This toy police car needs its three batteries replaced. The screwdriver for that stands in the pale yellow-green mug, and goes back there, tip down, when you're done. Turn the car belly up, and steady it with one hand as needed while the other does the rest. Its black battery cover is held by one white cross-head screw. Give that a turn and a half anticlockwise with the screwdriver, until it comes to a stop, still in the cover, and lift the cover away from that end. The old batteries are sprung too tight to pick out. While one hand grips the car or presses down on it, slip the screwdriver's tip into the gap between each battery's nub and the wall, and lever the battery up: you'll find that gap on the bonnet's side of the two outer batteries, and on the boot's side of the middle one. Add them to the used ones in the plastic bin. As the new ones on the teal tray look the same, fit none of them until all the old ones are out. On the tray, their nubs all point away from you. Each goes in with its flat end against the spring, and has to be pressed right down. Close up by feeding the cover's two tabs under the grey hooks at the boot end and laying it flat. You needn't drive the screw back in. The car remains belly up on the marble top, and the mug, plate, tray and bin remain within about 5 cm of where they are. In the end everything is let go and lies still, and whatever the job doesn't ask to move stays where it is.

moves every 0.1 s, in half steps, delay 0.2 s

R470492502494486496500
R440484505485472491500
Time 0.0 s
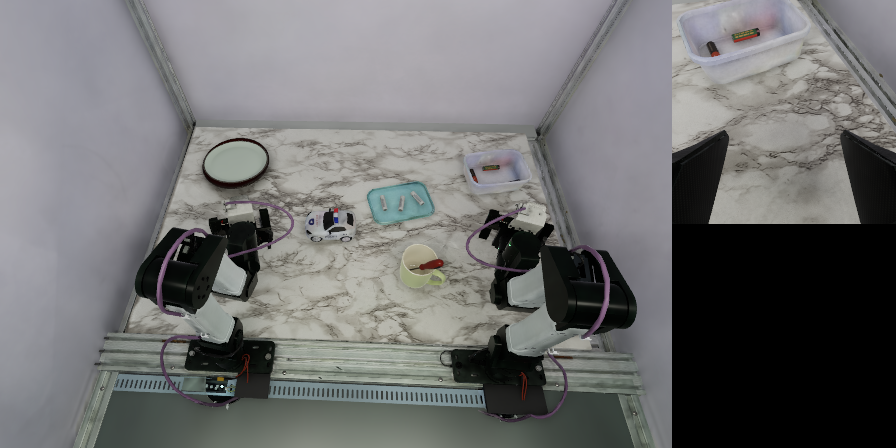C559 R611708381537511592593495464090 L434717387473524593404491474090

R416476507481460487500
R404472509479452485500
R404482511473450483500
R406494509467450482500
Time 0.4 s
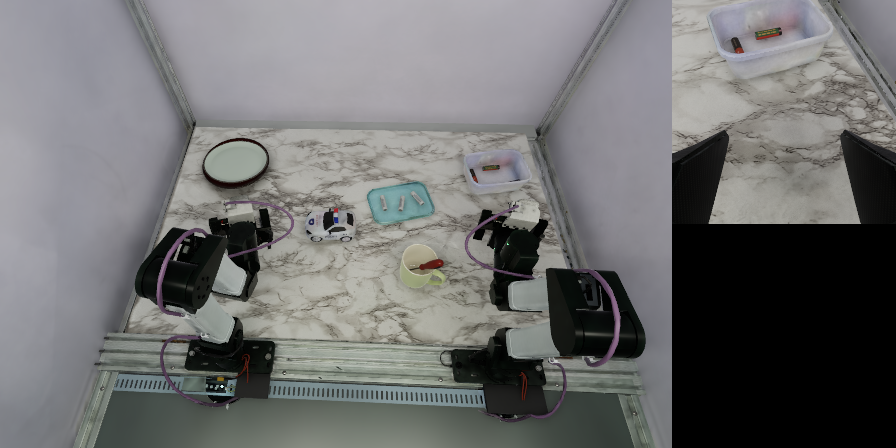C559 R601704381523513596597490478090 L434717387473524593404491474090

R402496507465450482500
R402494505467450482500
R402494504469450480500
R404492501471450480500
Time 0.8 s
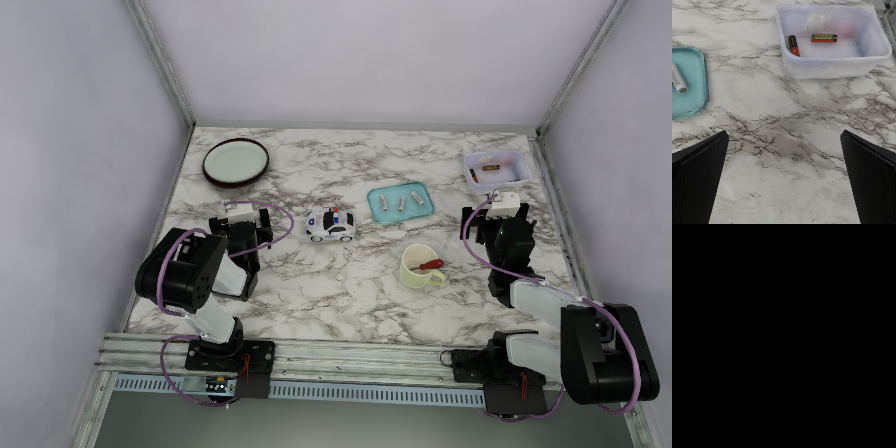C559 R587701383501525597598482503090 L434717387473524593404491474090

R404488499471450482500
R404484501473450481500
R404486501473450481500
R404494501473448481500
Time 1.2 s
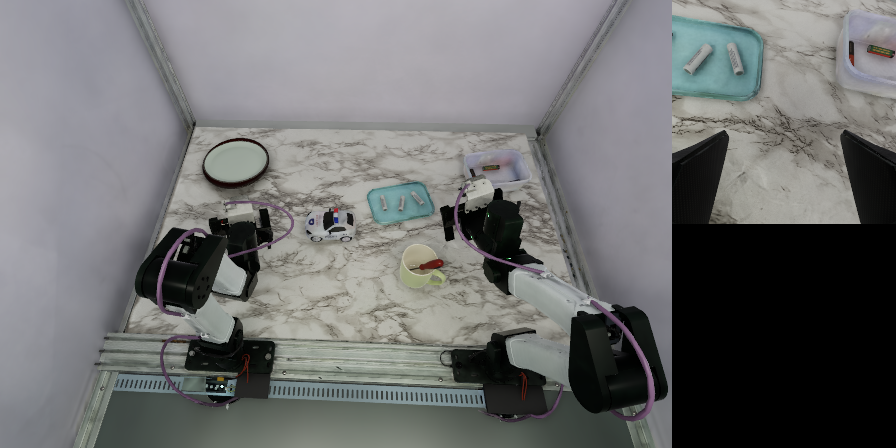C559 R573699384481537591593477529090 L434717387473524593404491474090

R406502497471448482500
R406498497473448483500
R404496497475448483500
R402496496475448483500
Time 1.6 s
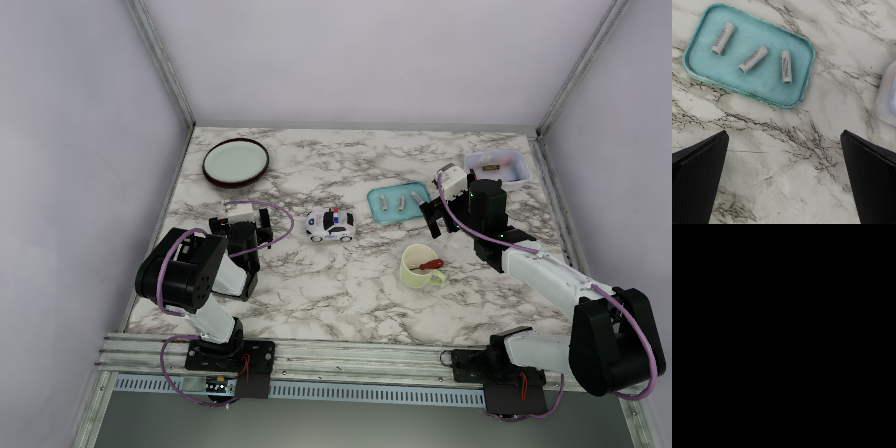C559 R559698385464550578581475553090 L434717387473524593404491474090

R402498496475448483500
R403498493475448483500
R405500493475446483500
R405502491473446483500
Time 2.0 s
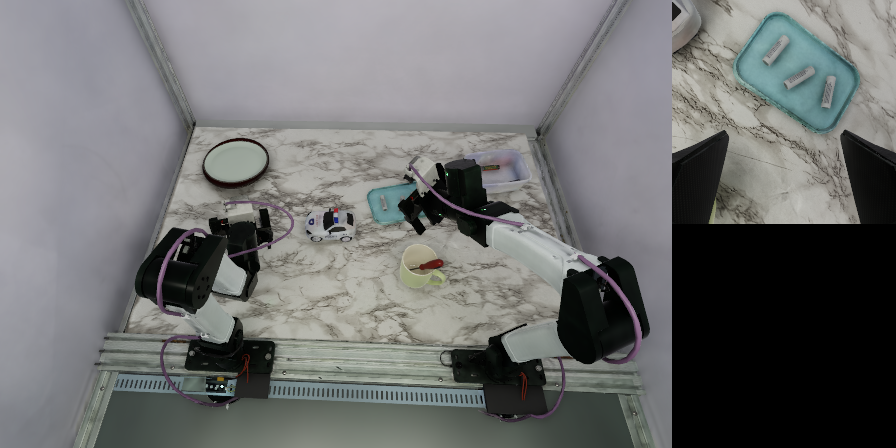C559 R544697386451562562564477573090 L434717387473524593404491474090

R405504489473446485500
R405506485473446485500
R407510481473446485500
R409510479471446484500
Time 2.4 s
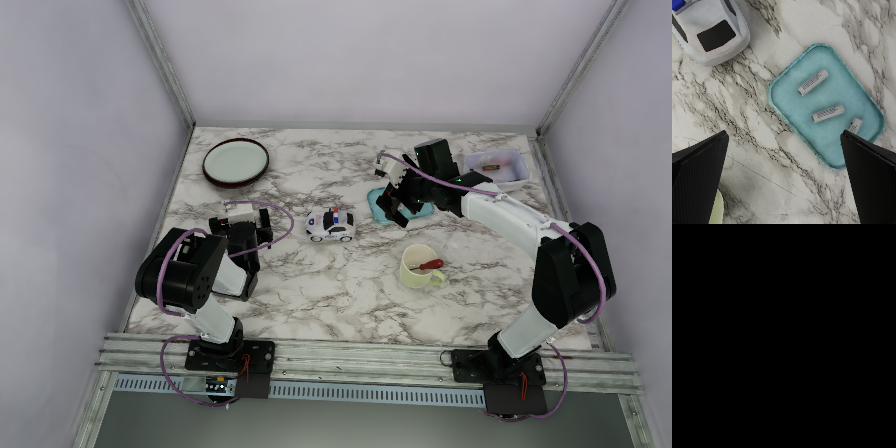C559 R530697388444571542543483589090 L434717387473524593404491474090

R409510479471446484500
R412510475469446484500
R444510471475460489500
R456516464477466489500
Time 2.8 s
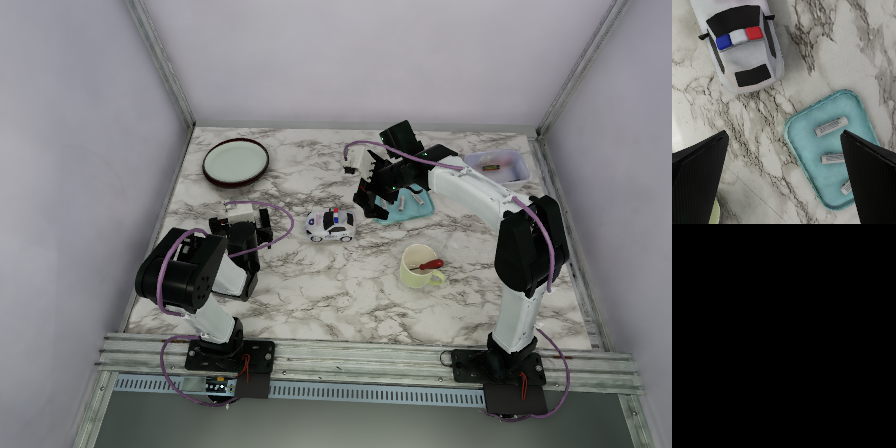C559 R514698391442579520520489597090 L434717387473524593404491474090

R464520462477472491500
R454514475482474493500
R457520478486480497500
R468524472488484497500
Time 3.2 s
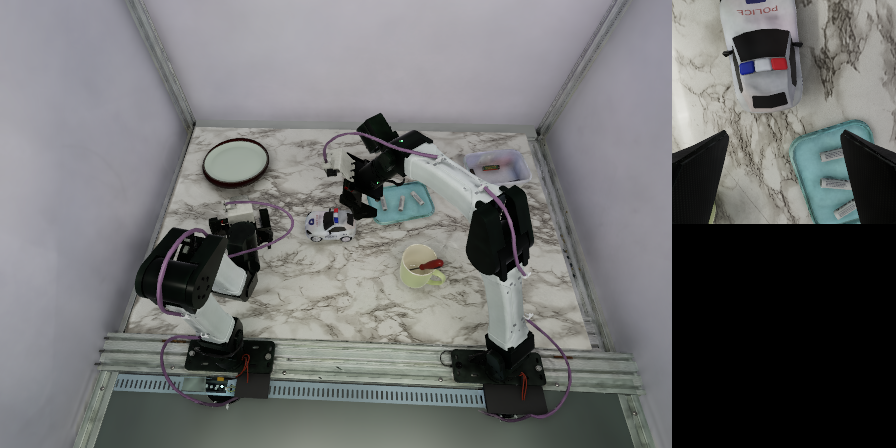C559 R507701390444582507507496600090 L434717387473524593404491474090

R479518475490490499500
R481510483492492502500
R479508487494494502500
R477508489494494502500
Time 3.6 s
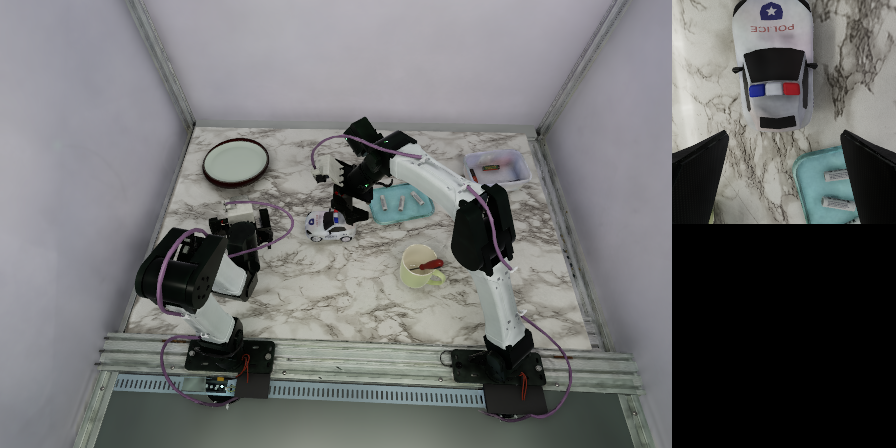C559 R504705388446584501502499600090 L434717387473524593404491474090

R475508489496494504500
R473508491496496504500
R480504493496496504500
R484502495
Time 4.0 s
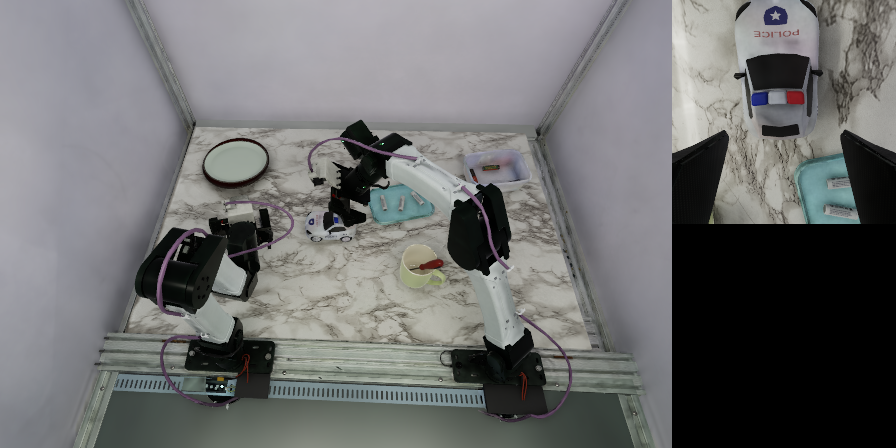C559 R502707387446584500501500600090 L434717387473524593404491474090

R486502495
R486498495
R486496497
R486496497
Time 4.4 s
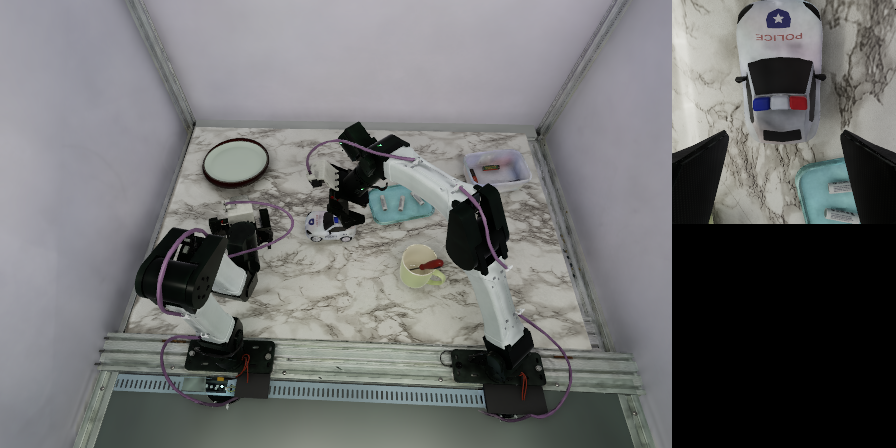C559 R502708387446584500500501600090 L434717387473524593404491474090

R488494497
R492496494
R496496494
R498498496
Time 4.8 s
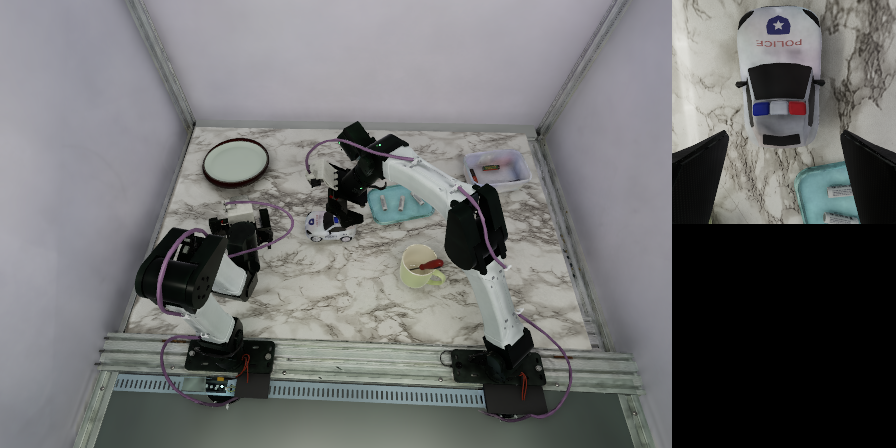C559 R500707387445583499499501600090 L434717387473524593404491474090

hold
hold
hold
hold
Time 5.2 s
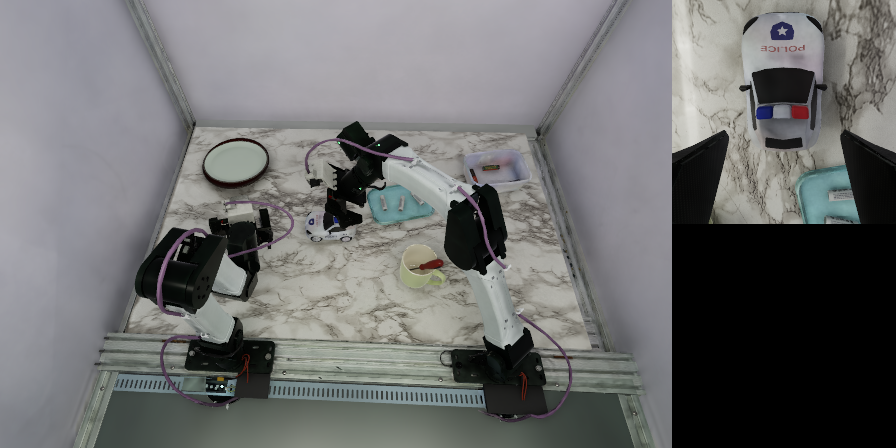C559 R500707386444583498499501600090 L434717387473524593404491474090

R496518498
R490538499
R486554499
R484568497
R488574497
R492566500
R496546504
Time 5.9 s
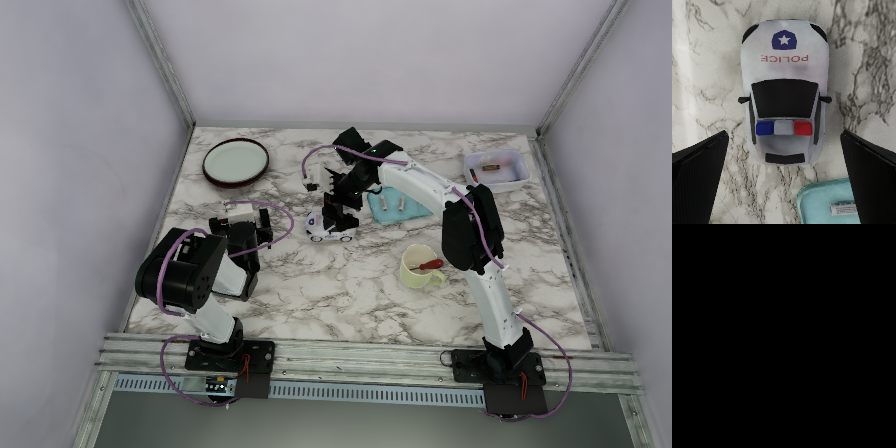C559 R497713386444583497498502600090 L434717387473524593404491474090

R498538506
R498534506
R500538502
R502536500
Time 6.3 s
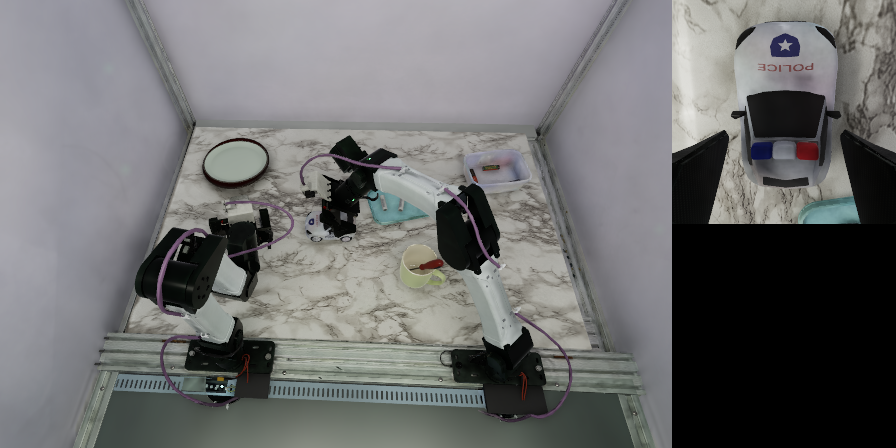C559 R496717386444582498498502600090 L434717387473524593404491474090

R504536498
R504536498
R504538498
R506540498
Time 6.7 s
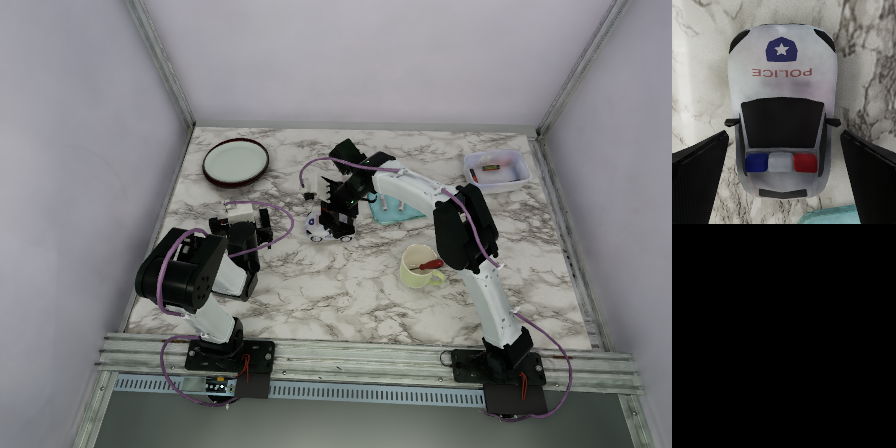C559 R495720386443582498498501600090 L434717387473524593404491474090

R506534498
R506528498
R506522498
R506520498
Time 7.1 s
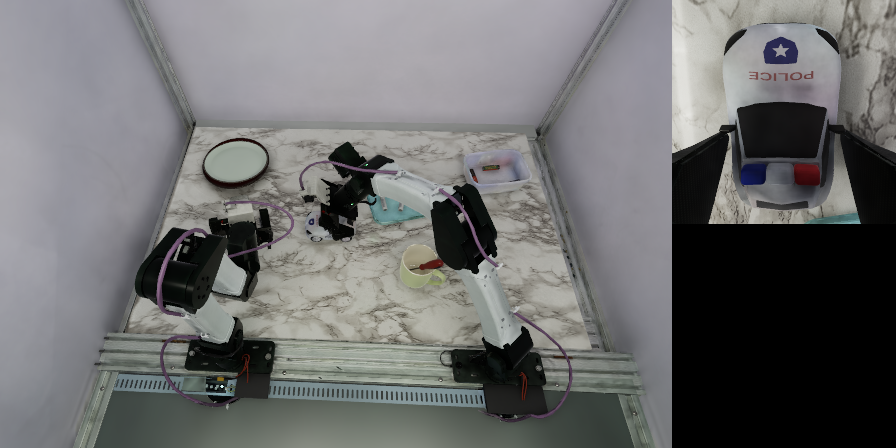C559 R495722386443582498498502600090 L434717387473524593404491474090

R508518498500502496471
R506512500500502496471
R504506502502502498478
R504506502502500498481
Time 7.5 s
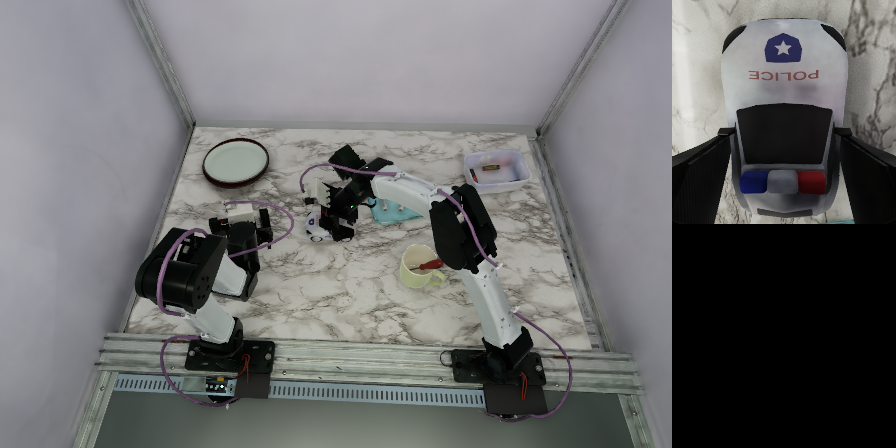C559 R495724386444583497499502600080 L434717387473524593404491474090

R504506502502500498481
R506506500502500496481
R506506500
R506506500
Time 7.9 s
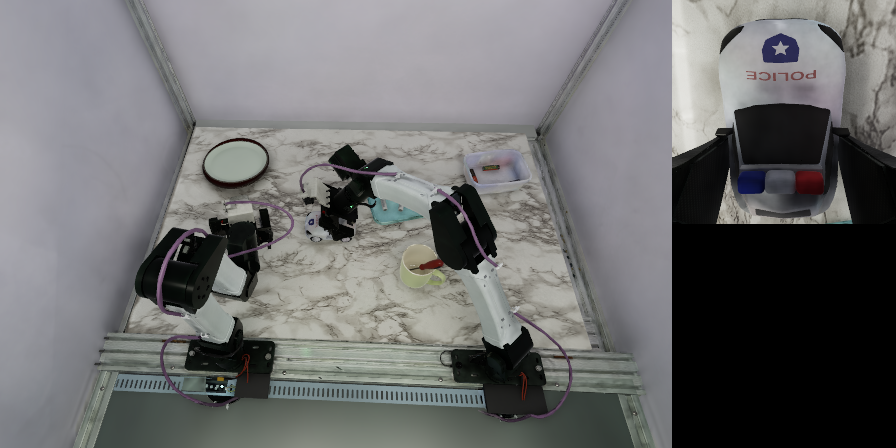C559 R495724386443582498499502600080 L434717387473524593404491474090

R506506500
R506506500
R506506500
R506506500
R506506500
R506506500
R504482500500500498490 L510490499489496489493
R502458500 L518482501479492477493
R504442500508498496490 L528468502472486466494
R504426500514498495490 L534460506470484460500
R502420502530494492490 L532488490458482458500
R504410502541490490490 L527510476448482459500
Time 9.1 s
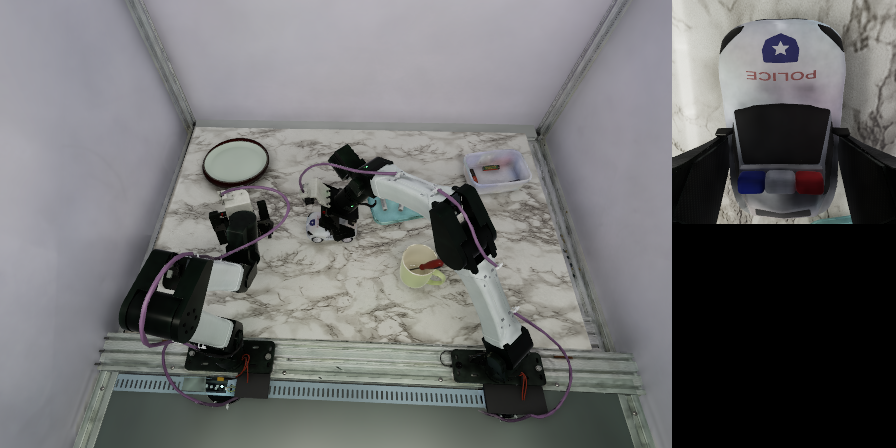C559 R496724385446584498499502600080 L437709390474531591404503471083

R510402501553488487490 L528510472448482459500
R510396505559486487490 L535494474451484457500
R509392518566486490490 L535484476453484457500
R504390530570486492490 L535484478453482455500
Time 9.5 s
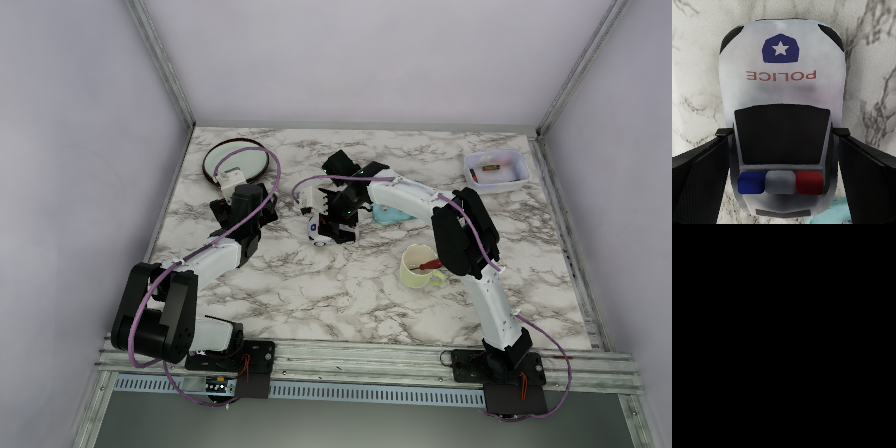C559 R498721381456590506494490599080 L441708390475554580408513462083

R506392534572486492490 L537490476453482455500
R504390536574486492490 L535494474453482455500
R502390534574484492490 L537492474453482455500
R500386536574486492490 L539486478455482456500
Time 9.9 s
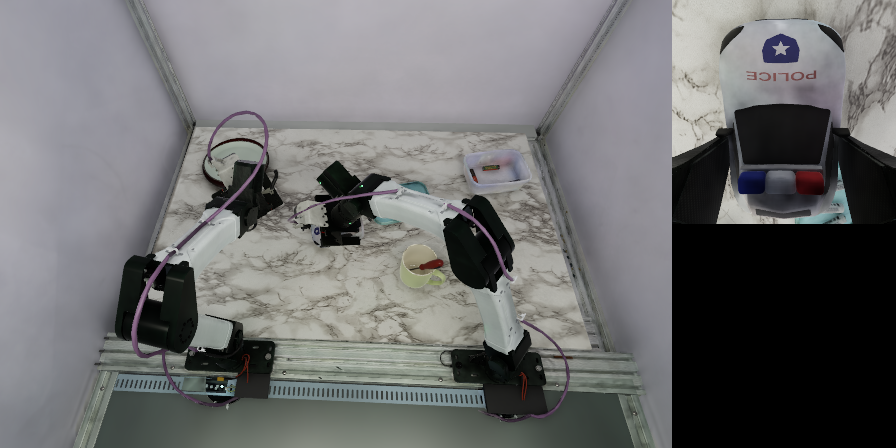C559 R500717380464590524483469593080 L447704390483572567415524453083

R498384538576486492490 L543482480455480456500
R496384538576486492490 L545482479457480456500
R496384538576488492490 L545482479457480454500
R496384538576488494490 L545482479457480454500
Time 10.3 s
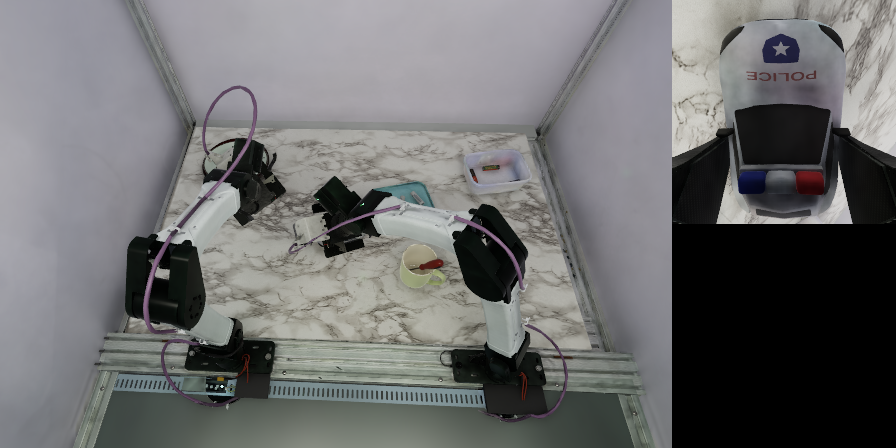C559 R502713379470585542470449581080 L453701390494586551424530442083

R494380540578488494490 L545480481457480454500
R496378540578490494490 L547476481457482454500
R494372538578490496490 L549474481457482454500
R492370537578490496490 L549472481457482454500
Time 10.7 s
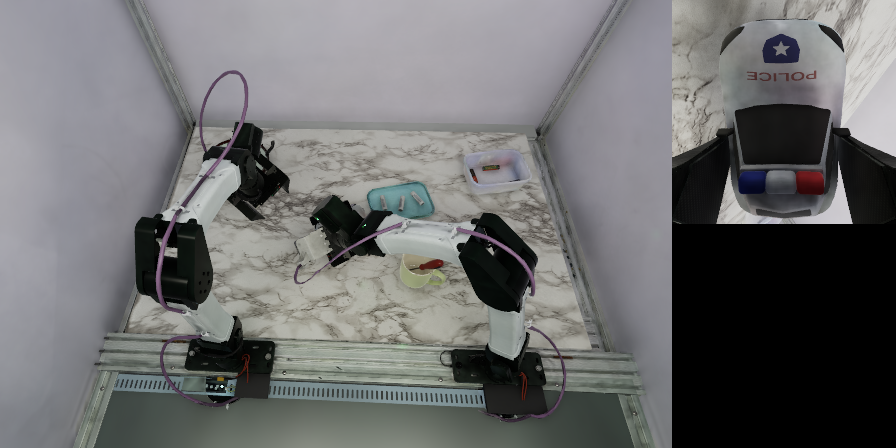C559 R503711379473576559456436563080 L459699390508593535435532431083

R492368535578490498490 L551470481457482454500
R492364533580492498490 L551468481455482454500
R494362530580492498490 L551466481455482454500
R493360526580492498490 L551464483455480452500
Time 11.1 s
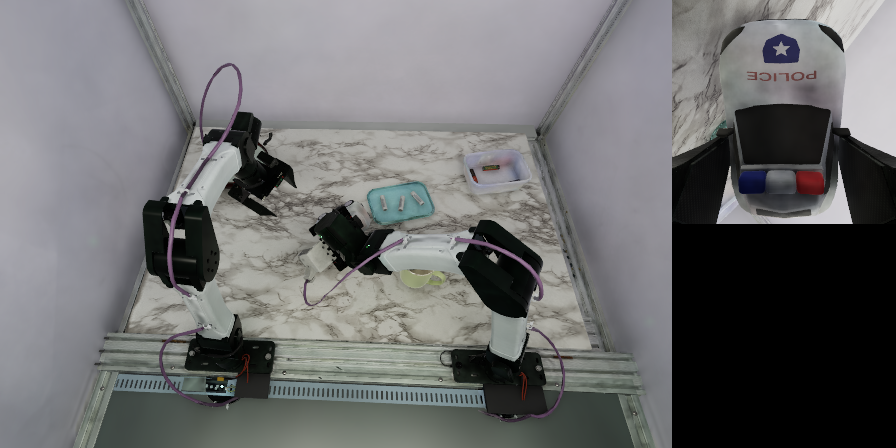C559 R503708380473562574444428540080 L466697390525595520447531421083

R493366526564496506490 L551466481455480452500
R493372524551502513490 L551464481455480452500
R491380525537506518490 L549468483455482452500
R495392520529506518490 L547468483457482452500
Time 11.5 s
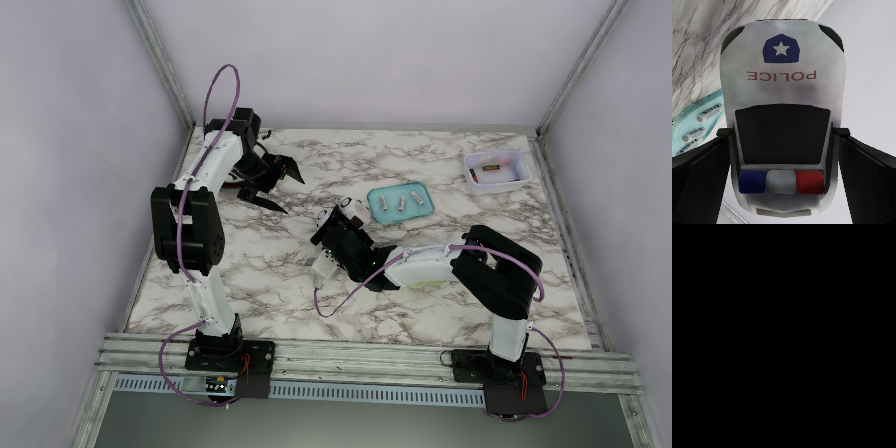C559 R503704382471547584435426519080 L472695390542591506459525412083

R499406516523506517490 L535472486466484464500
R499410514521506517490 L531474484468486466500
R499418512517506517490 L527476486470486468500
R499434510513506515490 L527480488468486466500
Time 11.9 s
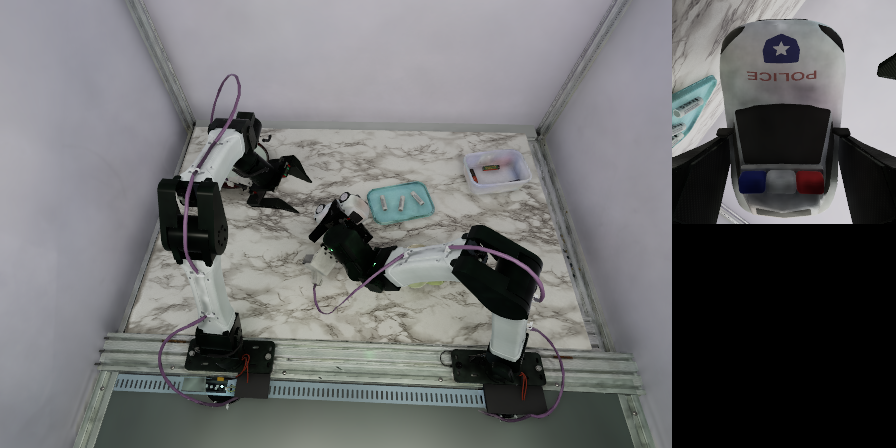C559 R502699383471541587437424514080 L478694389556583497468518407083

R496458508509504510490 L525486487466486466500
R494482506504502506490 L523490485466486466500
R496500502 L523492483464486466500
R496508500 L519492483468488472500
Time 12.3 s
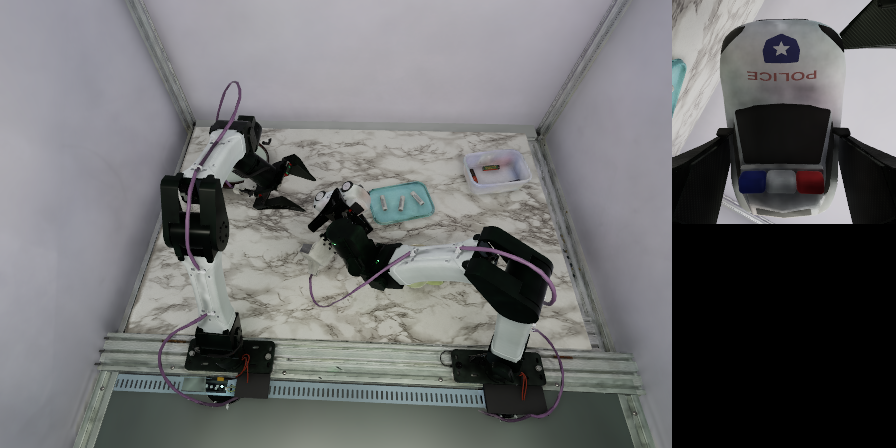C559 R503690384471532590442419510080 L481693389566575492474513404083

R498510500 L513490489477492479500
R498510500 L507488490483494485500
R498510500 L506488492485494489500
R496510500 L504488492487494491500
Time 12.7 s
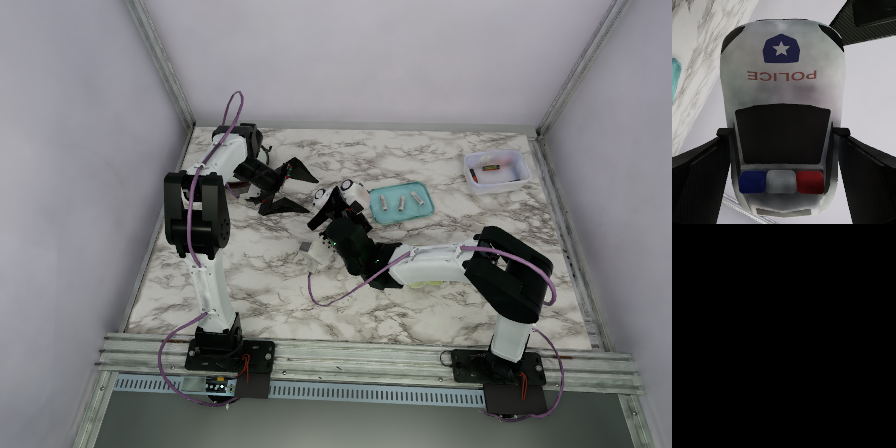C559 R502690384471532590443419510080 L483693388572568489478507403083

R496510500 L503490490487496491500
R496510500 L501492490488496493500
R498510500 L500494492490498495500
R498510500 L500498492492498496500
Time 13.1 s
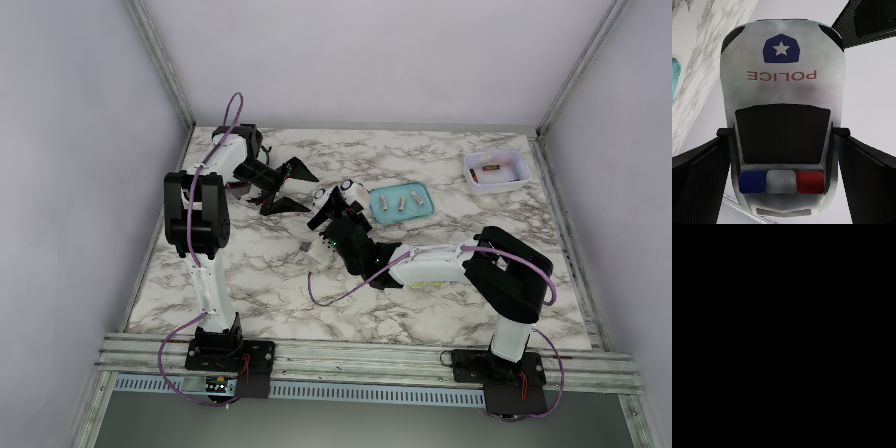C559 R502689384471532590443418510080 L483692388574566488480506402083

R498510500 L500500494
R498510498 L500502496
R498510498
R498508498
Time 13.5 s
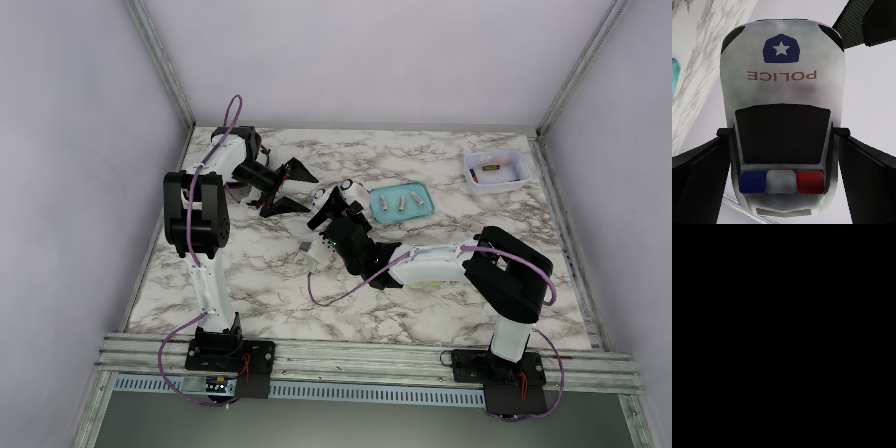C559 R502690384471532590443419510080 L483692387576564487481502402083

R498506500
R498504500
hold
hold
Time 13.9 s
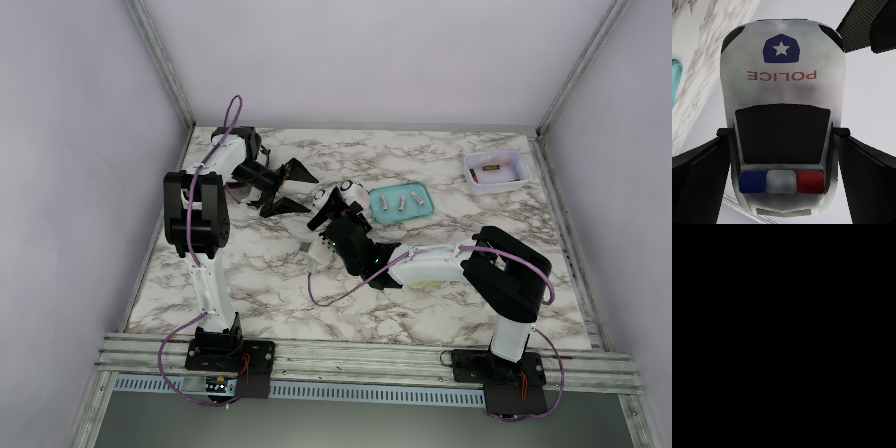C559 R502690384471532590442419510080 L483692387576564486481502402083

hold
hold
L522508497
L538514494502502502500
L542514494
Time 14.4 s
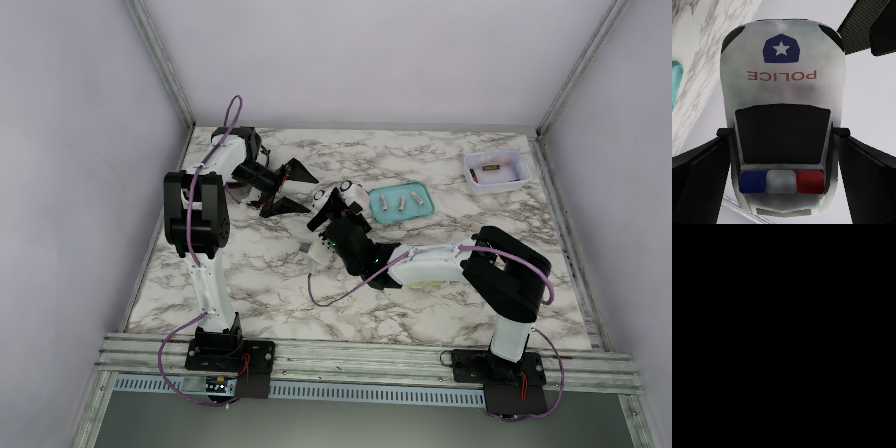C559 R502691384470532590442419510080 L483692387576564486481501402083

L548508497508502502500
L544502502510502501500
L540500502512500501500
L532492504514500501500
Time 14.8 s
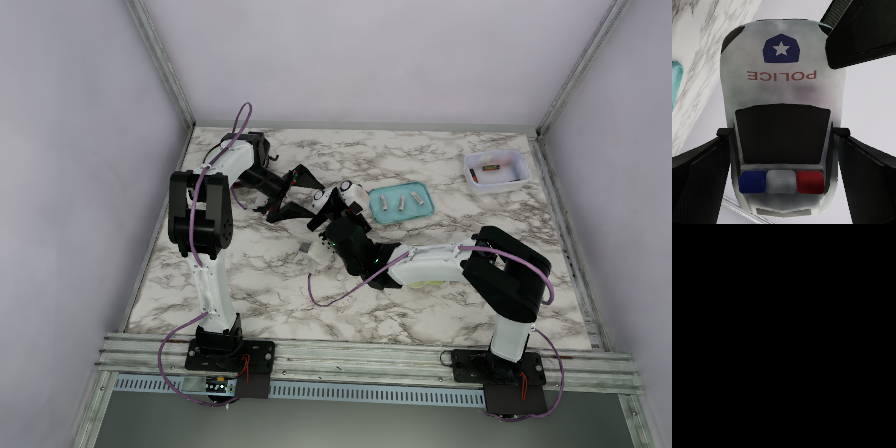C559 R502691384470532590442419510080 L488697385575564483481497402083

L528490504514500501500
L526486505514502499500
L526484505516502499500
L526484503514502499500
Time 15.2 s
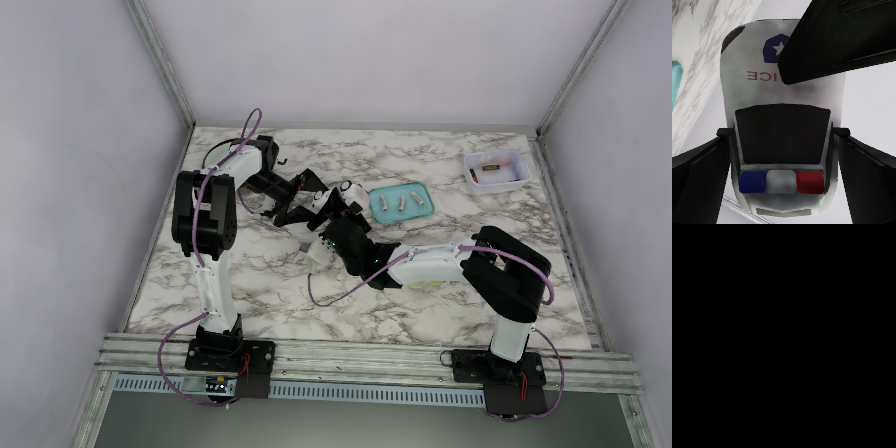C559 R502691384470532590442419510080 L492699385575564483481496402083

L528486500514502499500
L524482503514502499500
L518480503514502499500
L514476505516502499500
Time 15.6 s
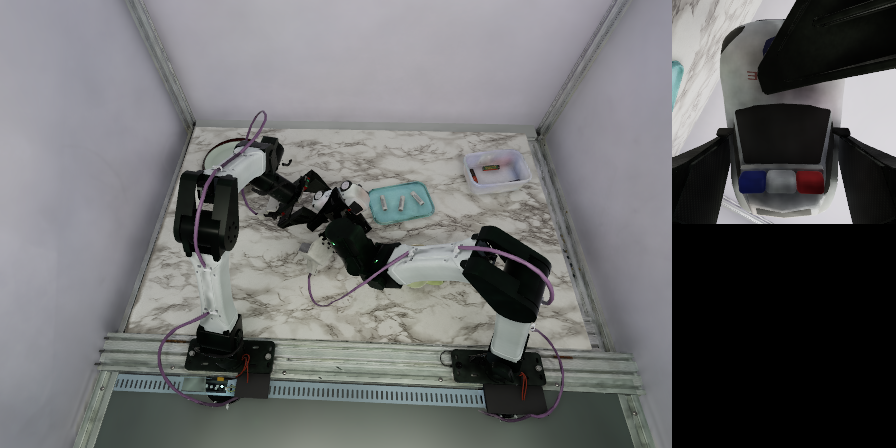C559 R502691384470533590442419510080 L494701384575564483481496402083

L510476503514502499500
L510476503514502499500
L510474501514502499460
L508476502514502499460
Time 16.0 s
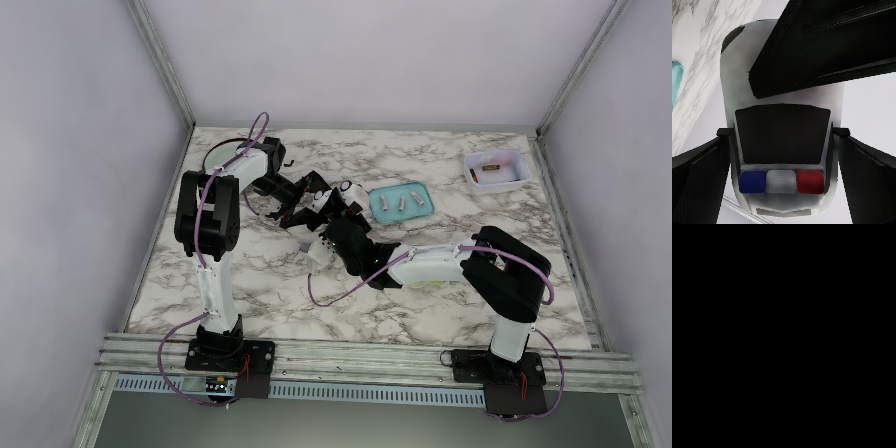C559 R502691384470533590442419510080 L495701384575564484481496402083

L506484502510502501462
L504494500504502500486
L504496498502502498486
L504494498502502498486
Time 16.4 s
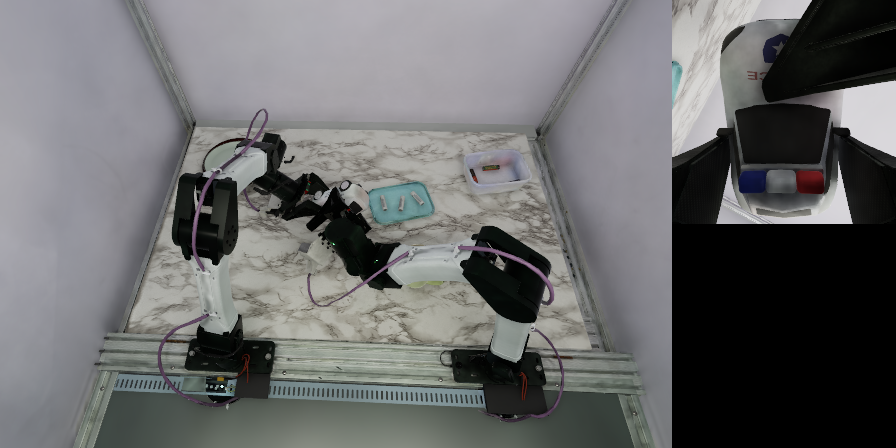C559 R502690384470532590442419510080 L495698385574566487482501402049

L504494498
L504496498
L504496500
L504496498
L504496500
L504496500
L504496500
L504496500
L504496500
L504496500
R502502498498500500514 L504496500
R500502498498498500511 L502496500
R500502498498498500510 L502496500
L494496504
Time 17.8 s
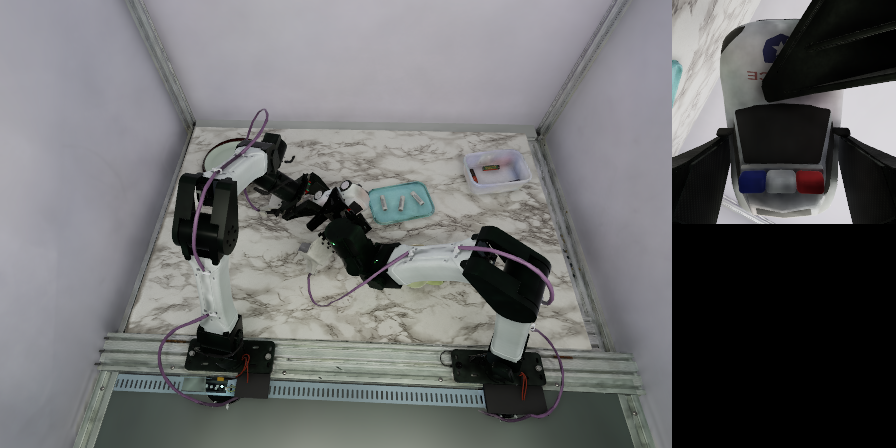C559 R502690384471532590442419510088 L496698384574566486480502402049

L492496504
L492496504
L492496504
R501500474 L492496504
R501500450 L496496502
R508494423 L496496502
R513488403 L496496502
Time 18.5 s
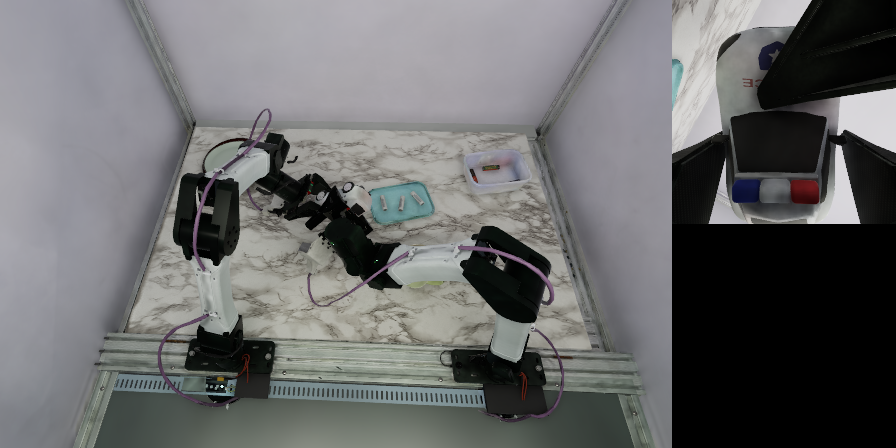C559 R502691383470533590443419510089 L497698384574566486479503402049

R524484431502506498500 L496498502
R539480438500514498500 L498500502
R553482441498520498500
R555492451498520496500
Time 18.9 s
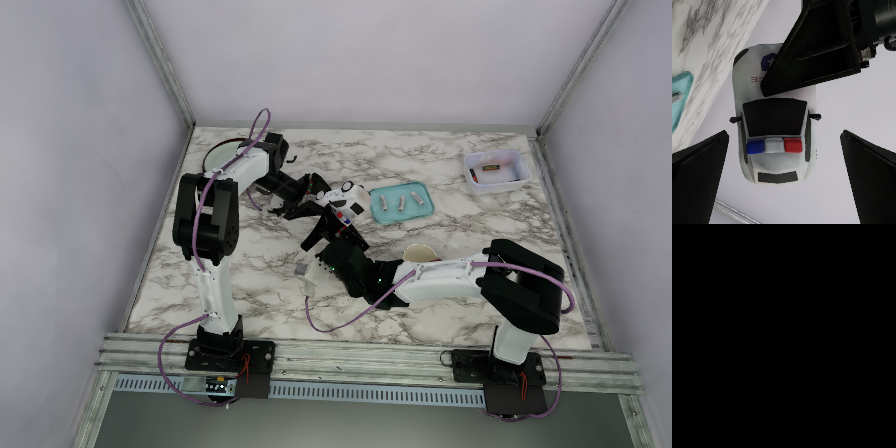C559 R498688369462533587445417507089 L496698384575565486480503402049

R562496460490526505500 L500502506516504499490
R569502474483532511500 L501504512532508498490
R581508485475538515500 L501506516546512495490
R583500487471542522500 L501512518556516495490
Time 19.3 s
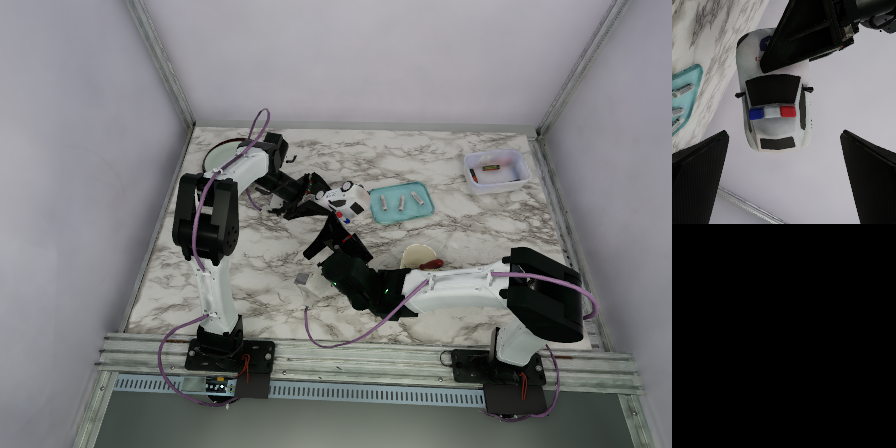C559 R502687362465536587449415515089 L496697385575565488479505402049

R579488488472542528500 L499518520560518497490
R577486486470542530500 L499522524562518497490
R579492486470542530460 L499520524564518496490
R579498486468540528460 L499516526566518496490
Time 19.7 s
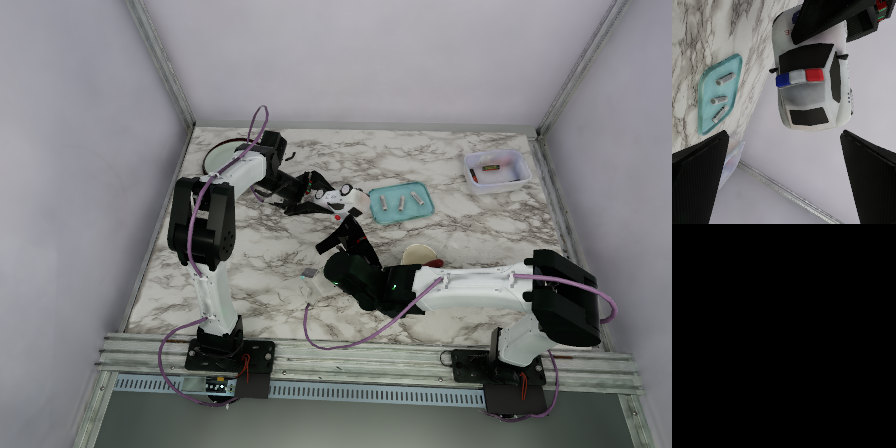C559 R509687359472544585462413533089 L496697386577564496474525407049

R577502484468538528463 L501514526568516496490
R573502482466536528491 L502510528570516496490
R571500480466536528494 L501510526570516496490
R569500480466536530500 L501506526570516496490
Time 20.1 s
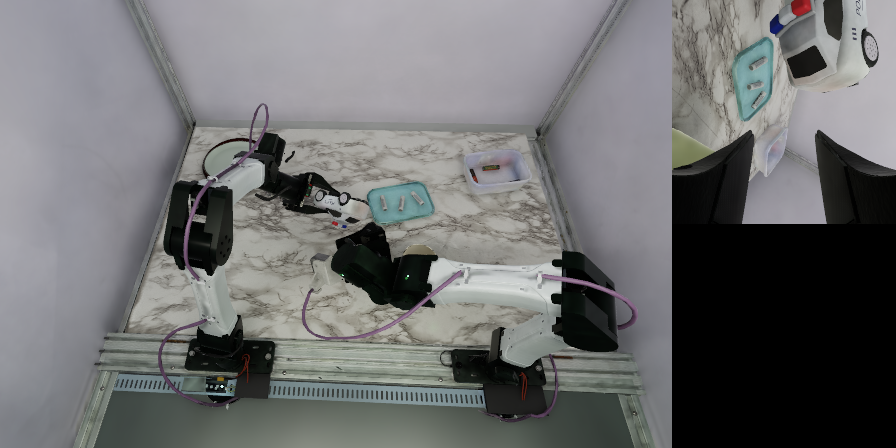C559 R519686357478555581486416553043 L497698387579561507468551420049

R569500480466536530500 L501506526572516496490
R569504478466534528500 L501504524572516494490
R565502476466534528500 L501504524572516494490
R563502476466532528500 L501502524572516494490
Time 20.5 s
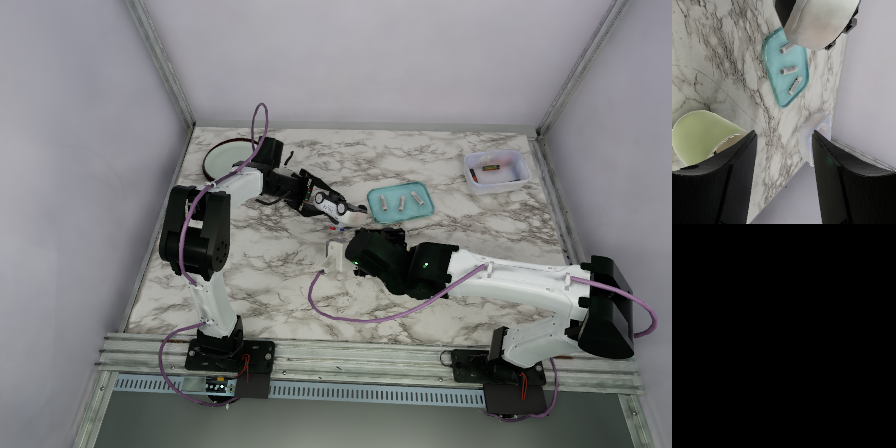C559 R527686354480565574509426567043 L497699388582556516464570439049

R561502477466532530500 L499504522574516494490
R561504477466532530500 L499504522574516494490
R561504475466532530500 L497504520576516494490
R559508473466530528500 L497504520576516492490
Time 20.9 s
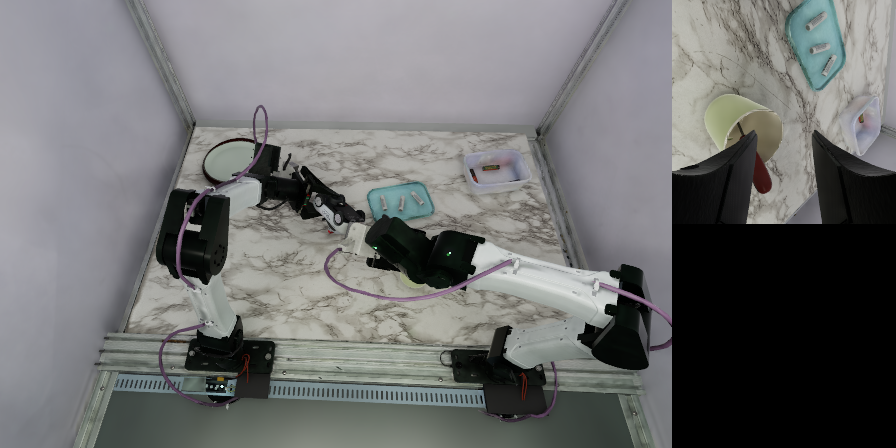C559 R534686351479572566532442575043 L496700389585548523463585462049

R558512471464530528500 L497504518578516492490
R558516471463528526500 L497504516578516492490
R558520469461528526500 L497506514578516494490
R558526467459528526500 L497508514576514494490
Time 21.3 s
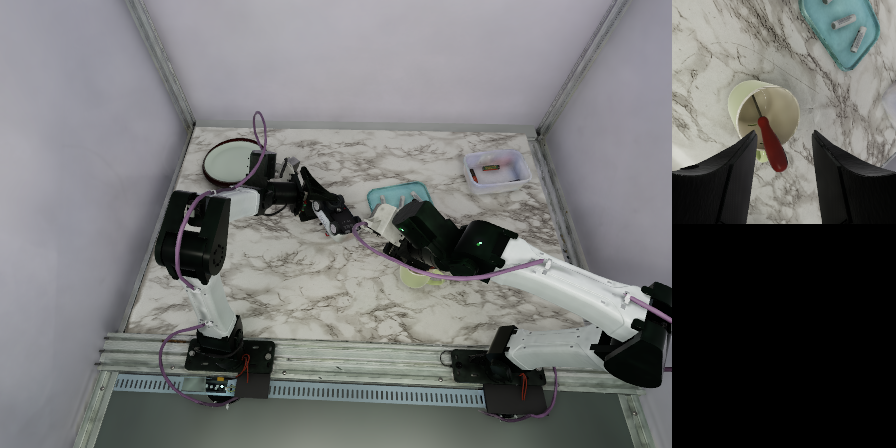C559 R542684349474577558553461576043 L496701389589537527465593489049

R558530463459526524500 L495516512574514494490
R556534461457524524500 L495522510574512494490
R554532459457524526500 L495538510566510494490
R552532459457522526500 L496548508560508497490
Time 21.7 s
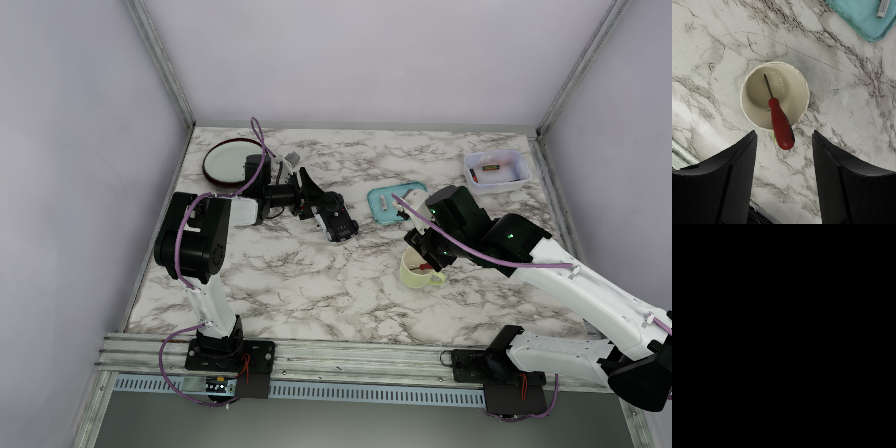C559 R549685347468580550569483570043 L495700388593524528470593520049

R536530464467514518500 L499538510546504497490
R528530464469510516500 L499526512534500498490
R524528465471508516500 L499514514524496501490
R528528468469510516500 L497514514518494501490
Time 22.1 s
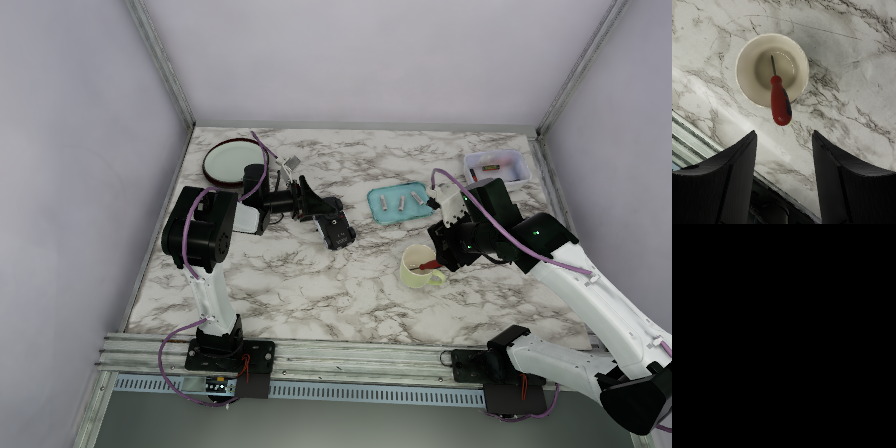C559 R556686345463582544578502562043 L495705387595516526474589538049

R526524472474508509500 L497520514512492501490
R511526477476502503500 L497522514510490501490
R501532482478498497500 L497520514508490502490
R501536488476498493500 L497514512506490502490
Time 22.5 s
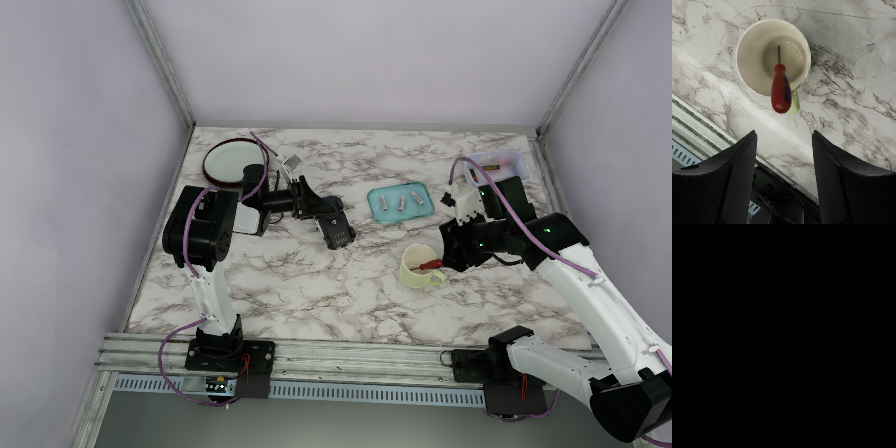C559 R559686343458582539581514556043 L495705387596514525476587543049

R504538494475500491500 L499502514508492502490
R504536496475502491500 L499496514508494502490
R506526496482502493500 L498498508
R506516494486502495500 L500498504
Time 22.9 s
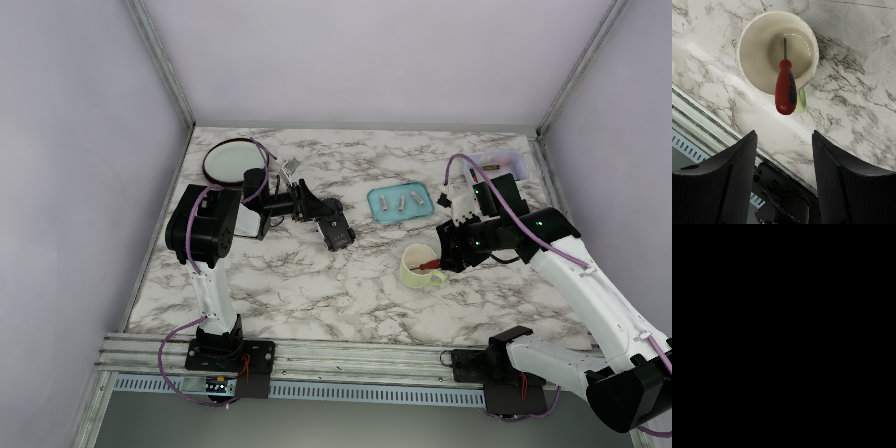C559 R558690343459585532581518556043 L495707388595514529473586544049

R508510494490500497500
R508506494492500496500
R508506494492500496500
R508506494494500496500
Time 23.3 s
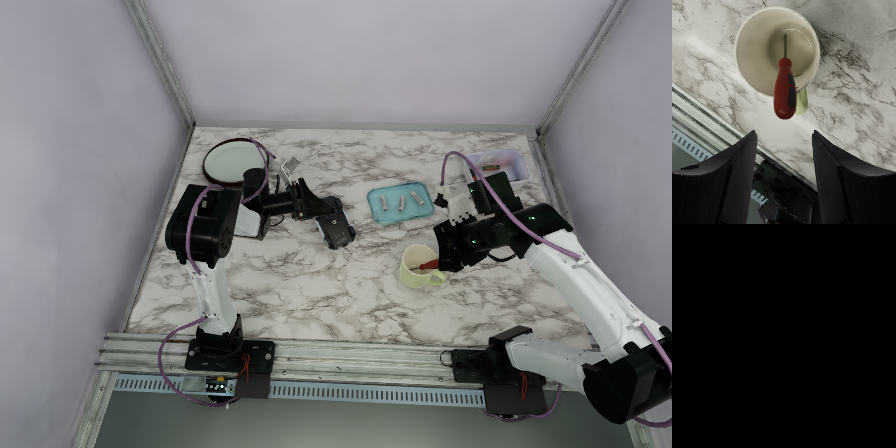C559 R558691343460586530582519554043 L495707389594514530473585545049

R508506494494500496500
R506502496
hold
hold
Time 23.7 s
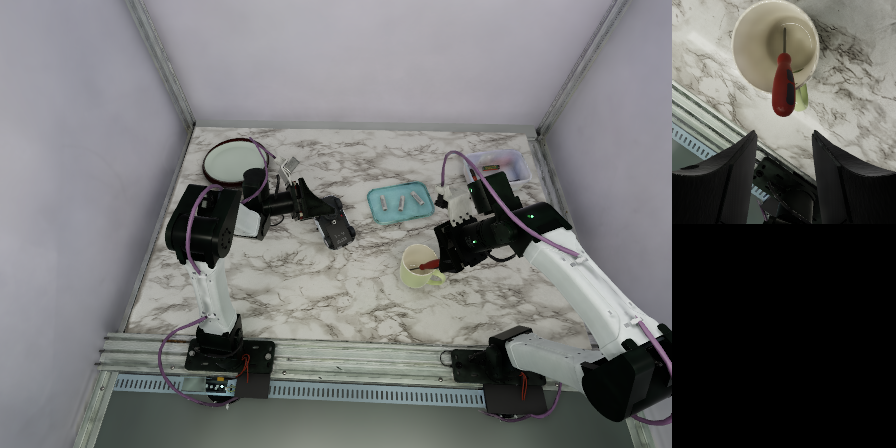C559 R559692342461588527582520553043 L495707389594514530473585545049

hold
hold
hold
hold
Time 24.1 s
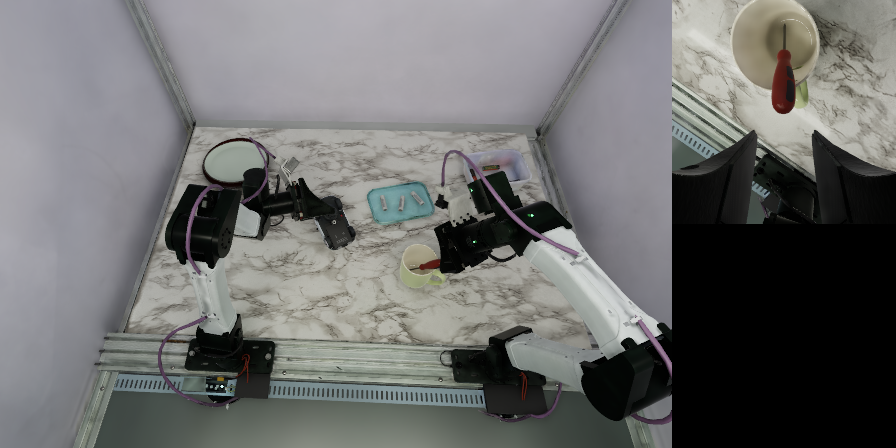C559 R559692342461588527582520553043 L495707389594515530472585545049

hold
hold
R490514509 L500504500
R483526513504498500500 L500508500
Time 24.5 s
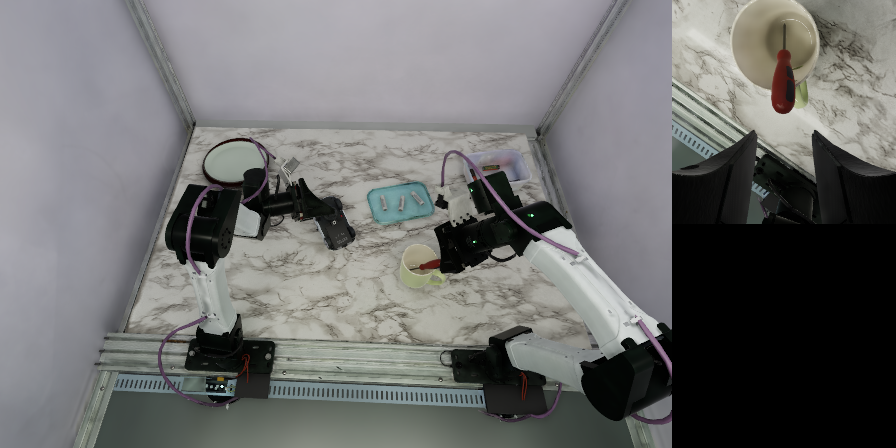C559 R559692342461588527582520553043 L494707389594515530472585544049

R481528515 L500510500
R481536515 L500514500
R483538513 L500518500
R485540513 L500520500
R488534509 L500520500
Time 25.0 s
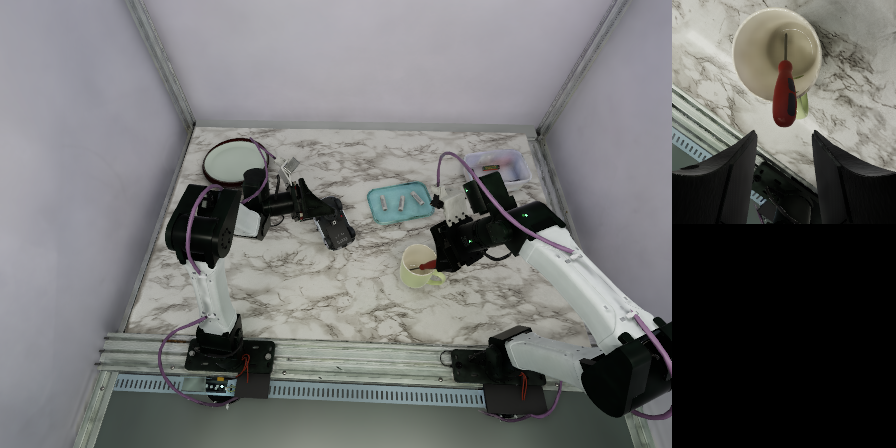C559 R556695344460587527581520556043 L494707389594515530472585544049

R490532509500506498500 L500518500
R492530508500506496500 L500518500
R492534508500506496500 L500518500
R492536506 L500520498
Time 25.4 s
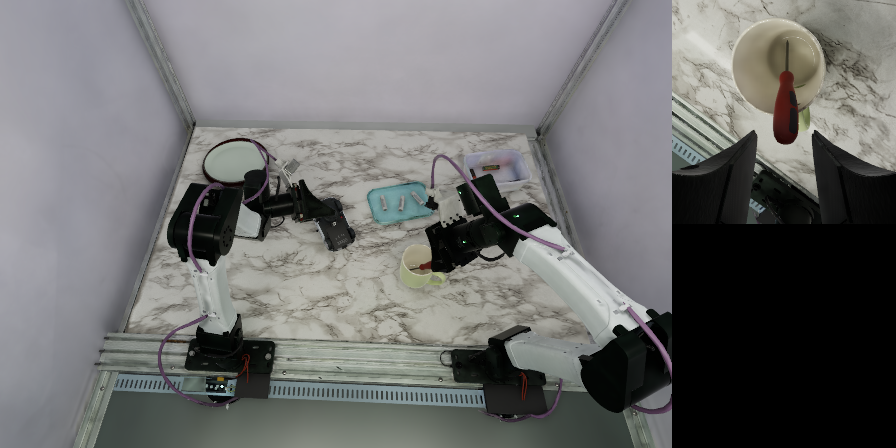C559 R555697345460587528581520556043 L495709389594515530472586544049

R496532504 L500516498
R496526502 L500514498
R498520502 L500512498
R500520500 L500512498
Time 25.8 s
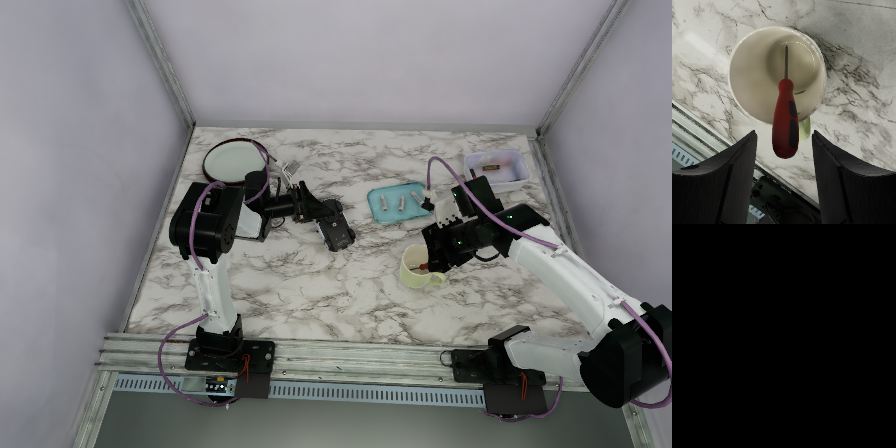C559 R554699346460587528581519555043 L495710389594515530472585544049

R502520498 L500512498
R502520498 L500512498
R502518498 L500512496
R500510500 L500508496
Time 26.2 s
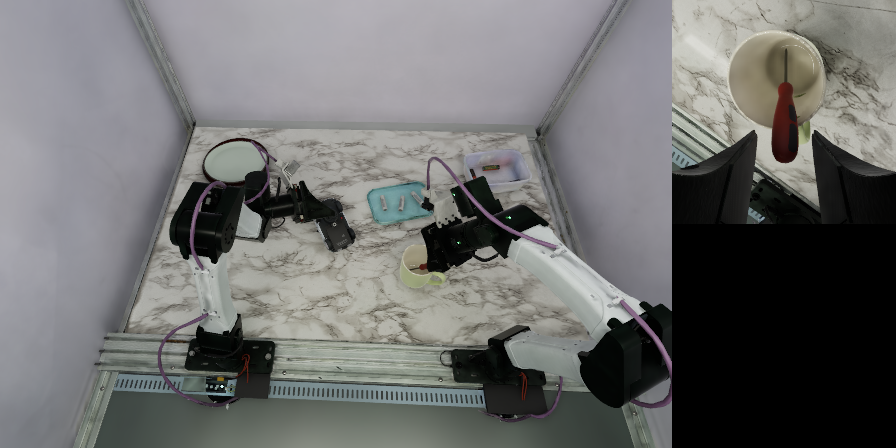C559 R554701346461588528582519555043 L495711389594515530473585545049

L500508496
L500508496
L500510496
L498508498
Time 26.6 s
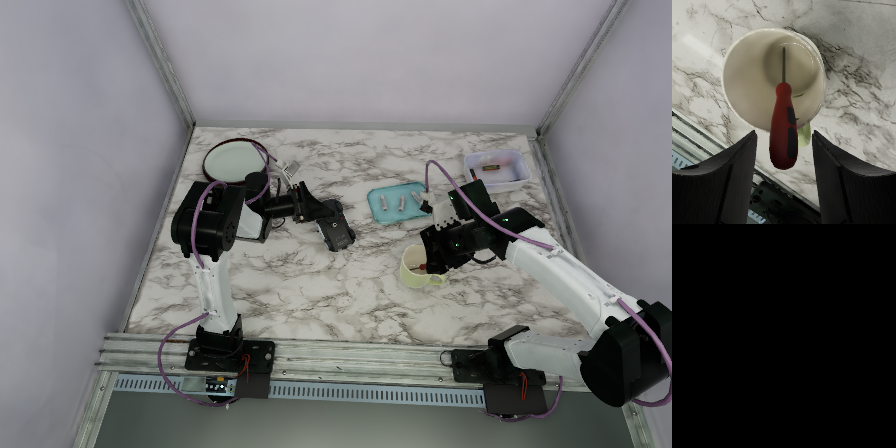C559 R554702346462588528582519554043 L495710389595513529474584547049

L498510498
L500510498494498500490
L500508498
L498508498
L498508498
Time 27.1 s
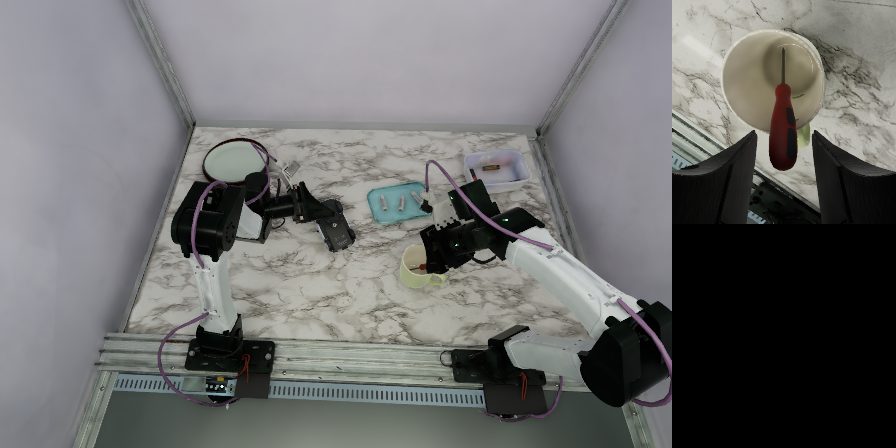C559 R554702346462588528582519554043 L495710389595513529474584547049

L500508498
L500508498
L500508498
L500508498
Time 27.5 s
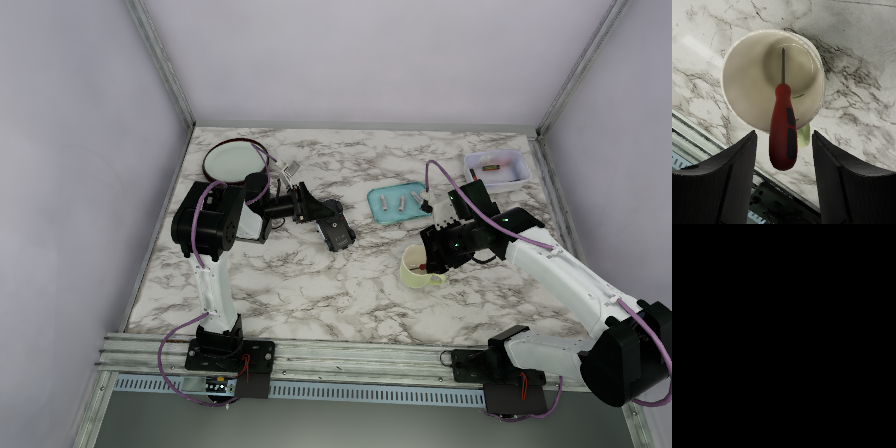C559 R554702346462588528582519554043 L495710389594513530474585546049

L500508498
L500506498
R500500498500500500460 L500506498
R500500498500500500460 L500506498
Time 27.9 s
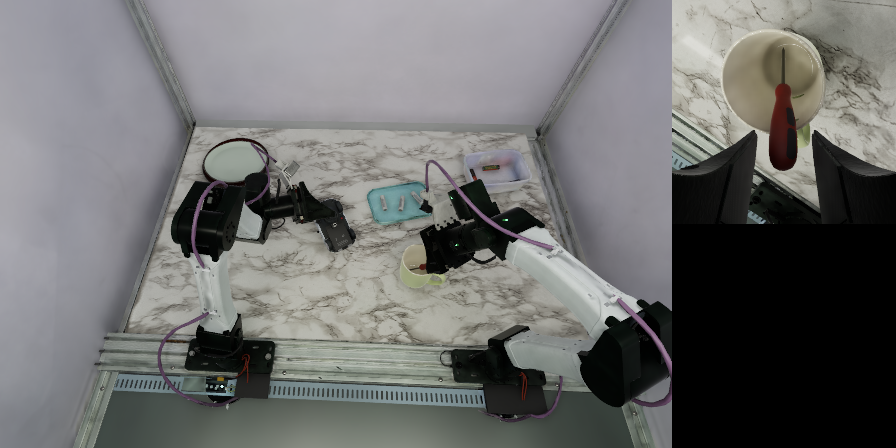C559 R554702346462588528582519554043 L495710389594513530473585545049

R500500498500500500471 L500506498
R500498498500500500481 L500506498
R500500498500498500481 L500506498
R500498498500498500481 L500506498
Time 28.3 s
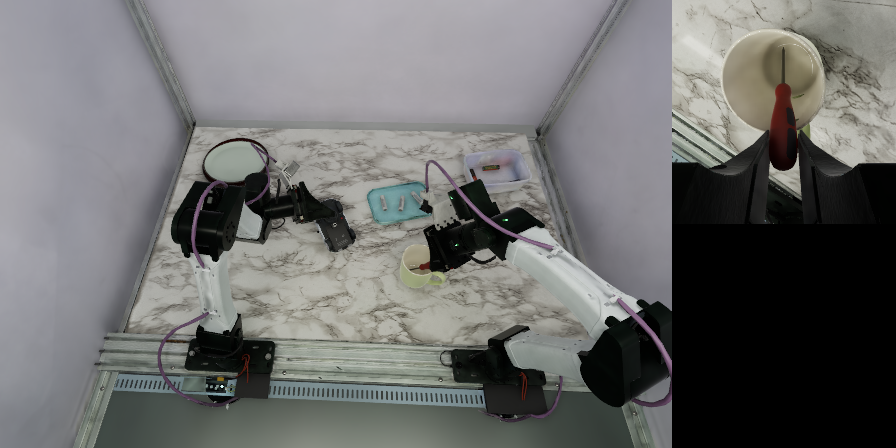C559 R554702346462588528582519554020 L495710389594513530473585545049

R502480500500502502490 L500506498500500504490
R502462502498506502490 L500506498504500506490
R510438495496520508490 L500506498506500508490
R518416491495534514490 L498506500508498508490
R521400485493544520490 L498506500508500508490
R525390481493550524490 L498506500508498508490
R517410481493540520490 L498506500508498508490
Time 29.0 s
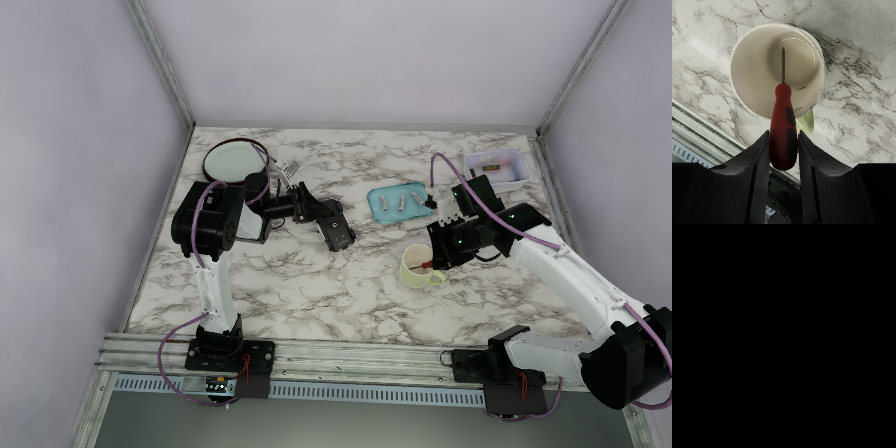C559 R555695345462588530587522545020 L495710389594513530473585545049

R511412477491538521490 L498506500508498508490
R507412474489536521490 L496506500508498508490
R505414478491534521490 L496506500508498508490
R477418489491538523490 L496506500508498508490
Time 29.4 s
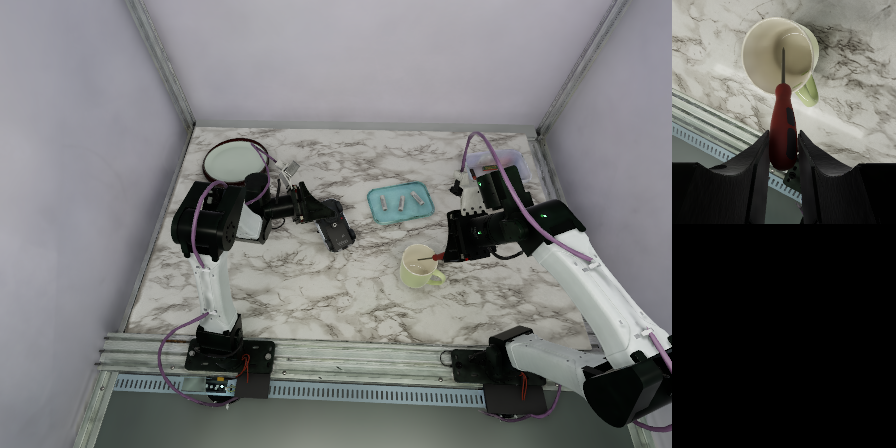C559 R558683343463586535592529527020 L495710389594513530473585546049

R452428495489544525490 L496506500508498508490
R426444508485548525490 L496506500508498508490
R413456523485552523490 L496506500508498508490
R436470530489548519490 L498506500508498508490
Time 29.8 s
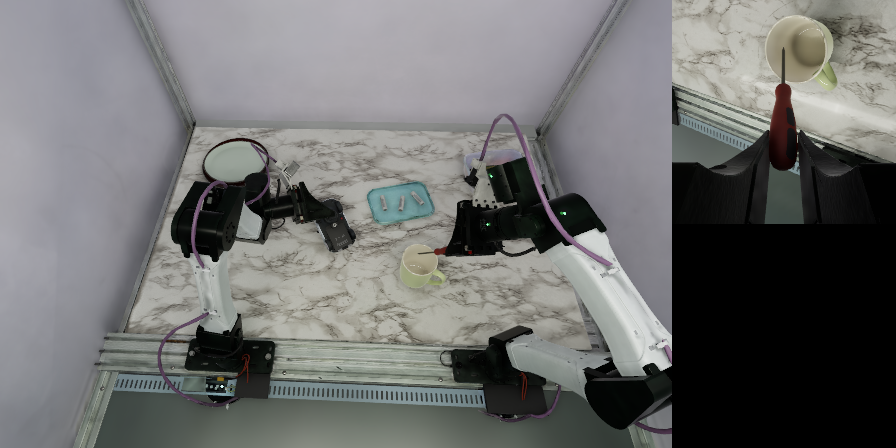C559 R553673341460584538592539511020 L495710389594513530473585546049

R436474540493554518490 L498506500506498508490
R434472546497558522490 L498506500506498508490
R425470550497562524490 L496506502506498508490
R417472553497562526490 L496506502506498508490
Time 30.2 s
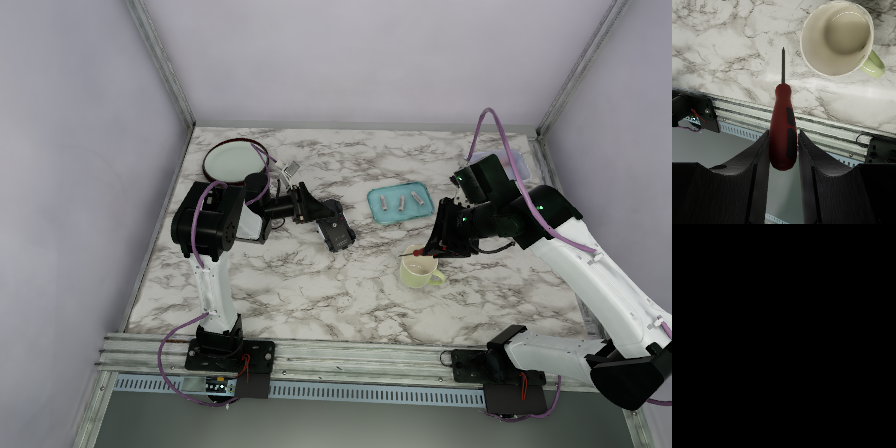C559 R543673341464586536590542489020 L495710389594513530473585546049

R417472557495566526490 L496506502506498508490
R417470559498566528490 L496506502506498508490
R417470557498566528490 L498506502506498508490
R417470557498566528490 L498506500506498508490
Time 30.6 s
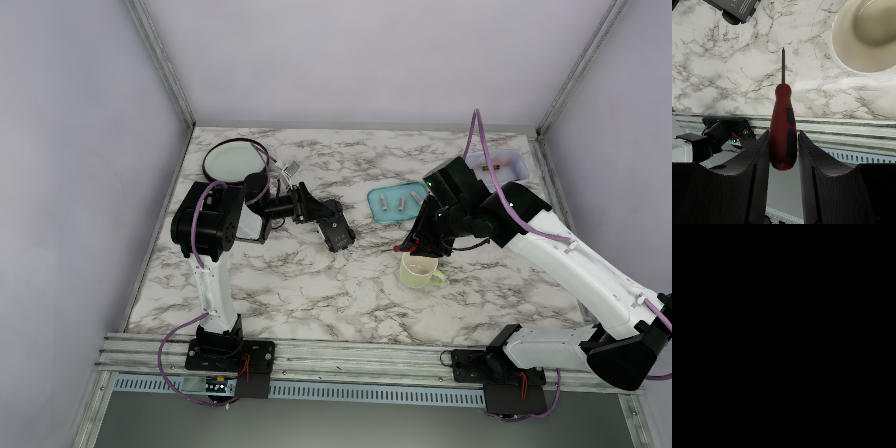C559 R531674344468587538582546465021 L495710389594514530473585546049

R421470555498564528490 L498506500506498508490
R431468554499560526490 L496506502506498508490
R443470549501552524490 L496506502506498508490
R462468542505540518490 L496506502506498508490
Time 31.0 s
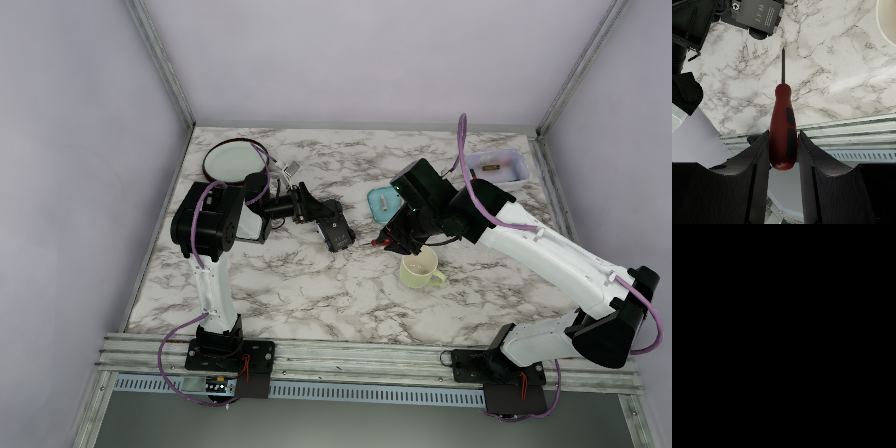C559 R520675348471587541566549443021 L495710389594514530473585546049

R468468538505532516490 L496506502506498508490
R470470536505528514490 L498506502506498508490
R470472532505526514490 L498506502506498508490
R472476530505524512490 L498506502506498506490
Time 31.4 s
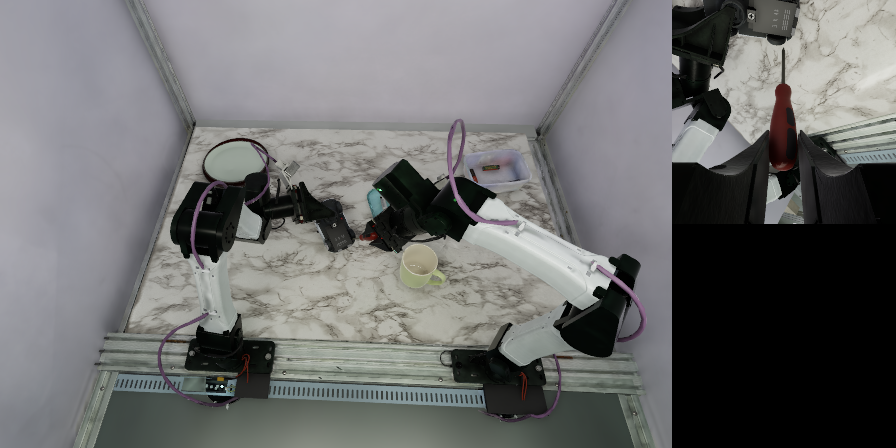C559 R515674351473586543554551433021 L495710389594514530473585546049

R475476527505522512490 L496506502506498506490
R476474529507520512490 L496506502506498506490
R476474529507520510490 L496506502506498506490
R479474527507516510490 L498506502506498508490
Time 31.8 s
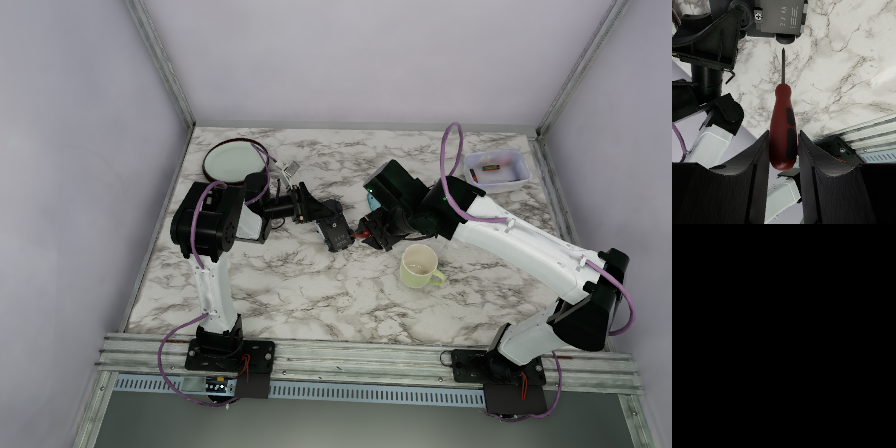C559 R512675352474586544548551428021 L495710389594514530473585546049

R483474525506514508490 L498506502506498506490
R491476523506510506490 L498506502506498506490
R493474522508508506490 L498506502506498506490
R495476520508506504490 L498506502506498506490
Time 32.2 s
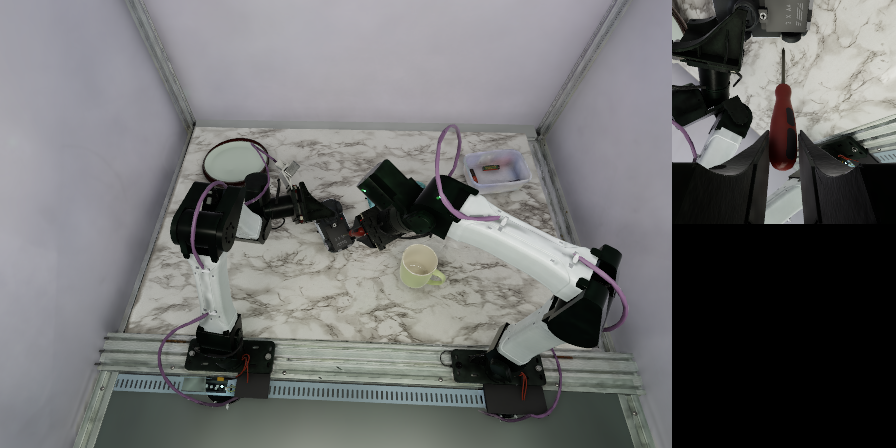C559 R510674353475586544543551426021 L495710389594514530473584546049

R495478518508506504490 L498506502506498506490
R495480516508506504490 L496506502506498506490
R499488512504504502490 L498506502506498506490
R498496508 L498506502506498506490
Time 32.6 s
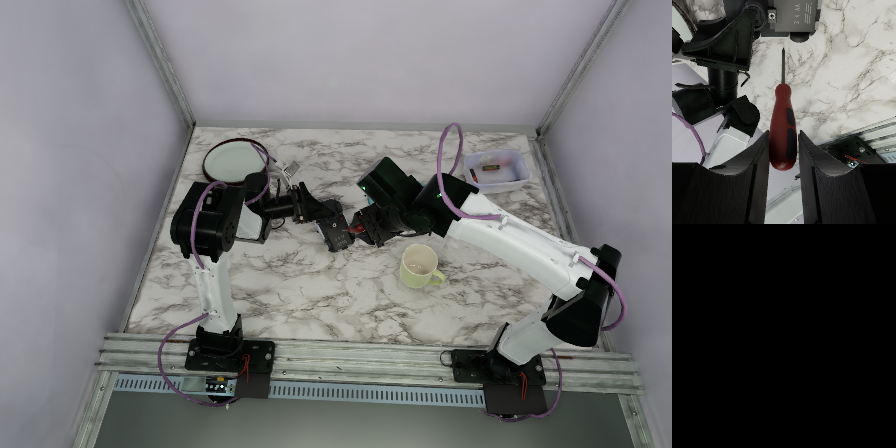C559 R509672355474584547541554426021 L495710389594514530473584546049

R498498504 L498506500506498506490
L498506502506498506490
L498506502506498506490
L498506502506498508490
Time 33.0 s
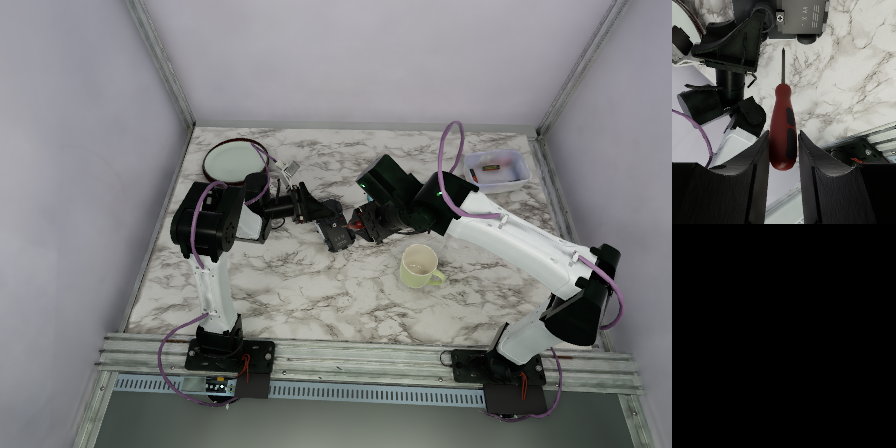C559 R509672356475584548541554426021 L495710389594514530473584546049

R495508516 L496506502506498506490
R488516535500502498490 L496506502506498506490
R481522547 L496506502506498506490
R479526555498500498490 L498506502506498506490
R486516539 L498506502506498506490
R488514529 L498506500506498506490
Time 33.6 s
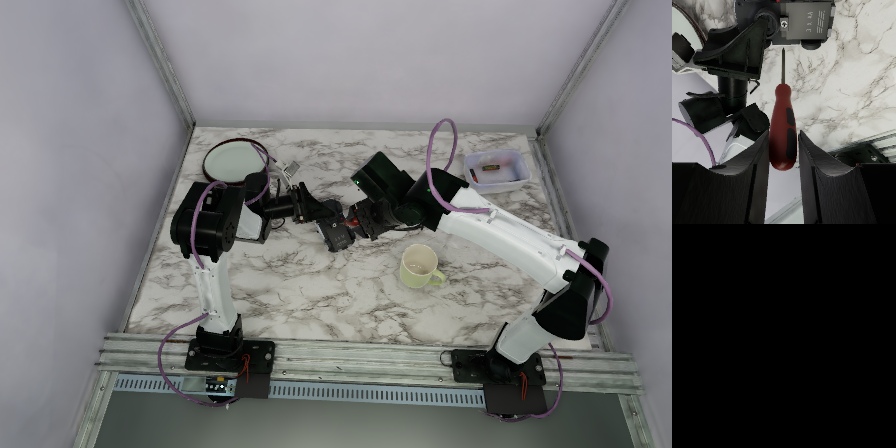C559 R507675361477585548540553425021 L495710389594514530473584546049

R487512521498494500490 L498506502506498506490
R489510515498494502490 L498506502506498508490
R491518511496494500490 L498506502506498506490
R494520502496494502490 L498506502506498506490
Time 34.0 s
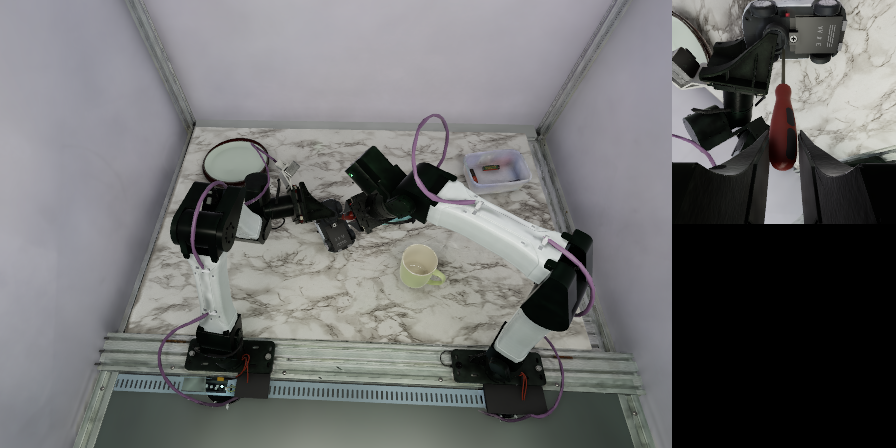C559 R506677366479585548539553425021 L495710389594514530473584546049

R496522496496494502490 L496506502506498506490
R498530494496494500490 L498506502506498506490
R502538492494494498490 L498506502506498506490
R503538490494494498490 L498506502506498506490
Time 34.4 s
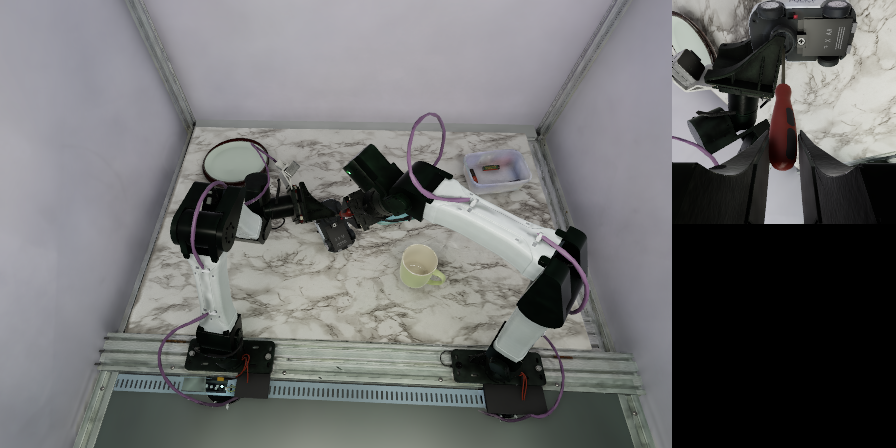C559 R505678367478584549539554425021 L495710389594514530473584546049

R504532492496494500490 L498506502506498506490
R502526492496494500490 L496506502506498506490
R502518492496494500490 L498506502506498506490
R502510492496494500490 L498506502506498506490
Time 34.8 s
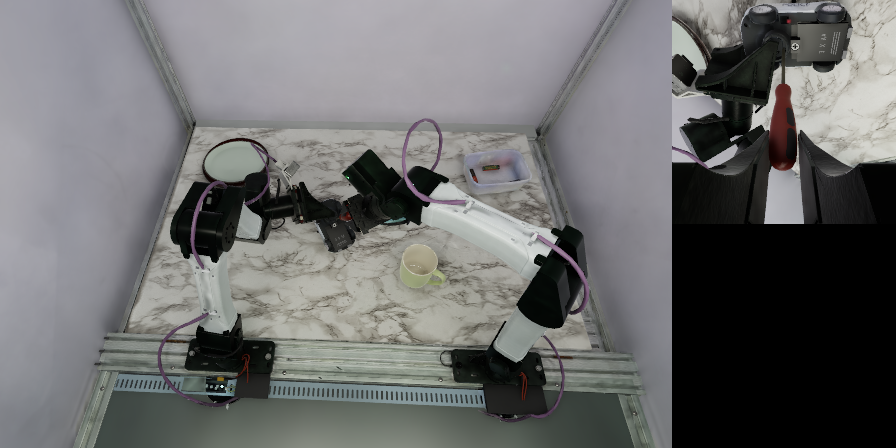C559 R505682367478585549539553425021 L495710389594514530473584546049

R503512490496494500490 L498506502506498506490
R505512490496494500490 L498506502506498506490
R505512490496494500490 L496506502506498506490
R505510490494496498490 L498506502506498506490
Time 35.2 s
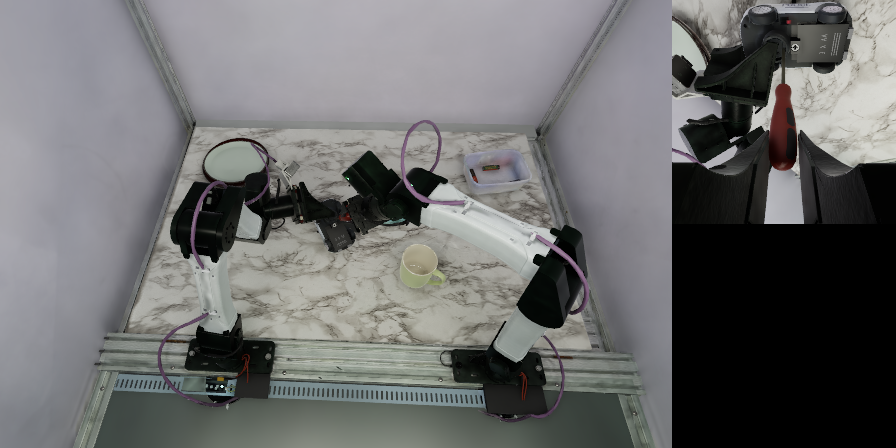C559 R504682367478584549539554425021 L495710389594514530473584546049

R504500492 L498506502506498506490
R502494494 L498506502506498506490
R504494496 L498506502506498506490
R504494498 L496506502506498506490
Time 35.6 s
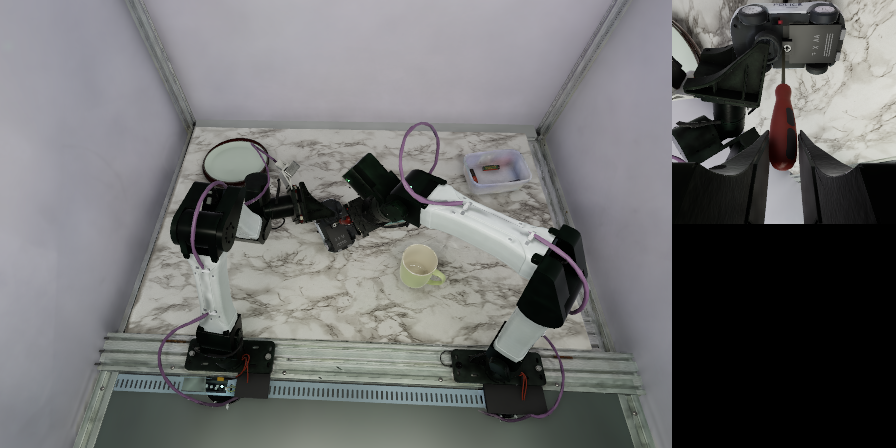C559 R504684366477585547541552425021 L495710389594514530473584546049

R504494498 L498506502506498506490
R504494498 L498506502506498506490
R502494500 L498506502506498506490
R500492500 L498506502506498506490
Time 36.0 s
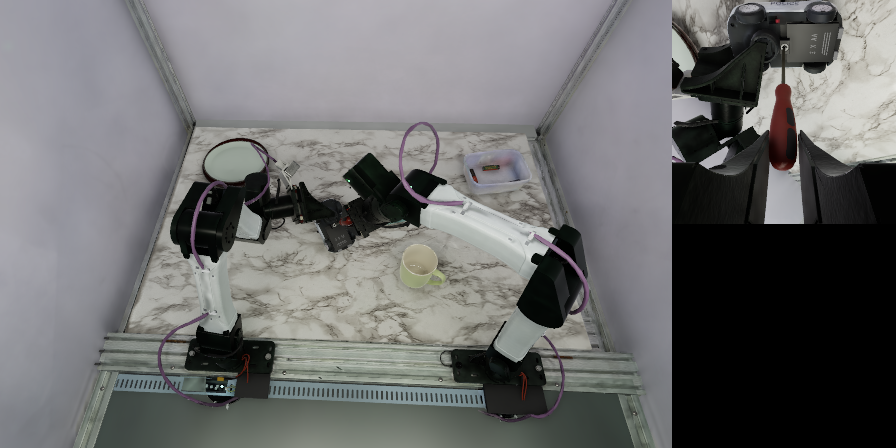C559 R505685366478586546541551425021 L495710389594514530473584546049

R498492502 L498506502506498506490
R498490502 L498506502506498506490
R498490502 L496506502506498506490
R498492502 L496506502506498506490
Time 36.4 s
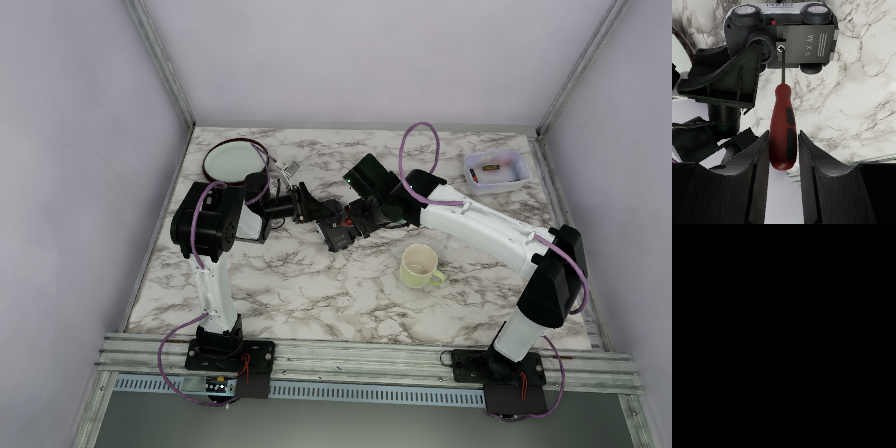C559 R505685366478586546541551424021 L495710389594514530473584546049

R500496502 L498506502506498506490
L498506502506498506490
L498506500506498506490
L498506502506498506490
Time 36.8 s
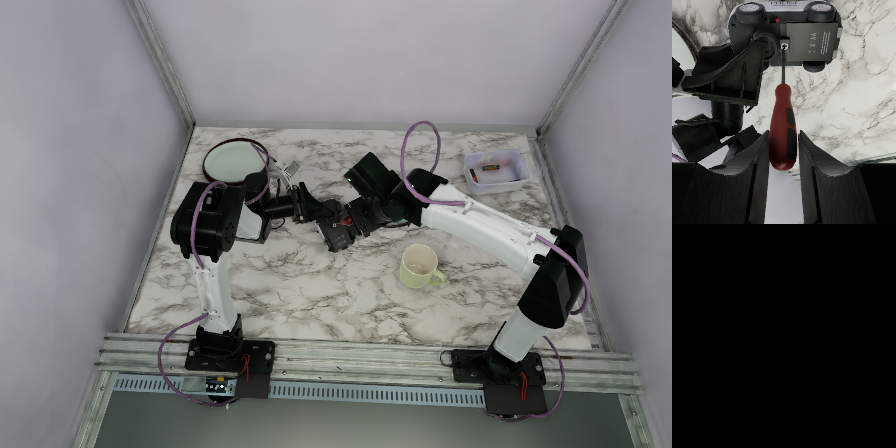C559 R505683366477586546541551425021 L495710389594514530473584546049

R498500502502500502490 L498506502506498506490
R496500502 L498506502506498506490
L498506502506498506490
L498506502506498506490
R496502502 L498506502506498506490
R496502502 L498506502506498506490
L498506502506498506490
L498506502506498506490
L496506502506498506490
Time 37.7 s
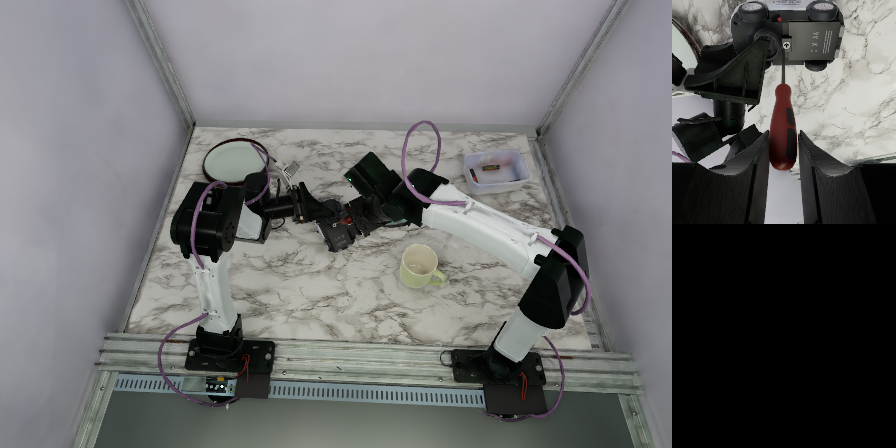C559 R505683366477585547541552425021 L495710389594514530473584546049

R502506498 L496506502506498506490
R502506498 L496506502506498506490
R502506498 L498506502506498506490
R504506496 L498506500506498506490
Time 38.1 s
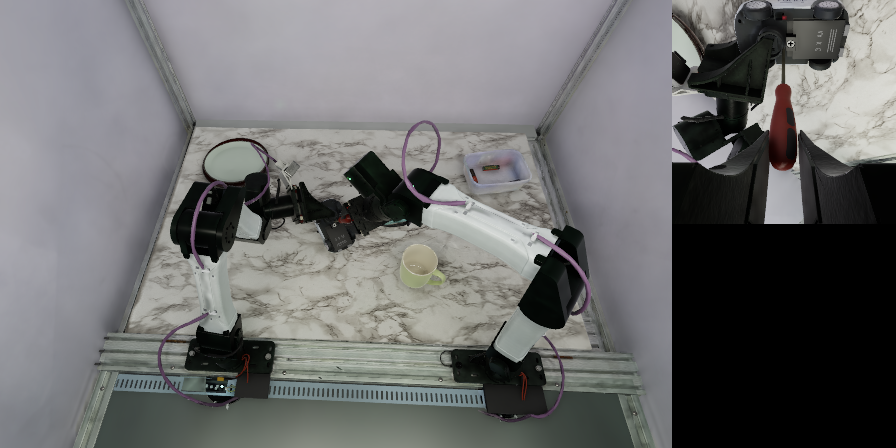C559 R504683366476585547540553425021 L495710389594514530473584546049

R504506498 L498506500506498506490
R502506498 L498506502506498506490
L498506502506498506490
L498506502506498506490
L498506502506498506490
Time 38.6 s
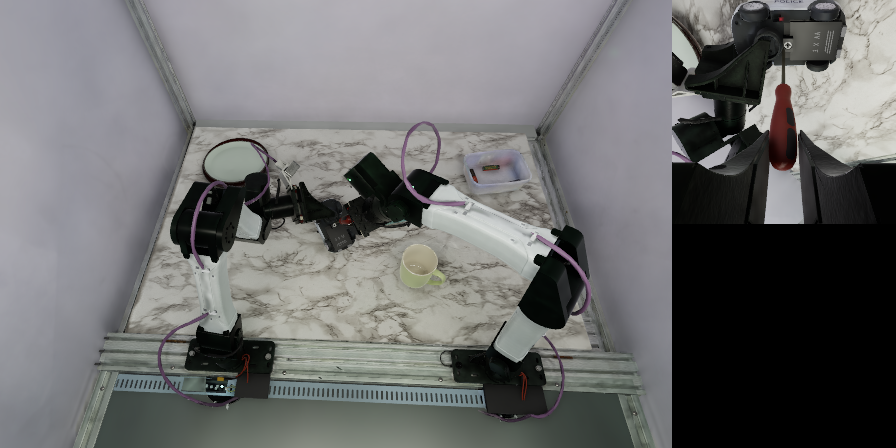C559 R505684366477585547541552425021 L495710389594514530473584546049

R500504500 L498506502506498506490
R500510500498500498490 L498506502506498506490
R500514502 L498506502506498506490
R498516502496500496490 L498506502506498506490
R498520502 L498506502506498506490
R496522502496500494490 L496506502506498506490
R496522502496500494490 L496506502506498506490
R496522502496500494490 L498506502506498506490
R496522504496500494490 L498506500506498506490
R496522504496500496490 L498506502506498506490
R496520502 L496506502506498506490
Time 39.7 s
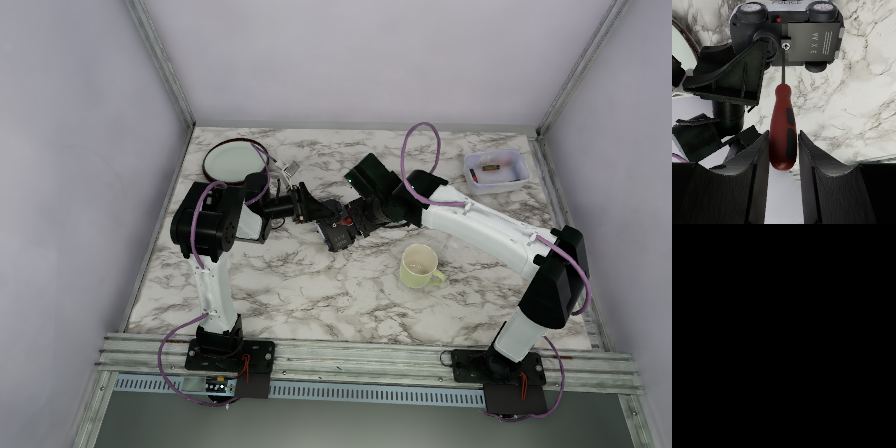C559 R505684366477585547541552425021 L495710389594514530473584546049

R494510500500500500490 L498506502506498506490
R496508498 L498506502506498506490
R496508500502500502490 L498506502506498506490
R500508502 L498506502506498506490
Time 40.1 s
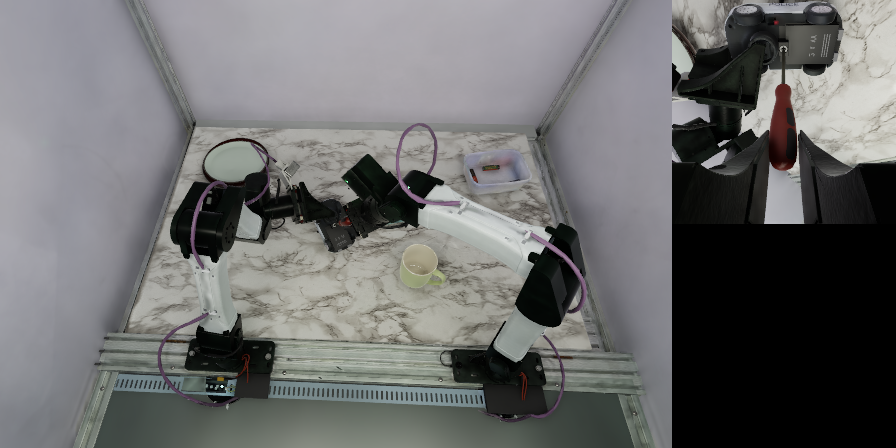C559 R504686366478586546541551425021 L495710389594514530473584546049

R500508502 L498506502506498506490
R500506502 L498506502506498506490
R500506502 L498506502506498506490
R500506502 L498506502506498506490
R500506502 L498506502506498506490
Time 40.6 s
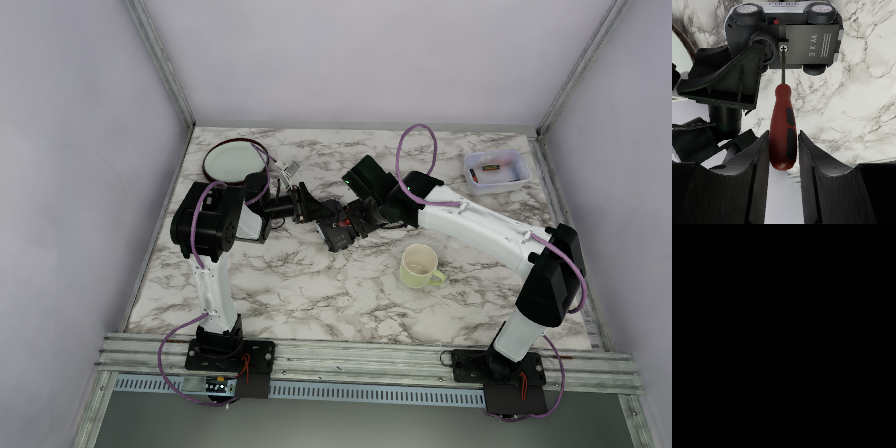C559 R504686366477586546541551425021 L495710389594514530473584546049

R500506502 L498506502506498506490
R500506502 L496506502506498506490
R500506502 L496506502506498506490
R500506500 L498506502506498506490
R500506502 L498506500506498506490
R500506502515460479490 L498506500506498506490
R500506502528420456490 L498506502506498506490
R498506502539384438490 L498506502506498506490
R496504500544364425490 L498506502506498506490
R498504502546354421490 L496506502506498506490
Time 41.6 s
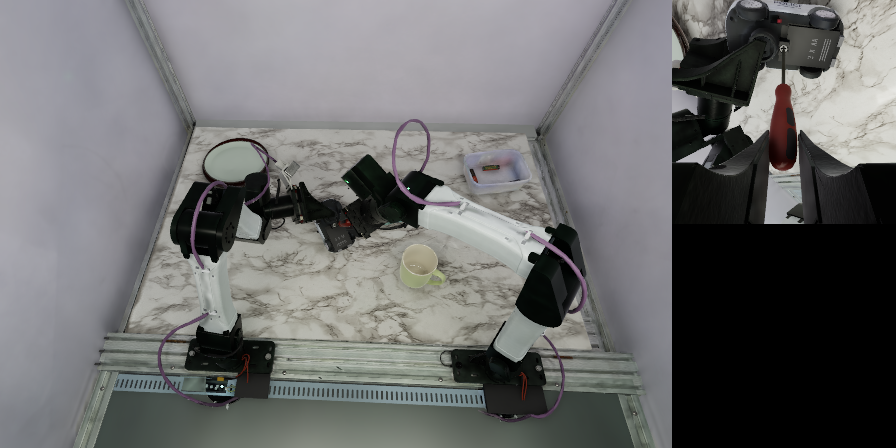C559 R504686366476585548564551442021 L495710389594514530473584546049

R498504504548350419490 L498506502506498506490
R500504504547346417490 L498506502506498506490
R500504504547346417490 L498506502506498506490
R498504504547344417490 L498506502506498506490
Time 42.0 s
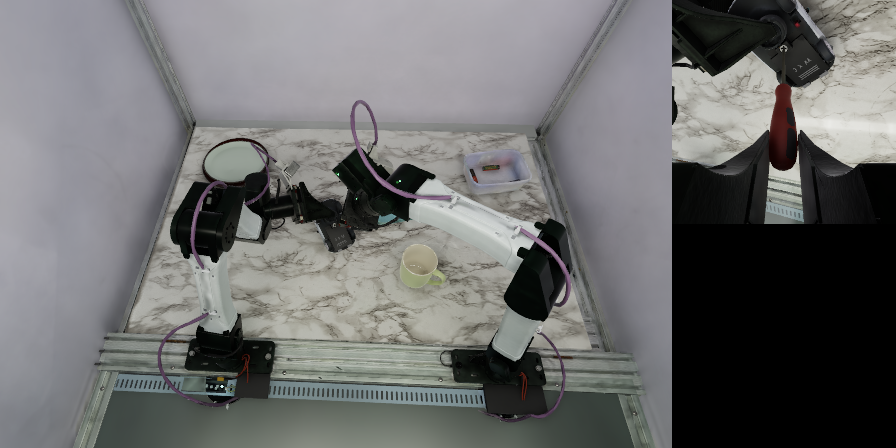C559 R504686366474584548596526506021 L495710389594514530473584546049

R498504504547344417490 L498506502506498506490
R498504504547344415490 L498506502506498506490
R498504504547344415490 L496506502506498506490
R498504504547346415490 L496506502506498506490
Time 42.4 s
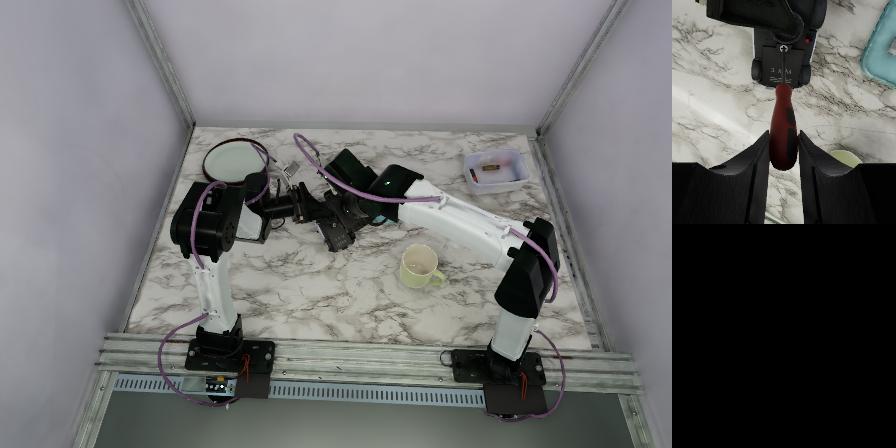C559 R504686366472583547570484570021 L495710389594514530473584546049

R498504504547346415490 L498506502506498506490
R498504504547346415490 L498506502506498506490
R500506504545346417490 L498506500506498506490
R498506502533386440490 L498506502506498506490
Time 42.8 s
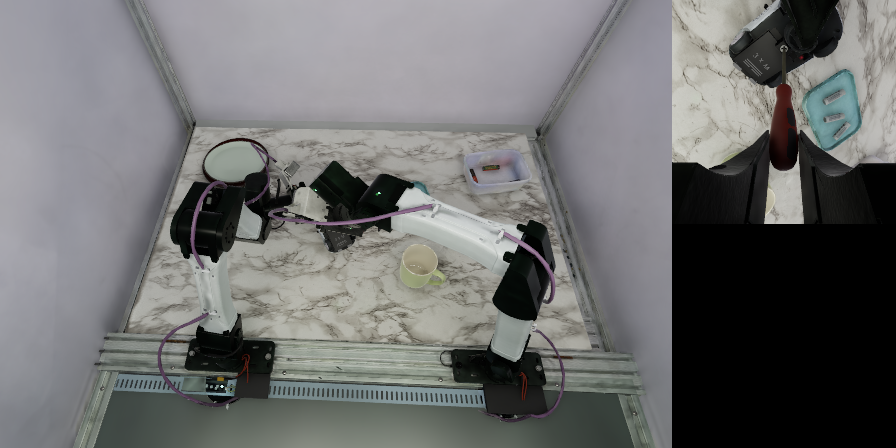C559 R504686366472585545497452588021 L495710389594514530473584546049

R498506500518426463490 L498506502506498506490
R500494494507460482490 L498506502506498506490
R505484488501478490490 L498506502506498506490
R509474481500486496490 L498506502506498506490
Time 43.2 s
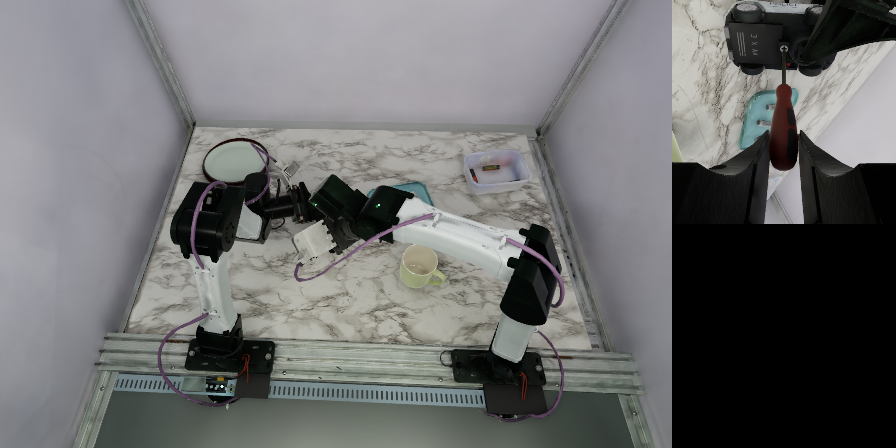C559 R504686366473586544449448569021 L495710389594514530473585546049

R511462475498490498490 L498506502506498506490
R513464477498494500490 L496506502506498506490
R515464481 L496506502506498506490
R513466483487532521490 L498506502506498506490
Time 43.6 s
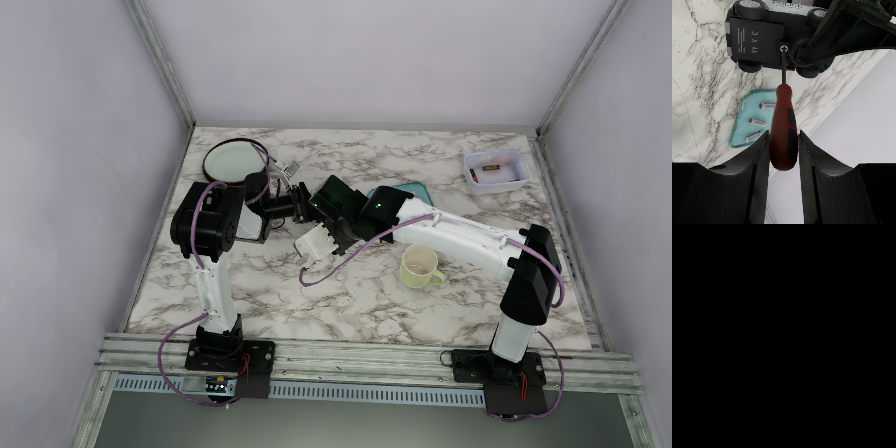C559 R505686365473586543445450567021 L495710389594514530473584546049

R509466485476568543490 L498506500506498506490
R505464488467602562490 L498506500506498506490
R500470492464620574490 L498506502506498506490
R500482492458630576490 L498506502506498506490
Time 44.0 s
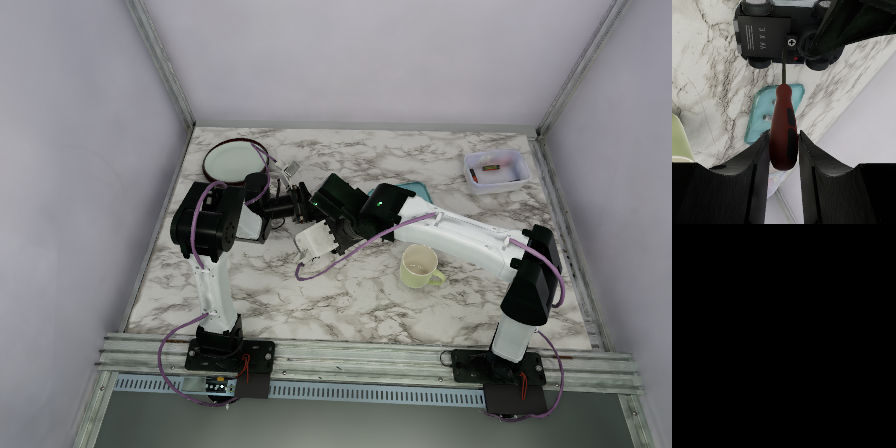C559 R506684364473586543465449579021 L495710389594514530473584546049

R500494494454634577490 L498506502506498506490
R498496494452636577490 L496506502506498506490
R494494492454636579490 L498506502506498506490
R492488492454636581490 L498506502506498506490
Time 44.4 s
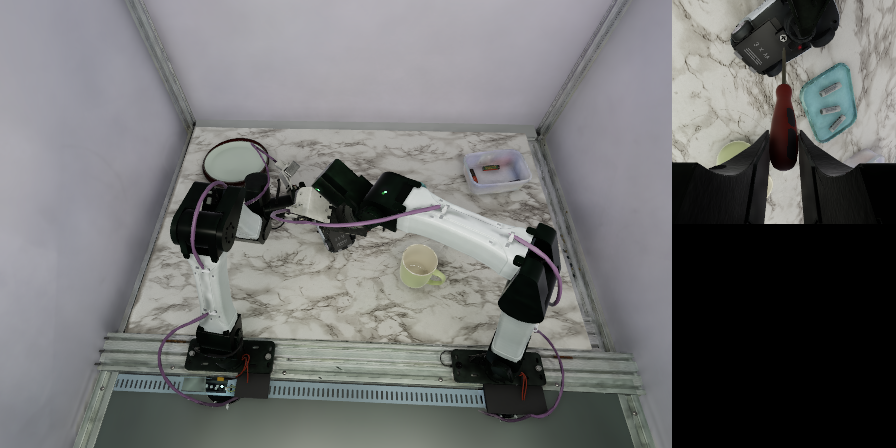C559 R506683364473585546533463587021 L495710389594514530473584546049

R490486495457636583490 L498506500506498506490
R490484495457636583490 L496506502506498506490
R490482493457636583490 L498506502506498506490
R491480490459636584490 L498506502506498506490
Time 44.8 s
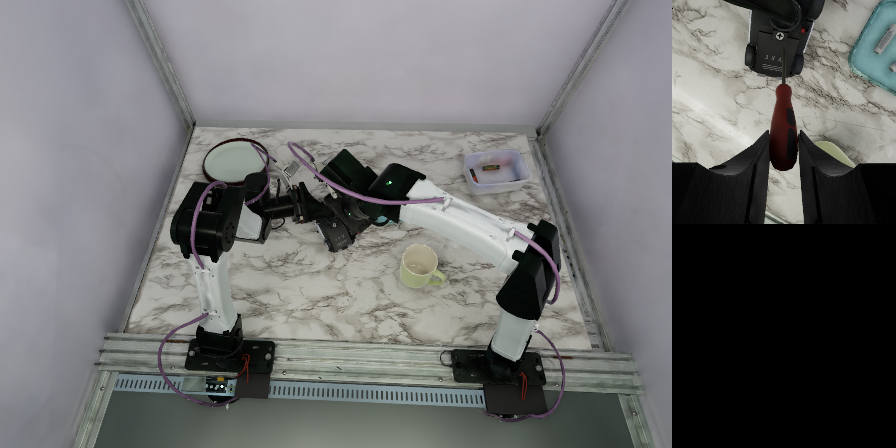C559 R506684364476585547586497551021 L495710389594514530473584546049

R492470492461638586490 L498506502506498506490
R490460495463638588490 L498506502506498506490
R488456501465640588490 L498506502506498506490
R488460503465640588490 L498506502506498506490
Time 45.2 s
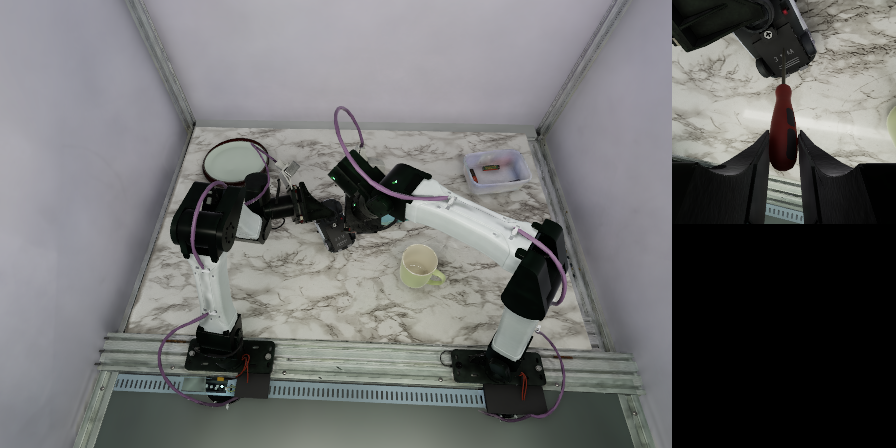C559 R507686363480587546595529487021 L495710389594514530473584546049

R490466503463640586490 L498506502506498506490
R491452513474602568490 L496506502506498506490
R489436523485566549490 L496506502506498506490
R491446521494534532490 L498506502506498506490
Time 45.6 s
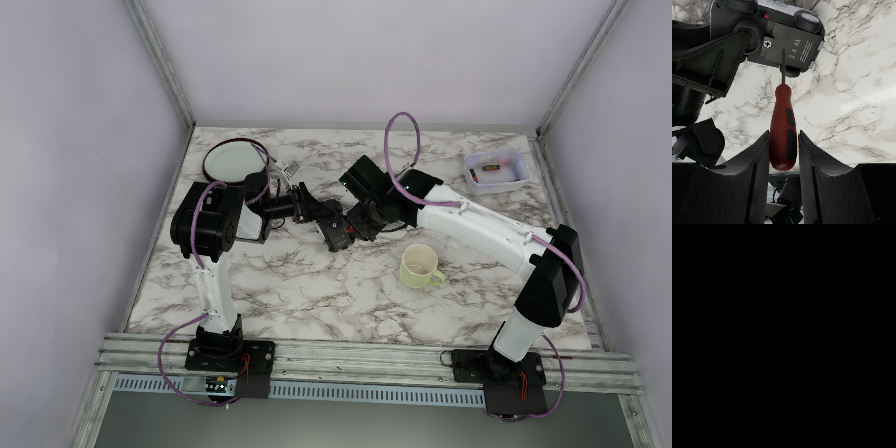C559 R506686363481587545554548431021 L495710389594514530473584546049

R493458514497518522490 L498506500506498506490
R496480506497508514490 L498506500506498506490
R496490500499504510490 L498506502506498506490
R496498498499502510490 L498506502506498506490
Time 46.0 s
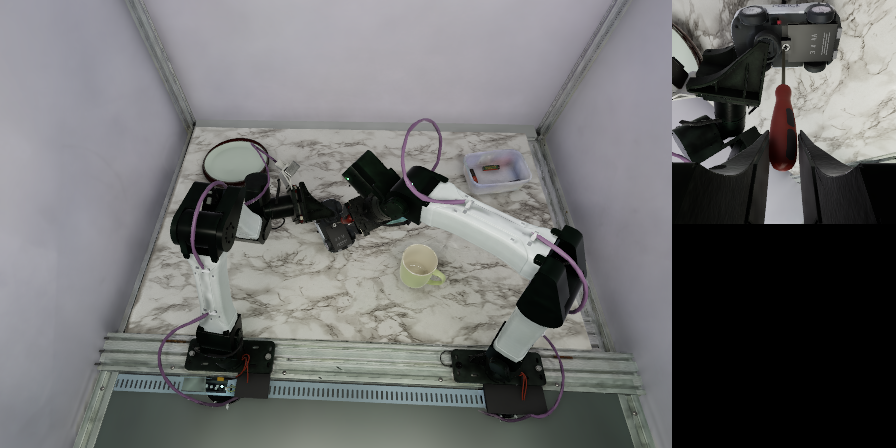C559 R505682366480586547539551423021 L495710389594514530473584546049

R496504500498502508490 L498506502506498506490
R498506498498500508490 L496506502506498506490
R496498498500500508490 L496506502506498506490
R496494498501500510490 L498506502506498506490
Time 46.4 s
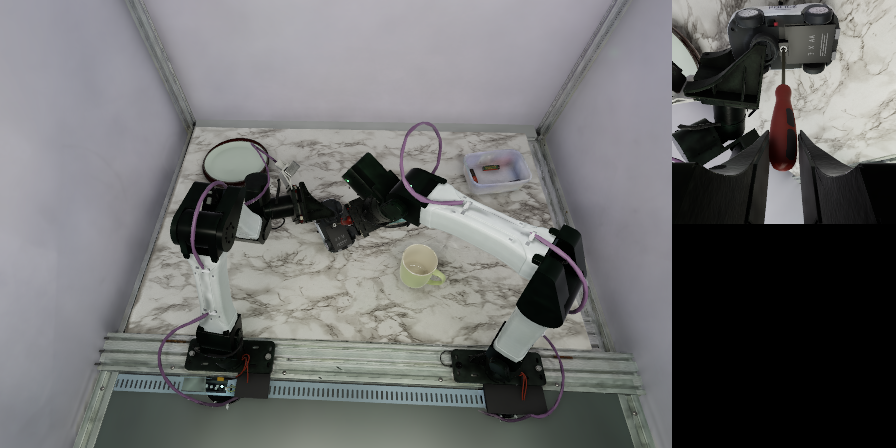C559 R505684366480586546539550423021 L495710389594514530473584546049

R496488498501500510490 L498506502506498506490
R496484498501500510490 L498506500506498506490
R498482498500500508490 L498506502506498506490
R498482498500500508490 L498506502506498506490
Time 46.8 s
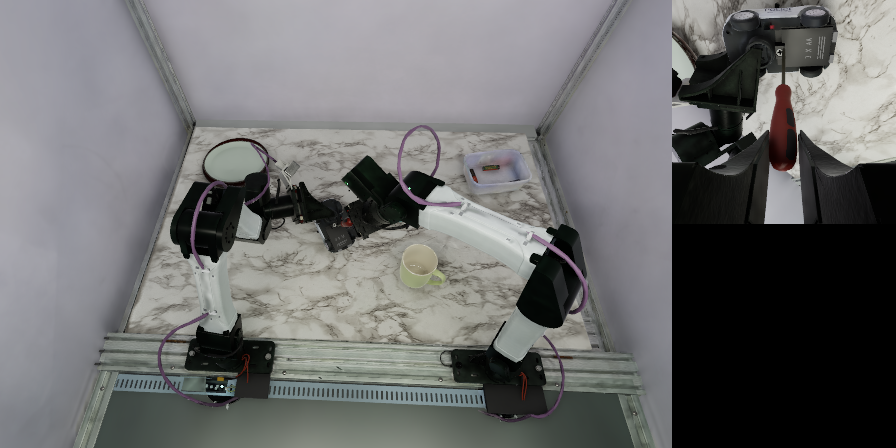C559 R505686366480586546539550423021 L495710389594514530473584546049

R498482498500500508490 L498506502506498506490
R500484498500500508490 L498506502506498506490
R502486498 L498506502506498506490
R502490500 L498506502506498506490
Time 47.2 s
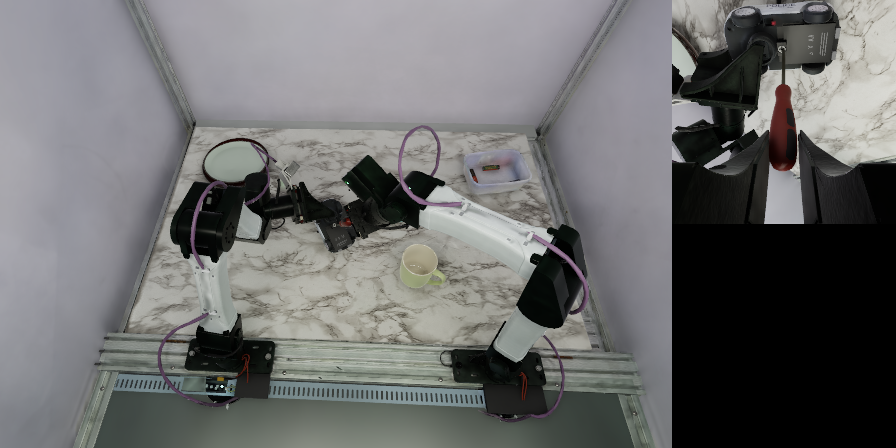C559 R505685366478586546537551423021 L495710389594514530473584546049

L496506502506498506490
L496506502506498506490
L498506502506498506490
L498506500506498506490
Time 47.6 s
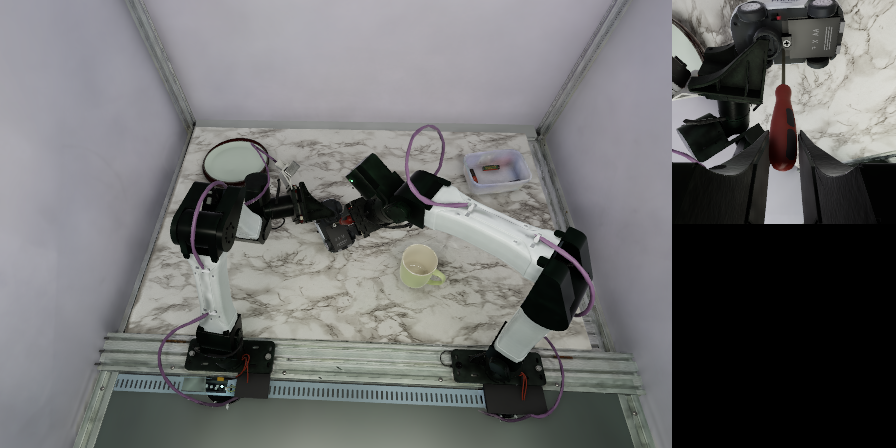C559 R505683366476585547536552423021 L495710389594514530473584546049

L498506502506498506490
L498506502506498506490
L498506502506498506490
L498506502506498506490
L496506502506498506490
R498502502 L496506502506498506490
L498506502506498506490
L498506500506498506490
L498506500506498506490
L498506502506498506490
L498506502506498506490
L498506502506498506490
L498506502506498506490
L498506502506498506490
R498496502 L498506502506498506490
L496506502506498506490
L496506502506498506490
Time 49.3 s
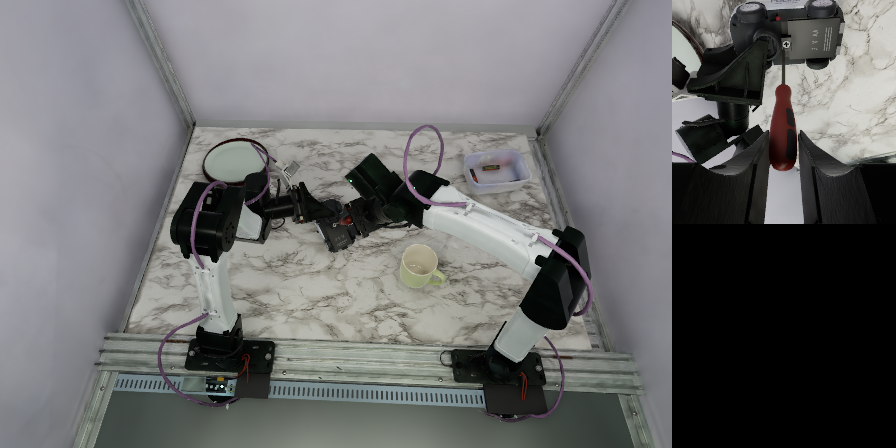C559 R505683366476585546536552423021 L495710389594514530473584546049

L498506502506498506490
R504504498 L498506502506498506490
R504504498 L498506502506498506490
L498506502506498506490
L498506502506498506490
L498506502506498506490
L496506502506498506490
L498506502506498506490
R502508500 L498506502506498506490
R500512500500500496490 L498506502506498506490
R500518500 L498506502506498506490
R500524502498500494490 L498506502506498506490
R498528502496500494490 L498506502506498506490
R498532502496500492490 L496506502506498506490
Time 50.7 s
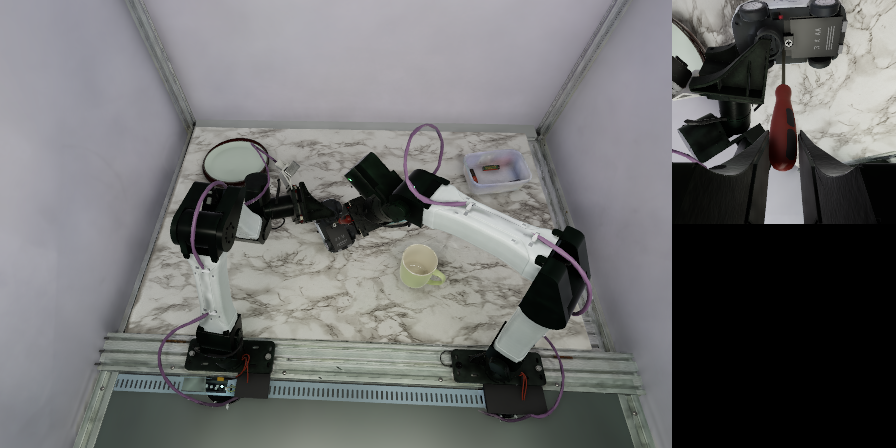C559 R504683366476585546536552423021 L495710389594514530473584546049

R500524500498500494490 L496506502506498506490
R500516500 L498506502506498506490
R500512498 L498506500506498506490
R500512498 L498506500506498506490
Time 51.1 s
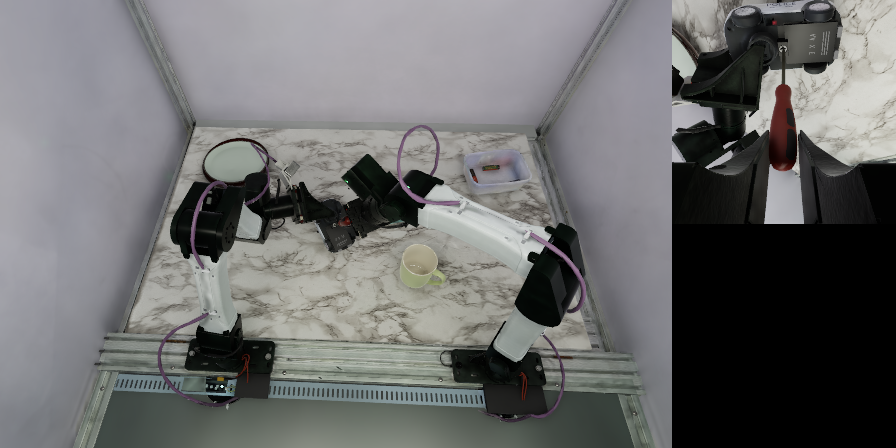C559 R504686366478586545537550422021 L495710389594514530473584546049

R500510500 L498506502506498506490
R500510500502500500490 L498506502506498506490
R500510502 L498506502506498506490
R500510502504500502490 L498506502506498506490
R500508502 L498506502506498506490
R500508502 L496506502506498506490
R498508502 L496506502506498506490
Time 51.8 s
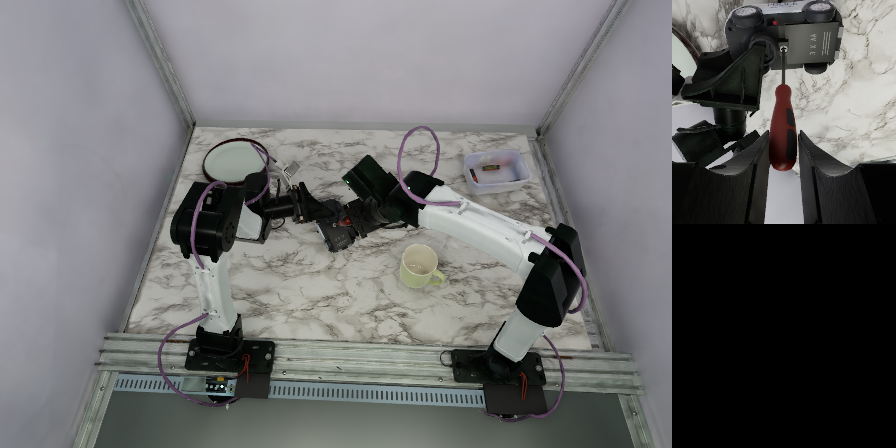C559 R504686366477586546537551422021 L495710389594514530473584546049

R498508502 L498506502506498506490
R498508502 L498506500506498506490
R498508502 L498506500506498506490
R498508502 L498506502506498506490
R498508502 L498506502506498506490
R498508502 L498506502506498506490
R498508502 L498506502506498506490
R498508502515460479490 L498506502506498506490
R498508502528420456490 L498506502506498506490
R498508502539384438490 L496506502506498506490
R498506504544364425490 L496506502506498506490
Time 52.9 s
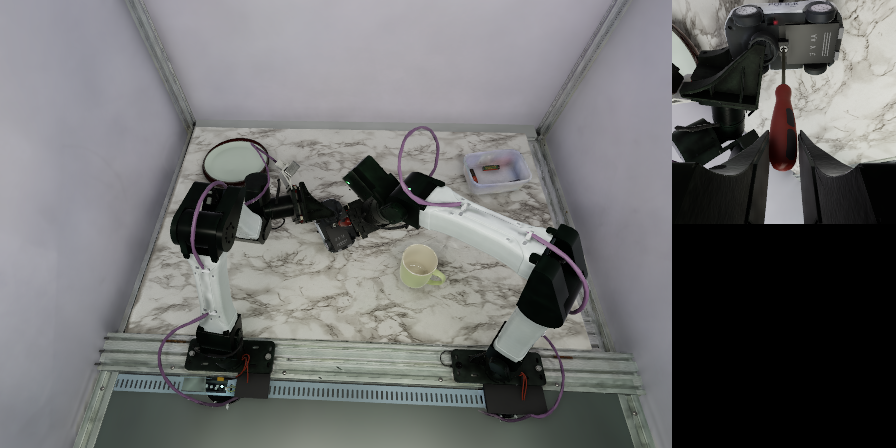C559 R504686366476585547547552429021 L495710389594514530473585546049

R498506504546354421490 L496506502506498506490
R498506504548348419490 L498506500506498506490
R498506504549346417490 L498506500506498506490
R498506504549346417490 L498506500506498506490
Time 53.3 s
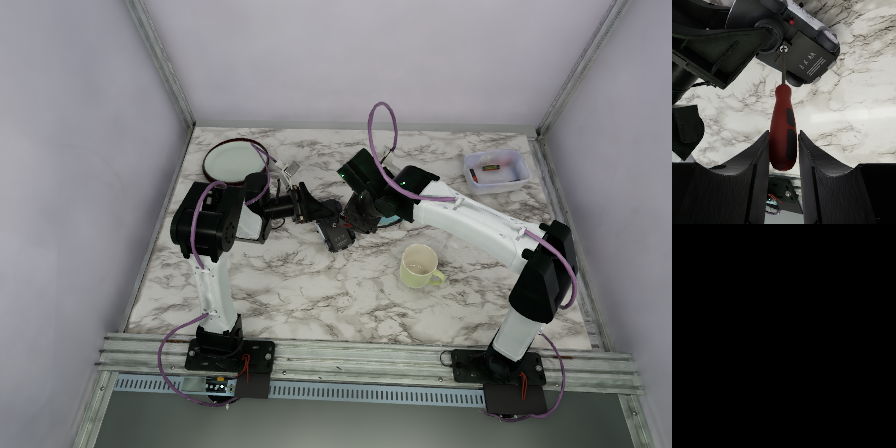C559 R504686366474584548591537483021 L495710389594514530473585546049

R498506506549346417490 L498506502506498506490
R498506508549346417490 L498506500506498506490
R498506508549344415490 L498506502506498506490
R498506508549344415490 L498506502506498506490
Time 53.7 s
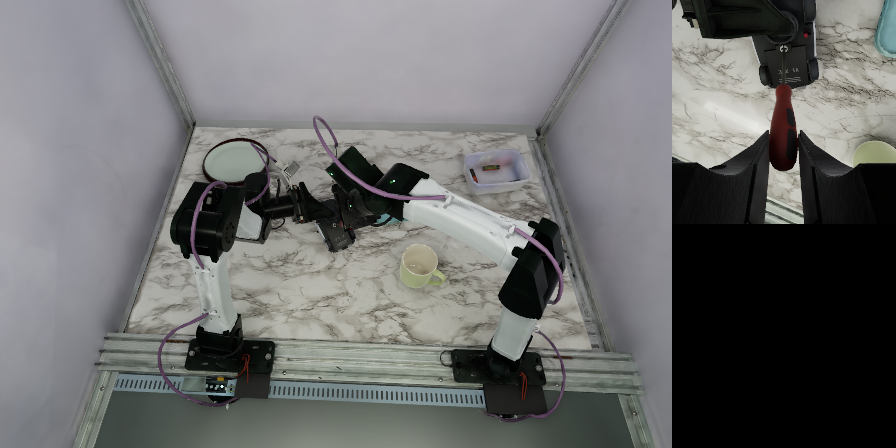C559 R505686366471583547585499553021 L495710389594514530473585546049

R498506508549344415490 L498506502506498506490
R498506506549346415490 L498506502506498506490
R498506506547346415490 L496506502506498506490
R498508506547346415490 L496506502506498506490
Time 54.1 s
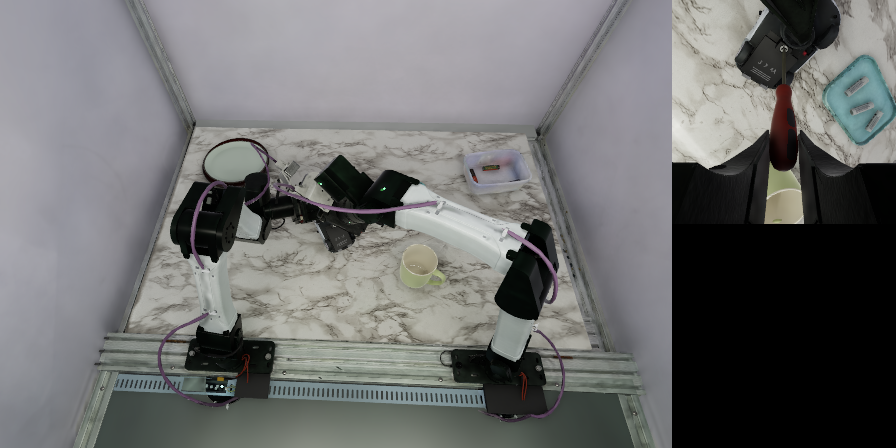C559 R505686366470584545523461589021 L495710389594514530473585546049

R498508504535386438490 L496506502506498506490
R498508502520424461490 L498506500506498506490
R502496496509460479490 L498506500506500506490
R505486490503478490490 L498506500506500506490
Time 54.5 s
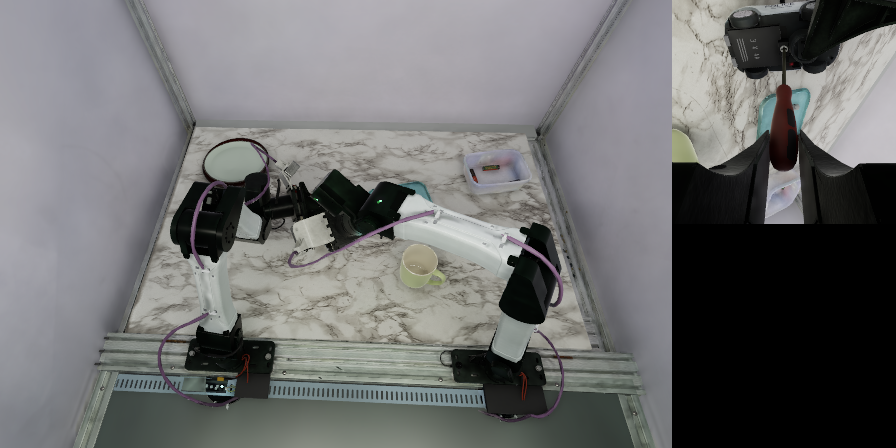C559 R505686366471586543457448574021 L495710389594514530473585546049

R509476483502488494490 L498506502506498506490
R511466477500492498490 L498506500506500506490
R513466479500494498490 L498506500506500506490
R515466481 L498506502506498506490
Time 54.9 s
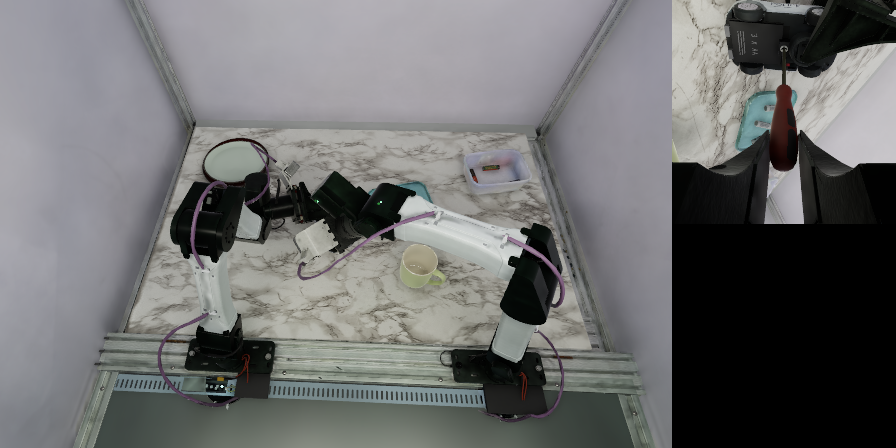C559 R505686366472586542450449570021 L495710389594514530473585546049

R513466483487536523490 L500506500506500506490
R513466485474578544490 L500506500506500506490
R511468487464614564490 L498506500506498506490
R501468490458634576490 L498506502506498506490
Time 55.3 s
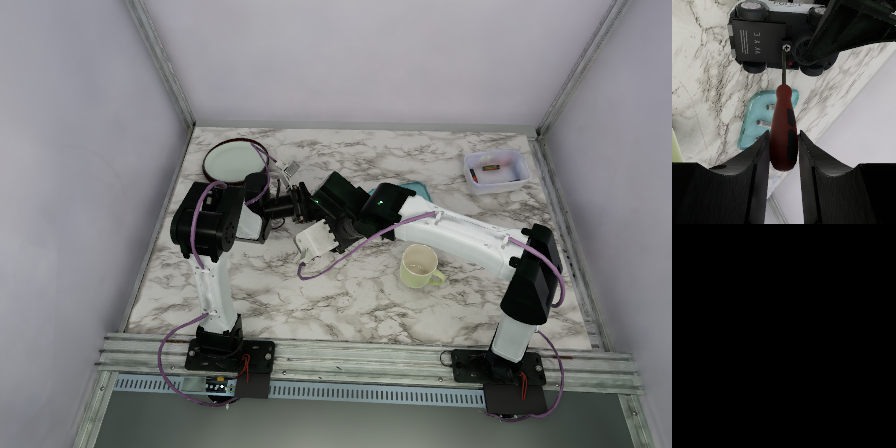C559 R506686365473587541459451576021 L495710389594514530473585546049

R498478496457644583490 L498506502506498506490
R498490498453650585490 L498506502506498506490
R494492496453652585490 L496506502506498506490
R490486497453652587490 L496506502506498506490
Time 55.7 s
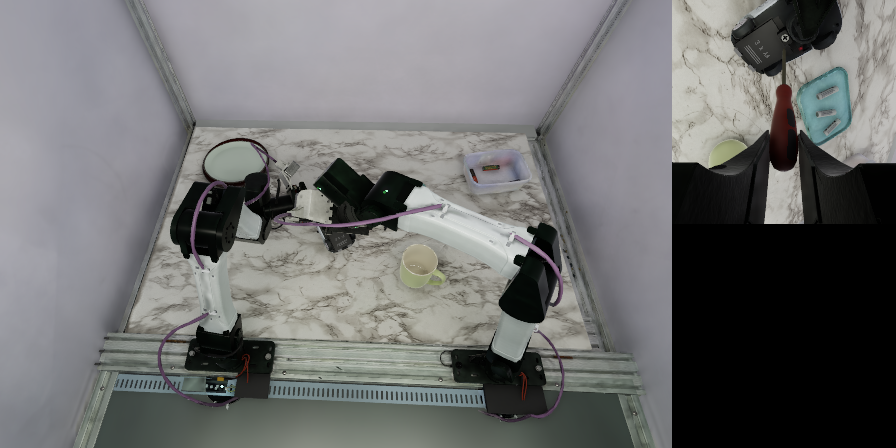C559 R507683364472585544528463589021 L495710389594514530473585546049

R486482497455652589490 L498506502506498506490
R484478499455652589490 L498506500506498506490
R486476499457654589490 L498506500506498506490
R488476497457654589490 L498506502506498506490
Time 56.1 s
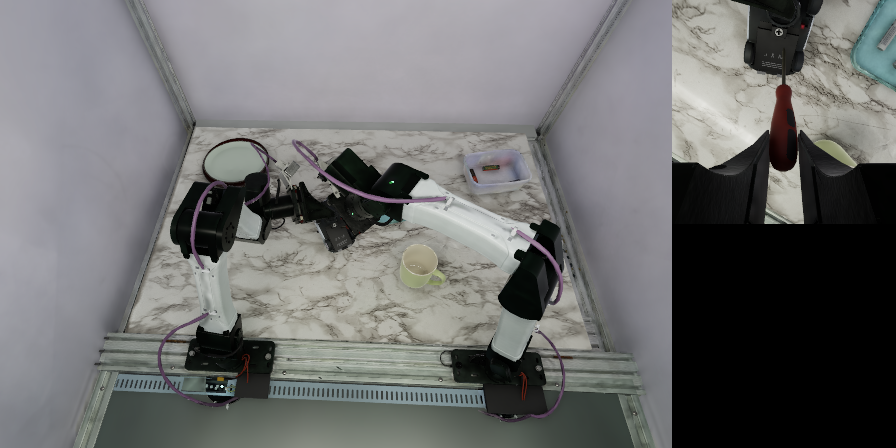C559 R507685364475585546587500549021 L495710389594514530473585546049

R490470497459654590490 L498506502506498506490
R490460501463656592490 L498506502506498506490
R488454507465656592490 L496506502506498506490
R489452511465658592490 L498506502506498506490
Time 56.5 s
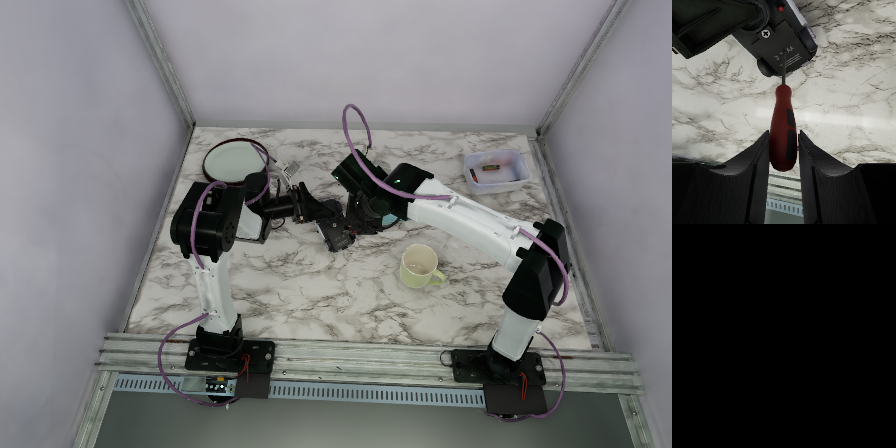C559 R507688362480588544591533476021 L495710389594514530473585546049

R487442521476616571490 L498506502506498506490
R488430529487576551490 L498506502506498506490
R489444527498542532490 L496506502506498506490
R491456521501522522490 L496506502506498506490
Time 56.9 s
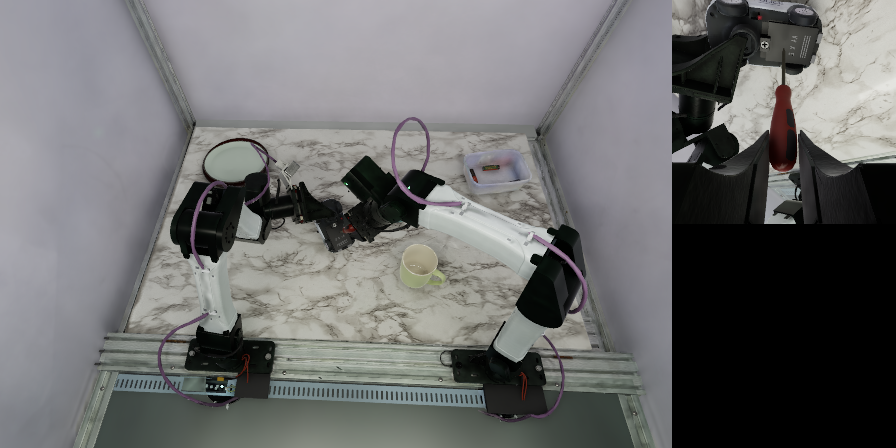C559 R506686363480588543548547426021 L495710389594514530473585546049

R495478510503512514490 L498506502506498506490
R494488506503506510490 L498506500506498506490
R496494506502504508490 L498506500506500506490
R496500504502502508490 L498506502506498506490
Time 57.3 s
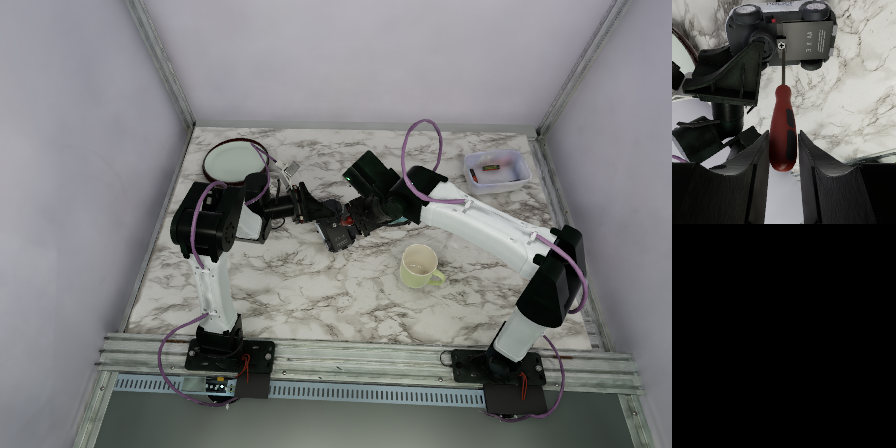C559 R505683365479587545539550422021 L495710389594514530473585546049

R496502506504502508490 L498506502506498506490
R496498506504502508490 L498506500506500506490
R494486506504502508490 L498506502506498506490
R494478506507502510490 L498506502506498506490
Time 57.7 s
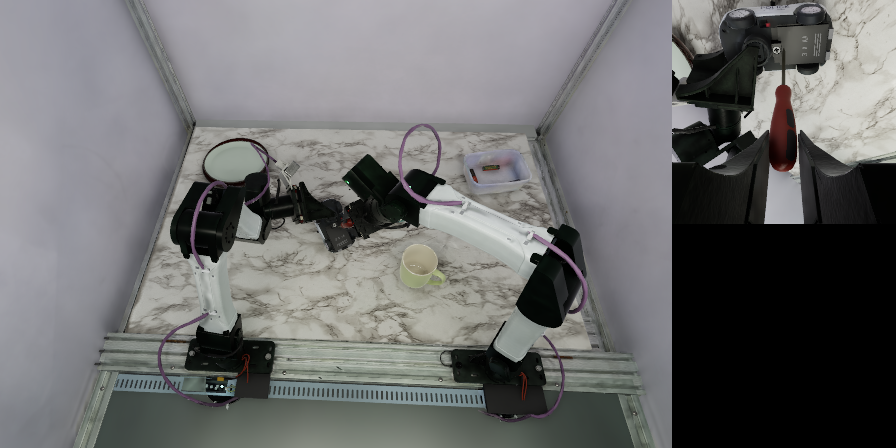C559 R506686365480587544539548422021 L495710389594514530473585546049

R494476506505502510490 L498506500506498506490
R494476506504502508490 L498506502506498506490
R496478504504500508490 L498506502506498506490
R496478504504500508490 L498506502506498506490
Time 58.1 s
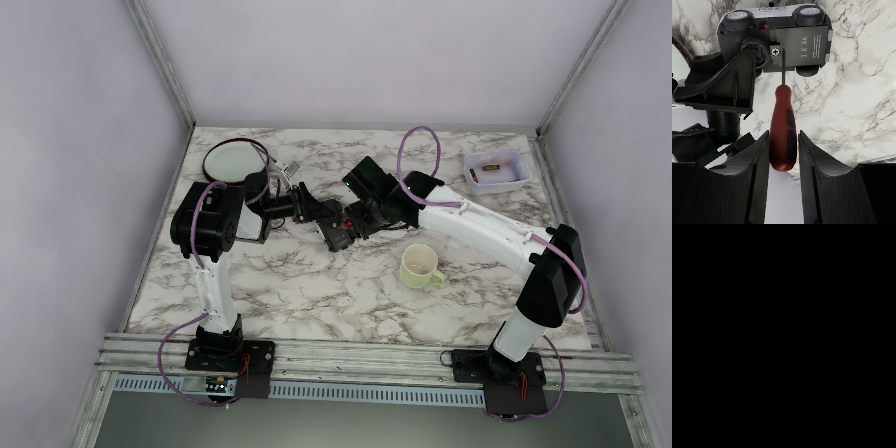C559 R505686365480587545538549422021 L495710389594514530473585546049

R496478504504500508490 L498506502506498506490
R498480502504500506490 L496506502506498506490
R498482502504500506490 L498506502506498506490
R498488500 L498506502506498506490
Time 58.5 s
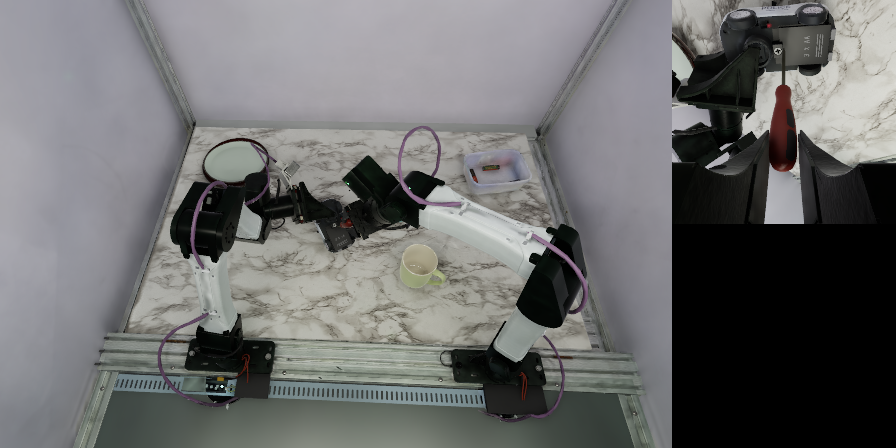C559 R505685366479586546537550422021 L495710389594514530473585546049

L498506502506498506490
R500506498 L498506502506498506490
R502510498 L496506502506498506490
R502508498 L498506502506498506490
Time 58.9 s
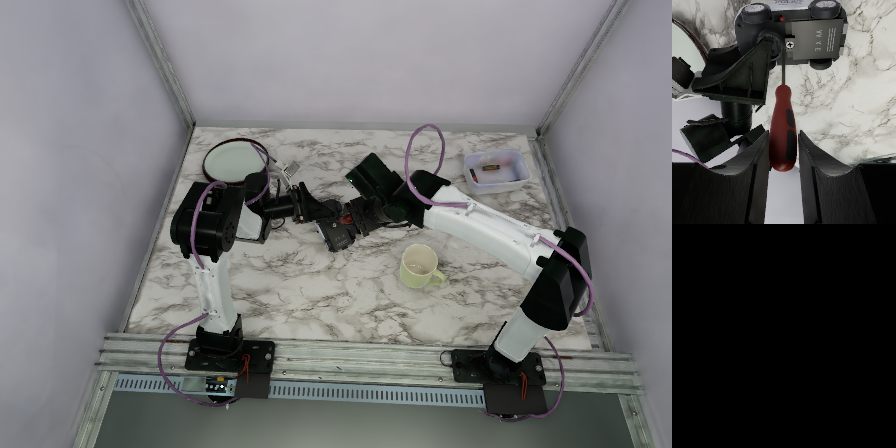C559 R505683366476585548536553423021 L495710389594514530473584546049

R500508498 L498506502506498506490
R500508498 L498506502506498506490
R502508498 L498506502506498506490
R502508498 L496506502506498506490
R502508498 L498506502506498506490
R500508498 L498506502506498506490
R500506498 L498506500506498506490
R500506498 L498506502506498506490
R500506498 L496506502506498506490
R500506498 L498506502506498506490
R500504498 L498506502506498506490
R498504498 L498506500506498506490
R498502498 L498506502506498506490
R498502498 L496506502506498506490
R498502498 L498506502506498506490
L498506502506498506490
L498506502506498506490
L498506502506498506490
R498496500 L498506502506498506490
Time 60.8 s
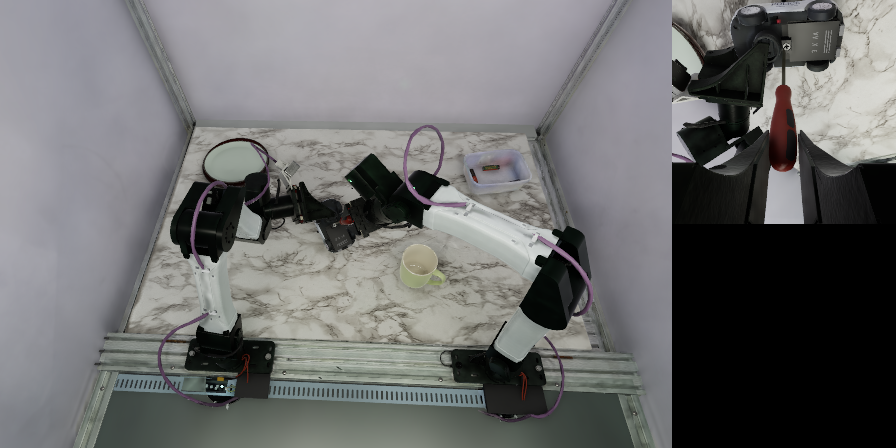C559 R505684366477585547536552423021 L495710389594514530473584546049

R498496502 L498506502506498506490
R498494502 L496506502506498506490
R498496502 L496506502506498506490
R496496502 L498506502506498506490
R498496502 L498506500506498506490
R498496502 L498506500506498506490
R498494502 L498506502506498506490
R498494502 L498506502506498506490
R498494502 L498506502506498506490
R498496500 L496506502506498506490
L496506502506498506490
L498506502506498506490
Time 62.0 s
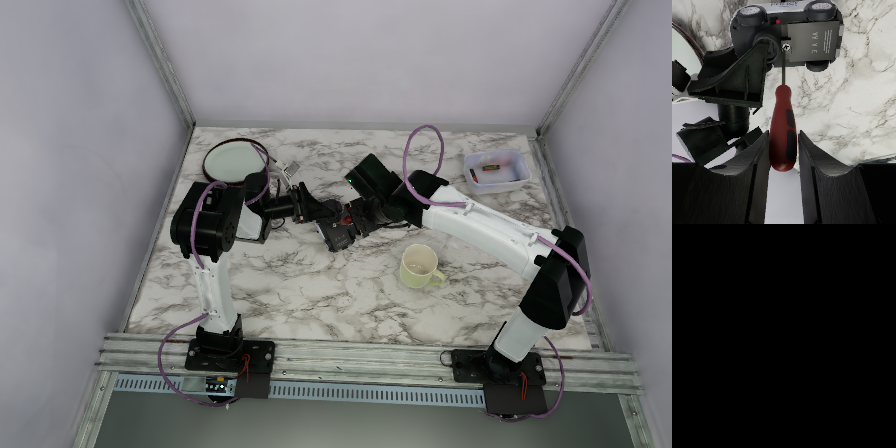C559 R505683366477585547536552423020 L495710389594514530473584546049

L498506500506498506490
R498500500500500502490 L498506500506498506490
L498506502506498506490
L498506502506498506490
L498506502506498506490
L498506502506498506490
L498506502506498506490
L498506502506498506490
L498506502506498506490
L496506502506498506490
L496506502506498506490
L498506502506498506490
L498506500506498506490
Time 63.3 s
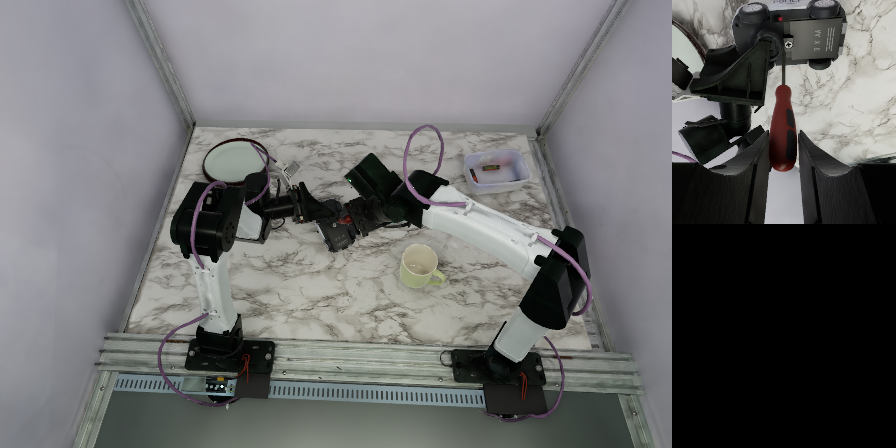C559 R504683366476585547535553423020 L495710389594514530473584546049

L498506500506500506490
R502508498498498498490 L498506502506498506490
R500512498 L498506502506498506490
R500516500496500496490 L498506500506498506490
R498520500496500496490 L498506502506498506490
R498524500496500494490 L498506502506498506490
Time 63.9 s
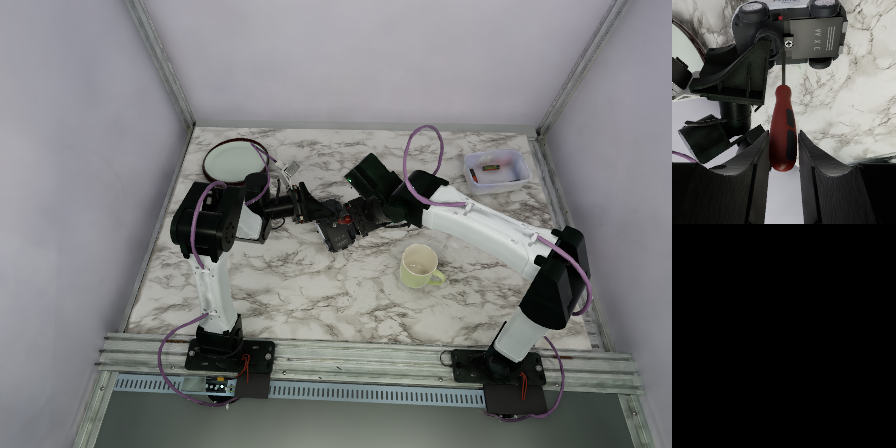C559 R504683366476585547535553423020 L495710389594514530473584546049

R498528500494500492490 L498506502506498506490
R498524500496500494490 L496506502506498506490
R500518502496500496490 L496506502506498506490
R502512500 L498506502506498506490
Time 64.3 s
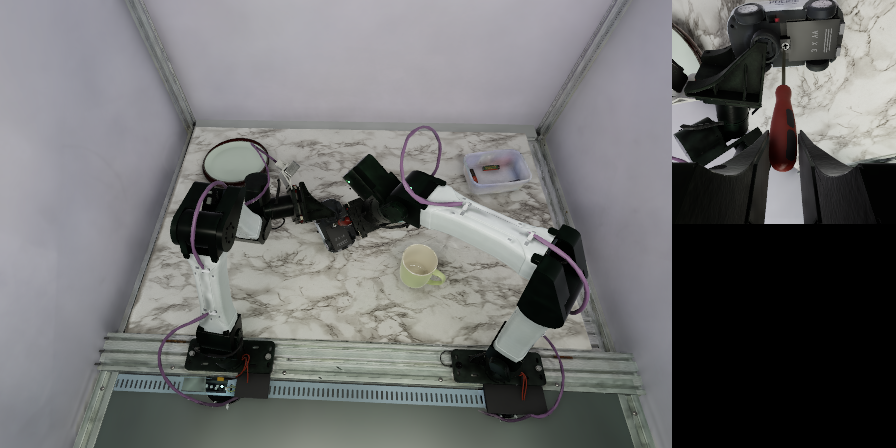C559 R504686366477586546536551422020 L495710389594514530473584546049

R502512500 L498506502506498506490
R500510498 L498506500506498506490
R498512498500498498490 L498506502506498506490
R498512498 L498506502506498506490
R498512500502500500490 L498506502506498506490
R500512502 L498506502506498506490
R500510502 L498506502506498506490
R500510504 L498506502506498506490
R500510504 L496506502506498506490
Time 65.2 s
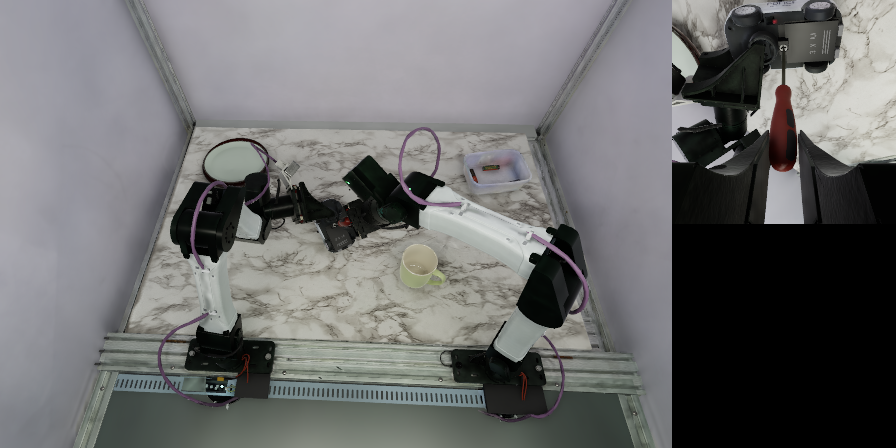C559 R504686366477586546536551422021 L495710389594514530473584546049

R500510504 L496506502506498506490
R500510502 L498506502506498506490
R500510502 L498506500506498506490
R500510504 L498506500506500506490
R500510504 L498506502506498506490
R500510504 L498506502506498506490
R500510504513462477490 L498506500506498506490
R500510504526424456490 L498506502506498506490
R500510504537388440490 L498506502506498506490
R498508502542368428490 L498506502506498506490
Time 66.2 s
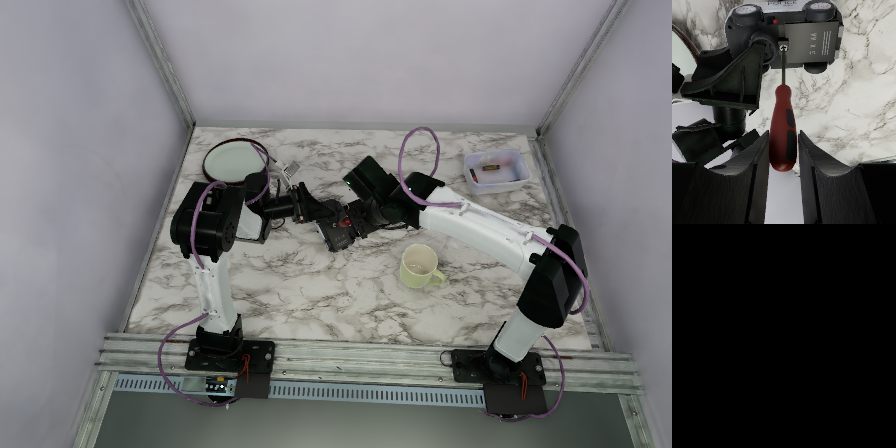C559 R504686366476585547546552428021 L495710389594514530473584546049

R498508502544358423490 L496506502506498506490
R498508502546354421490 L496506502506498506490
R498508504546352419490 L498506502506498506490
R500506504548350419490 L498506500506498506490
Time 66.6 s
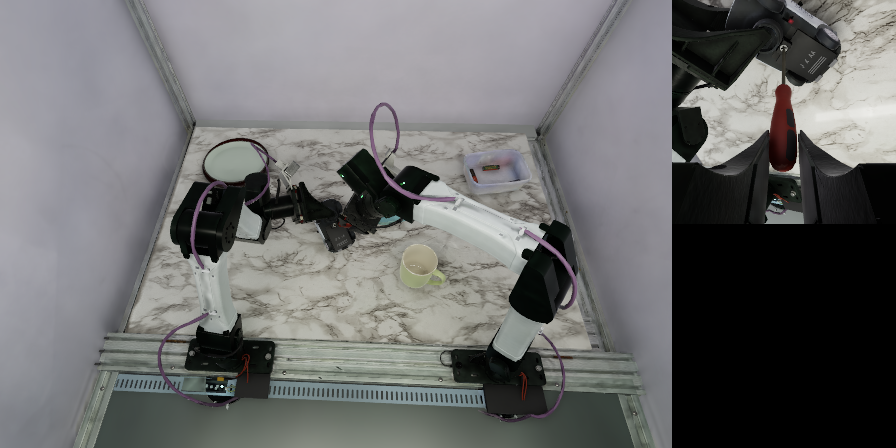C559 R504686366475584548590539479021 L495710389594514530473584546049

R498506504548350419490 L498506500506498506490
R498506504548350419490 L498506502506498506490
R500502502548348419490 L498506502506498506490
R498502502547348417490 L498506502506498506490
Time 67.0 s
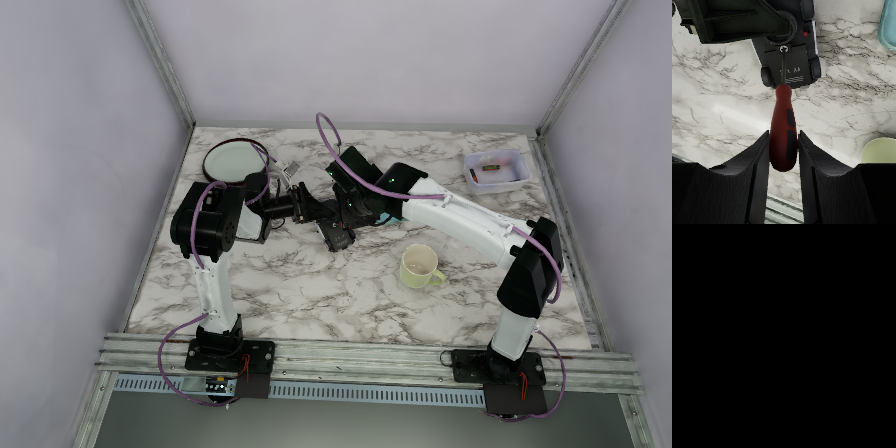C559 R504687366472584547588503548020 L495710389594514530473585546049

R498502502547348417490 L496506502506498506490
R498502502547350417490 L498506502506498506490
R498502502545350417490 L498506502506498506490
R498504502546350419490 L498506500506500506490
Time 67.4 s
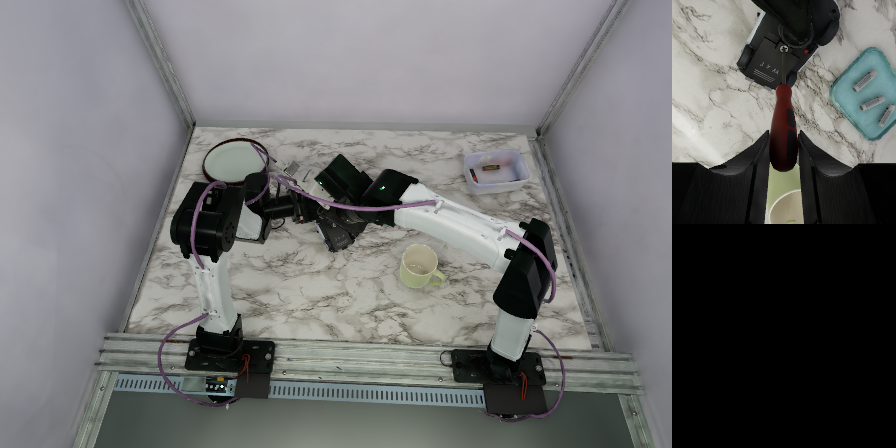C559 R504687366471584545532464588020 L495710389594514530473585546049

R500504502533390440490 L498506502506498506490
R500504502520428461490 L498506502506498506490
R500504502511460477490 L498506502506498506490
R502504500507472486490 L498506502508500506490
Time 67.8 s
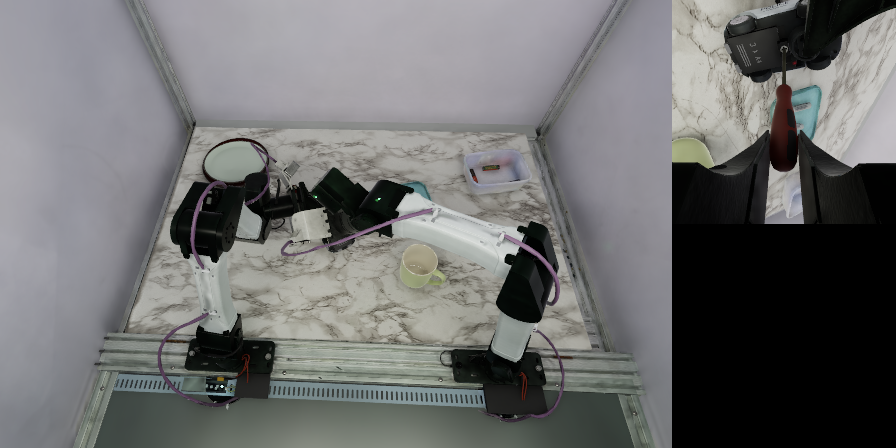C559 R504687367471585544472449582020 L494710389594514531473585546049

R502504498505478488490 L500506500508500508490
R502504498503482490490 L500506500508500508490
R502504498501486490490 L500506500508500508490
R502504498502488492490 L502506500508500508490
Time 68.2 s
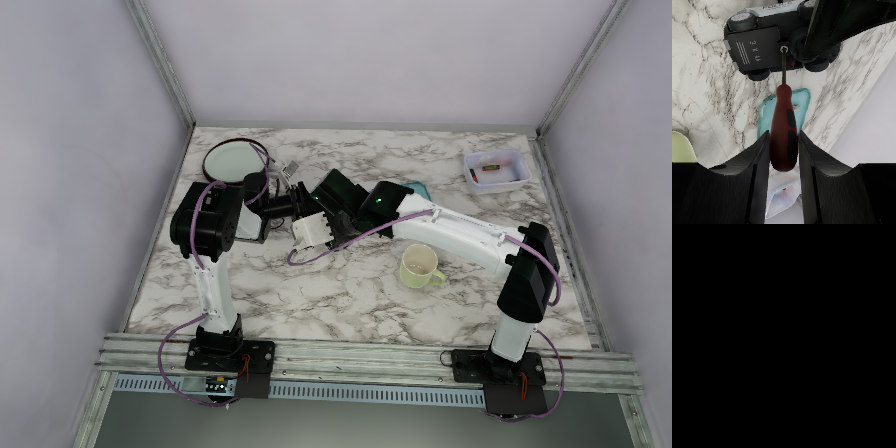C559 R504687367471585543465449578020 L494710389594514531473585545049

R502504498502490494490 L502506498508500508490
R502504498500490494490 L502506500508500508490
R502504498500494494490 L502506498508500508490
R502504496500496496490 L504506498508500506490
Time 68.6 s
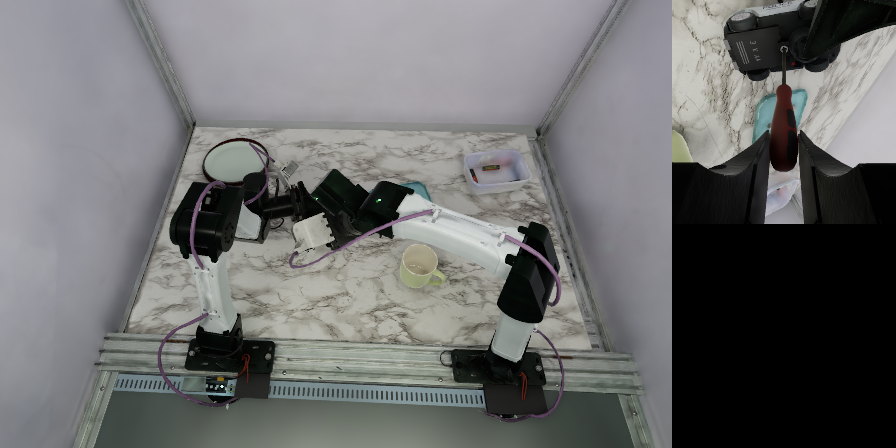C559 R504687367471585543462448577020 L494710389594514531472585545049

R502504496 L504506498508500506490
R502504496 L504506500508502508490
R502504496485538519490 L504506500508502508490
R502504496474578542490 L504506500508502508490
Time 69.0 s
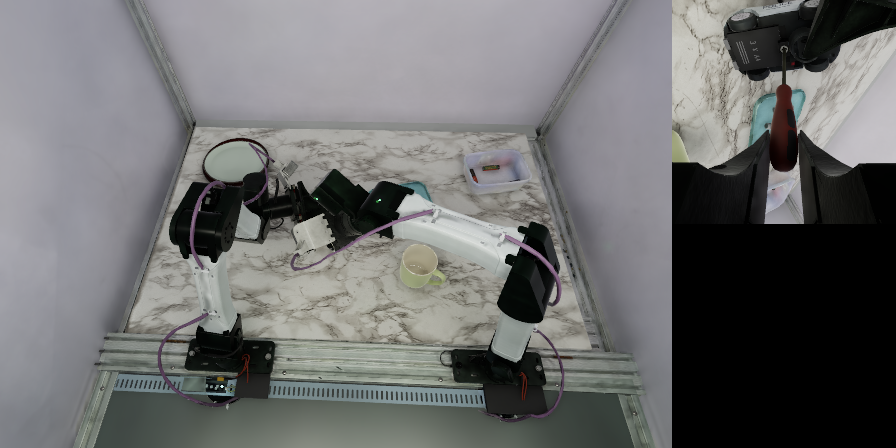C559 R504687367471586543460448576020 L494710389594514531472585545049

R502504496474574540490 L504506500508502506490
R500502496478558531490 L504506500508500506490
R498502496485534519490 L504506500508500506490
R498502496489520511490 L504506500508500506490
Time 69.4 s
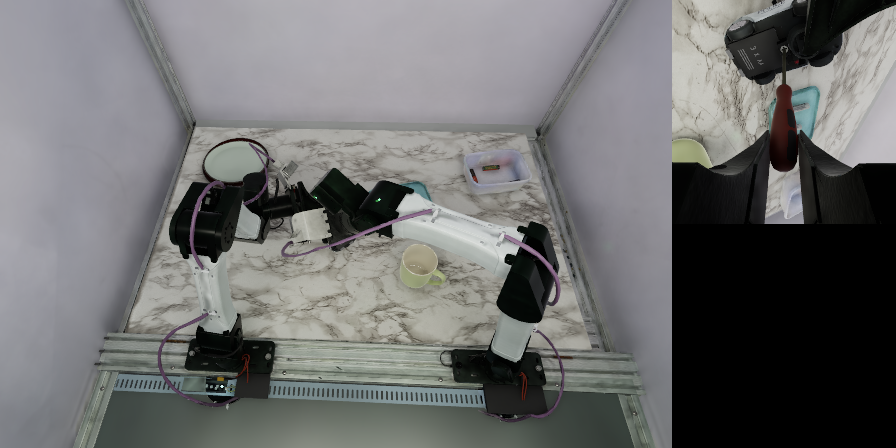C559 R504687367471585545483450585020 L494710389594514531472585545049

R498498492490514509490 L504506500508500506490
R497496490490512507490 L504506500508500506490
R497492488490512507490 L504506500508500506490
R499488488490514507490 L504506500508500506490
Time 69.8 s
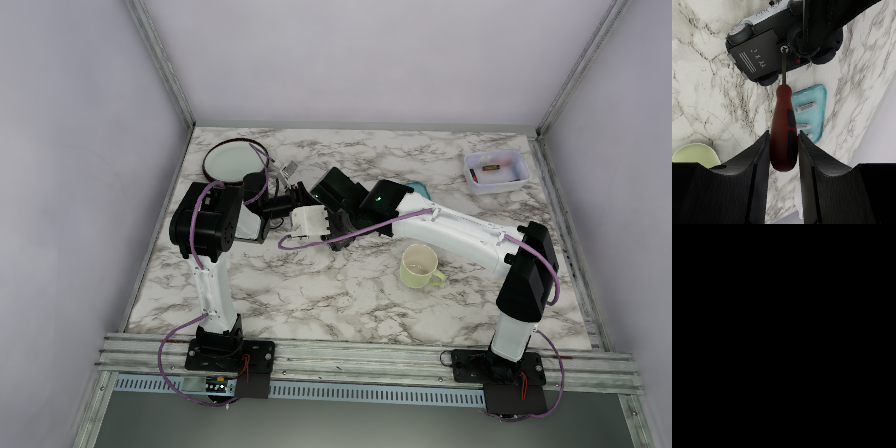C559 R504687367471585545486450585020 L494710389594514531472585545049

R503486488490514507490 L504506500508500506490
R505484488492514508490 L504506500508500506490
R505482486492514508490 L504506500508500506490
R507478486492514508490 L504506500508500506490
R509472481492514508490 L504506500508500506490
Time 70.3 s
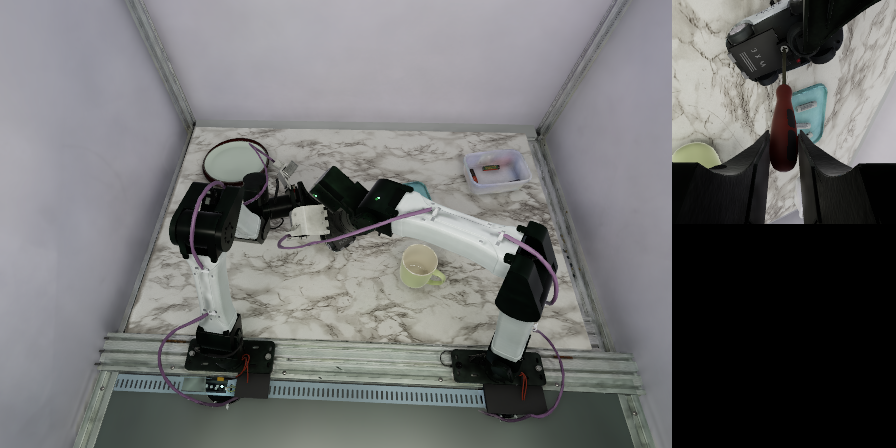C559 R504687367471585544486450586020 L494710389594514531472585545049

R511468479492514508490 L504506500508500506490
R511460475492514508490 L504506500508500506490
R513454473492514508490 L504506500508500506490
R513458475492514508490 L504506500508500506490
R513464477492514508490 L504506500508500506490
R511470479494514508490 L504506500508500506490
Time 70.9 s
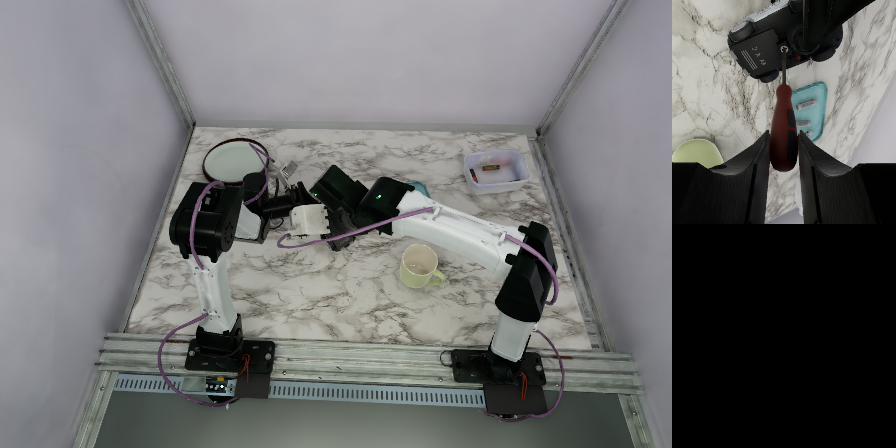C559 R505685365472585544486451586020 L494710389594514531472585545049

R509470481495514510490 L504506500508500506490
R509468481495514510490 L504506500508500506490
R509468481495514510490 L504506500508500506490
R509472483494512508490 L504506500508500506490
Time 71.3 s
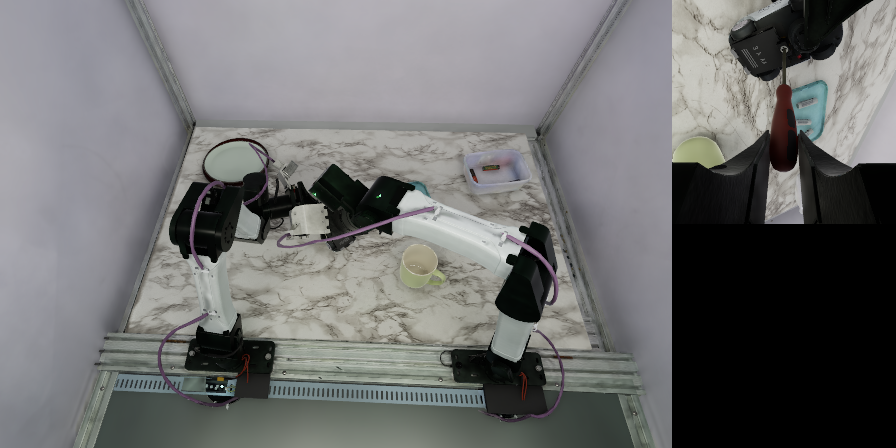C559 R505685365472585544486451586020 L494710389594514531472585545049

R507478488496510508490 L504506500508500506490
R504484492498508506490 L504506500508500506490
R502486496500504506490 L502506502508500506490
R500486498 L502506504508498508490
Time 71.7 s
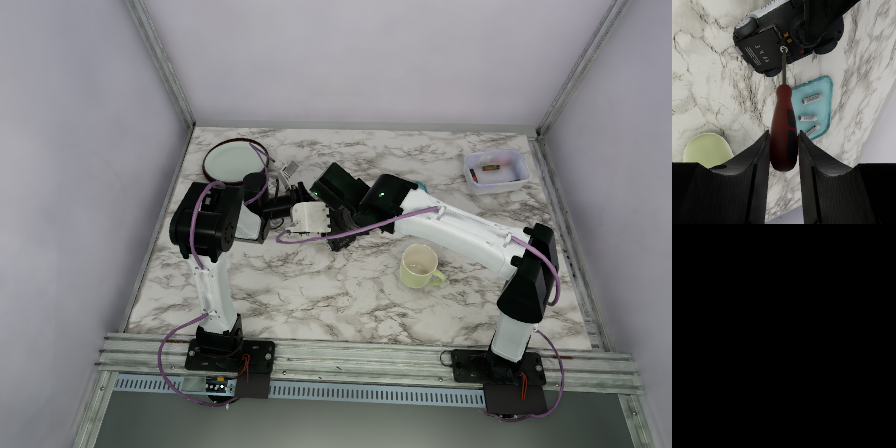C559 R506683363472586543492453588020 L494710389594514530473585546049

R500488500 L500506506508498508490
R498488502 L498506508508496508490
R498490504 L498506508508496508490
R498490504 L498506508510496507490
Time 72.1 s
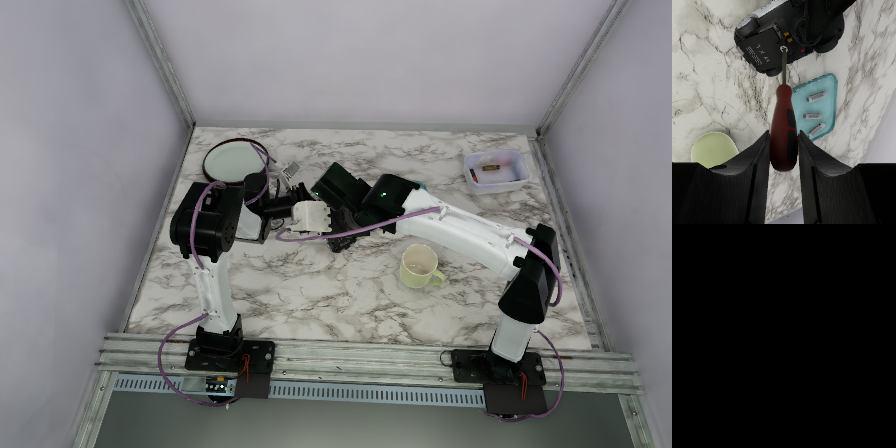C559 R506682363472586542493454589020 L494710388595514529474585545049

R498492504 L499506510510496507490
R498492504 L499506510510496507490
R494498504504500500490 L499506510510496507490
R490506505504502498490 L499506510512496507490
R490508507 L499506510512496507490
R488512509504502496490 L499504510512496507490
R487516513504504496490 L499504512512494507490
R487518513504504496490 L499504512512494507490
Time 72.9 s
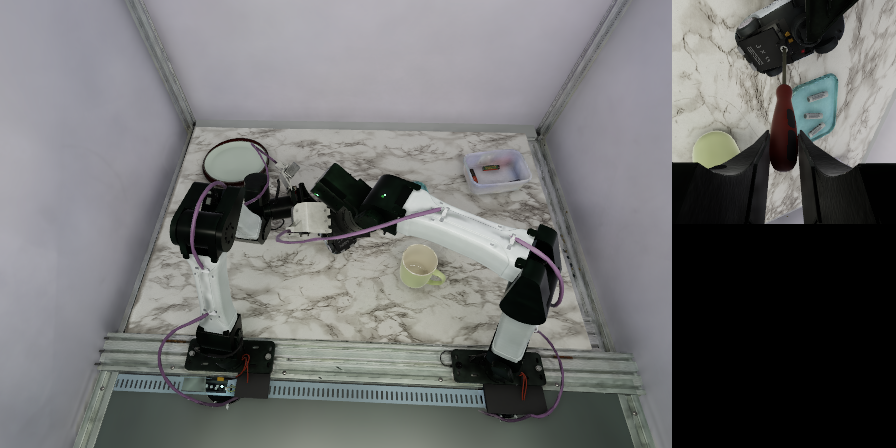C559 R506682362472586542492454589020 L494711388595514528474586544049

R487520519504504496490 L499504512512496507490
R489524525504506496490 L499504512512496507490
R489526527504506496490 L499504512512494507490
R489526527504506496490 L499504512512494507490
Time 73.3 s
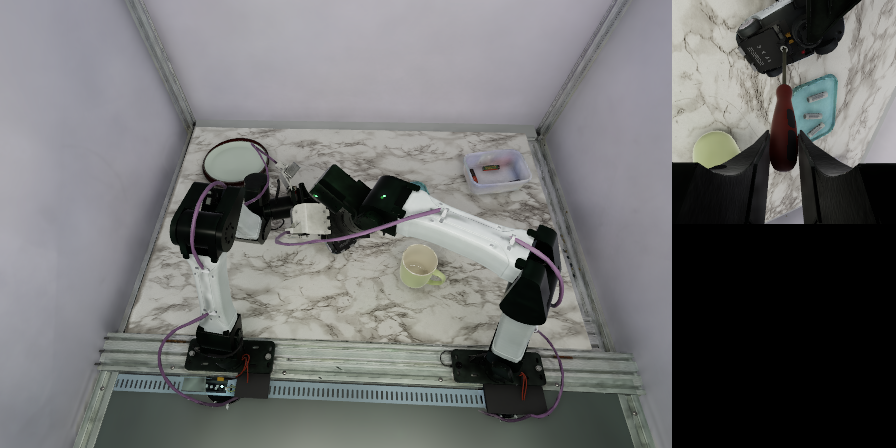C559 R506682361472586542492454588020 L494711388595514528474586544049

R489524525504506496490 L499504512512496507490
R489524525507492490490 L499504512512496507490
R489526525511478481490 L499504512512496507490
R489524525511480483490 L499504512512494507490
R489526523509484485490 L499504512512494507490
R489526521504500494490 L499504512512496507490
R489528519500510500490 L499504512512494507490
R489528517500512500490 L499504512512494507490
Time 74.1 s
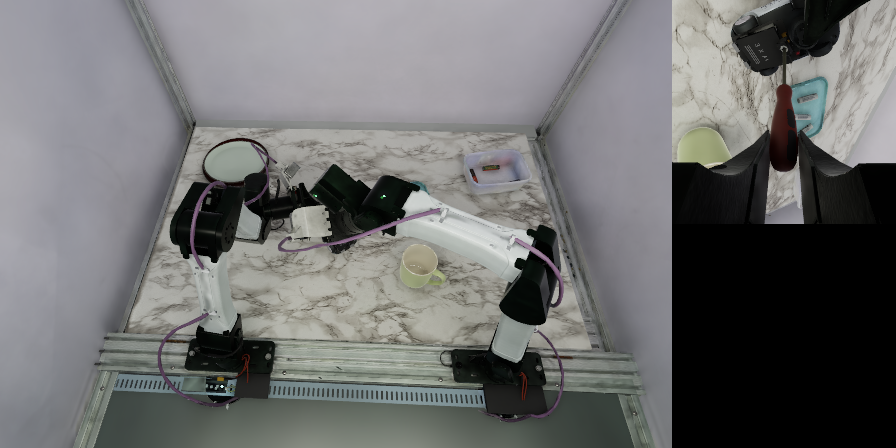C559 R506681362472586543483452586020 L494711388595514528474586544049

R491530517500510500490 L499504512512494507490
R491530519500508498490 L499504512512496507490
R491530519500506496490 L499504512512494507490
R491530519500506496490 L499504512512494507490
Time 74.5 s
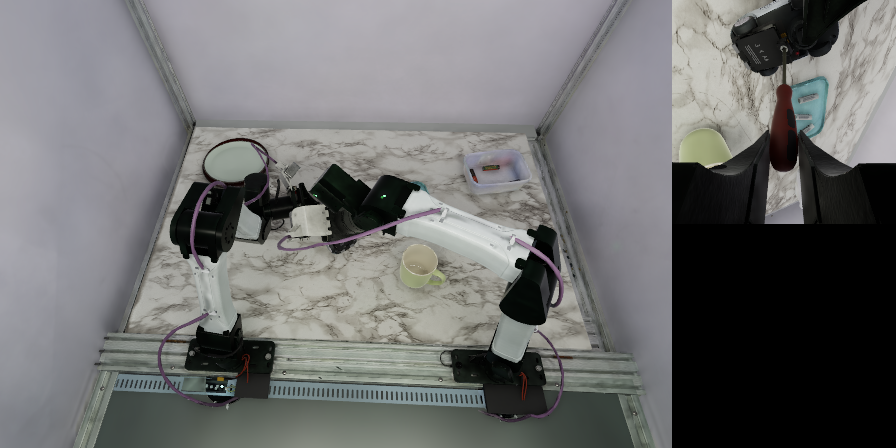C559 R506681362472586543485452586020 L494711388595514528474586544049

R491530519500506496490 L499504512512494507490
R491530517500504496490 L499504512512494507490
R493522512 L499504512512496507490
R494512506 L499504512512494507490
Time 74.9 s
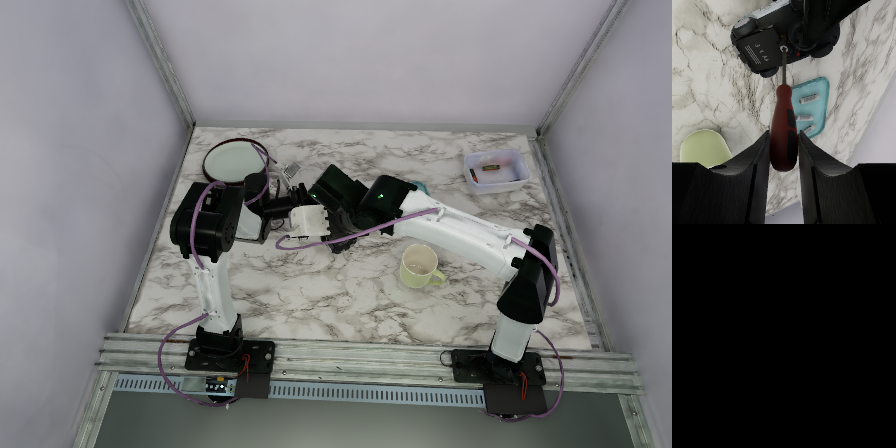C559 R505683363474586543486452587020 L494711388595514528474586544049

R498504502 L499504512512494507490
L499504512512494507490
L499504512512494507490
L499504512512496507490
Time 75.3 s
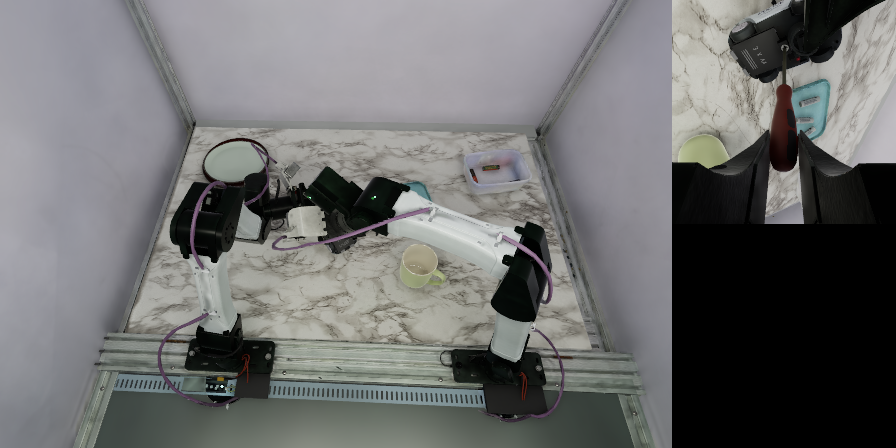C559 R504685364474586544486452587020 L494711388595514528474586544049

R502504498 L499504512512494507490
R504504498 L499504512512494507490
R504504498 L499504512512494507490
R504504498 L499504512512494507490
R504504498 L499504512512494507490
L499504512512494507490
L499504512512494507490
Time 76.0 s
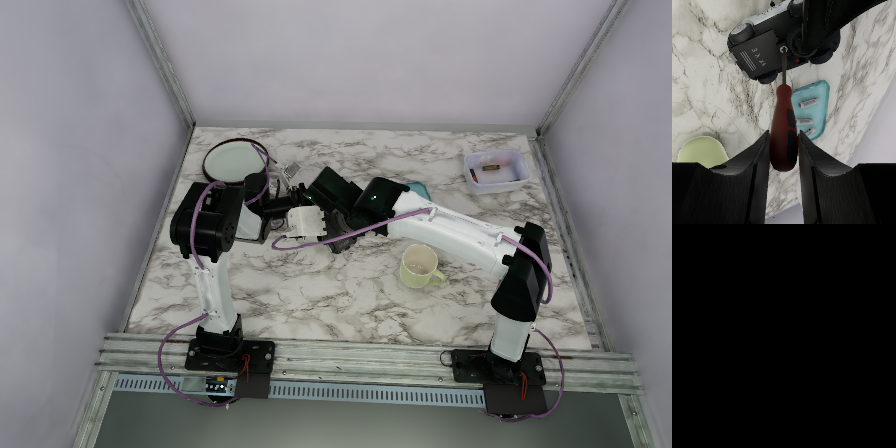C559 R504685364474586544486452587020 L494711388595514528474586544049

L499504512512494507490
L499504512512494507490
R504486492 L499504512512494507490
R505476484 L499504512512494507490
R517466475500502502490 L499504512512494507490
R530454468498506504490 L499504512512494507490
R556448461497514510490 L499504512512496507490
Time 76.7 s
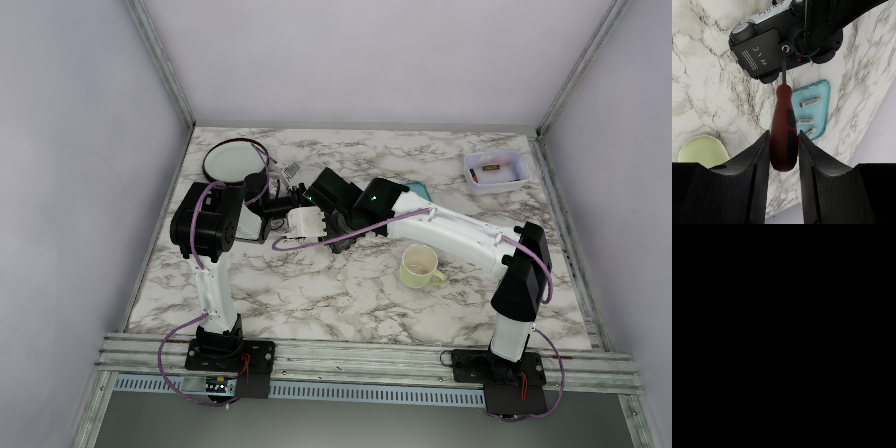C559 R504685364474586543486452587020 L494711388595514528474586544049

R578444456495520516490 L499504512512494507490
R576454460493520514490 L499504512512494507490
R580462459491522517490 L499504512512494507490
R580472463487524517490 L499504512512494507490
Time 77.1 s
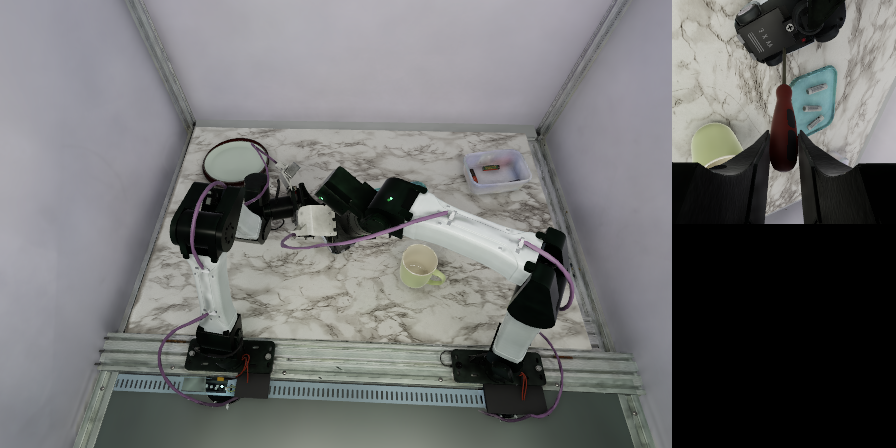C559 R512679359473585544495453588020 L494711388595514528474586544049

R592484459483526517490 L499504512512494507490
R566484466487520515490 L499504512512494507490
R564480462487520517490 L499504510510496507490
R566484460487520519490 L499506510509496510490
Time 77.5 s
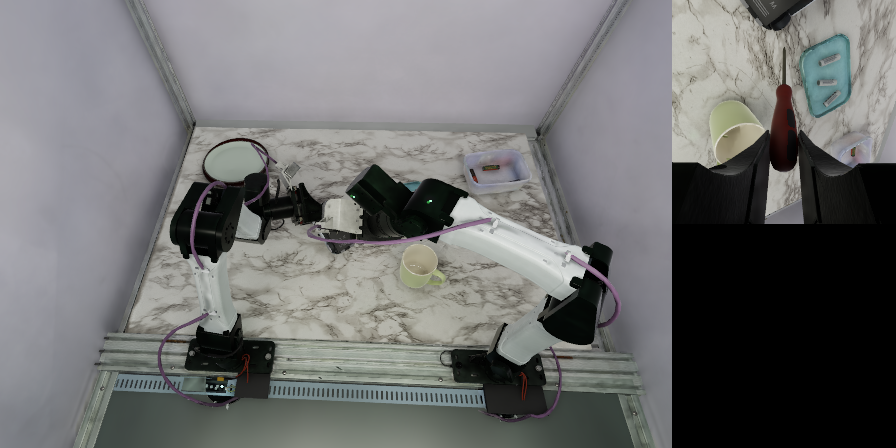C559 R524675355472585545509456589020 L494711388595514528474586544049

R582488453483524519490 L501506510509496510490
R566488462487518515490 L501506510509496510490
R564486460487518517490 L501506510507498512490
R564496456485518515490 L502506508505498512490
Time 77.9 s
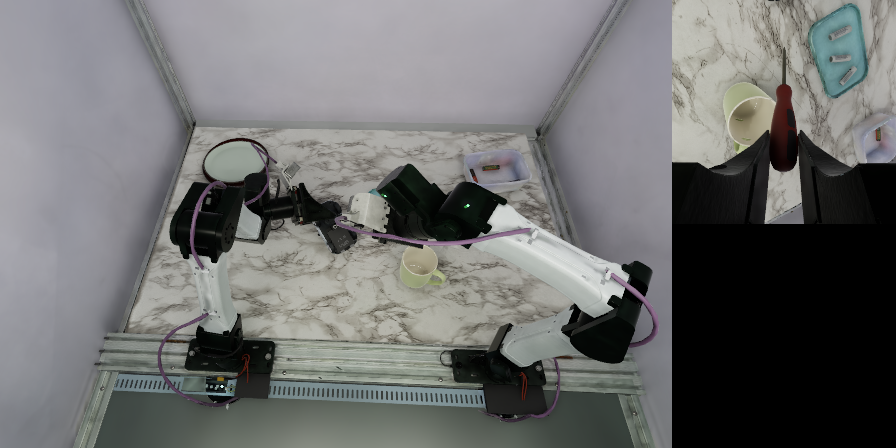C559 R535673351470584546523460589020 L494711388595514528474585545049

R579506451481522515490 L502506508505498512490
R562502458485516513490 L502506508505498512490
R560510459487514513490 L502506508503498512490
R558526457485512513490 L502506506503498512490
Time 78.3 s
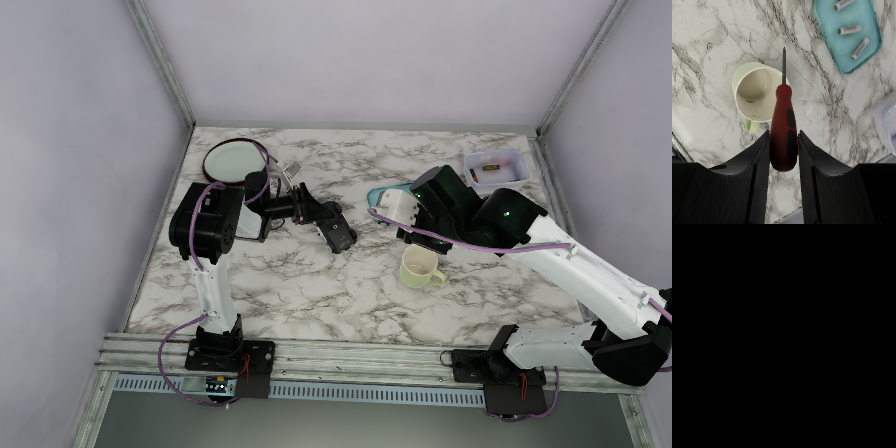C559 R545671347469583546536465587020 L495711388595516528473585545049

R560538457483512511490 L502506506503498512490
R542554472482510507490 L502506506503498510490
R517568485480506503490 L502506506503498510490
R498564494482502501490 L502506506504498508490
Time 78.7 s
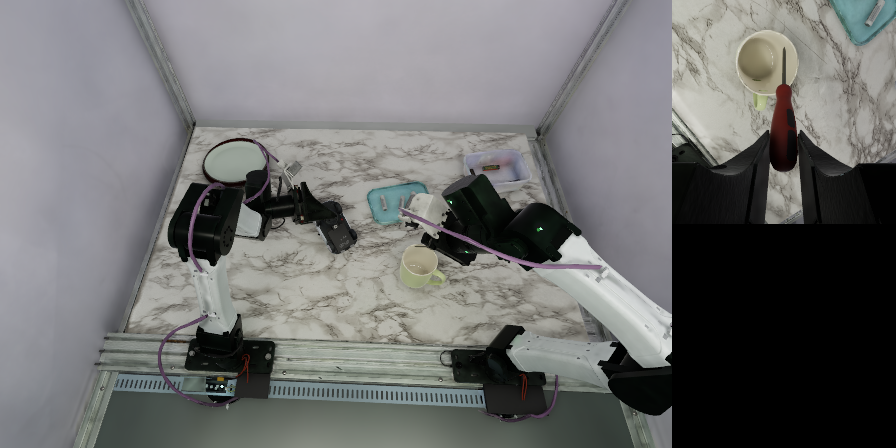C559 R555676342468583545545471584020 L495711388594518528471585544049

R482566509484500499490 L502506506504498508490
R473558518488500503490 L502506506504498508490
R471558524488500503490 L502506506504498508490
R473554522490500503490 L502506506504498508490
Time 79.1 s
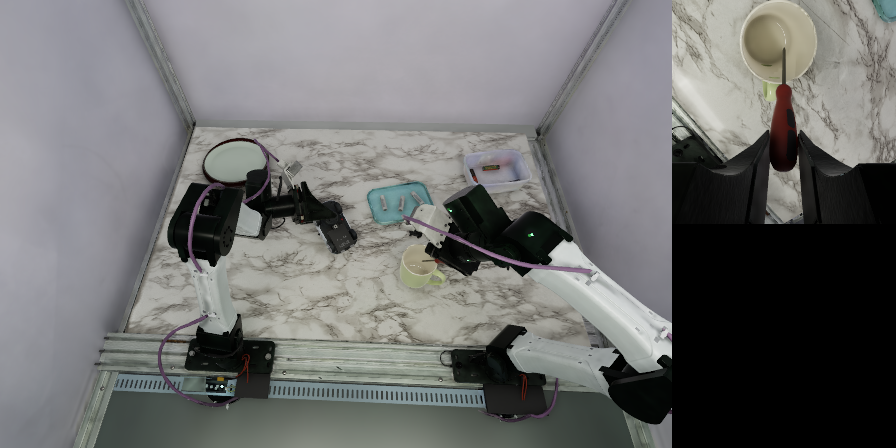C559 R556686341472588539546477586020 L495711388594518528471585543049

R475542519492500502490 L502506506504498508490
R475532517494498504490 L502506506504498508490
R479528513494498504490 L502506504504498508490
R481524511496498504490 L502506506504498508490
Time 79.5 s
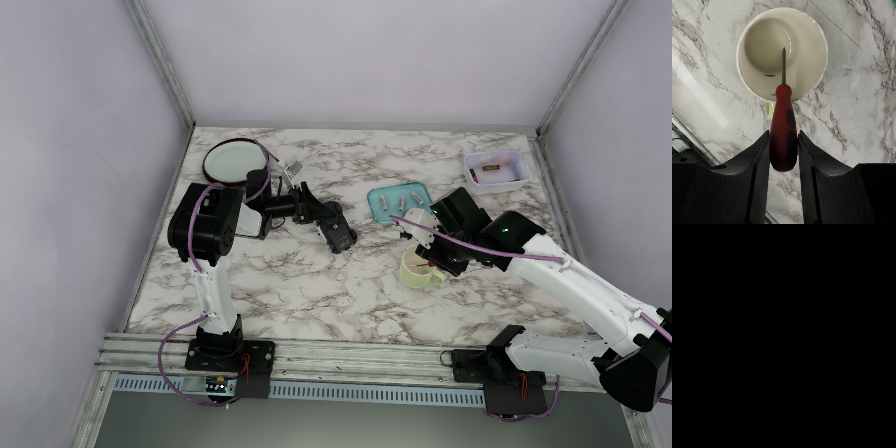C559 R555694344475590535546480586020 L495711388594518528471585543049

R484518507 L502506504504498508490
R486516505496498504490 L502506506504498508490
R486518505 L502506506504498508490
R488522503494498502490 L502506506504498508490
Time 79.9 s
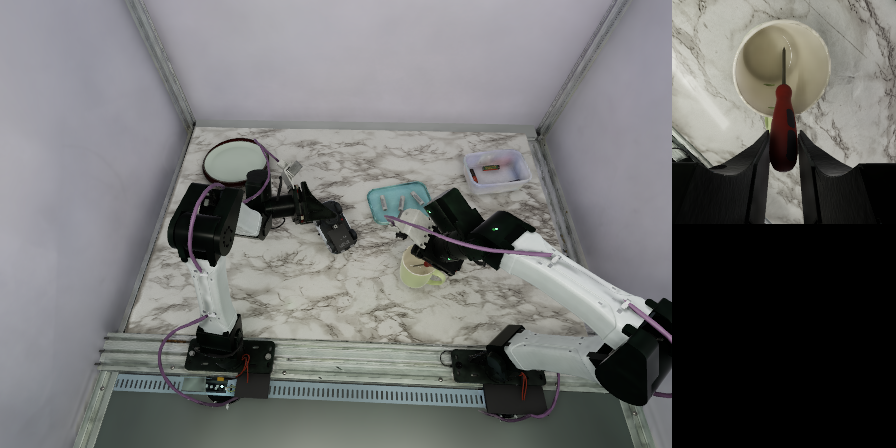C559 R553697346475590535546480586020 L495711388594518528471585543049

R488522503494498502490 L502506506504498508490
R490514501494498502490 L502506506504498508490
R490508501 L502506506504498508490
R490506499 L502506504504500508490
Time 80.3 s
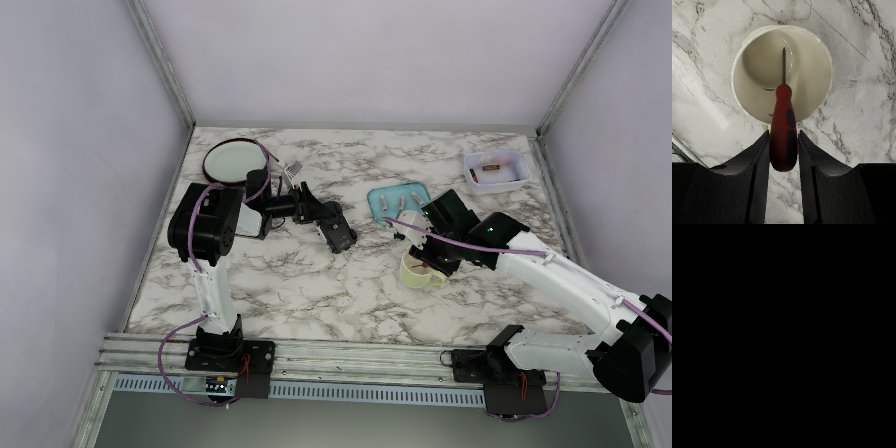C559 R553700346475591534546480587020 L495711388594518528471585543049

R492504498 L502506506504498508490
R492506498 L502506506504498508490
R494504498 L502506504504498508490
R496502498 L502506504506498508490
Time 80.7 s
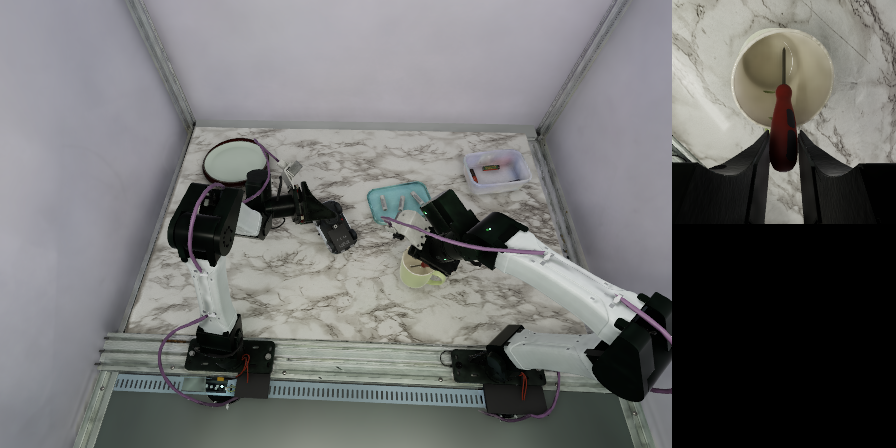C559 R552700346474591533546481587020 L495711388594518528471585543049

L502506504506498508490
L502506504504498508490
L502506504504498508490
L502506504504498508490
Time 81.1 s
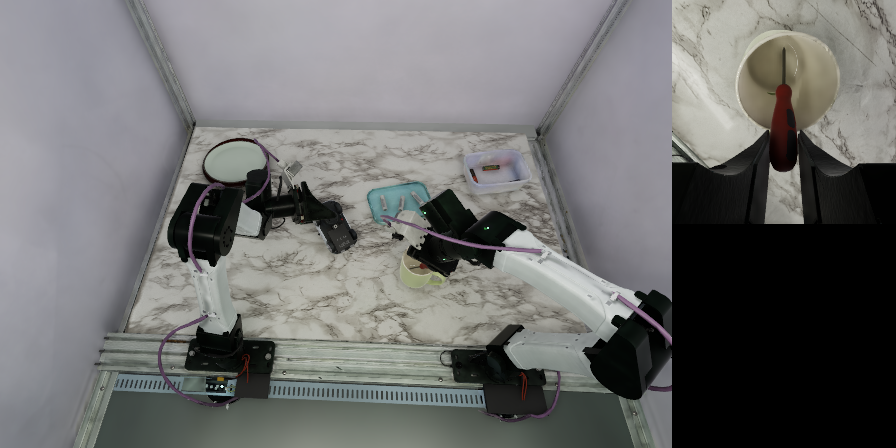C559 R552701346473591532546483587020 L495711388594518528471585543049

L502506504504498508490
R500498502500500500517 L502506504504498508490
R500498502500500500517 L502506504504498508490
R500498502500500500516 L502506504504498508490
L502506504504498508490
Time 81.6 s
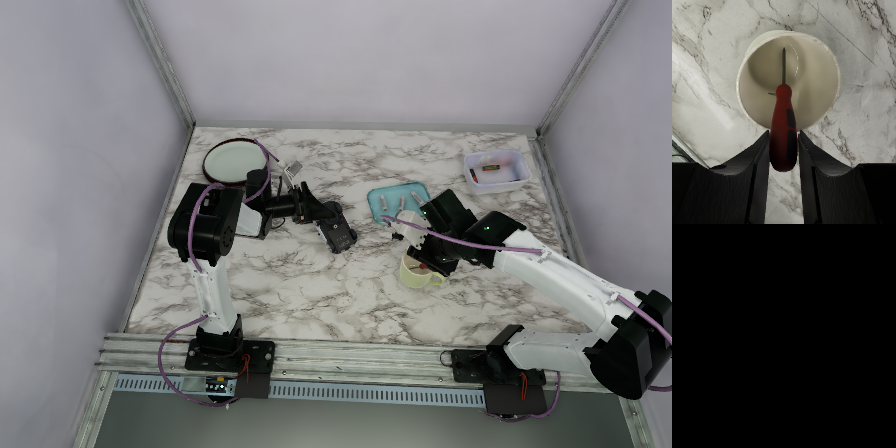C559 R552701346473591532546483587034 L495711388594518528471585543049

L502506506504498508490
L502506504504498508490
L502506504506498508490
R500482500 L502506504504498508490
R500466500 L502506506504498508490
R505438488 L502506504504498508490
R515420473 L502506504504498508490
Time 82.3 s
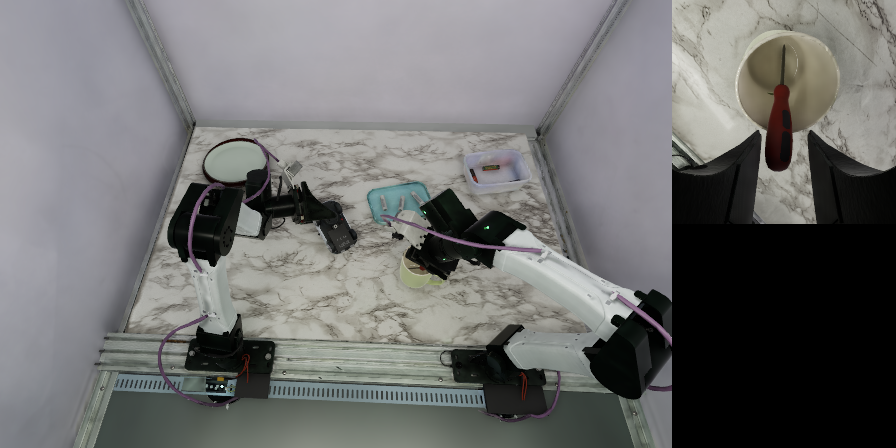C559 R552699346473591532546483587036 L495711388594518528471585543049

R489440479500510506500 L502506504506498508490
R463464490501520512500 L502506504506498508490
R438492507501528518500 L502506504504498508490
R423506524503532520500 L502506504504498508490
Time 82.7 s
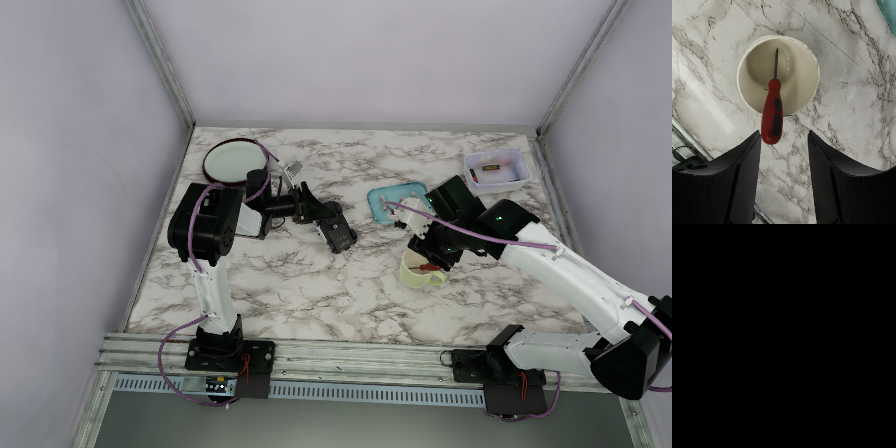C559 R550690346470589534549483586036 L495711388594518528471585543049

R416506543507534522500 L502506504504498508490
R413504555511534523500 L502506504504498508490
R409500561515534525500 L502506504504498508490
R408498565515532525500 L502506504504498508490
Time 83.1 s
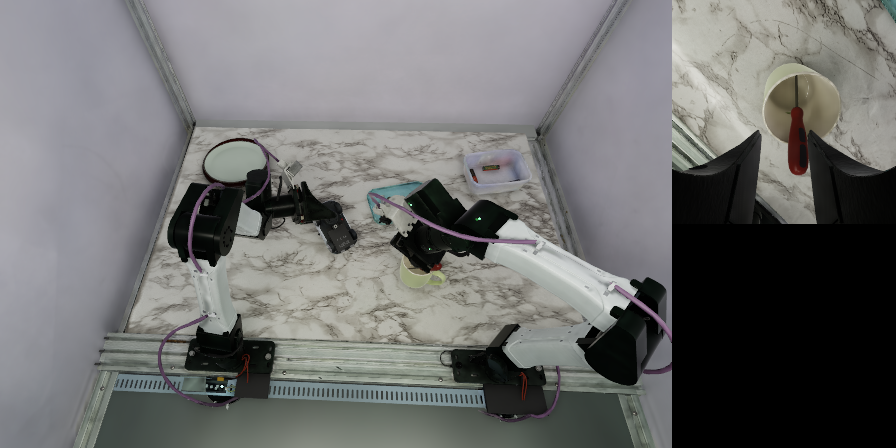C559 R539693348469588535559489580036 L495711388594518528471585543049

R431492550515526521500 L502506504504498508490
R431490552515524519500 L502506504504498508490
R429492554515524519500 L502506504504498508490
R415496563513524519500 L502506504506498508490
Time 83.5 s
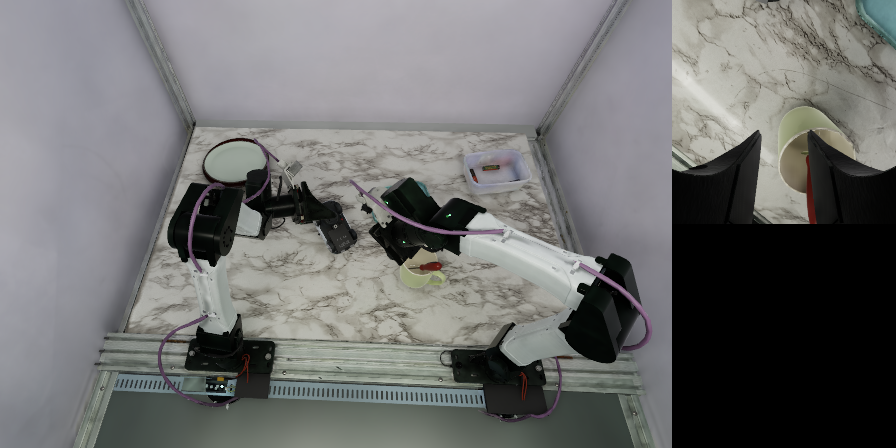C559 R529696355466585541568492573036 L495711388594518528471585543049

R433498550513518515500 L502506504506498508490
R435498550513520515500 L502506504504498508490
R433494552513520517500 L502506504504498508490
R417496561513522519500 L502506504504498508490
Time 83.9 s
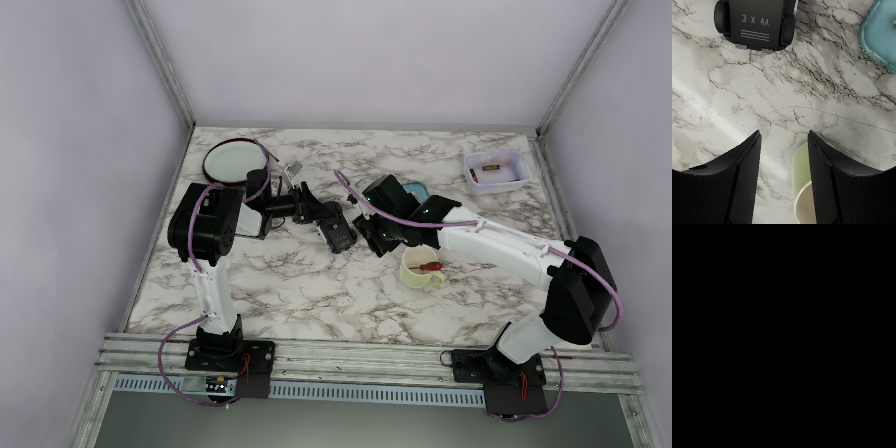C559 R519699361465582545574495567036 L495711388594518528471585543049

R435496550513518515500 L502506504504498508490
R438498546513518513500 L502506504504498508490
R444492543513516513500 L502506504504498508490
R439490548513516513500 L502506504504498508490
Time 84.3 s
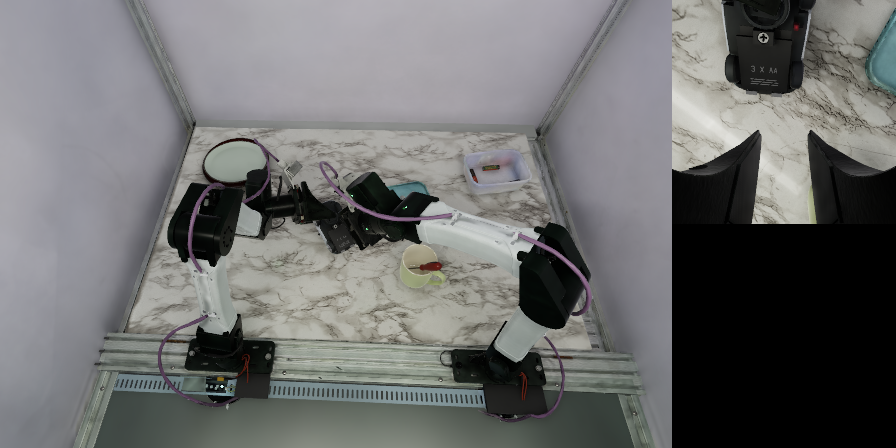C559 R511702367464580548578498562036 L495711388594518528471585543049

R444494543511514511500 L502506504504498508490
R458494532511512509500 L502506504504498508490
R470494528510510507500 L502506504504498508490
R475494525510510505500 L502506504504498508490
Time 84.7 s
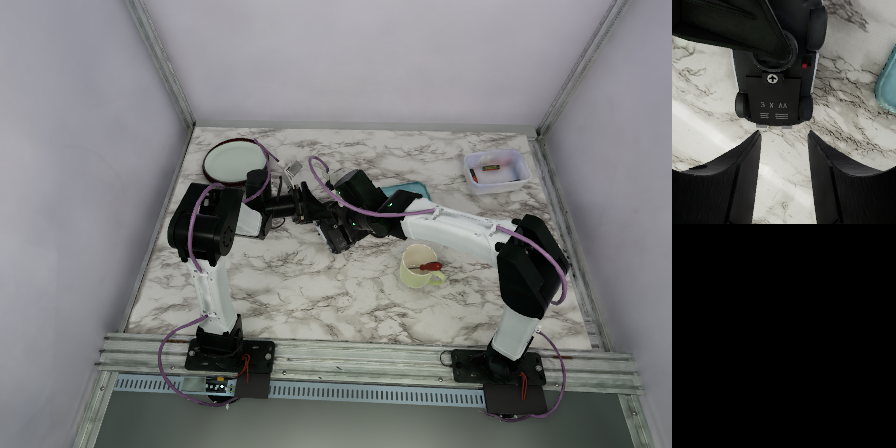C559 R503704373463578551581500558036 L495711388594518528471585543049

R477494527510508505500 L502506504504498508490
R479494527508508506500 L502506504506498508490
R481496525508506504500 L502506504506498508490
R483494525508506504500 L502506504504498508490
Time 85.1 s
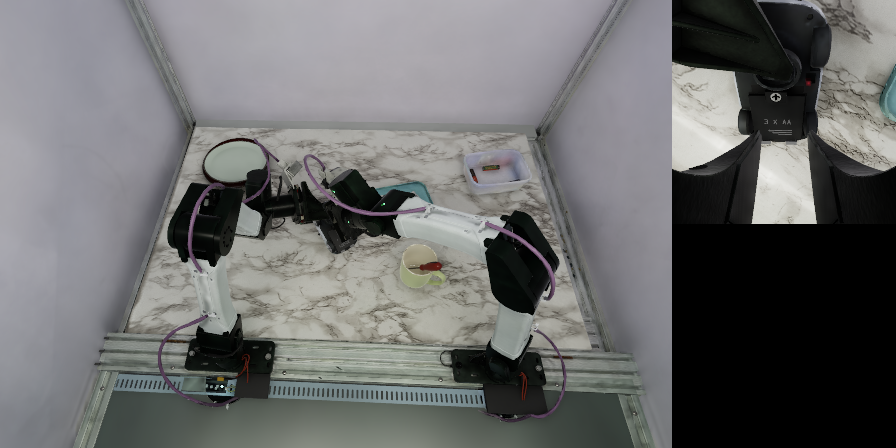C559 R501706375463577552582500557036 L495711388594518528471585543049

R481494525508506504500 L502506504504498508490
R485492521508506504500 L502506504504498508490
R487488517508506504500 L502506504504498508490
R491486515508506504500 L502506504504498508490
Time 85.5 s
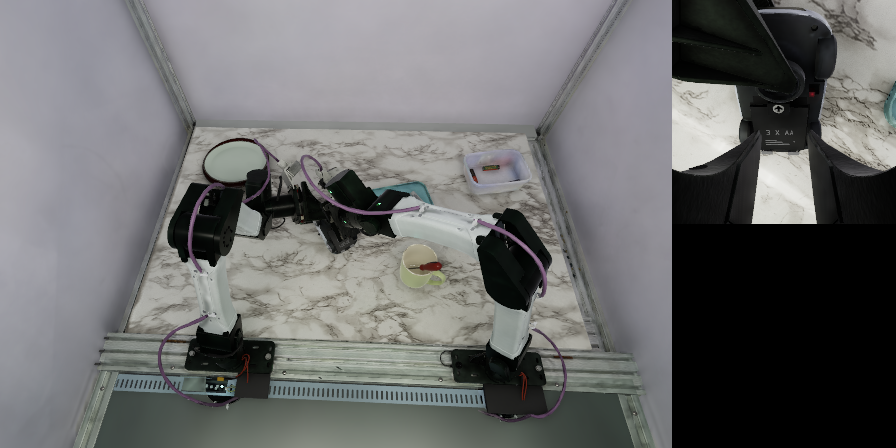C559 R499708376463577552582500557036 L495711388594518528471585543049

R493484514508506504500 L502506504504498508490
R493484512508506504500 L502506504504498508490
R493484512508506504500 L502506504504498508490
R493486512508504504500 L502506504504498508490
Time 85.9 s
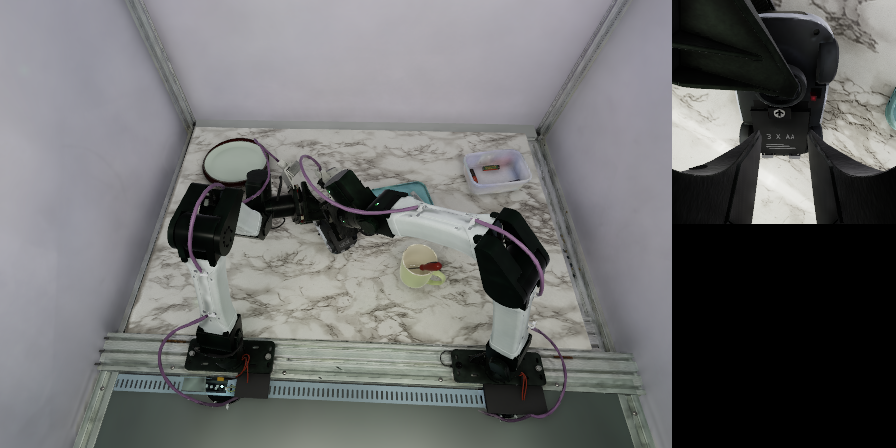C559 R499708377463577553582500557036 L495711388594518528471585543049

R494490508506504502500 L502506504506498508490
R498494504 L502506504504498508490
L502506504504498508490
L502506504504498508490
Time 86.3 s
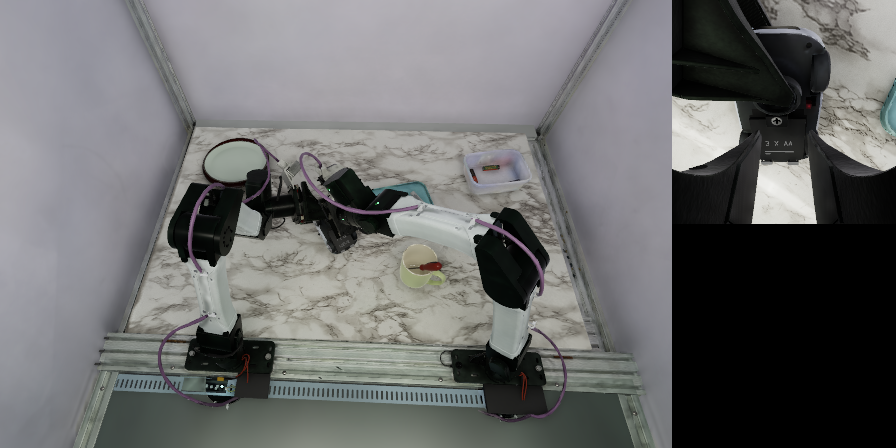C559 R499706379464574556584500554036 L495711388594518528471585543049

L502506504504498508490
L502506504504498508490
R492506496502496500500 L502506504504498508490
R486512495 L502506506506498508490
R482514493504496500500 L502506504506498508490
R486520497 L502506504504498508490
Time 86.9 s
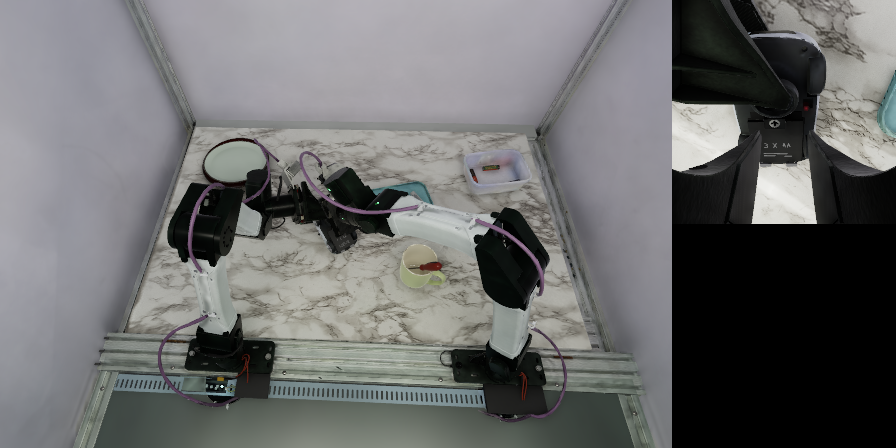C559 R498705379463573557584500554036 L495711388594518528471585543049

R494524502 L502506504504498508490
R500524506 L502506504504498508490
R502526508 L502506504504498508490
R500526506 L502506504504498508490
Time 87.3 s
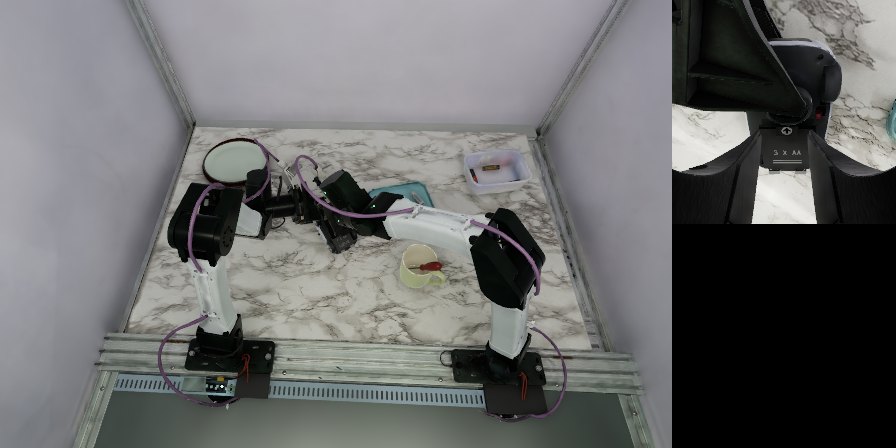C559 R496707379462572558583499555036 L495711388594518528471585543049

R502522504 L502506504504498508490
R502518502 L502506504504498508490
R504512500 L502506504504498508490
R504510500 L502506504504498508490
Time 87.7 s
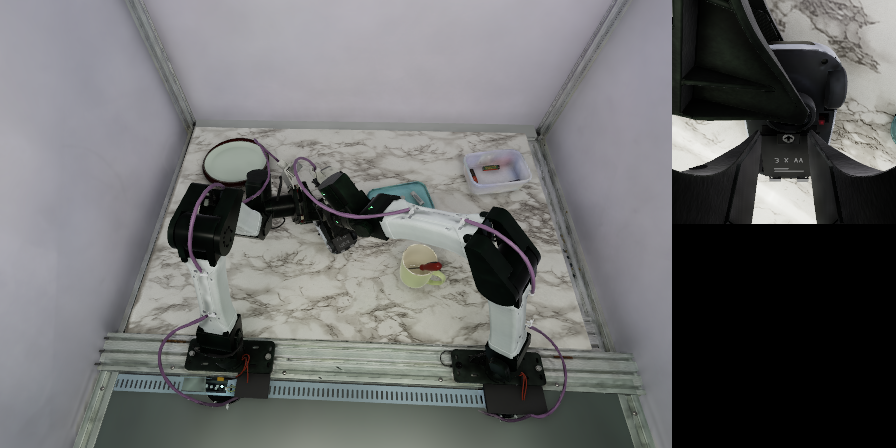C559 R495709380462572558583499555036 L495711388594518528471585543049

R504512500 L502506504504498508490
R504512500500498496471 L502506504506498508490
R504512500500498496471 L502506504506498508490
R502510496500498498479 L502506504504498508490
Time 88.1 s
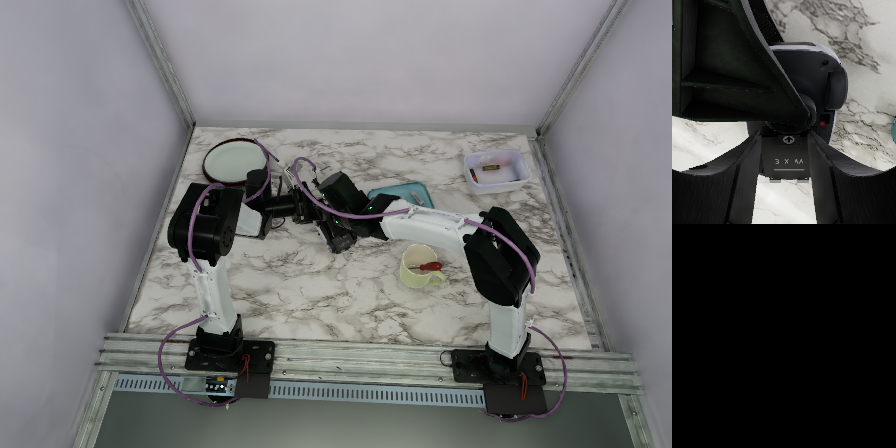C559 R496709380464572559584498554029 L495711388594518528471585543049

R496508496498496500490 L502506502504500508490
R496508496498496500490 L502506502504500508490
R498508496498496500490 L502506504506500508490
R496508496 L502506504506500508490
R496508496 L502504504506500508490
R498508496 L502504504506500508490
R498508496 L502506504506500508490
R498508496 L502504504506500508490
R498508498 L502504504506500508490
R498508498 L502504504506500508490
R498508498 L504504504506500508490
R500500492506498506490 L504504504506500508490
R499494486515498511490 L502504504506500508490
R503488484523498517490 L504504504506500508490
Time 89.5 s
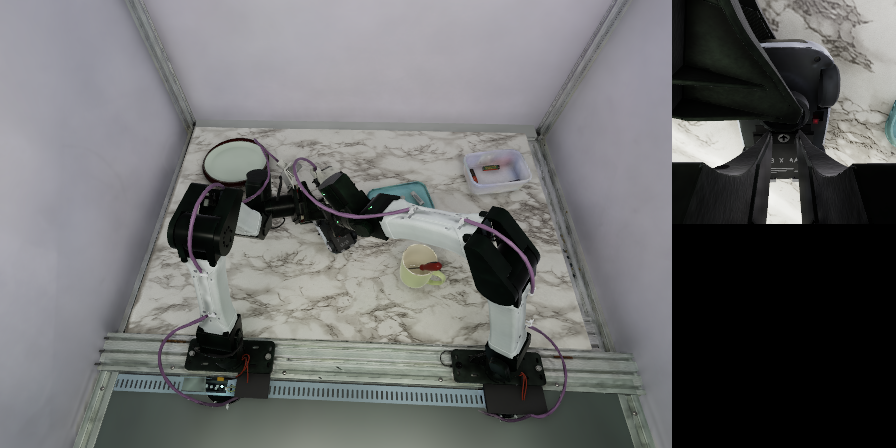C559 R496709380464572559584497554018 L495711388594519528470586542049

R509482483525500517490 L504504502506500508490
R511478479525500517490 L504504502508500508490
R513474477525502515490 L502504504506500508490
R511472479519502511490 L502506504506500508490
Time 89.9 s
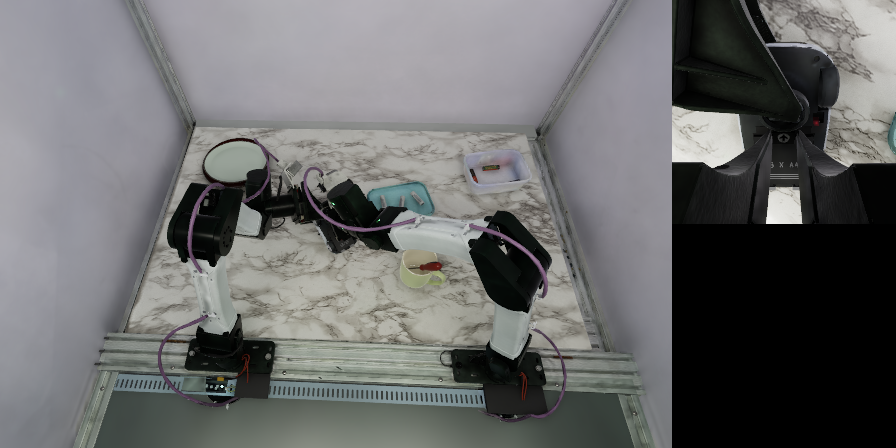C559 R496709380456560567583499555018 L495711388594519528470585543049

R511474481514502507490 L502506504504500508490
R509476489508502504490 L502506504504500508490
R510474493504504502490 L502506504504498508490
R511464487 L502506504504498508490
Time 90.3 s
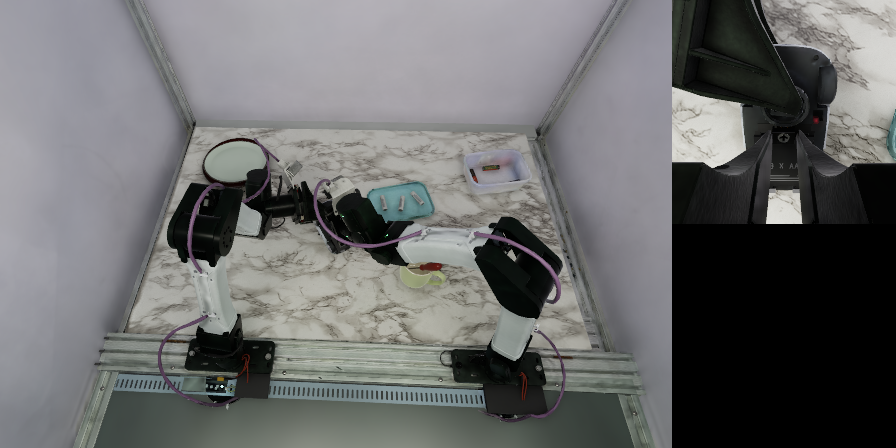C559 R496707379453551572583498556018 L495711388594519527471585543049

R513450481 L502506504504498508490
R521434473498504500490 L502506504504498508490
R528418466 L502506504504498508490
R549428477487504491490 L502506506506498508490
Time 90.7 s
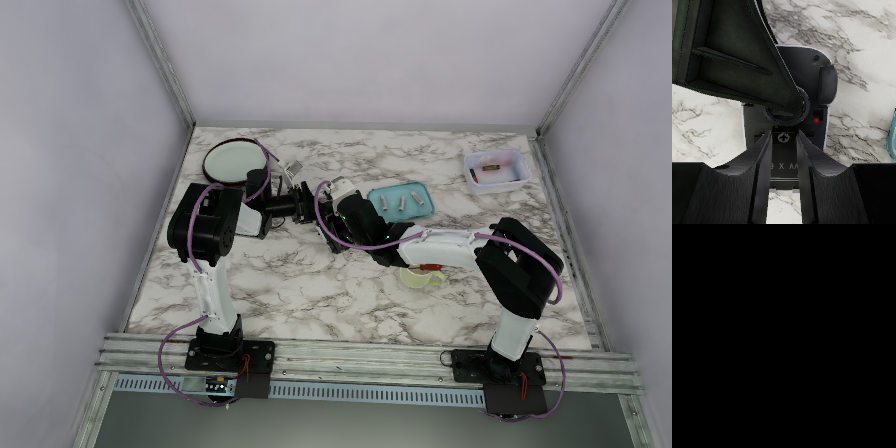C559 R497707378453551571582498557018 L495711388594519527471586543049

R564444492477504485490 L501506510508498508490
R576466506467504478490 L501506510508498508490
R587482515460504472490 L501506510508498508490
R603496522458506464490 L501506510508498508490
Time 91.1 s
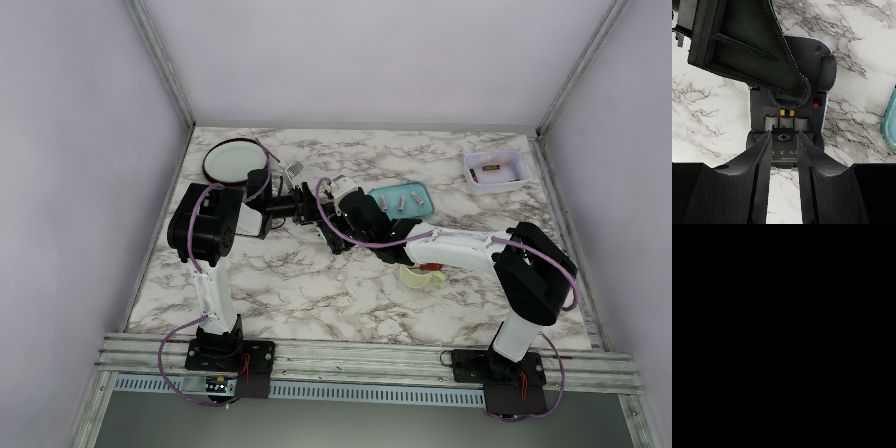C559 R499703374452560564580499560018 L495711387594519526471586542049

R615518520455504454490 L500506508508498508490
R603540506449500455490 L500506508508498508490
R586554489445494455490 L500504508508498508490
R565566478448492461490 L500504508508498508490
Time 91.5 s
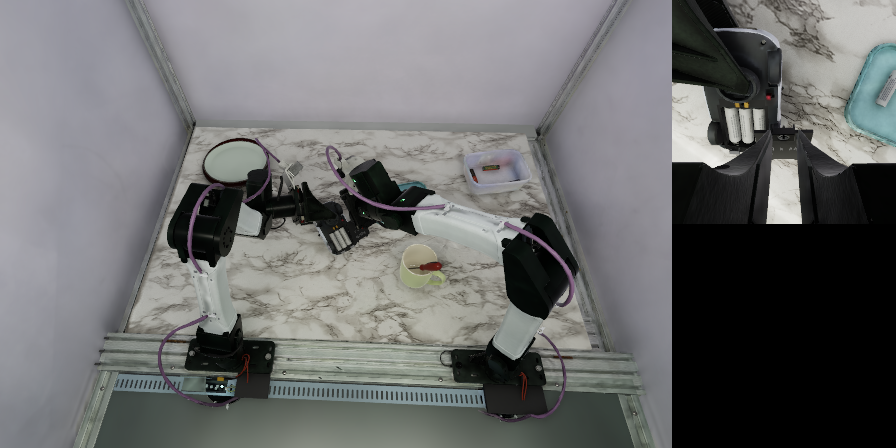C559 R510702382461573557582499558018 L495711387594519527471586542049

R551564477454494467490 L500506508508498508490
R539558478460496472490 L500504508508498508490
R529544480469498478490 L500504508508498508490
R523526485479500483490 L500504508508498508490
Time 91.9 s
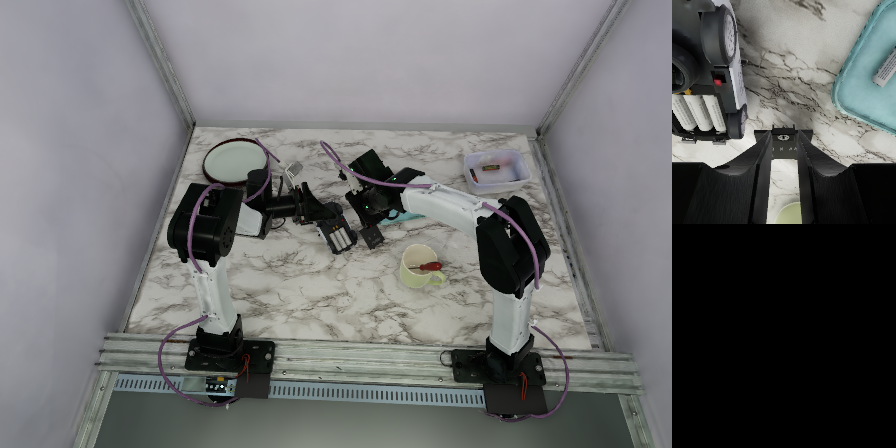C559 R517716382475590535579498561018 L495711387594519527471586542049

R521512489485502487490 L500506508508498508490
R523508489487504489490 L500504508508498508490
R523512489485504487490 L500506508508498508490
R523510487487504489490 L500504508508498508490
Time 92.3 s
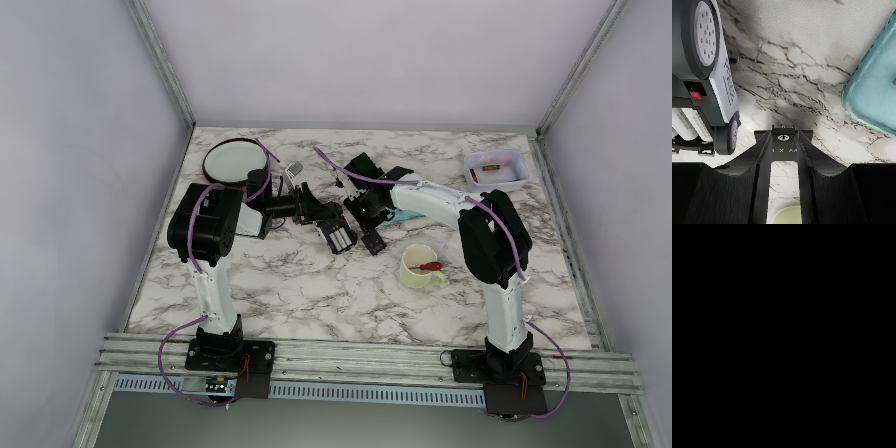C559 R517721382477593529577499563018 L495711387594519527471586542049

R525512485489504489490 L501504510508498508490
R527514484489504489490 L500506508508498508490
R527518484489506489490 L500504508508498508490
R527524484489506489490 L500506508508498508490
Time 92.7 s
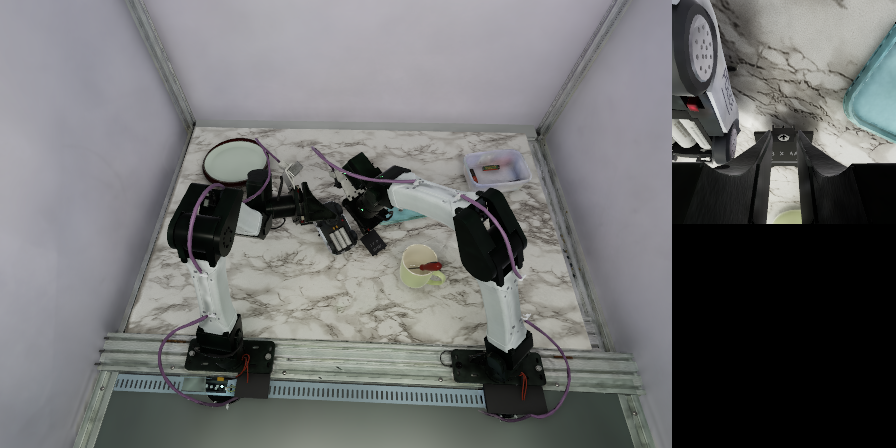C559 R516722383478593528577499563018 L495711387594519527471586542049

R529522482489506489490 L500504508508498508490
R529518482489506489490 L500504508508498508490
R531516480489506489490 L500506508508498508490
R531514480489506489490 L500506508508498508490
R531514480489506489490 L500504508508498508490
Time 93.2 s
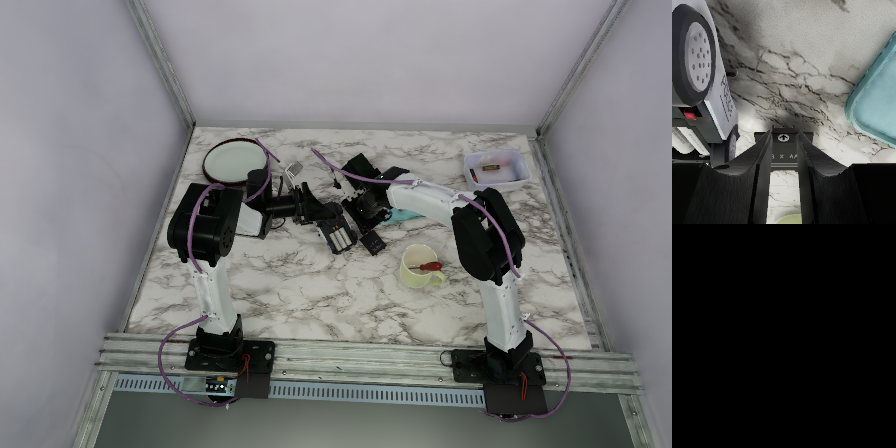C559 R516723383478593528577500563018 L495711387594519527471586542049

R531514480489506489490 L500504508508498508490
R529514480489506489490 L501504510508498508490
R529512480489504491490 L500506508508498508490
R525510483491504490490 L500504508508498508490
R517506487494502492490 L500504508508498508490
R504496496 L500506508508498508490
R496492502 L500504508508498508490
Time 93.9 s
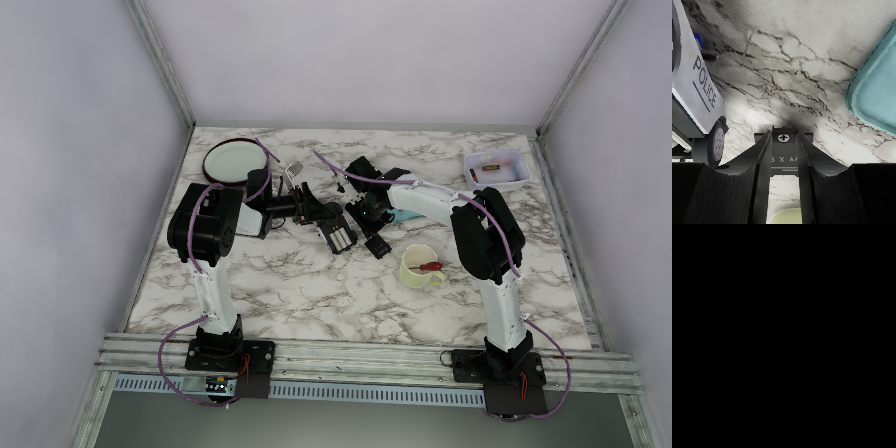C559 R520726380482596523578500562018 L495711387594519527471586542049

R496490504 L500504508508498508490
R496490506 L500504508508498508490
R496492504 L500506508508498508490
R496490504 L500504508508498508490
R496492504 L500504508508498508490
R496492506 L500504508508498508490
R494492506 L501504510508498508490
R492492506 L500506508508498508490
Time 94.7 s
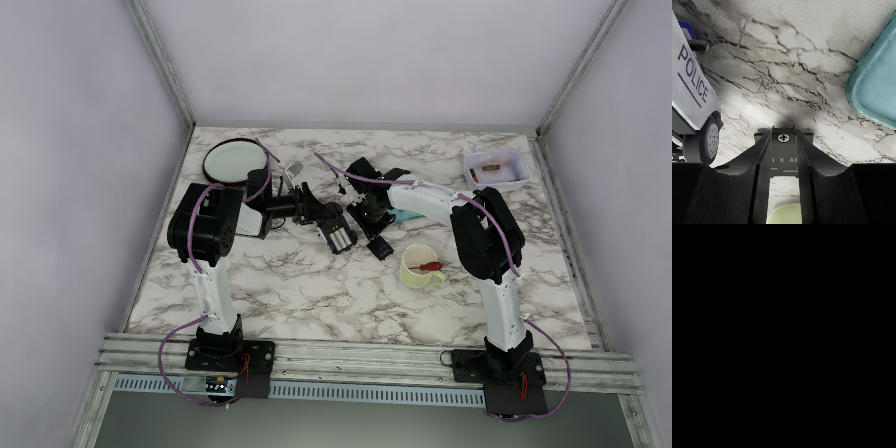C559 R521726380484596522578499562018 L495711387594519527471586542049

R490492509 L500504508508498508490
R490492509504500506490 L500504508508498508490
R490492509504500506490 L500506508508498508490
R490494507504500506490 L500504508508498508490
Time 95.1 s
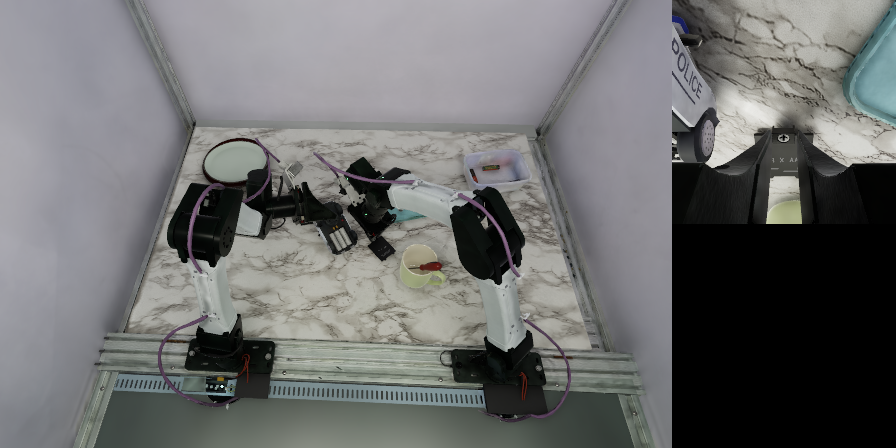C559 R521726380485596522579498562018 L495711387594519527471586542049

R490494507504500506490 L500504508508498508490
R490494507502500506523 L500506508508498508490
R492496504502500504523 L500504508508498508490
R494496502500500504520 L500504508508498508490
R496496500 L500506508508498508490
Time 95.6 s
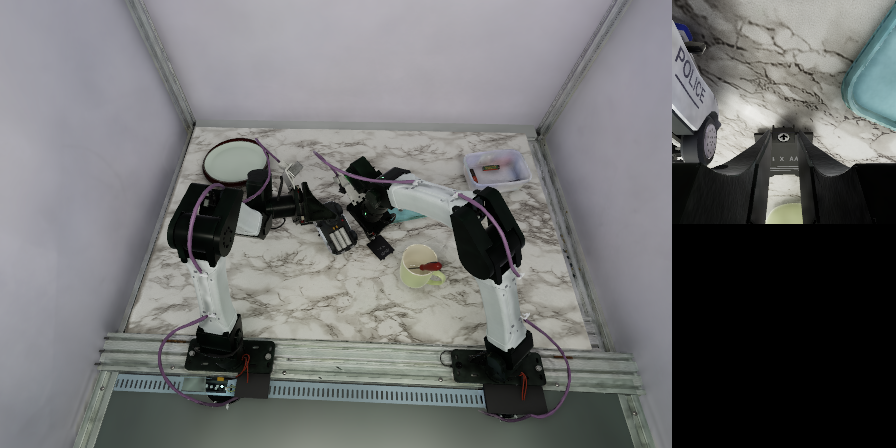C559 R521726381484596523579498562038 L495711387594519527471586542049

R498496500 L500504508508498508490
R498496498 L500504508508498508490
R498498496 L500504508508498508490
R498472498 L500506508508498508490
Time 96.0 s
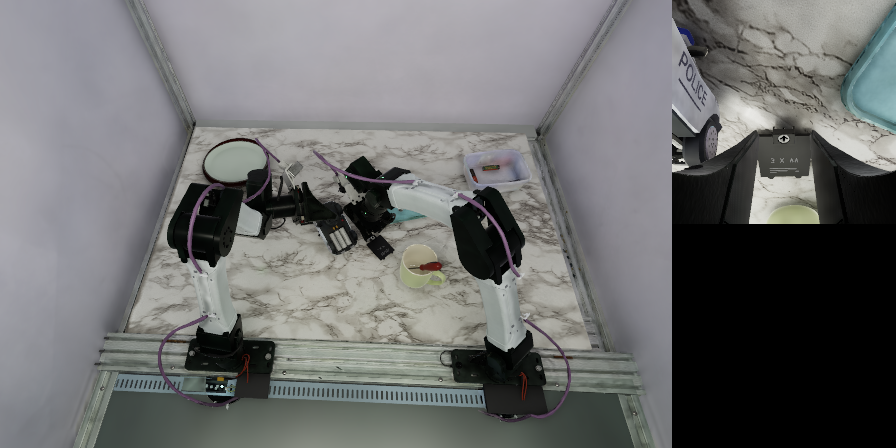C559 R520725381483596524579498562040 L495711387594519527471586542049

R498446498 L500506508508498508490
R511420487502500502500 L500504508508498508490
R524404471 L500504508508498508490
R553396439504500504500 L500504508508498508490
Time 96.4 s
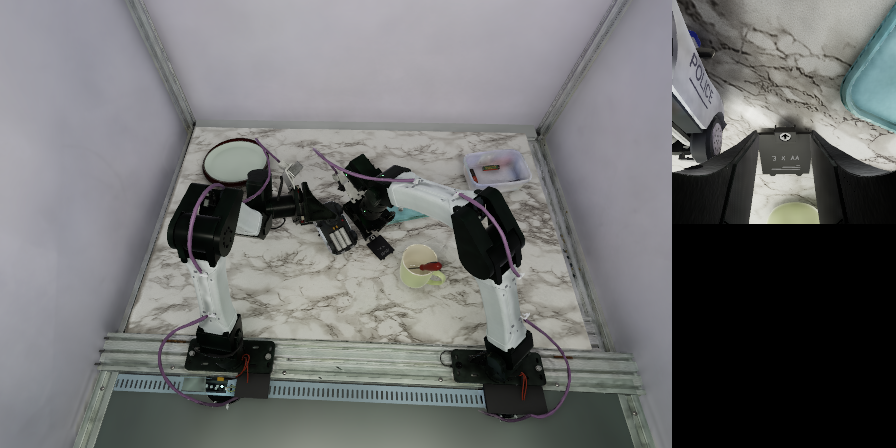C559 R519722382482595525579499562040 L495711387594519527471586542049

R571394416506502506500 L500504508508498508490
R590408395508502506500 L500506508508498508490
R596420392506502506500 L500506508508498508490
R587442405506502504500 L501504510508498508490
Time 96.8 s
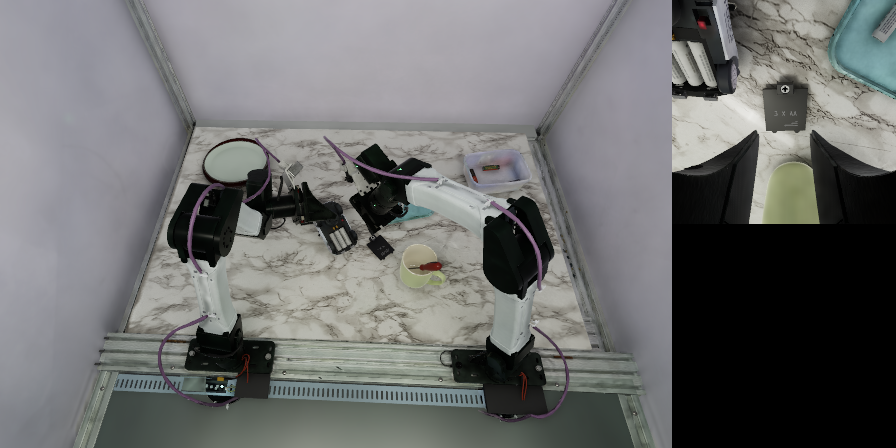C559 R526705373477593530579499562040 L495711387594519527471586542049

R579460417504502502500 L501504510508498508490
R574474424502504500500 L500504508508498508490
R557494445 L500504508508498508490
R559498445498504498500 L500504508508498508490
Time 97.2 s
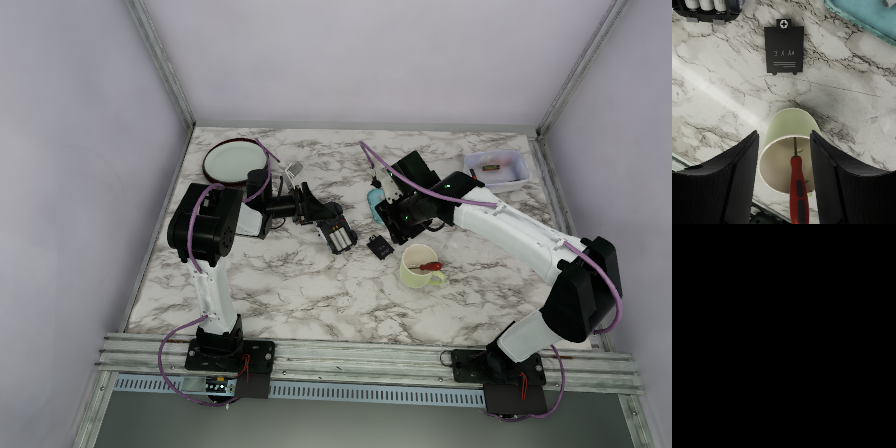C559 R536693360472589537579499561040 L495711387594519527471586542049

R561500440500504498500 L500506508508498508490
R572502428500504500500 L500504508508498508490
R557498443 L500506508508498508490
R551498449500502500500 L500506508508498508490
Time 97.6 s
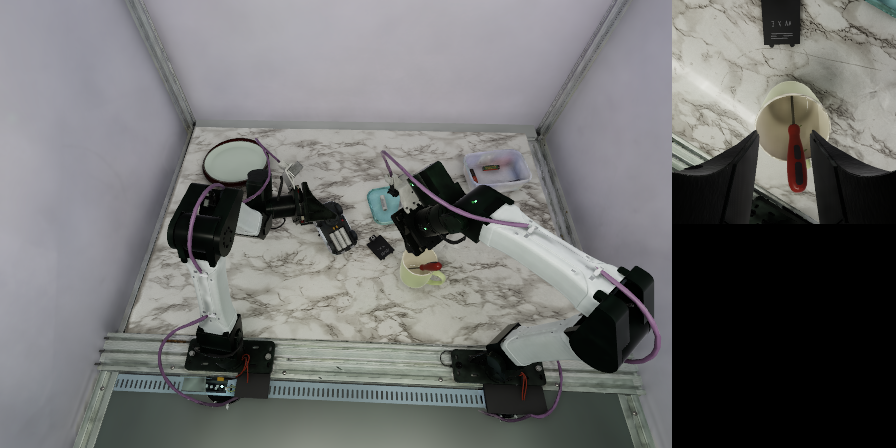C559 R544691352470587539579500561040 L495711387594519527471586542049

R547510453498502496500 L500504508508498508490
R549522449494502494500 L500504508508498508490
R547520451496502494500 L500504508508498508490
R540516462 L500504508508498508490
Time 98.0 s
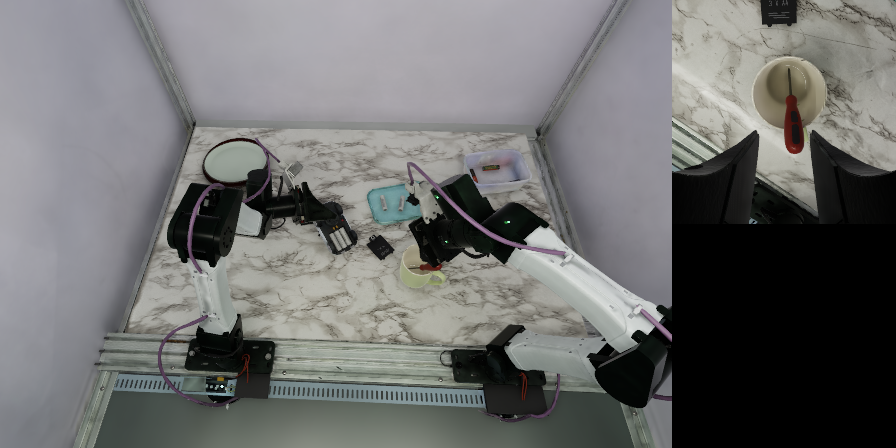C559 R549688346468584543580500560040 L495711387594519527471586542049

R534518468496500494500 L500504508508498508490
R530520472494500494500 L500506508508498508490
R525524479494500494500 L501504510508498508490
R519530483489500491500 L500506508508498508490
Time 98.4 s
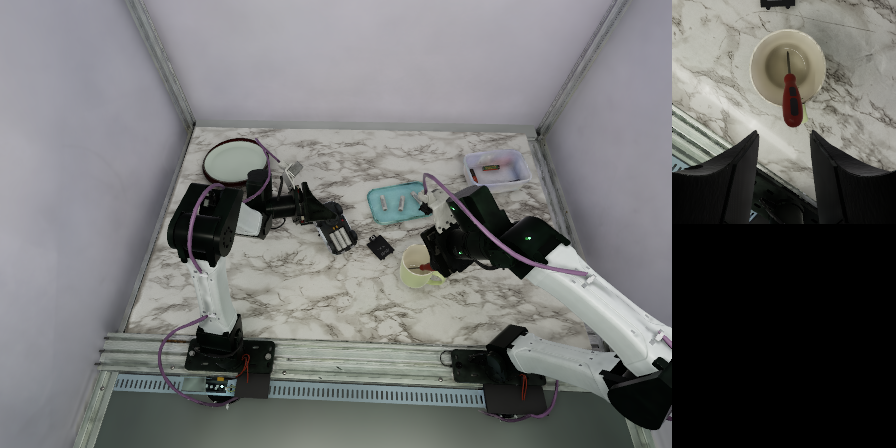C559 R553687342467583545580500559040 L495711387594519527471586542049

R515536489485500487500 L500506508508498508490
R514542491481500485500 L500504508508498508490
R514542493479500483500 L500504508508498508490
R514534493483500487500 L500504508508498508490
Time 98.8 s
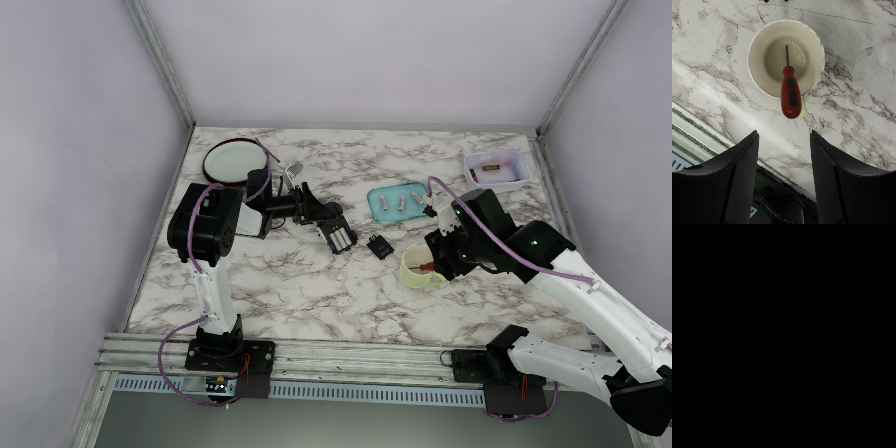C559 R554688341468584544581500559040 L495711387594519527471586542049

R512524491489498491500 L501504510508498508490
R510516493494498492500 L500504508508498508490
R510514493494498494500 L500504508508498508490
R510514493494498494500 L500504508508498508490
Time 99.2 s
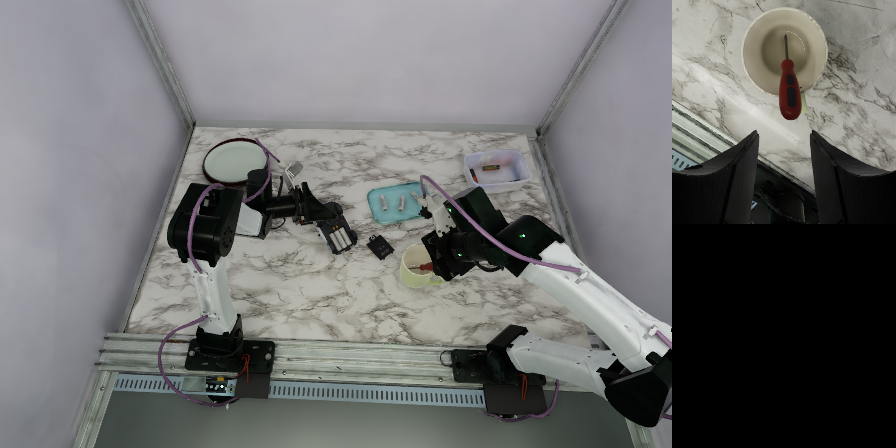C559 R554690341471587540581501559040 L495711387594519527471586542049

R510514493494498494500 L500506508508498508490
R508514496496498494500 L500506508508498508490
R504512496496498496500 L500504508508498508490
R502508498 L500504508508498508490
R502506498 L500506508508498508490
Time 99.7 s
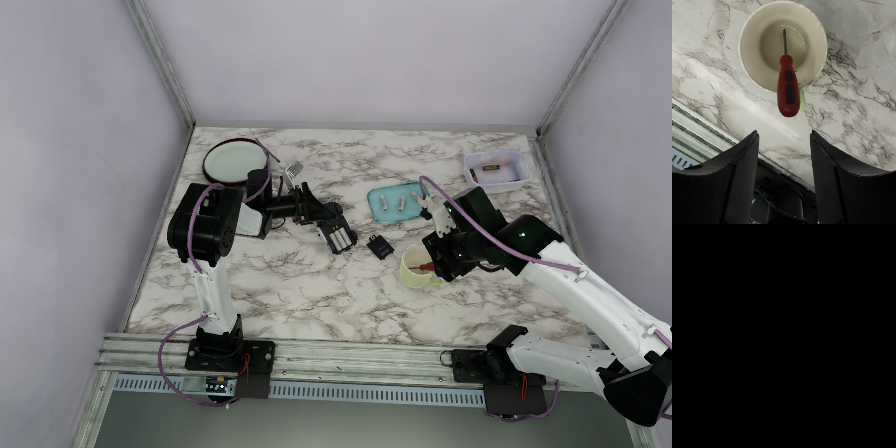C559 R555691340472588538581500559040 L495711387594519527471586542049

L501504510508498508490
L500504508508498508490
L500504508508498508490
L500504508508498508490
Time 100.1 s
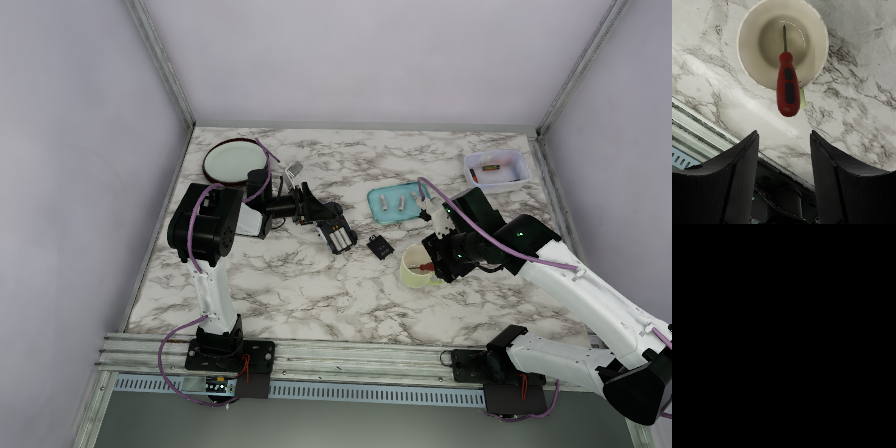C559 R556692340473589537580500559040 L495711387594519527471586542049

L500506508508498508490
R497512510500502504500 L500504508508498508490
R495524520498504508500 L501504510508498508490
R493524522499504510500 L500506508508498508490
R485522527503502510500 L500506508508498508490
R479514527505500510500 L501504510508498508490
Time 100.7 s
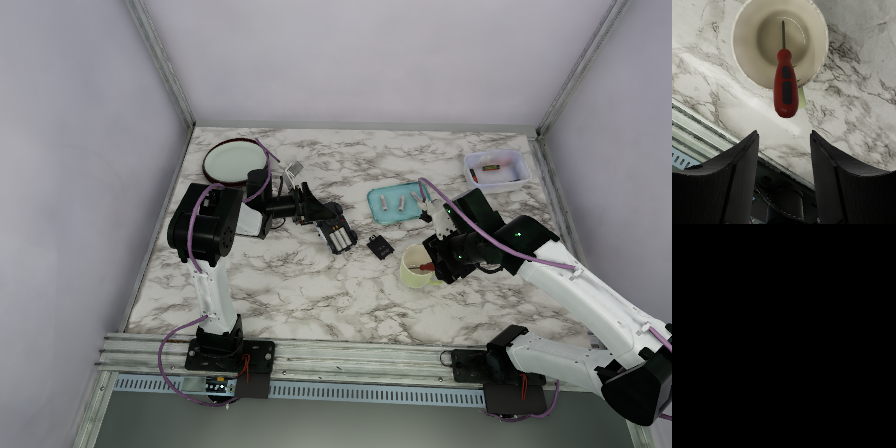C559 R557696340473590535582503557040 L495711387594519527471586542049

R477514527507498510500 L500504508508498508490
R481510523506500508500 L500506508508498508490
R483508521506500508500 L500504508508498508490
R481506521506498506500 L500506508508498508490
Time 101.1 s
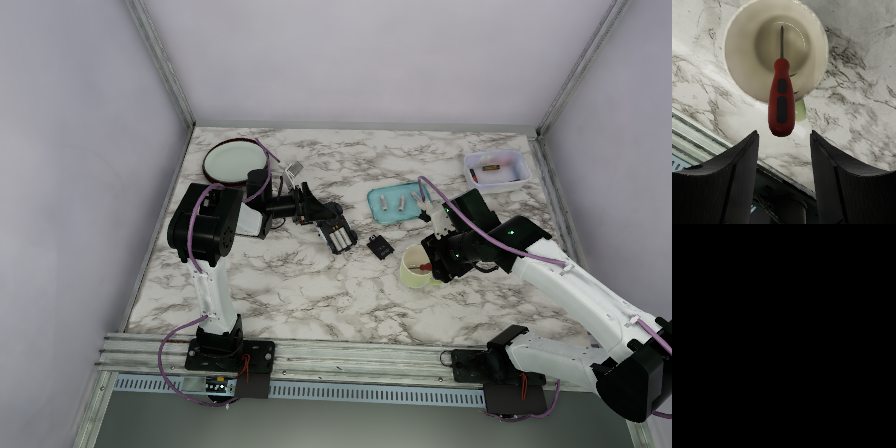C559 R556699342471590534582505557040 L495711387594519527471586542049

R481508521506498506500 L500506508508498508490
R481510519506498504500 L501504510508498508490
R483508517506498504500 L500504508508498508490
R485502515506498504500 L501504510508498508490
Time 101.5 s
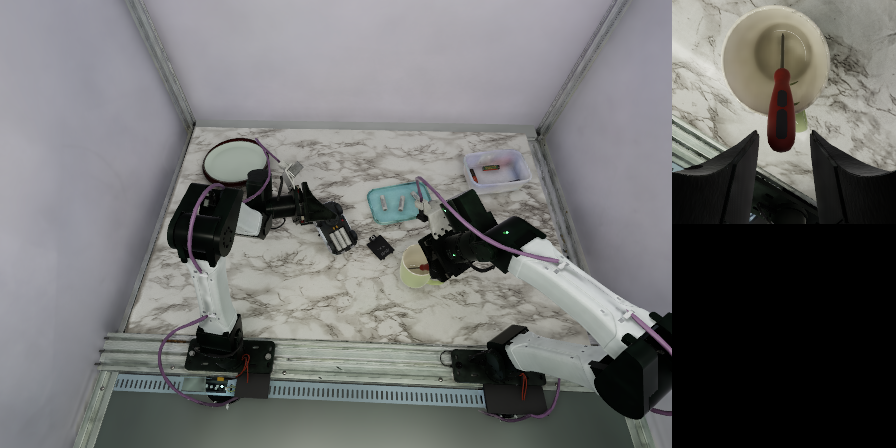C559 R555701343470589534582505557040 L495711387594519527471586542049

R487498515506500504500 L501504510508498508490
R489496511506500504500 L500504508508498508490
R489496511504500504500 L500506508508498508490
R490496509 L500504508508498508490
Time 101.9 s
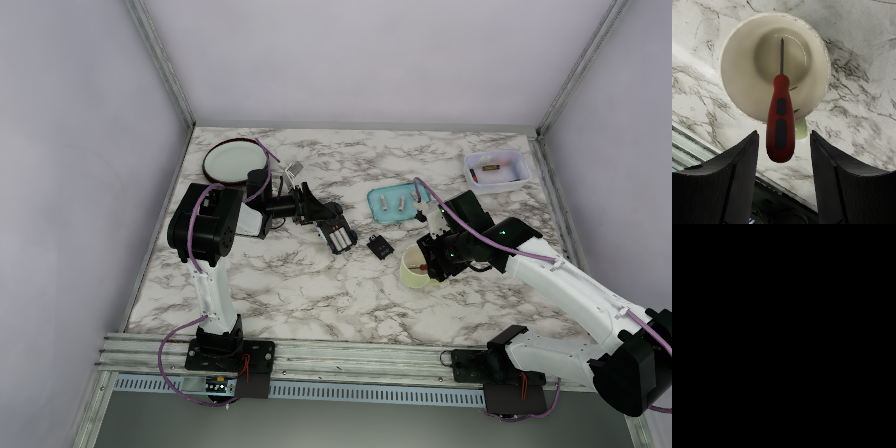C559 R554702344470589535582505557040 L495711387594519527471586542049

R490496509 L500504508508498508490
R490496509 L500506508508498508490
R492496506 L500506508508498508490
R496498504 L500506508508498508490
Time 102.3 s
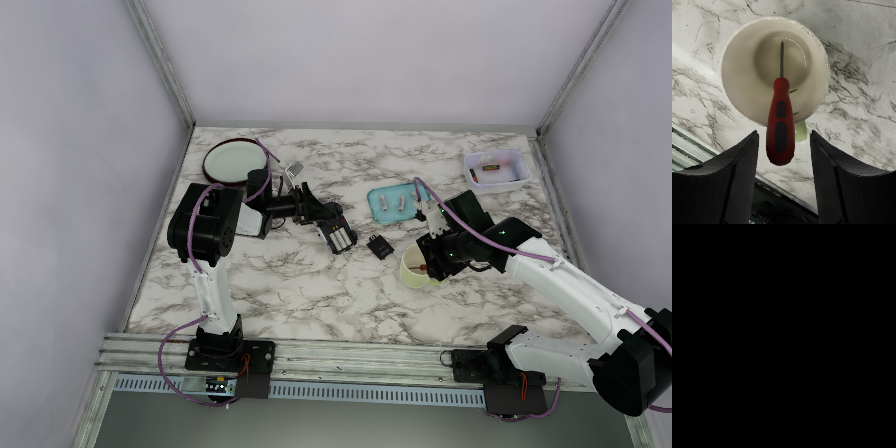C559 R554702345470588536582505557040 L495711387594519527471586542049

L500504508508498508490
L500504508508498508490
L500504508508498508490
L500506508508498508490
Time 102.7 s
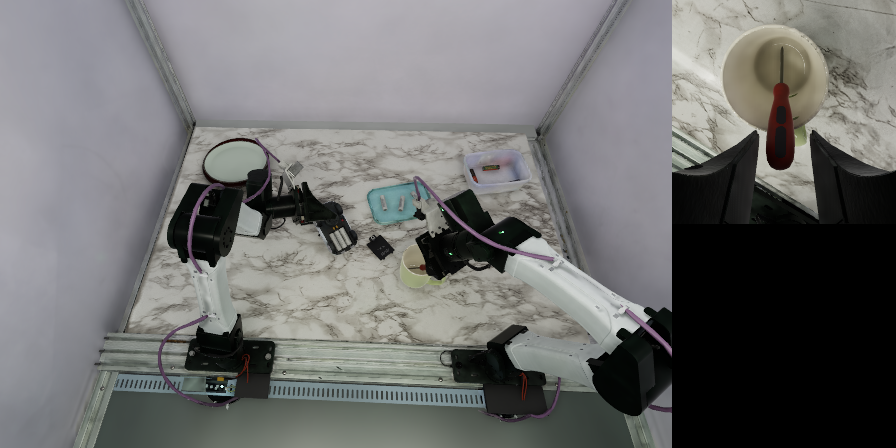C559 R553702345469588537582505557040 L495711387594519527471586542049

R498498498500500500460 L500504508508498508490
R500498498500500500460 L500504508508498508490
R500498498500500500474 L500506508508498508490
R500498500500500500481 L500506508508498508490
R500498500500500500481 L500506508508498508490
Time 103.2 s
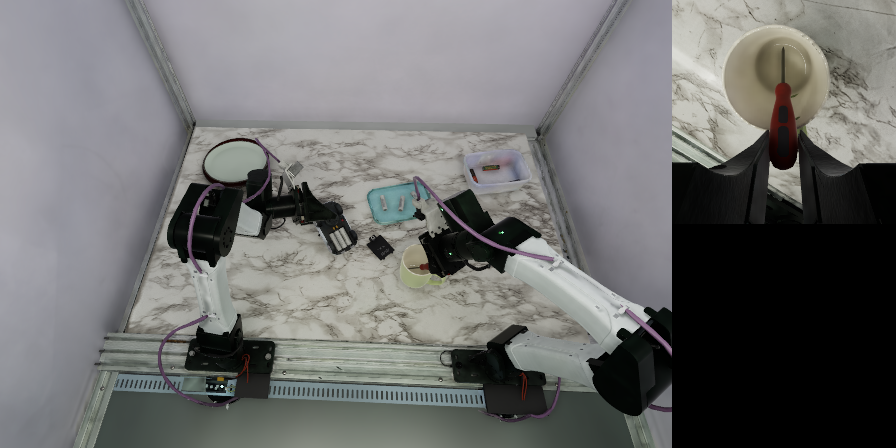C559 R553702345469588536582505557021 L495711387594519527471586542049

R500498500500500500481 L500504508508498508490
R500480500502496500490 L500504508508498508490
R500462500504494498490 L500506508508498508490
R508438496510480495490 L501504510508498508490
R516418491518468493490 L500504508508498508490
R525406483524456491490 L500506508508498508490
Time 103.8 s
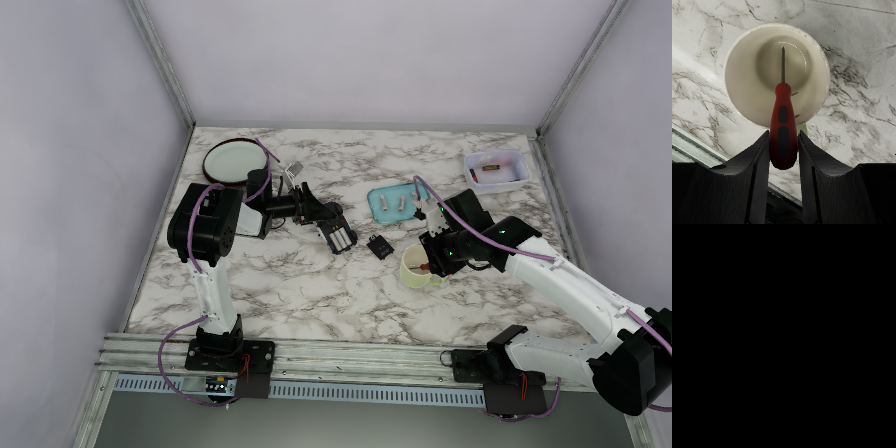C559 R553699345469588536581505558021 L495711387594519527471586542049

R530398472525450489490 L501504510508498508490
R532388470525446487490 L500504508508498508490
R534386468525444485490 L500504508508498508490
R505406482523444481490 L500504508508498508490
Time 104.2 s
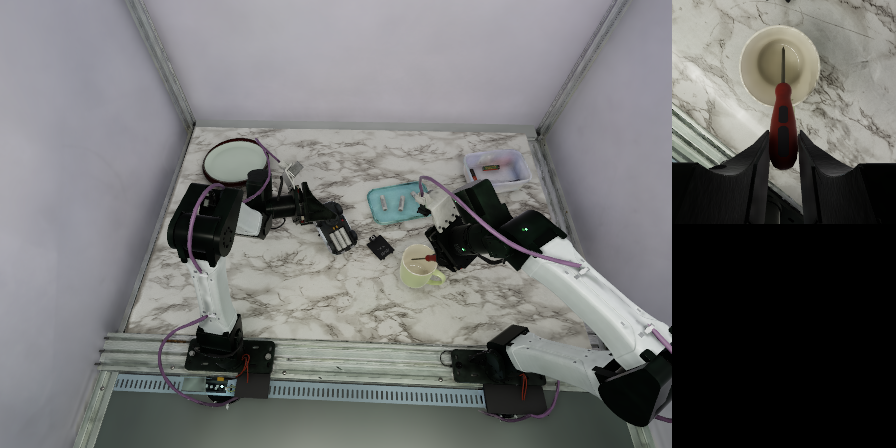C559 R555684344463584541568495573021 L495711387594519527471586542049

R478426493521444475490 L500506508508498508490
R446456507518446471490 L500504508508498508490
R431476522518450469490 L500504508508498508490
R451488527517466473490 L500504508508498508490
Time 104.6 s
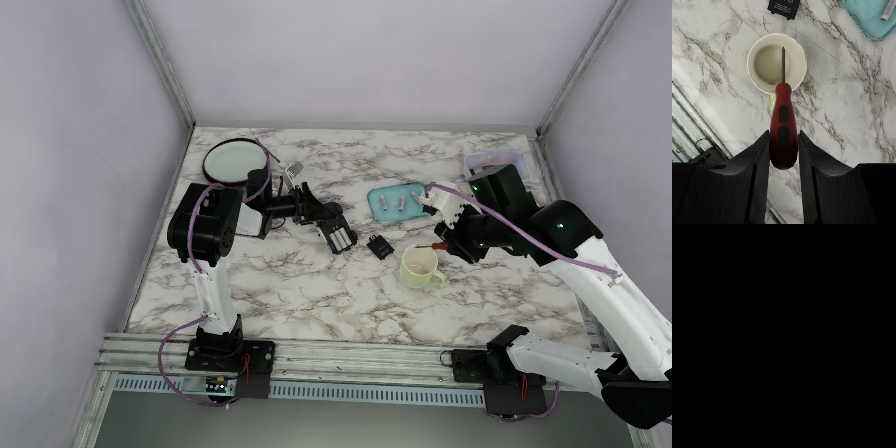C559 R551671342458582539546482587021 L495711387594519527471586542049

R454488533521470475490 L500504508508498508490
R448484539527468474490 L500504508508498508490
R438488542531462474490 L500504508508498508490
R428496542530456472490 L501504510508498508490
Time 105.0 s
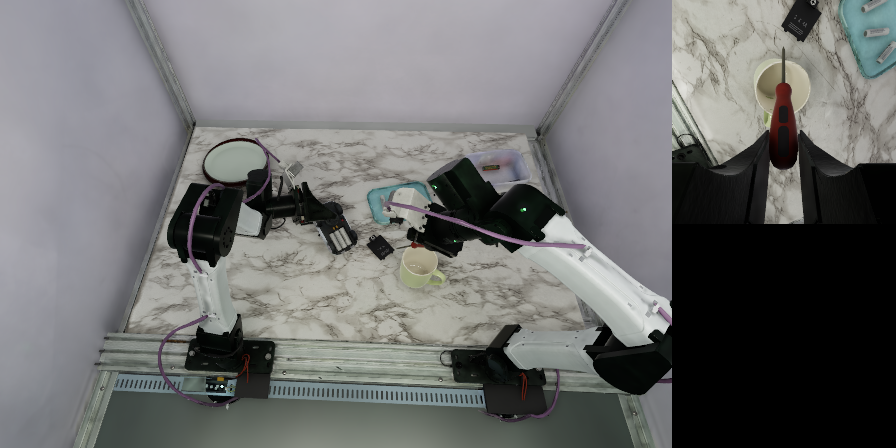C559 R542671345461586535526474593021 L495711387594519527471586542049

R430496546533456474490 L500506508508498508490
R429492548535456474490 L500504508508498508490
R427490550537456476490 L500504508508498508490
R425490548537454476490 L500506508508498508490
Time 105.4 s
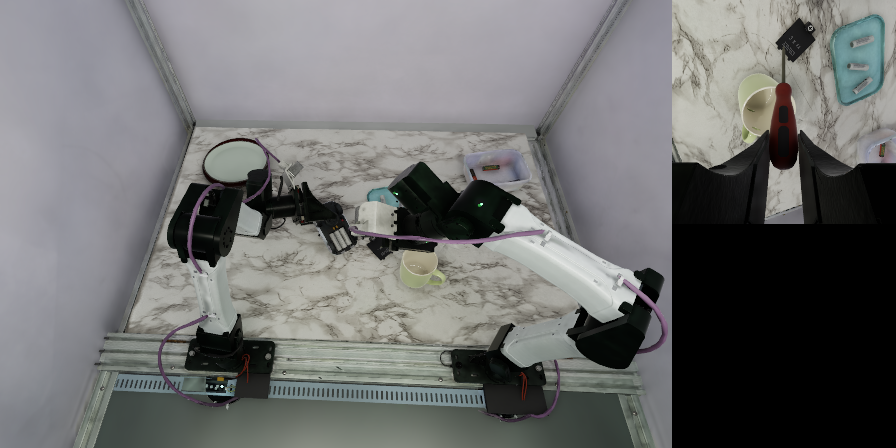C559 R531675348466588533500464593021 L495711387594519527471586542049

R425492548535454476490 L500506508508498508490
R425490548535454476490 L500504508508498508490
R424492546535454476490 L500504508508498508490
R424492546533456476490 L500506508508498508490
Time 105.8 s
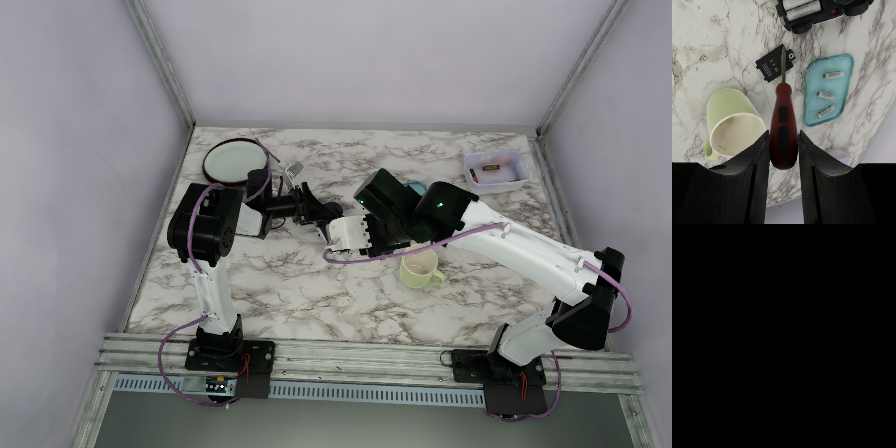C559 R519677352469588535474456586021 L495711387594519527471586542049

R430498544529464482490 L500504508508498508490
R438502544523476489490 L500506508508498508490
R454500539518484493490 L501506510508498508490
R466500534516492497490 L500504508508498508490
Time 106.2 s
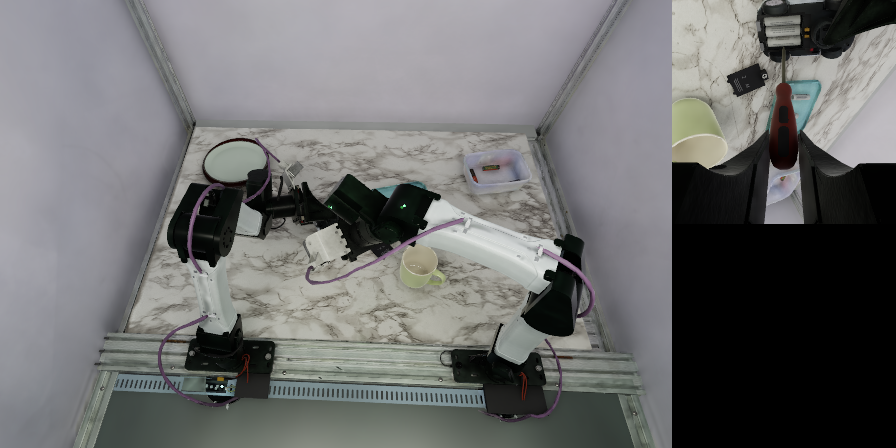C559 R509681356471588537454453575021 L495711387594519527471586542049

R474498532514496501490 L500504508508498508490
R481500527512498501490 L500506508508498508490
R485502525510498501490 L500504508508498508490
R491508521510500499490 L501504510508498508490
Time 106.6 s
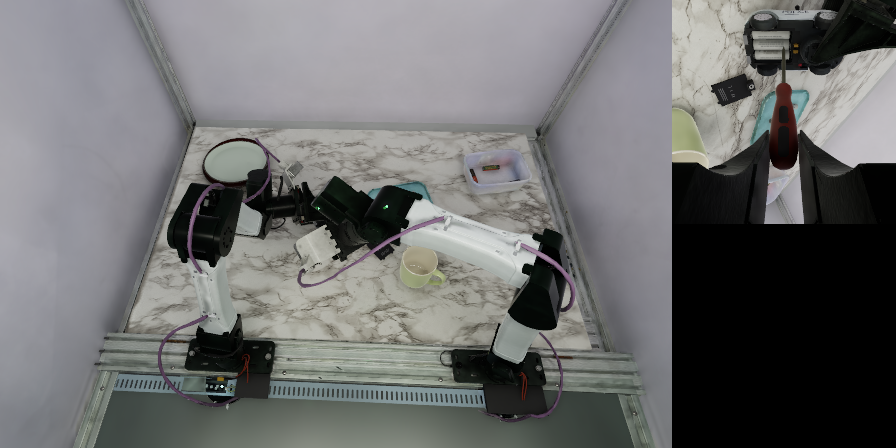C559 R505683359470587539452451573021 L495711387594519527471586542049

R495512518508500498490 L500504508508498508490
R499516516508500496490 L500504508508498508490
R501522516506500496490 L500506508508498508490
R503522516506500496490 L501504510508498508490
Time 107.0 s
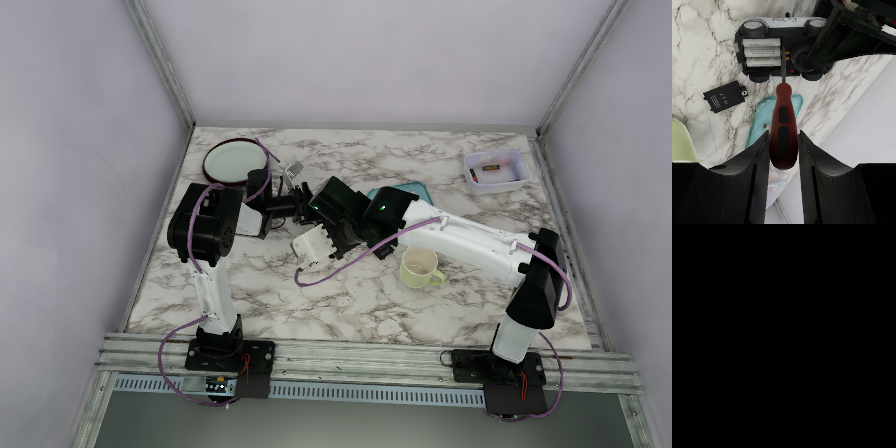C559 R503684360469586540452449572021 L495711387594519527471586542049

R505516516506500496490 L500504508508498508490
R503508514506500496490 L500506508508498508490
R503504512506500496490 L501504510508498508490
R503504512506500496490 L501504510508498508490
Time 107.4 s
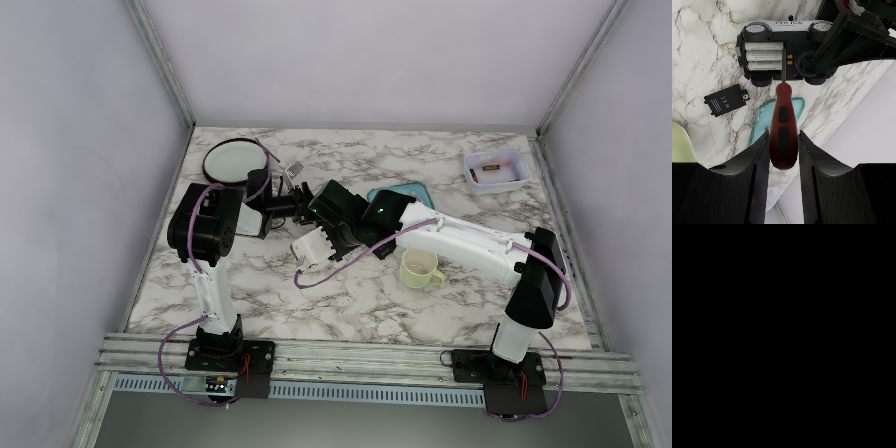C559 R503686360469586540452450572021 L495711387594519527471586542049

R505504512506500496490 L500504508508498508490
R505504510506500496490 L500504508508498508490
R504504506 L501504510508498508490
R504502504 L500506508508498508490
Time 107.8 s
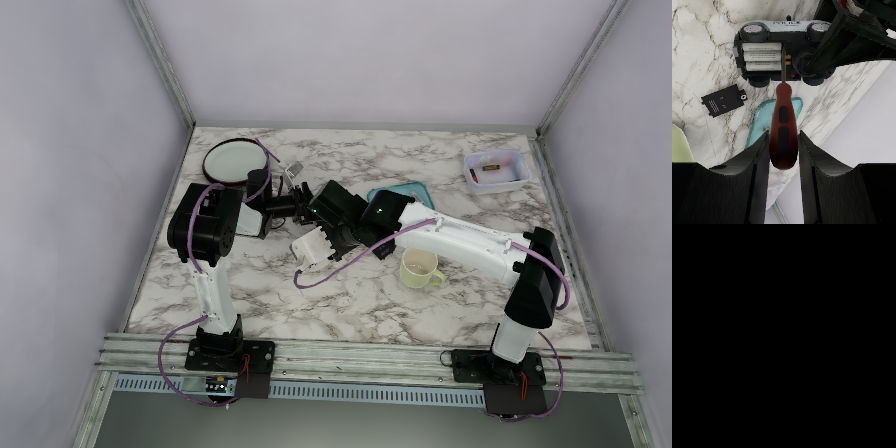C559 R503686361469586541451449571021 L495711387594519527471586542049

L501504510508498508490
L500504508508498508490
L500506508508498508490
L500506508508498508490
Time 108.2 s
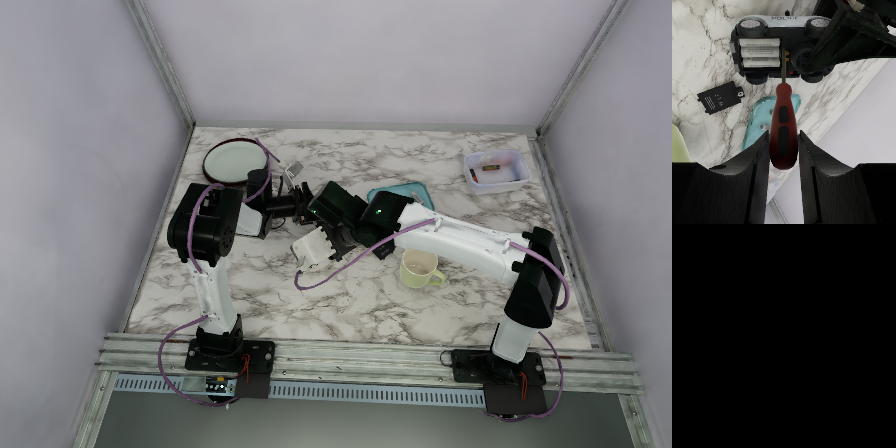C559 R503686362471586542451449570021 L495711387594519527471586542049

R498506500 L501504510508498508490
R498510500498500498490 L500506508508498508490
R498516500 L501504510508498508490
R498518500496500496490 L501504510508498508490
R498516500 L500504508508498508490
R498516500496500496490 L500504508508498508490
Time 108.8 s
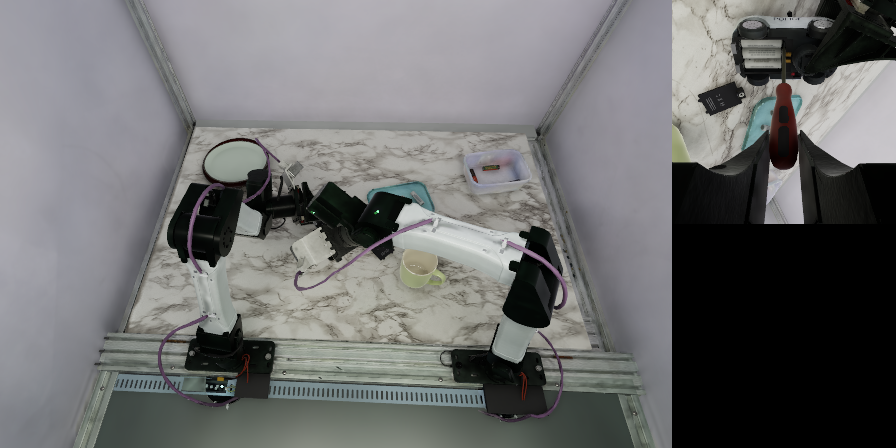C559 R503688362472586542450450570021 L495711387594519527471586542049

R498514500 L500506508508498508490
R498518500496500496490 L500504508508498508490
R500500500500500500490 L500504508508498508490
L501504510508498508490
L501504510508498508490
L500504508508498508490
R500498500 L500504508508498508490
R500494500 L500504508508498508490
R496490504502500502490 L500504508508498508490
R492488508504502504490 L500504508508498508490
R491484513508502506490 L501504510508498508490
R487480517510502507490 L500504508508498508490
R487480517510502507490 L500504508508498508490
R489484513506502506490 L500504508508498508490
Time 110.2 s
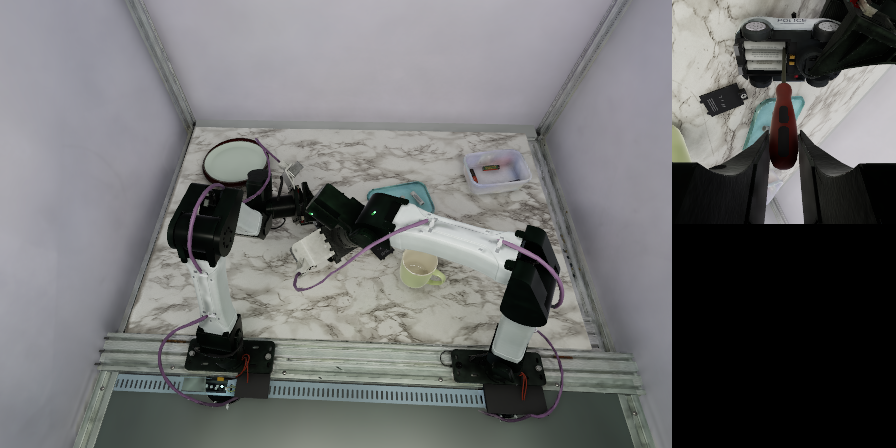C559 R503689363472586542450449570021 L495711387594519527471586542049

R489490513506502506490 L500504508508498508490
R489498513504502506490 L500504508508498508490
R489502513504502506490 L500504508508498508490
R489506513502500504490 L500506508508498508490
R489508513 L500504508508498508490
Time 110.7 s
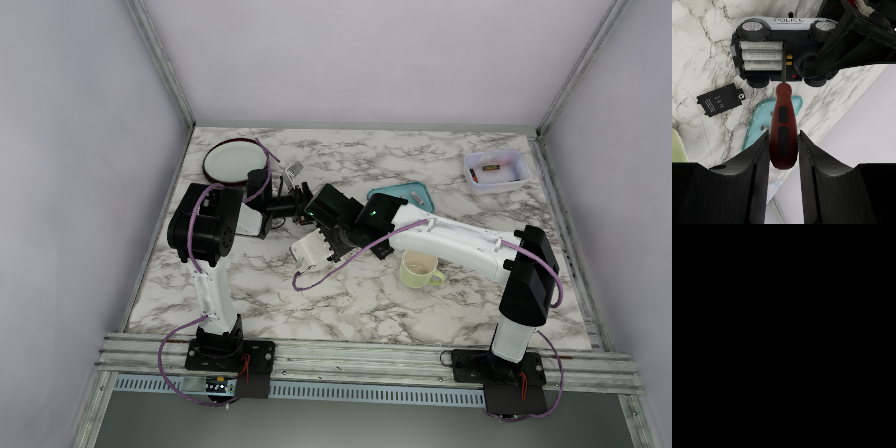C559 R503689363473586543450449570021 L495711387594519527471586542049

R489512513 L500504508508498508490
R489518513 L500506508508498508490
R489518513 L500504508508498508490
R491512511 L500504508508498508490
R491508511 L500504508508498508490
R489508511 L500504508508498508490
R491506511 L500504508508498508490
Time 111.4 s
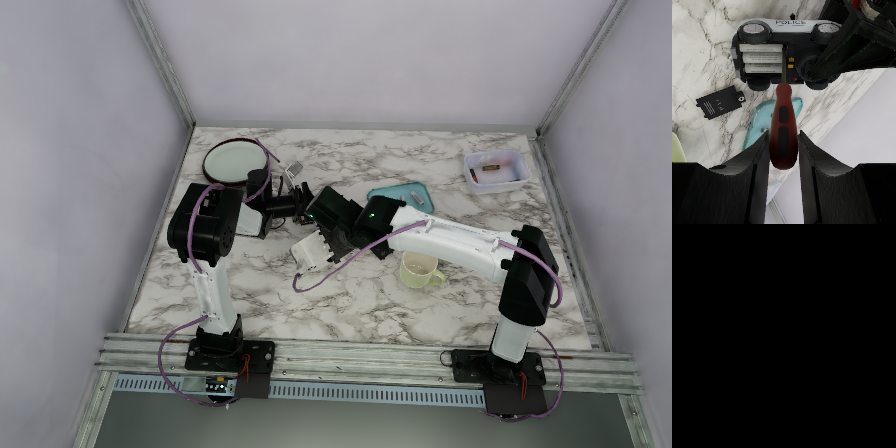C559 R502691363473586543450449570021 L495711387594519527471586542049

R491506511 L500504508508498508490
R491506511 L500506508508498508490
R491506511 L500504508508498508490
R491506511 L500504508508498508490
R491506511 L500506508508498508490
R491506511 L500506508508498508490
R487500515492502498490 L500504508508498508490
R485496519484504495490 L500504508508498508490
R483490521477506491490 L500504508508498508490
R485488519476506493490 L500504508508498508490
R493484512480506497490 L500504508508498508490
R496480506482506499490 L500504508508498508490
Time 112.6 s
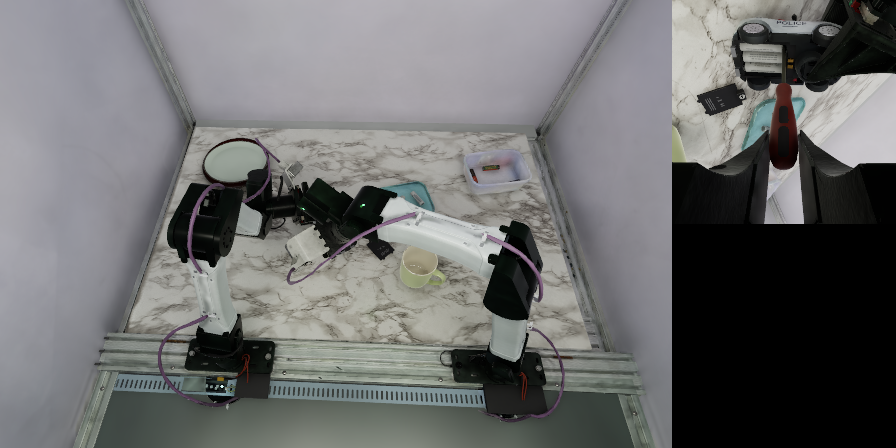C559 R501690365479591537447458574021 L495711387594519527471586542049

R500474496488504503490 L500504508508498508490
R501468488492504502490 L500504508508498508490
R503460488494504504490 L500504508508498508490
R506452492494504504490 L500504508508498508490
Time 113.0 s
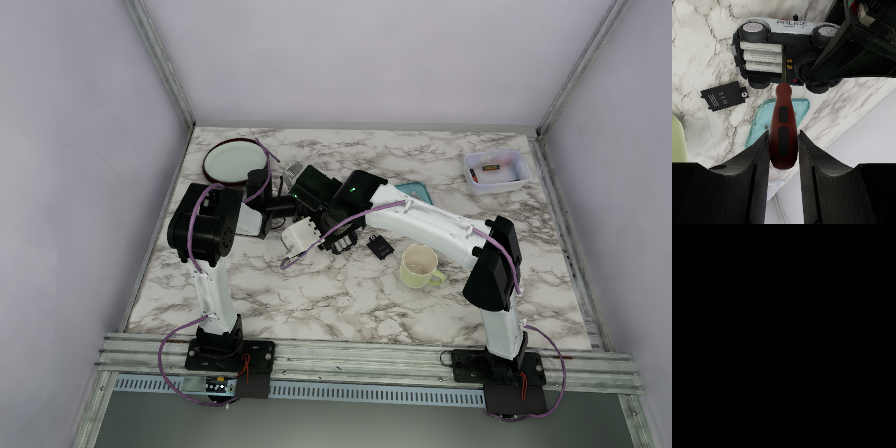C559 R500689366481593532447463576021 L495711387594519527471586542049

R505446488494502504490 L500506508508498508490
R503444484496502504490 L500504508508498508490
R515450473 L500504508508498508490
R526458460496502500490 L500504508508498508490
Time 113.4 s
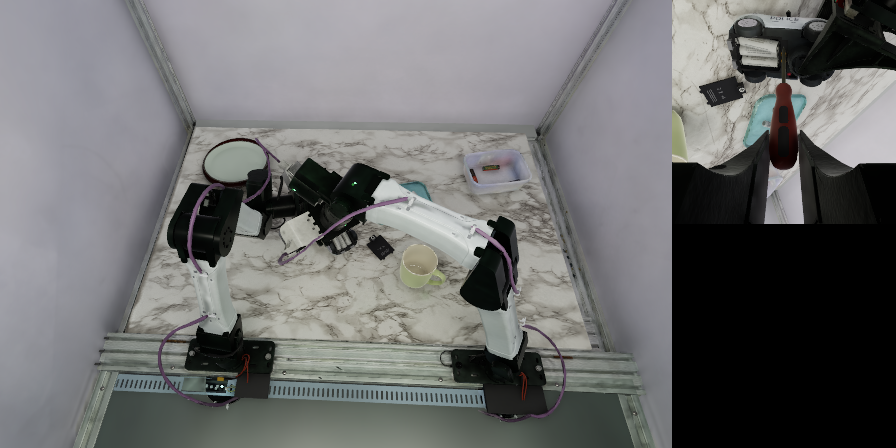C559 R499683366479592533448461576021 L495711387594519527471586542049

R533474452498502502490 L500506508508498508490
R539478450504502506490 L500504508508498508490
R541476450511502511490 L500504508508498508490
R534462460517502519490 L500504508508498508490
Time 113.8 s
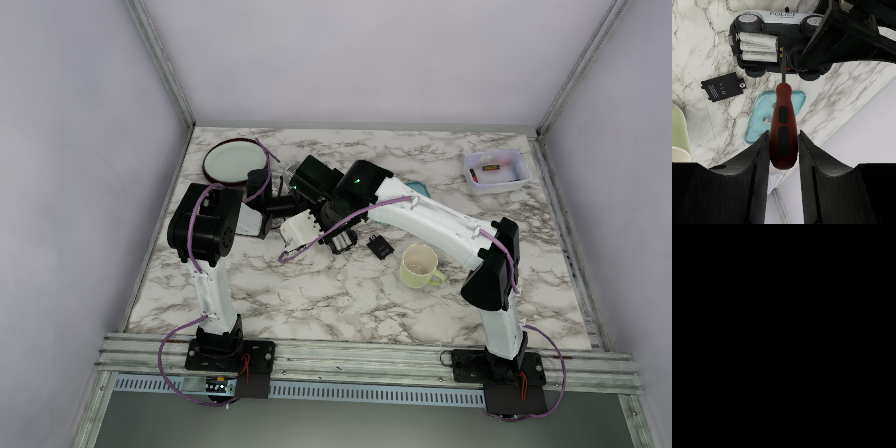C559 R502684363482593531447464577021 L495711387594519527471586542049

R523460487517504521490 L500504508508498508490
R519464509515506519490 L500504508508498508490
R512472531511506515490 L500504508508498508490
R510480537507504512490 L500504508508498508490
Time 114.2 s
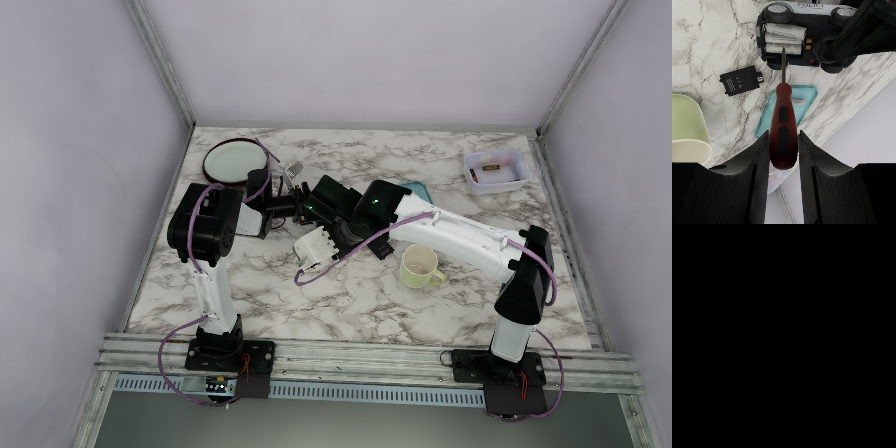C559 R507683359478590536448457574021 L495711387594519527471586542049

R514478541507504510490 L500506508508498508490
R512486531504502508490 L500504508508498508490
R507496516 L500504508508498508490
R504502506 L500504508508498508490
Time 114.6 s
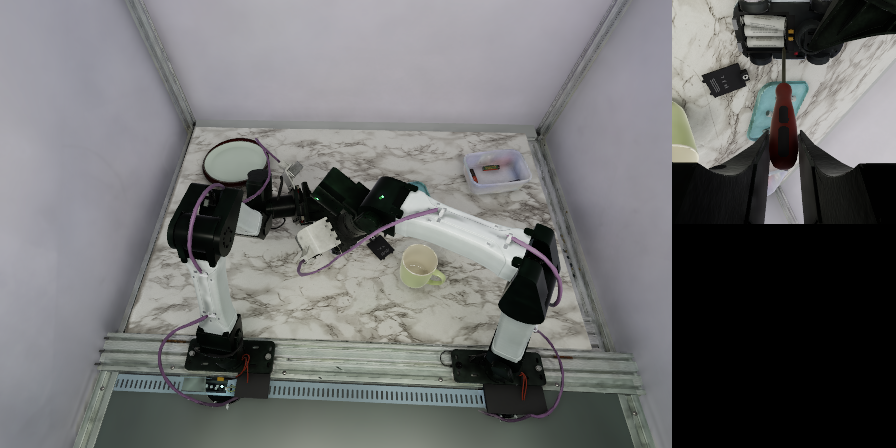C559 R508683365476588540452453574021 L495711387594519527471586542049

R504502500 L500504508508498508490
R504502498 L500504508508498508490
R502502496 L500504508508498508490
R504500496 L500504508508498508490
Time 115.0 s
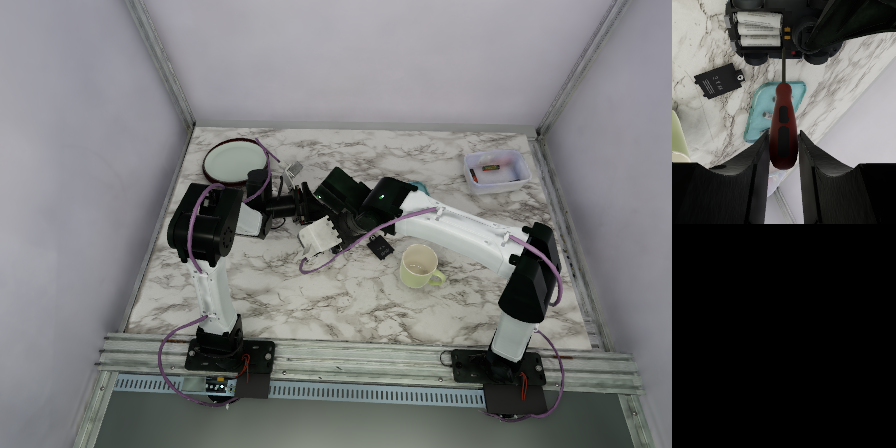C559 R508686366476588541451453574021 L495711387594519527471586542049

R502492496498498506490 L500506508508498508490
R502486496498498506490 L500506508508498508490
R502482496498500506490 L500504508508498508490
R504482496498500506490 L500504508508498508490
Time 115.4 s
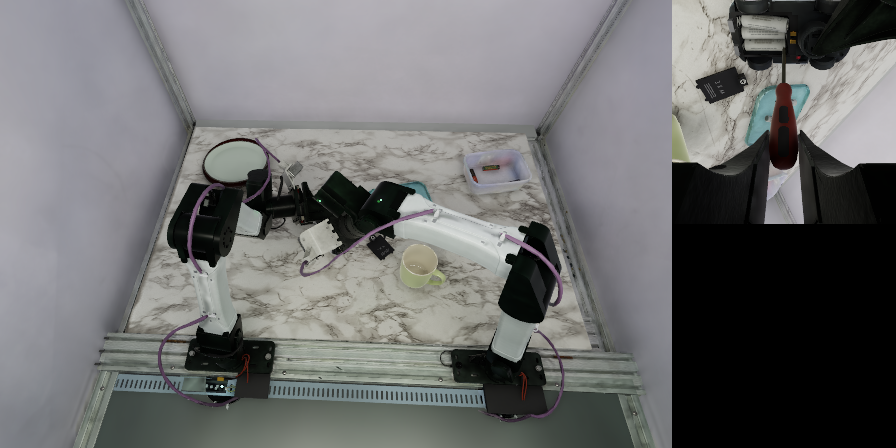C559 R508689366476588540451453574021 L495711387594519527471586542049

R504482494498500506490 L500506508508498508490
R502482494498500506490 L500506508508498508490
R504482496 L500504508508498508490
R504482496 L500504508508498508490
R504482496 L500506508508498508490
R502484496 L500504508508498508490
R502492496 L500504508508498508490
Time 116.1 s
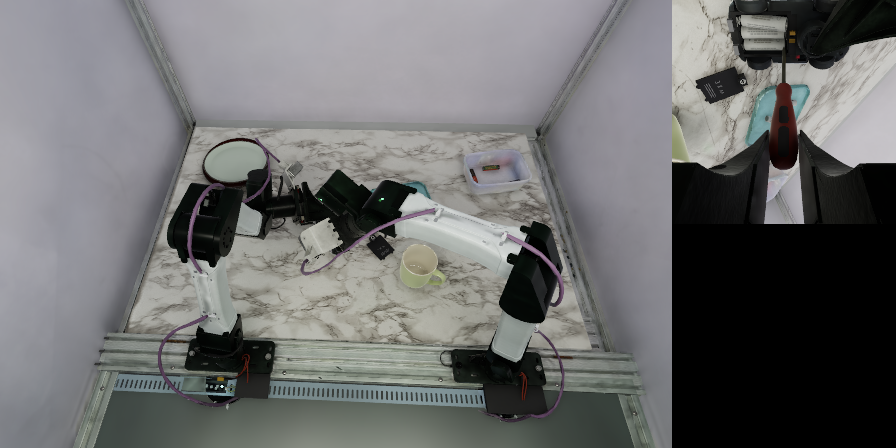C559 R508688367475588540452453574021 L495711387594519527471586542049

R500498496 L500504508508498508490
L500506508508498508490
L500504508508498508490
R502502500 L500504508508498508490
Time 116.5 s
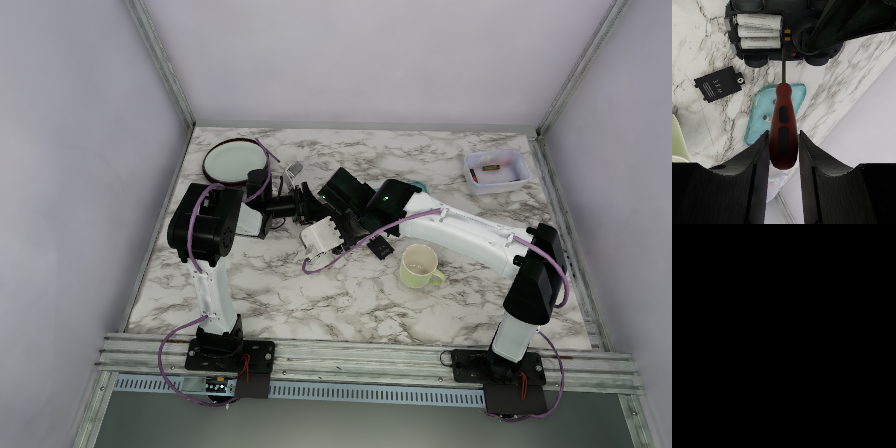C559 R508686366474588540452452574021 L495711387594519527471586542049

L500504508508498508490
L500506508508498508490
L500506508508498508490
L500504508508498508490
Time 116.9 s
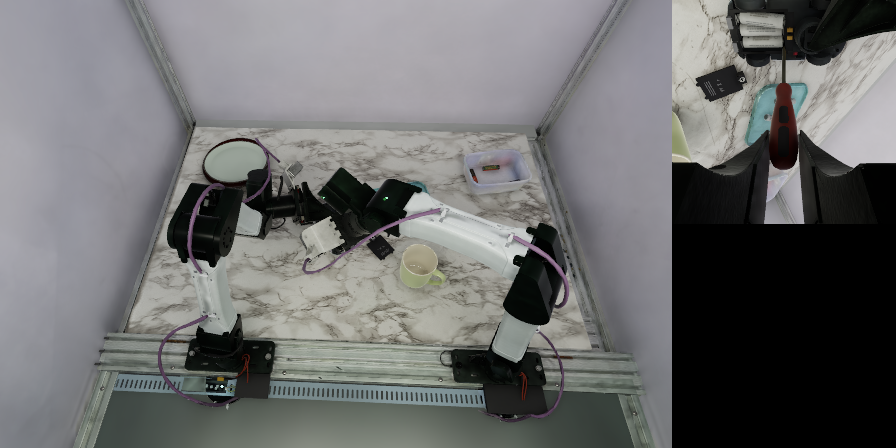C559 R509687366474588540452453574021 L495711387594519527471586542049

L500504508508498508490
L500504508508498508490
L500504508508498508490
L500504508508498508490
L500506508508498508490
R498504502 L500506508508498508490
R498510502500500496490 L500504508508498508490
R498514502 L500504508508498508490
R496518502 L500504508508498508490
R496524502498500494490 L500504508508498508490
R494528502496500492490 L500504508508498508490
R494534502496500492490 L500504508508498508490
R494538502495500490490 L500506508508498508490
R496532502496500492490 L500506508508498508490
R496526502498500494490 L500506508508498508490
R496520502 L500504508508498508490
R496520502 L500504508508498508490
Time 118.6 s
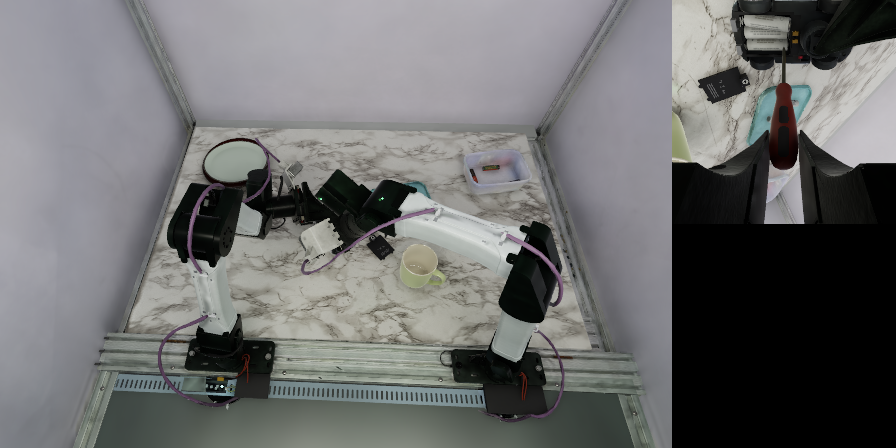C559 R508689366476589539451454574021 L495711387594519527471586542049

R496520502 L500506508508498508490
R496520502 L500506508508498508490
R496518502 L500504508508498508490
R500500500500500500490 L500504508508498508490
L500504508508498508490
R500498500 L500504508508498508490
L500506508508498508490
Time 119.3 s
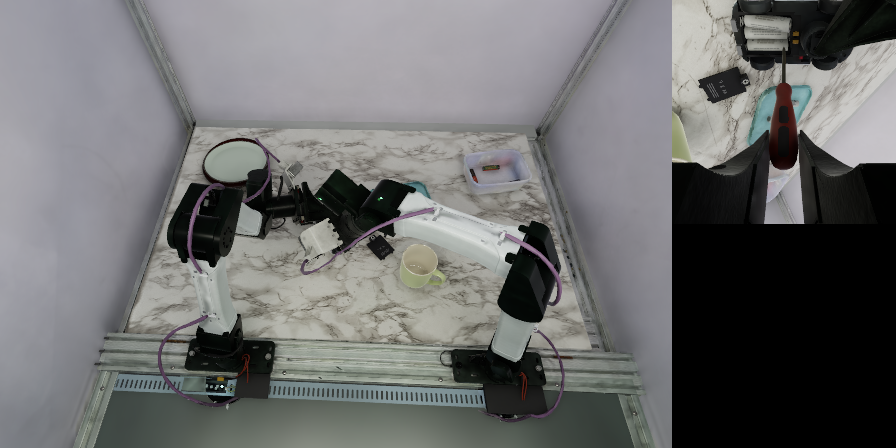C559 R508689366476589539451455574021 L495711387594519527471586542049

R500496498 L500504508508498508490
R500492498 L500504508508498508490
R498488504504500502490 L500504508508498508490
R495484510506502504490 L500504508508498508490
R491480515510502505490 L500504508508498508490
R487476521512504507490 L500504508508498508490
R489478519512504507490 L500504508508498508490
R489478517510502507490 L500504508508498508490
R491488515508502506490 L500504508508498508490
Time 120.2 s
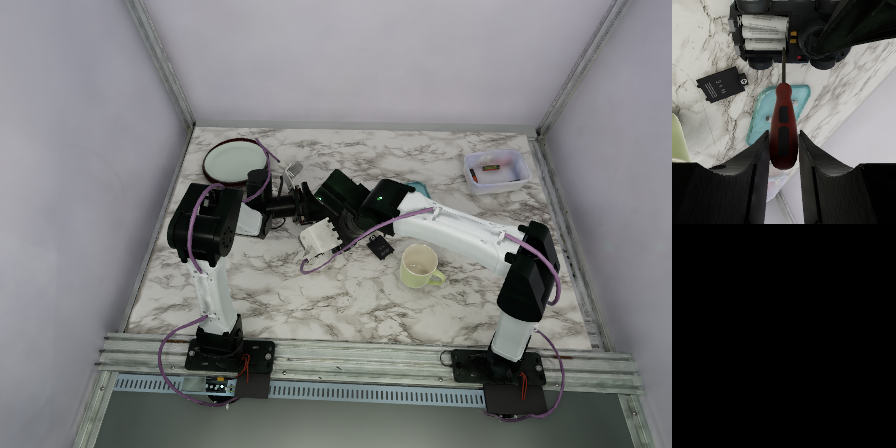C559 R508688367476589540451454574021 L495711387594519527471586542049

R491494513506502506490 L500504508508498508490
R491492513506502506490 L500504508508498508490
R491498513506500506490 L500504508508498508490
R491504513504500506490 L500504508508498508490
R491506513504500506490 L500504508508498508490
R491512513 L500504508508498508490
R491518513502500504490 L500504508508498508490
R491518513 L500504508508498508490
R493514510 L500504508508498508490
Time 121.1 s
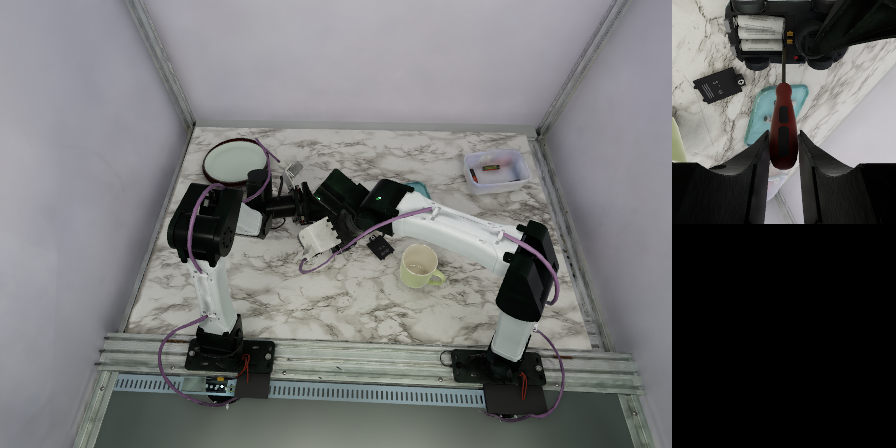C559 R508689368476588540452453574021 L495711387594519527471586542049

R495508510 L500504508508498508490
R495508510 L500504508508498508490
R495508510 L500504508508498508490
R494508508 L500504508508498508490
R494506508 L500504508508498508490
R494504508 L500504508508498508490
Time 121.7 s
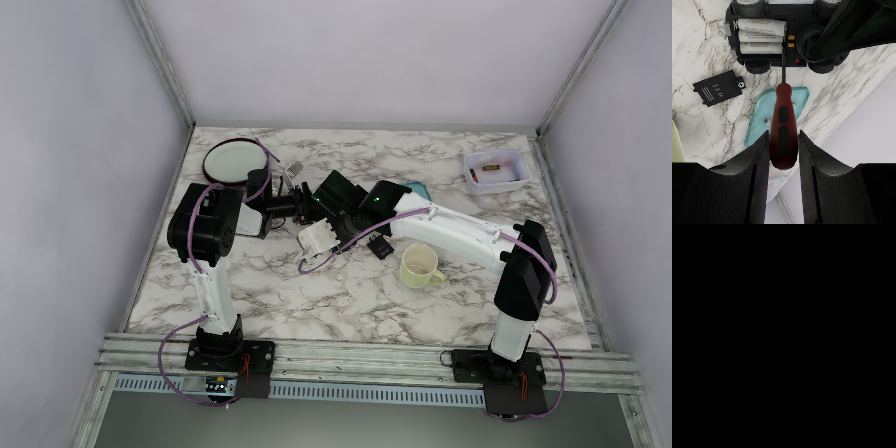C559 R507690368477589540451454574021 L495711387594519527471586541049

R494504508 L500504508508498508490
R494504508 L500504508510498507490
R494504508 L500504508508498508490
R495500512496500502490 L500504508508498508490
R495496514490500499490 L500504508508498508490
R495490516486500497490 L500504508508498508490
R497486516484500495490 L500504508508498508490
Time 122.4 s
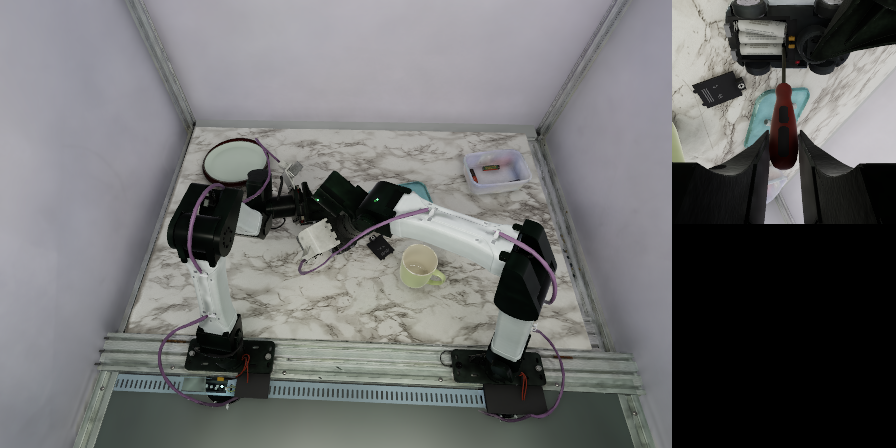C559 R507691368477589539451455575021 L495711387594519527471586541049

R500482508486498497490 L500504508510498507490
R504478502488498497490 L500504508508498508490
R506472494494496498490 L500504508508498508490
R505464486 L500504508508498508490
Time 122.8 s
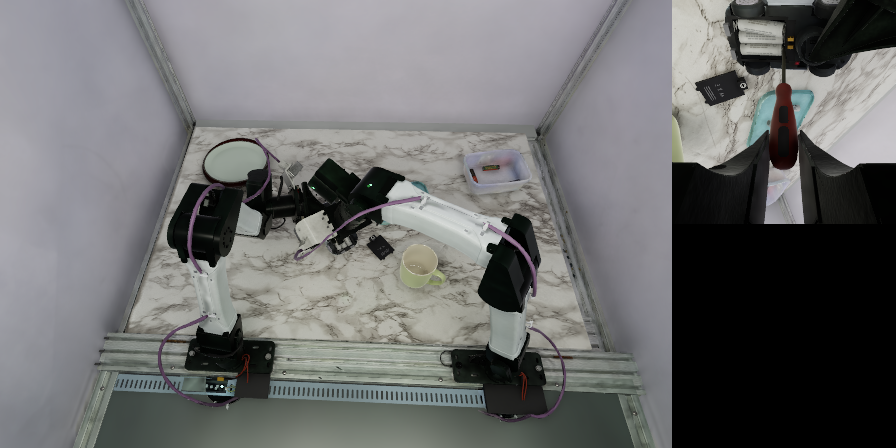C559 R506690370479592532451462578021 L495711387594519527471586541049

R507456484 L500504508508498508490
R507446486 L500504508510498507490
R509436483 L500504508508498508490
R511428481 L500504508508498508490
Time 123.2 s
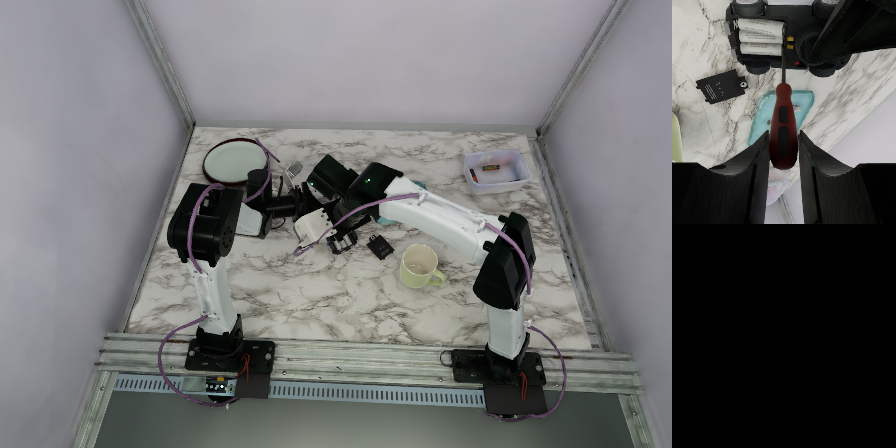C559 R506689370480593531450463579021 L495711387594519527471586541049

R515422473 L500506508508498508490
R518428469 L501504510508498508490
R530448456504498504490 L501504510508498508490
R537458450506500504490 L501504510508498508490
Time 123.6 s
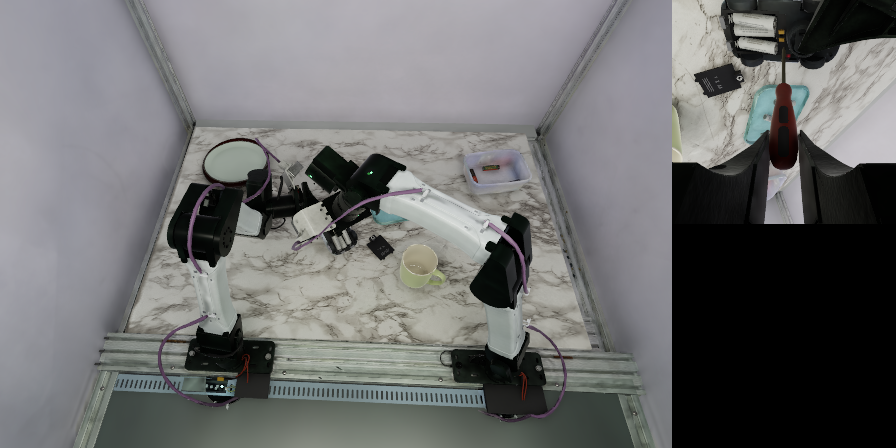C559 R506683370479593531450462578021 L495711387594519527471586542049

R539464442512498507490 L500504508508498508490
R533462446517500513490 L500504508508498508490
R521472455519502515490 L500506508508498508490
R514482463519504515490 L500504508508498508490
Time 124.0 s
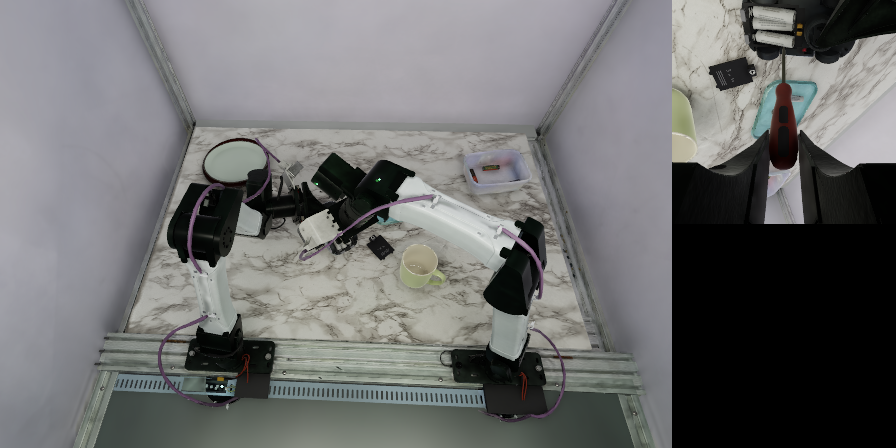C559 R510683364479592532448462576021 L495711387594519527471586542049

R502496472515506513490 L500504508508498508490
R497504476513506511490 L501504510508498508490
R495500482509506510490 L500506508508498508490
R497496488509506510490 L501504510508498508490
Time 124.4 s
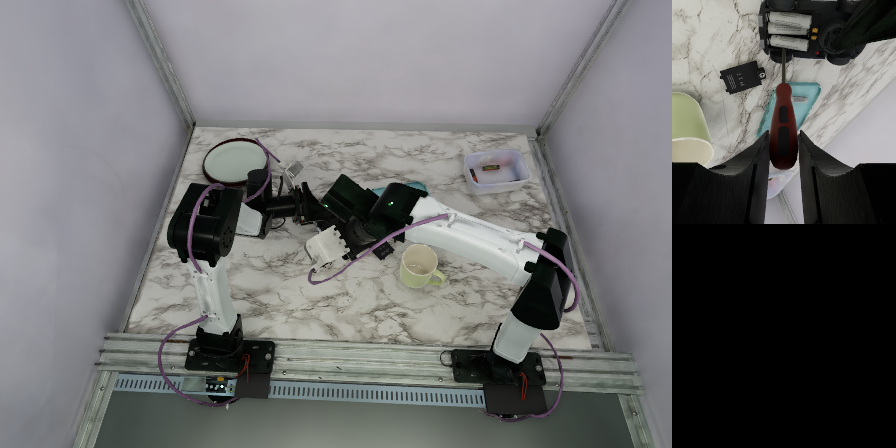C559 R511687359476590536449457574021 L495711387594519527471586542049

R501488490509506510490 L501504510508498508490
R504488492506506508490 L500504508508498508490
R507484490506504508490 L501504510508498508490
R508482492506504508490 L501504510508498508490
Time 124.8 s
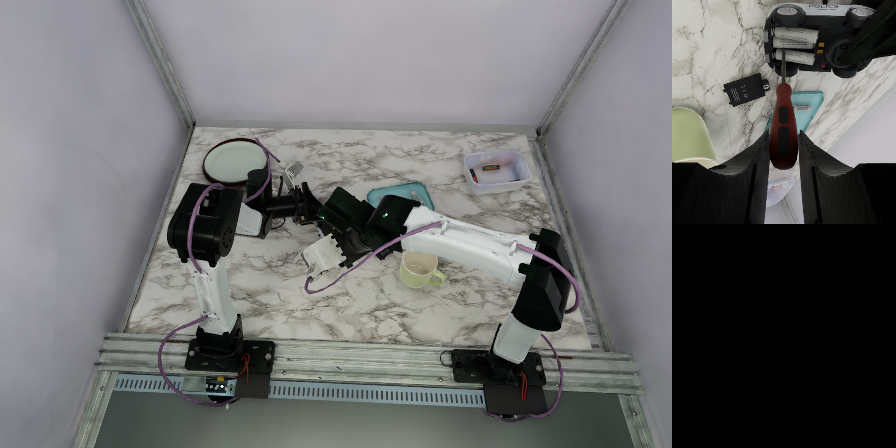C559 R509692358475590537450456574021 L495711387594519527471586542049

R510486491506504506490 L501504510508498508490
R509484489506504506490 L500504508508498508490
R510486491504504506490 L500504508508498508490
R512484491504504504490 L500504508508498508490
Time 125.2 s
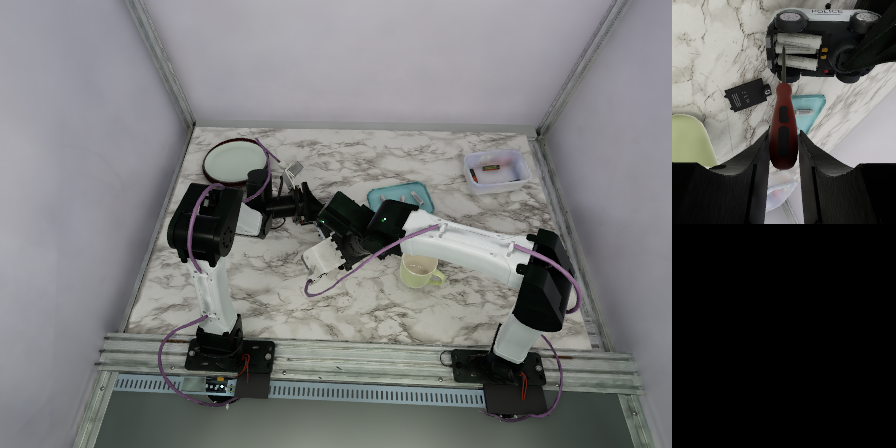C559 R509694358474589537450454574021 L495711387594519527471586542049

R514478491504504504490 L501504510508498508490
R514478491504504504490 L500504508508498508490
R514478493504504504490 L501504510508498508490
R514478493504504504490 L501504510508498508490
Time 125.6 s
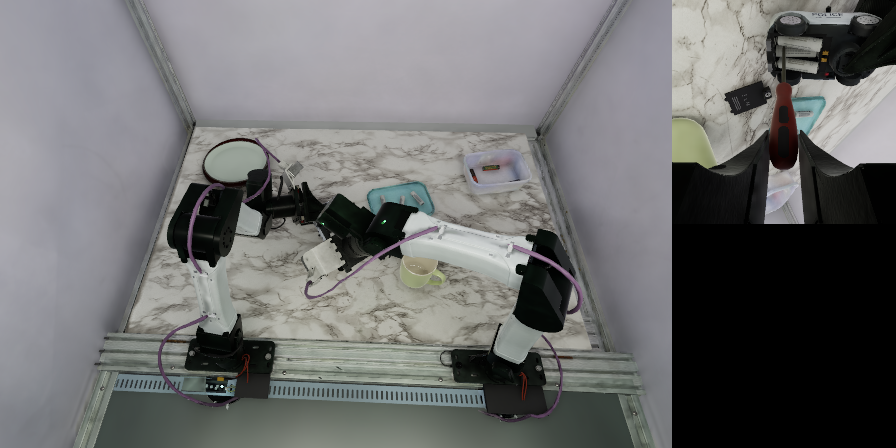C559 R509694358474589538450454574021 L495711387594519527471586542049

R514478493504504504490 L501504510508498508490
R512478493 L501504510508498508490
R510480495 L501504510508498508490
R506488496 L500504508508498508490
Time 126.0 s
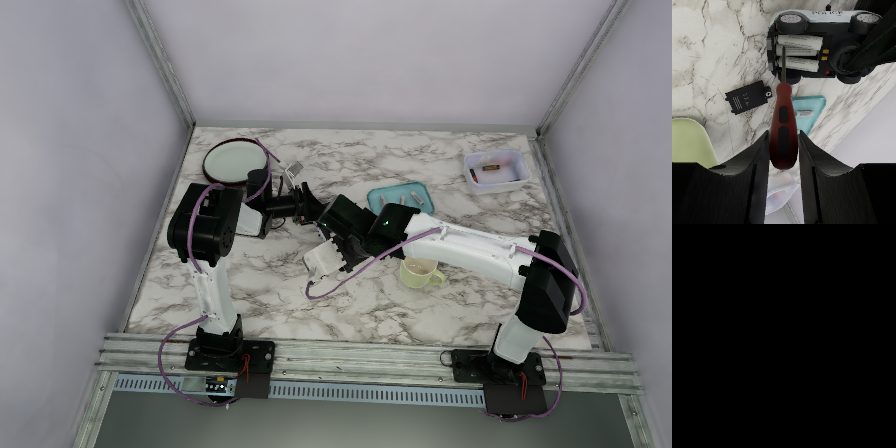C559 R510693358473588539452452573021 L495711387594519527471586542049

R504498496 L501504510508498508490
R504504496 L501504510508498508490
R502504496 L501504510508498508490
R502504498 L501504510508498508490
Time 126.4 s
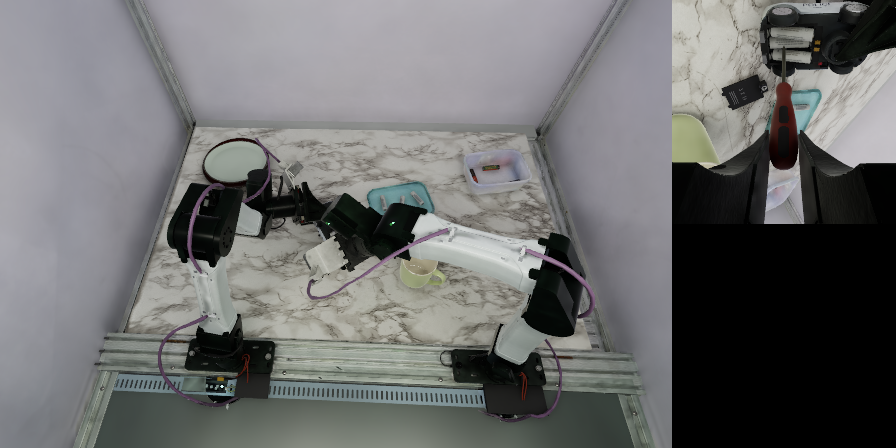C559 R510691357472587541453450573021 L495711387594519527471586542049

L500504508508498508490
L500504508508498508490
L501504510508498508490
L501504510508498508490
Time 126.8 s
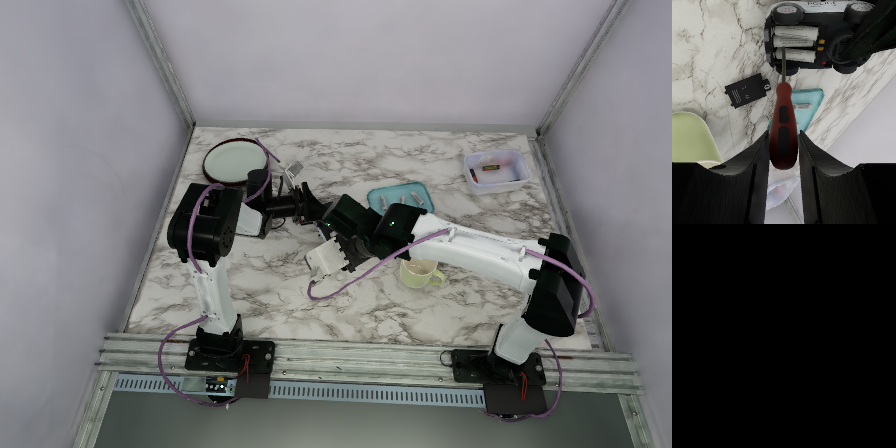C559 R511691357473587540453451573021 L495711387594519527471586542049

L501504510508498508490
R500500502500500498490 L500504508508498508490
L501504510508498508490
L500504508508498508490
L500506508508498508490
R496500504 L501504510508498508490
R496500504 L501504510508498508490
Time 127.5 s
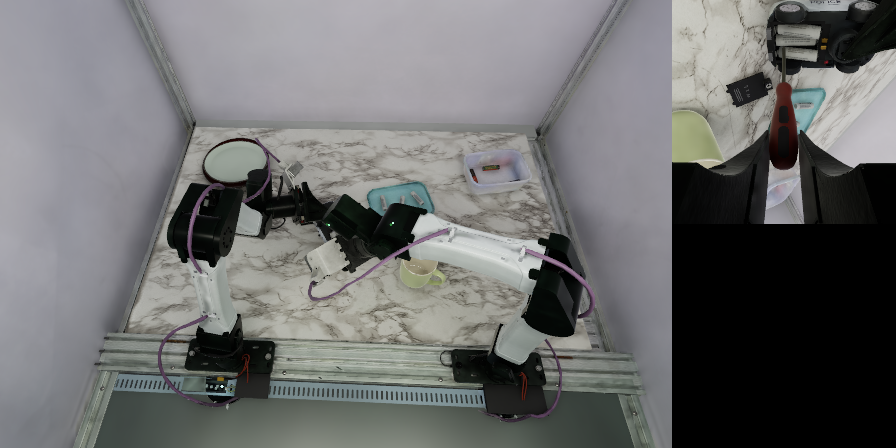C559 R511691357473588540452452574021 L495711387594519527471586542049

R496498504 L501504510508498508490
R496500502 L500504508508498508490
L500504508508498508490
L501504510508498508490
L501504510508498508490
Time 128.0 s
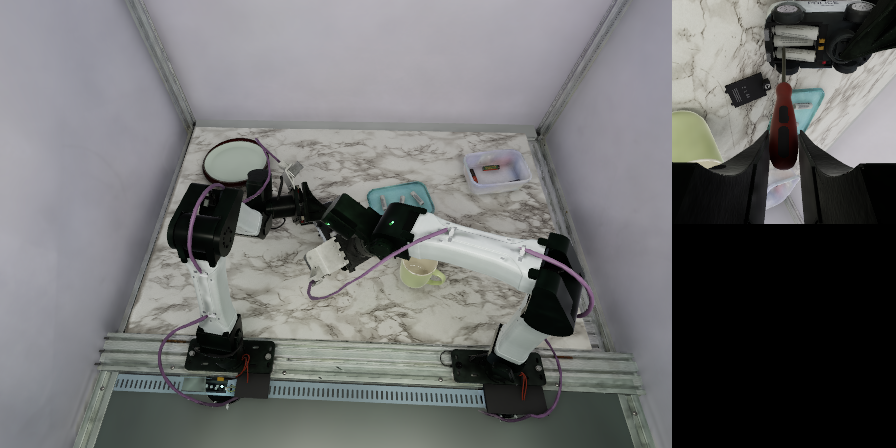C559 R511691357473588540452452574021 L495711387594519527471586542049

L501504510508498508490
L501504510508498508490
L500504508508498508490
R500504500 L501504510508498508490
R500510500498500498490 L501504510508498508490
R498514500 L500504508508498508490
R498518500498500496490 L501504510508498508490
R498520500498500494490 L500504508508498508490
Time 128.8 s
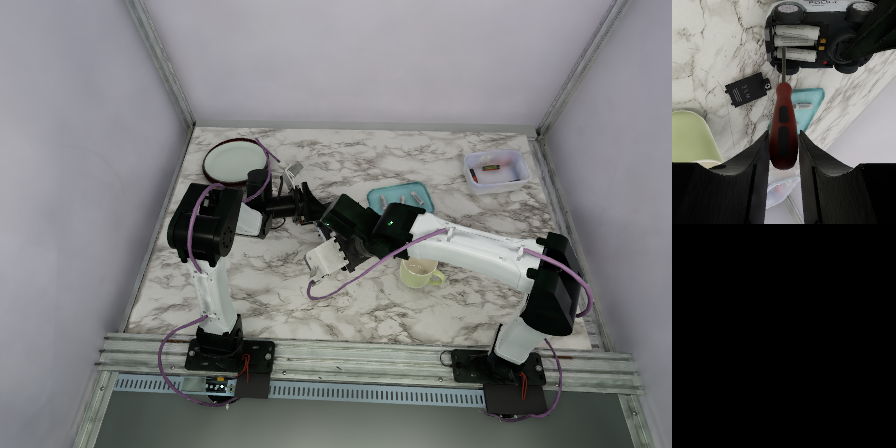C559 R511692357474588540452452574021 L495711387594519527471586542049

R498518500 L501504510508498508490
R498518500498500496490 L500504508508498508490
R500500500500500500490 L501504510508498508490
L501504510508498508490
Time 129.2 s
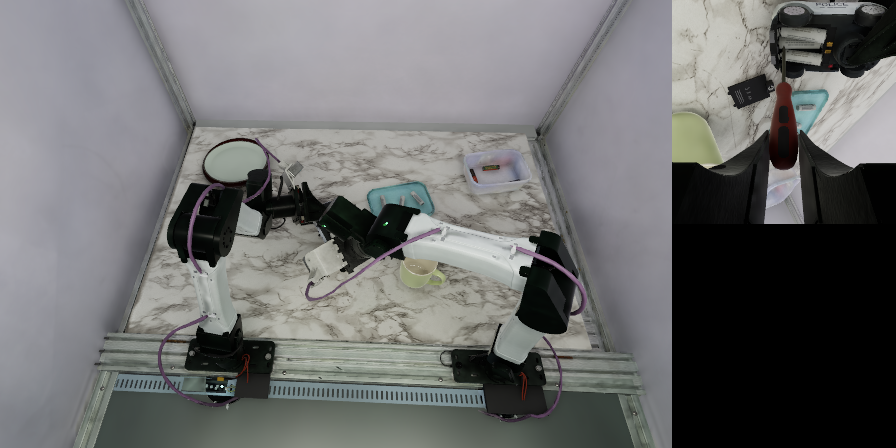C559 R510694357476589539451454574021 L495711387594519527471586542049

L500504508508498508490
L500504508508498508490
R500496500 L501504510508498508490
R500492500 L501504510508498508490
R504496496498500498490 L500504508508498508490
R507500490494498496490 L500504508508498508490
R511508485492498494490 L501504510508498508490
R513510483490498493490 L500504508508498508490
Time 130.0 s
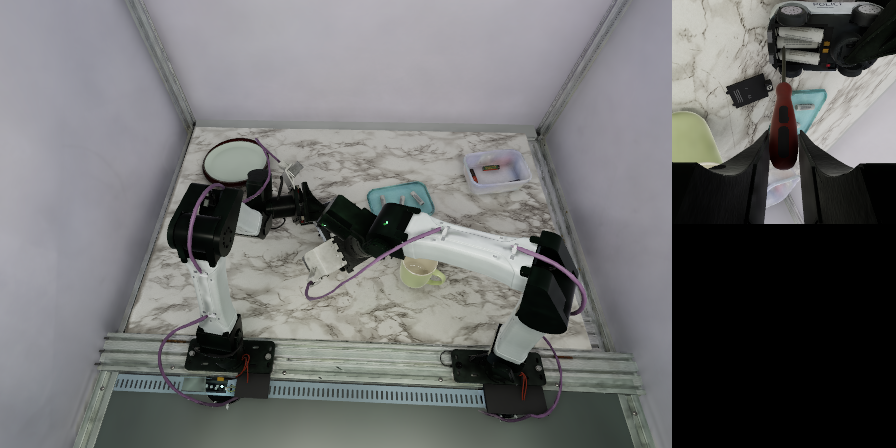C559 R510693357476589539451454574021 L495711387594519527471586542049

R507508486492498496490 L500504508508498508490
R503506488492498498490 L501504510508498508490
R499512490494498500490 L500504508508498508490
R499516490494498500490 L501504510508498508490
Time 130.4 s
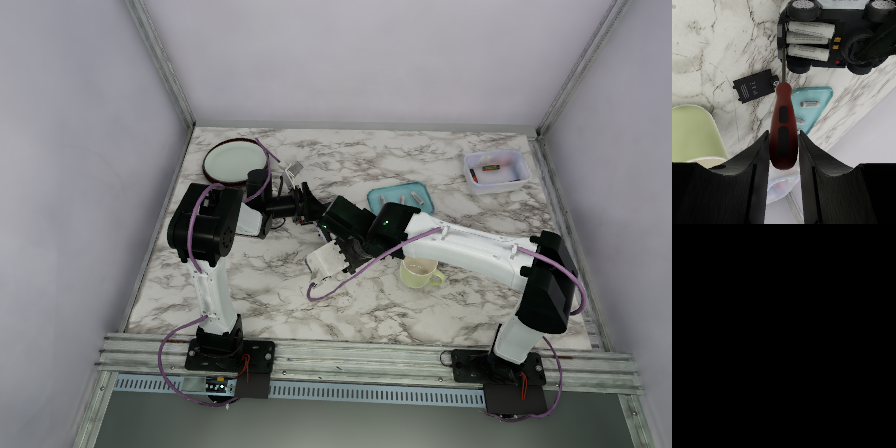C559 R512693356479590538450457575021 L495711387594519527471586542049

R498522492 L501504510508498508490
R498528492 L501504510508498508490
R498532492 L501504510508498508490
R498538492 L500504508508498508490
R500536492 L500504508508498508490
R501532490 L500504508508498508490
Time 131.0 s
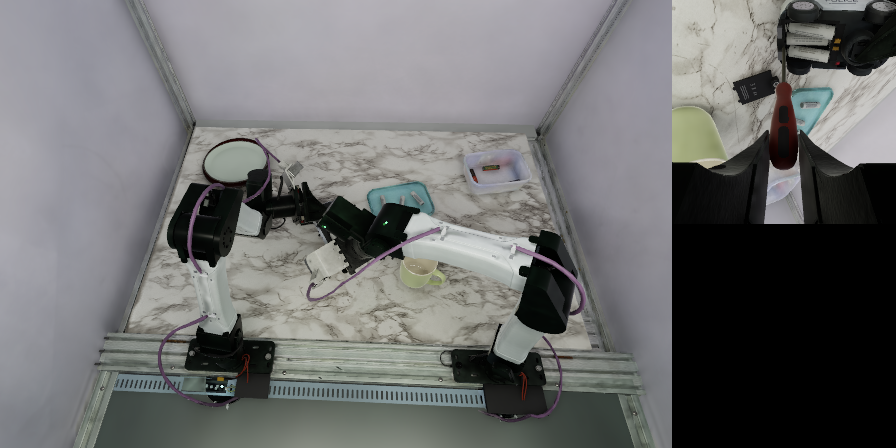C559 R511694357478590538450456575021 L495711387594519527471586542049

R503528490494498498490 L501504510508498508490
R503528490494498498490 L501504510508498508490
R503528490494498498490 L500504508508498508490
R503528490494498498490 L500504508508498508490
R505524490494498498490 L500504508508498508490
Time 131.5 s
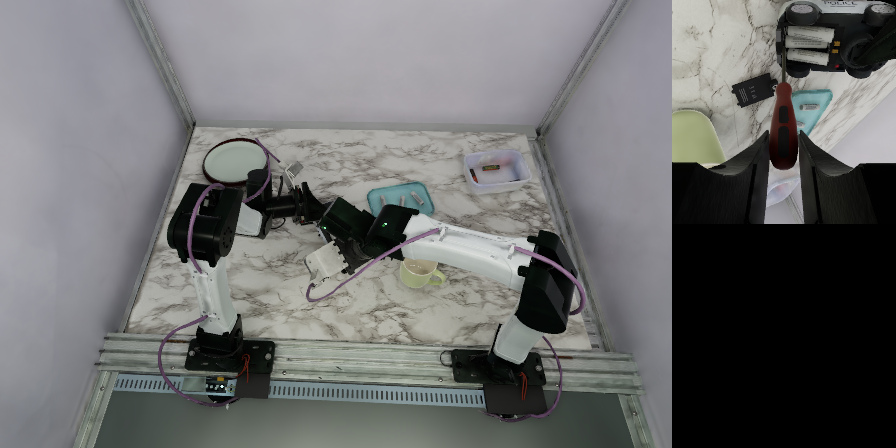C559 R511695357478589539450455574021 L495711387594519527471586542049

R505520488494498498490 L501504510508498508490
R507518486492498496490 L501504510508498508490
R507516486492498496490 L501504510508498508490
R507516486492498496490 L501504510508498508490
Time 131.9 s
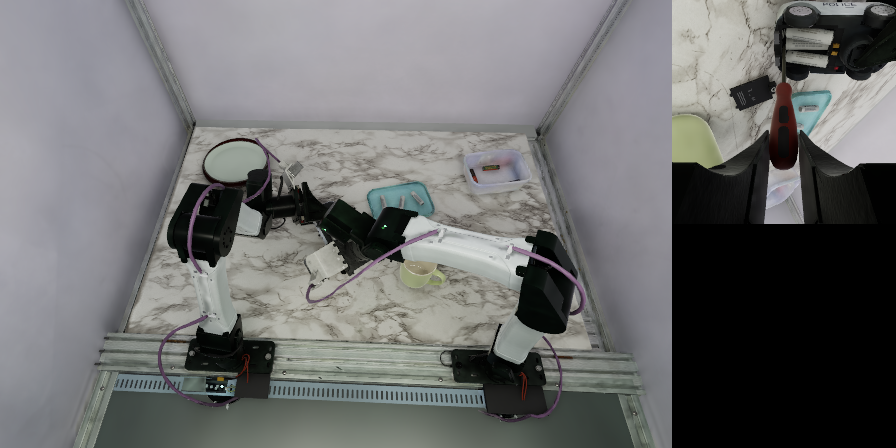C559 R511696357477589540451454574021 L495711387594519526471586542049

R507516484500498502490 L501504510508498508490
R509518483508498508490 L501504510508498508490
R509516481515500511490 L501504510508498508490
R507512484515500513490 L501504510508498508490
R505504486513502509490 L501504510508498508490
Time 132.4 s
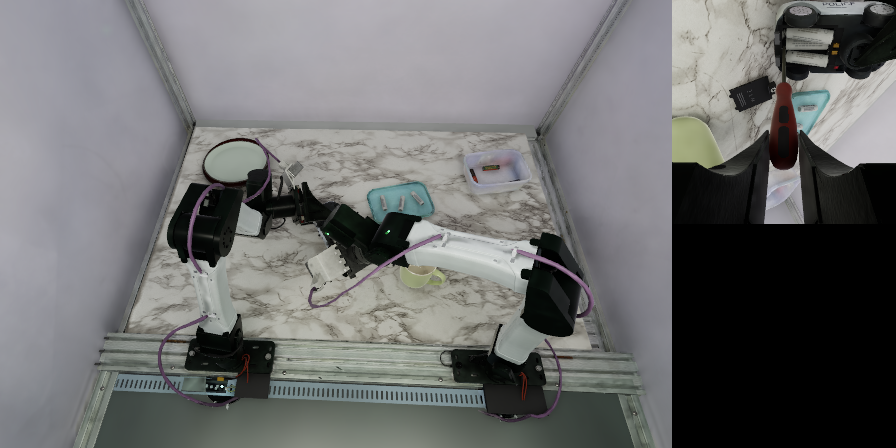C559 R512697356474586544452449571021 L495711387594519526471586542049

R505496488509502510490 L501504510508498508490
R505486486504502508490 L501504510508498508490
R507476486502502506490 L501504510508498508490
R511472479500502506490 L501504510508498508490
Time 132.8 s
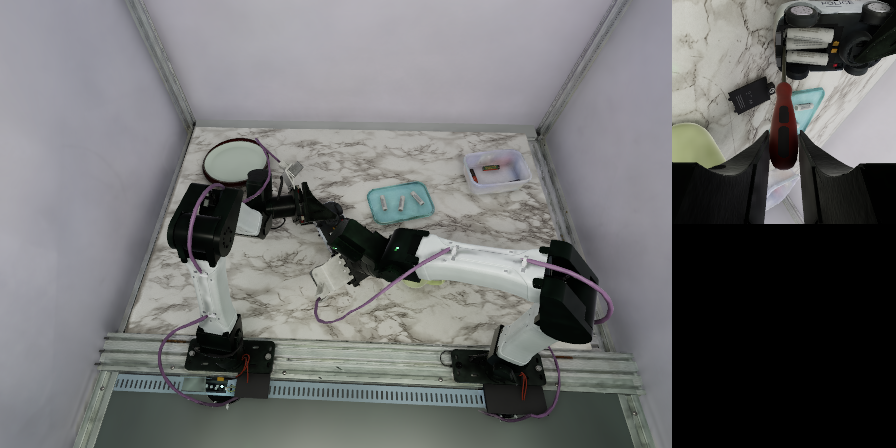C559 R513698355471582549453443568021 L495711387594519526471586542049

R515468473 L501504510508498508490
R518462467 L501504510508498508490
R522460465 L501504510508498508490
R522452465 L501504510508498508490
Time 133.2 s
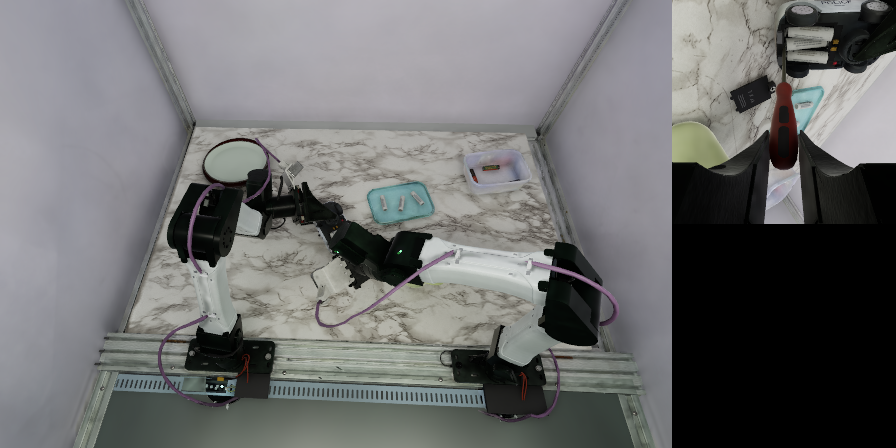C559 R513696353470582549453442567021 L495711387594519526471586542049

R523442473 L501506510508498508490
R519448483500504504490 L501504510508498508490
R512450493502506506490 L501504510508498508490
R504452500505506510490 L501504510508498508490
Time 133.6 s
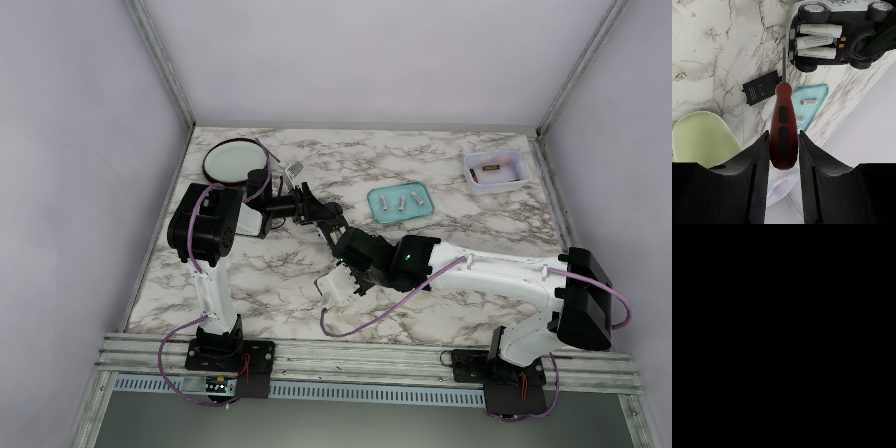C559 R516695347472584547451445568021 L495711387594519526471586542049

R500454502505504510490 L501504510508498508490
R498454502507504510490 L501504510508498508490
R496452504507504512490 L501504510508498508490
R496456504507504512490 L501504510508498508490
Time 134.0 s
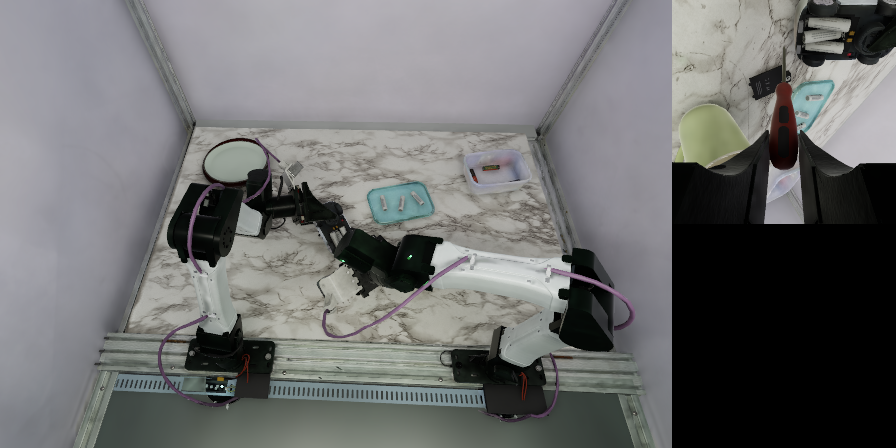C559 R517694347473584546451446569021 L495711387594519526471586542049

R498468504506504508490 L501504510508498508490
R502488504 L501504510508498508490
R502502504 L501504510508498508490
R502508502 L501504510508498508490
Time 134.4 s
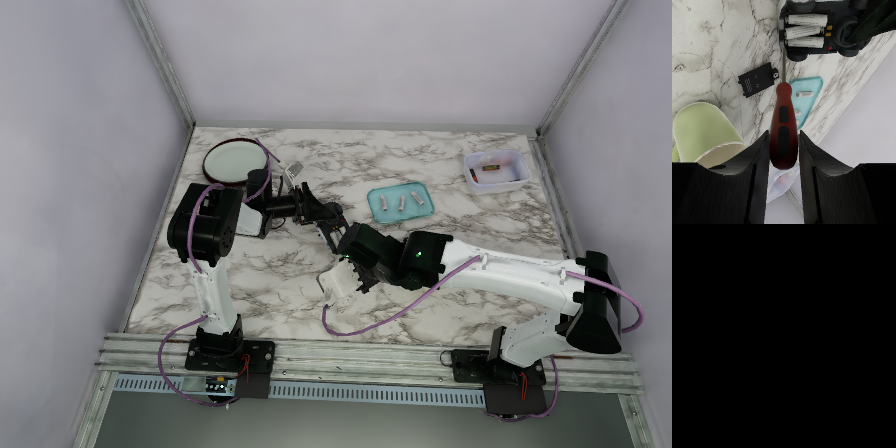C559 R516688347468581549456442568021 L495711387594519526471586542049

R500508502 L501504510508498508490
R500508502 L501504510508498508490
R500508500 L501504510508498508490
R498508500 L501504510508498508490
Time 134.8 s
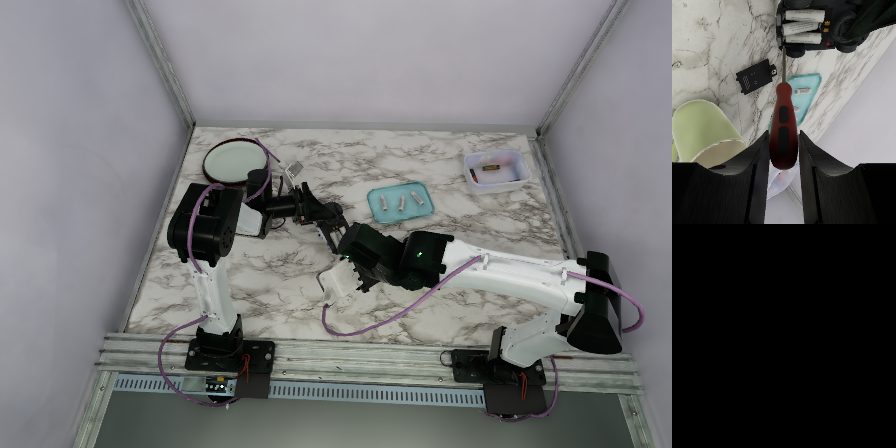C559 R516687347469581550456441568021 L495711387594519526471586542049

R498508500 L501504510508498508490
R498508500 L501506510508498508490
R498508500 L501504510508498508490
R500504500 L501504510508498508490
L501504510508498508490
L501504510508498508490
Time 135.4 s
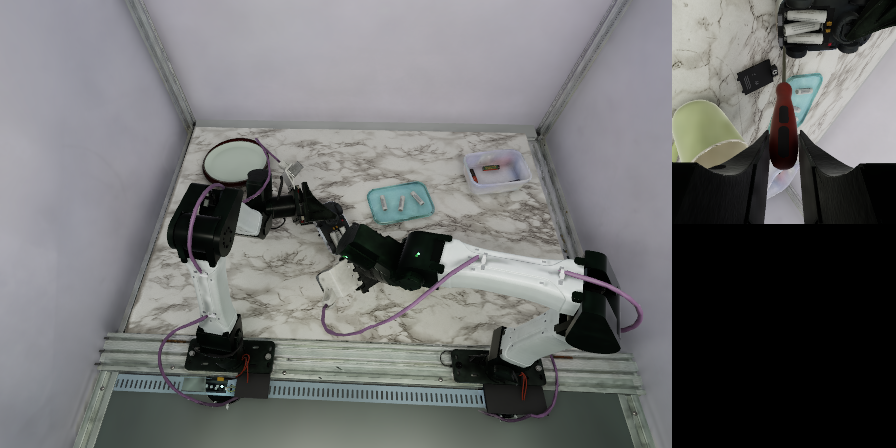C559 R516688347470581550455442568021 L495711387594519526471586542049

L501504510508498508490
R514486495496506504490 L501506510508498508490
R526472493492512508490 L501504510508498508490
R543462490487524515490 L501504510508498508490
R553450487483534523490 L500506508508498508490
R559440487482540531490 L501504510508498508490
R563442486478544533490 L501504510508498508490
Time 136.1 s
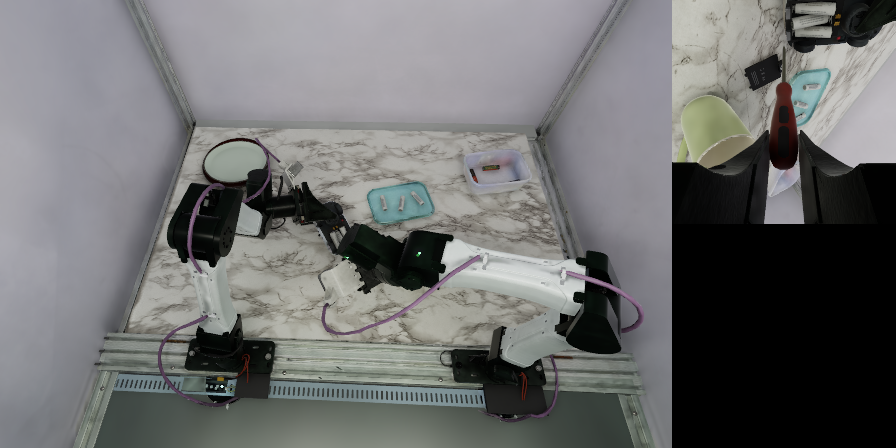C559 R520687346472583549461444573021 L495711387594519526471586542049

R565450482476544533490 L501504510508498508490
R563456480474544532490 L501504510508498508490
R563458478474544532490 L501504510508498508490
R563458476474544532490 L501506510508498508490
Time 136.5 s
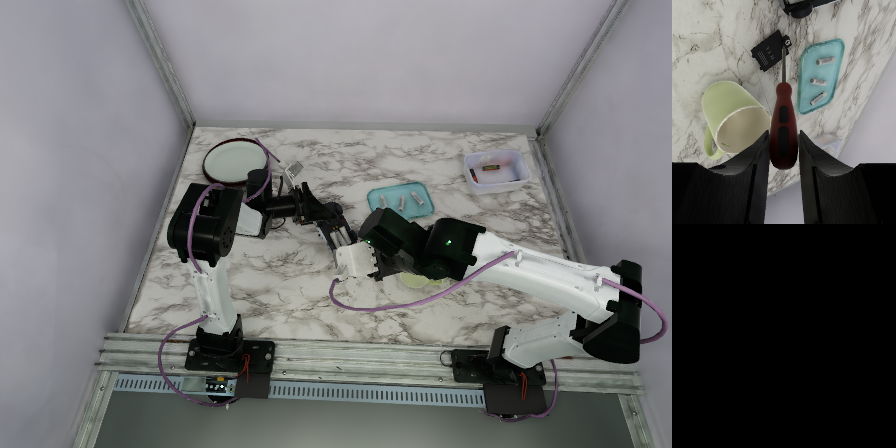C559 R529680346471582549486446583021 L495711387594519526471586542049

R565458476474544534490 L501504510508498508490
R565460474474544534490 L501504510508498508490
R574472470474542534490 L501504510508498508490
R582484465474542534490 L500506508508498508490
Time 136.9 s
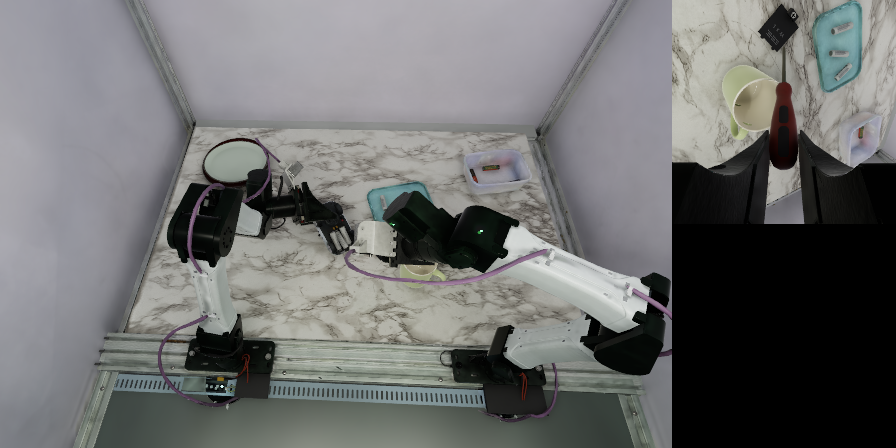C559 R538675345471583547512454588021 L495711387594519526471586542049

R562492468477528525490 L501504510508498508490
R562518468477524519490 L501504510508498508490
R558546469473522516490 L501506510508498508490
R545578481470518508490 L501504510508498508490
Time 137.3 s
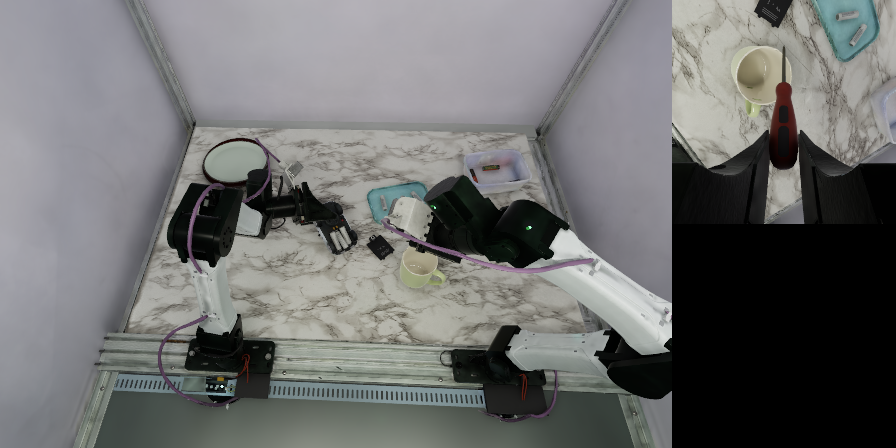C559 R549670343469582548535463586021 L495711387594519526471586542049

R526590491472514506490 L501506510508498508490
R500568494480504505490 L501504510508498508490
R480566505484502505490 L501504510508498508490
R473558516488502507490 L501504510508498508490
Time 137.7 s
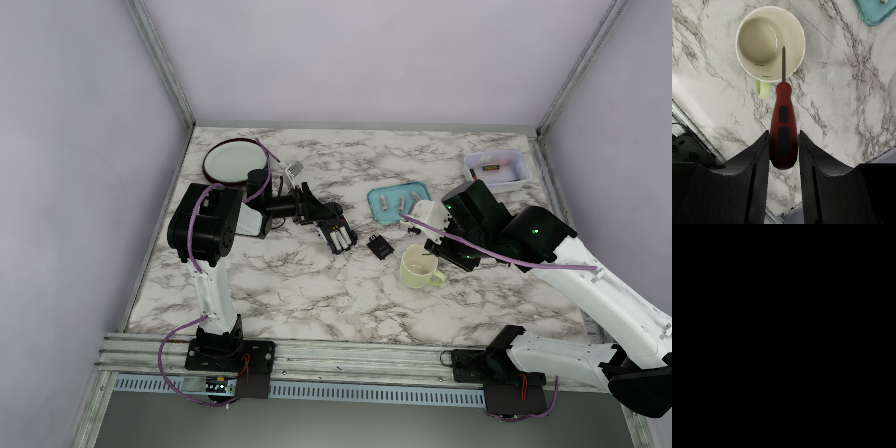C559 R557683341475588539544474586021 L495711387594519526471586542049

R473562522490502505490 L501504510508498508490
R479546515492502506490 L501504510508498508490
R481536515494500506490 L501504510508498508490
R481528513496500508490 L501504510508498508490
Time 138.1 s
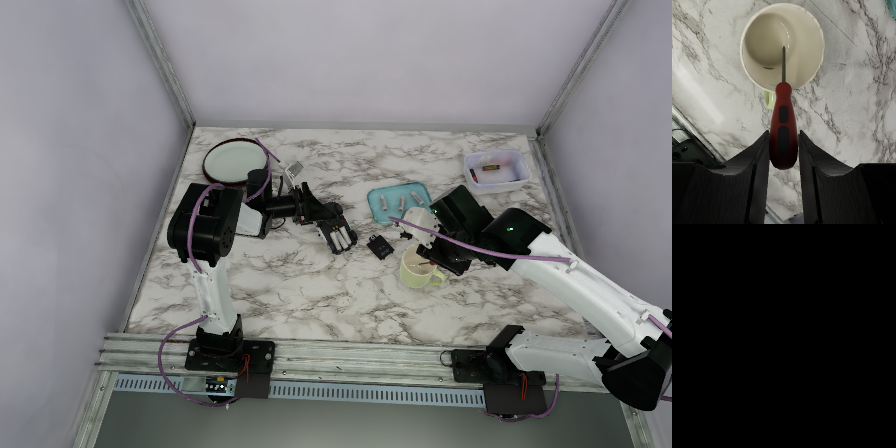C559 R555691343478591535544478587021 L495711387594519526471586542049

R483534511494500506490 L501504510508498508490
R484536509492500504490 L501504510508498508490
R486530507494500504490 L501504510508498508490
R488522505494500506490 L501504510508498508490
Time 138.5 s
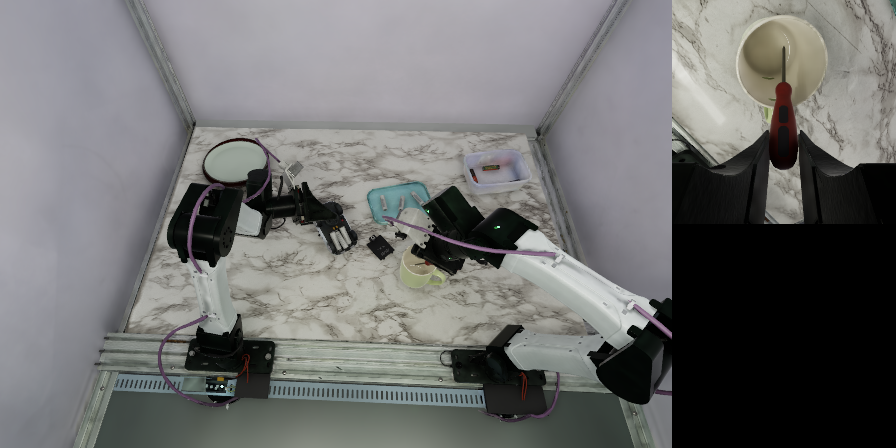C559 R554695345478591534545479587021 L495711387594519526471586542049

R488522503496500506490 L501504510508498508490
R490522503494500506490 L501504510508498508490
R490526503494500504490 L501504510508498508490
R492524500494500504490 L501504510508498508490
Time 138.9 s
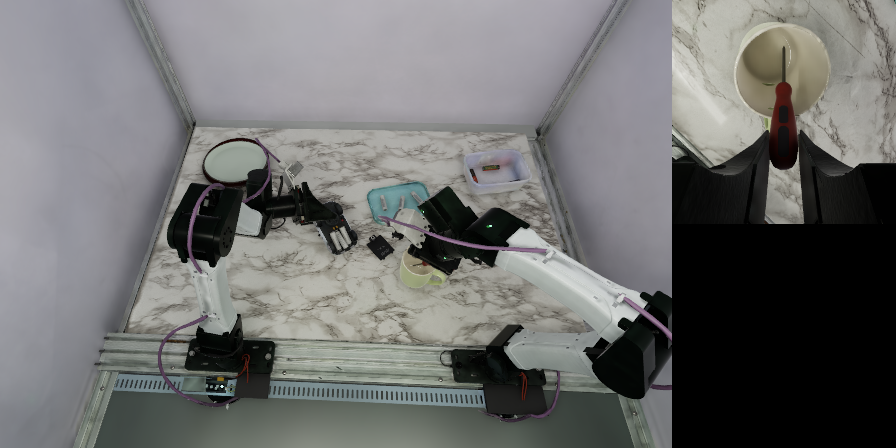C559 R553697346478591534545479587021 L495711387594519526471586542049

R492518498496500506490 L501506510508498508490
R494514496496500506490 L501504510508498508490
R494510496496500506490 L501504510508498508490
R494508496496500506490 L501504510508498508490
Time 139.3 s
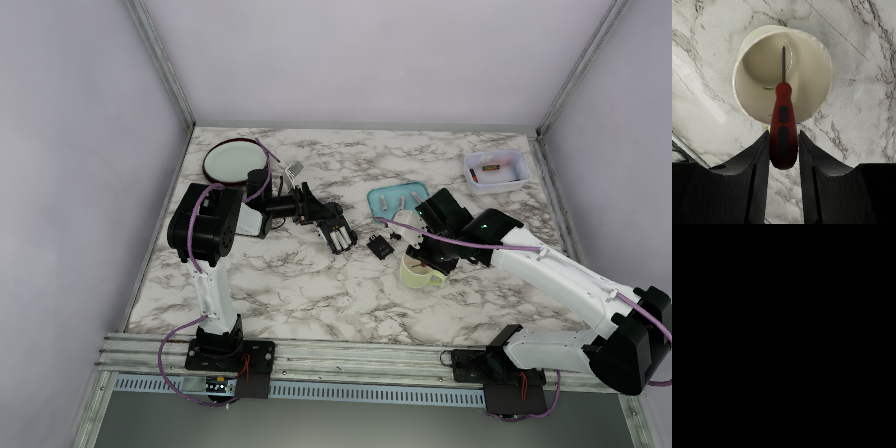C559 R552699346478592533545479587021 L495711387594519526471586542049

R496508496496500506490 L501506510508498508490
R496508496496500506490 L501504510508498508490
R496506496496500504490 L501504510508498508490
R496502496 L501504510508498508490
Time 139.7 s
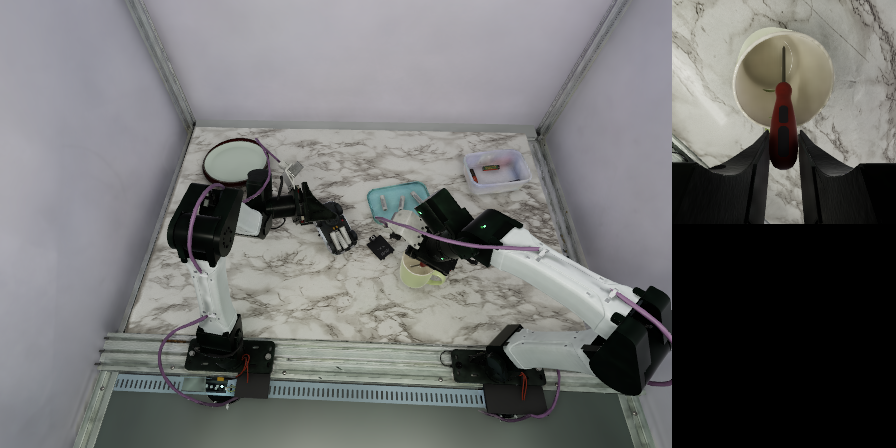C559 R552700346477592533545480587021 L495711387594519526471586542049

L501504510508498508490
L501504510508498508490
L501504510508498508490
L501504510508498508490
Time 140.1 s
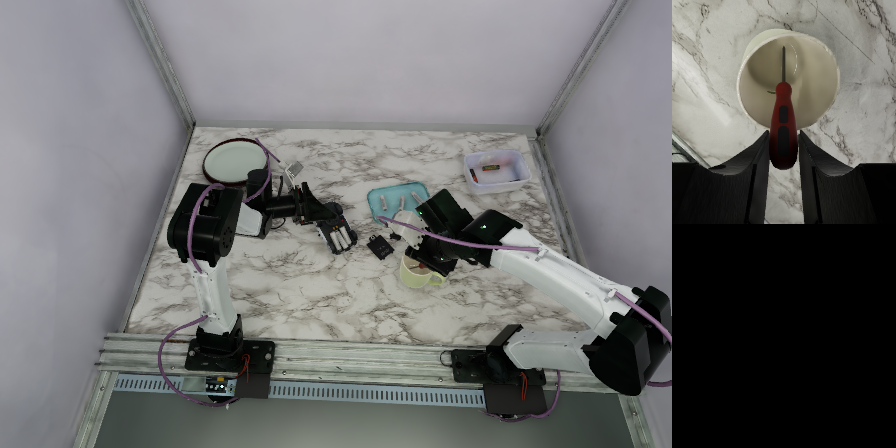C559 R552700346476592532545482587021 L495711387594519526471586542049

L501504510508498508490
R502500500500500500516 L501504510508498508490
R502500500500498500516 L501504510508498508490
R502500500500498500515 L501504510508498508490
L501504510508498508490
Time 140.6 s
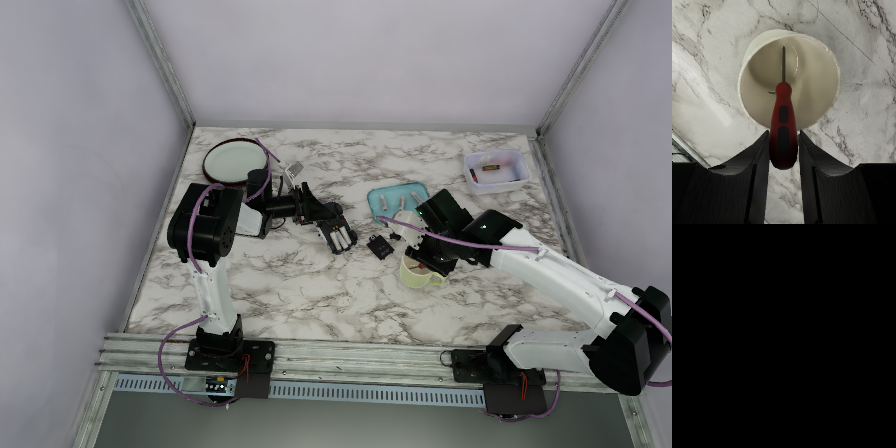C559 R551700346476592531545482587034 L495711387594519526471586542049

L501504510508498508490
L501504510508498508490
L501504510508498508490
R502484500 L501504510508498508490
R502470500 L501506510508498508490
R505444490 L501504510508498508490
R511418479 L501504510508498508490
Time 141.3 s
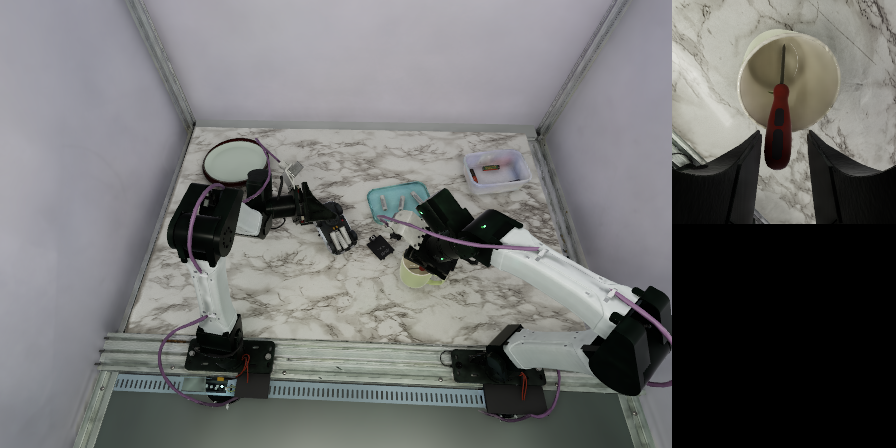C559 R552700346476592531545483587035 L495711387594519526471586542049

R486426495502506506491 L501504510508498508490
R460450506503514510491 L501504510508498508490
R437484524501522512493 L501504510508498508490
R424508536499526512500 L501504510508498508490
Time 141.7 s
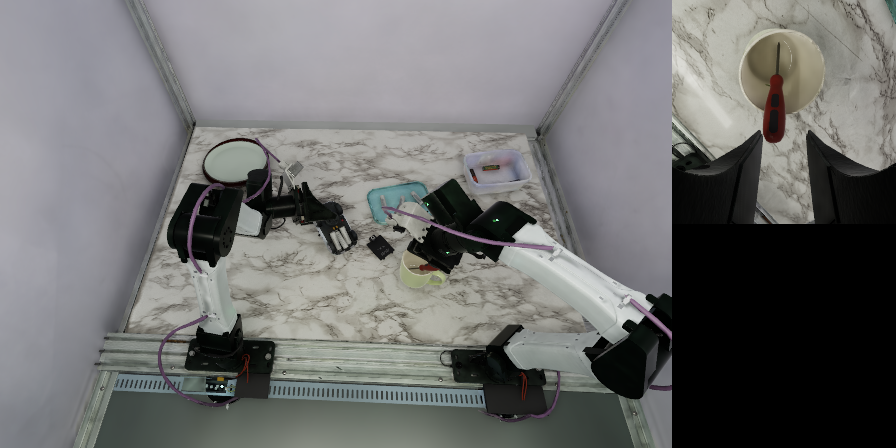C559 R551690346473590534547482586028 L495711387594519526471586542049

R417510551503530516500 L501504510508498508490
R411504563509532520500 L501506510508498508490
R406496567513532521500 L501506510508498508490
R406494567513532521500 L501504510508498508490
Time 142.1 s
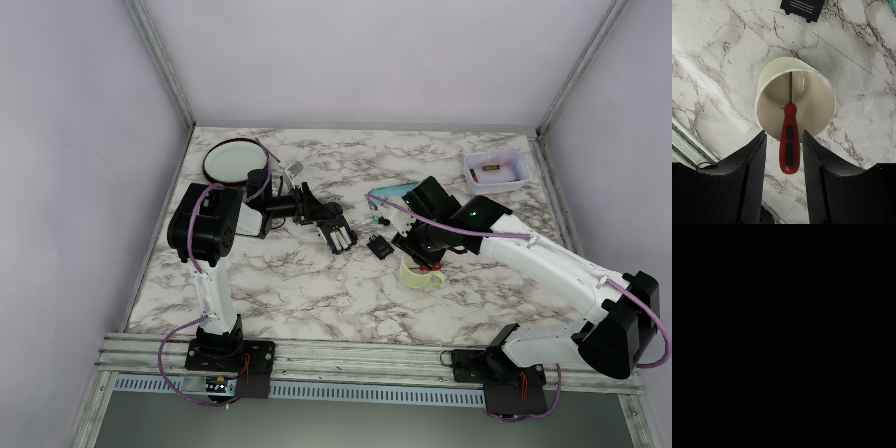C559 R541695349473591532556488582027 L495711387594519526471586542049

R404496570513532521500 L501504510508498508490
R404498570513534523500 L501504510508498508490
R406498567513532523500 L501504510508498508490
R406498567513532523500 L501506510508498508490
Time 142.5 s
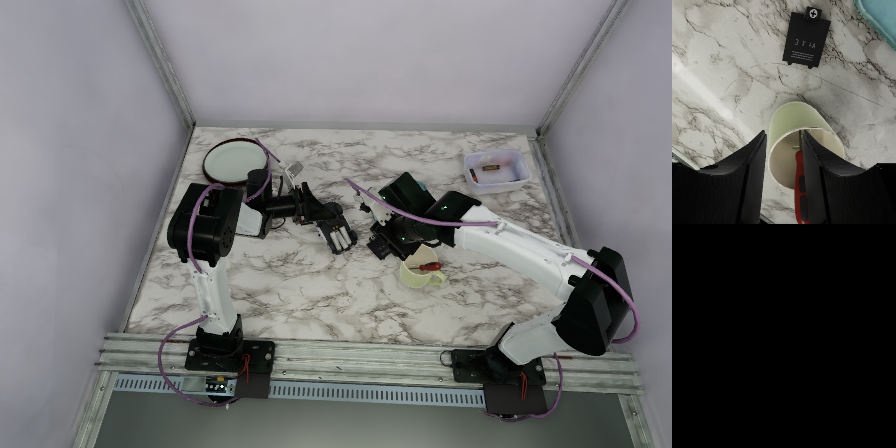C559 R529698357470588537566491574027 L495711387594519526471586542049

R404498568513532523500 L501504510508498508490
R404498568513532521500 L501504510508498508490
R408500565513532521500 L501504510508498508490
R419498559513528519500 L501504510508498508490
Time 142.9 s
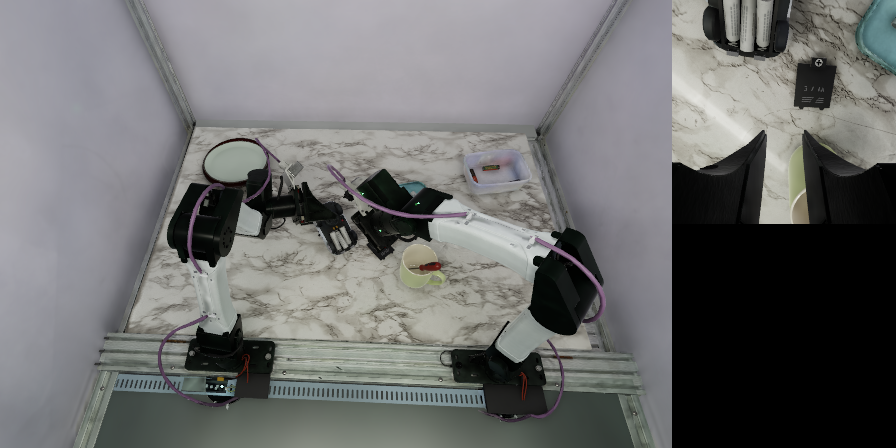C559 R517701364468585543575495566027 L495711387594519526471586542049

R431496552513526517500 L501504510508498508490
R441492547511522513500 L501504510508498508490
R452488539511518511500 L501504510508498508490
R464492534511514509500 L501504510508498508490
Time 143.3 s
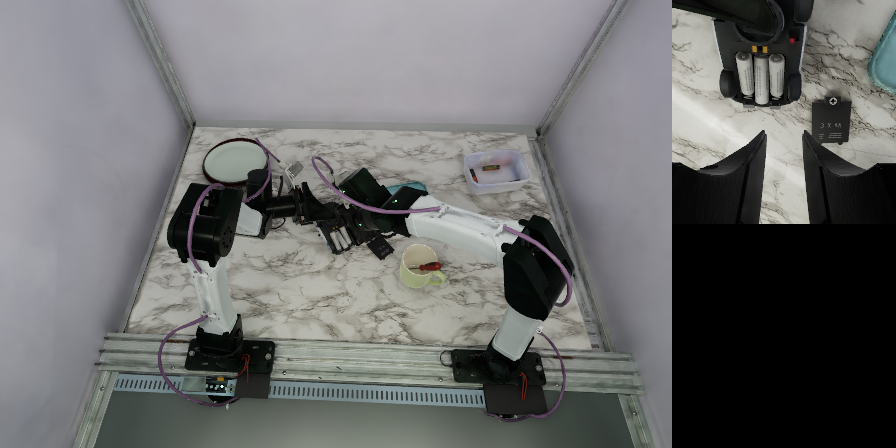C559 R508704370468582547582499558027 L495711387594519526471586542049

R474498530510510505500 L501504510508498508490
R478502529508508504500 L501504510508498508490
R480506529508508502500 L501504510508498508490
R482506529508508502500 L501506510508498508490
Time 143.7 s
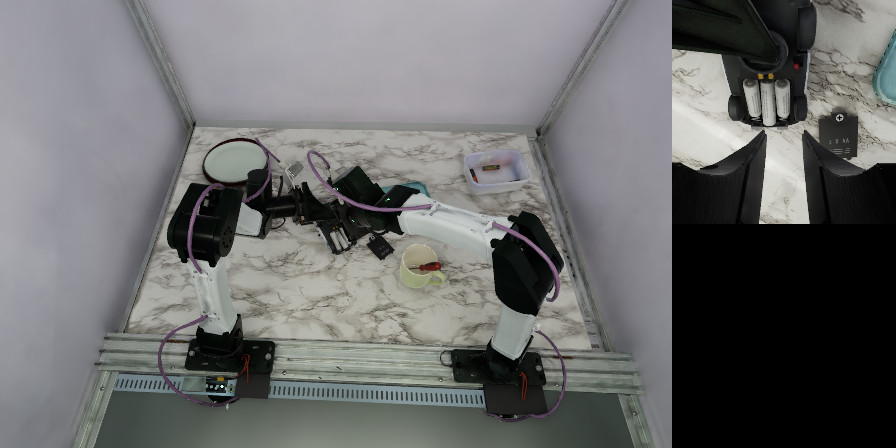C559 R505705373467581549583500555027 L495711387594519526471586542049

R480500529508506504500 L501504510508498508490
R480496529508506504500 L501504510508498508490
R479494527508506504500 L501504510508498508490
R481490525508506504500 L501504510508498508490
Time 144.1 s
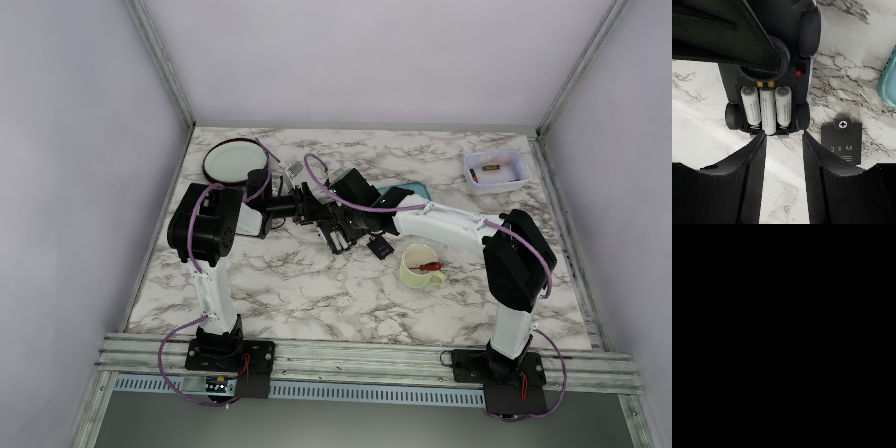C559 R504708374468581549583500555027 L495711387594519526471586542049

R485488523508506504500 L501504510508498508490
R485486521508506504500 L501504510508498508490
R487486521508506504500 L501504510508498508490
R489488519508506504500 L501504510508498508490
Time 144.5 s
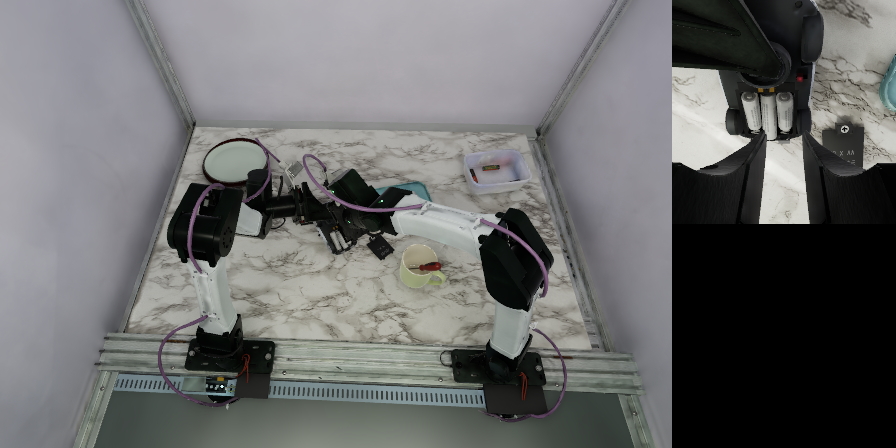C559 R504708374468581549584500555027 L495711387594519526471586542049

R493492512506504502500 L501504510508498508490
R496498504 L501504510508498508490
L501504510508498508490
L501504510508498508490
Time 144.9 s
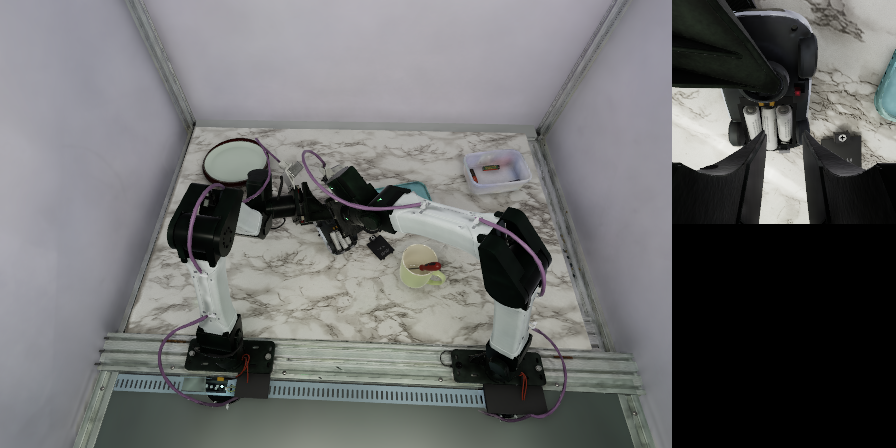C559 R502707377468578553585499553027 L495711387594519526471586542049

L501506510508498508490
L501504510508498508490
R498512502 L501504510508498508490
R496520506 L501504510508498508490
R496526508498498500500 L501504510508498508490
R496528506 L501504510508498508490
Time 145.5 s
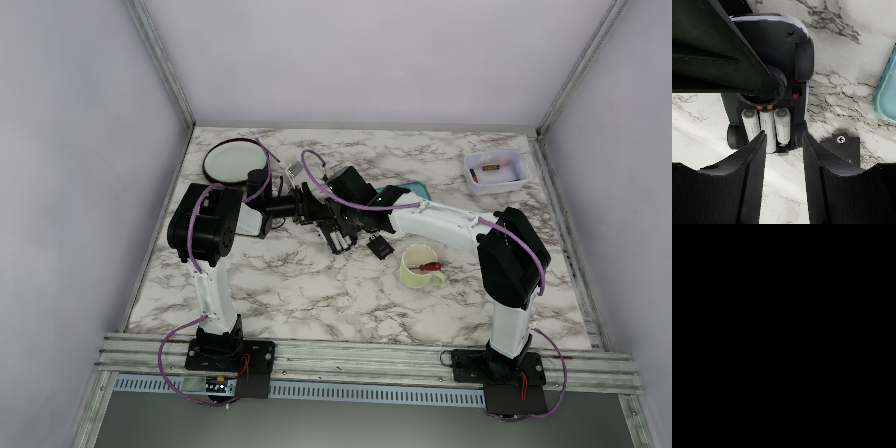C559 R502707378468578554585499552027 L495711387594519526471586542049

R496524504 L501504510508498508490
R496522504 L501504510508498508490
R498520502 L501504510508498508490
R498522502 L501504510508498508490
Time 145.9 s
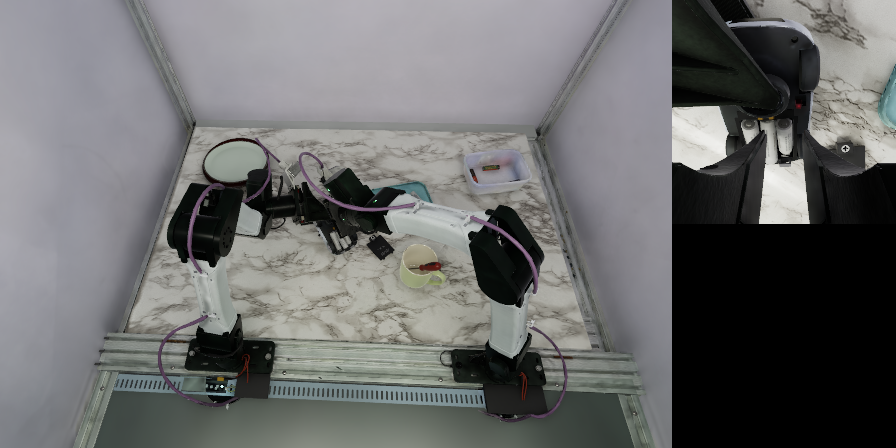C559 R501710379468578554585499552027 L495711387594519526471586542049

R500522502 L501504510508498508490
R500520502 L501504510508498508490
R502516500 L501504510508498508490
R504512498 L501504510508498508490
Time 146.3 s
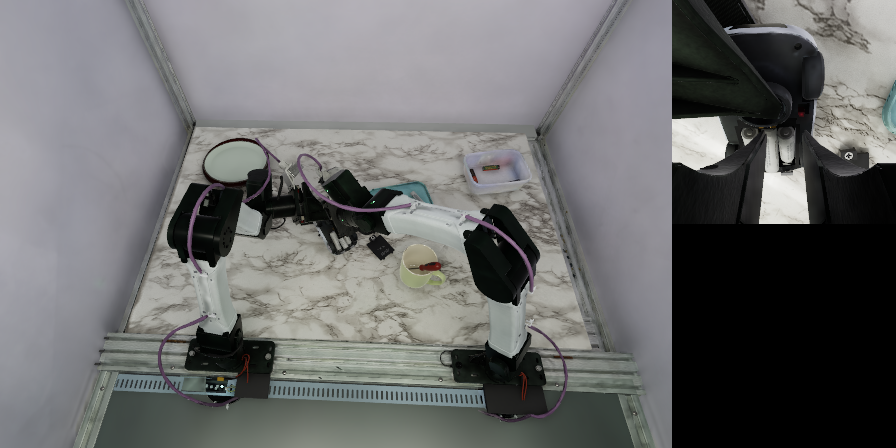C559 R500712380468578554585499552027 L495711387594519526471586542049

R504510498 L501504510508498508490
R504510498 L501504510508498508490
R504510498498496500480 L500504508508498508490
R504510498498496500480 L501504510508498508490
R506510500498496500486 L501504510508498508490
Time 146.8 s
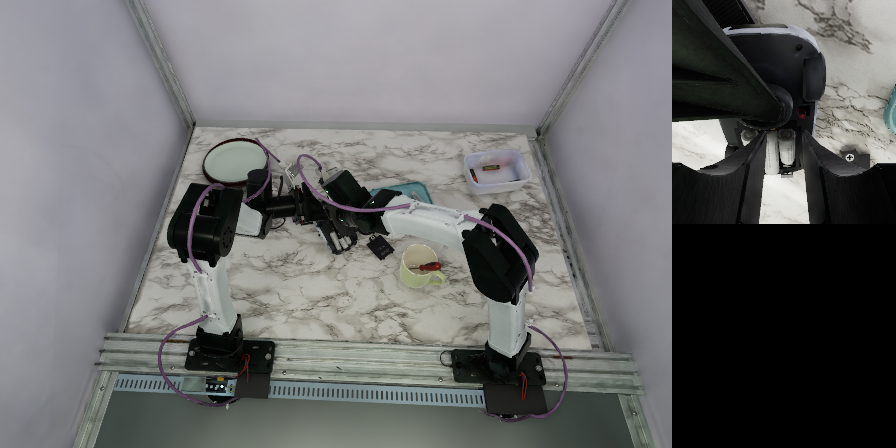C559 R500712380467578553585500553021 L495711387594519526471586542049

R502508496498498500495 L500504508508498508490
R502508496498498500495 L500504508508498508490
R502508496500498500495 L500504508508498508490
R502508496 L500504508508498508490
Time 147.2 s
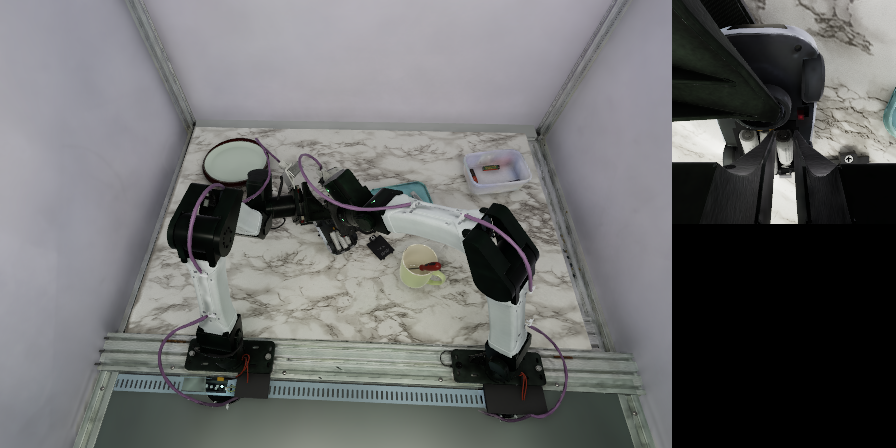C559 R500712380467578553585500553013 L495711387594519526471586542049

R502508496 L500504508508498508490
R502508496 L500504508508498508490
R502508496 L500504508508498508490
R502508496 L500504508508498508490
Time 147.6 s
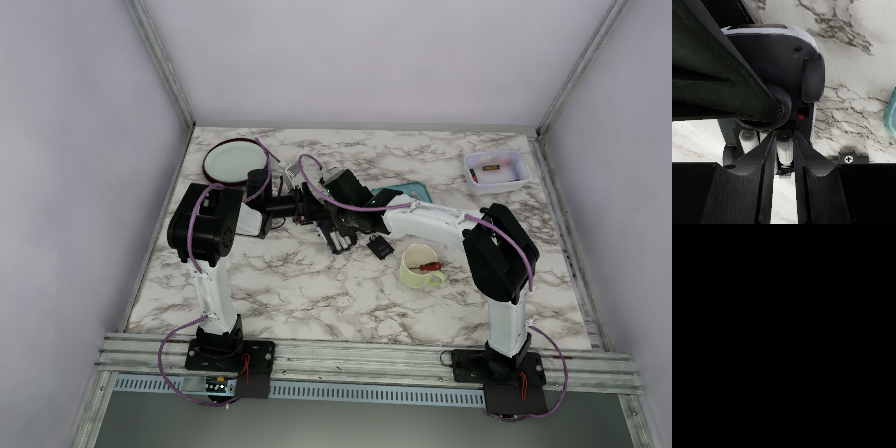C559 R500712380467578553584500554013 L495711387594520527471586541049

R502508496 L500504508508498508490
R502508496 L500504508508498508490
R502508496 L500504508508498508490
R507490484 L500504508508498508490
R512470469 L500504508508498508490
R526456466 L500504508508498508490
R540442464498502498490 L500504508508498508490
R567444480496508496490 L500504508508498508490
R588458495492512494490 L500504508508498508490
R595470511492514496490 L500504508508498508490
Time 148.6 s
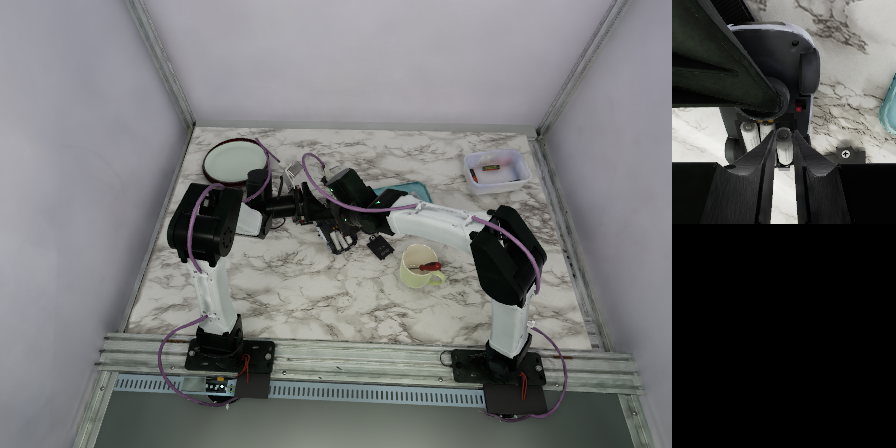C559 R502708378466577554584500554013 L495711387594520527471586541049

R599480518492516496490 L500504508508498508490
R593482517494514496490 L500504508508498508490
R587478517496512498490 L500504508508498508490
R562474507496506498490 L500504508508498508490
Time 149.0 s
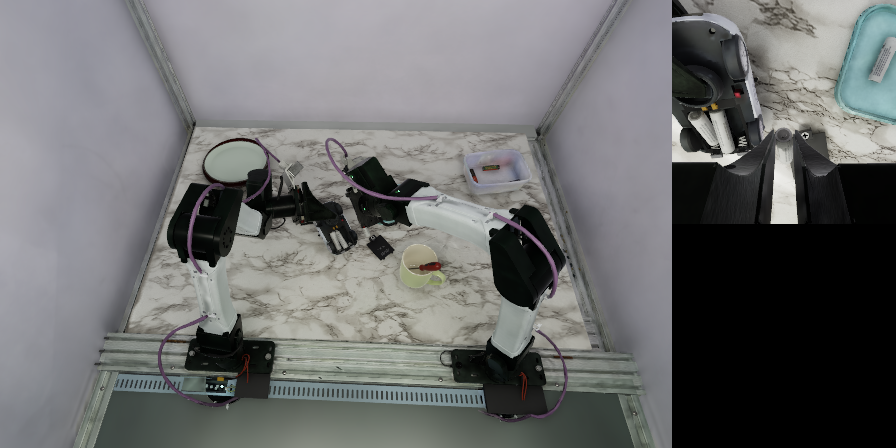C559 R516707384473579555590501544013 L495711387594520527471586541049

R565474508496506498490 L500504508508498508490
R569474510496506498490 L500504508508498508490
R579474518496510500490 L500504508508498508490
R567472512498508500490 L500504508508498508490
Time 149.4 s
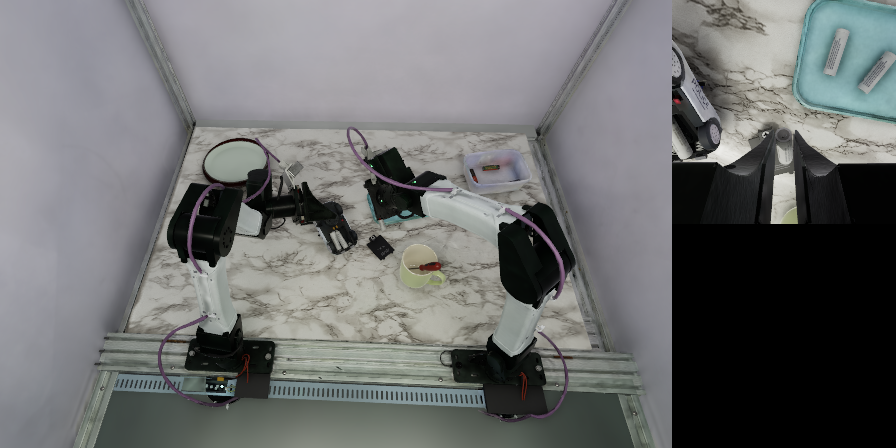C559 R526708389477580555592501538013 L495711387594520527471586541049

R567472510498508500490 L500504508508498508490
R565474508496506498490 L500504508508498508490
R575474514496508498490 L500504508508498508490
R561474509496506498490 L500504508508498508490
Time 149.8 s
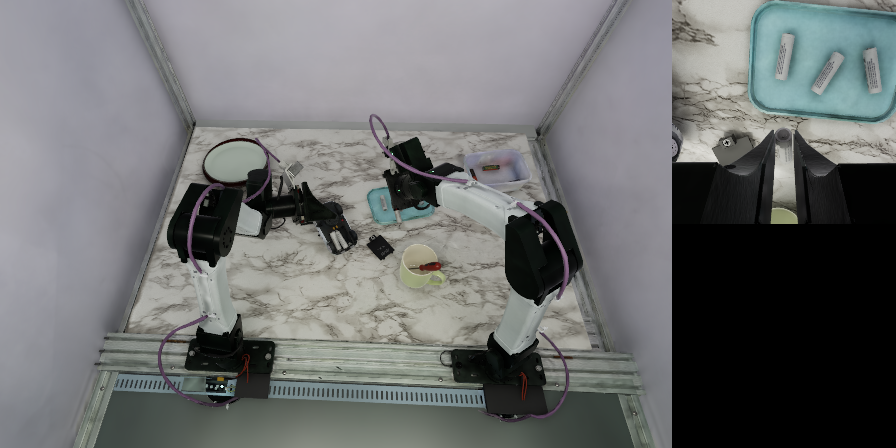C559 R537707395481581556595501531013 L495711387594520527471586541049

R565470514498508500490 L500504508508498508490
R559468519498508500490 L500504508508498508490
R570468528498510500490 L500504508508498508490
R553468523500506500490 L500504508508498508490
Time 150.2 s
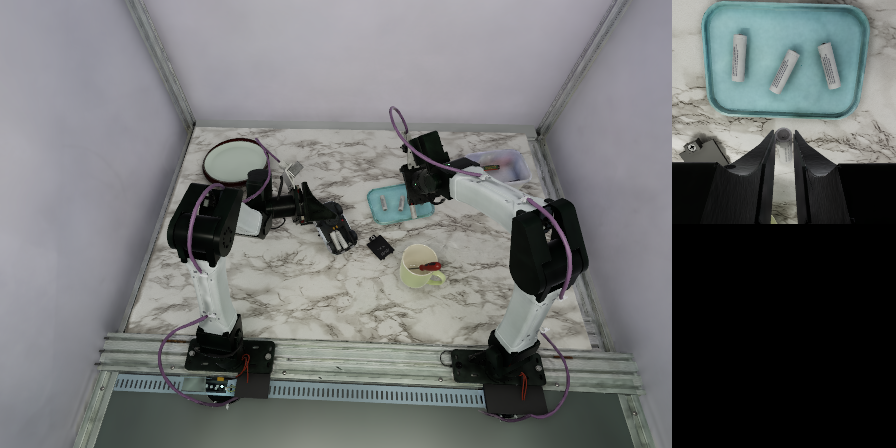C559 R548708398485582555597501525013 L495711387594520527471586541049

R557474525498508500490 L500504508508498508490
R557486523494506498490 L500504508508498508490
R568488530492510498490 L500504508508498508490
R553488523494506498490 L500504508508498508490
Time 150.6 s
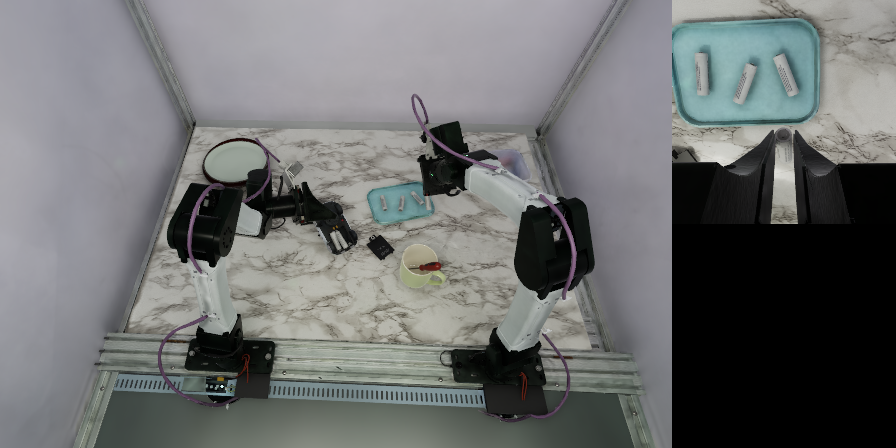C559 R559705404489582557598501518013 L495711387594520527471586541049

R557488521494508498490 L500504508508498508490
R557488519494508498490 L500504508508498508490
R568486530494510500490 L500504508508498508490
R553486523494508500490 L500504508508498508490
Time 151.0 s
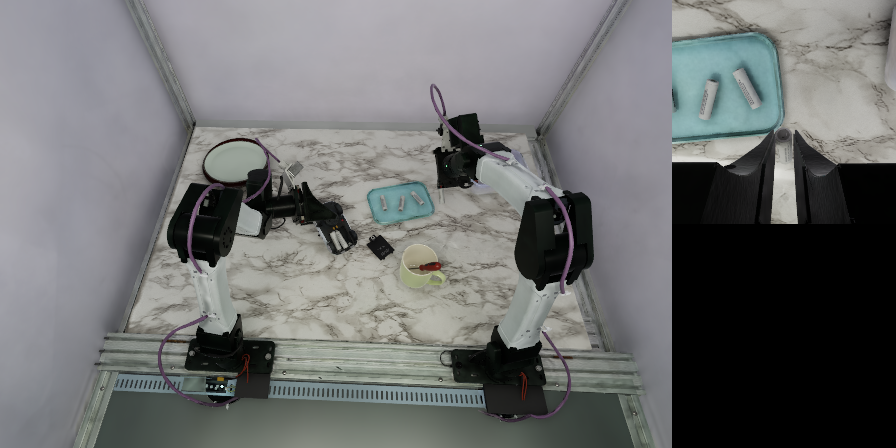C559 R569706410493582556599501511013 L495711387594520527471586542049

R559488521492508500490 L500504508508498508490
R557488519492508498490 L500504508508498508490
R566488528492508500490 L500504508508498508490
R549490519492506500490 L500504508508498508490
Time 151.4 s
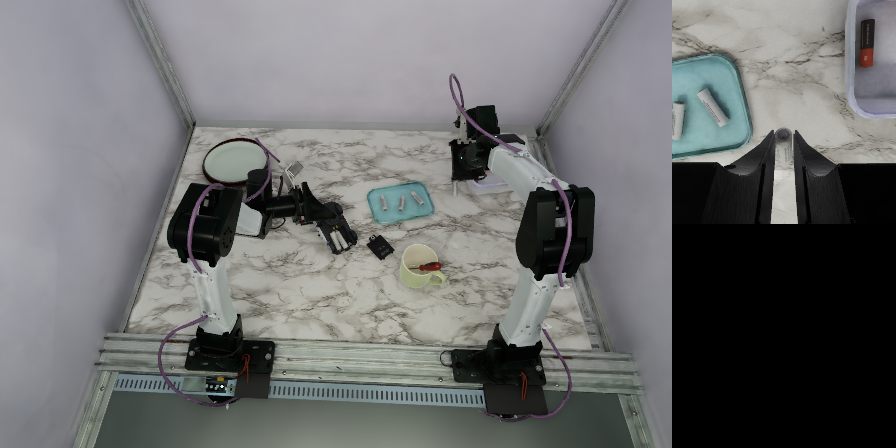C559 R580705415497583556600501503013 L495711387594520527471586542049

R557490517492508500490 L500504508508498508490
R555490517490508501490 L500504508508498508490
R564486526492510500490 L500504508508498508490
R549488517492508500490 L500504508508498508490
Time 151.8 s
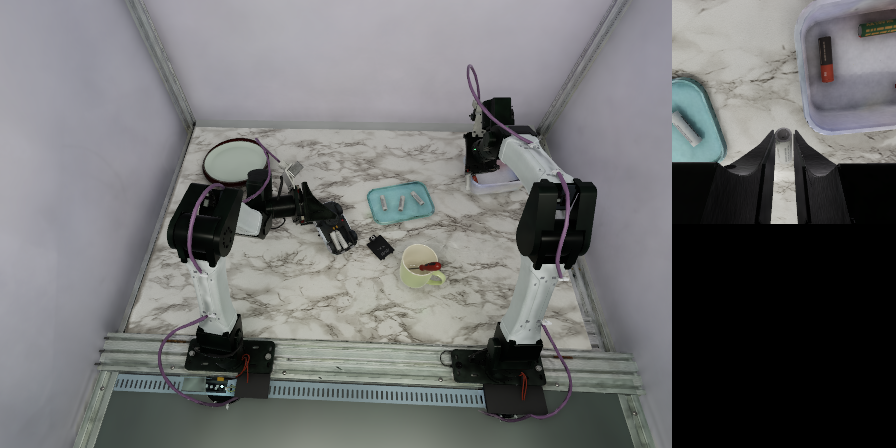C559 R590706421501584555600501497013 L495711387594520527471586542049

R553498515490508501490 L500504508508498508490
R553504515488508501490 L500504508508498508490
R547502521490506501490 L500504508508498508490
R533520520488504501490 L500504508508498508490
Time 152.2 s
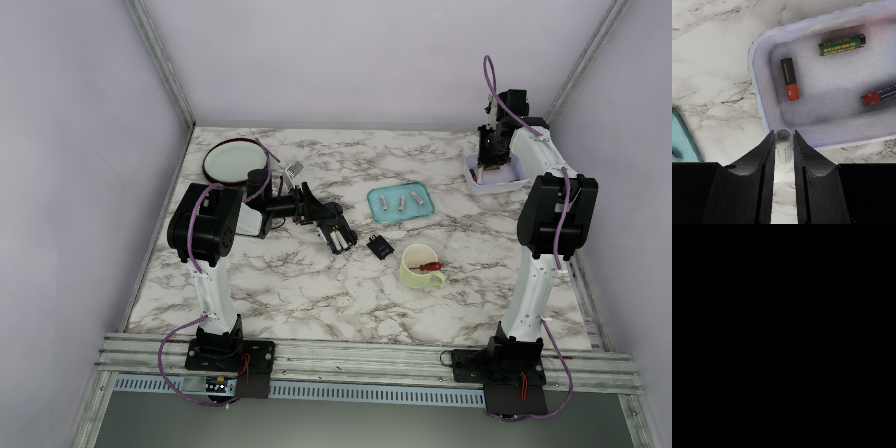C559 R600706427505584554600500490013 L495711387594520527471586542049

R517530511484502501490 L500504508508498508490
R501534510486498503490 L500504508508498508490
R492522500488498503490 L500504508508498508490
R490516495488496501490 L500504508508498508490
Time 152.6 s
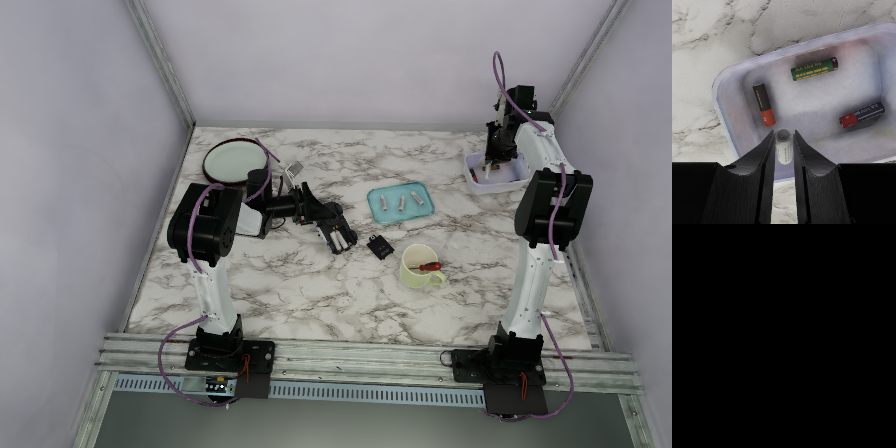C559 R607711433507586551599500487013 L495711387594520527471586542049

R488504499492496500490 L500504508508498508490
R490500507494496500490 L500504508508498508490
R490504503494496500490 L500504508508498508490
R490508499492496502490 L500504508508498508490
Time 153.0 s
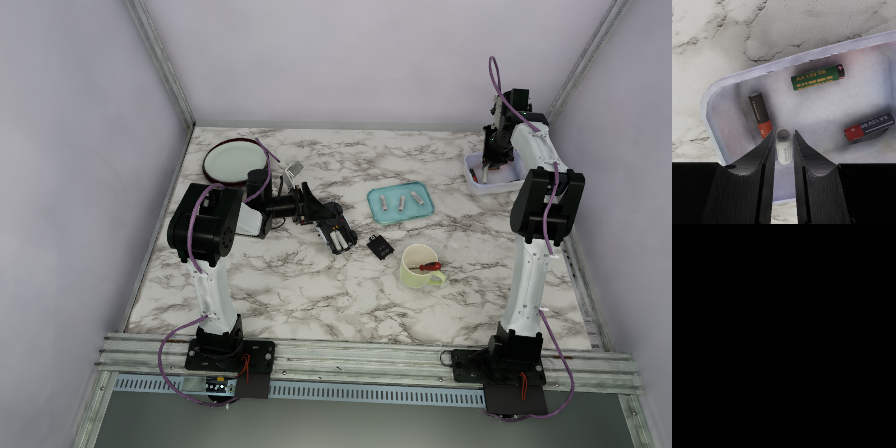C559 R607715434507587548599500487013 L495711387594520527471586542049

R488508495492498502490 L500504508508498508490
R488504497492498502490 L500504508508498508490
R488502499492498502490 L500504508508498508490
R488496497494498502490 L500504508508498508490
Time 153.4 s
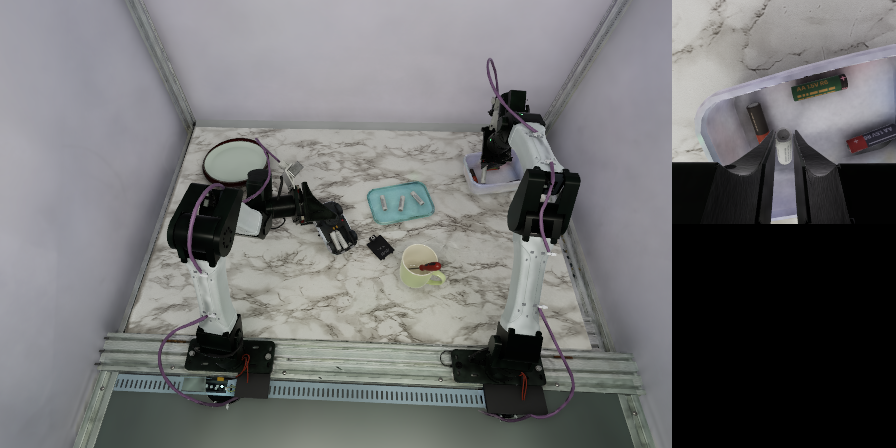C559 R607719435506588547599500487013 L495711387594520527471586542049

R488492493494498502490 L500504508508498508490
R487490487494498502490 L500504508508498508490
R487488487494498502490 L500504508508498508490
R487488489 L500504508508498508490
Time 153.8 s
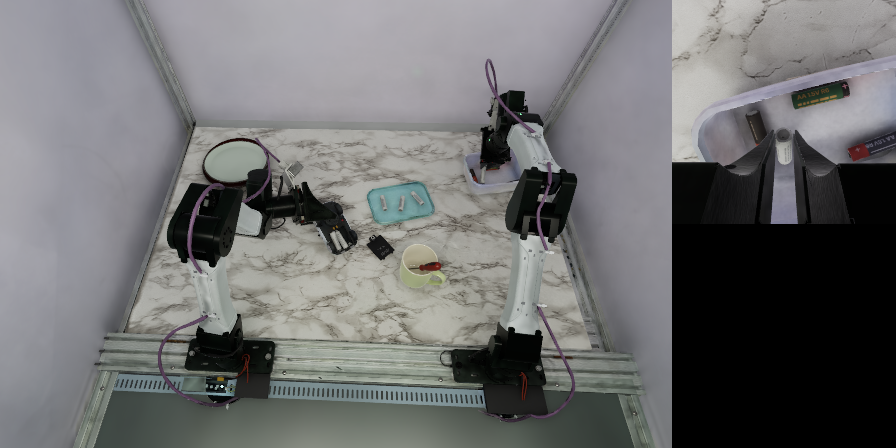C559 R607720436506588546599500487013 L495711387594520527471586542049

R487488489 L500504508508498508490
R487488491 L500504508508498508490
R492492492 L500504508508498508490
R494498494 L500504508508498508490
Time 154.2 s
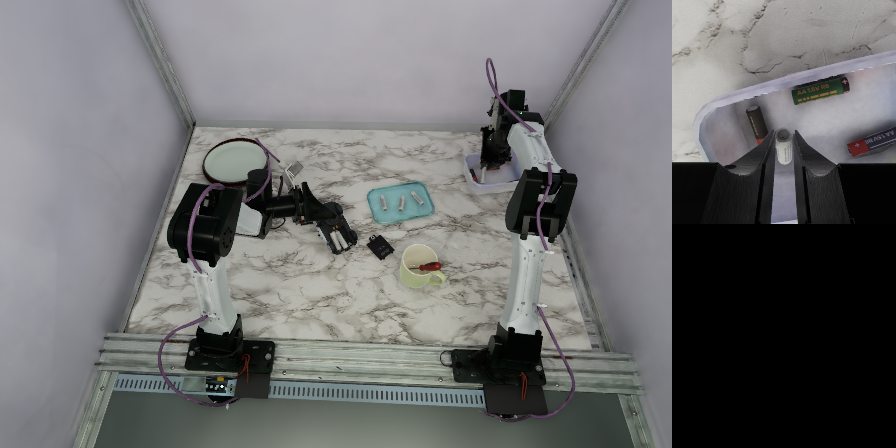C559 R607719436506589545599500487013 L495711387594520527471586542049

R498498498 L500504508508498508490
R498496502 L500504508508498508490
R498498504 L500504508508498508490
L500504508508498508490
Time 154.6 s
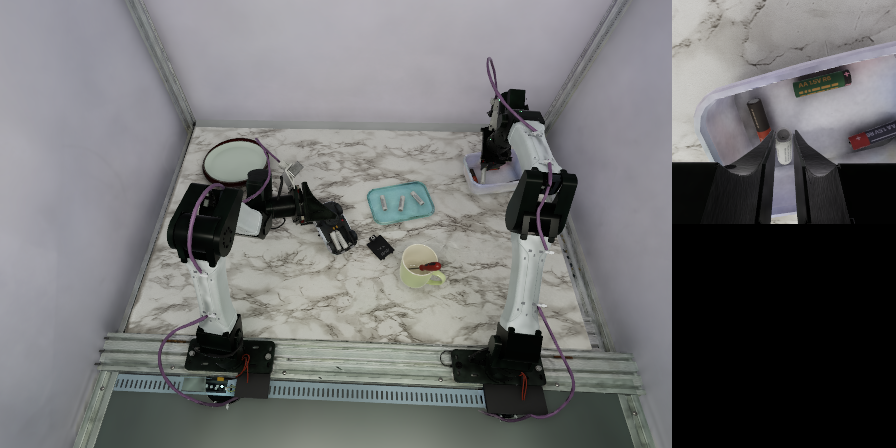C559 R607718434505590544599500487013 L495711387594520527471586542049

L500504508508498508490
L500504508508498508490
R500500502502498498514 L500504508508498508490
R500500502502498498514 L500504508508498508490
R498500502502500500513 L500504508508498508490
L500504508508498508490
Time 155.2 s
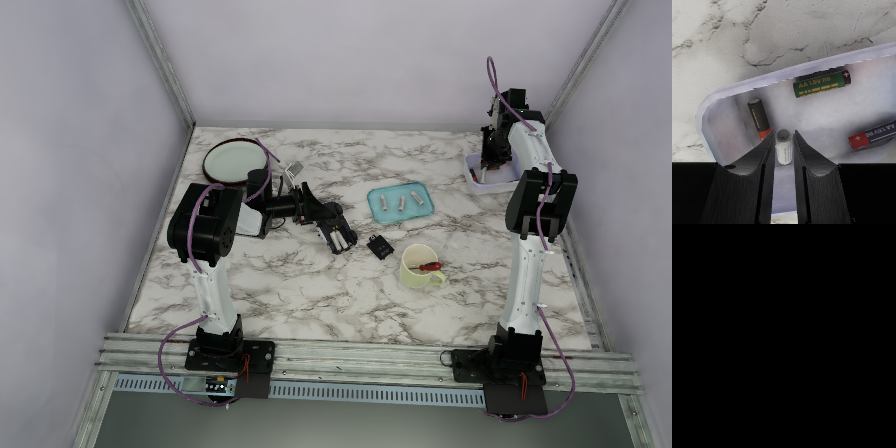C559 R607718435505590544599501487024 L495711387594520527471586542049

L500504508508498508490
L500504508508498508490
L500504508508498508490
R497464480504500498500 L500504508508498508490
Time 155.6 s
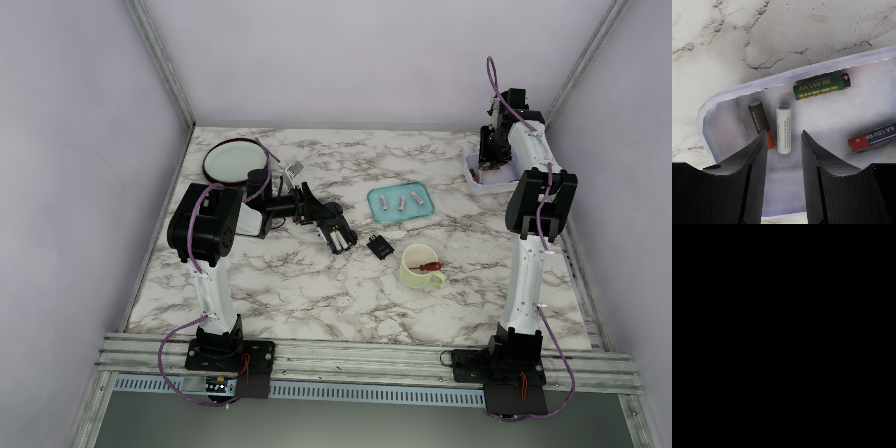C559 R607719435505589545599500487025 L495711387594520527471586542049

R496426462510500497500 L500504508508498508490
R475402445514496497500 L500504508508498508490
R457370448524492499500 L500504508508498508490
R438380463530488498500 L500504508508498508490
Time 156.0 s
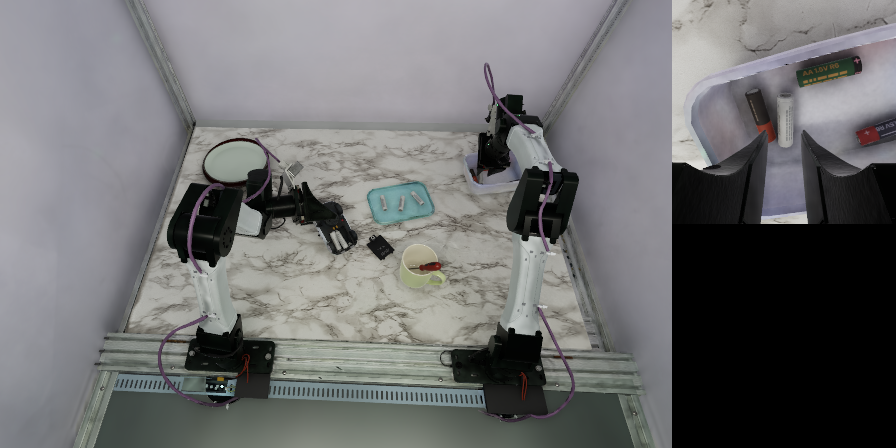C559 R605720428504592540599501488025 L495711387594520527471586542049

R424416470524486499500 L500504508508498508490
R420456470516486499500 L500504508508498508490
R443482479510490499500 L500504508508498508490
R447488475508492500500 L500504508508498508490
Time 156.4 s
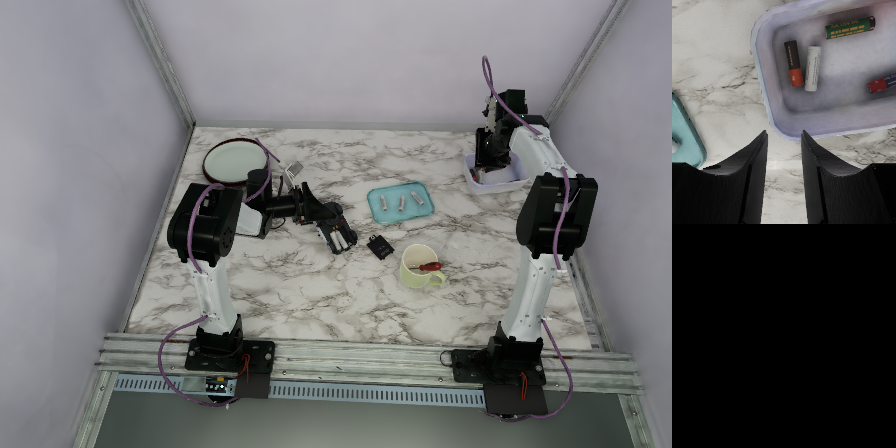C559 R594706421501587550600501496025 L495711387594520527471586542049

R444476473510492501500 L500504508508498508490
R432464470514490501500 L500504508508498508490
R445458479514494501500 L500504508508498508490
R441460479514492501500 L500504508508498508490
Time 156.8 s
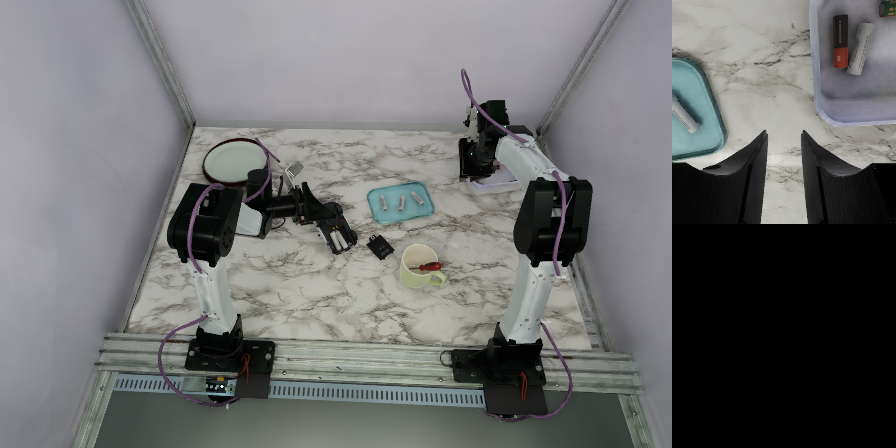C559 R584709415498588548600501503025 L495711387594520527471586542049

R443466477514494501500 L500504508508498508490
R434476466510492501500 L500504508508498508490
R448476473510496499500 L500504508508498508490
R445470477512494499500 L500504508508498508490
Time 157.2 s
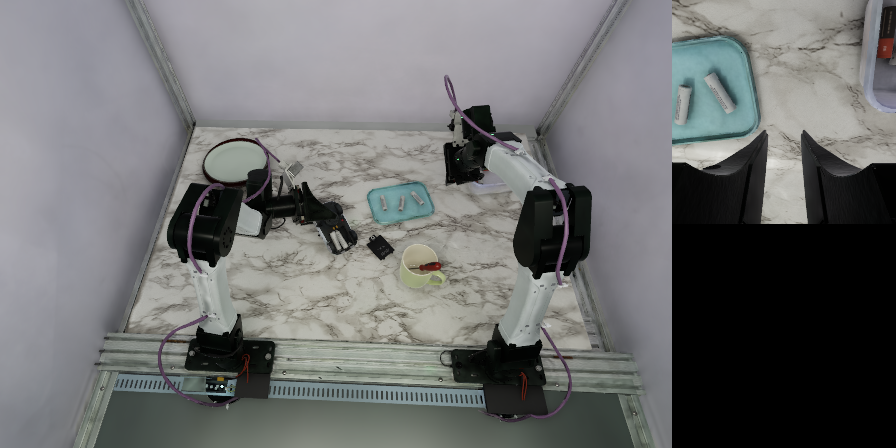C559 R573707409493586550599502511025 L495711387594520527471586542049

R445470475512496499500 L500504508508498508490
R438474467510494499500 L500504508508498508490
R451474475510496499500 L500504508508498508490
R449474475510496501500 L500504508508498508490
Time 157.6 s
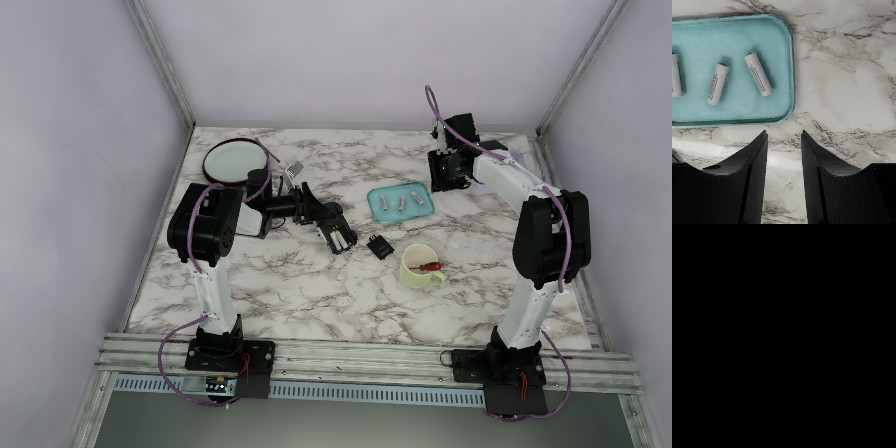C559 R562706404489585551598502518025 L495711387594520527471586542049

R448476473510496501500 L500504508508498508490
R438478467510496499500 L500504508508498508490
R453476477510498499500 L500504508508498508490
R445476475512496499500 L500504508508498508490
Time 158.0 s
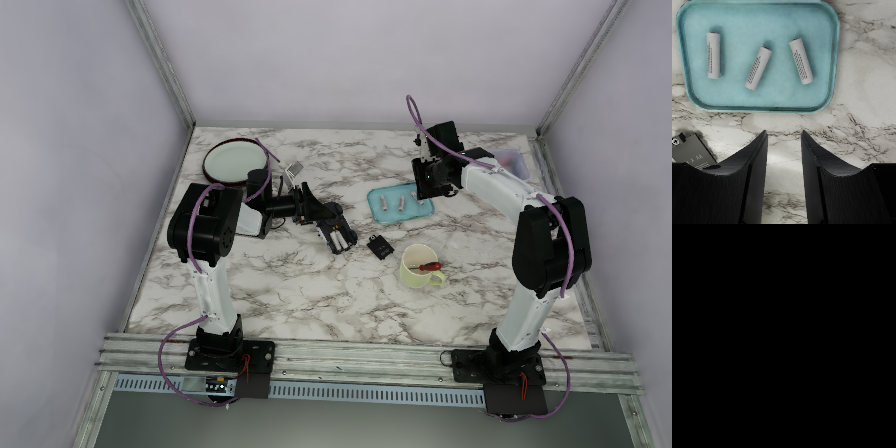C559 R552706398485585551597502524025 L495711387594520527471586542049

R449476475512496501500 L500504508508498508490
R440478467510496501500 L500504508508498508490
R453476477510498501500 L500506508508498508490
R447476477510496501500 L500504508508498508490
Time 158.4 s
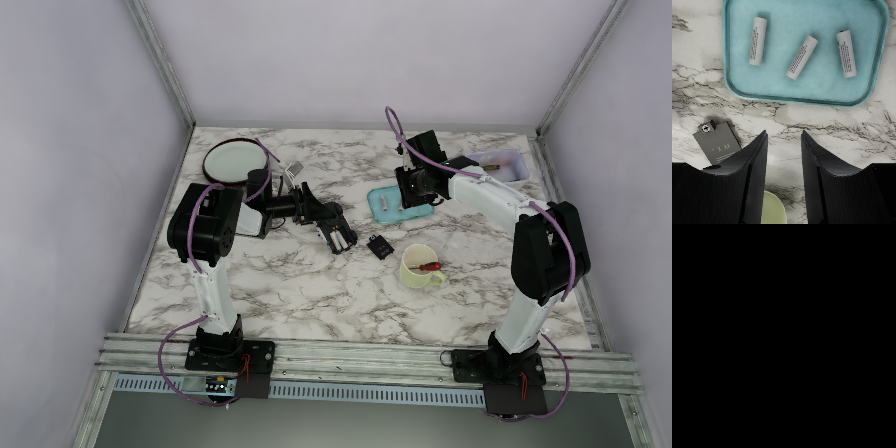C559 R542706392482584552595502531025 L495711387594520527471586542049

R447478475510498501500 L500504508508498508490
R438478469510496501500 L500504508508498508490
R453478477510498501500 L500504508508498508490
R449478475510496501500 L500504508508498508490
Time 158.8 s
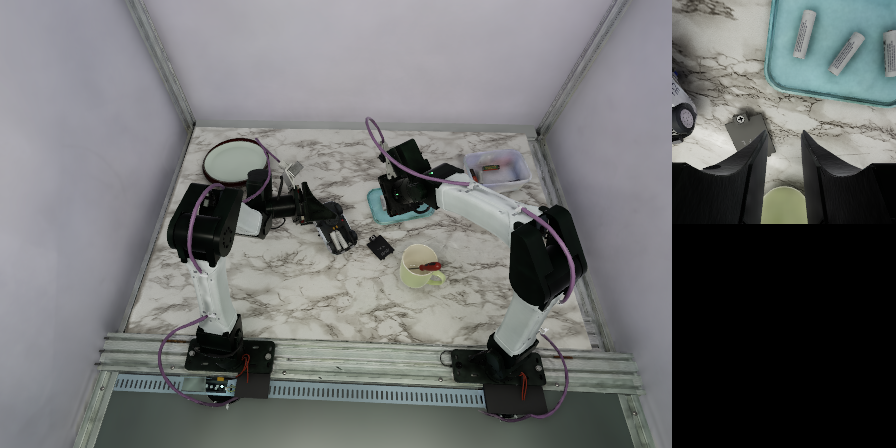C559 R531705387478583551593502538025 L495711387594520527471586542049

R449478477510498501500 L500504508508498508490
R438478471510496501500 L500504508508498508490
R451480481510498501500 L500504508508498508490
R443478479510498501500 L500504508508498508490
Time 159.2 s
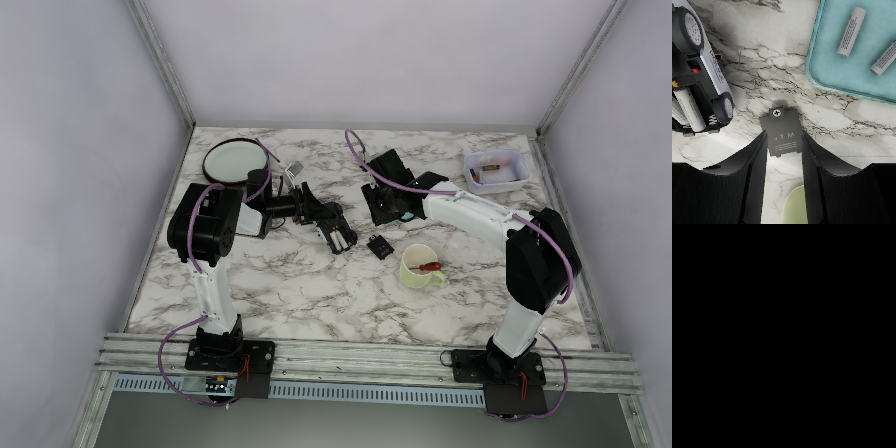C559 R521705380474582551590501544025 L495711387594520527471586542049

R441478483510498503500 L500504508508498508490
R431478482510498503500 L500504508508498508490
R441480491510498503500 L500504508508498508490
R440486493510498501500 L500504508508498508490
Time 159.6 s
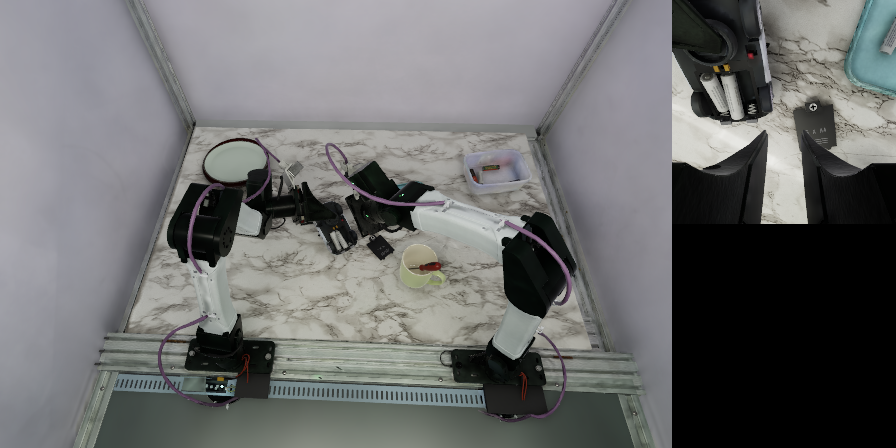C559 R512704373470581550587501550025 L495711387594520527471586542049

R448494499508500500500 L500504508508498508490
R448496503508502500500 L500504508508498508490
R454494507508502502500 L500504508508498508490
R464494506506502502500 L500504508508498508490
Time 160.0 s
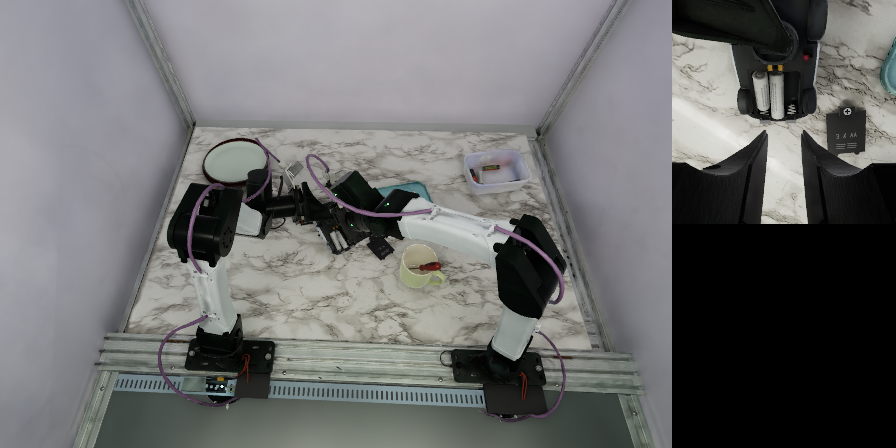C559 R503704369467580550584500555025 L495711387594520527471586542049

R475496519506506502500 L500504508508498508490
R482498529506508502500 L500504508508498508490
R484502533508508502500 L500504508508498508490
R486506533506508502500 L500504508508498508490
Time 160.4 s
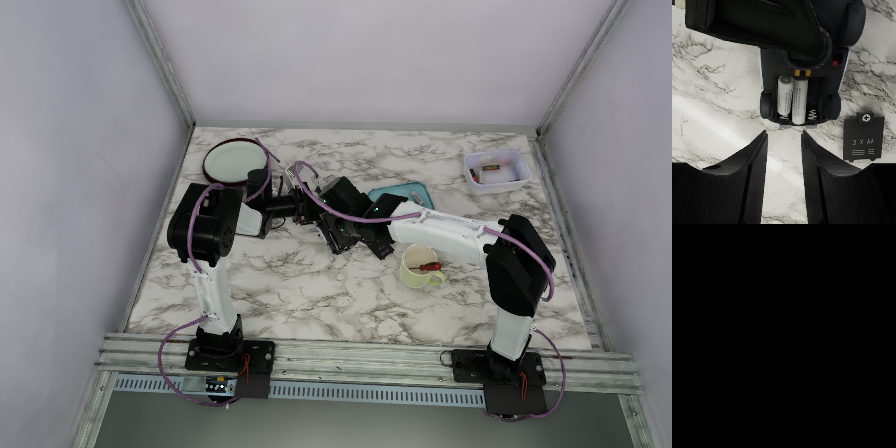C559 R499705368466580549583500556025 L495711387594520527471586542049

R488504535508508502500 L500504508508498508490
R488504535506508502500 L500506508508498508490
R488500535508506502500 L500504508508498508490
R490496531508506502500 L500504508508498508490
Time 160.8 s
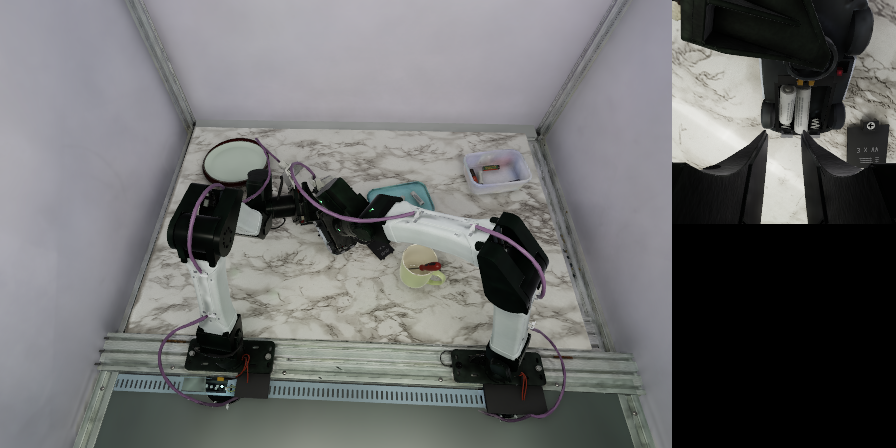C559 R498708369466580549583500556025 L495711387594520527471586542049

R489490527508506502500 L500504508508498508490
R491488525508506502500 L500504508508498508490
R493488524506506502500 L500504508508498508490
R495490526506506502500 L500504508508498508490
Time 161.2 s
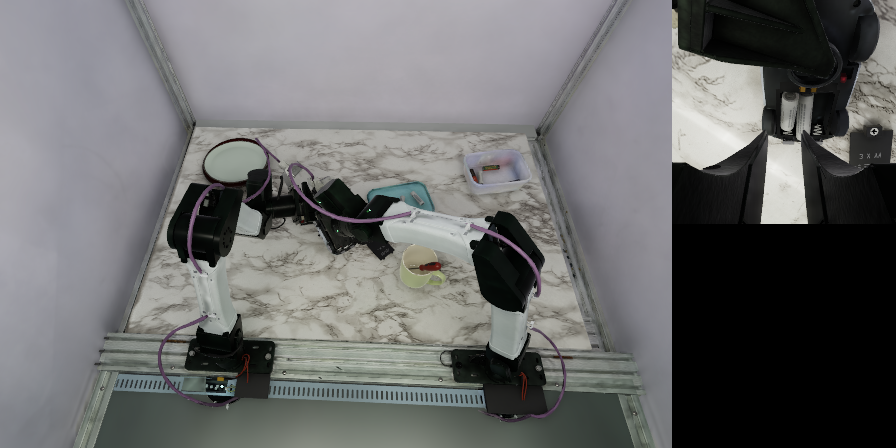C559 R497709370466580549583500556025 L495711387594520527471586542049

R495490526506506502500 L500504508508498508490
R495492520506506502500 L500504508508498508490
R501496516504506500500 L500504508508498508490
R503498510 L500504508508498508490
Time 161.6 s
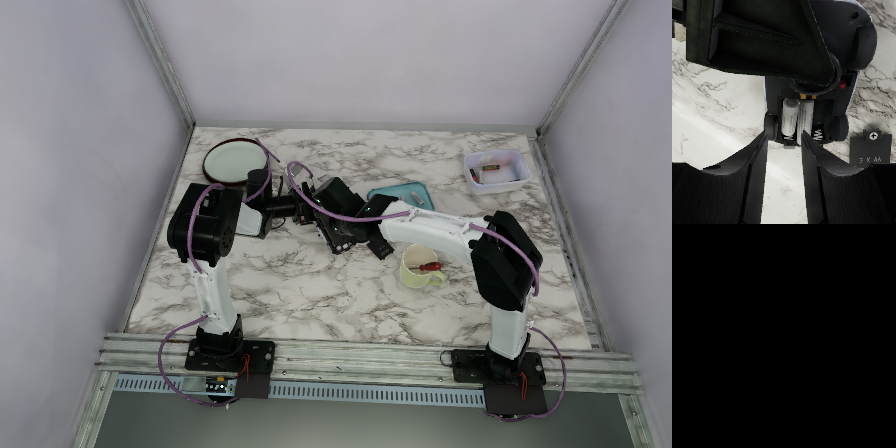C559 R495708371466579551583500556025 L495711387594520527471586542049

R502498506 L500504508508498508490
R504500502 L500504508508498508490
R504502500 L500504508508498508490
R504502498 L501504510508498508490
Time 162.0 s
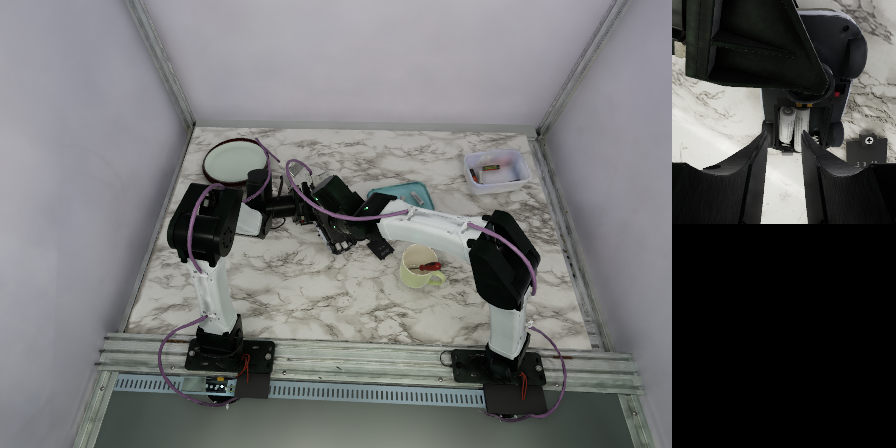C559 R495707373467578553584499554025 L495711387594520527471586542049

R502502498 L500504508508498508490
R502502498 L500504508508498508490
R502502496 L500504508508498508490
R502502496 L500504508508498508490
R502502496 L500504508508498508490
L500504508508498508490
R502502498 L500504508508498508490
R502502498 L500504508508498508490
L500504508508498508490
R502502496 L500504508508498508490
L500504508508498508490
R500512504 L500504508508498508490
R498518508 L500504508508498508490
R499524512 L500504508508498508490
R497526514 L500504508508498508490
R493524514 L500504508508498508490
R489522513 L500504508508498508490
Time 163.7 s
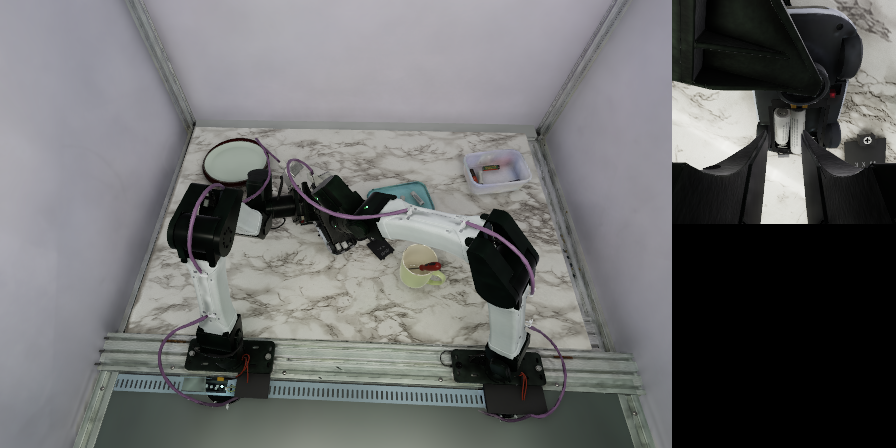C559 R496710374469579552585498553025 L495711387594520527471586542049

R489516511 L500504508508498508490
R487516511500496504500 L500506508508498508490
R489518511 L500504508508498508490
R488516509500496504500 L500504508508498508490
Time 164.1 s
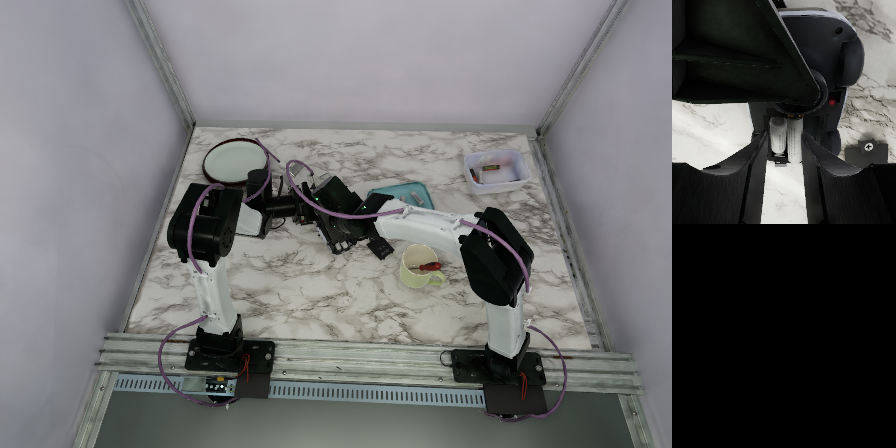C559 R496712375469579553585498552025 L495711387594520527471586542049

R488510507500494504500 L500504508508498508490
R488504505502494504500 L500504508508498508490
R488504505502494504500 L500504508508498508490
R488504505502496504481 L500504508508498508490
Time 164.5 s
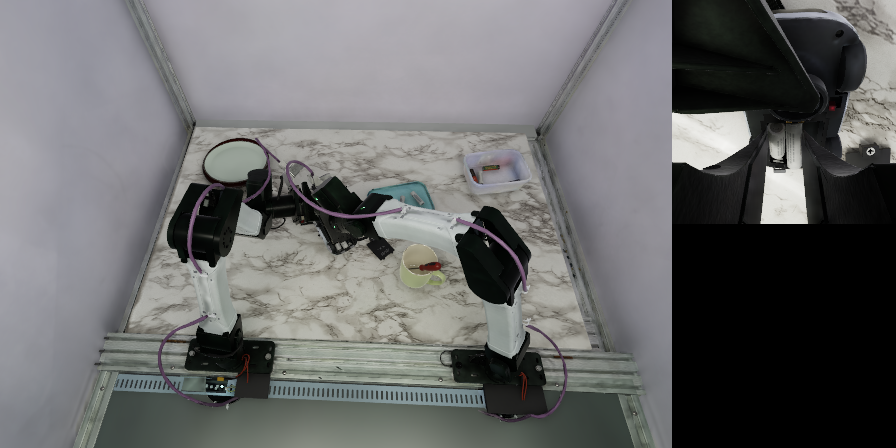C559 R496713376469580552585499552025 L495711387594520527471586542049

R488504505502496504481 L500504508508498508490
R492504504502496502487 L500504508508498508490
R499504510504500500495 L500504508508498508490
R498504508504500500495 L500504508508498508490
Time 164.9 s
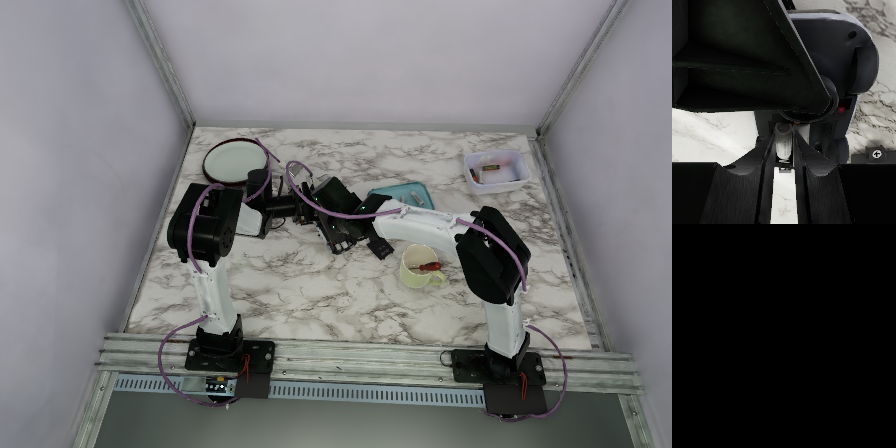C559 R495713375467580551584501554013 L495711387594520527471586542049

R498502508504500502495 L500504508508498508490
R498502508 L500504508508498508490
R498502508 L500504508508498508490
R498502508 L500504508508498508490
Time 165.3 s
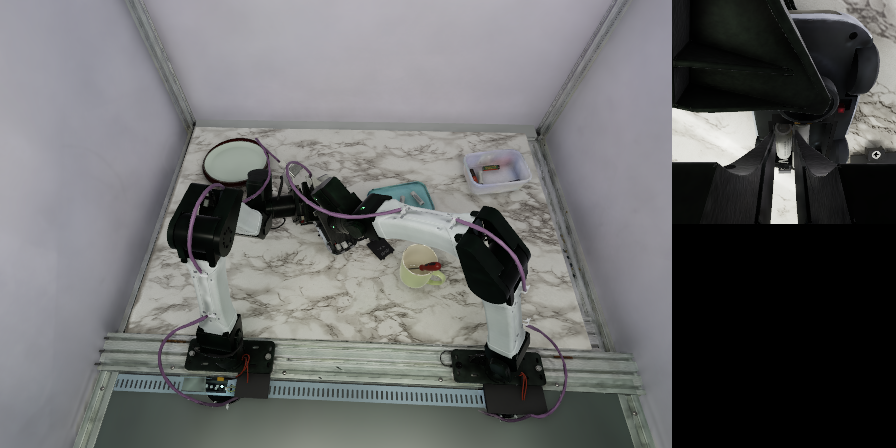C559 R495713375467580551584500555013 L495711387594520527471586541049

R498502508 L500504508508498508490
R498502508 L500504508508498506490
R498502508 L500504508508498508490
R498502508 L500504508508498508490
R498502508 L500504508508498508490
R504484494 L500504508508498508490
R509464481 L500504508508498506490
R525450479 L500504508508498508490
R539436478502504500490 L500504508508498508490
R566436490500510500490 L500504508508498508490
R590440503498514498490 L500504508508498508490
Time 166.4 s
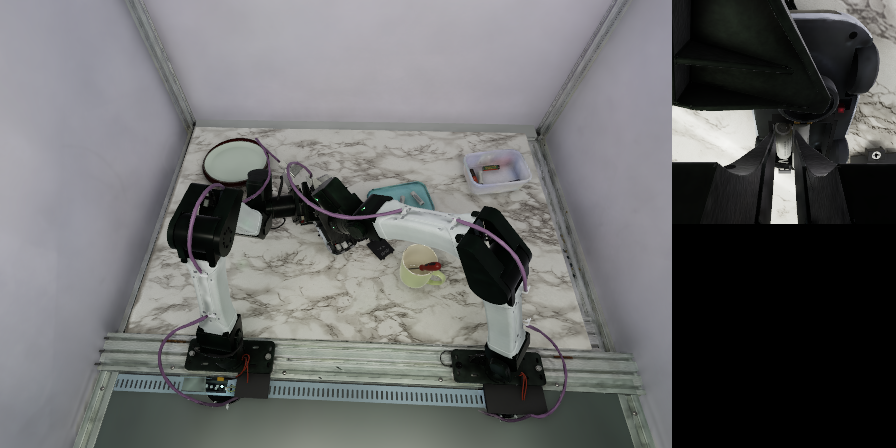C559 R495712375466579551584501555013 L495711387594520527470586541049

R601458508496516494490 L500504508508498506490
R607476514494516492490 L500504508508498506490
R605484512492514492490 L500504508508498508490
R603488510492514492490 L500504508510498507490
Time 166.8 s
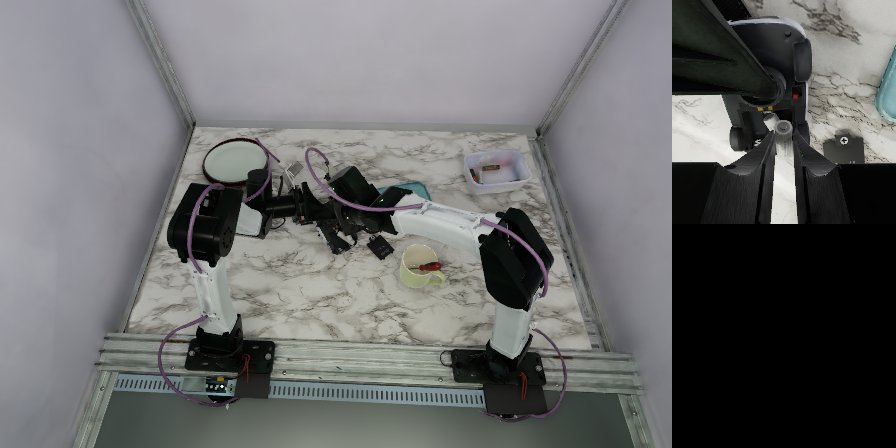C559 R506706380469577556588501548013 L495711387594520527470586541049

R576480498492508496490 L500504508510498507490
R570474498492508500490 L500504508508498506490
R568474498492506500490 L500504508508498506490
R580476502492508500490 L500504508508498508490
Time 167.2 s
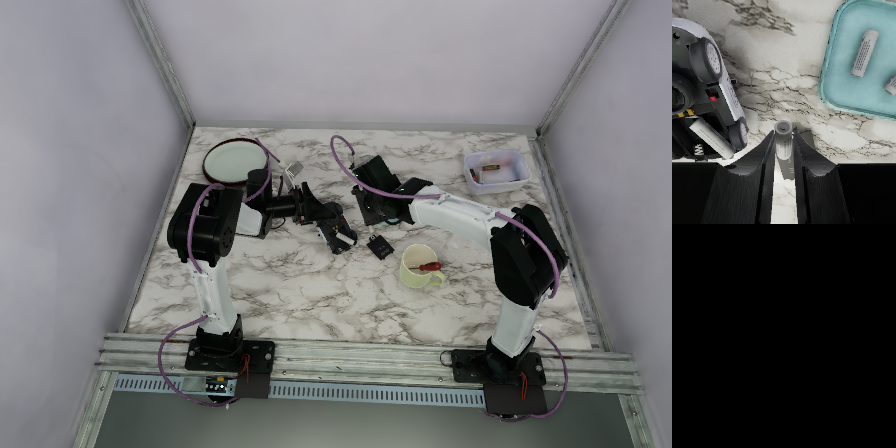C559 R519707386476579557592499539013 L495711387594520527470586541049

R568478496492506500490 L500504508510498507490
R568478494492506500490 L500504508508498508490
R566478494490506503490 L500504508508498508490
R576478502490508503490 L500504508508498508490
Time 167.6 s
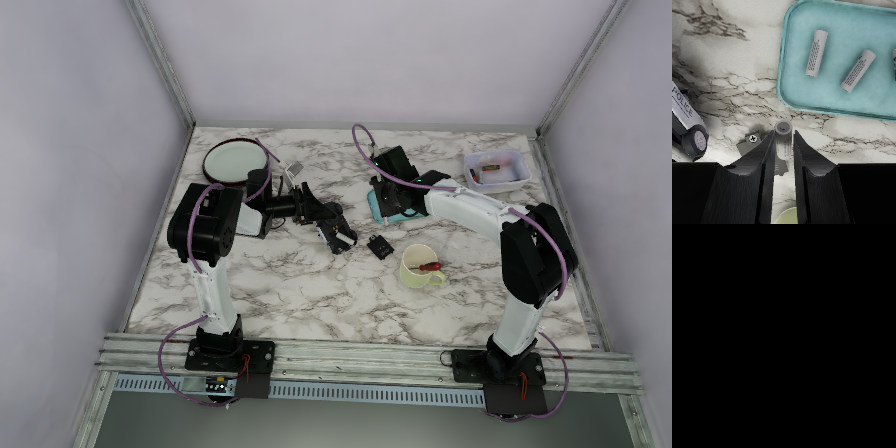C559 R531707392481579558595499532013 L495711387594520527470586541049

R564480494490506503490 L500504508508498506490
R566478494490506501490 L500504508508498506490
R562478495492504502490 L500504508508498508490
R570476500490506503490 L500504508508498508490
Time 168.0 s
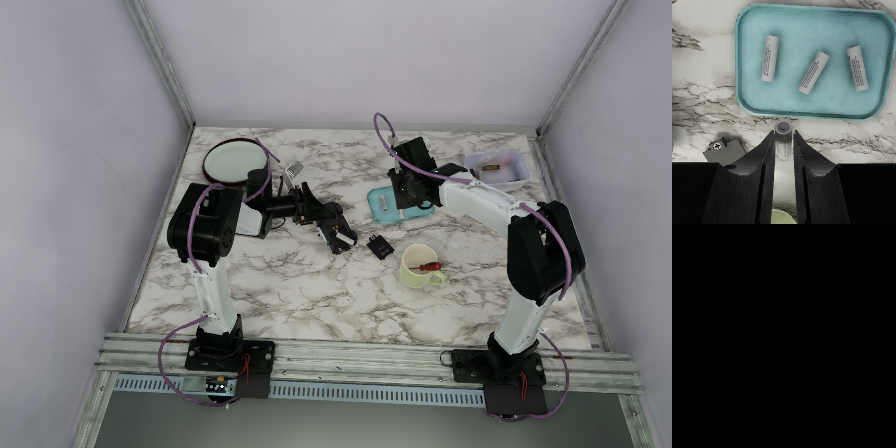C559 R542707397485580558597499525013 L495711387594520527470586541049

R554474497492506502490 L500504508508498508490
R558474501492508502490 L500504508508498506490
R552472505494506504490 L500504508508498506490
R561470515494508504490 L500504508508498508490
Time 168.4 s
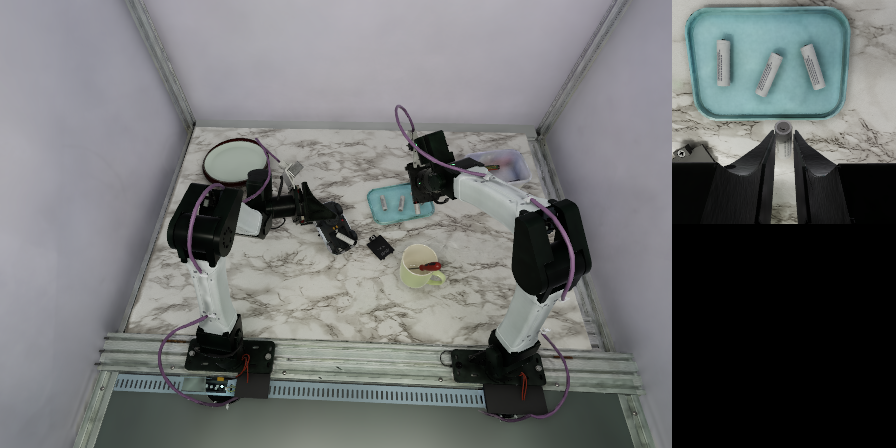C559 R553708400490582557598499519013 L495711387594520527470586541049

R549472511494506504490 L500504508510498507490
R553478513492506502490 L500504508508498508490
R551488511490506503490 L500504508508498508490
R561494515488508503490 L500504508508498508490
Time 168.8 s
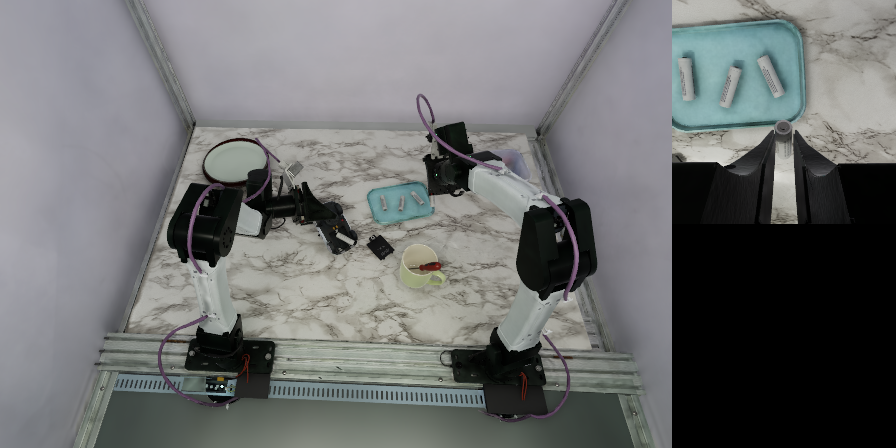C559 R564705405494580559599499512013 L495711387594520527470586541049

R546494505488506503490 L500504508508498508490
R550490507488506505490 L500504508508498506490
R549488509488506505490 L500504508508498508490
R559486519488508505490 L500504508510498507490
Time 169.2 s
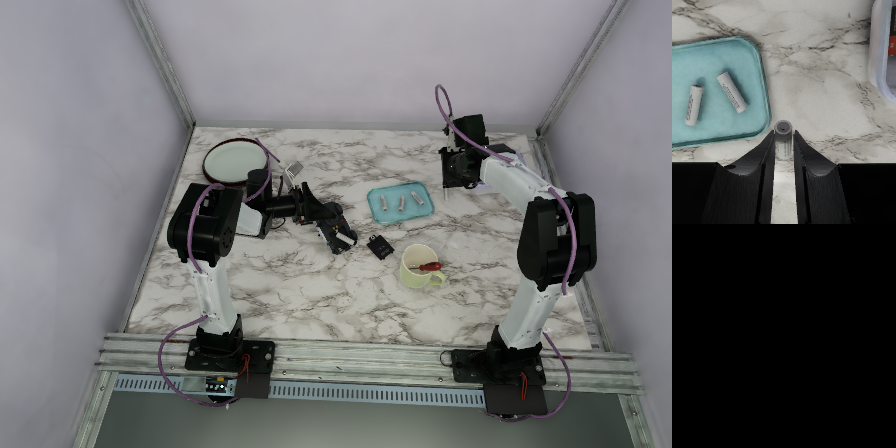C559 R575706410498582558600499506013 L495711387594520527470586541049

R545488510490506505490 L500504508508498508490
R548490505488506505490 L500504508508498508490
R548492505488506505490 L500504508508498506490
R559488517488508505490 L500504508508498508490
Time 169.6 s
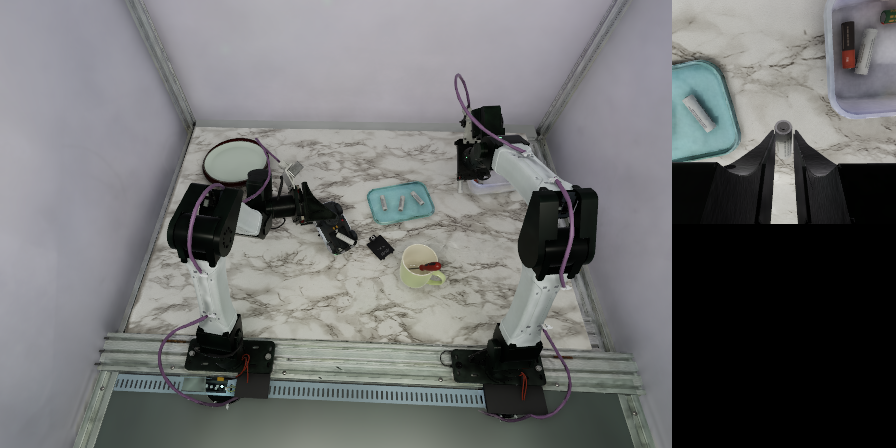C559 R585706415502582557600499499013 L495711387594520527470586541049

R543488510490506505490 L500504508510498507490
R546490505488508505490 L500504508508498508490
R544490506488508505490 L500504508508498508490
R557488515488510505490 L500504508508498508490
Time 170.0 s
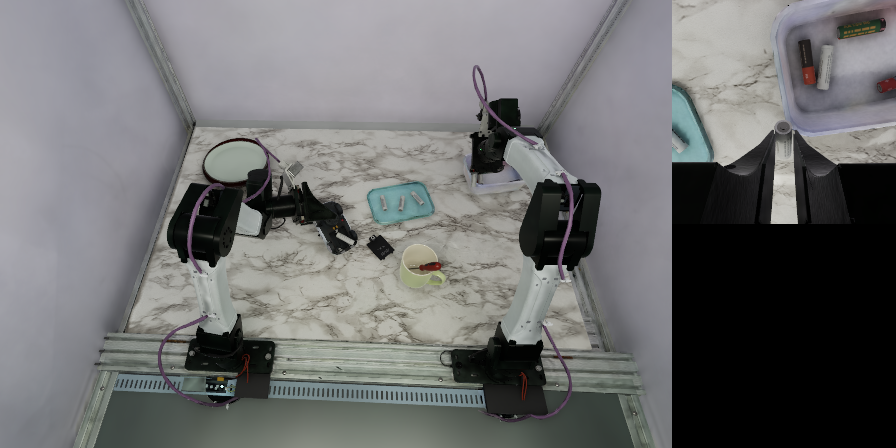C559 R596706420505583556600498493013 L495711387594520527470586541049

R540490508490506507490 L500504508508498506490
R546498505486508507490 L500504508510498505490
R542504508486508507490 L500504508508498508490
R533502512486506507490 L500504508508498508490
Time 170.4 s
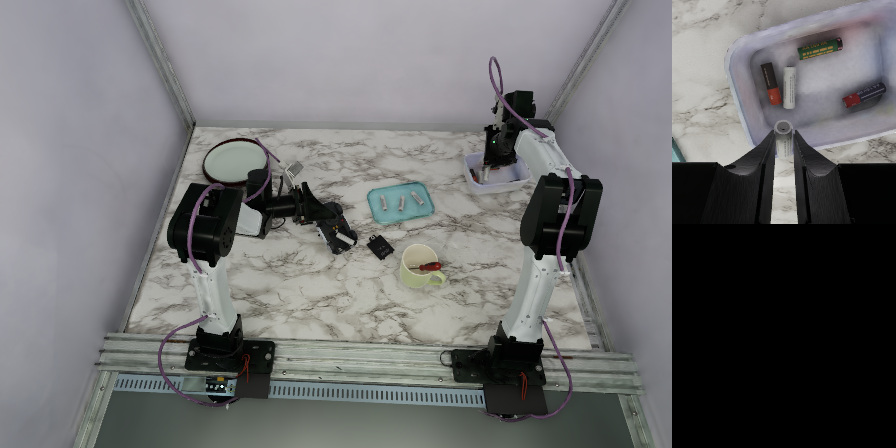C559 R606706426509583555599498487013 L495711387594520527470586541049

R519520509484502509490 L500504508508498508490
R504532500482500509490 L500504508508498508490
R490534501482498509490 L500504508508498508490
R482522493486496509490 L500504508508498508490
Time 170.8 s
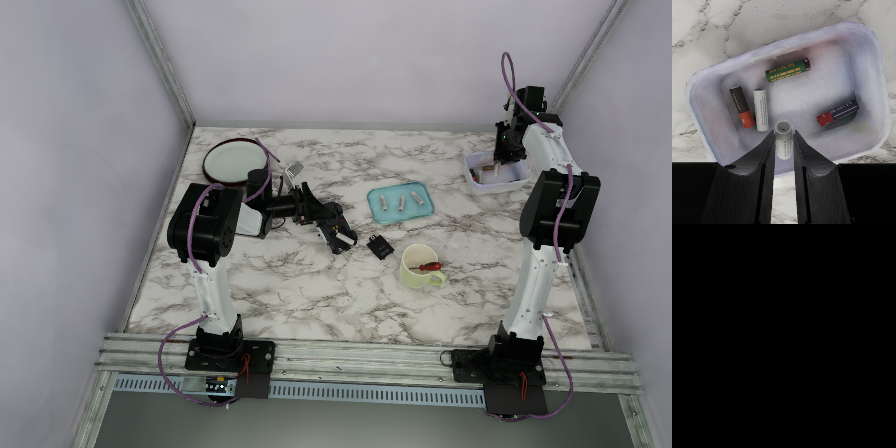C559 R614710432512584552598497482013 L495711387594520527471586541049

R479512491488496509490 L500504508508498506490
R479504491490496509490 L500504508508498508490
R482502495490496509490 L500504508508498508490
R482506495490498509490 L500504508508498508490
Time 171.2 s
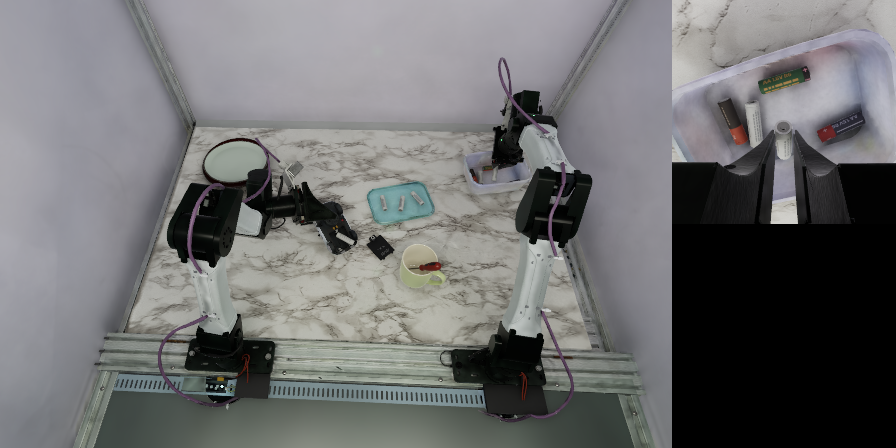C559 R614715433511586549598497483013 L495711387594520527470586541049

R479508491488498509490 L500504508508498508490
R479506487488498509490 L500504508508498506490
R479502489490498509490 L500504508508498508490
R479500489490498509490 L500504508510498507490
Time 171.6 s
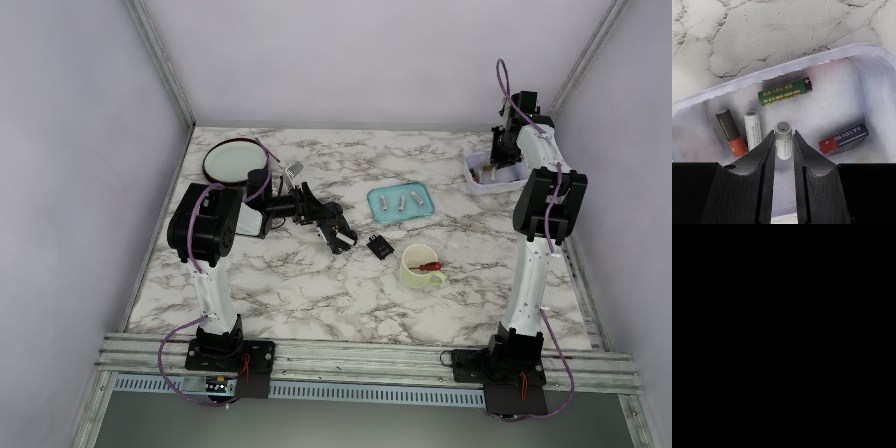C559 R615718435511587548598497483013 L495711387594520527470586541049

R479496487490498509490 L500504508508498506490
R479492485492498508490 L500504508508498506490
R479488481492498508490 L500504508508498508490
R479486481492498506490 L500504508510498507490
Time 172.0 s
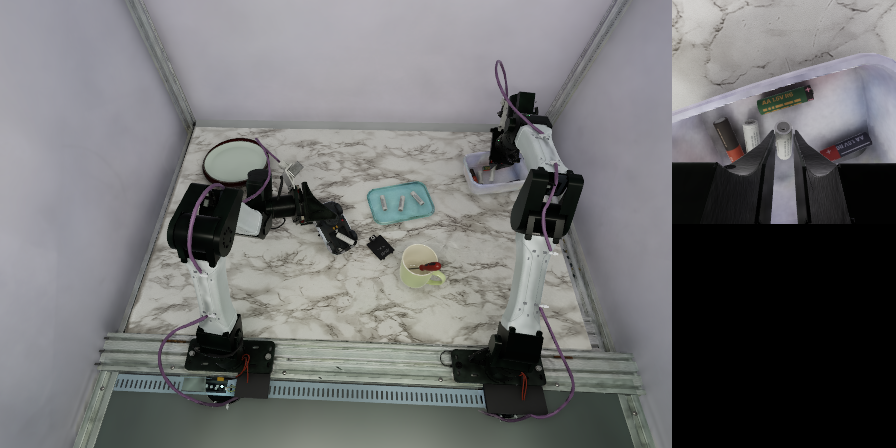C559 R615721436511588547598497483013 L495711387594520527470586541049

R479486481492498508490 L500504508508498508490
R479486481492498508490 L500504508508498506490
R479486483492498506490 L500504508508498508490
R483486487494498504490 L500504508508498508490
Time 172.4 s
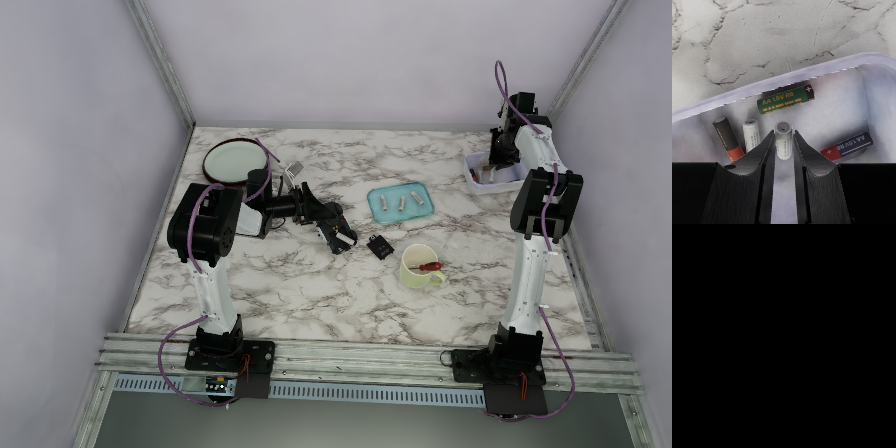C559 R614720436510588546599498483013 L495711387594520527470586541049

R487490491 L500504508508498508490
R496496492 L500504508508498506490
R498498496 L500504508508498506490
R498496500 L500504508508498508490
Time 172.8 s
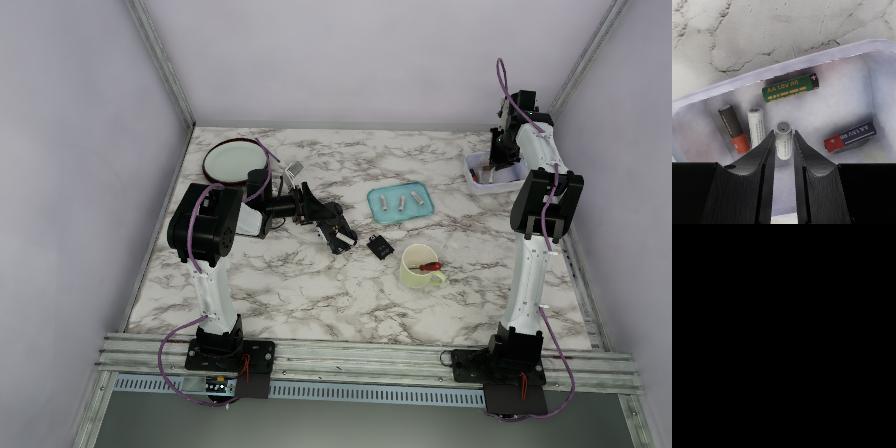C559 R613719434508590544599499484013 L495711387594520527470586541049

R500496502 L500504508508498508490
R500496502 L500504508508498508490
R500496502 L500504508508498508490
R500496502 L500504508508498506490
R500496502 L500504508508498506490
R500496502 L500504508508498508490
R500496502 L500504508508498508490
R500496502 L500504508508498508490
R500496502 L500504508508498508490
R500496502 L500504508508498508490
R500496502 L500504508508498506490
R500496502 L500504508510498505490
L500504508508498508490
R500496502502500500514 L500504508508498508490
R498496500502500500514 L500504508508498508490
R500498500502500500513 L500504508508498506490
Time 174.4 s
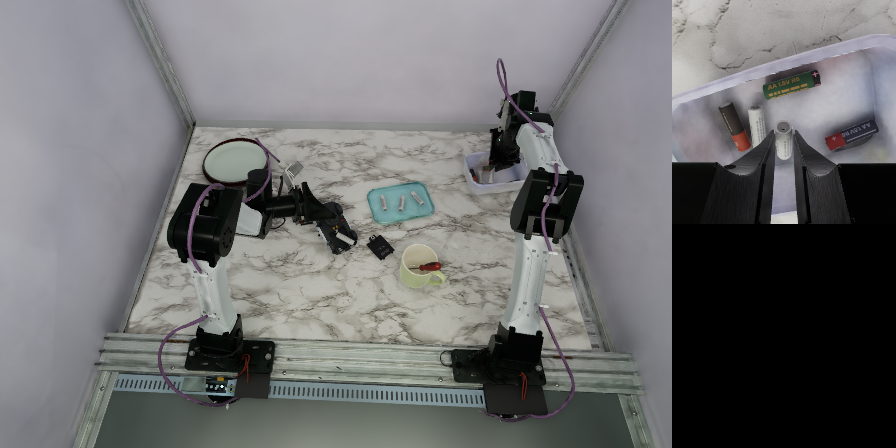C559 R613719434508590544599500484013 L495711387594520527470586541049

R500496500 L500504508508498506490
R500492502 L500504508508498508490
R500490502 L500504508508498508490
R500492502 L500504508508498506490
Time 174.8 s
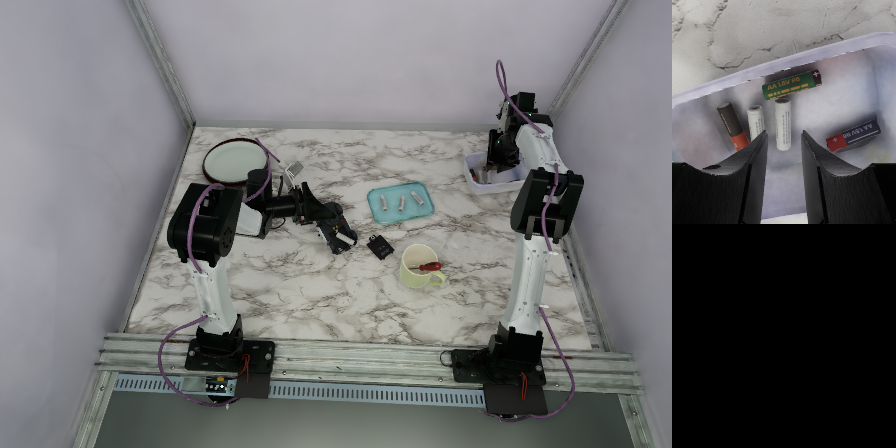C559 R613720434508590544599500484025 L495711387594520527470586541049

R497462482504500500500 L500504508508498506490
R494434462508500500500 L500504508508498508490
R471418444510496499506 L500504508508498508490
R453408445516492497506 L500504508508498506490
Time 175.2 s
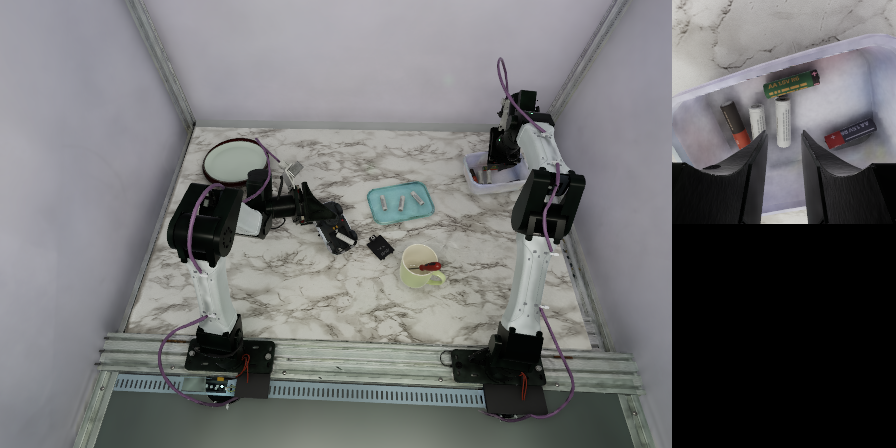C559 R613717431508590544599500484025 L495711387594520527470586541049

R434434458514488497500 L500504508508498506490
R420476462508484500500 L500504508508498508490
R418512465500484500500 L500504508508498508490
R444532473494488500500 L500504508508498508490
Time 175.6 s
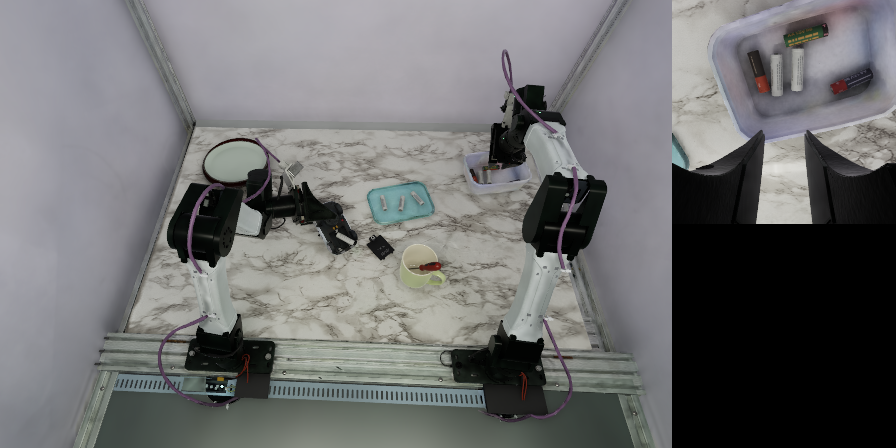C559 R604701422506585552599500489031 L495711387594520527470586541049

R448526473494490500500 L500504508508498508490
R444514473498490500500 L500504508508498506490
R430510462500486500500 L500504508508498506490
R440504471500488500500 L500504508508498508490
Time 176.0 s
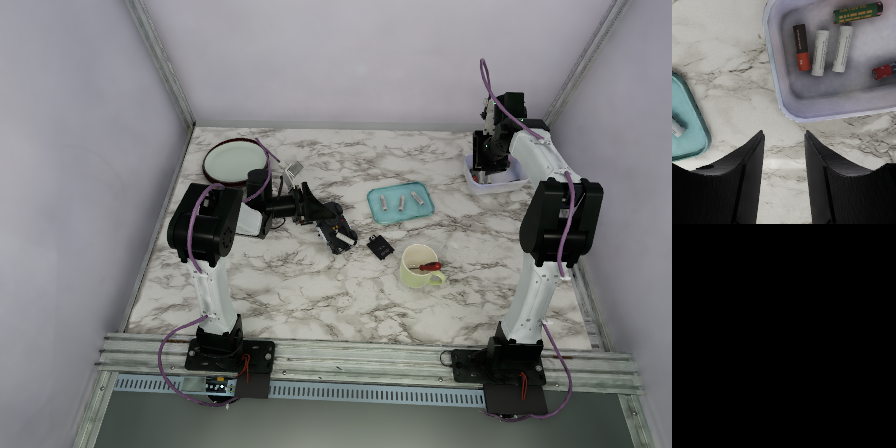C559 R594705416502587550600500496031 L495711387594520527470586541049

R438504473502488498500 L500504508508498508490
R440508473500490498500 L500504508508498508490
R432518460498488498500 L500504508508498506490
R448516469496492498500 L500504508508498508490
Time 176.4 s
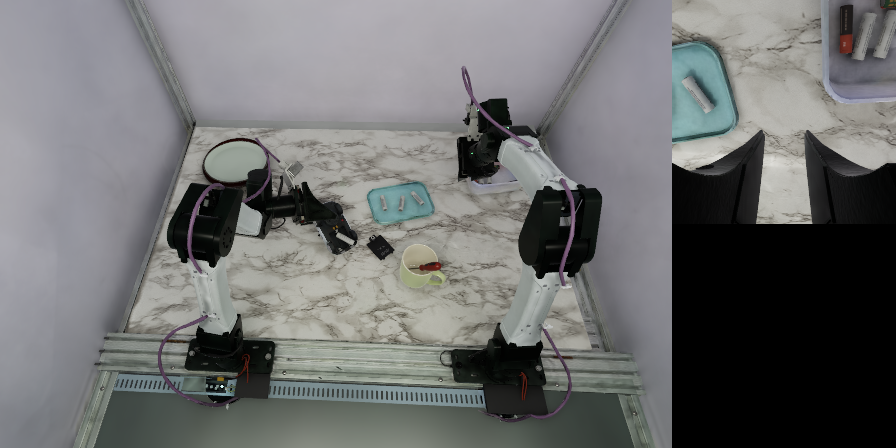C559 R582703411497586551600501504031 L495711387594520527470586541049

R444512471498490498500 L500504508508498508490
R446512471498492496500 L500504508508498508490
R436516460498490496500 L500504508508498506490
R450516469496492496500 L500504508508498506490
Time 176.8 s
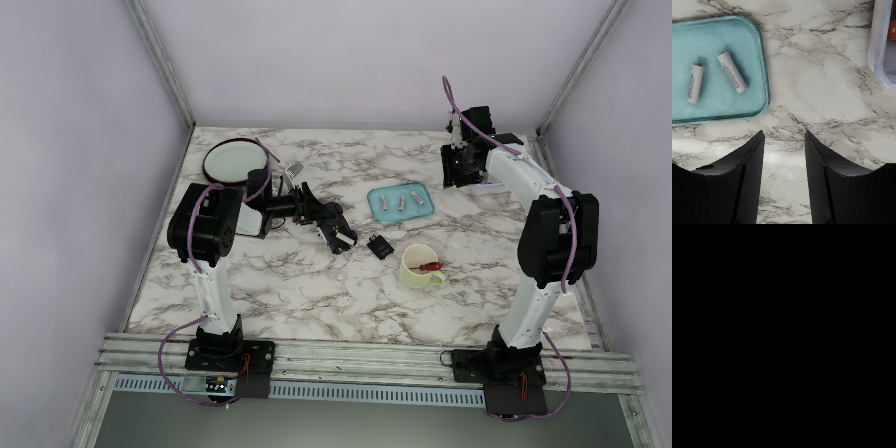C559 R573703406493586550599502511031 L495711387594520527470586541049

R444514469498490496500 L500504508508498508490
R446514471498492496500 L500504508508498508490
R440518459496490494500 L500504508508498508490
R452516469496494494500 L500504508508498506490
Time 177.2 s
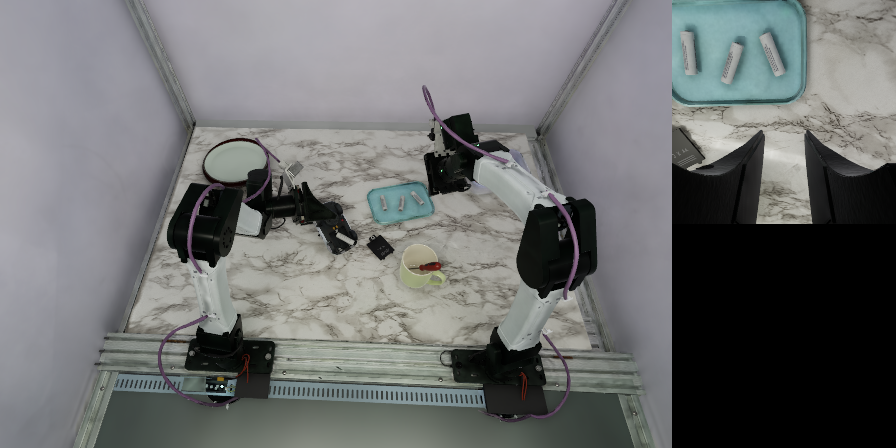C559 R561703399489586550598502519031 L495711387594520527470586541049

R446516469498492494500 L500504508508498506490
R448518467498494494500 L500504508508498508490
R442520459496492494500 L500504508508498508490
R454518469496494494500 L500504508510498505490
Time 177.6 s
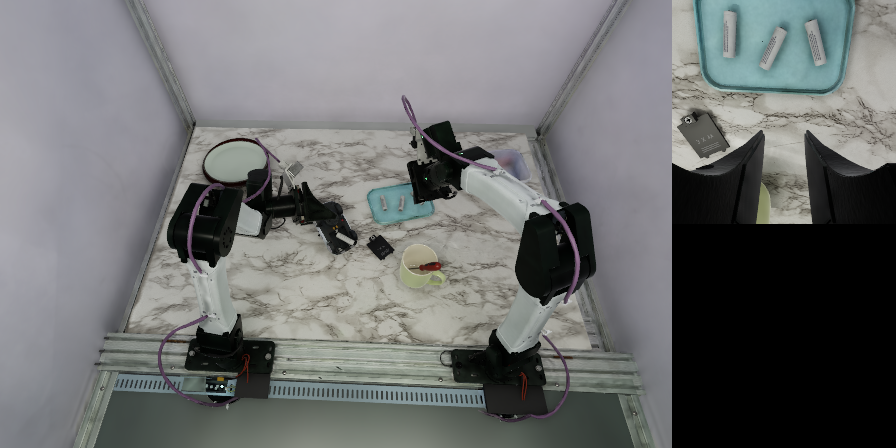C559 R551703393485586549596502526031 L495711387594520527470586541049

R448516469498492494500 L500504508508498506490
R450518467498492494500 L500504508508498508490
R440518459496490492500 L500504508508498508490
R452518469498494492500 L500504508508498508490
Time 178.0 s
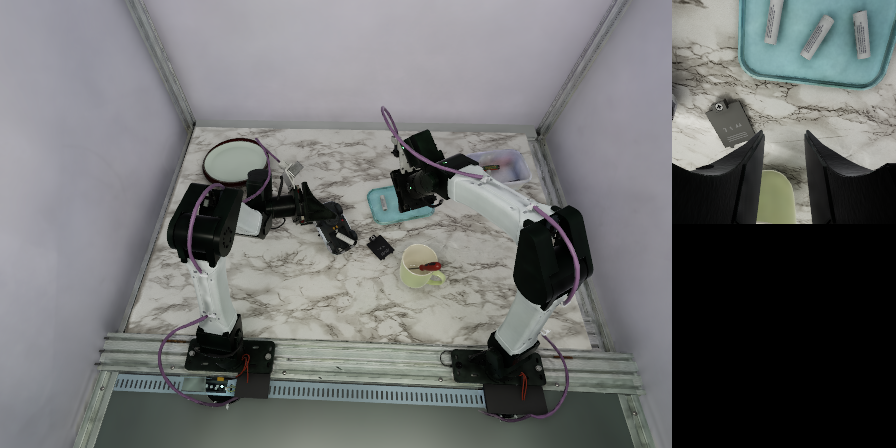C559 R540703387482586547594502533031 L495711387594520527470586541049

R450516469498494492500 L500504508510498505490
R450518469498494492500 L500504508508498506490
R440518463496492492500 L500504508508498508490
R454518473496494492500 L500504508508498508490
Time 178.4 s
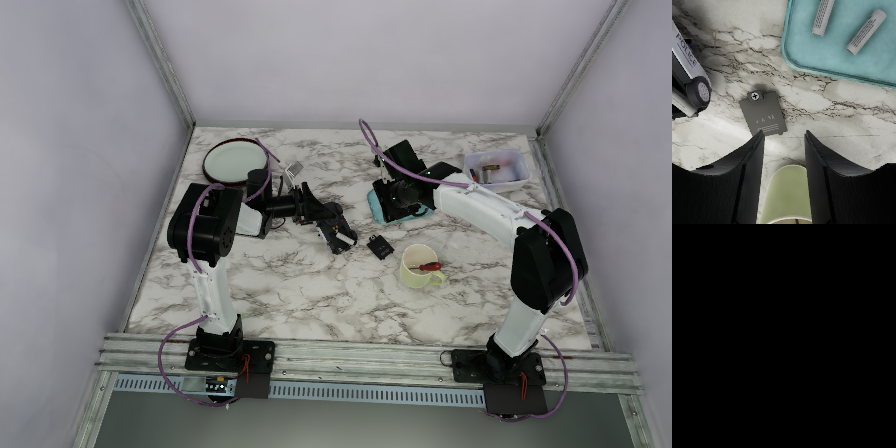C559 R530703381478586546592502540031 L495711387594520527470586541049

R446518471496492492500 L500504508508498508490
R447518475495494490500 L500504508508498506490
R434520472495492490500 L500504508508498506490
R449526477495494488500 L500504508508498508490
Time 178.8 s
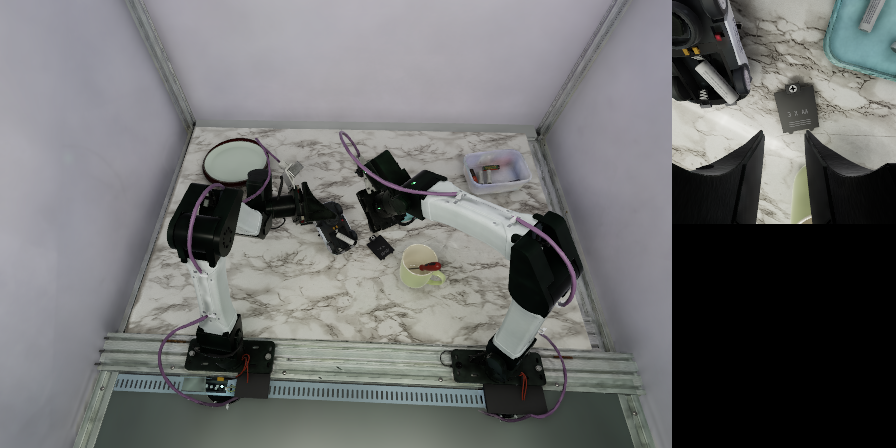C559 R520702375474586544589503546031 L495711387594520527470586541049

R451538477493494486500 L500504508508498508490
R463542482493496486500 L500504508508498506490
R463540490495498486500 L500504508508498506490
R467538492495498486500 L500504508508498508490
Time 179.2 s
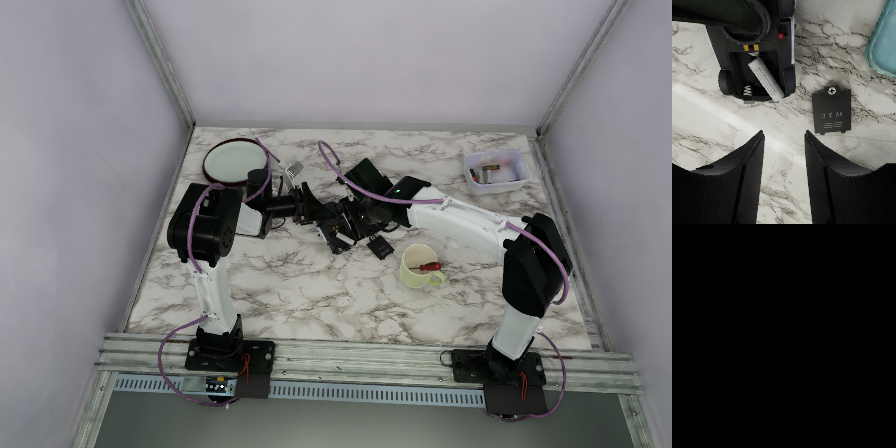C559 R510702369470585542585504553031 L495711387594520527470586541049

R474536495495498486500 L500504508508498508490
R484540505495500488500 L500504508508498506490
R495546514495504486500 L500504508508498506490
R499550520497504486500 L500504508508498508490
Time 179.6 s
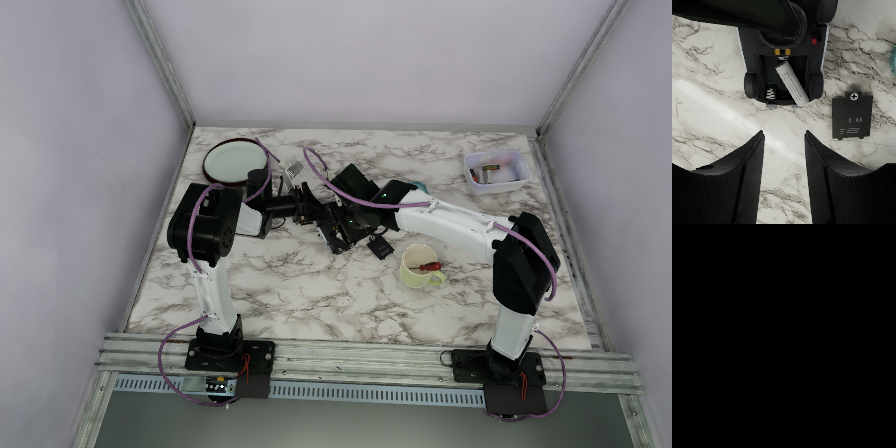C559 R504702367469586541583504555031 L495711387594520527470586541049

R497552522497504488500 L500504508508498508490
R497548524497504488500 L500504508508498508490
R494544528499504490500 L500504508510498505490
R491544527499504490500 L500504508508498506490
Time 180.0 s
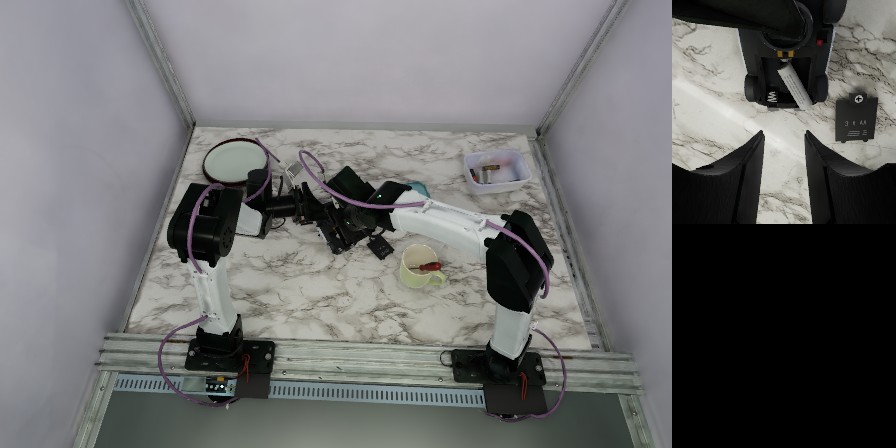C559 R504705367470587540584503555031 L495711387594520527470586541049

R493538524500502492500 L500504508508498506490
R495534522500502492500 L500504508508498508490
R497528520502502492500 L500504508508498508490
R497528518502502492500 L500504508508498508490
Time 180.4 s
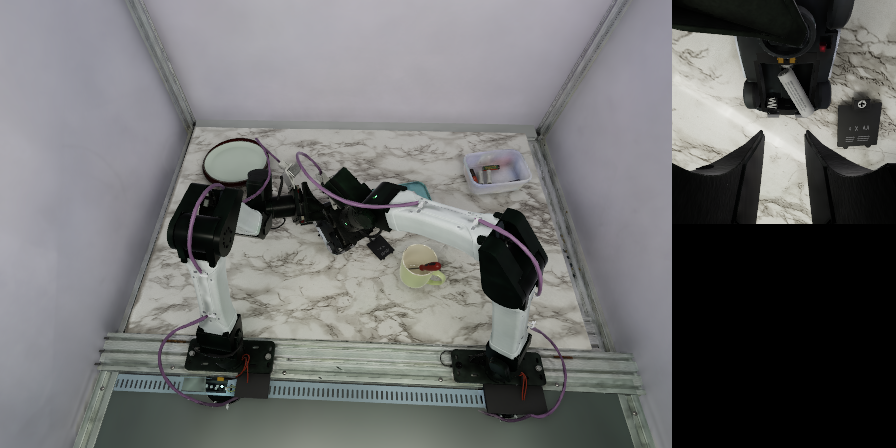C559 R503707368471587540584503555031 L495711387594520527470586541049

R497528518500502492500 L500504508508498506490
R499528520500502492500 L500504508508498506490
R501528516500502492500 L500504508508498508490
R505522510500502492500 L500504508508498508490
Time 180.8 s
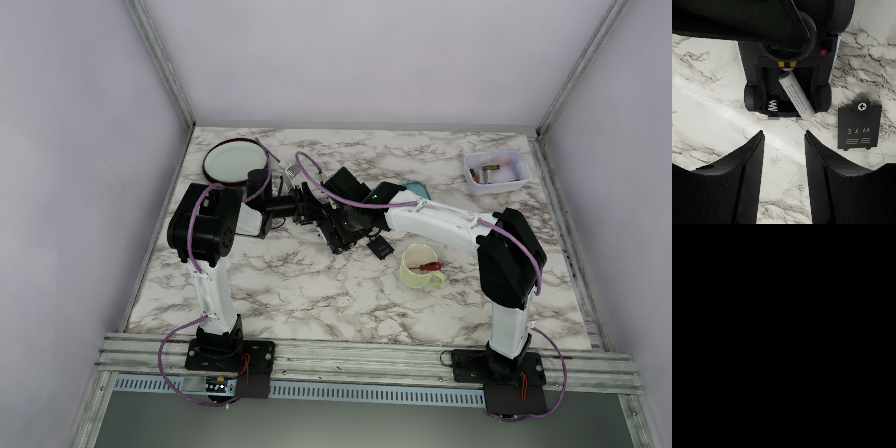C559 R502708369471587540584503555031 L495711387594520527470586541049

R506510506 L500504508508498508490
R504500506 L500504508508498506490
R502496502 L500504508508498506490
L500504508508498508490
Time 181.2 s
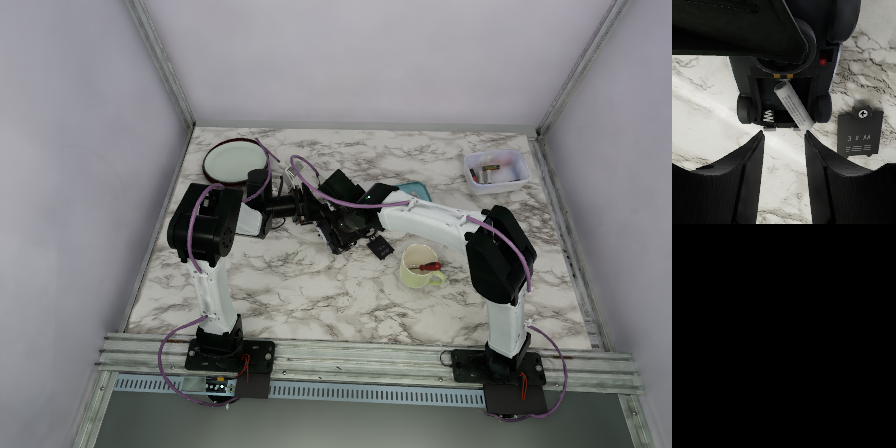C559 R502711370474588540584500554031 L495711387594520527470586541049

L500504508508498508490
R504502498 L500504508508498508490
L500504508508498506490
R504502498 L500504508508498506490
L500504508508498508490
L500504508508498508490
L500504508508498506490
L500504508508498506490
L500504508508498508490
R504510504 L500504508508498508490
R505520510 L500504508508498506490
R505520510 L500504508508498506490
R503526512 L500504508508498508490
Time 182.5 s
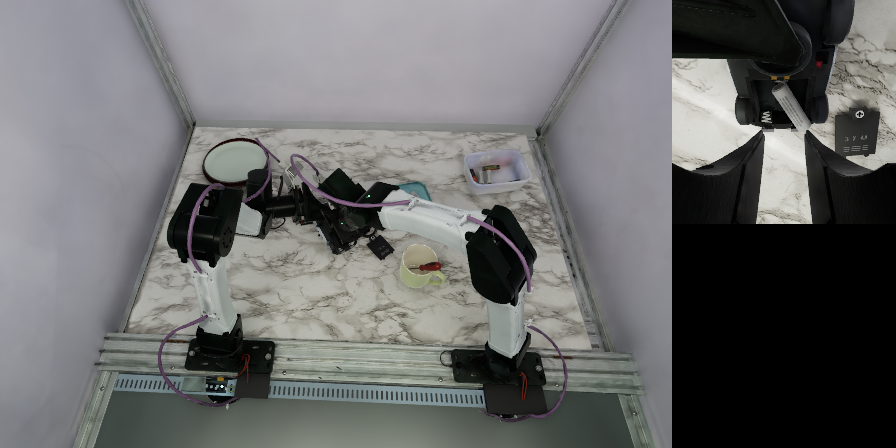C559 R503711371475588540584500554031 L495711387594520527470586541049

R501532510 L500504508508498508490
R498534508 L500504508508498506490
R498536508498496502500 L500504508508498506490
R496536506 L500504508508498508490
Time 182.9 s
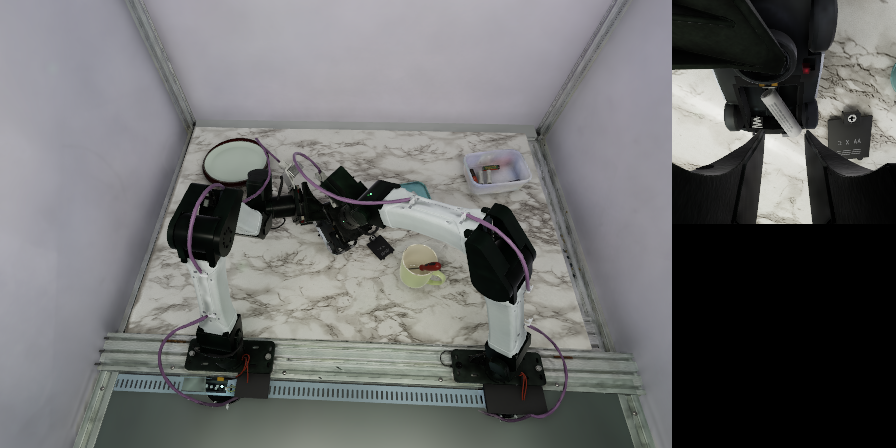C559 R504712373476588541585499553031 L495711387594520527470586541049

R494532504 L500504508508498508490
R492532502 L500504508508498506490
R490534503 L500504508508498506490
R490534503 L500504508508498506490
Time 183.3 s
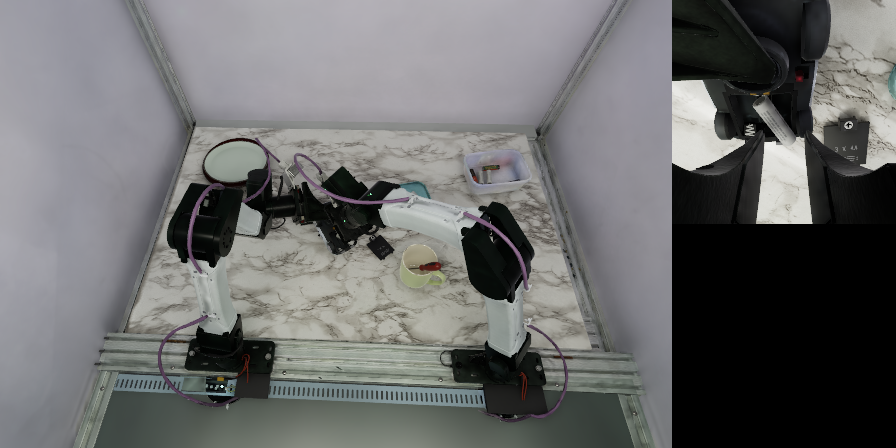C559 R505714374476588541584498554031 L495711387594520527470586541049

R490534503 L500504508508498508490
R490534503 L500504508508498506490
R490534503 L500504508508498506490
R490534503498498504476 L500504508510498505490
R490534503498498504476 L500504508510498505490
R488532501496498504482 L500504508510498505490
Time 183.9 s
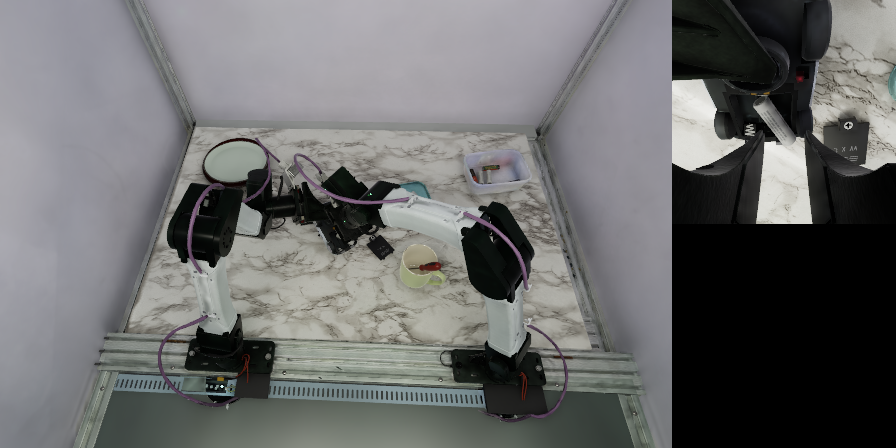C559 R505714374476588541584497554025 L495711387594520527470586541049

R476534493494496508500 L500504508508498506490
R476532493496496508500 L500504508510498505490
R473532491496496508500 L500504508510498505490
R473534491496496508500 L500504506508498506490
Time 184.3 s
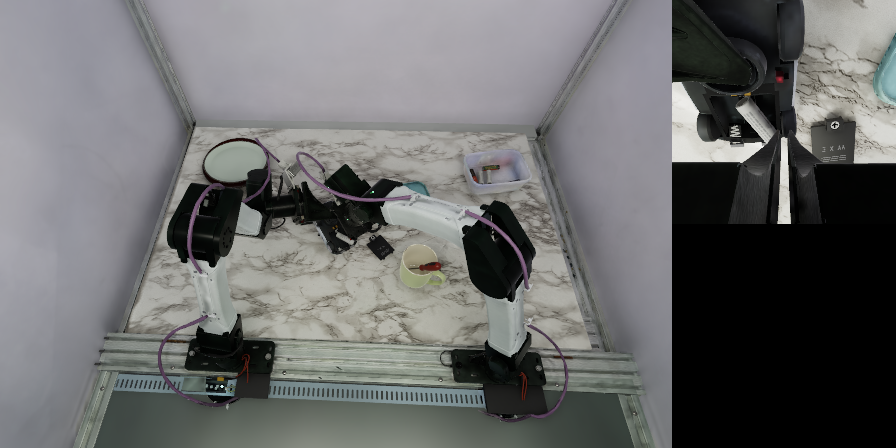C559 R507714376478588542585496553004 L495711387594520527470586541049

R475534491494498508500 L500504508510498505490
R476532493494498508500 L502504506510498505490
R475532491496498508500 L500504508510498505490
R473532491496496508500 L500504508510498505490
R473532491496496508500 L500504506510498505490
R476532493494498508500 L502504506510498505490
R475532491494498508500 L500504508510498505490
R475532491494498508500 L500504506510498505490
R473532491496496508500 L502504506510498505490
R479522489494496508506 L502504506510498505490
R485512489494496508506 L500504506510498505490
R491502488494498508505 L500504506510498505490
R497492486496498506500 L500504506510498505490
R501482484496498506500 L502504506508498506490
R505472480496498506500 L500504506510498505490
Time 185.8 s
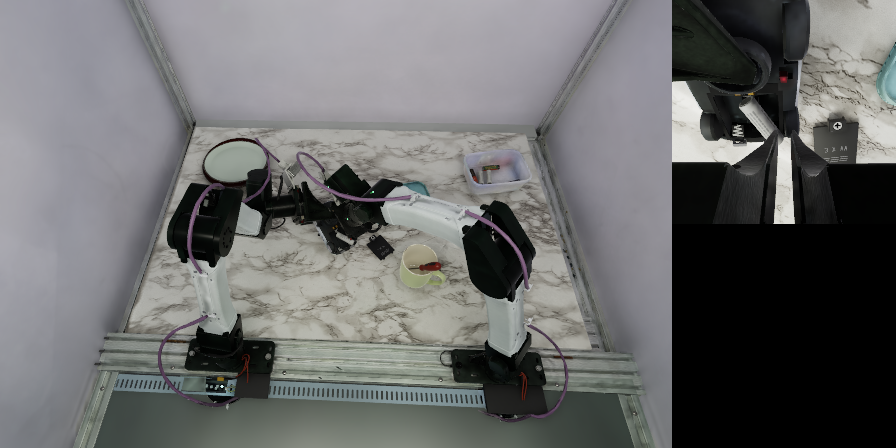C559 R507714376477588541584497554009 L495711387594520527470586541049

R500464468496498506522 L500504506510498505490
R495454454496496506522 L500504506508498506490
R489450447498496506516 L500504506510498505490
R485450445498498506500 L502504506508498506490
R483458451 L502504506508498506490
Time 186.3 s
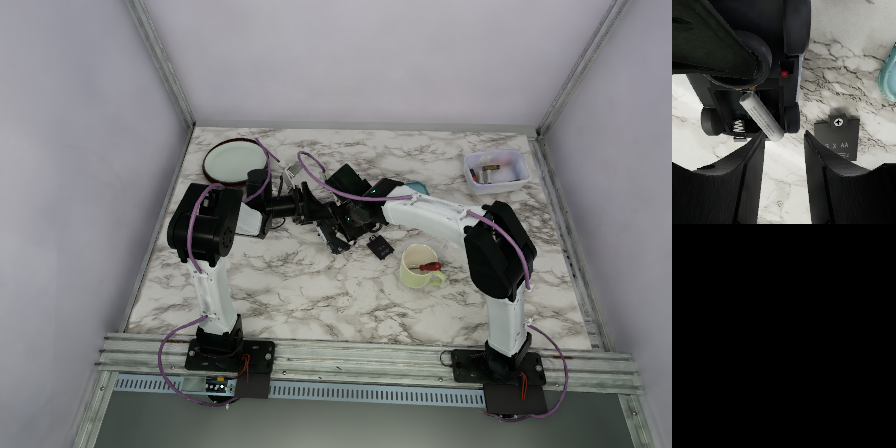C559 R507712374476589540584498554030 L495711387594520527470586541049

R488474469 L500504506508498506490
R495484486 L500504508510498505490
R496486494500504504500 L502504506508498506490
R492490496500504504500 L500504506508498506490
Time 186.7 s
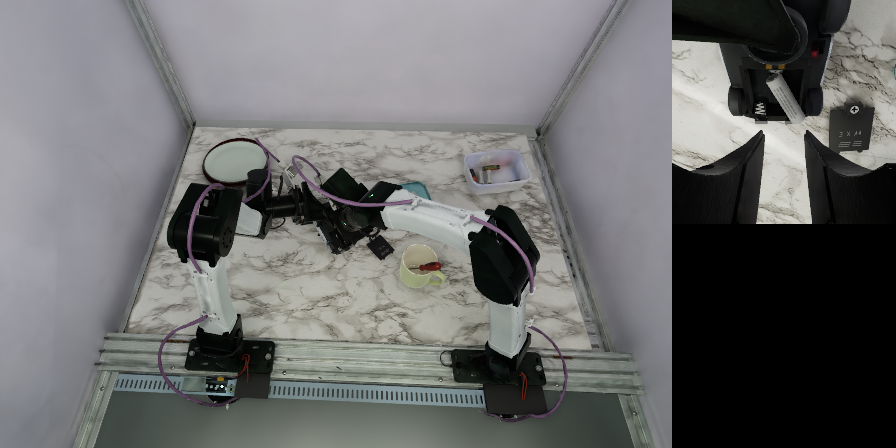C559 R505711370475589539583499556030 L495711387594520527470586541049

R490496501500504504500 L500504506508498506490
R488500505500504504500 L500504506508498506490
R488502507502504504500 L500504506508498506490
R488500507502504506500 L502504506510498505490
R488492505502504506500 L502504506508498506490
R488488505502504506500 L500504506508498506490
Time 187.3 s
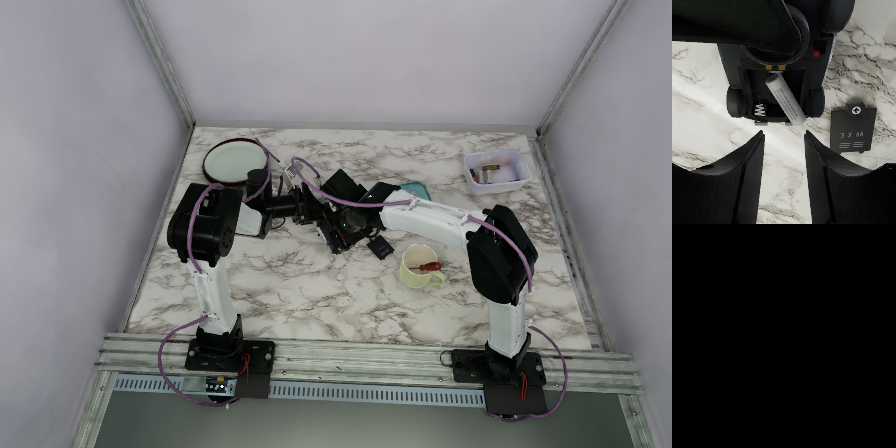C559 R504712370476589538583498556030 L495711387594520527470586541049

R492490502502504506500 L500504508510498505490
R492490502502504506500 L500504508508498506490
R492490502502504506500 L502504506508498506490
R494492502 L502504506508498506490
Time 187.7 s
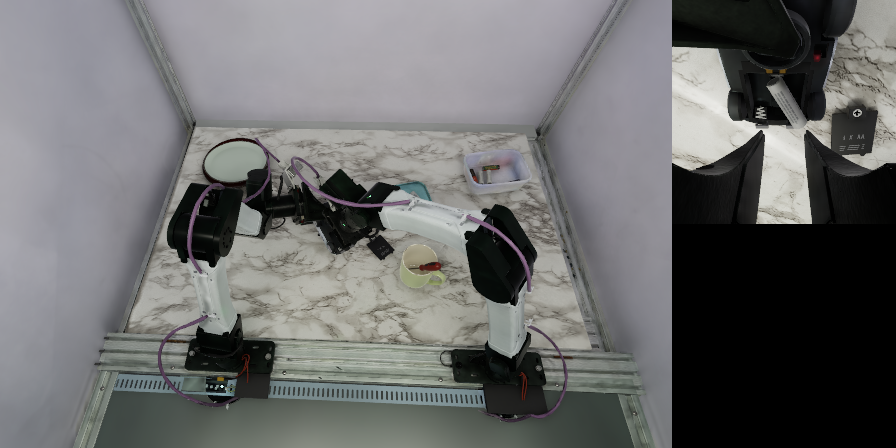C559 R504712370475589539583499556030 L495711387594520527470586541049

R496492500 L500504506508498506490
R498492500 L500504506508498506490
R498494498 L502504506508498506490
R500494498 L500504506510498505490
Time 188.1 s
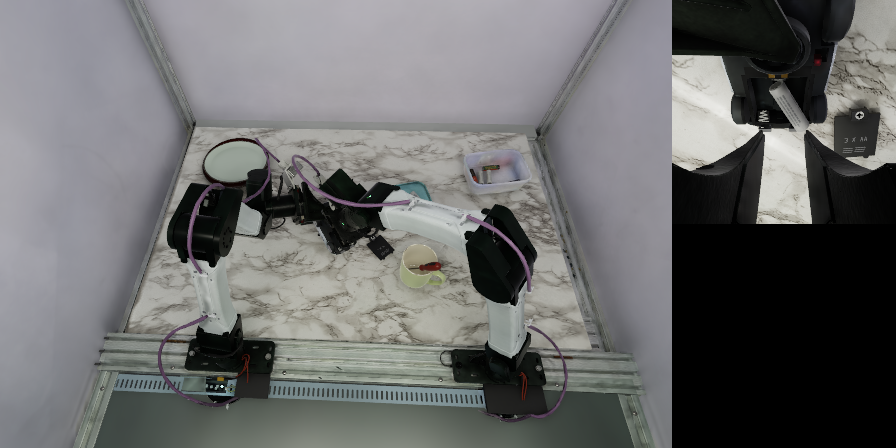C559 R503712370474588539584500554030 L495711387594520527470586541049

R500494498 L500504506508498506490
R500494498 L500504506508498506490
R500494498 L502504506508498506490
R500494500 L502504506508498506490
R502494500 L500504506508498506490
R502494500 L500504506508498506490
R500494500 L502504506508498506490
R500496500 L500504506508498506490
R502496500 L500504506508498506490
L500504506508498506490
L502504506510498505490
L502504506508498506490
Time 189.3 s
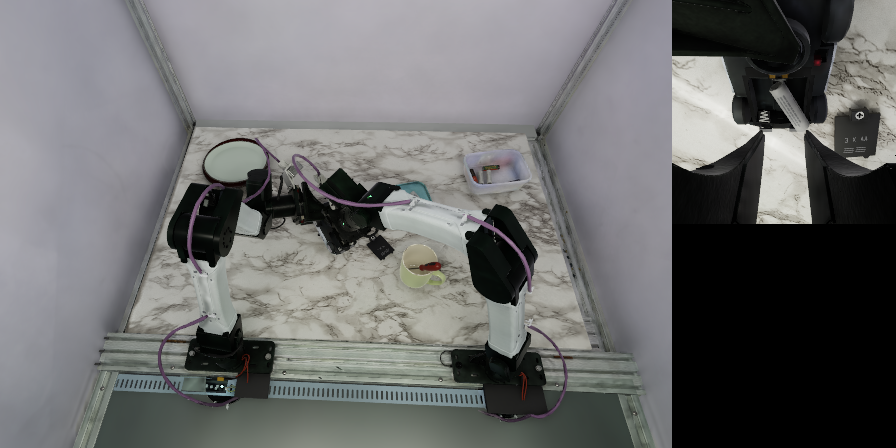C559 R503711370474588540584501554030 L495711387594520527470586541049

L500504506508498506490
R502504500 L500504506508498506490
R502504500 L500504506508498506490
R498502500508484496492 L500504506508498506490
R494502500516470495492 L500504506508498506490
R492500502524458495494 L502504506508498506490
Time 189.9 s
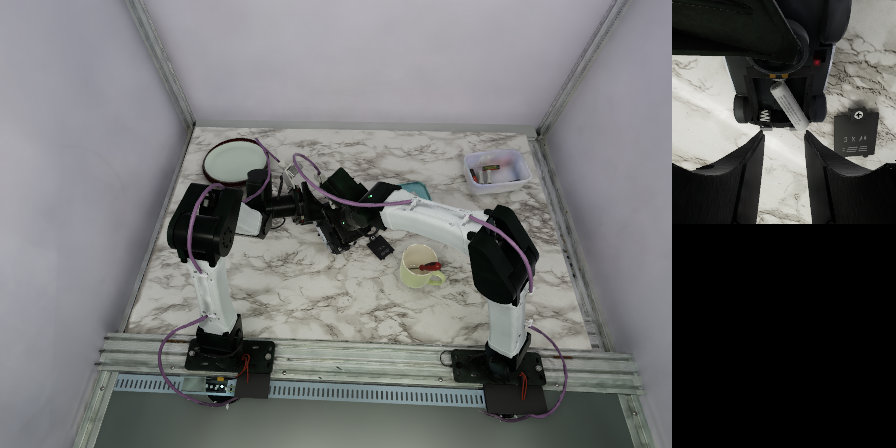C559 R503711371473588540584500555029 L495711387594520527470586541049

R490494505530450494500 L500504506508498506490
R482488509534446496500 L500504506508498506490
R479486513534446498500 L500504506508498506490
R479492517530452498500 L500504506508498506490
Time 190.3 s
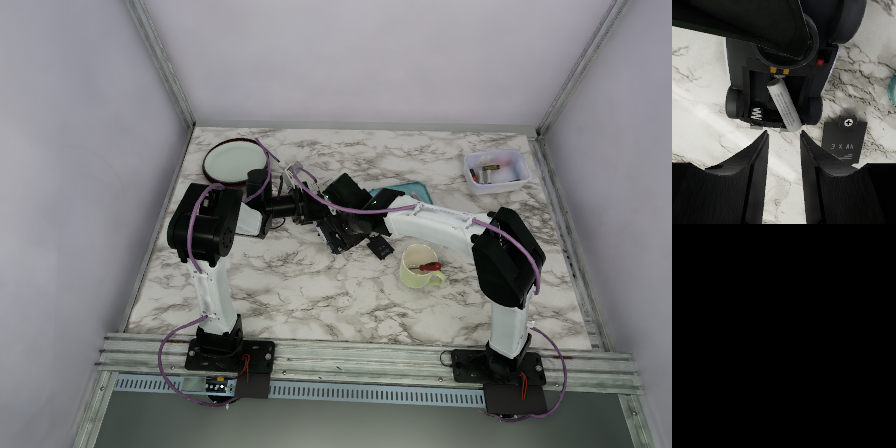C559 R504712370469585543572491569023 L495711387594520527470586541049

R479498519526458501500 L500504506508498506490
R479502515520466501500 L500504506508498506490
R480502509512476503500 L500504506508498506490
R482496505506482504500 L502504506510498505490
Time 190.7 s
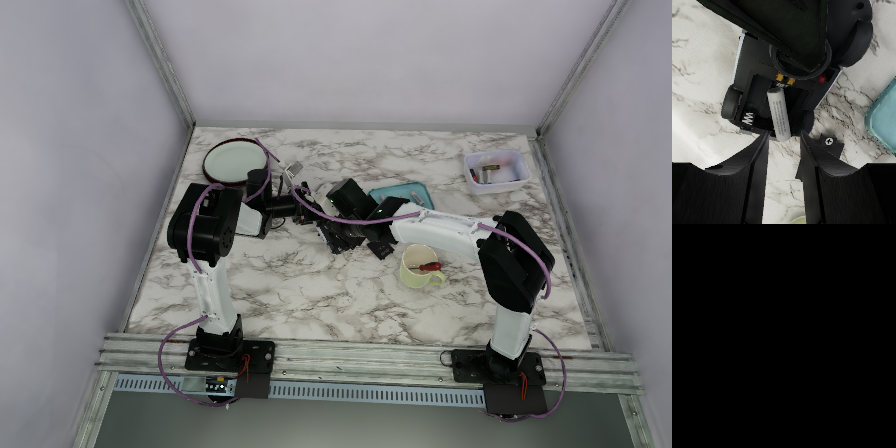C559 R504712373463580548558480579023 L495711387594520527470586541049

R482494501502488506500 L500504506508498506490
R486496499500490506500 L500504506508498506490
R486498497500492506500 L500504506508498506490
R490498497500494504500 L500504506508498506490
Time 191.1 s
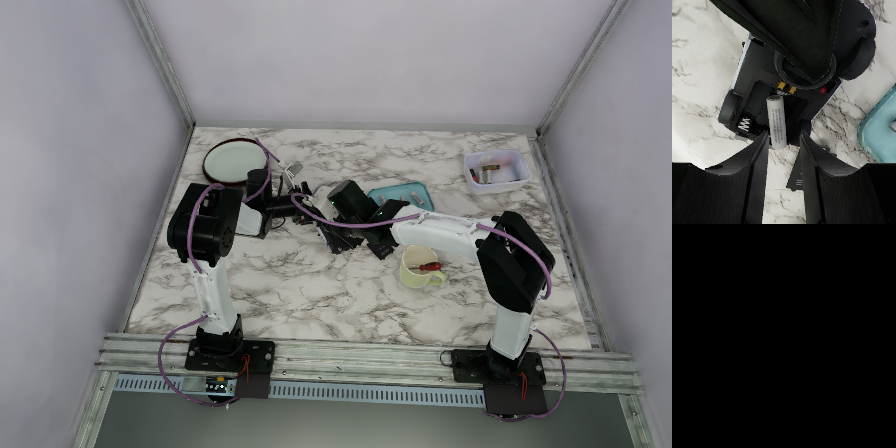C559 R503712373460578548554477581023 L495711387594520527470586541049

R494500496 L500504506508498506490
R498500498 L502504506508498506490
L500504506508498506490
L500504506508498506490
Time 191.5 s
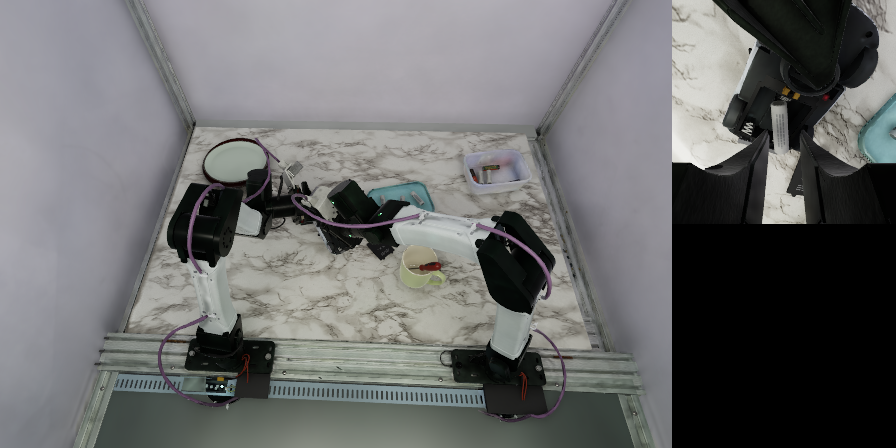C559 R501711373458577547552478583023 L495711387594520527470586541049

L500504506508498506490
L502504506508498506490
R496508502 L500504506508498506490
R494514504 L500504506508498506490
R492518506 L500504506508498506490
R492524508 L500504506508498506490
R491530511 L502504506508498506490
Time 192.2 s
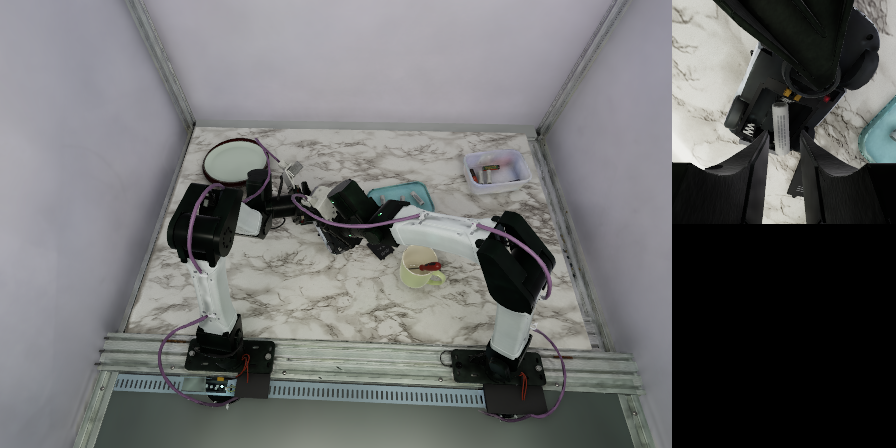C559 R501711373457577547552478583023 L495711387594520527470586541049

R492534508 L500504506508498506490
R492538508 L500504506508498506490
R494544508496502494500 L502504506508498506490
R494542506496500494500 L500504506508498506490
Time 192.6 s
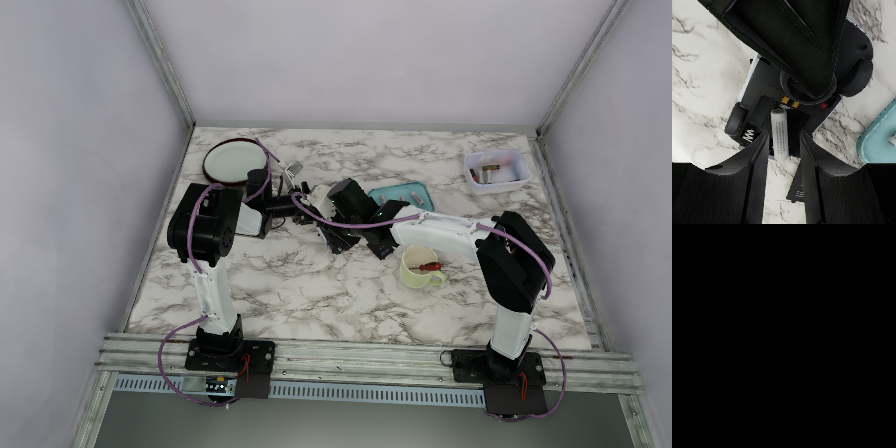C559 R500711374455575549552478582023 L495711387594520527470586541049

R496538506496500494500 L500504506508498506490
R496534504496500496500 L502504506508498506490
R496530504496500496500 L500504508510498505490
R496532504496500494484 L500504506508498506490
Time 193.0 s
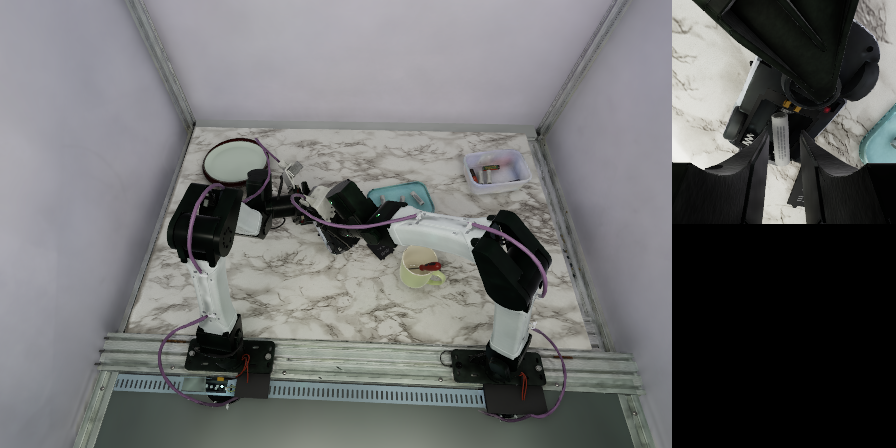C559 R499712375456576548552478582023 L495711387594520527470586541049

R498532502496500494484 L500504506508498506490
R498528502496502494488 L500504506508498506490
R498518502 L502504506508498506490
R500518504 L502504506510498505490
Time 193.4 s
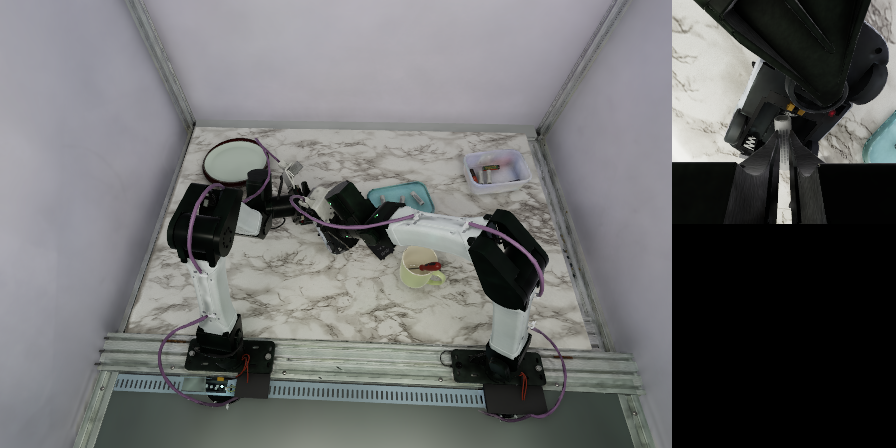C559 R499714375456576547552478583005 L495711388594520527470586541049

R500518504 L500504506510498505490
R500518502 L500504506508498506490
R500518502 L500504506508498506490
R500518502 L502504506508500506490
R500518502 L502504506510500505490
R500518502 L502504506508498506490
R500518502 L502504506508498506490
R500518502 L502504506510500505490
R500518502 L502504506508500506490
R500518502498502496515 L502504506508498506490
R500518502498502496515 L500504506510498505490
R500518502498502496513 L502504506508500506490
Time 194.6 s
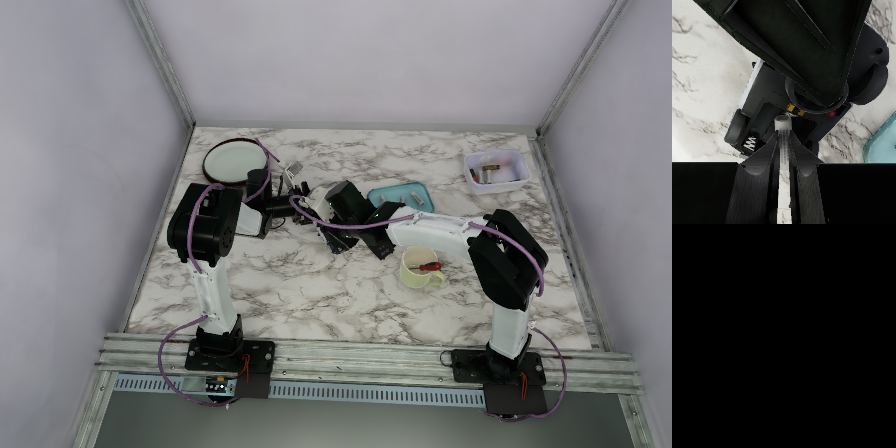C559 R499714375456576547552478583007 L495711388594520527470586541049

L502504506510498505490
R498490504 L502504506508498506490
R498490504 L502504506508498506490
R498490504 L502504506508498506490
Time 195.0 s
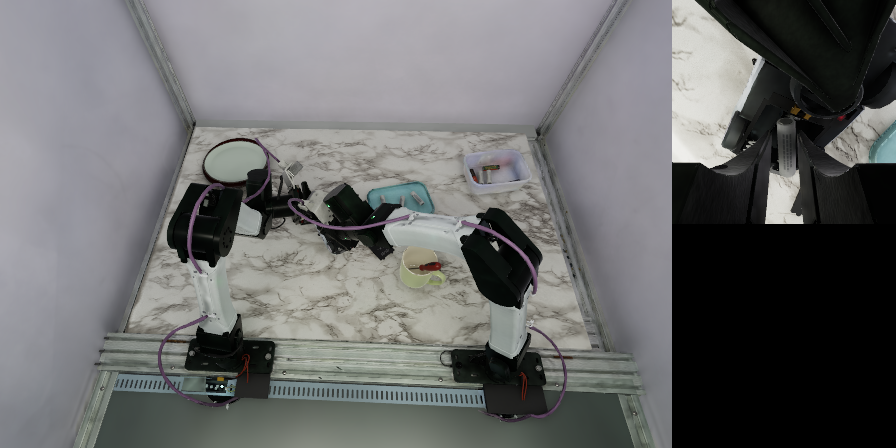C559 R499717375458578546551478583020 L495711388594520527470586541049

R498492504 L502504506508498506490
R498496504 L502504506508498506490
R496500500 L502504506508498506490
R494504498500500500500 L500504506508498506490
R494504498 L502504506508498506490
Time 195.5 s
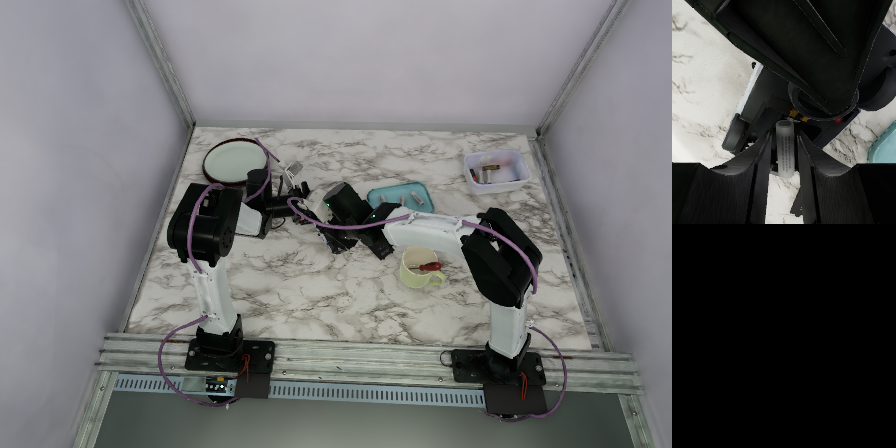C559 R498716375457577547551478583020 L495711388594520527470586541049

L502504506508498506490
L500504506508498506490
L500504506508498506490
L500504506508498506490
L502504506508498506490
L502504506508498506490
L502504506508498506490
L502504506508498506490
L500504506508498506490
L502504506508498506490
R500504500500498500487 L502504506508498506490
R500504500500498500487 L502504506508498506490
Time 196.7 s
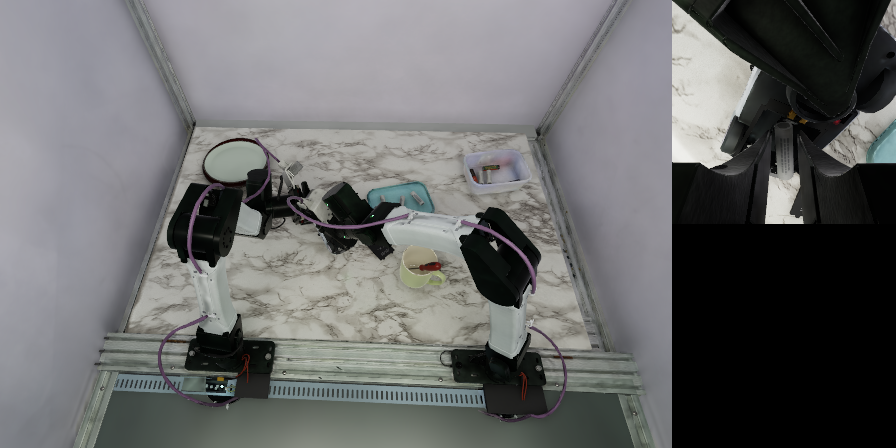C559 R498716375458577547552478583020 L495711388594520527470586541049

R500502498500498500491 L500504506508498506490
R500502498500498502494 L502504506508498506490
R500502498500498500494 L502504506508498506490
R500502498500498500494 L502504506508498506490
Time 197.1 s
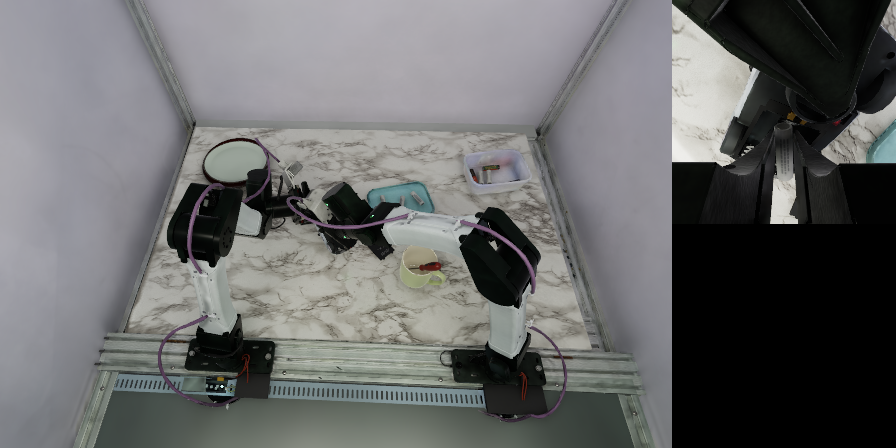C559 R498717376458577547552478582013 L495711388594520527470586541049

L502504506508498506490
L502504506508498506490
L500504506508498506490
L500504506508498506490
L502504506508498506490
L502504506508498506490
L502504506508498506490
L500504506508498506490
R507482490 L500504506508498506490
R513462481 L502504506508498506490
R529446480498504500490 L502504506508498506490
R543432480498506502490 L502504506508498506490
R570434492496514502490 L502504506508498506490
R591444507494522502490 L502504506508500506490
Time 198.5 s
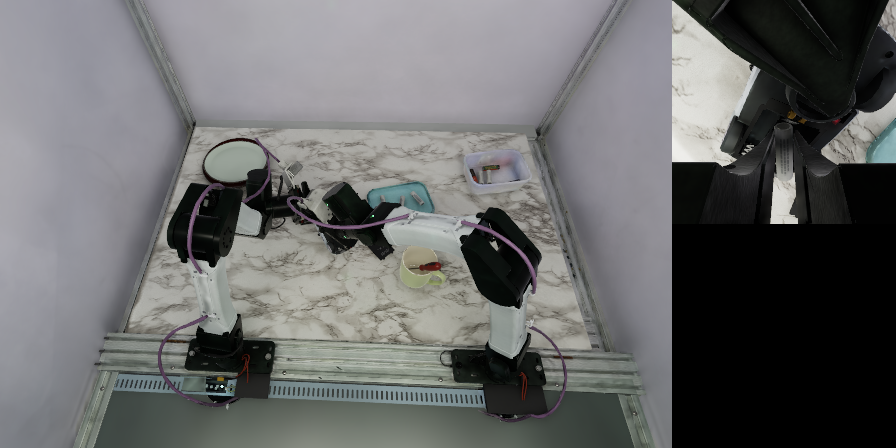C559 R499715375458577547552478583013 L495711388594520527470586541049

R595460519494526502490 L500504506508498506490
R606476528492530500490 L502504506508498506490
R604482526490530503490 L502504506508498506490
R602478526490530503490 L500504506508498506490
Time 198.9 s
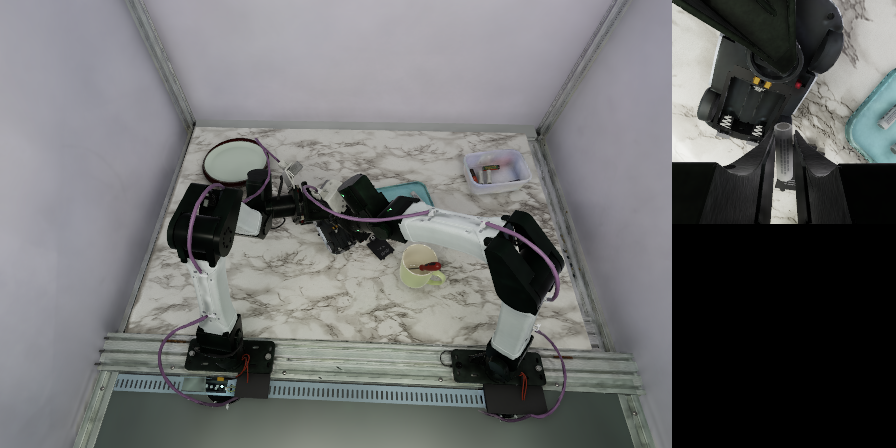C559 R510711378461577550559479578013 L495711388594520527470586541049

R579474518492524504490 L502504506508498506490
R577472518494524504490 L502504506508498506490
R579474516494524506490 L500504506508498506490
R591476521492526506490 L500504506508498506490
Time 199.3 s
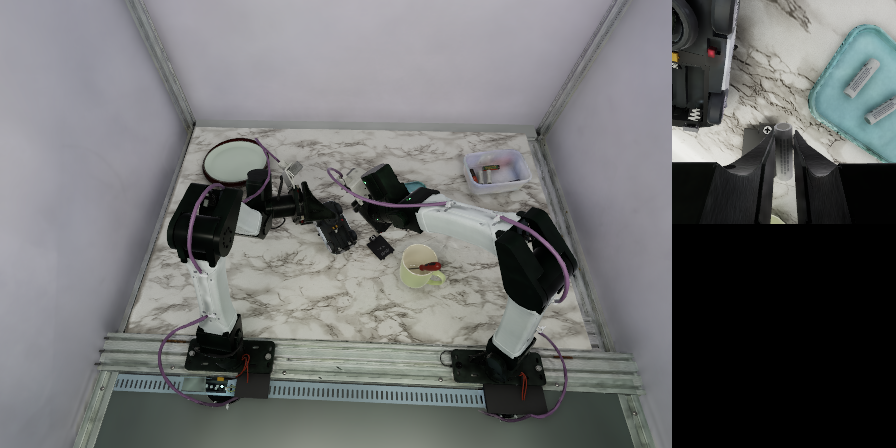C559 R522711384467578553569481570013 L495711388594520527470586541049

R579474518494524504490 L502504506508498506490
R579472518494524504490 L502504506508498506490
R577476514492524504490 L500504506508498506490
R587476519492526506490 L502504506508498506490
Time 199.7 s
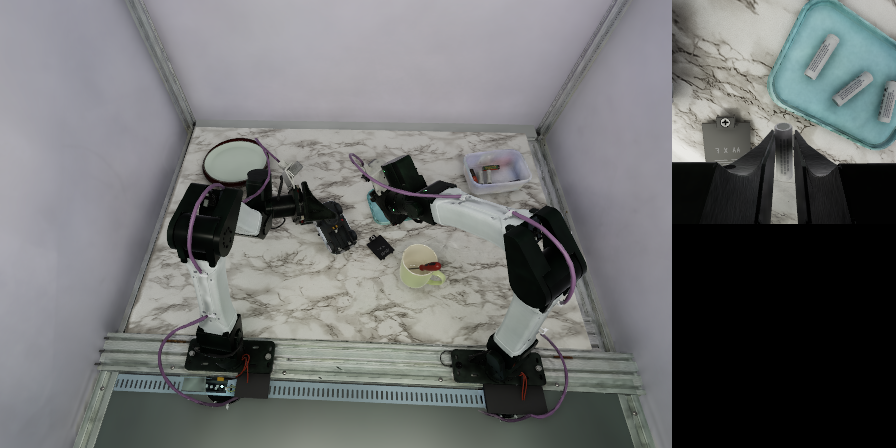C559 R533711390472578555577484562013 L495711388594520527470586541049

R577474514492524506490 L502504506508498506490
R579474516494526506490 L502504506508498506490
R575474516494524506490 L500504506508498506490
R583474521492526506490 L502504506508498506490
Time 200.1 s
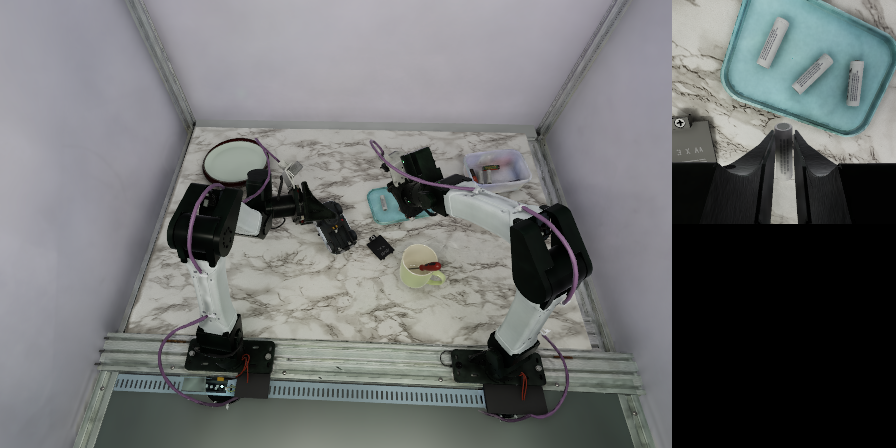C559 R545712395477579556584486553013 L495711388594520527470586541049

R569474516494522504490 L502504506508498506490
R573472522494524504490 L502504506508498506490
R570474526494524506490 L502504506508498506490
R578476532492528506490 L502504506508498506490
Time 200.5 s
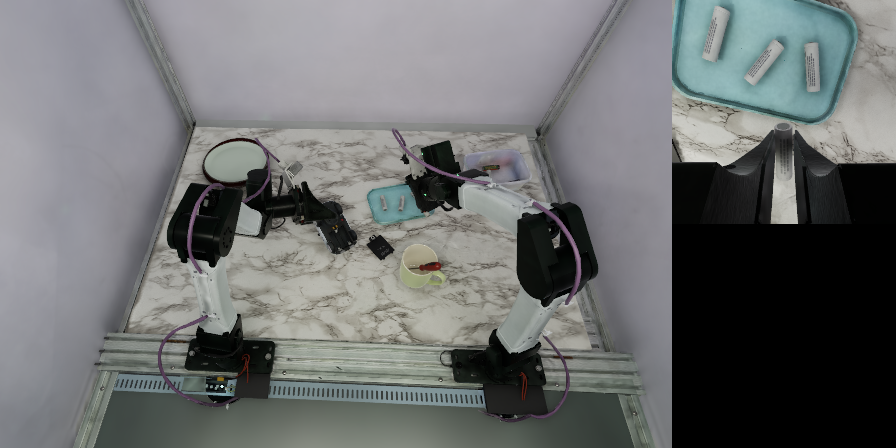C559 R556712399483580557589488543013 L495711388594520527470586541049

R567482524492524506490 L502504506508498506490
R571488522490524505490 L500504506508498506490
R569490520490524505490 L500504506508498506490
R580486530490526507490 L502504506508498506490
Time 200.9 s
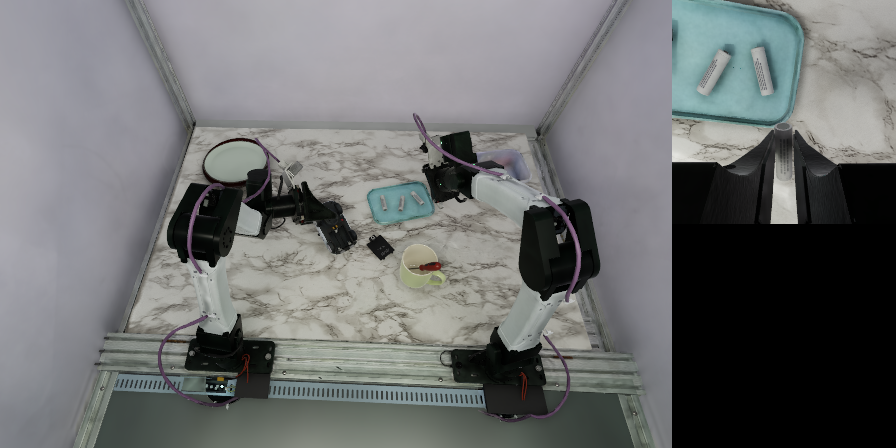C559 R566711404487580558594490533013 L495711388594520527470586541049

R567486522490524507490 L502504506508498506490
R571486522490524507490 L502504506508498506490
R569486520490524507490 L502504506508498506490
R580486526490528507490 L500504506508498506490
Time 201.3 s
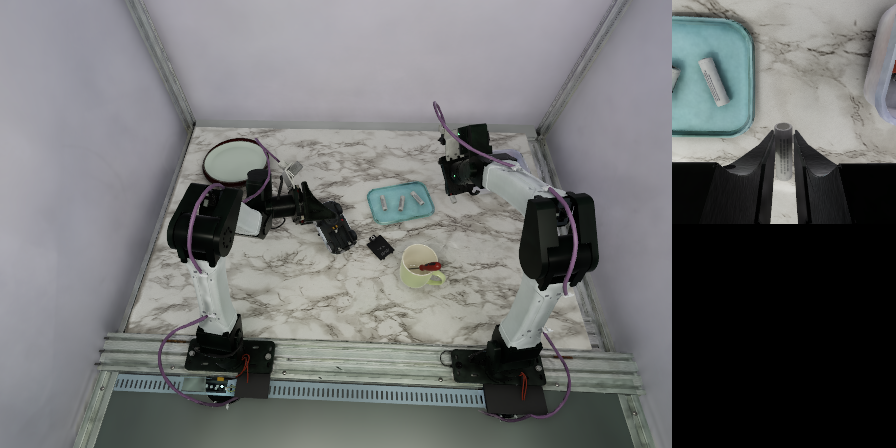C559 R577712410493581558597492523013 L495711388594520527470586541049

R565486518490524507490 L500504506508498506490
R571486516490526505490 L502504506508500506490
R569486518488526507490 L502504506508498506490
R582486525488528507490 L502504506508498506490
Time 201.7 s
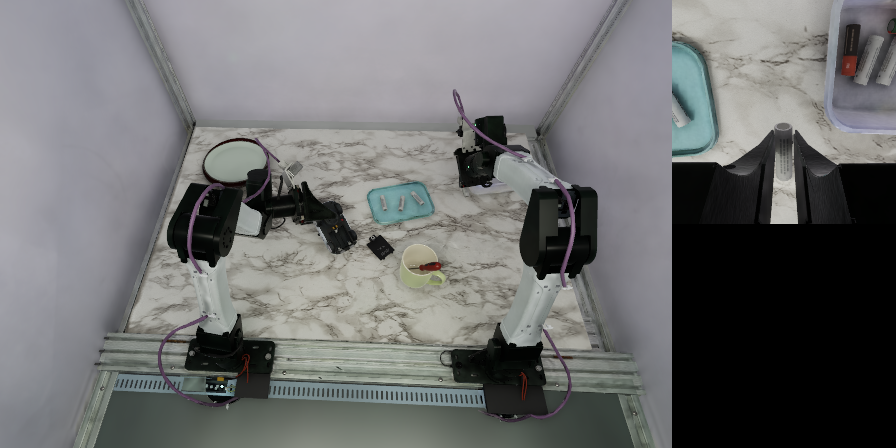C559 R588712415497582557599495512013 L495711388594520527470586541049

R569486516490524507490 L502504506508498506490
R573490510488526507490 L502504506508498506490
R571490508488526507490 L500504506508498506490
R579486522488528507490 L500504506508498506490
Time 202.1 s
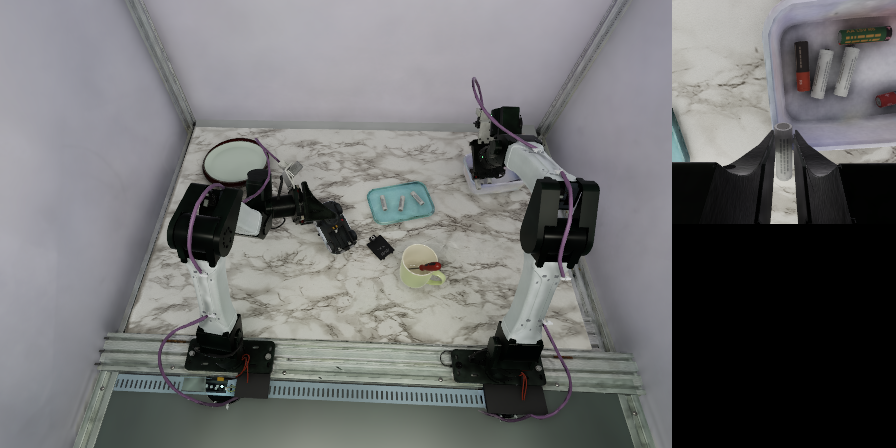C559 R599712420502583555600496501013 L495711388594520527470586541049

R567486512490524505490 L502504506508498506490
R571494510488526507490 L502504506508498506490
R569500508486526507490 L502504506508498506490
R563500514486524507490 L502504506508498506490
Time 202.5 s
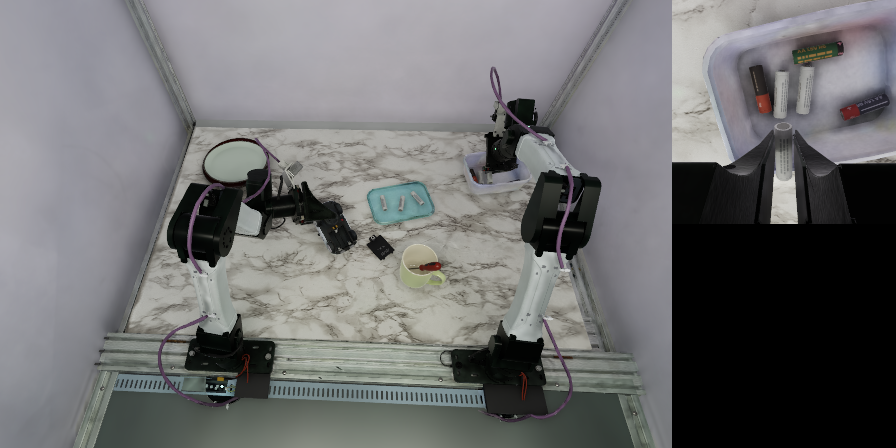C559 R609713426506584554600498491013 L495711388594520527470586541049

R553516513484520505490 L502504506508500506490
R536528502482516505490 L502504506508498506490
R520532499482512505490 L502504506508498506490
R512518491484510503490 L502504506508498506490
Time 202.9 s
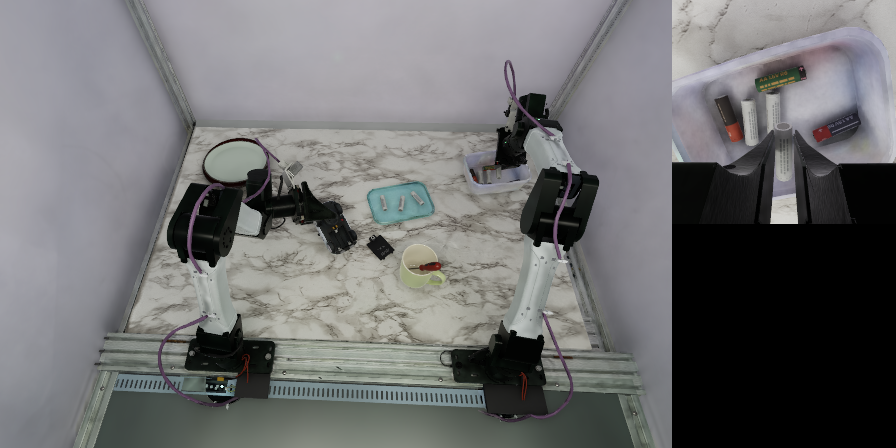C559 R617717433509585551599500484013 L495711388594520527470586541049

R509510489486508503490 L502504506508498506490
R512500491490508503490 L502504506508498506490
R512496493492508500490 L502504506508498506490
R512500493492506500490 L500504506508498506490
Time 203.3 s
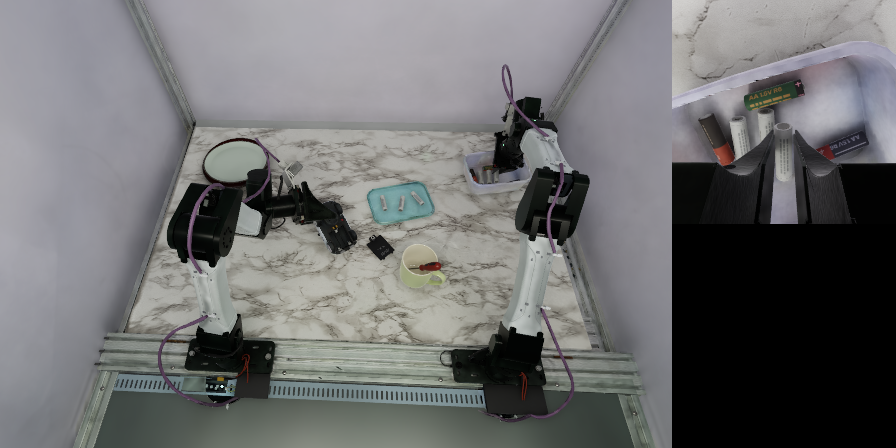C559 R617723435508588547598501483013 L495711388594520527470586541049

R511502489490506501490 L500504506508498506490
R511500489490506501490 L502504506508498506490
R511498489490506501490 L502504506508498506490
R511498489490506501490 L502504506508498506490
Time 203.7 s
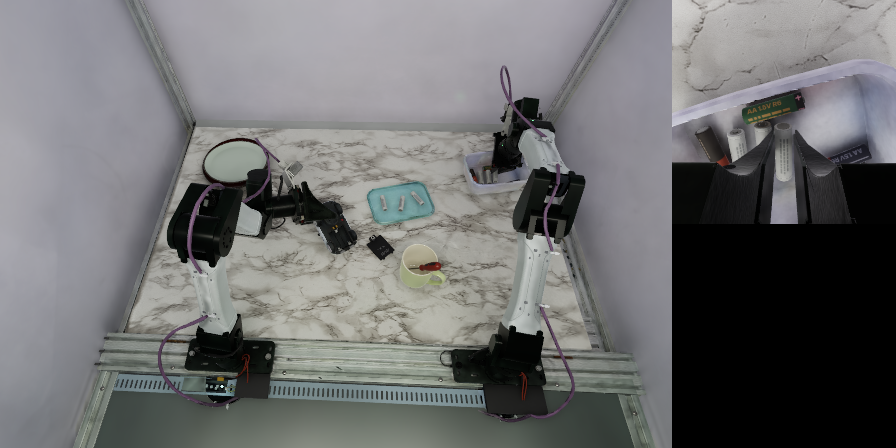C559 R617726437508588546598501483013 L495711388594520527470586541049

R509492485492506500490 L502504506508498506490
R509488481492506500490 L500504506508498506490
R509486479492506500490 L502504506508498506490
R509486479492506500490 L502504506508498506490
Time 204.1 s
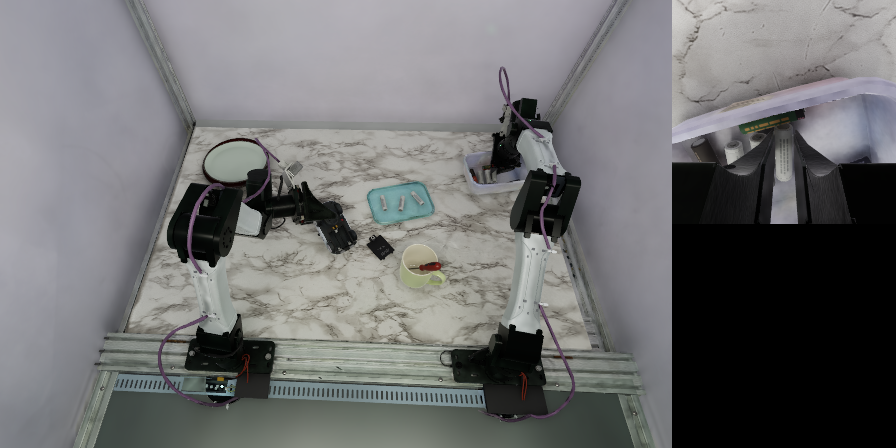C559 R618727438508589546598501483013 L495711388594520527470586541049

R509486479492506500490 L502504506508498506490
R509486479492506500490 L500504506508498506490
R509486481492506500490 L500504506508498506490
R509488485494506500490 L502504506508498506490
R507494490496504500490 L502504506508498506490
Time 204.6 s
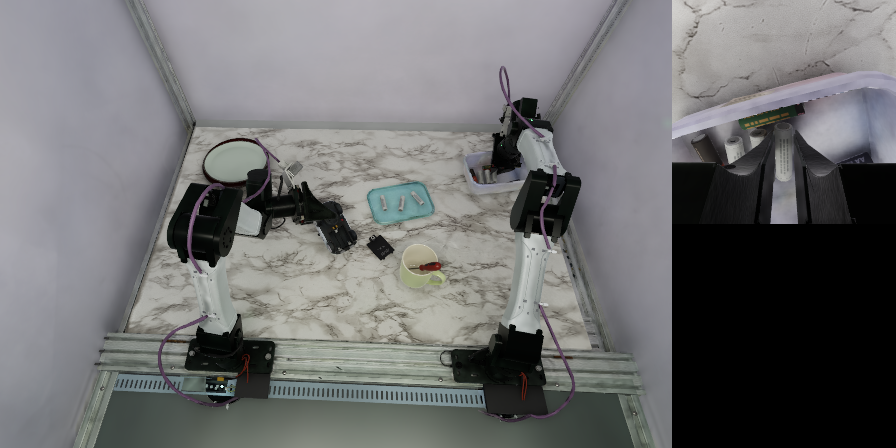C559 R618726436507590544598501482013 L495711388594520527470586541049

R504502492 L502504506508498506490
R500504494 L500504506508498506490
R498504498 L500504506508498506490
L502504506508498506490
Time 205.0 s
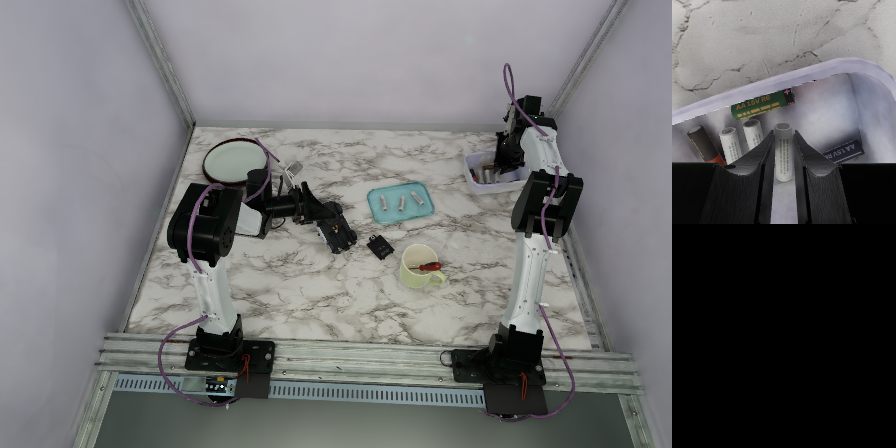C559 R619725435508590542598501480013 L495711388594520527470586541049

L502504506508498506490
L502504506508498506490
L502504506508498506490
L500504506508498506490
L500504506508498506490
L502504506508498506490
R498496504 L502504506508498506490
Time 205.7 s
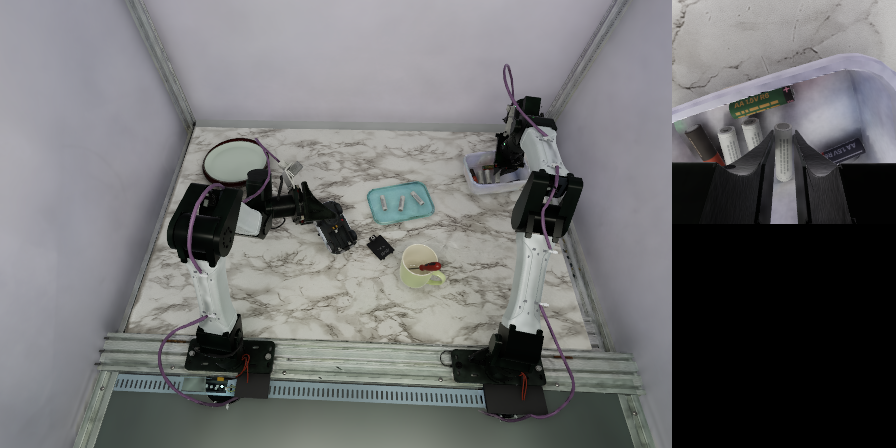C559 R619726435508591541598500480013 L495711388594520527470586541049

R500496506 L500504506508498506490
R500496504 L502504506508498506490
R500496504 L502504506508498506490
R498496504 L500504506508498506490
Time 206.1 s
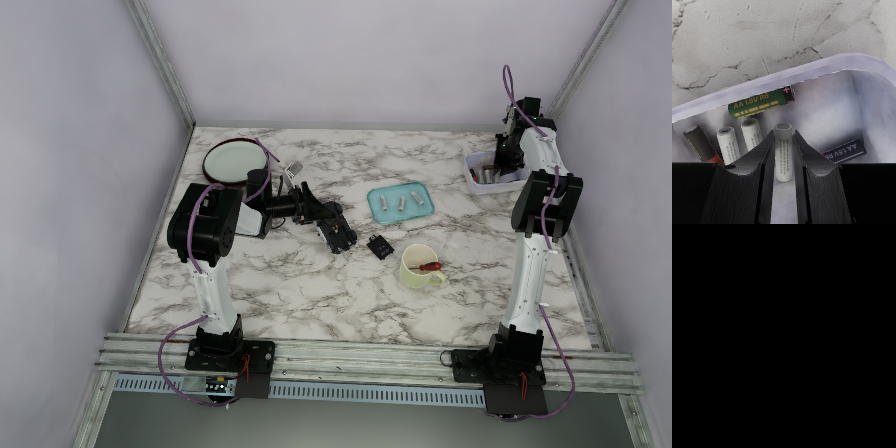C559 R619726435508591542598500480013 L495711388594520527470586541049

R498496502 L500504506508498506490
R500496500 L502504506508498506490
R500496500500500500514 L502504506508498506490
R500496500500500500514 L502504506508498506490
R500496502500500500513 L502504506508498506490
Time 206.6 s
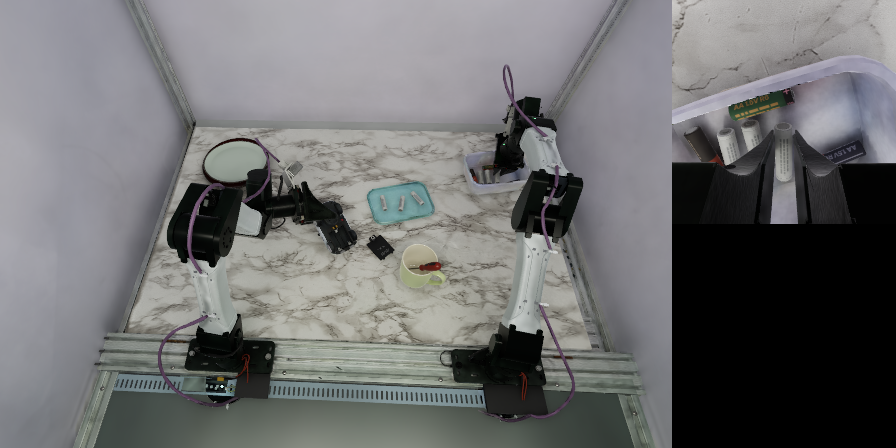C559 R619726435508590542598500480013 L495711388594520527470586541049

L500504506508498506490
L502504506508498506490
L502504506508498506490
L502504506508498506490
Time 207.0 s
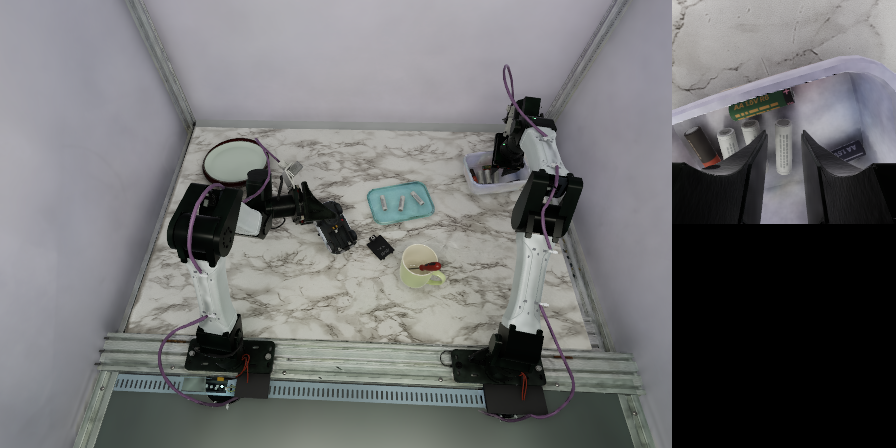C559 R619726435508590542598500480026 L495711388594520527470586541049

R495468478502500500500 L500504506508498506490
R492436458504500498500 L500504506508498506490
R483408443506498498500 L502504506508498506490
R479364453516496495500 L502504506508498506490
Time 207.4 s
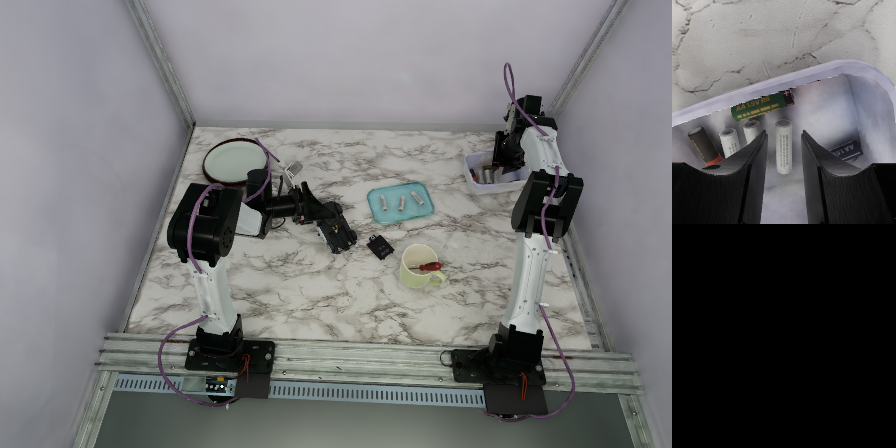C559 R618726432508591540598501480026 L495711388594520527470586541049

R476354469522488491505 L500504506508498506490
R474376471519482487505 L502504506508498506490
R460428474507470484500 L502504506508498506490
R451470477497460480500 L502504506508498506490
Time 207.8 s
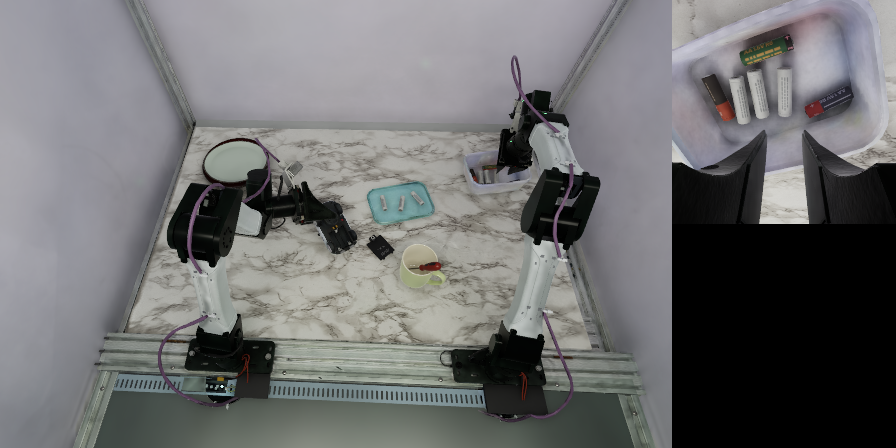C559 R616708426509588546598500481030 L495711388594520527470586541049

R447492481493452476500 L502504506508498506490
R445500477491448474500 L500504506508498506490
R449494475490446472500 L502504506508498506490
R451482479492446470500 L502504506508498506490
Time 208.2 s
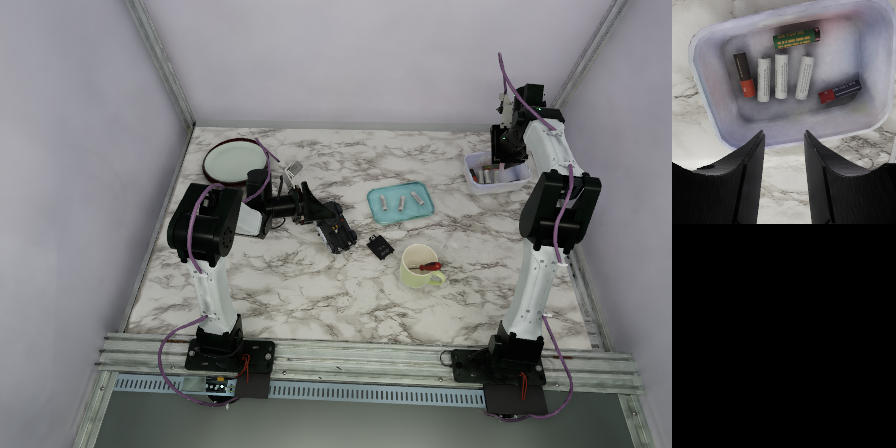C559 R608708424507589544600492501030 L495711388594520527470586541049

R453474481494446470500 L502504506508498506490
R453476477494444470500 L502504506508498506490
R452480473492444472500 L502504506508498506490
R454484471490444472500 L502504506508498506490
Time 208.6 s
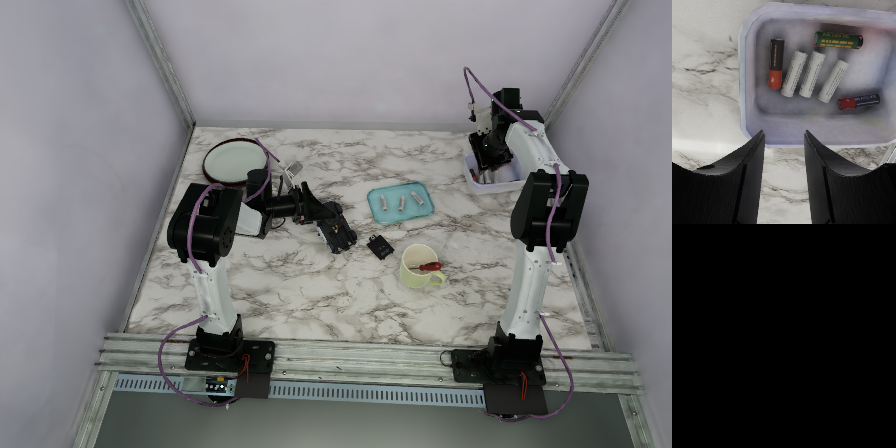C559 R600709423506591542594481527030 L495711388594520527470586541049

R454484473490446472500 L502504506508498506490
R454484473490446472500 L500504506508498506490
R454484471490446470500 L502504506508498506490
R454484471490446472500 L502504506508498506490
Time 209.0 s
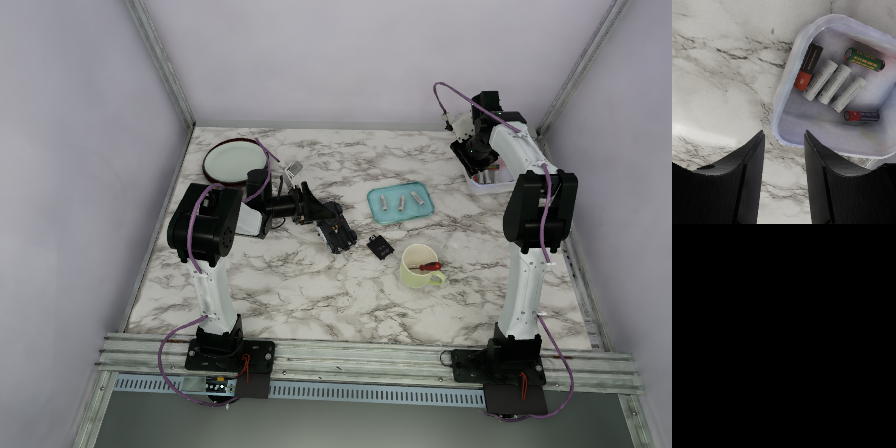C559 R592710421506592539582473551030 L495711388594520527470586541049

R456484470490446472500 L502504506508498506490
R458484470490446472500 L500504506508498506490
R458484468490446472500 L500504506508498506490
R458486468490444472500 L502504506508498506490
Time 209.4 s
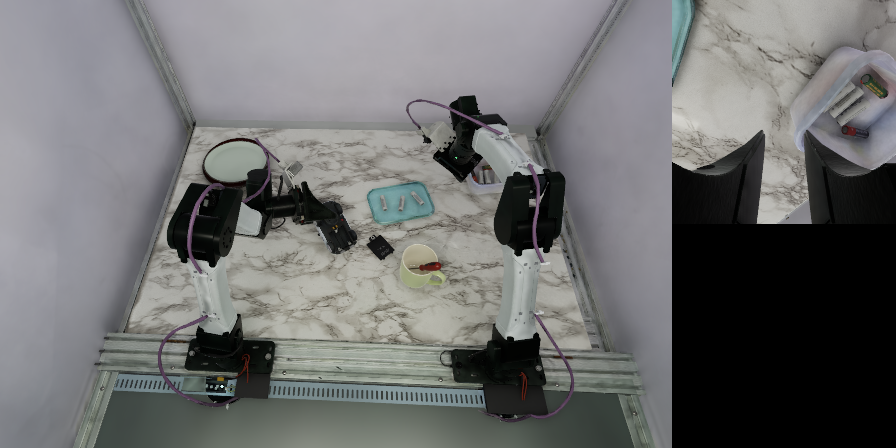C559 R583711419507593535562468571030 L495711388594520527470586541049

R458484468490444472500 L502504506508498506490
R460484470490444472500 L500504506508498506490
R460484470490444472500 L500504506508498506490
R462486470491444474500 L502504506508498506490
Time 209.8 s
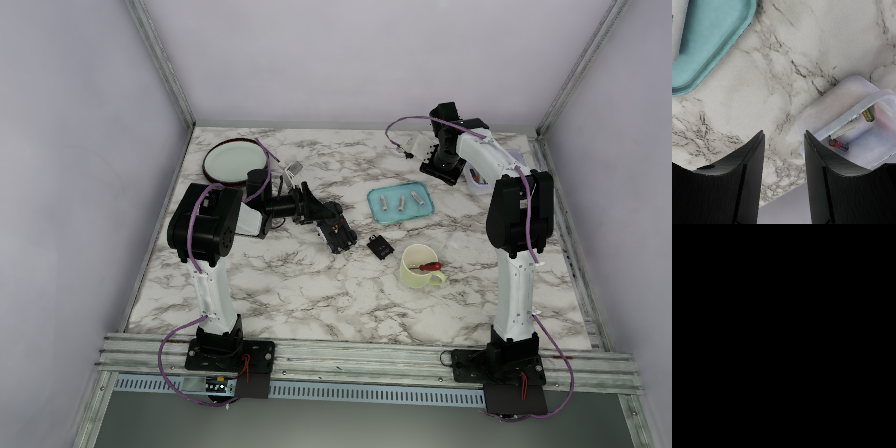C559 R576712416508594533538467586030 L495711388594520527470586541049

R462486468491444474500 L502504506508498506490
R462486468491444474500 L502504506508498506490
R462484468491444474500 L502504506508498506490
R462484470491444474500 L502504506508498506490
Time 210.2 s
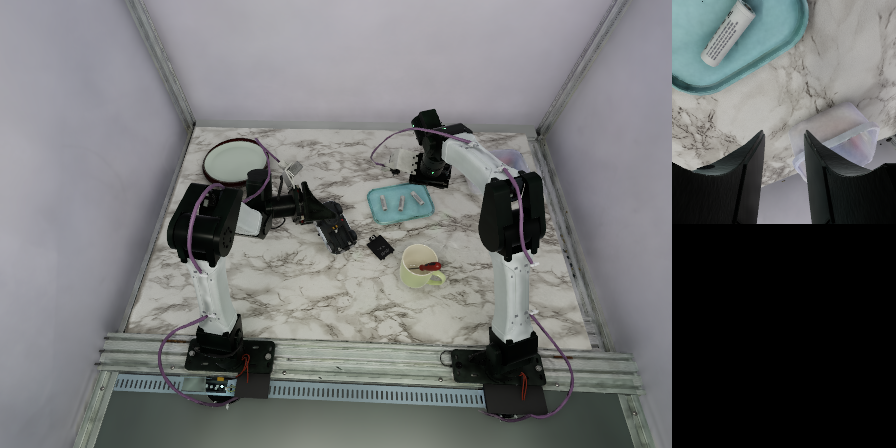C559 R568714414510595531511468594030 L495711388594520527470586541049

R464486468489444475500 L500504506508498506490
R466486468489444475500 L502504506508498506490
R466488468489444475500 L502504506508498506490
R466490466488444473500 L502504506508498506490
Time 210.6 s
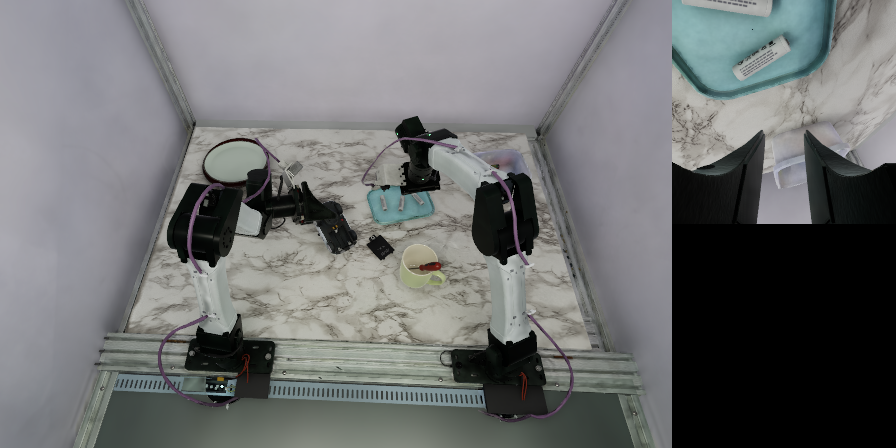C559 R561714412511595529483473595030 L495711388594520527470586541049

R466490466488442473500 L502504506508498506490
R466490468488442473500 L502504506508498506490
R468490468486442473500 L502504506508498506490
R468490470486444473500 L502504506508498506490
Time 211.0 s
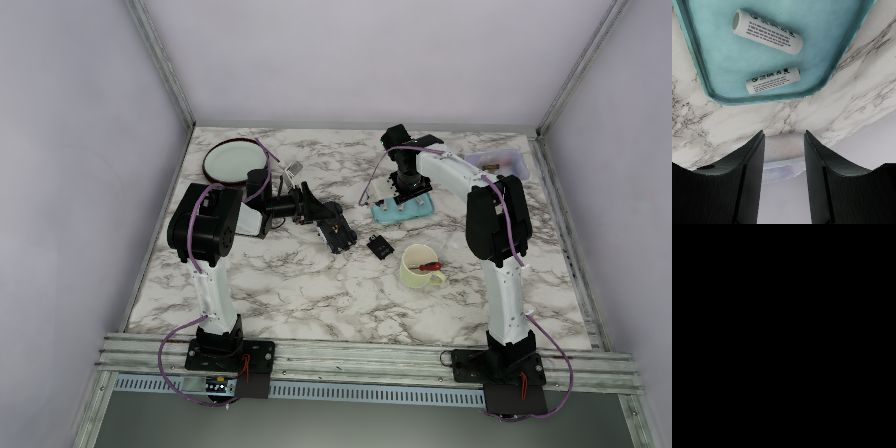C559 R554715410513595529456480588030 L495711388594520527470586541049

R470492468486444473500 L500504506508498506490
R468494468486444473500 L500504506508498506490
R470502470486444473500 L502504506508498506490
R474508469486446473500 L502504506508498506490
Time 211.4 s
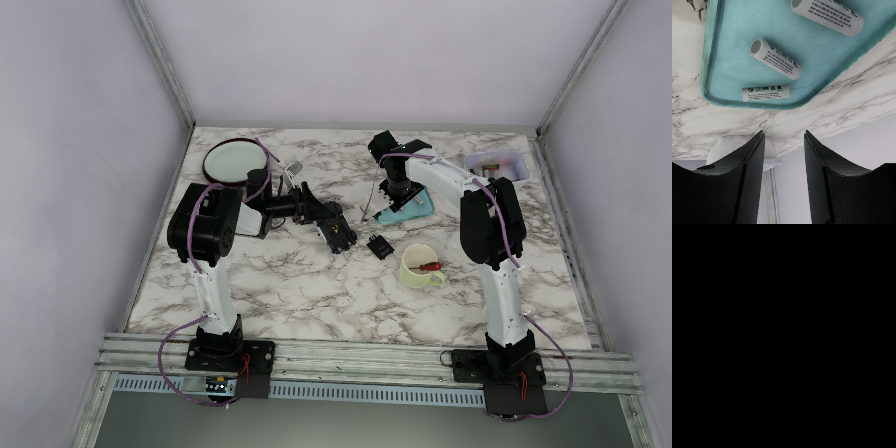C559 R547714408515595529434488574030 L495711388594520527470586541049

R488510473489462477500 L500504506508498506490
R501520476489474483500 L502504506508498506490
R511526479491486486500 L502504506508498506490
R515532481491490488500 L500504506508498506490
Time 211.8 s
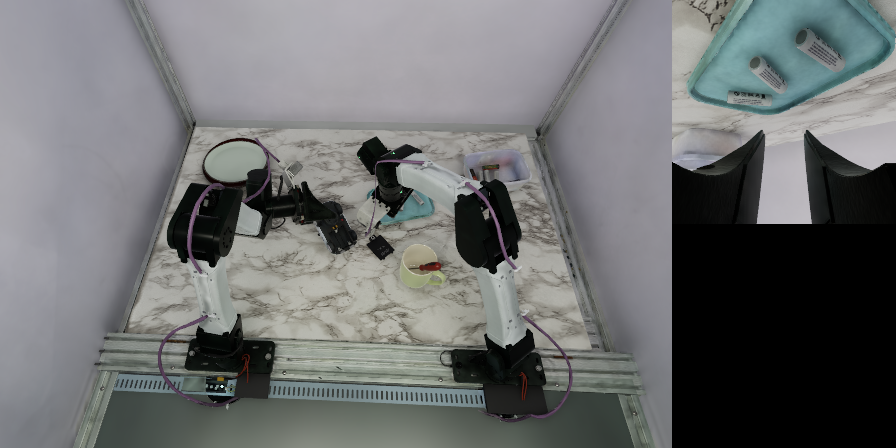C559 R542715407516594529420495559030 L495711388594520527470586541049

R513532481493494490500 L500504506508498506490
R509532485496494492500 L502504506508498506490
R509532487496496492500 L500504506508498506490
R509534487496496492500 L500504506508498506490
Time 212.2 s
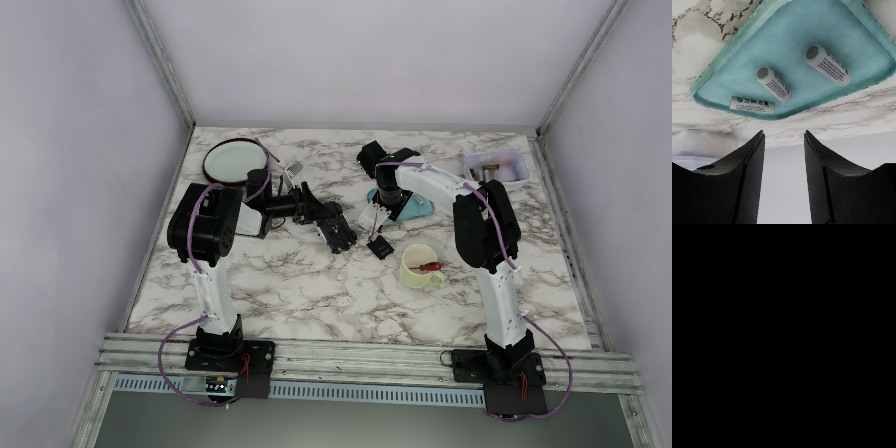C559 R542717406517594528418498557030 L495711388594520527470586541049

R507532488496496492500 L502504506508498506490
R509532485496496492500 L502504506508498506490
R509528483494496492500 L502504506508498506490
R509526483494496492500 L500504506508498506490
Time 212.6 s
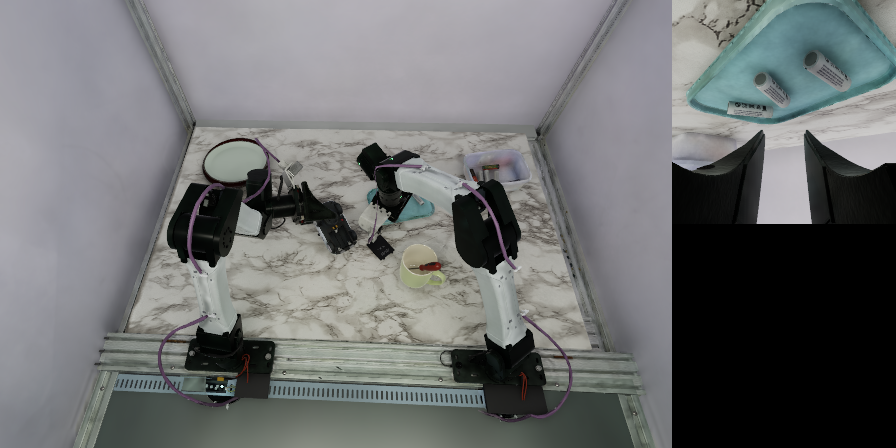C559 R542719406517594529418497557030 L495711388594520527470586541049

R509522485494496492500 L502504506508498506490
R509522485494496492500 L500504506508498506490
R509520485494496492500 L502504506508498506490
R505514490496498494500 L502504506508498506490
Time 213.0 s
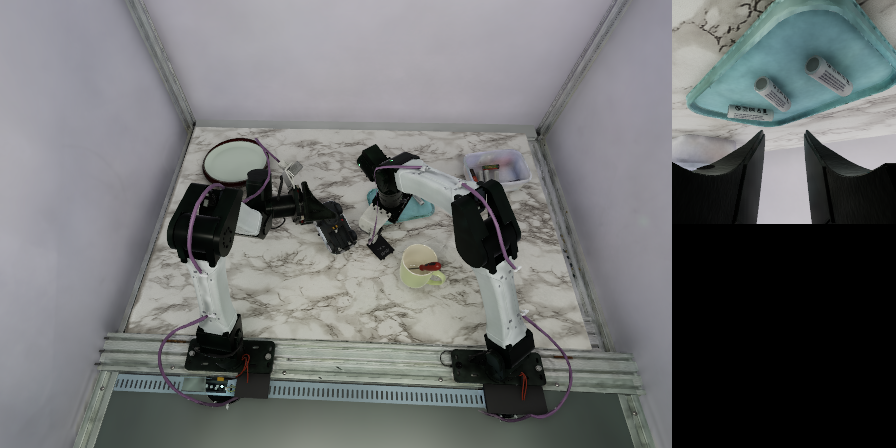C559 R543720405517594528417498556030 L495711388594520527470586541049

R504508494 L500504506508498506490
R502504496 L500504506508498506490
L500504506508498506490
L502504506508498506490
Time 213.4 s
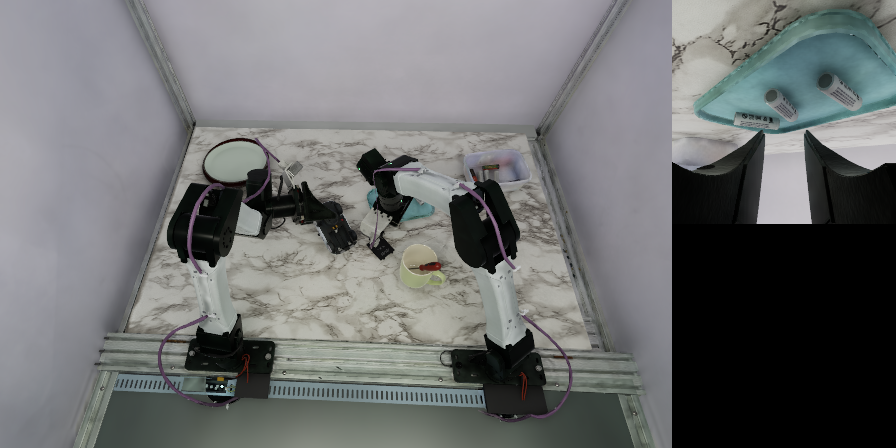C559 R543722404519594527417501555030 L495711388594520527470586541049

L502504506508498506490
L500504506508498506490
R498506500 L502504506508498506490
R498516498 L502504506508498506490
R498524496 L502504506508498506490
R498526496 L500504506508498506490
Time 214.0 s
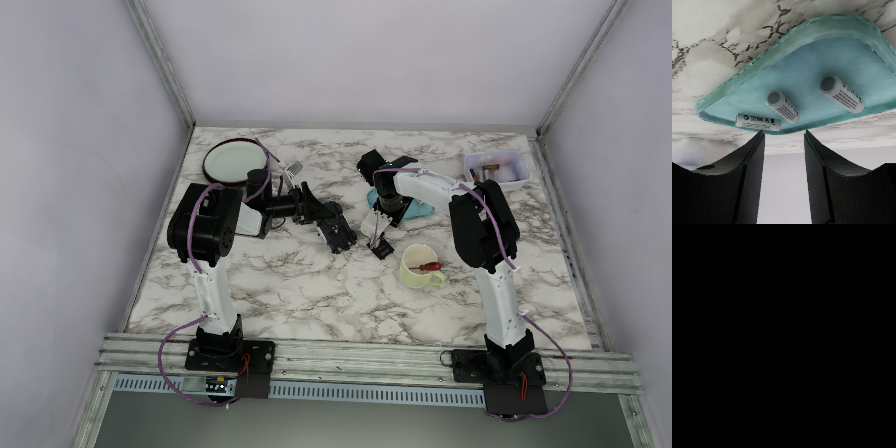C559 R543722404520594527417502555030 L495711388594520527470586541049

R496522498 L500504506508498506490
R496518502 L502504506508498506490
R496516502 L502504506508498506490
R498514502 L502504506508498506490
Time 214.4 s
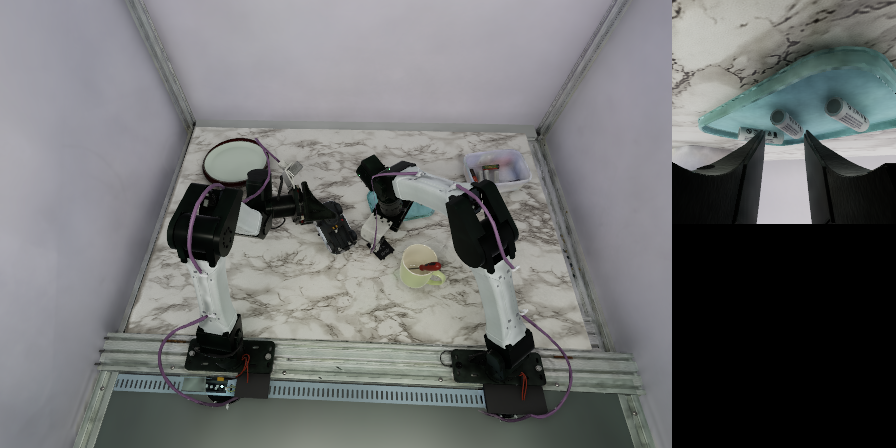C559 R543726403520594526416503555030 L495711388594520527470586541049

R498516502 L500504506508498506490
R498516502 L500504506508498506490
R498512502 L500504506508498506490
R498508502 L502504506508498506490
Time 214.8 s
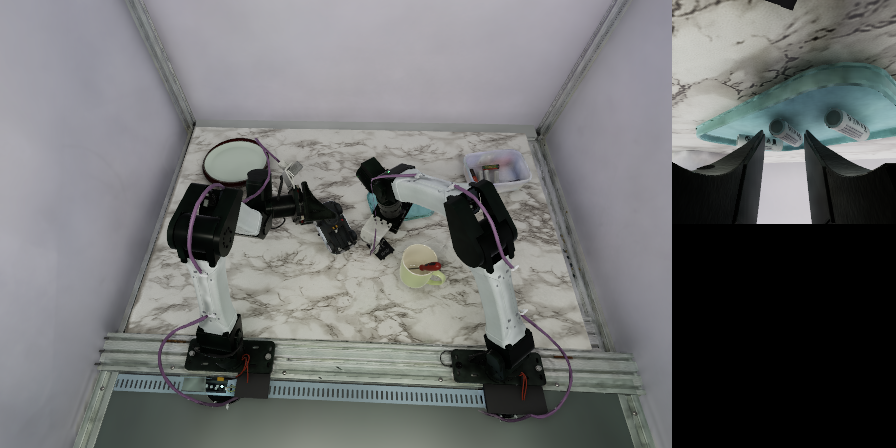C559 R543728403520594526416502555030 L495711388594520527470586541049

R498504502 L502504506508498506490
L500504506508498506490
R498502500500502500477 L502504506508498506490
R498502500500502500477 L502504506508498506490
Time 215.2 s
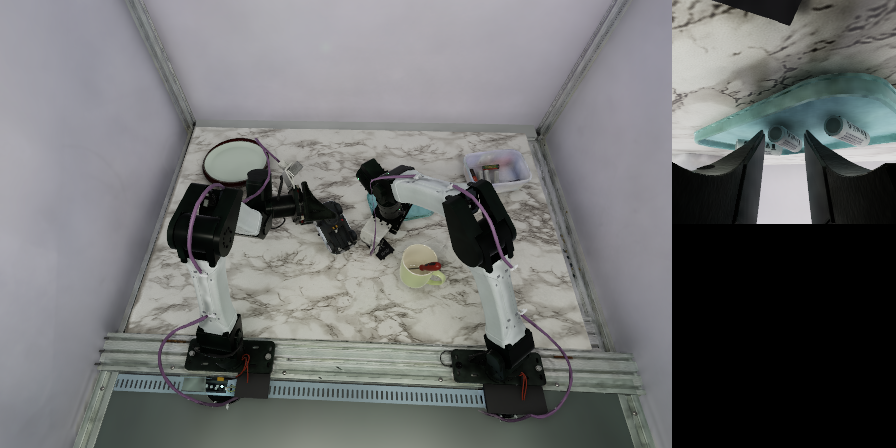C559 R543729403520594527416502555030 L495711388594520527470586541049

R498502500500502500483 L500504506508498506490
R498498502502502502494 L500504506508498506490
R498498502500502502495 L502504506508498506490
R498498502500502502495 L502504506508498506490
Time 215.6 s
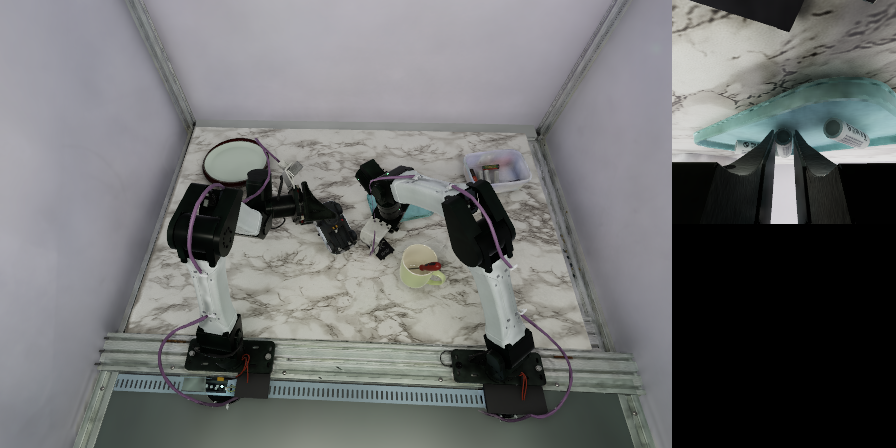C559 R543729403520594527416503555013 L495711388594520527470586541049

L500504506508498506490
L500504506508498506490
L502504506508498506490
L502504506508498506490
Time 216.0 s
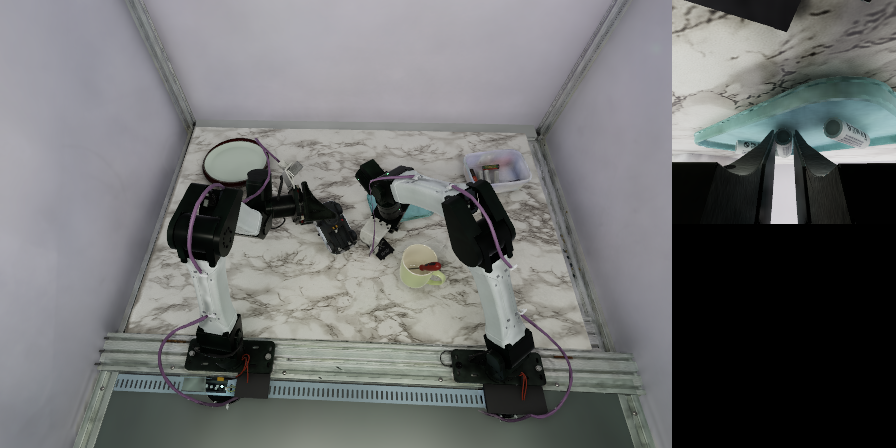C559 R543729403520594527417502555013 L495711388594520527470586541049

L500504506508498506490
L500504506508498506490
L500504506508498506490
L502504506508498506490
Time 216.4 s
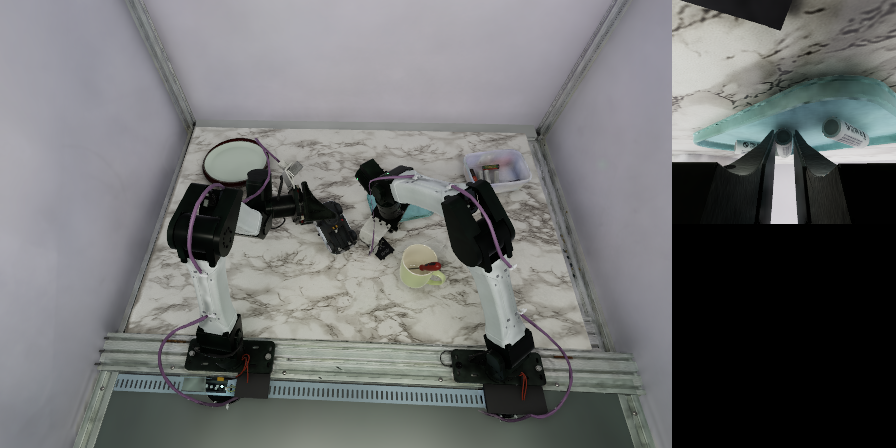C559 R543729403520594527417502556013 L495711388594520527470586541049

R500470500 L502504506508498506490
R500440500 L500504506508498506490
R494424494500504504490 L500504506508498506490
R489416489500510506490 L502504506508498506490
R481428475501522512490 L502504506508498506490
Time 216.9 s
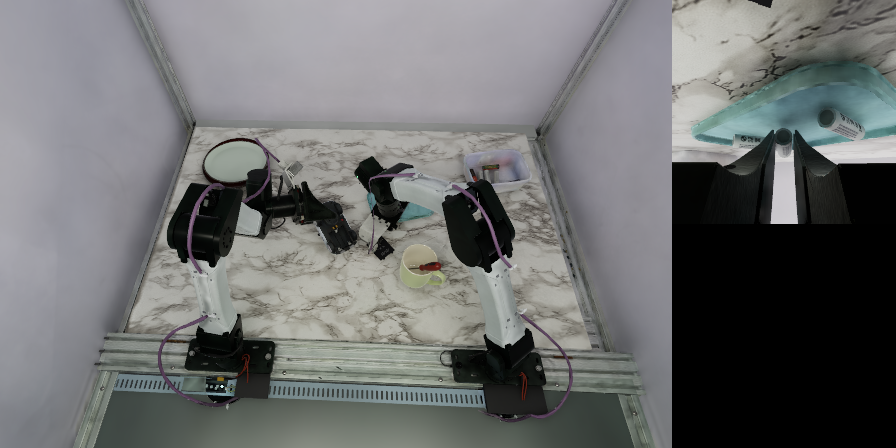C559 R542725404520594527417502556013 L495711388594520527470586541049

R468436466501532518490 L500504506508498506490
R458448460501542524490 L500504506508498506490
R455458456500548528490 L502504506508498506490
R457468456498552528490 L502504506508498506490
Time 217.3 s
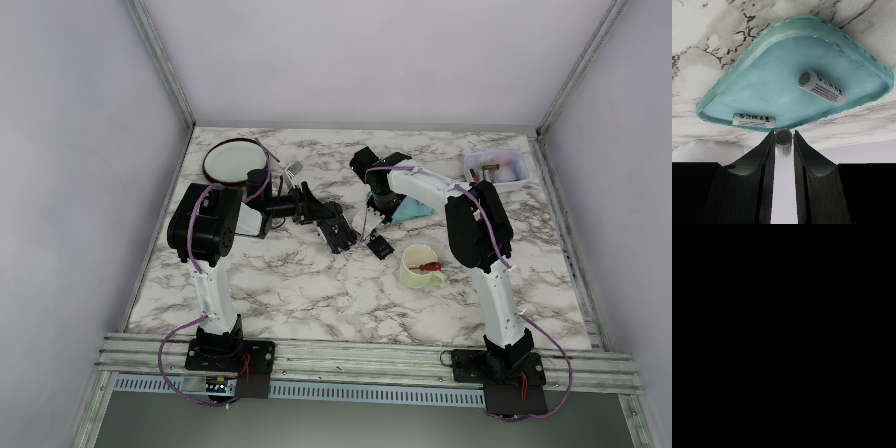C559 R537718402517595526424496565013 L495711388594520527470586541049

R461478456496554528490 L502504506508498506490
R461486456496556528490 L500504506508498506490
R461492456494556528490 L500504506508498506490
R460492458494556528490 L502506506508498506490
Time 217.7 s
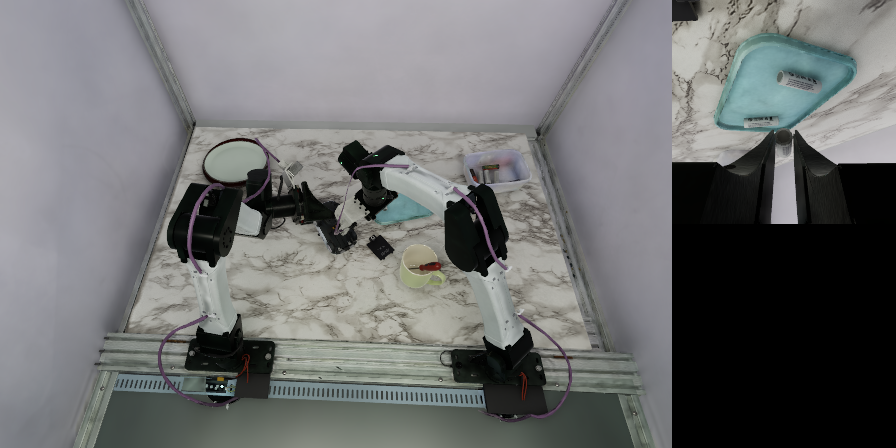C559 R530713398509597524442485580013 L495711388594520527470586541049

R460490460496556528490 L502504506508498506490
R460488462496556528490 L500504506508498506490
R460488462496556528490 L500504506508498506490
R460486462496556530490 L502504506508498506490
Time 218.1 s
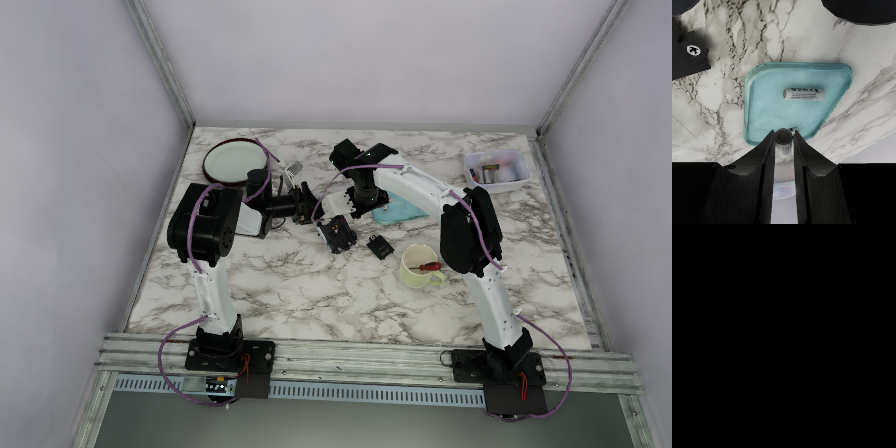C559 R524711393502597522466480592013 L495711388594520527470586541049

R460486464498556530490 L502504506508498506490
R460486464498556530490 L500504506508498506490
R458480466500556530490 L500504506508498506490
R456474470502554534490 L500504506508498506490
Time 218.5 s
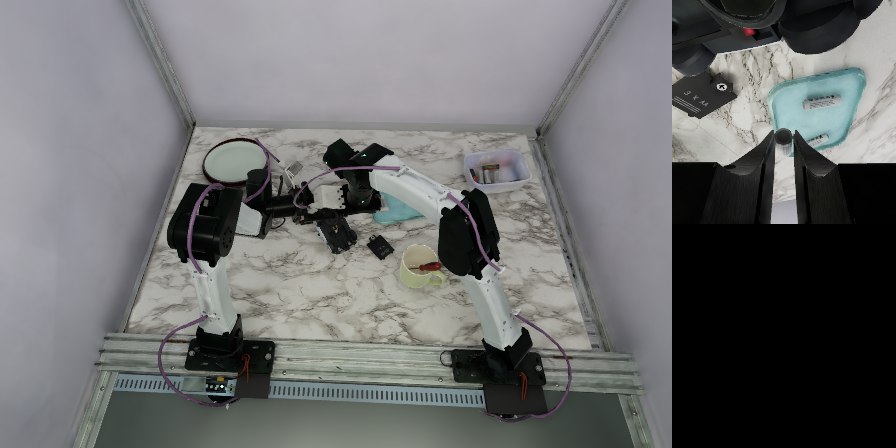C559 R519711388497598520493479598013 L495711388594520527470586541049

R456468474504554536490 L502504506508498506490
R457462476506556538490 L502504506508498506490
R458458474506556538490 L500504506508498506490
R460452472508556540490 L500504506508498506490
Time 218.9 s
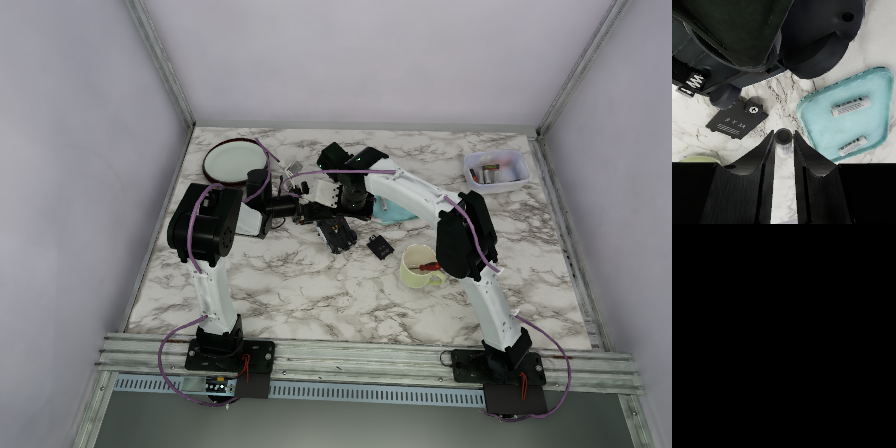C559 R514712384492598520519481596013 L495711388594520527470586541049

R458448472508556540490 L500504506508498506490
R458448472510554541490 L502504506508498506490
R458448474510556541490 L502504506508498506490
R460452474510556539490 L500504506508498506490
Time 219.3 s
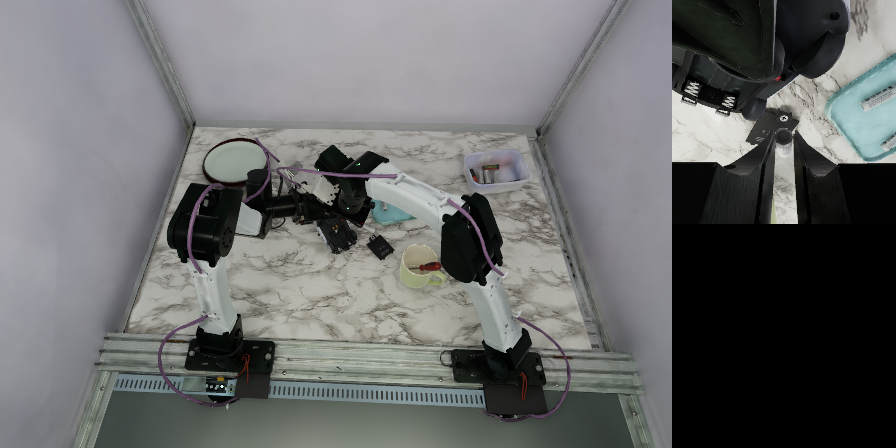C559 R510710379487596524545484588013 L495711388594520527470586541049

R461452476510556539490 L502504506508498506490
R463452478510556541490 L502504506508498506490
R467454478512556539490 L500504506508498506490
R469464490512550535490 L500504506508498506490
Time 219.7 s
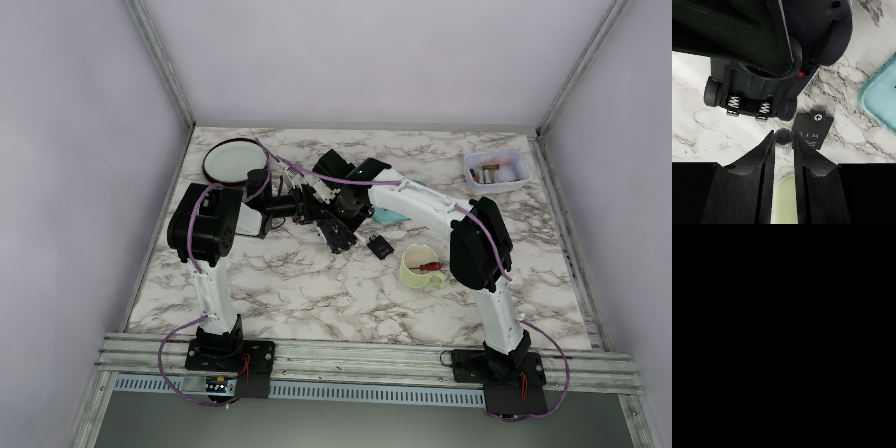C559 R505708374481594528567492574013 L495711388594520527470586541049

R468474502514542531490 L502504506508498506490
R473486516515530525490 L502504506508498506490
R481492523515520517490 L500504506508498506490
R485488527515512513490 L500504506508498506490
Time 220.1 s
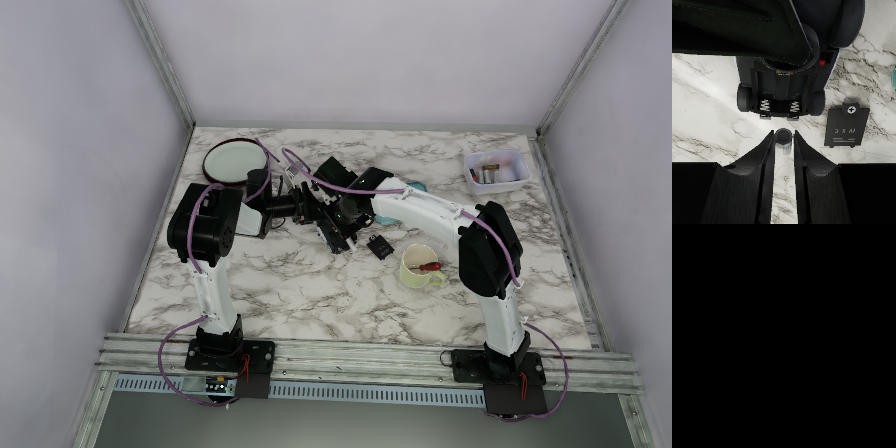C559 R502709370478592532581499559013 L495711388594520527470586541049

R485486527515508511490 L502504506508498506490
R489492527513506509490 L502504506508498506490
R491498527510506507490 L500504506508498506490
R493504526510504505490 L500504506508498506490
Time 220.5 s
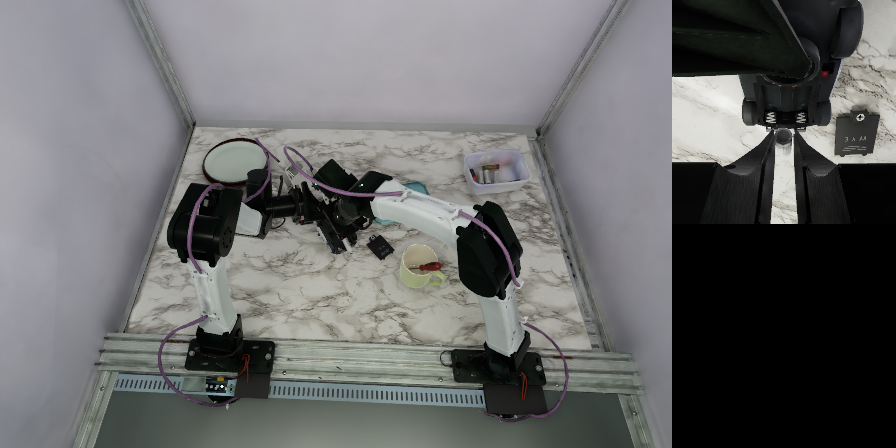C559 R500709372475591535583501556013 L495711388594520527470586541049

R495506520510504503490 L502504506508498506490
R495506518508504504490 L502504506508498506490
R499504516508504502490 L500504506508498506490
R499504514508504502490 L500504506508498506490
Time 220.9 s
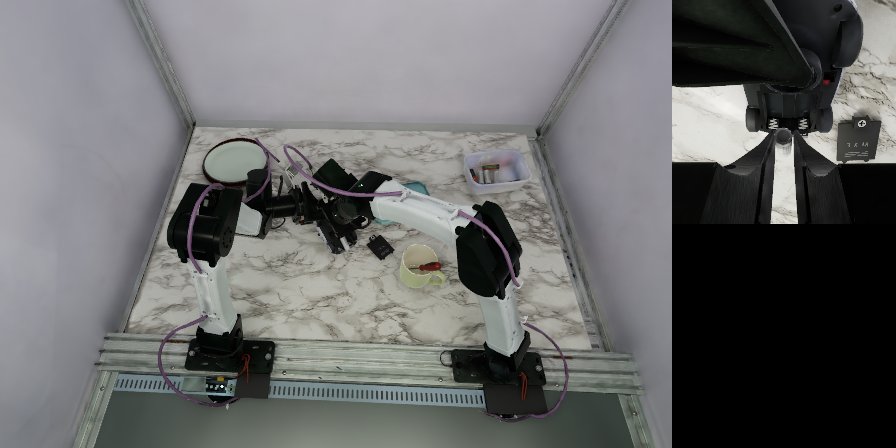C559 R499709373474590536583502556013 L495711388594520527470586541049

R501504514508502502490 L502504506508498506490
R501502514508502502490 L500504506508498506490
R501502512506502502490 L502504506508498506490
R501498510 L500504506508498506490
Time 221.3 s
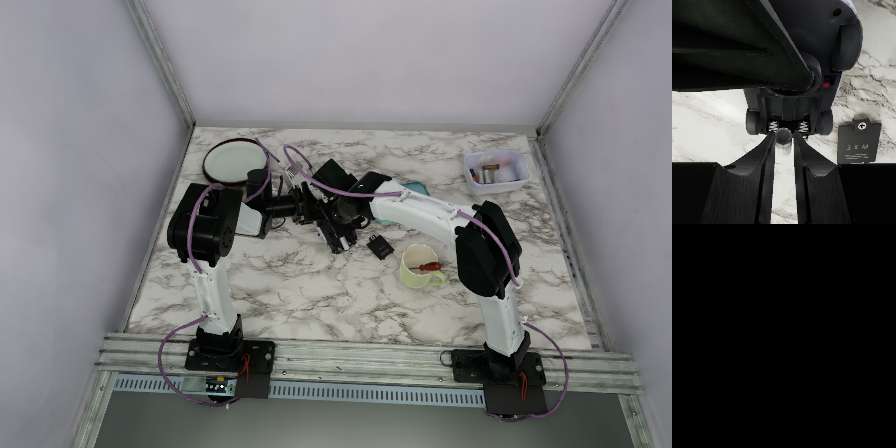C559 R499710373474589537583501555013 L495711388594520527470586541049

R500496508 L500504506508498506490
R502496504 L502504506508498506490
R502498502 L502504506508498506490
R504496500 L502504506508498506490
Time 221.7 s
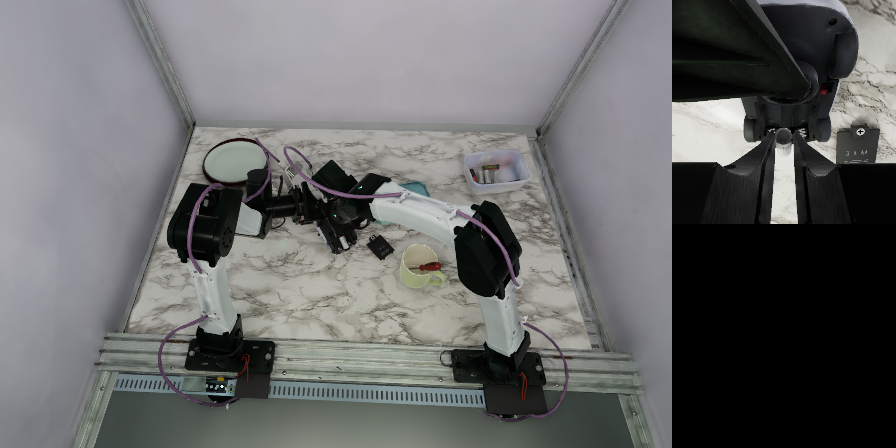C559 R499710374474588539584501555013 L495711388594520527470586541049

R502496500 L500504506508498506490
R502496500 L500504506508498506490
R502496500 L502504506508498506490
R502496500 L502504506508498506490
R502496500 L502504506508498506490
R500496498 L500504506508498506490
R500496498 L500504506508498506490
R500496498 L502504506508498506490
R500496498 L502504506508498506490
R500496498 L500504506508498506490
R500496498 L500504506508498506490
R500496498 L502504506508498506490
R500496498 L502504506508498506490
R500506500 L500504506508498506490
R498516502 L500504506508498506490
R496522504 L502504506508498506490
R494528508502502502490 L502504506508498506490
R491526513 L500504506508498506490
R491528513 L500504506508498506490
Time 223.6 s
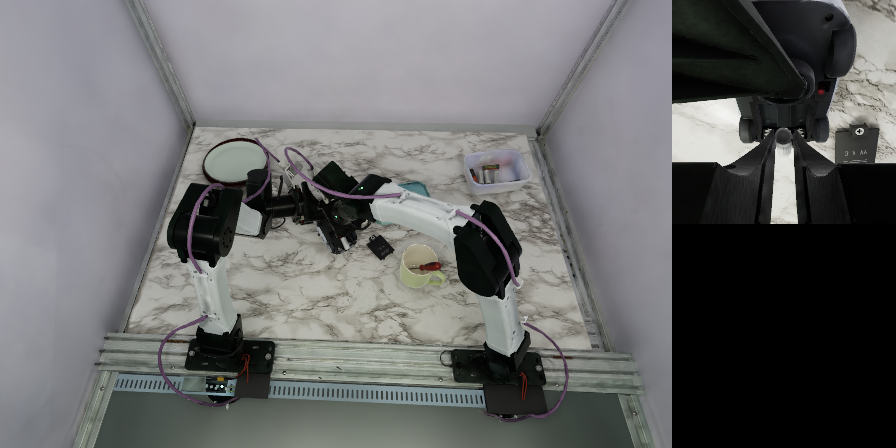C559 R499712374474589539584500554013 L495711388594520527470586541049

R491528515 L500504506508498506490
R489532517 L502504506508498506490
R489532517 L502504506508498506490
R489532517 L502504506508498506490
R491534513500500500490 L500504506508498506490
R492536508498500500490 L500504506508498506490
R494538506 L502504506508498506490
R496540504496500498490 L502504506508498506490
R494544506 L500504506508498506490
R494548506494500496490 L500504506508498506490
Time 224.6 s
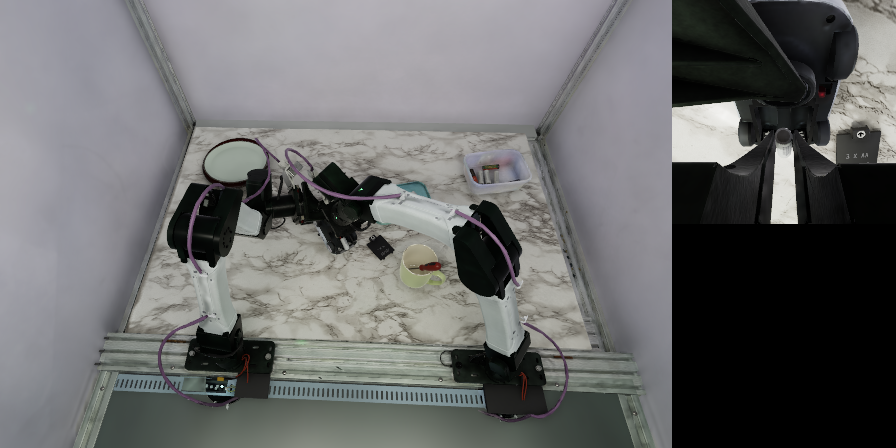C559 R499712375474588539584501554013 L495711388594520527470586542049

R492552508494500496490 L502504506508498506490
R493556510494500496490 L502504506508498506490
R492556508494500496490 L502504506508498506490
R494554506494498496490 L500504506508498506490
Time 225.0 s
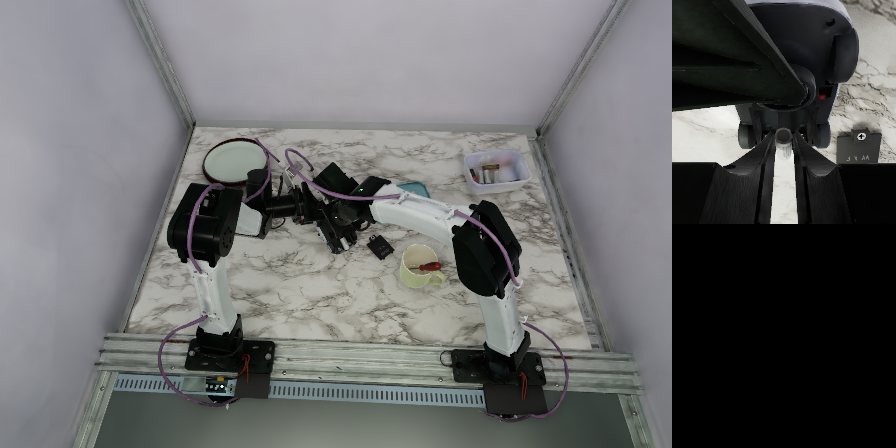C559 R499713375474588539584501554013 L495711388594520527470586542049

R496548504494498496514 L500504506508498506490
R498546502494498496507 L500504506508498506490
R498542500494498496506 L500504506508498506490
R500530496494498496500 L500504506508498506490
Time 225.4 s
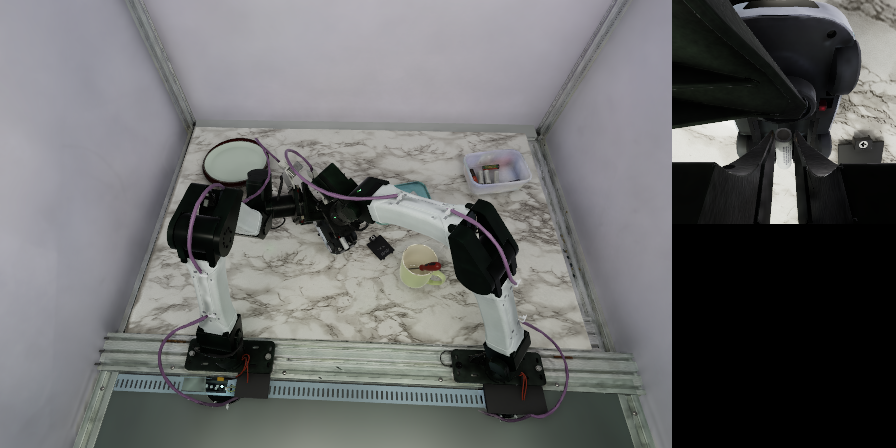C559 R498716377474588539584501554023 L495711388594520527470586542049

R498516496 L500506506508498506490
R498506496 L502504506508498506490
R498506496 L502504506508498506490
R499492488 L500504506508498506490
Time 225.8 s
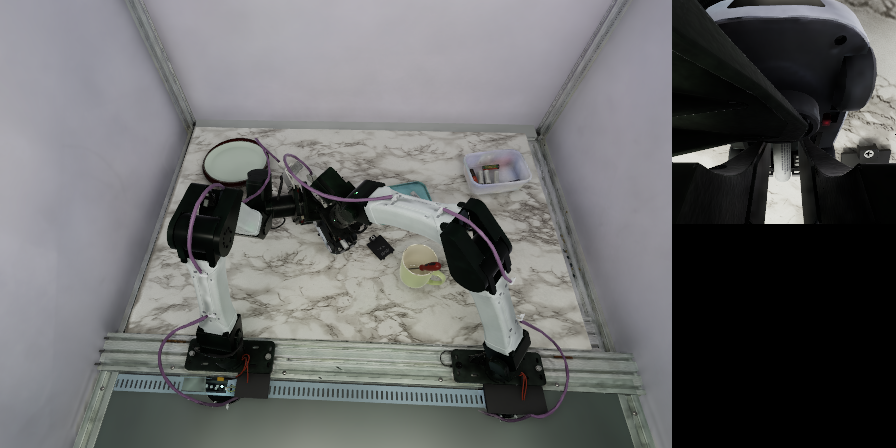C559 R498719377475589538584501554020 L495711388594520527470586542049

R503478482 L500504506508498506490
R505462480506498506500 L500504506508498506490
R507448480515498509500 L500504506508498506490
R509434483525500517500 L502504506508498506490
R506414494535502522500 L500504506508498506490
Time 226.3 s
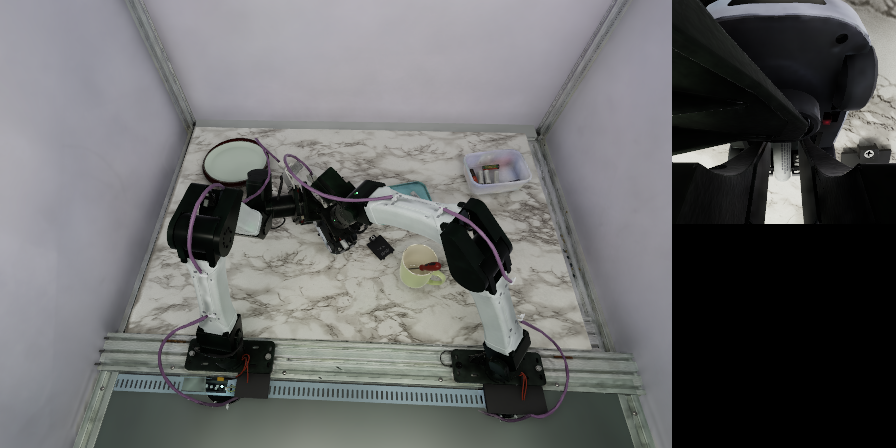C559 R499720375474589537584501554020 L495711388594520527470586542049

R498416506535502520500 L500506506508498506490
R491422517529502516500 L500506506508498506490
R485436519523502513500 L500504506508498506490
R491454513516502507500 L500504506508498506490
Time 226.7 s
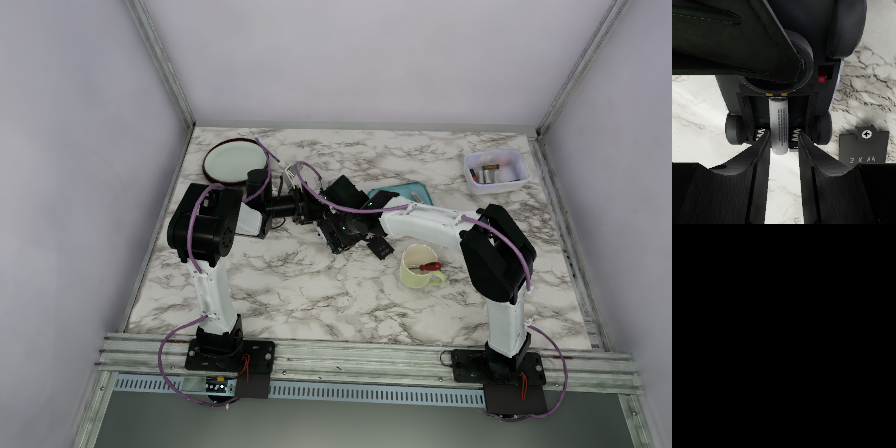C559 R501715373469584545584502555020 L495711388594520527470586542049

R494458508514502505500 L500504506508498506490
R496458506512502505500 L500504506508498506490
R496462504512502505500 L500504506508498506490
R496468502508502506500 L500504506508498506490
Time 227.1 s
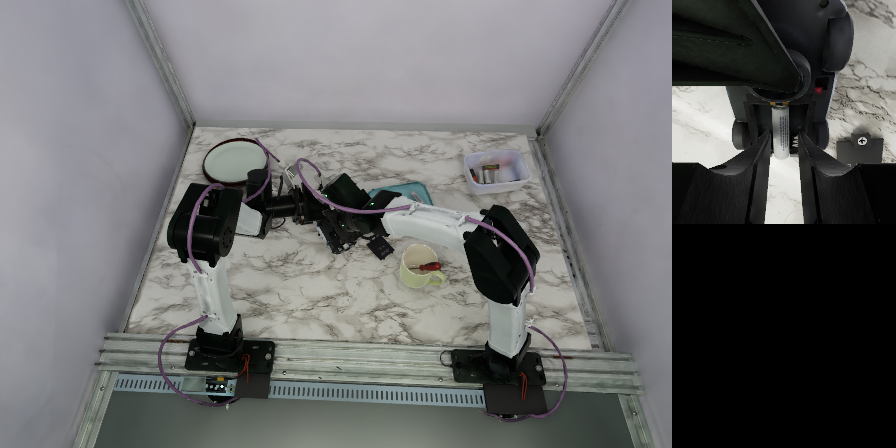C559 R500713374468582547584501555020 L495711388594520527470586542049

R498480502506502504500 L500504506508498506490
L500504506508498506490
R502508500 L500506506508498506490
R502512498 L500504506508498506490
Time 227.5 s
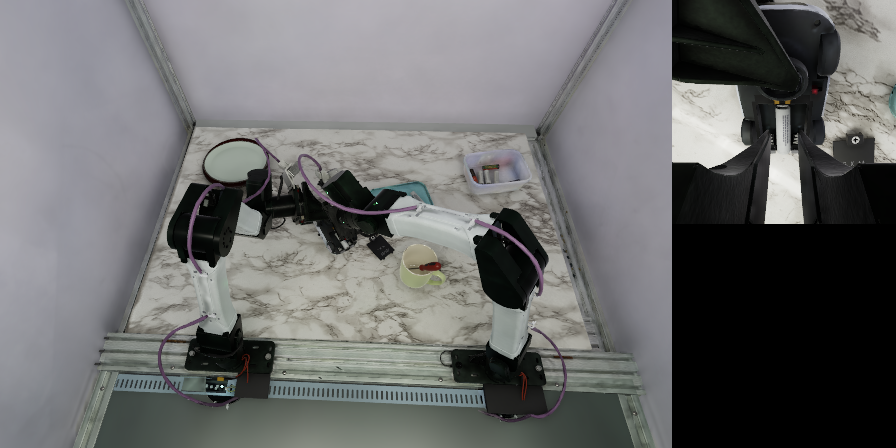C559 R500708375466578552584501554020 L495711388594520527470586542049

R502510498 L500504506508498506490
R500508498 L500504506508498506490
R500508498 L500504506508498506490
R500506500 L500504506508498506490
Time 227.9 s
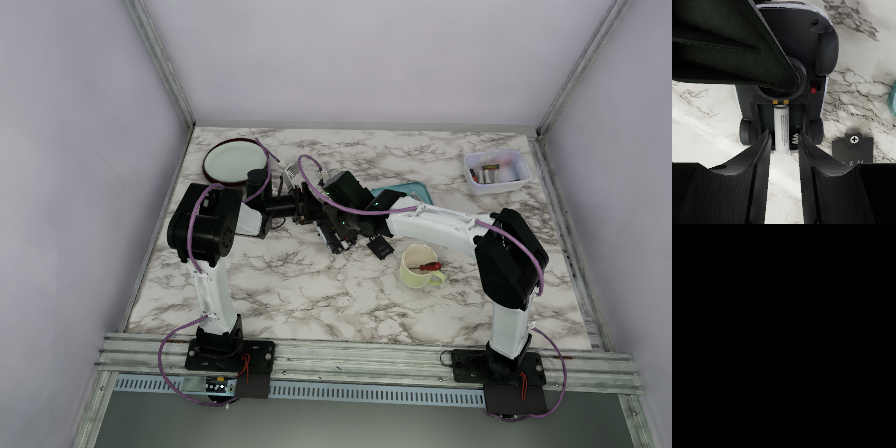C559 R500708375466579552584501554020 L495711388594520527470586542049

R500506500 L500504506508498506490
R500506500 L500504506508498506490
R500506500 L500504506508498506490
R500506500 L500504506508498506490
R500504500 L500506506508498506490
R500504500 L500504506508498506490
R500504498 L500504506508498506490
R500504498 L500504506508498506490
R500504500 L500504506508498506490
R504512498485500491507 L500504506508498506490
R508518496471500482507 L500506506508498506490
R508524492458500474506 L500504506508498506490
R511522483452500471500 L500504506508498506490
R523522477454502473500 L500504506508498506490
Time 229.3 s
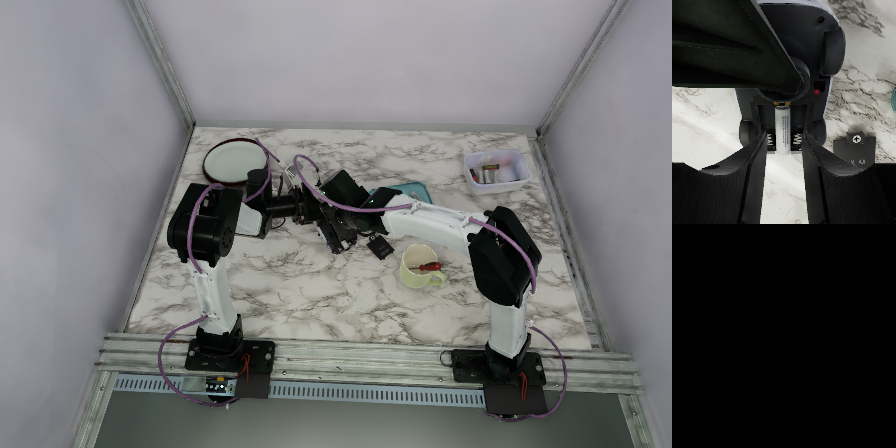C559 R498710375470584546584500555026 L495711388594520527470586542049

R528524472456502474500 L500504506508498506490
R528524472467502480500 L500506506508498506490
R521520479477500487500 L500504506508498506490
R517514485486502493500 L500504506508498506490
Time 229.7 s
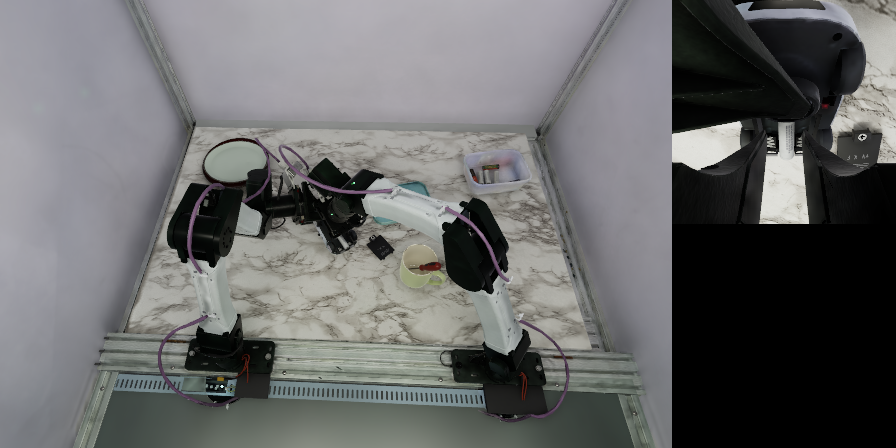C559 R499715375480593531584500555027 L495711388594520527470586542049

R508508494490502497500 L500506506508498506490
R504510500492502498500 L500504506508498506490
R504512502492502498500 L500504506508498506490
R504506502494502498500 L500504506508498506490
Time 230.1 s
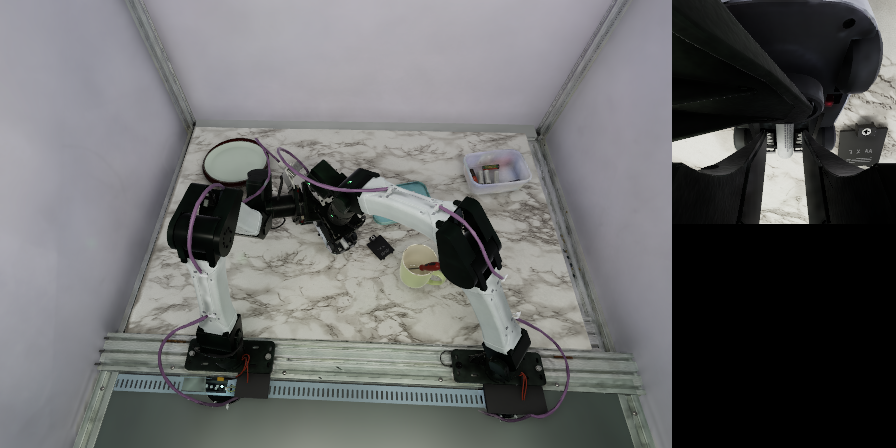C559 R500717374482595527584500555027 L495711388594520527470586542049

R502496502 L500506506508498506490
R500492502 L500504506508498506490
R500492502 L500504506508498506490
R500492502 L500504506508498506490
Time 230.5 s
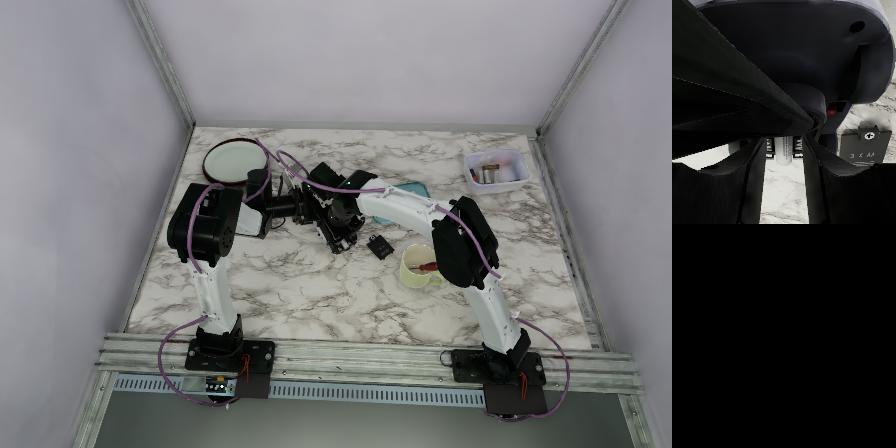C559 R500719374483595526584500555027 L495711388594520527470586542049

R502492500 L500504506508498506490
R504496498 L500504506508498506490
R506500496 L500504506508498506490
R504502496 L500504506508498506490
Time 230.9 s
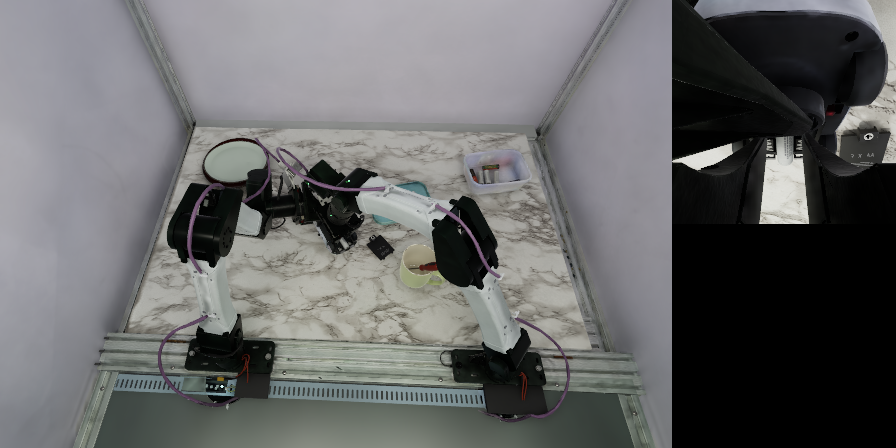C559 R500718374483595526584501554027 L495711388594520527470586542049

L500504506508498506490
L500504506508498506490
L500504506508498506490
L500504506508498506490
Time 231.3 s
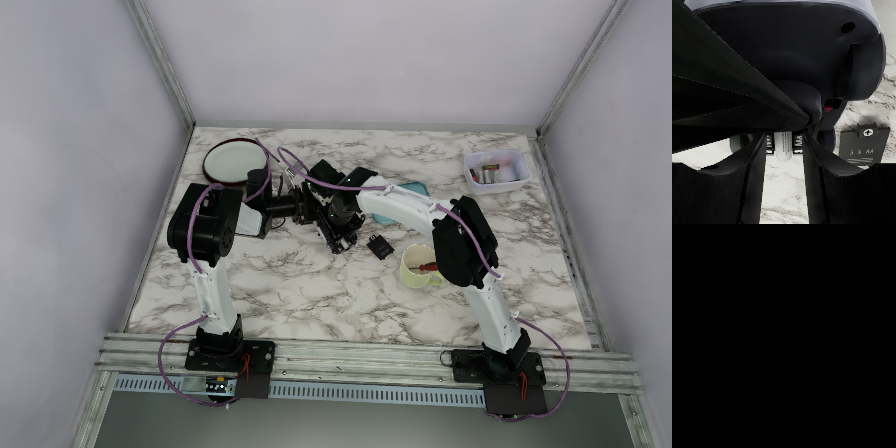C559 R500718374483595525584501554027 L495711388594520527470586542049

R500500502500500500480 L500504506508498506490
R500500502500500500480 L500504506508498506490
R500500502500500500486 L500504506508498506490
R500500502500500500495 L500504506508498506490
R500500502500500500495 L500504506508498506490
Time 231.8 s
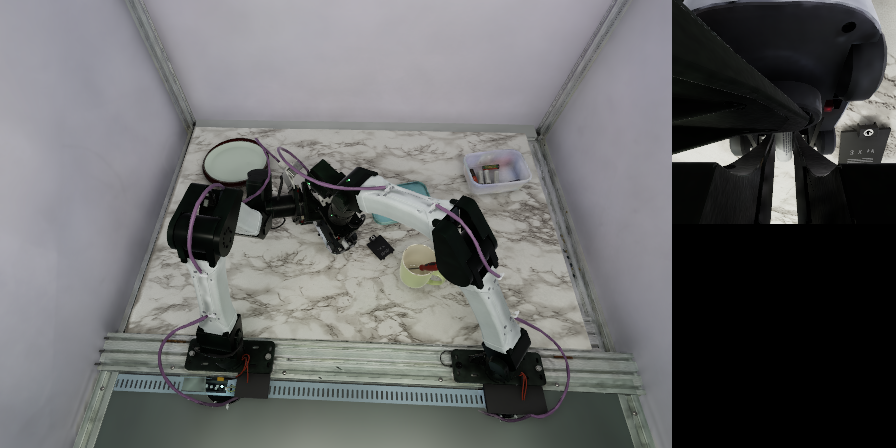C559 R500718374483595525584501554013 L495711388594520527470586542049

R500500502500500500495 L500504506508498506490
R502486494508498506490 L500504506508498506490
R503472486517498511490 L500504506508498506490
R503464486529498518490 L500504506508498506490
R505456486537498524490 L500506506508498506490
R506452492544500526490 L500504506508498506490
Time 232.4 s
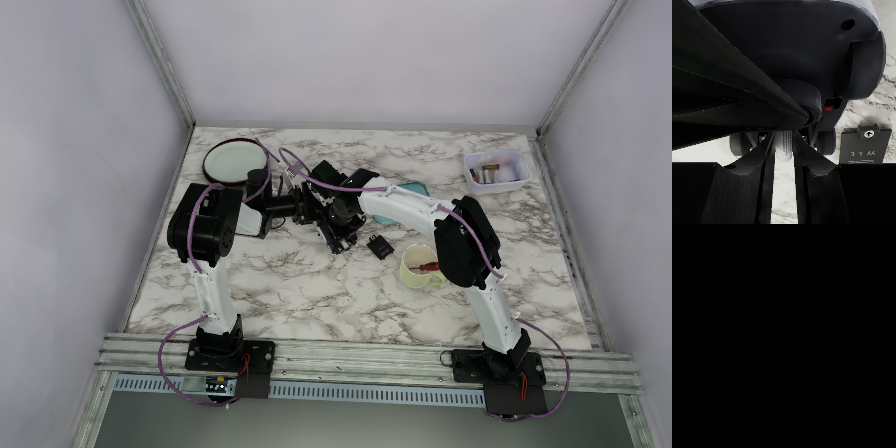C559 R500718374479594528584503554013 L495711387594520527470586542049

R500452496550500527490 L500504508508498506490
R485444513558502535490 L500506506508498506490
R477438519562502539490 L500506508508498506490
R473432524564502542490 L500504508508498506490
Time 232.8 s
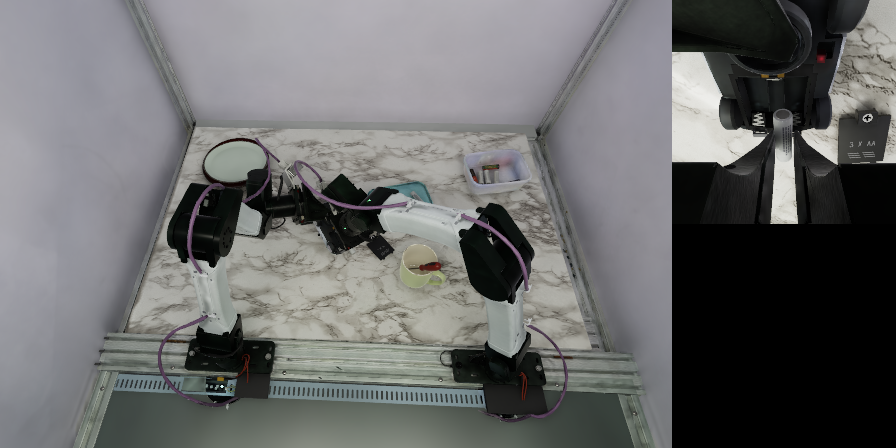C559 R505717369473587540584501555013 L495711387594520527470586542049

R473430526566502542490 L500504506508498506490
R472434528560502541490 L500504506508498506490
R472440528554502535490 L500504508508498506490
R472446532544502528490 L500504508508498506490
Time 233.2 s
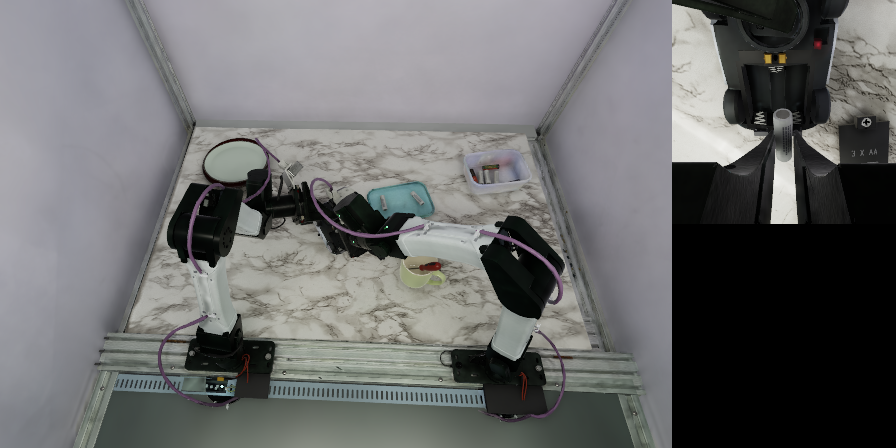C559 R505716369463574556584501554013 L495711387594520527470586542049

R478452529533502522490 L500504506508498506490
R483458527527502517490 L500506506508498506490
R484464529523502517490 L500506506508498506490
R481464525523502515490 L502506506508498506490
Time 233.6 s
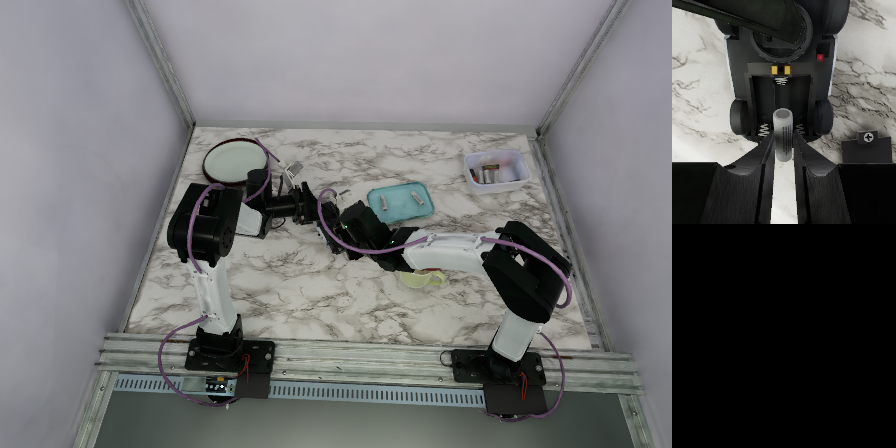C559 R503715370458565564584500555013 L495711388594519527470586542049

R483466523521502515490 L502506506506498506490
R491474517517502509490 L502506506506498506490
R497482512514502505490 L502506506506498506490
R500488508512502503490 L502506506506498506490
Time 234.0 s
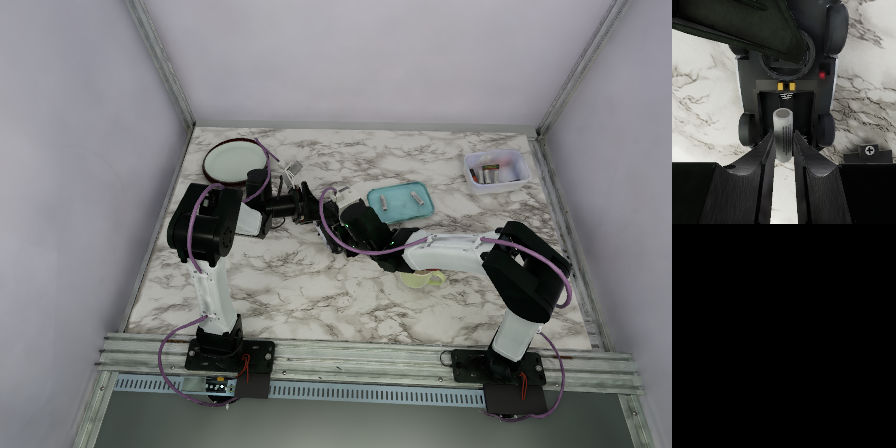C559 R500712372454559567583503555013 L495711388594519527470586542049

R502488508512502503490 L502506506506498506490
R502490506510502501490 L502506506506498506490
R500490504506500502490 L502506506506498506490
R498488502 L502506506506498506490
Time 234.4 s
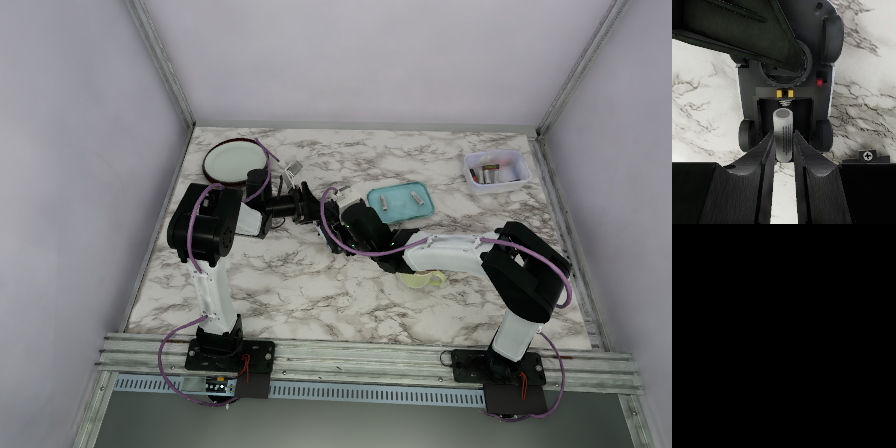C559 R501712373455557569584501554013 L495711388594519527470586542049

R498490500 L502506506506498506490
R498494498 L502506506506498506490
R500494496 L502506506506498506490
R500494498 L502506506506498506490
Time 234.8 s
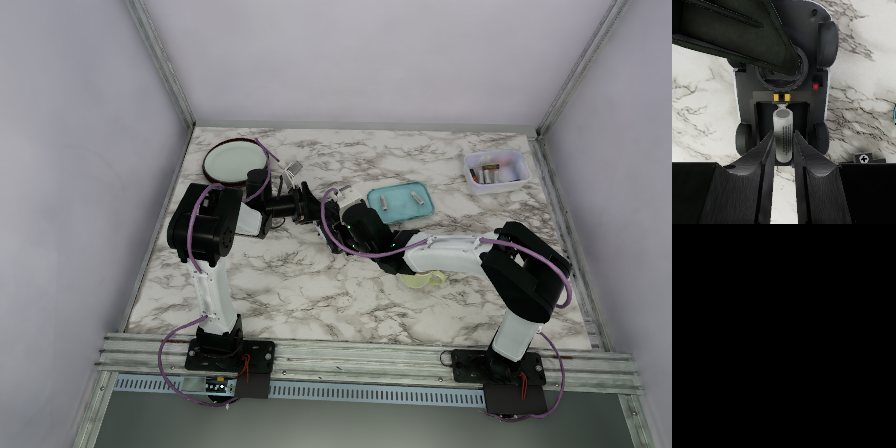C559 R500712374454555570584501554013 L495711388594519527470586542049

R500494498 L502506506506498506490
R500496498 L502506506506498506490
R500496498 L502506506506498506490
R500496498 L502506506506498506490
L502506506506498506490
L502506506506498506490
L502506506506498506490
R502504498 L502506506506498506490
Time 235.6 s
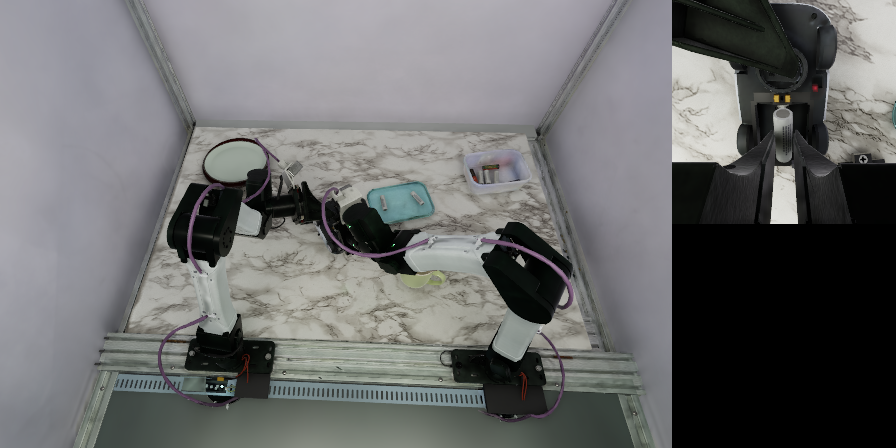C559 R500711374454554570584501554013 L495711388594519527470586542049

R502504498 L502506506506498506490
R500504498 L502506506506498506490
R500504496 L502506506506498506490
R500504498 L502506506506498506490
R498510500 L502506506506498506490
R498514502 L502506506506498506490
R496514502 L502506506506498506490
R494520504 L502506506506498506490
R492524504 L502506506506498506490
R492530504 L502506506506498506490
R490534507 L502506506506498506490
R492534506 L502506506506498506490
R492530504 L502506506506498506490
R492524504 L502506506506498506490
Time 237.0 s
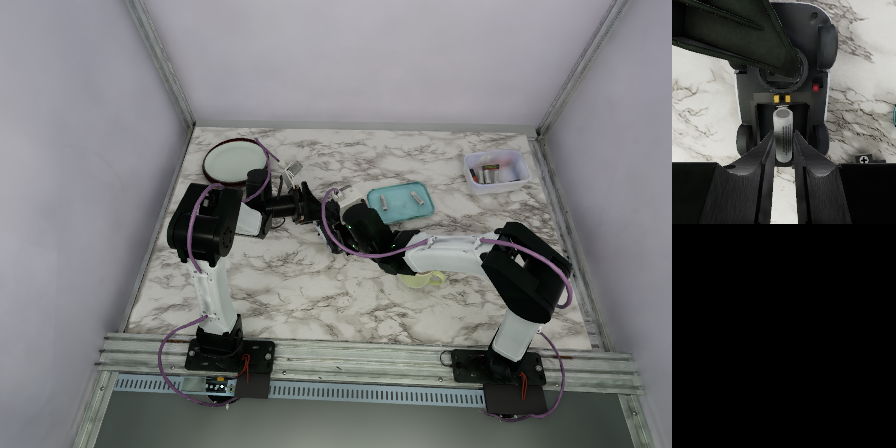C559 R500712374454554570584501554013 L495711388594519527470586542049

R492520504 L502506506506498506490
R492520504 L502506506506498506490
R492520504 L502506506506498506490
R494520502 L502506506506498506490
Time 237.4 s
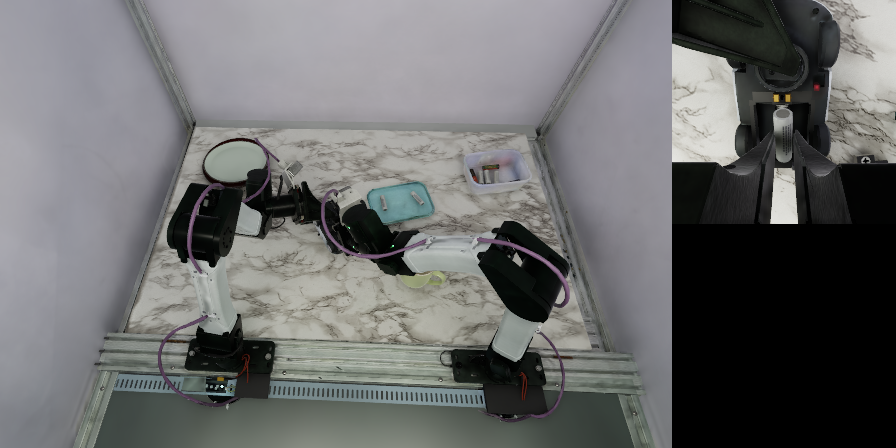C559 R500712374454554570584501554013 L495711388594519527470586542049

R496512502 L502506506506498506490
R496502502 L502506506506498506490
R498496502 L502506506506498506490
L502506506506498506490
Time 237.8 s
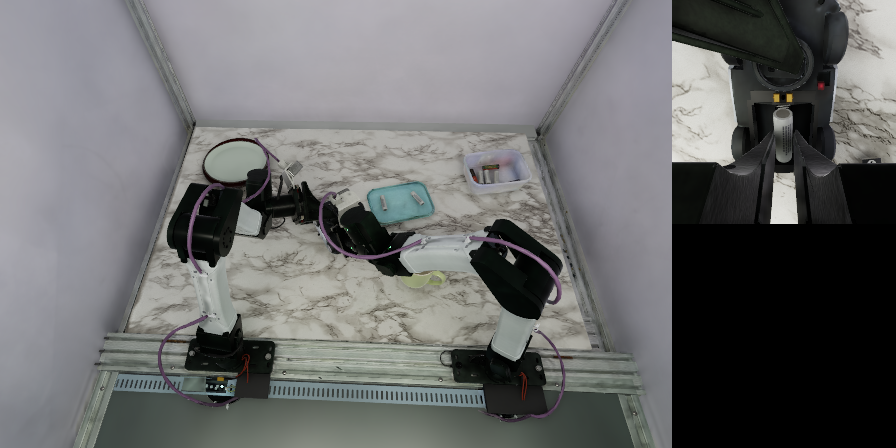C559 R500715374454555570584501554013 L495711388594519527470586542049

L502506506506498506490
L502506506506498506490
L502506506506498506490
R504502500500502498490 L502506506506498506490
R506504498498502496490 L502506506506498506490
R508508496 L502506506506498506490
R510510495496502494490 L502506506506498506490
R510510495496502494490 L502506506506498506490
R510510495496502494490 L502506506506498506490
R508508496498502494514 L500506506506498506490
R508508496498502494513 L502506506506498506490
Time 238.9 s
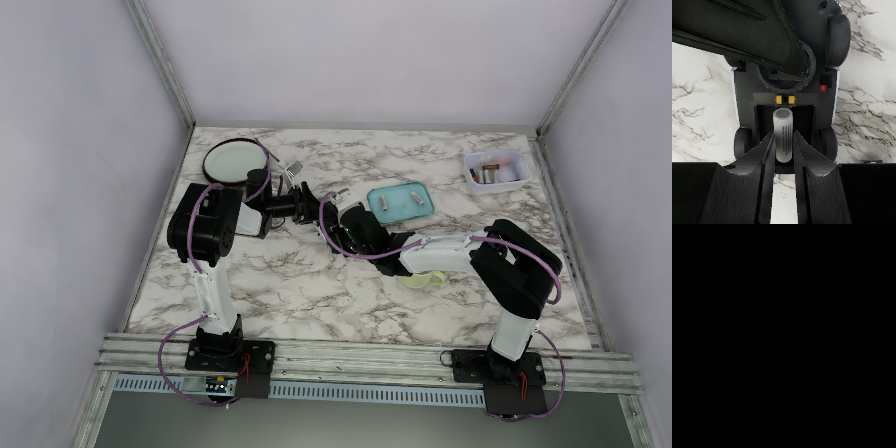C559 R499715374454555570584501555013 L495711388594519527470586542049

R508508496498502494512 L502506506506498506490
R508508496 L502506506506498506490
R506504498 L502506506506498506490
L502506506506498506490
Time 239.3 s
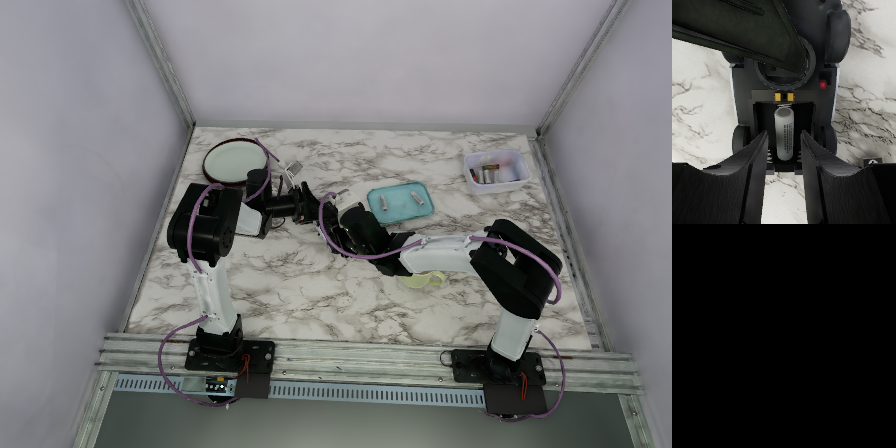C559 R500716374455556569584500555025 L495711388594519527470586542049

L502506506506498506490
R500484496 L502506506506498506490
R500470492500500502500 L502506506506498506490
R500462496494500498500 L502506506506498506490
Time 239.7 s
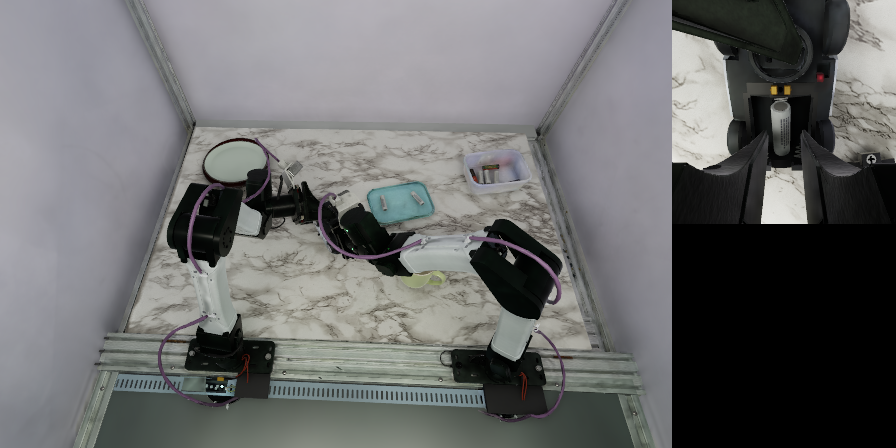C559 R501717374456558569584499554025 L495711388594519527470586542049

R500450500490500497500 L502506506506498506490
R492442508482500493500 L502506506506498506490
R488442509471498490500 L502506506506498506490
R488452507463498486500 L502506506506498506490
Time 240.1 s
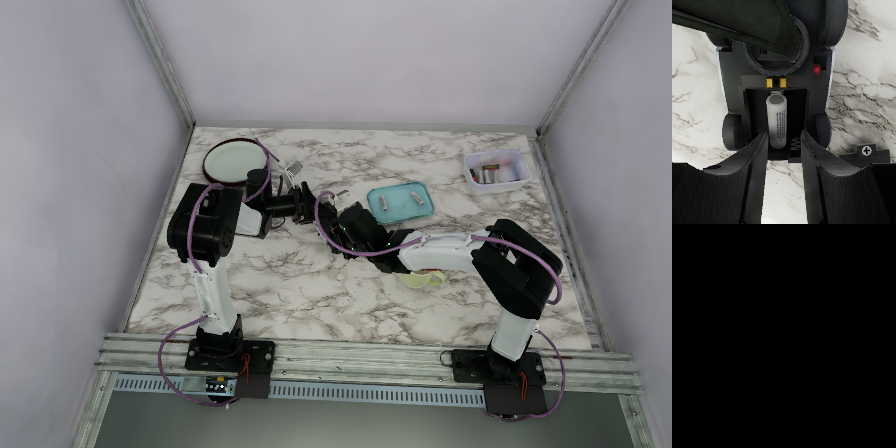C559 R501715373460563566584497554025 L495711388594519527470586542049

R498476502455498481500 L502506506506498506490
R509514489459498478500 L502506506506498506490
R517534475467496482500 L502506506506498506490
R518532471477496487500 L502506506506498506490
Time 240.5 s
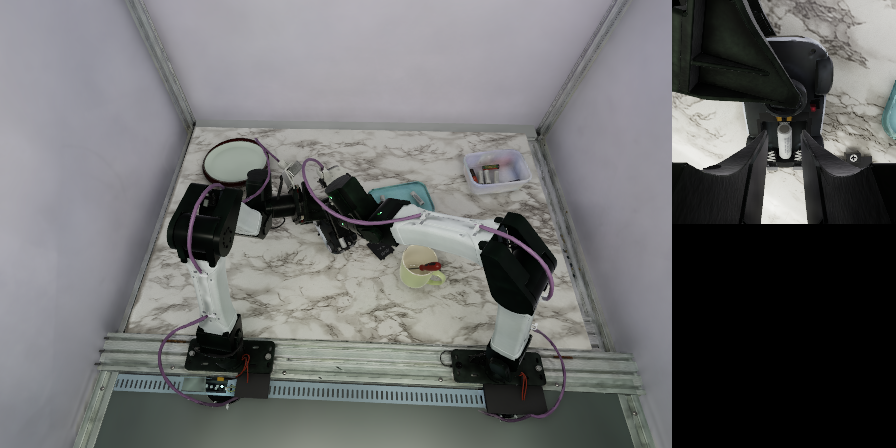C559 R497705378463572559585500553025 L495711388594519527470586542049

R509514479486498497500 L502506506506498506490
R499504490492498500500 L502506506506498506490
R496500494494498504500 L502506506506498506490
R494498496 L502506506506498506490
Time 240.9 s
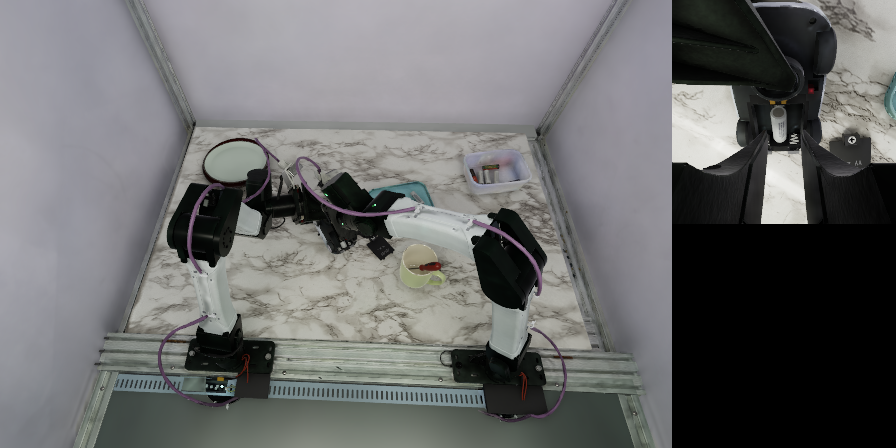C559 R500709375468579553584499554025 L495711388594519527470586542049

R494496500 L502506506506498506490
R496496502 L502506506506498506490
R498496504 L502506506506498506490
R498496504 L502506506506498506490
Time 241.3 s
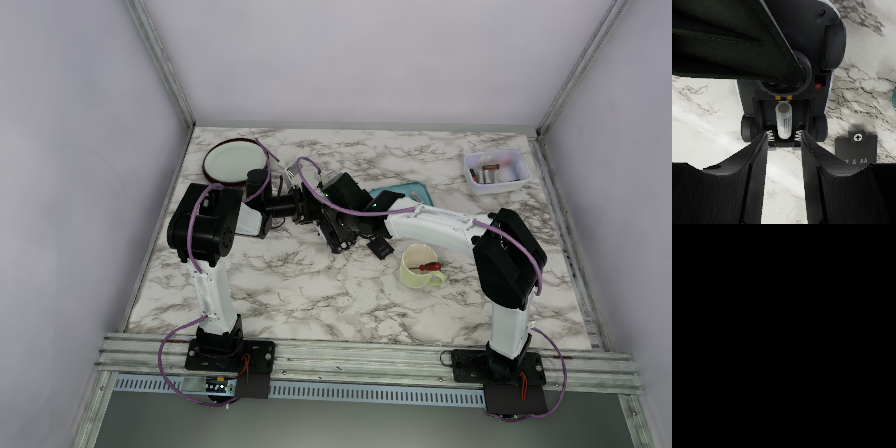C559 R500709374467580551584501554025 L495711388594519527470586542049

R498496504 L502506506506498506490
R498496504 L502506506506498506490
R498496504 L502506506506498506490
R498496504 L502506506506498506490
L502506506506498506490
L502506506506498506490
L502506506506498506490
L502506506506498506490
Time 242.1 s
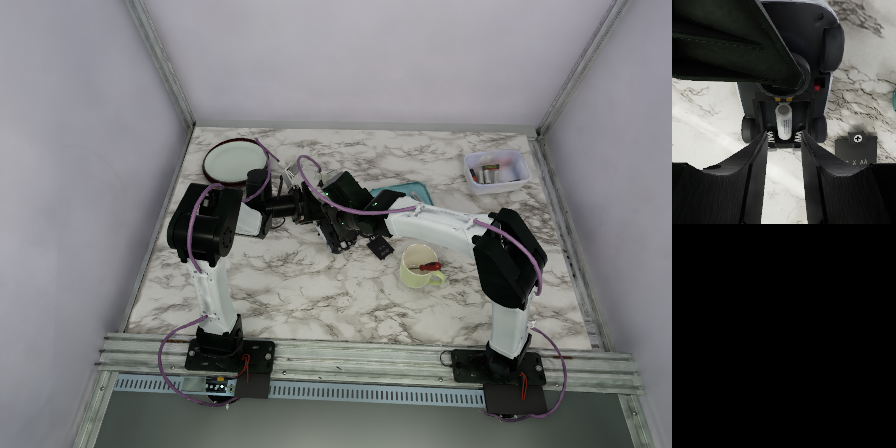C559 R500709374466579551584501554025 L495711388594519527470586542049

L502506506506498506490
R500502502500500500483 L502506506506498506490
R500504504502500500483 L502506506506498506490
R500506504502500500488 L502506506506498506490
R498508506 L502506506506498506490
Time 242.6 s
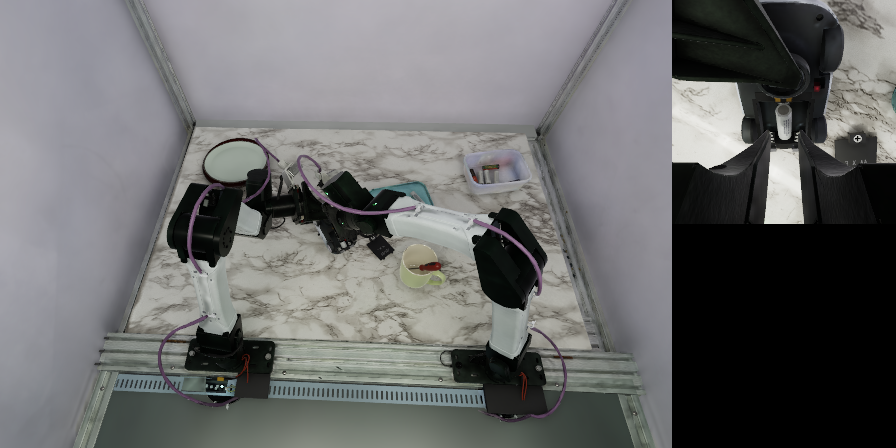C559 R500709374466579551584501554007 L495711388594519527470586542049

R498516506 L502506506506498506490
R498522506 L502506506506498506490
R498528504 L502506506506498506490
R500532504 L502506506506498506490
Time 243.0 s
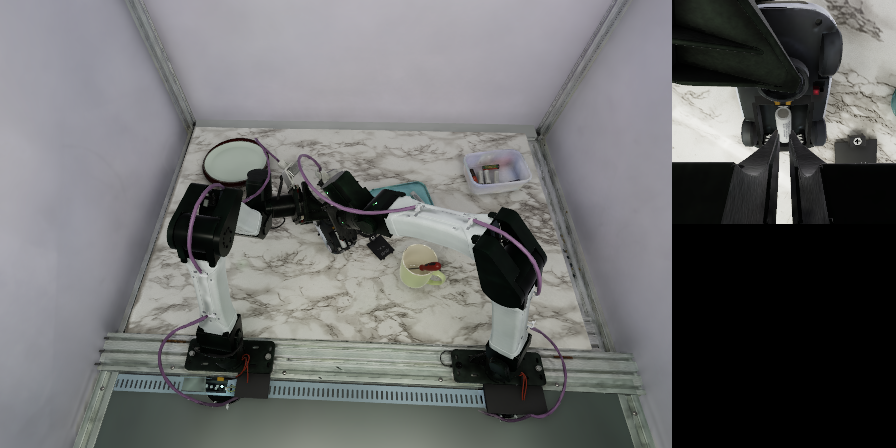C559 R499709375466579551584502554006 L495711388594519527470586542049

R500534502 L502506506506498506490
R504538500 L502506506506498506490
R506542498 L502506506506498506490
R508542498 L502506506506498506490
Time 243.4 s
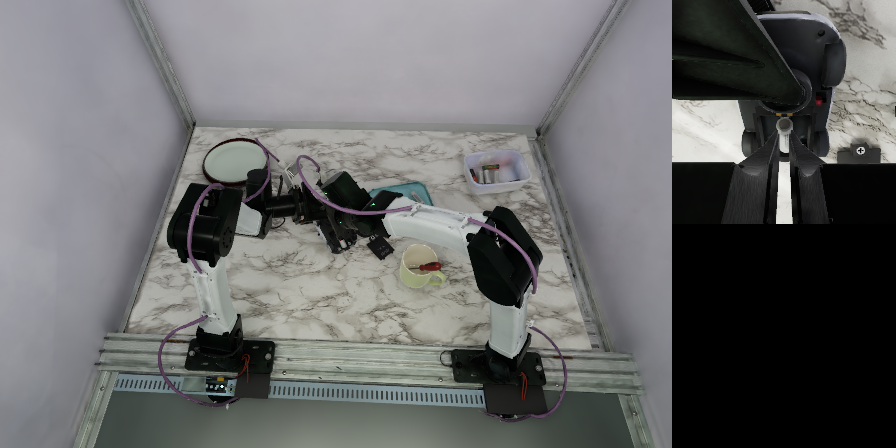C559 R498711377465578552584502554006 L495711388594519527470586542049

R508546498 L502506506506498506490
R508550498498500494500 L502506506506498506490
R506554500498500494500 L502506506506498506490
R506558500496500494500 L502506506506498506490
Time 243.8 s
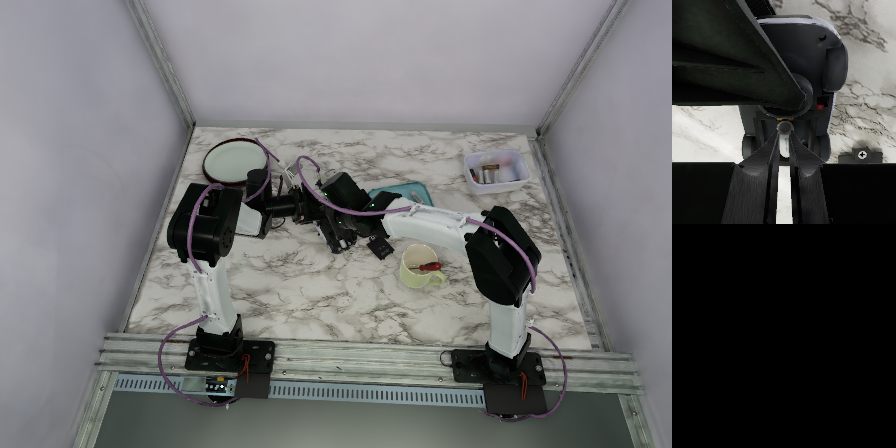C559 R497711377464577553584502554006 L495711388594519527470586542049

R510552495496498492500 L502506506506498506490
R512544493496498492500 L502506504506500506490
R512544493496498492500 L502506506506500506490
R512544493496498492500 L502506506506498506490
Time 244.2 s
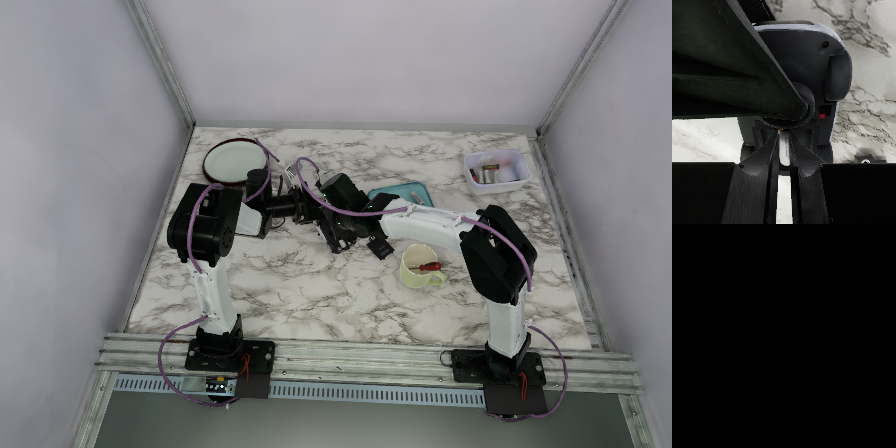C559 R497713378464577553584503554006 L495711388594519527470586542049

R512544493496498492500 L502506506506498506490
R512544493496498492500 L502506506506500506490
R512544493496498492500 L502506504506500506490
R512544493496498492500 L502506506506500506490
R515524483496498492500 L502506504506500506490
R519502473496498492500 L502506506506498506490
R526510460496498492500 L502506506506500506490
R533518450496498492500 L502506506506500506490
R534530458496498492500 L502504506506500506490
R523524477 L502506506506498506490
R512524491 L502506504506498506490
R506526496 L502504506506500506490
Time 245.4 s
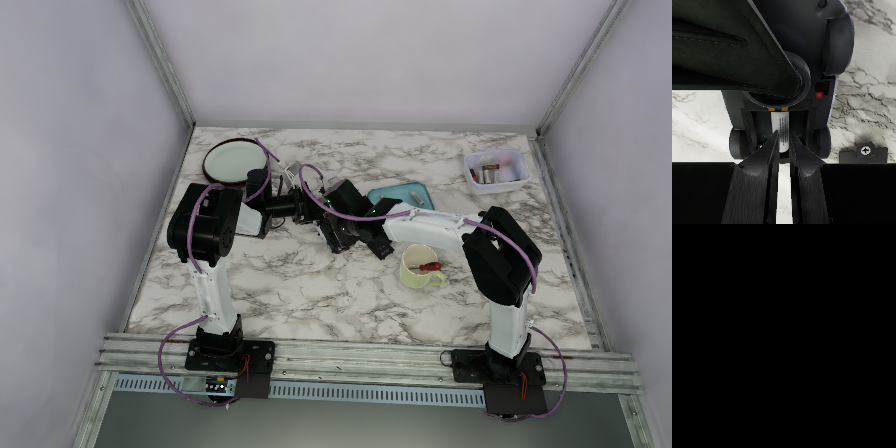C559 R500716375466579551584502554006 L495711388594519527470586542049

R502530496 L502506506506500506490
R500536496 L502506506506500506490
R498540498 L502506504506500506490
R496544500 L502506506506498506490
R494548502 L502506506506498506490
R494548502 L502506506506500506490
R494548502 L502506506506500506490
R494548502 L502506504506500506490
R494548502 L502506504506498506490
R494548502 L502506506506498506490
R494548502 L502506504506498506490
R494548502 L502506504506500506490
R494548502 L502506504506500506490
R502516492494498494500 L502506504506500506490
R511484481485498489500 L502504504506500506490
R519454473479500485500 L502506504506500506490
R528428464473500481500 L502506504506500506490
R549448487475508483524 L502506504506500506490
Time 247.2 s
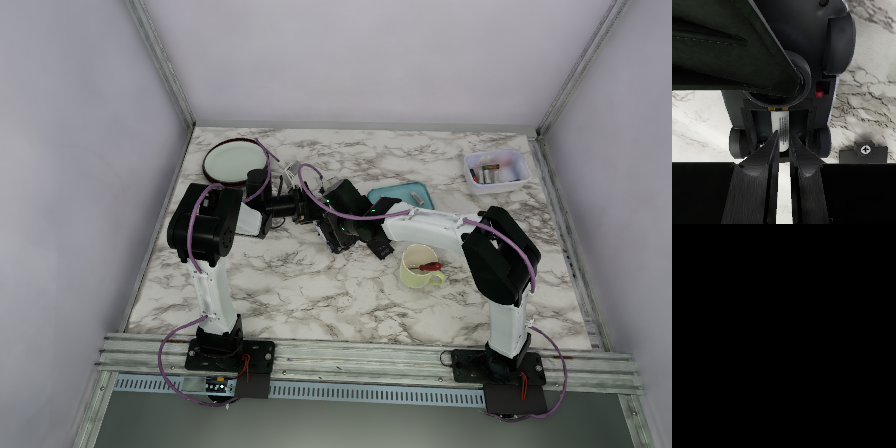C559 R500714375467581549584501554006 L495711388594519527470586542049

R573484510475516483524 L502506504506498506490
R586516529475522483518 L502506504506500506490
R586532541477526485500 L502506504506500506490
R573532548481526489500 L502506504506498506490
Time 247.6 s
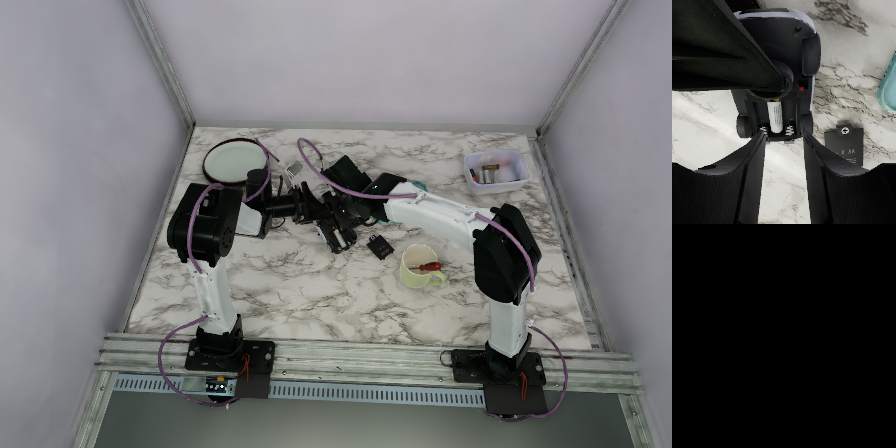C559 R505705379473585546588502548030 L495711388594519527470586542049

R565530546483524491500 L502506504506498506490
R548522531486518493500 L502506504506498506490
R546518533488518495500 L502506504506500506490
R550520537486520495500 L502506504506500506490
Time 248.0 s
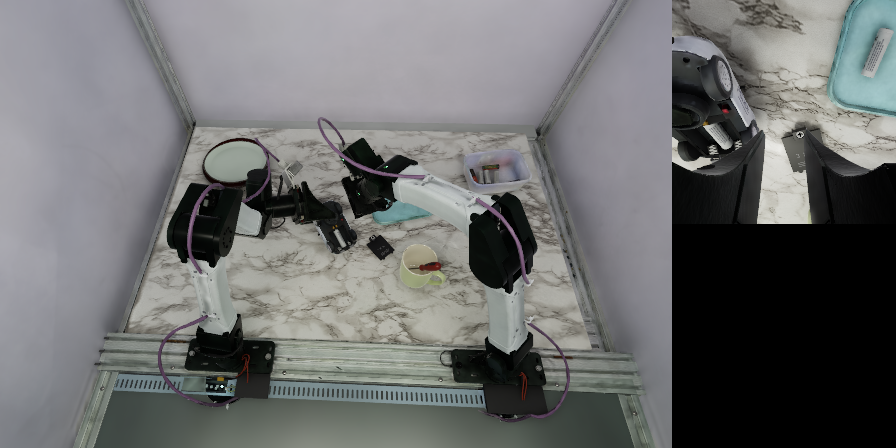C559 R516708390482588544593501535030 L495711388594519527470586542049

R555522547486524495500 L502506504506498506490
R548522537486520495500 L502506504506498506490
R552526533486520495500 L502506504506498506490
R548524527486518495500 L502506504506498506490
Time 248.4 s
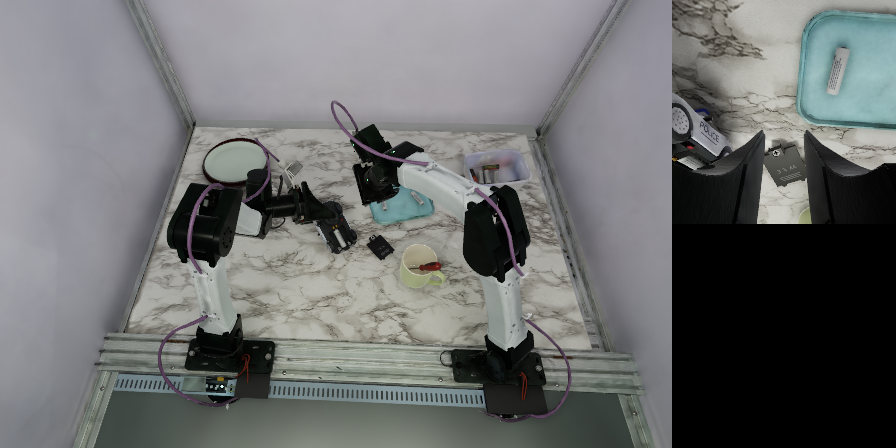C559 R523709400488589544597501525030 L495711388594519527470586542049

R544522530488518495500 L502506504506498506490
R542522528488518495500 L502506504506498506490
R533520510488514495500 L502506504506498506490
R520528495488508495500 L502506504506498506490
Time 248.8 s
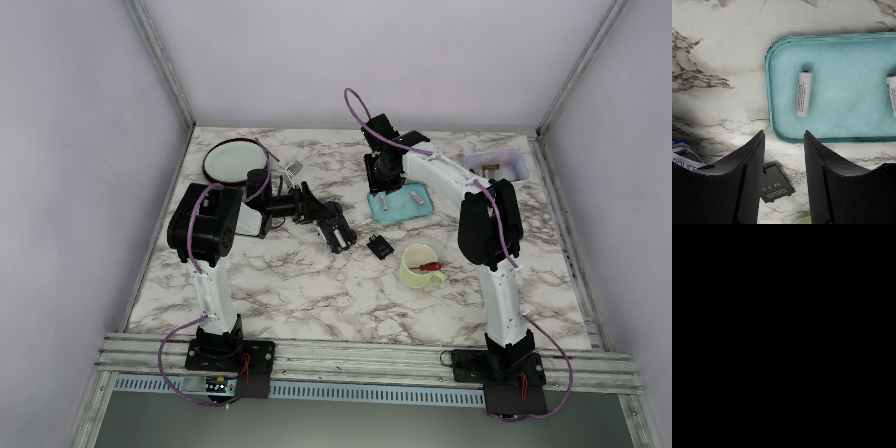C559 R529711408492590543599501516030 L495711388594519527470586542049

R511532483490504495500 L502506504506498506490
R507536482492502494500 L502506504506498506490
R507538482492502494500 L502506504506498506490
R507542484492502494500 L502506504506498506490
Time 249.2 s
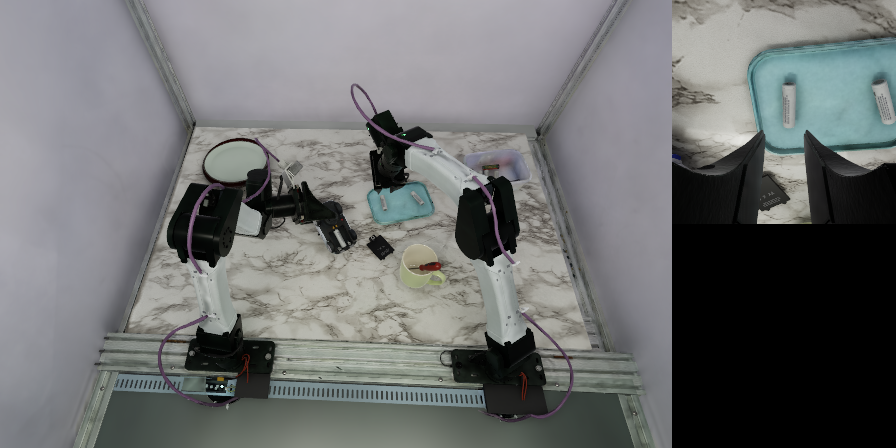C559 R530713409494591541599501512030 L495711388594519527470586542049

R507546484492502494500 L502506506506498506490
R507546486494502496500 L502506504506500506490
R507546484494500496500 L502506504506498506490
R507540486494500496500 L502506504506500506490
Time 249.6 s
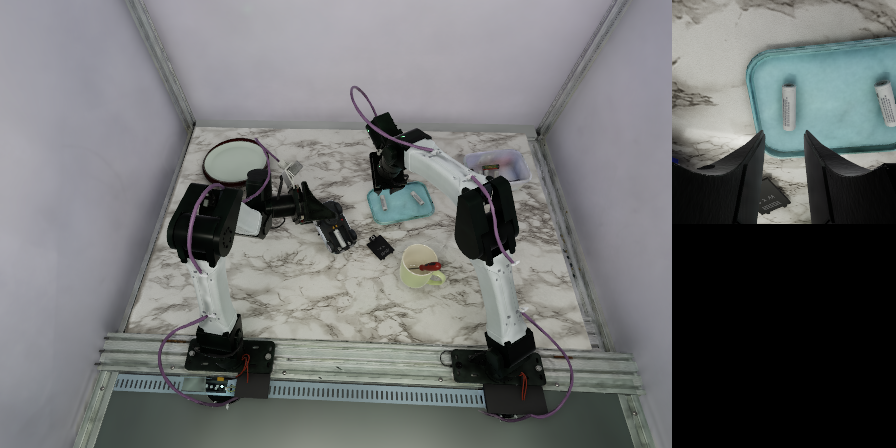C559 R531715409494591541599501512030 L495711388594519527470586542049

R507528488494500496500 L502506504506498506490
R505522488494500496500 L502506504506498506490
R507524486494500496500 L502506504506500506490
R507524486494500496500 L502506504506498506490
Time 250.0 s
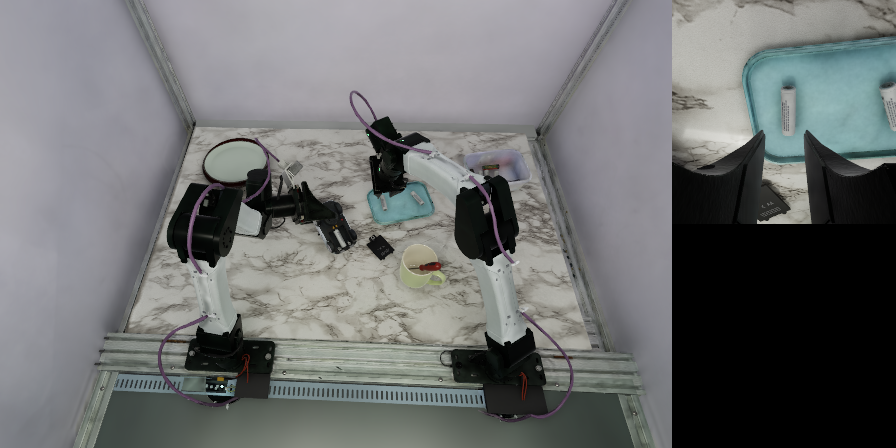C559 R531717409494591541599501512030 L495711388594519527470586542049

R507522486494500496500 L502506506506498506490
R507520486494500496500 L502506504506498506490
R505514490 L502506504506498506490
R504510494 L502506504506498506490
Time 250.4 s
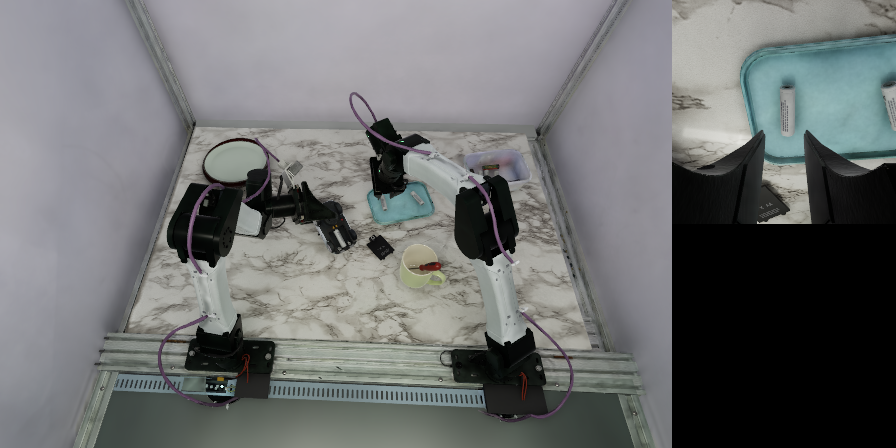C559 R531719408495592540599501512030 L495711388594519527470586542049

R502506496 L502506504506498506490
L502506504506498506490
L502506504506500506490
L502506504506498506490
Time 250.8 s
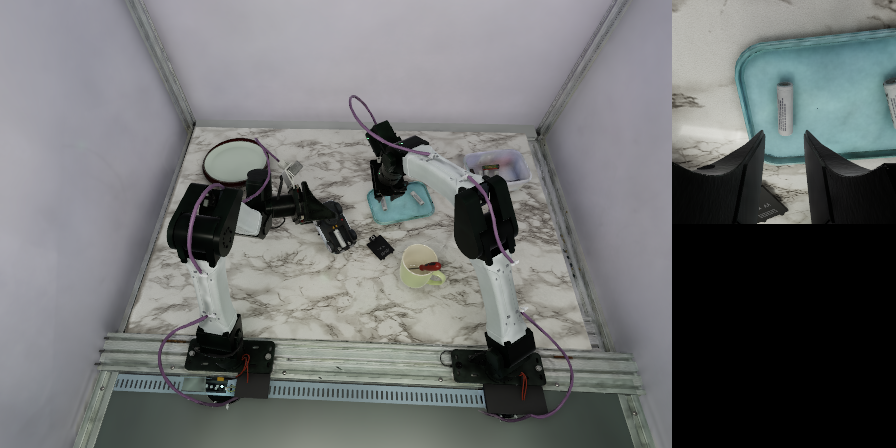C559 R532720407495592538599500512030 L495711388594519527470586542049

L502506504506498506490
R500508500 L502506504506498506490
R502518500 L502506504506500506490
R502524500 L502506506506498506490
R500524502 L502506504506498506490
R498518506 L502506504506498506490
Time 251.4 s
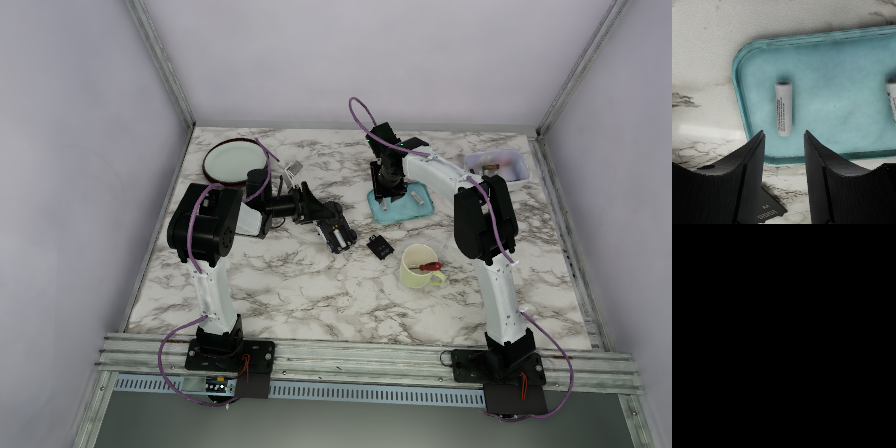C559 R532722406496593537599500512030 L495711388594519527470585542049

R498514508 L502506504506498506490
R498514508 L502506504506500506490
R498510508 L502506504506500506490
R498512508 L502506504506498506490
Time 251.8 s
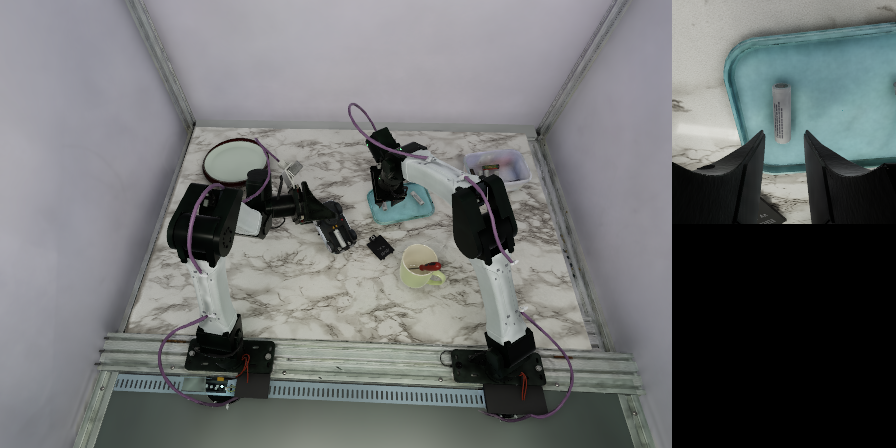C559 R532725406496593537599499512030 L495711388594519527470585542049

R498512508 L502506504506498506490
R498510506 L502506504506498506490
R500506506 L502506504506498506490
R500502506 L502506504506498506490
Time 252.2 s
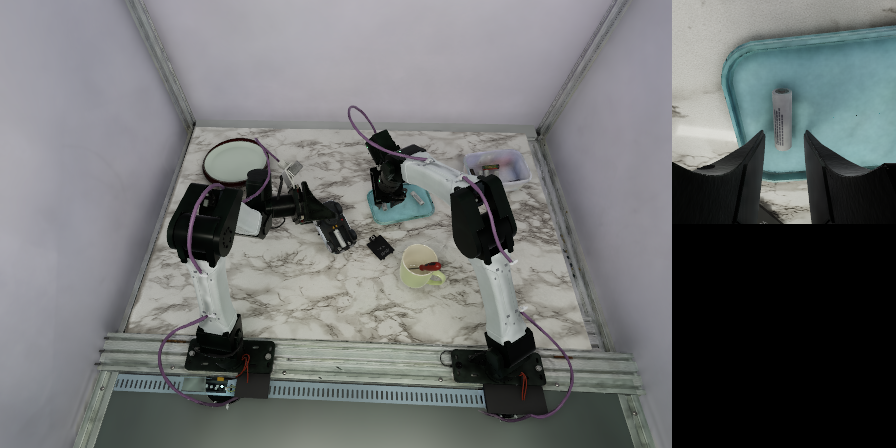C559 R532727407496593538599500512030 L495711388594519527470585542049

R500498506 L502506504506498506490
R500498506502498500477 L502506506506498506490
R500498504502498500477 L502506506506498506490
R500498504502498500483 L502506504506498506490
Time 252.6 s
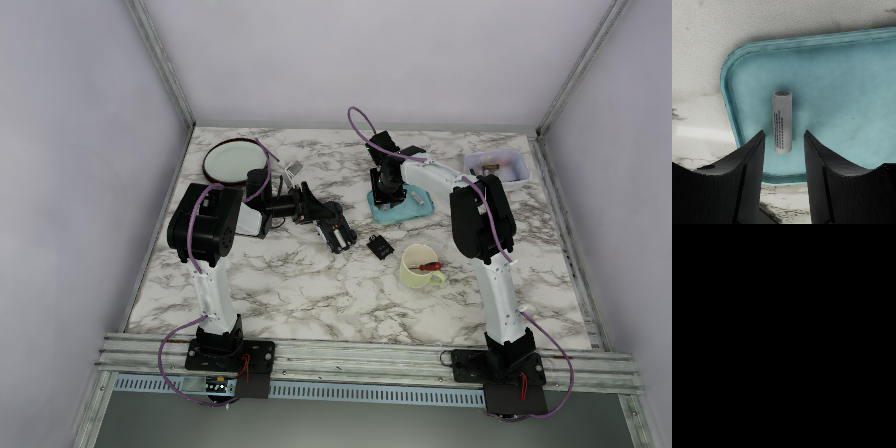C559 R532728407496592538599500512024 L495711388594519527470585542049

R500500504502498500495 L502506504506498506490
R500500502500498500495 L502506504506500506490
R500500502500498500495 L502506506506498506490
L502506504506498506490
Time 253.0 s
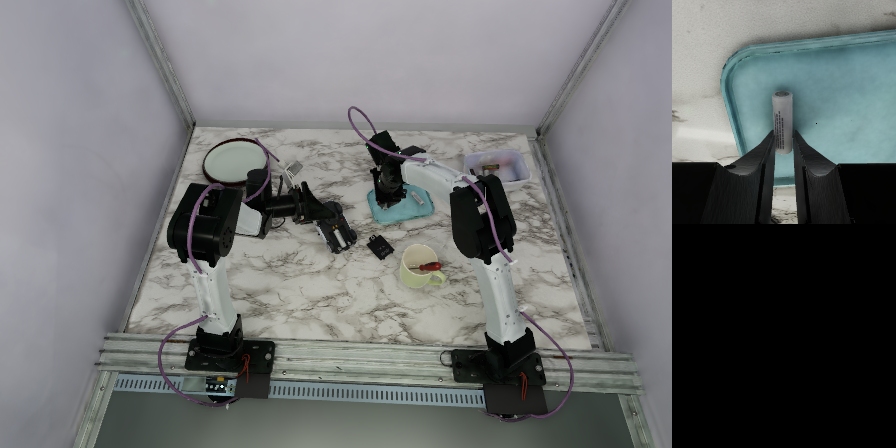C559 R532728407496592538599500512013 L495711388594519527470585542049

L502506504506498506490
L502506504506500506490
L502506504506498506490
L502506504506498506490
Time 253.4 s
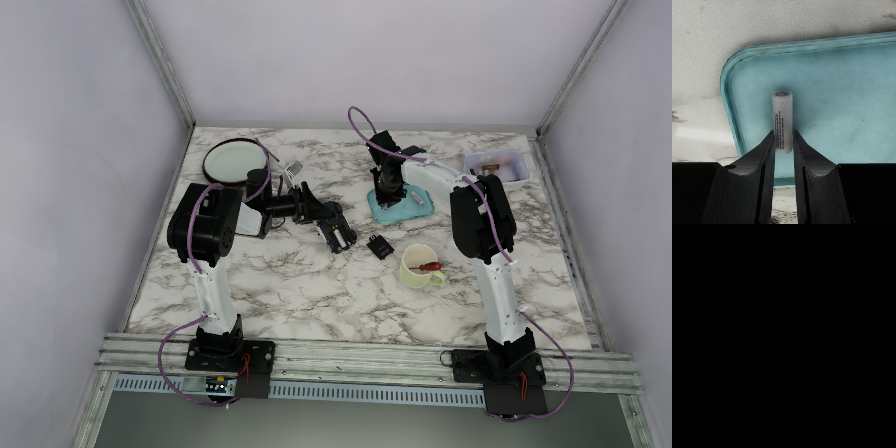C559 R532728407496592538599500512013 L495711388594519527470585542049

L502506504506498506490
L502506504506498506490
L502506504506498506490
R498470500 L502506504506498506490
R498440500 L502506504506500506490
R489418489500498500490 L502506504506500506490
R479404477502494500490 L502506504506498506490
R467420446500486500490 L502506504506498506490
R456428424502482502490 L502506504506498506490
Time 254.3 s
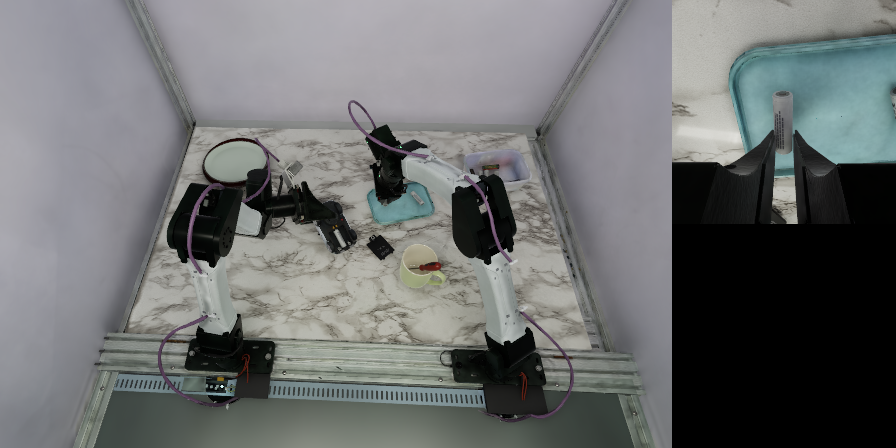C559 R532722408495592538599500513013 L495711388594519527470585542049

R441426411506476504490 L502506504506498506490
R452432429508480506490 L502506506506498506490
R452434437508480506490 L502506504506498506490
R454442438508480508490 L502506504506498506490
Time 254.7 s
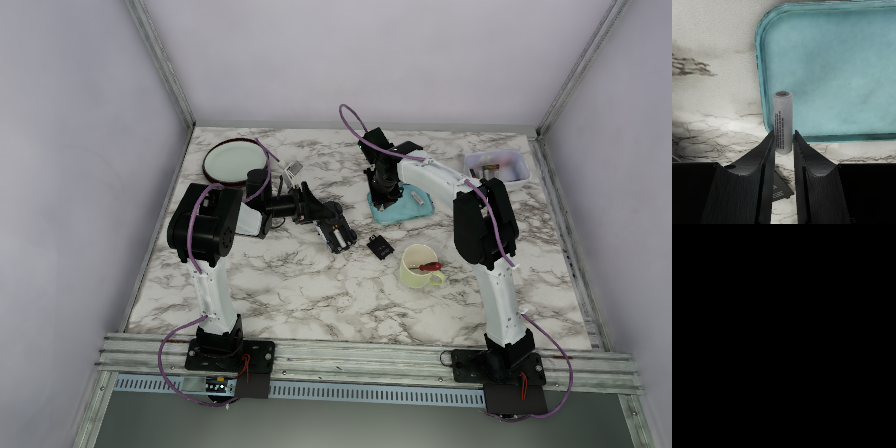C559 R525718397493593536598499522013 L495711388594519527470585542049

R452446429508478506490 L502506504506498506490
R461448444508484508490 L502506504506498506490
R449442441511480509490 L502506504506498506490
R446440439513480509490 L502506504506498506490
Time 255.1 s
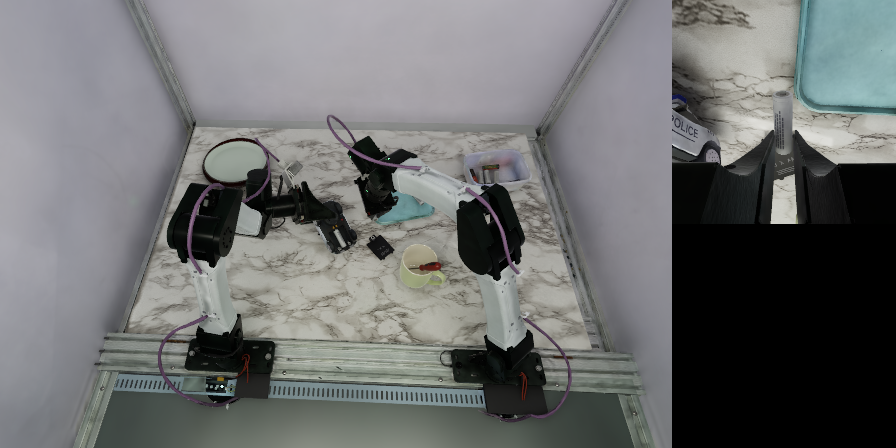C559 R520716388491593534595498531013 L495711388594519527470585542049

R444442425511478509490 L502506504506498506490
R439440419511476509490 L502506504506500506490
R435438418513476509490 L502506504506498506490
R442442423511478509490 L502506504506498506490
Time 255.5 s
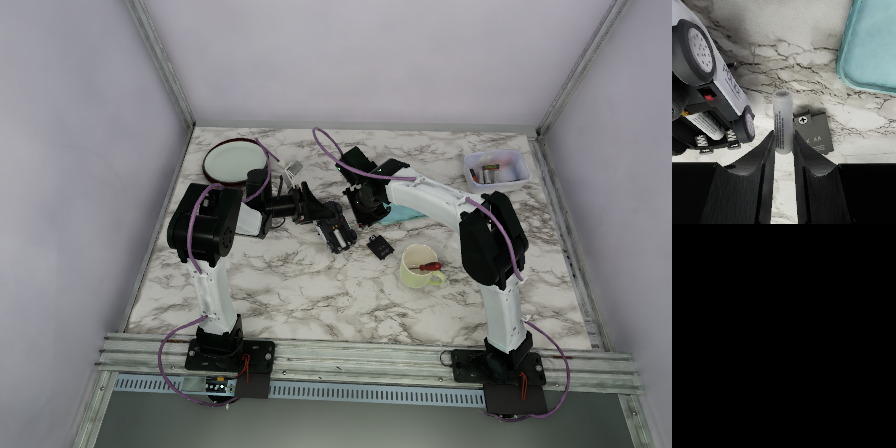C559 R513713379486593534591499540013 L495711388594519527470585542049

R461450444511484509490 L502506504506498506490
R466462458508488508490 L502506504506498506490
R470472468508490508490 L502506504506498506490
R468474472508490508490 L502506504506500506490
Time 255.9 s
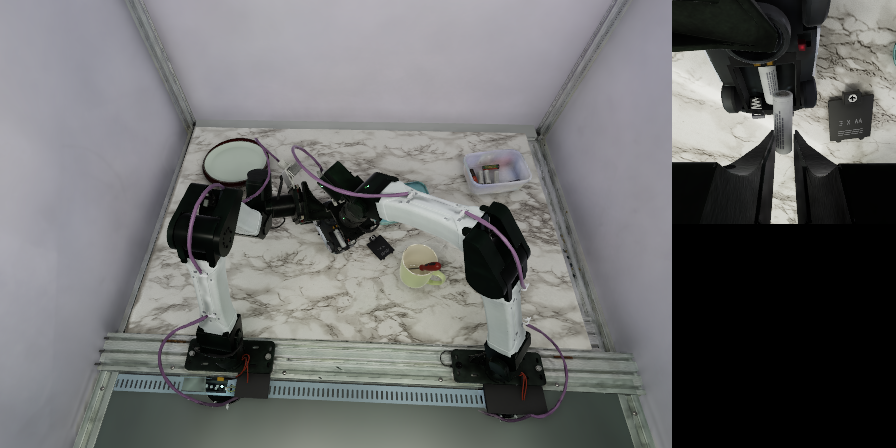C559 R505710368480592534586500551013 L495711388594519527470585542049

R475482485508494508490 L502506504506498506490
R480488493508496508490 L502506506506498506490
R486494503506498506490 L502506504506498506490
R490498507506500506490 L502506504506498506490
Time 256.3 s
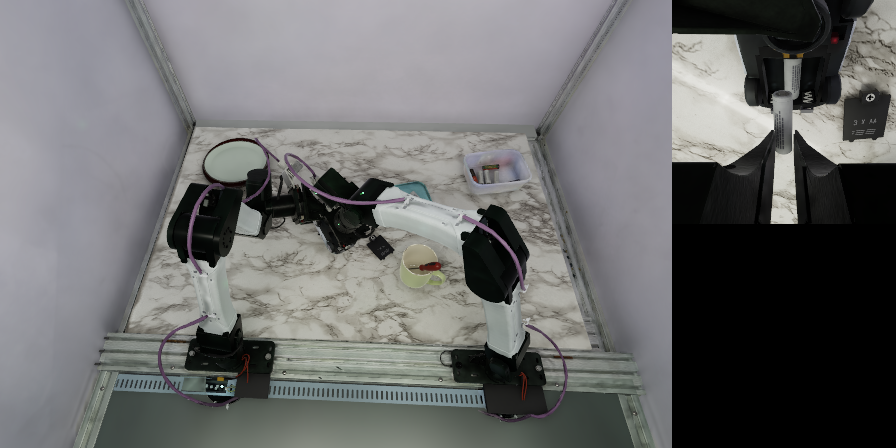C559 R502710366478591534584500553013 L495711388594519527470585542049

R490500507504500504490 L502506504506498506490
R490506507 L502506506506498506490
R490512507 L502506504506498506490
R492510504 L502506504506498506490
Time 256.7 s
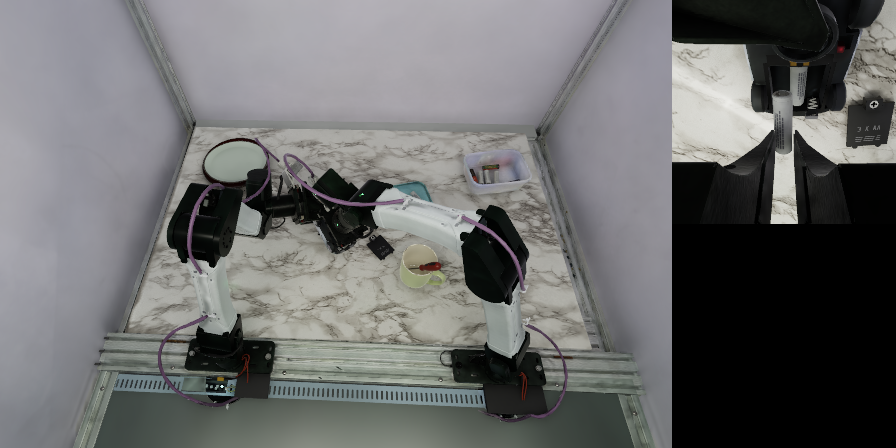C559 R500710367476590535584501554013 L495711388594519527470585542049

R494504502 L502506504506498506490
R496496502 L502506506506498506490
R496494500 L502506504506498506490
R496494500 L502506504506498506490
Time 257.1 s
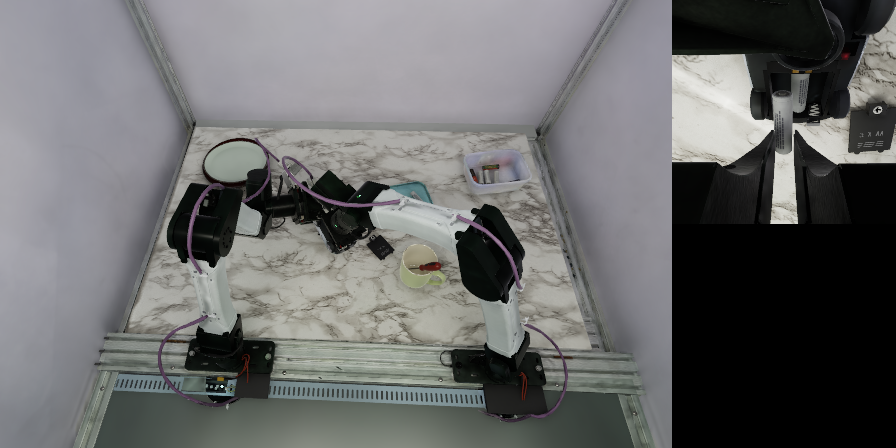C559 R500712368477591535584501554013 L495711388594519527470585542049

R496494500 L502506504506498506490
R498494500 L502506504506498506490
R498496498 L502506504506498506490
R500496498 L502506504506498506490
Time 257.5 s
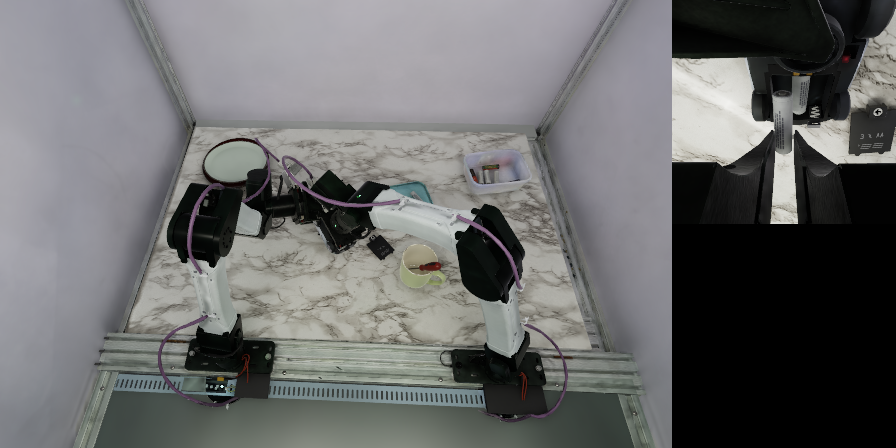C559 R500712368476590535584501554013 L495711388594519527470585542049

R500496498 L502506504506498506490
R500494498 L502506504506498506490
R500494500 L502506504506498506490
R500494500 L502506504506498506490
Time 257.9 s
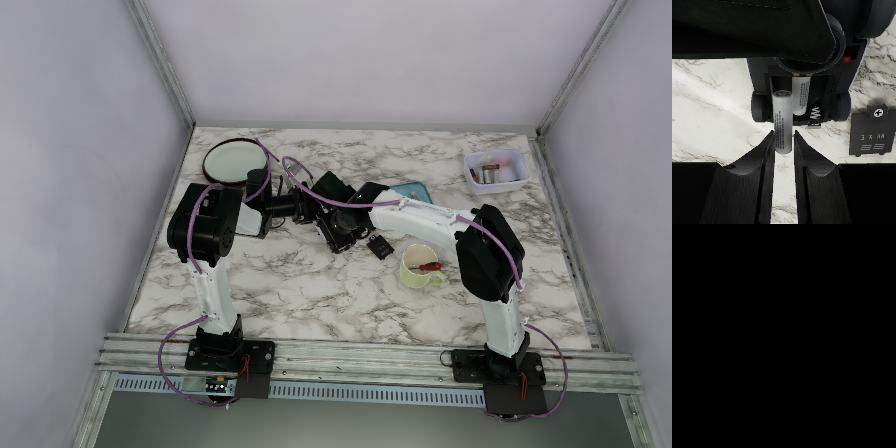C559 R500713368476590535584501554013 L495711388594519527470585542049

R500492500 L502506504506498506490
R500492500 L502506504506500506490
R500492500 L502506504506500506490
R500492502 L502506504506498506490
R500492500 L502506504506498506490
R500492502 L502506504506498506490
R500494502 L502506504506498506490
R500494502 L502506506506498506490
R500494500 L502506504506498506490
L502506504506498506490
L502506504506498506490
L502506504506498506490
L502506504506498506490
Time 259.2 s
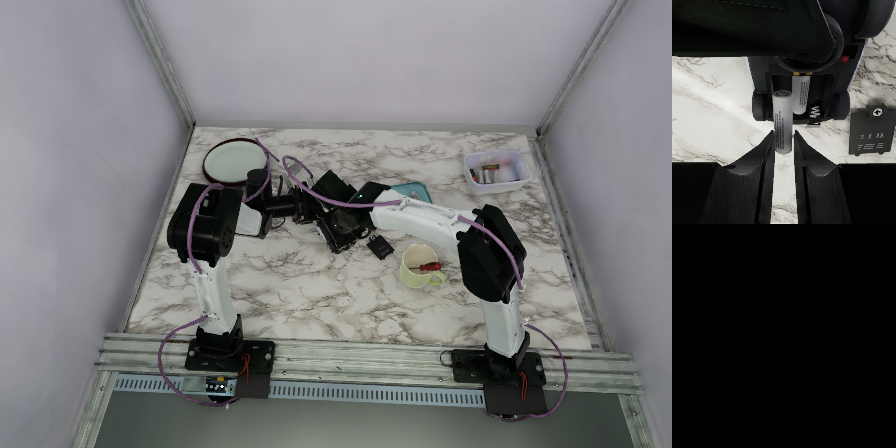C559 R500712368476590536584501554013 L495711388594519527470585542049

L502506504506498506490
R498510500 L502506504506498506490
R494518500502498500490 L502506504506498506490
R492522500 L502506504506498506490
R494526504 L502506504506498506490
R494526508 L502506504506498506490
R495526510 L502506504506498506490
R495532510 L502506506506498506490
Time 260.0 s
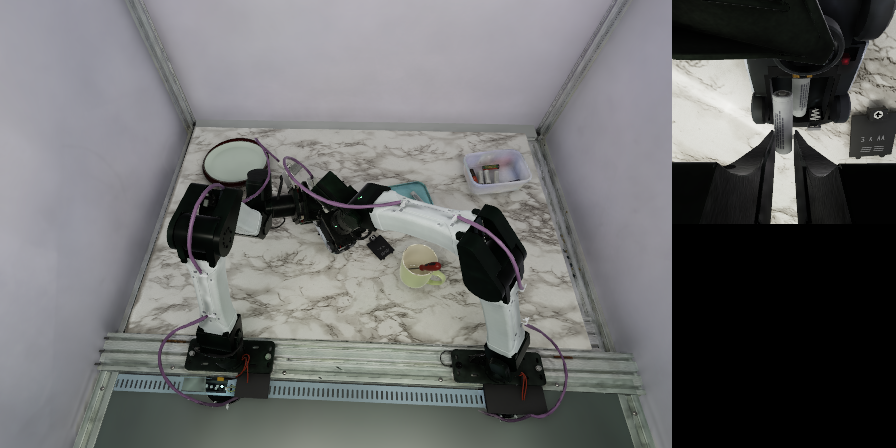C559 R499713368475590537584501554013 L495711388594519527470585542049

R497538510 L502506504506498506490
R496538506 L502506504506498506490
R498538504498500494490 L502506504506498506490
R500540500496500494490 L502506506506498506490
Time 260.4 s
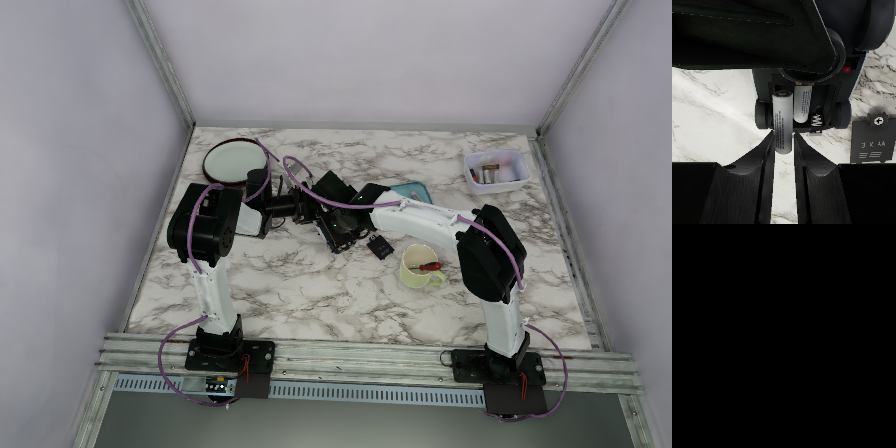C559 R498712369473588538584502554013 L495711388594519527470585542049

R500540500496500492490 L502506504506498506490
R500540500496500492490 L502506504506498506490
R500540500496500494490 L502506504506498506490
R502536502496500494490 L502506504506498506490
R500522502 L502506504506498506490
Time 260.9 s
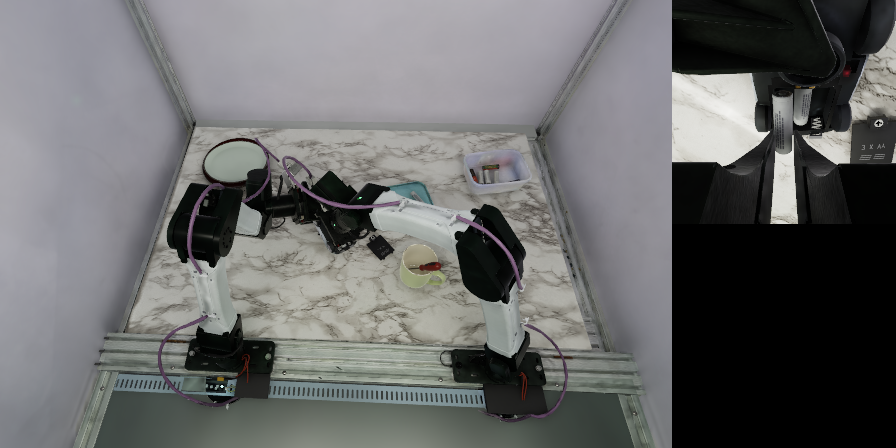C559 R498714369475589538584501554013 L495711388594519527470585542049

R500508500 L502506504506498506490
L502506506506498506490
L502506504506498506490
L502506504506498506490
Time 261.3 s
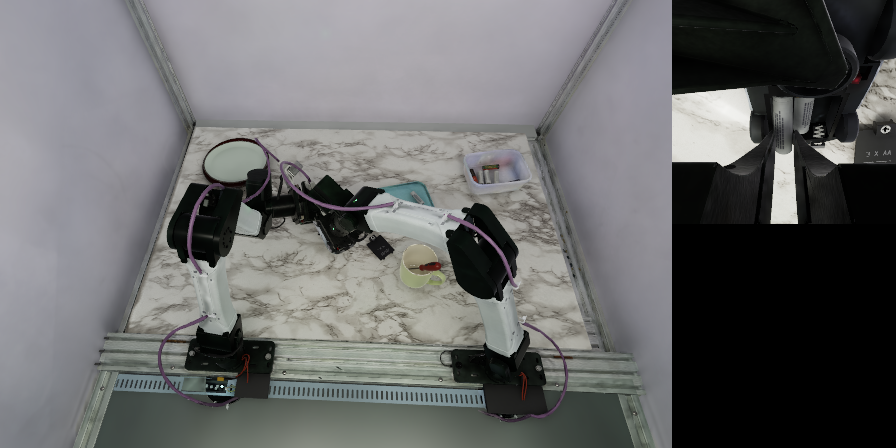C559 R498717370476590537584500554013 L495711388594519527470585542049

L502506504506498506490
L502506504506498506490
R498496504502500502490 L502506504506498506490
R494494508504502504490 L502506504506498506490
R491494513506502504490 L502506504506498506490
R489492515508502504490 L502506504506498506490
R489496515506502504490 L502506504506498506490
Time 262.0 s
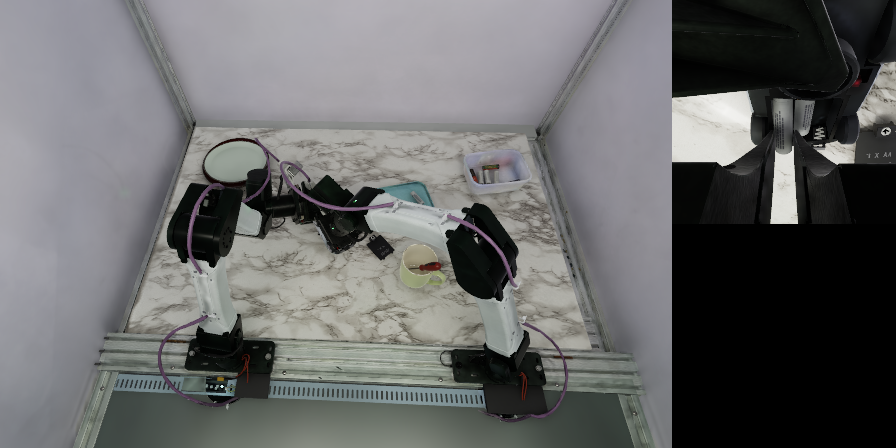C559 R498717370475589538584501554013 L495711388594519527470585542049

R489496519506502504490 L502506504506498506490
R487500523506502504490 L502506504506498506490
R485502523506502504490 L502506504506500506490
R485502523506502504490 L502506504506498506490
R485502523506502504490 L502506504506498506490
R485502523506502504514 L502506506506498506490
R485502523506502504506 L502506504506498506490
R485502521506502504505 L502506504506498506490
R479502517504502508500 L502506506506498506490
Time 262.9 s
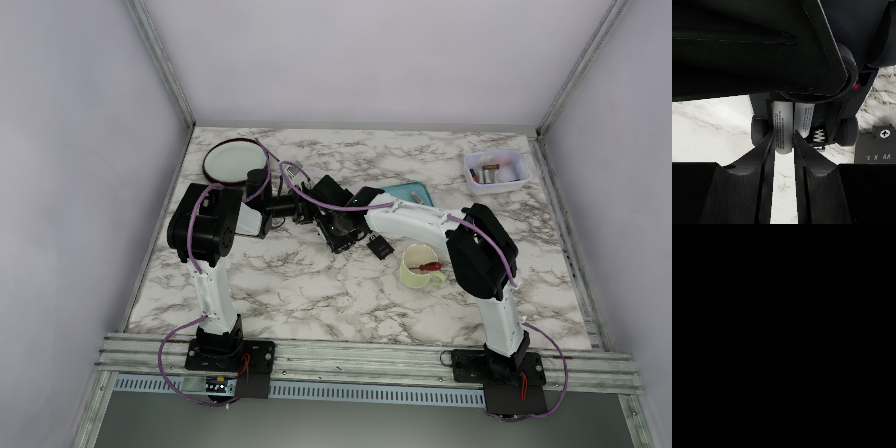C559 R498717371477589539584499554021 L495711388594519527470585543049

R481502519504502508500 L502506506506498506490
R481502519504502508500 L502506504506498506490
R481502519504502508500 L502506506506498506490
R484486507504502508500 L502506504506498506490
R488472499506502508500 L502506504506498506490
R494470492509500510500 L502506506506498506490
R497468490509500510500 L502506506506498506490
R503468490511502511500 L502506506506498506490
R507466488511502509500 L502506506506498506490
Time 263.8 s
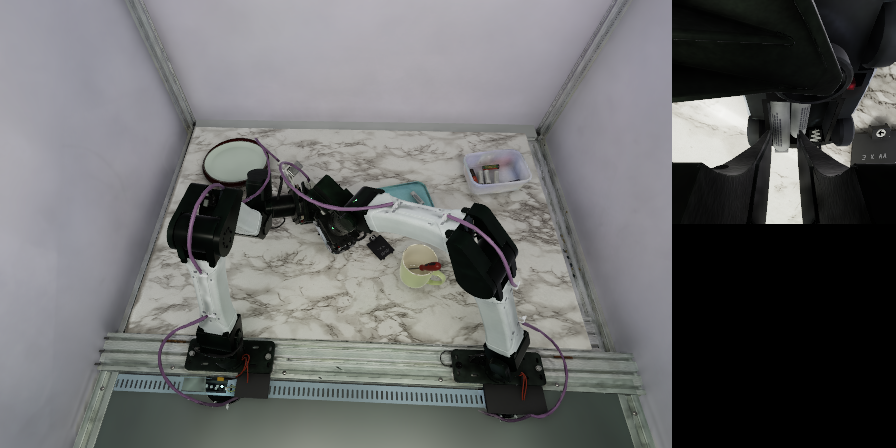C559 R498717371475589539584499554019 L495711388594519527470585543049

R511464483511500509500 L502506506506498506490
R509460483509500510500 L502506506506498506490
R503456488509500510500 L502506506506498506490
R498456492507500510500 L502506506506498506490
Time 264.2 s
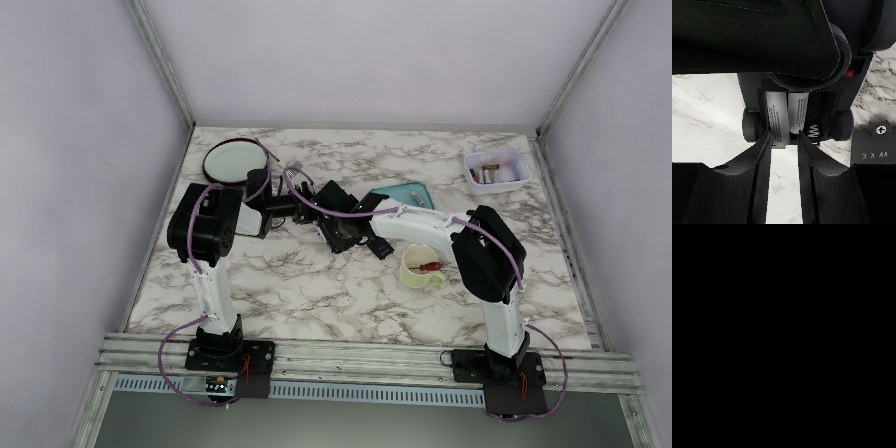C559 R500718369475587541584498554019 L495711388594519527470585543049

R496460494507500510500 L502506506506498506490
R498466492504500508500 L502506506506498506490
R500468492504500506500 L502506506506498506490
R500464492504500506500 L502506506506498506490
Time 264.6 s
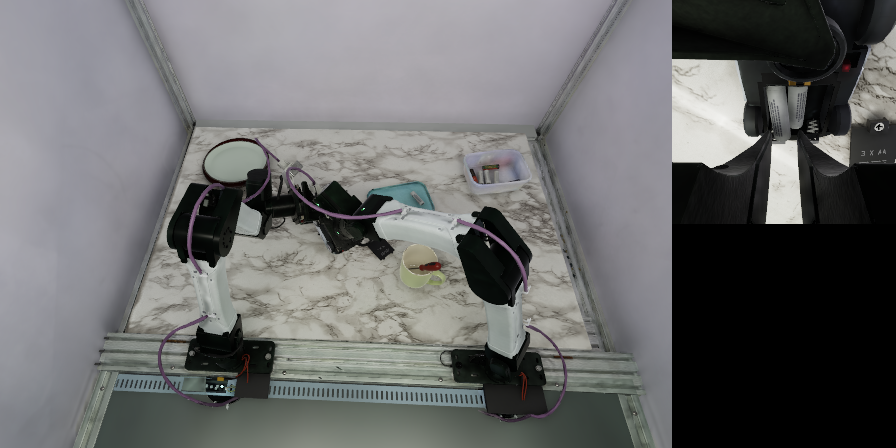C559 R500717369473586543584499554019 L495711388594519527470585543049

R498466494502500506500 L502506506506498506490
R500478494 L502506506506498506490
R504496496 L502506506506498506490
R506508496 L502506506506498506490
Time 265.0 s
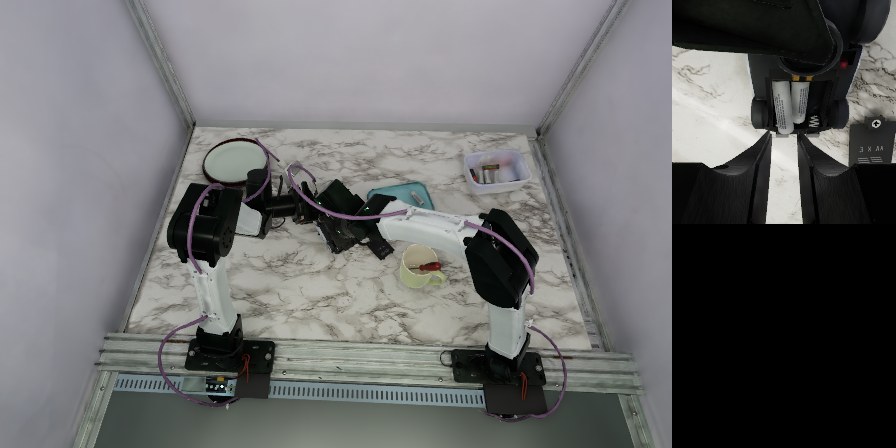C559 R499711369470584545584500555019 L495711388594519527470585543049

R506512496 L502506506506498506490
R504512496 L502506506506498506490
R504510498 L502506506506498506490
R502508498 L502506506506498506490
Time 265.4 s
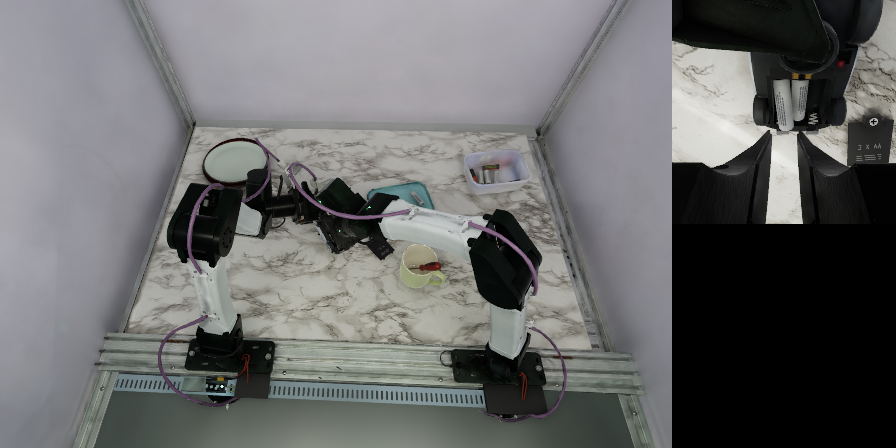C559 R499711368470584545584500555019 L495711388594519527470585543049

R500508498 L502506506506498506490
R500506500 L502506506506498506490
R498506500 L502506506506498506490
R498506500 L502506506506498506490
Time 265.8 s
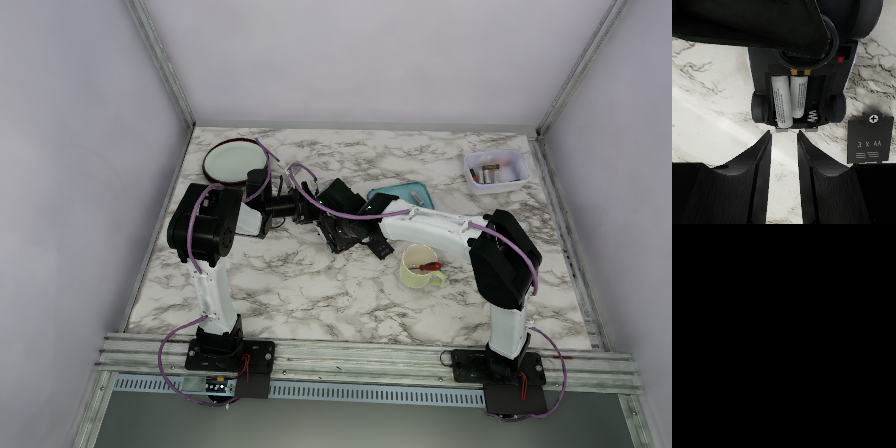C559 R500711368471585545584500555019 L495711388594519527470585543049

R498506500 L502506506506498506490
R498506500 L502506504506498506490
R498506500 L500506506506498506490
R498506500 L502506506506498506490
R498504500 L502506506506498506490
L502506506506498506490
L502506504506498506490
L502506504506498506490
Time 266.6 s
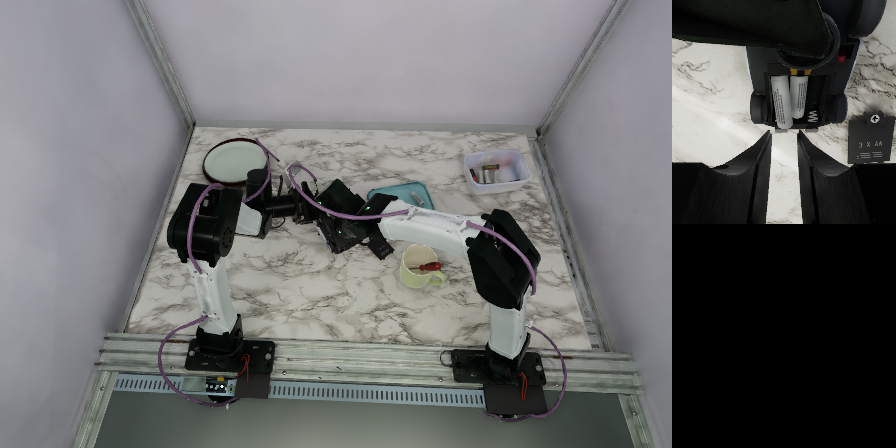C559 R500712368471585544584500555019 L495711388594519527470585543049

L502506504506498506490
R500498504502502502489 L502506506506498506490
R500500508502502502489 L502506504506498506490
R501504510502504502493 L502506506506498506490
R499506510 L502506506506498506490
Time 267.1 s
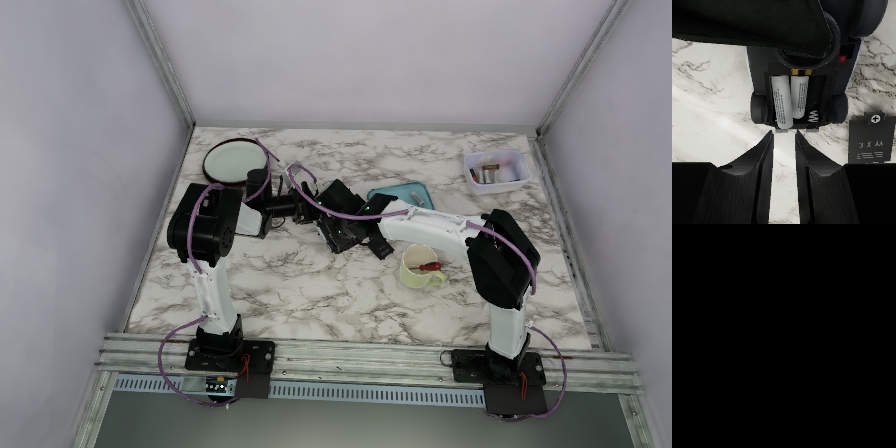C559 R500712368471585544584500555006 L495711388594519527470585543049

R495514510 L502506506506498506490
R493520514 L502506506506498506490
R491524519 L502506506506498506490
R491526521 L502506506506498506490
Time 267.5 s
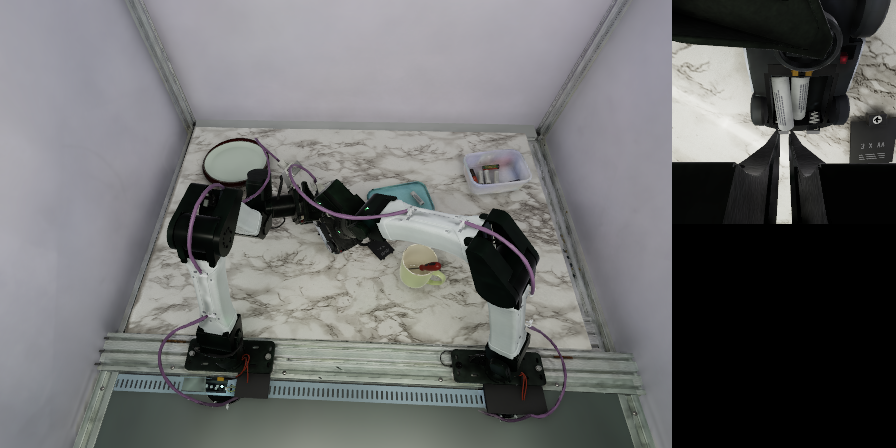C559 R499714368471585544584500554006 L495711388594519527470585543049

R493518518 L502506506506498506490
R497514514 L502506506506498506490
R493514520 L502506506506498506490
R489514525 L502506506506498506490
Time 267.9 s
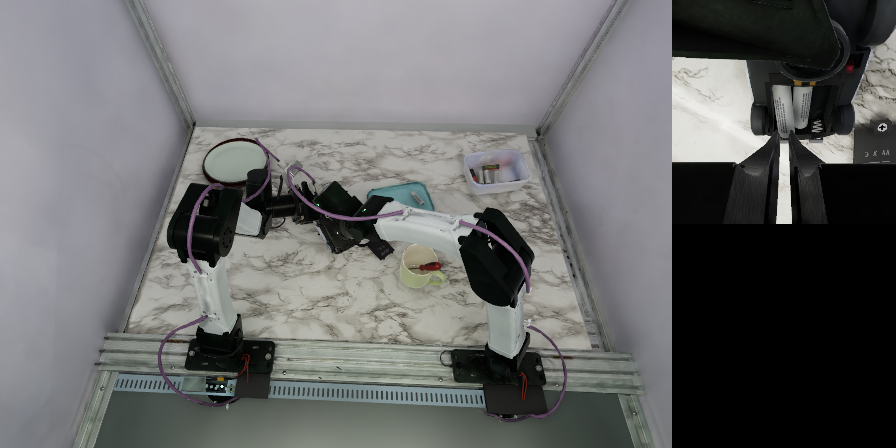C559 R499715369471585544584500554006 L495711388594519527470585543049

R486514531 L502506506506498506490
R484512535 L500506506504498506490
R486504533 L502506506506498506490
R486492533504500504500 L502506506506498506490
R484494537506500506500 L500506506504498506490
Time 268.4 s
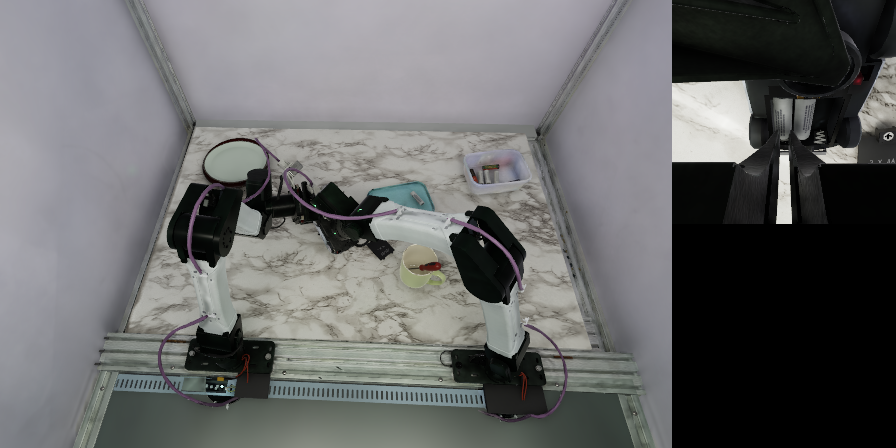C559 R498718370473586542584500554006 L495711388594519527470585543049

R482498539506502506500 L500506506504498506490
R480502541508502508500 L502506506504498506490
R480502541510502507500 L502506506504498506490
R480500541510502507500 L502506506504498506490
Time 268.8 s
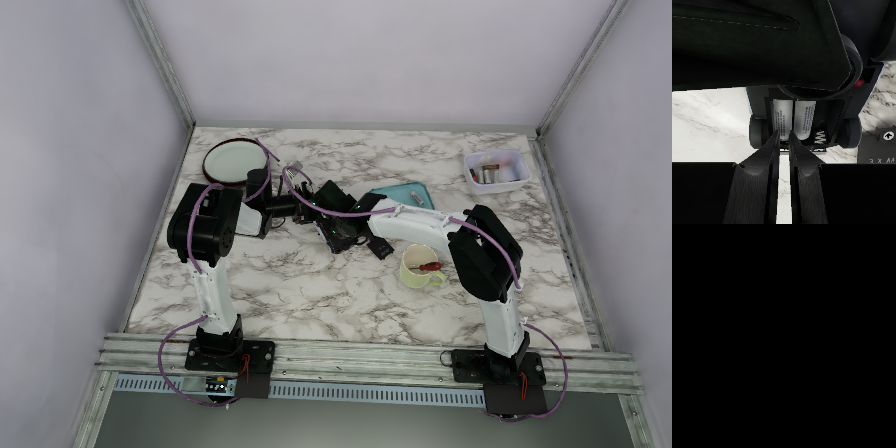C559 R498719370474588540584500554006 L495711388594519527470585543049

R480500541513502509500 L500506506504498506490
R480500541513502509500 L500506506504498506490
R480500541513502509500 L502506506504498506490
R480500541513502509500 L502506506504498506490
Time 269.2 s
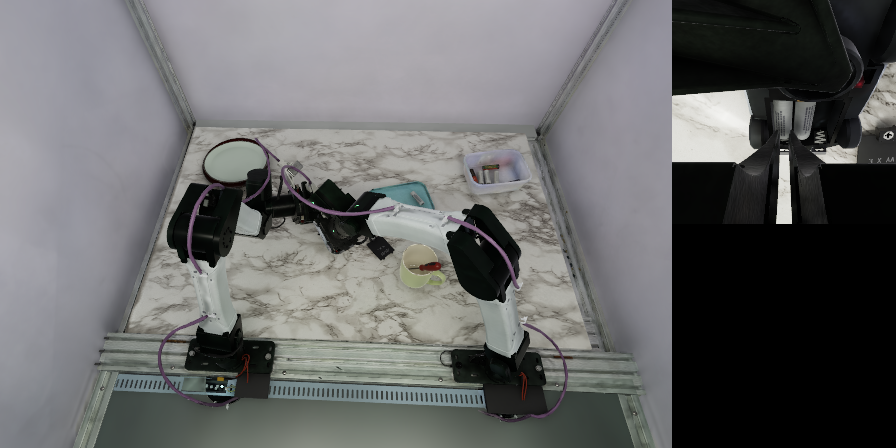C559 R498719370474588540584500554006 L495711388594519527470585543049

R480500541513502509500 L502506506504498506490
R482500541513502509500 L502506506504498506490
R487482527513500509500 L502506506504498506490
R493466512513500509500 L502506506504498506490
R487458525513500509500 L502506506504498506490
R484450539513502509500 L500506506504498506490
R479460545513502509500 L502506506504498506490
R477470549513502509500 L502506506504498506490
R486496541508500504500 L502506506504498506490
R494518530 L502506506504498506490
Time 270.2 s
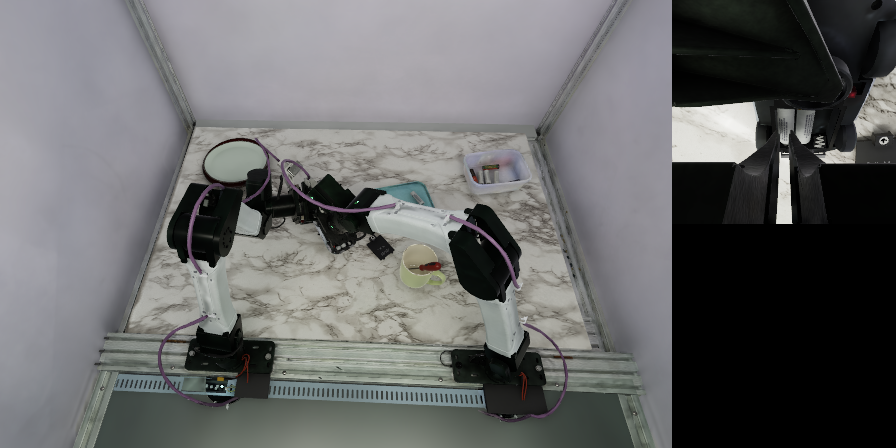C559 R495714374471585543584502553006 L495711388594519527470585543049

R493518526 L502506506504498506490
R491516527 L502506506504498506490
R490522529 L502506506504498506490
R488526531 L502506506504498506490
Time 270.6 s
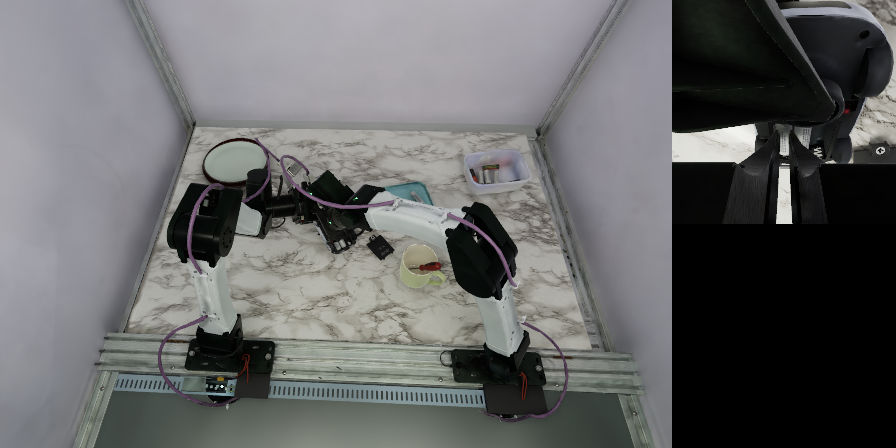C559 R495715375471586543585502553006 L495711388594519527470585543049

R488528533 L502506506504498506490
R488528531 L502506506504498506490
R488528531 L502506506504498506490
R488528531506500502500 L502506506504498506490
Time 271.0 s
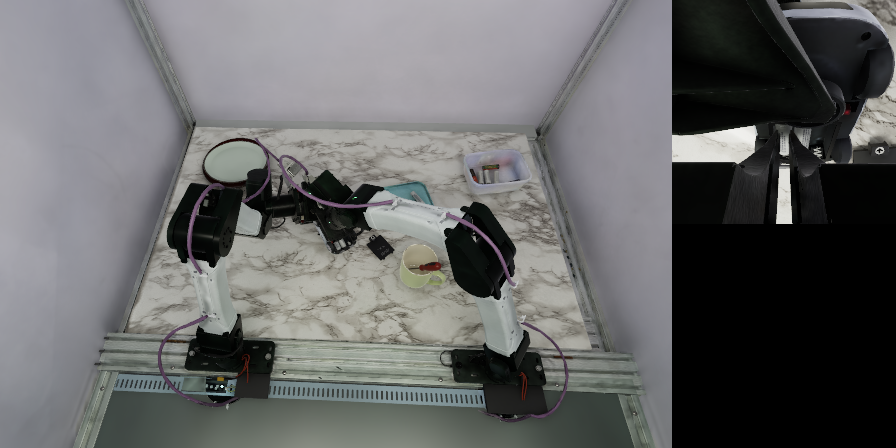C559 R495715375472586542584501554006 L495711388594519527470585543049

R488528531506500502500 L502506506504498506490
R488528531506500502500 L502506506504498506490
R488528531506500504500 L502506506504498506490
R488528531506500504500 L502506506504498506490
R488528531506500504500 L502506506504498506490
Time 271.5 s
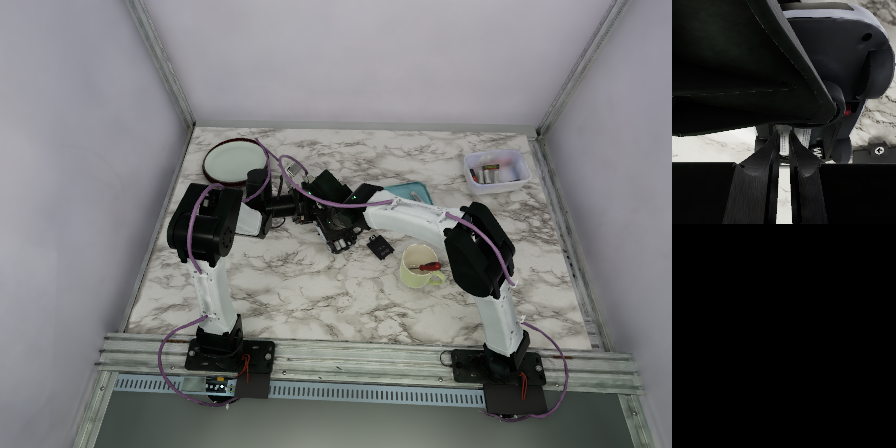C559 R495715375472586542584501554006 L495711388594519527470585543049

R495498510504500502500 L502506506504498506490
R503470490502498500500 L502506506504498506490
R517446477498498498524 L502506506504498506490
R530422464496498496524 L500506506504498506490
R553424487496500498518 L502506506504498506490
R560428507498498502500 L502506506504498506490
R572442536 L502506506504498506490
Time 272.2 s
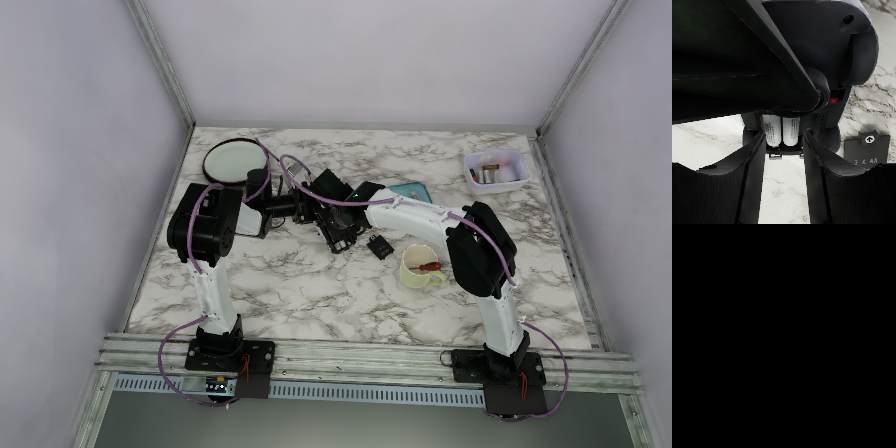C559 R499713372477589539585499553029 L495711388594519527470585543049

R566460536502500502500 L502506506504498506490
R574478538 L502506506504498506490
R572486534498494498500 L500506506504498506490
R578486538498492498500 L500506506504498506490
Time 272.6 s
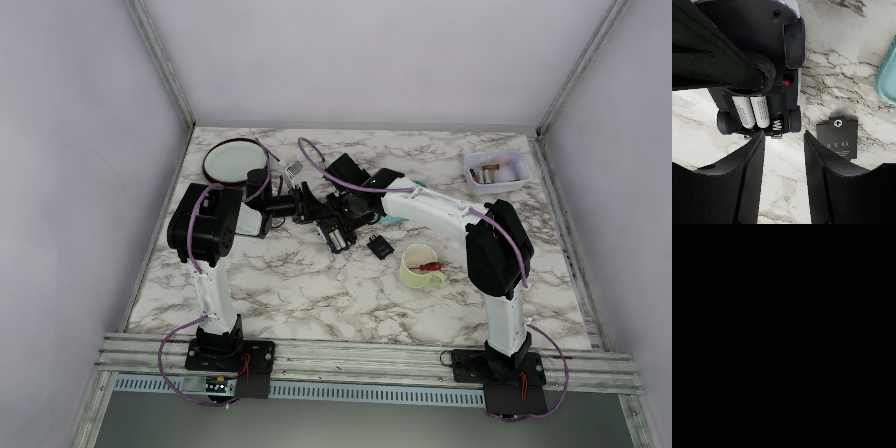C559 R508709379476589540587501550029 L495711388594519527470585543049

R564480532500492500500 L502506506504498506490
R570480536502494498500 L502506506504498506490
R570482534502492498500 L502506506504498506490
R578484538500492498500 L500506506504498506490
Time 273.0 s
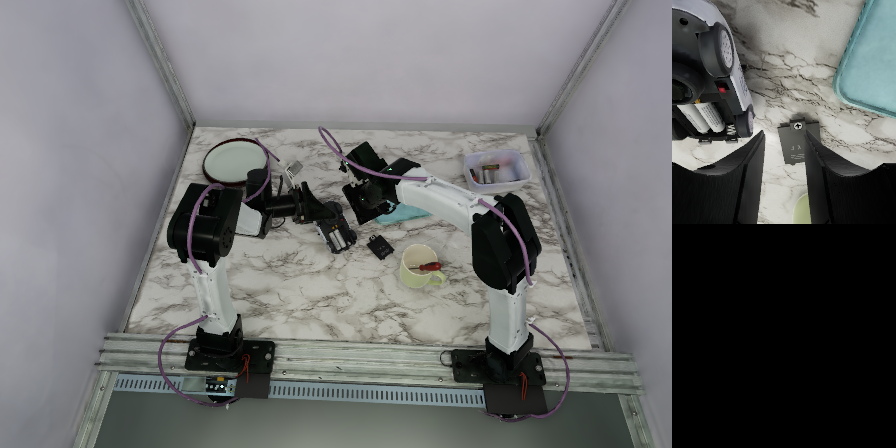C559 R518710386477590538587501549029 L495711388594519527470585543049

R568486532500492498500 L500506506504498506490
R570488534500494498500 L502506506504498506490
R568490534500492498500 L502506506504498506490
R572492542500490498500 L502506506504498506490
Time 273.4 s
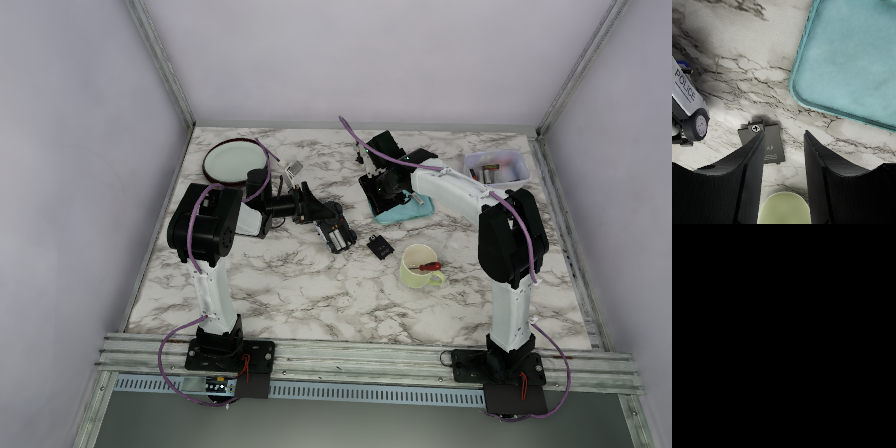C559 R528710392478590537587501549029 L495711388594519527470585543049

R560492537500492498500 L500506506504498506490
R564494542500492498500 L500506506504498506490
R561498545498492498500 L502506506504498506490
R569502550498490498500 L502506506504498506490
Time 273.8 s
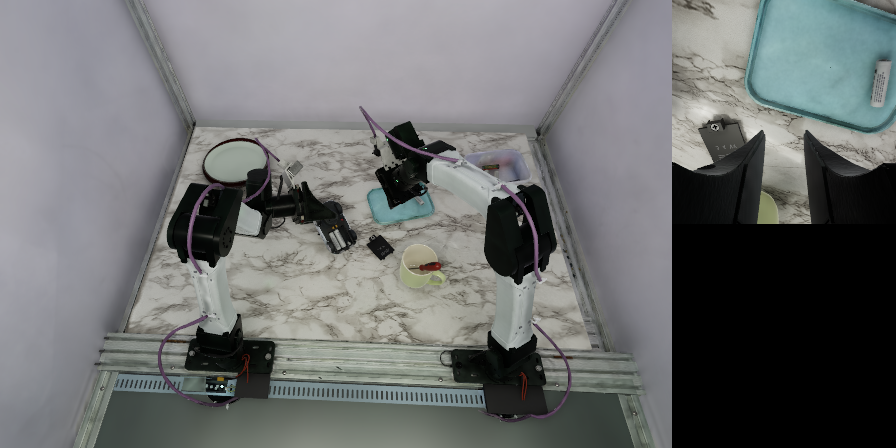C559 R538710398479591537588501548029 L495711388594519527470585543049

R558500541498492498500 L500506506504498506490
R562502539498492496500 L500506506504498506490
R554502535498492496500 L502506506504498506490
R552502537498490498500 L502506506504498506490
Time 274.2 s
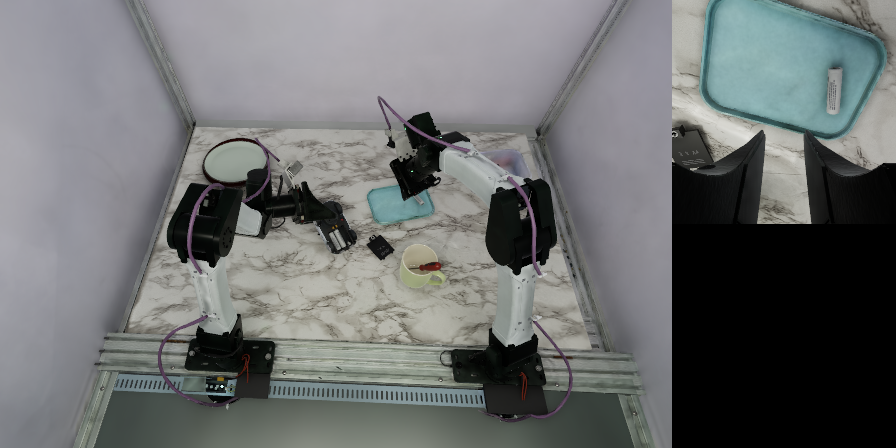C559 R549712405480591535588501548029 L495711388594519527470585543049

R548504533496492498500 L502506506504498506490
R537502522496492498500 L500506506504498506490
R523508511498492500500 L500506506504498506490
R508514502500492500500 L502506506504498506490
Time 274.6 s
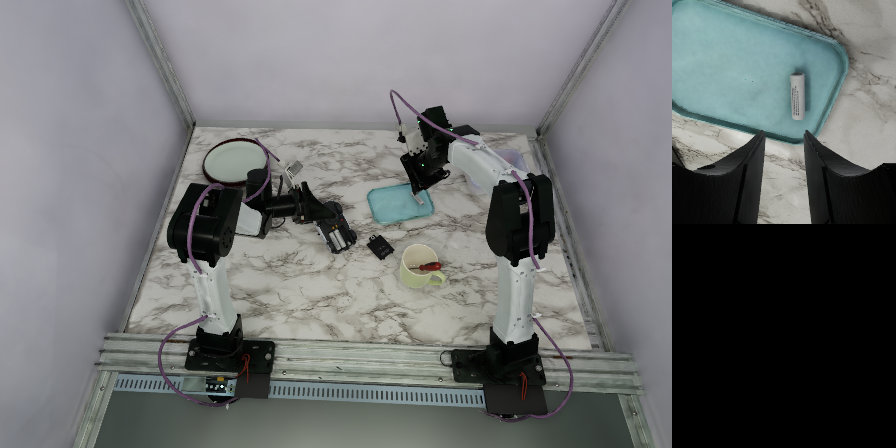C559 R556713411481592534587500549029 L495711388594519527470585543049

R502518498500492500500 L502506506504498506490
R504524500500494500500 L502506506504498506490
R504526500 L502506506504498506490
R504526502 L500506506504498506490
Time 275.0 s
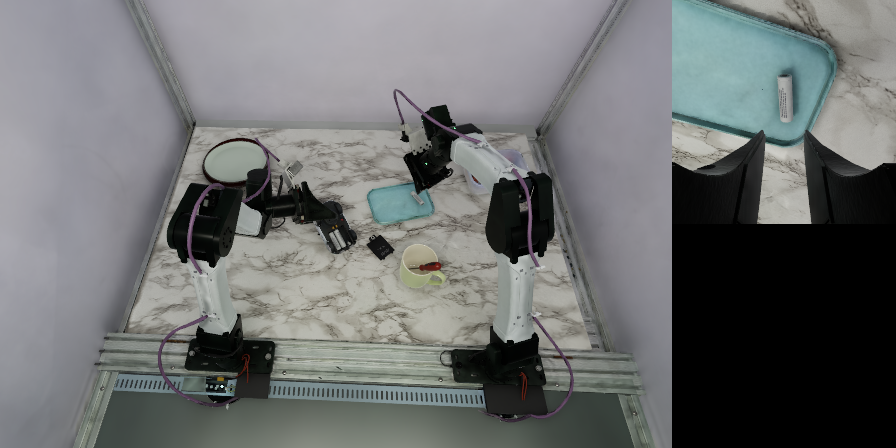C559 R556715411480592533587500550029 L495711388594519527470585543049

R504528502 L500506506504498506490
R504526504 L502506506504498506490
R504522504 L502506506504498506490
R504516504 L500506506504498506490
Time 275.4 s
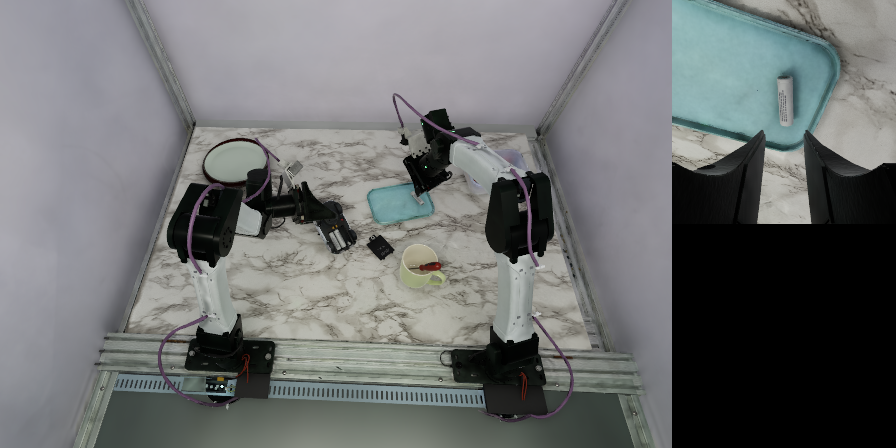C559 R556717411480592533586500550029 L495711388594519527470585543049

R504512502 L502506506504498506490
R506508500 L502506506504498506490
R506510500 L502506506504498506490
R506510498 L500506506504498506490
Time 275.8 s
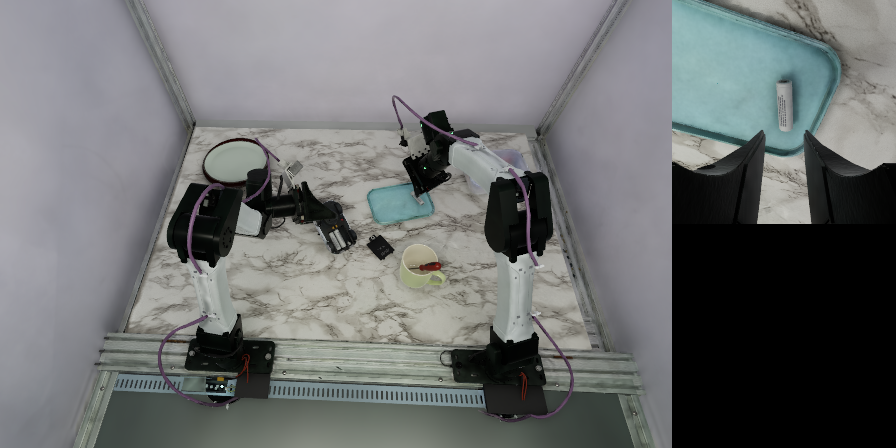C559 R556718411480592534586500550029 L495711388594519527470585543049

R506508500 L502506506504498506490
L502506506504498506490
L500506506504498506490
L500506506504498506490
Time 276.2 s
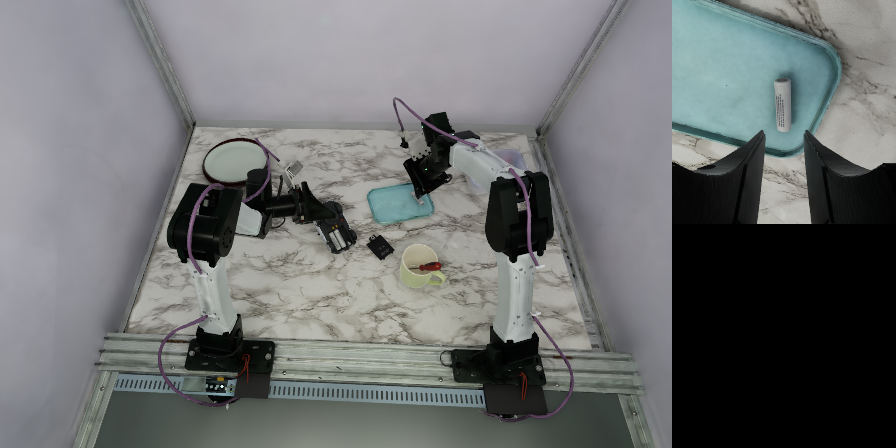C559 R557719411480592533586500552029 L495711388594519527470585543049

L502506506504498506490
L502506506504498506490
L502506506504498506490
R500510498 L500506506504498506490
R500520498 L500506506504498506490
R500528500 L502506506504498506490
R500530502 L502506506504498506490
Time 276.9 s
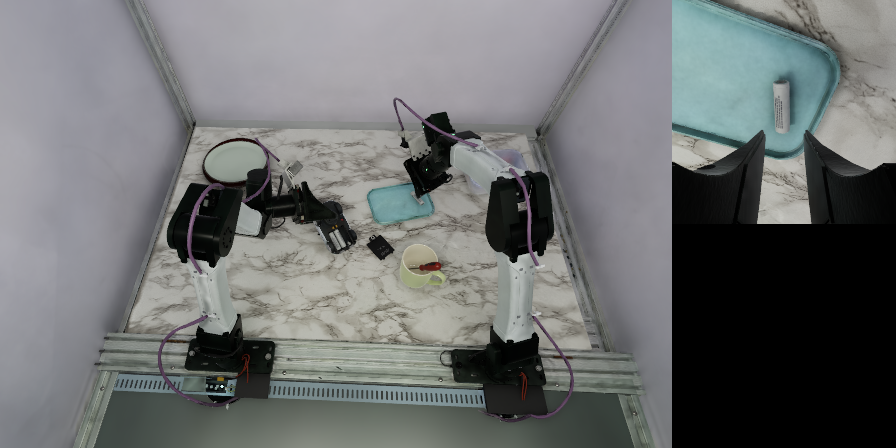C559 R557720411479592533585500552029 L495711388594519527470585543049

R498522504 L502506506504498506490
R498518504 L500506506504498506490
R498514504 L500506506504498506490
R498512504 L502506506504498506490
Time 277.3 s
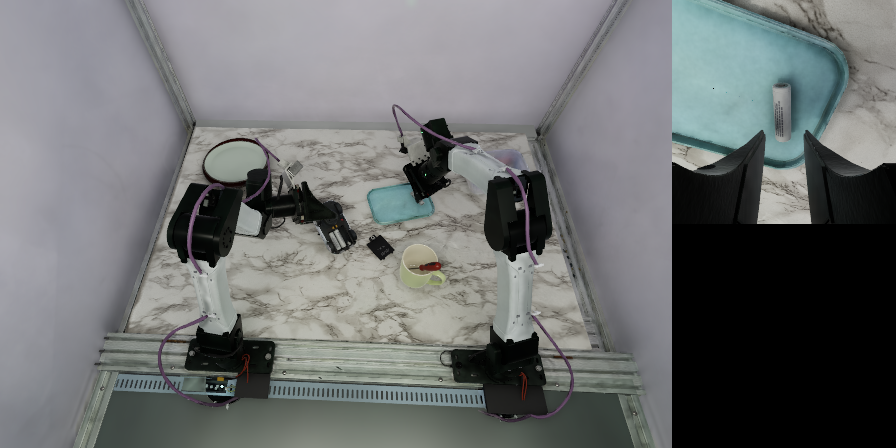C559 R557724411480592532585501552029 L495711388594519527470585543049

R498516504 L502506506504498506490
R498518504 L500506506504498506490
R498514502 L500506506504498506490
R498508502 L502506506504498506490
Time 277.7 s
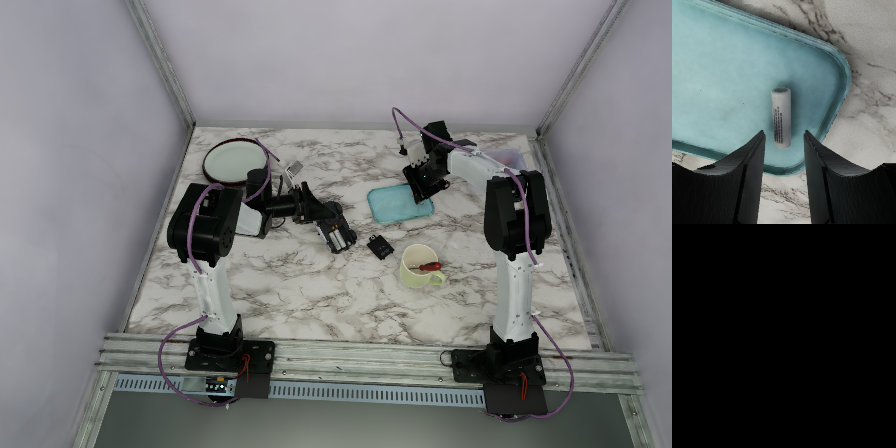C559 R557726411479592533585500552029 L495711388594519527470585543049

L502506506504498506490
L500506506504498506490
R498500502500500500477 L500506506504498506490
R498500500500500500477 L502506506504498506490
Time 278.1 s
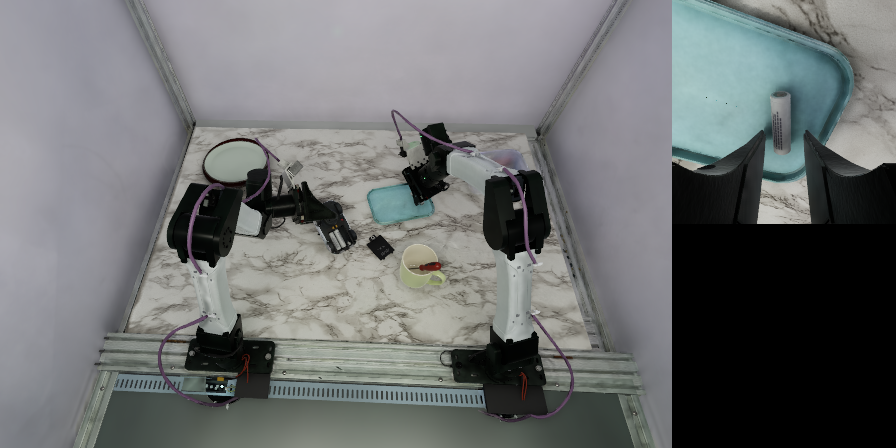C559 R557728411479592533585500552029 L495711388594519527470585543049

R500500500500500500484 L502506506504498506490
R500500500500500500495 L500506506504498506490
R500500500500500500495 L500506506504498506490
R500500500500500500495 L502506506504498506490
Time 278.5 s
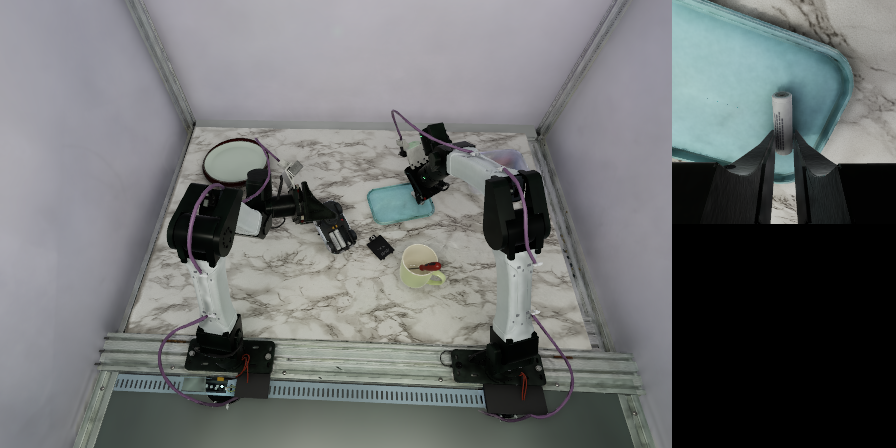C559 R557728411479592533585500552013 L495711388594519527470585543049

L502506506504498506490
L502506506504498506490
L500506506504498506490
L502506506504498506490
L502506506504498506490
L500506506504498506490
L500506506504498506490
L502506506504498506490
R500470500 L502506506504498506490
R500442500 L502506506504498506490
R488420493 L500506506504498506490
R477400487 L500506506504498506490
R456410464502498502490 L502506506504498506490
R441420445 L502506506504498506490
R426424434506500504490 L502506506504498506490
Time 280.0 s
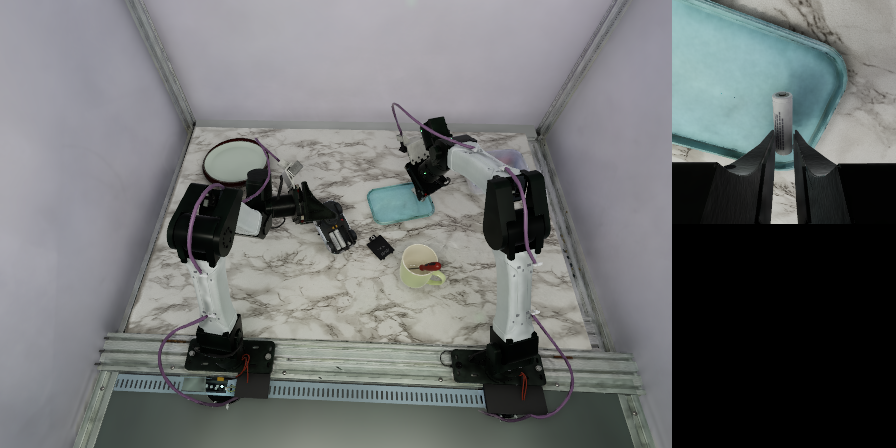C559 R556723410480593531585501552013 L495711388594519527470585543049

R445434445508502502490 L500506506504498506490
R451444447508506502490 L500506506504498506490
R453450453508508502490 L502506506504498506490
R447450445510508501490 L500506506504498506490
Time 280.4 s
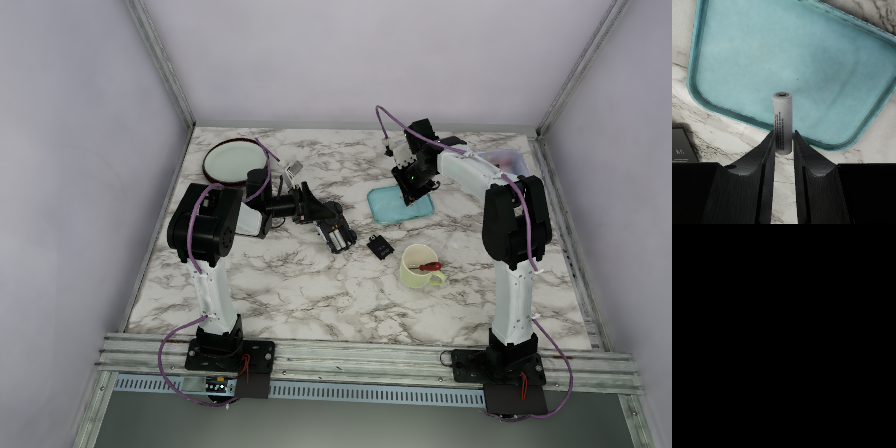C559 R544717401476593529582503557013 L495711388594519527470585543049

R456450462512508501490 L502506506504498506490
R446444461514506503490 L502506506504498506490
R446442461514508503490 L500506506504498506490
R441446451512508503490 L500506506504498506490
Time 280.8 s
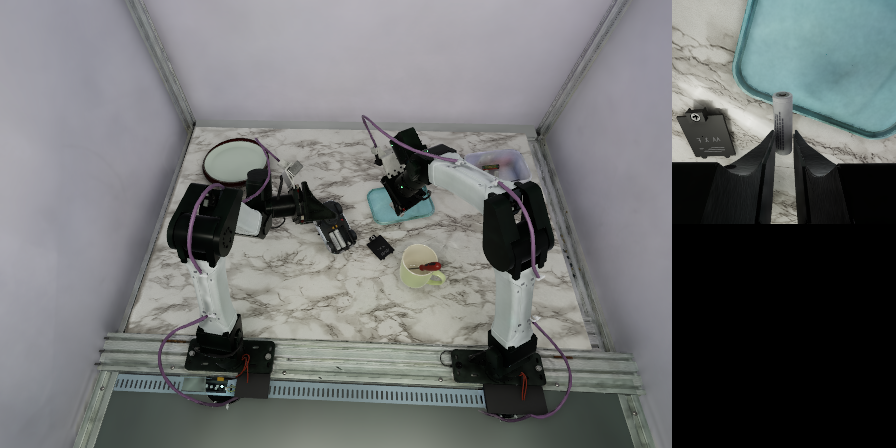C559 R537716393476593528582504557013 L495711388594519527470585543049

R458450462512510501490 L502506506504498506490
R452450459512508503490 L502506506504498506490
R451450457512510503490 L500506506504498506490
R443450449512510503490 L500506506504498506490
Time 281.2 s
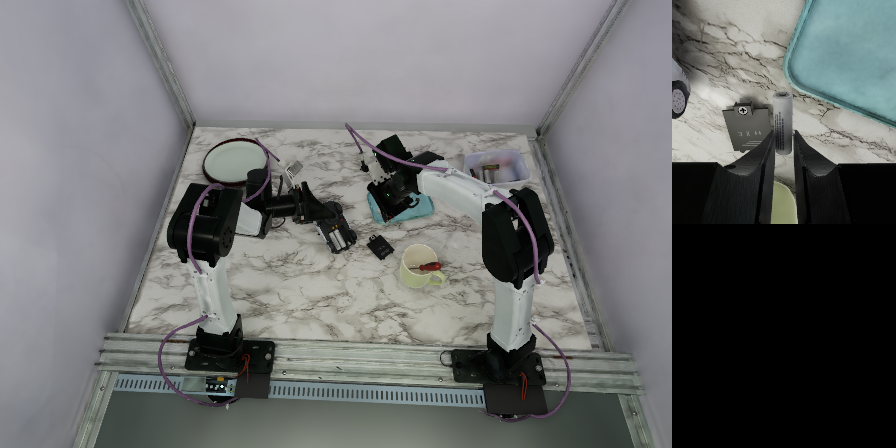C559 R528713385476593529582503557013 L495711388594519527470585543049

R456450462512508503490 L500506506504498506490
R454450459512508503490 L502506506504498506490
R455450456512510503490 L502506506504498506490
R453450453512510503490 L502506506504498506490
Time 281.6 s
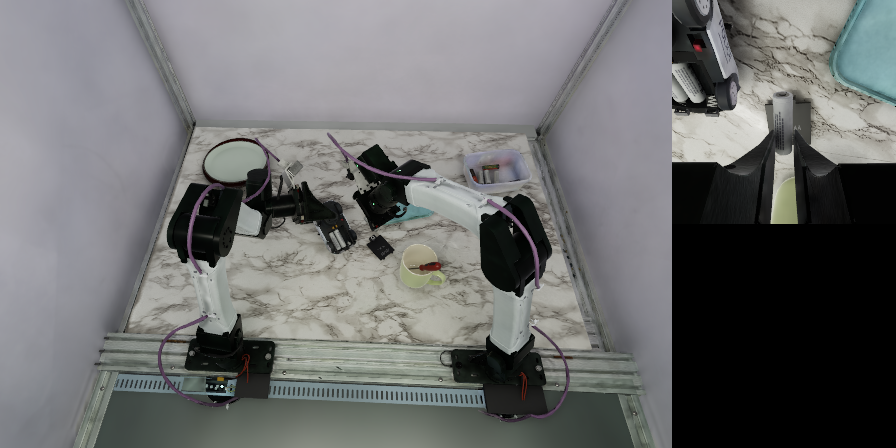C559 R519711378475592530581503558013 L495711388594519527470585543049

R462450460512510503490 L500506506504498506490
R462460466510508503490 L500506506504498506490
R471468480510510501490 L502506506504498506490
R473472487510510501490 L502506506504498506490
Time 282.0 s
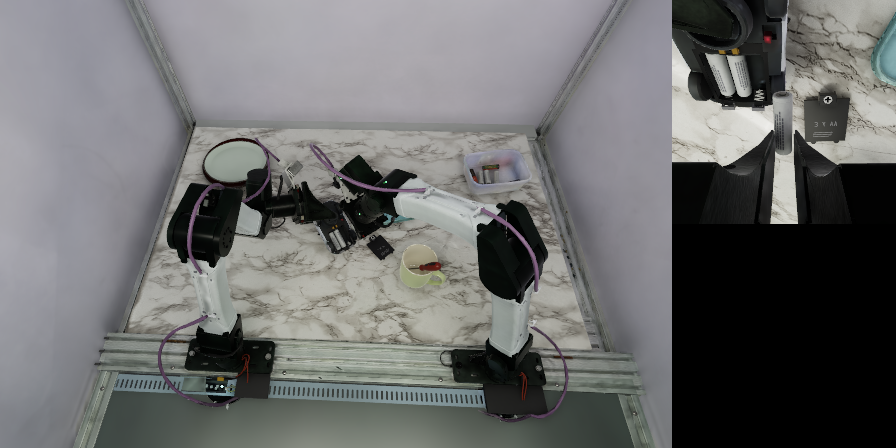C559 R511710370475591531581503558013 L495711388594519527470585543049

R484472497510510501490 L502506506504498506490
R488480507510510501490 L500506506504498506490
R491486515508508502490 L500506506504498506490
R493492520508508502490 L500506506504498506490
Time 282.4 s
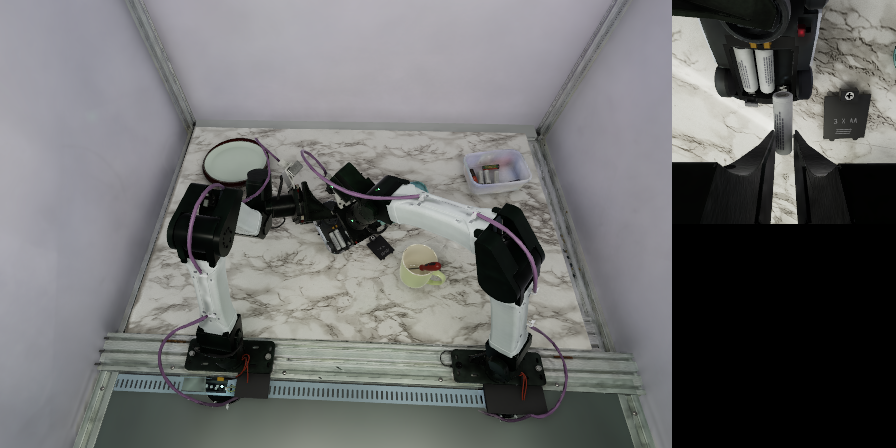C559 R508710368475591532583503556013 L495711388594519527470585543049

R491496525508508502490 L500506506504498506490
R489498525510506501490 L500506506504498506490
R489498525510506501490 L500506506504498506490
R487496527510506503490 L502506506504498506490
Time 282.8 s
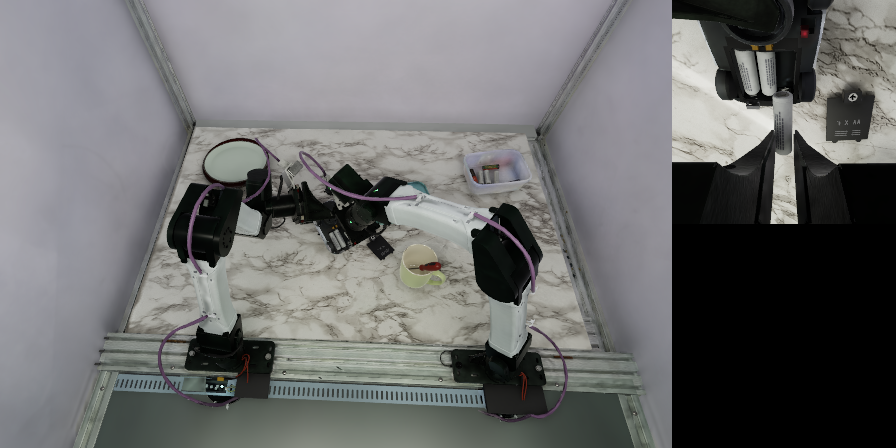C559 R508712368476592532583502556013 L495711388594519527470585543049

R491492525510506501490 L502506506504498506490
R493488520510506501490 L502506506504498506490
R495484518510506501490 L500506506504498506490
R495480518510506501490 L500506506504498506490
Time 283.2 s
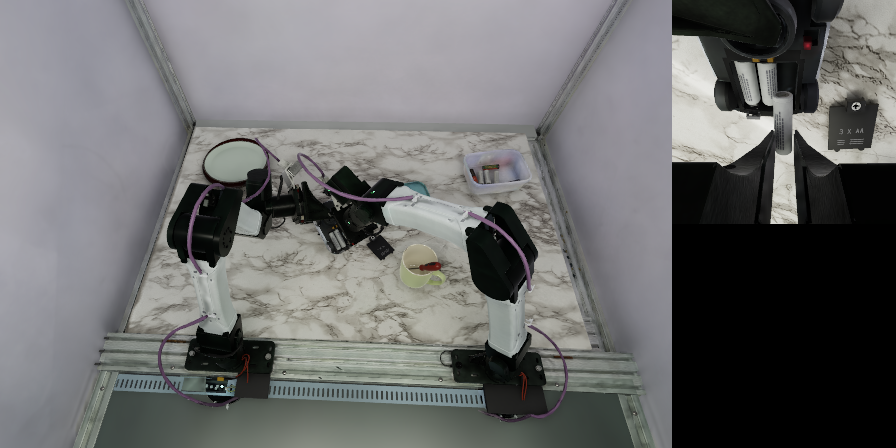C559 R507714369476591532583502556013 L495711388594519527470585543049

R497482518510506501490 L502506506504498506490
R497482516510506501490 L502506506504498506490
R497482516508506502490 L502506506504498506490
R495482512506504502490 L500506506504498506490
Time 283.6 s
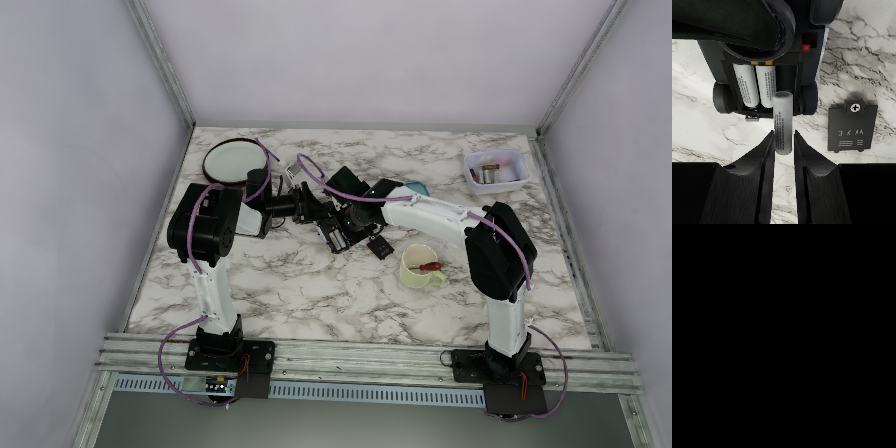C559 R507714370476591534583501555013 L495711388594519527470585543049

R494484508 L500506506504498506490
R496490502 L500506506504498506490
L500506506504498506490
R502500496 L500506506504498506490
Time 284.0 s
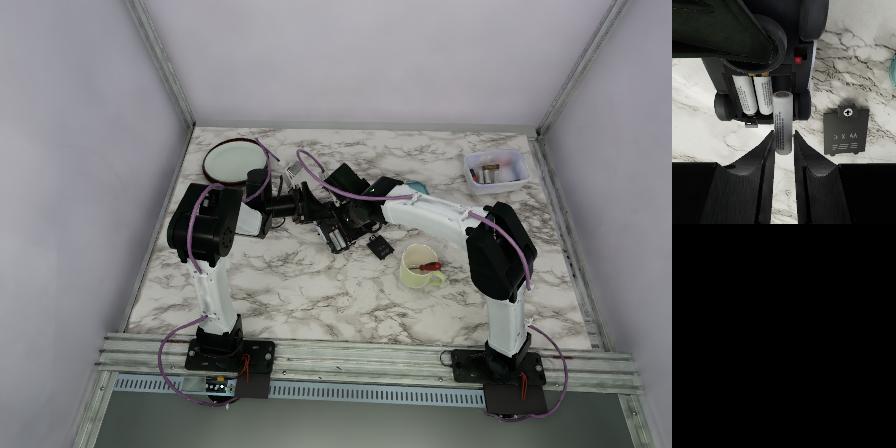C559 R506712372476590537585500553013 L495711388594519527470585543049

R502500496 L502506506504498506490
R502500496 L502506506504498506490
R502500496 L502506506504498506490
R502500498 L500506506504498506490
R504500498 L500506506504498506490
R502500498 L502506506504498506490
R502502496 L500506506504498506490
R502500496 L500506506504498506490
R496508498 L502506506504498506490
R492516498500498502490 L502506506504498506490
R490520499 L500506506504498506490
R492524502 L500506506504498506490
R494530506 L502506506504498506490
R496532506 L502506506504498506490
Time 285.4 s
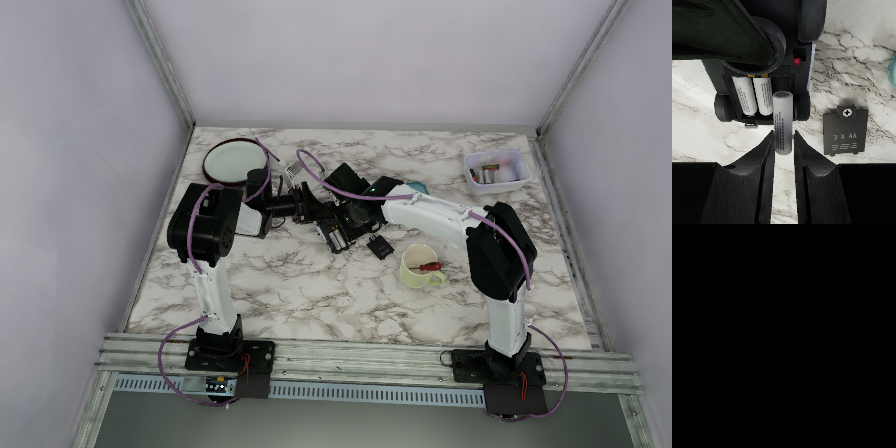C559 R506711372476589538585501553013 L495711388594519527470585543049

R496538506 L500506506504498506490
R496544504 L500506506504498506490
R496542502 L502506506504498506490
R498536500 L502506506504498506490
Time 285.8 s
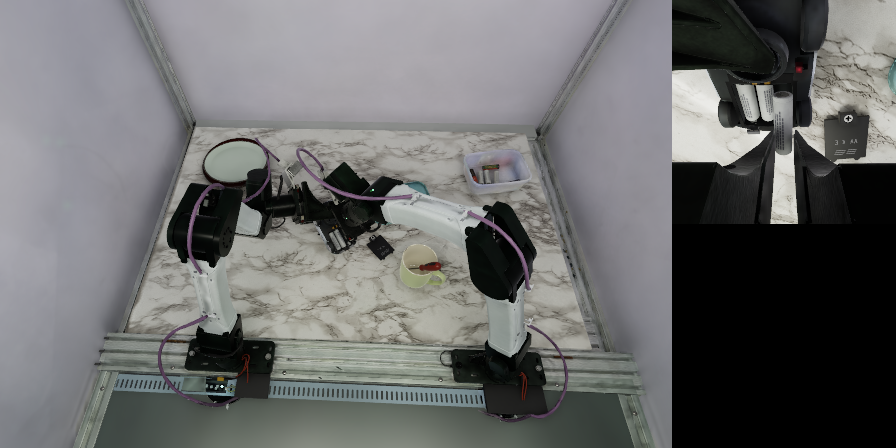C559 R505712373475589538585501553013 L495711388594519527470585543049

R498530498 L500506506504498506490
R498528498 L500506506504498506490
R500528498 L500506506504498506490
R500528498 L502506506504498506490
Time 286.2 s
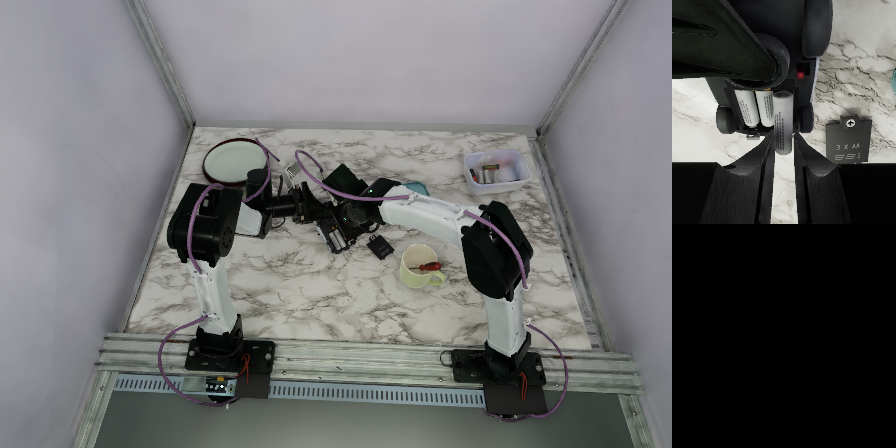C559 R504713374475589538585501553013 L495711388594519527470585543049

R500526496 L502506506504498506490
R502518496 L500506506504498506490
R500508498 L500506506504498506490
L502506506504498506490
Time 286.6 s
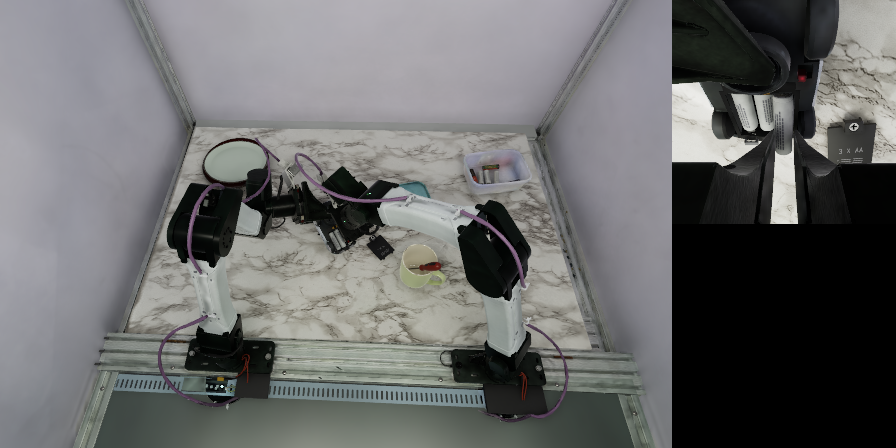C559 R505717373476590537585501553013 L495711388594519527470585543049

R498496500 L502506506504498506490
R498496502 L500506506504498506490
R498496502 L502506506504498506490
R498496502 L502506506504498506490
R498496502 L500506506504498506490
R498496502 L500506506504498506490
L500506506504498506490
L502506506504498506490
L500506506504498506490
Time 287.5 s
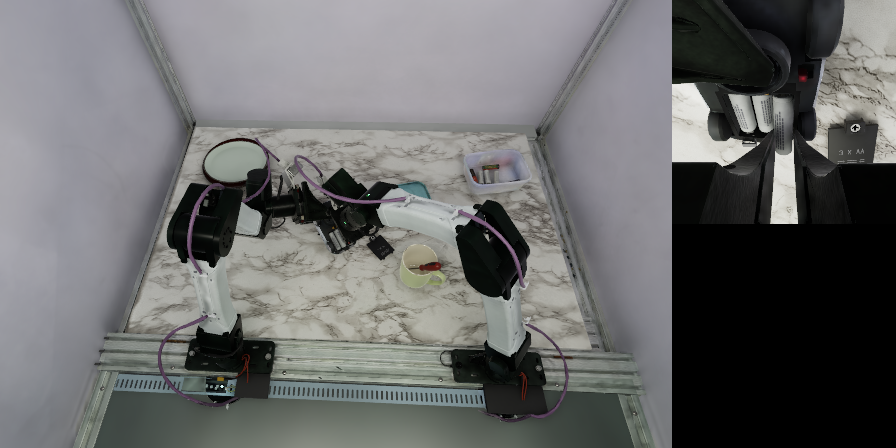C559 R505717373476590537584501554013 L495711388594519527470585543049

L500506506504498506490
L502506506504498506490
L502506506504498506490
L500506506504498506490
L502506506504498506490
L500506506504498506490
R496496506502502502490 L500506506504498506490
R493492510506502504490 L502506506504498506490
R489492515508502506490 L502506506504498506490
R487492519508502506490 L500506506504498506490
R487494517506502506490 L500506506504498506490
R489498517506502504490 L500506506504498506490
R487500519506502504490 L502506506504498506490
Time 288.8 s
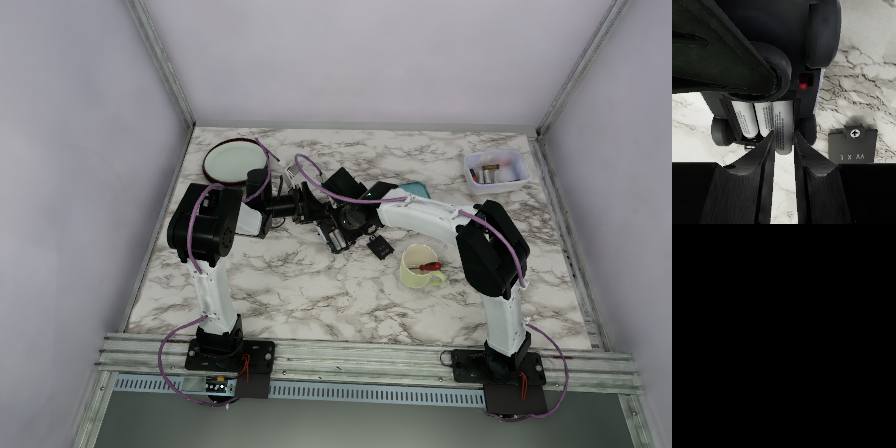C559 R504717374474589538584501554013 L495711388594519527470585543049

R485502521506502504490 L502506506504498506490
R485502521506502504490 L500506506504498506490
R485500521506502504490 L500506506504498506490
R485500519506502504514 L502506506504498506490
R485500519506502504506 L502506506504498506490
R485500519506502504500 L502506506504498506490
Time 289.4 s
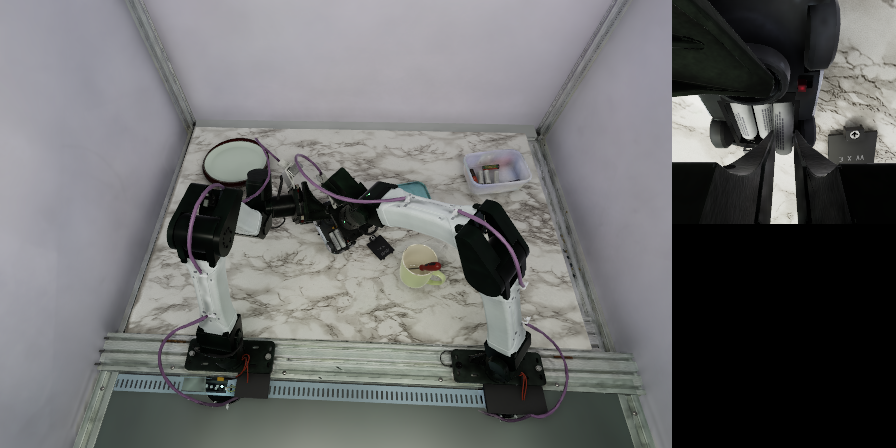C559 R504717375475589538584501554013 L495711388594519527470585543049

R491502521506504502500 L500506506504498506490
R493504516506504502500 L502506506504498506490
R495504514 L502506506504498506490
R495504514506502502500 L502506506504498506490
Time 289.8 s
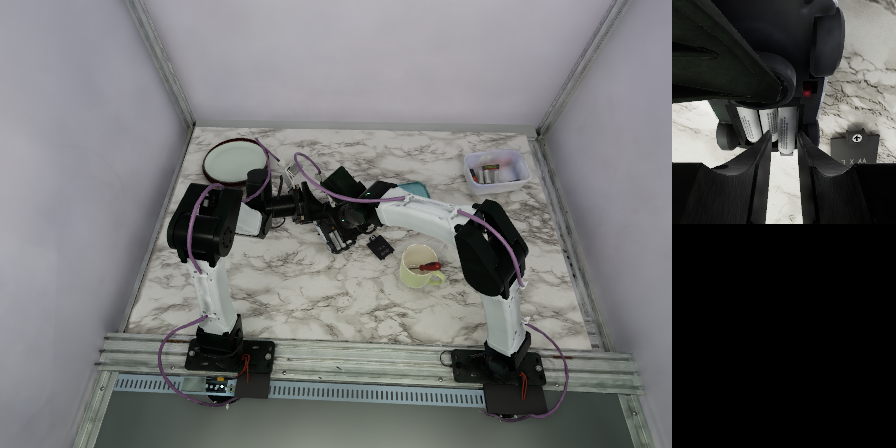C559 R503716375473588539584502554019 L495711388594519527470585543049

R498490504506502502500 L502506504504498506490
R502474494506502502500 L500506506504498506490
R507474490508502504500 L500506506504498506490
R509472485510502503500 L502506506504498506490
R515472483510502505500 L502506506504498506490
R519472481510502503500 L502506506504498506490
R523472475510500503500 L500506506504498506490
R523472473508500502500 L500506506504498506490
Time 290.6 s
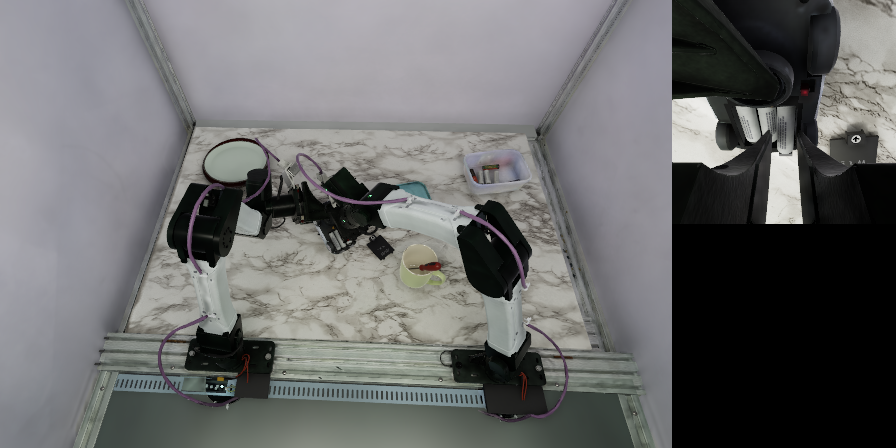C559 R503716375471586541584502554019 L495711388594519527470585543049

R519474477506500502500 L502506506504498506490
R513476481 L502506506504498506490
R513482483 L502506506504498506490
R515486481 L502506506504498506490
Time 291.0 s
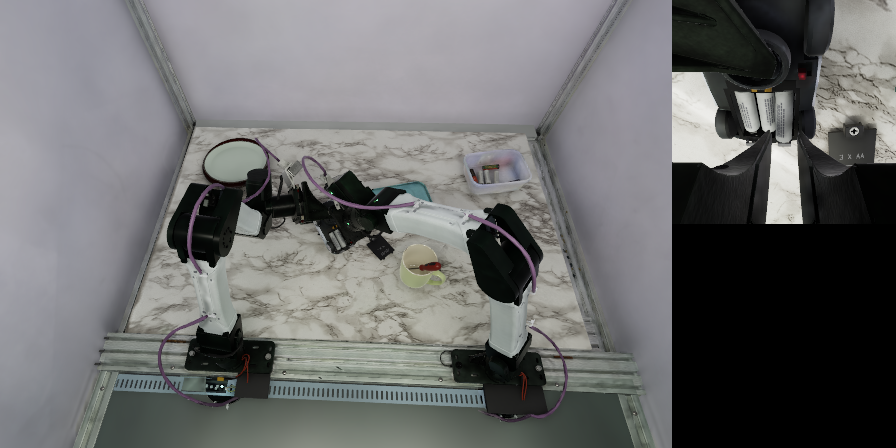C559 R504714374469585544584503554019 L495711388594519527470585543049

R517486481 L500506506504498506490
R517484481 L502506506504498506490
R513484483 L502506506504498506490
R511488487 L502506506504498506490
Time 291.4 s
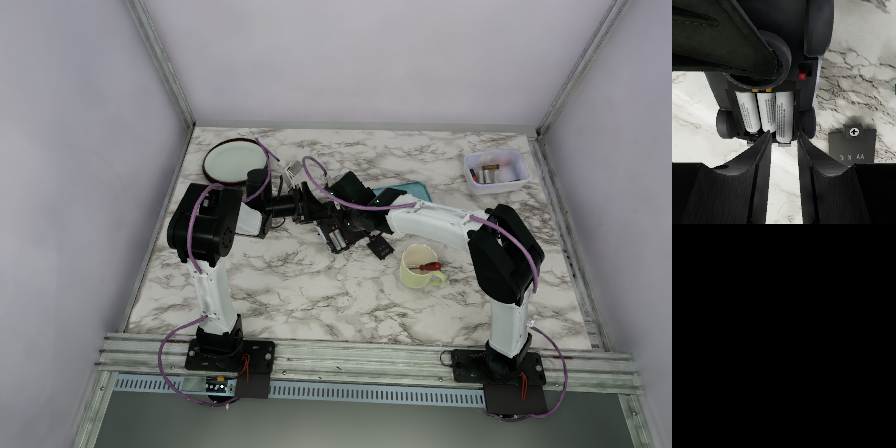C559 R504714373469584544584503554019 L495711388594519527470585543049

R510500491 L502506506504498506490
R512510493496502494500 L500506506504498506490
R510514493496502494500 L502506506504498506490
R506512496 L502506506504498506490
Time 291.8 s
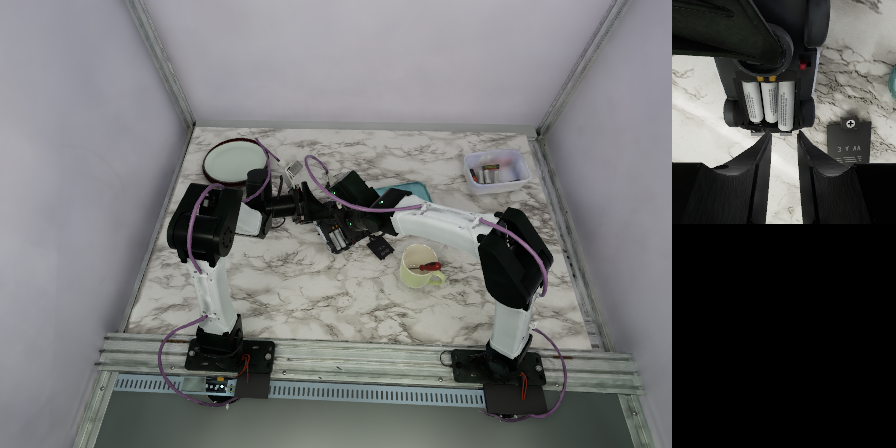C559 R505711372469583546584502554019 L495711388594519527470585543049

R502508498 L500506506504498506490
R498506500 L500506506504498506490
R498506502 L502506506504498506490
R498506502 L502506506504498506490
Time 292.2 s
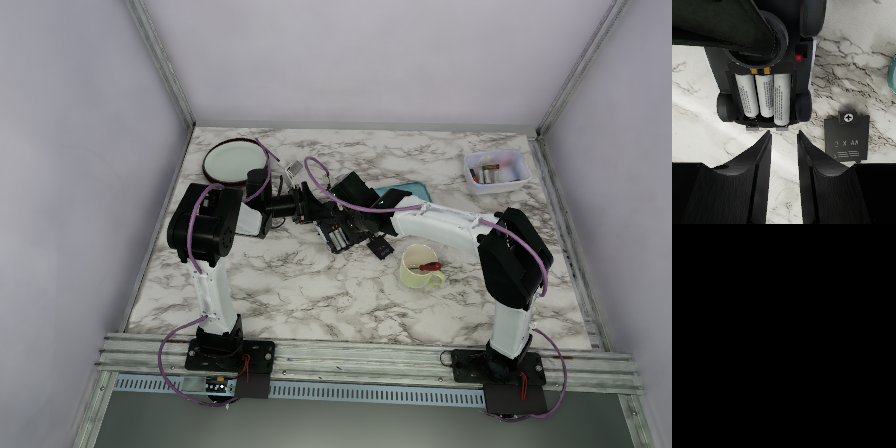C559 R506712372470584545584501554019 L495711388594519527470585543049

R496504502 L502506506504498506490
R496504502 L500506506504498506490
R498504502 L500506506504498506490
R496504502 L500506506504498506490
R498504502 L502506506504498506490
R498504502 L502506506504498506490
L502506504504498506490
L500506506504498506490
R496498502 L500506506504498506490
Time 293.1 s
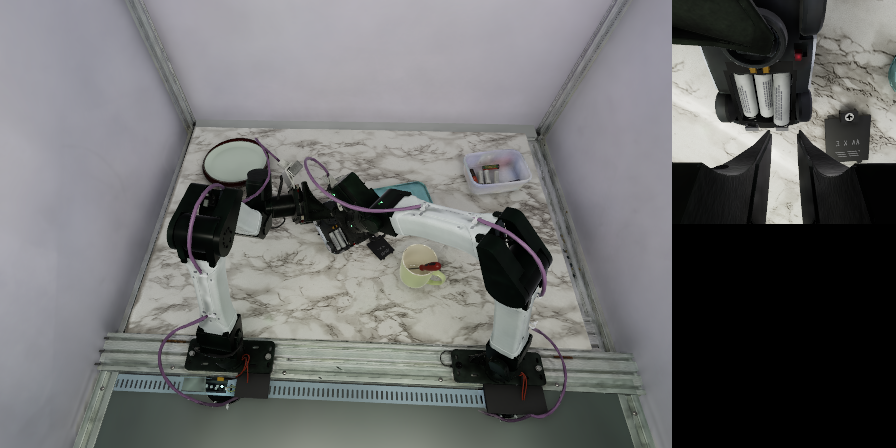C559 R506712372471585544585501553019 L495711388594519527470585543049

R496498502 L502506506504498506490
R498498506502500502489 L502506506504498506490
R498498508502500502489 L502506506504498506490
R499502510502500502493 L502506506504498506490
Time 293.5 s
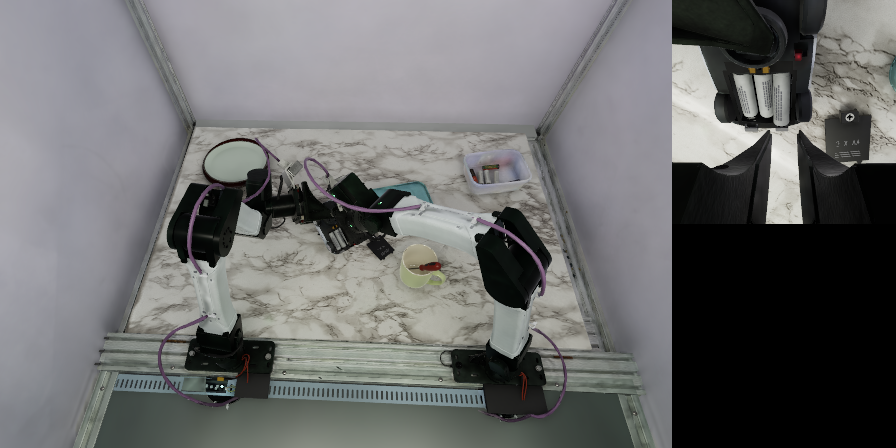C559 R506713371471585544585501553015 L495711388594519527470585543049

R497504512 L502506506504498506490
R493510514 L500506506504498506490
R491514515 L502506506504498506490
R489518519 L502506506504498506490
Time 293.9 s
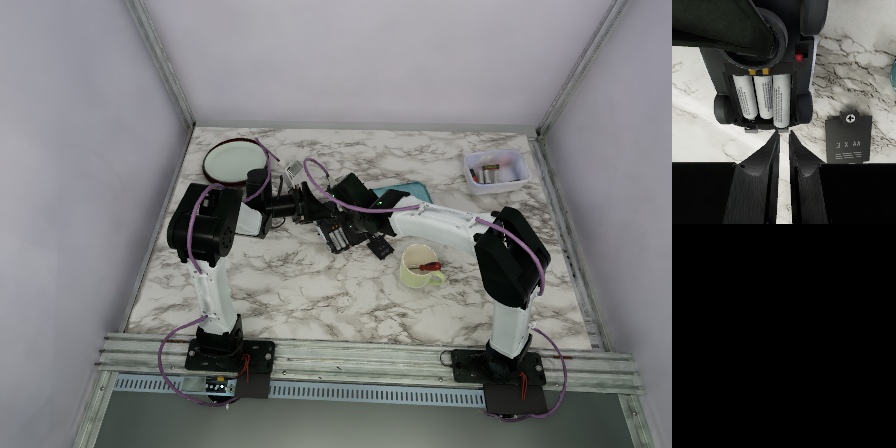C559 R506714372471585544585501553006 L495711388594519527470585543049

R487518521 L502506506504498506490
R487510519 L500506506504498506490
R489508517 L500506506504498506490
R485506523504500504500 L502506506504498506490
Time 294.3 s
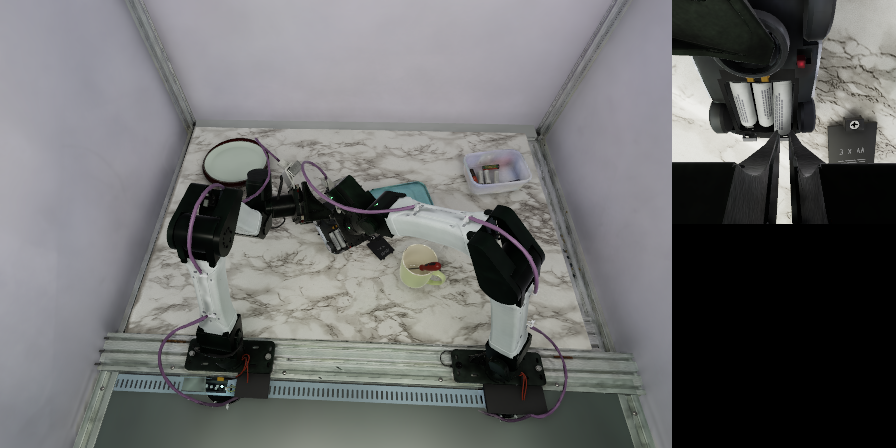C559 R506716372472586544585501553006 L495711388594519527470585543049

R481502527504500506500 L502506506504498506490
R480498531504500506500 L502506506504498506490
R478490535506500508500 L500506506504498506490
R482486531506500508500 L502506506504498506490
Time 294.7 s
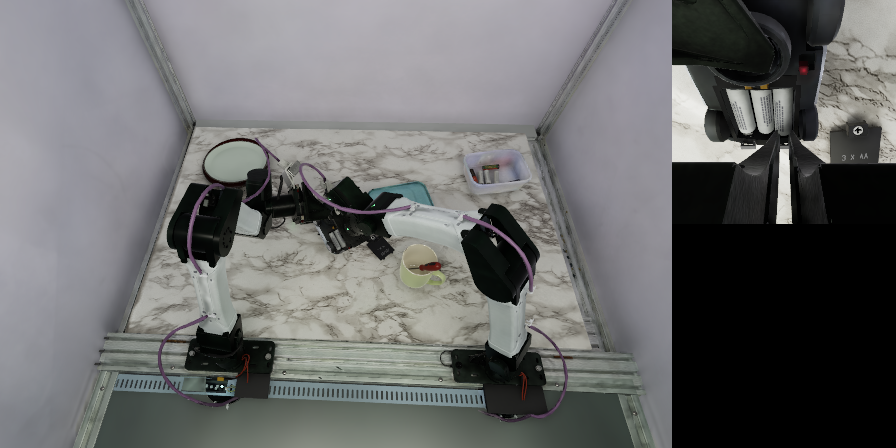C559 R505719373473586543585500553006 L495711388594519527470585543049

R480488535506500508500 L502506506504498506490
R476488539507500510500 L500506506504498506490
R474492542509500510500 L500506506504498506490
R474496544509500512500 L502506506504498506490
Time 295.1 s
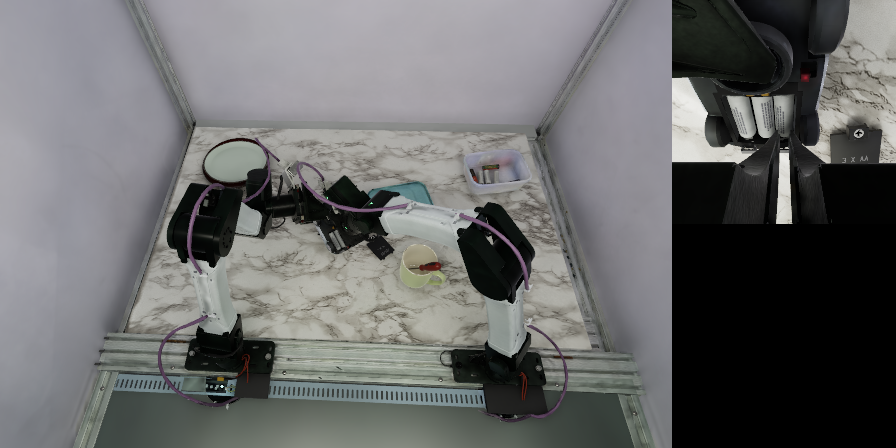C559 R505719373475587541585499553006 L495711388594519527470585543049

R474496544511500513500 L502506504504498506490
R474496544511500513500 L500506506504498506490
R474496544511500513500 L500506506504498506490
R474496542511500513500 L502506504504498506490
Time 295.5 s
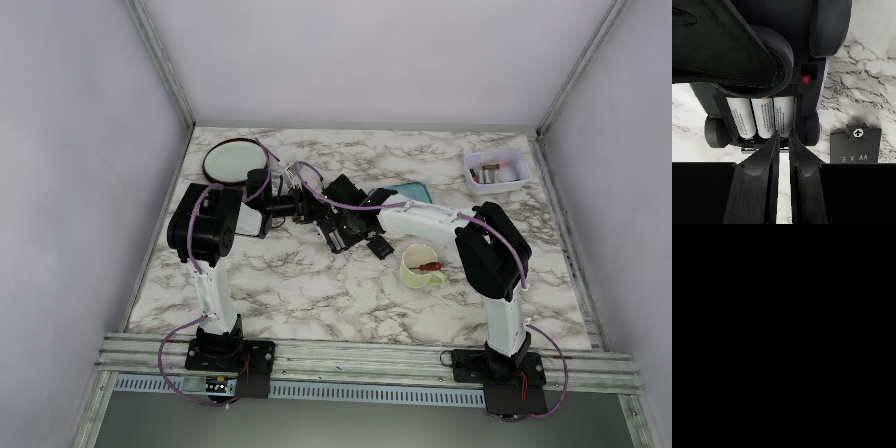C559 R505719373475588541585499553006 L495711388594519527470585543049

R474496542511500513500 L502506504504498506490
R474496544511500513500 L502506504504498506490
R474496542511500513500 L502506504504498506490
R474496544511500513500 L502506504504498506490
R480478529511498513500 L502506504504498506490
R485460515511498513500 L502506504504498506490
R481452527511498513500 L502506504504498506490
R478444539511500513500 L502506504504498506490
R473454548511500513500 L502506504504498506490
R473470548511500511500 L502506504504498506490
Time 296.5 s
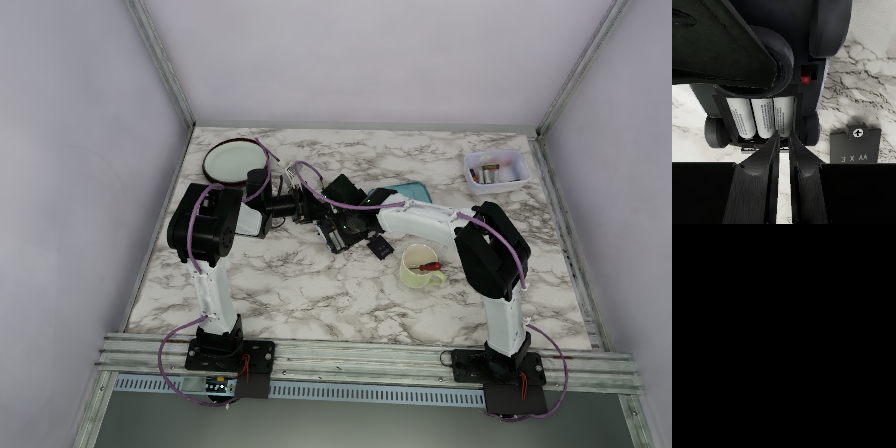C559 R504718374475588541585499553006 L495711388594519527470585543049

R486502535504498506500 L502506504504498506490
R493522522 L502506504504498506490
R493518520 L502506504504498506490
R491516523 L500506504504498506490
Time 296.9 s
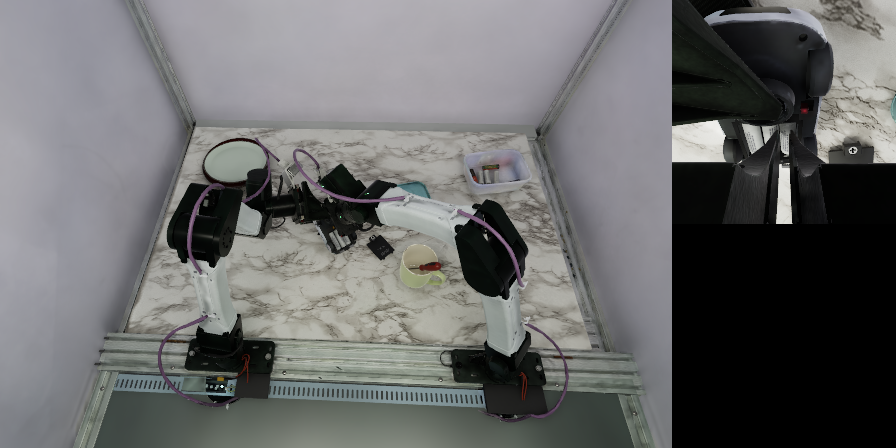C559 R500715379472585545585501552006 L495711388594519527470585543049

R489522525 L502506504504498506490
R487526527 L502506504504498506490
R488530529 L502506504504498506490
R488528529 L502506504504498506490
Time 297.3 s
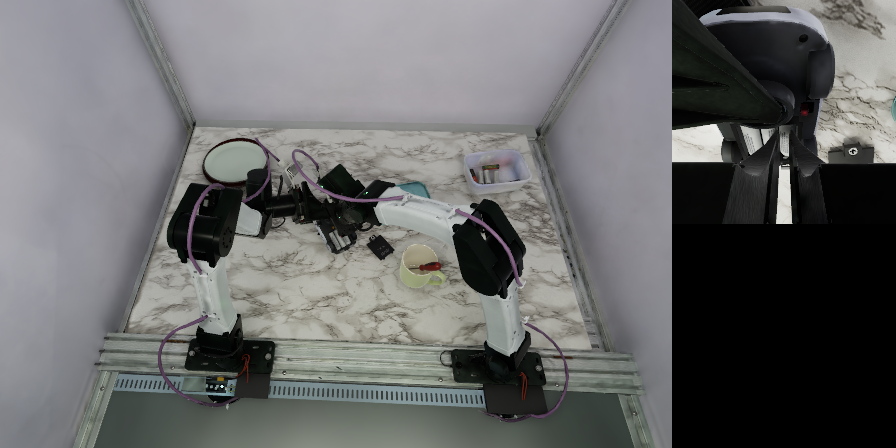C559 R500715379472585544585500553006 L495711388594519527470585543049

R488528529502498506500 L502506504504498506490
R488528529502498506500 L502506504504500506490
R488528529502498506500 L502506504504500506490
R488528529502498506500 L502506504506500506490
R488528529502498506500 L502506504506500506490
R487528527502498506500 L502506504506500506490
R487528527502498506500 L502506504506500506490
R494498508500498504500 L502506504506500506490
R503468488498496502500 L502506504506500506490
R514442471496496500530 L502506504506500506490
R526418456492496498530 L502506504506500506490
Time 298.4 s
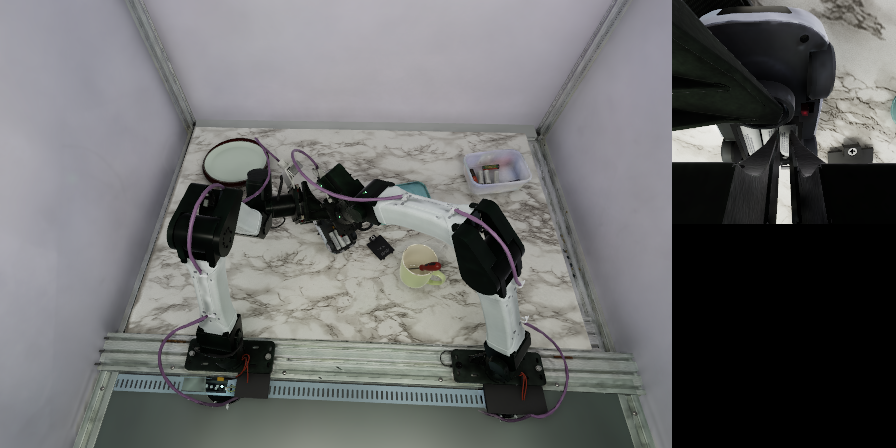C559 R500715379473586544585500553006 L495711388594520528470585543049

R552430467488492495522 L502506504506500506490
R585448487485492489500 L500506504506500506490
R600476504483488489500 L500506504506500506490
R586492505483488489500 L500506504506500506490
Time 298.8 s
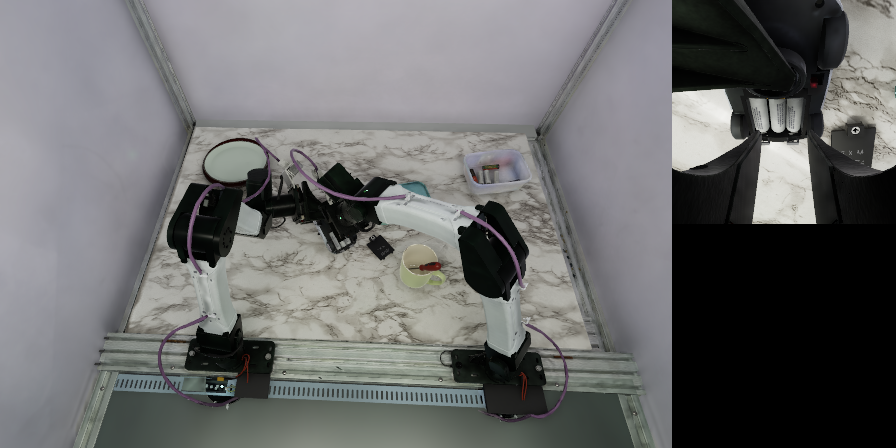C559 R504710375474589539584500554035 L495711388594520528470585543049

R576504498483482489500 L500506504506500506490
R565510486483480489500 L500506502506500506490
R561516487481478491500 L500506504506500506490
R557518485481480491500 L500506504506500506490
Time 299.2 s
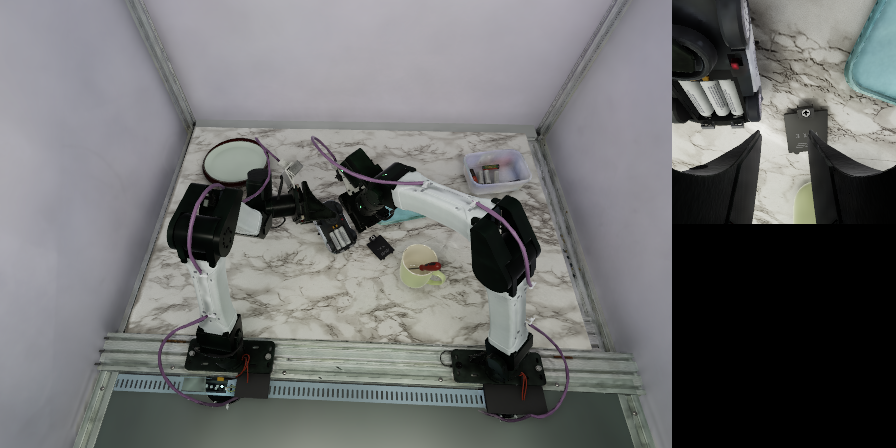C559 R516711379480592533583498556035 L495711388594520528470585543049

R547514487486486493500 L500506504506500506490
R529520486488488495500 L500506502506500506490
R515526483490490497500 L500506504506500506490
R507528484490492499500 L500506504506500506490
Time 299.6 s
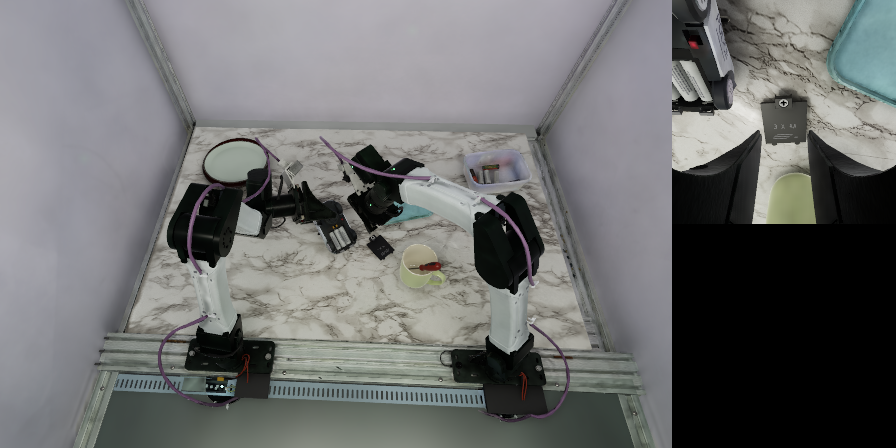C559 R522713380481594528580498560035 L495711388594520528470585543049

R507532486490494499500 L500506504506500506490
R503534490492494500500 L500506504506500506490
R502532494494494502500 L500506504506500506490
R498530496494494502500 L500506504506500506490
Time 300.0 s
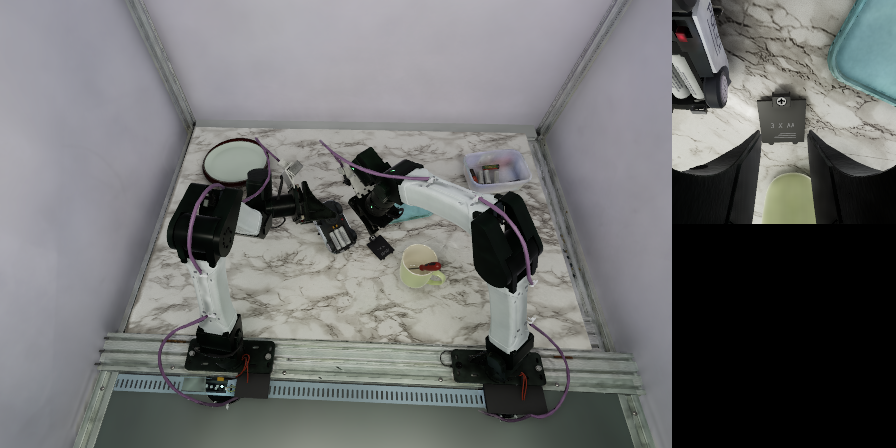C559 R523716379482595526579498561035 L495711388594520528470585543049

R498522498494494502500 L500506504506500506490
R500516496494496502500 L500506504506500506490
R502510496496496502500 L500506504506500506490
R500504496496496504500 L500506504506500506490
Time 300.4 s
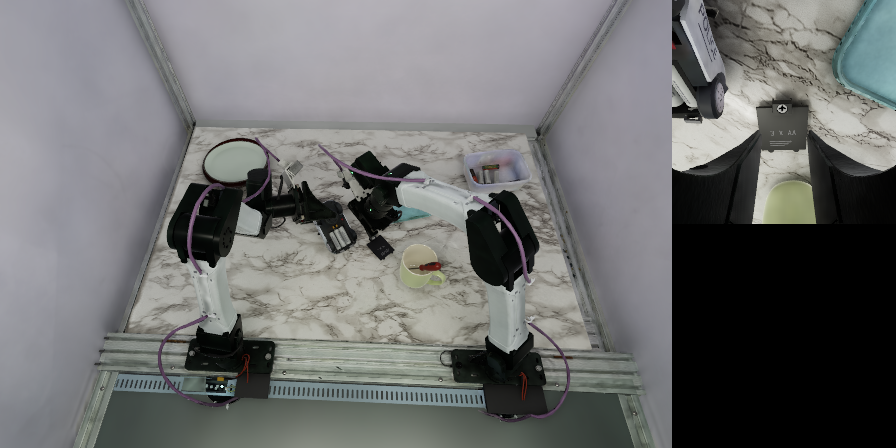C559 R522719379483595525579498561035 L495711388594520528470585543049

R502504496496496504500 L500506504506500506490
R502504496496496502500 L500506504506500506490
R502504496 L500506504506500506490
R504504496 L500506504506500506490
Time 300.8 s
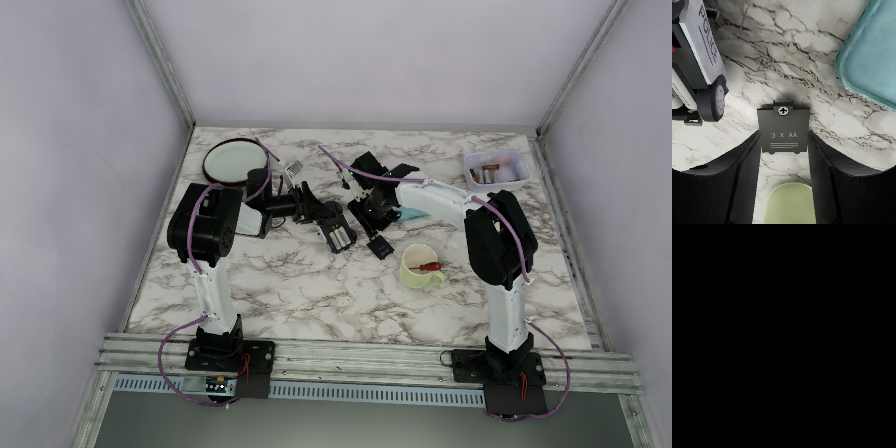C559 R522719379482595525578499562035 L495711388594520528470585543049

R504504496 L500506504506500506490
R504502496 L500506502506500506490
L500506504506500506490
L500506504506500506490
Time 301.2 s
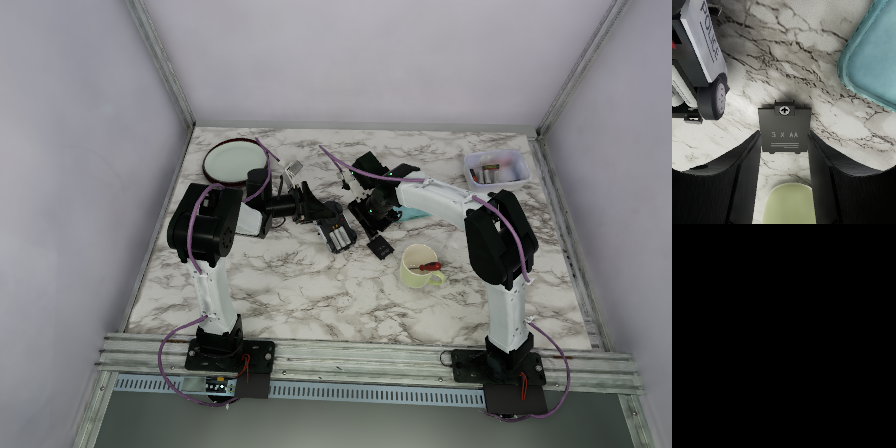C559 R522720378481595523578500563035 L495711388594520528470585543049

L500506504506500506490
R498508502 L500506504506500506490
R492516504 L500506504506500506490
R492516506 L500506504506500506490
R492522508500500498500 L500506504506500506490
R492522508 L500506504506500506490
R491516511 L500506504506500506490
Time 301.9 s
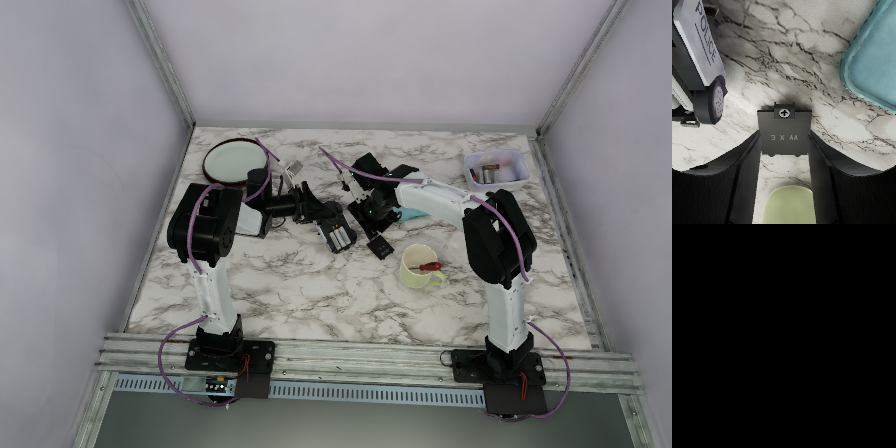C559 R522722378482596522578500563035 L495711388594520528470585543049

R491514511 L500506504506500506490
R492514508 L500506504506500506490
R492516508 L500506502506500506490
R494520506 L500506504506500506490
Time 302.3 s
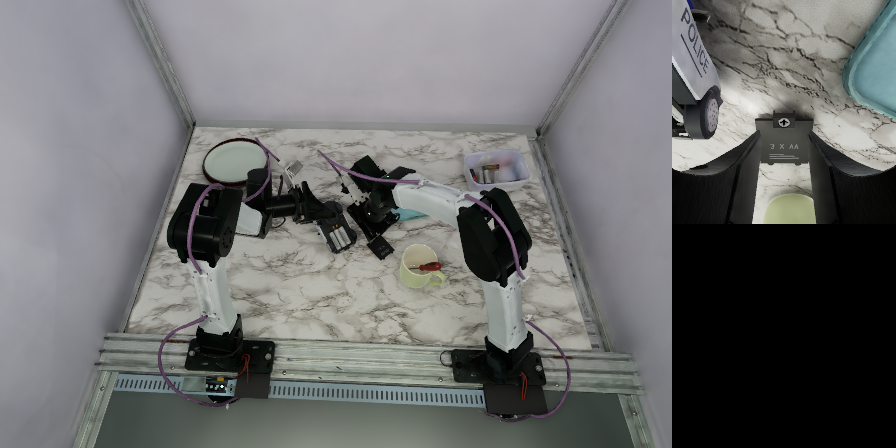C559 R522724379482596522578500563035 L495711388594520528470585543049

R494518504 L500506504506500506490
R496514502 L500506502506500506490
R496508502 L502506504506500506490
R496506502 L500506504506500506490
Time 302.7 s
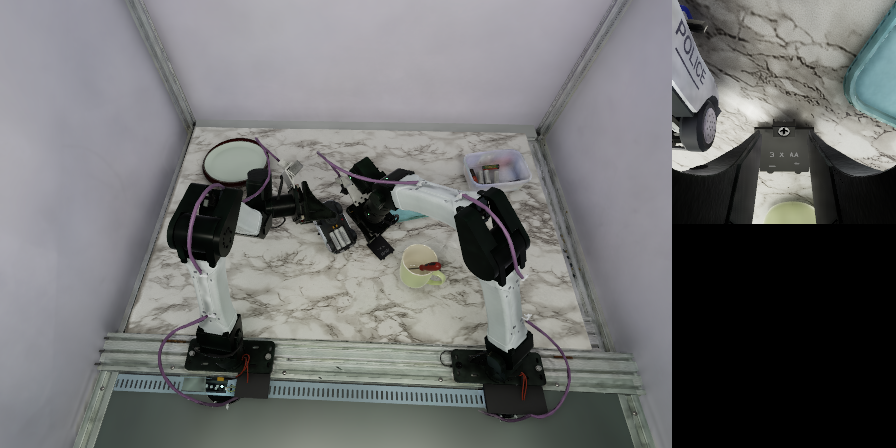C559 R521726379482596522578500563035 L495711388594520528470585543049

R498506502 L500506504506500506490
R498506502 L500506502506500506490
R498506500 L500506504506500506490
R498504500 L500506504506500506490
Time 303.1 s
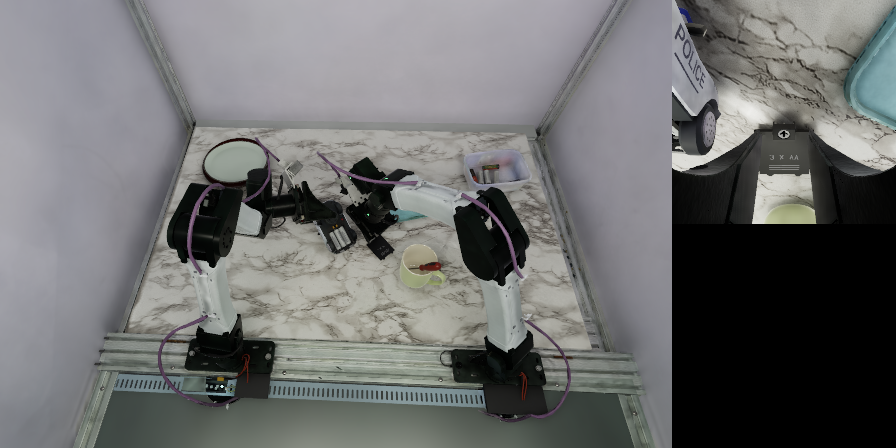C559 R521726380481596523578500563035 L495711388594520528470585543049

L500506504506500506490
L500506504506500506490
L500506504506500506490
L500506504506500506490
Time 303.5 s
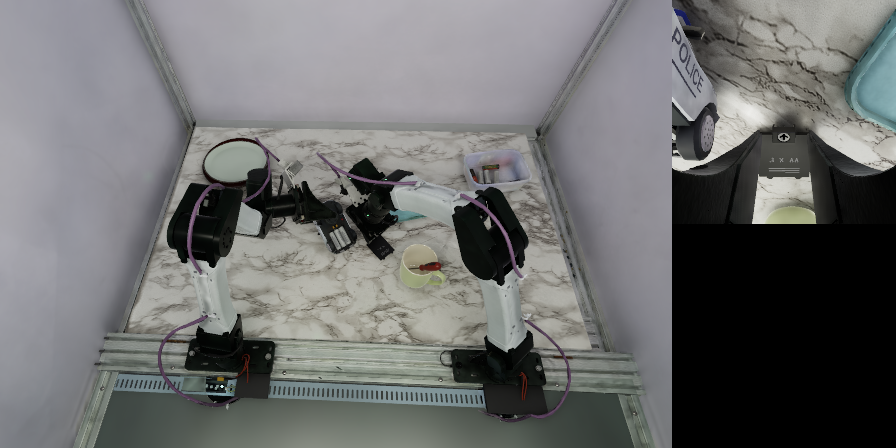C559 R521727380481596523578500563035 L495711388594520528470585543049

R500498500500500498471 L500506504506500506490
R500498500500502498471 L500506504506500506490
R500498500500502498480 L500506504506500506490
R502498502500502498490 L500506504506500506490
R502498502500500498490 L500506504506500506490
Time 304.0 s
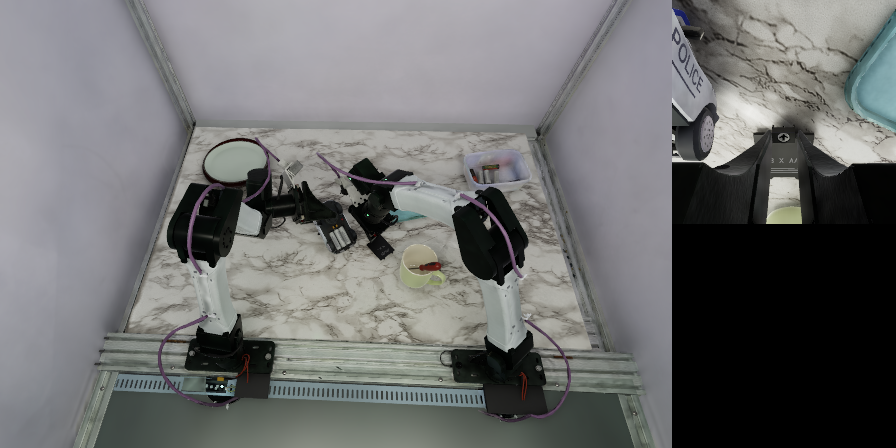C559 R521727380481596523578500563018 L495711388594520528470585543049

R502498502500500498490 L500506504506500506490
L500506504506500506490
L500506504506500506490
L500506504506500506490
L502506504506500506490
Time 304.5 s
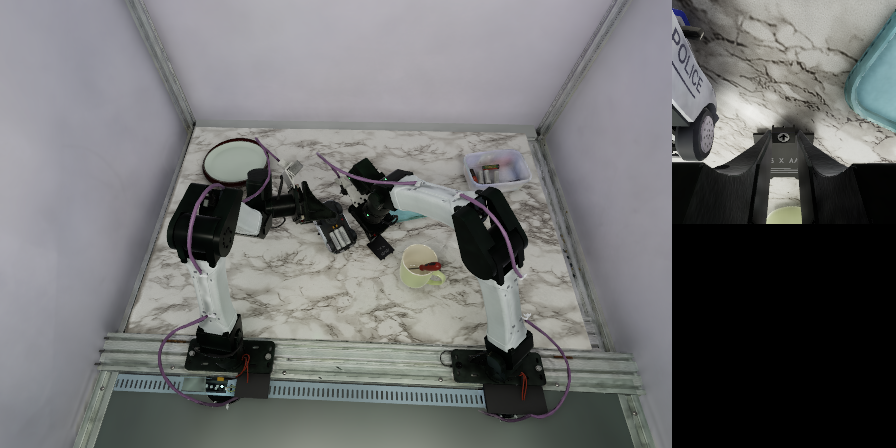C559 R521727380482596522578500563018 L495711388594520528470585543049

L500506504506500506490
L500506504506500506490
L500506504506500506490
L500506504506500506490
R500466500 L500506504506500506490
R498436500 L500506504506500506490
R498406500 L500506504506500506490
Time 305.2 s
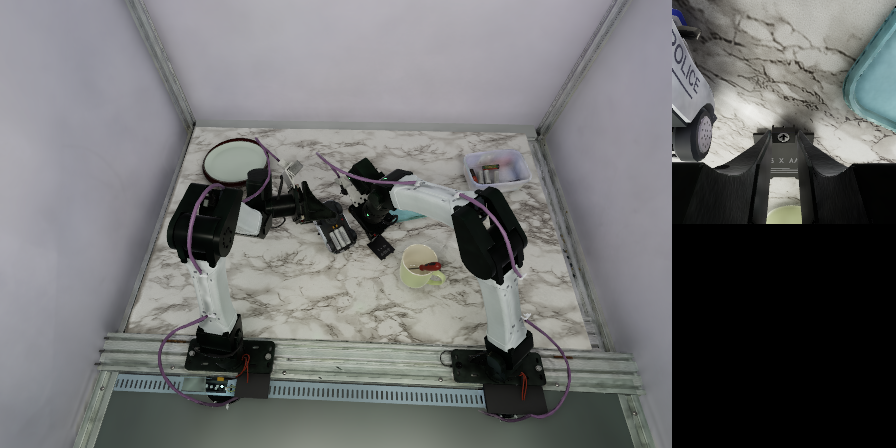C559 R522726380483596522578499563018 L495711388594520528470585543049

R498390500 L500506504506500506490
R489396491511502511490 L500506504506500506490
R479406483521504519490 L500506504506500506490
R465416480532506528490 L500506502506500506490
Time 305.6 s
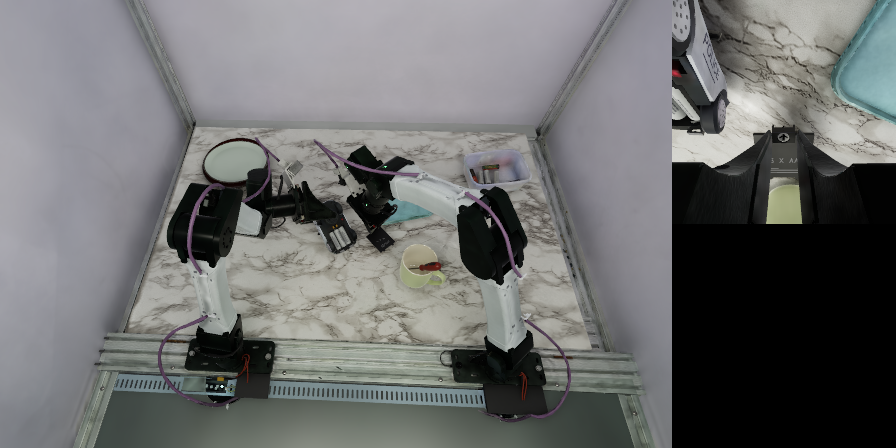C559 R520716382483596523578499563018 L495711388594520528470585543049

R449420481542508536490 L500506504506500506490
R435426490550508541490 L500506504506500506490
R432430498555510545490 L500506504504500506490
R430430504557512549490 L500506504506500506490
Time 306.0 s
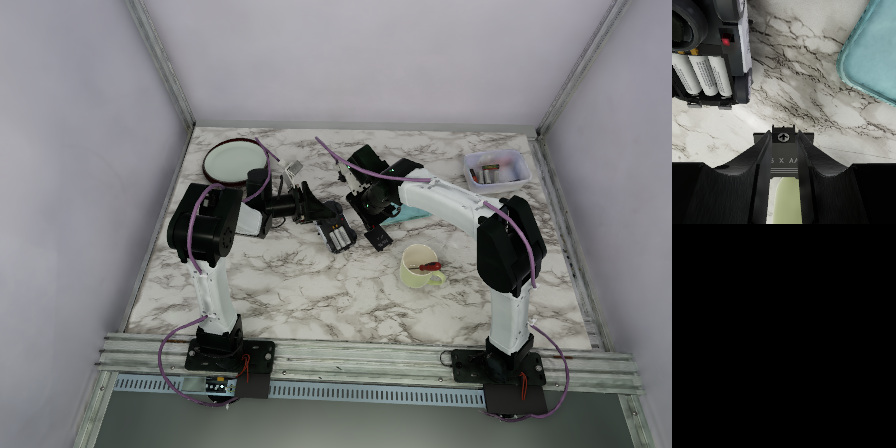C559 R517708376475591535579498562018 L495711388594520528470585543049

R428424508559514551490 L500506504506500506490
R428420510559514553490 L500506504506500506490
R430416510559514555490 L500506502506500506490
R445424513547512545490 L500506504506500506490
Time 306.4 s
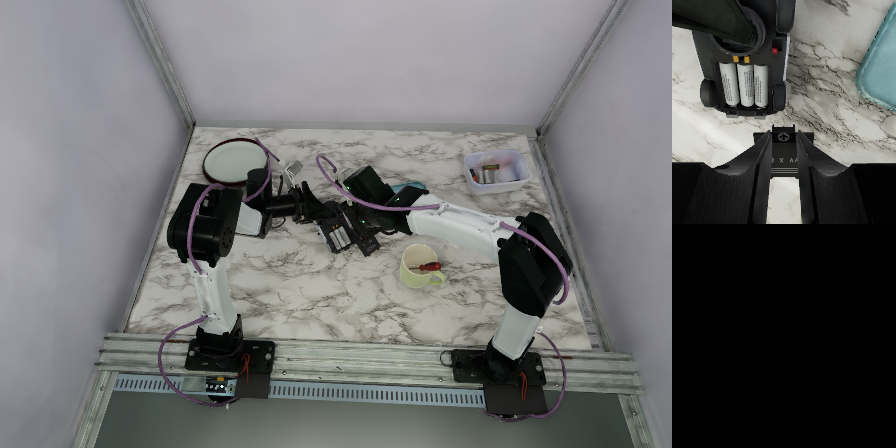C559 R509705373465577553581496559018 L495711388594520528470585543049

R453434519543510544490 L500506504504500506490
R455442521540510542490 L500506502504500506490
R465460520534508536490 L500506504506500506490
R471466518528506528490 L500506504506500506490
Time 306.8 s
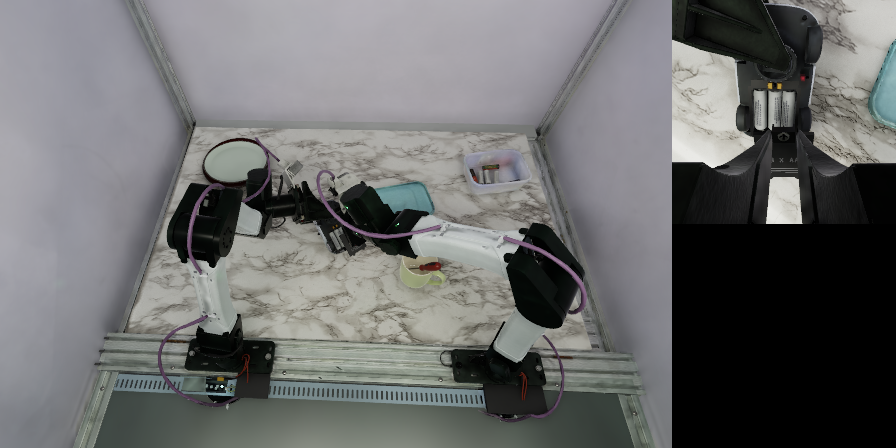C559 R503703373458562566583497556018 L495711388594520528470585543049

R475462521522504527490 L500506504506500506490
R481470523517504523490 L500506504506500506490
R487488517513502517490 L500506502504500506490
R489498515511502513490 L500506504504500506490
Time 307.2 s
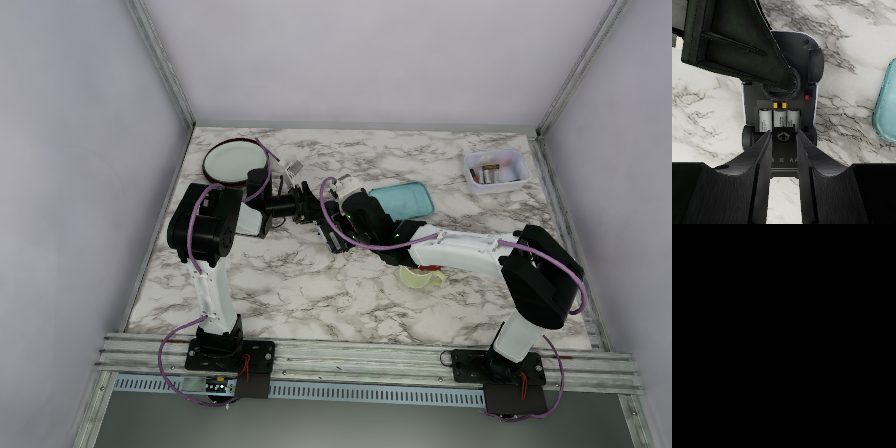C559 R500701375454553572584498554018 L495711388594520528470585543049

R491504513509502512490 L500506504506500506490
R493502510509502512490 L500506504506500506490
R494496506509502510490 L500506504504500506490
R494490506509500510490 L500506504506500506490
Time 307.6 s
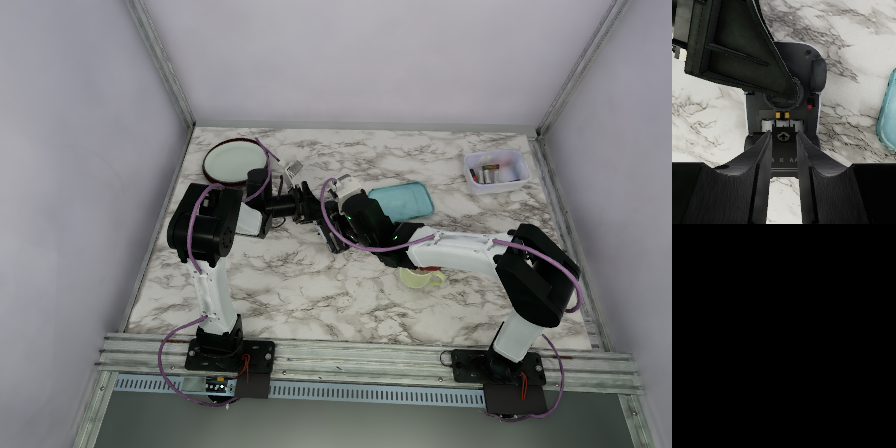C559 R499703376454551573584499554018 L495711388594520528470585543049

R494488504507500510490 L500506504506500506490
R496488504507500510490 L500506504506500506490
R494490502507500510490 L500506504506500506490
R494490502506500508490 L500506504506500506490
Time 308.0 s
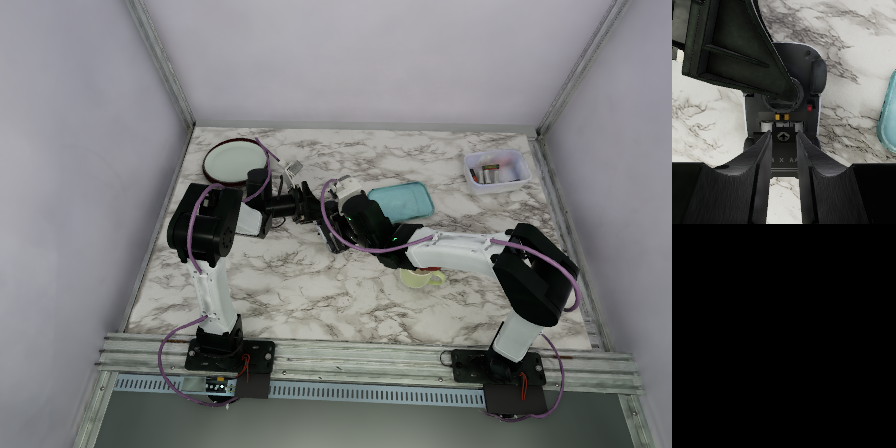C559 R499703376454550573584499554018 L495711388594520528470585543049

R494486504504500508490 L500506504506500506490
R494484504504500506490 L500506504506500506490
R498490504 L500506504506500506490
R500494500 L500506504504500506490
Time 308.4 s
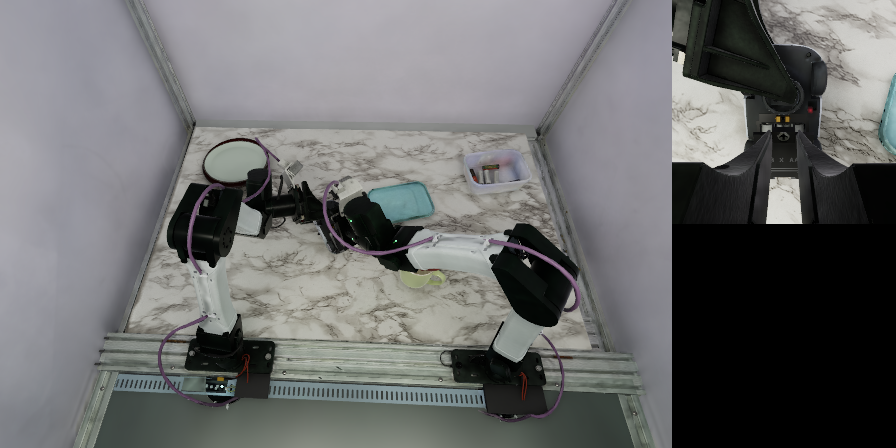C559 R499702377452547574584500554018 L495711388594520528470585543049

L500506504504500506490
L500506504506500506490
L500506504506500506490
L500506504506500506490
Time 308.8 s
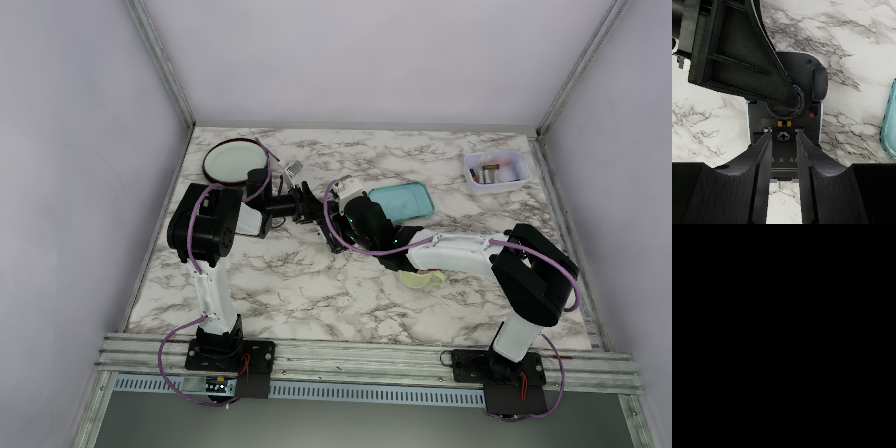C559 R498702377452546575584501554018 L495711388594520528470585543049

L500506504506500506490
L500506504504500506490
R500500500 L500506504506500506490
R500502502502500502490 L500506504506500506490
R498504504 L500506504506500506490
R496508504504500502490 L500506504506500506490
R492506508506500504490 L502506504506500506490
R493508510506500504490 L500506504504500506490
R493514512 L500506504506500506490
R493520512 L500506504506500506490
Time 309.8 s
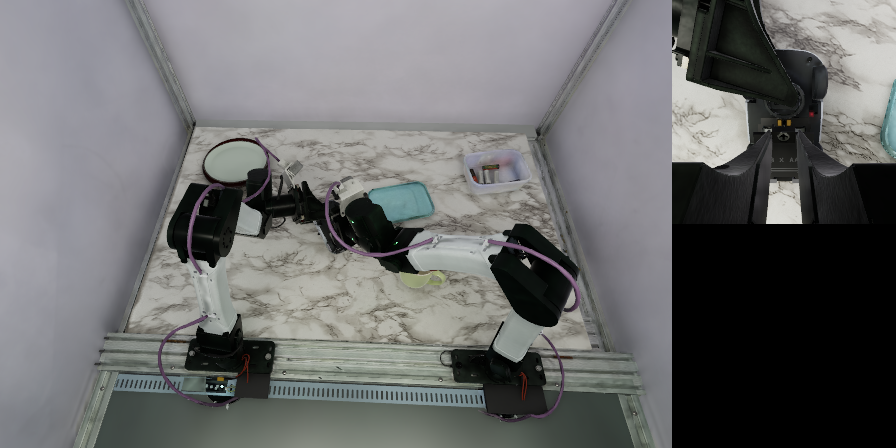C559 R498702377451544575584501554018 L495711388594520528470585543049

R493522512 L500506504506500506490
R497524510 L500506504506500506490
R498520508 L500506504506500506490
R498516508 L500506504504500506490
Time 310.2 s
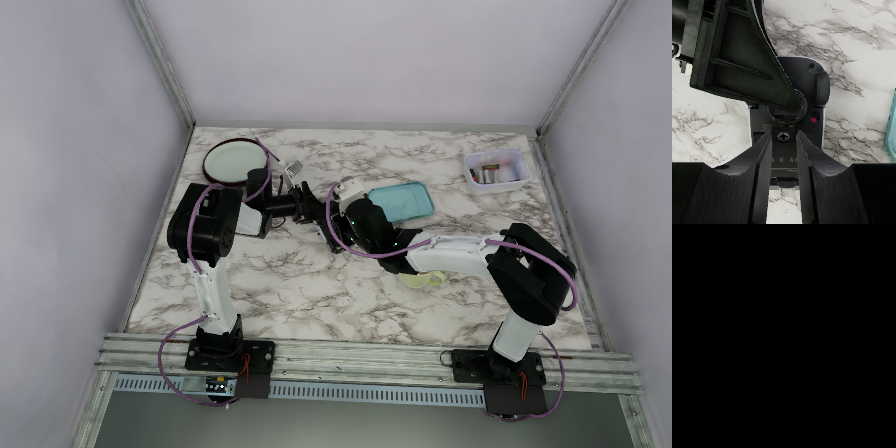C559 R497703378450542576584502554018 L495711388594520528470585543049

R498520502 L500506504504500506490
R500522496498498494490 L500506504506500506490
R502524494498500494490 L500506504506500506490
R503522490496500494490 L500506504506500506490
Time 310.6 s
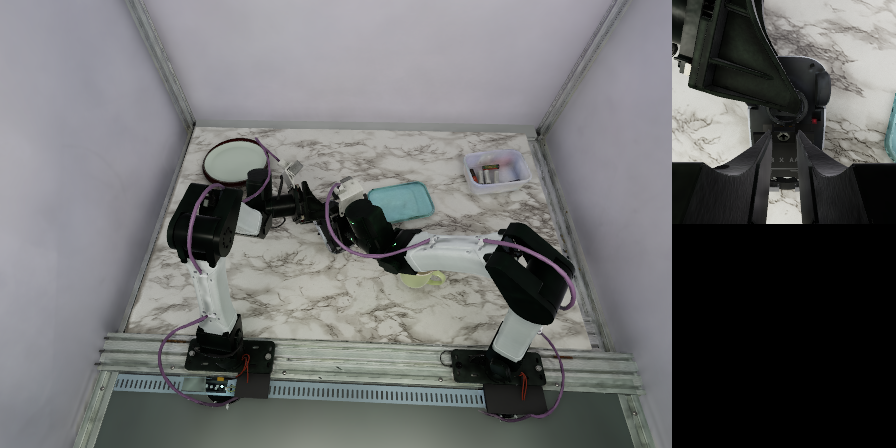C559 R497703378450542576584502554018 L495711388594520528470585543049

R505522490496500494490 L500506504506500506490
R507522490496500494490 L500506504504500506490
R509522487496500494490 L500506504506500506490
R509520487494500494490 L500506504504500506490
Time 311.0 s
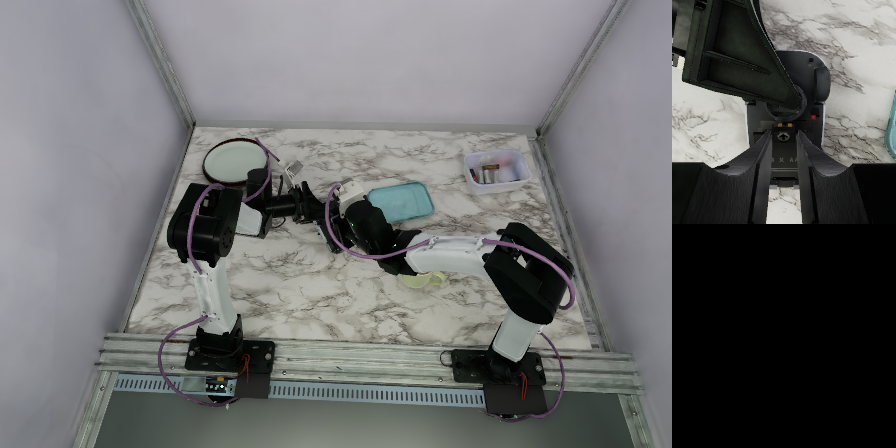C559 R498705377451543576584501554018 L495711388594520528470585543049

R507518488496500494490 L500506504504500506490
R507518488496500494490 L500506504504500506490
R507518490496500494490 L500506504504500506490
R507518490496500494490 L500506504504498506490
R507516490496500494490 L500506504504498506490
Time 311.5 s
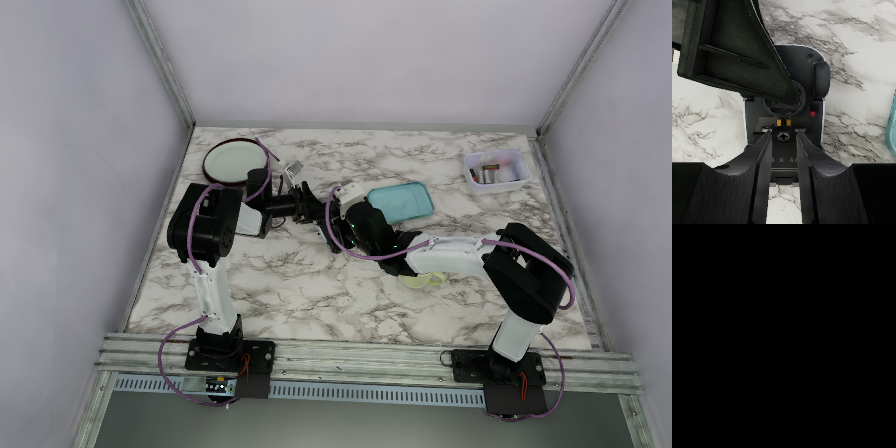C559 R498705377451544576584501554018 L495711388594520527470585543049

R507518490496500494490 L500506504504498506490
R505516490496500494490 L500506504504498506490
R505516490496500494490 L500506504504498506490
R506514492496500496490 L500506504504498506490
R506514494496500496490 L500506504504498506490
R506514494496500496490 L500506504504498506490
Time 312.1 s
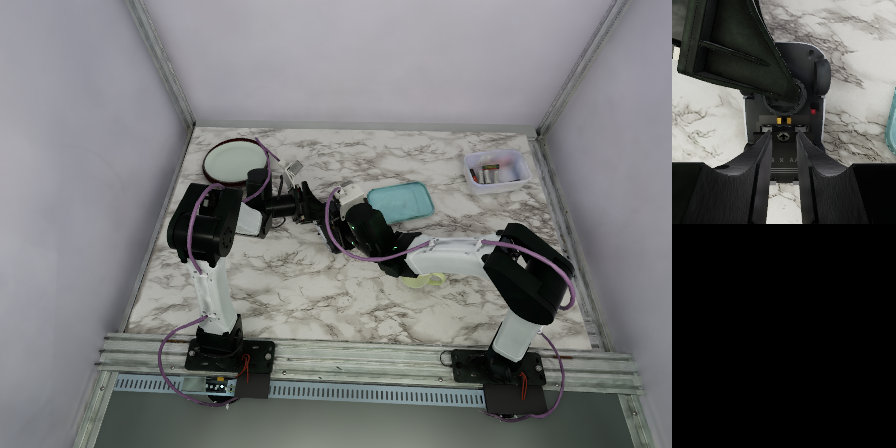C559 R498705377452544576584501554018 L495711388594520527470585543049

R506514494496500496490 L500506504504498506490
R506512494496500496490 L500506504504498506490
R506512494496498496490 L500506504504498506490
R504512496496498496490 L500506504504498506490
R504512494496498496490 L500506504504498506490
R506516500490500493490 L500506504504498506490
R506518504483500489490 L500506504504498506490
R502520506479500485490 L500506504504498506490
R498524506475498483490 L500506504504498506490
R496526508475498483490 L498506506504496506490
R496528508473498483490 L496506508504496506490
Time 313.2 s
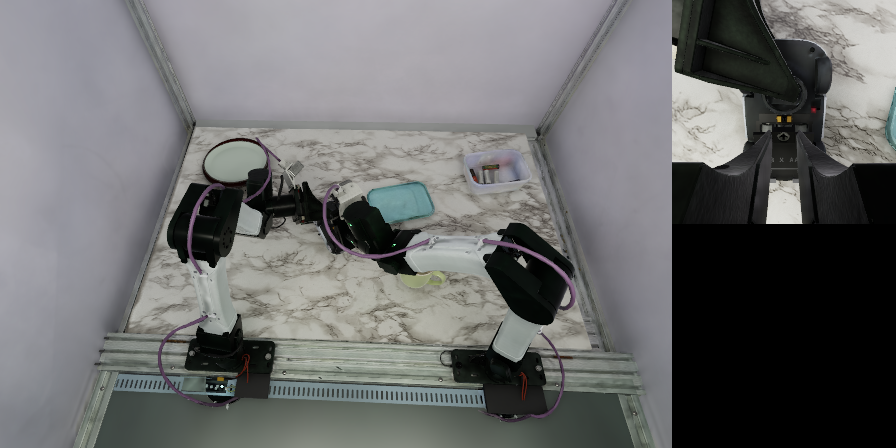C559 R498706376454550573585501553018 L496711387595519526471585544049

R496528508473498483490 L496506508504496506490
R496528508473498483490 L496506508504496506490
R498528506473498483490 L496506508504496506490
R498530506473498483490 L496506508504496506490
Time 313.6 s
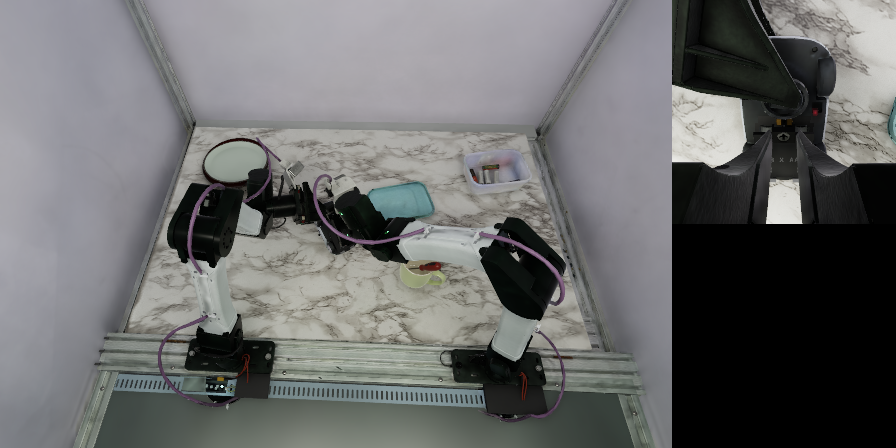C559 R498708378457560568585501553018 L496711387595519526471585544049

R498528504475498485490 L496506508504496506490
R500528504477498485490 L496506508504496506490
R504526504481498487490 L496506508504496506490
R508526504483496489490 L496506508504496506490
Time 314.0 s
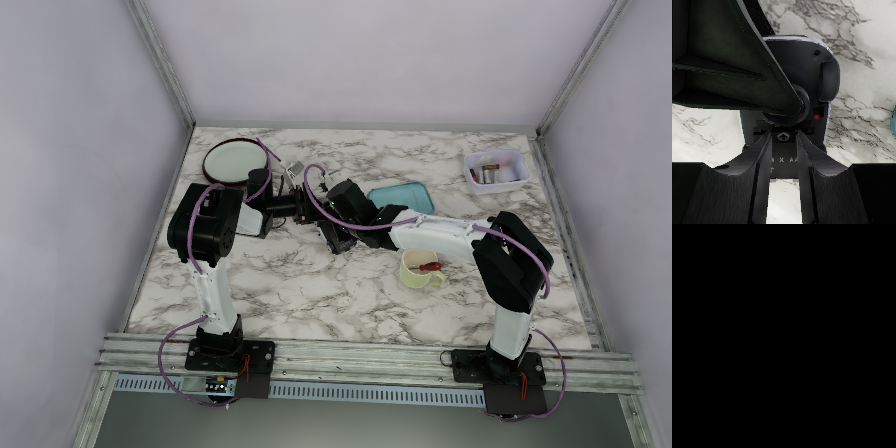C559 R497709379461568562585501553018 L496711387595519526471585544049

R512524503488496493490 L496506508504496506490
R516522505490498493490 L496506508504496506490
R510522499490498493490 L496506508504496506490
R506522496492498492490 L496506508504496506490
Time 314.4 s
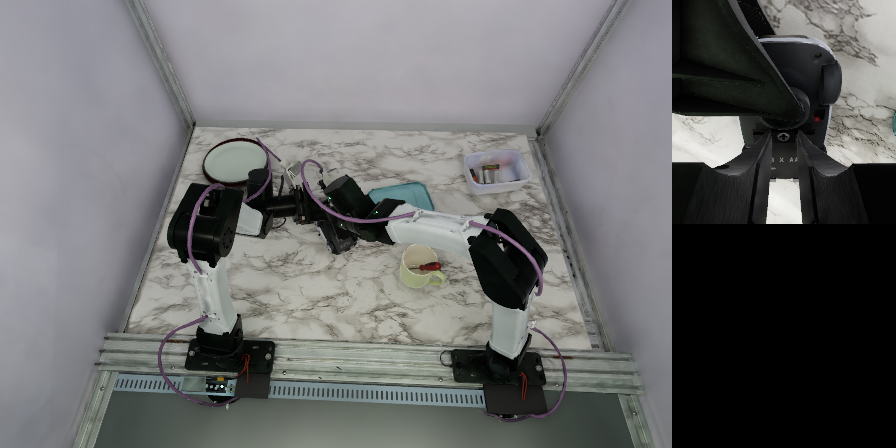C559 R497710379461570560585502553018 L496711387595519526471585544049

R502522494492498492490 L496506508504496506490
R500522492492498492490 L496506508504496506490
R495522490492496492490 L496506508504496506490
R493522490492498492490 L496506508504496506490
R498518502492498492490 L496506508504496506490
R503514514492500492490 L496506508504496506490
R503514514492500492490 L496506508504496506490
R501512510492498494490 L496506508504496506490
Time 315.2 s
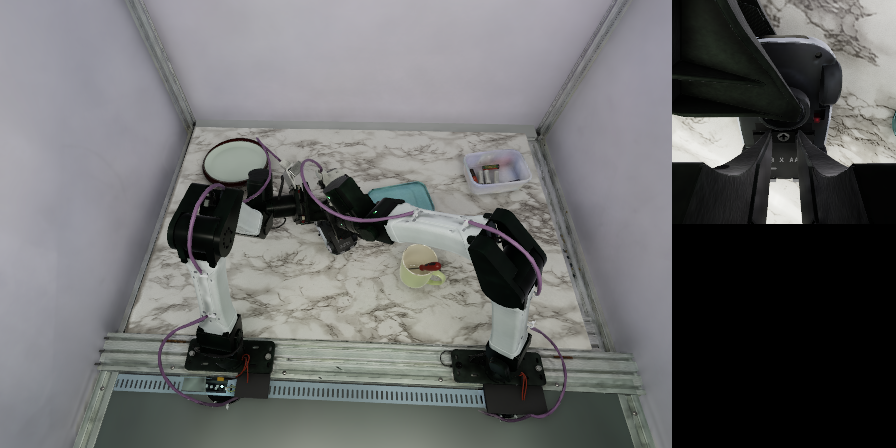C559 R497710379462571559585501553018 L496711387595519526471585544049

R498512506494498496514 L496506508504496506490
R498510506496498496513 L496506508504496506490
R498510506496498496511 L496506508504496506490
R485498519 L496506508504496506490
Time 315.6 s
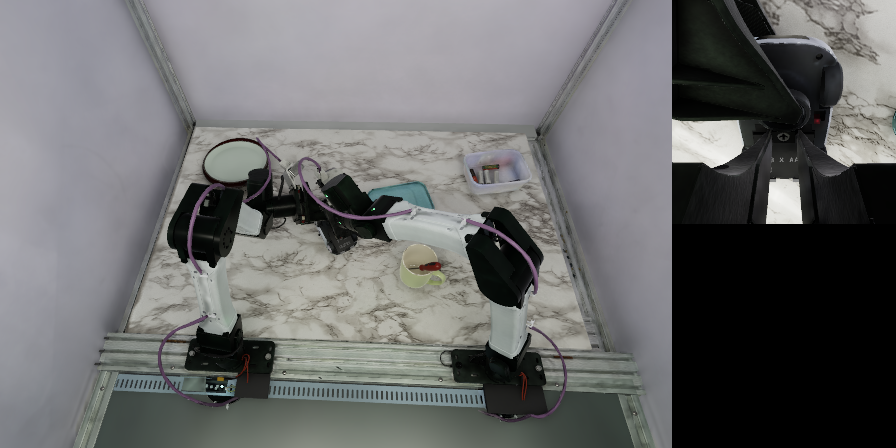C559 R499712377466576555585500553029 L496711387595519526471585544049

R483494521504498506500 L496506508504496506490
R483494521504498506500 L496506508504496506490
R483492521506500508500 L496506508504496506490
R485482513504500508500 L496506508504496506490
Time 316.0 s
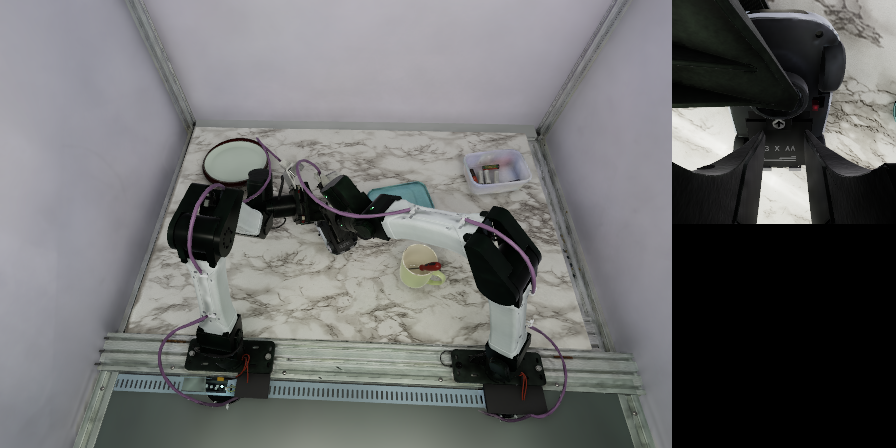C559 R499712377466578554585500553030 L496711387595519526471585544049

R486472505504500506500 L496506508504496506490
R490464499502500506500 L496506508504496506490
R496456494 L496506508504496506490
R492452494504500508500 L496506508504496506490
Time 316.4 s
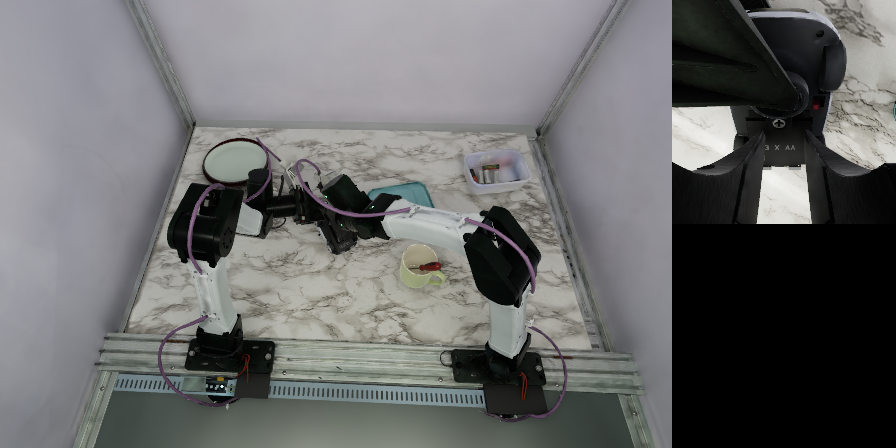C559 R500713376468579552584499554030 L496711387595519526471585544049

R488446497509500512500 L496506508504496506490
R486442497511500515500 L496506508504496506490
R486440499513500517500 L496506508504496506490
R486440499513502517500 L496506508504496506490
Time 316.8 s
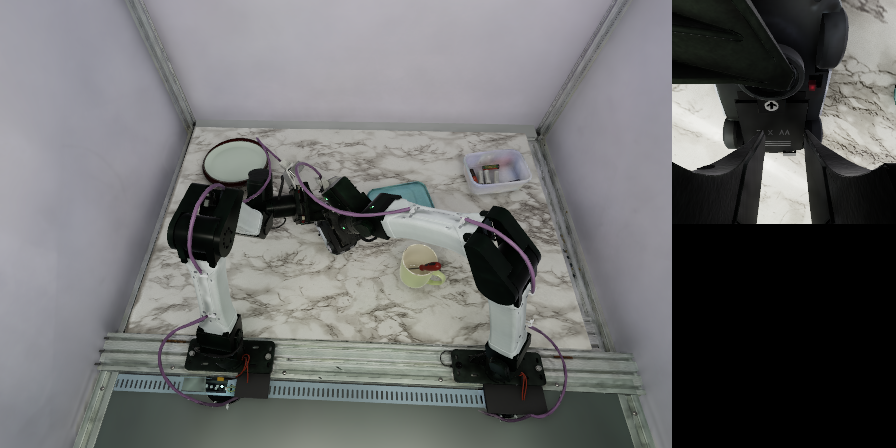C559 R502715374471582549584498554030 L496711387595519526471585544049

R486440501513502517500 L496506508504496506490
R482442503513502517500 L496506508504496506490
R482446505513502517500 L496506508504496506490
R482446505513502517500 L496506508504496506490
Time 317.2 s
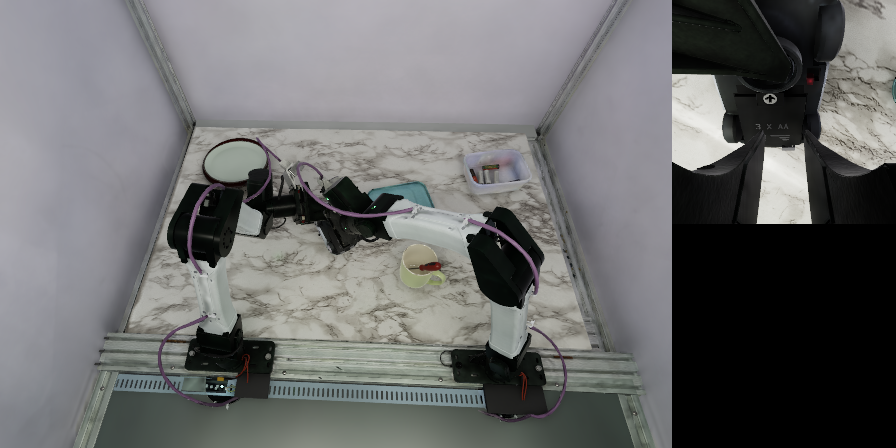C559 R503714373471582549584498554030 L496711387595519526471585544049

R482446505513502517500 L496506508504496506490
R480448507513502517500 L496506508504496506490
R481458511511500513500 L496506508504496506490
R487478511509500510500 L496506508504496506490
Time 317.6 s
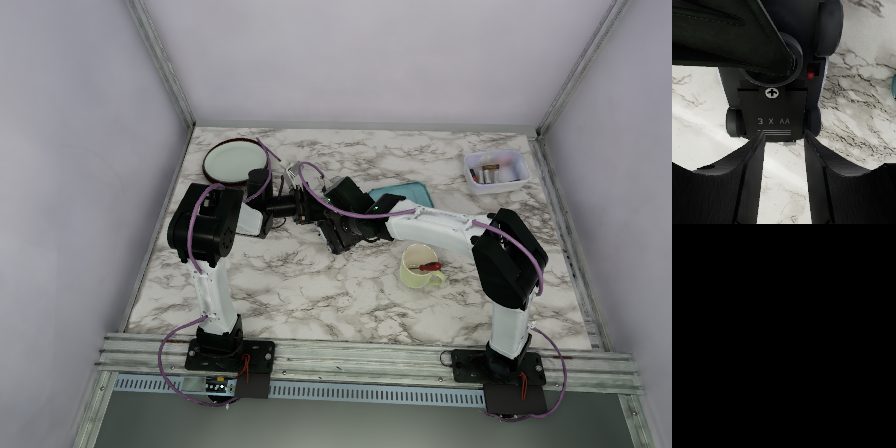C559 R502710373468580551585500553030 L496711387595519526471585544049

R494498508 L496506508504496506490
R498506504 L496506508504496506490
R502506502 L496506508504496506490
R504508502 L496506508504496506490
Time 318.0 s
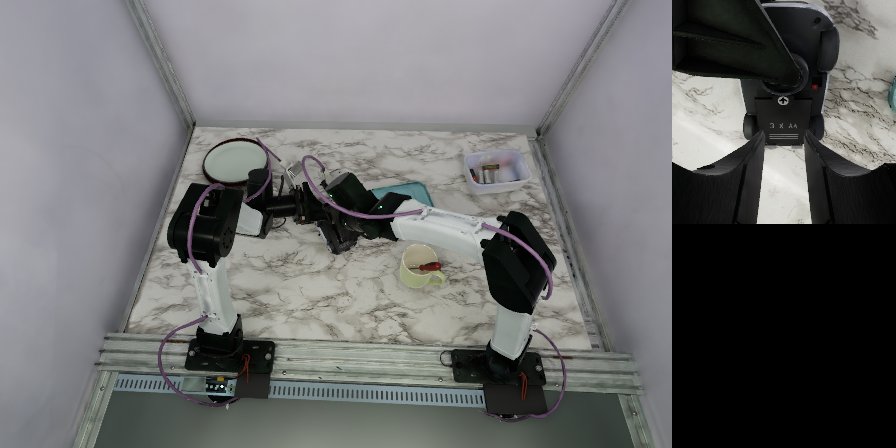C559 R500706374464576554584502554030 L496711387595519526471585544049

R504508500 L496506508504496506490
R504508500 L496506508504496506490
R504506502 L496506508504496506490
R502506502 L496506508504496506490
R502506502 L496506508504496506490
R502506500 L496506508504496506490
R502504500 L496506508504496506490
R502504500 L496506508504496506490
R502504500 L496506508504496506490
R502504500 L496506508504496506490
R502504500 L496506508504496506490
R502504500 L496506508504496506490
R502504500 L496506508504496506490
R509482487 L498504506502496504490
R517460475 L498502504502498502490
R534446460498504498500 L498500502500500502490
R549430449500506500500 L500500500
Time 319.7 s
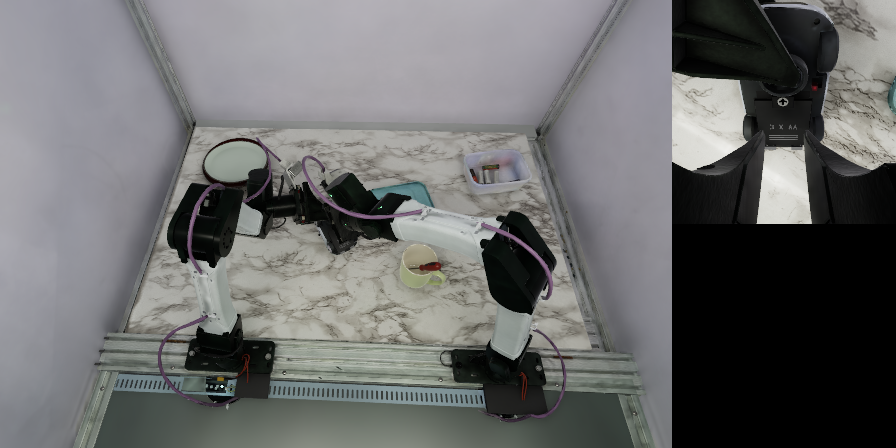C559 R501707373465577553585501553030 L496711387595519526471585544049

R563430440502510504500 L500498500500500500530
R577444436502514504500 L500500500500500500530
R567466446500514502500 L500498500500500500526
R567478448498516500500 L486478501
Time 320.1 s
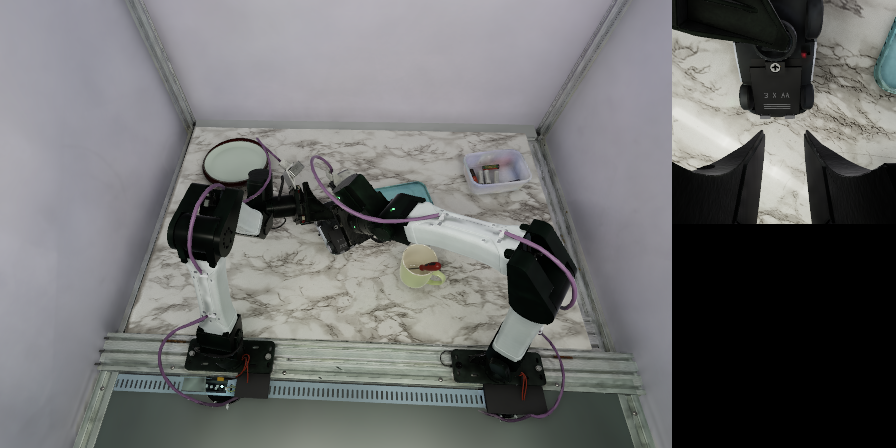C559 R508699366467577555586501551030 L495713387594521526469586541076

R567480448498516500500 L470462502510502495500
R563482450498516500500 L466458500512502495500
R569476448500516502500 L456448494512504495500
R571472448500518504500 L453440491514506493500
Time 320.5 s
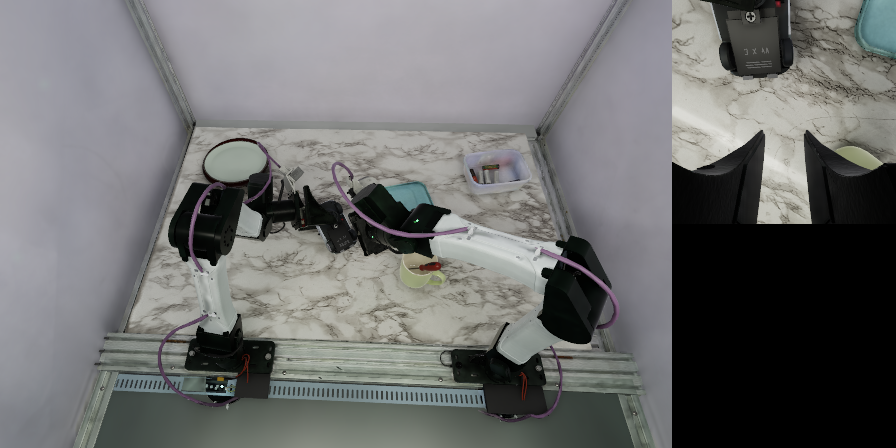C559 R518698359471578556589500546030 L492716386593524527467587537077

R565482452500516502500 L459440488514508493500
R569482448498516502500 L459444484514508493500
R571484446498518500500 L459446480512510493500
R565490450498516500500 L465448480512510493500
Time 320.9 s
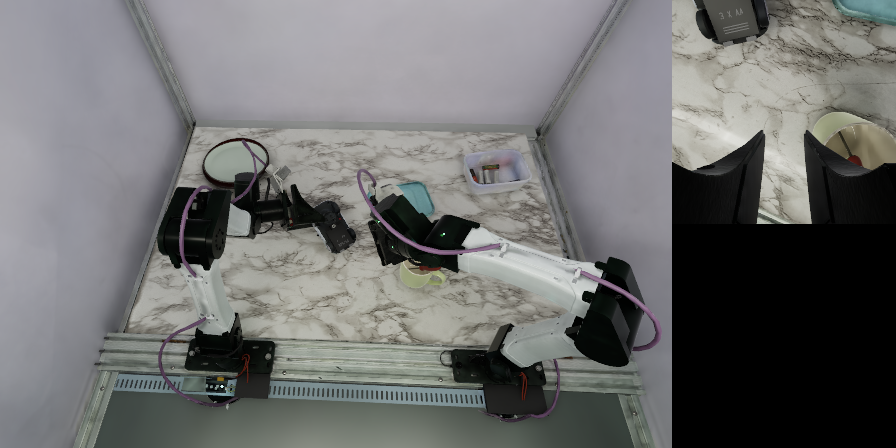C559 R527694352473576559591501540030 L485713385593524529466586538077

R571488450498516498500 L465434482512510493500
R569488452498516498500 L471426484512510493500
R569492452498516498500 L475420485512510493500
R554496463498512498500 L484424493514510493500
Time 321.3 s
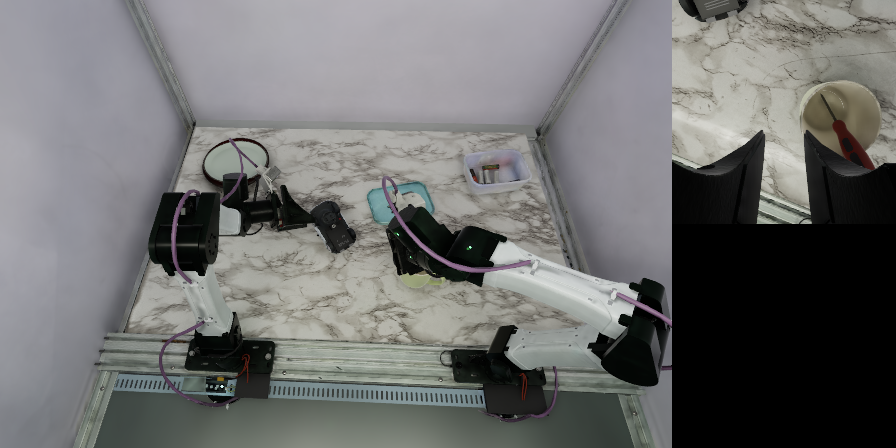C559 R536692346476576561594502535030 L480711383593525528466586537077

R537500478498510496500 L488420501516510491500
R521504489498508496500 L492418504516510491500
R514506493498506496500 L492414506516508491500
R510504493 L494412508518508493500
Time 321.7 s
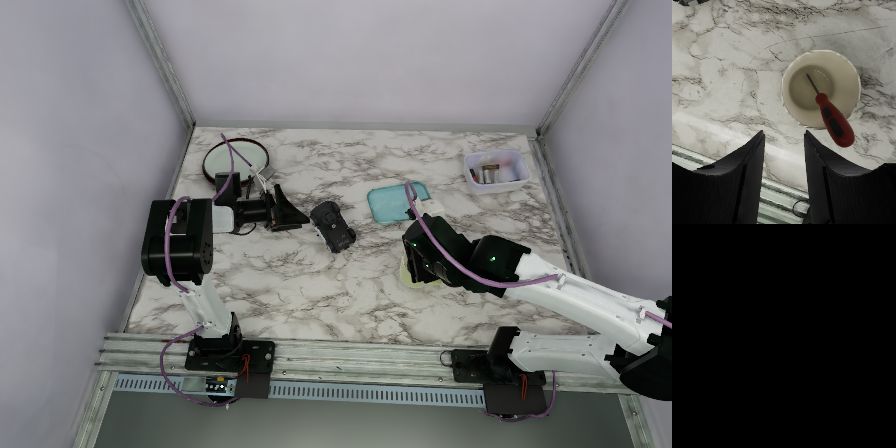C559 R541691342478576562595502531030 L477707381593525527466587536077

R508504494 L494416506518506493500
R508504496 L496420506518506493500
R506502498 L494424506516506491500
R504502500 L494424508516506491500
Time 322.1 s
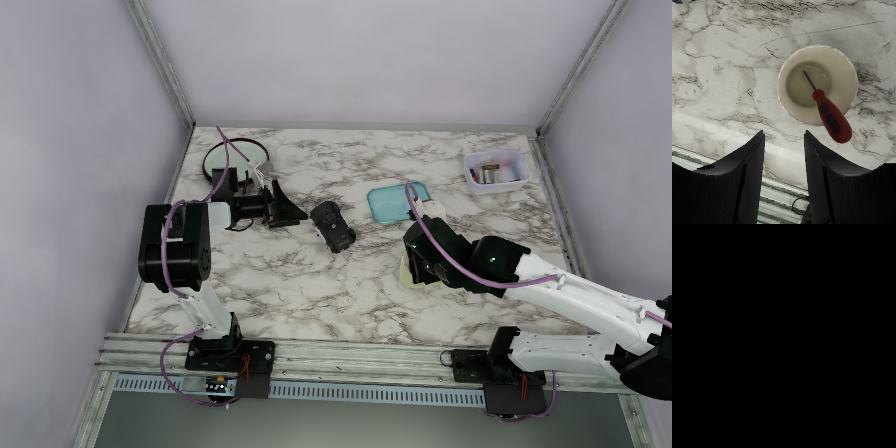C559 R542691341480576561595501530030 L477703381593525527466587536077

L494424508518506491500
L496428508518508491500
L498432506520508493500
L498436508520508493500
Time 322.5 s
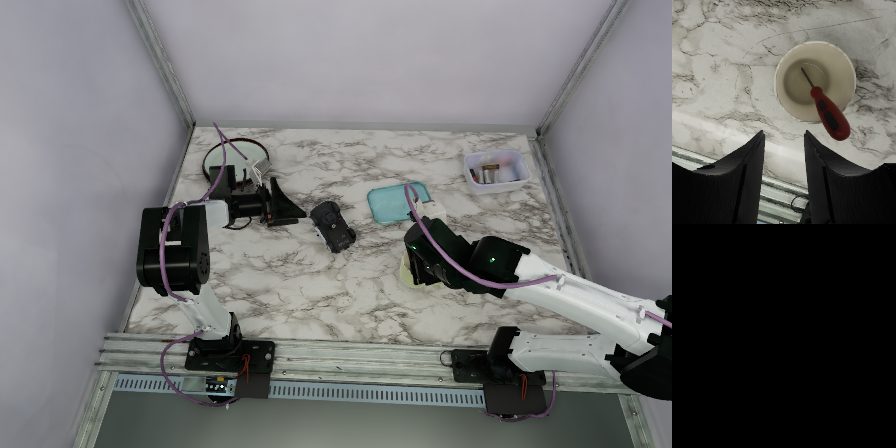C559 R542691341481577561596501529030 L476701381593525527466587535077

L498438508518506493500
L498438508518506491500
L499438510520506491500
L499444510518506493500
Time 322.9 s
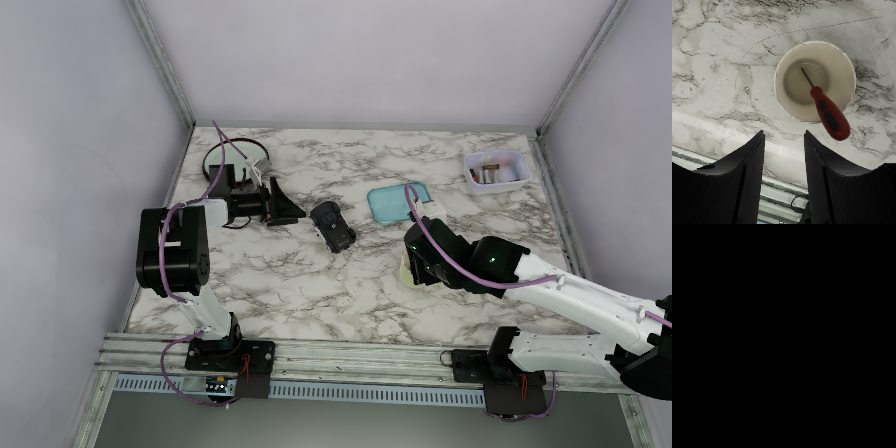C559 R542691341481577561596501529030 L476700380593525526467587536077

L500462506512504493500
L502484502506502496500
hold
L500506500
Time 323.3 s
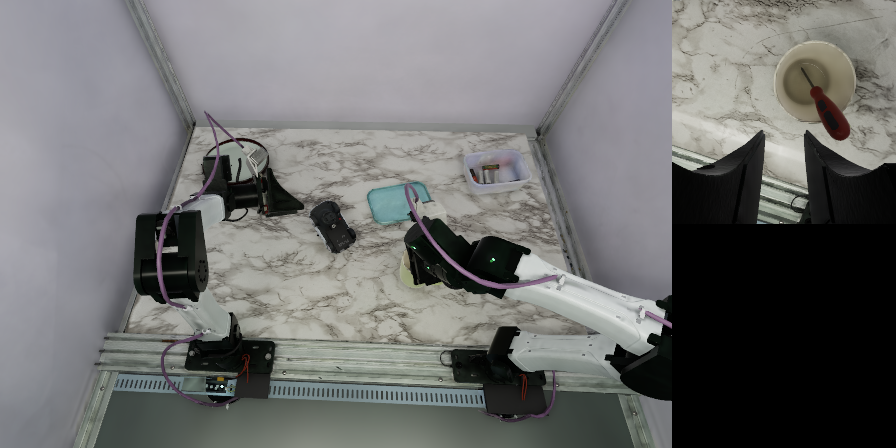C559 R542691341481577561596501529030 L476692382595519526471585544077

L500510498
L500512496
L500512496
L500512496
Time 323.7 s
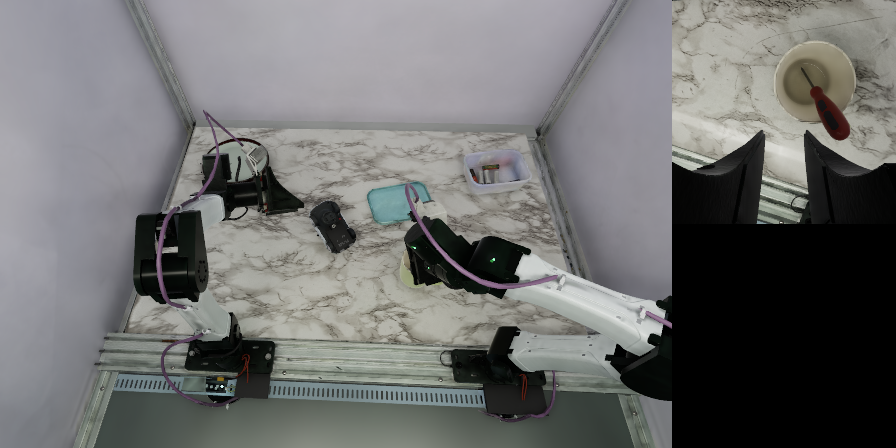C559 R542691341481577561596501529030 L476691382595519526471584545077

L500508498
L500506500
L498504500
L498504502
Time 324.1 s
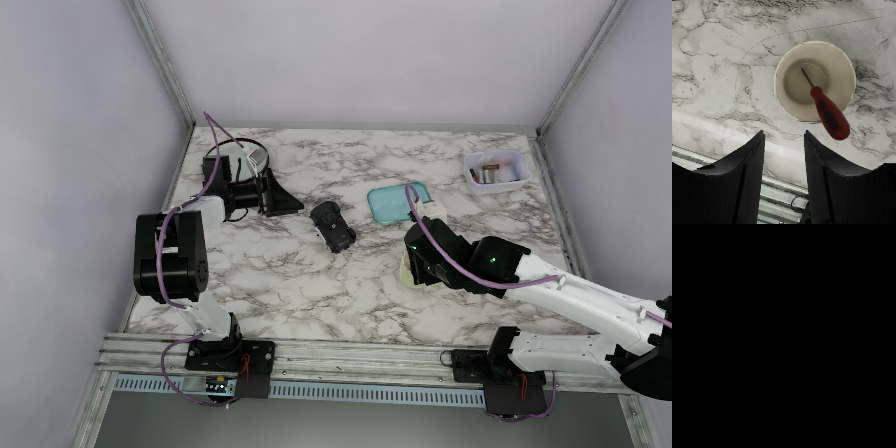C559 R542691341481577561596501529030 L476692382595519526471585544077

L498504502
hold
hold
hold
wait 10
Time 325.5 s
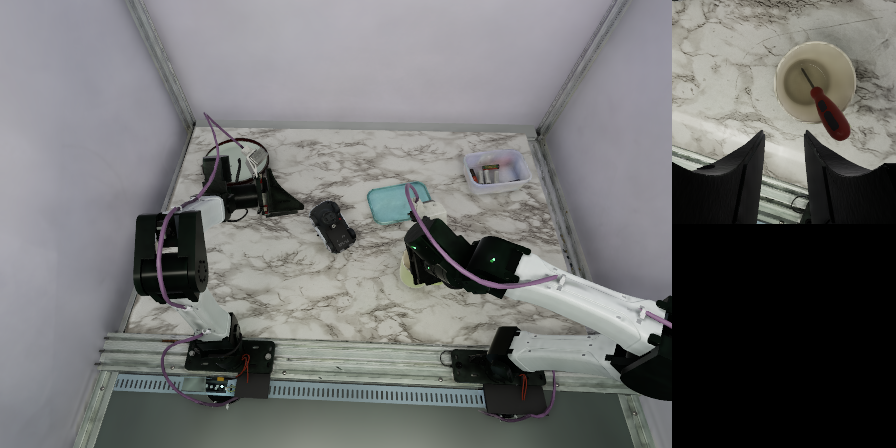C559 R542691341480576561596501529030 L476692382595519526471585544077

hold
hold
hold
hold
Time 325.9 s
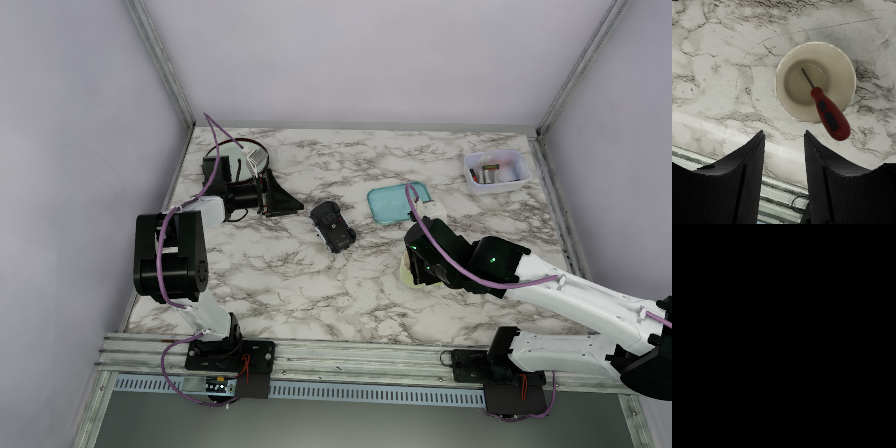C559 R542691341480576561596501529030 L476692382595519526471585544077

done
